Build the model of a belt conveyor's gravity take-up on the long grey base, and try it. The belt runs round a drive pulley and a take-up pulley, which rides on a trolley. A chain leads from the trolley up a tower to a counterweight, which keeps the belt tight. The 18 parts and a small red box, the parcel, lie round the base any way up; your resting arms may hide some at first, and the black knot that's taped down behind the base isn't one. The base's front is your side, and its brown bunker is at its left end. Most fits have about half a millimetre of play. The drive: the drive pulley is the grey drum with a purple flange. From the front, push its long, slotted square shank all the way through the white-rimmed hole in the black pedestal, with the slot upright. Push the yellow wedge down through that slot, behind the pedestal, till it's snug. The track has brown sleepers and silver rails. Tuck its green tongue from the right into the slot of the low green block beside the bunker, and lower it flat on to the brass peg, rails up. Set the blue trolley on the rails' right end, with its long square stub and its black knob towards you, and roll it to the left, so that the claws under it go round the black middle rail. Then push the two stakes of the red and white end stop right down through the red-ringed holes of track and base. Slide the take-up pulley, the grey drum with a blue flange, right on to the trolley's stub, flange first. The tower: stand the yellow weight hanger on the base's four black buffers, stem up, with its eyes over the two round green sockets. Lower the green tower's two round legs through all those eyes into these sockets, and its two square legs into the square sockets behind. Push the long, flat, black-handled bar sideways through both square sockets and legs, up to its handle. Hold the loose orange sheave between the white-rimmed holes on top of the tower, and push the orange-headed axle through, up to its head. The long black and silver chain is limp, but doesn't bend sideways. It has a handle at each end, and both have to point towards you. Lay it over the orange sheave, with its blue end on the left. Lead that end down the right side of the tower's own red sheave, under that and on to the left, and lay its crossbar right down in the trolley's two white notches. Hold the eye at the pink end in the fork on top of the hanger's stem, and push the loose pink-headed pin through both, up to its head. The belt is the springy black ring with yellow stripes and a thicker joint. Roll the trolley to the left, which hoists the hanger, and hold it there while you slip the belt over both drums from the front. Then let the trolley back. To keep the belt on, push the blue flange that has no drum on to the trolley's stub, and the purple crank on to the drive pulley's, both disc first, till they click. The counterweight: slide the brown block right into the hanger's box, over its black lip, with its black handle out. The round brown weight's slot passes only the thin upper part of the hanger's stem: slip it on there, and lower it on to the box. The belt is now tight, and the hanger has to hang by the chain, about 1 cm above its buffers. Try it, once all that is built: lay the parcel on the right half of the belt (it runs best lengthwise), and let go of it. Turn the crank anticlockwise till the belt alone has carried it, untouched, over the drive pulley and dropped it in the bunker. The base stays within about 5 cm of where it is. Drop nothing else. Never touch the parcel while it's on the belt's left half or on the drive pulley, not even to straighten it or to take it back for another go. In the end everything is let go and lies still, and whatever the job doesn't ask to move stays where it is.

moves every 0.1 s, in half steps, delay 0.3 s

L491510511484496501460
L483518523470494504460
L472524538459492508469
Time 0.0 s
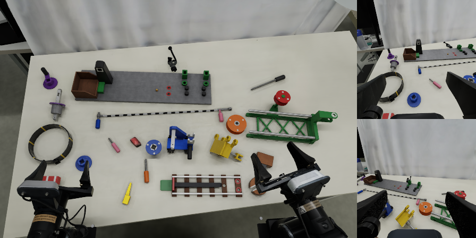C565 R561657301465510593594507534099 L429668293496530595600505502093

L465518550461490510489
L458520562465490512500
L454524567467492514500
L460520560477494513500
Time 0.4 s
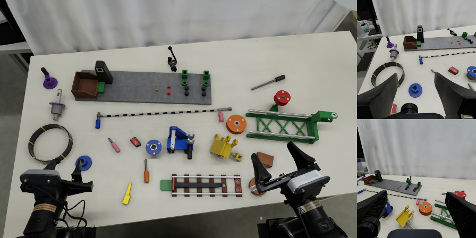C565 R561657301465510593594507534099 L426674297493550586600507504056

L458520562483494511500
L458524566486494507500
L453528573486494507500
L467516556492496505500
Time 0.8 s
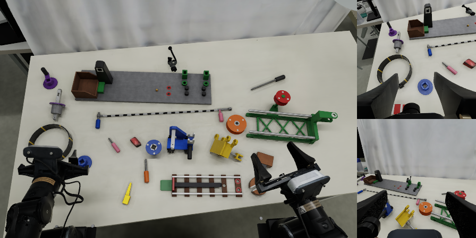C565 R561657301465510593594507534099 L420680305487565575599515505056

L465518556
L462526560498500502500
L453528573498500500500
L467518556
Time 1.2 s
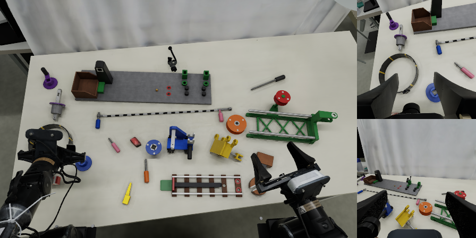C565 R561657301465510593594507534099 L414685313483571568598518505056

L468518558502502496500
L466524562504504492500
L458532572505504490500
L470520556506504492500
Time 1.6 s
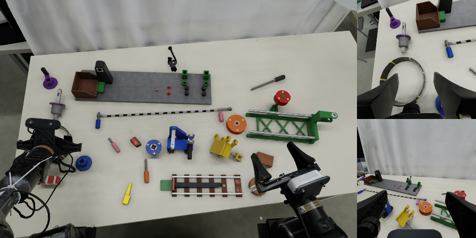C565 R561657301465510593594507534099 L408691322483574565598519504056

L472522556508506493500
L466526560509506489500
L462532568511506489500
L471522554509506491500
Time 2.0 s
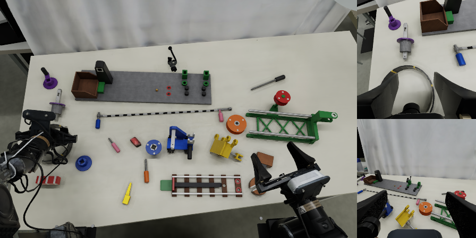C565 R561657301465510593594507534099 L402697330487574566599515502056

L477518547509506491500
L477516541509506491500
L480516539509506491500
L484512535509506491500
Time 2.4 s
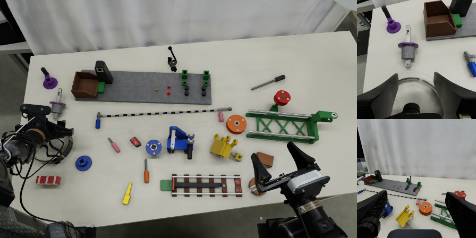C565 R561657301465510593594507534099 L397702339493573568600510500056

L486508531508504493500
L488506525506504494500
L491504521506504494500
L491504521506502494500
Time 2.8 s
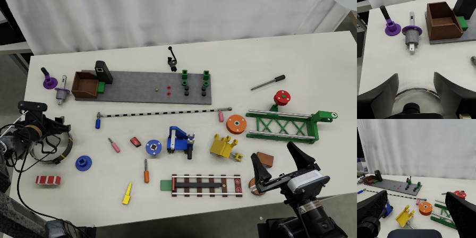C565 R561657301465510593594507534099 L394705343498571570600506497056

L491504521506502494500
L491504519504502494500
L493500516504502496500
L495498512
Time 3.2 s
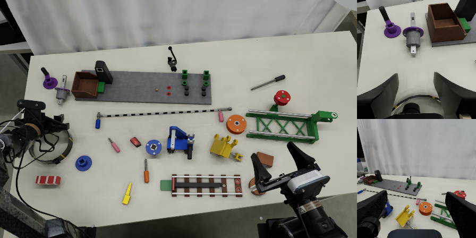C565 R561657301465510593594507534099 L393707346501570571600504495056

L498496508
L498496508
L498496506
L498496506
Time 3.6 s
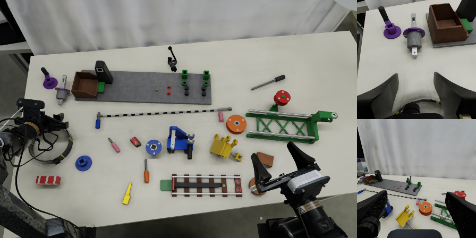C565 R561657301465510593594507534099 L392708347502570572600503494056

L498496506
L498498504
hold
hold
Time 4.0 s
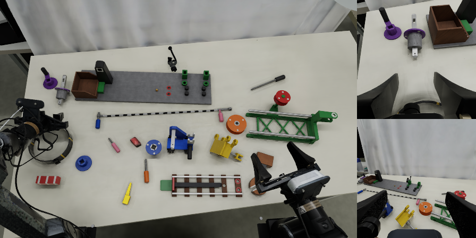C565 R561657301465510593594507534099 L392707348503569573600502494056

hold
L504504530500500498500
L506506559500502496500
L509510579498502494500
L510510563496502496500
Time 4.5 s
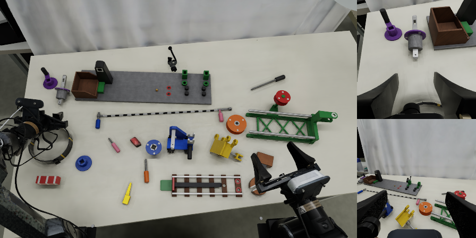C565 R561657301465510593594507534099 L392707350503568573600501495056

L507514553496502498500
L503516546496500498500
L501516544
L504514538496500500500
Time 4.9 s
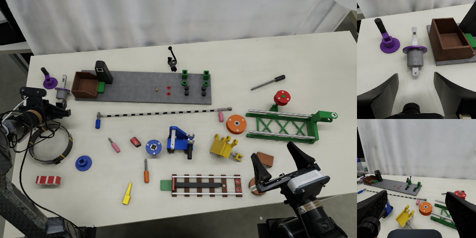C565 R561657301465510593594507534099 L393708362507567574600498493056

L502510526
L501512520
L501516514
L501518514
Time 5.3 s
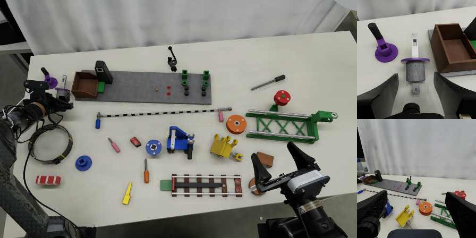C565 R561657301465510593594507534099 L393710368508567574600497492056

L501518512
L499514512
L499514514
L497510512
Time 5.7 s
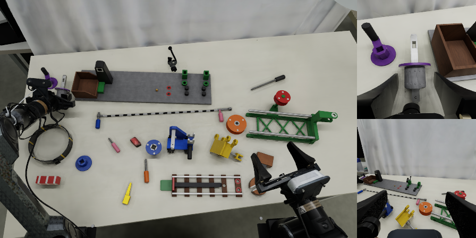C565 R561657301465510593594507534099 L394712370509568573600496491056

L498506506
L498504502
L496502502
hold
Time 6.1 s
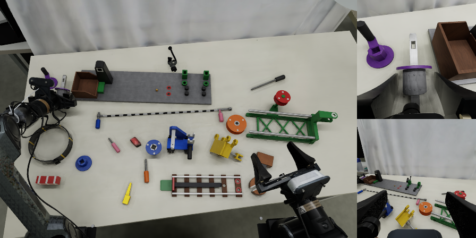C565 R561657301465510593594507534099 L394714372509568573600497491056

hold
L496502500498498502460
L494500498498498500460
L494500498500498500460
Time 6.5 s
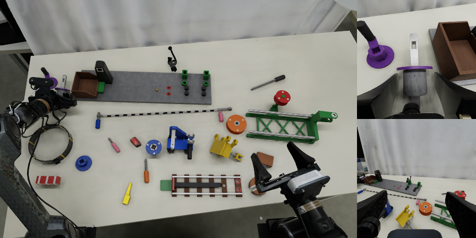C565 R561657301465510593594507534099 L394714372508568573600497492056

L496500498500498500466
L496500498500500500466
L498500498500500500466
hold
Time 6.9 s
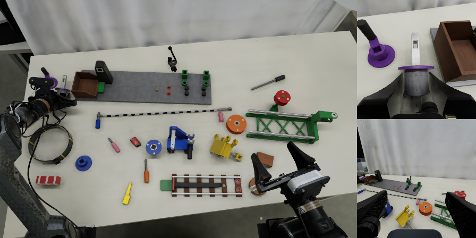C565 R561657301465510593594507534099 L393714372507569572600497493035

L500468498
L504438500500500504490
L508426498503492516490
L514424499506488528490
L522438493500484536490
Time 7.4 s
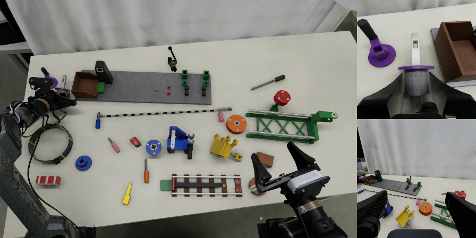C565 R561657301465510593594507534099 L393713371507569572600497494035

L523448491492484536490
L515464489490486525490
L523456487487490511490
L517466491492494502490
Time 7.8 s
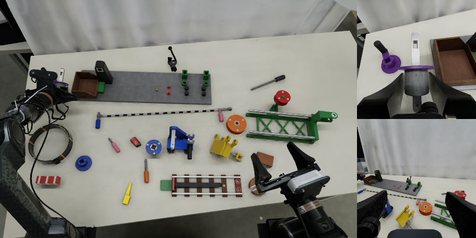C565 R561657301465510593594507534099 L396703372489569572599515500035

L510472495
L504476504
L502478506
L502476508506500500490
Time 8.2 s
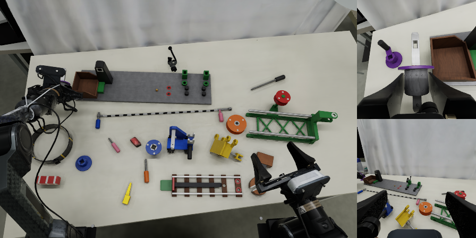C565 R561657301465510593594507534099 L398700369483574565598520503035

L502476508506500500490
L502480506
L502488506
L500494502
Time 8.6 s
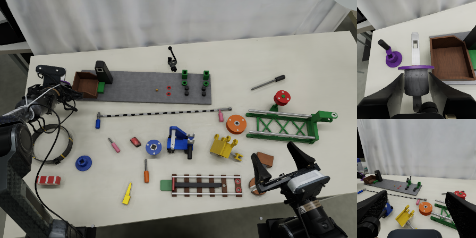C565 R561657301465510593594507534099 L398699369483573566598519504035

hold
hold
hold
L514488499
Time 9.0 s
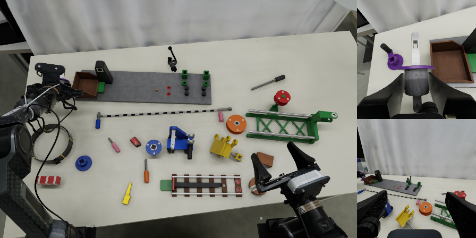C565 R561657301465510593594507534099 L399697370482572567598520504035

L526474496
L549480489497504490490
L553492481493500488490
L547506481491504481490
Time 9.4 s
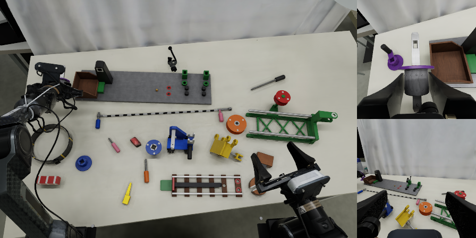C565 R561657301465510593594507534099 L400695370483572567598520504035

L538516476489506477490
L529514482493508478490
L533508482500510472490
L551510479495506478490
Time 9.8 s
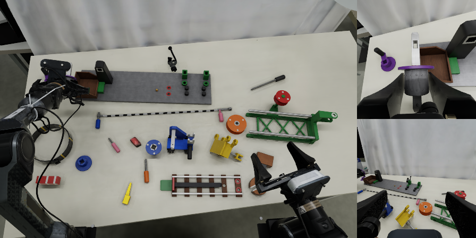C565 R561657301465510593594507534099 L408693368490575565599513501035

L570516474489500485490
L580522471482498493490
L568522474484500497490
L553526477484498499490
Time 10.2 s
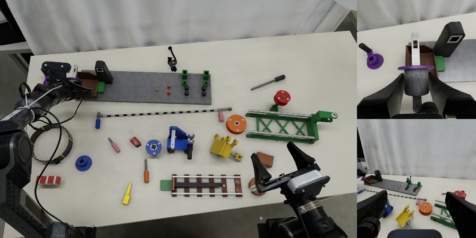C565 R561657301465510593594507534099 L414693367498576565600502501035

L543528481486496499490
L535530482486494497490
L533530484488498499490
L523528485490498499490
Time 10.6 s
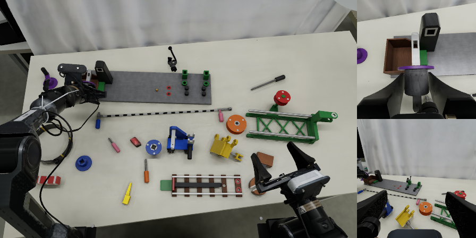C565 R561657301465510593594507534099 L425695364498580560600501501035

L512526497492498500490
L506528502492498500490
L502526508492500500490
L501522512494500500490
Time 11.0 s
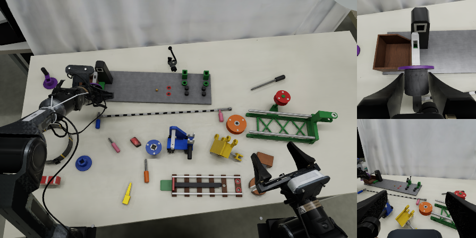C565 R561657301465510593594507534099 L429696363498582558600501501035

L503520512
L503520512
L504520506
L502518500
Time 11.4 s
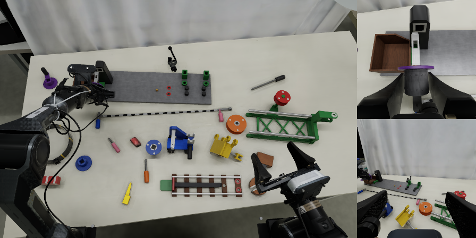C565 R561657301465510593594507534099 L429697366498582557600501502035

L500518496
L500518496
L500518496
L500518496
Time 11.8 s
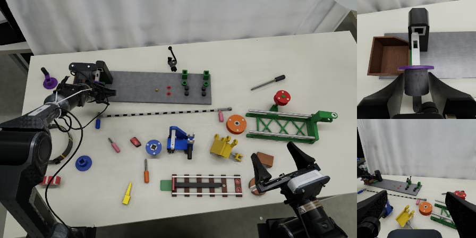C565 R561657301465510593594507534099 L430698367498582557600501502035

L500514496
L500508498
hold
hold
hold
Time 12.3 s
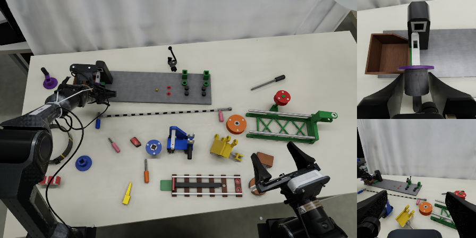C565 R561657301465510593594507534099 L430700366498583555600501502035

hold
L502492498498500498490
L504488496496502496490
L502482496496502494490
L500478496496500494490
L498472496496500494490
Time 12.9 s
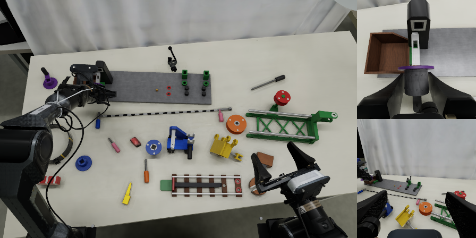C565 R561657301465510593594507534099 L430700366499584554600501501035

L498468496498500494490
L496472498
L496480500
L496484502
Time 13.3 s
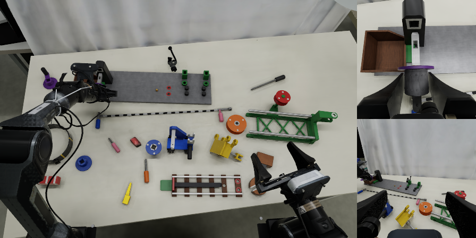C565 R561657301465510593594507534099 L431698365502586551600498500035

L496486502
L494486502
L494486502
L496488502
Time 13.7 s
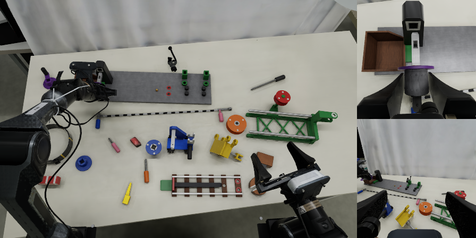C565 R561657301465510593594507534099 L432697365503586550600497499035

L498492500
hold
hold
hold
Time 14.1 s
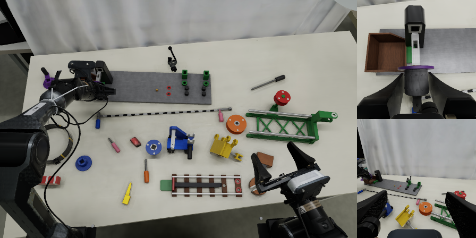C565 R561657301465510593594507534099 L431696365503586551600497500035

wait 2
L502500502
L504498502
L504498502
L504498504
L501498510
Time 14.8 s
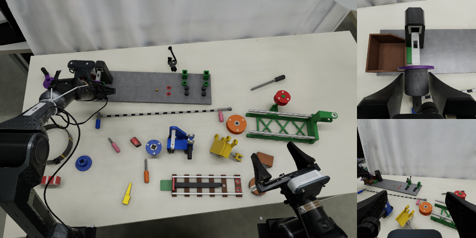C565 R561657301465510593594507534099 L431695365503586551600497500035

L501500514
L501502516
L501508516
L501510518
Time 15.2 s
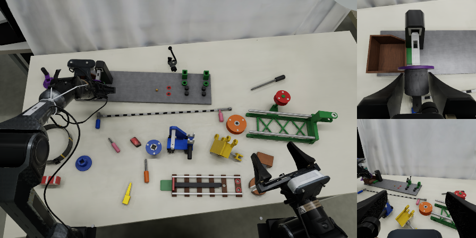C565 R561657301465510593594507534099 L431694366503585552600496500035

L501508522
L500506528
L500502528
L500500526
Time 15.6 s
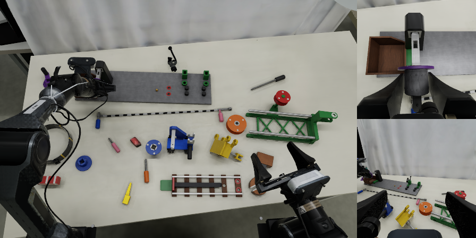C565 R561657301465510593594507534099 L431695368504586550600496500035

L501500524
L501500524
L501500522
L501500524
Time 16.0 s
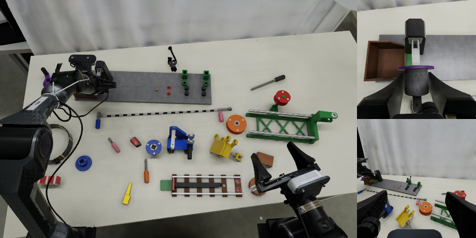C565 R561657301465510593594507534099 L431695371504586550600495501035

L501500524
L501500524
L501500524
L501500524
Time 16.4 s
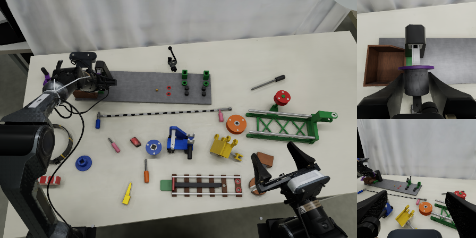C565 R561657301465510593594507534099 L431695373504586550600495501035

L501500522
L501500524
L501500524
L501500524
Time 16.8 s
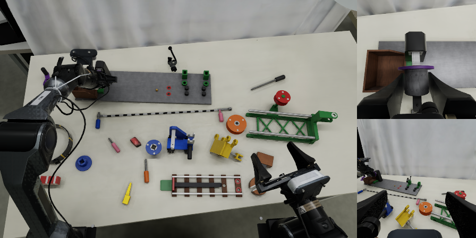C565 R561657301465510593594507534099 L431695376504586550600495501035

L501498522506502502490
L501494522506502502490
L501494522508502502490
L501490524508502502490
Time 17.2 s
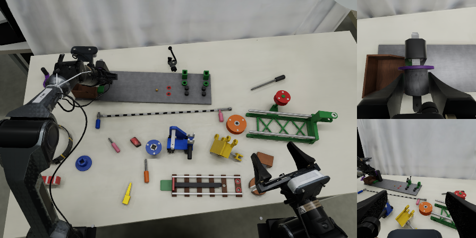C565 R561657301465510593594507534099 L431695379504586551600495501035

L498486526510502503490
L498486526510502503490
L501486524510502503490
L501486520510502503490
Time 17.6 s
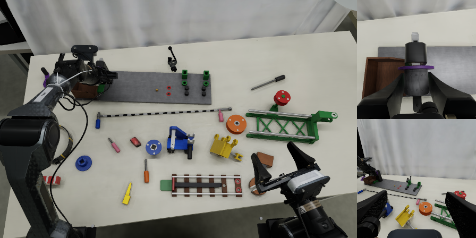C565 R561657301465510593594507534099 L431695380504586551600495501035

L501486518510500503490
L501486518510500503490
L499486518510500503490
L501486518510500503490
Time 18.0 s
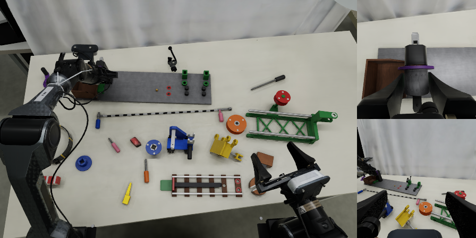C565 R561657301465510593594507534099 L431695380504586551600495500035

L501488518508500502490
L501488516508500502490
L499488516508500500490
L501488516508500500490
L501488516508500500490
L499492510506500500490
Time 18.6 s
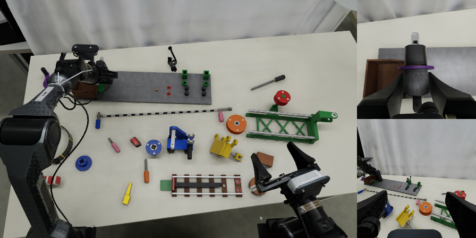C565 R561657301465510593594507534099 L431695380503586551600497500035

L502496506502500500490
L502498504
L500502500500500500490
L502506496498500500490
L502506494
L502506496496500500522
L502506496496500500522
L502506496496500500519
L503514488494500500500
L501522482490500499500
L501522480490500499500
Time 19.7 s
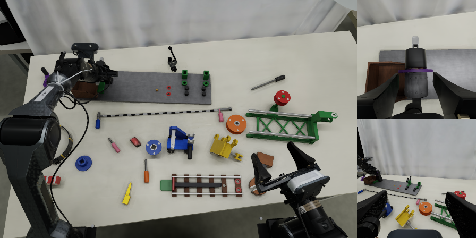C565 R561657301465510593594507534099 L431693382503584554600497500056

L503522482490500499500
L503520482492500500500
L501514488494500500500
L500508492
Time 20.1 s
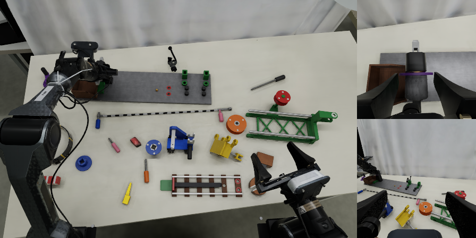C565 R561657301465510593594507534099 L431694382503585553600497500056

hold
hold
hold
hold
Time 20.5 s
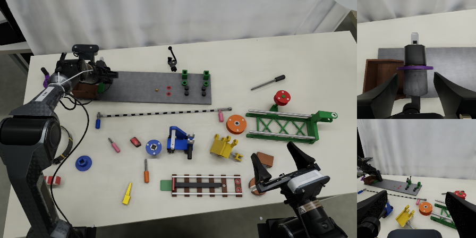C565 R561657301465510593594507534099 L431695380503586551600496500056

L496486492
L493472484
L494452472
L494432466
L500438462500502502489
L504452460498502502489
L512482443494504502494
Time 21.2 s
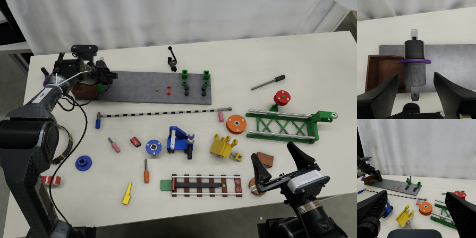C565 R561657301465510593594507534099 L432690376503586550600496500056

L521502427490504501500
L525510423490504501500
L529510424490506503500
L527510423490506503500
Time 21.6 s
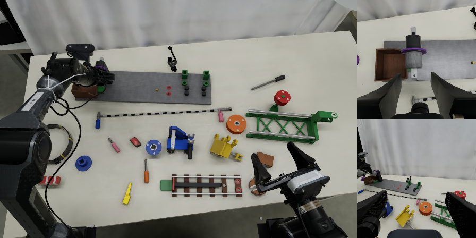C565 R561657301465510593594507534099 L433687366503589546600497498046

L527508423490506501500
L517504449494504502500
L519504447494502502500
L522508437492504502500
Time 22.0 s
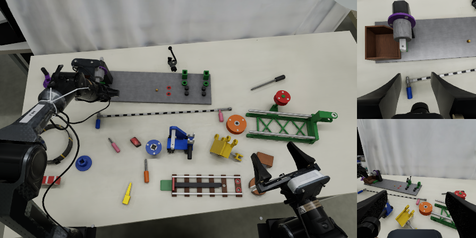C565 R561657301465510593594507534099 L437689354503592540600499495046

L527512423490504501500
L517508445492504502500
L517508445492504502500
L520508437490504501500
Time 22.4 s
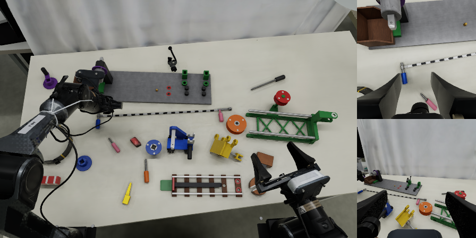C565 R561657301465510593594507534099 L441691344503594535600499493046

L527512421488504501500
L520508443492504502500
L518510443492504502500
L520512437492504502500
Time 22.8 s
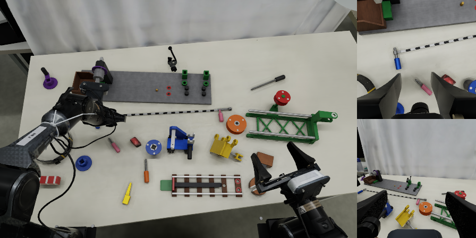C565 R561657301465510593594507534099 L444693333503596529600500491046

L525514423488504501500
L517510445492504502500
L518510443492504502500
L520512435490504501500
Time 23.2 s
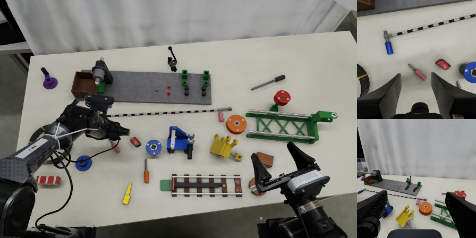C565 R561657301465510593594507534099 L448695323503597524599500488046

L525516421488504503500
L518512443490502501500
L518512443492502502500
L520512435490504501500
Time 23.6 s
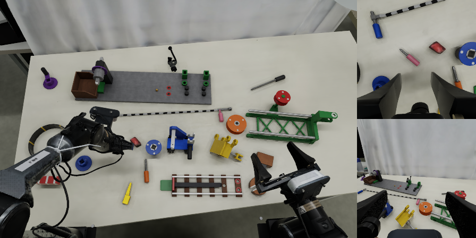C565 R561657301465510593594507534099 L452698311502599517599500485046

L525516421488506501500
L518510443492504502500
L518512443490502501500
L522514435490502501500
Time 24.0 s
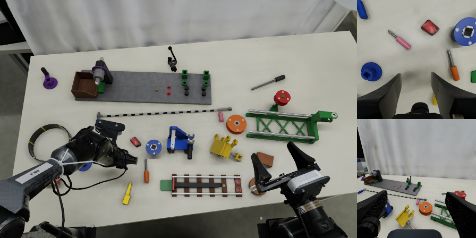C565 R561657301465510593594507534099 L454699302501599513598501482046

L523516425488502501500
L516512441490502501500
L515510449490500501500
L515508455492500500500
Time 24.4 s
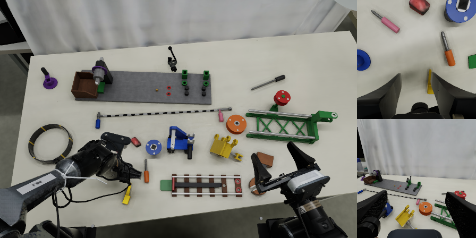C565 R561657301465510593594507534099 L458702291500600507598502478046

L515508455492498500500
L512508461492498500500
L510506467492498500500
L508504472494498500500
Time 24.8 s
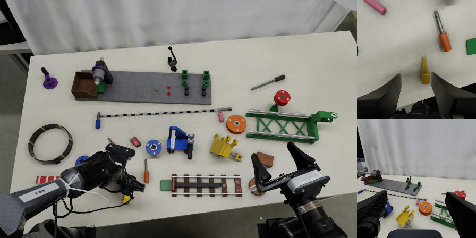C565 R561657301465510593594507534099 L460704284499600503597502477046

L508504474494498500500
L505504476
L505504476
L505504476494498500500
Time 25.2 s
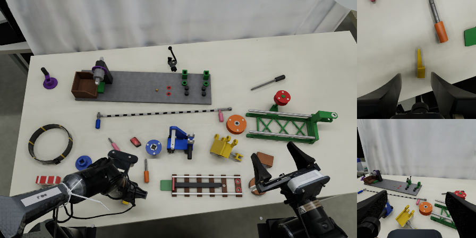C565 R561657301465510593594507534099 L461704281498600502597502476046

L505502482
L505500490
L500500492
L500500494
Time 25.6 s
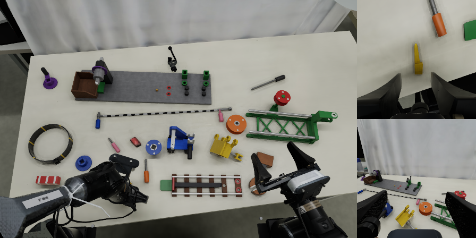C565 R561657301465510593594507534099 L462705278498600500597502476046

L500500494
L500500494
L500500494
hold
hold
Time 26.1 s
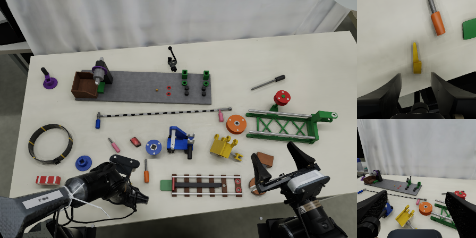C565 R561657301465510593594507534099 L462705278498600499597502476046

hold
hold
L500520500502504500492
L502534500502506500492
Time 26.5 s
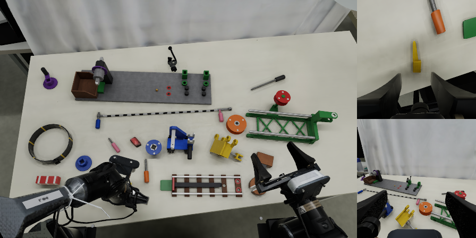C565 R561657301465510593594507534099 L462705277498600499597501477046

L504544500502506500495
L508540506504506498500
L507534508
L505530508
L504526508
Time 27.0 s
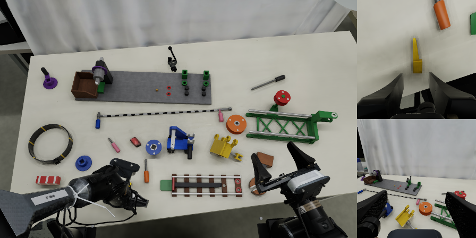C565 R561657301465510593594507534099 L462710276497600498597502475038

L502524506
L502524506
L502524506
L502518508
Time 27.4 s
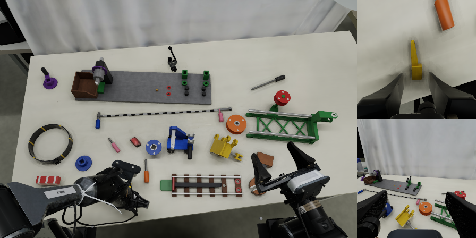C565 R561657301465510593594507534099 L462714276498600499597502475038

L502512506
L502508506
L502506506
L502506506
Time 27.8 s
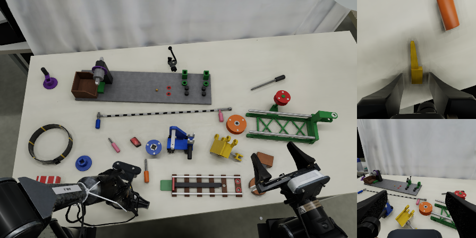C565 R561657301465510593594507534099 L462716276498600499597501475038

L502506506
L502504506
L500502504
hold
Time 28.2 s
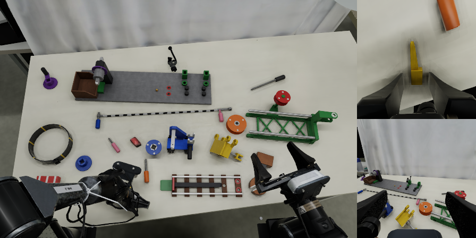C565 R561657301465510593594507534099 L462716276498600499597501475038

hold
L500502502500502500463
L500502502500502500463
L502502502500500500478
L502502502500500500484
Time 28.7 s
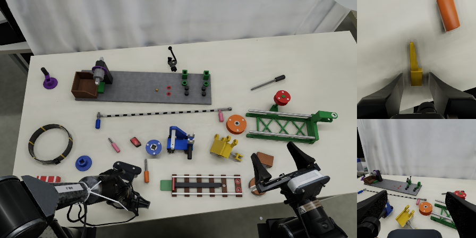C565 R561657301465510593594507534099 L462716276498600499597502475023

L502502502500500500484
L502502502500500500484
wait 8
R486502505486494495460 L504472502
R471504510475486490460 L504442504502500498490
R471502510477488491460 L504442504
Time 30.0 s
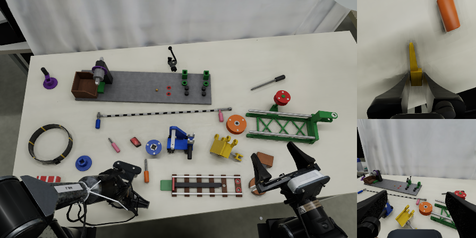C565 R561657302465511593594507534093 L462716277498600499597502474017

R463500512473484488460 L509450513509508491490
R457504515467482486470 L515460523517516485490
R445504521461478484487 L522462533525526478490
R441506522459478481500 L524466540530528476490
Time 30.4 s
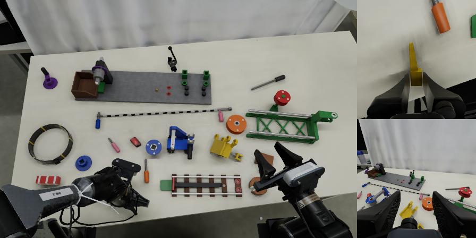C565 R557658303460524589592507539038 L462710277500600501596501473017

R434506524459476481500 L525468544534530476490
R428508526459474481500 L529466546535532478490
R420508527459472483500 L531464546537532480490
R416508527461472484500 L531464546537532482490
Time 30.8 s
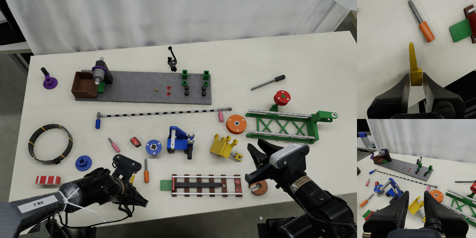C565 R549659306455547576588508547025 L465706282512598513590495458017

R441506516473480488500 L522472533527520486490
R441506518475482490500 L520472533527520490490
R433506522473480490500 L522470533529518490490
R435504520475480490500 L520472531527516490490
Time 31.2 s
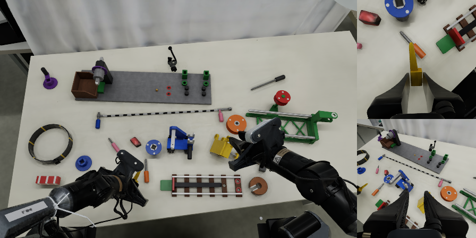C565 R537660311451565558581511557025 L469702288524594526581496441017

R431504520476478493500 L522470535529520492490
R425508521474476494500 L522468535528522494490
R422506523476476495500 L522468535528520494490
R420506523476476497500 L522468535528518494490
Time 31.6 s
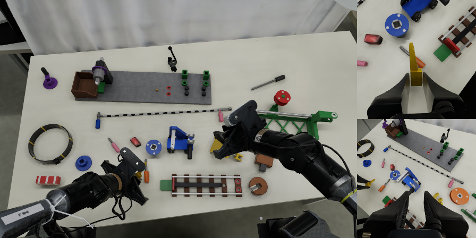C565 R527662315450575543577516562025 L472700292530589534574501433017

R418506523476474499500 L522468537530518494490
R414506525476474501500 L522468537530520496490
R439504512484480501500 L524466542536524498490
R468502500490488499500 L527464546540526500490
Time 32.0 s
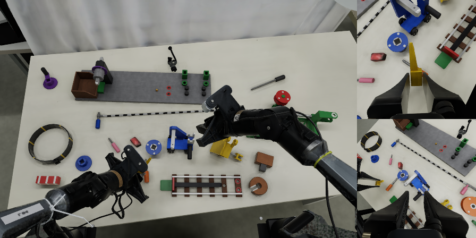C565 R513663321447581524568524569025 L475696297537582543565510425017

R488498493496494500500 L529462550542528503490
R492498494 L529462550544528503490
R494498496 L531460552544524503490
R494498496 L533456556546524503490
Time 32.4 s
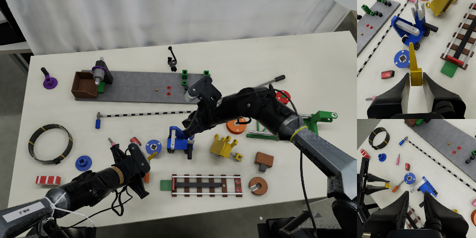C565 R508664323446582517564527571025 L478693302543575551553525419017

R496498496 L533452556548524505490
R496498498 L533450558548522505490
L534448558548520505490
L533450558548520507490
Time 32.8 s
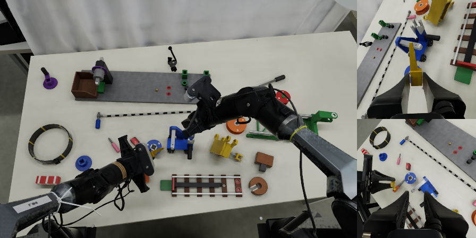C565 R508663322446583516564528572025 L483689310549563560536547420017

L533448558550518507490
L531448558550516507490
L524458542536510504490
L520458539534508504490
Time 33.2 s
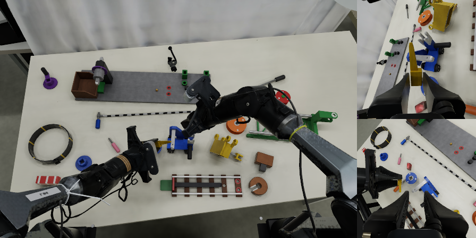C565 R508663322446582516563528572025 L487685316553553566524565428017

L518460539532506504490
L520462539532506502490
L514466533524502499490
L510466529520500497490
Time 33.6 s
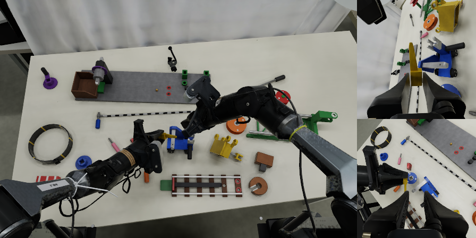C565 R508663322446582516563528572025 L490682321557544570514578439017

L508468529518500497490
L510468529520500497490
L510468529520500499490
L512466527520500499490
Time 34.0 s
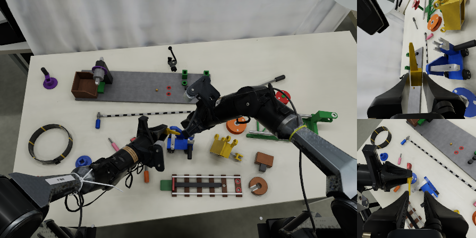C565 R508663322446582516563528572025 L492680324558538572509585448017

L510468527520500499490
L507472522514498497490
L505474518510498495490
L503476514506498492490
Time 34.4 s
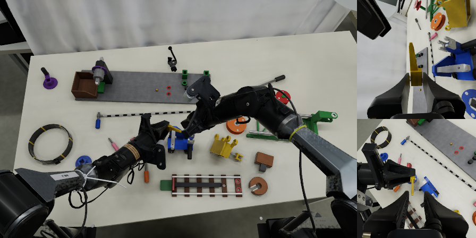C565 R508663322446582516563528572025 L494678327559534574505589455017

L503476514504496492490
L503478512504496492490
L503478512504498492490
L501482510504498494490
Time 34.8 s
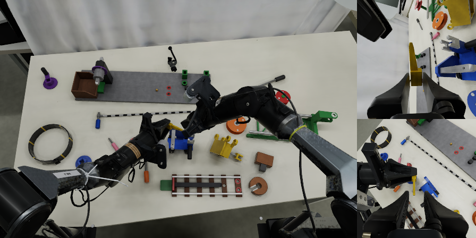C565 R508663322446582516563528572025 L494678327559533574505590456017

L502488506
L502492502
L500496502
hold
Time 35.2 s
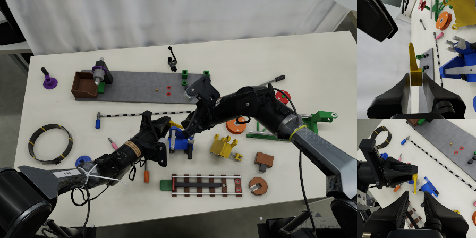C565 R508663322446582516563528572025 L494676329559530575507591458018

hold
hold
R488516501500498502500
R480528503
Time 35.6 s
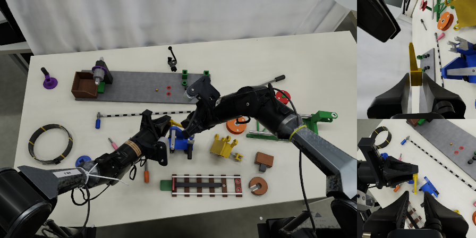C565 R508663322446582516563528572025 L495675329559530575508591458018

R474534504502496504500
R478534507
R481528509
R485524509
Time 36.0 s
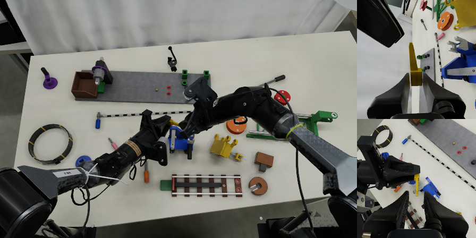C565 R505667322444582514561529573025 L494675329559530575508591458018

R490520507
R492518507
R492518507
R490520507
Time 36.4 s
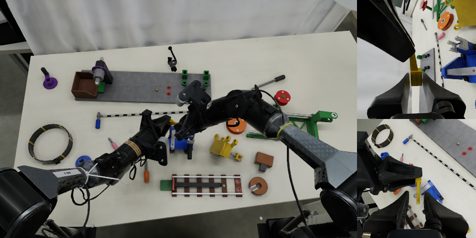C565 R502670323444582514561529574025 L494675329559530575508591458018

R494516506
R496510504
R500506504
R502506504
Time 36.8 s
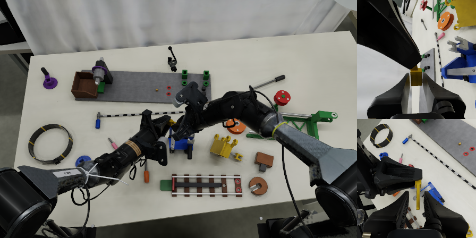C565 R500672323444582514561529574025 L494675329559530575508591458018

R502506504
R502504504
R502504502
hold
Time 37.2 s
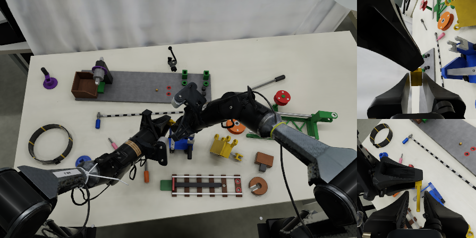C565 R500672323444581514561529574025 L494675329559530575508591458018

R500502500500500500475
R500500500500500500475
R500500500500500500489
hold
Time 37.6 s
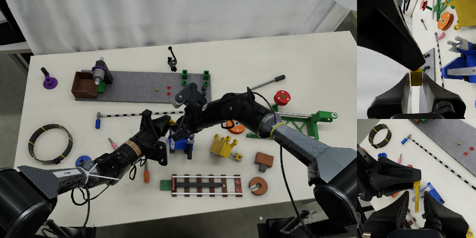C565 R500673324444581515561529574008 L494675329559530575508591458018

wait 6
L500500500500500500514
L500500500500500500514
L500500500498500500512
hold
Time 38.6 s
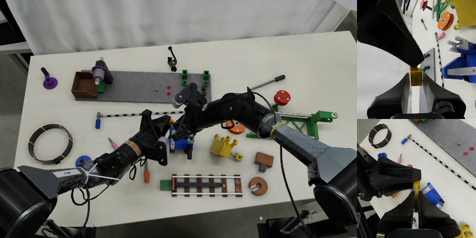C565 R500673324444581515561529574005 L494675329559530575508591458019

hold
L500506498
L500506498
L500506498
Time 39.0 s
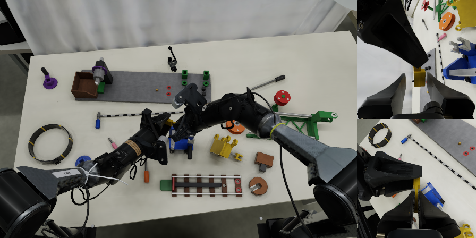C565 R500673324444582515561529574005 L495674329559529576509591459031

L500504498
hold
hold
hold
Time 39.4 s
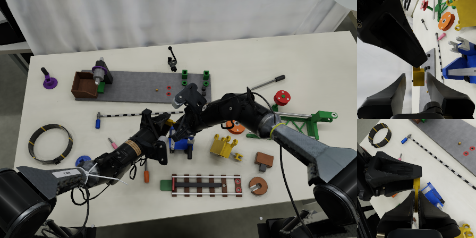C565 R500673324444582515561529574005 L494675329559530575508590458031

hold
L491496487
L482490475
L467486456
L457486443
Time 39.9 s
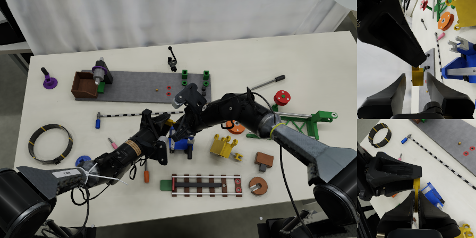C565 R500673324444582515561529574005 L494675329559530575509590458031

L463484450492496496500
L470488460485492489500
L483492479475488482500
L493496492467482476500
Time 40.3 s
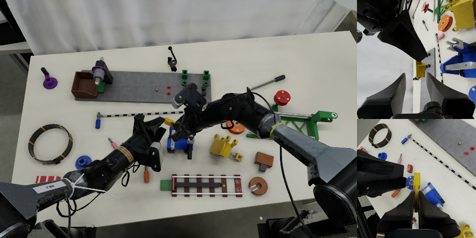C565 R500673323444581515561529574005 L489670322559528576510591459031

L498498500464480472500
L502492506464478470500
L502488506466480468500
L504488506466480468500
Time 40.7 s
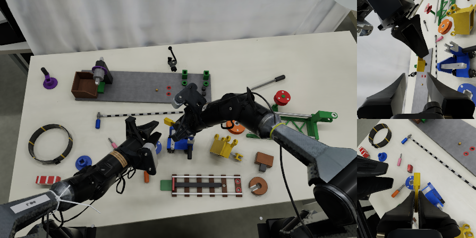C565 R500673323444581515561529574005 L487668320556534576525580446031

L504488504464480468500
L504488504464480468500
L502488506464478468500
L502490506464478468500
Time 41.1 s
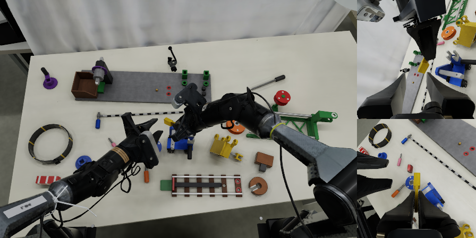C565 R500673323444581515561529574005 L487666321553538576542566438031

L504490506464480468500
L504490504464480468500
L504490504464480468500
L502488506466480468500
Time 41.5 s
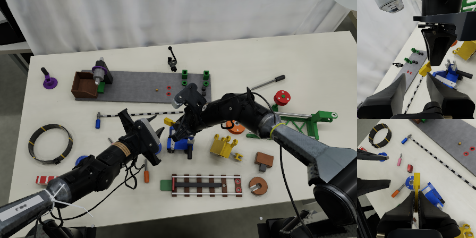C565 R500673323444581515561529574005 L488664322551544574559545433031

L502488506466480468500
L502488506466480468500
L502490506464480468500
L502490506464480468500
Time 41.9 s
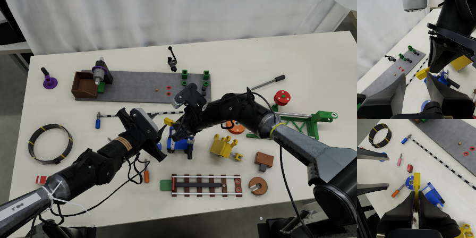C565 R500673323444581515561529574005 L489662323551549571572521434031

L502490506464480466500
L502490506464482466500
L502490506464482466500
L504490506466484468500
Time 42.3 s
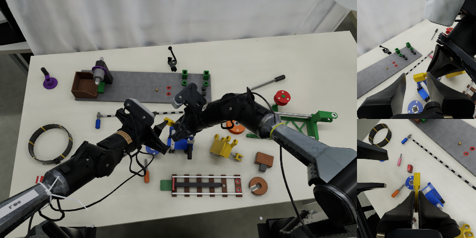C565 R500673323444581515561529574005 L489660323551553567581497441031

L506492504466486470500
L506494504464486470500
L506496504462484470500
L508500504460484469500
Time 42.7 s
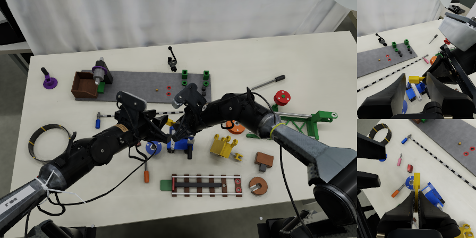C565 R500673323444581515561529574005 L489657324554555563584471453031

L508500506460484469500
L508500506460484469500
R502492502514496497496 L508500506460486469500
R506484504530492494496 L508498504460486469500
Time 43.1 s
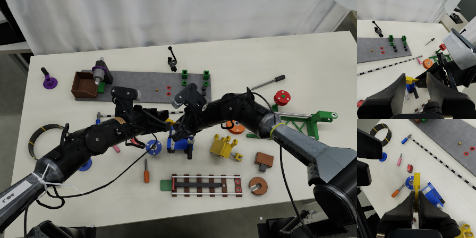C565 R500673323444581515561529574005 L490655325558557557581450469031

R509478509543490491496 L508498504460486469500
R511474511549488491496 L508498504462486470500
R511474513551488491496 L508498504460488467500
R511474513551488493496 L508498504460488467500
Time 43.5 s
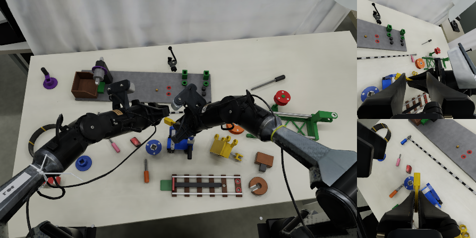C565 R501672324445581522559519578005 L491653326563558551573432488031

R511472513551486493496 L510496505460490467500
R511470513551486493496 L510494507460490467500
R511468513550484495496 L510494507460492467500
R509466513550484495496 L510494505460492467500
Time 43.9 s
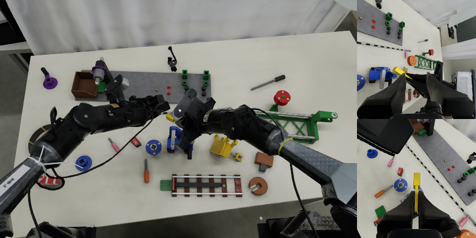C565 R503669325447576538553494585005 L491651327569557545560420509031

R509466513550484497496 L510494505460492467500
R509464513552482497496 L510492505460492467500
R509464513552480499496 L510492505460494467500
R511462513550480499496 L510492505458496467500
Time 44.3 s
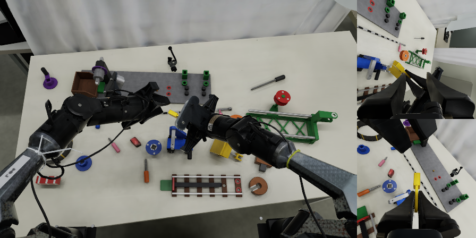C565 R505665327445565553544468584005 L492649328576552538542415532031

R509460513550478499496 L510492505458496467500
R511458513550478499496 L510490505458496467500
R511458511546478501496 L508494504471498476500
R509462509540478502496 L506498502485500487500
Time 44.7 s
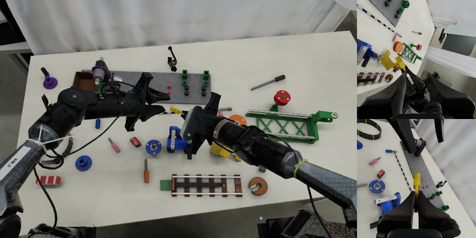C565 R506661328441553561535449578005 L492647329582547532528418549031

R508466506534482502496 L506502502494502494500
R506470504528484502496 L504502502
R506472502526486504496 L504502502
R506474502524486503496 L504504502
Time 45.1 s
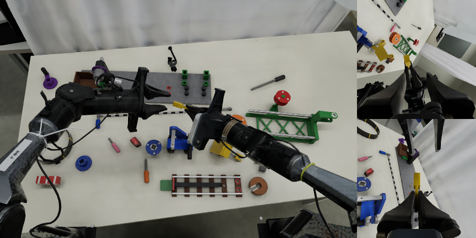C565 R508657331434539564525432569005 L493646329586543528520422559031

R506474502524486501496 L504504502
R504480500518490501496 L502502500
R502486500510494501496
R502492498506496502496
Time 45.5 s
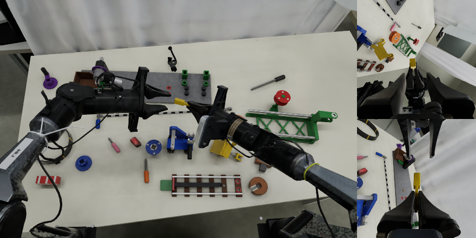C565 R509653332429531563521424562005 L493647329586543527520422560031

R502494500
R500494498
R500494498
hold
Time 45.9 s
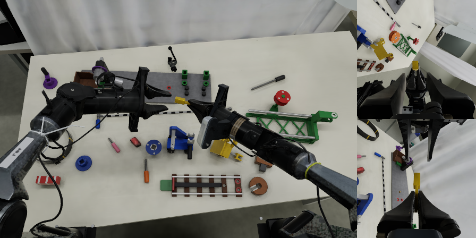C565 R509652332427529562519422559005 L493647329586542527520422559031

hold
hold
hold
hold
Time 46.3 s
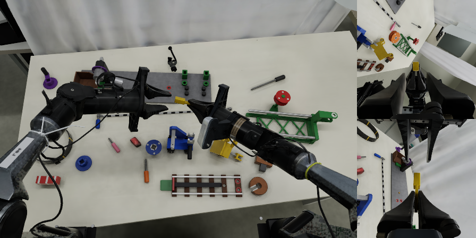C565 R509652331427528562520422559005 L493647329586542527520422559031

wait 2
L518506505
L531512510500502498500
L537516514
L533514516
L527510516
L523508513
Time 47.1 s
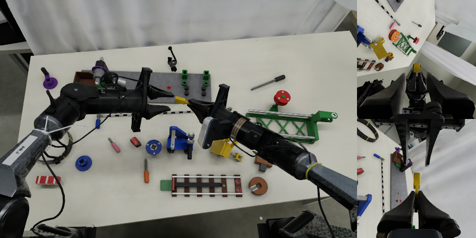C565 R509652331427528562520421558005 L497648330587542525520422560031

L521506513
L519506511
L517506511
L517508511
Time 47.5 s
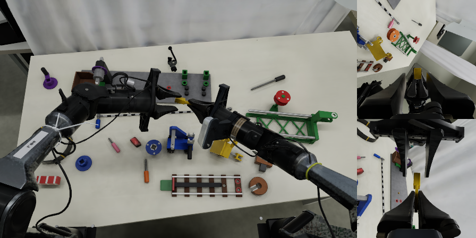C565 R509652331427528562520421558005 L501650331587542525520422560031

L513506511
L509502509
L504500508
L502500506
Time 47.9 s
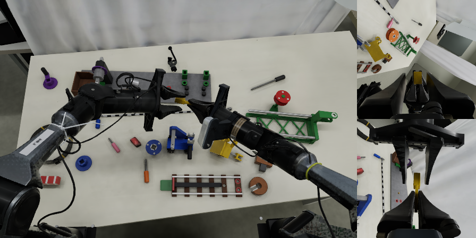C565 R509652331427528562520421558005 L503651332587542525520422560031

L502500506
L502500506
L502500506
hold
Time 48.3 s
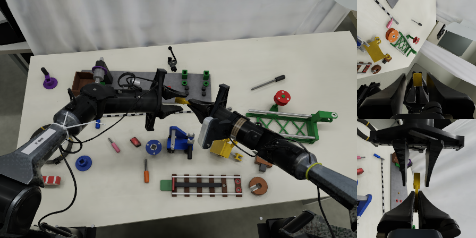C565 R509652331427528562520421558005 L503651332587542525520422560031

hold
hold
L500500500500500498470
L500500500500500498470
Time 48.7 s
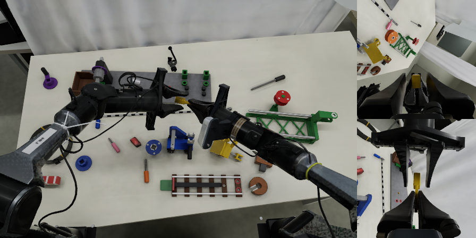C565 R509652331427528562520421558005 L504651333587542527520422559031

L500500498500500500484
L500500498500500500489
L500500498498500500489
L500500498498500500489
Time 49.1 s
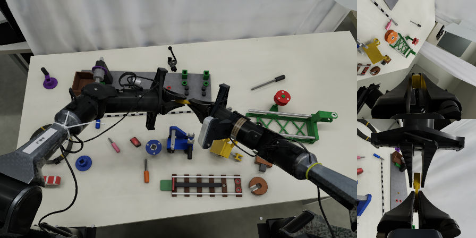C565 R509652332427527562520421558005 L504651333587541527519422559012

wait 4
R498502498500500500514
R496502498500500500514
R498502498500500498511
hold
hold
hold
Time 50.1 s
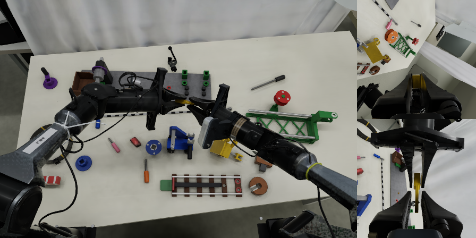C565 R509651331427527562520421558017 L504651333587541527519422560012

hold
R502504502
R502502502
R502502502
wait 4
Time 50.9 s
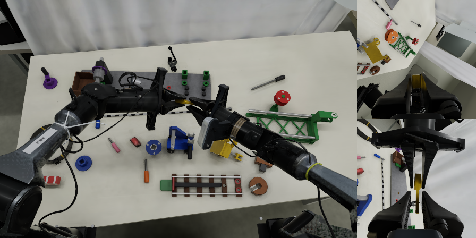C565 R509652331427528562519421558018 L504651333587542527519422560012

R510494493 L477506521505502510490
R523490485 L454512539511506523490
R525492484 L451512543511506525490
R536496474 L441516548510506529490
R546494465 L439518550510506531490
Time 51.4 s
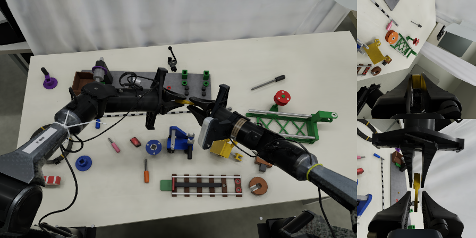C565 R510650330427527562520421558018 L502652335586545526524421556012

R542496469 L449516541508506527490
R532508470494502498527 L443518545508506527490
R526518472492502496527 L439518548508506531490
R519520479492504496515 L447516541507504524490
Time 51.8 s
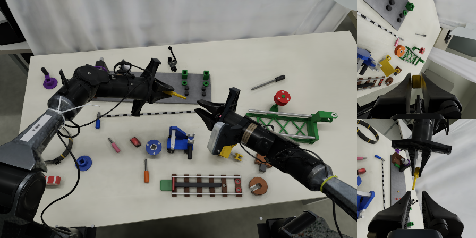C565 R516647325426526562520420557018 L493654343578556527539422549012

R516544475485506489500 L447516543509504525490
R512568469479510485500 L447516543508504527490
R510582463475510482500 L445514545508506527490
R512588461471510478500 L439516548510506529490
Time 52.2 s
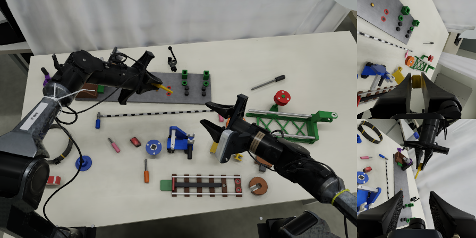C565 R519649322428529563520422559044 L485656349571565527552426542012

R512586461469510476500 L435518552512506531490
R512572467473510478500 L443516547510504527490
R512572467473508476500 L439516548512506531490
R512576465472506472500 L433516554512506533490
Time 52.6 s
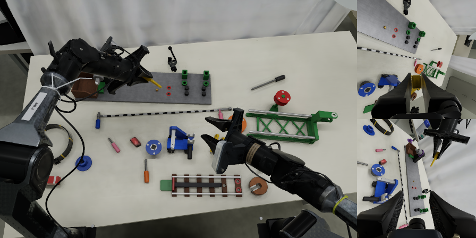C565 R520661315435546560515429569044 L477659357561574528565433535012

R510566471475504476500 L443514545510504527490
R514572471472504472500 L439516546512504529490
R512574469468504470500 L435516550514506531490
R510562473472502474500 L443512545510506527490
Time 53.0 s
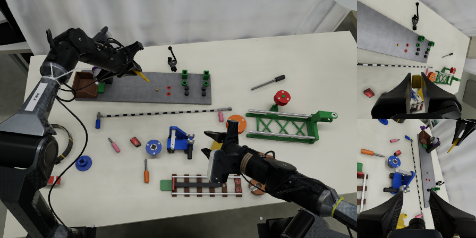C565 R521671309443560556509437577044 L468661365550581531577443527012

R506558472472502474500 L437514548512506529490
R506558472472502472500 L433516552512506531490
R503550476475502476500 L443512545512504527490
R506552474474502474500 L439514546512504529490
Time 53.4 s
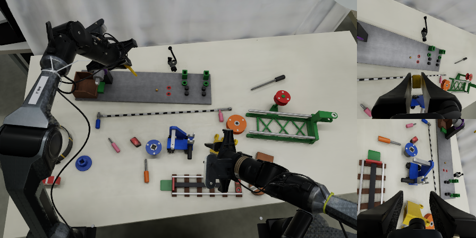C565 R523680304454575547503449586044 L459664372539586534586453520012

R506554472472504472500 L433512552514506531490
R505546478477502477500 L443510547512504527490
R507548476476504474500 L437512548512504529490
R508550474474504474500 L433512552514504531490
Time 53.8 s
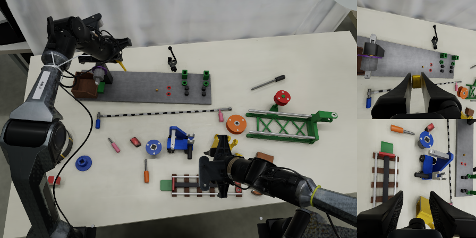C565 R524688300466587535498462592044 L451666379527588539593467512012

R507544478475504476500 L441508544512504527490
R507540478477504479500 L441508542513504525490
R505536480479504481500 L447504541513504523490
R505534482479504481500 L451502541513504521490
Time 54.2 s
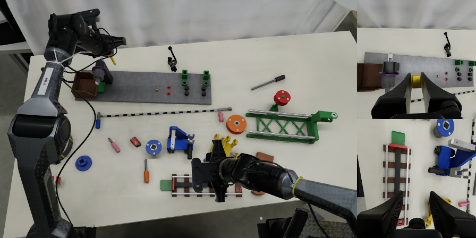C565 R525695296479595523496476597044 L442669387513589543598483505012

R505530484481504483500 L456500537513502519490
R507524488487502487500 L464498530511500515490
R507522488487502487500 L470500524509498511490
R507522488487502487500 L477500521510498507490
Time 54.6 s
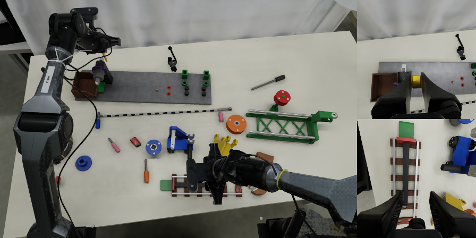C565 R525699294487598514497485599044 L436671391507589546600492501012

R507524488485504487500 L481502521510498505490
R509524489485504487500 L481504519510498505490
R507524488485504487500 L481508517508498504490
R509524491485504487500 L481510515506498504490
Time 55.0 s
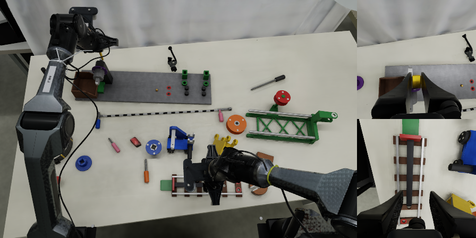C565 R525701292492599509498491600044 L434672393503588548600496500012

R508520493489502489500 L483506513504498502490
R508514496493502492500 L485504511
R508508498496500496500 L487500509
R506506500 L487494509506496500490
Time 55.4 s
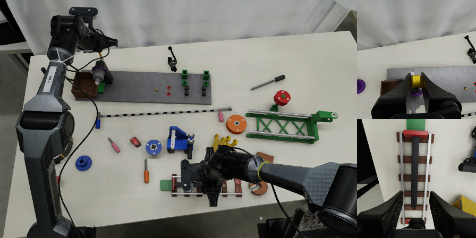C565 R525704290497600502499498600044 L433674394502587549600498499012

R506506500 L490492507506496500490
R506506500 L490492507506496500490
R506506500 L490492505
R504504498 L492492504
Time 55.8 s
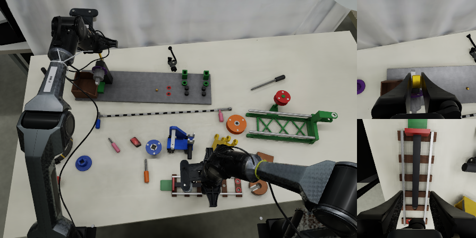C565 R525704290498600501499499600044 L433674395502587549600498499012

L496494502
L500494500
L500494500
L502496500
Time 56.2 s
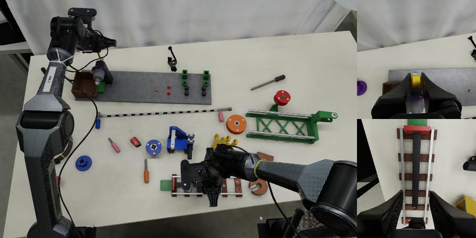C565 R526705290499600501499499600044 L431674396501586550600499500012

hold
hold
hold
hold
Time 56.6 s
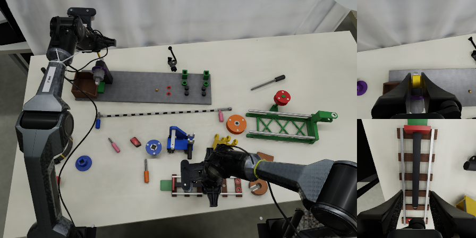C565 R526705290499600501499499600044 L431674396501586551600499500012

L500504500
L498508502
L498514502
L500516502
L498518502
L498518502
L498514502
L498510500
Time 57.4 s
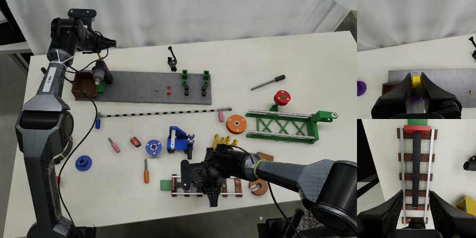C565 R526705290499600501499499600044 L431676396501586551600499500012

L498508500
L498510500
L498510500
L498512500
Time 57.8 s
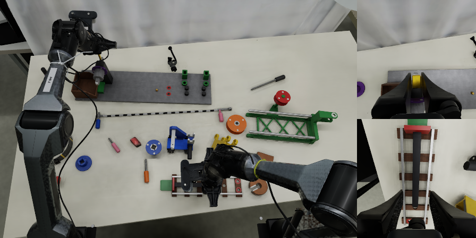C565 R526705290499600501499499600044 L431677396501586551600499501012

L498512500
L498512500
L500510500
L500508500
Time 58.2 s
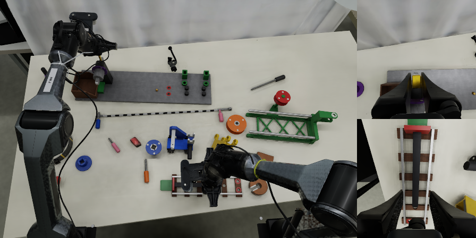C565 R526705290499600501499499600044 L431679396501586551600499501012

hold
L500504500
hold
hold
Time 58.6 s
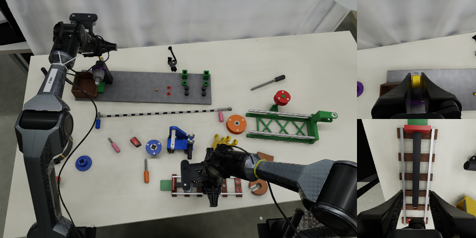C565 R526705290499600501499499600044 L431679396501586551600499501012

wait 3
L500508500
L498516498
L498516498
L498516498498500502490
L500512500
L500510500
L502516500
L502520498
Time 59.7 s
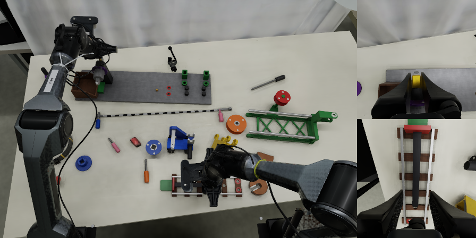C565 R526705290499600501499499600044 L431682396501586550600499501012

L502518498
L500518498498502500490
L500516498
L500516496
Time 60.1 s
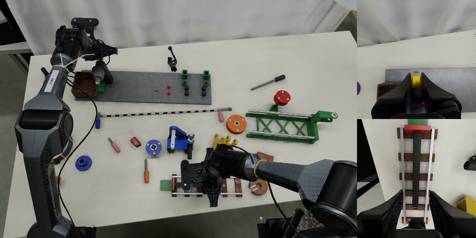C565 R526705290499600501499499600044 L431684395501587550600499501012

L500520494496502502490
L500520494494500502490
L500518494494500500490
L500522492492500500490
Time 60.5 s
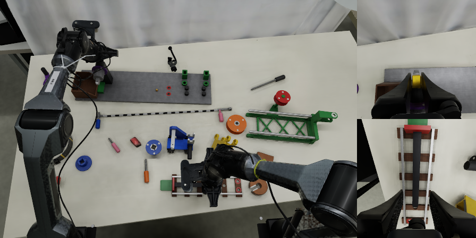C565 R526705290499600501499499600044 L431686395501587550600499500012

L501528488490500499490
L501528488490500499490
L501534486490500501490
L499540484488500501490
L501540484488500501490
L501540484488502499490
L501538484488502499490
L501538484488500499490
L499538484488500501490
L499538484488500499490
L501536484488500499490
L501534486488500499490
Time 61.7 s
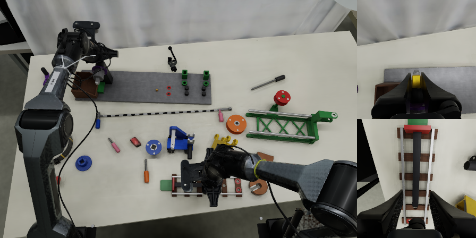C565 R526705290499600500499499600044 L431686395501587550600499500012

L499534486488500499490
L499522490492500500490
L500510496496500500490
L500498500500500498490
L500488504504500498490
L498492502502500498522
L498494502502498498522
L500492502502498498517
L504478506
L504476508506500498500
L504476508
L504476506
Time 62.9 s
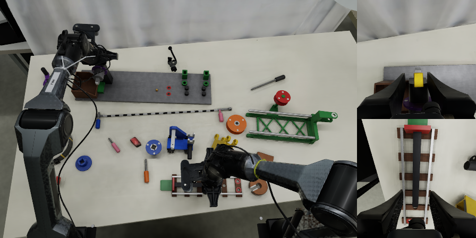C565 R526705290499600500499499600044 L430689394501588548600499500033

L504478506
L504480506
L502480506
L502484504
L502486504
L502490502
L500496502
hold
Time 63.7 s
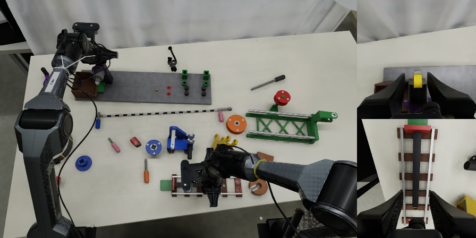C565 R526705290499600500499500600044 L430687395501587549600499500033

hold
hold
R500518500500500498490
R500532498500500498490
R500540498500500498494
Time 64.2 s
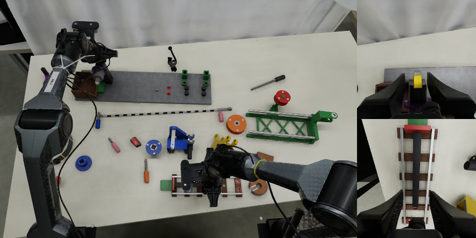C565 R526705290499600500499500600042 L430687395501587550600499500033

R496534500
R494528504
R494522506
R494520508
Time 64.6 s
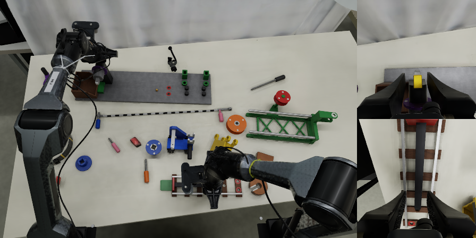C565 R527710289502600498499502600035 L430687395501587550600499500033

R494520508
R494520508
R494518506
R494518506
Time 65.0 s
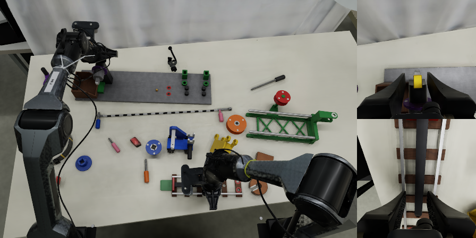C565 R527714289502600499499501600035 L430687395501587550600499500033

R494518506
R494518508
R494516506
R494516506
R494518506
R494518506
R494516506
R494516506
R492502505
R492488504
R494474504
R494460504
R494450506
R492446505
R494460506
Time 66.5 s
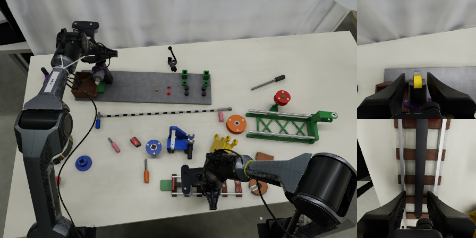C565 R527712289501600499499501600035 L430686395501587550600499500033

R494476506
R494486506
R492488507
R492488507
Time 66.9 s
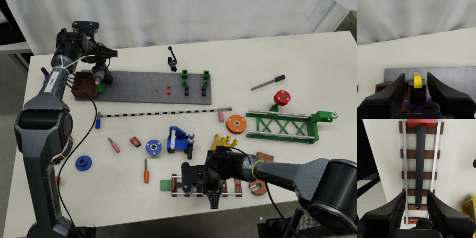C565 R527707289501600499500501600035 L430686395501587550600499500033

R492488507
R494492506
R496496504
hold
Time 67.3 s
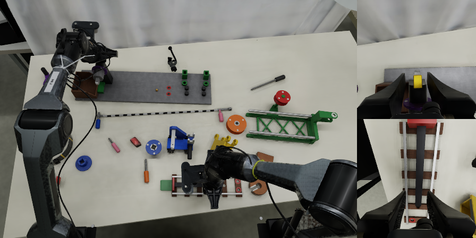C565 R527706289501600499500501600035 L430686395501587550600499500033

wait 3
R500516502
R500530504
R500538506
R502534504
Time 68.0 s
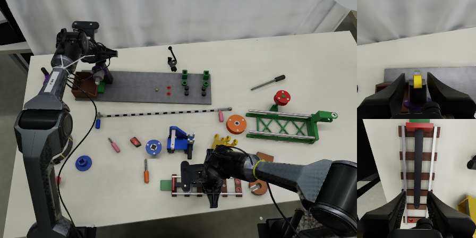C565 R526706290500600500499500600035 L430686395501587550600499500033

R504532500
R504530500
R506532500
R506530500
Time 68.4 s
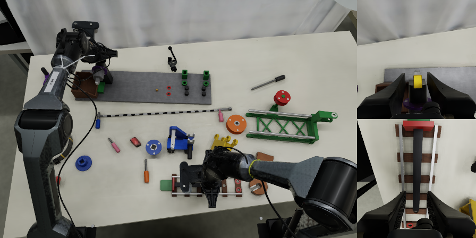C565 R526709290500600500499500600035 L430686395501587550600499500033

R506530500
R504530500
R506526500
R506520498
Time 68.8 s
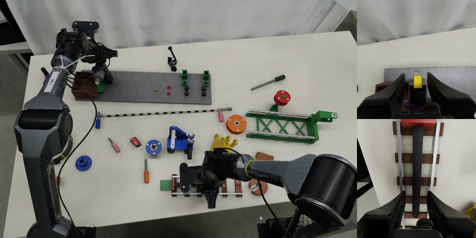C565 R526712290500600500499500600035 L430686395501587550600499500033

R506514498
R506512498
R506512498
R506512498
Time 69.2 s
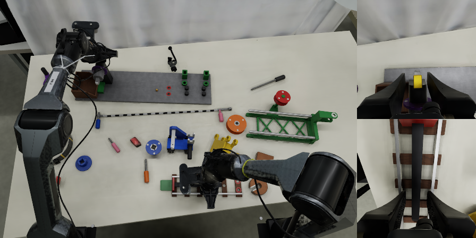C565 R526714290500600500499500600035 L430686395501587550600499500033

R506510498
R504504500
hold
hold
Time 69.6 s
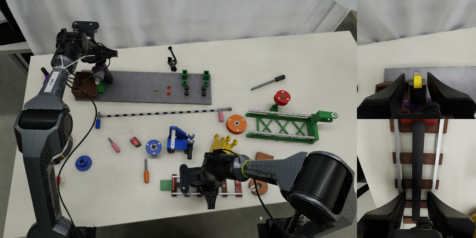C565 R526715290500600500499500600035 L430686395501587550600499500033

R500500500500502500465
R500500500500502500465
R500500500500502500479
R500500500500502500487
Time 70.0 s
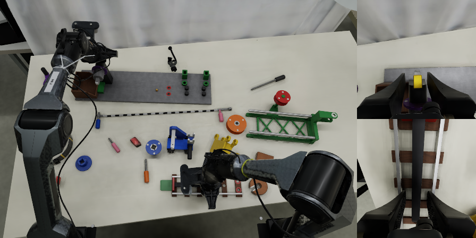C565 R527715290500600500499500600017 L430686395501587550600499500033

R500500500500500500487
R500500500500500500487
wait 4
L500486492
L501472484
L504454470
L506442460500502500500
R500470500 L523452449502508502494
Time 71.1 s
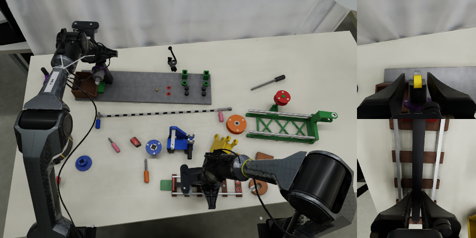C565 R527715290500600500499500600014 L430685395501587550600499500033

R502440500 L540468440506516504494
R500442500 L539486456506514504500
R506448500 L547490459510518507500
R514456501502502502490 L553490453512518507500
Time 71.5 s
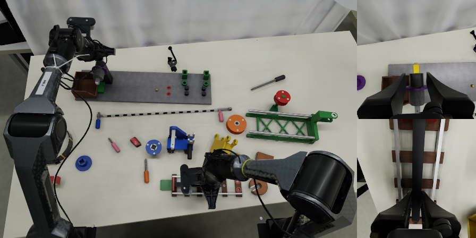C565 R527713290501600500499500600014 L432677387502586550600499498027

R522454499500504504490 L560488442514522507500
R518466499 L544488461512518507500
R506472496498508506490 L544486461514518507500
R490474493495514512490 L549488455514520507500
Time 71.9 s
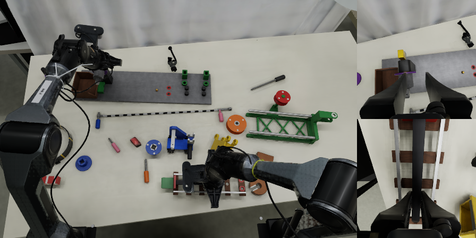C565 R528706290499600501501499600014 L440676378505585553599501488027

R482470493493520518490 L558488441513524509500
R486474493493516514490 L545490459511518509500
R484474493493516514490 L543490459511518509500
R482472493493518516490 L547490453513520509500
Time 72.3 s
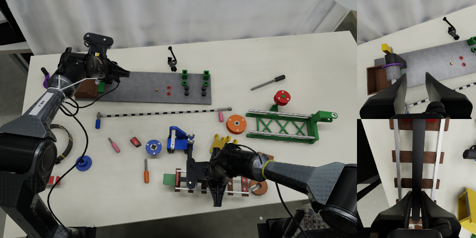C565 R528703290495600499508501600014 L448674370509582557598504479027

R478466493491522519490 L556488441515524509500
R482472493493518516490 L543490459512518507500
R482472493493518516490 L543490459512518507500
R482472493493518516490 L547490451513520509500
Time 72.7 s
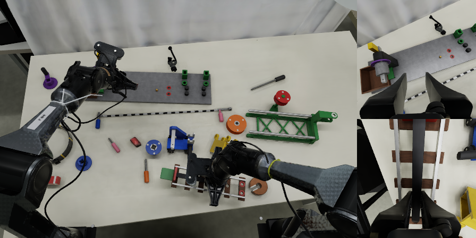C565 R526700290487599497518506598014 L456673362512579560595509469027

R478468493493522520490 L558490439513522509500
R482472493493516516490 L545492457512516507500
R480472495493518516490 L543490457512516505500
R480470495493520518490 L547490451512520505500
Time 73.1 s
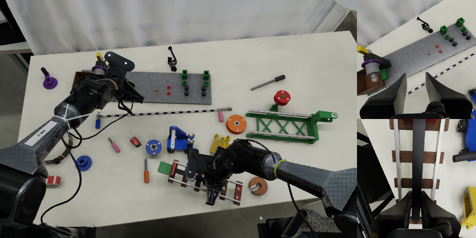C565 R524698289479598495527511596014 L464671354516577562590514459027

R476466495493524520490 L558490439514524507500
R480472495495518516490 L545492457512518505500
R480470501495520518490 L545492457512516505500
R478468505495522520490 L549492449512518505500
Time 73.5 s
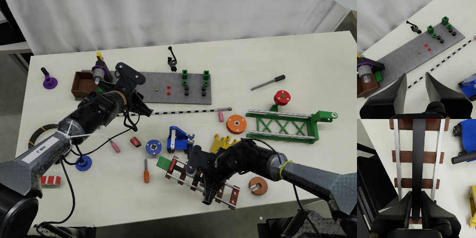C565 R521695288472596493536517592014 L471670346520574564585519451027

R475464509495526522490 L560492438514522507500
R479470509497518518490 L545494455512518505500
R484472531497518518490 L545492455512518505500
R489472551497520520490 L551492447512520505500
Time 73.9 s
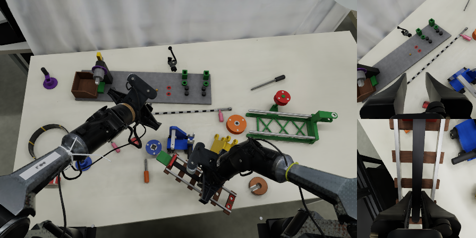C565 R519692287464593493545524586014 L479669338524571566579525444027

R490470564497522522490 L558492439512522505500
R487474549499516518490 L541496452508518504500
R489478545499510514490 L531498460506514506500
R491480546499506512490 L524500463506512506500
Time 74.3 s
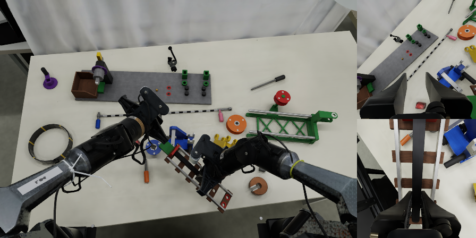C565 R518690294456590496554530579014 L488667330530568568572530438027

R493482546499506510490 L524502465506510506500
R494482538499504510490 L520502469506510506500
R492482530500502508490 L514502475504508506500
R493482524500500508490 L509502479504506504500
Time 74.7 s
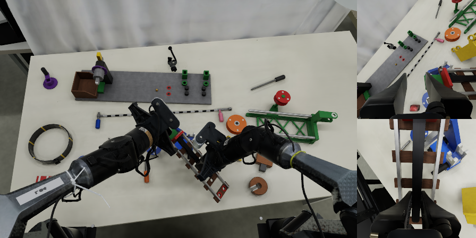C565 R518689301451587499558534574014 L494666324534566567567534434027

R491482519500500508490 L507504482504504504500
R491484519500500508490 L507504484504504504500
R491484517500500508490 L507504484504504504500
R493484518500500506490 L505504484502504504500
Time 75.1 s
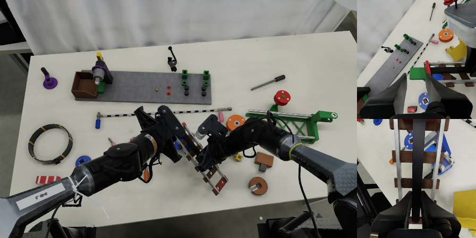C565 R519688306449586499559535572014 L497665321536565567564536432027

R491482513500500506490 L503506488
R492484507 L498506492
R490484503 L496504494
R490484501500496504490 L494504496
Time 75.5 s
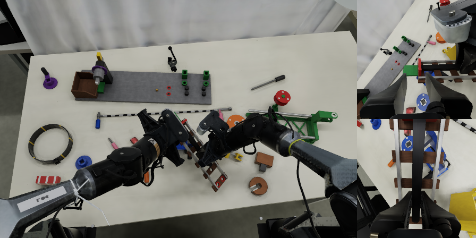C565 R519688308448586500560537571014 L499665319537564567562537431027

R490484501500496504490 L494504496
R490484501500496504490 L494504498
R494488500 L496504498
R496494500 L496502498
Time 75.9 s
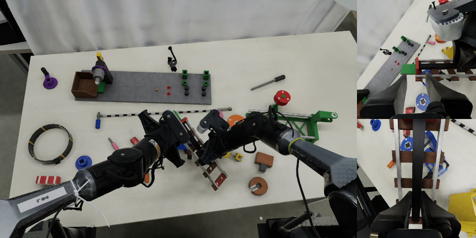C565 R519688309448585499560537571014 L499665319536564567562537431027

R498496500
R498496500
hold
hold
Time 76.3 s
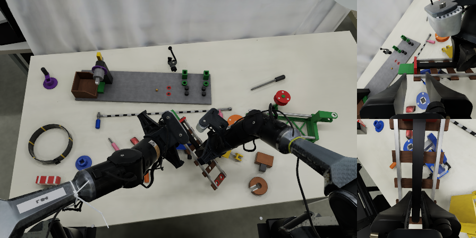C565 R518687309447585499559538571014 L498665318536565567562538431027

hold
L507512514
L510520527
L514526533
L516524531500502496500
L518518525
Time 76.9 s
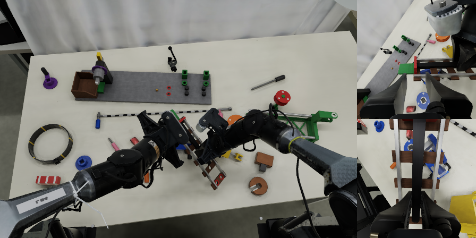C565 R518687309447585499559538571014 L498666319535565568562539431027

L521512521
L519514519
L517514519
L515512519
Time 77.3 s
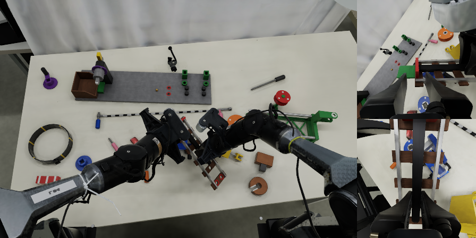C565 R518687309447585499559538571014 L499670323536564568562539431027

L517512519
L515508515
L511506511
L509502509
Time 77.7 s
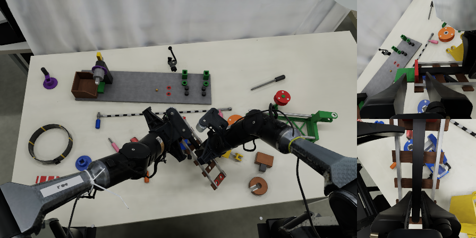C565 R518686309447585499559538571014 L500672325536564568562538431027

L510502507
L508502506
L508502506
L506502504
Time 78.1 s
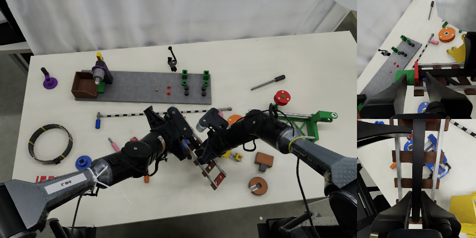C565 R518686309447585499559538572014 L501672326536564568562538431027

L504502502
hold
hold
L500498500500500500473
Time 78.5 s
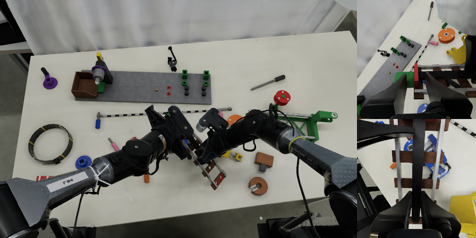C565 R518686309447585499559538572014 L502673326537564567562537431027

L500498500500500500473
L500500500500500502487
L500500500500500500495
L500500500500500500495
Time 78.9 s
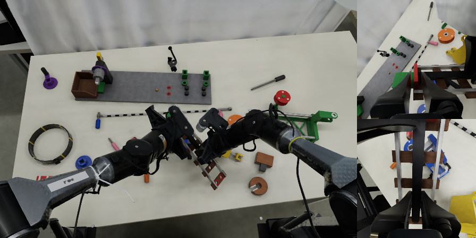C565 R518686309447585499559538571014 L502673326537564567562538431006

L500500500500500500495
hold
hold
hold
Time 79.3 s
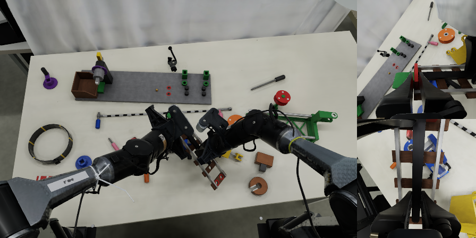C565 R518686309447585499559538571014 L502673326537564567561538431006

hold
R500500500500500500514
R498500500500500500514
R498500500500500500512
hold
R500504498 L500496500
R500504498
R500504498
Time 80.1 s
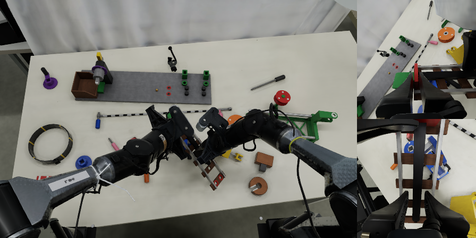C565 R518686309446584499559538571027 L502673326537564567561538430006

R502504498
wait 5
R510488501
R520474501
R532452500 L490490507491500491495
R542434503 L481486511483502487495
R532450502 L485482513485504485495
R538460502506504498500 L479480523491502475495
R546468501510510499500 L470482534500494468495
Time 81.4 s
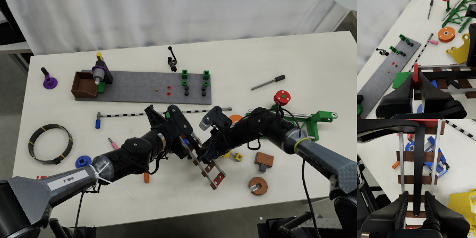C565 R521680309446584499559539571027 L500673327537567564563533430006

R540476500510508499500 L476484529503494476495
R524490497504504498500 L487492515501500484495
R542494497510512497500 L477492523510494493495
R568492498520524495500 L457490541519488491495
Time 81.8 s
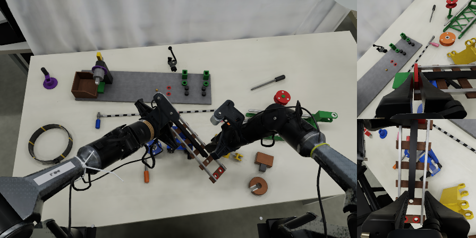C565 R527674310446584505562536570027 L495671332544564563570520431006

R558494500518520495500 L464490536516484497495
R536496506512514497500 L481490521512488501495
R540494508516516497500 L474492526512480503495
R560492508522524497500 L455492541516470501495
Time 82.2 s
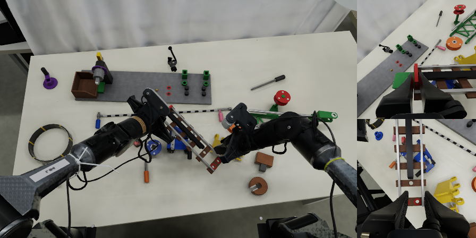C565 R534673308447584514567531568027 L490671337543560567573520435006

R562492508524524497500 L449494547516468503495
R564492510524524495500 L435500554512466499495
R564490510524524495500 L432508556508470496495
R566490508524524493500 L432510558506472494495
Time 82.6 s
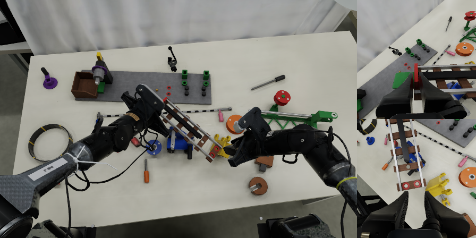C565 R540672308449582527574525562027 L486667342537554576581522445006

R568490508526524494500 L432508560509474491495
R570490506526524494500 L434508560509474487495
R566488506526524494500 L438504560511476485495
R564486506526524496500 L440512560511478485495
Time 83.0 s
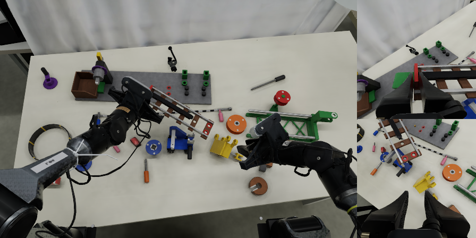C565 R550671308455579543582517554027 L475669350526550583590520460006

R564486506526526498500 L440520562513478485495
R564486506526526498500 L442526561513478483495
R562486504524524497500 L446538557513480485495
R560486502522522497500 L453546551511482487495
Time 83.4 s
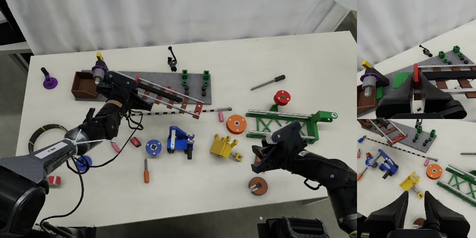C565 R562669309466571561590507542027 L463672360516545588596511476006

R556488499522520497500 L457552549511484487495
R534490498516512499500 L461560544511486489495
R512494499508504500500 L465562540511488491495
R498496500 L470564538511490491495
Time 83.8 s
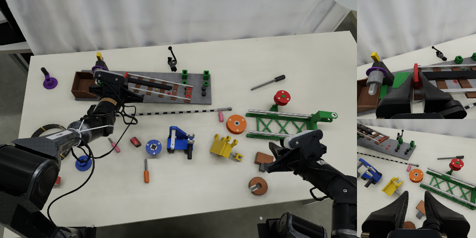C565 R573667310477563574596500529027 L454682368509541591599504488006

R496498500 L472564536511490491495
R496498500 L474560532510492493495
L478552529510494495495
L483540523508496495495
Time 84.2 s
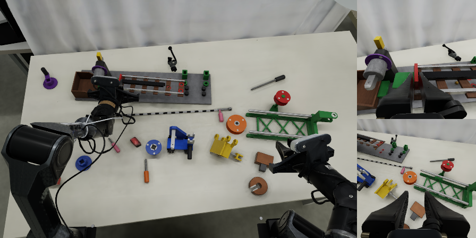C565 R574667310478561576596499528027 L449693373505539592600499496006

L491520515508498496495
L495516512508500498495
L498516508508502500495
L496518506506502500495
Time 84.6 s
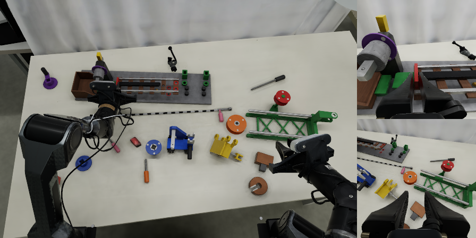C565 R573667310478561576596500528027 L445702376501537593600495501006

L496518504
L498514506
L500512506
L500510506506502500495
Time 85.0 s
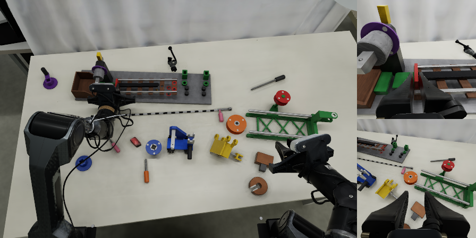C565 R573667309478561576596500528027 L444705377501537593600495501006

L500512504
L500506504
hold
L504496502
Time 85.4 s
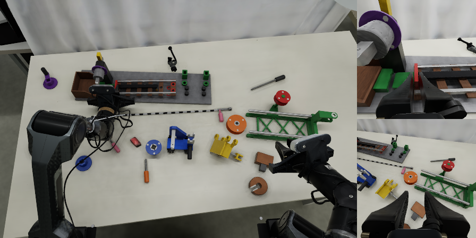C565 R573667309478561576596500528027 L443708377501537593600494502006

L504494502504504502495
L504496502504504502495
L504496502
hold
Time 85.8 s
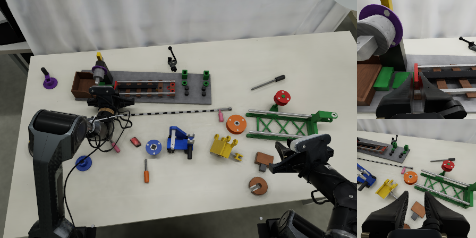C565 R573667309478561576596500528027 L443708377501536593600495501006

hold
hold
hold
hold
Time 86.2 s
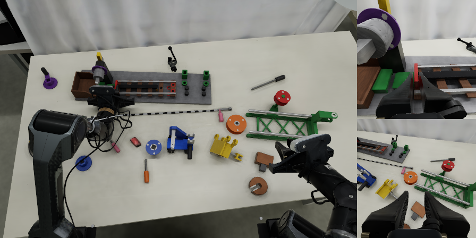C565 R573667309478561576596500528027 L443708377502535594600495500006

L498506500502500500495
L498512500
L498514500504500500495
L498510500
L498504500
L492504500
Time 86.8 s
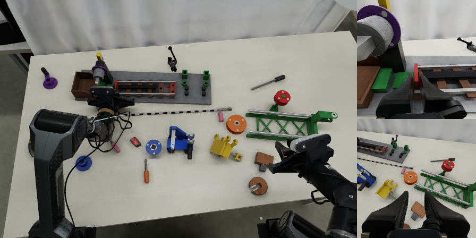C565 R573667310478561576596500528027 L443709378502533594600496500006

L488504499
L486504499
L484502499
L484502497
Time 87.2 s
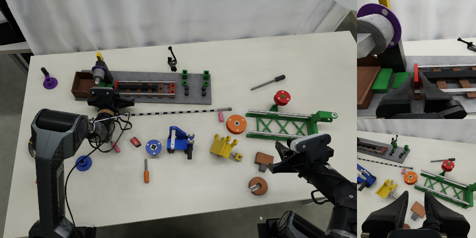C565 R573667310478561576596500528027 L442709378502532595600496499006

L484502497
L486502497
L486502497
L486504495
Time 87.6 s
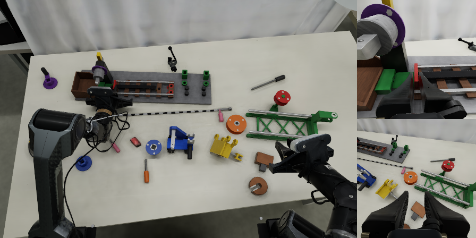C565 R573667310478561576596500528027 L441709378504532595600496498006

L486504495
L486502495
L488504495
L488502495
L488502497
L490502497
L490502497
L490502497
L490502497
L492502500
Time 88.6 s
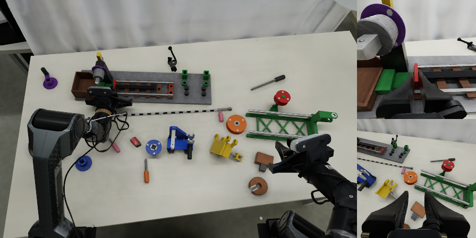C565 R573667310478561576596500528027 L441709378504532595600495497006

L492502500
L492502500
L494502500
L500504500
L506504498
L508504498
L512506499498496500495
L516506499
L516506499
L520506499
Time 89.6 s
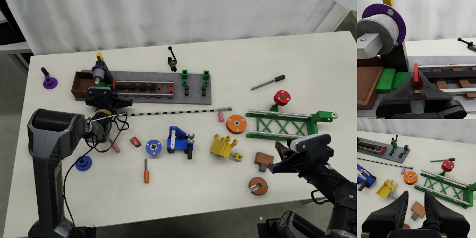C565 R573667310478561576596500528027 L441709378503532595600495499006

L520506499
L518506499498506502495
L516506499498506502495
L512504501498506504495
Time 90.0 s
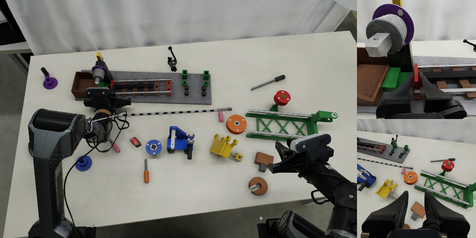C565 R573667310478561576596500528027 L439709378499533595600494503006

L508504500498506504495
L504502500498506502495
L500502500498506502495
hold
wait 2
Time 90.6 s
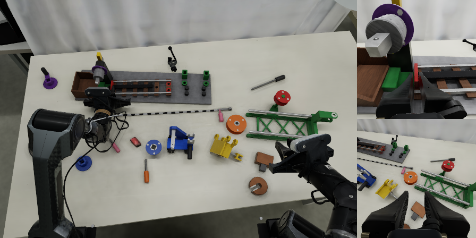C565 R573667310478561576596500528027 L439709377500533594600495502006

hold
hold
L504502500
L508502500500502504495
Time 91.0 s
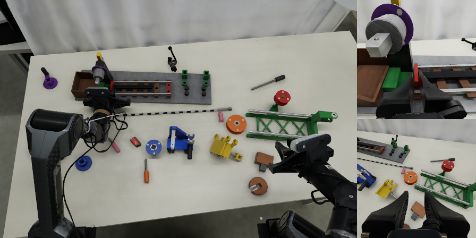C565 R573667310478561576596500528027 L439709377501533594600495501006

L508502500
L508504500500502506495
L508504500500502506495
L508504500500502506495
L508504500500500506495
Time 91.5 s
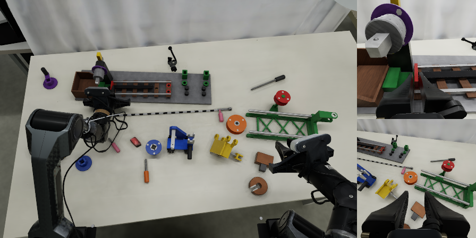C565 R573667310478561576596500528027 L439709377501533594600496500006

L508506500500500508495
L508506500500500508495
L508504500502500506495
L508504500
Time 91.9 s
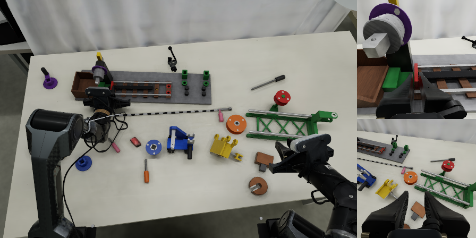C565 R573667310478561576596500528027 L439709377500534594600499500006

L508504500
L508504500
L508504500
L506504500
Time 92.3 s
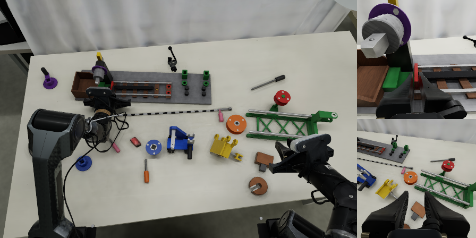C565 R573667310478561576596500528027 L439709377499534594600499501006

L506504500
L506502500
L506504500
L504504500
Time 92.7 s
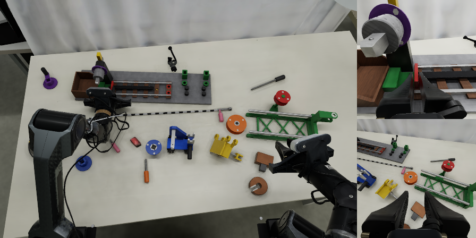C565 R573667310478561576596500528027 L439709377499533595600500502006

L500500502498502496495
L496498502498500492495
L496498502498500492495
L496498502498500492495
L496498502498500492495
L496498502498500494495
L496498502498500494495
L496500502498500494495
L496500502498500494495
L496498502498500494495
L500498500498500494495
L504498500498502494495
L504500500498502494495
L504500500
L504500500
L506502500498500498495
L506502500
L506502500498502500495
L506504500
L506504500498502502495
L506506500
L508506500500502504495
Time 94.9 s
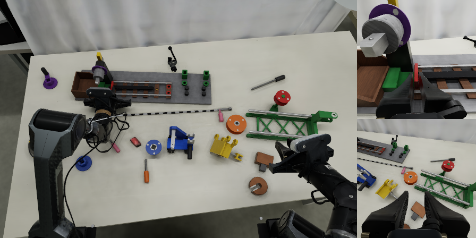C565 R573667310478561576596500528027 L439709377498532595600500502006

L506506500
L506506502
L506506502
L506506500
L506506500
L506506500
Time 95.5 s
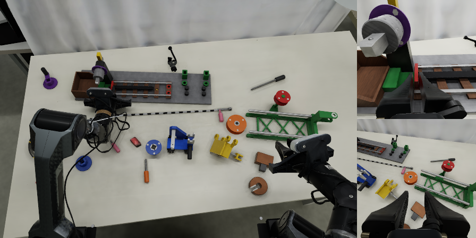C565 R573667310478561576596500528027 L439709377498532595600501502007

L506506502
L506506502
L508500500500502500495
L508496500502502500495
L508496500502502500514
L506498500502502500510
L506498500502502498507
L510494501
L510494501
L510494501
L510494501
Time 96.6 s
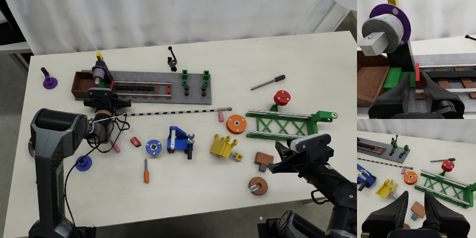C565 R573667310478561576596500528027 L439710377497532595600502503016

L510496501
L510496501
L510494501
L510494501
L510496501
L510496501
L510496501
L511482491
L511468481
L512450463500502496530
L515432449500502496530
L524436435496504494517
L535446424492504494500
L541458418490506495500
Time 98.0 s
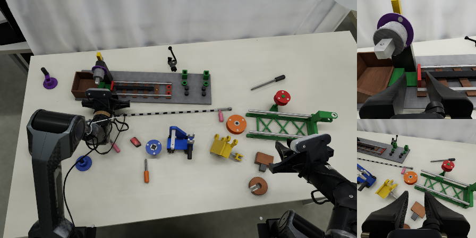C565 R573667310478561576596500528027 L438703372495531595600503504044

L541464414488504495500
L539464414488504495500
L537464412488504493500
L528476438492504494500
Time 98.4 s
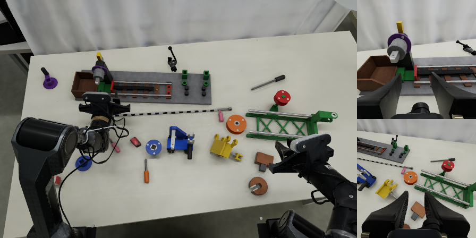C565 R573667310478561576596500528027 L442696362496534594600503503045

L528476436490504495500
L532474430490504495500
L537468416488504495500
L528478436490504495500
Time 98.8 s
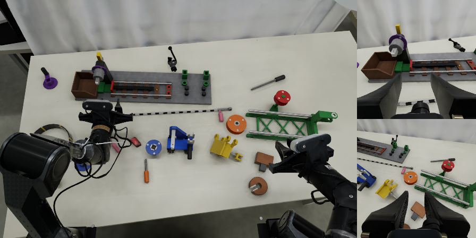C565 R573667310478561576596500528027 L445691352496538592600503503045

L528480436490504493500
L532476428489506489500
L537472416489506487500
L528482436491506491500
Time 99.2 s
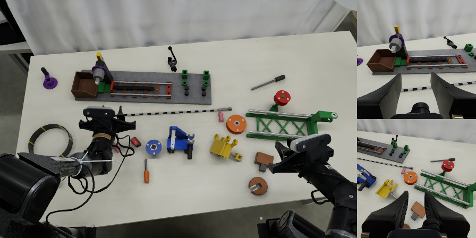C565 R573667310478561576596500528027 L449686342496542591600503503045

L534484438487510481500
L544482435484514471500
L541486444486514473500
L541494458484514469500
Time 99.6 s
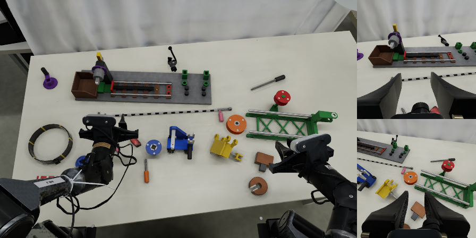C565 R573667310478561576596500528027 L453681333499545589600499502045

L540500470484516465500
L547500479478518461500
L551500483472520460500
L557500487466520468500
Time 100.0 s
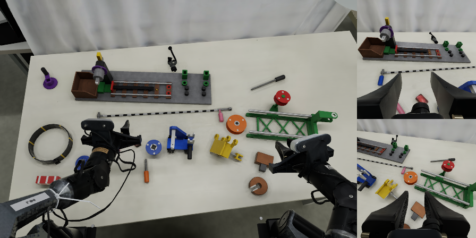C565 R573667310478561576596500528027 L460679326514552584598480496045

L561498490461518476500
L561498490459520489500
L541502488470516498500
L519510487482510501500
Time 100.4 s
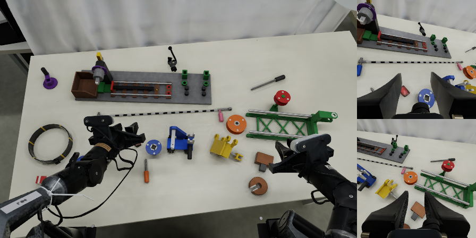C565 R573667310478561576596500528027 L467679326529561574593463493045

L505512486490504501500
L501508490494502502500
L500506492
L500504492
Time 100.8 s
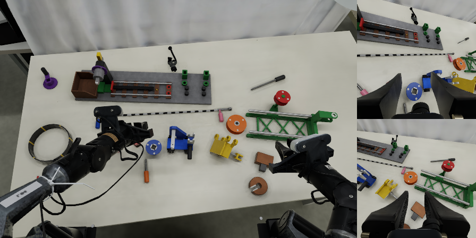C565 R573667310478561576596500528027 L472678325535568565592461492045

L500504494
L500502496
hold
hold
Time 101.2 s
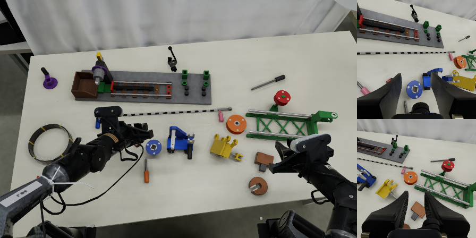C565 R573667310478561576596500528027 L472679325535569563592461492045

L518498497492504504500
L534494494486508507500
L536496498487502521500
L530502500492496534500
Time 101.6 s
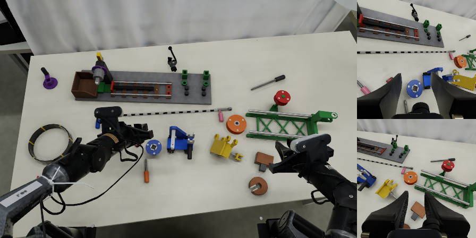C565 R573667310478561576596500528027 L473679325535571561592461492045

L520506505504490540500
L513502509516486541500
L532510504516488537500
L550518497510490531500
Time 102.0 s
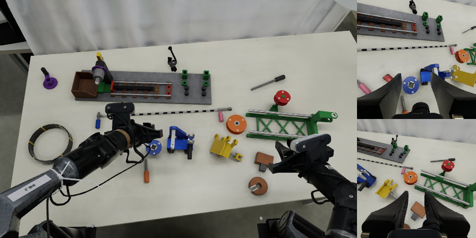C565 R573667310478561576596500528027 L478679324525578558596474493045

L554522495505492522500
L547524491495496514500
L537524490492498507500
L533522490488500503500
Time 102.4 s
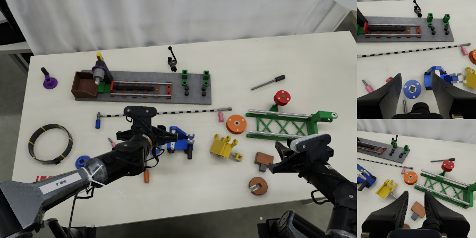C565 R573667310478561576596500528027 L485681324509577564600492496045

L529522488488500501500
L525520487490500501500
L521518489492500502500
L517516489492502502500
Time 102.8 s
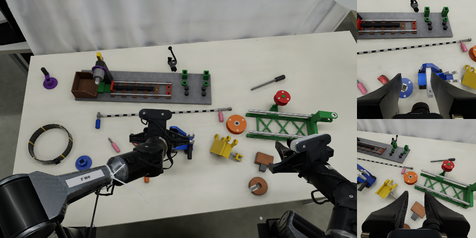C565 R573667310478561576596500528027 L491684324506579560600494497045

L515514491492502502500
L515514489492502502500
L517514489492502502500
L513510491
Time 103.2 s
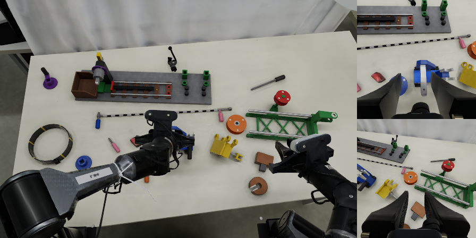C565 R573667310478561576596500528027 L494686323506582558600494497045

L506506492
L502504494
L500504494
L500504494
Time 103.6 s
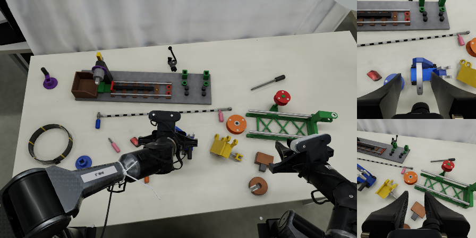C565 R573667310478561576596500528027 L496688322507583555600494496045

L500504494
L500504496
hold
hold
hold
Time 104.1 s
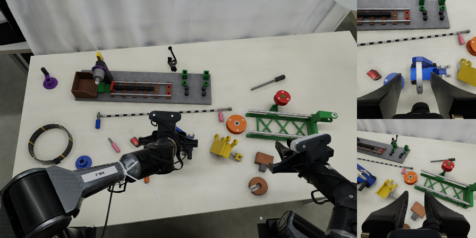C565 R573667310478561576596500528027 L496688322506583555600495496045

hold
L505516508498500504487
L509530513494498508487
L509536517491498509493
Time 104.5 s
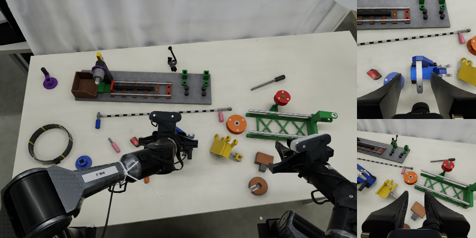C565 R573667310478561576596500528027 L496688321506584555600495496045

L505532514491498509500
L501526514496500506500
L497520514
L495518516
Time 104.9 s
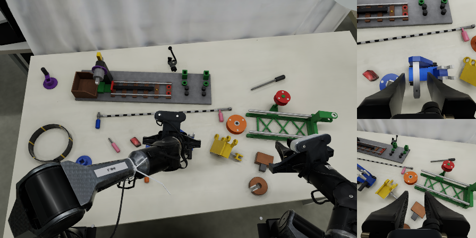C565 R573667310478561576596500528027 L499694323502586551600500496033

L497514516
L499514518
L503512518
L505508516
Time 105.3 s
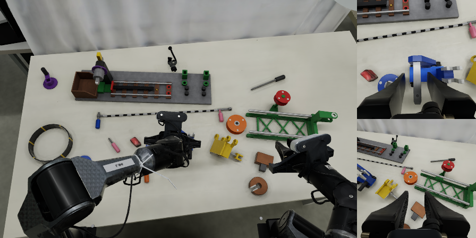C565 R573667310478561576596500528027 L497697324499587549600502497033

L505504512
L505498510
L505496508
L504496508
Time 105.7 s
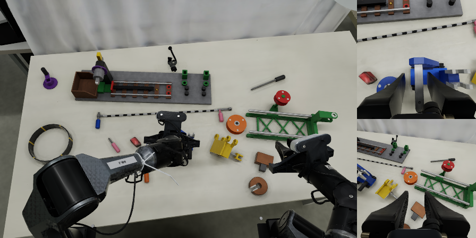C565 R573667310478561576596500528027 L497699325499587549600503496033

L504498508
L504498506
L502498504
hold
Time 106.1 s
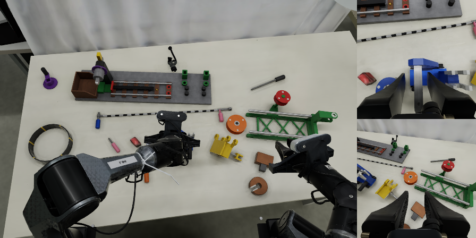C565 R573667310478561576596500528027 L498699326500587550600502496033

L498500500500498500468
L500500500500500500468
L500500500500500500482
L498500500500500500489
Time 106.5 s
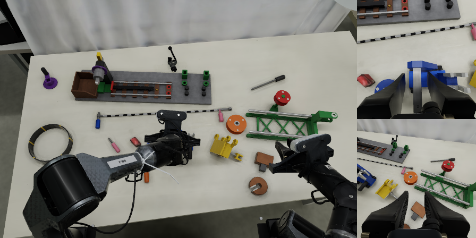C565 R573667310478561576596500528027 L498699326501586551600501496015

L498500500500500500489
L498500500500500500489
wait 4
R472506494498484496518 L498472502
R445510489494468494518 L498444504
R427516485491458491509 L493436522
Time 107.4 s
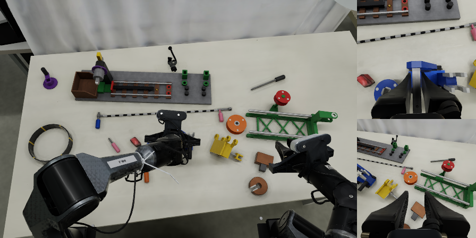C565 R573667310478561576596500528027 L498699326501586551600501497012

R429518488487458489500 L489434541
R440520494487466489500 L484446563
R452518497487472489500 L479458575502496498490
R458518499489474491500 L477464581
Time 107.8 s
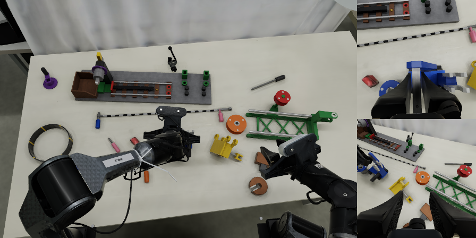C565 R561668307462564567587499550044 L497693329501587550600501496012

R474514502492484494500 L487478555
R472514502495482492500 L485482555
R466514502495480490500 L484480563
R456516501495476488500 L485474575500500498490
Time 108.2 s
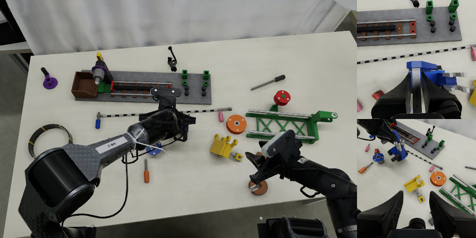C565 R552670305454570554576501564044 L492689343499586551600502498012

R470514502497484490500 L486476557
R466514504499484490500 L486476557
R458516501499480488500 L486476563502498498490
R446518501497476488500 L485474577
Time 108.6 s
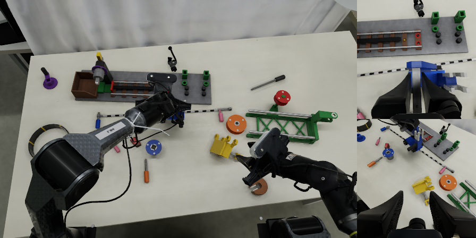C565 R546672304450574546568500573044 L489687353499586550600502499012

R464514504499482490500 L488476557
R456514503501482490500 L486476559
R444516503503480488500 L488474563
R430520502503476486500 L487470575
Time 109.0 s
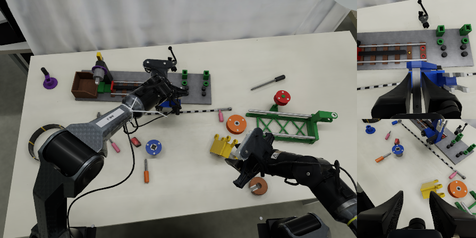C565 R538674303449577537558499581044 L485686363498586551600502500012

R452516505505484490500 L491474556502500496490
R446516505507484490500 L495482544
R436518502506482492500 L502490538
R420520501509480491500 L508494541
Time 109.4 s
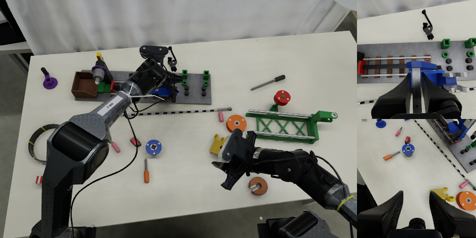C565 R528677302449581530547497588044 L482684374498586550600502500012

R442514504508486495500 L508490529
R440514504510488497500 L507486514
R432516504510486497500 L508482506
R418520501512484497500 L510480503
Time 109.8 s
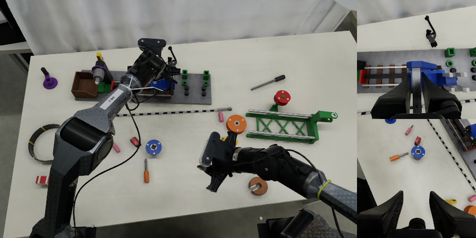C565 R517680300450582526537494593044 L481686380498586550600502501012

R440514504510490499500 L512478503
R438514504510492503500 L512480501
R428516502510490505500 L510482501
R414518499512488505500 L508488500
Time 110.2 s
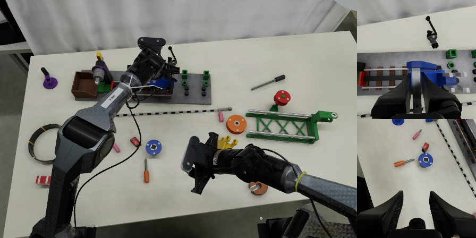C565 R506683299449582525529489595044 L481686381498586550600502500012

R436512502510490505500 L504490500
R434512502510492507500 L502492500
R426514499509492509500 L500494500
R412518497509490511500 L500494500
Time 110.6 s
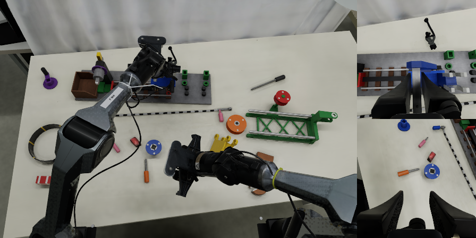C565 R495686299446581525524487596044 L482685381499586551600501500012

R434512500509492509500 L500496500
R434512500507494510500 L500496500
R426512497507492512500
R410516496507492514500
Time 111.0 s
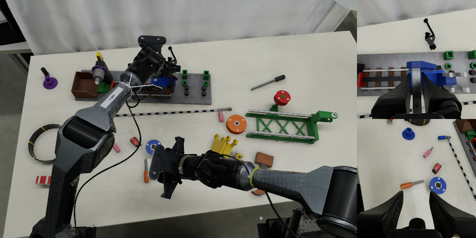C565 R484689298442578525521485597044 L482685381499586551600501500012

R432510498505492512500
R432512498503494514500
R426512495503494518500
R412516495503492520500
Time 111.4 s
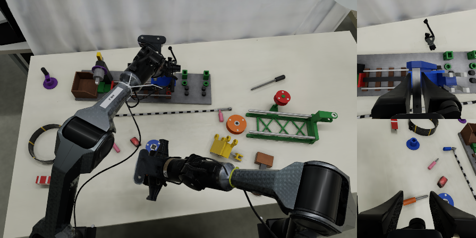C565 R473692297438575524518483597044 L482684381499586551600501500012

R432510494501490516500
R430510492501490516500
R422510491499490520500
R409514488499488522500
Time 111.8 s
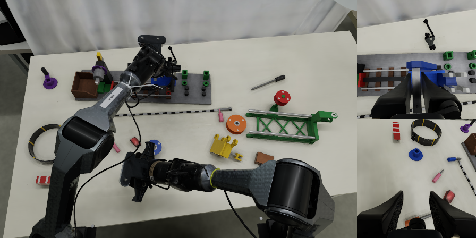C565 R462695296432570523517484597044 L482684381499586551600501500012

R430510490499490518500
R431510488499490518500
R425510487497488522500
R411512485494486526500
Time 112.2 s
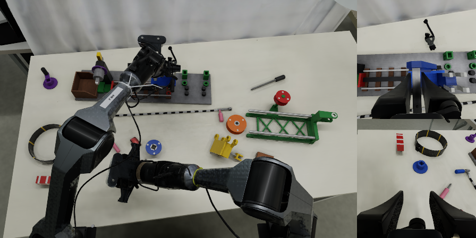C565 R450697296426564520515488598044 L482684381499586551600501500012

R433508486497488520500
R433510484497488520500
R427510483495486522500
R419510483494486526500
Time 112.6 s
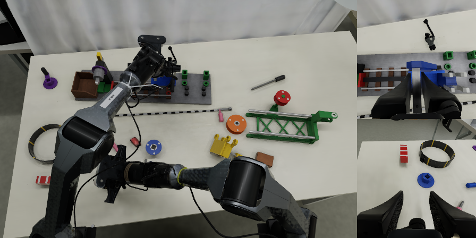C565 R439700295419557515513492599044 L482684381499586551600501500012

R435510482495486522500
R445506485497488520500
R453504487497488518500
R457502487497488516500
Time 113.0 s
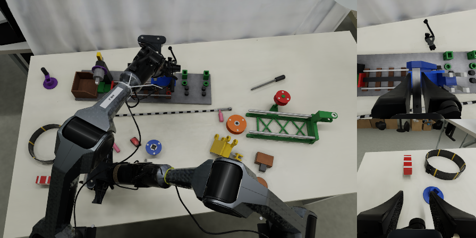C565 R426703294412547509508496600044 L482684381499586551600501500012

R463502488497490514500
R471500490499490512500
R474500492499492512500
R479500491499492510500
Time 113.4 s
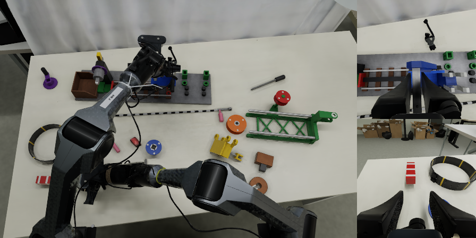C565 R420705293409541505505498600044 L482684381499586551600501500012

R481500491499492510500
R481500491499492510500
R483498491500492508500
R488498493500494506500
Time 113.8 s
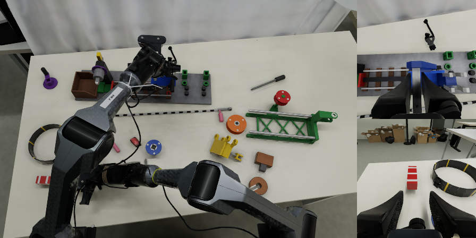C565 R417706292408538503503499600044 L482684381499586551600501500012

R494496494500494504500
R496496494500496504500
R498496494
R498496496
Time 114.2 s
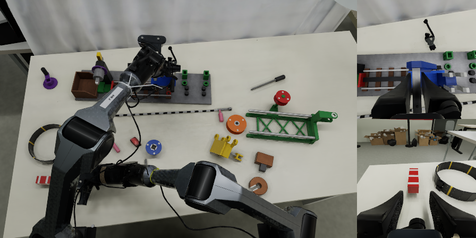C565 R415706292407536501502500600044 L482684381499586551600501500012

R498498496
hold
hold
hold
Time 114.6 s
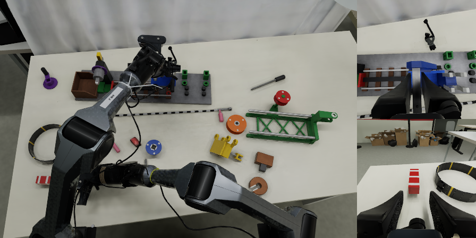C565 R414706291406535501501501600044 L482684381499586551600501500012

hold
hold
hold
L502506500
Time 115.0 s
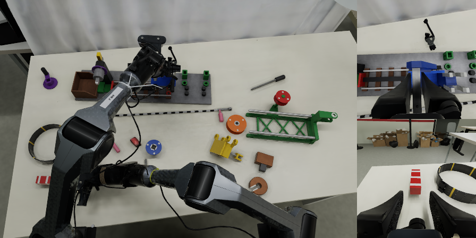C565 R414706291406535500500500600044 L482685381499586551600501500012

L502510500
L502512500
L504514500
L508516500
L508516500
L508516502
L508518502
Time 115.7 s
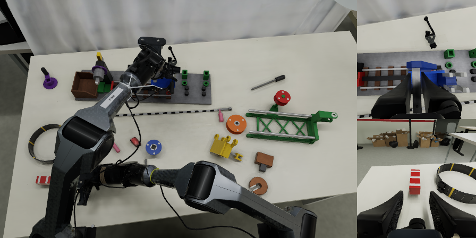C565 R414706291406535500500500600044 L482686380499587550600501500012

L506516502
L506520502
L506522504
L506522504
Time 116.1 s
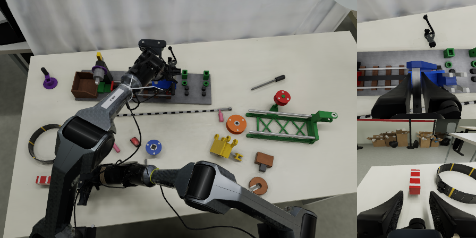C565 R414706291406535500500500600044 L482688380500587550600500500012

L504518504
L502516502
L502520502
L504524502
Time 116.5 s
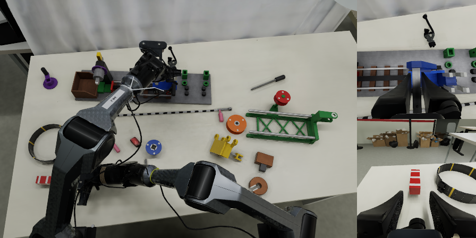C565 R414706291406535500500500600044 L483689380500586551600500500012

L504528504
L504532504
L502526502
L502520502
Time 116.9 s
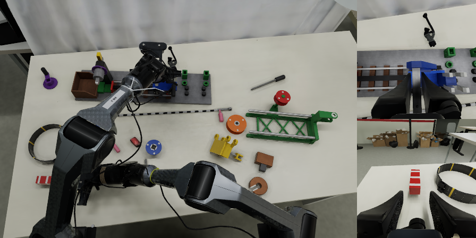C565 R414706291406535500500500600044 L483691380500586551600500500012

L496516504
L492514505
L488514505
L486512505500500504490
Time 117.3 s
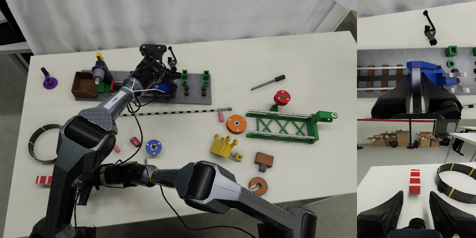C565 R414706291406535500500500600044 L483693380500586550600500500012

L482510507
L478510507
L474510506
L476510505
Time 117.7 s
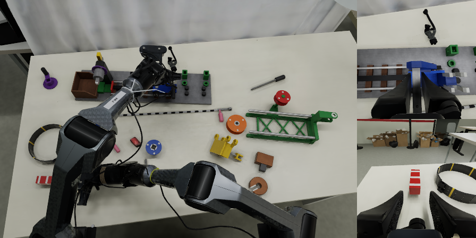C565 R414706291406535500500500600044 L482694380500586550600500500012

L478510505
L474510504
L472510504
L468510506
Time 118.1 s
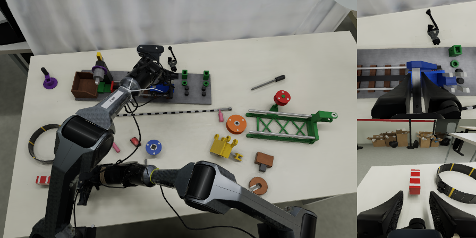C565 R414706291406535500500500600044 L480694380500586551600500500012

L462510506498498506490
L462510506498498506490
L456510505498498508490
L450510505498498508490
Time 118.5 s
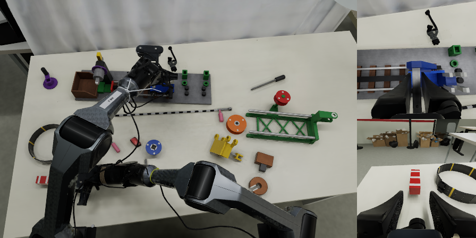C565 R414706291406535500500500600044 L480693380502586551600498499012

L450510505498496508490
L444510505496496508490
L440510506495496510490
L438510506495496510490
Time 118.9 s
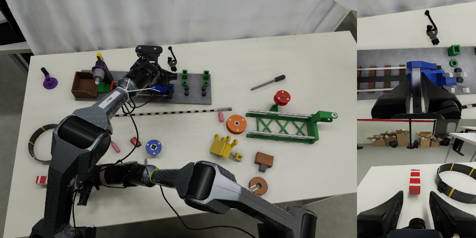C565 R414706291406535500500500600044 L480693380503586551600497499012

L434510506495496512490
L428510506495496512490
L428510506495496512490
L422510505495494512490
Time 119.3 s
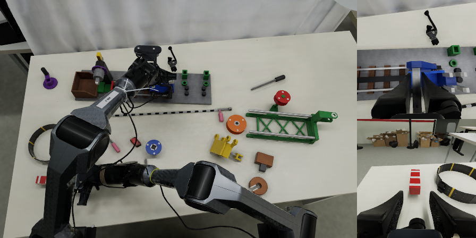C565 R414706291406535500500500600044 L480693380505586551600496498012

L500500500500500500490
L500500500
L492500502
L490502501
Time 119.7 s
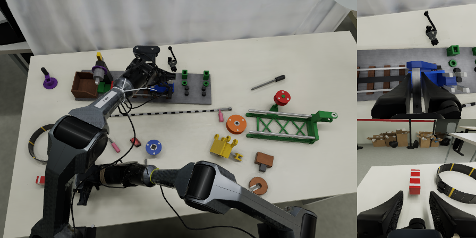C565 R414706291406535500500500600044 L479693380506585552600494498012

L496502502
L502504502498498506490
L506504502498498508490
L506506504497498510490
L510506507499498510490
L514510507499498510490
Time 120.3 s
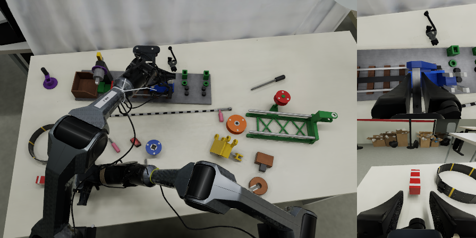C565 R414706291406535500500500600044 L480693380505586551600496498012

L516512505497498510490
L510514503498498508490
L504512502498498506490
L494510502
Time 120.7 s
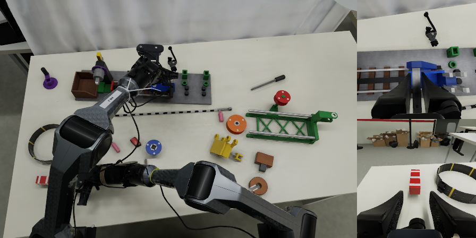C565 R414706291406535500500500600044 L482693381501586552600499499012

L486510503498498506490
L482510503498496506490
L482510503498498506490
L480510503498498506490
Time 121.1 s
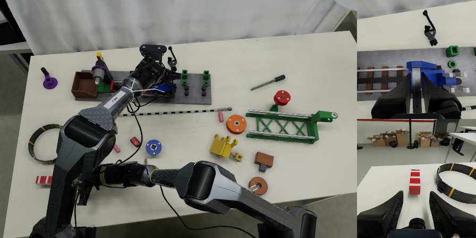C565 R414706291406535500500500600044 L482694381500586551600500499012

L476512503498496508490
L476512503498498508490
L474512500498498508490
L472512500496498506490
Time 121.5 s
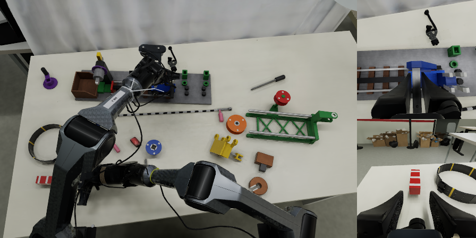C565 R414706291406535500500500600044 L481694381499586551600501499012

L474512500
L472512500
L466510500
L466510500
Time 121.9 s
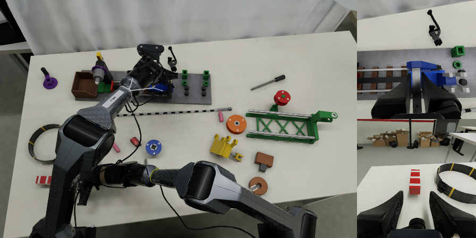C565 R414706291406535500500500600044 L480694381498586550600502500012

L462510500498500506490
L462510500498500506490
L466510500498500506490
L468510500498500506490
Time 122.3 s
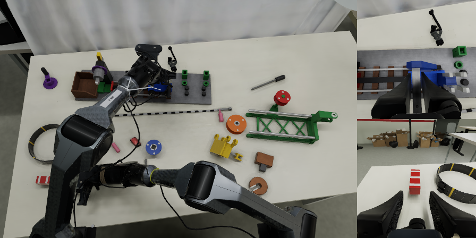C565 R414706291406535500500500600044 L477694381498586550600501501012

L466510500498500506490
L468508500498500506490
L468508500498500506490
L466508500498502506490
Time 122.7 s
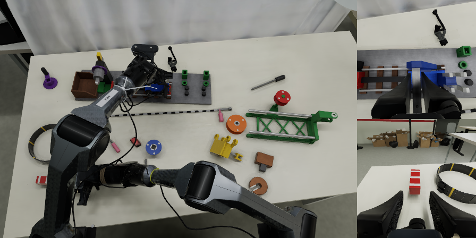C565 R414706291406535500500500600044 L475694381498586550600501501012

L468508500498502506490
L468508500498502506490
L468508500498500506490
L470508500498500506490
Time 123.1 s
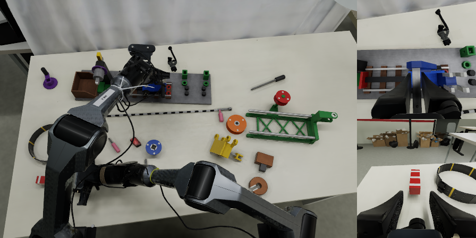C565 R414706291406535500500500600044 L472694381498586550600501501012

L468508500498500506490
L466508500498502506490
L468508500498502506490
L466508500498502506490
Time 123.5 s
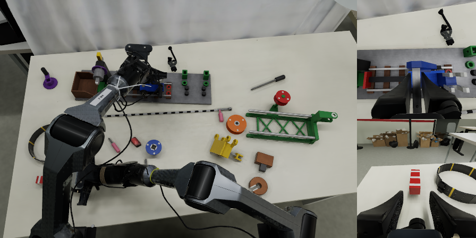C565 R414706291406535500500500600044 L470694381498586550600501501012

L466508500
L468508498498500506490
L468506498
L468506500
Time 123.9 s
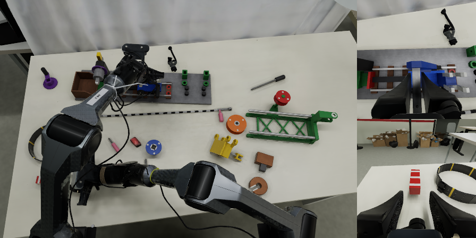C565 R414706291406535500500500600044 L467694381498586550600501501012

L470506500
L470506500
L470506500500502504490
L470504500
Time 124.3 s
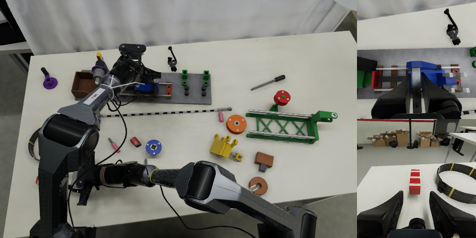C565 R414706291406535500500500600044 L465694381498587550600501501012

L470504500
L476504501
L482504501
L484504501
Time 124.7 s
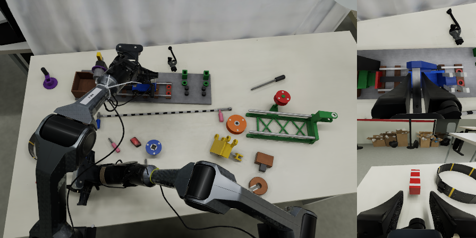C565 R414706291406535500500500600044 L463694381498586550600501501012

L486504501
L486504501
L486504501
L486502501
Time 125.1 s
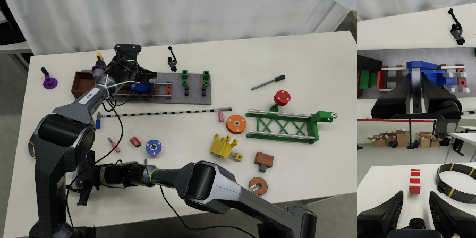C565 R414706291406535500500500600044 L462694381498586550600501501012

L488502501
L490504499
L492502500
L494502500
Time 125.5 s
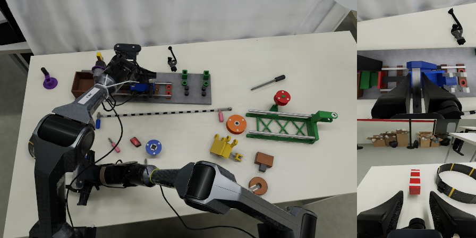C565 R414706291406535500500500600044 L462694381498586550600502500012

L494502500
L494504500
L496502500
L496502500
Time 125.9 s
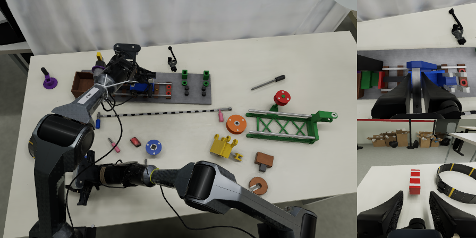C565 R414706291406535500500500600044 L462694381498586550600502500012

L496502500
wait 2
L498502500500500500517
L498502500500500500517
L500502500500500498513
L516502495
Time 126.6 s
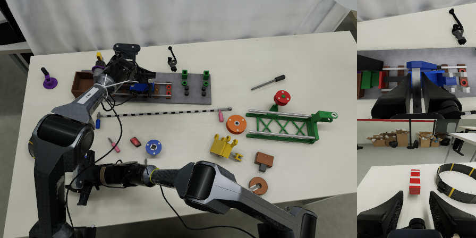C565 R414706291406535500500500600044 L461694381498586550600503500014

L524502493498500494500
L524502493498500494500
L520500495
L512500497
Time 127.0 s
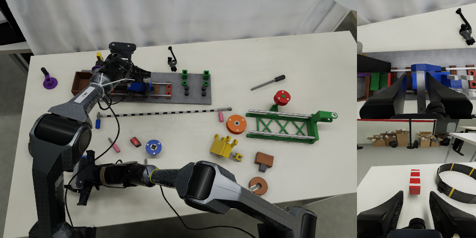C565 R414706291406535500500500600044 L457694382496586551600505500027

L504500500
hold
hold
hold
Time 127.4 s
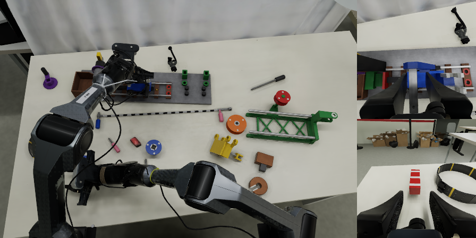C565 R414706291406535500500500600044 L460694381498587550600503500027

R482504495
R468508492502498500500
R463514490
R471518486
R475518486
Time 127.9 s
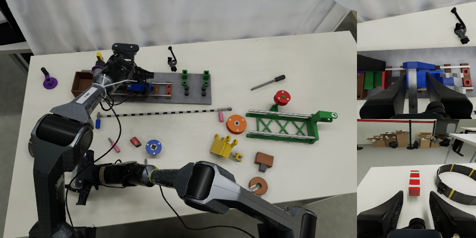C565 R411705292406533500500500600044 L460694381498587550600503500027

R479514491
R480512493
R482512495
R482512493
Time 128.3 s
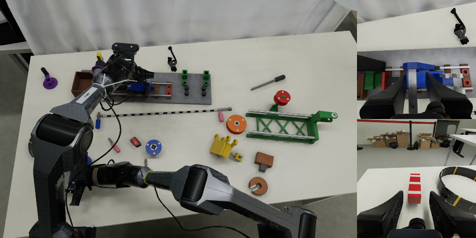C565 R407707291406533500499499600044 L460694381498586550600503500027

R484512493
R488510493
R492508494
R496506494
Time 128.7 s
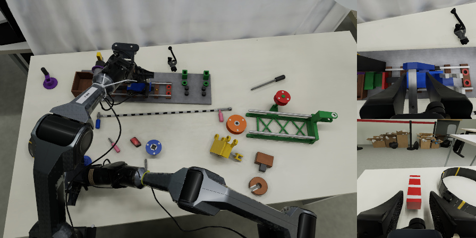C565 R404708291406533500499499600044 L460694381498586550600503500027

R498506494
R498504494
R498504494
R498504496
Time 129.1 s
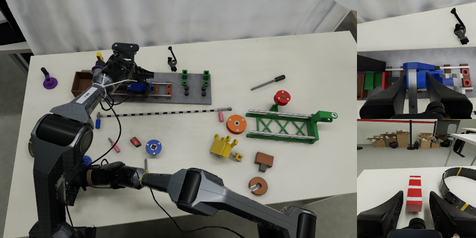C565 R404709291406533499499500600044 L460694381498586550600503500027

hold
hold
R502500500500498500460
R500500500500498500460
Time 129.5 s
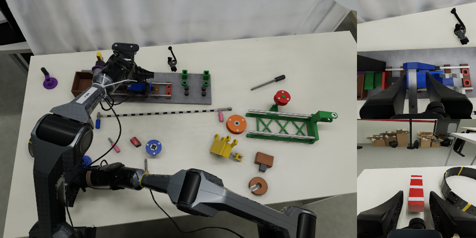C565 R403709290406534500499499600044 L460694381498586550600503500027

R500500500500498500470
R500498500500500500478
R500498500500500500478
R500498500500500500478
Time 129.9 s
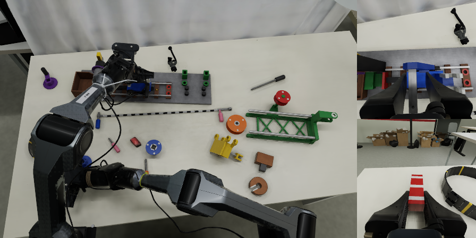C565 R403710290406535499499499600022 L460694381498586550600503500027

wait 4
R502470500 L505486490
R504442498 L507472482
R520442493 L504452468
R535448486 L505438458500502500500
R552462501502510504490 L490448439494510500500
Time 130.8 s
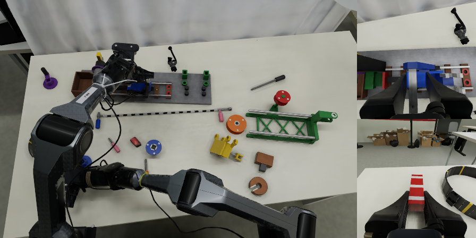C565 R404709290407536499499500600022 L460693381497587550600503500027

R563472516500520506490 L476464426486516499500
R549472521500520508490 L476484436486516499500
R546466531499524510490 L470490434486516499500
R546460539499526510490 L466490428486518497500
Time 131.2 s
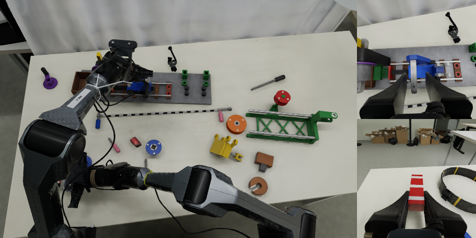C565 R412704290408539503503499600022 L460683373500587549600502496027

R553460545502530508490 L463488416486522495500
R538464536502522508490 L474488438490518495500
R540464537504522508490 L476488438492516494500
R546466539504526508490 L472488432492516494500
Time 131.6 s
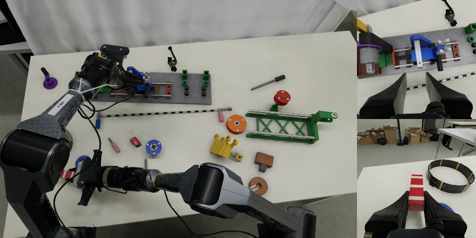C565 R421702295409538515517500599022 L454681362506591541599500487027

R555466547504530508490 L469488418493520492500
R540468539502524508490 L476490438494516494500
R542468539502524508490 L476490436496514492500
R547466543504526508490 L472490430499512490500
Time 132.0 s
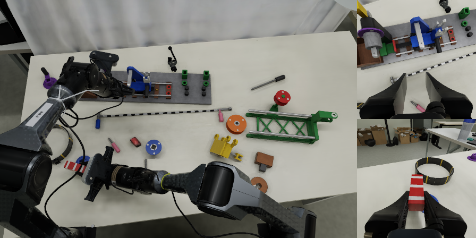C565 R429700300412538527529500596022 L449678352513592537597495478027

R559466552504532506490 L469488418499514488500
R543470543504526506490 L478490439501512490500
R547470545504526506490 L478490439503510488500
R551470547504528506490 L474490432507508488500
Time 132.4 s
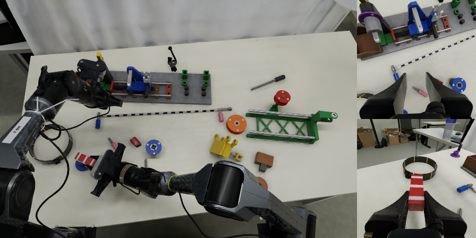C565 R436698305415537538541500591022 L445676341521591535595489472027

R563468554504532506490 L471488418509508487500
R547472545504526506490 L480492439507506490500
R551472547506528504490 L480492439511502491500
R555472549506530504490 L476490434517498491500
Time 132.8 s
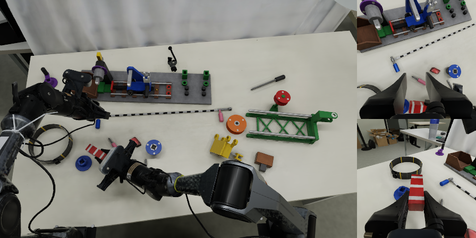C565 R444696310421537549553500585022 L440673331528589537593484467027

R567470554504534504490 L471488420521496489500
R551474543504526504490 L481492443516498493500
R555474547504528504490 L483492447520496495500
R565474552506532502490 L481492445524490497500
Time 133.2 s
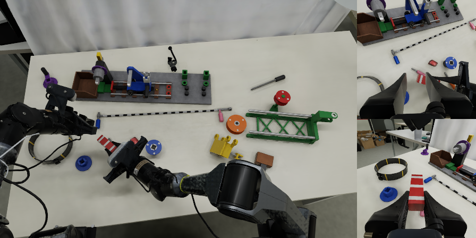C565 R452693316429536560565501576022 L435670321532583545593482467027

R569474554504534502490 L481492443524488499500
R577472559504538502490 L485492447524486501500
R580472561504538502490 L485494453526486506500
R575474555506536502490 L486496459524486505500
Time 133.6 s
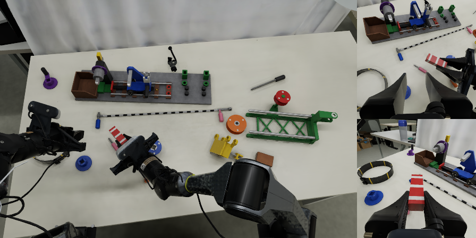C565 R460691322438536570575501566022 L431668312530576557594486471027

R579474557504538500490 L490496463523486509500
R581474557504538500490 L492496467523484511500
R577476555504536500490 L494498472521486511500
R581476555504538500490 L497502482514492507500
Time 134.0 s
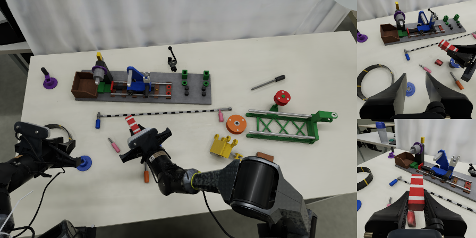C565 R471689329452535580586501551022 L427666306520568570597494478027

R585476555504538500490 L503504490506498502500
R579478551504536500490 L506506496
R581478555504536498490 L506506498
R581480557502538498490 L506506498
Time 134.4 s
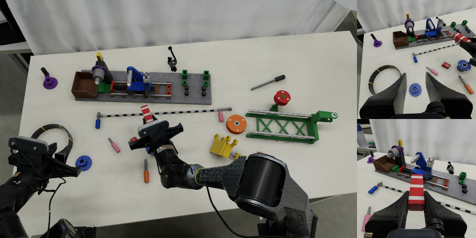C565 R481686337467535588594502535022 L425665302511562578599503484027

R575480557502536498490 L506506498
R560488568504534500490 L506506498
R547500577504530500490 L504504498
R537510576504524498490
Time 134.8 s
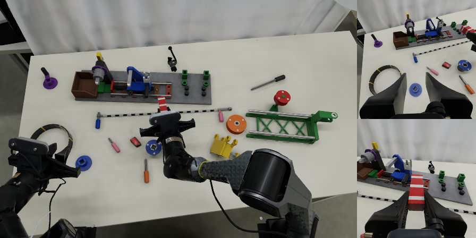C565 R493685345484536592599501517022 L426665302511562578599503484027

R521528575502518496490
R505538574502512496490
R495542574502508498490
R488546571
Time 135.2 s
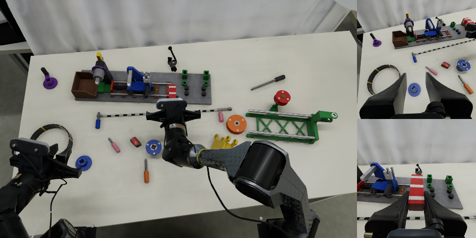C565 R498686358496534594600502503022 L426666302512562578599502484027

R482542565
R480536557
R483530547
R490522535
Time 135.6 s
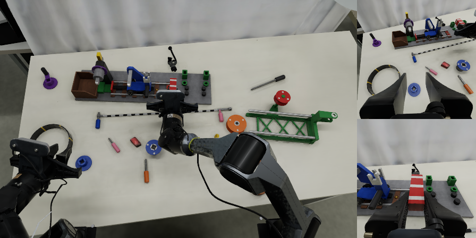C565 R496693368500534594600503499022 L426666302512562578599502484027

R494520526
R497520520
R499520516
R499518514
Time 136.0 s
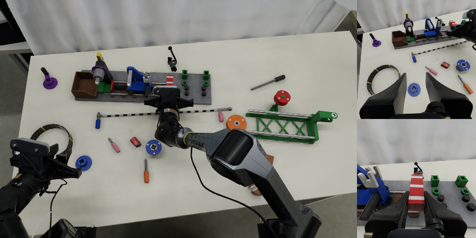C565 R494698374499535594600503500022 L426666302512562578599502484027

R499516514
R499516514
R499516514
R501512512
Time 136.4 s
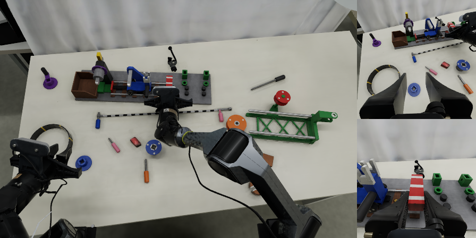C565 R493702375499535594600501500022 L426666302512562578599502484027

R501506510
R502500508
R502498508
R502498506
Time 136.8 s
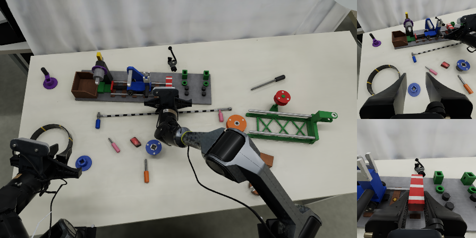C565 R493704376499535594600501500022 L426666302512562578599502484027

R502498506
R502500506
R502500504
hold
hold
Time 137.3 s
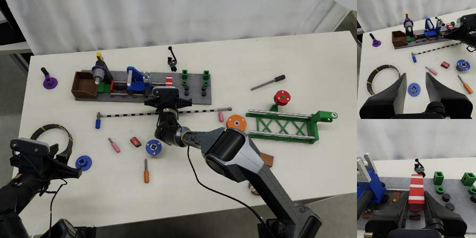C565 R493704377499534594600501500022 L426666302512562578599502484027

hold
R498502496
R496504494
R496504494502500500490
R498506492
R498504494
R500500494
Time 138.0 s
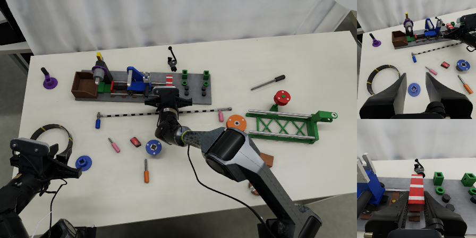C565 R494704377499534594600501500022 L426666302512562578599502484027

R502506496
R502512498
R504514500
R502514500
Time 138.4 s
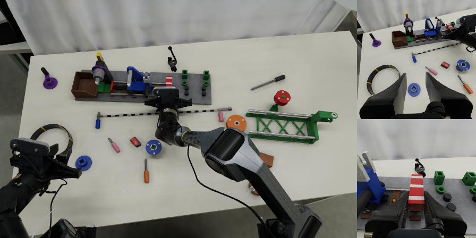C565 R493704377499534594600502501022 L426666302512562578599502484027

R502516500
R504514498
R506518496498504496490
R506524496
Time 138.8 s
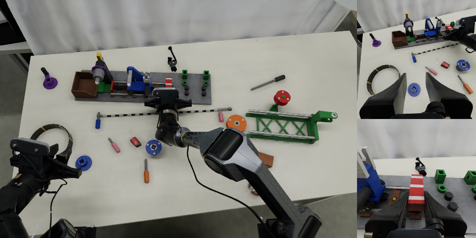C565 R493706377498533594600502502022 L426666302512562578599502484027

R506528494496502496490
R508534495494502498490
R508538493492502498490
R508542493490500497490
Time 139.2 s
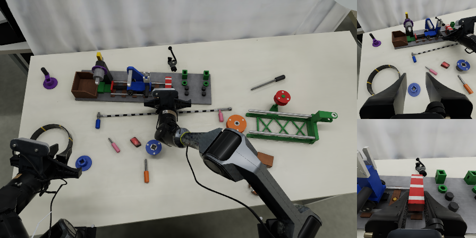C565 R493706377499532595600501501022 L426666302512562578599502484027

R509546491490500495490
R509552491488500495490
R509554491488500495490
R509560489486500495490
R500500500500500500490
hold
R500506498
R500508498
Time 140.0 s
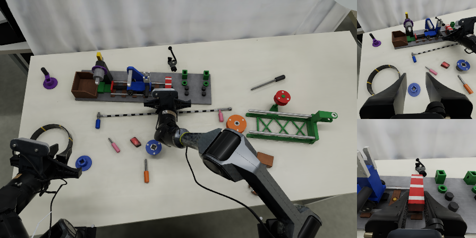C565 R493706377499532595600501501022 L426666302512562578599502484027

R500498498
R496486498
R496488498
R498490498
R498490498
R500488498
R500488498
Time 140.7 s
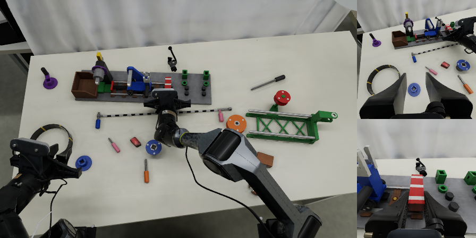C565 R492706377499533595600500501022 L426666302512562578599502484027

R500488498
R500490498
R498494498
hold
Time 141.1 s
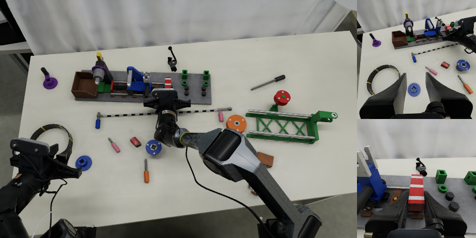C565 R492705377499533595600501501022 L426666302512562578599502484027

hold
hold
hold
R504500500
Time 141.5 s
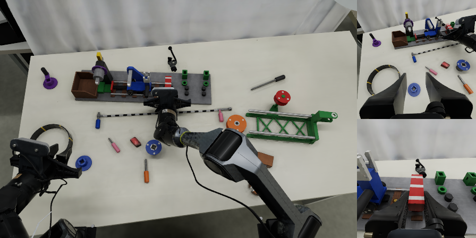C565 R493705377499533595600501500022 L426666302512562578599502484027

R508502500
R510502499498502498490
R508504496
R506502498
R506504498
R504510498
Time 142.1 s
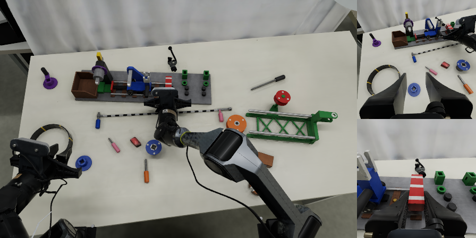C565 R493705377500533594600501500022 L426666302512562578599502484027

R504516498
R504518498
R504522498
R504528498
R504528498498500498490
R504528496
R504532496496498496490
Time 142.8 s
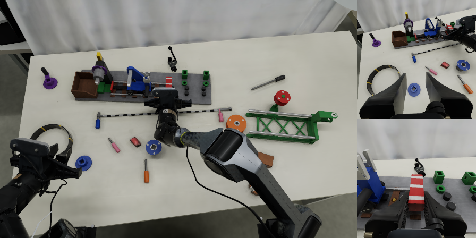C565 R493706377500534594600501500022 L426666302512562578599502484027

R504534496496498496490
R504540494494498496490
R504546492492498496490
R504546492492498496490
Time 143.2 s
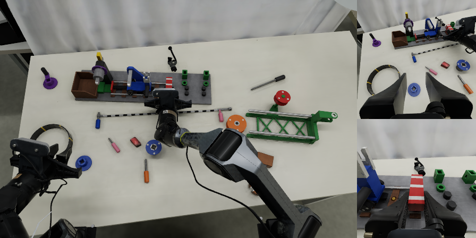C565 R493706377500533594600501500022 L426666302512562578599502484027

R505552490490498495490
R507558490490498495490
R507558490490498495490
R509564489488498493490
R511564489488498493490
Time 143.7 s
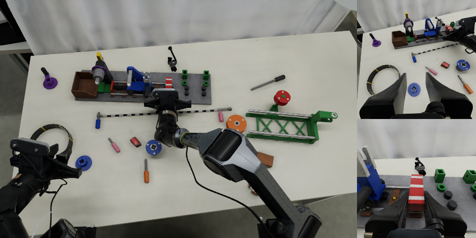C565 R493706376499533594600501500022 L426666302512562578599502484027

R511564489486498493490
R511564489486498493490
R511560487488500493490
R511558487488500495490
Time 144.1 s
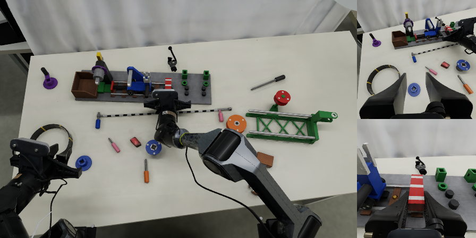C565 R493707376499534594600501501022 L426666302512562578599502484027

R511556487488500495490
R511556489488500495490
R511552487490500495490
R511552487490500495490
R500500500500500500490
R500500500
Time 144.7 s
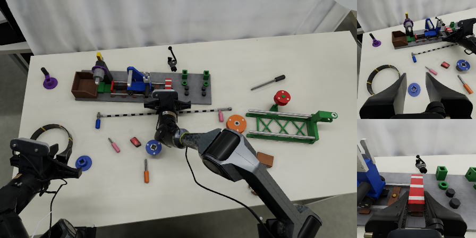C565 R493709377499534594600501501022 L426666302512562578599502484027

R500506498
R502506498
R500500500
R500494502
R500494502500500500514
R498494502500500502508
R498496500500500502506
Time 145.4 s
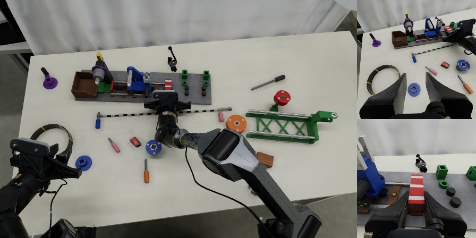C565 R493709377499534594600501501023 L426666302512562578599502484028

R498490502
R498490502
R500490502
R500490502
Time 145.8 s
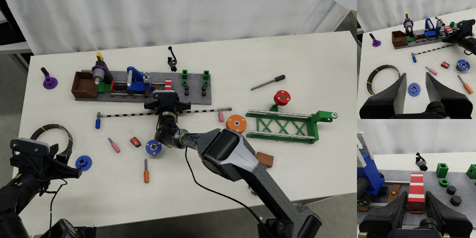C565 R493710376499536593600501501030 L426666302512562578599502484028

R500490502
R500490502
R500492502
R500492502
R498492502
R500492502
R500492502
R498494502
R498494502
R500496502
R500496502
R500496502
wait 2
R499492484
R496486468
R497480448
R498476436
R501468444498500500540
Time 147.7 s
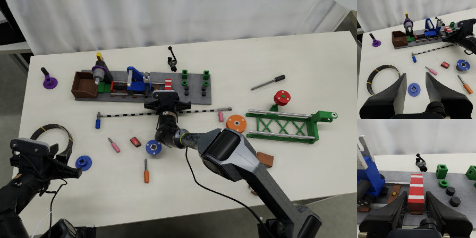C565 R493708375499535594600501501030 L426666302512562578599502484028

R507458458498500500540
R503472448496486500529
R502488432494474498510
R495506414490462495500
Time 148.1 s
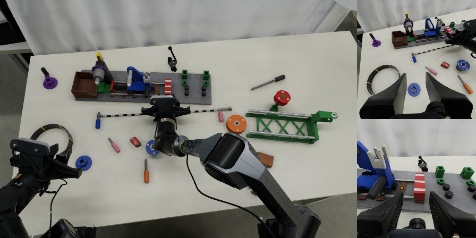C565 R491701367496534594600501504063 L426666302512562578599502484028

R484514403488454495500
R482514427490464497500
R484512427490464497500
R487512421490462495500
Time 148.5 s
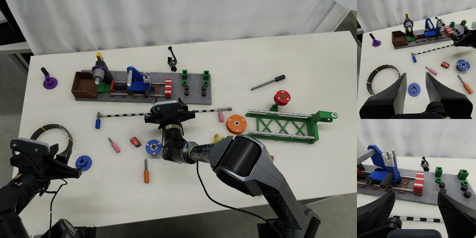C565 R492698355483537591598499519073 L426666302512562578599502484028

R492512433490470495500
R490512429490466495500
R489512419490462495500
R492514433490470497500
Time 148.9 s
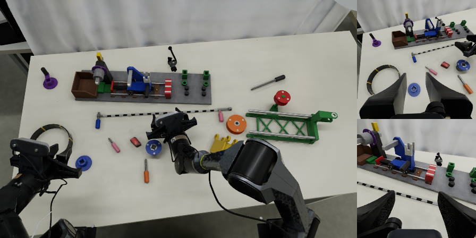C565 R491698344466540585593499538073 L426666302512562578599502484028

R491514425490468495500
R491514421490466495500
R494514432490470495500
R494514436490472495500
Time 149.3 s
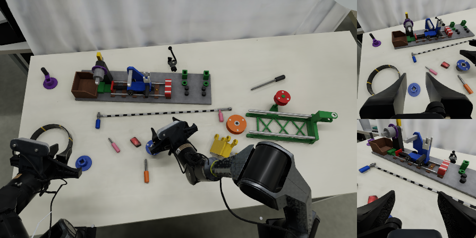C565 R489698334452543576585499553073 L426666302512562578599502484028

R496514442492474496500
R499514444492476494500
R499514450492478494500
R500512462494484496500
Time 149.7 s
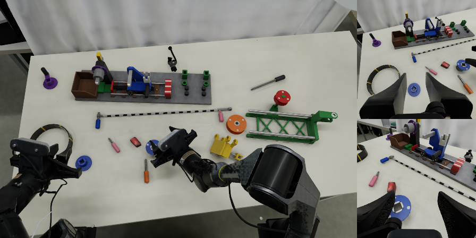C565 R488699324441546566575500566073 L426666302512562578599502484028

R502518472494490496500
R503524478494494496500
R503526482496494498500
R503528482496494498500
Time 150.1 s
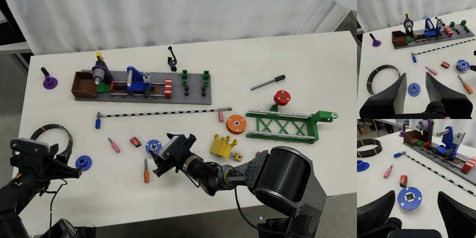C565 R487699318435548559567500574073 L426666302512562578599502484028

R503530484496496496500
R505530486496496496500
R505524490
R505520490
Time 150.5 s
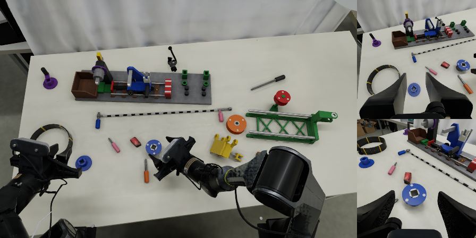C565 R487701316433549556565501576073 L426666302512562578599502484028

R504518494
R506518494
R506518494
R506516496
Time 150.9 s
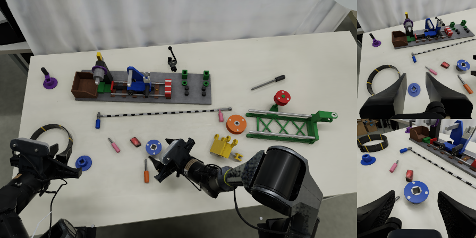C565 R487702316433550555564501577073 L426666302512562578599502484028

R504514496
R502508498
hold
hold
hold
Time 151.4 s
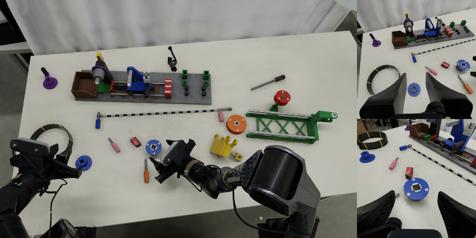C565 R487704315434551555564501577073 L426666302512562578599502484028

hold
R489508511
R481514521
R474514526
R474508526502498502500
R479508523
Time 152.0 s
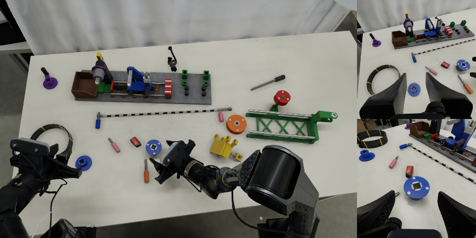C565 R487706315434552555564501577073 L426666302512562578599502484028

R483508519
R483506517
R485504519
R485504519
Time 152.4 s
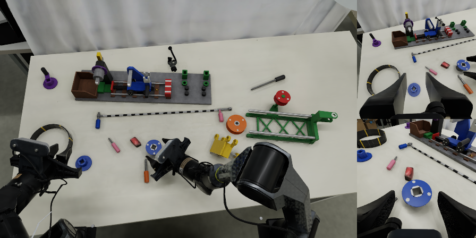C565 R483708318433551554563501577073 L426666302512562578599502484028

R485506517
R489506513
R493504510
R498502508
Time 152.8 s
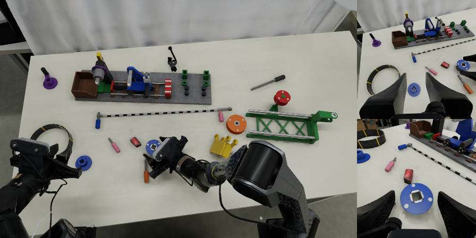C565 R481709320433550555563501577073 L426666302512562578599502484028

R498502506
R498502506
R498500504
hold
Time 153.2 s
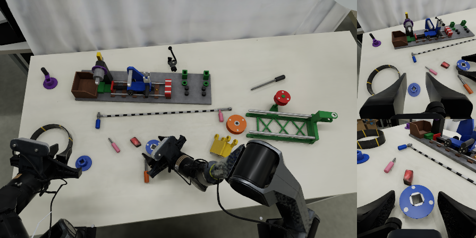C565 R480709321433550555563501577073 L426666302512562578599502484028

hold
R500500502500500500460
R500498502500500500460
R500498500500500500460
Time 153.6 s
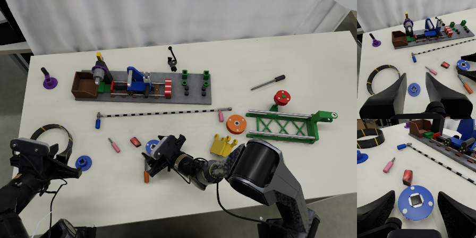C565 R480709321433551554563501577073 L426666302512562578599502484028

R500500500500500500460
R500500500500500500460
R500500500500500500460
hold
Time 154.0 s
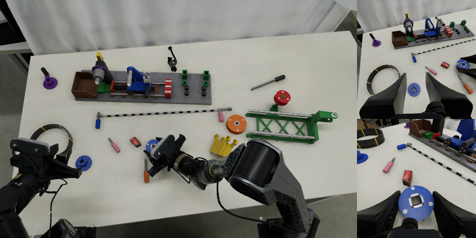C565 R480709321433551554563501577053 L426666302512562578599502484028

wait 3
R502470500 L525494510498512506527
R504442500 L549488517497526512527
R526426508496502504490 L565480526501534516515
R547426513494506508490 L564476532507532520500
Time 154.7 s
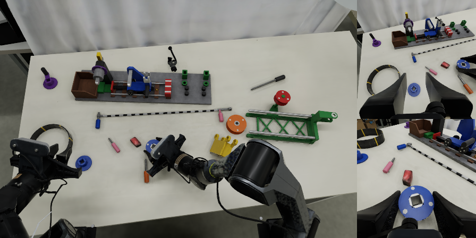C565 R480709321433551554563501577053 L428666302514562577598501481040

R545452513494506506490 L542480527505520516500
R551458511490506507490 L542480529509516513500
R557456512488504507490 L546478531513514509500
R569450514485506509490 L560474536517518509500
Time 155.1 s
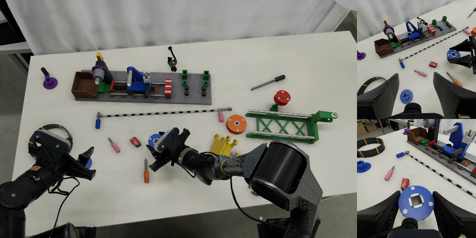C565 R485698323433551554565505576053 L441663305526563573591510460054

R567440512487510509490 L566470540522516503500
R562434508488514507490 L570466542524514499500
R558428506490516505490 L573464545524512497500
R548422503488518505490 L576464543525512491500
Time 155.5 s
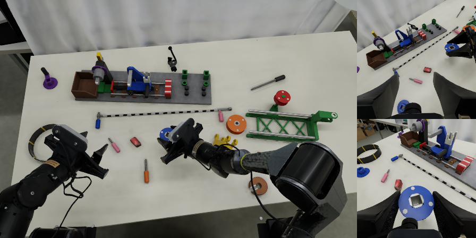C565 R495691326433552553568513572053 L451661308532560574585516450054

R542420499486520505490 L577462545527512488500
R534418498484522505490 L580460543527510484500
R530414502481524509490 L580458543525510480500
R530412502477524515490 L578458541523508477500
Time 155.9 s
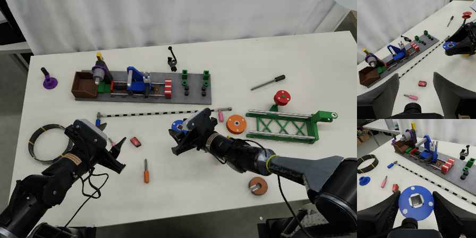C565 R503679327438555556574519564053 L463658312540551576581518445054

R520438501483516513490 L556464533517508479500
R518446501485512513490 L556466530517512481500
R520442501483512515490 L568466528516516475500
R516446501485508515490 L557468522513512479500
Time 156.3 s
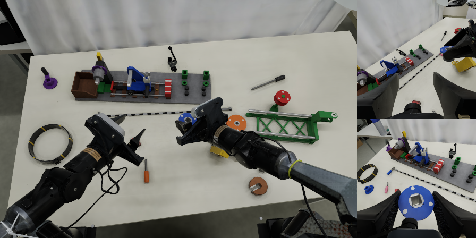C565 R508667327443558558581527552053 L474656318547541578581515444054

R516432499481506519490 L567464522512514475500
R512440497483506517490 L559466520509514477500
R518426497479506521490 L569464524510516471500
R522418497476506525490 L577462525510520469500
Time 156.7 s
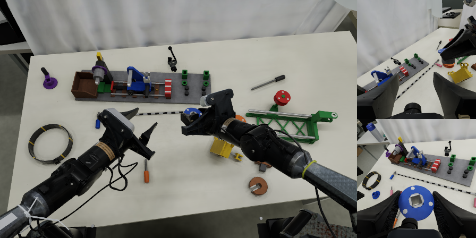C565 R511660328442560556582537544053 L482654321554533577580510440054

R518428495480504525490 L567466522510518473500
R516422493480500527490 L545472511507514480500
R518418493480498531490 L528478504507510488500
R514426495484496527490 L516484501504506494500
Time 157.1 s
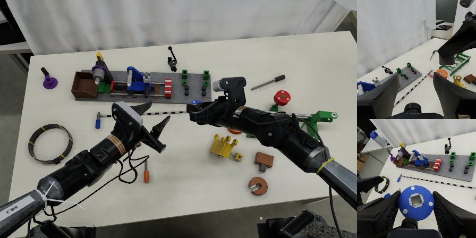C565 R514649328438560551579551535053 L491651326563523574576500435054

R498436498486494529490 L514486501504504496500
R488448503486492531490 L512486503504504496500
R465484512488492525490 L512486503504504496500
R447516519493494518490 L510488501504504496500
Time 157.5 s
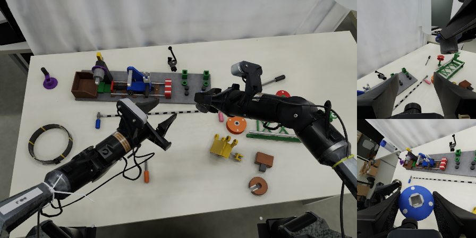C565 R517639328430556545571565529053 L493650326566521573574498433054

R443536521495496510490 L506492498
R449538521500498506490 L502496500
R459534520
R465530516
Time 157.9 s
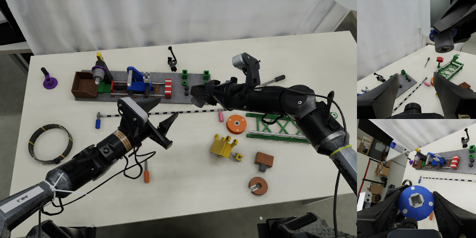C565 R511640331423551539562574527053 L495649326567518572573498432054

R471524512
R475520511
R479516509
R484514507
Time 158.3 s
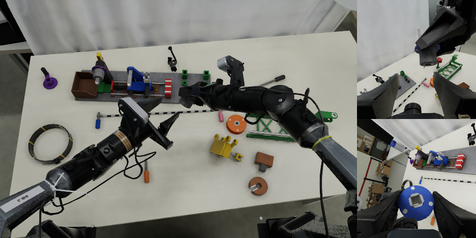C565 R506644333423550539562574528053 L495649326568518572573498432054

R484514505
R484516505
R484516505
R488512505
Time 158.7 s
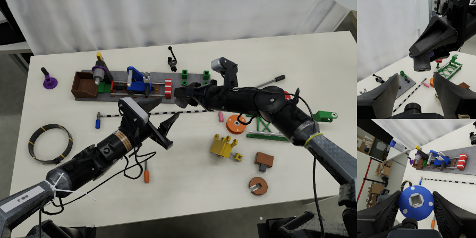C565 R503647334422550539561574528053 L495649326568518571573498432054

R492506504
R496502502
R496502500
R496502500
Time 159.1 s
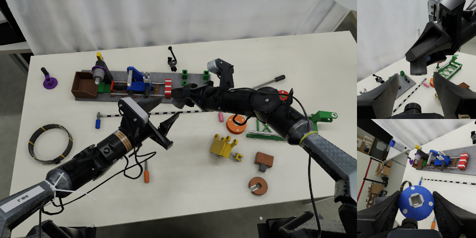C565 R502648335422550539561574528053 L495648326568518572573498432054

R496502500
hold
hold
hold
hold
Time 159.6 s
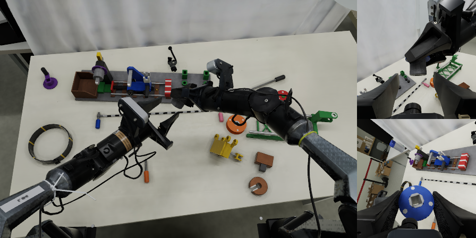C565 R502648335422549539561574528053 L495648326567518572573498432054

hold
L515502511
L527502520502500500500
L531502524504498500500
L525500518
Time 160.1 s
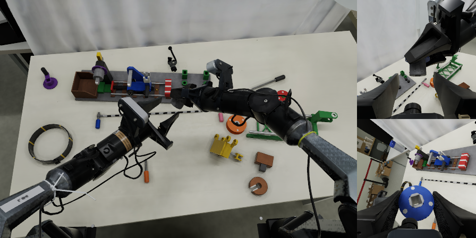C565 R501648335422549539561574527053 L495649326567518572573498432054

L521500515
L517500515
L515500513
L515500511
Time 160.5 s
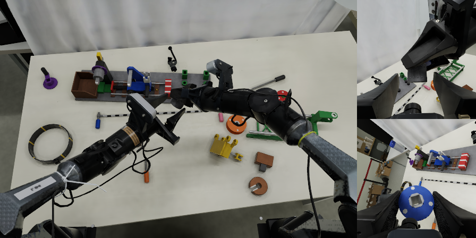C565 R501648335422549539561574527053 L500650330567518572573499432054

L515500511
L515500511
L511500509
L508500504
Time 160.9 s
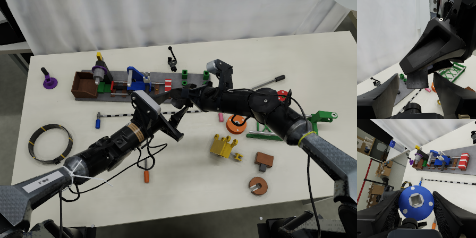C565 R501648335422549539561574527053 L502650332567518572573499432054

L504498500
hold
L502498498
L502498498
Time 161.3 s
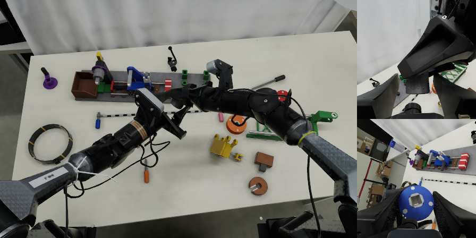C565 R501648335422549539561574527053 L503650334567518572573499432054

hold
hold
L500498500502500500460
L500498500502500500460
L500500500500500500460
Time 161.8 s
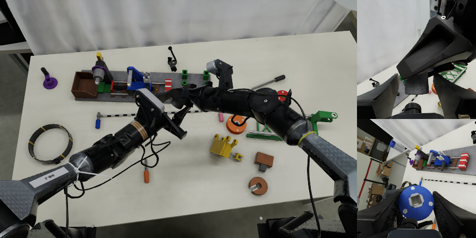C565 R501648335422549539561574527053 L503650333567517572574499432048

L500500500500500500466
L500500500500500500466
L500500500500500500466
hold
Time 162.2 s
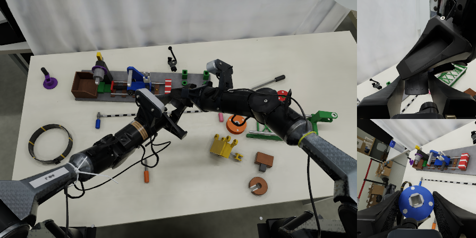C565 R501648335422549539561574527053 L503650333567517572574499432035

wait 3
R502500502500502502514
R502500502500502502514
R502500502500502500512
hold
hold
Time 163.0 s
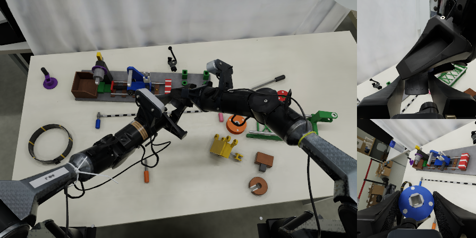C565 R501648335422549540561575527065 L503650333567517572574499432035

hold
hold
R514492493 L477514511490494501490
R527482488 L455530521478488505490
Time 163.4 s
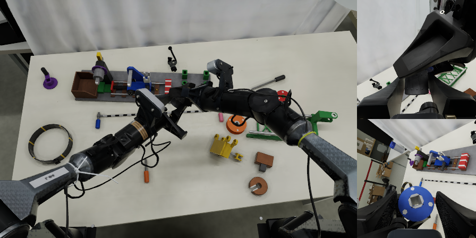C565 R502648335422549540561575526066 L503650333567517572574499432035

R542470476 L440548530467484508490
R552464471 L434558536463482512490
R542472471 L450542525473486510490
R536486474500496496479 L450542527473484510490
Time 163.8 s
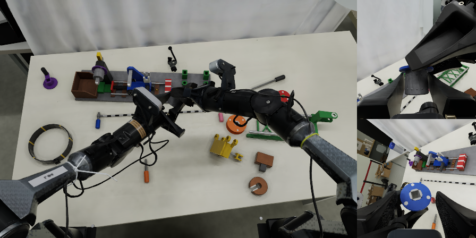C565 R506646334423549542562574526066 L497655337562527574578493438035

R534496476502496492479 L444550531471480510490
R527500480502498492488 L452544527475482509490
R525514480509498483500 L448552529473480512490
R525528480516496473500 L444556531471476512490
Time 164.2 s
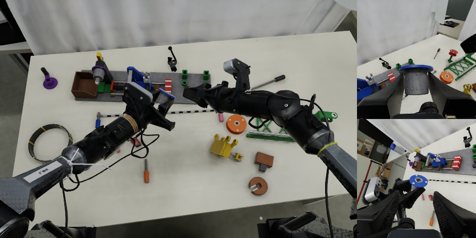C565 R511643331424550542563573528046 L491661341555538574583489445035

R521526483516496475500 L450546525475480511490
R525530487520496473500 L446550527475478513490
R529530490522498471500 L440554530473476514490
R523524491519498477500 L448546525479480513490
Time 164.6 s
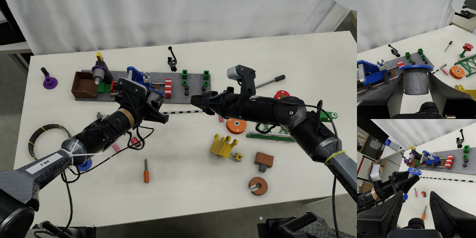C565 R516647328430557544571562534045 L482669345543552573589485457035

R525526491522496473500 L442550527477474515490
R529530492524496471500 L438554528477472517490
R524524493521496477500 L449544523481476515490
R526526494522494475500 L442548525483472515490
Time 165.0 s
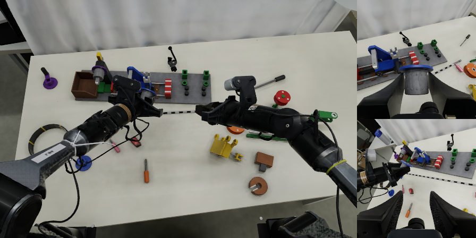C565 R519652326436561547577549540045 L476675349534561571594486468035

R527528492526492474500 L436552528483470519490
R522522493521494477500 L442542525487474517490
R526526494524492475500 L436544528487472519490
R531530492526490474500 L432548530487468519490
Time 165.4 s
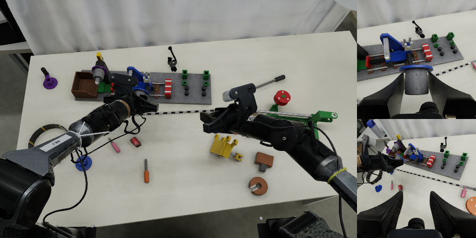C565 R524658324445565553582530549045 L469684354518572567598491484035

R535538488530486468500 L441544544489472515490
R537542488534482464500 L453538555493480514490
R539544488534480464500 L467522540497488510490
R539542490532480466500 L477508521498494508490
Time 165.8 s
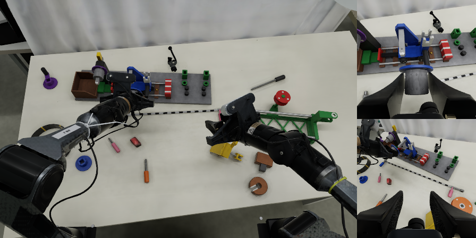C565 R529665322452566558581510557045 L462692359504577564600497497035

R539544488532478466500 L480502505498494506490
R539546486530476466500 L480500501500496506490
R543550485528474466500 L480500499500494506490
R547554487526474466500 L480502499498494504490
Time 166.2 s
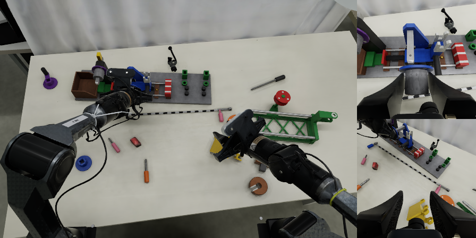C565 R534672320457566562575488565045 L461694363502577564600498499035

R551558485522474467500 L482502499498496506490
R551560483516472471500 L488500499
R539552484509476479500 L496500500
R537558480499478484500
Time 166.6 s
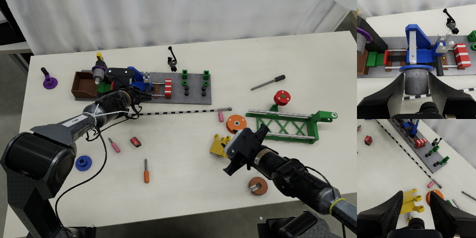C565 R542682317462565565560464571045 L459694363499577563600500501035

R540564476491482485500
R540564476487486489500
R529554480489488491500
R525544484486492497500
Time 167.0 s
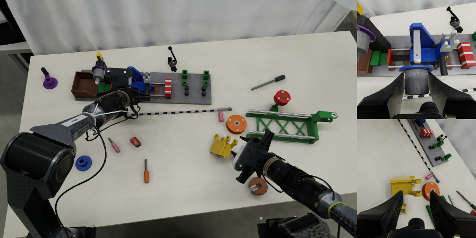C565 R550690315462567563546455576045 L458694363498578563600501501035

R523536485486494501500
R519534485486496503500
R515530487486496505500
R513524489488498505500
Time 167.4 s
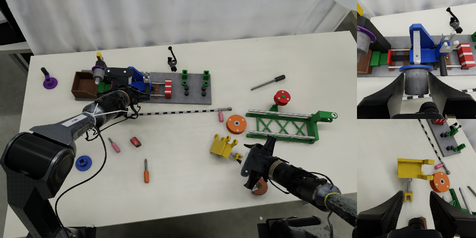C565 R555699311461574555540460583045 L458694363498577563600501501035

R511520491490498503500
R508516493492500504500
R508516495492500504500
R510516497494500504500
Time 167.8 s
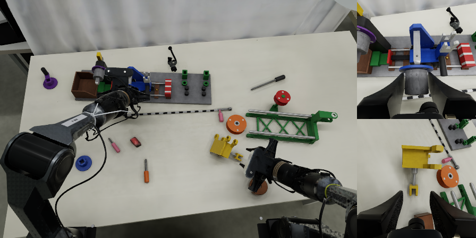C565 R557703310459577549539466585045 L458694363498577563600501501035

R508512496
R504506500
hold
hold
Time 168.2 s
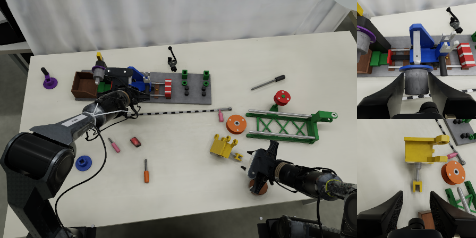C565 R559705309458578547540470586045 L458694363498577563600501501035

hold
hold
hold
hold
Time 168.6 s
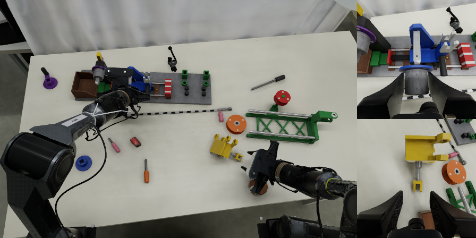C565 R559705309458578547540470587045 L458694363498577563600501501035

hold
hold
L502500502500502498490
L504500506500502496490
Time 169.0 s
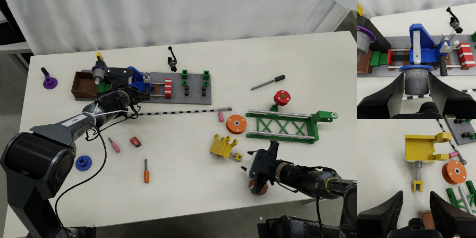C565 R559705309457578547540470587045 L458694363498577563600501501035

L504500504
L504498504
L503496510
L505496516
L505496514
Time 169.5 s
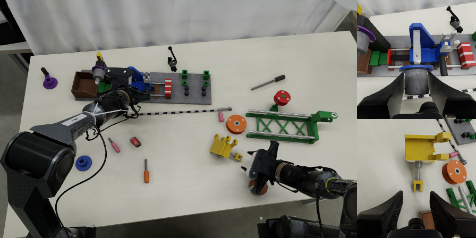C565 R559705309457578547540470587045 L458694363499578563600501501035

L505498516
L503498516
L501498514
L501496516
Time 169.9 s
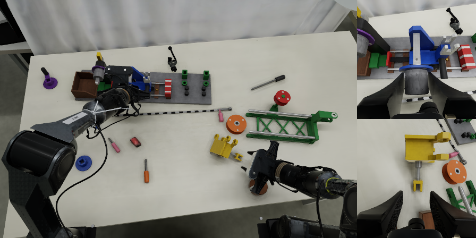C565 R559705309457578547540470587045 L458694366499578563600500501035

L501496516
L501498514
L499498514498500498490
L499498516
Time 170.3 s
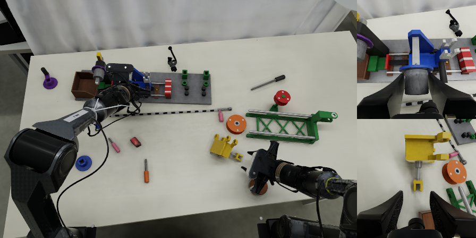C565 R559705309457578547540470587045 L459694368500578563600500500035

L497498514
L497500516
L497500518
L499498516
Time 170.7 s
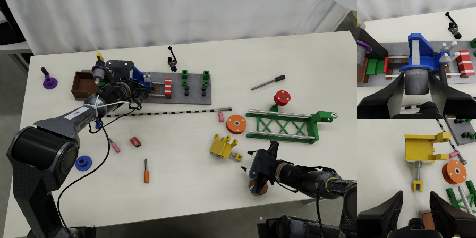C565 R559705309457578547540470587045 L459693370500578562600499501035

L497498510
L498498506
L498498504
L498498504
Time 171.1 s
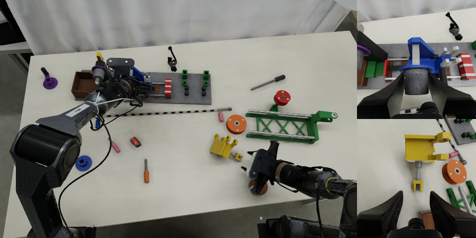C565 R559705309457578547540470587045 L459693372500579562600499500035

L498498504
L498498504
L498498504
hold
L502500500502500500514
L504502496504500500507
L504502496504500498505
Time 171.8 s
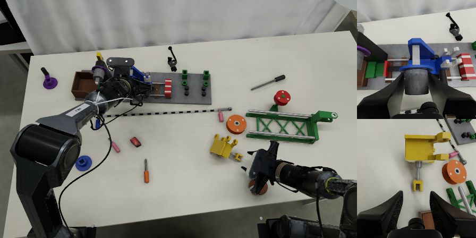C565 R559705309457578547540470587045 L459693372500579562600499500035

L504504496
L506502500
L504500506
L501500510
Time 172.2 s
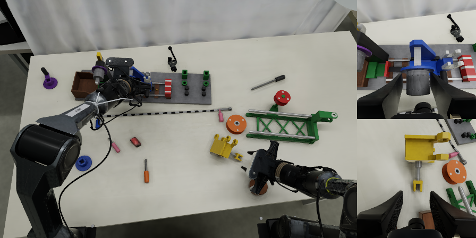C565 R559705309457578547540470587045 L459693372500578563600499502042

L503500514
L503498516
L503498514
L503498514
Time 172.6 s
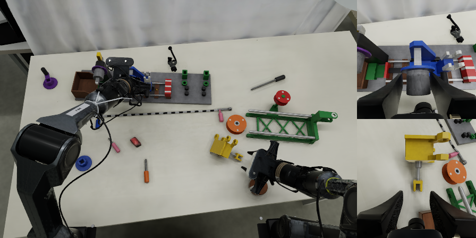C565 R559705309457578547540470587045 L458694374500578563600499501042

L503498514
L503498512
L503500512
L503500512
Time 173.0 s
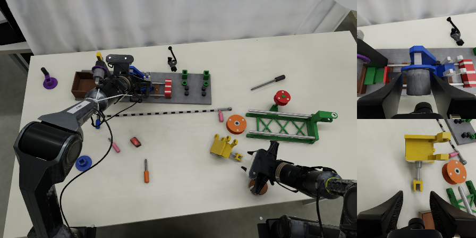C565 R559705309457578547540470587045 L458694376501577563600498501042

L503500512
L503500512
L501502510
L502504506
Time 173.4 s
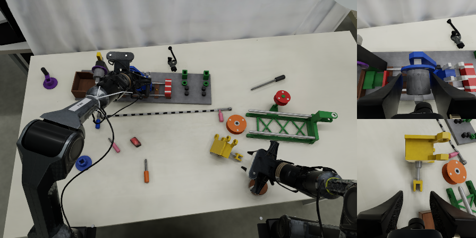C565 R559705309457578547540470587045 L459693379501577564600498500042

L502504506
L502504508
L504504508
L502504504
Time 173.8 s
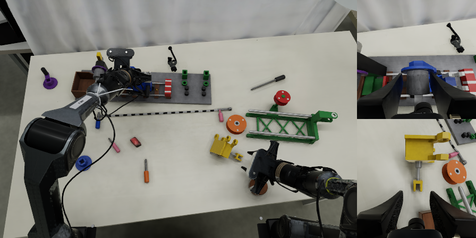C565 R559705309457578547540470587045 L459693382501577564600498500042

L504504500
L506504498500500500511
L508502495500502500511
L508502495500502500506
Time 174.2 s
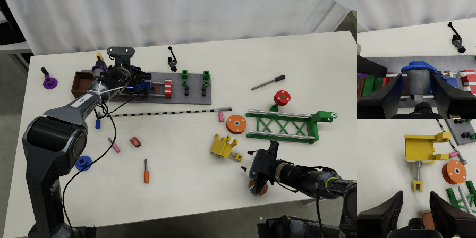C565 R559705309457578547540470587045 L458693383501578563600499500042

L508500495
L508500495
L508500495
L508500495
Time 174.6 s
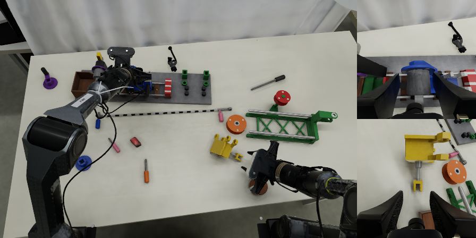C565 R559705309457578547540470587045 L458694382501578562600499501052

L508500495
L506500496
L504498498
L506496500
L504496500
L504496500
L502496500
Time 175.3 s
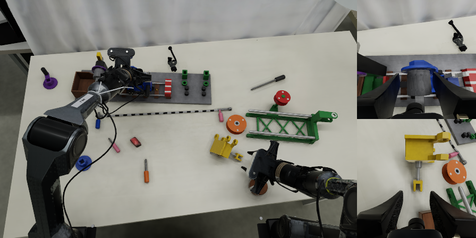C565 R559705309457578547540470587045 L458694382501578562600499500052

hold
hold
hold
hold
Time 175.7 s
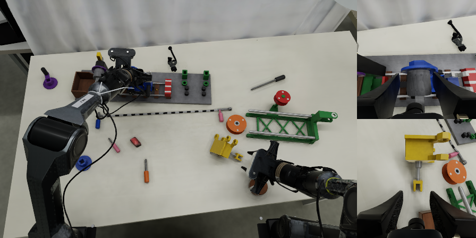C565 R559705309457578547540470587045 L459694382501578563600499500052

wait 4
R493512510498500500493
R487522517498500500493
R485526523
R487520521
R489518517
R489514513
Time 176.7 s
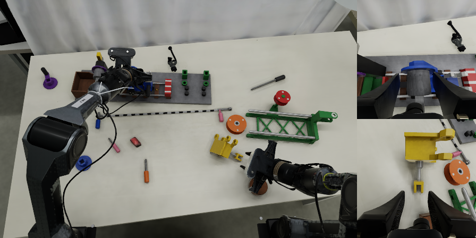C565 R558708310457579545540472587039 L459694382501578563600499500052

R489514513
R489512511
R489512511
R491512511
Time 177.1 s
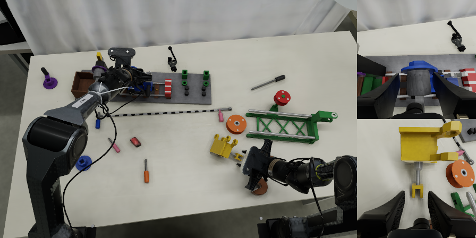C565 R556711312458579545540471587039 L459694382501578563600499500052

R493508510
R496504506
R496500502
hold
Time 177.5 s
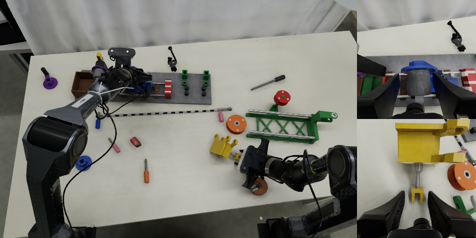C565 R555713314458578545540471587039 L459694382501578563600499500052

hold
R498500500502500500461
R498500500502500500461
R498500500500500500476
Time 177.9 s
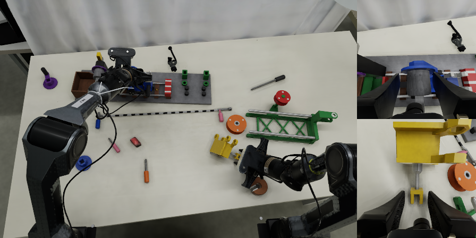C565 R555714314458578546540471587039 L459694382501578563600499500052

R498500498498500500480
R500500496498500500480
R502500498498500500480
hold
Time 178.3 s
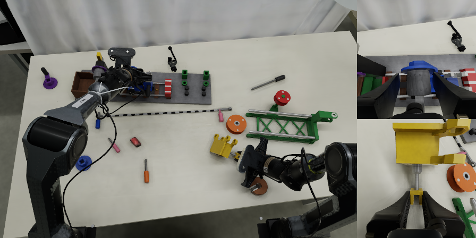C565 R554713315458578546540470587020 L459694382501578563600499500052

hold
hold
hold
hold
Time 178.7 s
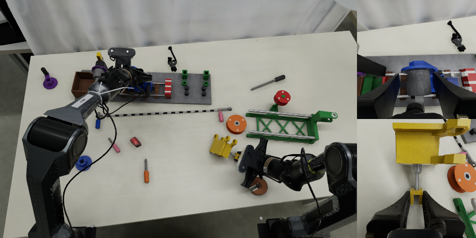C565 R554713314457578546540471587020 L459694382501578563600499500052

hold
L501488490
L501474478
L500456462
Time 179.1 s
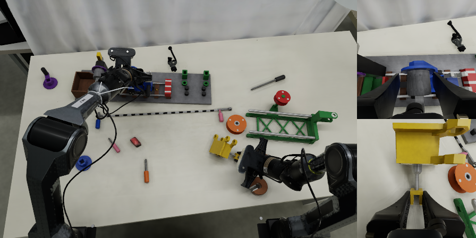C565 R554713314457578545539471587020 L459694382501578563600499500052

L501446450
L505460448498508508534
L509474450499518514534
L515492457501530522520
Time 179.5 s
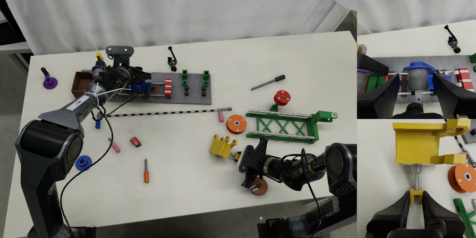C565 R554713314457578545539471587020 L459684378502576565600498499059

L518500463502536526500
L524500469504542526500
L528498472508544529500
L528496474510544529500
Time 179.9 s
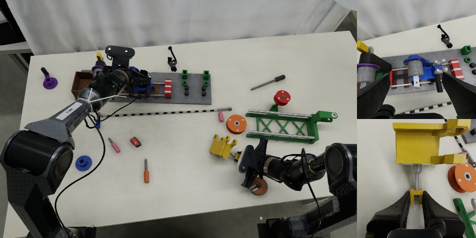C565 R554713314457578545539471587020 L461681372504575566599506487085

L528496472510542527500
L526496474510542529500
L526496474512542529500
L526498474512542529500
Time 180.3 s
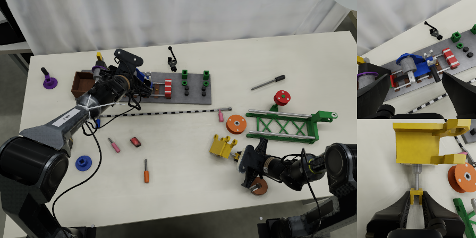C565 R554713314457578545539471587020 L465679368510573568591520465085

L526498472512542529500
L526496472514542531500
L528496472514542531500
L528496472514542529500
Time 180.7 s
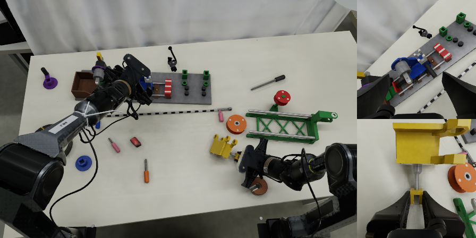C565 R554713314457578545539471587020 L468678364515570570577536447085

L526496472516542529500
R498472500 L526498472516540529500
R496442502502500498490 L526498472516536525500
R494446502 L519502479511526519500
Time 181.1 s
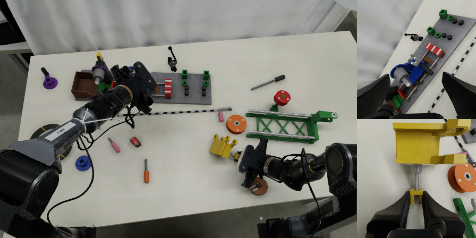C565 R554713314457578545539471587020 L472676360522566572555552435085

R472450504506500498490 L519500479513528521500
R449452509510500497490 L521500477515532523500
R431448518508508500490 L522500475515532523500
R426446524504518506490 L521500477515530523500
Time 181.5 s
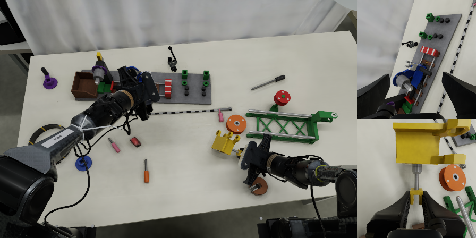C565 R553705315460579547539468586020 L476674357528562573536564432085

R422448525499524510490 L519500479513528521500
R447464517500518508490 L515502485509520515500
R445464515491520513490 L517502481511522517500
R439460514485524519490 L519502477515528521500
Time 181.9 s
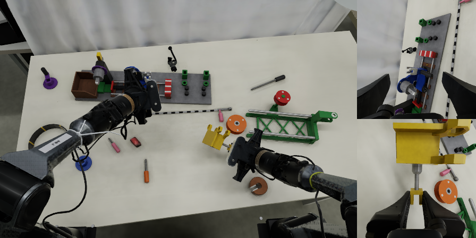C565 R544698318464577552545466583020 L478673354532560573519572433085

R447466513489520517490 L517504479511522519500
R449466513485522519490 L517502477515524521500
R447468511481524523490 L522500475519528523500
R445468511476526525490 L524500471520532525500
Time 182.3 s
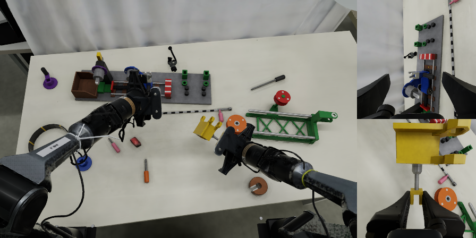C565 R535693321466578552558474577020 L481672351537557573502578438085

R457478507479516521490 L519502479515522517500
R458480505477514523490 L517502479515522517500
R453480507474514524490 L519500477517526519500
R451474513470520528490 L524498471521530523500
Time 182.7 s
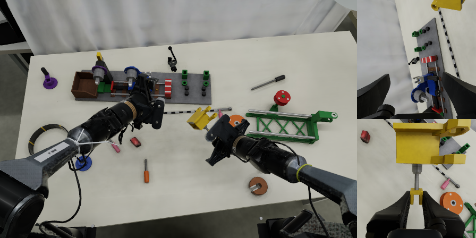C565 R529688323464579549570488570020 L484671348542554573484583447085

R451472515470522530490 L526498470524534526500
R453474515470520530490 L528498470526534528500
R453474513470518530490 L526498470526534526500
R453476513468518530490 L526498470528534526500
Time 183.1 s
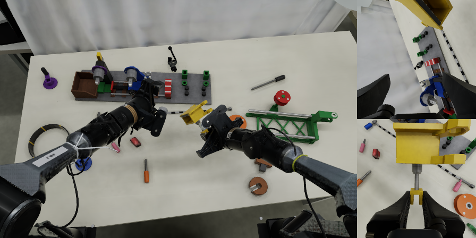C565 R522685324457581540577509563020 L487669345547551572468586460085

R467484510479512521490 L519502479519522517500
R471486508481510521490 L517504479517520517500
R473486508483508521490 L515504481515518515500
R471484508483508521490 L515502481515518513500
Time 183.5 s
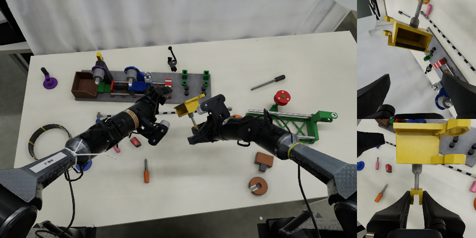C565 R515681325448580532580532551020 L491667341554546570452586481085

R478488507489504515490 L511504485511514509500
R480490507491504511490 L511504487509512509500
R482492507491502511490 L511506485509512511500
R480490507489504513490 L511506485509514511500
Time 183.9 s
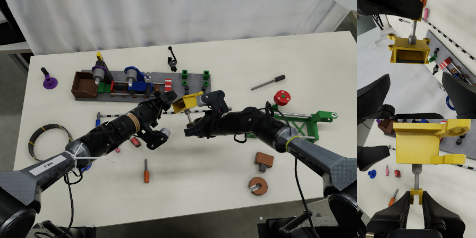C565 R511679326442577527579544543020 L493666339557543569446584493085

R480490507489504513490 L511506483511514511500
R480490507489504513490 L511506485511514511500
R484492505491502509490 L509508487507510508500
R490496503496500506490 L507508490502504506500
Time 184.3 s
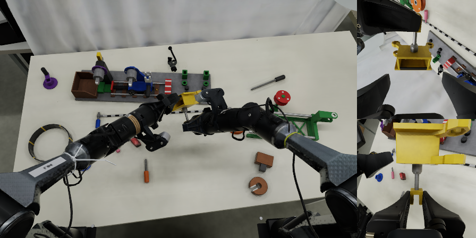C565 R509677327438574525577552537020 L494666337560542568442581501085

R494498504 L504510492
R496498504 L502510494
R496498504 L498512498
R494498504 L498512498
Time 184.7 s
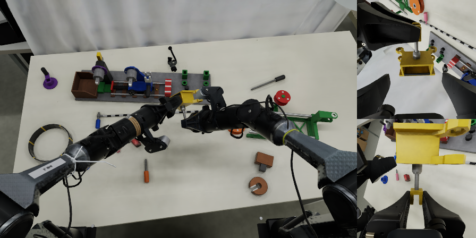C565 R508677327436573523576556534020 L496665336562540567439579508085

R496500502 L498512498
L498510498
L498508498
L498508500
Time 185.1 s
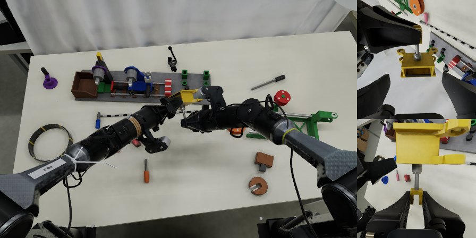C565 R507676328435573523575556534020 L496665336562541567439579508085

L498504500
hold
hold
L511510515500502498500
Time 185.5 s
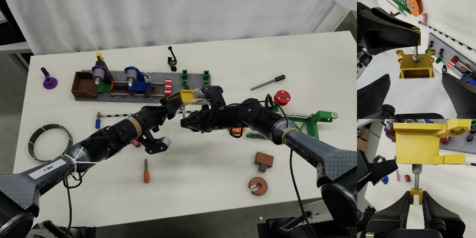C565 R507676328435573523575556535020 L495666336561542567439579507085

L520516527
L528516536500504498500
L530504536
L522494525502504496500
L519494521502504496500
L519496517
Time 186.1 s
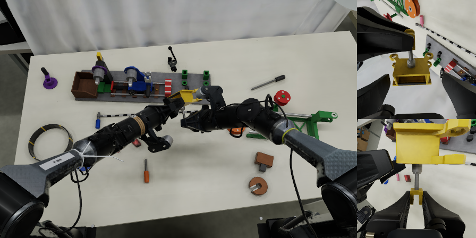C565 R507676328435573523575556535020 L498671339561544566438578505085

L519498519
L519498519
L519496519504502496500
L521496517506502496500
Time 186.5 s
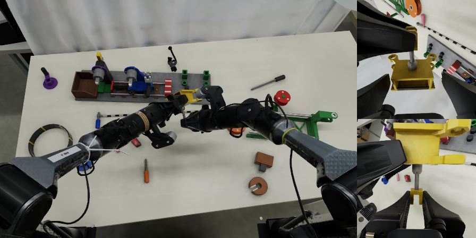C565 R507676328435573523575556535020 L500672341562544565438578505085

L519494513506502496500
L515490511504502496500
L511488509504502496500
L510488507504502496500
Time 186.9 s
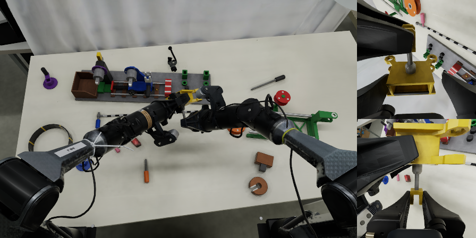C565 R507676328435573523575556535020 L501673343562544565438578505085

L510490505
L508490504
L508490504
L506492502
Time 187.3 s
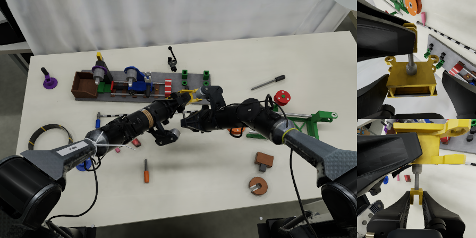C565 R507676328435573523575556535020 L502673344562544565439579506085

L504496500
hold
hold
hold
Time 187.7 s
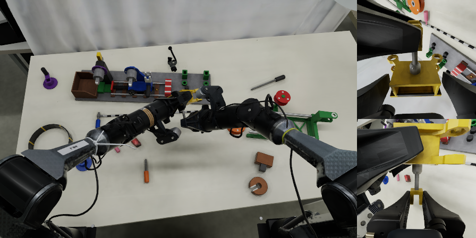C565 R507676328435573523575556535020 L503672344563542566440579507085

L500502500500500500460
L500500500500500500460
L500500500500500500460
L500502500500500500460
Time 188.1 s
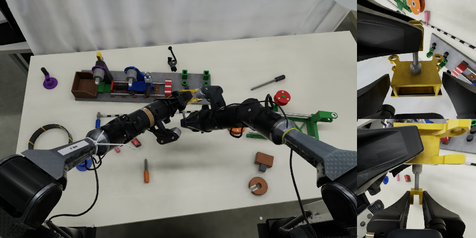C565 R507676328435573523575556535020 L503672344563542566440579507071

L500500500500500500460
L500500500500500500460
hold
hold
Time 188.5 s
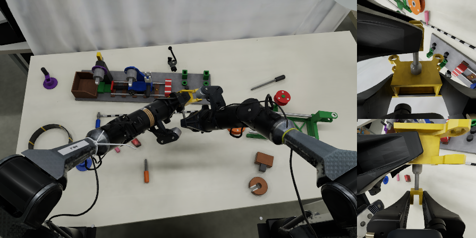C565 R507676328435573523575556535020 L503672344563542566440579507066

hold
hold
R500500500500500500514
R500500500500500500514
R500500500500500500512
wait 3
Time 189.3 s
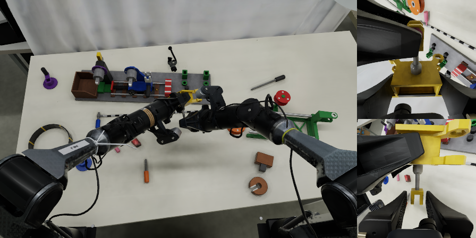C565 R507676328435573523575556535032 L503672344563542565439579507066

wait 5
R510488497
R520476493
R535462488 L504504508495492488490
R547452483 L507508514490484473490
R553458483500502498512 L511512521486478463490
R555468485498502496512 L511518523485474457490
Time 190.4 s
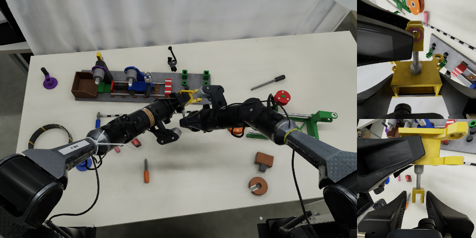C565 R510672327434572523575557535032 L503672345563541566441581505066

R567492492496506492507 L509520523484474461490
R580512497497508488500 L507520520484476463490
R578522501497508486500 L503516516486480469490
R580526501499508484500 L503514516488482471490
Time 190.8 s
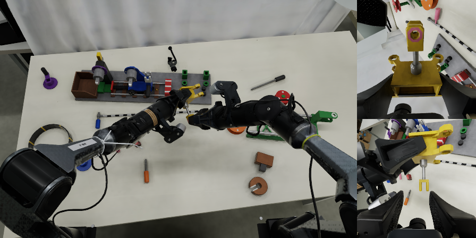C565 R517667326435572525575556534044 L505674348562534571457590494066

R584528503499508484500 L505512516488482471490
R590528504499508484500 L505512516488480469490
R592530504499508484500 L507512518488480467490
R592530502499508482500 L507508520488480467490
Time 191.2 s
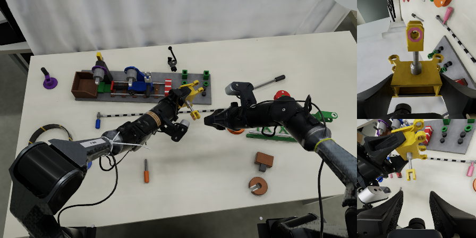C565 R529670327442577527581551529044 L506676350559530575472595485066

R590528502499508482500 L507506522488480467490
R590528502499508482500 L507504520490480467490
R592528502497510484500 L507506520490480467490
R590530502497510484500 L505506520490480467490
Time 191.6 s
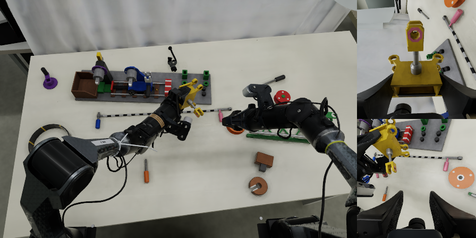C565 R544674329450581530586544524044 L508679352555527579488596476066

R590530500497508484500 L505506520488480467490
R590534500497508482500 L505506520488480467490
R590536500495508482500 L505506520490480467490
R592538500495510484500 L505506520490480467490
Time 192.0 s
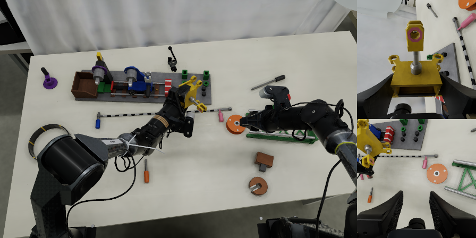C565 R560678330460585534591536517044 L509680355550523583507595470066

R592538502495510484500 L505508520490480467490
R592536504495510484500 L505508520490480467490
R594536506497510482500 L505508520490480467490
R596534508499510482500 L505508520490480467490
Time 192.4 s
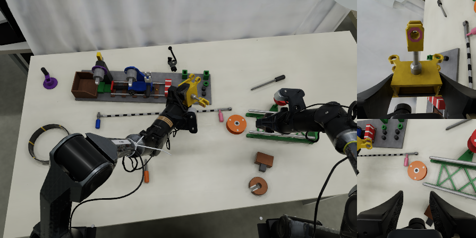C565 R571682331467588534594531513044 L510682357545521587522592467066

R598530510499510480500 L505506520490480467490
R597528512499512480500 L503506520490480467490
R597528512501512480500 L503508518488480467490
R597528512501512480500 L503508518490480467490
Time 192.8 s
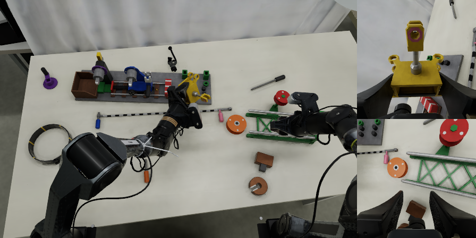C565 R585687331475591533597524507044 L511684360539519590539585465066

R599528512501510482500 L505510518490480467490
R599528512499510482500 L505510518490480467490
R599528512499510480500 L503510518490480469490
R598528510499510480500 L503508518490480469490
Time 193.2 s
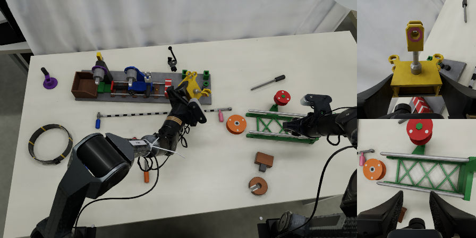C565 R599692332485593534599516500044 L512685362533519593555576465066

R600528510499512480500 L503510518490480469490
R600526510499512482500 L503510516488482467490
R570518506501508486500 L505514518486480463490
R540508502501504490500 L507518520484476459490
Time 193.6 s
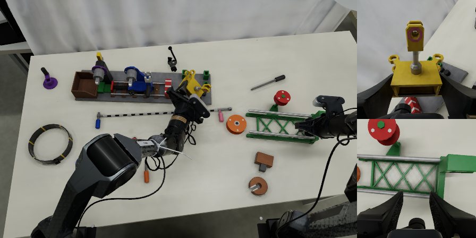C565 R613697334495594534600507494044 L513687365525519595570564468066

R520502501500500494500 L511522523483474457490
R514502501 L511526521481474457490
R512502501 L511526521481476457490
R512502501 L513526521481476457490
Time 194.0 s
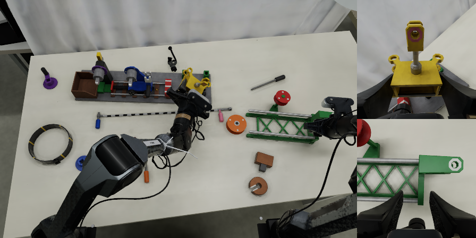C565 R620699335500594534600503492044 L514688369517520597585547475066

R510500501 L513526521481476457490
R508500500 L513526519481476455490
L511528521481476457490
L511532523481476457490
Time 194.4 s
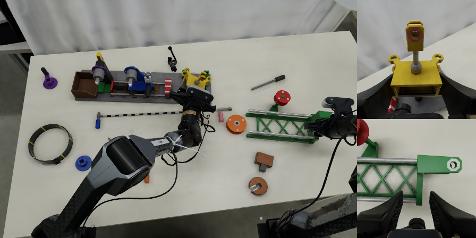C565 R621699335501594534600502492044 L516692373506527596597522488066

L509536523486484469490
L507538518491492481490
L503536514495498492490
L503530512
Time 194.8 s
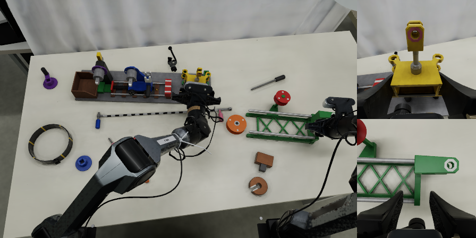C565 R622699335501594534600501492044 L517695376500533595600503499066

L503524514
L501520514
L501518514
L501518514
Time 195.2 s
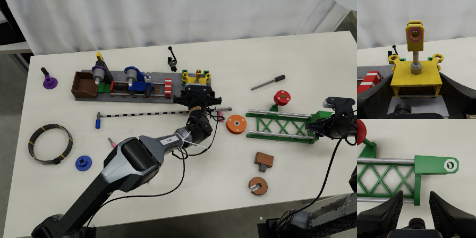C565 R622699335502594534600501492044 L518700377499534594600501500066

L503514512
L504510508
L504506506
L502502506
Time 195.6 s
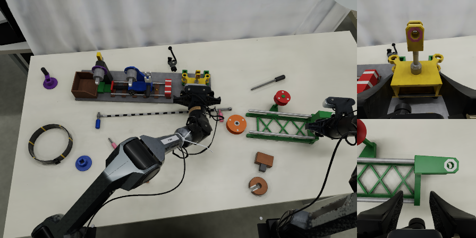C565 R622699335502594534600501492044 L517702378499535594600501501066

L502502506
L502502504
L502500504
hold
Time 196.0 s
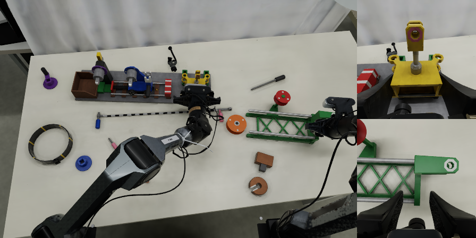C565 R622699335502594534600501492044 L517703379499535594600501501066

hold
hold
hold
hold
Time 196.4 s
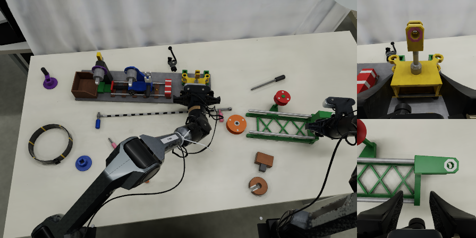C565 R622699335502594534600501492044 L518703379500535594600499500066

L502506500
L502510500
L504514498
L506514496
L506508496
L502502498
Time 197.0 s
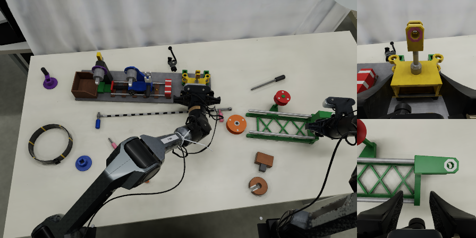C565 R622699335502594534600501492044 L518704379500535594600500500066

L502500498
L502502498
L502504498
L502506498
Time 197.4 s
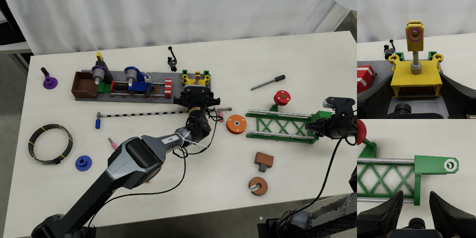C565 R622699335502594534600501492044 L518706379500536593600499500066

L502504498
L500504496
L500502496
L500504496
L498504496
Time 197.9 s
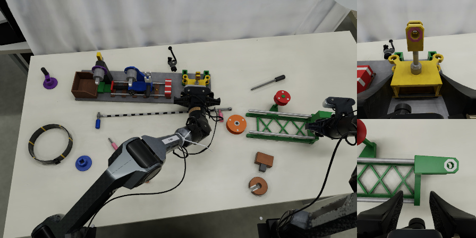C565 R622699335502594534600501492044 L518706380500535594600499500066

L498504496
L500504496
L500504496
L500502498
L498502498
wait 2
L500502498500500500520
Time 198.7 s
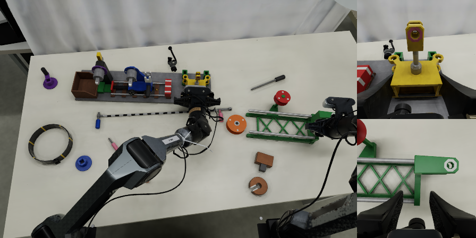C565 R622699335502594534600501492044 L518706379500535594600499500066

L500502498500500500520
L500502500500500500517
hold
hold
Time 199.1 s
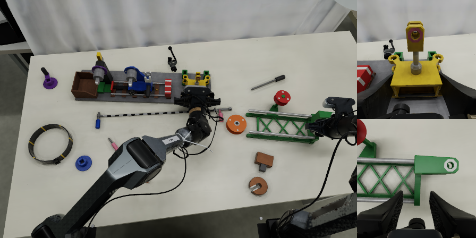C565 R622699335502594534600501492044 L518706379500535594600499500083

hold
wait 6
R500516508500500500487
R501530512500500498487
R501536516500500498492
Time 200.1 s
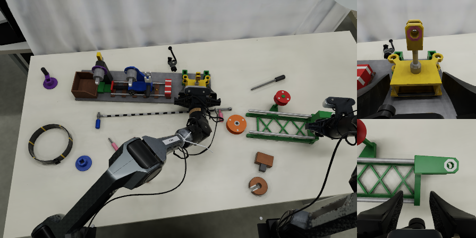C565 R622699335502594534600501492044 L518706379500535594600499500085

R499528516
R495524514
R495520512
R495518512
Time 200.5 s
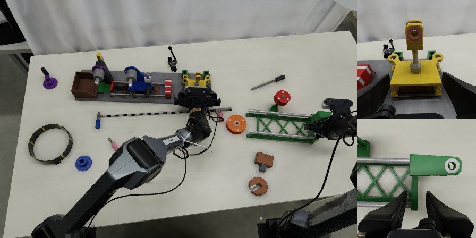C565 R623704336503594533600500491032 L518706379500535594600499500085

R495516512
R495516512
R495516512
R493510512
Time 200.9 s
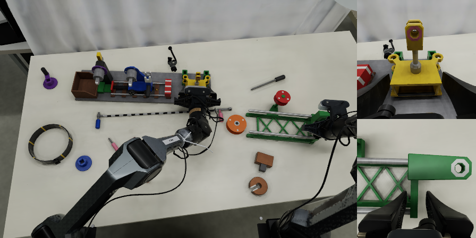C565 R623708337503594533600500491032 L518706379500535594600499500085

R493504510
R494500508
R496500506
R496500506
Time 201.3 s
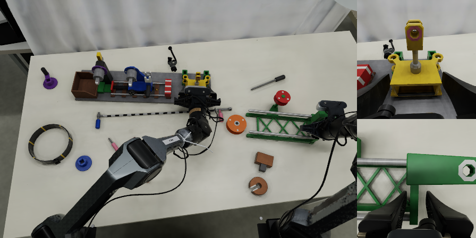C565 R623710338503594533600500491032 L518706379500535594600499500085

R496500506
R496500504
hold
hold
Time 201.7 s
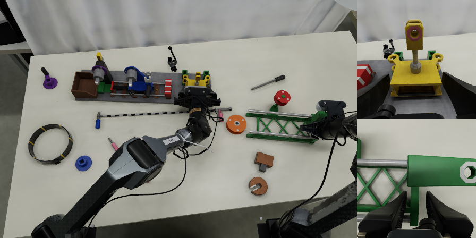C565 R623710338503594533600500491032 L518706379500535594600499500085

R498500500500500500468
R500500500500500500468
R500500500500500500482
R500500500500500500489
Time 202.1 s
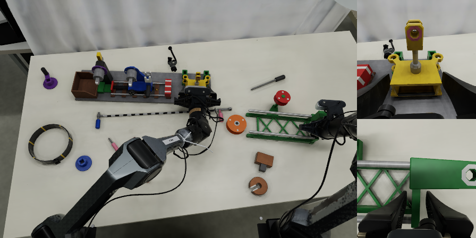C565 R623710339503594534600500492018 L518706379500535594600499500085

R500500500500500500488
R500500498500500500488
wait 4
R498470500 L499494486
R498440500 L500488470
R498436500 L498488470
R494418508506498496490 L502474464
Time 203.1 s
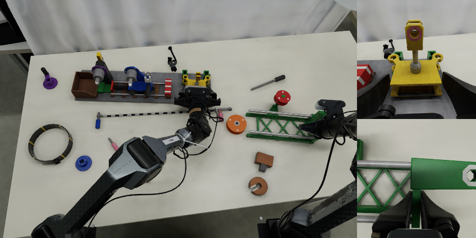C565 R623709339503594534600500492012 L518707378500536593600500500085

R487408513508496493490 L501464458
R483398517511494491490 L499462452
R481392519513492491490 L487464455498504502500
R481394517513492491490 L476466462494508506500
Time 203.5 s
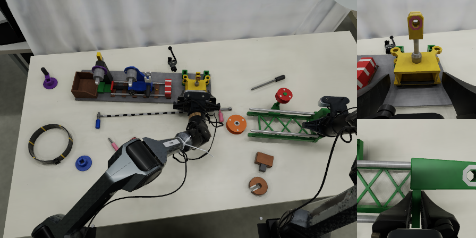C565 R621701339503594534600499494012 L518707373500537593600500500085

R481392517513492491490 L468468468490510507500
R487416513510496493490 L477476479492508504500
R487416513510496493490 L469478476488510505500
R485410515511496491490 L458478469484514507500
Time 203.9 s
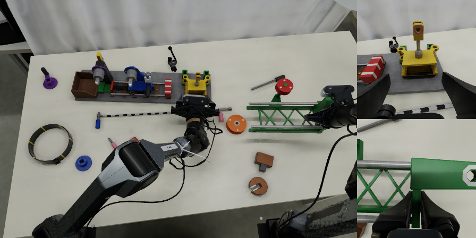C565 R618687341506592539600493501012 L515702366502539592600503497085

R481396517513494489490 L448476463477520509500
R487414513513496491490 L462480474484516507500
R487412511512496493490 L460478469484516507500
R485406513512496493490 L450478461482518507500
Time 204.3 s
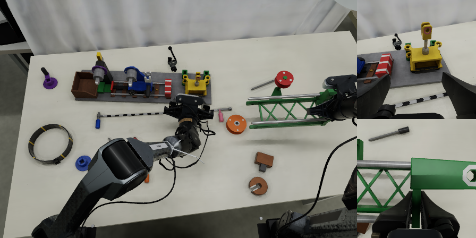C565 R616676343508590542599489505012 L509699361506547588599505490085

R481394515515494491490 L441476450480522507500
R485410511513498491490 L454478463484518503500
R485410511515498491490 L452478463486516501500
R485406511515496491490 L447476457484518501500
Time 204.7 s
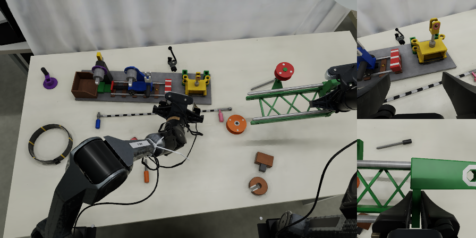C565 R613663346510588547598483510012 L500696355513558581598506480085

R481392513515494491490 L437474448482520501500
R485408509514496493490 L452480459486516501500
R483408509515498491490 L452480459488514499500
R481404511515498489490 L445480453488516499500
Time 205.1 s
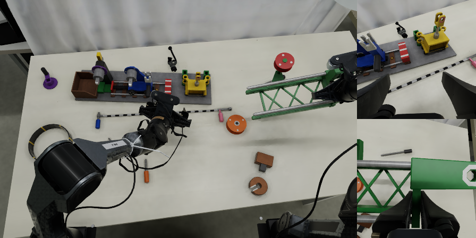C565 R610652348511585551597478514012 L491692349520565574596503471085

R477392515517496487490 L437476444486518497500
R483408509517498491490 L450480459490514497500
R477416513521500487490 L453480457492510496500
R471422516523500483490 L447480453492510496500
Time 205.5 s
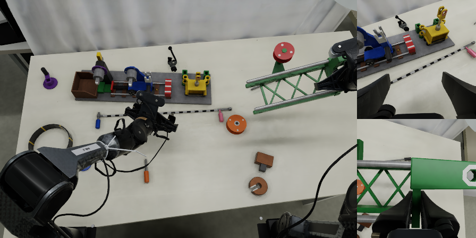C565 R608643351514583554595473518012 L483689342525569568593501464085

R467416522525500478490 L437476444490510493500
R477420521525502482490 L451482457492508494500
R478430525529504482490 L451482457495508492500
R474438526533504482490 L447482453496506492500
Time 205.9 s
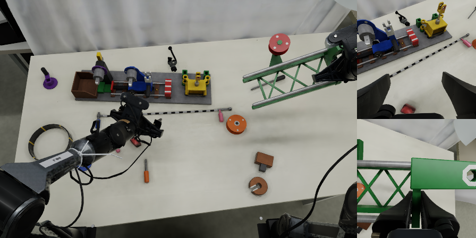C565 R602635354519578559590463521012 L473684335530572563591497459085

R472444530535502478490 L439478446497506490500
R479452523531502484490 L457480457496504492500
R479454523531500486490 L457480455498504492500
R474454524535496486490 L451480451500504494500
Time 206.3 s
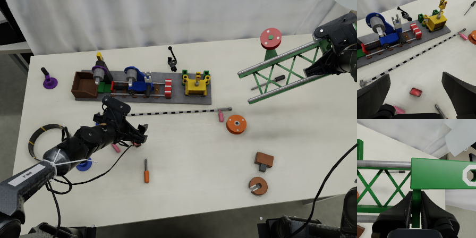C565 R598632357526571566586452518012 L464681330533572562591494458085

R468454528539494484490 L439478444500500492500
R475452522535494490490 L459482455
R473450522535492492490 L459482455502500496500
R468450524535490492490 L453482451504496498500
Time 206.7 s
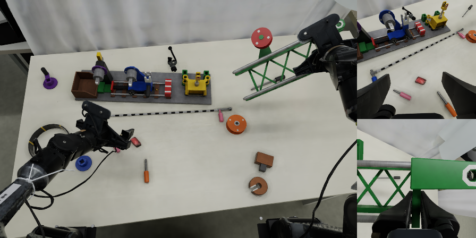C565 R593632361530562573580442515012 L455678323536570562591490459085

R464450528539486490490 L441478444506494498500
R469452522532488494490 L459484457504496498500
R467452522532486496490 L459484457506494500500
R462452524532482498490 L453482453508488500500
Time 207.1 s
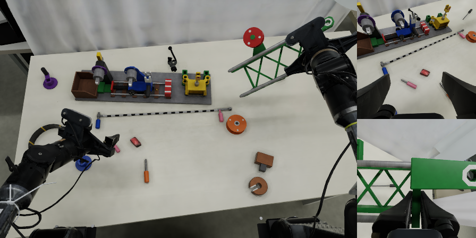C565 R589632365530551580575435513012 L445674317534568565592490463085

R456454527534478496490 L441478446512482503500
R465456522528482498490 L461486458508488502500
R458458525526478500490 L463486458508486506500
R452462531524472499490 L455482455509480509500
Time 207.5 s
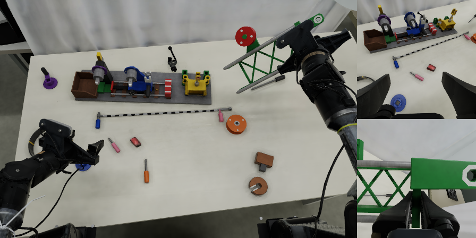C565 R584630369525541588571430512012 L435671310527565571595492471085

R454468529522472501490 L457484457509478509500
R448470533518466499490 L480490473506490506500
R446472535516462495490 L501496488
R446472537515460487490 L508500495
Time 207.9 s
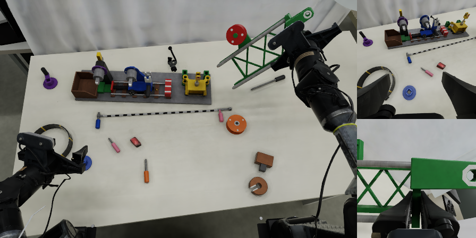C565 R577628374513531594566427515012 L426667303513562577599499484085

R446468537515458483490 L508500498
R454464531517462477490 L508500498
R460464528522466475490 L508500498
R466464524526470474490 L508500498
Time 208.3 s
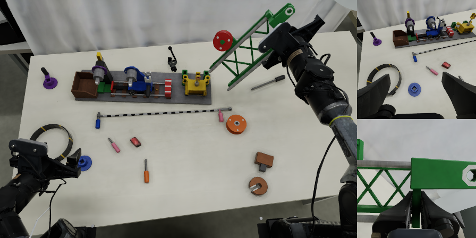C565 R566630381490529595552420529012 L425667302512562578599501485085

R466464524528472474490 L506500500
R464462524532476474490
R460460524536476474490
R460458524540480474490
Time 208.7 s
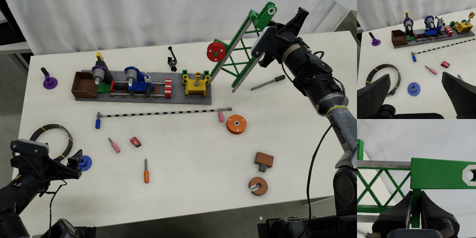C565 R561632385478525594534411531012 L426667302513562578599501484085

R458454524544482475490
R455454521546488475490
R449454521546490477490
R435462512537494484490
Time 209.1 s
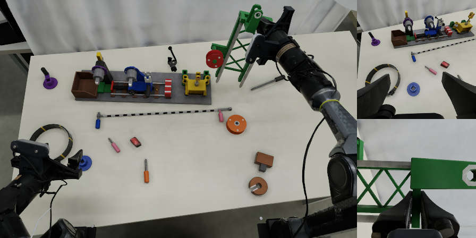C565 R556634389471518594512403522012 L426667302513561578599500484085

R424470505528496494490
R442466498522498501490
R440468496518498507490
R436474494515500509490
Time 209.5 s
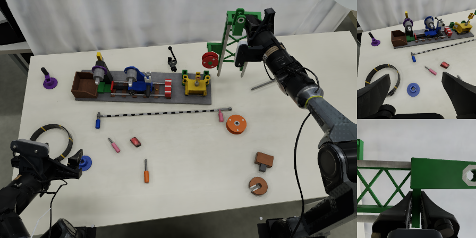C565 R544637392467509594496400508012 L426667302513561578599500484085

R432476496513500509490
R434476496513500509490
R446470497513500511490
R468456498515500511490
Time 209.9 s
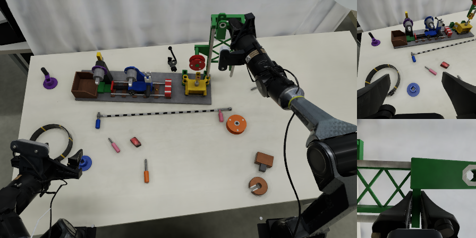C565 R535640392467508594495400507012 L426667302513561578599500484085

R476452501515502511490
R476454501515502509490
R476456501513502509490
R476458499513500509490
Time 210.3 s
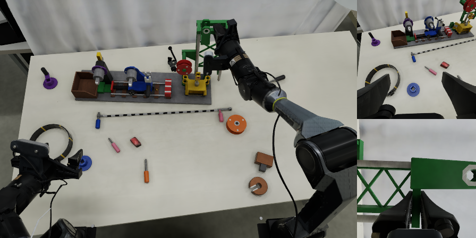C565 R528643391466508594496400507012 L426667302513561578599500484085

R480462501511500509490
R482464501511500509490
R482466501511500509490
R480468499509500509490
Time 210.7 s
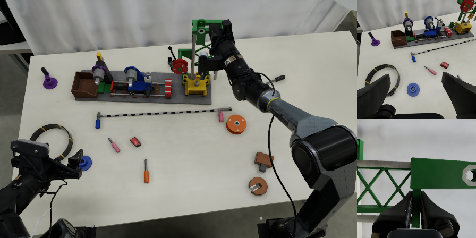C565 R524643391467506594496400505012 L426667302513561578599500484085

R486468499509500509490
R490466499507500508490
R496458500509500509490
R500450500511500509490
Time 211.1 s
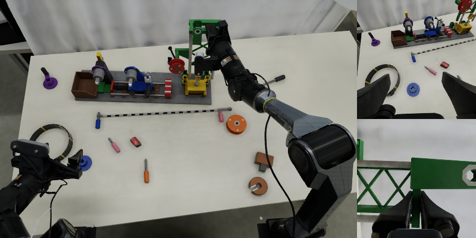C565 R522645391467506594495400505012 L426667302513561578599500484085

R500448500511500509490
R500450500511500509490
R500452500511500509490
R500460498510500507490
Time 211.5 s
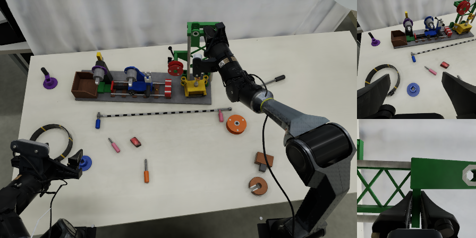C565 R521646391467507594495400506012 L426667302513561578599500484085

R500468498508500504490
R500478498506500504490
R500490498
hold
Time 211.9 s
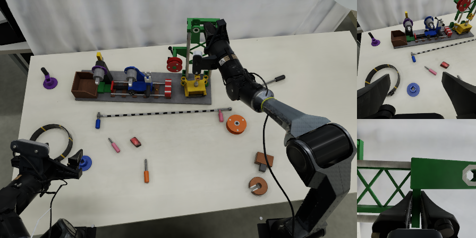C565 R521641391467503594498400502012 L426667302513561578599500484085

hold
hold
R500504500
hold
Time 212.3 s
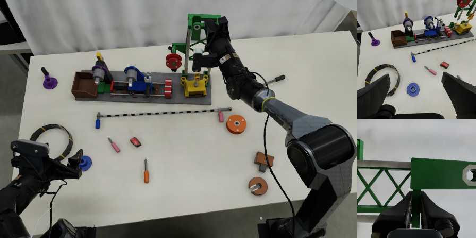C565 R521639391467501594500400501012 L426667302513561578599500484085

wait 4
R498506500500492498490
R496508500500486498490
R492510500500480498490
R494512502500478498490
R498512502498486498490
R500514504498492498490
R502514506
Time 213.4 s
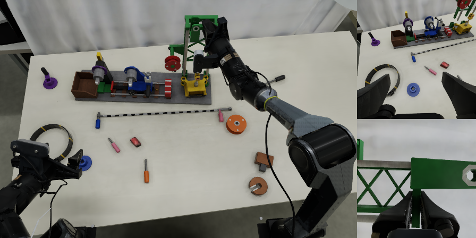C565 R519639390458500591500400500012 L426667302513561578599500484085

R505512508
R507512508
R507510508
R506508506
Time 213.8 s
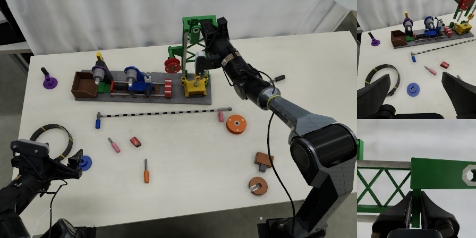C565 R518640390454501589499400500012 L426667302513561578599500484085

R504504504
hold
hold
hold
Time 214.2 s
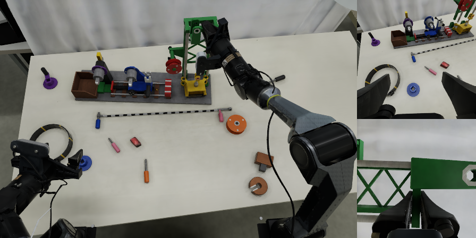C565 R519641391455502589499400501012 L426667302513561578599500484085

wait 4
R498504500
R498508500
R498508500
R498508498
R498512498
R498516498
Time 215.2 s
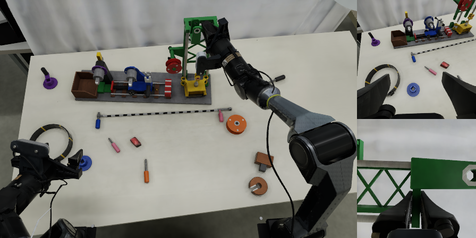C565 R519641391455501589499400501012 L426667302513561578599500484085

R498522498
R500528498
R500528498498508500490
R502526496498516502490
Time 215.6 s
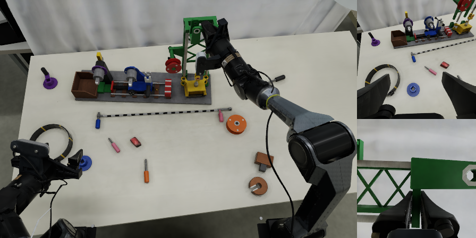C565 R519642391454500589500400500012 L426667302513561578599500484085

R506522496498522502490
R506524494498524500490
R504522496496516498490
R502522496496510498490
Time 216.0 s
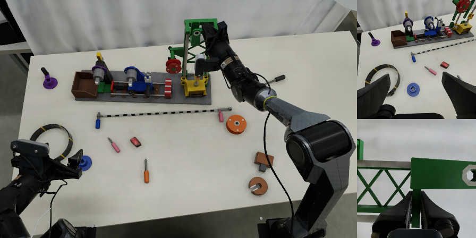C565 R520644391460499592501400499012 L426667302513561578599500484085

R498520496494502498490
R498520496496500496490
R496520496496500496490
R496520496494500496490
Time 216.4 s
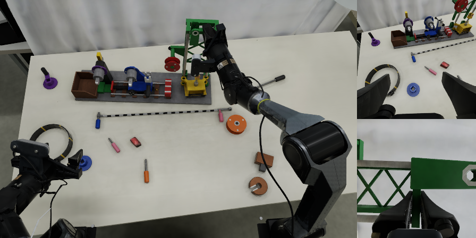C565 R520644391467498594501400498012 L426667302513561578599500484085

R496520496494500496490
R498518498
R498516498
R498516498
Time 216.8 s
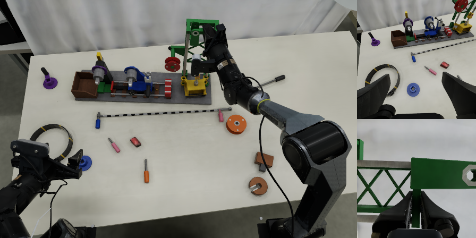C565 R521644391467498594501400498012 L426667302513561578599500484085

R498516498
R498514498
R498514498
R498514498
R498512498
R498512500
R498512500
R498512500
R500510500
R500510500
R500510500
R500510500
R500508500
R500508500
R500506500
R500500502498496500490
R500492504498492500490
R498486504498488500490
R500472506500486500490
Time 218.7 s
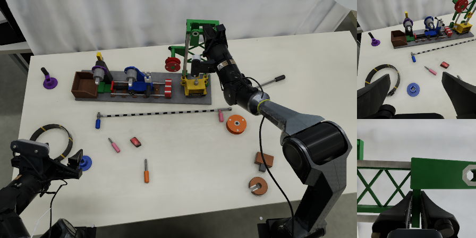C565 R520644391467498594501400498012 L426667302513561578599500484085

R500452508508486504490
R498446508508486504490
R498446506510492505490
R500448504510496507490
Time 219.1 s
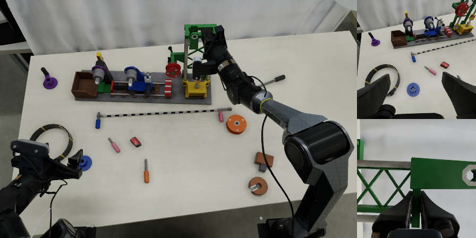C565 R520648391460506592497400505012 L426667302513561578599500484085

R504444504513498509490
R506444504513500511490
R506444506513500511490
R508442506513500513490
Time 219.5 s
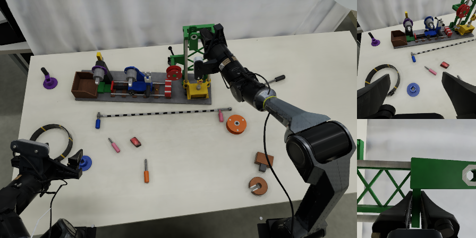C565 R519648391457509590495400507012 L426667302513561578599500484085

R506446504513500511490
R502448502513500509490
R498452500514500507490
R496456500514500505490
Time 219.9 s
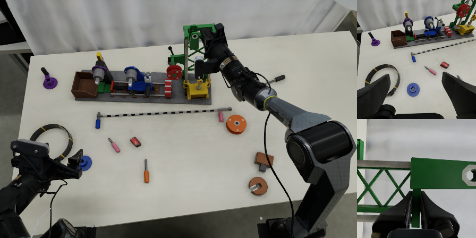C565 R520648391457509590496400508012 L426667302513561578599500484085

R496464500512498505490
R498476498508498502490
R498490498
hold
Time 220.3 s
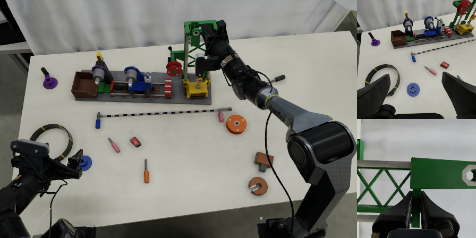C565 R519643392457504590498400504012 L426667302513561578599500484085

R500508500
R500508500
R500506500
R500506500
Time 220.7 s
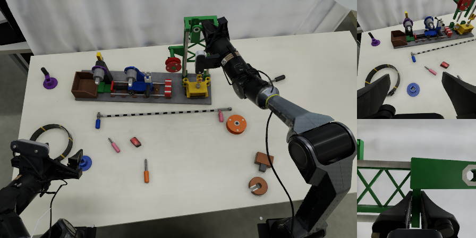C565 R519641392456502590499400502012 L426667302513561578599500484085

R500506500
R500506502
R502506502
R502504500
R500506500
R500506500
R500504500
R502504494
R503502488500502500490
R503500488
R505492486
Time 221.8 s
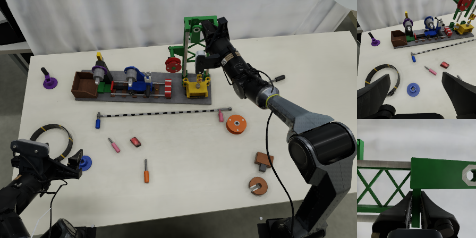C565 R519641391456502590499400502012 L426667302513561578599500484085

R505484484504504502490
R503482486506502504490
R503482490506502504490
R498484494
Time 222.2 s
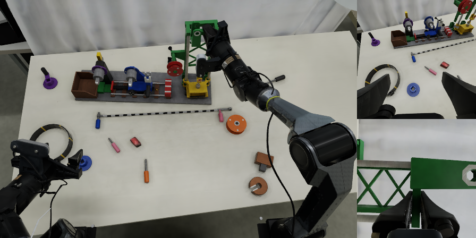C565 R521643390458504591498400503012 L426667302513561578599500484085

R496486494
R496486496
R496486496
R496488496
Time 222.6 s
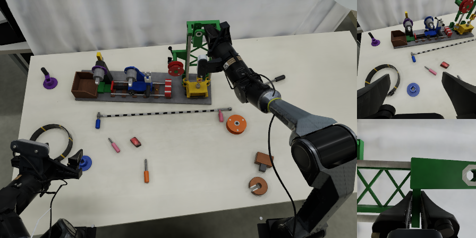C565 R521643389458503591499400503012 L426667302513561578599500484085

R498492496
R500496498
hold
hold
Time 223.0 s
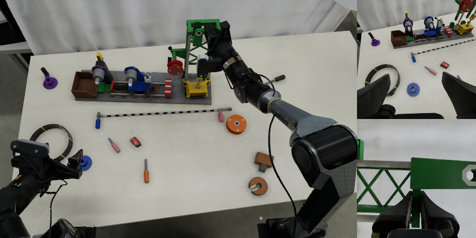C565 R521641389458501591500400501012 L426667302513561578599500484085

hold
R500506500
R500512500
R500510502
R500508502
R500512502
R500518502
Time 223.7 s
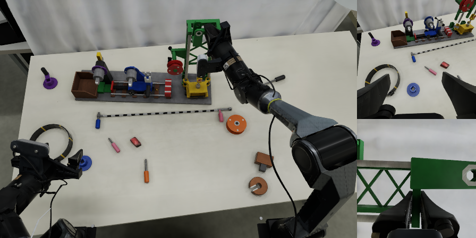C565 R521641389458501591500400501012 L426667302513561578599500484085

R500524504
R500528504
R498530508498506500490
R497530512496512500490
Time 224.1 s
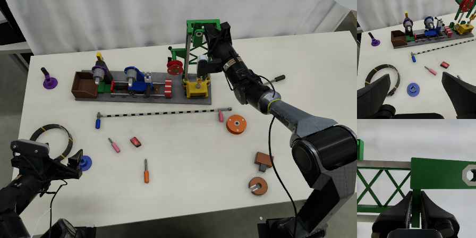C565 R521642388458500591500400500012 L426667302513561578599500484085

R497526516496516498490
R497524516498516498490
R497518514498512500490
R497512510
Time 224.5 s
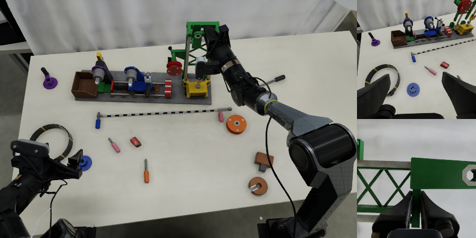C565 R521645389463500593500400500012 L426667302513561578599500484085

R498506508
R496502506
R496502506
R496502506
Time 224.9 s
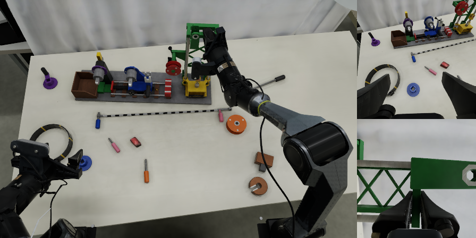C565 R521647390467501595500400502012 L426667302513561578599500484085

R496502504
hold
hold
hold
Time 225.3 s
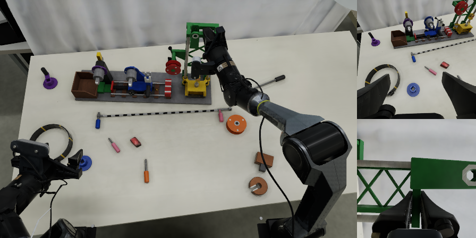C565 R521647391468501595500400501012 L426667302513561578599500484085

hold
R500502500
R500504500
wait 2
R502508500
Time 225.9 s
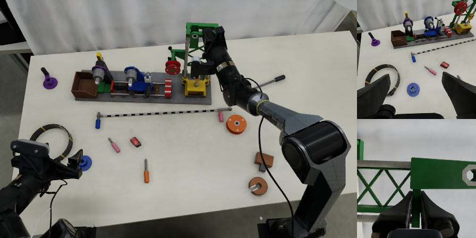C565 R521647391468501595500400501012 L426667302513561578599500484085

R502514500
R502516500
R500522498
R500524498
R500524498
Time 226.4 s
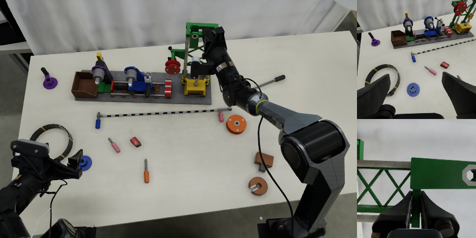C565 R521648391468500595500400500012 L426667302513561578599500484085

R502526498
R504532500
R504534500
R502540500
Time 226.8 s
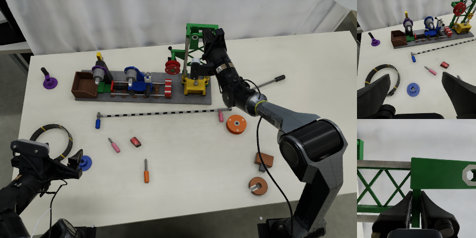C565 R521648391468499595501400500012 L426667302513561578599500484085

R500546502
R502546502
R500500500500500500490
hold
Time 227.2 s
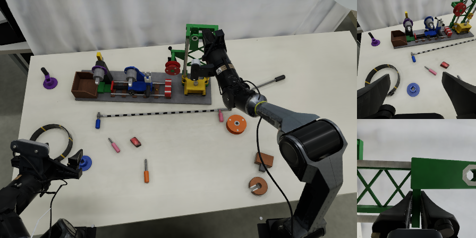C565 R521648391467497595501400498012 L426667302513561578599500484085

R500506500
R500506500
R500496500
R500486500
R500486500
R502488500
R504490498
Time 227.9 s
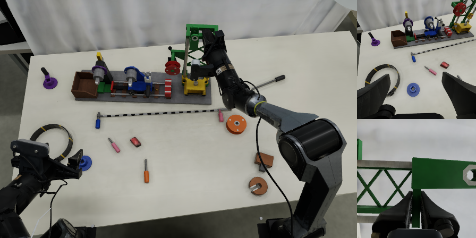C565 R520648391467497594501400497012 L426667302513561578599500484085

R504490498
R502492498
R502492498
R502492498
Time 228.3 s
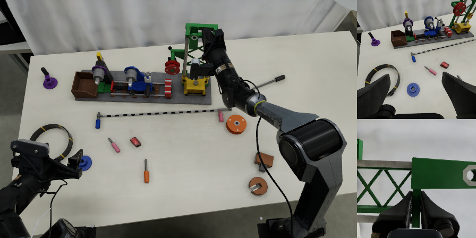C565 R520648391467498594500400498012 L426667302513561578599500484085

R502496500
hold
hold
hold
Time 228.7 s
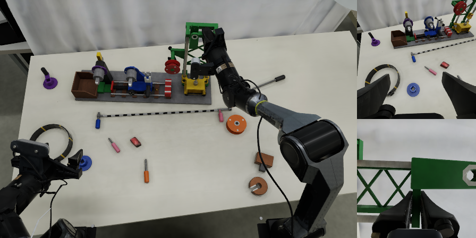C565 R520646391467498594501400498012 L426667302513561578599500484085

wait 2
R504502500
R506504500496500498490
R506504500
R506502500
R506508500
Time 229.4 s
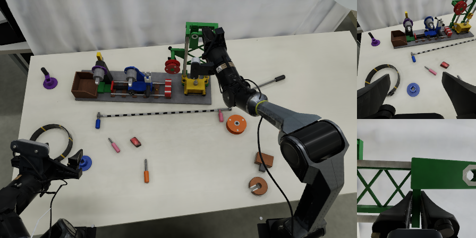C565 R520647391467498594500400498012 L426667302513561578599500484085

R506514500
R504518500
R504522500
R502526500
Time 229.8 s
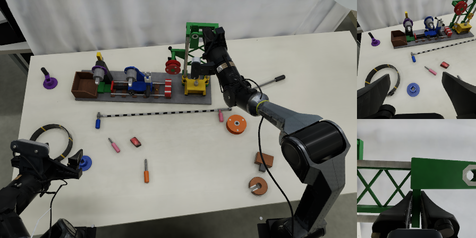C565 R521647391467499594500400499012 L426667302513561578599500484085

R502528502
R502532502
R502534502
R502530500
R502530500
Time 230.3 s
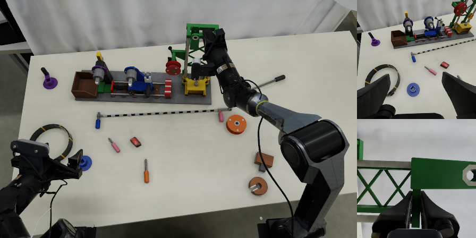C565 R521649391467499595500400499012 L426667302513561578599500484085

R502534502
R500532502
R502532502
R502532500
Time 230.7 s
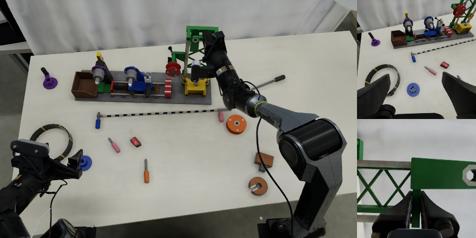C565 R521651391467499595501400500012 L426667302513561578599500484085

R500530500
R500530500498500498490
R500532500496500498490
R500532498
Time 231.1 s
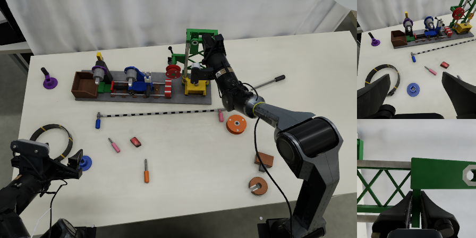C565 R521654391468500595501400500012 L426667302513561578599500484085

R500534498494500496490
R500538498492500496490
R500542498492500496490
R500548498490500495490
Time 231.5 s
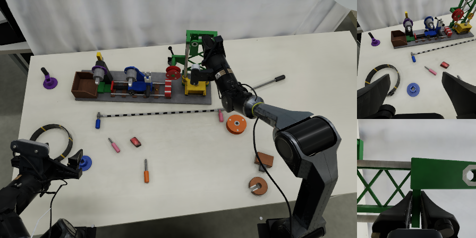C565 R521655391468500595501400500012 L426667302513561578599500484085

R500552498488498493490
R500556496488498493490
R500560496486500493490
R500564496486500493490
R500564496486500493490
R500560496486498493490
R500556496486498493490
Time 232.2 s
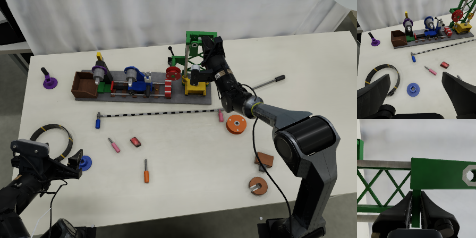C565 R521656391468501595500400501012 L426667302513561578599500484085

R500556496486500493490
R502556496486500493490
R502558496486500493490
R500554496486498493490
R500552496488500493490
R502550496488500495490
R500500500500500500490
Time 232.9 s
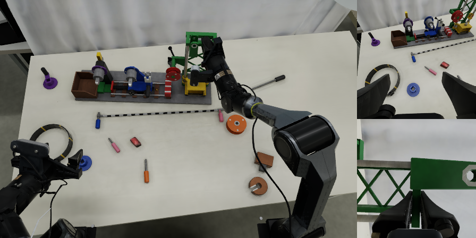C565 R521657391467500595500400501012 L426667302513561578599500484085

hold
hold
hold
R500496500
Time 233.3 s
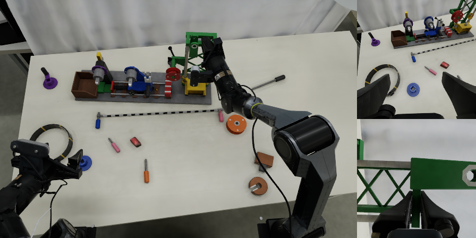C565 R521657391467500595500400500012 L426667302513561578599500484085

R500488500502500500490
R502490500502500500519
R500490500502500500519
R500490500502500500515
R500478502
R500474502
R500474502
R500476502
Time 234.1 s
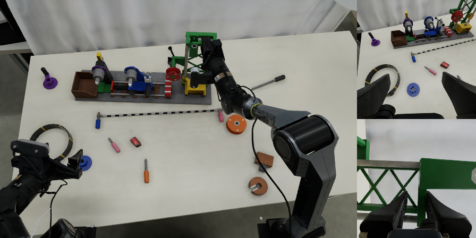C565 R521659390467502595499400502030 L426667302513561578599500484085

R500476502
R500478502
R500480500
R500484500
R500488500
R500492500
hold
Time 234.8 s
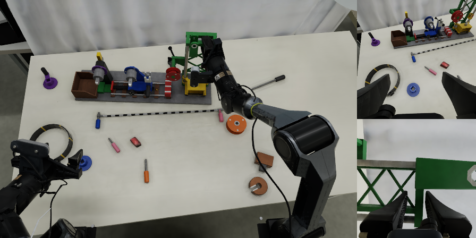C565 R521657391467501595500400501030 L426667302513561578599500484085

hold
hold
hold
R503500482
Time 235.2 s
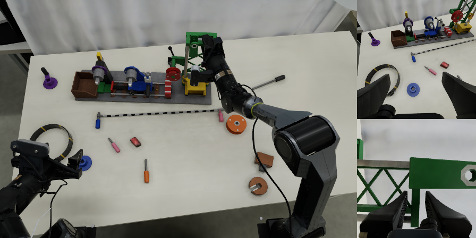C565 R521656391467500595500400500030 L426667302513561578599500484085

R508500466
R515500447
R516500435
R517488451496500504515
R516476473494500508515
R528484494481500519508
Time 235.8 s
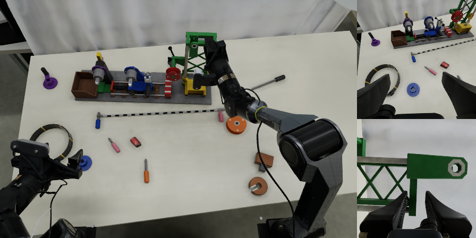C565 R524655384468500595499400500030 L426667302513561578599500484085

R540502502468500528500
R550518509460502534500
R550520509460504536500
R549516511460506536500
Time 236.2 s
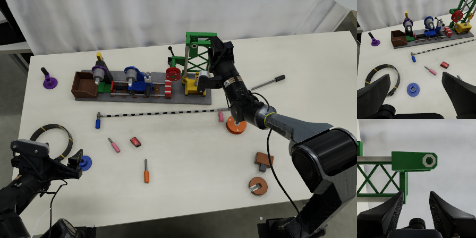C565 R528650382468502595508400505044 L426667302513561578599500484085

R549514511460508536500
R549512511462512536500
R552512509462514536500
R552514509462516534500
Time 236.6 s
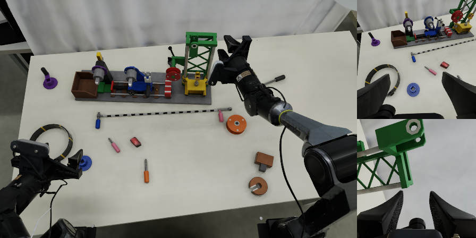C565 R537651384471515594528407524044 L426667302513561578599500484085

R554514509462518534500
R553514511464520532500
R554512509466524532500
R554512509466526532500
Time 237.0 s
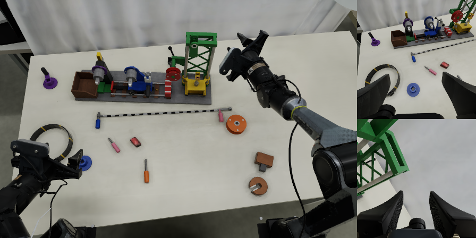C565 R546651385475528593548420536044 L426667302513561578599500484085

R556512509468528532500
R556512509468530530500
R558512510470532530500
R556516509470534528500
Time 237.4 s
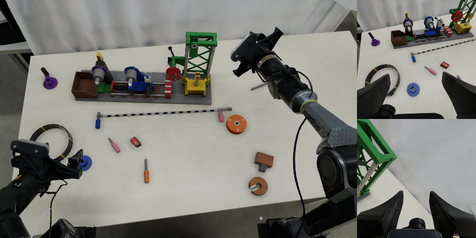C565 R554651387483539590567437540044 L426667302513561578599500484085

R556520509470536530500
R554526509470538530500
R556528509472540526500
R556528509474542524500
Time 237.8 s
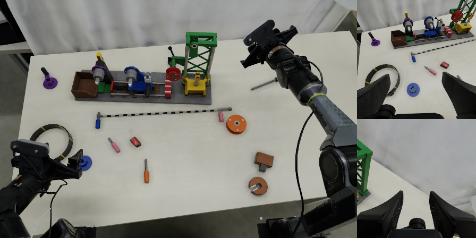C565 R563649389492548588582453533044 L426667302513561578599500484085

R556528509477544523500
R556526509479544523500
R556526507481546521500
R554524507483546521500
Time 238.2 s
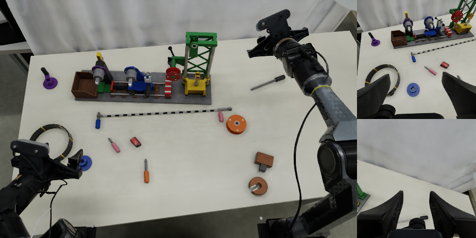C565 R572650391504557582594469517044 L426667302513561578599500484085

R554524505485548519500
R554524505487550517500
R554524505489550517500
R554524505491550515500
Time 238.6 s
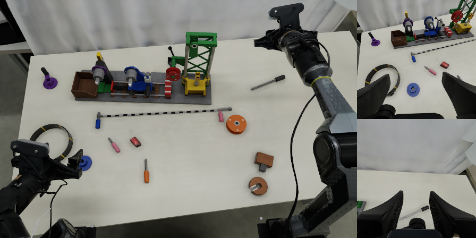C565 R579650393516563576598482495044 L426667302513561578599500484085

R554522505493550516500
R552522505495552514500
R552520503497552512500
R550524503499552512500
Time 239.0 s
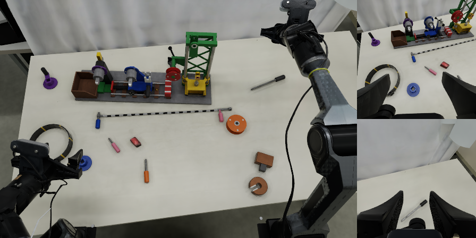C565 R588651395531567568594492466044 L426667302513561578599500484085

R548526501501552510500
R544542503501552510500
R540556502501550510500
R530580500498544508500
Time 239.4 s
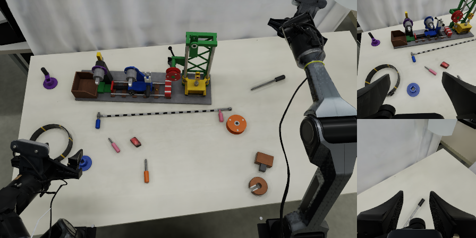C565 R594651396542568561583499444044 L426667302513561578599500484085

R522596497496538506500
R516602497494534504500
R510604497492526502500
R504606494490522501500
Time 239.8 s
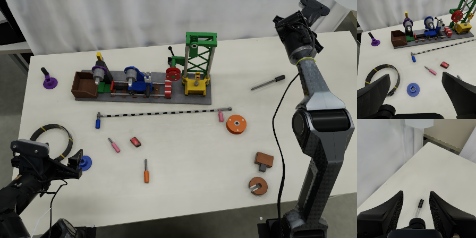C565 R599660397552569551567505426044 L426667302513561578599500484085

R500606494490518501500
R498584492492514500500
R499586490490514499500
R498592492490514499500
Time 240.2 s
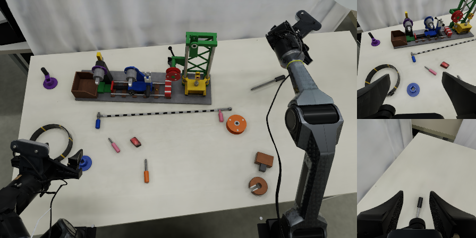C565 R601674398556571543556506417044 L426667302513561578599500484085

R498598494490514499500
R498582494492510500500
R498570496494510498500
R498558496494508498500
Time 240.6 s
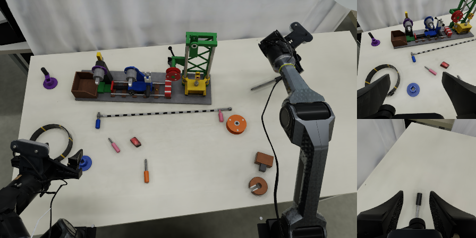C565 R601687397558573537550505413044 L426667302513561578599500484085

R498554498494508498500
R496550496494506498500
R496544496494506498500
R498538494494504498500
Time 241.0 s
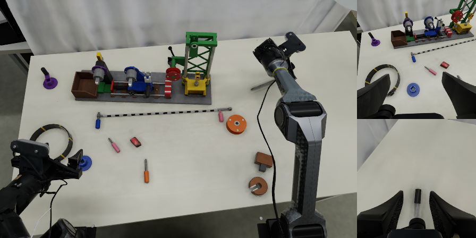C565 R601696397559574533545504411044 L426667302513561578599500484085

R498532494494504498500
R498530492494504498500
R498530492494504498500
R499532490494504498500
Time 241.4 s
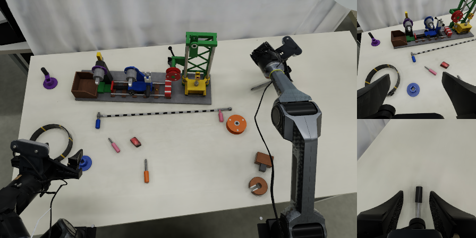C565 R601701397559574532544504410044 L426667302513561578599500484085

R499528490494504498500
R499522490494504496500
R498518492494502496500
R498514492494502496500
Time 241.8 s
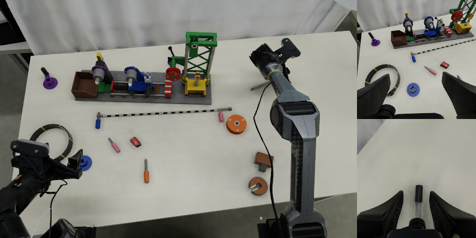C565 R601703397559575531542504409044 L426667302513561578599500484085

R499514490494502496500
R499514490494502496500
R501512490494502496500
R500508492
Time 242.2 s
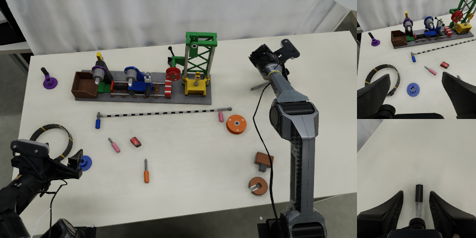C565 R601704398559574531542504409044 L426667302513561578599500484085

R502504496
hold
hold
hold
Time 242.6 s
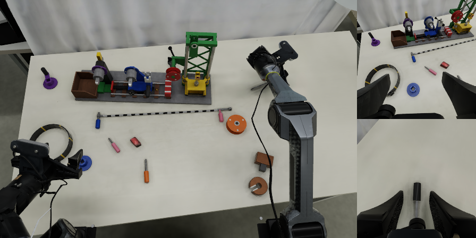C565 R601705396561574528541501409044 L426667302513561578599500484085

hold
R512512505502500500492
R523524509502498502492
R527530514502498502495
R529528514
R525522516
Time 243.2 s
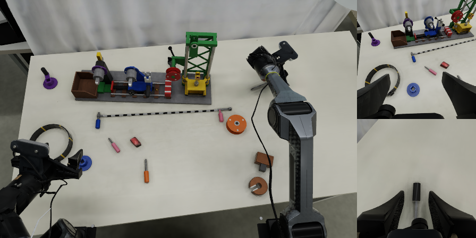C565 R602706396561574528541500409037 L426667302513561578599500484085

R519516515
R515514515
R513514513
R515512513
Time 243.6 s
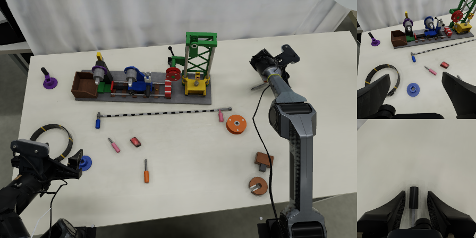C565 R605711397561574527540501408037 L426667302513561578599500484085

R515512513
R513508513
R509506511
R505502508
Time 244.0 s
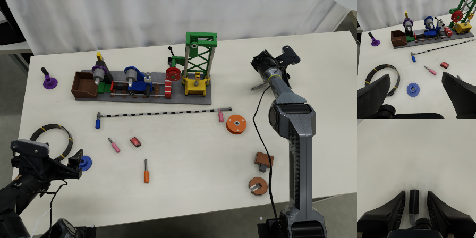C565 R607713398561574527540501408037 L426667302513561578599500484085

R504500508
R504500508
R504500508
R504500506
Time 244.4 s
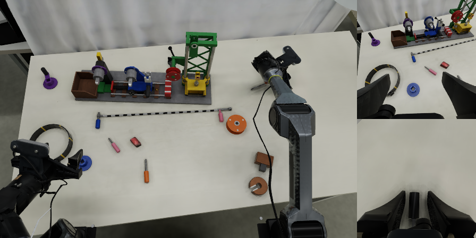C565 R608714398561574527540501408037 L426667302513561578599500484085

hold
hold
hold
hold
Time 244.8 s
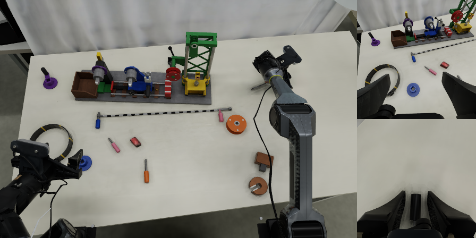C565 R608713399560574529541502409037 L426667302513561578599500484085

R500502498502500500463
R500502498502500500463
R500500498500500500478
R500500498500502500484
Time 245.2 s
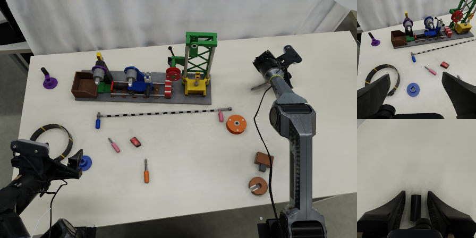C565 R608713400560574529542502409022 L426667302513561578599500484085

R500500498500502500484
R500500498500502500484
hold
hold
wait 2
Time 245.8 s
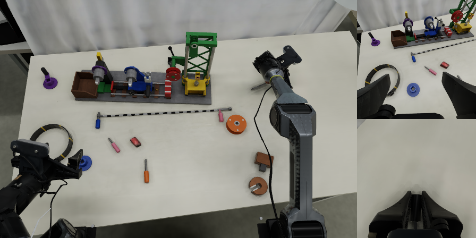C565 R608714400560574530542502409016 L426667302513561578599500484085

R496478500 L527498512502508494460
R492456500 L557496524507514490460
R492446498 L560494528507514488460
R482446493500498504490 L562496534505510484479
R473450490502498508490 L566498536501508480491
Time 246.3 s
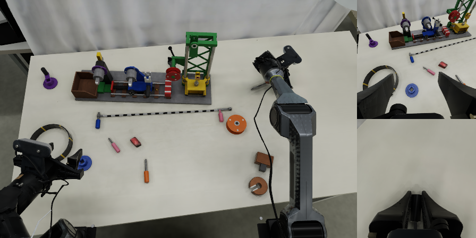C565 R608712399560574529541502409016 L433666304520559578597499475045

R467462486499498510490 L568500536499506478500
R447472475499498516490 L566500536495502478500
R428476464497498522490 L568500538495500480500
R416476459498498526490 L568496540495498480500
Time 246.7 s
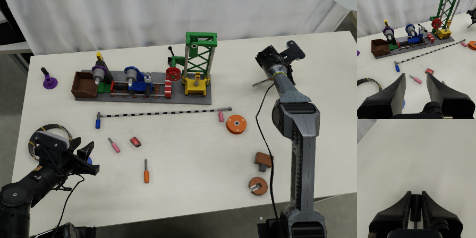C565 R607706399559575530541504409016 L443665308531556577594492468031

R410476460500498528490 L567492544497494482500
R410476460500500528490 L567490544497492482500
R412476463500500528490 L567490544495490484500
R410476462500498530490 L569490544497486484500
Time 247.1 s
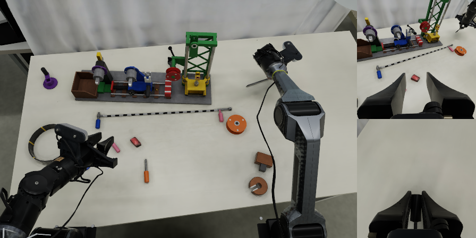C565 R596703392550582527540506409016 L456667312539555574592481465030

R410476460500498530490 L571490544499484486500
R410476460502498530490 L569494544499482486500
R408476460502498530490 L569494544503478484500
R408476460502498530490 L573490547507478484500
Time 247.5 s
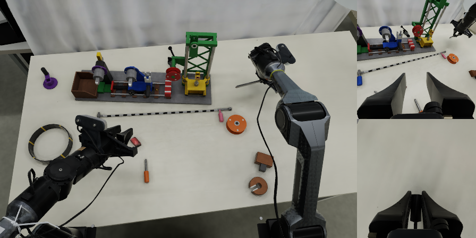C565 R583700385538589526538510408016 L469667318540556573591472471030

R410476460502500530490 L575486547509478487500
R410476460500500530490 L569484544509474487500
R408476460500500530490 L566488542509470485500
R408476460500498530490 L564490540509470485500
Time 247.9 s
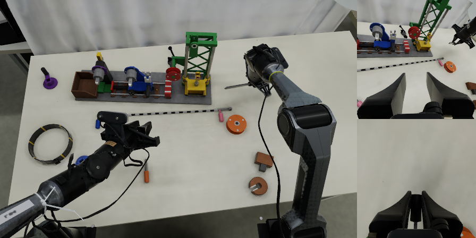C565 R570697378525593526537516408016 L481668324536553576592466480030

R408476458502498530490 L558490540509470485500
R408476458502500530490 L556488537511470485500
R410476460502500530490 L552488535511470485500
R410476460500500530490 L533490524509478489500
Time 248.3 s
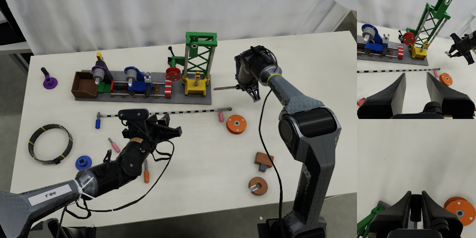C565 R556693371509596525533520408016 L493667330527548583591459494030

R408476458500500530490 L513490515506488492500
R408474458500500530490 L502492508504494496500
R408474458502500532490 L500490508
R408474458502500532490 L500492508
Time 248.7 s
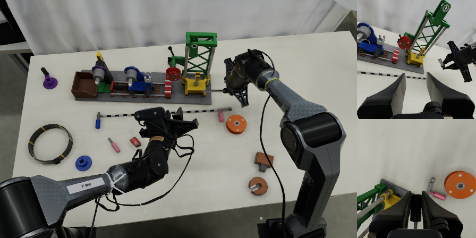C565 R545691365498597524530524408016 L499667333521544587589455501030

R410474458502500532490 L502492506
R408472458500500532490 L500492506
R410472458500500530490 L500494504
R416474461500500528490
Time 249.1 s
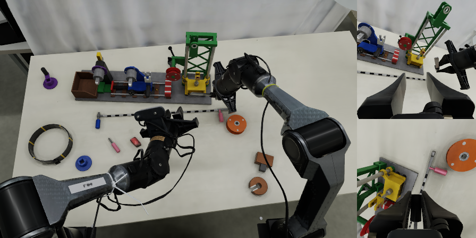C565 R531688358483596524527527408016 L499667333521544587589454502030

R436478472501502522490
R445480477503502520490
R451482479503502518490
R455482481503502518490
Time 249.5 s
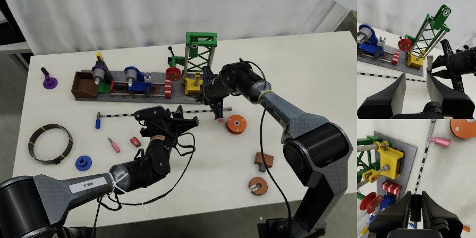C565 R518685352470593523523530407016 L499666334520543588589454502030

R459482483501500516490
R463482486501500514490
R469484488501500512490
R473486488501500510490
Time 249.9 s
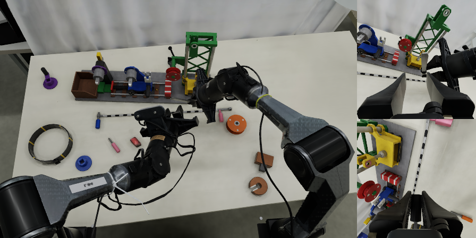C565 R514684350465591523520531407016 L499666334520543588589454502030

R473486488501500510490
R473486488501500510490
R475484490503502510490
R480486495503502510490
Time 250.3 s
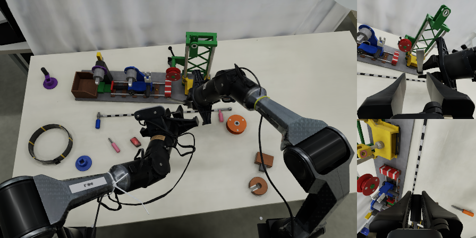C565 R511683348462590522519531407016 L499666334520543588589454502030

R486488497502502508490
R488488497502500506490
R490488497
R490490497
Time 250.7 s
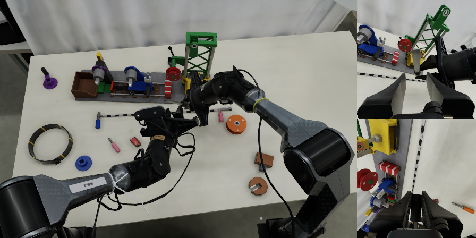C565 R508683347460589523518532407016 L499666334520543588589454502030

R492492500
R494494500
R496498500
hold
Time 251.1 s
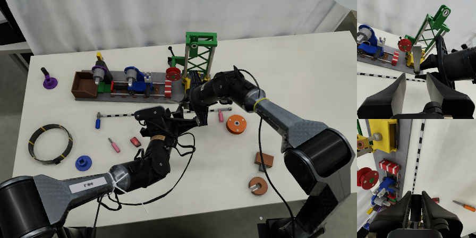C565 R508682347458588523517533407016 L499666334520543588589454502030

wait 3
L503506516502498500500
L504510530
L506512536502498502500
L502508530
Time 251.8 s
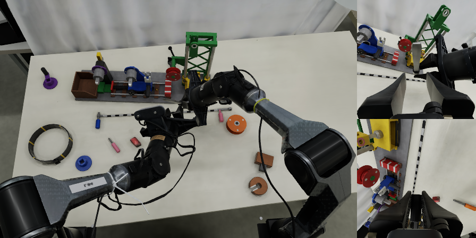C565 R507682347458588523518533407016 L499666334521543588589454502030

L505508524
L507510518
L507512516
L507512514
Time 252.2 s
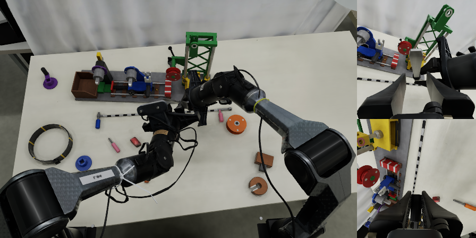C565 R507682347458588523518533407016 L499668339518542589589455503030

L507512514
L509510515
L507508510
L506506504
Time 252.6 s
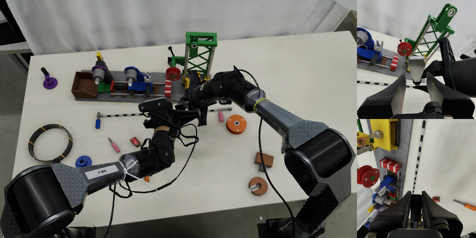C565 R507682347458588523518533407016 L500669342518541589589455503030

L504506500
L504506500
L504506500
L504504498
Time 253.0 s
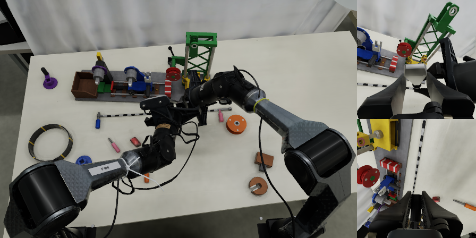C565 R507682347458588523518533407016 L500670344518541589589455503030

hold
hold
hold
L500500500500498500470
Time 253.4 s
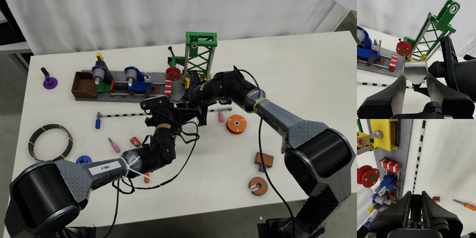C565 R507682347458588523518533407016 L501670344519542589589455502030

L500500500500498500470
L498500500500498500484
L498500500500498500492
L498500500500498498492
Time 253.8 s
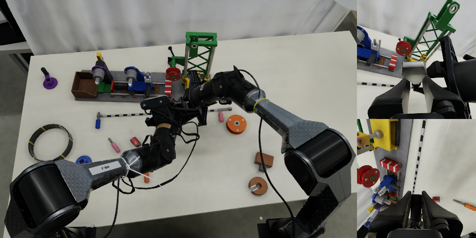C565 R507682347458588523517533407016 L501670344519542589589455502010

L498500500500498498492
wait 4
R502500500500502500514
R504500502500502500514
R504500502500502500512
hold
hold
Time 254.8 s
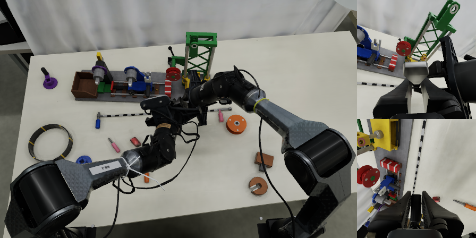C565 R507681347458588524517533407028 L501671344519542589589454503010

hold
R510486497
R517472491
R527452486 L494496494493508490491
R537442478 L487492485483514479491
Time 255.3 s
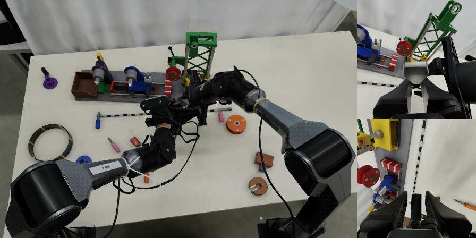C565 R507681347458587524517534407029 L501671344519542589589454504010

R544448475502492494507 L487492479474518470491
R546456473513484491507 L491490479472520466491
R546474473523476487500 L497492478468520466491
R546490473529470484500 L497494476466520468491
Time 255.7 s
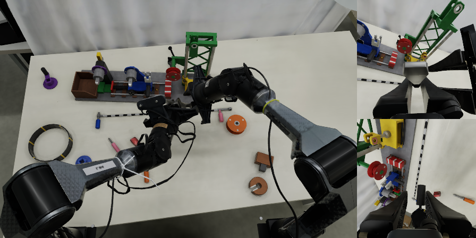C565 R510671344456586525516535408032 L499670342525547585585447504010

R542494476533468482500 L496494474464518472491
R537494478537466482500 L494494472462516474491
R533492480537466480500 L494494470459516477491
R527494480537466480500 L494488472457514479491
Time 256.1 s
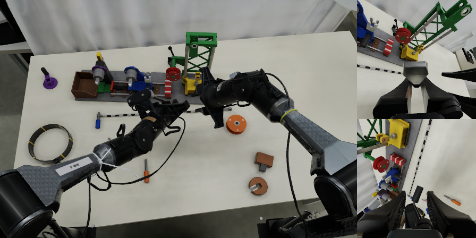C565 R516667339457585530531546417036 L498669340541554573573433509010

R519496479537466478500 L494482472457514483491
R513496477538468476500 L492482471455512487491
R507498476538468476500 L490484469454512495491
R505498478540468476500 L490486469452510499491
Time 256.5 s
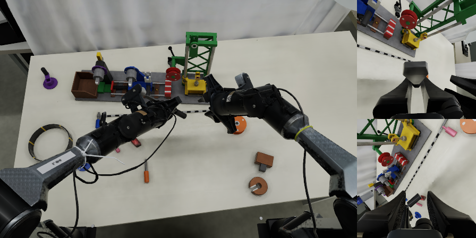C565 R521665335458582539549557434036 L496669336552564556565428522010

R503498480540468476500 L488488469452508505491
R501498480540468476500 L484496469451508511491
R499496480539468478500 L485502477465504512491
R499496478537468480500 L489506483479502509491
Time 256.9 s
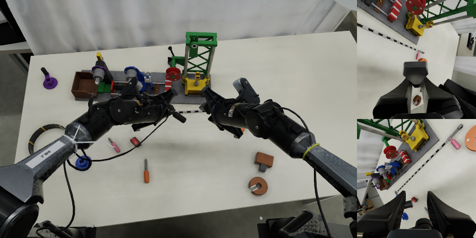C565 R522665331459578548565562456036 L495666332556574537565433536010

R499496478537468482500 L493506492490502505491
R497496478537466482500 L494504496494502502491
R495496476539464482500 L496502496
R495496476539464482500 L496502498
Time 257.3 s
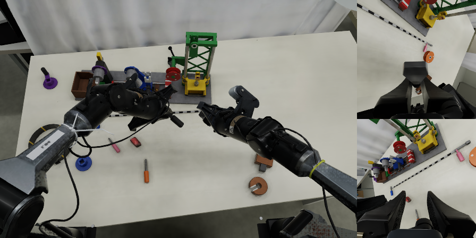C565 R522664327458571556577561480036 L494666330553581526568441544010

R496494474539464482500
R494494474537464484500
R494494472537462486500
R494494472537462486500
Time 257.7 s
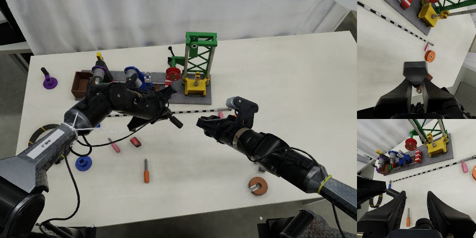C565 R522664322453563561583555507036 L494666330553581524568442544010

R494494470537462486500
R494496470537462486500
R494496470537462486500
R494496468537460484500
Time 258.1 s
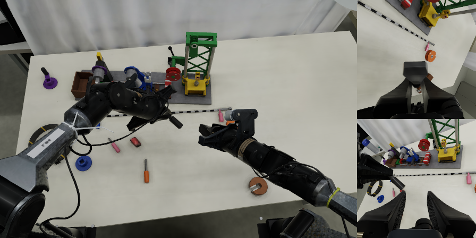C565 R521663317444555562582546533036 L494666330553581523569442544010

R496494468535460484500
R496496466533460486500
R496498462531462486500
R494500462531460486500
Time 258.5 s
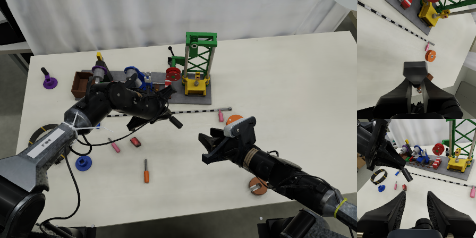C565 R520662312434547559575532558036 L494666330553581523569442544010

R494500464531462484500
R494500464531460482500
R480508499527466484500
R470516534521474487500
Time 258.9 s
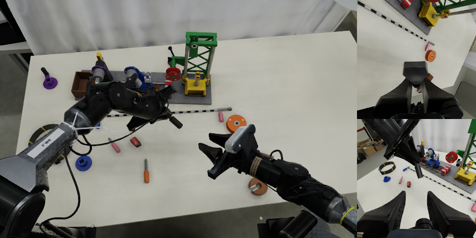C565 R519661306425542551562517577036 L494666330553581523569442544010

R467516548515482491500
R471514554508492496500
R475512551
R479508547
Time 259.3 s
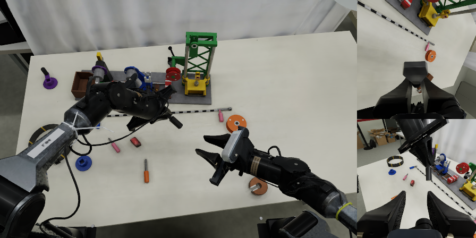C565 R515663307420543543548502588036 L494666330553581523569442544010

R483506543
R488506535
R490506531
R490506527
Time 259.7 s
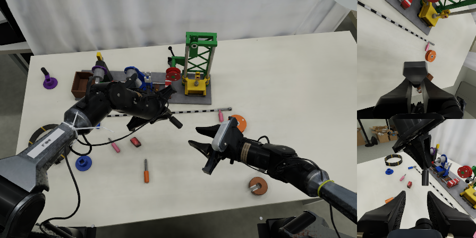C565 R512665314420543542547501588036 L494666330553581523569442544010

R490506525
R490504525
R492504526
R495504522
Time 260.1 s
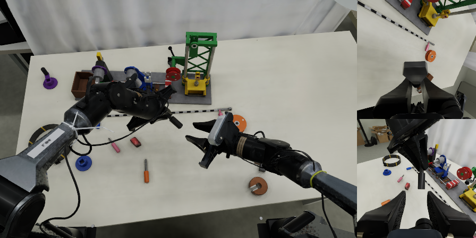C565 R510665317420543542547501588036 L494666330553581523569442544010

R497504516
R497502512
R499502510
R499502510
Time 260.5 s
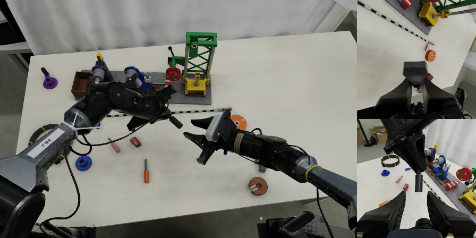C565 R509666319420543542547501588036 L494666330553581523569442544010

R499502510
R500502508
R500500504
hold
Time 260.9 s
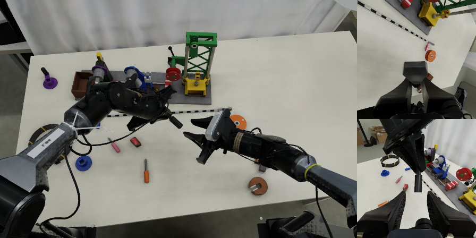C565 R509666319420543542547501588036 L494666330553581523569442544010

hold
hold
R486508507
R473512512
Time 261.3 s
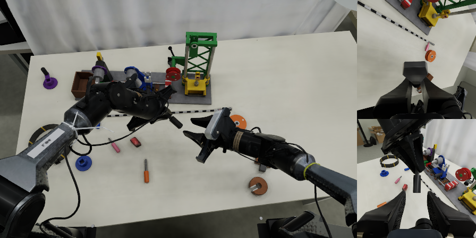C565 R509666320420542542547501588036 L494666330553581523569442544010

R467516516502500502500
R469512510
R475512509
R478506505
R480506505
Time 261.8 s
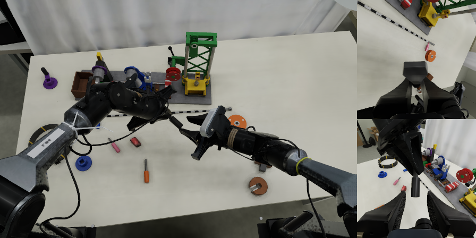C565 R505669323420542543548501588036 L494666330553581523569442544010

R480506503
R482508503
R482506501
R484504499
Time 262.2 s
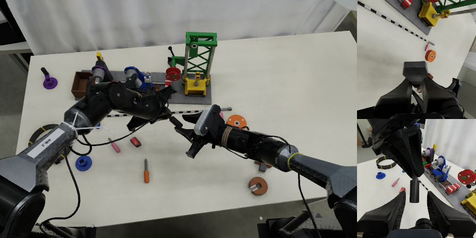C565 R502670325420542543548501588036 L494666330553581523569442544010

R488502497
R492502496
R494500496
R494500494
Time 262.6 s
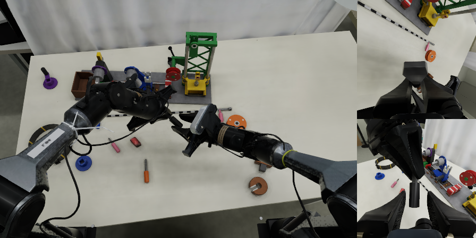C565 R500671326420542543548501588036 L494666330553581523569442544010

R496500494
R496500494
R496500496
R498500496
hold
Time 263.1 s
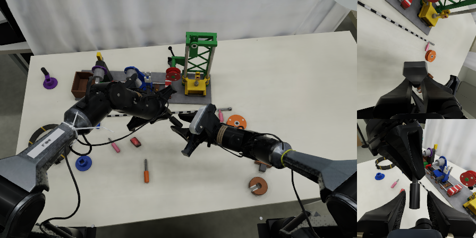C565 R500671325420542543548501588036 L494666330553581523569442544010

hold
hold
R500500498500500500464
R500500500500500500464
R500500500500500500478
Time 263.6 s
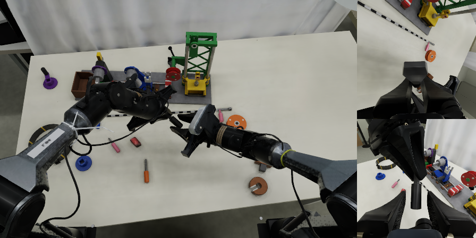C565 R500671325420542543548501588036 L494666330553581523569442544010

R500500500500500500484
R500500500500500500484
R500500500500500500484
hold
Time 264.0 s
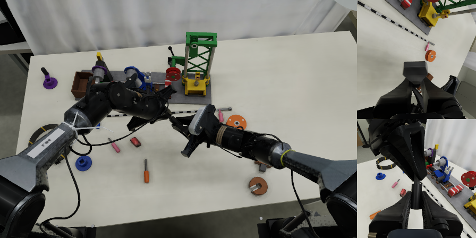C565 R500671325420542543547501588017 L494666330553581523569442544010

hold
hold
hold
L500500500500500500514
L500498500500500500514
L500500500500500500511
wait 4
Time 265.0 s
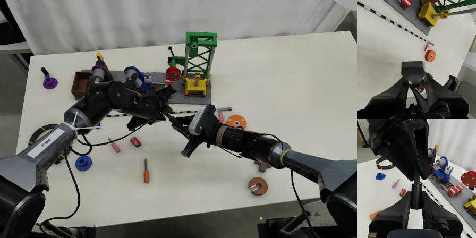C565 R500671325420542543547501588017 L493666330553581524569442544023

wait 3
L490488495
L481474491
L469454484
L461434480
R504470500 L459440479504504502500
R508442502 L459458479508506504500
R510424503500500498490 L465474482508508504500
R533434520506504494490 L449492475516518507500
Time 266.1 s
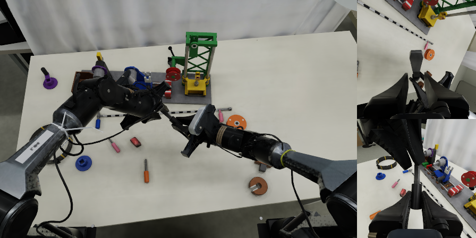C565 R500671325420542543547501588017 L489659328554581523568442545023

R556450535511506491490 L432510466523526511500
R550468533511506491490 L444514470519524509500
R556482535513506491490 L454510471520522507500
R564488540515506491490 L454508473522520507500
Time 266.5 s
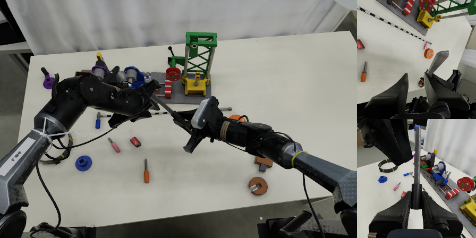C565 R504660327421543544548498588017 L479657325553581526573441533023

R575488547517506489490 L448510469524522507500
R554488531515502491490 L463506478518516505500
R552488531515502491490 L463506480520514505500
R560486536517502489490 L457506477524514507500
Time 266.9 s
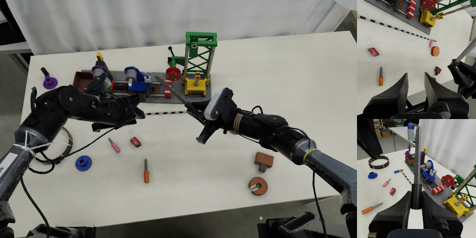C565 R515660334426545549551491585017 L471658321554579528578441519023

R573484547519504487490 L448508473527516510500
R552486533515502491490 L461506482522512507500
R552490533515502491490 L461506484522510507500
R560494538515502489490 L457506481525510510500
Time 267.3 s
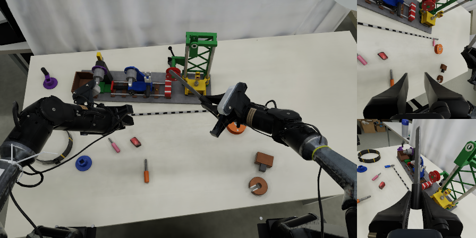C565 R525659340429546554552482584017 L464660317553578533581442506023

R573496547517504487490 L447508477529510512500
R554498535513502491490 L463506482521508509500
R554498535513502491490 L463506484521506511500
R562498540513502489490 L459508481523504513500
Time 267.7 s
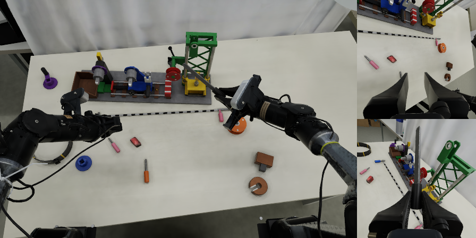C565 R533658345432545558552474581017 L458661314552576538583445496023

R575496547515504487490 L451510477529504516500
R554498533511504491490 L465506484521504511500
R554498533511504491490 L467506486521502513500
R560498540513504489490 L463506486523500515500
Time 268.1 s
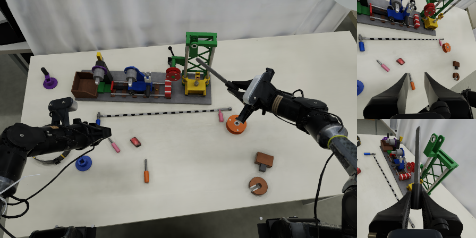C565 R543658351436545562552466578017 L451662311549574546586451488023

R575498549517504487490 L455510479527500520500
R556500535513502489490 L467506486519500513500
R552508537511500489490 L469506486519498515500
R553516543511500487490 L467506486521496517500
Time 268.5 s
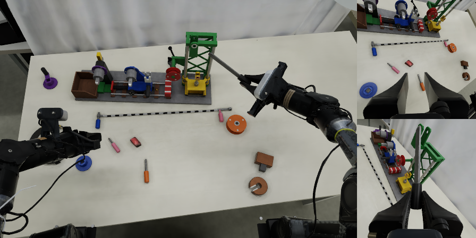C565 R552658357440544566552458575017 L444663309544572555589459482023

R565522554513500483490 L461510482523496521500
R548516539511500487490 L471508488517498517500
R536528540511498487490 L471506488517496519500
R527542546509494485490 L467508486517494521500
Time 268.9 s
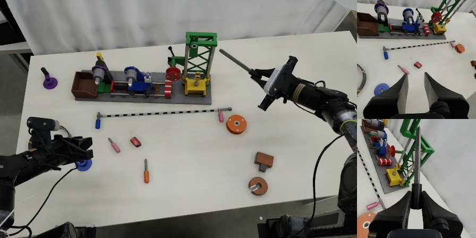C565 R562662365444545569548449572017 L438665306536568564593471479023

R529552554509494483490 L461510484519492523500
R523560555509494481490 L461510484518492525500
R515564555507494480490 L463508484518492527500
R511568557507492480490 L463508484516492527500
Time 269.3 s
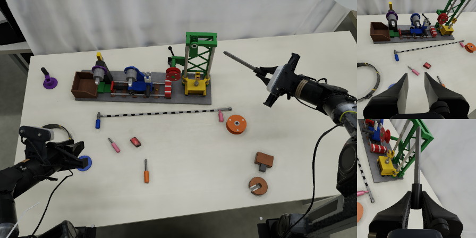C565 R566668370444547568540443572017 L433666305527566570596482480023

R508548541505496486490 L477506489511496519500
R504548540505496486490 L490504493505498510500
R503554544505496484490 L502502496
R505566552505494480490 L506502498
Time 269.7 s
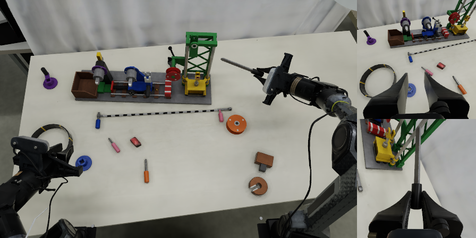C565 R567680377445551566530438572017 L426666302513562578599499484023

R506550538503496486490 L506504496
R506550538503496486490 L506504496
R503554544505494484490 L504502498
R505564548505492480490
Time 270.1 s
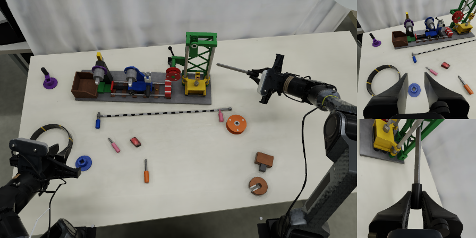C565 R567689383446554565521434572017 L426666302513561578599501484023

R504554534503494484490
R504546528503496484490
R504538526503496486490
R504534528503496486490
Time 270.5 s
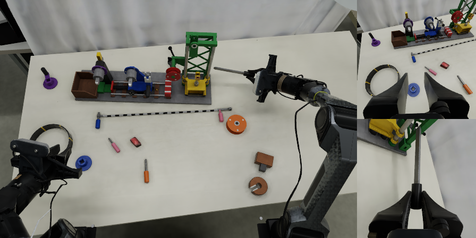C565 R567699390447557563513432572017 L426666302513561578599500484023

R505530524503498488490
R505526520503498490490
R505520516502498492490
R505516514502500492490
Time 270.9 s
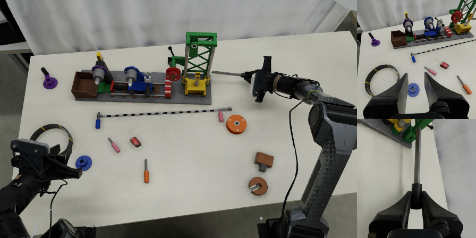C565 R567705393448559562507430572017 L427666302513561578599500484023

R505516514500500492490
R505514514500500492490
R505516514500500494490
R505510510
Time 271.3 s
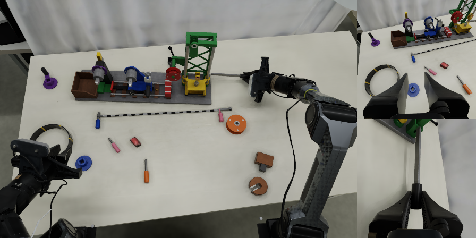C565 R567708395449560562503430571017 L427666302513561578599500484023

R505506508
R506502506
R506500506
R504500504
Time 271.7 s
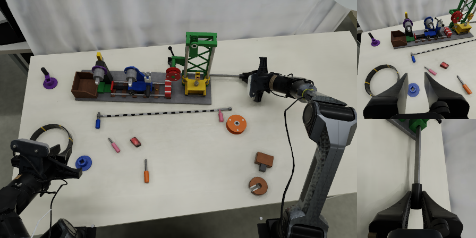C565 R567710396449561561501430571017 L427666302513561578599500484023

R504500504
R504500504
R504498502
hold
hold
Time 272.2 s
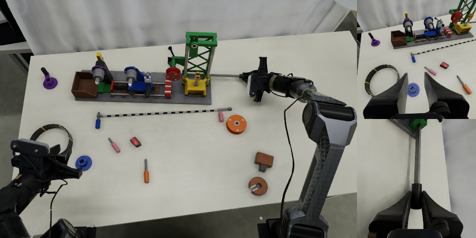C565 R567710396450561561501430571017 L427666302513561578599500484023

hold
R496500500500498500490
R492502502500496502490
R492502502
R492502500
R488502497
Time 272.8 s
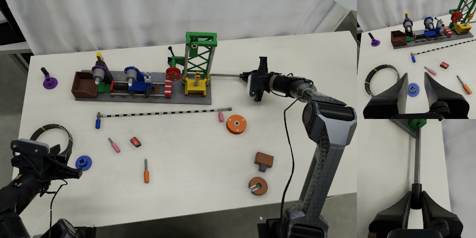C565 R567710397450561562501430571017 L427666302513561578599500484023

R486500497
R484500497
R484500497
R484500497
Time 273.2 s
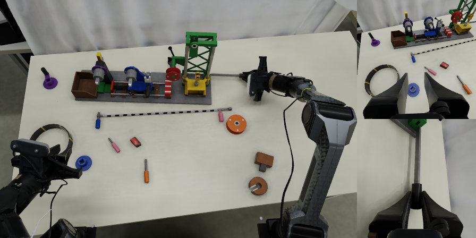C565 R567710397450561561501430571017 L427666302513561578599500484023

R486500497
R490500497
R494500498
hold
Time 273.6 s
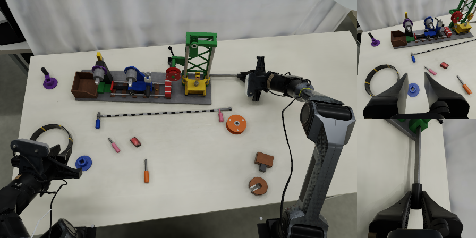C565 R564710397449561561500430571017 L427666302513561578599500484023

hold
hold
hold
hold
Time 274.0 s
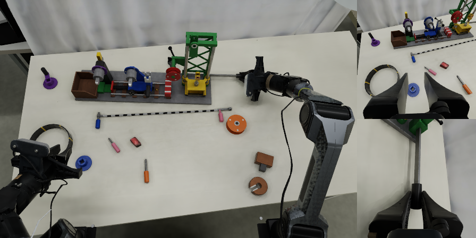C565 R564710397449561561500430571017 L427666302513561578599500484023

hold
R500498500500498500508
R500498500498498502500
hold
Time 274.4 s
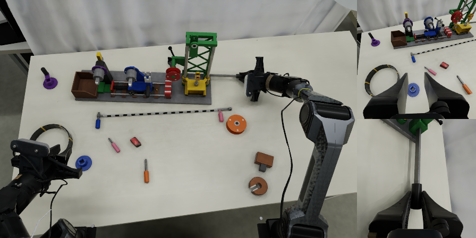C565 R564711397449561561501430571017 L427666302513561578599500484023

hold
R492498502
R486498501
R482498501
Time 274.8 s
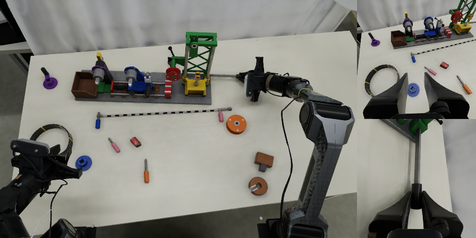C565 R564711396449561560501430572017 L427666302513561578599500484023

R482498501
R476498501
R478500501
R482500501
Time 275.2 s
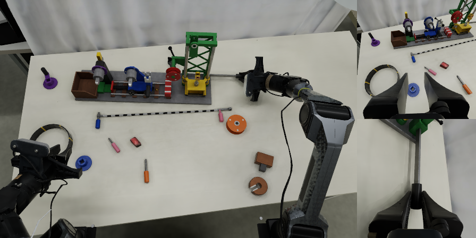C565 R562710397449561560501431572017 L427666302513561578599500484023

R482500501
R484500501
R486502501
R486502501
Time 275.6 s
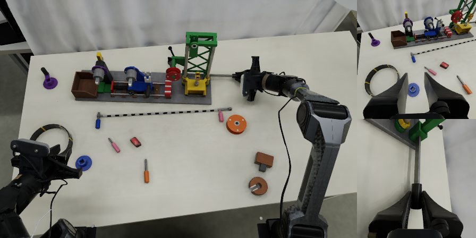C565 R559710397448561559500431572017 L427666302513561578599500484023

R488502501
R490502499
R490502499
R488502501
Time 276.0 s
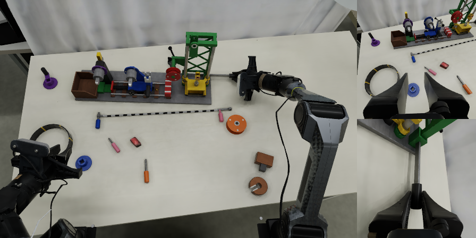C565 R556710397447561559500430572017 L427666302513561578599500484023

R490500501
R488500501
R488500501
R490500501
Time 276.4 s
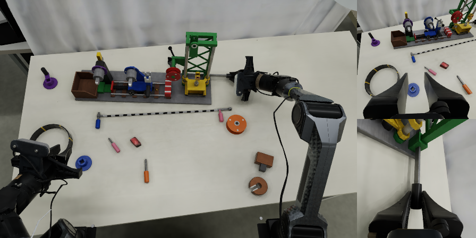C565 R553710397447561559500431572017 L427666302513561578599500484023

R490500501
R490500501
R490500501
R490500501
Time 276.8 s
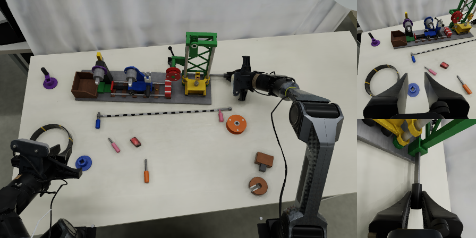C565 R551710397447561559500430572017 L427666302513561578599500484023

R488500501
R490502501
R490502501
R490500501
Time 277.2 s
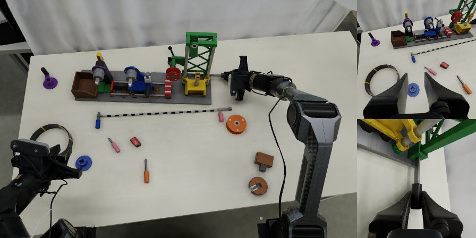C565 R548710397447561559500430572017 L427666302513561578599500484023

R492500502
R490500501
R488500501
R488502501
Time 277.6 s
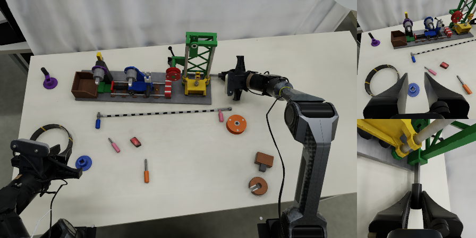C565 R545710397447561559500430572017 L427666302513561578599500484023

R488500501
R488500501
R490500501
R484502501
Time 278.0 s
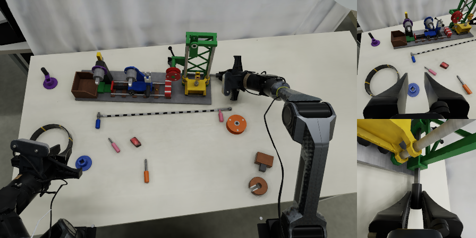C565 R543710397447561559500430572017 L427666302513561578599500484023

R480500501
R480500501
R484500501
R484500501500500500500
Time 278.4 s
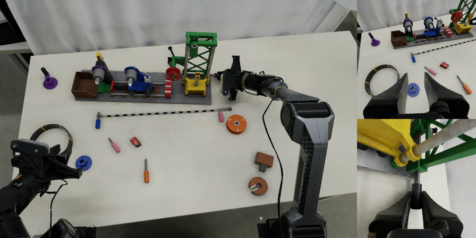C565 R541710397448561559500430572017 L427666302513561578599500484023

R482500501
R480500501
R476498501500498502500
R476498499
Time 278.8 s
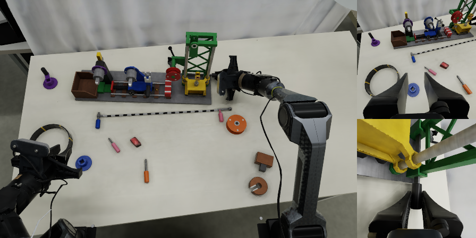C565 R540710397448561560500431572017 L427666302513561578599500484023

R474498496500496502500
R472496496500494504500
R470496494502494504500
R468496494502494504500
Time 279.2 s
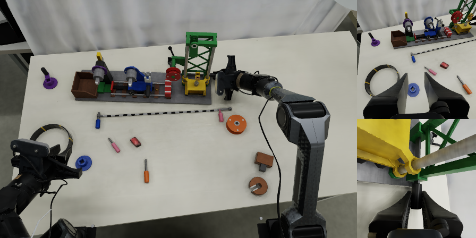C565 R538710397448562559500431572017 L427666302513561578599500484023

R468494492502492504500
R467494490500492504500
R467494490500492504500
R467494490500492504500
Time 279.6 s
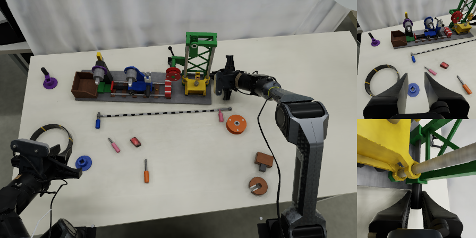C565 R537710397448561559500430572017 L427666302513561578599500484023

R466494492500492504500
R467494490500492504500
R467494490500492504500
R467494490500492504500
R468494492500492504500
R470494492502492504500
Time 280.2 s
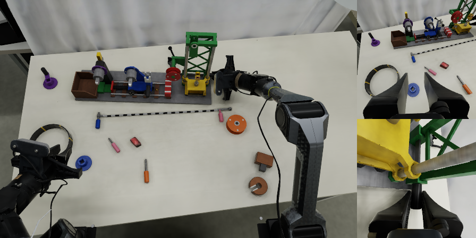C565 R537710397448561559500431572017 L427666302513561578599500484023

R478496495502494504500
R486496497502496502500
R490496497
R492496498500498502500
R498496500500500502500
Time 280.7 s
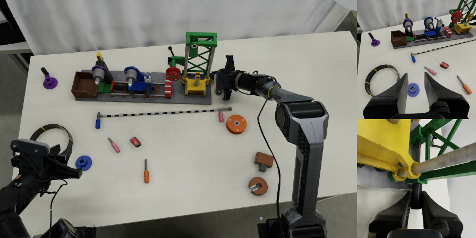C565 R537710397448561559500431572017 L427666302513561578599500484023

R504498500500502500500
R508498502
R510498503
R510498503500502500514
R510498503500502500512
R512498505500504500507
R522500507500506498500
R526500508500506498500
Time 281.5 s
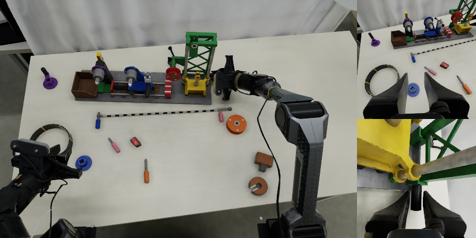C565 R535710396446561558500431572028 L427666302513561578599500484023

R526500508500506498500
R522500507500506498500
R516502505
R510502503
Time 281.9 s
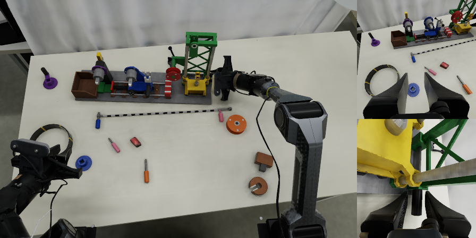C565 R535710396446561558500431572028 L427666302513561578599500484023

R506504502
R504502500
hold
hold
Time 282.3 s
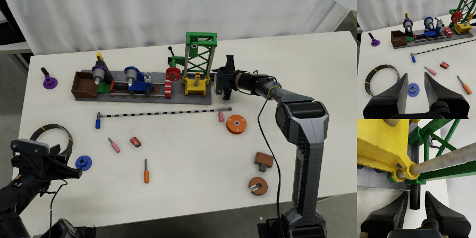C565 R537710397447561559501431572028 L427666302513561578599500484023

hold
R509492489 L516510499491504491523
R517482479 L530518498481508483523
R530466462500502500500 L540528494469506478512
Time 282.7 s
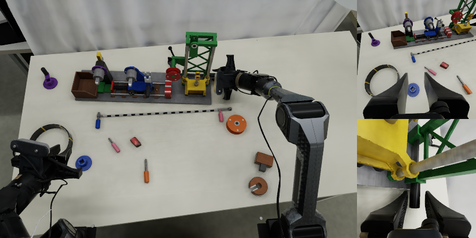C565 R537710397448561560501431572028 L427666302513561578599500483028

R537456450500504500500 L538530494463504478500
R526464462 L522522497473500484500
R519468453498514500500 L522522497473500488500
R516472439496526498500 L528524496471502490500
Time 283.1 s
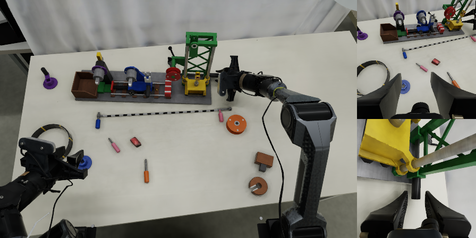C565 R542705392450562560502431573028 L433670301524569568597487480045

R514478443496526496500 L524520497474502492500
R514478441494526494500 L524522497472500494500
R518476437492528494500 L526524498470500496500
R520478435493528492500 L526524498472500496500
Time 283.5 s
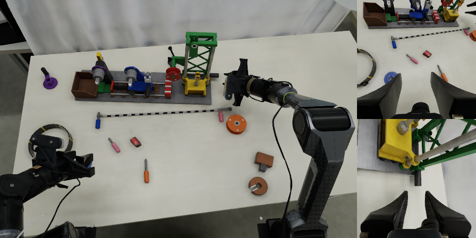C565 R547699383460564565510432573028 L439674299530578555595476482045

R522476433490528493500 L528526498472498500500
R524474427488528493500 L532528498472500504500
R525474425486530495500 L534528498472498504500
R525474423486530499500 L536530498473498508500
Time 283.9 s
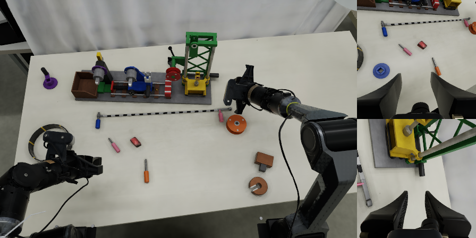C565 R551695374472568568517434573028 L444678298532584543595472484045

R525476421484530503500 L538534498473496512500
R525476419482528505500 L542534499475496516500
R524480429482526505500 L548540499479492521500
R515486445482516507500 L534528502487494515500
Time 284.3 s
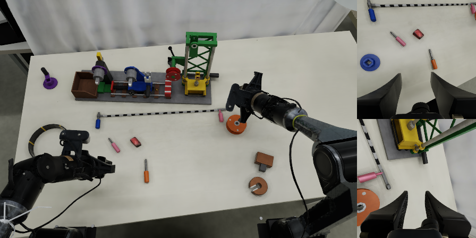C565 R556689361485572567528438573028 L451683296530591528595472489045

R514486439479514513500 L538532502489492517500
R514486439481514515500 L542530503491494519500
R520484435481518517500 L556540501495490522500
R520484437483518519500 L560544502501486524500
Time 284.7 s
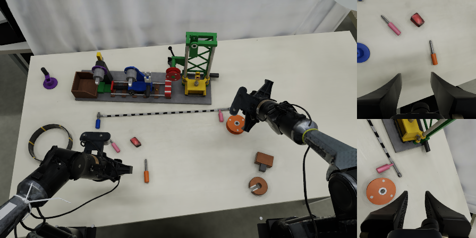C565 R559685351491578562541446574028 L457690294520597517598481495045

R520484437483518519500 L564546502505484522500
R518484439485518523500 L568546502511482517500
R518484443486518525500 L570548502515480513500
R515486445486516525500 L570546502517478509500
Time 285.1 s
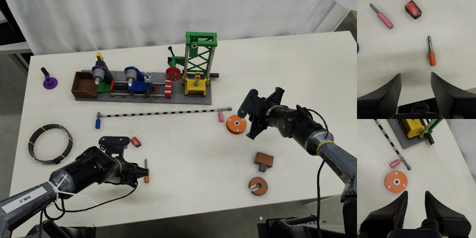C565 R563681341489582556554457573028 L466697292505599514600495501045

R516482441488518529500 L548530505514486507500
R516480435490522535500 L526514508508492502500
R516478433494524540500 L509504509
R516478435496526540500 L504500506
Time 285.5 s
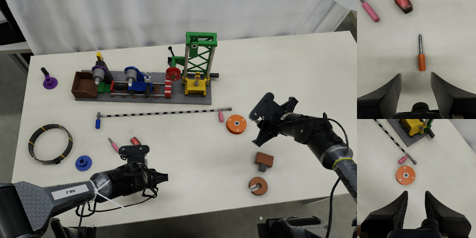C565 R567676330483584552570473567028 L477705291496597522599501512045

R514478439502526540500 L504500506
R511480445506526536500 L504500506
R504486462507518524500 L502500506
R504488470509516521500
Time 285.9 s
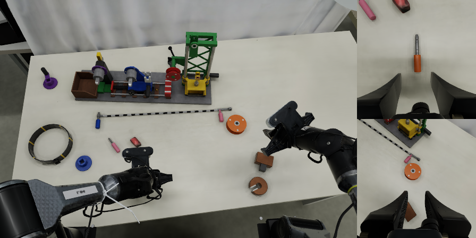C565 R570672321475580554583489555028 L477705291496597523599501513045

R506490474511516517500
R505492476511516517500
R501494482509512513500
R501494486509510509500
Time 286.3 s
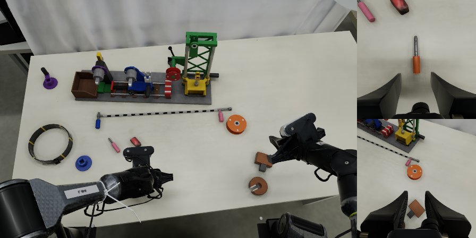C565 R572669315473573563590497543028 L477705292496597523599501513045

R501494486512510507500
R503494486512512507500
R503494486512512507500
R503496486512512507500
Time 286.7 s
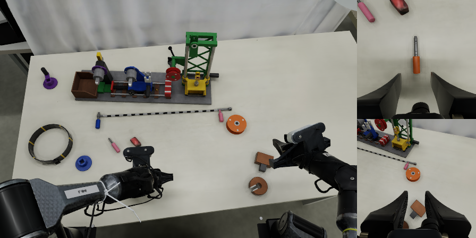C565 R573668312474567569594499535028 L477705292496597523599501513045

R498498492508506504500
R496500496
hold
hold
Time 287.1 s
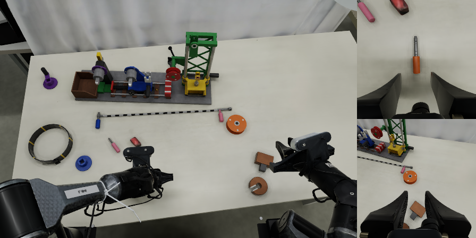C565 R574666310478561576596499528028 L477705292496597523599501513045

hold
hold
hold
hold
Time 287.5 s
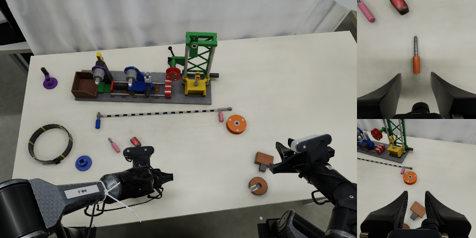C565 R574666309478561576596499528028 L477705292496597523599501513045

hold
hold
hold
L500518506502500500490
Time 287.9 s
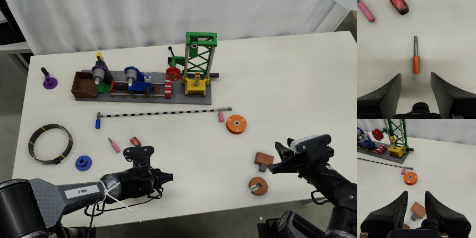C565 R573666309478561576596499529028 L477705292496597523599501513045

L499532510502500500490
L499538512502500498495
L493534510
L492530505
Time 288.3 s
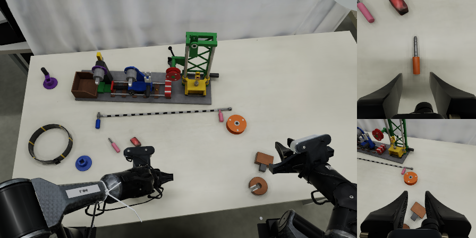C565 R573666309477561576596499529028 L478707293496597524599501511036

L492526504
L494524502
L492524500
L492524500
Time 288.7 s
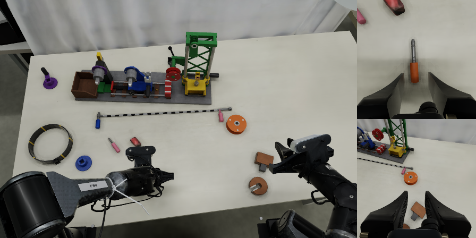C565 R573666309477561576596500529028 L478711295497597525599500511036

L492522500
L492518500
L492512498
L492508496
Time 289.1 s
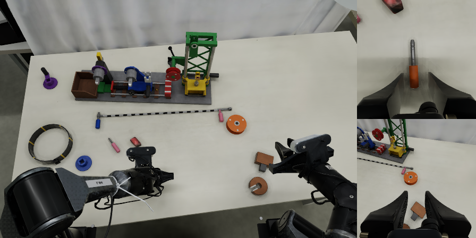C565 R573666309477561576596500529028 L478714296497597525599500511036

L492506496
L490506495
L492504496
L496502498
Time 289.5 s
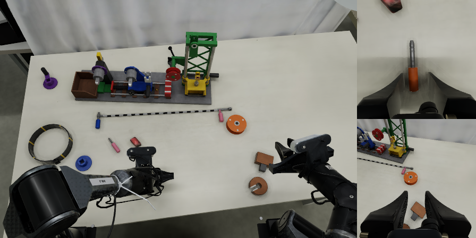C565 R573666309477561576596500529028 L478715296497597525599500511036

hold
L500500500500498500465
L500500500500498500465
L500500500500500500479
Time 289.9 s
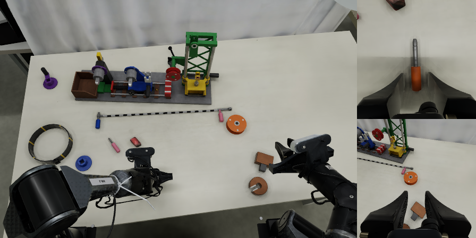C565 R573666309477561576596500529028 L477716295496597525599501512036

L500500500500500500487
L500500500500500500487
L500500500500500500487
hold
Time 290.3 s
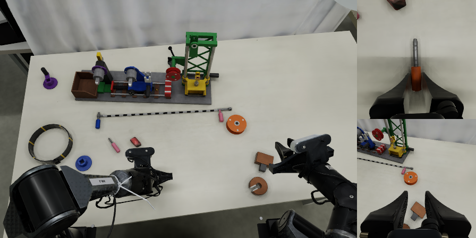C565 R573666309477561576596500529028 L477716295496597525599501513014

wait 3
R493510510497490488540
R485520517491478477540
R484526527490472467540
R492524532490472461527
R494522536493472457515
R494520536493470457505
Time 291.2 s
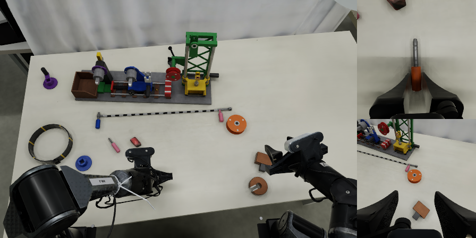C565 R569670310473567570591495540074 L477716295496597525599501513014

R494520538494470460500
R492518538494470460500
R490518539496468460500
R490516539496468460500
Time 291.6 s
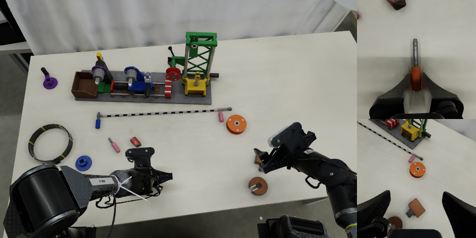C565 R567676314476577558580482558089 L477716295496597525599501513014

R487516541496468462500
R485516541496468462500
R485516543496466462500
R483516543496466464500
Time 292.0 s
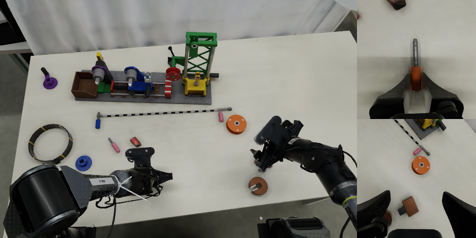C565 R565682318483587546560472575089 L477716295496597525599501513014

R481516543496466464500
R482518539494466464500
R482520535492466463500
R482520535492464463500
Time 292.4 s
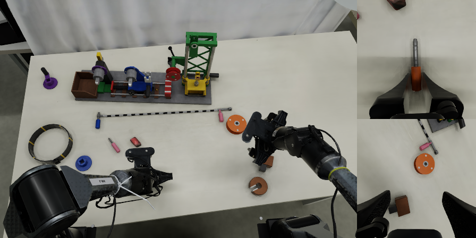C565 R562686323492592539542467585089 L477716295496597525599501513014

R482520535492464463500
R482518535492464463500
R482518535492466463500
R480518537492464463500
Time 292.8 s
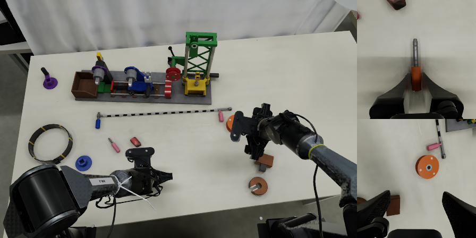C565 R560691328503595532518468593089 L477716295496597525599501513014

R480520537492464463500
R480520535492464463500
R482518535490462463500
R480518535490462461500
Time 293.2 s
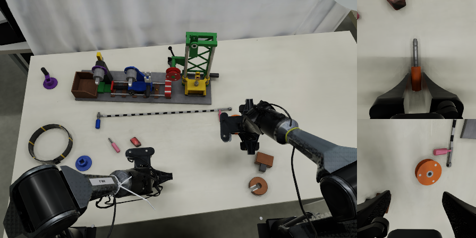C565 R557696332516595527495474596089 L477716295496597525599501513014

R486508527496472474500
R486506525497474476500
R486504525497476478500
R486504527495476478500
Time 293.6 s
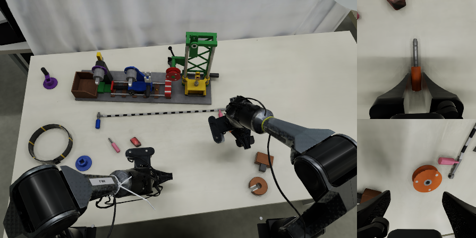C565 R554701336529593524473484595089 L477716295496597525599501513014

R491500521499482484500
R491498517499484486500
R491498517501484486500
R489500519499482484500
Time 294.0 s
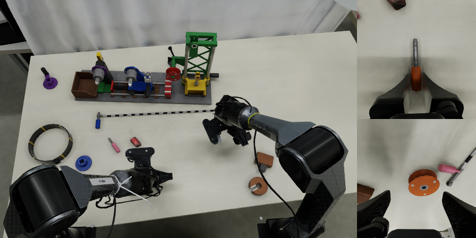C565 R553703339536591523463491593089 L477716295496597525599501513014

R489500521499480484500
R489500521499480484500
R491496517501486488500
R493492514502490492500
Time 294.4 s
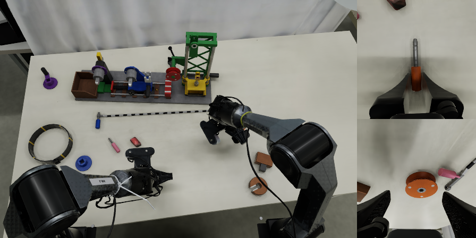C565 R552705341540589523456496590089 L477716295496597525599501513014

R495488510504494496500
R495488510504494498500
R495488510504494498500
R495488510504494498500
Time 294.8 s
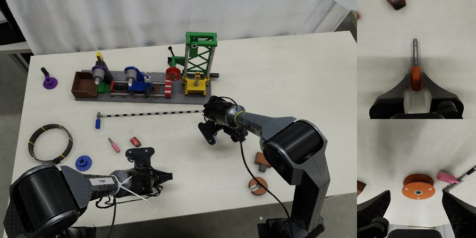C565 R552706341543587523453500588089 L477716295496597525599501513014

R496490508
R496492506
R498494504
R498494502
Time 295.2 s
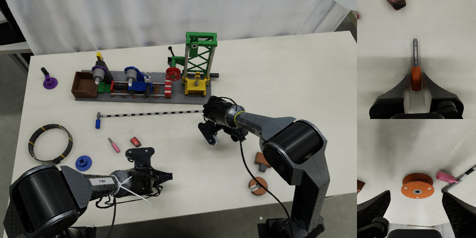C565 R551706342543587525451499587089 L477716295496597525599501513014

R500496502
R500496502
hold
hold
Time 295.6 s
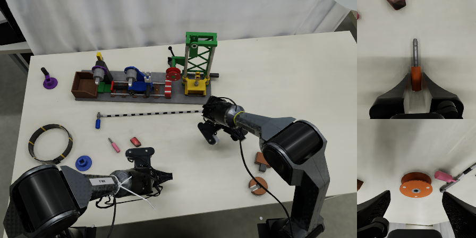C565 R551705343543586526450499587089 L477716295496597525599501513014

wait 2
R510516505
R516528507
R519536509498502500500
R520540507
R518540505
R514536505
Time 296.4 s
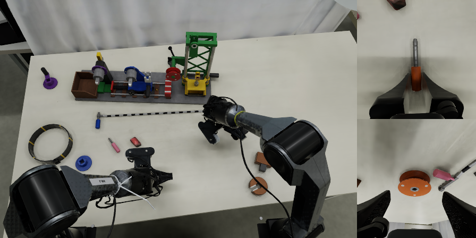C565 R552706344543586527449498586089 L477716295496597525599501513014

R512534503
R512534501
R512534501
R512534501
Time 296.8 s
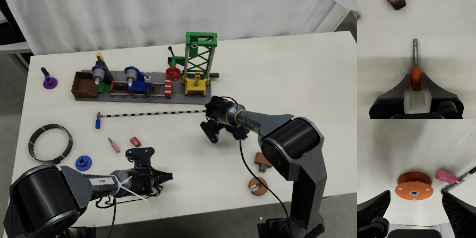C565 R554709345544586526450499587089 L477716295496597525599501513014

R510528501
R508524498
R506520496
R506518494
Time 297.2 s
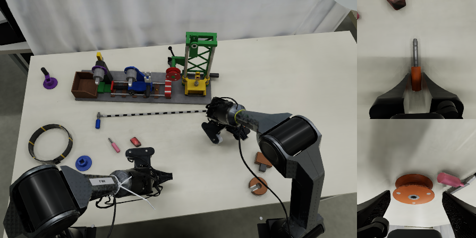C565 R555712346544586526450499586089 L477716295496597525599501513015

R504518494
R504518494
R504514496
R502508498
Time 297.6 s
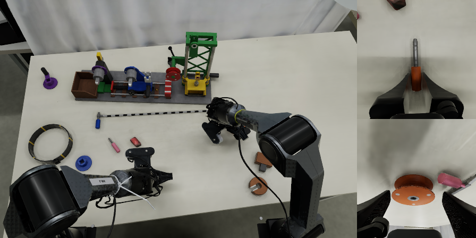C565 R555712346543586526450499587089 L477716295496597525599501513015

hold
hold
hold
R500500500500500500460
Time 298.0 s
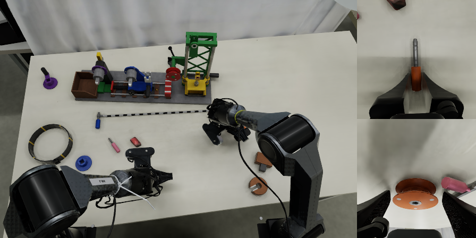C565 R556714346543587525450499587089 L477716295496597525599501513015

R500500500500500500460
R500500500500500500460
R500500500500500500460
R500500500500500500460
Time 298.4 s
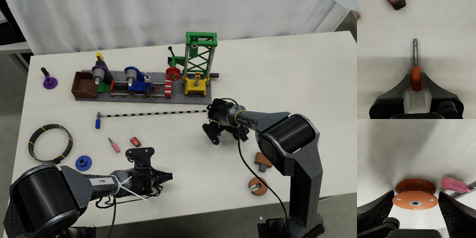C565 R556714346543587525450499587069 L477716295496597525599501513015

R500500500500500500460
hold
hold
hold
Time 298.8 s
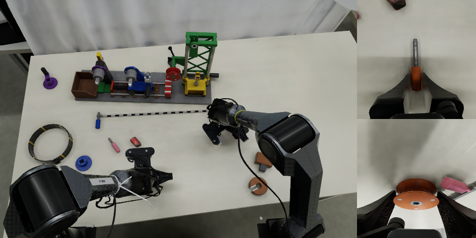C565 R556714346543587525450499587069 L477716295496597525599501513015

hold
R500466500502500502490
R500434500504502504490
R500436500511506519490
R502450498518510529490
R500474498522512539490
R494486500523514546490
R490486505525516548490
R490486505525518548490
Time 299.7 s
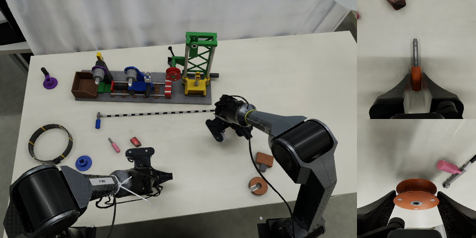C565 R557707345532590531455486588069 L477716295496597525599501513015

R490484507523518548490
R490484507523518548490
R489482509521518547490
R489482509521520549490
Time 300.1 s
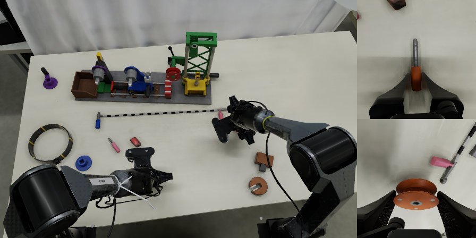C565 R557707344516591538468468589069 L477716295496597525599501513015

R489480509519522549490
R489480509519524551490
R489478511517524551490
R491476511517522551490
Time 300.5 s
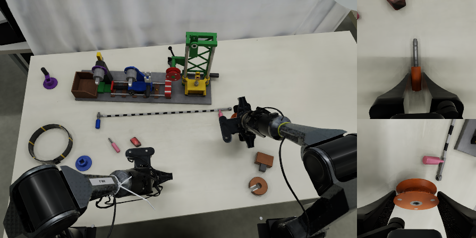C565 R557707344498589545486455588069 L477716295496597525599501513015

R491476513515522551490
R487476511513518551490
R487476509513518549490
R489478509511520551490
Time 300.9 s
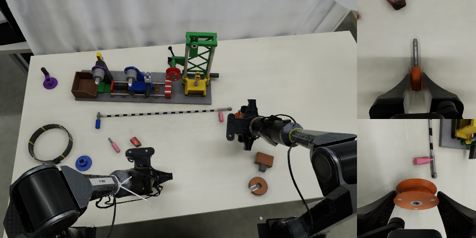C565 R557707344481583553515449585069 L477716295496597525599501513015

R491480509509522551490
R493482510507522551490
R493484510507522551490
R495484510505522550490
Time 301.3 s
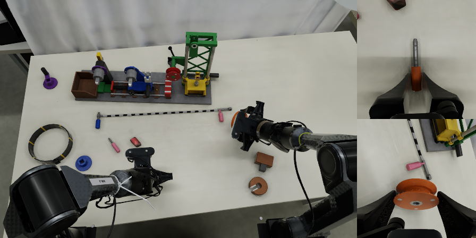C565 R556705344468574559537453580069 L477716295496597525599501513015

R495482510505522552490
R495482510505522552490
R495482510503520550490
R497482510503520550490
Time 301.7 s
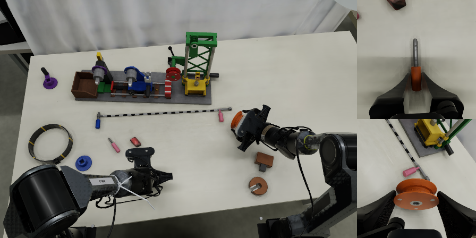C565 R556705344458565563555463575069 L477716295496597525599501513015

R499490510504514536490
R498498508505508522490
R498504508505504512490
R500506508505504508490
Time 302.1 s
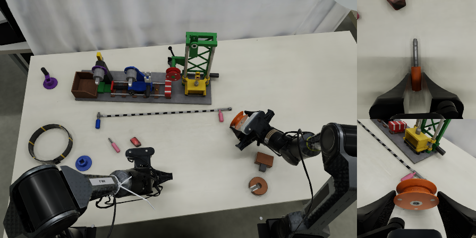C565 R555705345450554568571481568069 L477716295496597525599501513015

R501506510506504506490
R501506510506504504490
R503502510506504502490
R503496510506502502490
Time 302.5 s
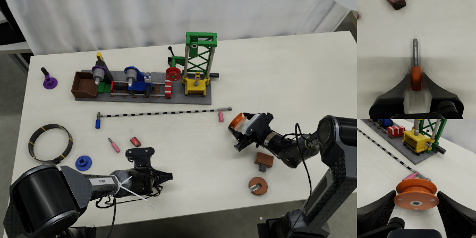C565 R554707344448552568572484567069 L477716295496597525599501513015

R503494510506502500490
R504494508
R504494508
R504494508
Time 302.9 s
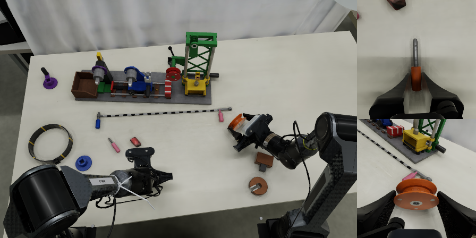C565 R554708345448551568573485567069 L477716295496597525599501513015

R504494508
R502494506
R502496506
R500496504
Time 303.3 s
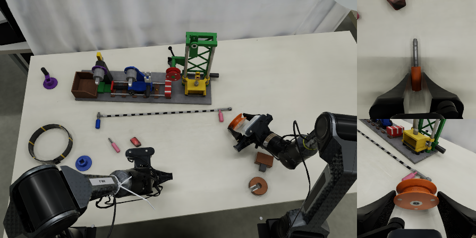C565 R555708345448551569573484567069 L477716295496597525599501513015

R500496504
R500496504
hold
hold
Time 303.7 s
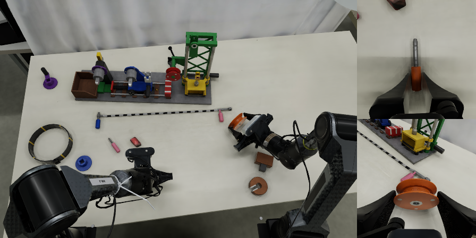C565 R555708345449550570573484566069 L477716295496597525599501513015

R498502500
R498504500
R498508500
R500508500
R500508500
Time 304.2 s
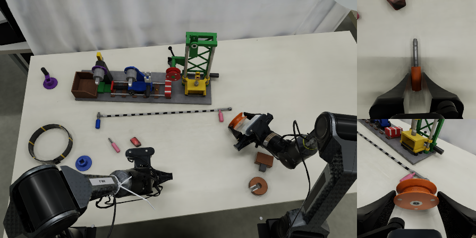C565 R555708346449550570573483566069 L477716295496597525599501513015

R500512498
R500510498
R500510498
R500510496
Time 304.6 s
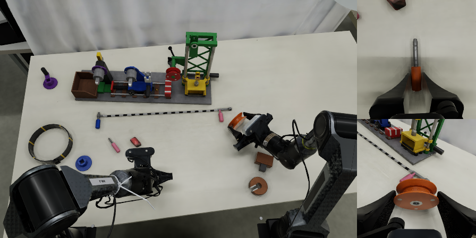C565 R555708346448548570573483566069 L477716295496597525599501513015

R500512496
R500512496
R500510496
R500510496
R500500500500500500490
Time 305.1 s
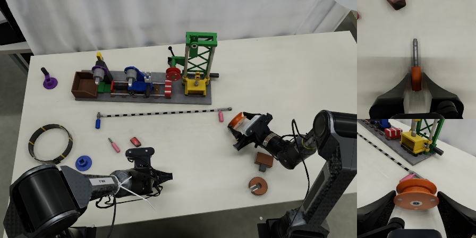C565 R555708346448548571574483566069 L477716295496597525599501513015

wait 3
R500500500500500500526
R500500500500500500526
R500500500500500500522
hold
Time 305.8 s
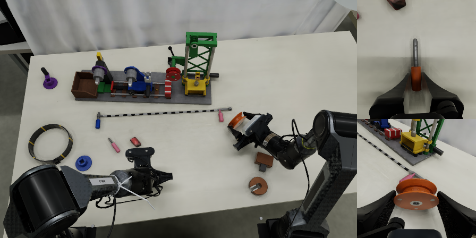C565 R555708346448548571574483566072 L477716295496597525599501513015

hold
hold
hold
hold
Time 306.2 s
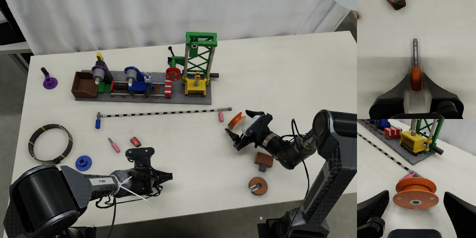C565 R555708346448548571574483565094 L477716295496597525599501513015

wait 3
R509490489
R517482477
R529472460500500494496
R533468446501498488500
R521480457500498472500
R508494474500496460500
R498502492499498452500
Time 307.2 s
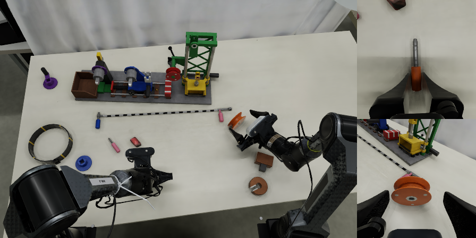C565 R559704343450548572574480564090 L477716295496597525599501513015

R500506498499500450500
R502506500495502450500
R504506500491504449500
R504504504483508453500
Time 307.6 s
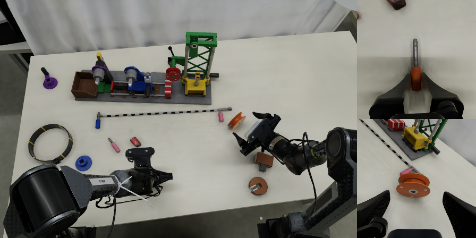C565 R559703340463559571564460566090 L477716295496597525599501513015

R502502508475512458500
R500502508464516474500
R498504504457518489500
R496502500456522503500
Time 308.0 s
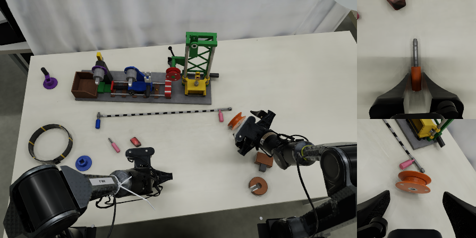C565 R559703342480571568554450568090 L477716295496597525599501513015

R496502496470516506500
R498502494484510505500
R498504494492506504500
R498502496
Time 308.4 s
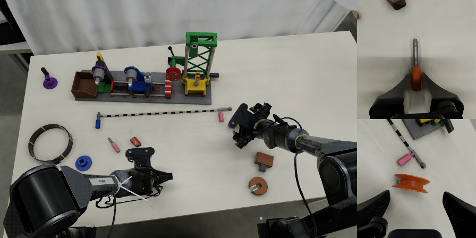C565 R559703343489584553558462572090 L477716295496597525599501513015

hold
R498502496
hold
hold
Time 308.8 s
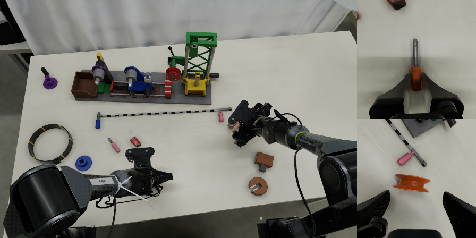C565 R559703343489585551561465571090 L477716295496597525599501513015

hold
R500502500492504504500
R500502502486508507500
R498502504481508517500
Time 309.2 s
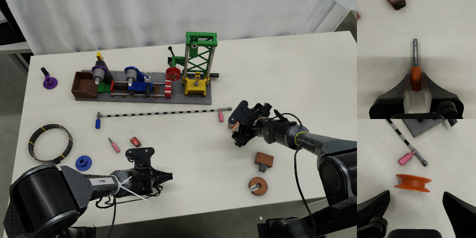C565 R559703342489586550561466571090 L477716295496597525599501513015

R498504502478510525500
R496504502480508533500
R494502502484508535500
R492506505486506535500
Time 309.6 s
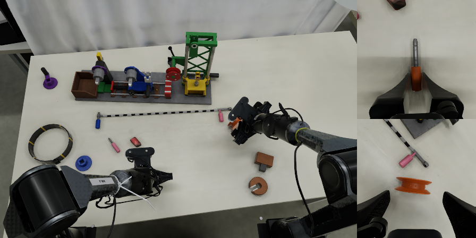C565 R558703343485589544566476572090 L477716295496597525599501513015

R490512507486508537500
R489518509488506525500
R492520507493502514500
R494518506
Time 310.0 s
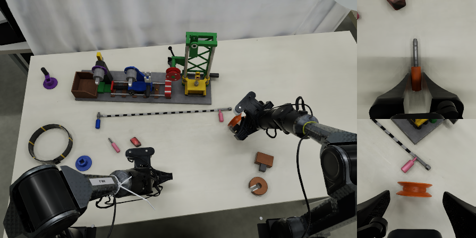C565 R556703344468587538573497569090 L477716295496597525599501513015

R496518506
R494518506
R494520506
R496516506
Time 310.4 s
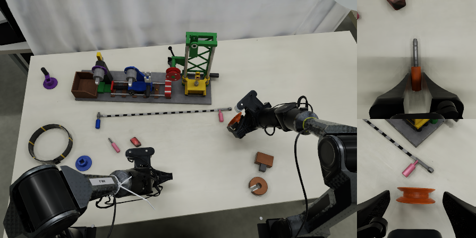C565 R555706345465586536573501568090 L477716295496597525599501513015

R500512504
R504506504
R506506502
R506506502
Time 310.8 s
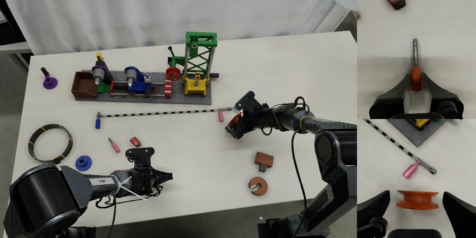C565 R554708346464586536573502568090 L477716295496597525599501513015

R506506502
R504504502
hold
hold
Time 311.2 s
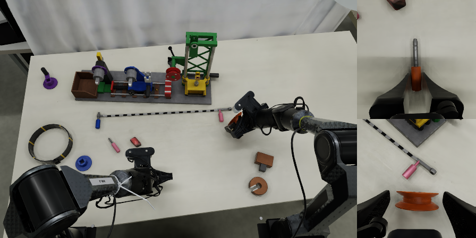C565 R554708346464586536573502568090 L477716295496597525599501513015

hold
R500500500500500500460
R500500500500500500460
R500500500500500500460
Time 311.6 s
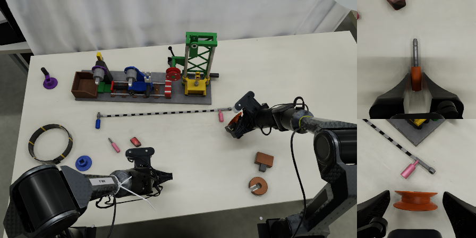C565 R554708346465586536573501568090 L477716295496597525599501513015

R500500500500500500460
R500500500500500500460
R500500500500500500460
hold
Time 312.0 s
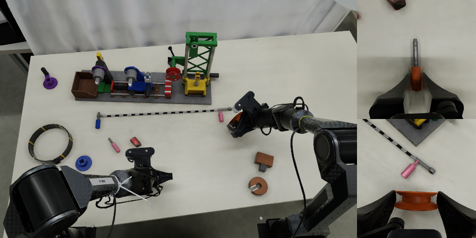C565 R554708346465586536573501568069 L477716295496597525599501513015

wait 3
R500468500 L502468502
R498436500 L502438502500500498490
R492398502502504506490 L513416521503502488490
R484374503503506512490 L524410540505500478490
R480364503503508516490 L538406562506502466490
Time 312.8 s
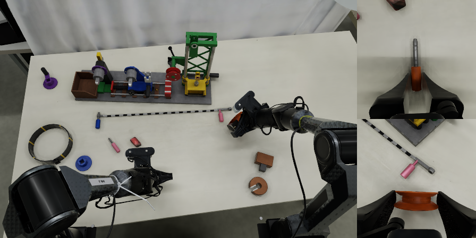C565 R555706347466587536574501567069 L477713295496597524599501512015

R478360503503510518490 L547400577509502456490
R478360501501512518490 L553396585509504452490
R480360501501512518490 L557392586511506449490
R480360501501512516490 L561388590513506447490
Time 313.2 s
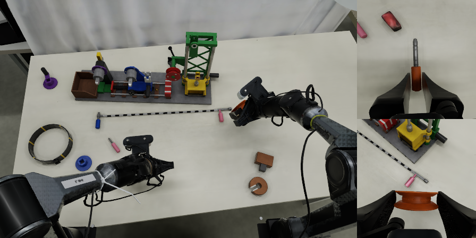C565 R552686349462583540577505564069 L481700303510596526598487512015

R480358501503512516490 L562384592513506447490
R480358501503512516490 L562382592515504447490
R480358501503512518490 L561384590513506447490
R480358501503514518490 L557392586511506449490
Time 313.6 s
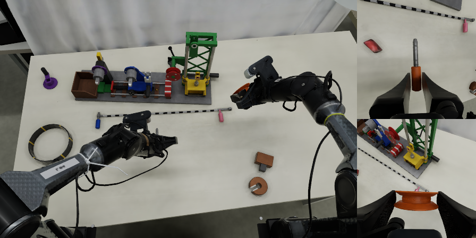C565 R548661352456578545581513557069 L490684319538587530590457510015

R478358501503514518490 L557396584509506450490
R467368508497516524490 L557394584509506448490
R459378518492516530490 L555390584509506448490
R457420521486516531490 L550400573509506454490
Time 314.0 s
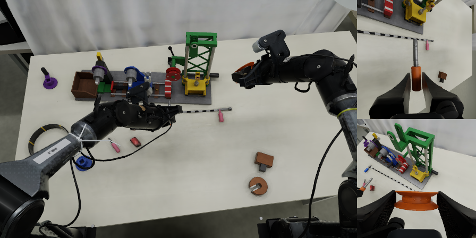C565 R544638354452572550584520551069 L499668334561572533575434506015

R458460524482512529490 L544408565511506459490
R460480524480510529490 L541416557510506463490
R452488527478510533490 L528438534508506474490
R444488533476510537490 L517458515505504484490
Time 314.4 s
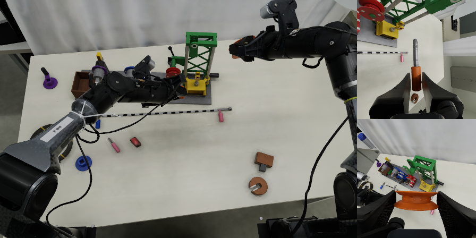C565 R538626359446567551584536541069 L506656347576555536558418503015

R438488534476512539490 L510472503502504492490
R438488536475512541490 L506478500502504494490
R438490536477514541490 L506478500504502494490
R439490540479516543490 L504480500504502496490
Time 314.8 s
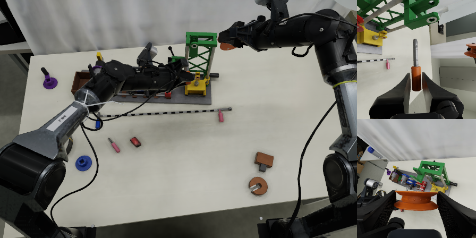C565 R531625365439563547579553531069 L509652351580549536552414502015

R441492544483520543490 L504482500
R445492545485522541490 L504486498
R462490532492516530490 L502490498
R468492528494516526490 L502494498
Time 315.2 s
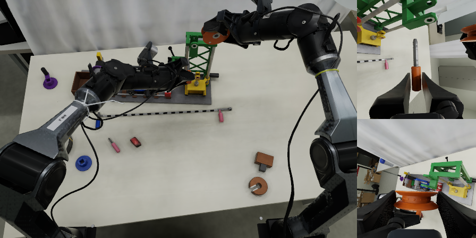C565 R521627371430556544567572515069 L509651351581548535551414501015

R470494524497514524490 L500496498
R472496524495516524490
R481498517495512518490
R489504511497508512490
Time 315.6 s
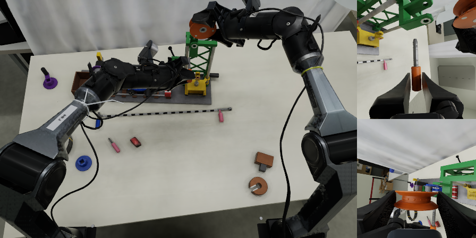C565 R514627376427547548557582506069 L509650351581547535550414500015

R496506506500504506490
R498508504
R500510504
R500510504504502502490
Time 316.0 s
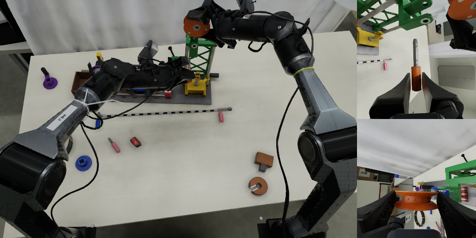C565 R511629378426544550551586501069 L509650351581547535550414500015

R500510504
R500508504
R500500502
R500494500
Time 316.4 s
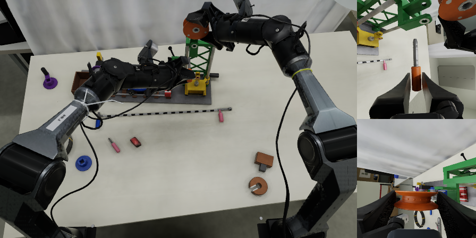C565 R511632379426544551551586500069 L509650351581547535550414500015

R500492500
R500492500
R500492500
R500494500
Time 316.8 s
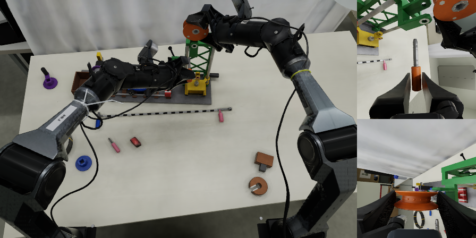C565 R511633379426543551551586501069 L509650351581547535550414500015

R500494498
R500494498
R500494498
R500494498
R500494498
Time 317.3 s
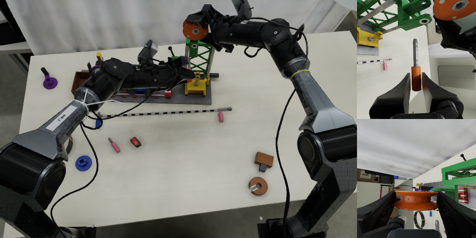C565 R511633379426543552550586501069 L509650351581547535550414500015

R500494498
R500496498
hold
hold
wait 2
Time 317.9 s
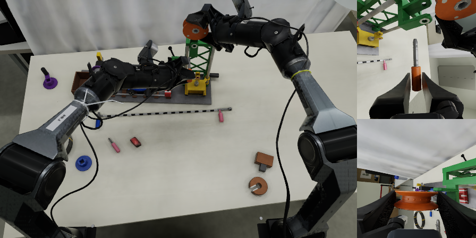C565 R511632379426542552550586501069 L509650351581547535550414500015

R502504502498500502490 L502500498
R504508504 L504500498
R504508504
R502508504
R504514504 L504498502
R504520504 L506496506
R504522504 L506496506500500500490
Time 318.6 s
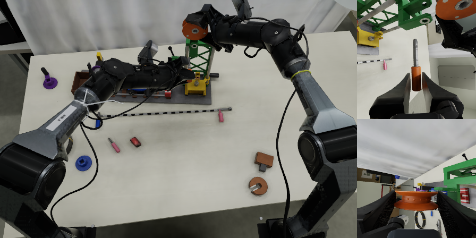C565 R511632379425542551549587502069 L509650351581547535550414500015

R504522506 L505494510
R504522506 L505496510498502500490
R504520506 L505500510
R506526504 L505506510
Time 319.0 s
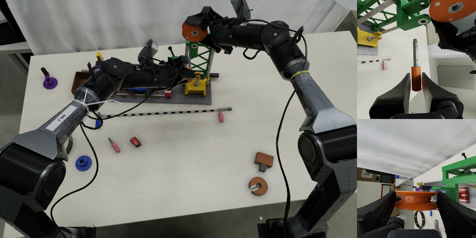C565 R511634379425541551549587502069 L510648351581546536549413500015

R506532504 L505508512
R506534504 L503510512
R504538504494500496490 L503508512
R506544504494500496490 L505508512
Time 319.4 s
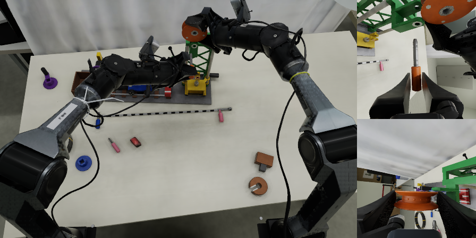C565 R511634379424540552548588503069 L510647352582545535549413500015

R506546504494500496490 L505508510
R506552504494500496490 L505506510
R506558504492500494490 L505506510
R506558504492500494490 L505508510
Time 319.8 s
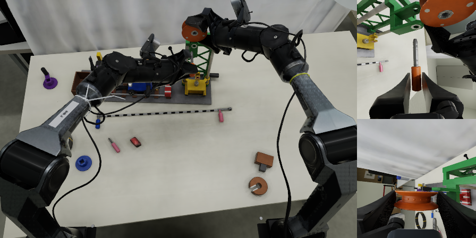C565 R511634379424538553547588504069 L511646354582545535549413500015

R506564506491500491490 L507508510
R504570506491500491490 L507508510
R504572506491498491490 L507508510
R504578506491498491490 L507508510498504502490
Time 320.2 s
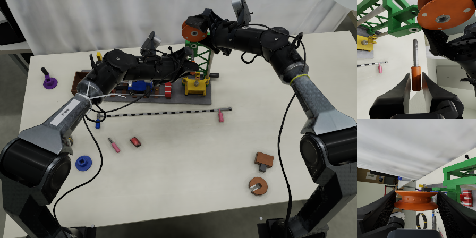C565 R511634379424537554546589504069 L511646355582545535549413500015

R504584506489498489490 L507508510
R506584506489500489490 L505508510
R506578506489498489490 L502510508
R504544504494498494490 L500510506
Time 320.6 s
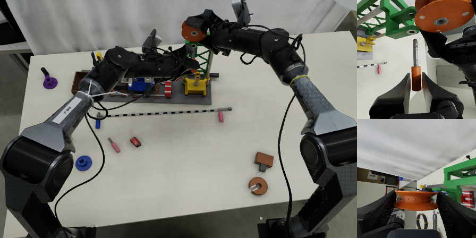C565 R511638379424537554546589504069 L513645356582545534548412499015

R502520502 L500510506
R502514502 L500512506
R502514502 L500510506
R502514502 L500510506
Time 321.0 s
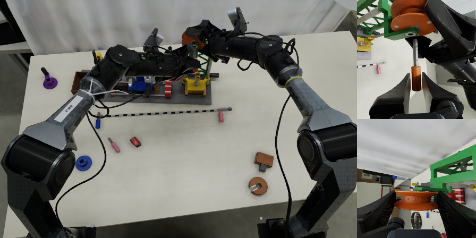C565 R511644379425541552549587501069 L513645356583545534548412499015

R502512502 L500506504
R502506500
hold
hold
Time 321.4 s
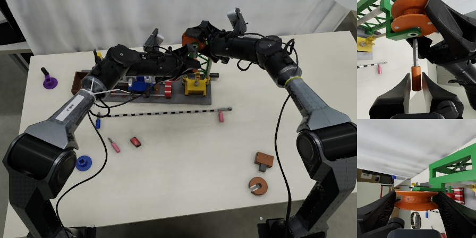C565 R511645379425542552549587501069 L513646357582546533549413500015

hold
hold
hold
R500502498
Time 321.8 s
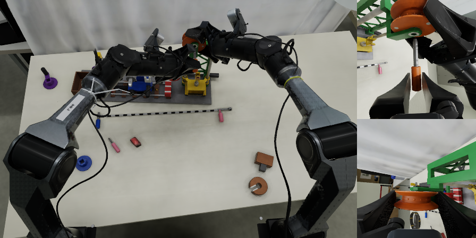C565 R512646380426542552550587501069 L513646357582546533549413500015

R502504498498498500490
R502504498
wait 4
L496502504
L493502510502498500490
L493504510
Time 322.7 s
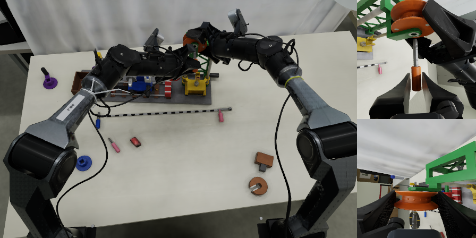C565 R512646379425543551550587500069 L513646357582546533549413500015

L494502508
L496500506
L498498508
L497498512
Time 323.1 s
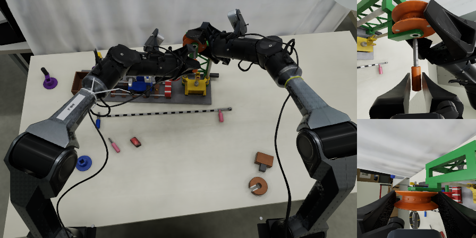C565 R512646379425543551550587500069 L513647357582547533550413500015

L497496514
L497498514
L497498510
L498500506
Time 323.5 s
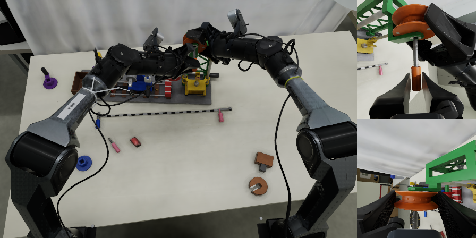C565 R512646379425543551550587500069 L512647359582546534549413499015

hold
hold
hold
L497500510
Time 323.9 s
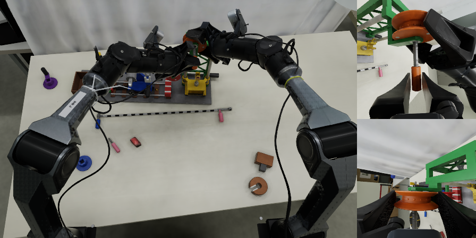C565 R512646379425543551549587500069 L513647360582546534549413499015

L499500516
L499498522
L499498524
L499498524
L499498524502500500490
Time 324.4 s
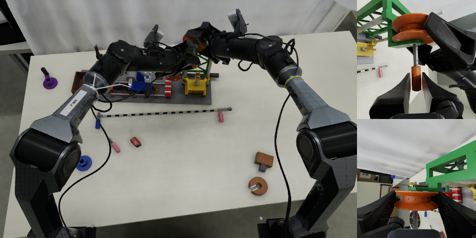C565 R512646379425542551549587500069 L513647361582546534549413499015

L497498524
L497498524
L493498524502496500490
L491498523502494500490
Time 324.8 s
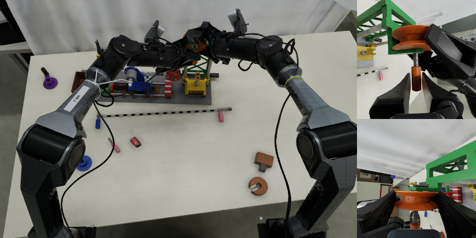C565 R512646379425542551549587500069 L513647366582546533549413499015

L487498523504492500490
L484496527504490500490
L482496533504490500490
L480496539504488498490
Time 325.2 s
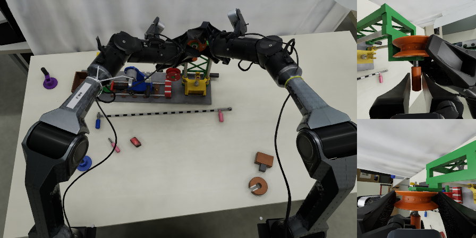C565 R512646379425542551549587500069 L513647367582546533549413499015

L475496541506486498490
L473496540506486498490
L471496542506484498490
L469494546506484498490
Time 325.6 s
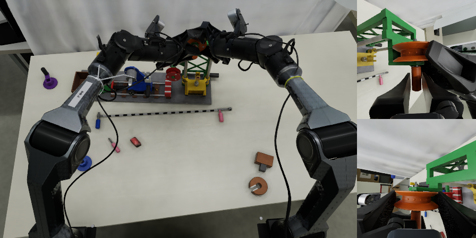C565 R512646379425542551549587500069 L513647369582546534549413498015

L467494548506482498490
L465494552506482498490
L463494556508480500490
R498502498 L460494558508478500490
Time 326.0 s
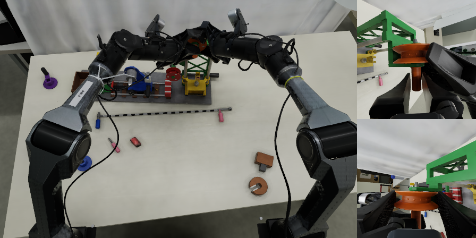C565 R512646380425542551549587500069 L513647370582546534549413498015

R496502496 L461496556510478501490
R496504496 L461496556510478499490
R496504496 L461496554510478499490
R496504496 L461496554510478501490
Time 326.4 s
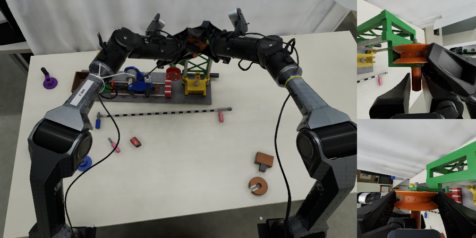C565 R512646380426542552549587500069 L513646370582546533549413499015

R498504496 L461496554510478501490
R496504496 L461496554510478499490
R496504496 L461496554510478499490
R496504496 L459496556510478499490
R498502496500498500522 L467496544508482500490
R498502496500498500522 L476496535506486500490
R496504496500498500518 L482496527506488498490
L495498514506494500490
L498498508504496500490
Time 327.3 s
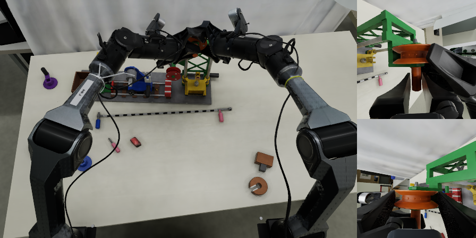C565 R512646380425542551550587500087 L512646371582546534549413500015

L502498504504498500490
L504500500504500500490
L508500495502502500490
L511500491
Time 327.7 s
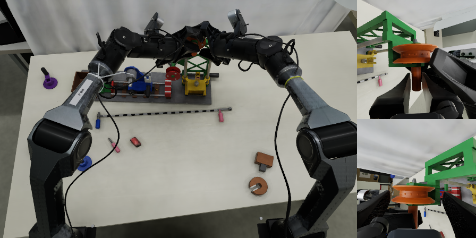C565 R512647379425543551550587501089 L512646371582546534549413500015

L513500489502504500490
L511500489500504500490
L509498491500504500522
L509498491500504500522
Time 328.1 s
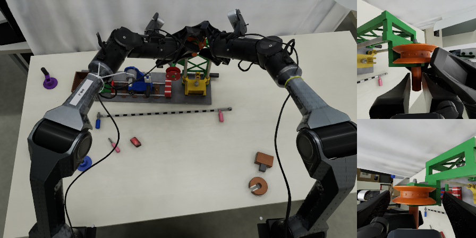C565 R512646379425542551549587501089 L513646371582546534549413499015

L509498491500502500517
L508498493
L506498494
L504498496
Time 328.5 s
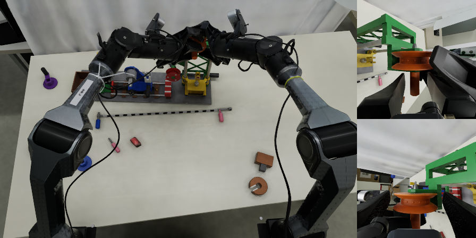C565 R512646379425542551549587501089 L513646370582546533549413499035

L502498498
hold
hold
hold
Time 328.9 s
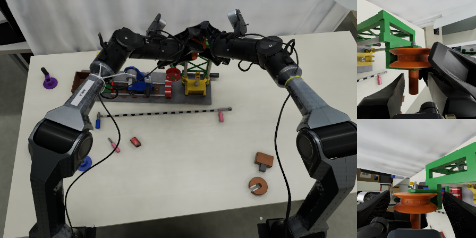C565 R512646379425542551549587501089 L514646369583546533549413499035

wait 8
R513492491 L484492495
R523486483 L470486492
R540476472 L453480485
R552466467 L441476480500498502500
R554472465500502498460 L435500476500492508510
R548480467500502496460 L437522476499486514510
R536512470499508490469 L437548476501482522506
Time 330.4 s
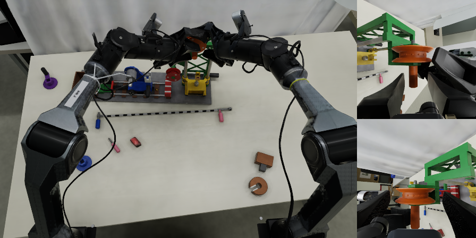C565 R518643375425542552549587500083 L507643367581547535550413500037

R528540474499514482488 L433560482504476526500
R519548481499514480500 L443554488507480524500
R521556487503518476500 L441552488509480525500
R523560487506520474500 L437554488510482527500
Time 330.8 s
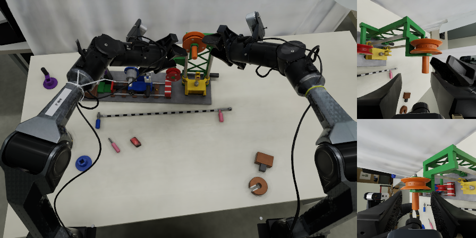C565 R523643370428545553552585498046 L498648362574554541557418505045

R523558487506520474500 L441550488510482527500
R523560487510518471500 L439552488512484529500
R525562486512518469500 L437554488512486529500
R525558487512516471500 L441552486510488527500
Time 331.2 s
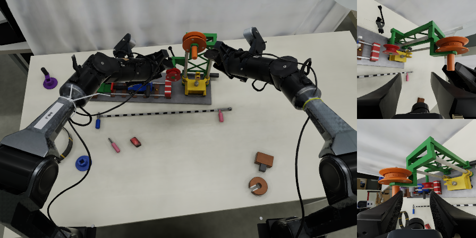C565 R525653367440553559562578493045 L489657359561561550567426509045

R525558487512514469500 L441554486512488529500
R525560487514510467500 L437556486512488531500
R525556487514510469500 L439552486512490531500
R525556489514508469500 L437554486512492531500
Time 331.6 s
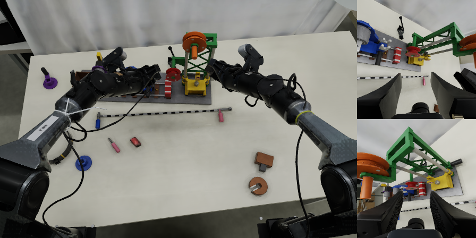C565 R528665363455560567574566491045 L478666356545567559578438511045

R523554489514508469500 L435554486512492531500
R523554489514506469500 L433554486512492531500
R523560489514504469500 L431554486512494531500
R521564489514502469500 L431556486510496533500
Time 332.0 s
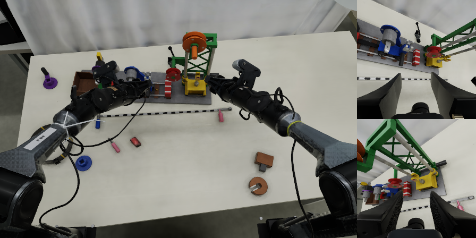C565 R531673360466562571583555491045 L469674353533570564585449512045

R521564489514500469500 L429556486510498533500
R519562489514498469500 L427556485510498533500
R519560489514496469500 L429558486508498533500
R517558487514496469500 L429562486508498531500
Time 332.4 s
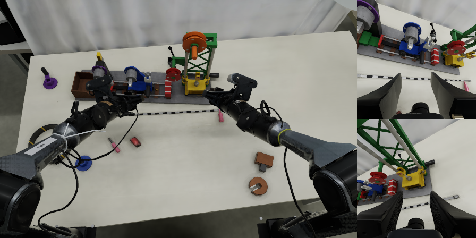C565 R534683357477562575591541494045 L459684349520571568592463511045

R510538493511496479500 L450546491503498520500
R510538493511494479500 L451550489501500520500
R510544493512492475500 L445556487501500520500
R513552491512492473500 L439564482501500524500
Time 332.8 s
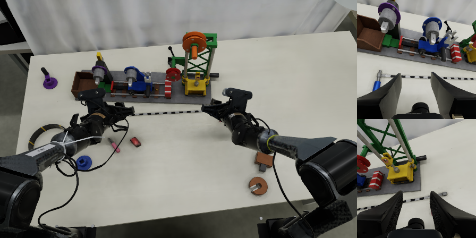C565 R537693354486561578596526497045 L448691346508569572597479510045

R508540493509494479500 L453552487499500518500
R508532493509492483500 L461542490499500514500
R506528494509492485500 L462538492499500512500
R504528494509492485500 L465538490499500512500
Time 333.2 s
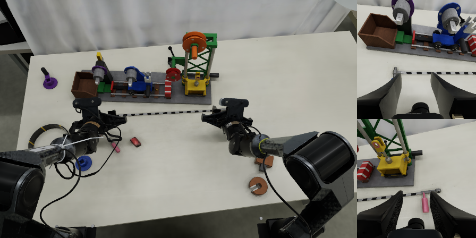C565 R540700352491559580599514501045 L440698343501569572599488510045

R502526494507492488500 L471536490497500510500
R502520496507494490500 L474532492498500508500
R500518496504494492500 L478528493498500508500
R500516498504496492500 L480526493498500508500
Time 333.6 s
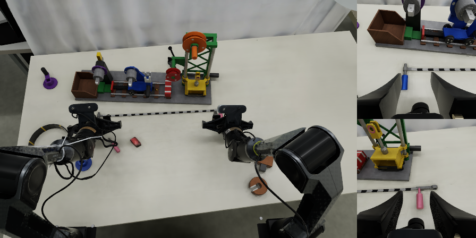C565 R541704351493557582600505505045 L435703342496568573599494510045

R500514498504496494500 L482524493498500506500
R500514496504494494500 L482526493496500506500
R502514496504496494500 L482526493496500506500
R498510498504496496500 L486522493496502504500
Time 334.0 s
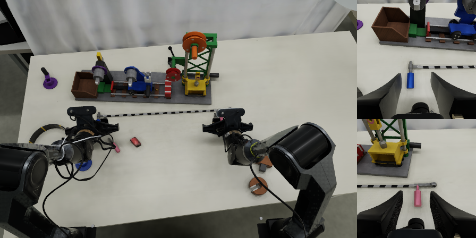C565 R542706350494557582600502506045 L433705342495568573599497510045

R498506500 L490516495
R498504500 L494514496
R498504500 L496514496
R498504500 L496514496
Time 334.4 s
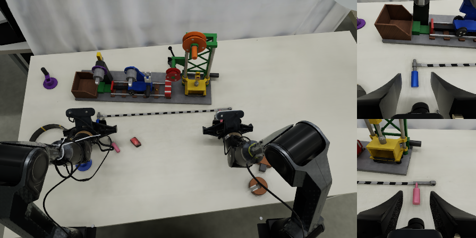C565 R542708350494556583600499508045 L431706341494568573600499510045

R498504500 L496514496
L498510496
L498506498
hold
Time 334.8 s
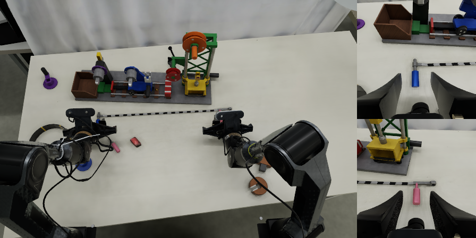C565 R542708350493555583600499508045 L431707341494569572600499509045

hold
hold
hold
R500514502498500496489 L500514500500498500490
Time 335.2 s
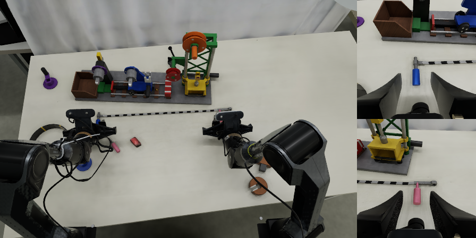C565 R542708350493555583600499509045 L430708341494569572600500509045

R502524504498500494489 L500524502502498498490
R502522506500500496494 L500524502502498498494
R499512516 L500518508
R495504522 L501512512
R494502526 L501510514
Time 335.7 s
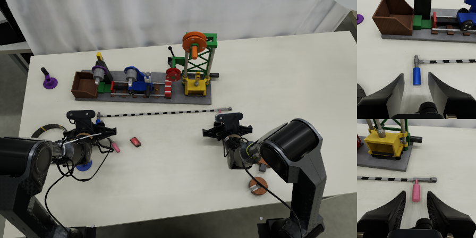C565 R543712349495557582600497509035 L430711341493569572599499510036

R498504526 L501506520
R501504524 L499504524
R501504524 L499504524
R501500522 L499502520
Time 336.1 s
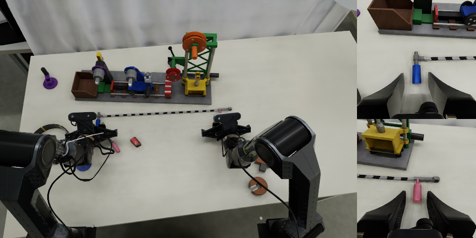C565 R542714351494556582599497510035 L430714341493570571599499510036

R499498516 L501498516
R499496512 L501496512
R499496510 L501494512
R499494510 L501494510
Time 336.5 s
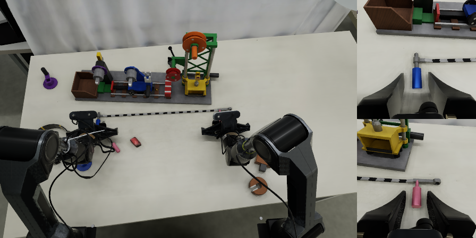C565 R542715353494556583599497510035 L430715343493570571599499510036

R500496508 L501494510
R502496506 L502496508
R502498504 L502496506
hold
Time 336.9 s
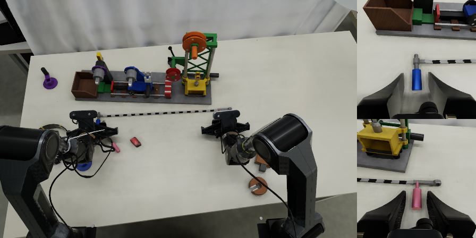C565 R542714354494555583600497509035 L430715344493569572599499510036

hold
hold
hold
R500500500500502500465 L500500498500500500465
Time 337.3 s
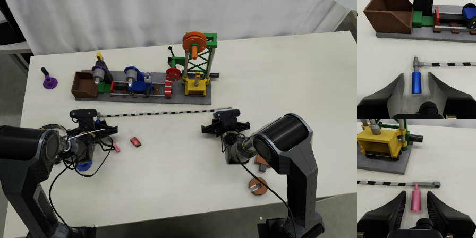C565 R542714354494555583600497509035 L430715344493569572599499510036

R500500500500502500465 L498500500500500500465
R500502498498502500479 L498500500500500500479
R500502498498502500486 L500500498500500500486
R498502498500500500486 L500500498498500500486
R500502498500502500486 L500500500500500500486
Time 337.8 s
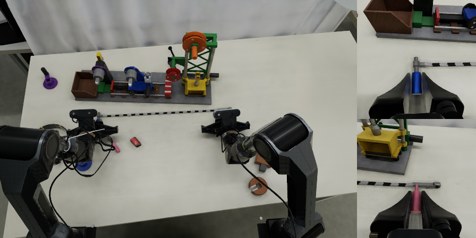C565 R542714355494555583600497509015 L430715344493569572599499510015

hold
hold
hold
hold
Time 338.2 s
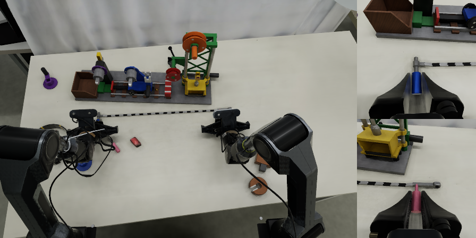C565 R542714355494555583600496509015 L430715344493569572599499510015

R498482496499502510505 L502480502502502492506
R495462492501504520500 L504460504505502482500
R495440490500504526500 L506438504505502478500
R495424490500504528500 L506422504505502476500
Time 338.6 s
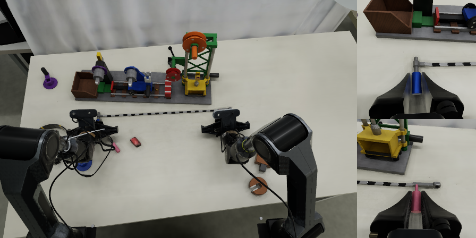C565 R542713354494555583600498508015 L430714345495569572599497510015

R511404489500504526500 L514402503505502478500
R529386490500504526500 L520384505505502478500
R547374491501504524500 L534370506505504486500
R555372491501504522500 L540366504502504494500
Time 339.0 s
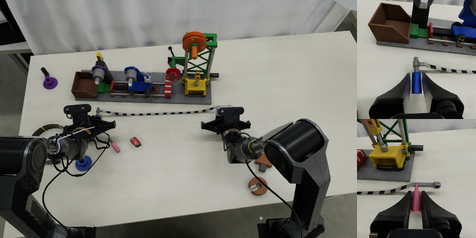C565 R540703353489554584599511506015 L432704345504567574599485508015

R549394491501504516500 L538388502502504502500
R541418490501502512500 L532410500500502508500
R533440492502502508500 L522434499499502512500
R528448496 L518444499501500510500
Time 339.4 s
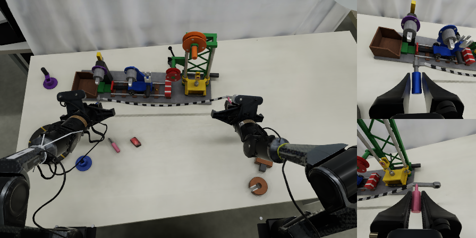C565 R546683352484552584597525503015 L438684347509565575598479506015

R534430496504500504500 L526430500503500514500
R544410499504500504500 L534410502505500516500
R552384497506500504500 L540384504507500518500
R554372495506500502500 L544370503507500516500
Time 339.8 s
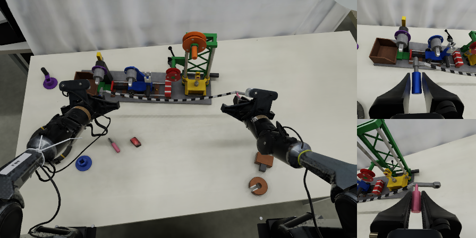C565 R550676350482552583595530501015 L442675347507567574599484504015

R553368493 L542362503505500510500
R549368493504500494500 L538362502
R546366501505500488500 L533362510502502500500
R544366509505500482500 L529364516502502500500
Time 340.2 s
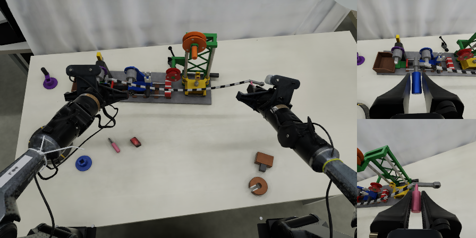C565 R558656351481550585594535500015 L450657349502564577600494502015

R539368520506502474500 L520368529
R532372526504502472500 L516378541502502502500
R523384546502502462500 L509392555
R518398561501502454500 L500404566
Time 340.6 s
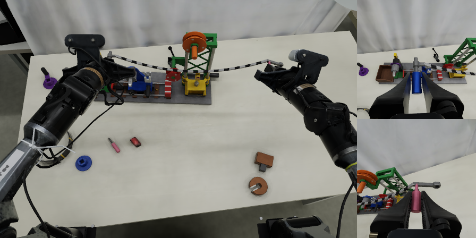C565 R564632354484548586595532500015 L456630354503561579600495501015

R515444575499502450500 L495446576
R513482581499502448500 L493484580
R512504563501502458500 L492508562
R512526535500502468500 L496534536498500506500
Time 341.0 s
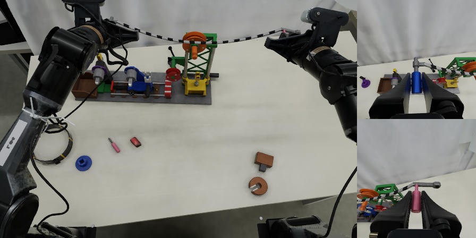C565 R565617364493549587599516499015 L458616364503561580600495500015

R511538513503500478500 L499546514499500512500
R510546503505500484500 L500556506501500512500
R508550504507500488500 L498558504504498508500
R506548502508498493500 L496554500506498502500
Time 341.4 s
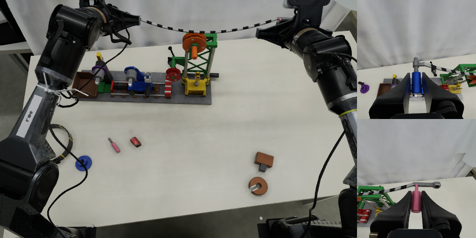C565 R566623371501553585600499499015 L458622372502563577600498500015

R506546502510498495500 L496552500506498500500
R512548503510498497500 L502552498506498498500
R518548501510500499500 L508552498506498498500
R534550502508500502500 L524552499506498496500
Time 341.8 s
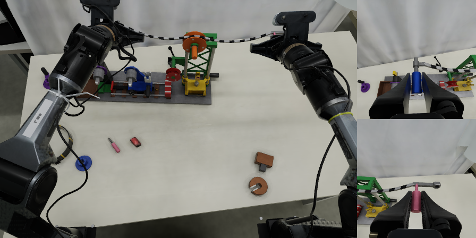C565 R566637371503553585600496499015 L458636372499564577600503499015

R546552503508500506500 L538554500504498494500
R540532504508500504500 L530532500502498494500
R534540502504500508500 L536536502502498494500
R532554502501500510500 L542548501500498494500
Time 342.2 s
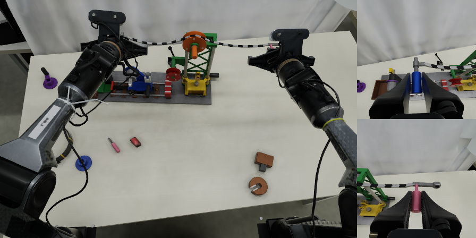C565 R569646371502552586600498499015 L461645372499562578600503499015

R528554502501500512500 L540550500500498492500
R520548501501500512500 L536544502500498492500
R514544501503500518500 L536538502501500488500
R512548501503500524500 L540538502501500486500
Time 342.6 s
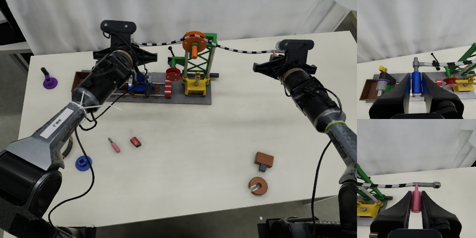C565 R573655371498551586600504499015 L468652372500562578600500500015

R504560502502498532500 L552548503501500482500
R500570502502498540500 L560558502499500478500
R500552500502498530500 L546544501499498482500
R492552500502498532500 L550540501499500484500
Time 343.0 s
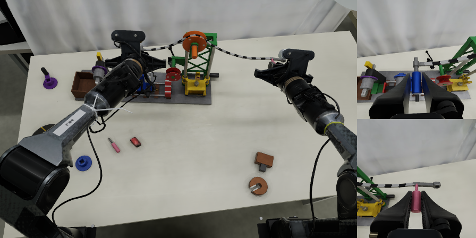C565 R574663372492550586598518499015 L474658373504562579600494500015

R486556499504498536500 L558538500499500486500
R472562500503498544500 L572542500501500484500
R462562500503498546500 L578542501501500484500
R450546501503498546500 L580540503501500488500
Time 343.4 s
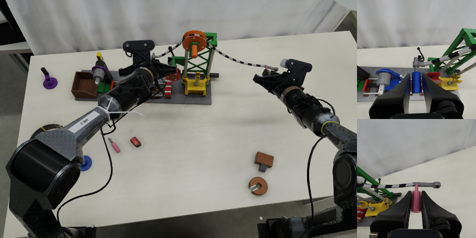C565 R572673372482547586592538499015 L483666372510561578599484500015

R440534500505498544500 L578538505501500490500
R434514500504498538500 L572542504
R432498500504498530500 L562546504
R436486500505498524500 L544550505
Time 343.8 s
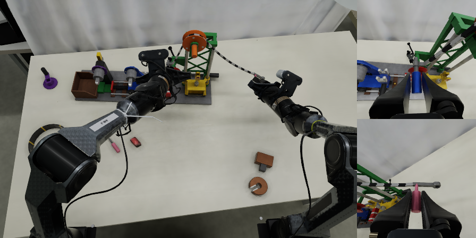C565 R565683372470541586579561498015 L496674372515561578597476500015

R438482498505498522500 L532550504
R440478498503498520500 L516550505502498506500
R440474498503498518500 L506548504502496506500
R440476500503498518500 L498546506503496510500
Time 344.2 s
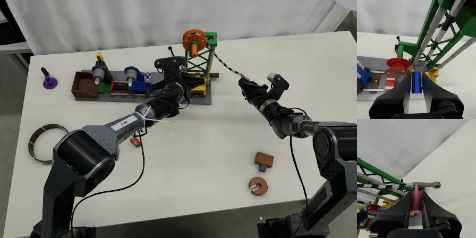C565 R554683372464535587568574498015 L505682373517560578596473500015

R440478500505498520500 L490544505503496514500
R440484498505498522500 L474542506503496520500
R440490498503496524500 L461538508503496524500
R440492498502496526500 L448534505502496528500
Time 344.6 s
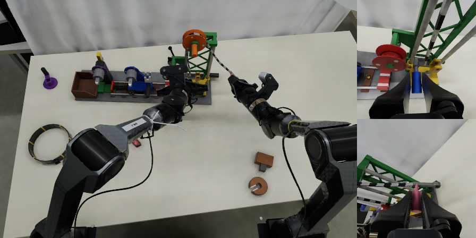C565 R545680372461531587559581498015 L507690373516561578597476499015

R442494500502496528500 L438528506502496528500
R442498498504496528500 L428518506502496528500
R446502499504498528500 L425508507502496526500
R452500497503498524500 L424492505503496524500
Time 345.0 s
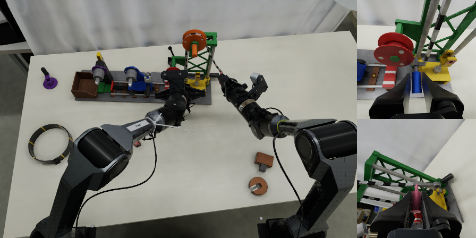C565 R535680373457524587546589498015 L503695372509562578599486499015

R458496497503498522500 L424478505503496522500
R466482498501498518500 L426466503503496516500
R470468498503498516500 L428458506503496512500
R472458498503498514500 L436450504504496506500
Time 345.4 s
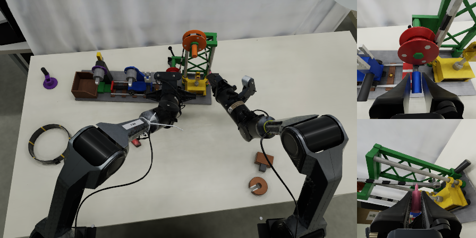C565 R527680373454516587531595499015 L494697373503563578600496499015

R474450498503498514500 L444442505504496504500
R474444496503498516500 L450442503502496500500
R472442496501496514500 L452446501
R476452497501496510500 L458462501
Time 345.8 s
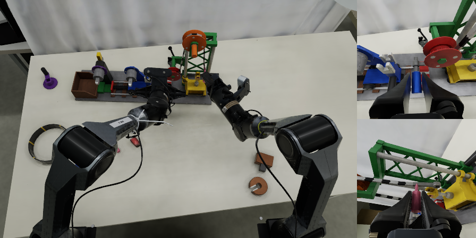C565 R523676373453512587523597499015 L485692373500563578600501499015

R482460497502498506500 L462476502
R488470495502498504500 L466484502
R490472495 L468486502
R490470495504498502500 L468486502
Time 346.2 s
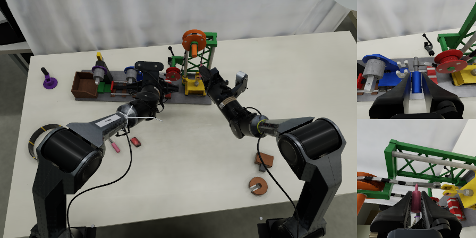C565 R520670373452508587515599499015 L480687373500563578600500499015

R490468497504498502500 L468484502
R490472497 L474484502
R494478498 L480484503
R496482496 L486484503
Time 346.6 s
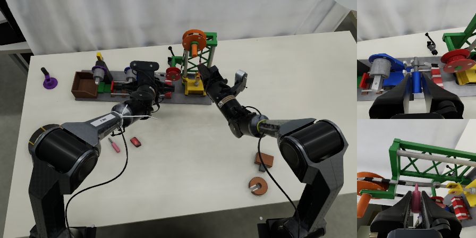C565 R519667373452507587513599498015 L477687373500563577600500499015

R496484496 L486484503
R496484496 L486484503
R496484496 L488484501
R496488498 L488488501
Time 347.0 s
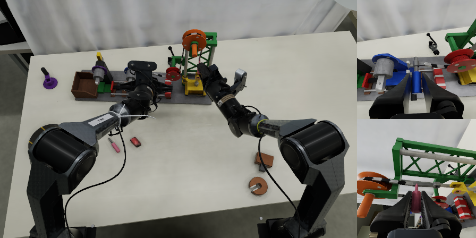C565 R518667373452507587512599499015 L476687373500563577600500499015

R496494498 L490492501
R498498498 L492496502
L494498502
L494500502
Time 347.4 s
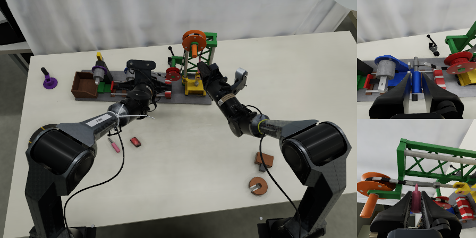C565 R518665373452506587512599500015 L475685373500563578600500499015

L496500502
L496500502
L496500502
L496500502
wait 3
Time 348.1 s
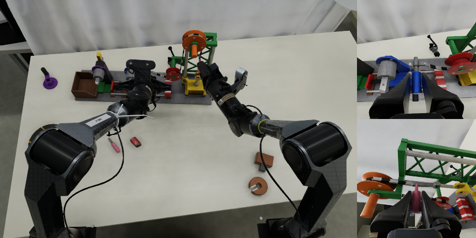C565 R518665373452506587513599500015 L475685373500562578600501500015

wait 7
R496502500 L498504502500500494500
R496504500 L496508502501500490500
R494506500 L494512502501500484500
R492508500 L494514502499500482500
R492510500 L498508502499500488500
R490512499 L500504500500500492500
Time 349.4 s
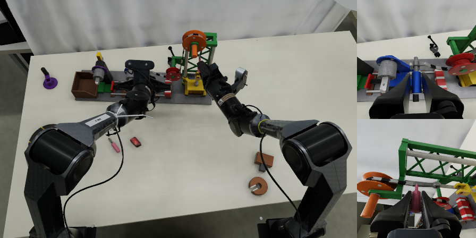C565 R518665373452506587513599500015 L474686373502562578600496500015

R490512499 L500506500
R490512499 L500512500
R492512500 L500516502
R494512500 L500520502
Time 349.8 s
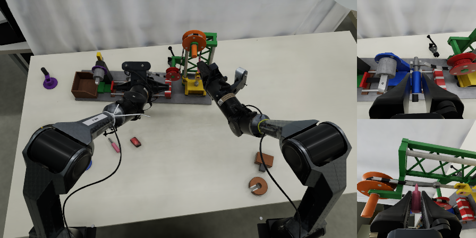C565 R518665373451506587513599501015 L474687373504562578600492501015

R494512500 L502524502
R494512500 L502526500
R496510500 L504526500
R498508500 L506526500494498498500
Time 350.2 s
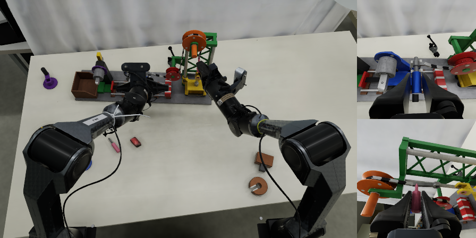C565 R518665373451506587513599501015 L473689373504562578600493500015

R500506500 L504524500494498496500
R500504500 L504518500
L504510500
L504510500
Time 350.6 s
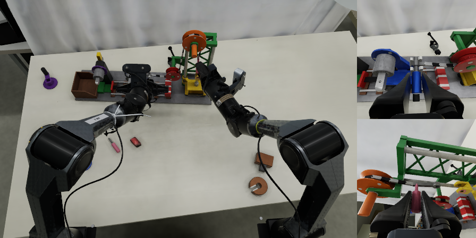C565 R517665373451505587512599501015 L474691374504563578600494499015

L504510500
L504508500
L502506500
L502506500
L502506500
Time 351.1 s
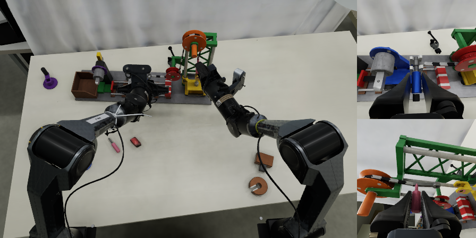C565 R517666373451506587513599501015 L474691373504563577600494499015

L500506500
L500506500
L500506500
L500506500
L500506500
L500506500
L500506500
L500506500
R502502500500500498500 L500500500
R504504500 L500496500
R504504500 L500490500
R504504500 L498486500
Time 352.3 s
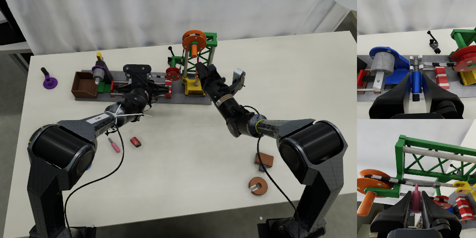C565 R517666373451506587513599500015 L474691374505563577600493500015

R504504500 L498482500498498500500
R504502500 L500476500
R504502500 L500472502
R504502500 L500468502
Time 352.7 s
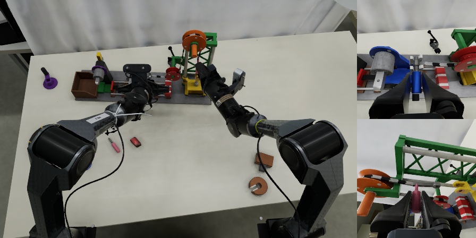C565 R517666373451506587513599500015 L474691373504565576600493501015

R504502500 L500470502
R502502500 L498474502
L498484502
L498490502
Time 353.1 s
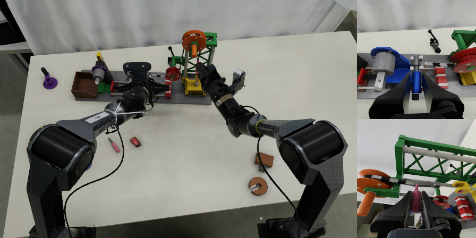C565 R517666373451506587513599500015 L474690373504566575600492501015

L498496502
L498500502
L496504502
L496510502
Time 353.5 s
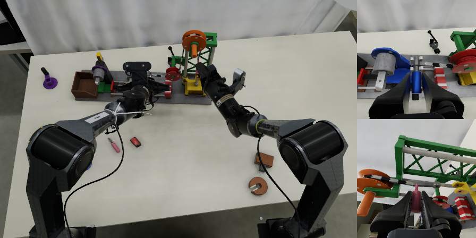C565 R517666373451506587514599501015 L474690373504566575600491502015

L498512502
L498512502
L496508502
L496508502
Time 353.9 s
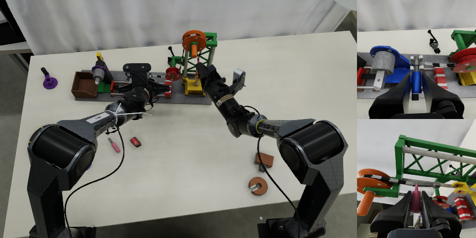C565 R517666373451506587514599501015 L475692373505565576600490502015

L494506502
L494506502
L494508502
L492506502
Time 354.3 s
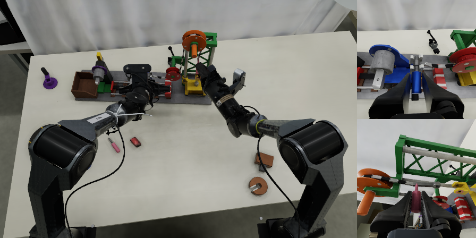C565 R517666373451506587514599501015 L475692373505564576599490502015

L492506502
L492508502
L492508502
L492508502
L492508502
L492508502
L492508502
L500502500498502504500
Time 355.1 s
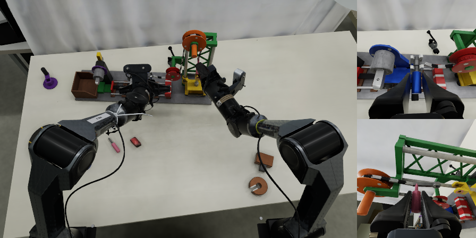C565 R517666373451506587514599501015 L475692373505564576599489502015

L510496499496502502500
L508496498496502502522
L508498498498502502522
L508500496498506504513
R502496502 L514504493500512508500
R502496502 L514504493500512508500
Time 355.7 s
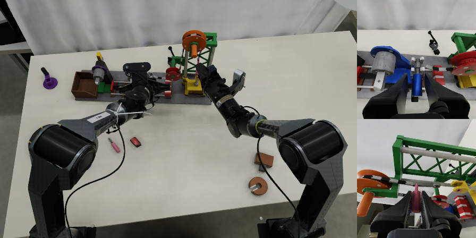C565 R517667373451507587512599499015 L474691374504565576599486507036

R502496502 L514504493500512508500
R500496502 L514504493500512508500
R500496502 L512504493500510506500
L510502495500508504500
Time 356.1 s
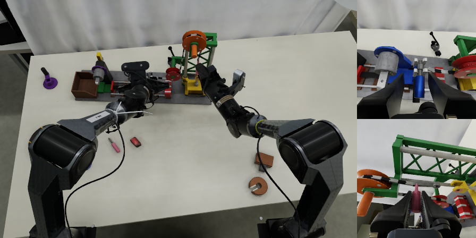C565 R517667373451507587513599500015 L474691374504566575599487506036

L510504495
L508504495
L506504494
L504504496
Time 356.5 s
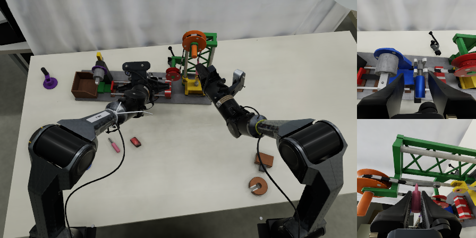C565 R517667373451507587514599500015 L474691374504565576599490504036

L502502496
hold
hold
hold
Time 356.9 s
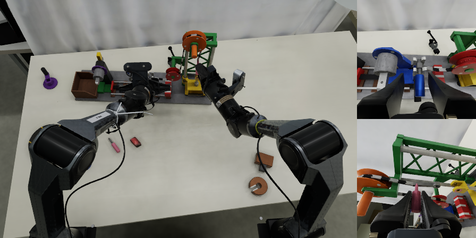C565 R517667373451507587514599500015 L475691374505566575600490502036

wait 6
L499488488
L497478478
L496464462
L493454451500496500500
L479472449494488502509
L465492450488482505509
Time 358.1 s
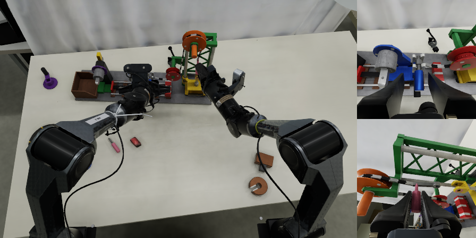C565 R517667373451507587514599500015 L476689371506566575600490501036

R500506500 L449516445479472509505
R500512500 L440530438473468512500
R500510500 L453524453479474509500
R500514500 L451526453476474507500
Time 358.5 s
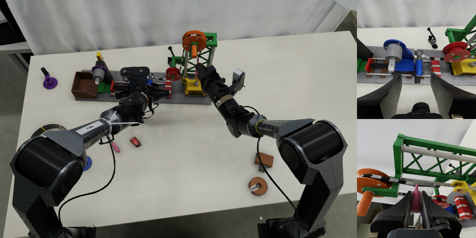C565 R517667373451507587514599500015 L473686362500569572599492508045

R500518500 L447526451472472506500
R500522500 L443530442466470506500
R502524498 L442532436462468504500
R502524498 L446530439462468500500
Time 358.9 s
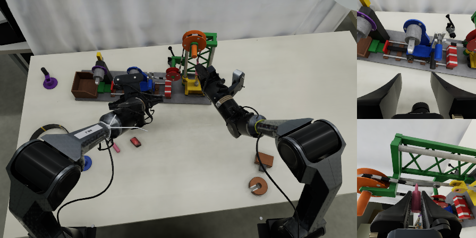C565 R517668373451507587514599500015 L466690354488578561598498522045

R502522498 L445526443462468496500
R502518498 L451522447462468494500
R502512496 L455520451463470490500
R502512496 L459520453463470488500
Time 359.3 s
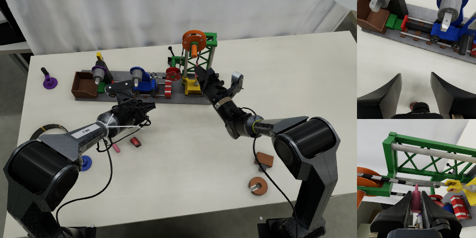C565 R517671373451507587514599500015 L456697343478590538592506539045

R502516496 L463520456463472486500
R504514496 L474514468473480488500
R504516496 L480516471475482488500
R504518496 L482518473477484489500
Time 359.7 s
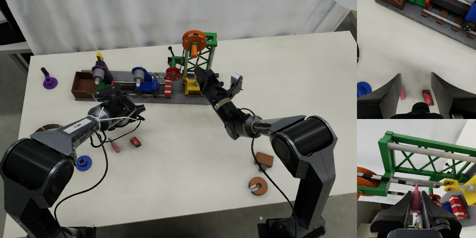C565 R516672373451506587513599500015 L451699336479596520586508551045

R504518496 L482518475477484489500
R504516496 L485514479483488491500
R504514496 L487512483484488493500
R504514496 L489512485484490493500
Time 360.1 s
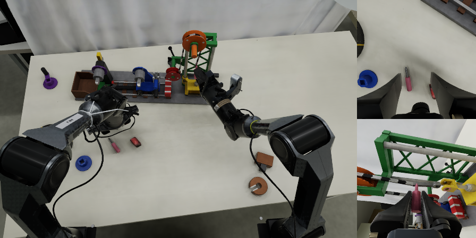C565 R516674373450506587513599501015 L447701332484598507582510557045

R504514496 L489512483485488491500
R504514496 L489512483485488491500
R504514496 L489512483485488491500
R504514496 L491510485484490493500
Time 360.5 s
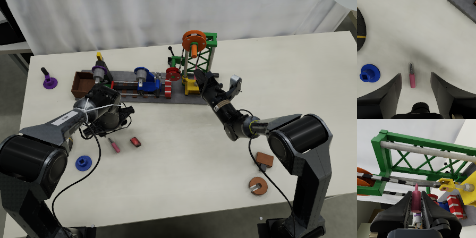C565 R516675373450506587513599501015 L446702330487599500579510561045

R504512496 L495508490488494495500
R504510496 L496506494492496498500
R504508496 L498504496
R504508496 L498504498
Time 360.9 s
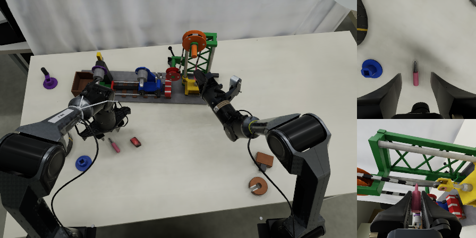C565 R516675373450506587513599501015 L444703328491599494576511564045

R504508496 L498504498
R504506498 L498504498
R502504500 L498504498
hold
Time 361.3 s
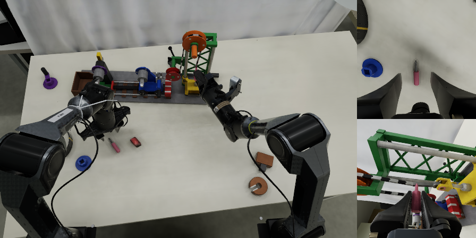C565 R517676373450506587514599501015 L444703328491599493576511564045

hold
hold
hold
hold
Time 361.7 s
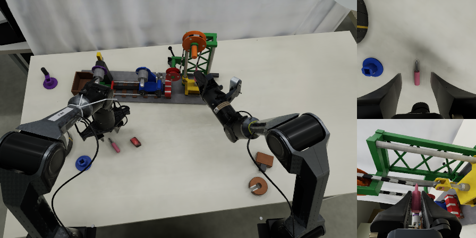C565 R517676373451506587514599501015 L444703327492599491575512564045

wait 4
R500500500500500502526
R500500500500500500526
R500500500500500500516
hold
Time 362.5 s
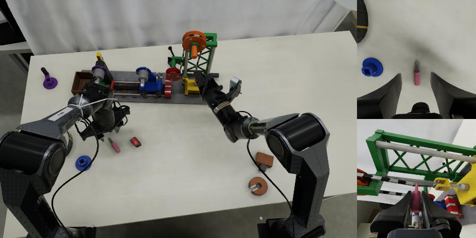C565 R517676373451506587514599501024 L444703327492599491575512565045

hold
hold
hold
hold
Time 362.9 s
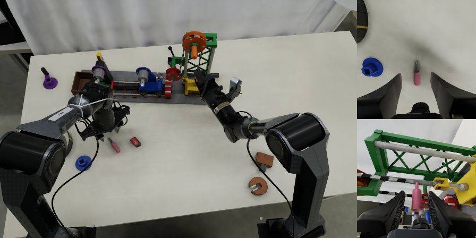C565 R517677373451507587514599500039 L444703327492599491575512565045

hold
hold
hold
hold
hold
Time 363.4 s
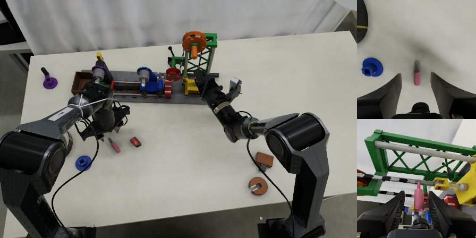C565 R517677373451507587514599500039 L444703327492599491575512565045

hold
hold
hold
hold
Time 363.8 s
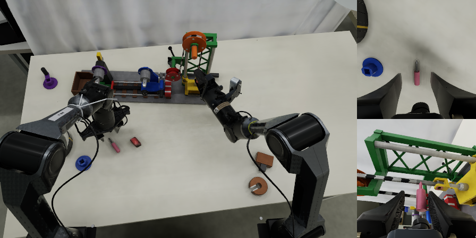C565 R517677373451507587514599500039 L444703327492599491575512565045

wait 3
L500520500502500498481
L498538498502502498481
L498548498504502496490
L498548500
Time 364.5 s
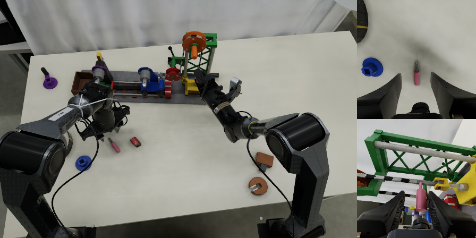C565 R517677373451507587514599500039 L444704327492599491575512565037

L500536500
L500528502
L500524500
L500524498
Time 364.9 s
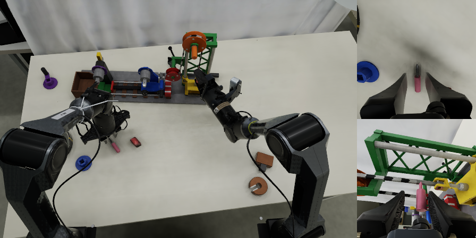C565 R517677373451507587514599500039 L443710327493599492576511564027

L500524498
L500524498
L500524498
L498520498
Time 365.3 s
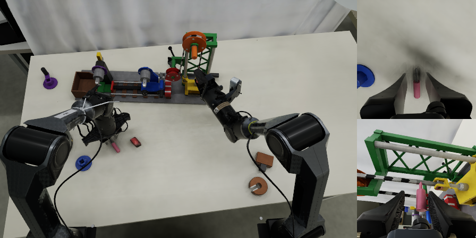C565 R517677373451507587514599500039 L443714327493599492576510564027

L498512498
L498508498
L500506498
L500506498
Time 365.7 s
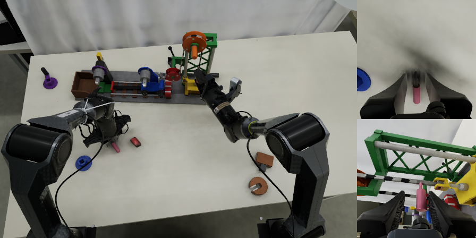C565 R517677373451507587514599500039 L443716327493599492576510564027

L500506498
L500504498
L500504498
L500504498
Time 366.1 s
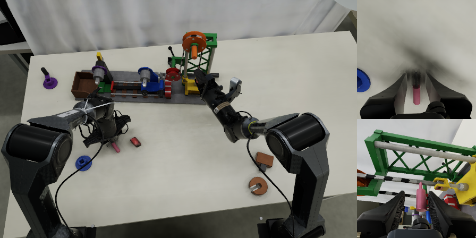C565 R517677373451507587514599500039 L443716327493599492576510564027

L500504498502500500474
L500504498502500500474
L500504498500500500487
hold
hold
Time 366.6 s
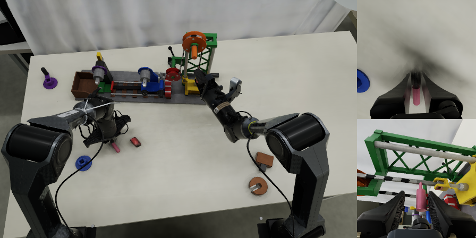C565 R517677373451507587514599500039 L443716327494600493576509564005

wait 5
R509498485
R516498471
R525496455498500500500 L502472498500502500496
R531492448496500498500 L504442498
R534490438490500493493 L522428507504506492496
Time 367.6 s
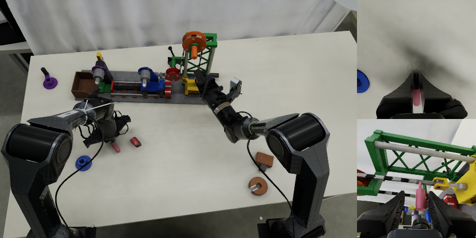C565 R518677371451507587514599500039 L443716327494600493576509564005

R532490432487500487493 L537422516509508485496
R512492441491496479500 L558426528516512475496
R491498451496492472500 L572428532520514471496
R482500465500490472500 L566438530518512473496
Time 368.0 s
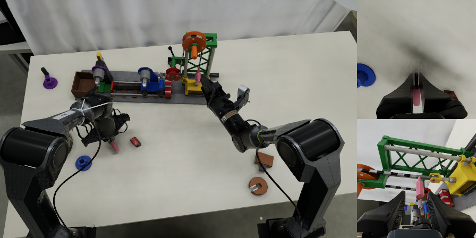C565 R523675362451511587516599496033 L445710327496600494577507563005

R476500466504490468500 L570438532518512473496
R474500464504488464500 L574434537520514471496
R476500466504490466500 L566438534520512473496
R474500466504490466500 L570436534522514471496
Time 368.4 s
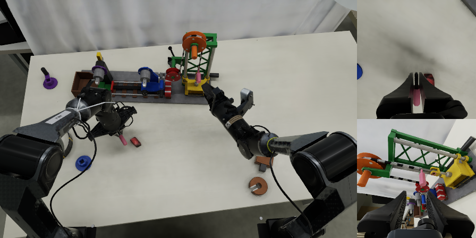C565 R522673356450517585529596498033 L454703330510600501581492559005

R474500464506490464500 L574432539524514469496
R476502466504490468500 L568434538522512473496
R476500466506488466500 L570430540524512471496
R474500464506488464500 L574428539524514469496
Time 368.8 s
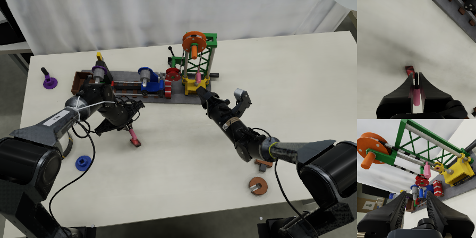C565 R518671351449523583545589504033 L464697334524597507582476552005

R476500466504490466500 L568432536524514473496
R476498466506490466500 L572428536524514471496
R474494466506488464500 L574426539524514469496
R474492470506488468500 L566430534522512473496
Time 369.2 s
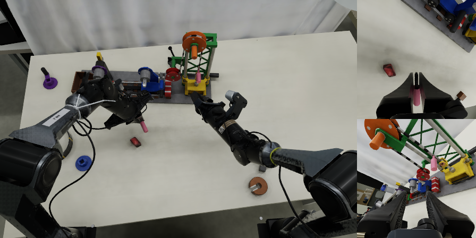C565 R515670346448528581560580510033 L474690338538592513580460545005

R472490470506488468500 L570432534524512471496
R472492470506490468500 L568436532522512473496
R474492468508488470500 L566440532520512473496
R481494479503492480500 L549452525515508481496
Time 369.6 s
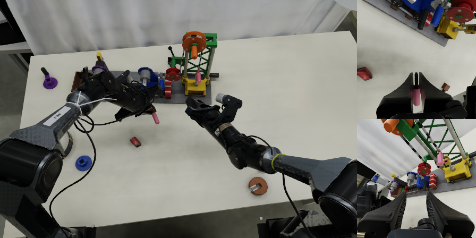C565 R511669342449534579572568517033 L483682342551584518576446536005

R483494481503492482500 L541458521513508483496
R483494483503492484500 L537460520513508485496
R481494481503492484500 L537460520513508485496
R483496483503492488500 L535462516513506487496
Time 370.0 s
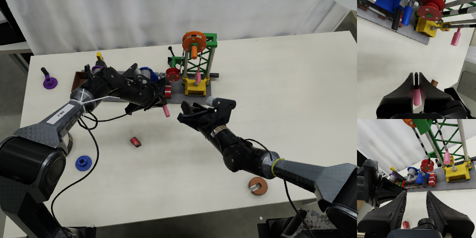C565 R509668339451538578579557522033 L491677346561577521571436529005

R485496485501494490500 L531464514511506489496
R485496485500494492500 L527466512511506489496
R485494485500494492500 L525466514509506491496
R485494485500494492500 L525466512509504491496
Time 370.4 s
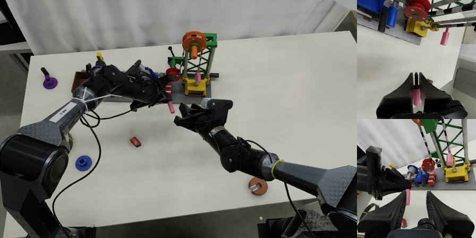C565 R508667337452540578582551525033 L495675348566572522568431524005

R485496487503494490500 L525466512509504491496
R487496489500494494500 L522470507509506491496
R489498491500494496500 L518474507506504492496
R491496491 L514476507506504494496
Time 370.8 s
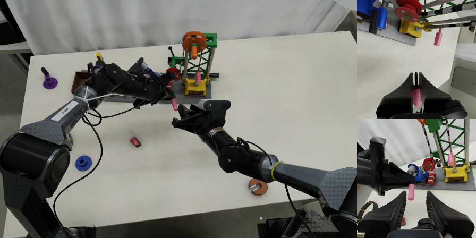C565 R507667336453541578584547526033 L497673349568570523566428522005

R491498491 L512478505504502496496
R491498491 L512478505504502496496
R490498493 L512478505504502496496
R494498496 L508480502
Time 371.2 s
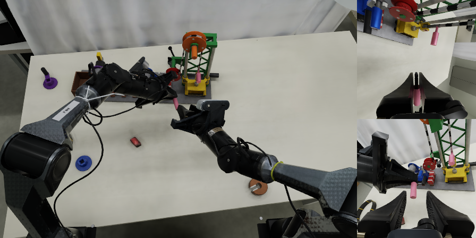C565 R506666335453542578585546527033 L498673349569568523565427521005

R496498498 L506488500
L504494498
L502496498
hold
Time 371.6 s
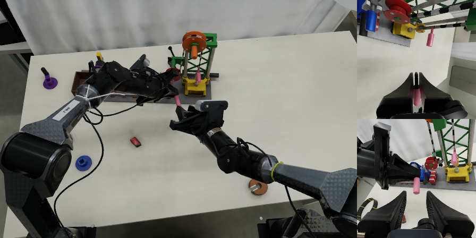C565 R505666335452542577584546528033 L499670350570567524564426519005

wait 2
R493506516
R488512529
R484518535
R488522531
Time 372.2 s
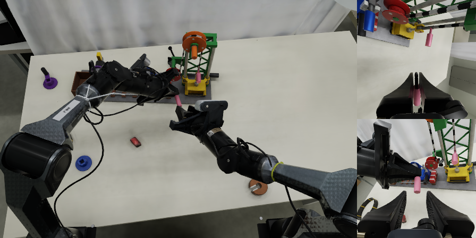C565 R505666335451542577584546528033 L499670350570567524564426519005

R490522525
R493520522
R495520520
R495520520
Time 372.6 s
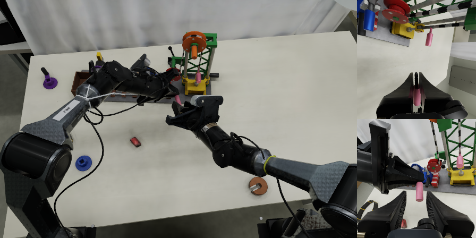C565 R502667339451541577584546529033 L499670350570567524564426519005

R495520520
R495518520
R499516516
R501514512
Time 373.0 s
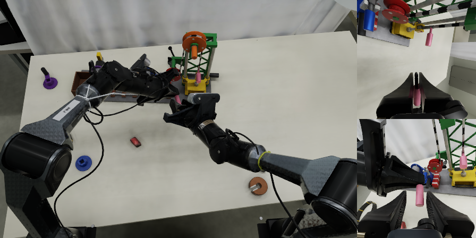C565 R500669341451541576584546529033 L499670350570567524564426519005

R504512508
R504512506
R504512506
R504510506
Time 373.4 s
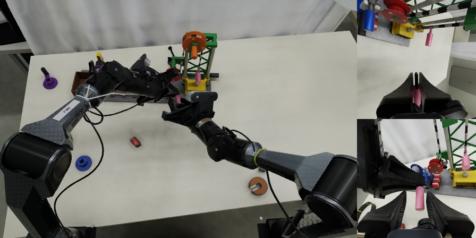C565 R500669343451541576584546529033 L499670350570567524564426519005

R504508506
R502504504
hold
hold
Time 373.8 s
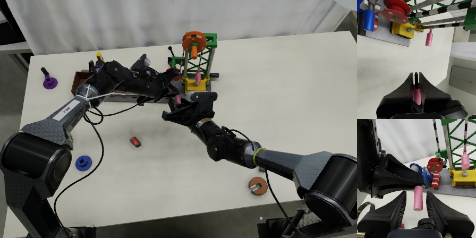C565 R500671343451542576584546528033 L499670350570567524564426519005

hold
R502498500500502500466
R502498500500502500466
R500498500500502500481
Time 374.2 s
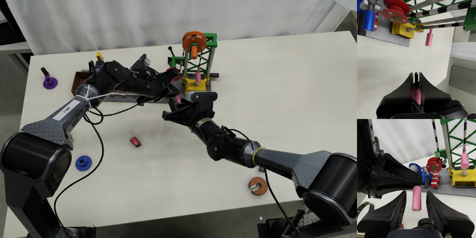C565 R500671343451543576584546528033 L499670350570567524564426519005

R500498500500502500488
R500498500500502500488
R500500500500500500488
hold
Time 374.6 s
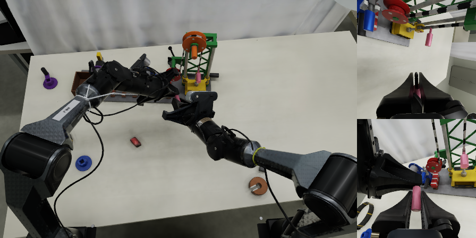C565 R500671344452543577585546528013 L499670350570567524564426519005

hold
hold
hold
L500500500500500500514
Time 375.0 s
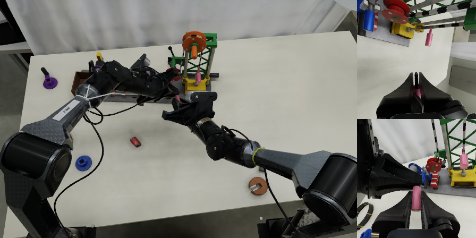C565 R500671344452543577585546528013 L499670350570567524564426519005

L500500500500500500514
L500500500500500500511
hold
hold
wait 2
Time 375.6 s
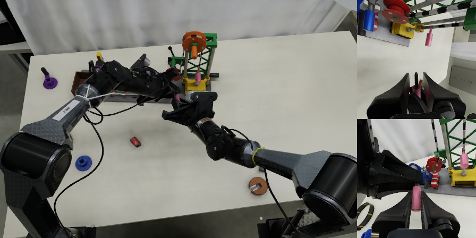C565 R500671344452543577584546527013 L499670350570567524564426519018

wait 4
L486490497
L474480494
L459466487
L447460485
L449472487502498504516
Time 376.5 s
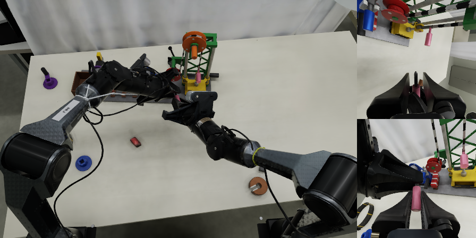C565 R500671344452543577584546528013 L499668350571566524564425519018

L455488489504496506516
L472526500515488513509
L483552511525484518500
L486568525535480524500
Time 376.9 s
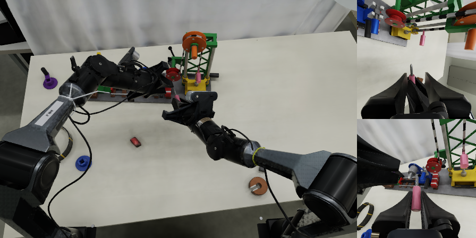C565 R500671344452543577584546528013 L491660348571565527563424518033

L490568531538480528500
L492562532538480530500
L490558531538482532500
L490556529536484534500
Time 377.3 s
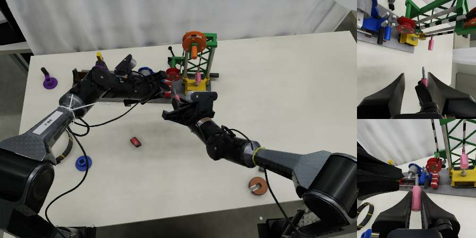C565 R500671344452543577584546528013 L490669350561567541569429513034

L488558529534486536500
R517518515501510488490 L486564527532486540500
R534536532504518474490 L484570525529488542500
R549548547504526464490 L485570523527488544500
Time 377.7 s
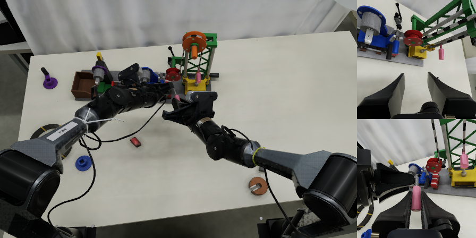C565 R500671344452543577584546528013 L490676354547565559580440504034

R555550551504530462490 L487566521527490544500
R555548553504530462490 L487562521529494546500
R555546551504530464490 L487558519527494544500
R540532537501522476490 L485544513518494533500
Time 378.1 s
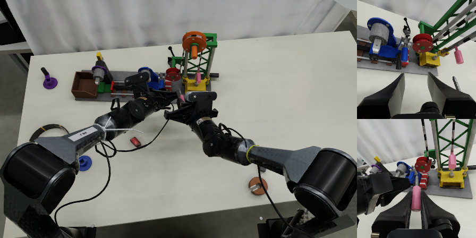C565 R506678349467548581593529520013 L489685357529563571590457501034

R534526530501520480490 L487538511516496531500
R530524528503518482490 L489534509516496529500
R521516521503514486490 L490528507513496523500
R513508513500508494490 L492518505507498514500
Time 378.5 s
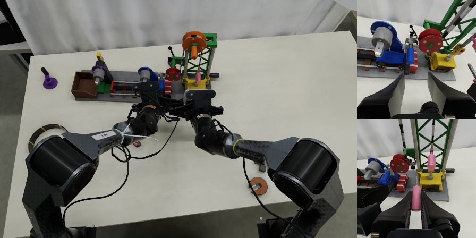C565 R513685355486551585599512509013 L489691360517559579597474499034

R507498508 L496510502504500508500
R506496506 L498508500502500506500
R506496506 L498508500502500506500
R506498504500506504490 L498508500502500506500
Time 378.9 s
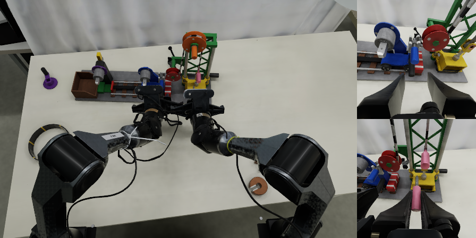C565 R515687357492551586600505506013 L487694361511556582598481500034

R504498504 L500508500
L500506500
hold
hold
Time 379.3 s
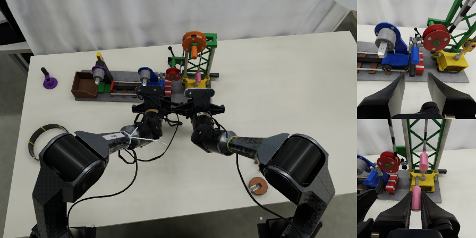C565 R516687358494551586600506504013 L487694361510556582599483499034

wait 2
L468500502506498504500
L442500504511498509500
L426500505515496511500
L436494506514496507500
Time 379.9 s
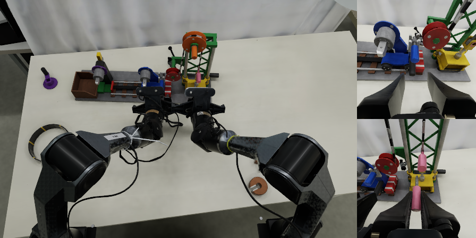C565 R516687358494551586600506503013 L487695360510556583599484499034

R500500502502500498490 L451478509514498507500
R502502506 L461470510514498507500
R502502508500500496490 L467466510514498507500
R502502508 L469468508514498507500
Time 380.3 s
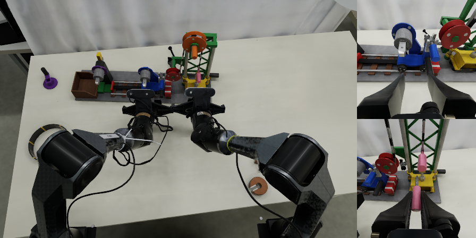C565 R516687358494551586600506503013 L477696361505551586600491500034

R502500506 L480476505510500505500
R503502510 L488478503506500502500
R501502514 L492478504
R501500518 L494476504504500502500
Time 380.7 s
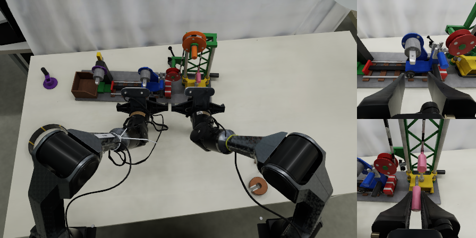C565 R516687360495550586600505502013 L473693363502546589600494501034

R499500518 L494476506
R497502518 L494476506
R495504514 L494478506504500498500
R494504506 L496480506
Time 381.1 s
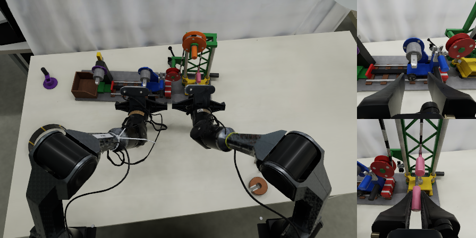C565 R517687362497550587600505501013 L473691363502545589600496499034

R494504502 L496486504
R494506500 L498486504
R494506498 L498486504
R496506498 L498486504
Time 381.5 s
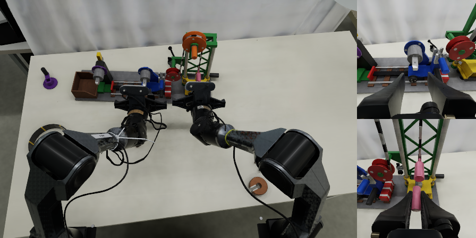C565 R517687364497549587600505501013 L472690363502544590600497500034

R496504500 L498490502
L500494502
hold
hold
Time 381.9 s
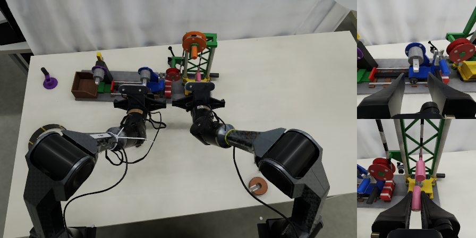C565 R517687364496551586600505502013 L472688364502543590600496500034

hold
hold
hold
hold
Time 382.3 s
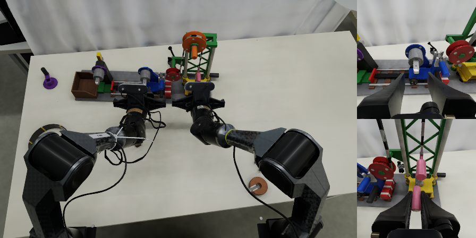C565 R517688364495551586600505502013 L472688364502543590600496500034

R504502504502502498490
R508506506504504496490
R511508509504506494490
R517506511506508494490
R515500509506508496490
R512496507506506498490
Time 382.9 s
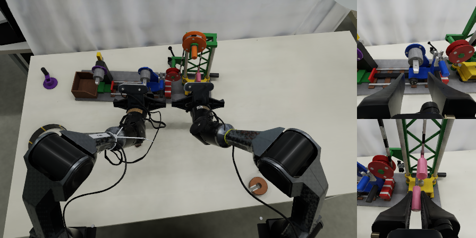C565 R517690364497551586600503502013 L472688364502543590600496500034

R508494504504504500490
R506492504
R506492504
R506492502
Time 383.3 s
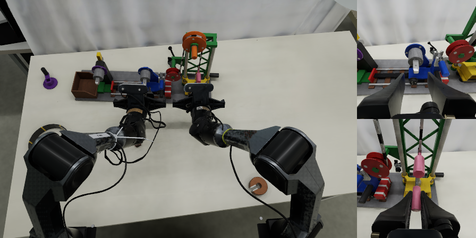C565 R518690365498550587600501501013 L472688364502543590600496500034

R506494502
R504496502
R502496500
hold
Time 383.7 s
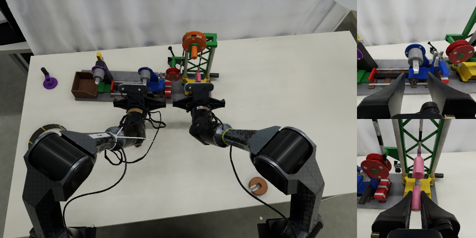C565 R518690365499549587600501500013 L472688364502543590600496500034

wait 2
R502500504502502498490
R505498508504502496490
R504498508
R502504504
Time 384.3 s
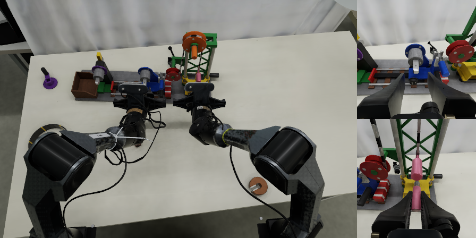C565 R518689365500548587600501500013 L472688364502543590600496500034

R500504506
R500504508
R499504510
R499506512
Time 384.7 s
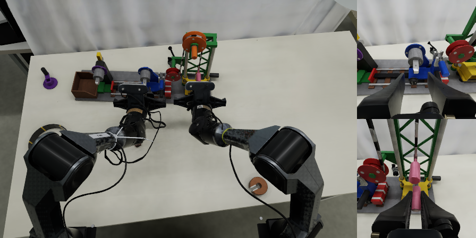C565 R519689367501547588600501498013 L472688364502543590600496500034

R498506508
R498506504
R498506502
R498506504
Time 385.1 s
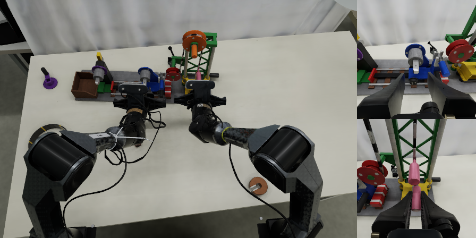C565 R519688368502546589600501498013 L472688364502543590600496500034

R498508504
R498506502
R498506502
R498506502
R496508498
R492510494
R493512492
R493512488
R493508488
R495506490
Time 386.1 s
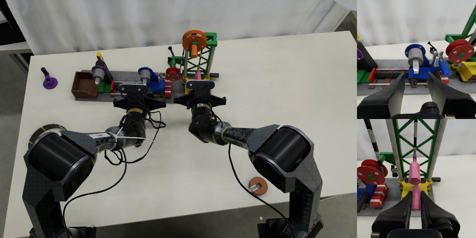C565 R519689368502547588600500498013 L472688364502543590600496500034

R498506496
R502506500
R500504502
R500504506
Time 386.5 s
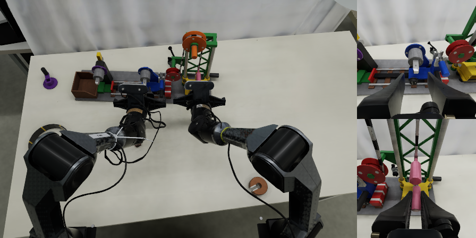C565 R519689368501547588600500499013 L472688364502543590600496500034

R498502504
hold
R498504500
hold
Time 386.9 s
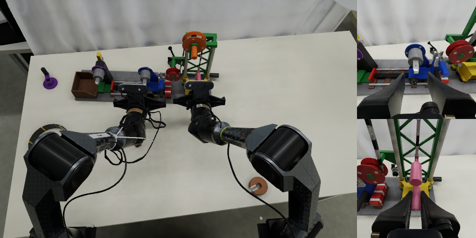C565 R519690368501546589600500499013 L472688364502543590600496500034

R500504498
hold
R500504498
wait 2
L501506514500498504500
L502510526502496506500
L500516532502496508500
L495524522498496508500
L493526520498496506500
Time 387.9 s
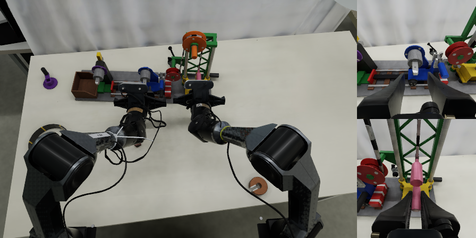C565 R519690369501547588600500499012 L473687367502541591600496499034

L493522518
L493522518
L493522516
L493524516
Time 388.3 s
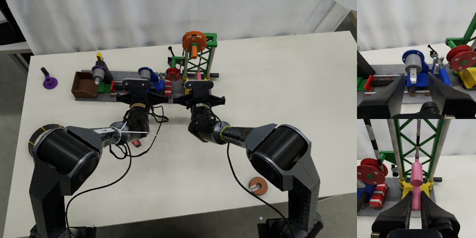C565 R519690369501547588600500499012 L473689370501541591600498500034

L495526514
L497524510
L500520504
L500518502
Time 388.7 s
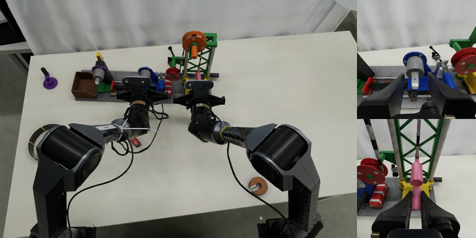C565 R519690369501547588600500499012 L472690373499541591600498502034

L500516500
L500516500
L500516498
L500514498
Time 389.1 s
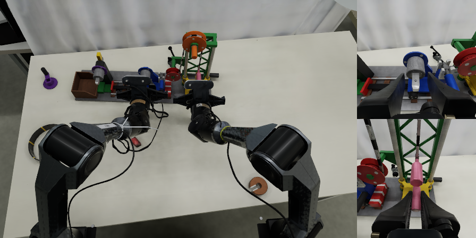C565 R519690369501547588600500499012 L472690373499541591600497502034

L500508498
hold
hold
L500502500500500500466
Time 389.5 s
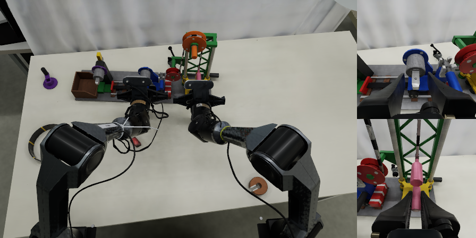C565 R519690369501547588600500499012 L472692373499542591600499502034

L500502500500500500466
L500500500500500500480
L500500500500500500489
L500500500500500500489
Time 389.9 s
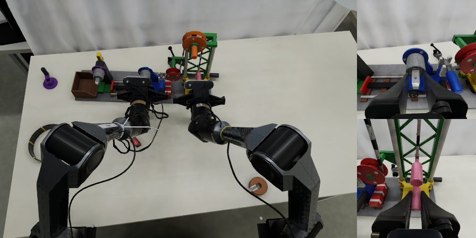C565 R519690369501547588600500499012 L472692373499542591600499501012

L500500500500500500489
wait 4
L496500500500500500507
L492500500
L488500499
L484500499
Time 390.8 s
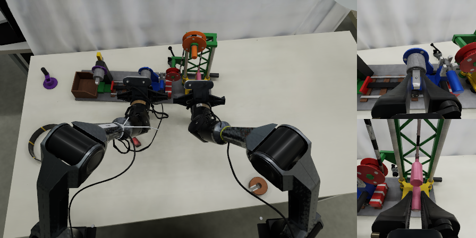C565 R519690369501547588600499499012 L472692373499542591600499501012

L484500499
L486500499
L486500499
L486500499
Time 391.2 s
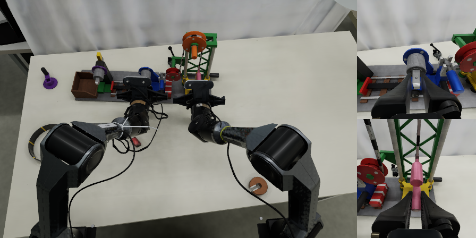C565 R519690369501547588600499499012 L472692373500542591600500500012

L486500499
L486500499
L486500499
L490500499
L496500498
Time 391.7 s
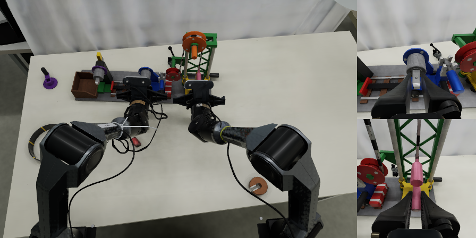C565 R519690368501547588600499499012 L471692373500542591600500500012

hold
hold
hold
hold
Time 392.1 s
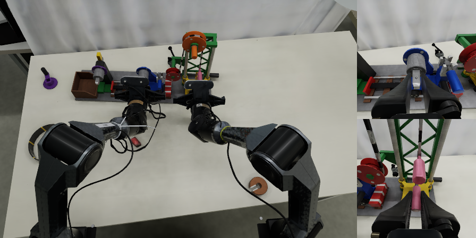C565 R519690368501547588600499499012 L470692373499542591600500501012

hold
hold
hold
hold
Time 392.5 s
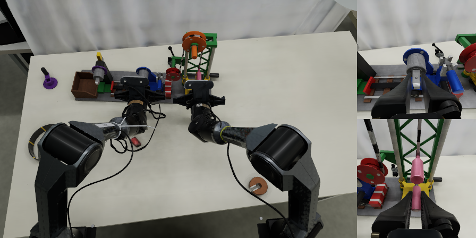C565 R519690368501547588600499499012 L470692373499542591600500501012

hold
hold
hold
hold
hold
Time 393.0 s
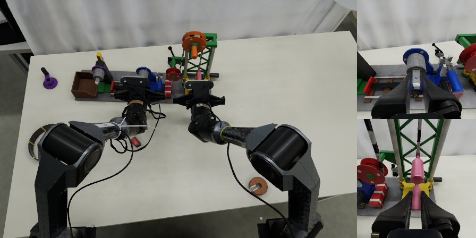C565 R519690368501547588600499499012 L470692373499542591600500501012

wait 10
R500498498
R502496498496500500490
R502496498
R504494498494500502490
R504494500
R504494502
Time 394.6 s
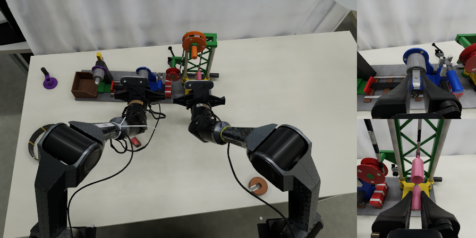C565 R519690368501548588600499499012 L470692373499542591600500501012

R503494510
R503492516
R503492518
R503492522498502502490
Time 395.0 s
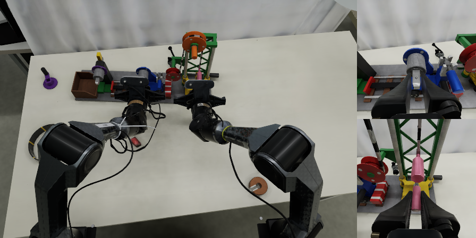C565 R519690368500550587600500500012 L470692373499542591600500501012

R503492524
R503494522498502500490
R505492524
R507492524
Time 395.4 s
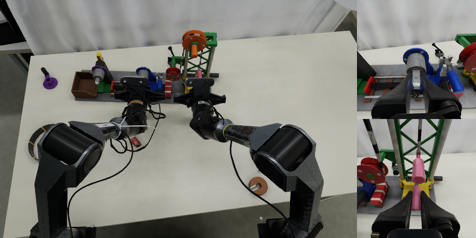C565 R519689369500551586600500500012 L470692373499542591600500501012

R507490524
R509490525
R509488525504506500490
R511486525504506500490
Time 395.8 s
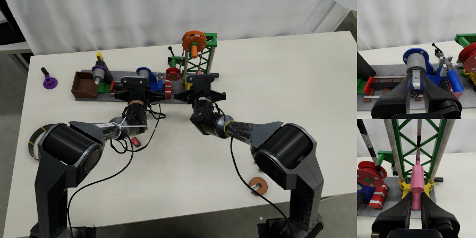C565 R519689371499553585600500501012 L470692373499542591600500501012

R512486527506506500490
R514484529506506500490
R514484527506506500490
R515484523506506498490
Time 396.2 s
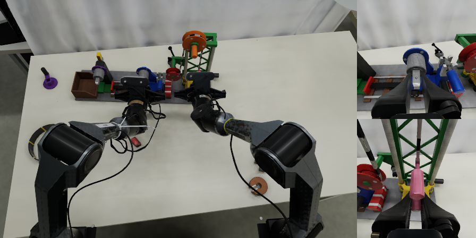C565 R519689373499553585600500501012 L470692373499542591600500501012

R515484519506506498490
R515484519506506498490
R515484519506508500490
R515484519506508500490
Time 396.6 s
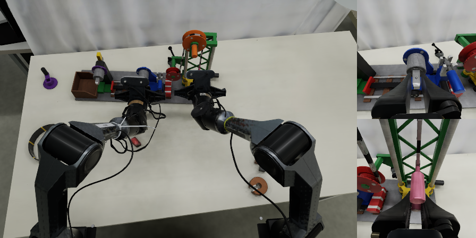C565 R519689374499553585600500501012 L470692373499542591600500501012

R513486515506506500490
R513486513506506500490
R513486513506506498490
R507490508504504498490 L500500500500500500522
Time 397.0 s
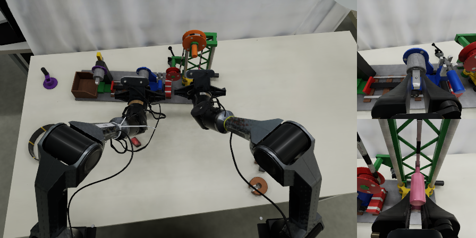C565 R519689374499553585600500500012 L470692373499542591600500501012

R504492506 L500500500500500500522
R500492502504502500490 L500500502500500500513
R496496500502500500490
R494498496
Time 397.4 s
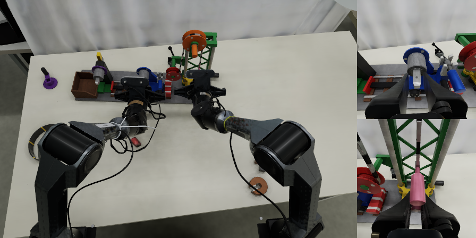C565 R519689374500553585600501500012 L470693373499543590600500501032

R492498496502498498490
R492498496502498498520
R492498496502498500520
R492498496502498500515
R492500496
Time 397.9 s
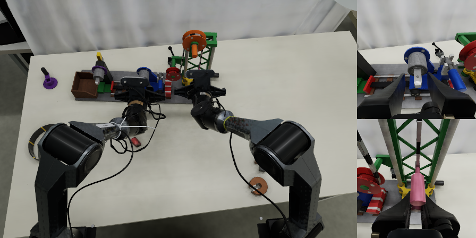C565 R519689374500553585600501500023 L470693373499543590600500501033

R492500496
R492500496
R494502496
R496502496
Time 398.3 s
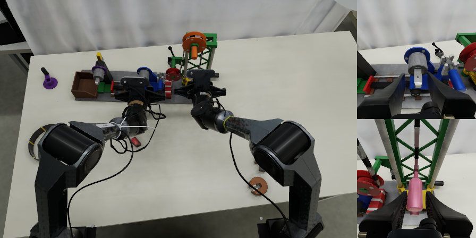C565 R519688375500552585600501499031 L470692373499542591600500501033

R496500498
hold
hold
hold
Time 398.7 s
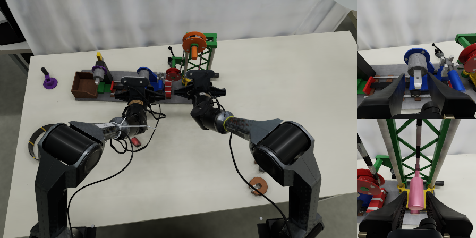C565 R519689374499552585600501500031 L470692373499542591600500501033

L503492484
L504486468
R499490486 L499478448
R500482474 L498470434498500500500
R501470454 L472480434490500495500
R501460444 L447490443483500491500
R505466458 L452502459482500493500
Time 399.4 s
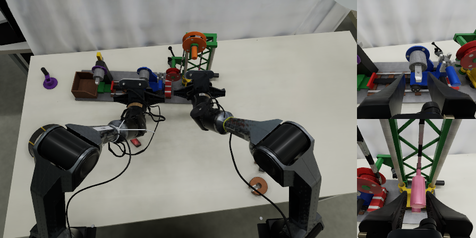C565 R518689373499553585600500501031 L470690367500544590600499501033

R495472454500502508500 L446510461479500491500
R487476447499500514500 L442514458477500491500
R484474437501502518500 L435516450471500486500
R476474436500502526500 L429518448471498486500
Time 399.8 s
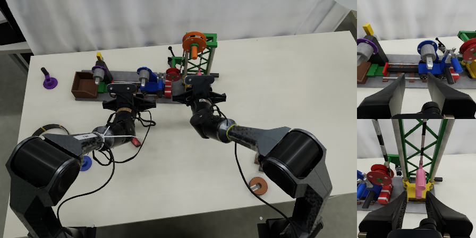C565 R517683365498552585600501501031 L462688360500551586600495504033

R472476438500504530500 L429518446469496486500
R469478442500504532500 L429520446469494486500
R467482458502502534500 L429520446469492488500
R466486474502502534500 L427520445469490488500
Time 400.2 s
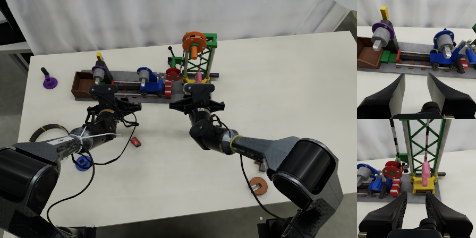C565 R513680355492552585599512502031 L450690353502564577599487508033

R465488484502502532500 L431520446471490488500
R462490492502500532500 L431520446471488488500
R458494495502500534500 L431520444469486488500
R458498499502498532500 L437518446471486490500
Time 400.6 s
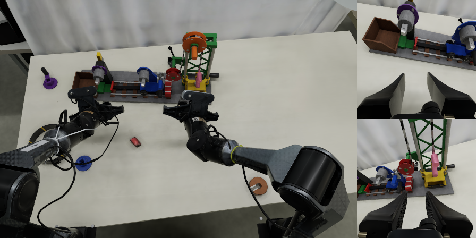C565 R507678349485549586595530500031 L437692346503575566597482517033

R455514507502498532500 L435518446468486492500
R453526517502498534500 L431514450468484492500
R457528519502500530500 L440510458473486490500
R460538530502500528500 L442508460475486490500
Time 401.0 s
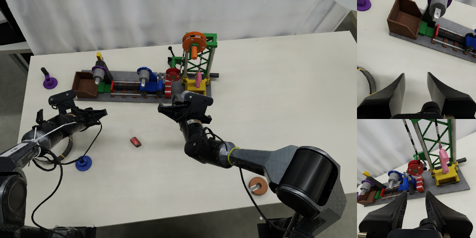C565 R501678349477544587588547500031 L426695338502585553593479529033

R465548540503500524500 L444510461474486492500
R467556546503500524500 L442512458472486492500
R471562550505500524500 L443516456468486492500
R473562550505500522500 L443520454467486490500
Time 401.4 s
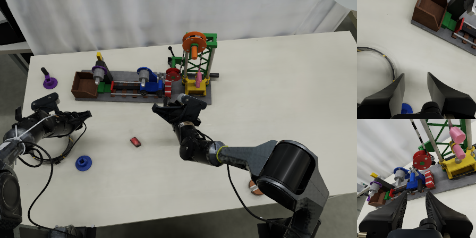C565 R494685352470541586580560500031 L416696332503591541589479541033

R475562551505500522500 L445520455469486490500
R484538537503502514500 L439522450465484490500
R495514522504502508500 L433522448463482490500
R499496512 L449518457468486492500
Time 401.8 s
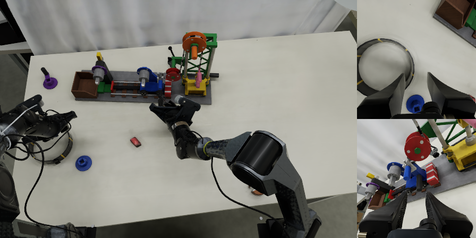C565 R489697359465537586573569500031 L405697326504596527584482551033

R501490510 L449518455466486492500
R501492510 L453516457468486492500
R502494508 L452514459468486492500
R504496508 L468512466476492495500
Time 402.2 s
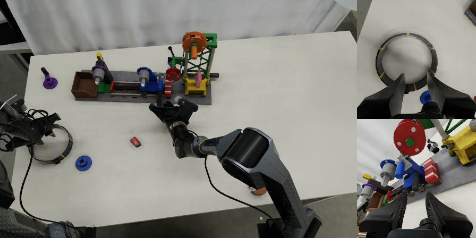C565 R488700360465535587570571500031 L395699321506599513578487562033

R504498504 L476512470480494495500
L478510475482494495500
L480510475482494495500
L479510477482494497500
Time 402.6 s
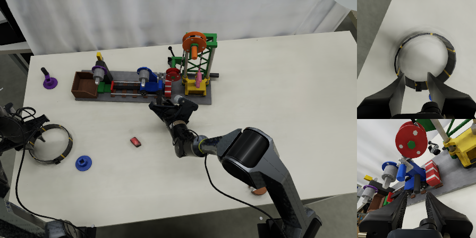C565 R489699361465534587570571501031 L388701317509600501573493568033

L483510477484496497500
L485508479486496497500
L487508479486496497500
L487508481486496497500
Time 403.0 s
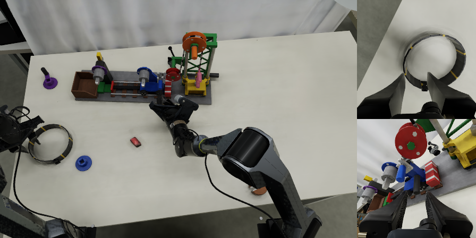C565 R489699361465534587570571500031 L385702314511599494571496571033

L491506481488496497500
L495506484490498497500
L499506488492500498500
L501506490494500500500
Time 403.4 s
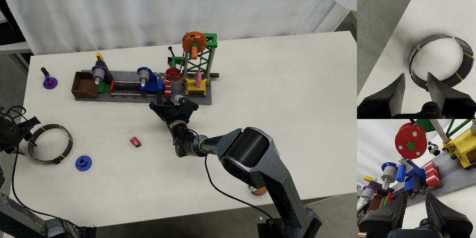C565 R489699361465534587570571500031 L382702313512599491569498572033

L503504490
L503504490
L503504490
L504504492
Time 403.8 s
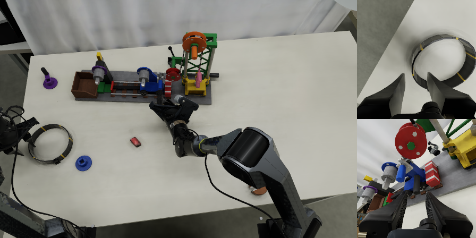C565 R489699361465534587570571500031 L382702313512599490569499573033

L504504494
L504504496
L502502496
hold
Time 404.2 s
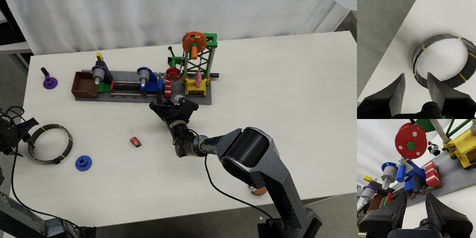C565 R489699361465534587570571500031 L382702312512599489569500573033

hold
hold
hold
R495506514 L498518498500502500490
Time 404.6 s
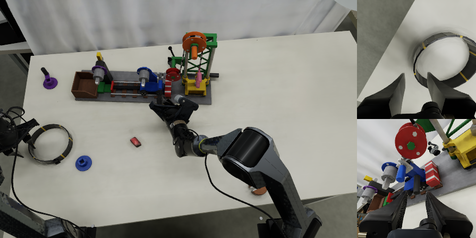C565 R489699361465534587570571501031 L382702311513598488569500573033

R491508523 L498534494498504500490
R488510527 L496542494500504502495
R491514523 L492536500
R491518519 L492528505504504504500
R489518515496496496500 L492522507504504502500
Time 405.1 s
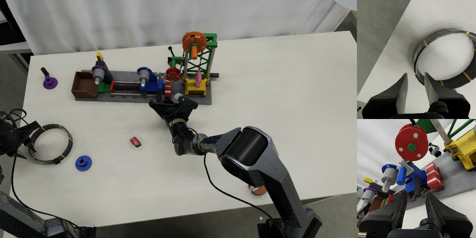C565 R488699365465532588569572501031 L383706309514598485569501573024

R489516515496496496500 L494522506
R489516513 L496522506
R489516513 L498520506
R491516513 L496520506506502504500
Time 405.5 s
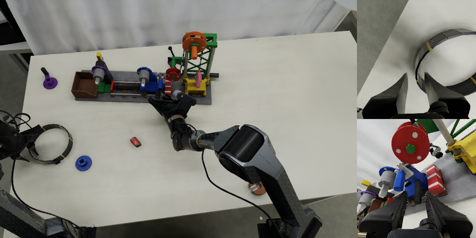C565 R487700368465532588569572501031 L383711309514598484570502572024

R491516509 L496514508506502504500
R494514506 L496510508
R496512502 L496504508
R496510500 L496502508
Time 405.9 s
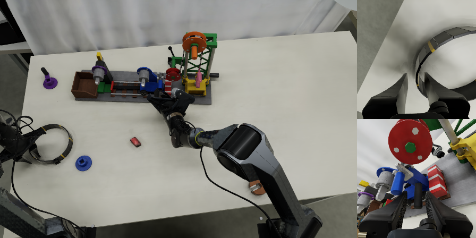C565 R486701370465533588569572501031 L383713308513598485570502572024

R498510500 L494502508
R496508498 L494502508
R498508498 L496502506
R498504500 L496500504
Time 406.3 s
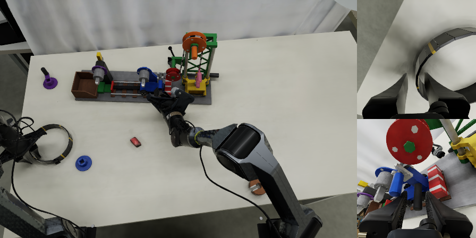C565 R485702371465533588569572501031 L383714309513598485570502572024

hold
hold
hold
R500500500500502500469 L500500502500500500477
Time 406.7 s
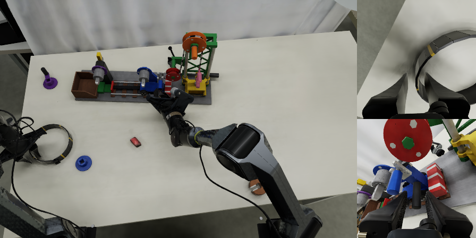C565 R485703370464534587570571501031 L383714309512598487570501571024

R500500500500502500469 L500500502500500500477
R500500500500500500482 L500500500500500500490
R500500500500500502487
R500500498500502502487
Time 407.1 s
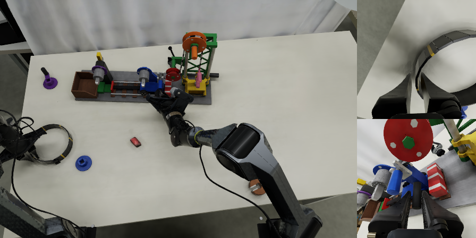C565 R485703370464534587571571501014 L383714309512598487570501571003

R500500498500502502487
R500500500
hold
hold
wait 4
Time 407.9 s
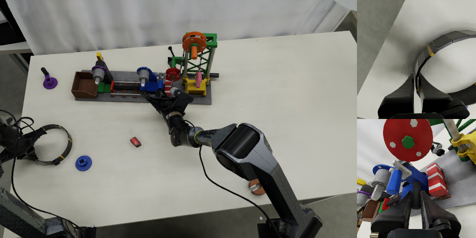C565 R485703370465534587570571501014 L383714309512598487570501571003

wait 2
R486498499500500500507 L500470502
R472498496 L500440502
R474500498 L500438502
R468500500 L503434510508506506498
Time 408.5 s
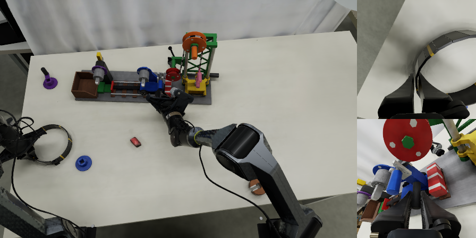C565 R485703370465534587570571500014 L383714309512598487570501571003

R460500500 L509440517515512511498
R454500499 L516450527523520517498
R452500499 L522462533529526522498
R452500497498494498500 L522472541533530524498
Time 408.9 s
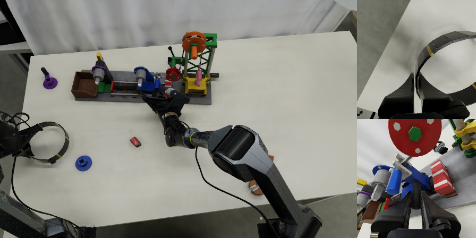C565 R481703371466533588570572500014 L383705311509599489571501570003

R452502497498494498500 L519472545534530526498
R450502497498494498500 L519472545536530526498
R448502497498494498500 L521470545536530526498
R448502497498494496500 L521470547536530526498
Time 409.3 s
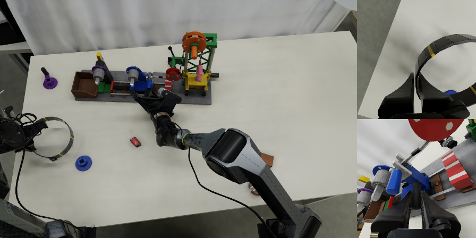C565 R474703371466533588569572500014 L387701315498600503581500559003

R448502497496494496500 L523468550536530526498
R450502497496494496500 L523466550536530526498
R448504497498494496500 L523466551538530526498
R462504496498494498500 L523464551538530526498
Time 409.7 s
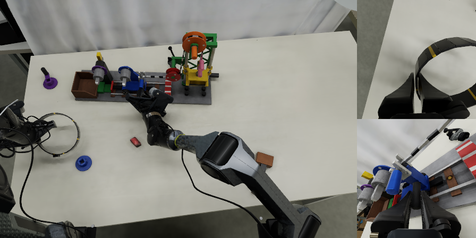C565 R467703371466532588569572500014 L390699321488597522589501545003

R478504497498494498500 L525462554538530526498
R488504497498494496500 L527460556538530526498
R490504495498494496500 L527460556540530527498
R490504497498494496500 L529458556540530527498
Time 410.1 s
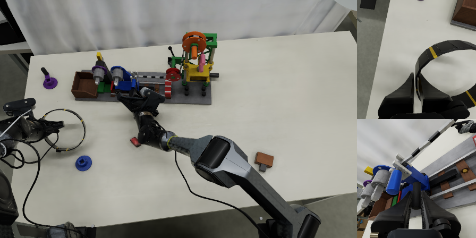C565 R462703371466532588569572500014 L394696328481589542595506530003

R492504498498494496500 L531456556540530527498
R492504498498494498500 L533454558540528527498
R494504496 L532452560542528527498
R496504498 L532454560542526527498
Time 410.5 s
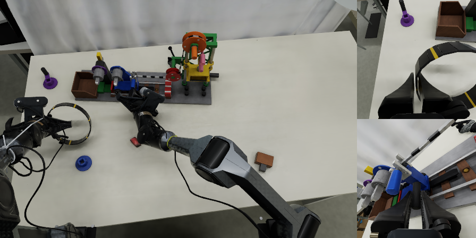C565 R461703371466533588570572501014 L399692337479575563598516514003

L533458558543524523498
L534462558541524523498
L536460558541524523498
L538458558543524525498
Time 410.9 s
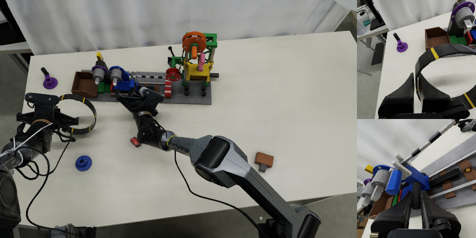C565 R461703371465533588570571501014 L404687345480559578596527504003

L539458556545522525498
L539456556545520523498
L541456555545520523498
L547460545537514516498
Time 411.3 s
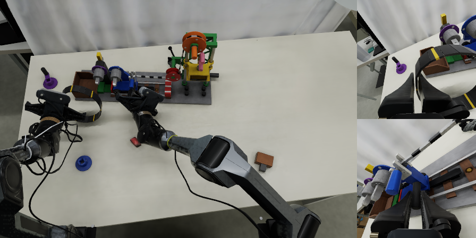C565 R460703371464533587570571502014 L409683354485539591592539498003

L550462535529510512498
L547468525522506507498
L533474516514500503498
L525478512510498501498
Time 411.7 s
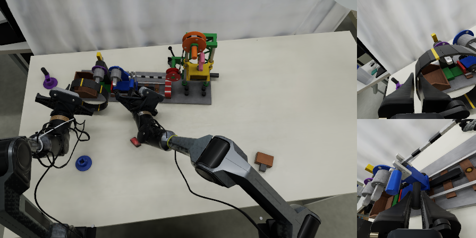C565 R460703371464533587570572502014 L417680360492522597587548496003

L519478509508496498498
L515480509508496498498
L513480509508496498498
L513480509508496498498
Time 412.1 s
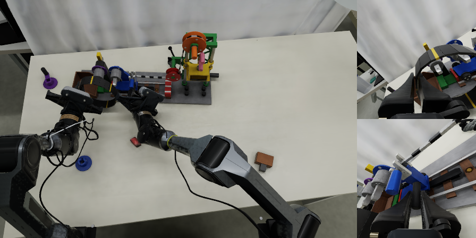C565 R460703371464533587570572502014 L423680362493520598586550496003

L513480509508498496498
L509480509508498496498
L504480508508498498498
L502480508508496498498
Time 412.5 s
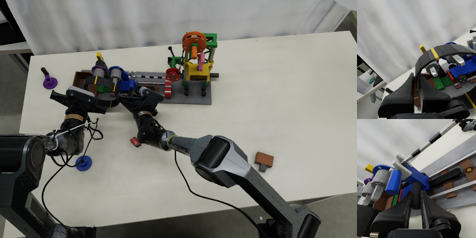C565 R461703371464533587570572502014 L426680362493520598586550496003

L498480508508496498498
L498480508508496498498
L498480508508498498498
L498480508508498498498
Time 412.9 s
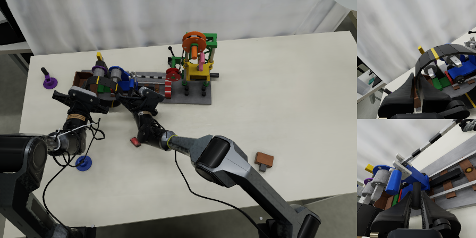C565 R461703371464533587570571502014 L427680362493520598586550496003

L498482506506498498498
L498488504
L500494502
L500496500
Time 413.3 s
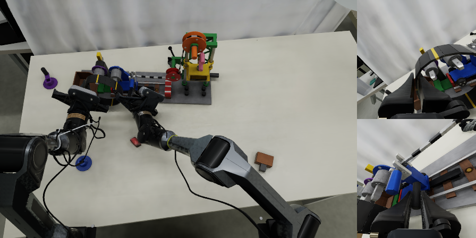C565 R461703371464533587570571502014 L426678363492517598586550498003

hold
hold
hold
hold
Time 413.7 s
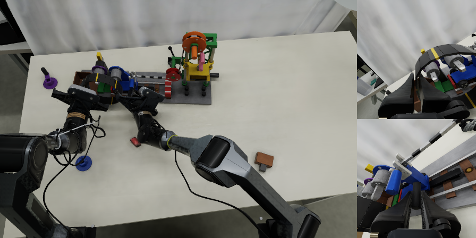C565 R461703371464533587570571502014 L426678363492517598587550499003

L501496514502506498498
L502492528502510498498
L506492538502514500498
L508504541500514502498
L506514540496512502498
L504518540494508502498
L502518538492502500498
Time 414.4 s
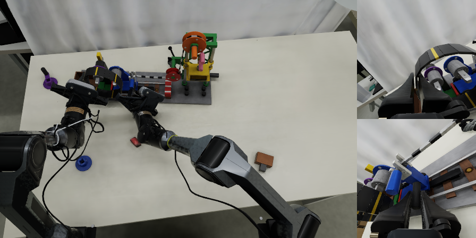C565 R461703371464533587570571502014 L427674368497512599587549497003

L502518532492498500498
L502520526492496500498
L501520516492496500498
L501520514494494502498
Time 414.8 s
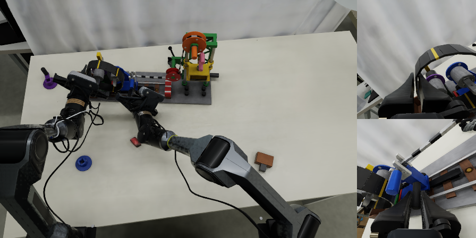C565 R461703371464533587570571502014 L427674375499511599587549495003

L501518514494494502498
L501518518494492502498
L499516518494490502498
L499518516494492502498
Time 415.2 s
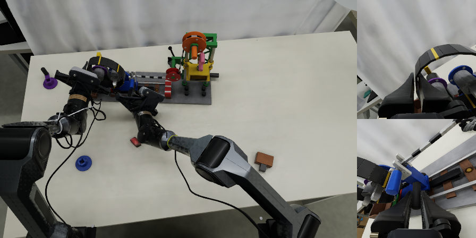C565 R461703371464533587570571502014 L428674378496512599588548498003

L499518510492494504498
L500514506494498502498
L500510506
L502508504
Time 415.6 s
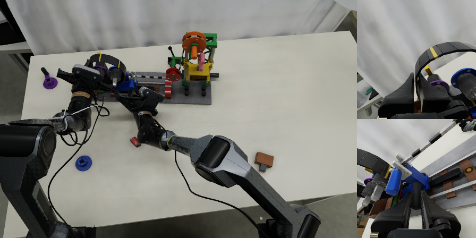C565 R461703371464533587570571502014 L427675380492513599588548501003

L502508504
L502508504
L502506504
L500504502
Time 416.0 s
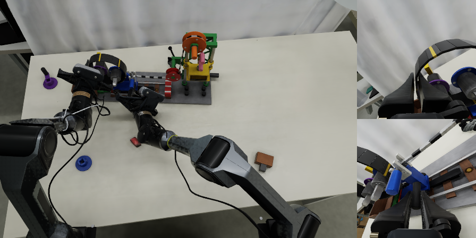C565 R461703371464533587570571502014 L427675380492514599587549501003

hold
R512500501 L502506502500500506498
R522500503 L504510500501500512498
R528500502 L506512500501500516498
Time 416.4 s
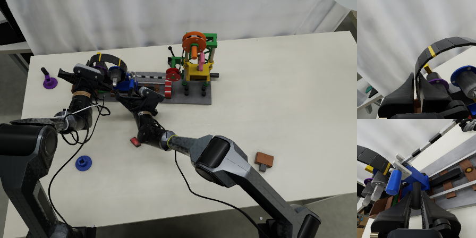C565 R461703371464533587570571502014 L427676380492515599587549500003

R530500502 L508510500501498516498
R530500502 L506510498501498516498
R530500500 L506510498503498516498
R530500500 L504510498503498516498
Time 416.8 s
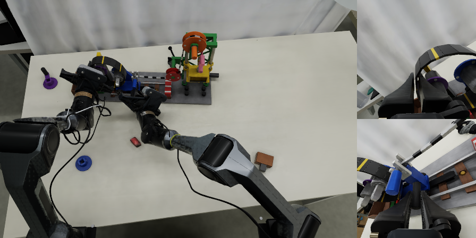C565 R464703371464534587570571502014 L428678381491515598583555499003

R532500502 L502510498503498516498
R532498502 L502510496501498514498
R530498502 L504510496501498514498
R530498500 L502508496502498508498
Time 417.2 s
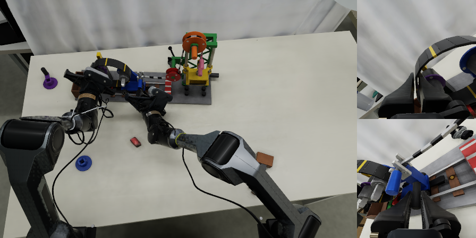C565 R469703371464534587570571501014 L430680381490514599578563499003

R532498500 L500506498
R522498501 L498504498
R514498501
R508498502 L498500498500498498514
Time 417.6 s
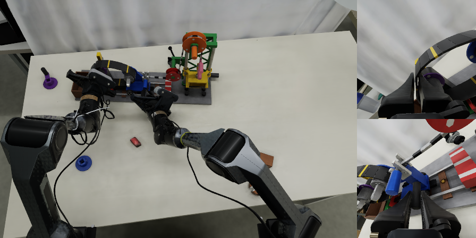C565 R474703371463534586570571502014 L430682381490513599573568499003

R508498500 L498500498502498498511
R508498500 L498500498500498498507
R506498500
R506498502 L498498498
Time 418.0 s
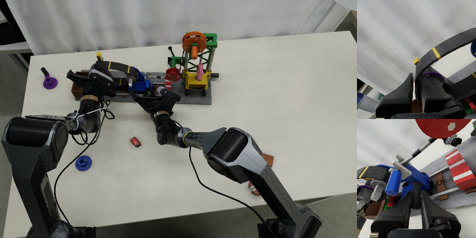C565 R474703371463534586570571502014 L430682381489513599573568499013

R504498502 L500496498
L499498482
L500498468
L500496466
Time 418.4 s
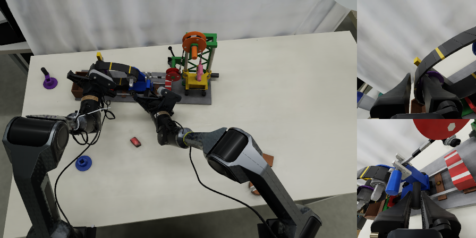C565 R475703371464534587570571502014 L430682381489513599574568500013

R504498500 L500494468
R504498500 L498496470
R504498502 L500496472
R504498502 L500496474
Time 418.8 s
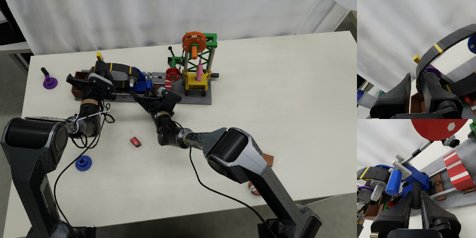C565 R475703370464534587570571502014 L430682377489513598574568500013

R506498502 L499496478
R504498502 L499494482
R508498500 L499500488
R512498501 L500502492
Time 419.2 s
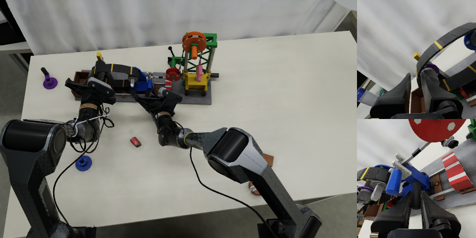C565 R476703370464534587570571502014 L430681373489512599574568500013

R510498503 L500504492
R504498502 L500504494
L500506494
L500504494
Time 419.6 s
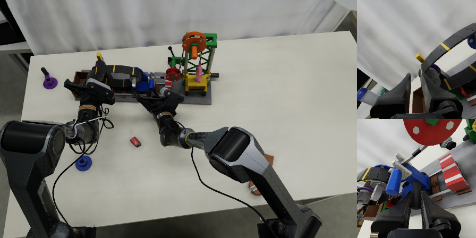C565 R478703370464534587570571502014 L430681372488512599574567501013

L500504496
hold
hold
hold
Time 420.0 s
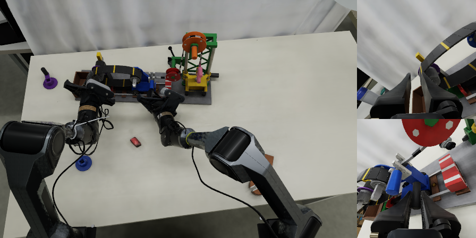C565 R478703370464534587570571502014 L430681372488512599574568500013

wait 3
R502498502500502500514
R502498502498502500514
R500496502500502500509
R498492504
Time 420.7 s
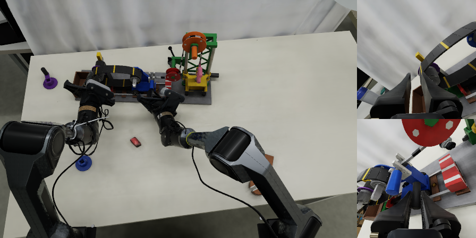C565 R478703370464534587570571501018 L430681372488512599574568500013

R498490504
R498492504
R496492502
R496492502
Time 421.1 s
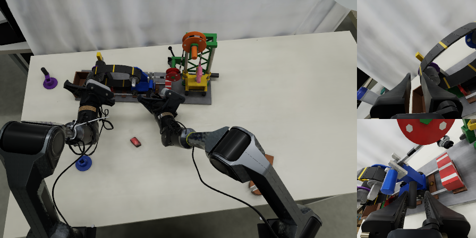C565 R478704370465535587571571500027 L430681372488512599574568500013

R496492502
R496494502
R496496500
R498496500
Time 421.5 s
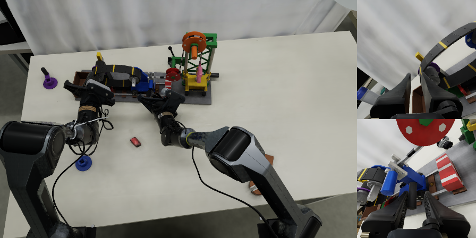C565 R478703370465535587570571500027 L430681372488512599574568500013

hold
hold
hold
hold
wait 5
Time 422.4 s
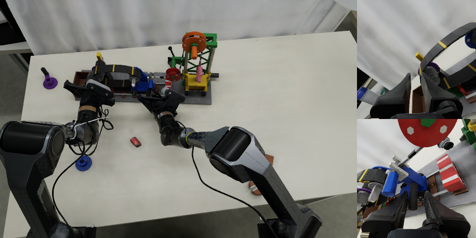C565 R478703371465535587570571500027 L430681372488512599574568500013

hold
hold
hold
hold
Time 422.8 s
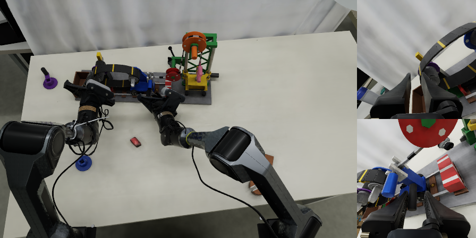C565 R478703371465534587570571500027 L430681372488512599574568500013

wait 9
R503496484 L499504480492502498532
R508490468 L499508458484502495532
R519480449498498498500 L497516444470506492519
R526476437 L498522440461508490500
R544474443493494488500 L498528438455508489500
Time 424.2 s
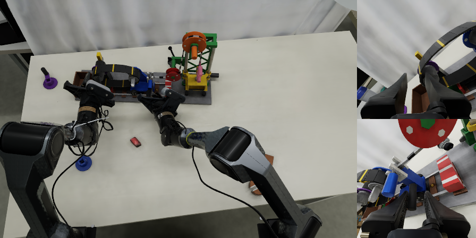C565 R479702369465534587570571500027 L430682369489516598574567497043

R559472454489490477500 L496532436452508491500
R569474458484484469500 L496532434452506493500
R575480458480480465500 L496532434452506495500
R556494467484484473500 L497524452466504496500
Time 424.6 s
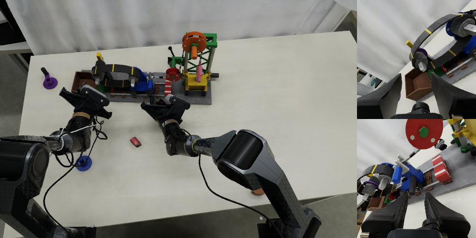C565 R486697359464540585575566501027 L430686357495542591577560477045

R556494465486482473500 L495524454468504498500
R562494462484480473500 L495522452466502498500
R558494464486482475500 L495520456470502498500
R562490462485482477500 L495520456468502500500
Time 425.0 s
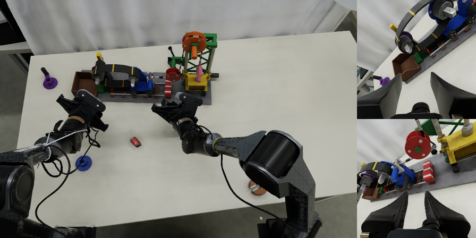C565 R496693353464551578584554504027 L430689348498560580577552463045

R567490458485480477500 L495516458470502502500
R571490456483478477500 L494514460470502502500
R573488454485478479500 L494512464470502502500
R573488452487476479500 L494510466472502504500
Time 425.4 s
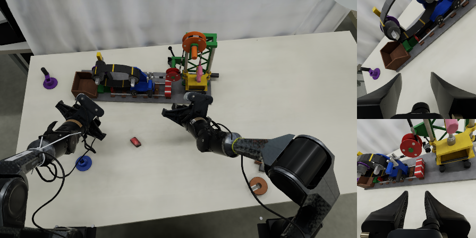C565 R505690348463559572589545509027 L430693340499572569575546453045

R575488451487476481500 L494510466472504506500
R550494463491482485500 L495504478480502505500
R550494461491482487500 L495504480480502505500
R559492458491482489500 L493504478478502505500
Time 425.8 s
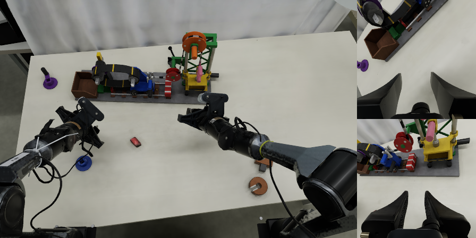C565 R517686342462566564592536517027 L429696333499583556574538444045

R573488452491480487500 L496506472474502506500
R550494463493484492500 L497504480482502505500
R548494461494484494500 L497504480480502507500
R555490457496486498500 L497506480478502507500
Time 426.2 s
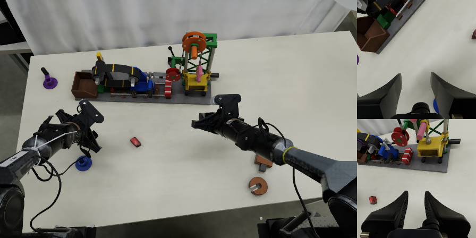C565 R526682336461571559592530525027 L428697328497590544573532439045

R567484450496484496500 L496508474471504508500
R544488463496488498500 L495510480480502507500
R544488461498488498500 L497514478478502507500
R553488457500490498500 L497514478475504509500
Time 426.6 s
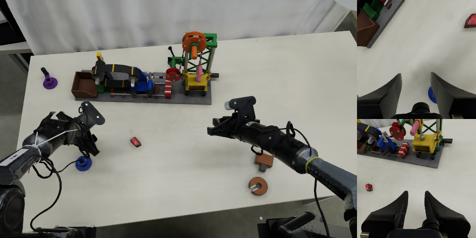C565 R536679331459572556591527532027 L428698324495594533570527434045

R565484450502488496500 L496514474469504510500
R542490461500490498500 L495512480477502509500
R541488460502494498500 L495512480475502509500
R551486459506496498500 L495512478473502510500
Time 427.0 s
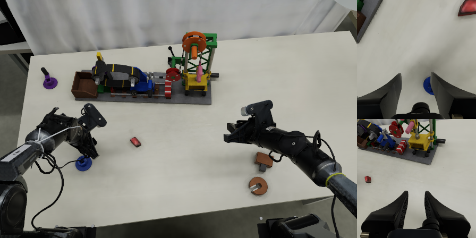C565 R546676326459571557590523536027 L428699320492597522568521429045

R563482452508498496500 L495512476471504512500
R540490462504494496500 L495510480477502509500
R536488462508500496500 L495510480477502511500
R540488462510504495500 L495510482477502511500
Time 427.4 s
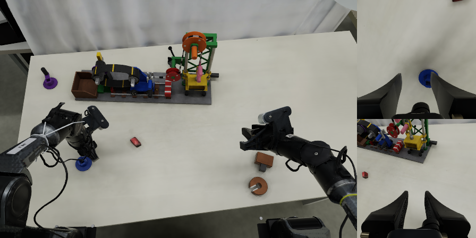C565 R557672320461569561591518538027 L428701316487599507565514425045

R546486463512506495500 L495510480475504513500
R536490464508504495500 L495510482477502511500
R526492470508502495500 L495508484479502511500
R518492475508504496500 L495508486481502509500
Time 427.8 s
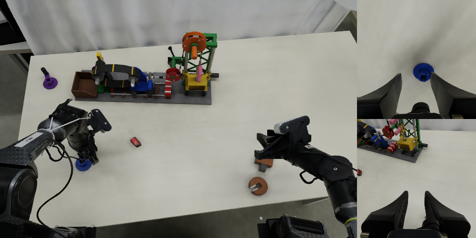C565 R565670316467566567593511535027 L427702313483598498563509423045

R513494481506504496500 L495506488483502509500
R507496484504502500500 L495506490486502507500
R505496486504502500500 L496504492488502507500
R503498486502502500500 L496504494488502507500
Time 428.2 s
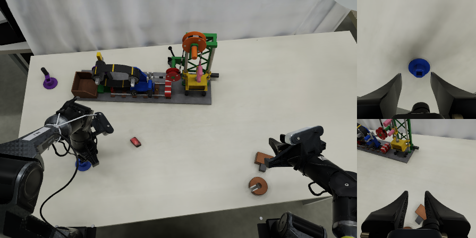C565 R571667312474563573595503531027 L427703310479597489562504421045

R503496488504502500500 L496504494488500507500
R503496488504502500500 L496506494488500507500
R499500490 L496504494490500505500
R492500494 L496504496494500506500
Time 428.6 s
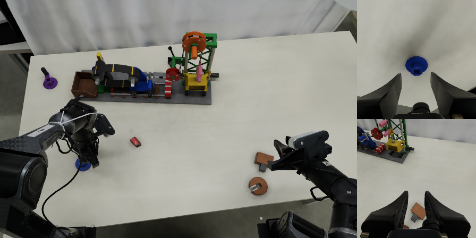C565 R573667311479562576596499528027 L427703309476596484560501420045

R488500495500496508500 L496502500
R488500497500496508500 L496502502
R486500497500496508500 L496502500
R486500499500496508500 L496502500
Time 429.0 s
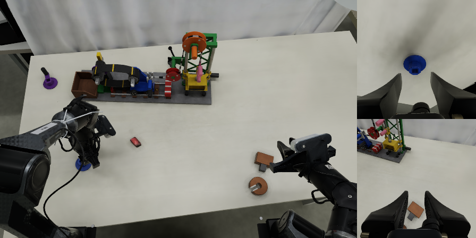C565 R575667310481561577596496527027 L427704308474595481560500420045

R490500499500498506500
R494500500
hold
hold
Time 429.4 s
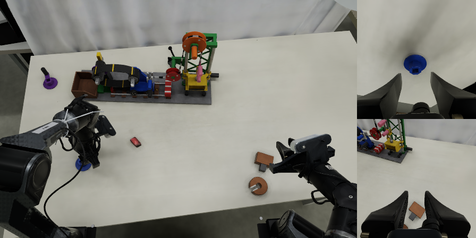C565 R574666310479561577596498528027 L427704308473594480560500420045

hold
hold
hold
L494516498
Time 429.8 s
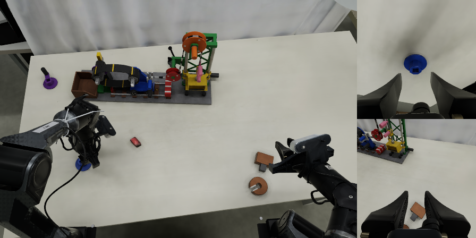C565 R573666310478561576596499529027 L427704308473594480560500420045

L488530495
L484538493500498500500
L486536493
L488532495
L490528495
L492526496
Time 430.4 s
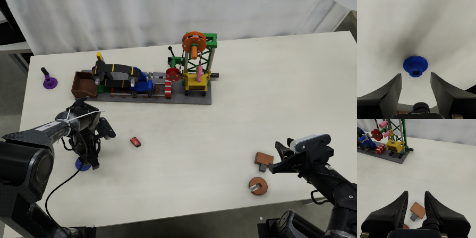C565 R573666310478561576596499529027 L425709307472594479560500420045

L492524496
L492522496
L492522496
L494518496
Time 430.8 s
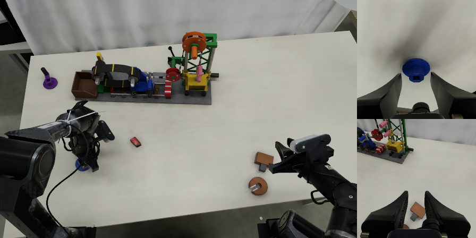C565 R573666310478561576596499529027 L424712307472594479560500420045

L496514496
L498510496
L498506496
L498506496
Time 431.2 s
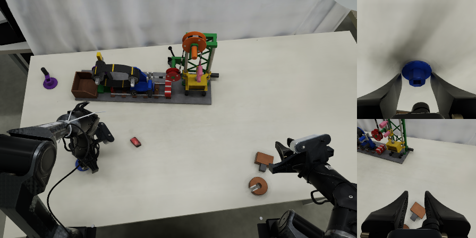C565 R573666310478561576596499529027 L423714307472594479560500420045

L498506498
L498506498
L498504498
hold
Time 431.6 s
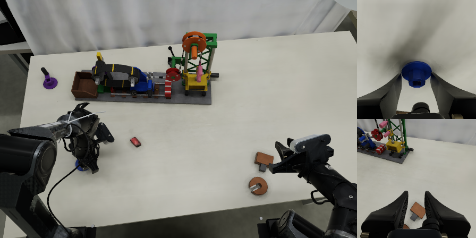C565 R573666310478561576596499529027 L423714306473594479561500420045

hold
hold
hold
L500500500500500500460
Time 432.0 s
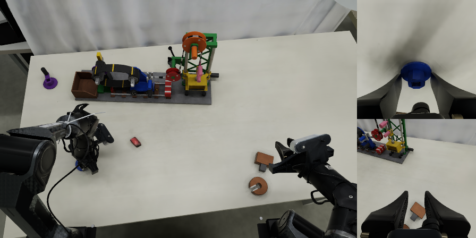C565 R573666310478561576596499529027 L423715306473594479561500421045

L500500500500500500460
L500500500500500500470
L500500500500500500476
L500500500500500500476
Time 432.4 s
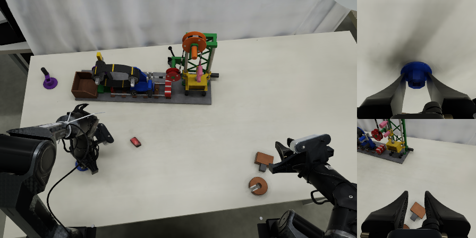C565 R573666310478561576596499529027 L423715306473594479561500421026

L500500500500500500476
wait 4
L500470502502498498490
L502440502
L509436511512494493490
L517446519523490487490
L524464530531484482490
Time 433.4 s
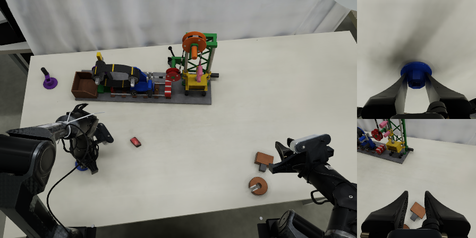C565 R573666310478561576596499529027 L423712306473594480561501421026

L530476536537482480490
L534482540539480478490
L535484544542480476490
L535482546542478475490
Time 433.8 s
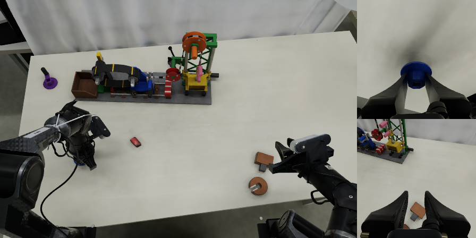C565 R573666310478561576596499529027 L425706310481598493567508426026

L535482546542478475490
L537478548544478477490
L541478553544478477490
L541476555544476475490
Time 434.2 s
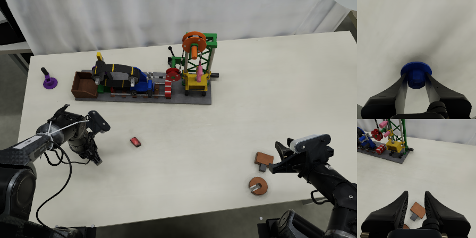C565 R573666310478561576596499529027 L430705315491599510574513434026

L543474557544476475490
L544472559542478475490
L544470561542478475490
L544468563544478475490
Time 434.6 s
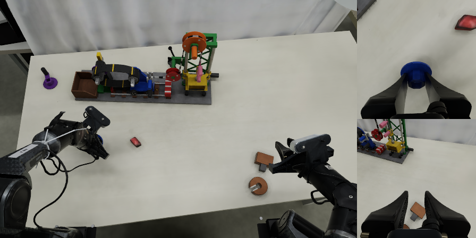C565 R573666310478561576596499529027 L435703322500595530583516447026

L544466565544476473490
L546466567544476475490
L546468567542476475490
L546472567542478475490
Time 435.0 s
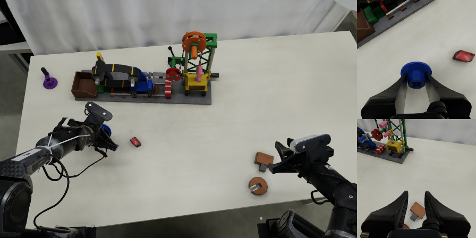C565 R573666310478561576596499529027 L441700331507586550590516460026

L546472567542478475490
L546470569542478476490
L546468569544476477490
L544466569543476479490
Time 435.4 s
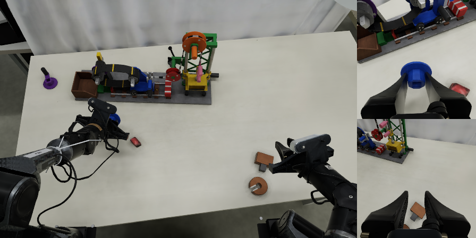C565 R573666310478561576596499529027 L448697341510573568596512473026

L542462573545476479490
L529464556535482486490
L525466550533484488490
L525468546531484488490
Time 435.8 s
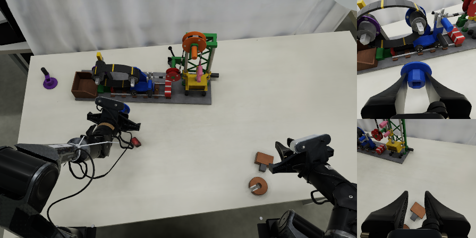C565 R573666310478561576596499529027 L456695351508555583599506487026

L525468546531484488490
L520470535525488489490
L512476533519492491490
L508480531512494493490
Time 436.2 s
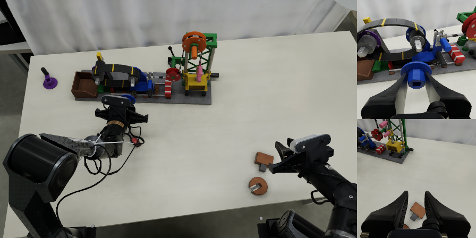C565 R573666310478561576596499529027 L459694356504544590600503494026

L506484530510494495490
L504484528510494497490
L502484528510494497490
L502484528510496497490
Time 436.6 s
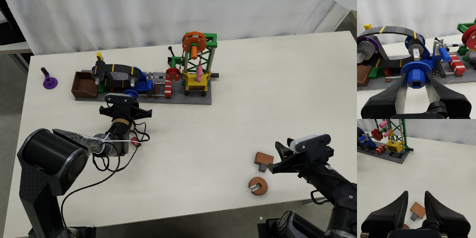C565 R573666310478561576596499529027 L461693360503539592600501496026

L503484524510496497490
L503482518508496496490
L501480514508496496490
L501480512508498496490
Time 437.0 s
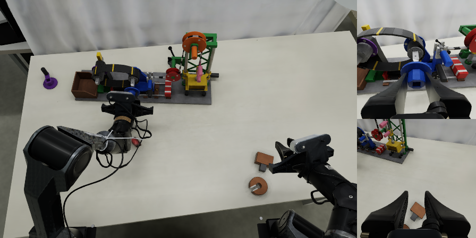C565 R573666310478561576596499529027 L461694363502538593600501498026

L501482512508498496490
L501482510506498496490
L502486508506498498490
L502490506
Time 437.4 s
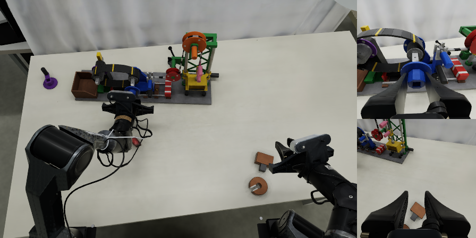C565 R573666310478561576596499529027 L462693363502537593600500498026

L500494502
hold
hold
hold
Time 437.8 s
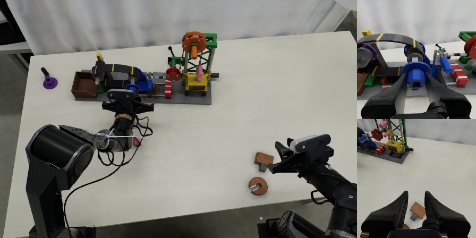C565 R573666310478561576596499529027 L462692365501534594600500499026

hold
L500500500
L502500500500498498490
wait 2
L504500508
L503498516
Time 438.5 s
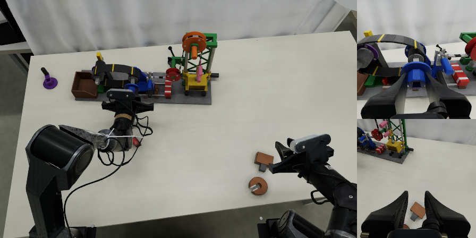C565 R573666310478561576596499529027 L461692364500534594600499500026

L501498514
L501500516
L501504518496500502490
L501500524494502502490
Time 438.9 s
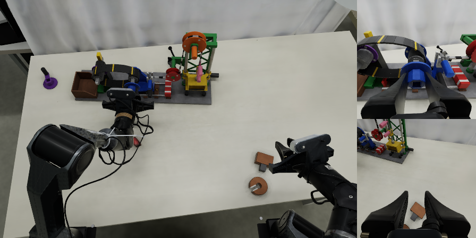C565 R573666310478561576596499529027 L462691366500533594600498501026

L500496526494502502490
L500494526
L501492524496500500490
L499488522498500500490
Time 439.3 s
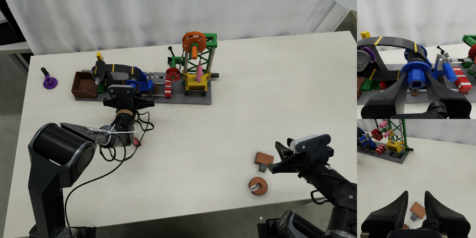C565 R573666310478561576596499529027 L462691369500535594600498501026

L497486522500500500490
L497482522504500500490
L495478524508498500490
L492472526510498501490
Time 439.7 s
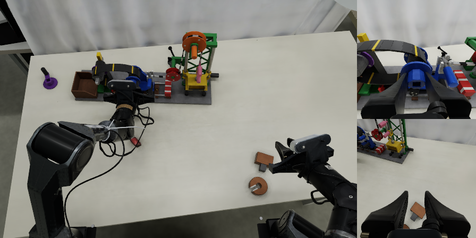C565 R573666310478561576596499529027 L462691372500537593600498501026

L492468526510498501490
L493468522510498499490
L493468518510498499490
L493470516510498499490
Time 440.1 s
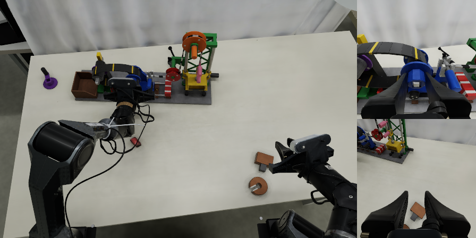C565 R573666310478561576596499529027 L461691374500536593600499501026

L493470516510498501490
L493470516510498501490
L493468516510498499490
L493470516508498498490
L493472516508498498490
L497478510506500500490
L500484508
L502488504502500498490
L502488504
L502494502
L504498500500500500490
L504502496498502500490
L504506496
L506504496498502500514
L504504496498502500512
L504504496498502500510
L504504496
L504504496
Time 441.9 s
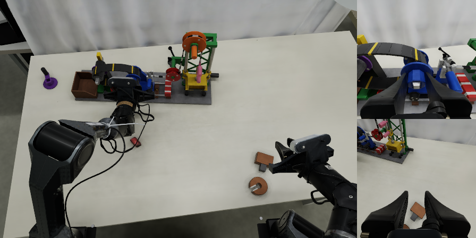C565 R573666310478561576596499529027 L461691374500536593600499501036

L504504496
L504504496
L504504496
L502504496
L500504498
L500504498
L502504496
L502504498
L500504498
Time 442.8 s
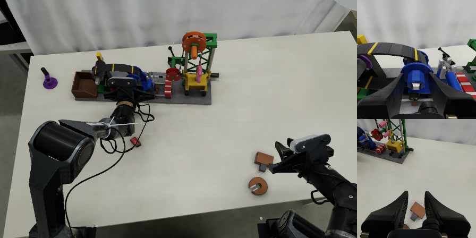C565 R573666310478561576596499529027 L462691374500537593600498501036

L499496484
L500490468
L501478452
L503468444
L490460461498496498509
L475456480496494496509
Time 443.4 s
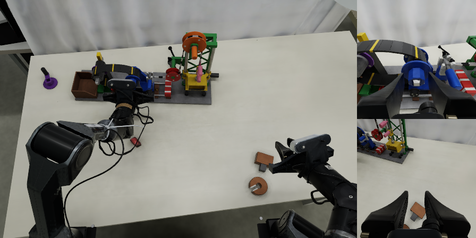C565 R573666310478561576596499529027 L462690369501538592600499499036

L448468501488492493505
L425488509479490489500
L409500514475490486500
L439498512483494489500
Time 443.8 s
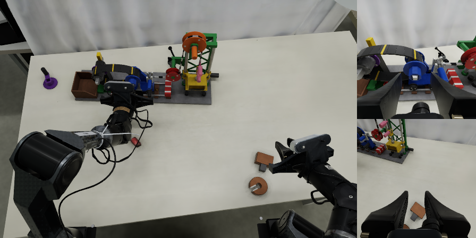C565 R573666310478561576596499529027 L460684365501539592600496500045

L443494515485496491500
L437492518483494489500
L423490521477494489500
L441490516485494491500
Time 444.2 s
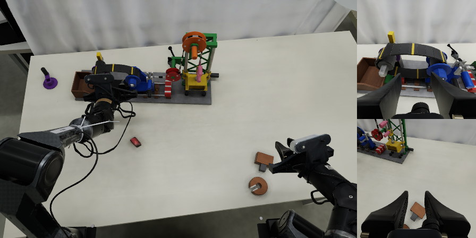C565 R573666310478561576596499529027 L446685367499552585599490507045

L441492514483494491500
L435492516483494491500
L421492519479494491500
L439494514484494493500
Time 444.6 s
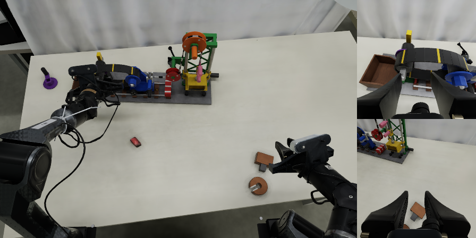C565 R573666310478561576596499529027 L436685369499560580598486512045

L439502514480496495500
L435508516476496497500
L421510517472494496500
L437508510480494497500
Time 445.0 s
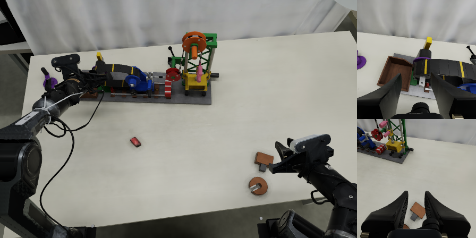C565 R573666310478561576596499529027 L425683372498567574597483518045

L437508510480494497500
L433508514478494497500
L423506517474492498500
L439506510480494499500
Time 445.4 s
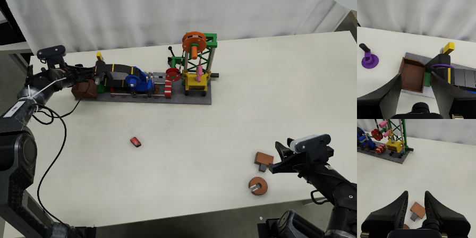C565 R573666310478561576596499529027 L414683375497576565596484522045

L437506510480492501500
L431508512478492501500
L421506517476490503500
L439506508482492501500
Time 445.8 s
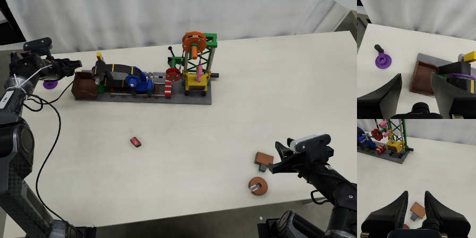C565 R573666310478561576596499529027 L402683377495583556595487528045

L438512506482490503500
L431514512482488503500
L425516515480488505500
L433540510482488505500
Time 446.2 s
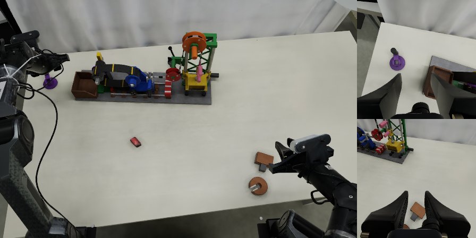C565 R573666310478561576596499529027 L391684380491588547594492533045

L450556505484490503500
L470552502488494499500
L488552503490496497500
L498544502494498498500
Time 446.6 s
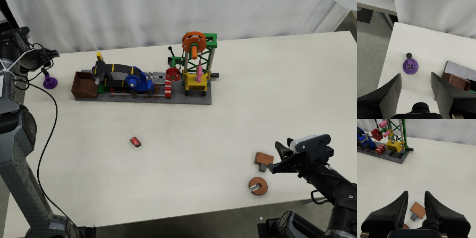C565 R573666310478561576596499529027 L380688382485591538592499539045

L500540504
L500536504
L500534506498500498500
L502532504
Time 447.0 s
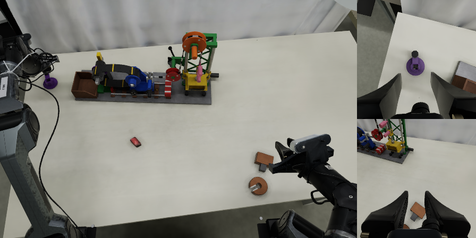C565 R573666310478561576596499529027 L379696382485593533591500541045

L502528504
L502522506
L502522506
L502524506
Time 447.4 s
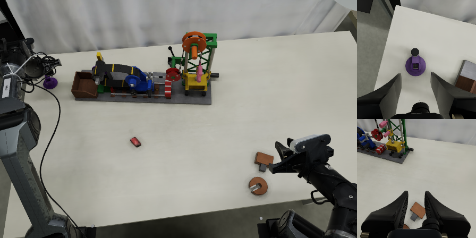C565 R573666310478561576596499529027 L379700382486594531591500541045

L502520504
L500514504
L500510504
L500508504
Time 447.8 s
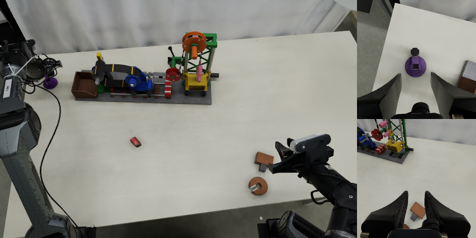C565 R573666310478561576596499529027 L379702382486594532591500541045

L502508504
L502508504
L502506504
L502506502
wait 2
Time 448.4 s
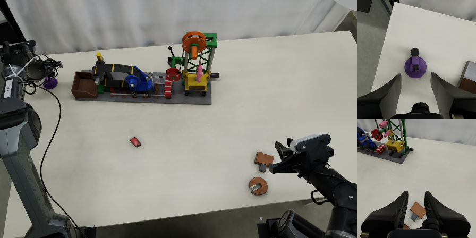C565 R573666310478561576596499529027 L379703382486594532591500541045

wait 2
L496516504498500500500
L492530507
L489536509
L491530509
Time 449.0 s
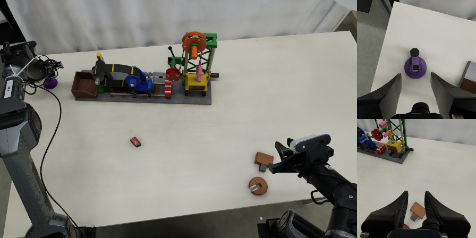C565 R573666310478561576596499529027 L379704383486594532591500541045

L491520513
L491510513
L491506513
L491506511
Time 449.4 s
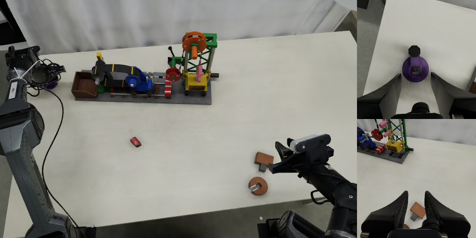C565 R573666310478561576596499529027 L378711383487595530591500541045

L491508511
L491508511
L493504510
L494498508
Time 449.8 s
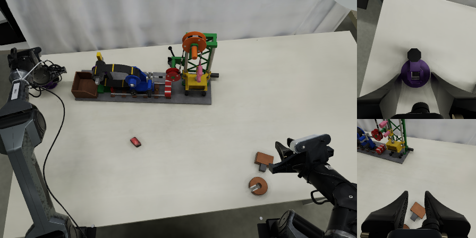C565 R573666310478561576596499529027 L378714384486594530591500541045

L496494508
L496494506
L496494504
L496494504
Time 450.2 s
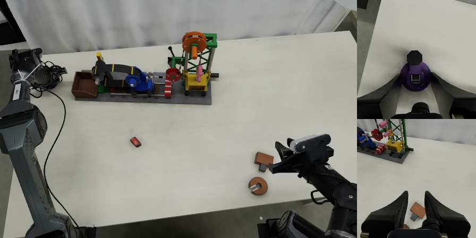C565 R573666310478561576596499529027 L377715385486594530591500541045

L496494504
L498494504
hold
hold
hold
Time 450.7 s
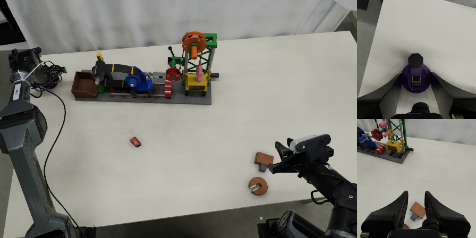C565 R573666310478561576596499529027 L377715386486594531591500541045

hold
L500500498498500500460
L500502498498500500460
L502502498498500498470
L502502496498500498476
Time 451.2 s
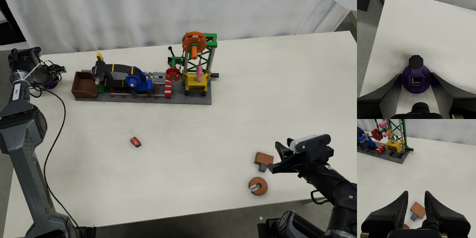C565 R573666310478561576596499529027 L377714386486594532591500541031

L500502496498500500476
L500502496498500500476
hold
hold
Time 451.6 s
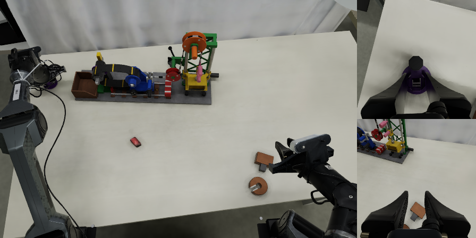C565 R573666310478561576596499529027 L377714386486594532591500541026

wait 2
L504472496
L506444496498498498490
L511442483496488498490
L512444475496482500490
L517462455496468500490
L526482437492460502490
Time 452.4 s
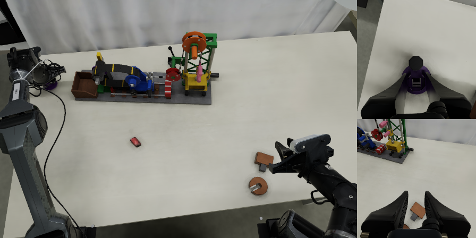C565 R573666310478561576596499529027 L378712383487596527591500542026

L521490455496470502490
L519490459500470504490
L521488451504468506490
L517486459504470506490
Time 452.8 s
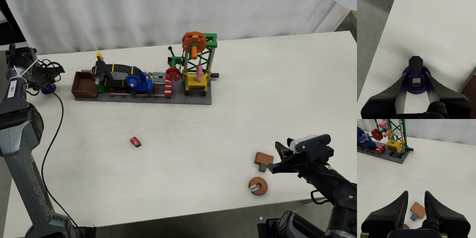C565 R573666310478561576596499529027 L381709372484597516580504559026

L519488455505470508490
L521488449507468508490
L521490451507470508490
L523490449509470509490
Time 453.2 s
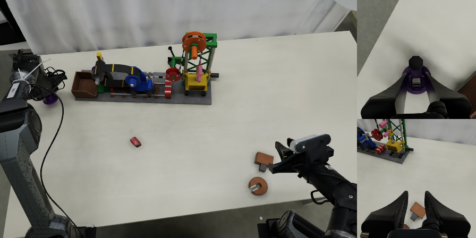C565 R573666310478561576596499529027 L385709362479597509569508572026

L525492445511470509490
L526492443511470509490
L528494442513470509490
L528494440515472509490
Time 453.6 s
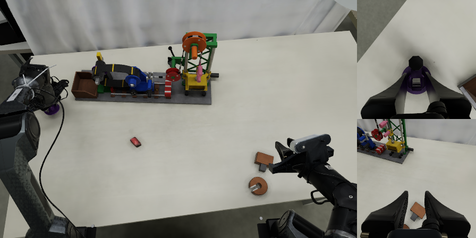C565 R573666310478561576596499529027 L388709352474597505556510582026

L528494438518472507490
L520494461516482505490
L518496471514484503490
L518496475514488503490
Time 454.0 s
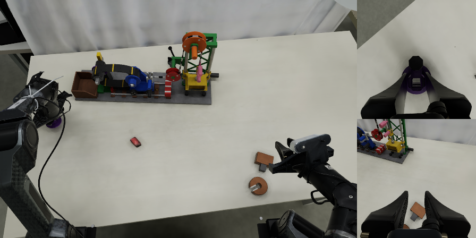C565 R573666310478561576596499529027 L393709339469595503540510591026

L518498473514488503490
L517498477512490503490
L513498487512494503490
L510502499510498501490
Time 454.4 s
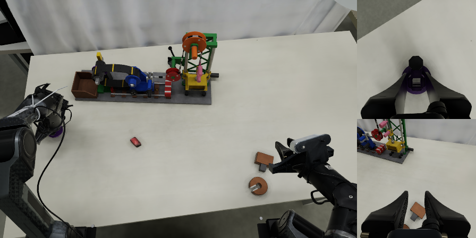C565 R573666310478561576596499529027 L395709332467594504531507595026

L506508506508500500490
L505510508506502500490
L505514508506504500490
L506520504
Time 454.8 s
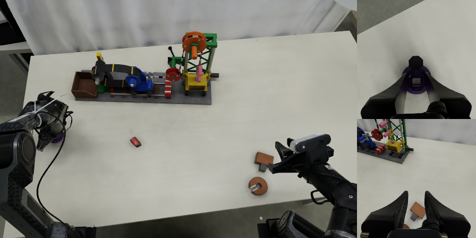C565 R573666310478561576596499529027 L396710329466594505526505596026

L506524504
L506518504
L506512504
L506506506
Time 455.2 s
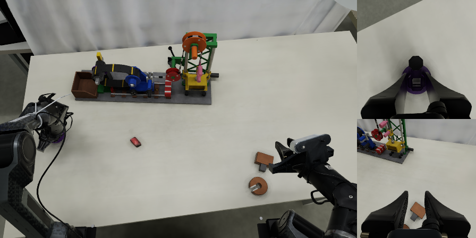C565 R573666310478561576596499529027 L396711329466594506526503596026

L506506506
L506506504
L506506504
L506506504
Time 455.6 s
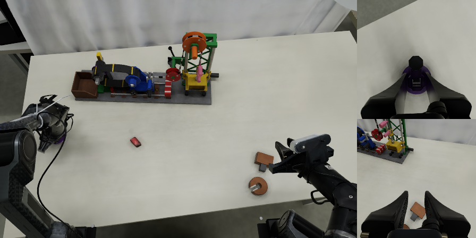C565 R573666310478561576596499529027 L396712329466594507527503596026

L504504502
hold
hold
L500502500
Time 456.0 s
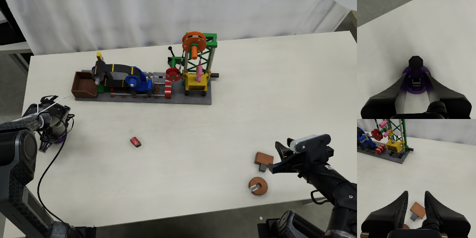C565 R573666310478561576596499529027 L397713330466594508528502596026

L498504500500498500490
L498506500
L498508500
L498508500
L498508500
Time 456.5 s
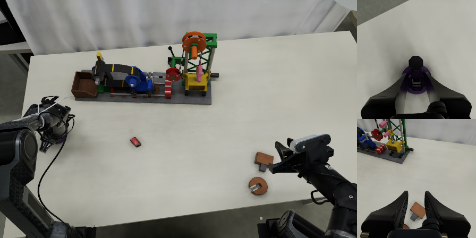C565 R573666310478561576596499529027 L397713329466594508527502596026

L498506500
L498504498
L500504498
L500504498
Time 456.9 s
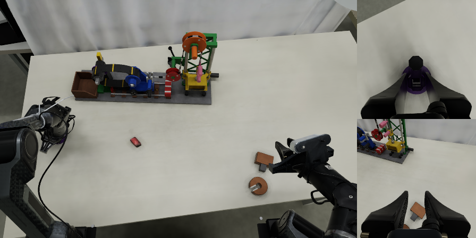C565 R573666310478561576596499529027 L396714330466594508527502596026

L500504498
L500504498
L500504498
hold
L500500500
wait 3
L500500500500500500526
L500500500500500500526
L500500500500500500521
L500494502
L500494504
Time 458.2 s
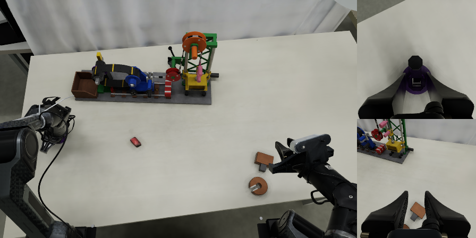C565 R573666310478561576596499529027 L396715329466594507527502596049

L500494504
L500494504
L500494504
L500496504
L500496504
L500496504
L500496502
L500496502
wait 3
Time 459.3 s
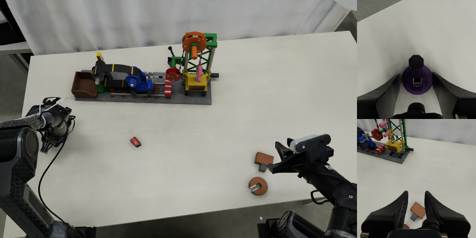C565 R573666310478561576596499529027 L396715330466594508527502596050

hold
L506484498
L514470499
L520450495498508500495
L523438489494512502495
L515452489488524503500
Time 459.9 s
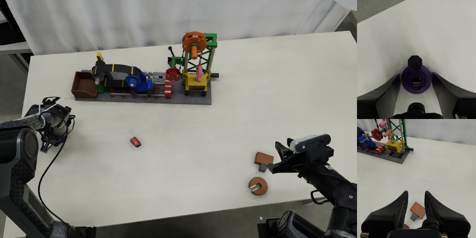C565 R573666310478561576596499529027 L397713330466593510528500596050

L507470490482534505500
L503486490480542507500
L501490490480544507500
L500490492480544507500
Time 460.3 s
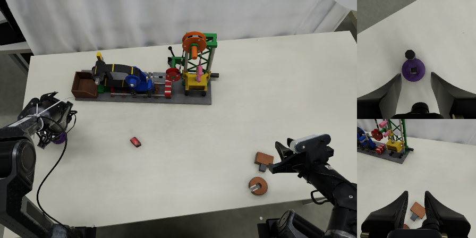C565 R573666310478561576596499529027 L400704330466593511539503592046

L500490492480546507500
L500490492480546507500
L500488494480544507500
L498490494480544505500
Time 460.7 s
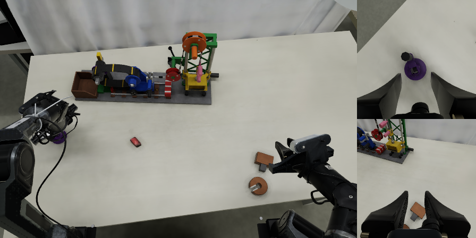C565 R573666310478561576596499529027 L400702330466593511564515576046

L496490494480544505500
L496494494480544505500
L496494494480544507500
L496496494482542507500
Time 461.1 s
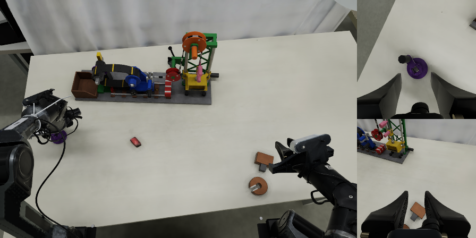C565 R573666310478561576596499529027 L401701330466593511579522557046

L496498492482542507500
L496498494482544505500
L496500494480544505500
L496500494480544505500
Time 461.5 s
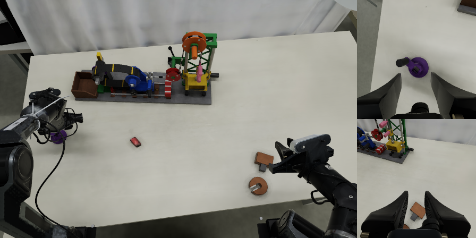C565 R573666310478561576596499529027 L401700330466593511590529533046

L496500494480544507500
L496502492480544507500
L496502492480544505500
L496502494482544505500
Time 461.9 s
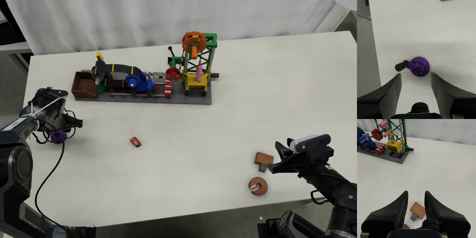C565 R573666310478561576596499529027 L401700330466593511594533505046

L496502494482544505500
L496502494482542507500
L496502494482542505500
L496502494480544505500
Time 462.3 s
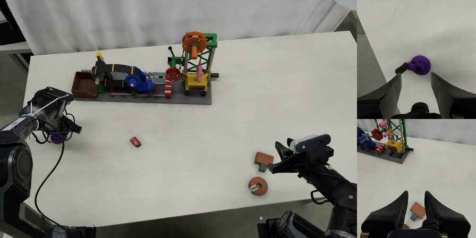C565 R573666310478561576596499529027 L401700330467594511591535477046

L496502496480544507500
L496502494480544507500
L496504494480544505500
L496504492480544505500
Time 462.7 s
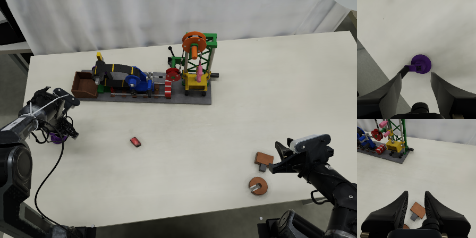C565 R573666310478561576596499529027 L401700330467594512580535452046

L498504494480544505500
L498506492480542505500
L496506492480542507500
L496508492478544507500
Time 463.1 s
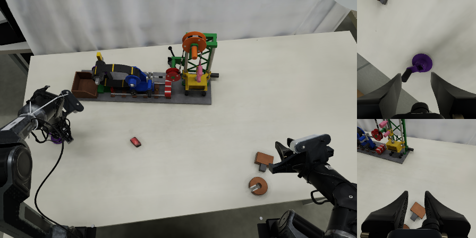C565 R573666310478561576596499529027 L401700331467594512564532430046

L496510492478544507500
L496512492478544507500
L496516492478544507500
L499518490476544505500
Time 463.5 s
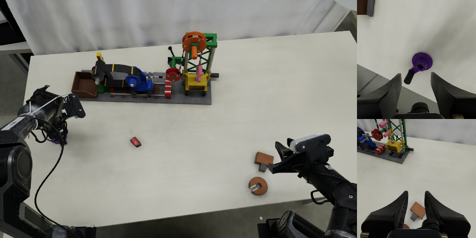C565 R573666310478561576596499529027 L401699331467594513543527414046

L498518492476546505500
L496518492478546507500
L496518492478546507500
L496520492478544507500
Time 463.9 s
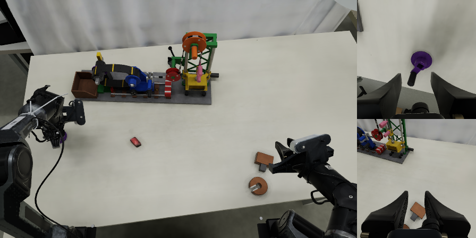C565 R573666310478561576596499529027 L401700331468594512519519404046

L498522492478546507500
L498522492478546507500
L500520494478548507500
L500518494482534505500
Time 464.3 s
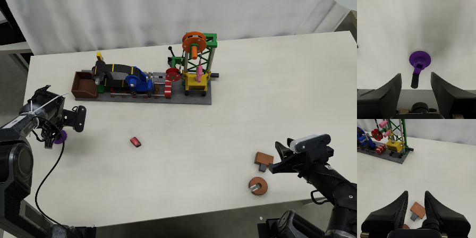C565 R573666310478561576596499529027 L401701330468594511495510401046

L500516494488520503500
L500514494494508502500
L498512496496504502500
L498512494
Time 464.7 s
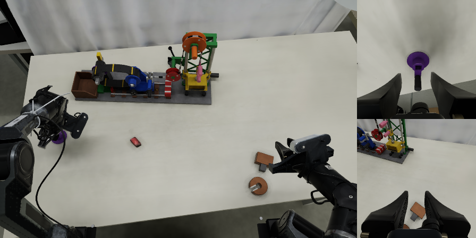C565 R573666310478561576596499529027 L401702330468594510475502403046

L498512494
L500512494
L500510494
L500506496
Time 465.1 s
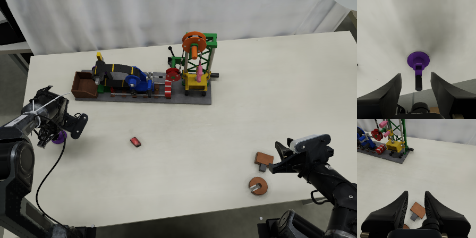C565 R573666310478561576596499529027 L401703330468594510474502403046

hold
hold
hold
L494518500
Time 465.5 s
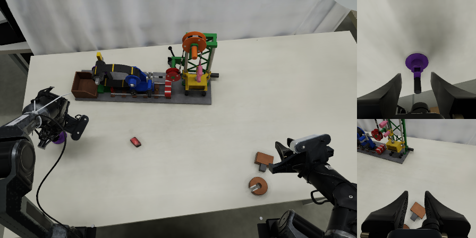C565 R573666310478561576596499529027 L401704329468594509474500404046

L488532499
L484538499
L484532499
L484526501
L488520501
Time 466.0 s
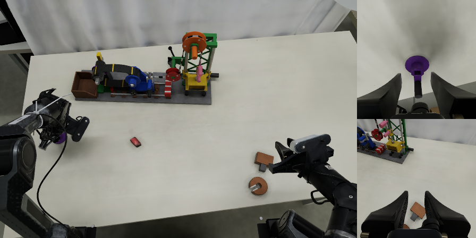C565 R573666310478561576596499529027 L400708329468594509472500404046

L488518501
L490516501
L490516501
L490516501
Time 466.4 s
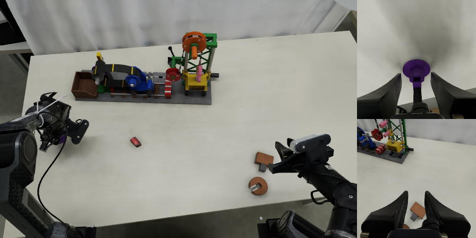C565 R573666310478561576596499529027 L399712329468594509472500404046

L490514501
L492508500
L494502500
L494500498
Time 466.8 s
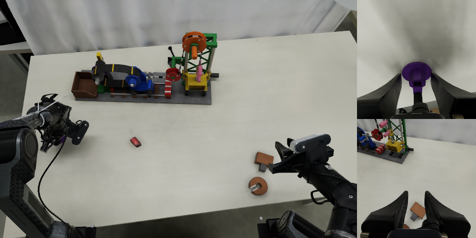C565 R573666310478561576596499529027 L398714330468594509472500404046

L494500498
L494500498
hold
hold
hold
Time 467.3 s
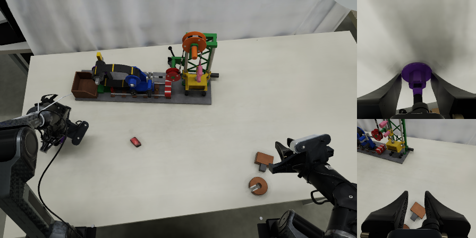C565 R573666310478561576596499529027 L397715330468594509472500404046

hold
L500500500500502500460
L500500500500502500460
L500500500498502500470
L500500498498502500476
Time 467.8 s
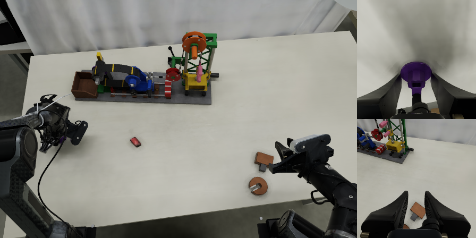C565 R573666310478561576596499529027 L397715330468594510473501404031

L500500498500500500476
L500500500500500500476
hold
hold
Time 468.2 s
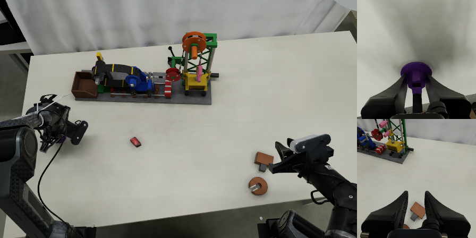C565 R573666310478561576596499529027 L397715330468594510473501404026

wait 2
R500510500488504507540 L502470500
R502522498475506514540 L502440502502498498490
R502520498477506513534 L502438502
R506522502473508512515 L507446512514488495490
R506526504467508512505 L513462519527480490490
R507534508461510514500 L518470525535474484490
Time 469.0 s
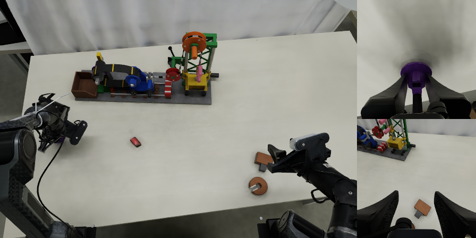C565 R573670309475567570596510526072 L398709330468594510472501404026

R511538509459512512500 L524476530539470480490
R511538511459514508500 L526478532541468478490
R511540511458516503500 L528478532541466478490
R513542511458518499500 L526476534542466476490
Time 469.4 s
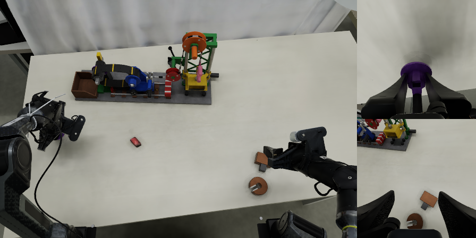C565 R572675309470577556595522520075 L399707331472594518482513402026

R513544511460518498500 L526476534542466475490
R513546513460520494500 L526474536542466475490
R513548515463520490500 L526474536540466472490
R513552515463522486500 L528472536540466472490
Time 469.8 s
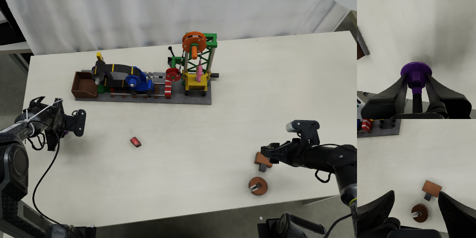C565 R573683309471589536595529505075 L403705335479593531501532405026

R515552517465522482500 L530472536540468470490
R515554517469524478500 L530470536538468468490
R515556519472524474500 L528470538538468468490
R515558519476526468500 L528468538538468468490
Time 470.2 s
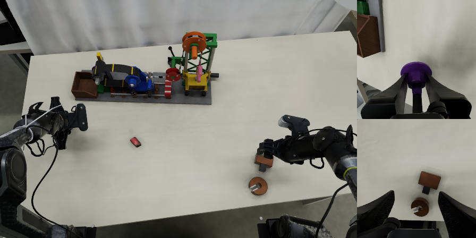C565 R573692309478596515596524488075 L407704338484588544522547414026

R513560521480526467500 L526468538538468468490
R511540519489518475500 L528468538538468466490
R509518517499510486500 L530466538536470464490
R505502516504502494500 L532466538536474464490
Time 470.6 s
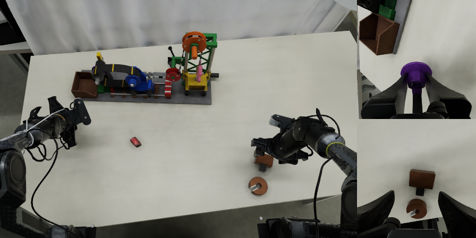C565 R575703310496600496596503471075 L412702342489581557548555431026

R503496514506498498500 L532466538536476464490
R503496514506498498500 L532468538534474462490
R503496512506498498500 L532470538534474462490
R503496510 L532474536533474460490
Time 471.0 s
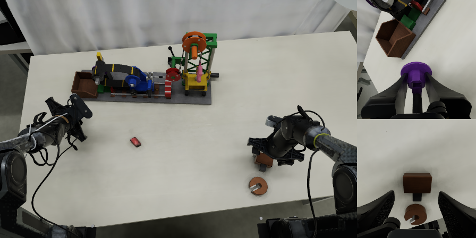C565 R575705311499600495595499468075 L416699347493573568566554449026

R502498508 L532476536531474458490
R502498504 L530474536531476458490
L530474534531476458490
L530474534531478456490
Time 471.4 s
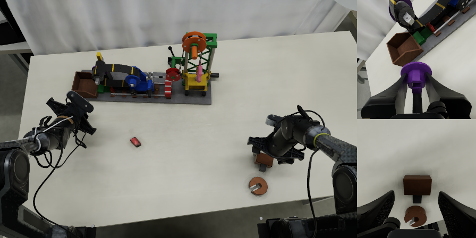C565 R576705312500600497595499468075 L420697350496564577581547464026

L530472534531478456490
L530472534533478454490
L530470534533480456490
L530470534533480454490
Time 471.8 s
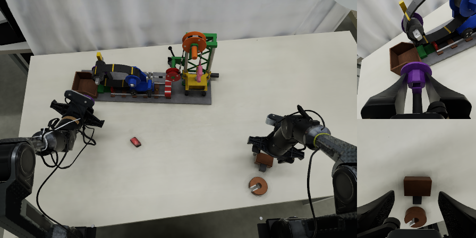C565 R576705312500600497595499468075 L424696355499554584593532481026

L528470532531484458490
L520474525524488467490
L513478525517492479490
L508482527513494487490
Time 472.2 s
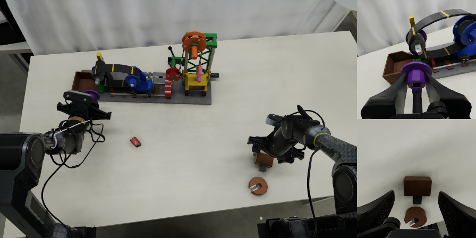C565 R576705312500600497595499468075 L429694359500541591599511495026

L506482528513496489490
L506480530513496491490
L506480532513496491490
L508480533513496491490
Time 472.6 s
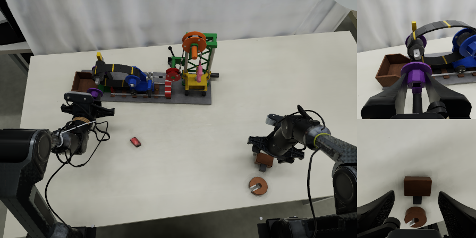C565 R576705312500600498595499468075 L430694361500538592600505498026

L506480526510498493490
L505478518510498495490
L503478514510498497490
L503478514508498496490
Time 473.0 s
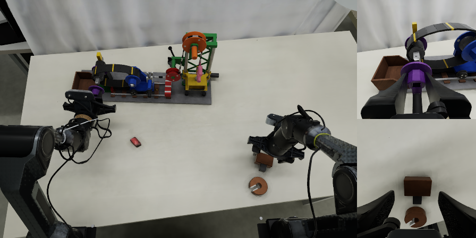C565 R576705312500600498595499468075 L430695364500537593600502499026

L503478514508498496490
L505478512508500496490
L503482510508500496490
L502488506506500498490
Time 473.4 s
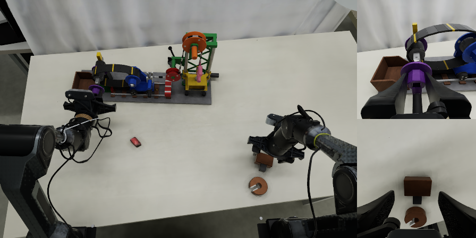C565 R576705312500600498595499468075 L430694364500536593600502499026

L502492504
L502496502
hold
hold
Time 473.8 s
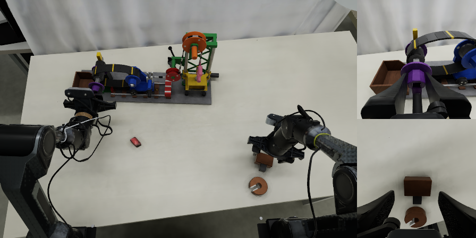C565 R576705312500600498595499468075 L431692366500533594600501500026

hold
L500498502498500500490
L500498504
L500498504
hold
L500502506
L499502512
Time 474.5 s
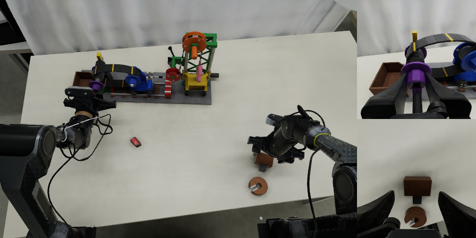C565 R576705312500600497595499468075 L431692367500532595600501500026

L499502518496498500490
L497504520
L497500524
L497496524
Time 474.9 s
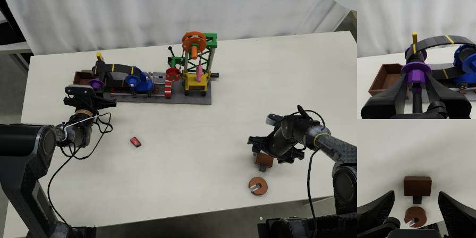C565 R576705312500600497595499468075 L431692368500533594600501500026

L497492522502498500490
L497486522504498500490
L497482520506500500490
L497478520508500500490
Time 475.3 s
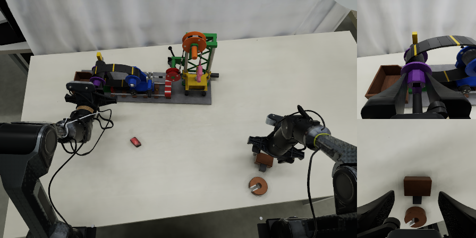C565 R576705312500600497595499468075 L431692371500534594600500500026

L497472522510500501490
L497468524512500501490
L497470520510500501490
L497470516510500501490
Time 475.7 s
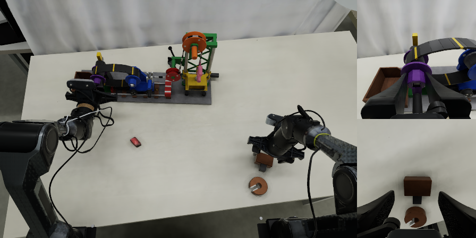C565 R576705312500600497595499468075 L431692373500533594600500500026

L497470516510500501490
L497470516510500501490
L497470516510500501490
L495470518510500501490
L497470518510500501490
L497470516510500501490
L497478512508500500490
L497484510506500500490
L498488508504500500490
L498492504502500500490
L496498502500500500490
L496502500498500500490
L496504498
L498504498498500500514
L498504498498500500512
L498504498498500500510
L496504498
L496504498
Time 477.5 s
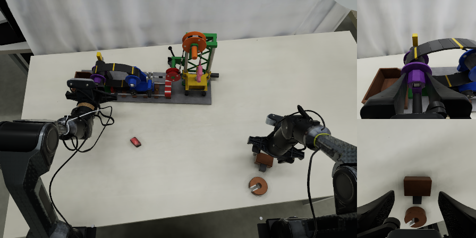C565 R576705312500600497595499468075 L431692373500533594600500500037

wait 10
R502518500
R502532502502498500500
R504540502504498500500
R504536500
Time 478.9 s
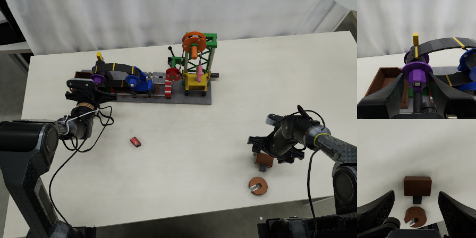C565 R576705312500600498595499468075 L431692373500534594600500501037

R504530500
R504528500
R504526498
R504526498
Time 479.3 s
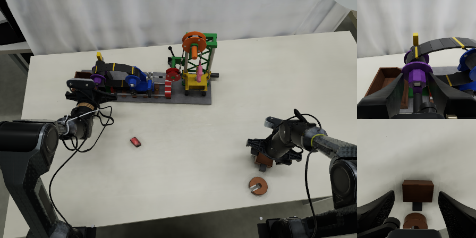C565 R576710313500600500595500469075 L431692373500534594600500500037

R504524498
R504524498
R502520496
R502514496
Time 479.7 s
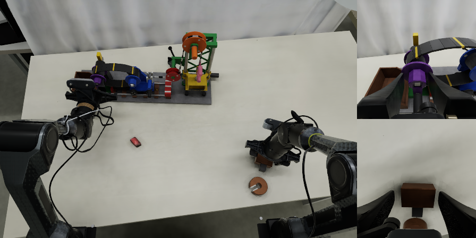C565 R576713313500600501595500469075 L431692373500534594600500500037

R502510496
R502508498
R504508496
R502506498
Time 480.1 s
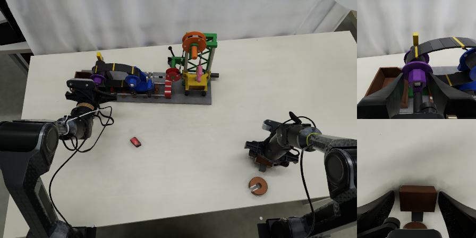C565 R576715313500600501595500469075 L431692373500534594600500500037

hold
hold
R502500500500500500460
R500500500500500500460
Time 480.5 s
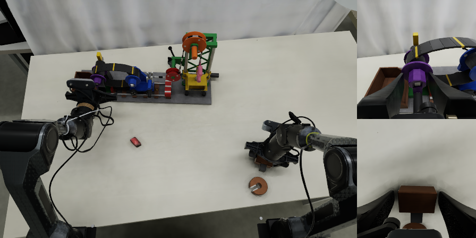C565 R576716312500600499595500469075 L431692373500534594600500500037

R500500500500500500460
R500500500500500500460
R500500500500500500460
R500500500500500500460
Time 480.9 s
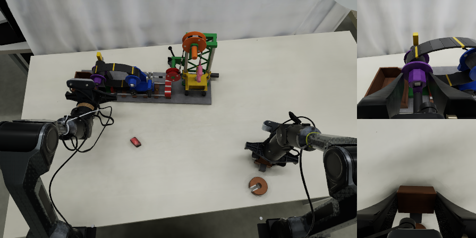C565 R576716312500600499595500469056 L431692373500534594600500500037

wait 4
L503494486
L504488470
L507478452
L509468444502502500500
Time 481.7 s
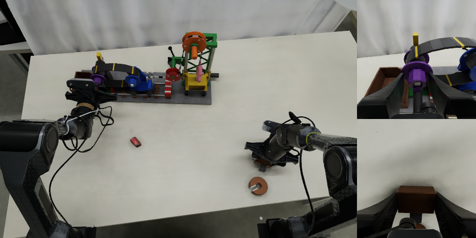C565 R576716312500600499595500469056 L431692372500535594600500500037

L531462452498514502500
L554460461494522502500
R498474502 L576462467488532505500
R494448502 L586468465483536509500
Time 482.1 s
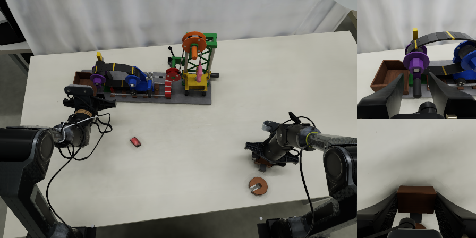C565 R576716312500600499595500469056 L431690364500537593600500500037

R494444504 L568478472485530509500
R477442515504504506490 L568480472487528513500
R462446524503508512490 L574476472487530515500
R462454524503508512490 L561474480491524513500
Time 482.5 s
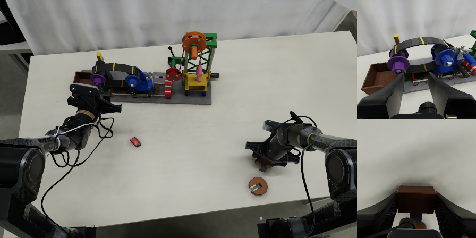C565 R576712312500600499595499469056 L443684358515544588598502482037

R446454529505512520490 L557472483495524516500
R432452534505514524490 L555472483495524516500
R417448539504516528490 L559470482495524518500
R413446543506516530490 L561468482497524520500
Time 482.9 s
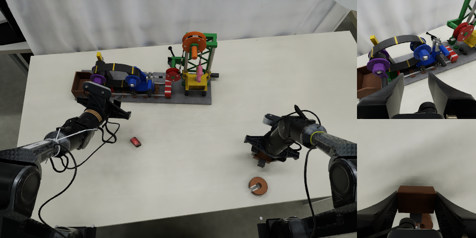C565 R572707315495600499594504466056 L452683354523552582594508468037

R411446543506516532490 L561468482499524522500
R411446541504518532490 L559468482499522522500
R411448541502518532490 L559468482499522522500
R411448541502518532490 L559468482501522522500
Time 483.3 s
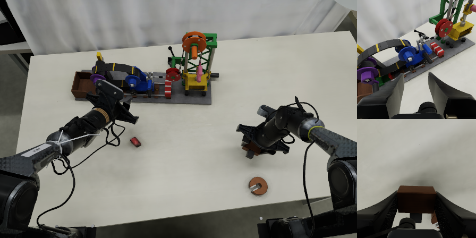C565 R560701321481598503589518458056 L461680350528558576588516455037

R409448539502518532490 L557468481503522524500
R409446541504516532490 L557468481505520524500
R407444540504516534490 L557468483505520524500
R407442540504516534490 L555468481505518524500
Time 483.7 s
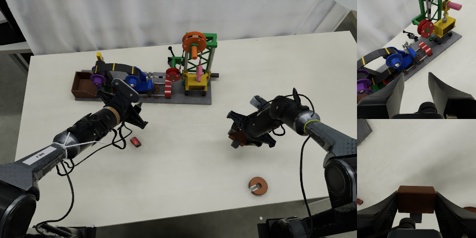C565 R548696327467594506581531450056 L470677346530563572578527444037

R407440540504518534490 L555468481506518526500
R407440542504518534490 L557468479507518524500
R409438545504518534490 L557468481509516525500
R409436547506518534490 L557466481512516527500
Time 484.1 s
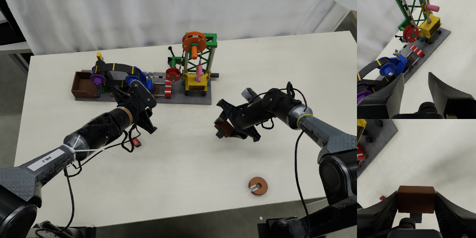C565 R534690333453587511569544443056 L480673342528567569566539436037

R409434549508518535490 L555468481512514527500
R413436547508518533490 L553474483513512525500
R434444538506514526490 L539482488509508519500
R444446533507512524490 L533488492507506514500
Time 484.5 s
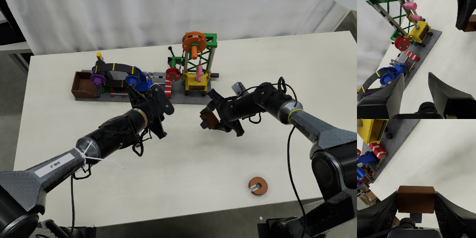C565 R521685339442580515556553437056 L489668339525567570552552432037

R448448529507510522490 L528490494507506512500
R450448529507510520490 L528490494507504512500
R454448527509508519490 L526490494507504510500
R459450522507508516490 L524490495505502508500
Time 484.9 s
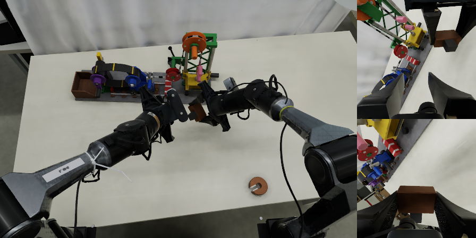C565 R515683342436575519548558434056 L493667337523566572545558433037

R463452520507506516490 L520492497506502506500
R467452518507506516490 L518492499506502506500
R469452518507506514490 L516492499504502506500
R469452518507504514490 L516492499504502506500
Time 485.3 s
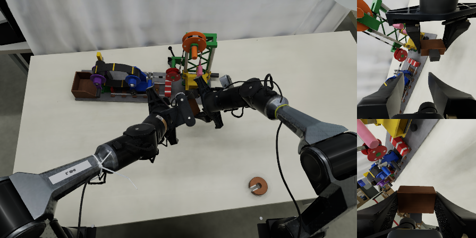C565 R510681345434571522543560433056 L496666336521565573541562433037

R469452518509504515490 L516494497504502506500
R473454514507504512490 L514496499
R477456511507502510490 L510496501
R481458509507500508490 L508496502
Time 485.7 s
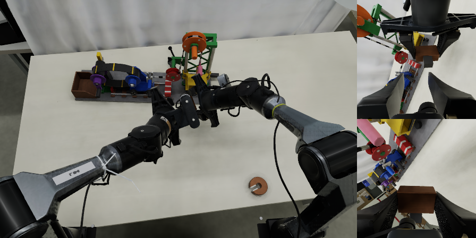C565 R508680346432569524539562432056 L498665335520564574538565434037

R483458509507500508490 L508496502
R483458509507500508490 L508496502
R483460509507500508490 L508496500
R488464505505500508490 L506498500
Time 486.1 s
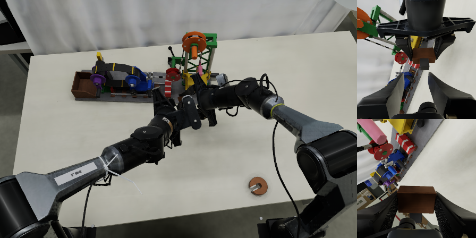C565 R507680347431569524538562432056 L499665335520564574538565434037

R492472504504500506490
R496480500
R498488500
R500496498
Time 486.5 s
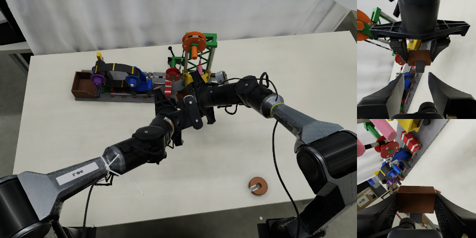C565 R505677348430566526536565433056 L500665335520564575537566434037

hold
hold
hold
L501510514
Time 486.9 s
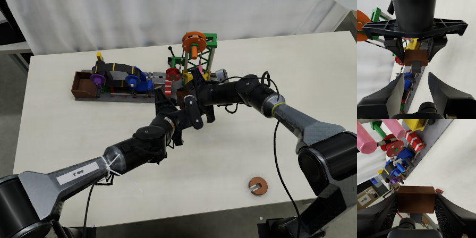C565 R505675348429565527535566434056 L500665335520563575537566434037

L502520526
L504524534
L504520532
L506514526
L509512521
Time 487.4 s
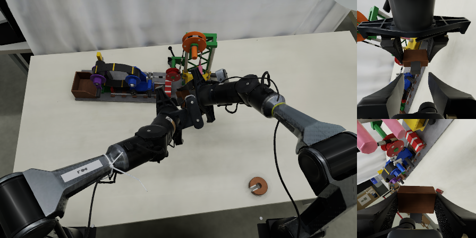C565 R505675348429565527535566434056 L499668338518564575535567434037

L509510519
L507510516
L507508516
L507508516
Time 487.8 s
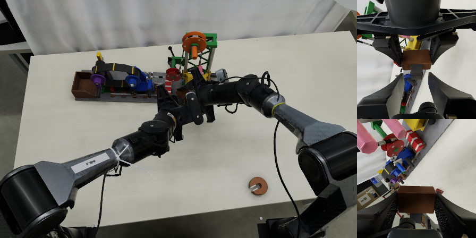C565 R505675348429565527535566434056 L500670341518564575535567434037

L505506512
L505502508
L504500504
L504498502
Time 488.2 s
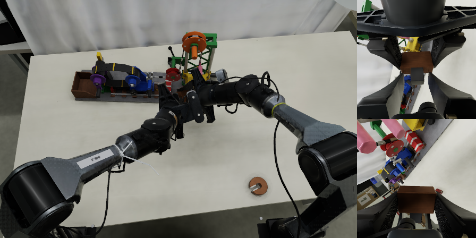C565 R505675348429565527536566434056 L501672343518564575535567434037

hold
hold
hold
L500500502500500498464
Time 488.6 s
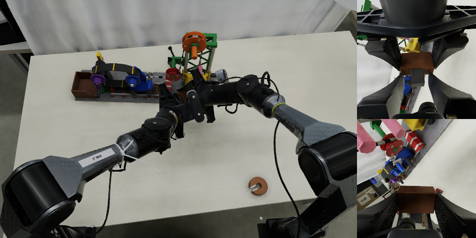C565 R505675348429565527536566434056 L501672344518564575536567434037

L500500502500500500464
L500500500500502500478
L498498502500500500481
L498498502500500500481
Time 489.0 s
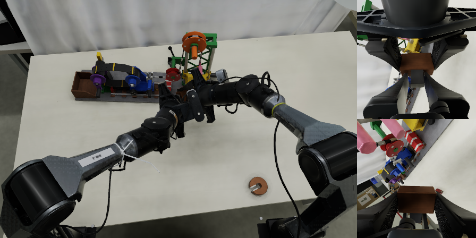C565 R505675349429565527535566434056 L501672344519564575536566434020

L498498502500500500481
hold
hold
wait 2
R500500500500500500514
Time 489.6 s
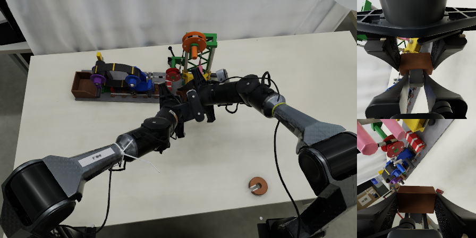C565 R505675349429565528535566433056 L501672344520564575536566434020

R500500500500500500514
R500500500500500500512
R504508504 L502494498
R506514506 L506488496
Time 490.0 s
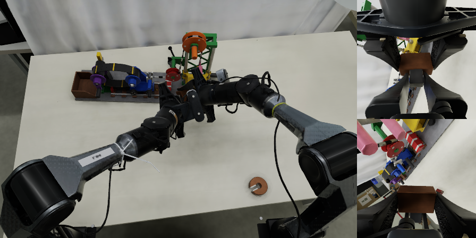C565 R505674348428564527535567434067 L501673344519564574536566434020

R506514506 L506490496
R506512504 L504490498
R504512504 L504490498
R504510504 L504492498
R502508502 L502492498
R502506502 L502492500
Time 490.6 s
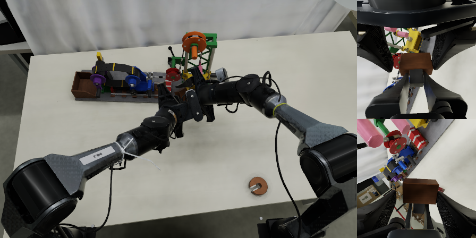C565 R505673348428564527535567434068 L500674344518565574536565433020

L500494500
L500496500
hold
hold
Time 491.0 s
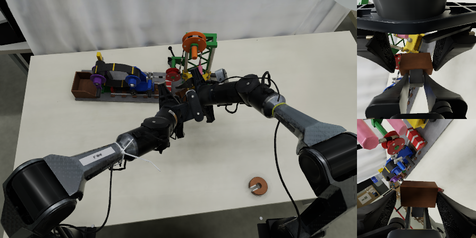C565 R505674348428565527535566434068 L501673344519565574536565434020

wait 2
R512490495
R525478489
R541462482 L504500502495500490490
R551448477 L506502502487498479490
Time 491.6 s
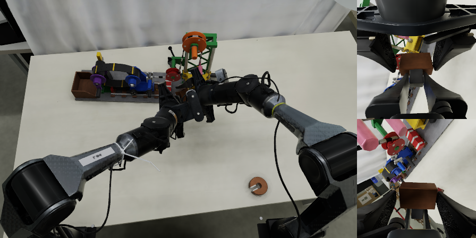C565 R505674348429565527534566433068 L501673344519564574536566434020

R550456469502492498508 L514510505480498467490
R546468465502488496508 L517516509476496458490
R543494457505474488505 L523520511477496452490
R543514449509464483500 L527522512477496450490
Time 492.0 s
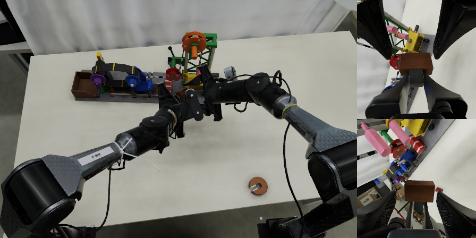C565 R512668347429564529534567434072 L501674344522567571541560431020

R546526443511456479500 L529528512479494449490
R546530441513452479500 L529536512481492449490
R546530441513452479500 L529538512485488449490
R546530441515452477500 L531536514487486449490
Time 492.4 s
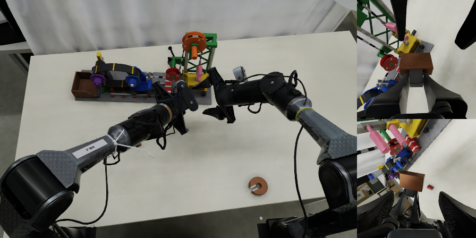C565 R520670340431570520550566443076 L503677345536568564559536428020

R546530441515452477500 L533534516491480447490
R548528441513452477500 L535530518497476448490
R548528441513452479500 L531530524505468452490
R548530441513452479500 L526530528511462457490
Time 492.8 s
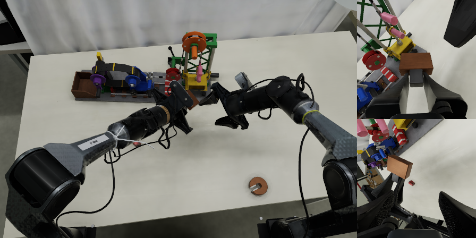C565 R526675333435576511567563460076 L507683346546565561570517430020

R548530441513452479500 L524528530516456465490
R550530441513452479500 L518526533520452473490
R550530443513454479500 L512524533523448481490
R550530443513454479500 L508522535527446488490
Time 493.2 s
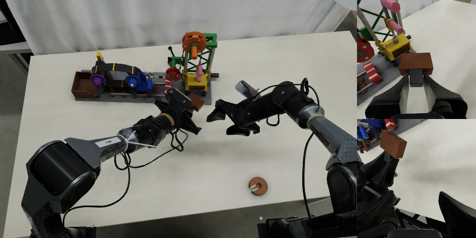C565 R534680325443582502581556483076 L513689347548555568582499443020

R550530443511454479500 L504516536528444494490
R550530443513452477500 L498514536526442498490
R549530445513452477500 L494512532524442499490
R549532449513454477500 L488514527522440501490
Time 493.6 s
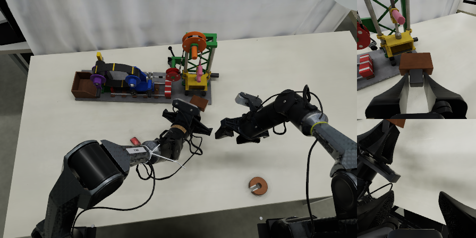C565 R541686317453588495588547507076 L518696350533545583593496465020

R549532451515454479500 L481512543518452503490
R549532453515454479500 L474512557514464505490
R549532453517454477500 L473506546510476507490
R549532453515454477500 L468500532507484508490
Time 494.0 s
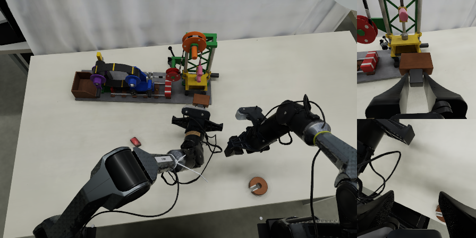C565 R549691308466593490588536531076 L521699354511536592599495490020

R549532455515454477500 L469498518507488508490
R549532455515454477500 L473496512507490508490
R532520470513466485500 L475496511508490506490
R530518474511470487500 L475496511508490506490
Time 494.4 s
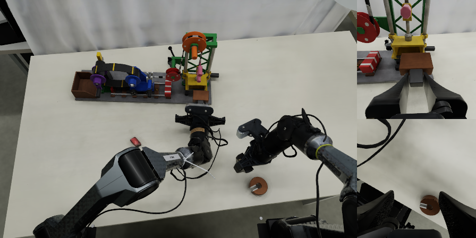C565 R558697300481598491580521556076 L521700358506536593600495495020

R528516476511472487500 L477498509506492506490
R530518474511472487500 L484498507504494504490
R523512481507478490500 L492500504
R519510485506480492500
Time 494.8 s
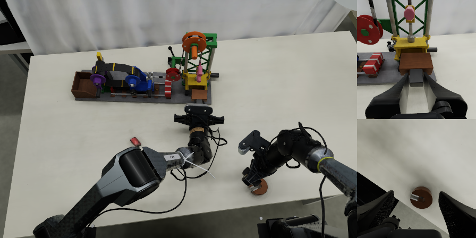C565 R563700295489599494572512569076 L518700359502533594600498498020

R517508487506482492500
R517510485506484492500
R515510485504484492500
R513508487504486492500
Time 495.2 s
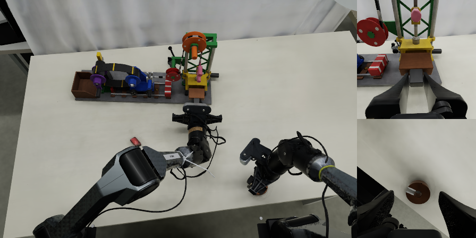C565 R565702293493600496566508575076 L517700360501532595600499500020

R513508489504486494500
R515508489506486494500
R511504491504488496500
R506502494502492496500
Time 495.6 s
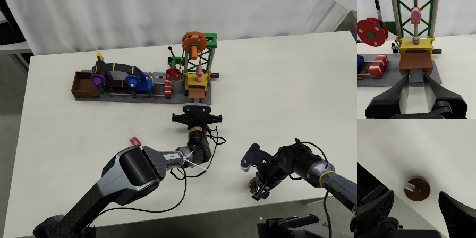C565 R567704291497600497561504579076 L517700360501532595600499500020

R504500496502494498500
hold
hold
hold
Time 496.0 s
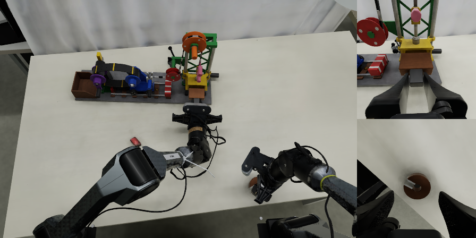C565 R569704290498600499558502581076 L517700360501532595600499500020

hold
hold
hold
hold
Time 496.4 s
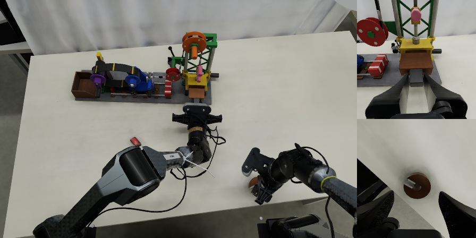C565 R569704289499600499557502582076 L517700360501532595600499500020

hold
L502500504
L501498510
L501498514
L501500516500502502490
L499502514
L500504508
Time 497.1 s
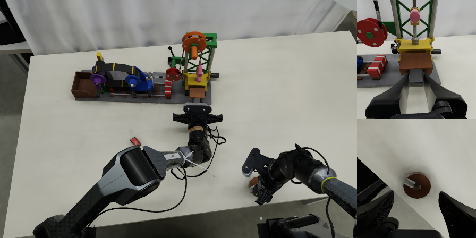C565 R569704289499600499557501582076 L518699361501532595600498500020

L502508504
L504512502
L504508502494502502490
L504502504490502501490
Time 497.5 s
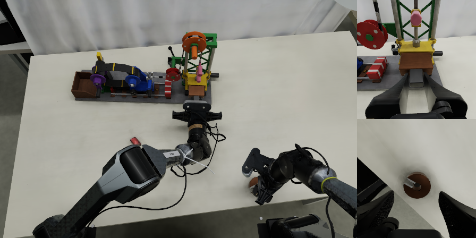C565 R569704289499600499557501582076 L517700362500532595600499500020

L504498504488502501490
L502496504486502499490
L502492504486502499490
L502492504486502497490
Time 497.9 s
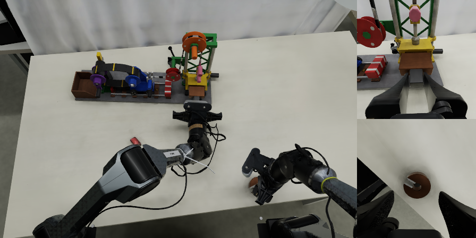C565 R569704289499600499557501582076 L518701363500534594600500500020

L502490504484502497490
L502490504484502497490
L501492510488502497490
L503492514492502498490
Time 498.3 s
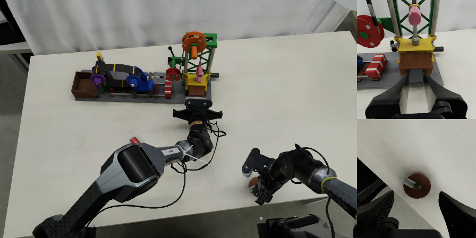C565 R569704289499600499557501582076 L518700363500541591600501500020

L503494516
L503494516
L503496516
L503500516
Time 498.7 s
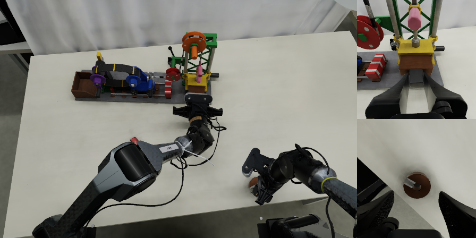C565 R569704289499600499557501582076 L518699365499545590600500500020

L503500516
L505500518
L505500516
L505500516
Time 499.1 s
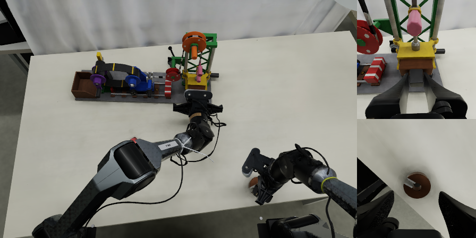C565 R569704289499600499557501582076 L518699367499545590600500500020

L505500516
L505500516
L505500518496504498490
L505500518496504498490
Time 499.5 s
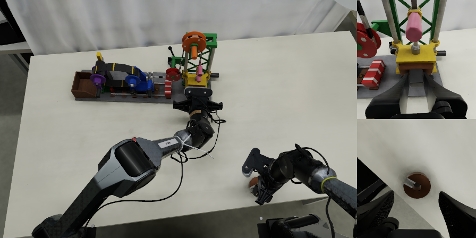C565 R569704289499600499557501582076 L518699370499545589600501501020

L503500516496504498490
L505500510
L504500506
L504500504
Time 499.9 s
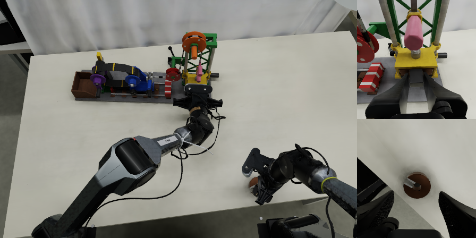C565 R569704289499600499557501582076 L518698372499545589600501500020

L504500504
L504500502
L504500502
L504500502
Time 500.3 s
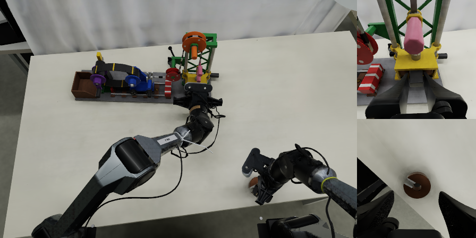C565 R569704289499600499557501582076 L518698372499546589600501500020

L504500502
hold
hold
hold
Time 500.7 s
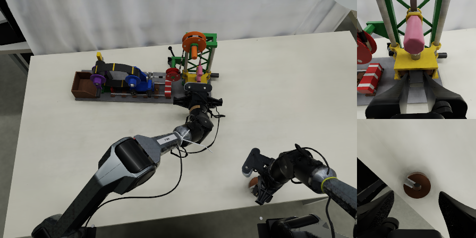C565 R569704289499600499557501582076 L518699372500547589600500500020

hold
hold
hold
hold
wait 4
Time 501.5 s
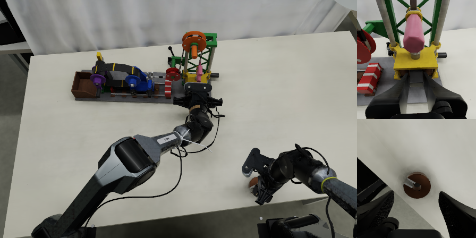C565 R569704289499600499557501582076 L518699373501547588600499499020

hold
L500506500
L500510500
L500514500
L500520500
L500524500
L500528500
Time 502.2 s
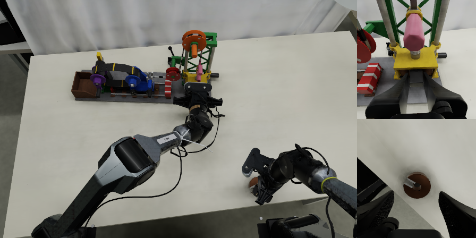C565 R569704289499600499557501582076 L518699373501547588600499499020

L500526500500502502514
L500526500500502504512
L500524500498502504510
L492528498
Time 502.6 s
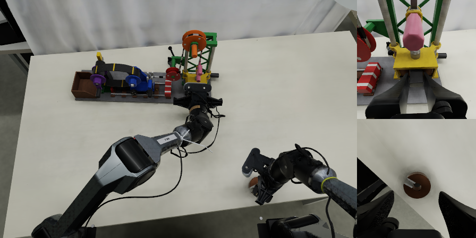C565 R569704289499600499557501582076 L519699373502545589600498499026

L492526496
L492526496
L492526496
L492522496
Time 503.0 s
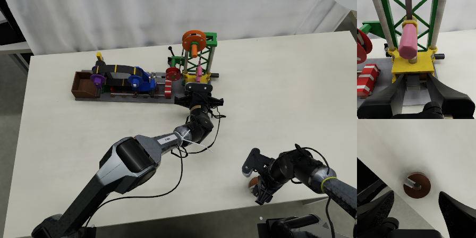C565 R569704289499600499557501582076 L519699373502545589600498498031

L494518498
L494514498
L494510498
L496508498
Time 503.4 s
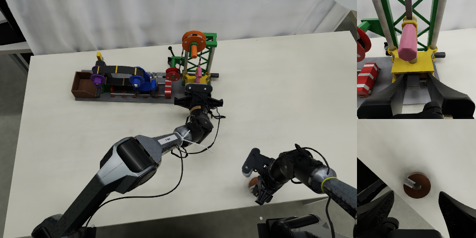C565 R569704289499600499557501582076 L519701373502546589600499498031

L496508498
L496506498
L496506498
L496506498
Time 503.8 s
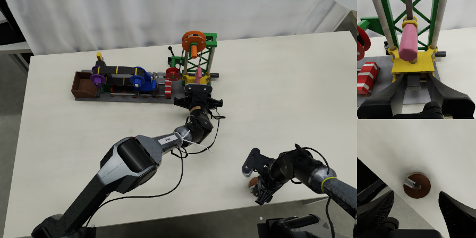C565 R569704289499600499557501582076 L519701373502546589600499498031

L498504498
hold
hold
hold
hold
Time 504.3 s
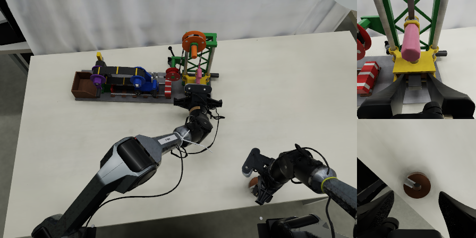C565 R569704289499600499557501582076 L518702373502546589600499499031

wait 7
R500518500500498498500
R500532502502496498500
R500540502
R502536500500496498500
R502530500
R500526500
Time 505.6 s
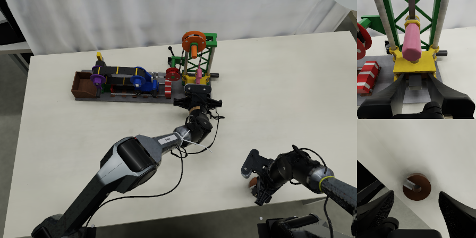C565 R569708290499600501555500583076 L518702373501546589600499499031

R500524500
R500522498
R502522498
R502522498
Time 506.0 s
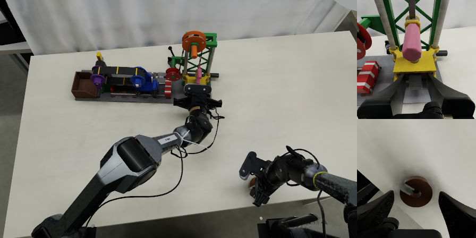C565 R569712290500600501555499584076 L518702373501546589600499499031

R500518498
R500512498
R500508496
R500506494
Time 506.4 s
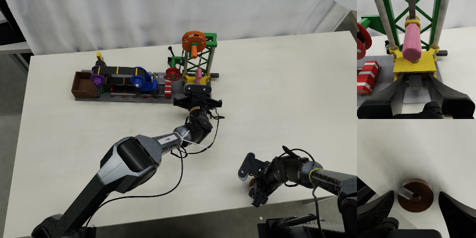C565 R569715290500600501555499584076 L518702373501546589600499499031

R500504494
R500504494
R500504496
hold
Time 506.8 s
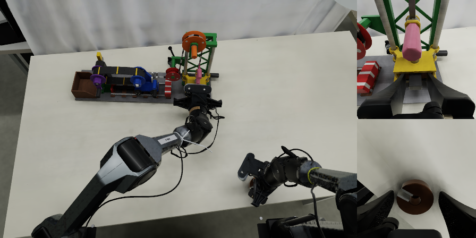C565 R569715290500600501555499584076 L518702373501546589600499499031

hold
hold
R500500500500500500460
R500500500500500500460
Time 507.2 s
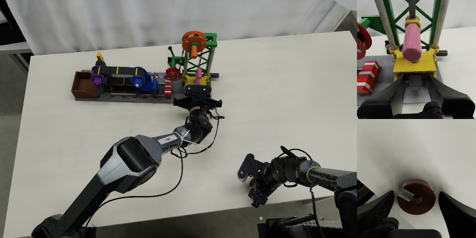C565 R569716290500600500554500584076 L518702373501546589600499499031

R500500500500500500460
R500500500500500500460
R500500500500500500460
R500500500500500500460
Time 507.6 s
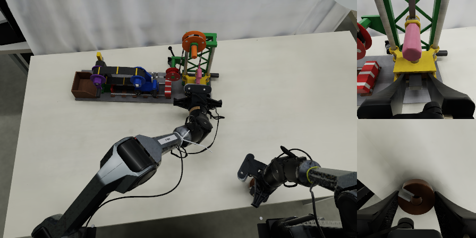C565 R569716290500600500554500584058 L518702373501546589600499499031

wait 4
R500470502502498500490 L501500484
R498440502504496500490 L502500468
R498440502 L502498470
R489448509512484501490 L511484455504502496500
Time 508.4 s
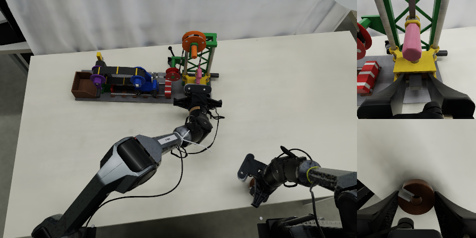C565 R569714290500600501554499584058 L517703372500547588600501500031

R483456517522472501490 L512472443504504494500
R476458525530464502490 L505458446501506482540
R474462524532460502490 L501450458498506472540
R475466522532460502490 L496440470492508461532
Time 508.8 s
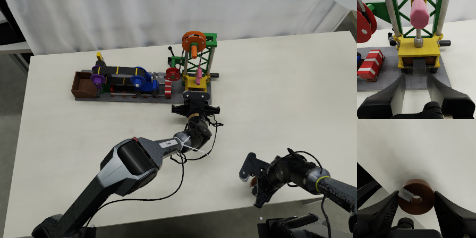C565 R567707290498600507547494588058 L516705364500549587600501500038

R472468526534460502490 L495438476489508455513
R468464532538460504490 L495440476485508453500
R464460536538460506490 L495440476483508451500
R462458538540458506490 L496442474481506451500
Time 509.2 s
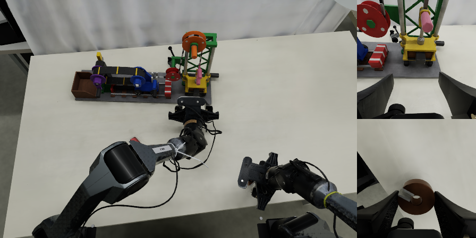C565 R563703292495598520527482595058 L514697358510552585598482499077

R460456538540458506490 L494444472481506451500
R458452539540458504490 L494444472481504453500
R456450539540460504490 L494444470479504455500
R451446541542460505490 L492442469477504454500
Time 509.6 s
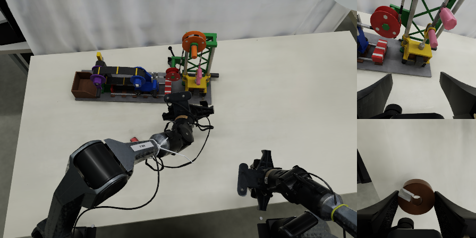C565 R559700294488594532508469595058 L512691354522556580592460502077

R449442543542460507490 L492442467477502454500
R445440545544460507490 L490442467475502456500
R443436545544458505490 L488442465475502458500
R439432544544460505490 L486442463472502460500
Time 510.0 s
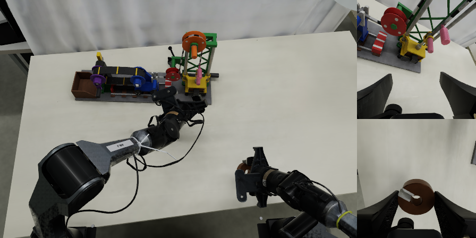C565 R554696298479588543488454588058 L509683350535558574579440510077

R437428546546460505490 L486442463472500460500
R433422550546460507490 L484440461470500462500
R429418550546460507490 L484440461468498462500
R429418550546460505490 L482438459466498464500
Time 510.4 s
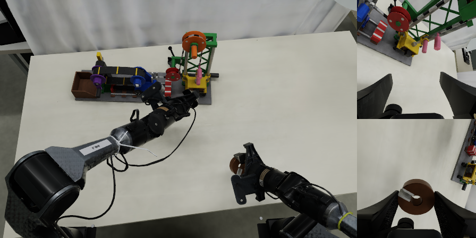C565 R547691302470580551469441574058 L507674346546559566563426522077

R429418550546460503490 L481436457464496464500
R427416548546460505490 L479436453464496470500
R425414547546460505490 L477432452464496472500
R423412545546460505490 L477428452462494474500
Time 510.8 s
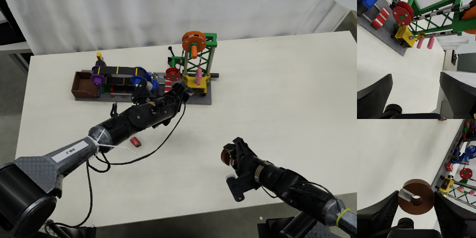C565 R538683309458570559453428551058 L503664340557560556544420541077

R423410545546460505490 L475422454461492476500
R423408543546460505490 L471418452459490479500
R425408543544460507490 L469418450459488483500
R425408543544462507490 L476442462473492490500
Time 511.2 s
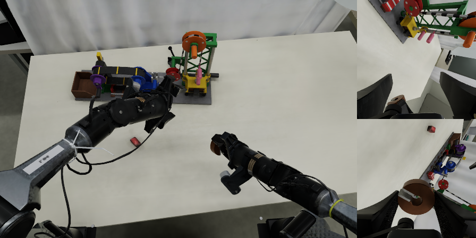C565 R530677314449561561443423529058 L500655334563562548530424558077

R427408542544462507490 L487466475486496497500
R427408540546462507490 L495484488
R429406540546464507490 L496488494
R448422527536474508490 L496486496
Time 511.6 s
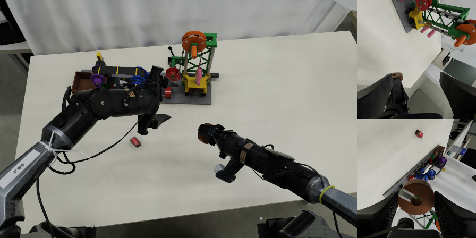C565 R519669320437551559438421502058 L496646329564565541521434572077

R454424525533476510490 L498486496
R458428524531478510490 L498488496
R456426525532478508490 L498492498
R467432518525484510490 L498496498
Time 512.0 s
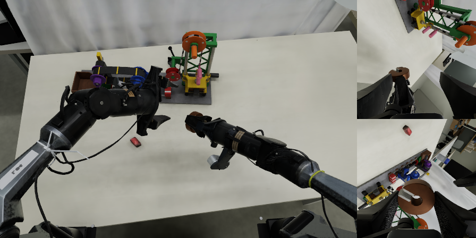C565 R511663324427542555439424477058 L496646328564565540521434572077

R471434516523486509490
R475438514521486509490
R475438516521488509490
R475440514521488511490
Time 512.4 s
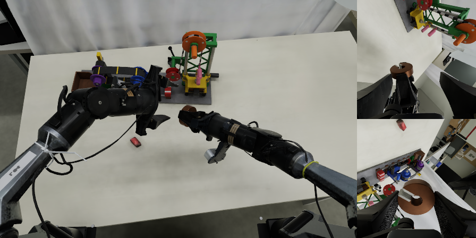C565 R507659326423538552441427466058 L496645328564565540522434572077

R477440513519490511490
R479440513519490511490
R479438515519490511490
R481440511517490511490
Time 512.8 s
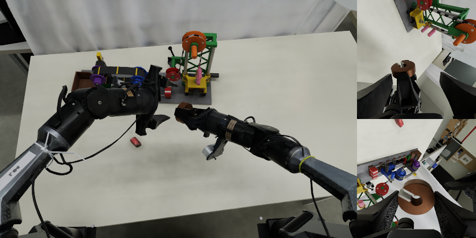C565 R504658328421535549443429458058 L496645328564565541522434572077

R485446509513494511490
R490448505511496511490
R494450506509498511490
R494450506509498511490
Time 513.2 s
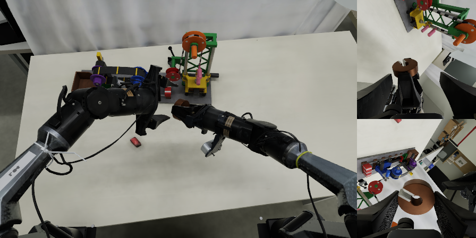C565 R502656329419533548445431454058 L496645328564565541522434572077

R494450506509498511490
R494456504507498510490
R496468502505498508490
R498480500504498504490
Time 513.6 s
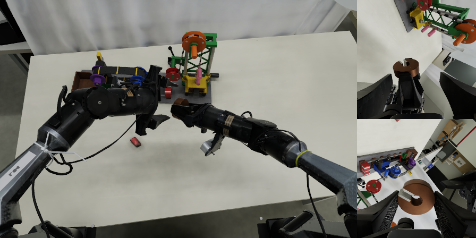C565 R501654330418531548446431452058 L496645328564565541522434572077

R502492500
hold
hold
hold
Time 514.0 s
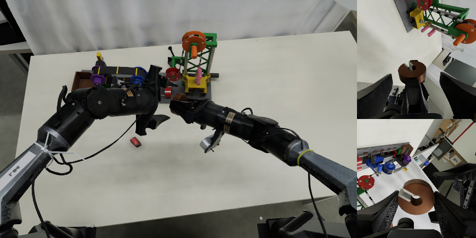C565 R501650330417527548449430450058 L496645328564565541522434572077

hold
L512514503498498498500
L522524505
L526530508496496496500
L528530508496496496500
L525530510496496496500
L523526511
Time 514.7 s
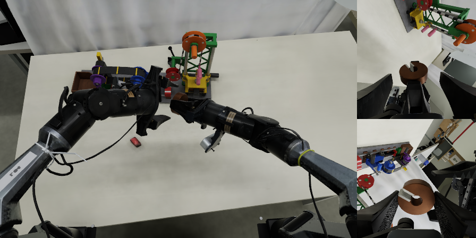C565 R501650330417527548449431450058 L497646328564565541521434572077

L521524511
L519522511
L519522511
L519522511
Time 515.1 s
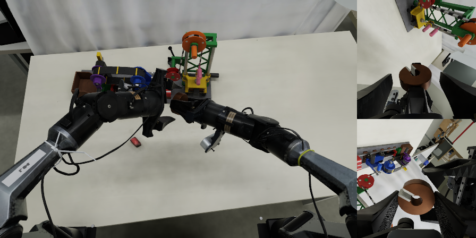C565 R501650330417527548449431450058 L499649329564564542519434573077

L517518509
L514512507
L512508507
L510508505
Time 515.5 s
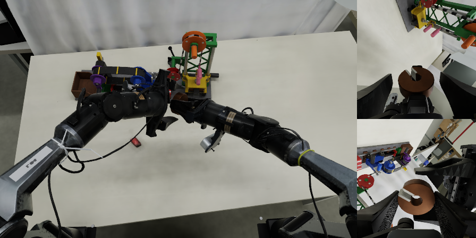C565 R501650330417527548449431450058 L501651330564565541519435573077

L510508505
L510506505
L508504504
L506504502
hold
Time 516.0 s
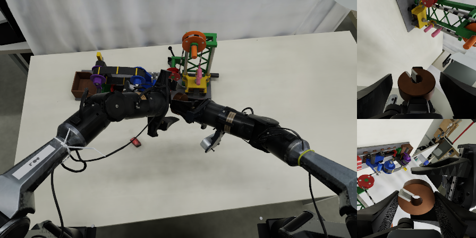C565 R501650330417527548448431450058 L502652331564565541519435573077

hold
hold
hold
L500498500500500500460
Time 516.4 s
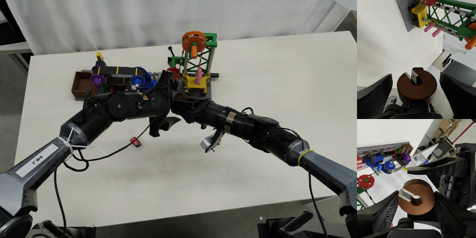C565 R501650330417527548448431450058 L503653331564565541519435573077

L500498500500500500460
L500498500500500500460
L500500500500500500460
L500500500500500500460
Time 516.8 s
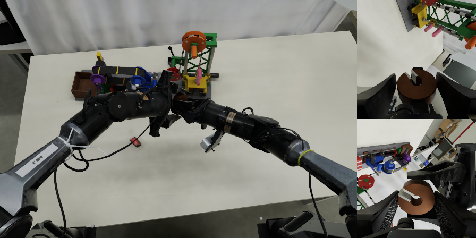C565 R501650330417527548448431450058 L503653331564564541519435573058

L500500500500500500460
hold
hold
hold
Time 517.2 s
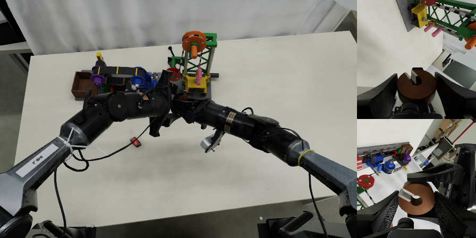C565 R501650330417527548448431450058 L503653331564564541519435573058

hold
R498500498500500500514
R496498498500500500514
R496500498500500500512
R498506500 L498494500
R500506502 L498494500
R500506502 L498494500
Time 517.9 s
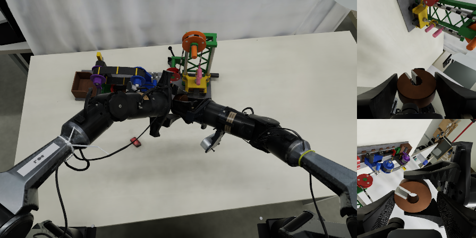C565 R501649330416526548449431449070 L503654331564565541519435574058

R498506500 L498494500
R498506500 L498496498
R500506502 L498496500
R500506502 L500496500
R500506500 L500496500
R500506500 L500496500
R500504500 L500496498
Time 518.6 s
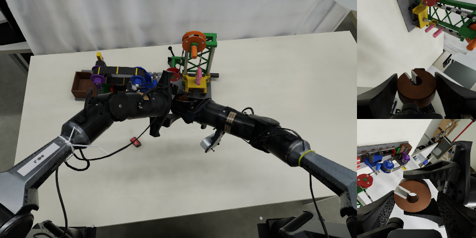C565 R501649330416526548449430450070 L503654331564565541519435574058

R500504500
R500504500
R500504500
hold
hold
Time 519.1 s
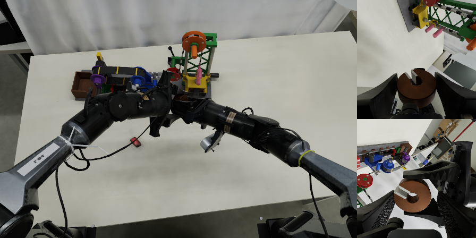C565 R500649330416526548449430449071 L503653331564565541519435574058

hold
R502502502
R502502502
R502502502
R502504502
R502504502
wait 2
R514498493 L499506510512502505490
R531494488 L501514516523504509490
R550486475 L508522527535508516490
R560480464 L516528535541510519490
R561482460496504506500 L520532539543510521490
R558490464492512507500 L524538540543510525490
R552502471485522511500 L524538540543510525490
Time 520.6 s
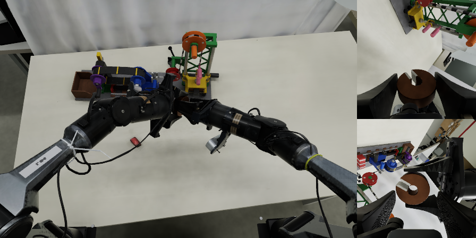C565 R507647328417527549448431450071 L504655333563562547527427562058

R549512479479530515500 L524536540542510527490
R551518489475538516500 L522536539542508529490
R551520493473540518500 L520536539540506529490
R553520493471540520500 L520536537540506531490
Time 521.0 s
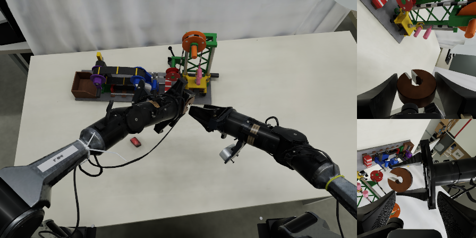C565 R516646323421526555447426459071 L508661337559558556541419542058

R553520491471538520500 L520534537542506533490
R553520489469536520500 L518532537542506535490
R551522489469536520500 L518532537540504535490
R551522489467536522500 L516530537540502535490
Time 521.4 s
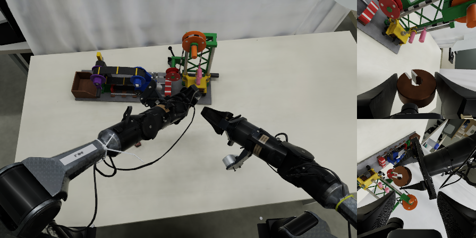C565 R524649321432527568448416482071 L512667342554554564555419522058

R551524489467534522500 L518526537540502535490
R549524489467532522500 L520520539540502535490
R547524489467530522500 L520518539540502535490
R547522489467530522500 L518518539540500535490
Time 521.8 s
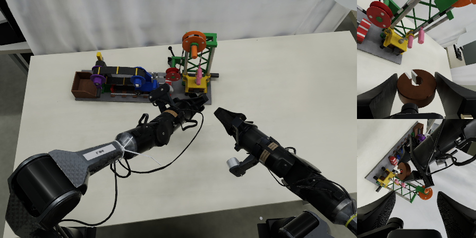C565 R532651320443532575457410506071 L515673346547551572570429504058

R547522489466530524500 L518518537540498535490
R545522487464530524500 L518518537540498537490
R543524487464530526500 L516516535540496537490
R543522487464528526500 L516516535540496537490
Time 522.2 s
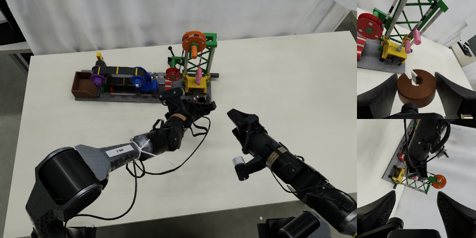C565 R539654319452539579471408527071 L518678350541544580582444490058

R541518488466528526500 L514516535540494537490
R539514490468526524500 L514516535538494538490
R537510490470526526500 L514514535538492538490
R535508490472528526500 L514514535538490538490
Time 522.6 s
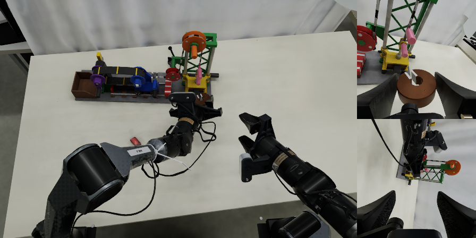C565 R546658316460548578490413549071 L522683354533536587591464480058

R533508490472528526500 L514514533538490536490
R533508490474530526500 L503512542534490532490
R533508490474530528500 L495508552530488528490
R533508492474532530500 L482502569523490517490
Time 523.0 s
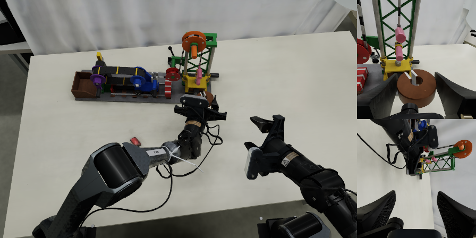C565 R551659314465555575510422562071 L525687359525526593597487477058

R531508492476530531500 L469494582517494509490
R529506492478530531500 L470490564512494505490
R527506492480530531500 L479488541508498502490
R527506492482530531500 L493490518506500502490
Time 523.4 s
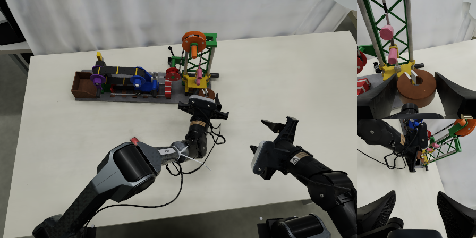C565 R557661313469562573533436569071 L525691367520519596598501479058

R527506492482532531500 L506494502
R525506491484532533500 L508494502506502502490
R525508491484532533500 L506494502506502502490
R525508491486534535500 L506494502
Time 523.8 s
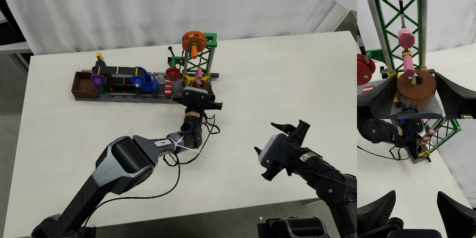C565 R562663312472565571555451567071 L521690372518518597598501482058

R523512489486534535500 L502494502
R521514489488534535500 L500494502
R521514489490532535500 L498494502
R513510491492522526500 L498496502
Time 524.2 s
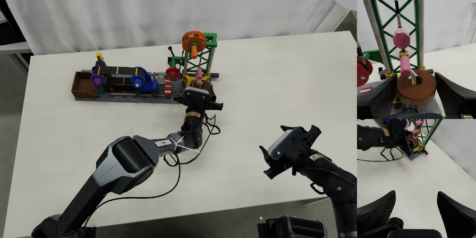C565 R567664311474566571577469556071 L522690372519517597598502480058

R508508493497520524500
R508506493497518522500
R512508493497520522500
R510508493499520522500
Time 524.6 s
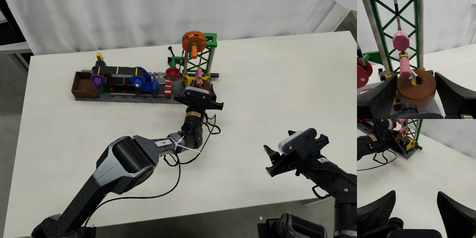C565 R570665310475565572587482546071 L522690372519516597598502481058

R510508495501522522500
R510508495501522524500
R504506496501514516500
R498504496499508510500
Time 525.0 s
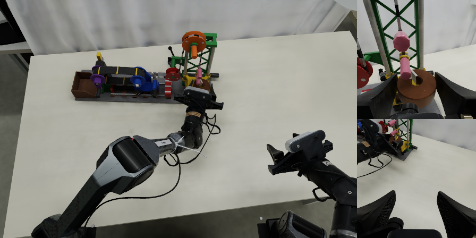C565 R573666310478563574593492535071 L522689372519516597598502481058

R496504496
R496504498
R496504496
R496504496
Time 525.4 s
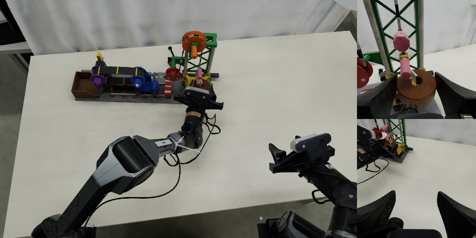C565 R574666310479561576596499528071 L522690372519516597598502481058

R496504498
R498504498
hold
hold
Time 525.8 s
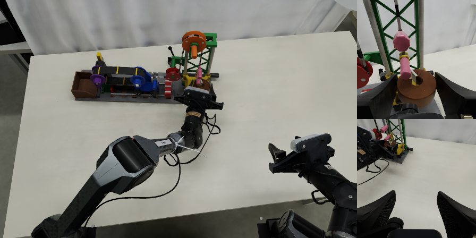C565 R573666309479561576596499528071 L522690372519516597598502481058

hold
hold
L500500500502500498490
L498500500506502498490
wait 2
L496504506
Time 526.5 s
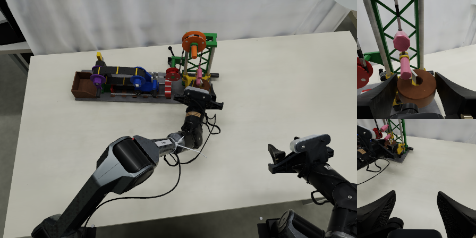C565 R573667309478561576596499528071 L522689372519515597598502481058

L491506511
L491506513
L491502517
L491500519
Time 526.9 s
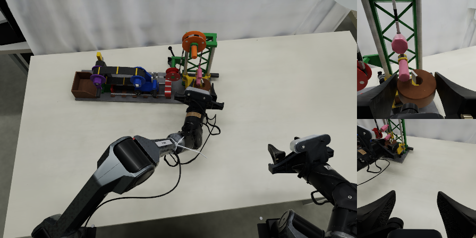C565 R573667309478561576596499528071 L522689372520513597598503479058

L495500520
L495502518
L497502518
L497502518
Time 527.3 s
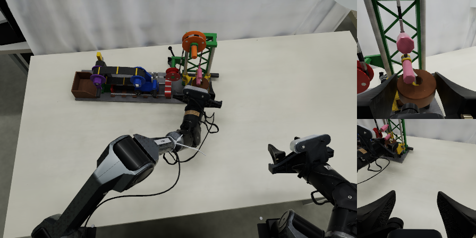C565 R573667309479561576596499528071 L521689375519512597598503480058

L495502518
L495502520
L495502518
L495502518
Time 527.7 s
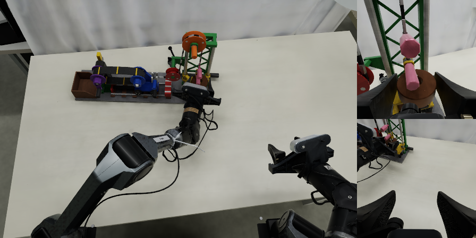C565 R573666309478561576596499528071 L520689378519512597598503480058

L495502518
L495502518
L497502514
L500504508
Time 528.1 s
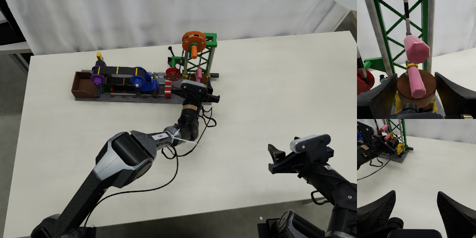C565 R573666309478561576596499528071 L519689380519512597598503480058

L502504504
L502504502
L502502502
hold
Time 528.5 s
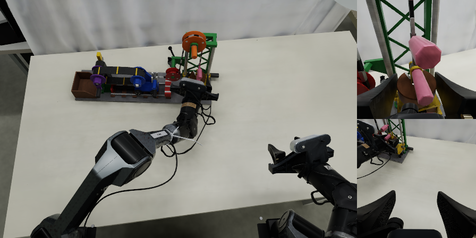C565 R573666309478561576596499528071 L519689381519512597598502480058

hold
hold
hold
hold
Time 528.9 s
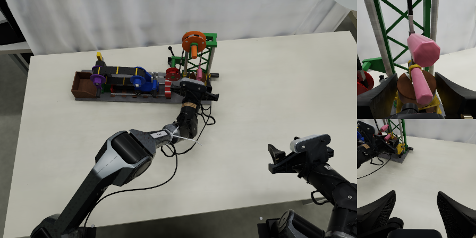C565 R573666309478561576596499528071 L519690381520513597598503480058

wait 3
L500502498
L502506498500498498490
L502512498
L502516498
L498520498
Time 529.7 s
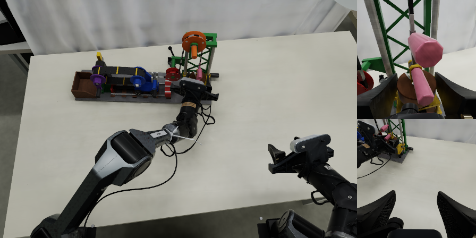C565 R573666309478561576596499528071 L519690381520513597598502480058

L498520498
L498518498
L498520496
L498522496
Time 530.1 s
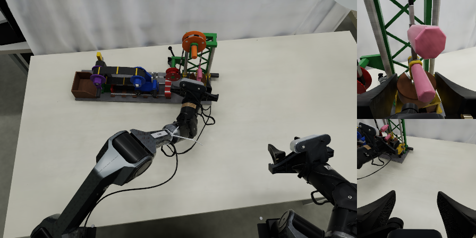C565 R573666309478561576596499528071 L519692382520514597598501480058

L500526496
L500522494
L500516494
L500510496
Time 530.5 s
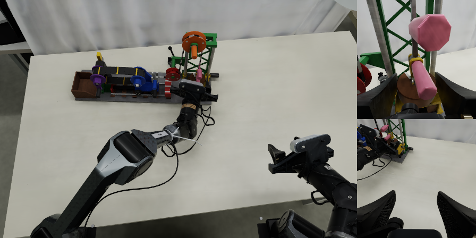C565 R573666309478561576596499528071 L519694382519513597598501481058

L500510496
L500508496
L500508494
L502508496
L502508496
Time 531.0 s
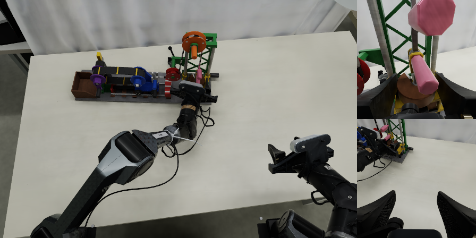C565 R573666309478561576596499528071 L518694382519513597598501481058

L502506496
L502506496
L500506496
L498506498
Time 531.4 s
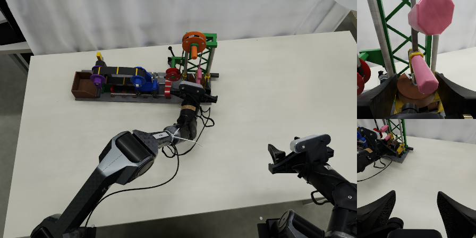C565 R573666309478561576596499528071 L518694382519512597598501481058

L498508500
L498506500498500500520
L498506500498500500520
L498506500498500500517
L498510502
L496514502
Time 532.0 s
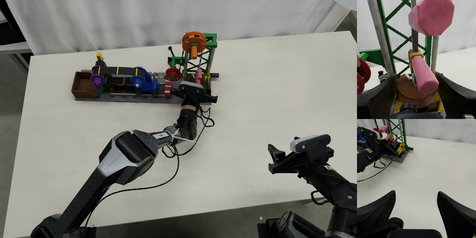C565 R573666309478561576596499528071 L518693382519511598598501481075

L496512502
L498512502
L498512500
L500510500
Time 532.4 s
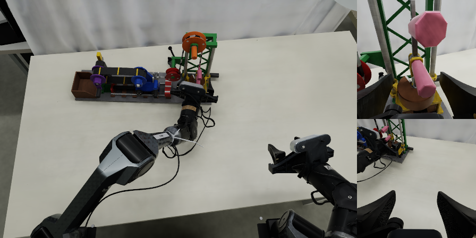C565 R573666309478561576596499528071 L519693381518510598598501481077

L498508500
L498506500
L498504500
L498504500
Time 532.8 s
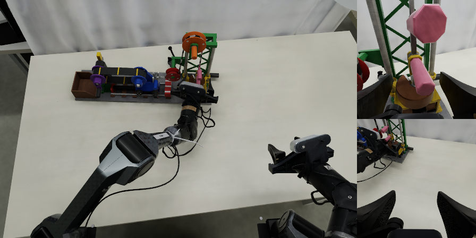C565 R573666309478561576596499528071 L519694381519512597598501481077

L498502502
L498502500
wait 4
L499500484
L498500466
L493496449
L492484437
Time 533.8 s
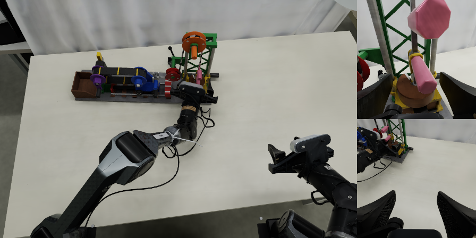C565 R573666309478561576596499528071 L518695381519513597598501481077

L488480429504502498476
L482480427504502498476
L466488434498510504487
L450494441492518507500
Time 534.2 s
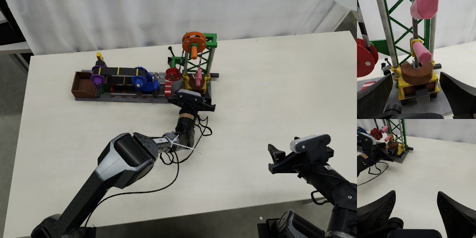C565 R573666309478561576596499528071 L516697372519516597598502480066

L460492459492516505500
L452496465488518507500
L448502461483522511500
L452506461483520511500
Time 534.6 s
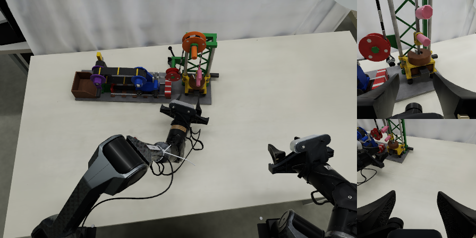C565 R573666309478561576596499528071 L509697361525521594596505473053

L450510459483522511500
L447512455481524513500
L455510457483522511500
L451510457481522511500
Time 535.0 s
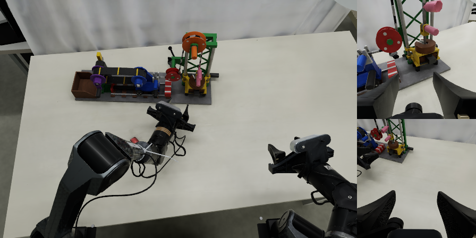C565 R573666309478561576596499528071 L501698355533532589592508462053

L447512453481524513500
L453510457483522511500
L449512457481522513500
L445514453479524513500
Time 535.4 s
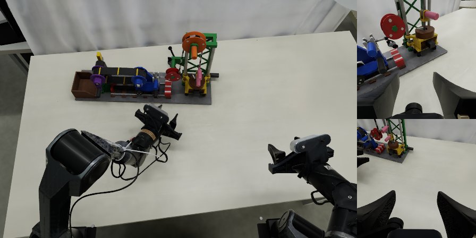C565 R573666309478561576596499528071 L490700346543545578585509448053

L451512457483522513500
L449514453481524513500
L443514450479524515500
L451512457481522513500
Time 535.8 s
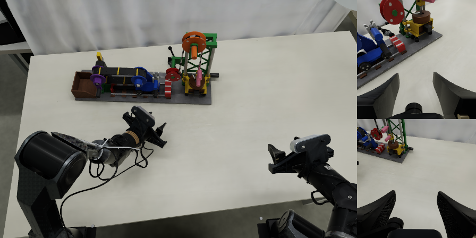C565 R573666309478561576596499528071 L482702340548555569578509439053

L449516455481522513500
L449516455481522513500
L451514455483520513500
L466510468487514509500
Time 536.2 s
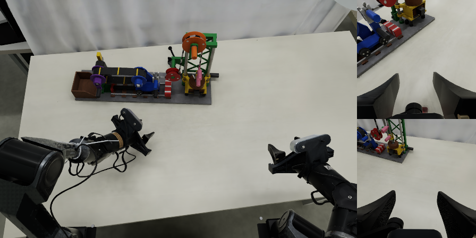C565 R573666309478561576596499528071 L474703333552565556570506429053

L472508474490512507500
L475508478492510505500
L475506480492508505500
L479504483494508506500
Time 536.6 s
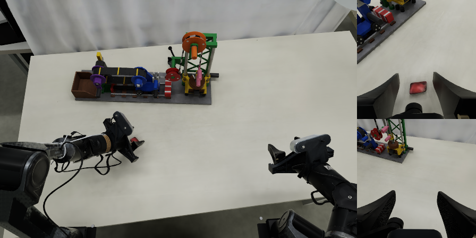C565 R573666309478561576596499528071 L467705327553572545562504422053

L481502487494506504500
L483502489494506504500
L485502491496504504500
L486500493496504504500
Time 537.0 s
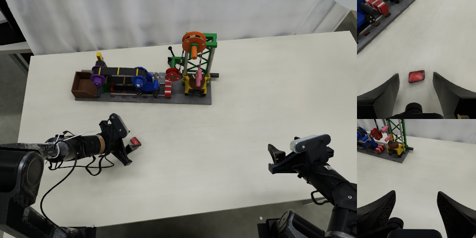C565 R573666309478561576596499528071 L463706324553575539558502418053

L488498495498504502500
L492496500
L496494504
L500492506
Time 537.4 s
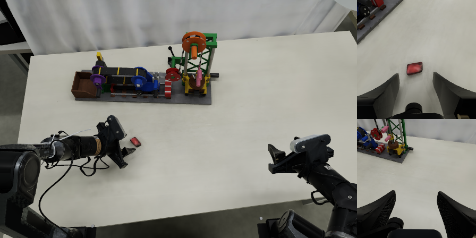C565 R573666309478561576596499528071 L461707321552578535555500416053

L502492508
L504492508
L504492508
L504494506
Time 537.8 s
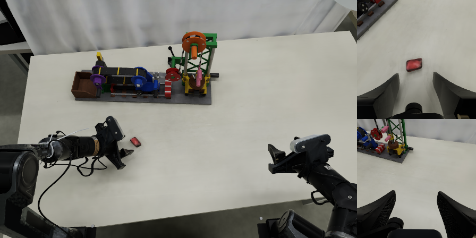C565 R573666309478561576596499528071 L460708321552578534555500416053

L504494504
L502496502
hold
hold
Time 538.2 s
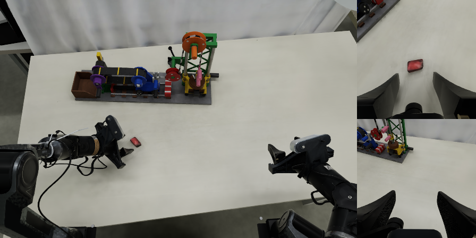C565 R573666309478561576596499528071 L460707321552578535555501416053

hold
hold
L509514509500506500500
L519524515502510500500
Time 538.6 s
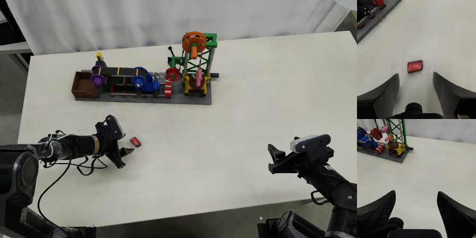C565 R573666309478561576596499528071 L460707322553577535555501416053

L523532517502512500500
L521532509500510502500
L520528505498506500500
L516524503
L514524503
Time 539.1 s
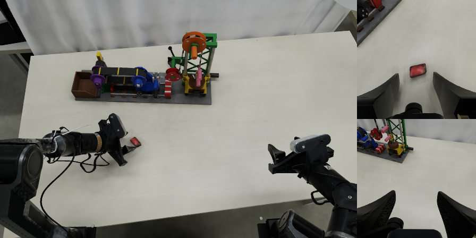C565 R573666309478561576596499528071 L463710325554577534551502414053

L514524503
L514524503
L514524503
L512520501
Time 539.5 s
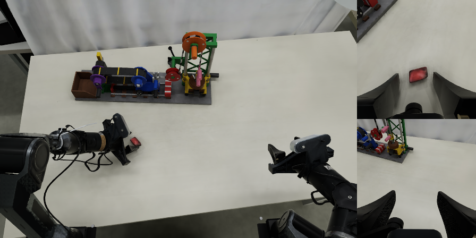C565 R573666309478561576596499528071 L464712326555577533550502413053

L508516498
L504512496
L502512494
L502512494
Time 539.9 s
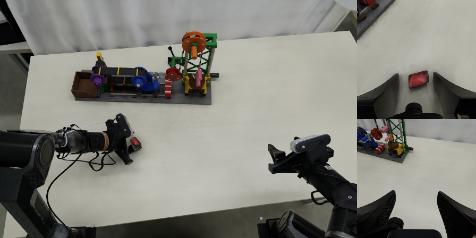C565 R573666309478561576596499528071 L466714327555577533550502413053

L502512494
L502510494
L500506496
hold
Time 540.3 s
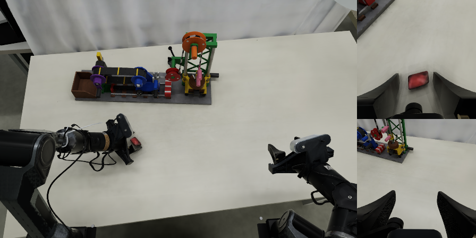C565 R573666309478561576596499528071 L466715327555577533550501413053

hold
hold
L498502500500500502460
L498502498500500502460
L498502500500500502462
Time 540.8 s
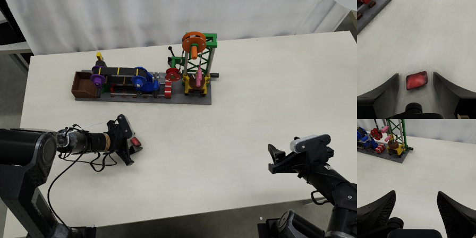C565 R573666309478561576596499528071 L467715326555577532550501413053

L498502500500500502469
L498502500500500502469
L498502500500500502469
hold
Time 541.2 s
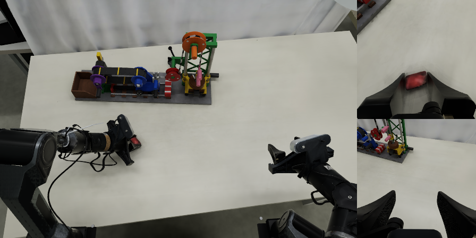C565 R573666309478561576596499528071 L467715326555577532549501413032

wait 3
L498470502
L498438504502498502490
L497426522510488505490
L498424538518482505490
L494432558521472509490
L489432573525464510490
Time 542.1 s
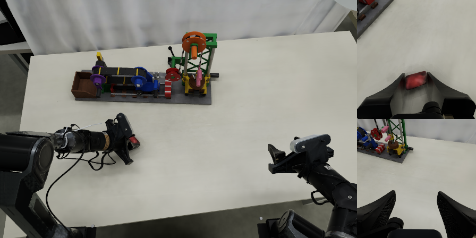C565 R573666309478561576596499528071 L466709327551578535552505415032

L487430583523456509490
L487426587522454507490
L487424587520454505490
L487424587516452501490
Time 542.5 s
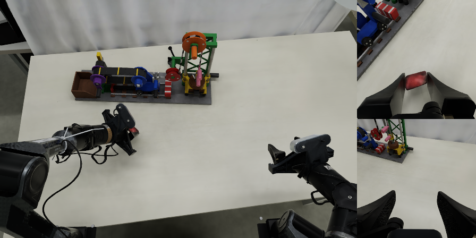C565 R573666309478561576596499528071 L464700338536577552565519427032

L485426585510450495490
L485426583507448490490
L485432579501448486490
L487440575495452484490
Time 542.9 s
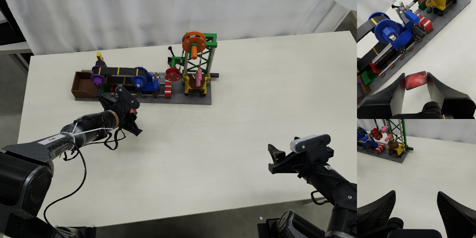C565 R573666309478561576596499528071 L461690352517573566581528448032

L488444571491454479490
L488446571491456475490
L490454566491464475490
L488462557493472478490
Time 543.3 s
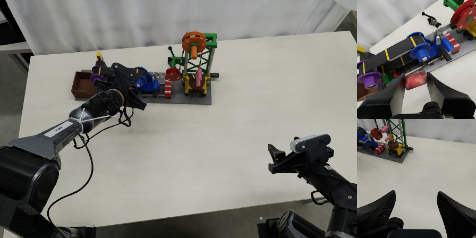C565 R573666309478561576596499528071 L459682363505574567593522470032

L489472545497480484490
L492486540501488490490
L494496536502494494490
L494500532504498496490
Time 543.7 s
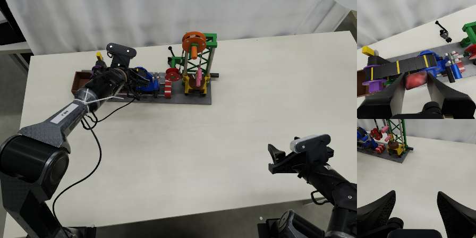C565 R573666309478561576596499528071 L459677372501578563599510486032

L494498530504498496490
L494494528506498496490
L494492530506498496490
L494492528506498496490
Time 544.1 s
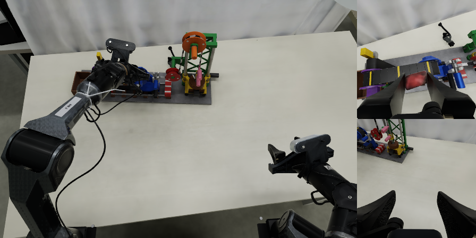C565 R573666309478561576596499528071 L459679375501579562599508488032

L494492528506498496490
L495490522506498498490
L495488516506500498490
L493484514506500498490
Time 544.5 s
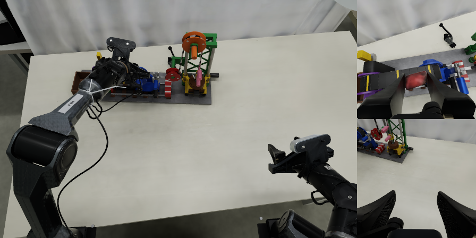C565 R573666309478561576596499528071 L459681378501579562599508489032

L493484512506500498490
L493484512506498498490
L493484512506498496490
L495484512506498498490
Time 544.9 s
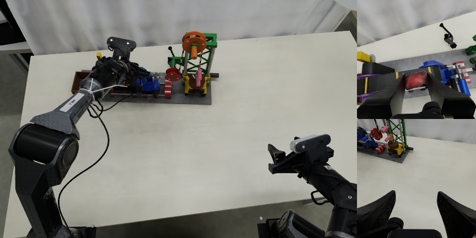C565 R573666309478561576596499528071 L459681379501579562599508488032

L497488510
L502490506
L502494504
L502496502
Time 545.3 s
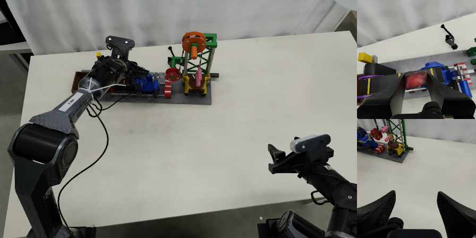C565 R573666309478561576596499528071 L458680380501578563599507489032

L502496502
hold
hold
hold
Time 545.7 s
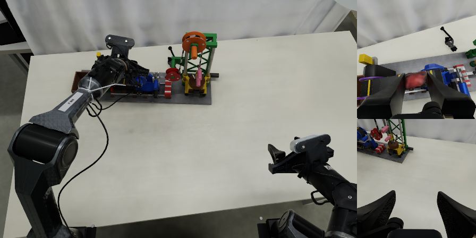C565 R573666309478561576596499528071 L458679380501577563599507490032

L502504500
L504510500
L500514500
L496520500
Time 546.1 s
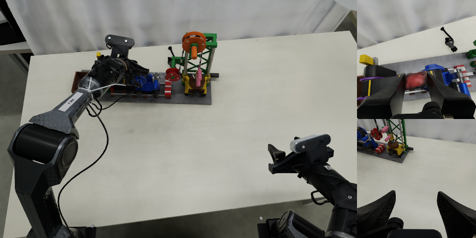C565 R573666309478561576596499528071 L458679380501577564599507490032

L496528498
L498532496
L498530494
L498524494
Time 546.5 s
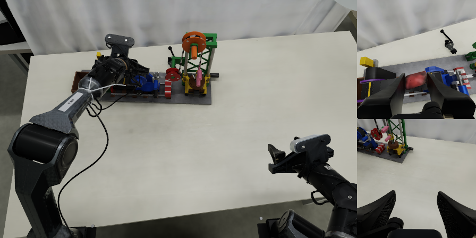C565 R573666309478561576596499528071 L458679381502576565599507490032

L498520494
L498516496
L498516494
L498514496
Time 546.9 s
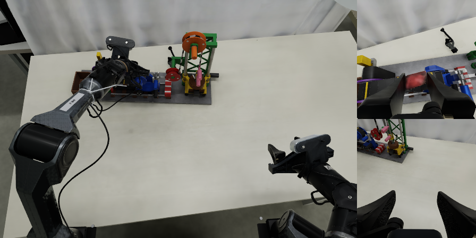C565 R573666309478561576596499528071 L458681381502576565599507490032

L498510496
L498506498
hold
hold
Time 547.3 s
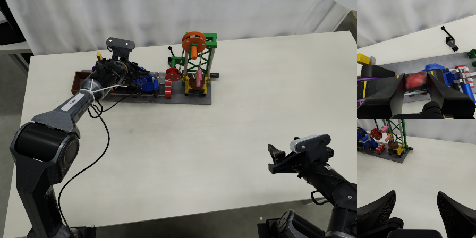C565 R573666309478561576596499528071 L458683380501577564599507490032

L500498500500502498516
L500498500500502498516
L500500500500500500514
hold
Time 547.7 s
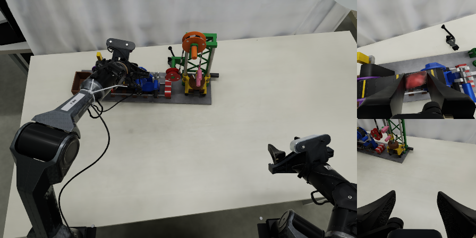C565 R573666309478561576596499528071 L458683380501577564599507490033

hold
hold
hold
hold
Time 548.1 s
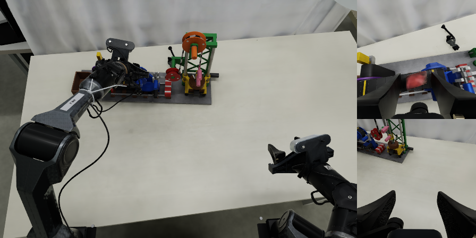C565 R573666309478561576596499528071 L458683380501577564599507489047

hold
hold
hold
L500484492
L503470486
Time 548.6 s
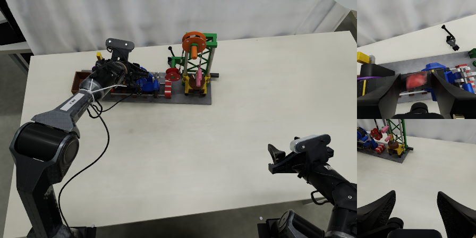C565 R573666309478561576596499528071 L458683380501577564599506490047

L500452474502502500500
L496436464
L475440456512500495490
L455450451519498491490
L451464457523498489494
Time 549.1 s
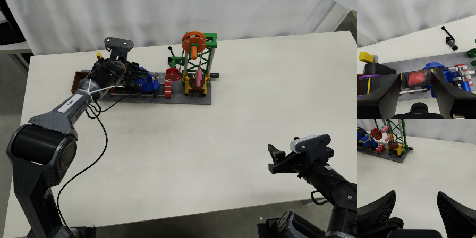C565 R573666309478561576596499528071 L457678378501576565599507490047

L440472462529498486500
L436478460533500484500
L448482469531500486500
L452498471530496494500
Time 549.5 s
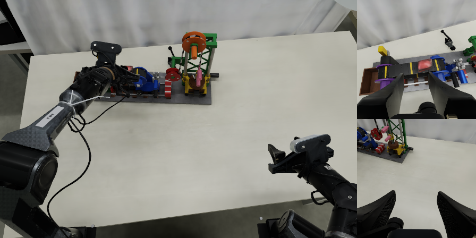C565 R573666309478561576596499528071 L450673370504570571600503491037

L450516473532490500500
L453520475530488504500
L453534481526486504500
L461546486522488501500
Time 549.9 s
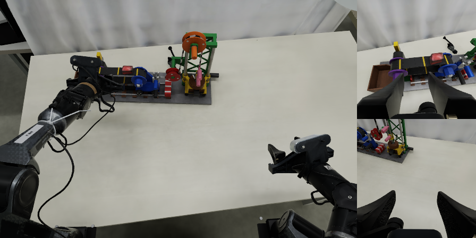C565 R573666309478561576596499528071 L442675363508559580600498491037

L469556488520492501500
L478546493512496501500
L484540495510498501500
L486534497510498501500
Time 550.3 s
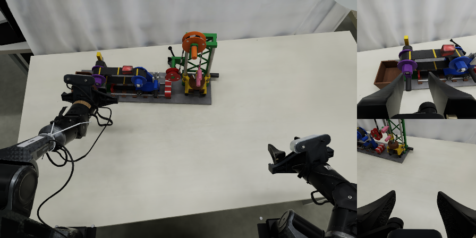C565 R573666309478561576596499528071 L435682359502549587600500498037

L488534497508498500500
L488532497506498498500
L490526497
L490520497
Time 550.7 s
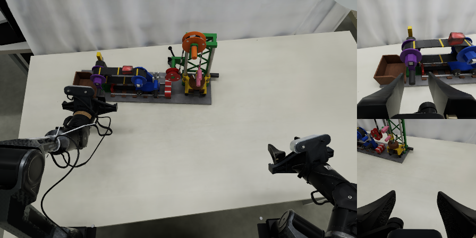C565 R573666309478561576596499528071 L433690358501545589600501499037

L492518498504500500500
L492518498
L492518498504498500500
L492518496
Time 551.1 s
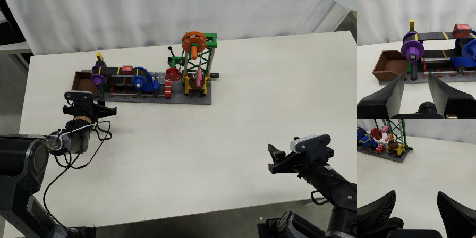C565 R573666309478561576596499528071 L432693358501544590600500499037

L494512498
L494506498
L494502500
L494502500
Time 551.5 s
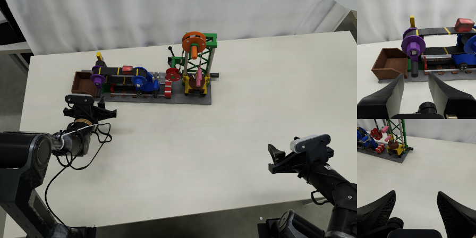C565 R573666309478561576596499528071 L432695357501543590600500499037

L494502500
L494502500
L496502500
hold
hold
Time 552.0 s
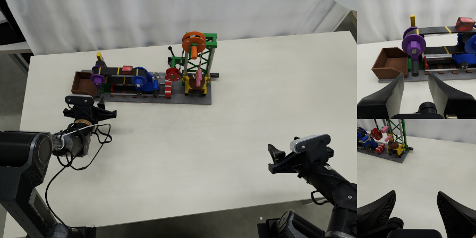C565 R573666309478561576596499528071 L432696357500543590600500499037

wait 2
L499506514502500500500
L498512526
L500512534
L500502528
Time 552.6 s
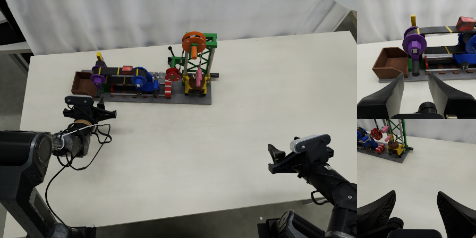C565 R573666309478561576596499528071 L431696357500543590600500500037

L500498526
L501498524
L500500526
L500500526
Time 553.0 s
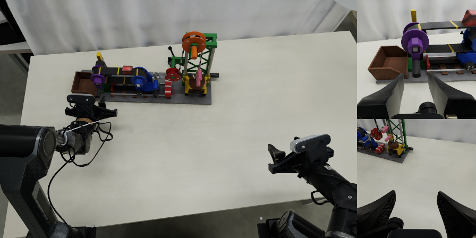C565 R573666309478561576596499528071 L431699361500543590600500500037

L501500524
L501502524
L501502518
L501502512
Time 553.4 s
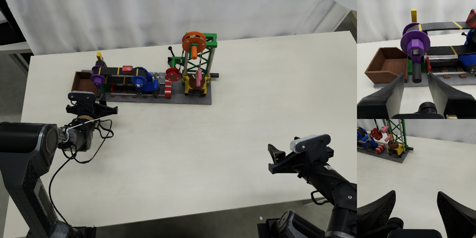C565 R573666309478561576596499528071 L431700364500542591600500500037

L500500508
L502498506500500498476
L502498506500500498476
L502498506500500500487
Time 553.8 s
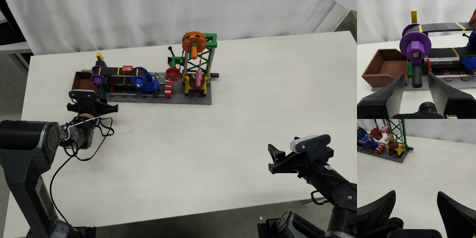C565 R573666309478561576596499528071 L431700365500542591600500500037

L502498506
L502498506
L502498504
L502496504
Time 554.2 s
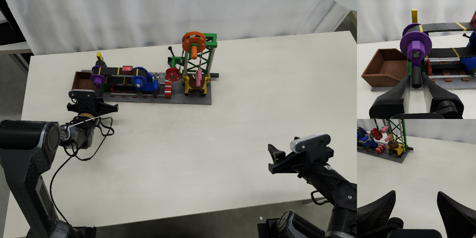C565 R573666309478561576596499528071 L431701366500542591600500500015

L500496504
L500496504
L500496504
L502496504
L500496504
L500496504
L500496504
L518492503
L534488502
L542476503
L542466503
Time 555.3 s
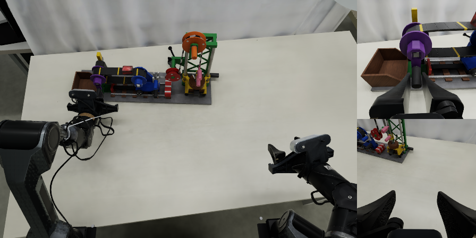C565 R573666309478561576596499528071 L431701366500542591600500500015

L534456500
L526446500502504500500
L510440501
L496436502
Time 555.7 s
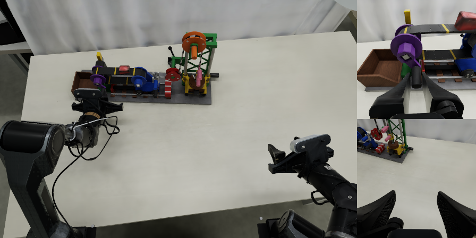C565 R573666309478561576596499528071 L436699366499544590600499501015

L482438501506500500500
L468440502508498500500
L454450503508496500500
L444460503506494500500
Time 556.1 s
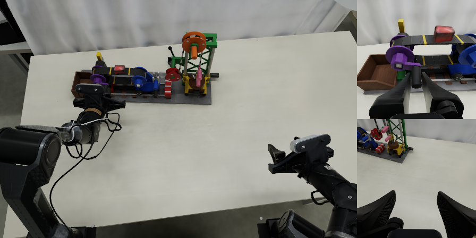C565 R573666309478561576596499528071 L438692365502545589600499498015

L436474504506494500500
L428486504506492498500
L428506504504490498500
L432524504502490498500
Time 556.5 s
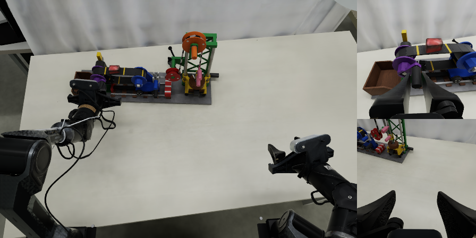C565 R573666309478561576596499528071 L435687365504544590600501495015

L452540503500494498500
L476546503
L496542504
L510540505
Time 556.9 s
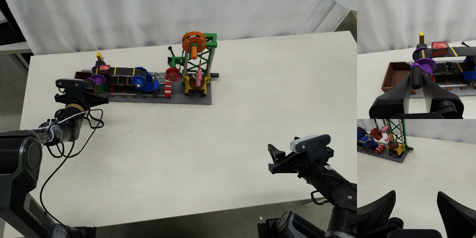C565 R573666309478561576596499528071 L424689366500543590600500500015

L522534503
L528528504506500500500
L534516502506498500500
L540510502506498500500
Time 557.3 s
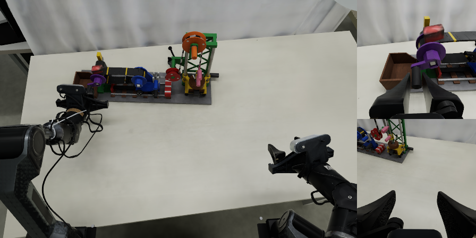C565 R573666309478561576596499528071 L426698366501545589600499499015

L544498503
L546488501
L542476501
L542466501
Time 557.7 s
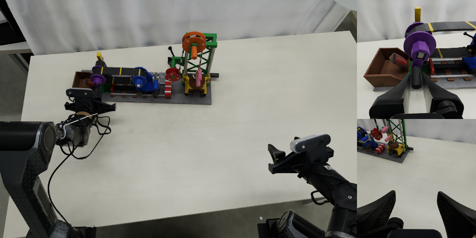C565 R573666309478561576596499528071 L431701366501544590600499500015

L534454500
L526446500
L512440499
L498434500
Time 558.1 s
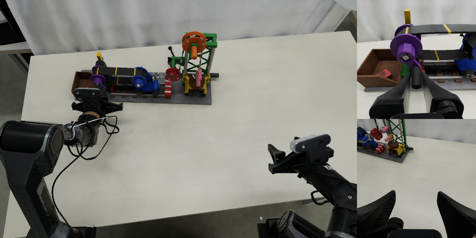C565 R573666309478561576596499528071 L436699366500544590600499501015

L492446500506498500500
L492462500506498500500
L492476502506498500500
L492482502
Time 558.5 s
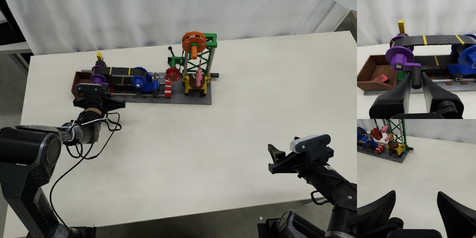C565 R573666309478561576596499528071 L439692366501545589600499499015

L492482502
L492482502
L492484502
L494488502
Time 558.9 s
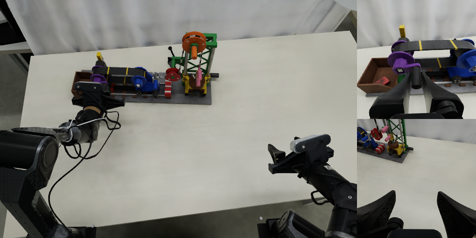C565 R573666309478561576596499528071 L438691366501544590600499499015

L496492502
L498496500
hold
hold
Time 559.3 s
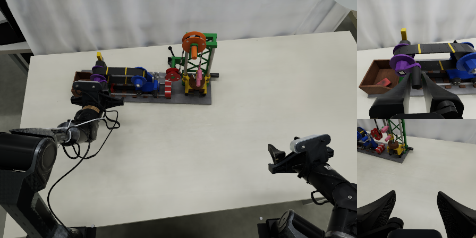C565 R573666309478561576596499528071 L438690366501543590600499499015

hold
hold
hold
hold
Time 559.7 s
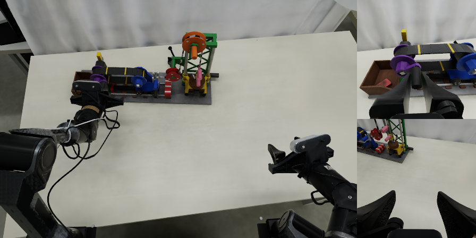C565 R573666309478561576596499528071 L438689366501543590600499499015

hold
hold
L500502500500500500525
L500500500500500500525
L502502500498500500514
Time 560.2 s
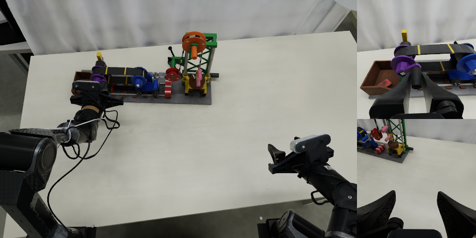C565 R573666309478561576596499528071 L438689366501542591600499500015

L504506498
L504506498
L504506498
L504506498
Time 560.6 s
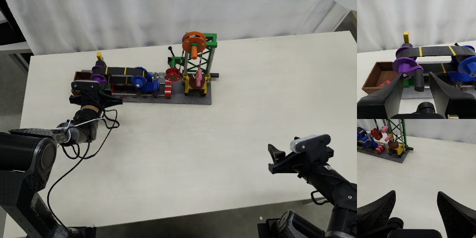C565 R573666309478561576596499528071 L437688366500541591600499501039

L502504498
hold
hold
hold
hold
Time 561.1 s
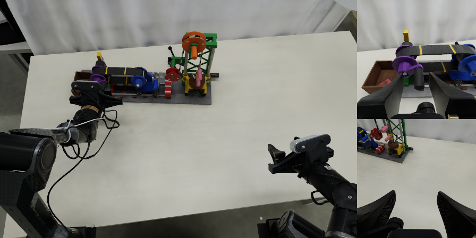C565 R573666309478561576596499528071 L437689366500543590600499501039

L503492486
L504486472
L503480448
L502480434
L501488444
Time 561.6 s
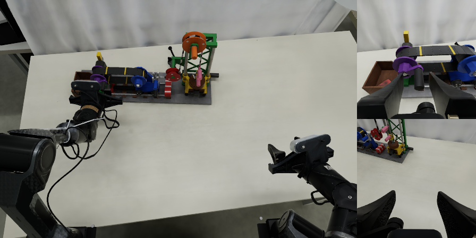C565 R573666309478561576596499528071 L437687365500541591600499500039

L502476430
L506462410
L506472428
L503492458
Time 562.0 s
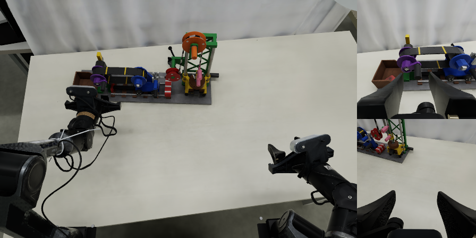C565 R573666309478561576596499528071 L437682356500541591600499500039

L501508484
L501512490
L500512492
L500512492
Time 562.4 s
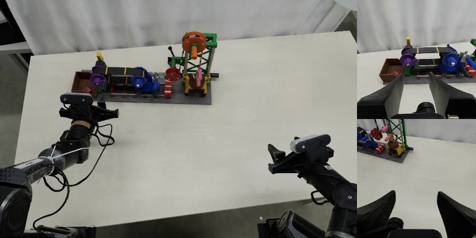C565 R573666309478561576596499528071 L438676348500540591600499500039

L500510494
L500506496
L500504498
hold
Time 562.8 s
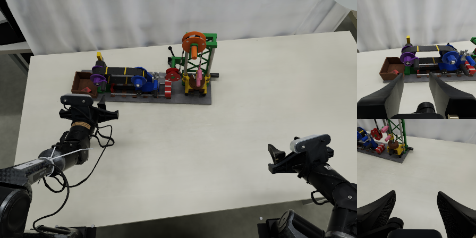C565 R573666309478561576596499528071 L438677347500542591600499500039

hold
hold
hold
hold
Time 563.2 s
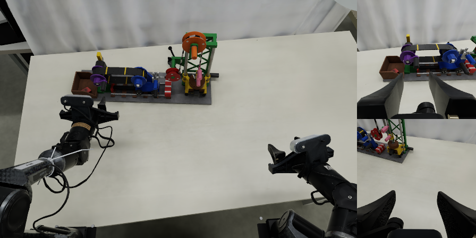C565 R573666309478561576596499528071 L438678347500542591600499500039

hold
hold
hold
hold
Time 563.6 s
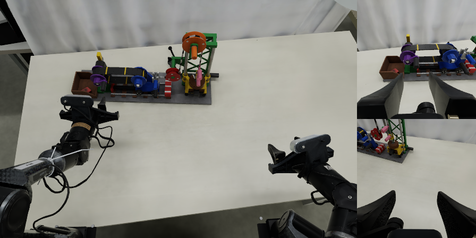C565 R573666309478561576596499528071 L438678347500542591600499500039

hold
hold
hold
hold
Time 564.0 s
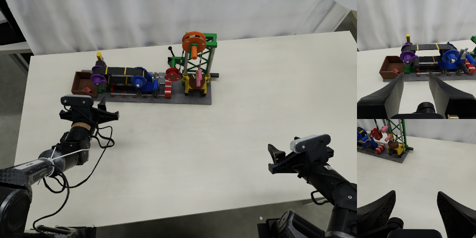C565 R573666309478561576596499528071 L438678347500542591600499500039

done
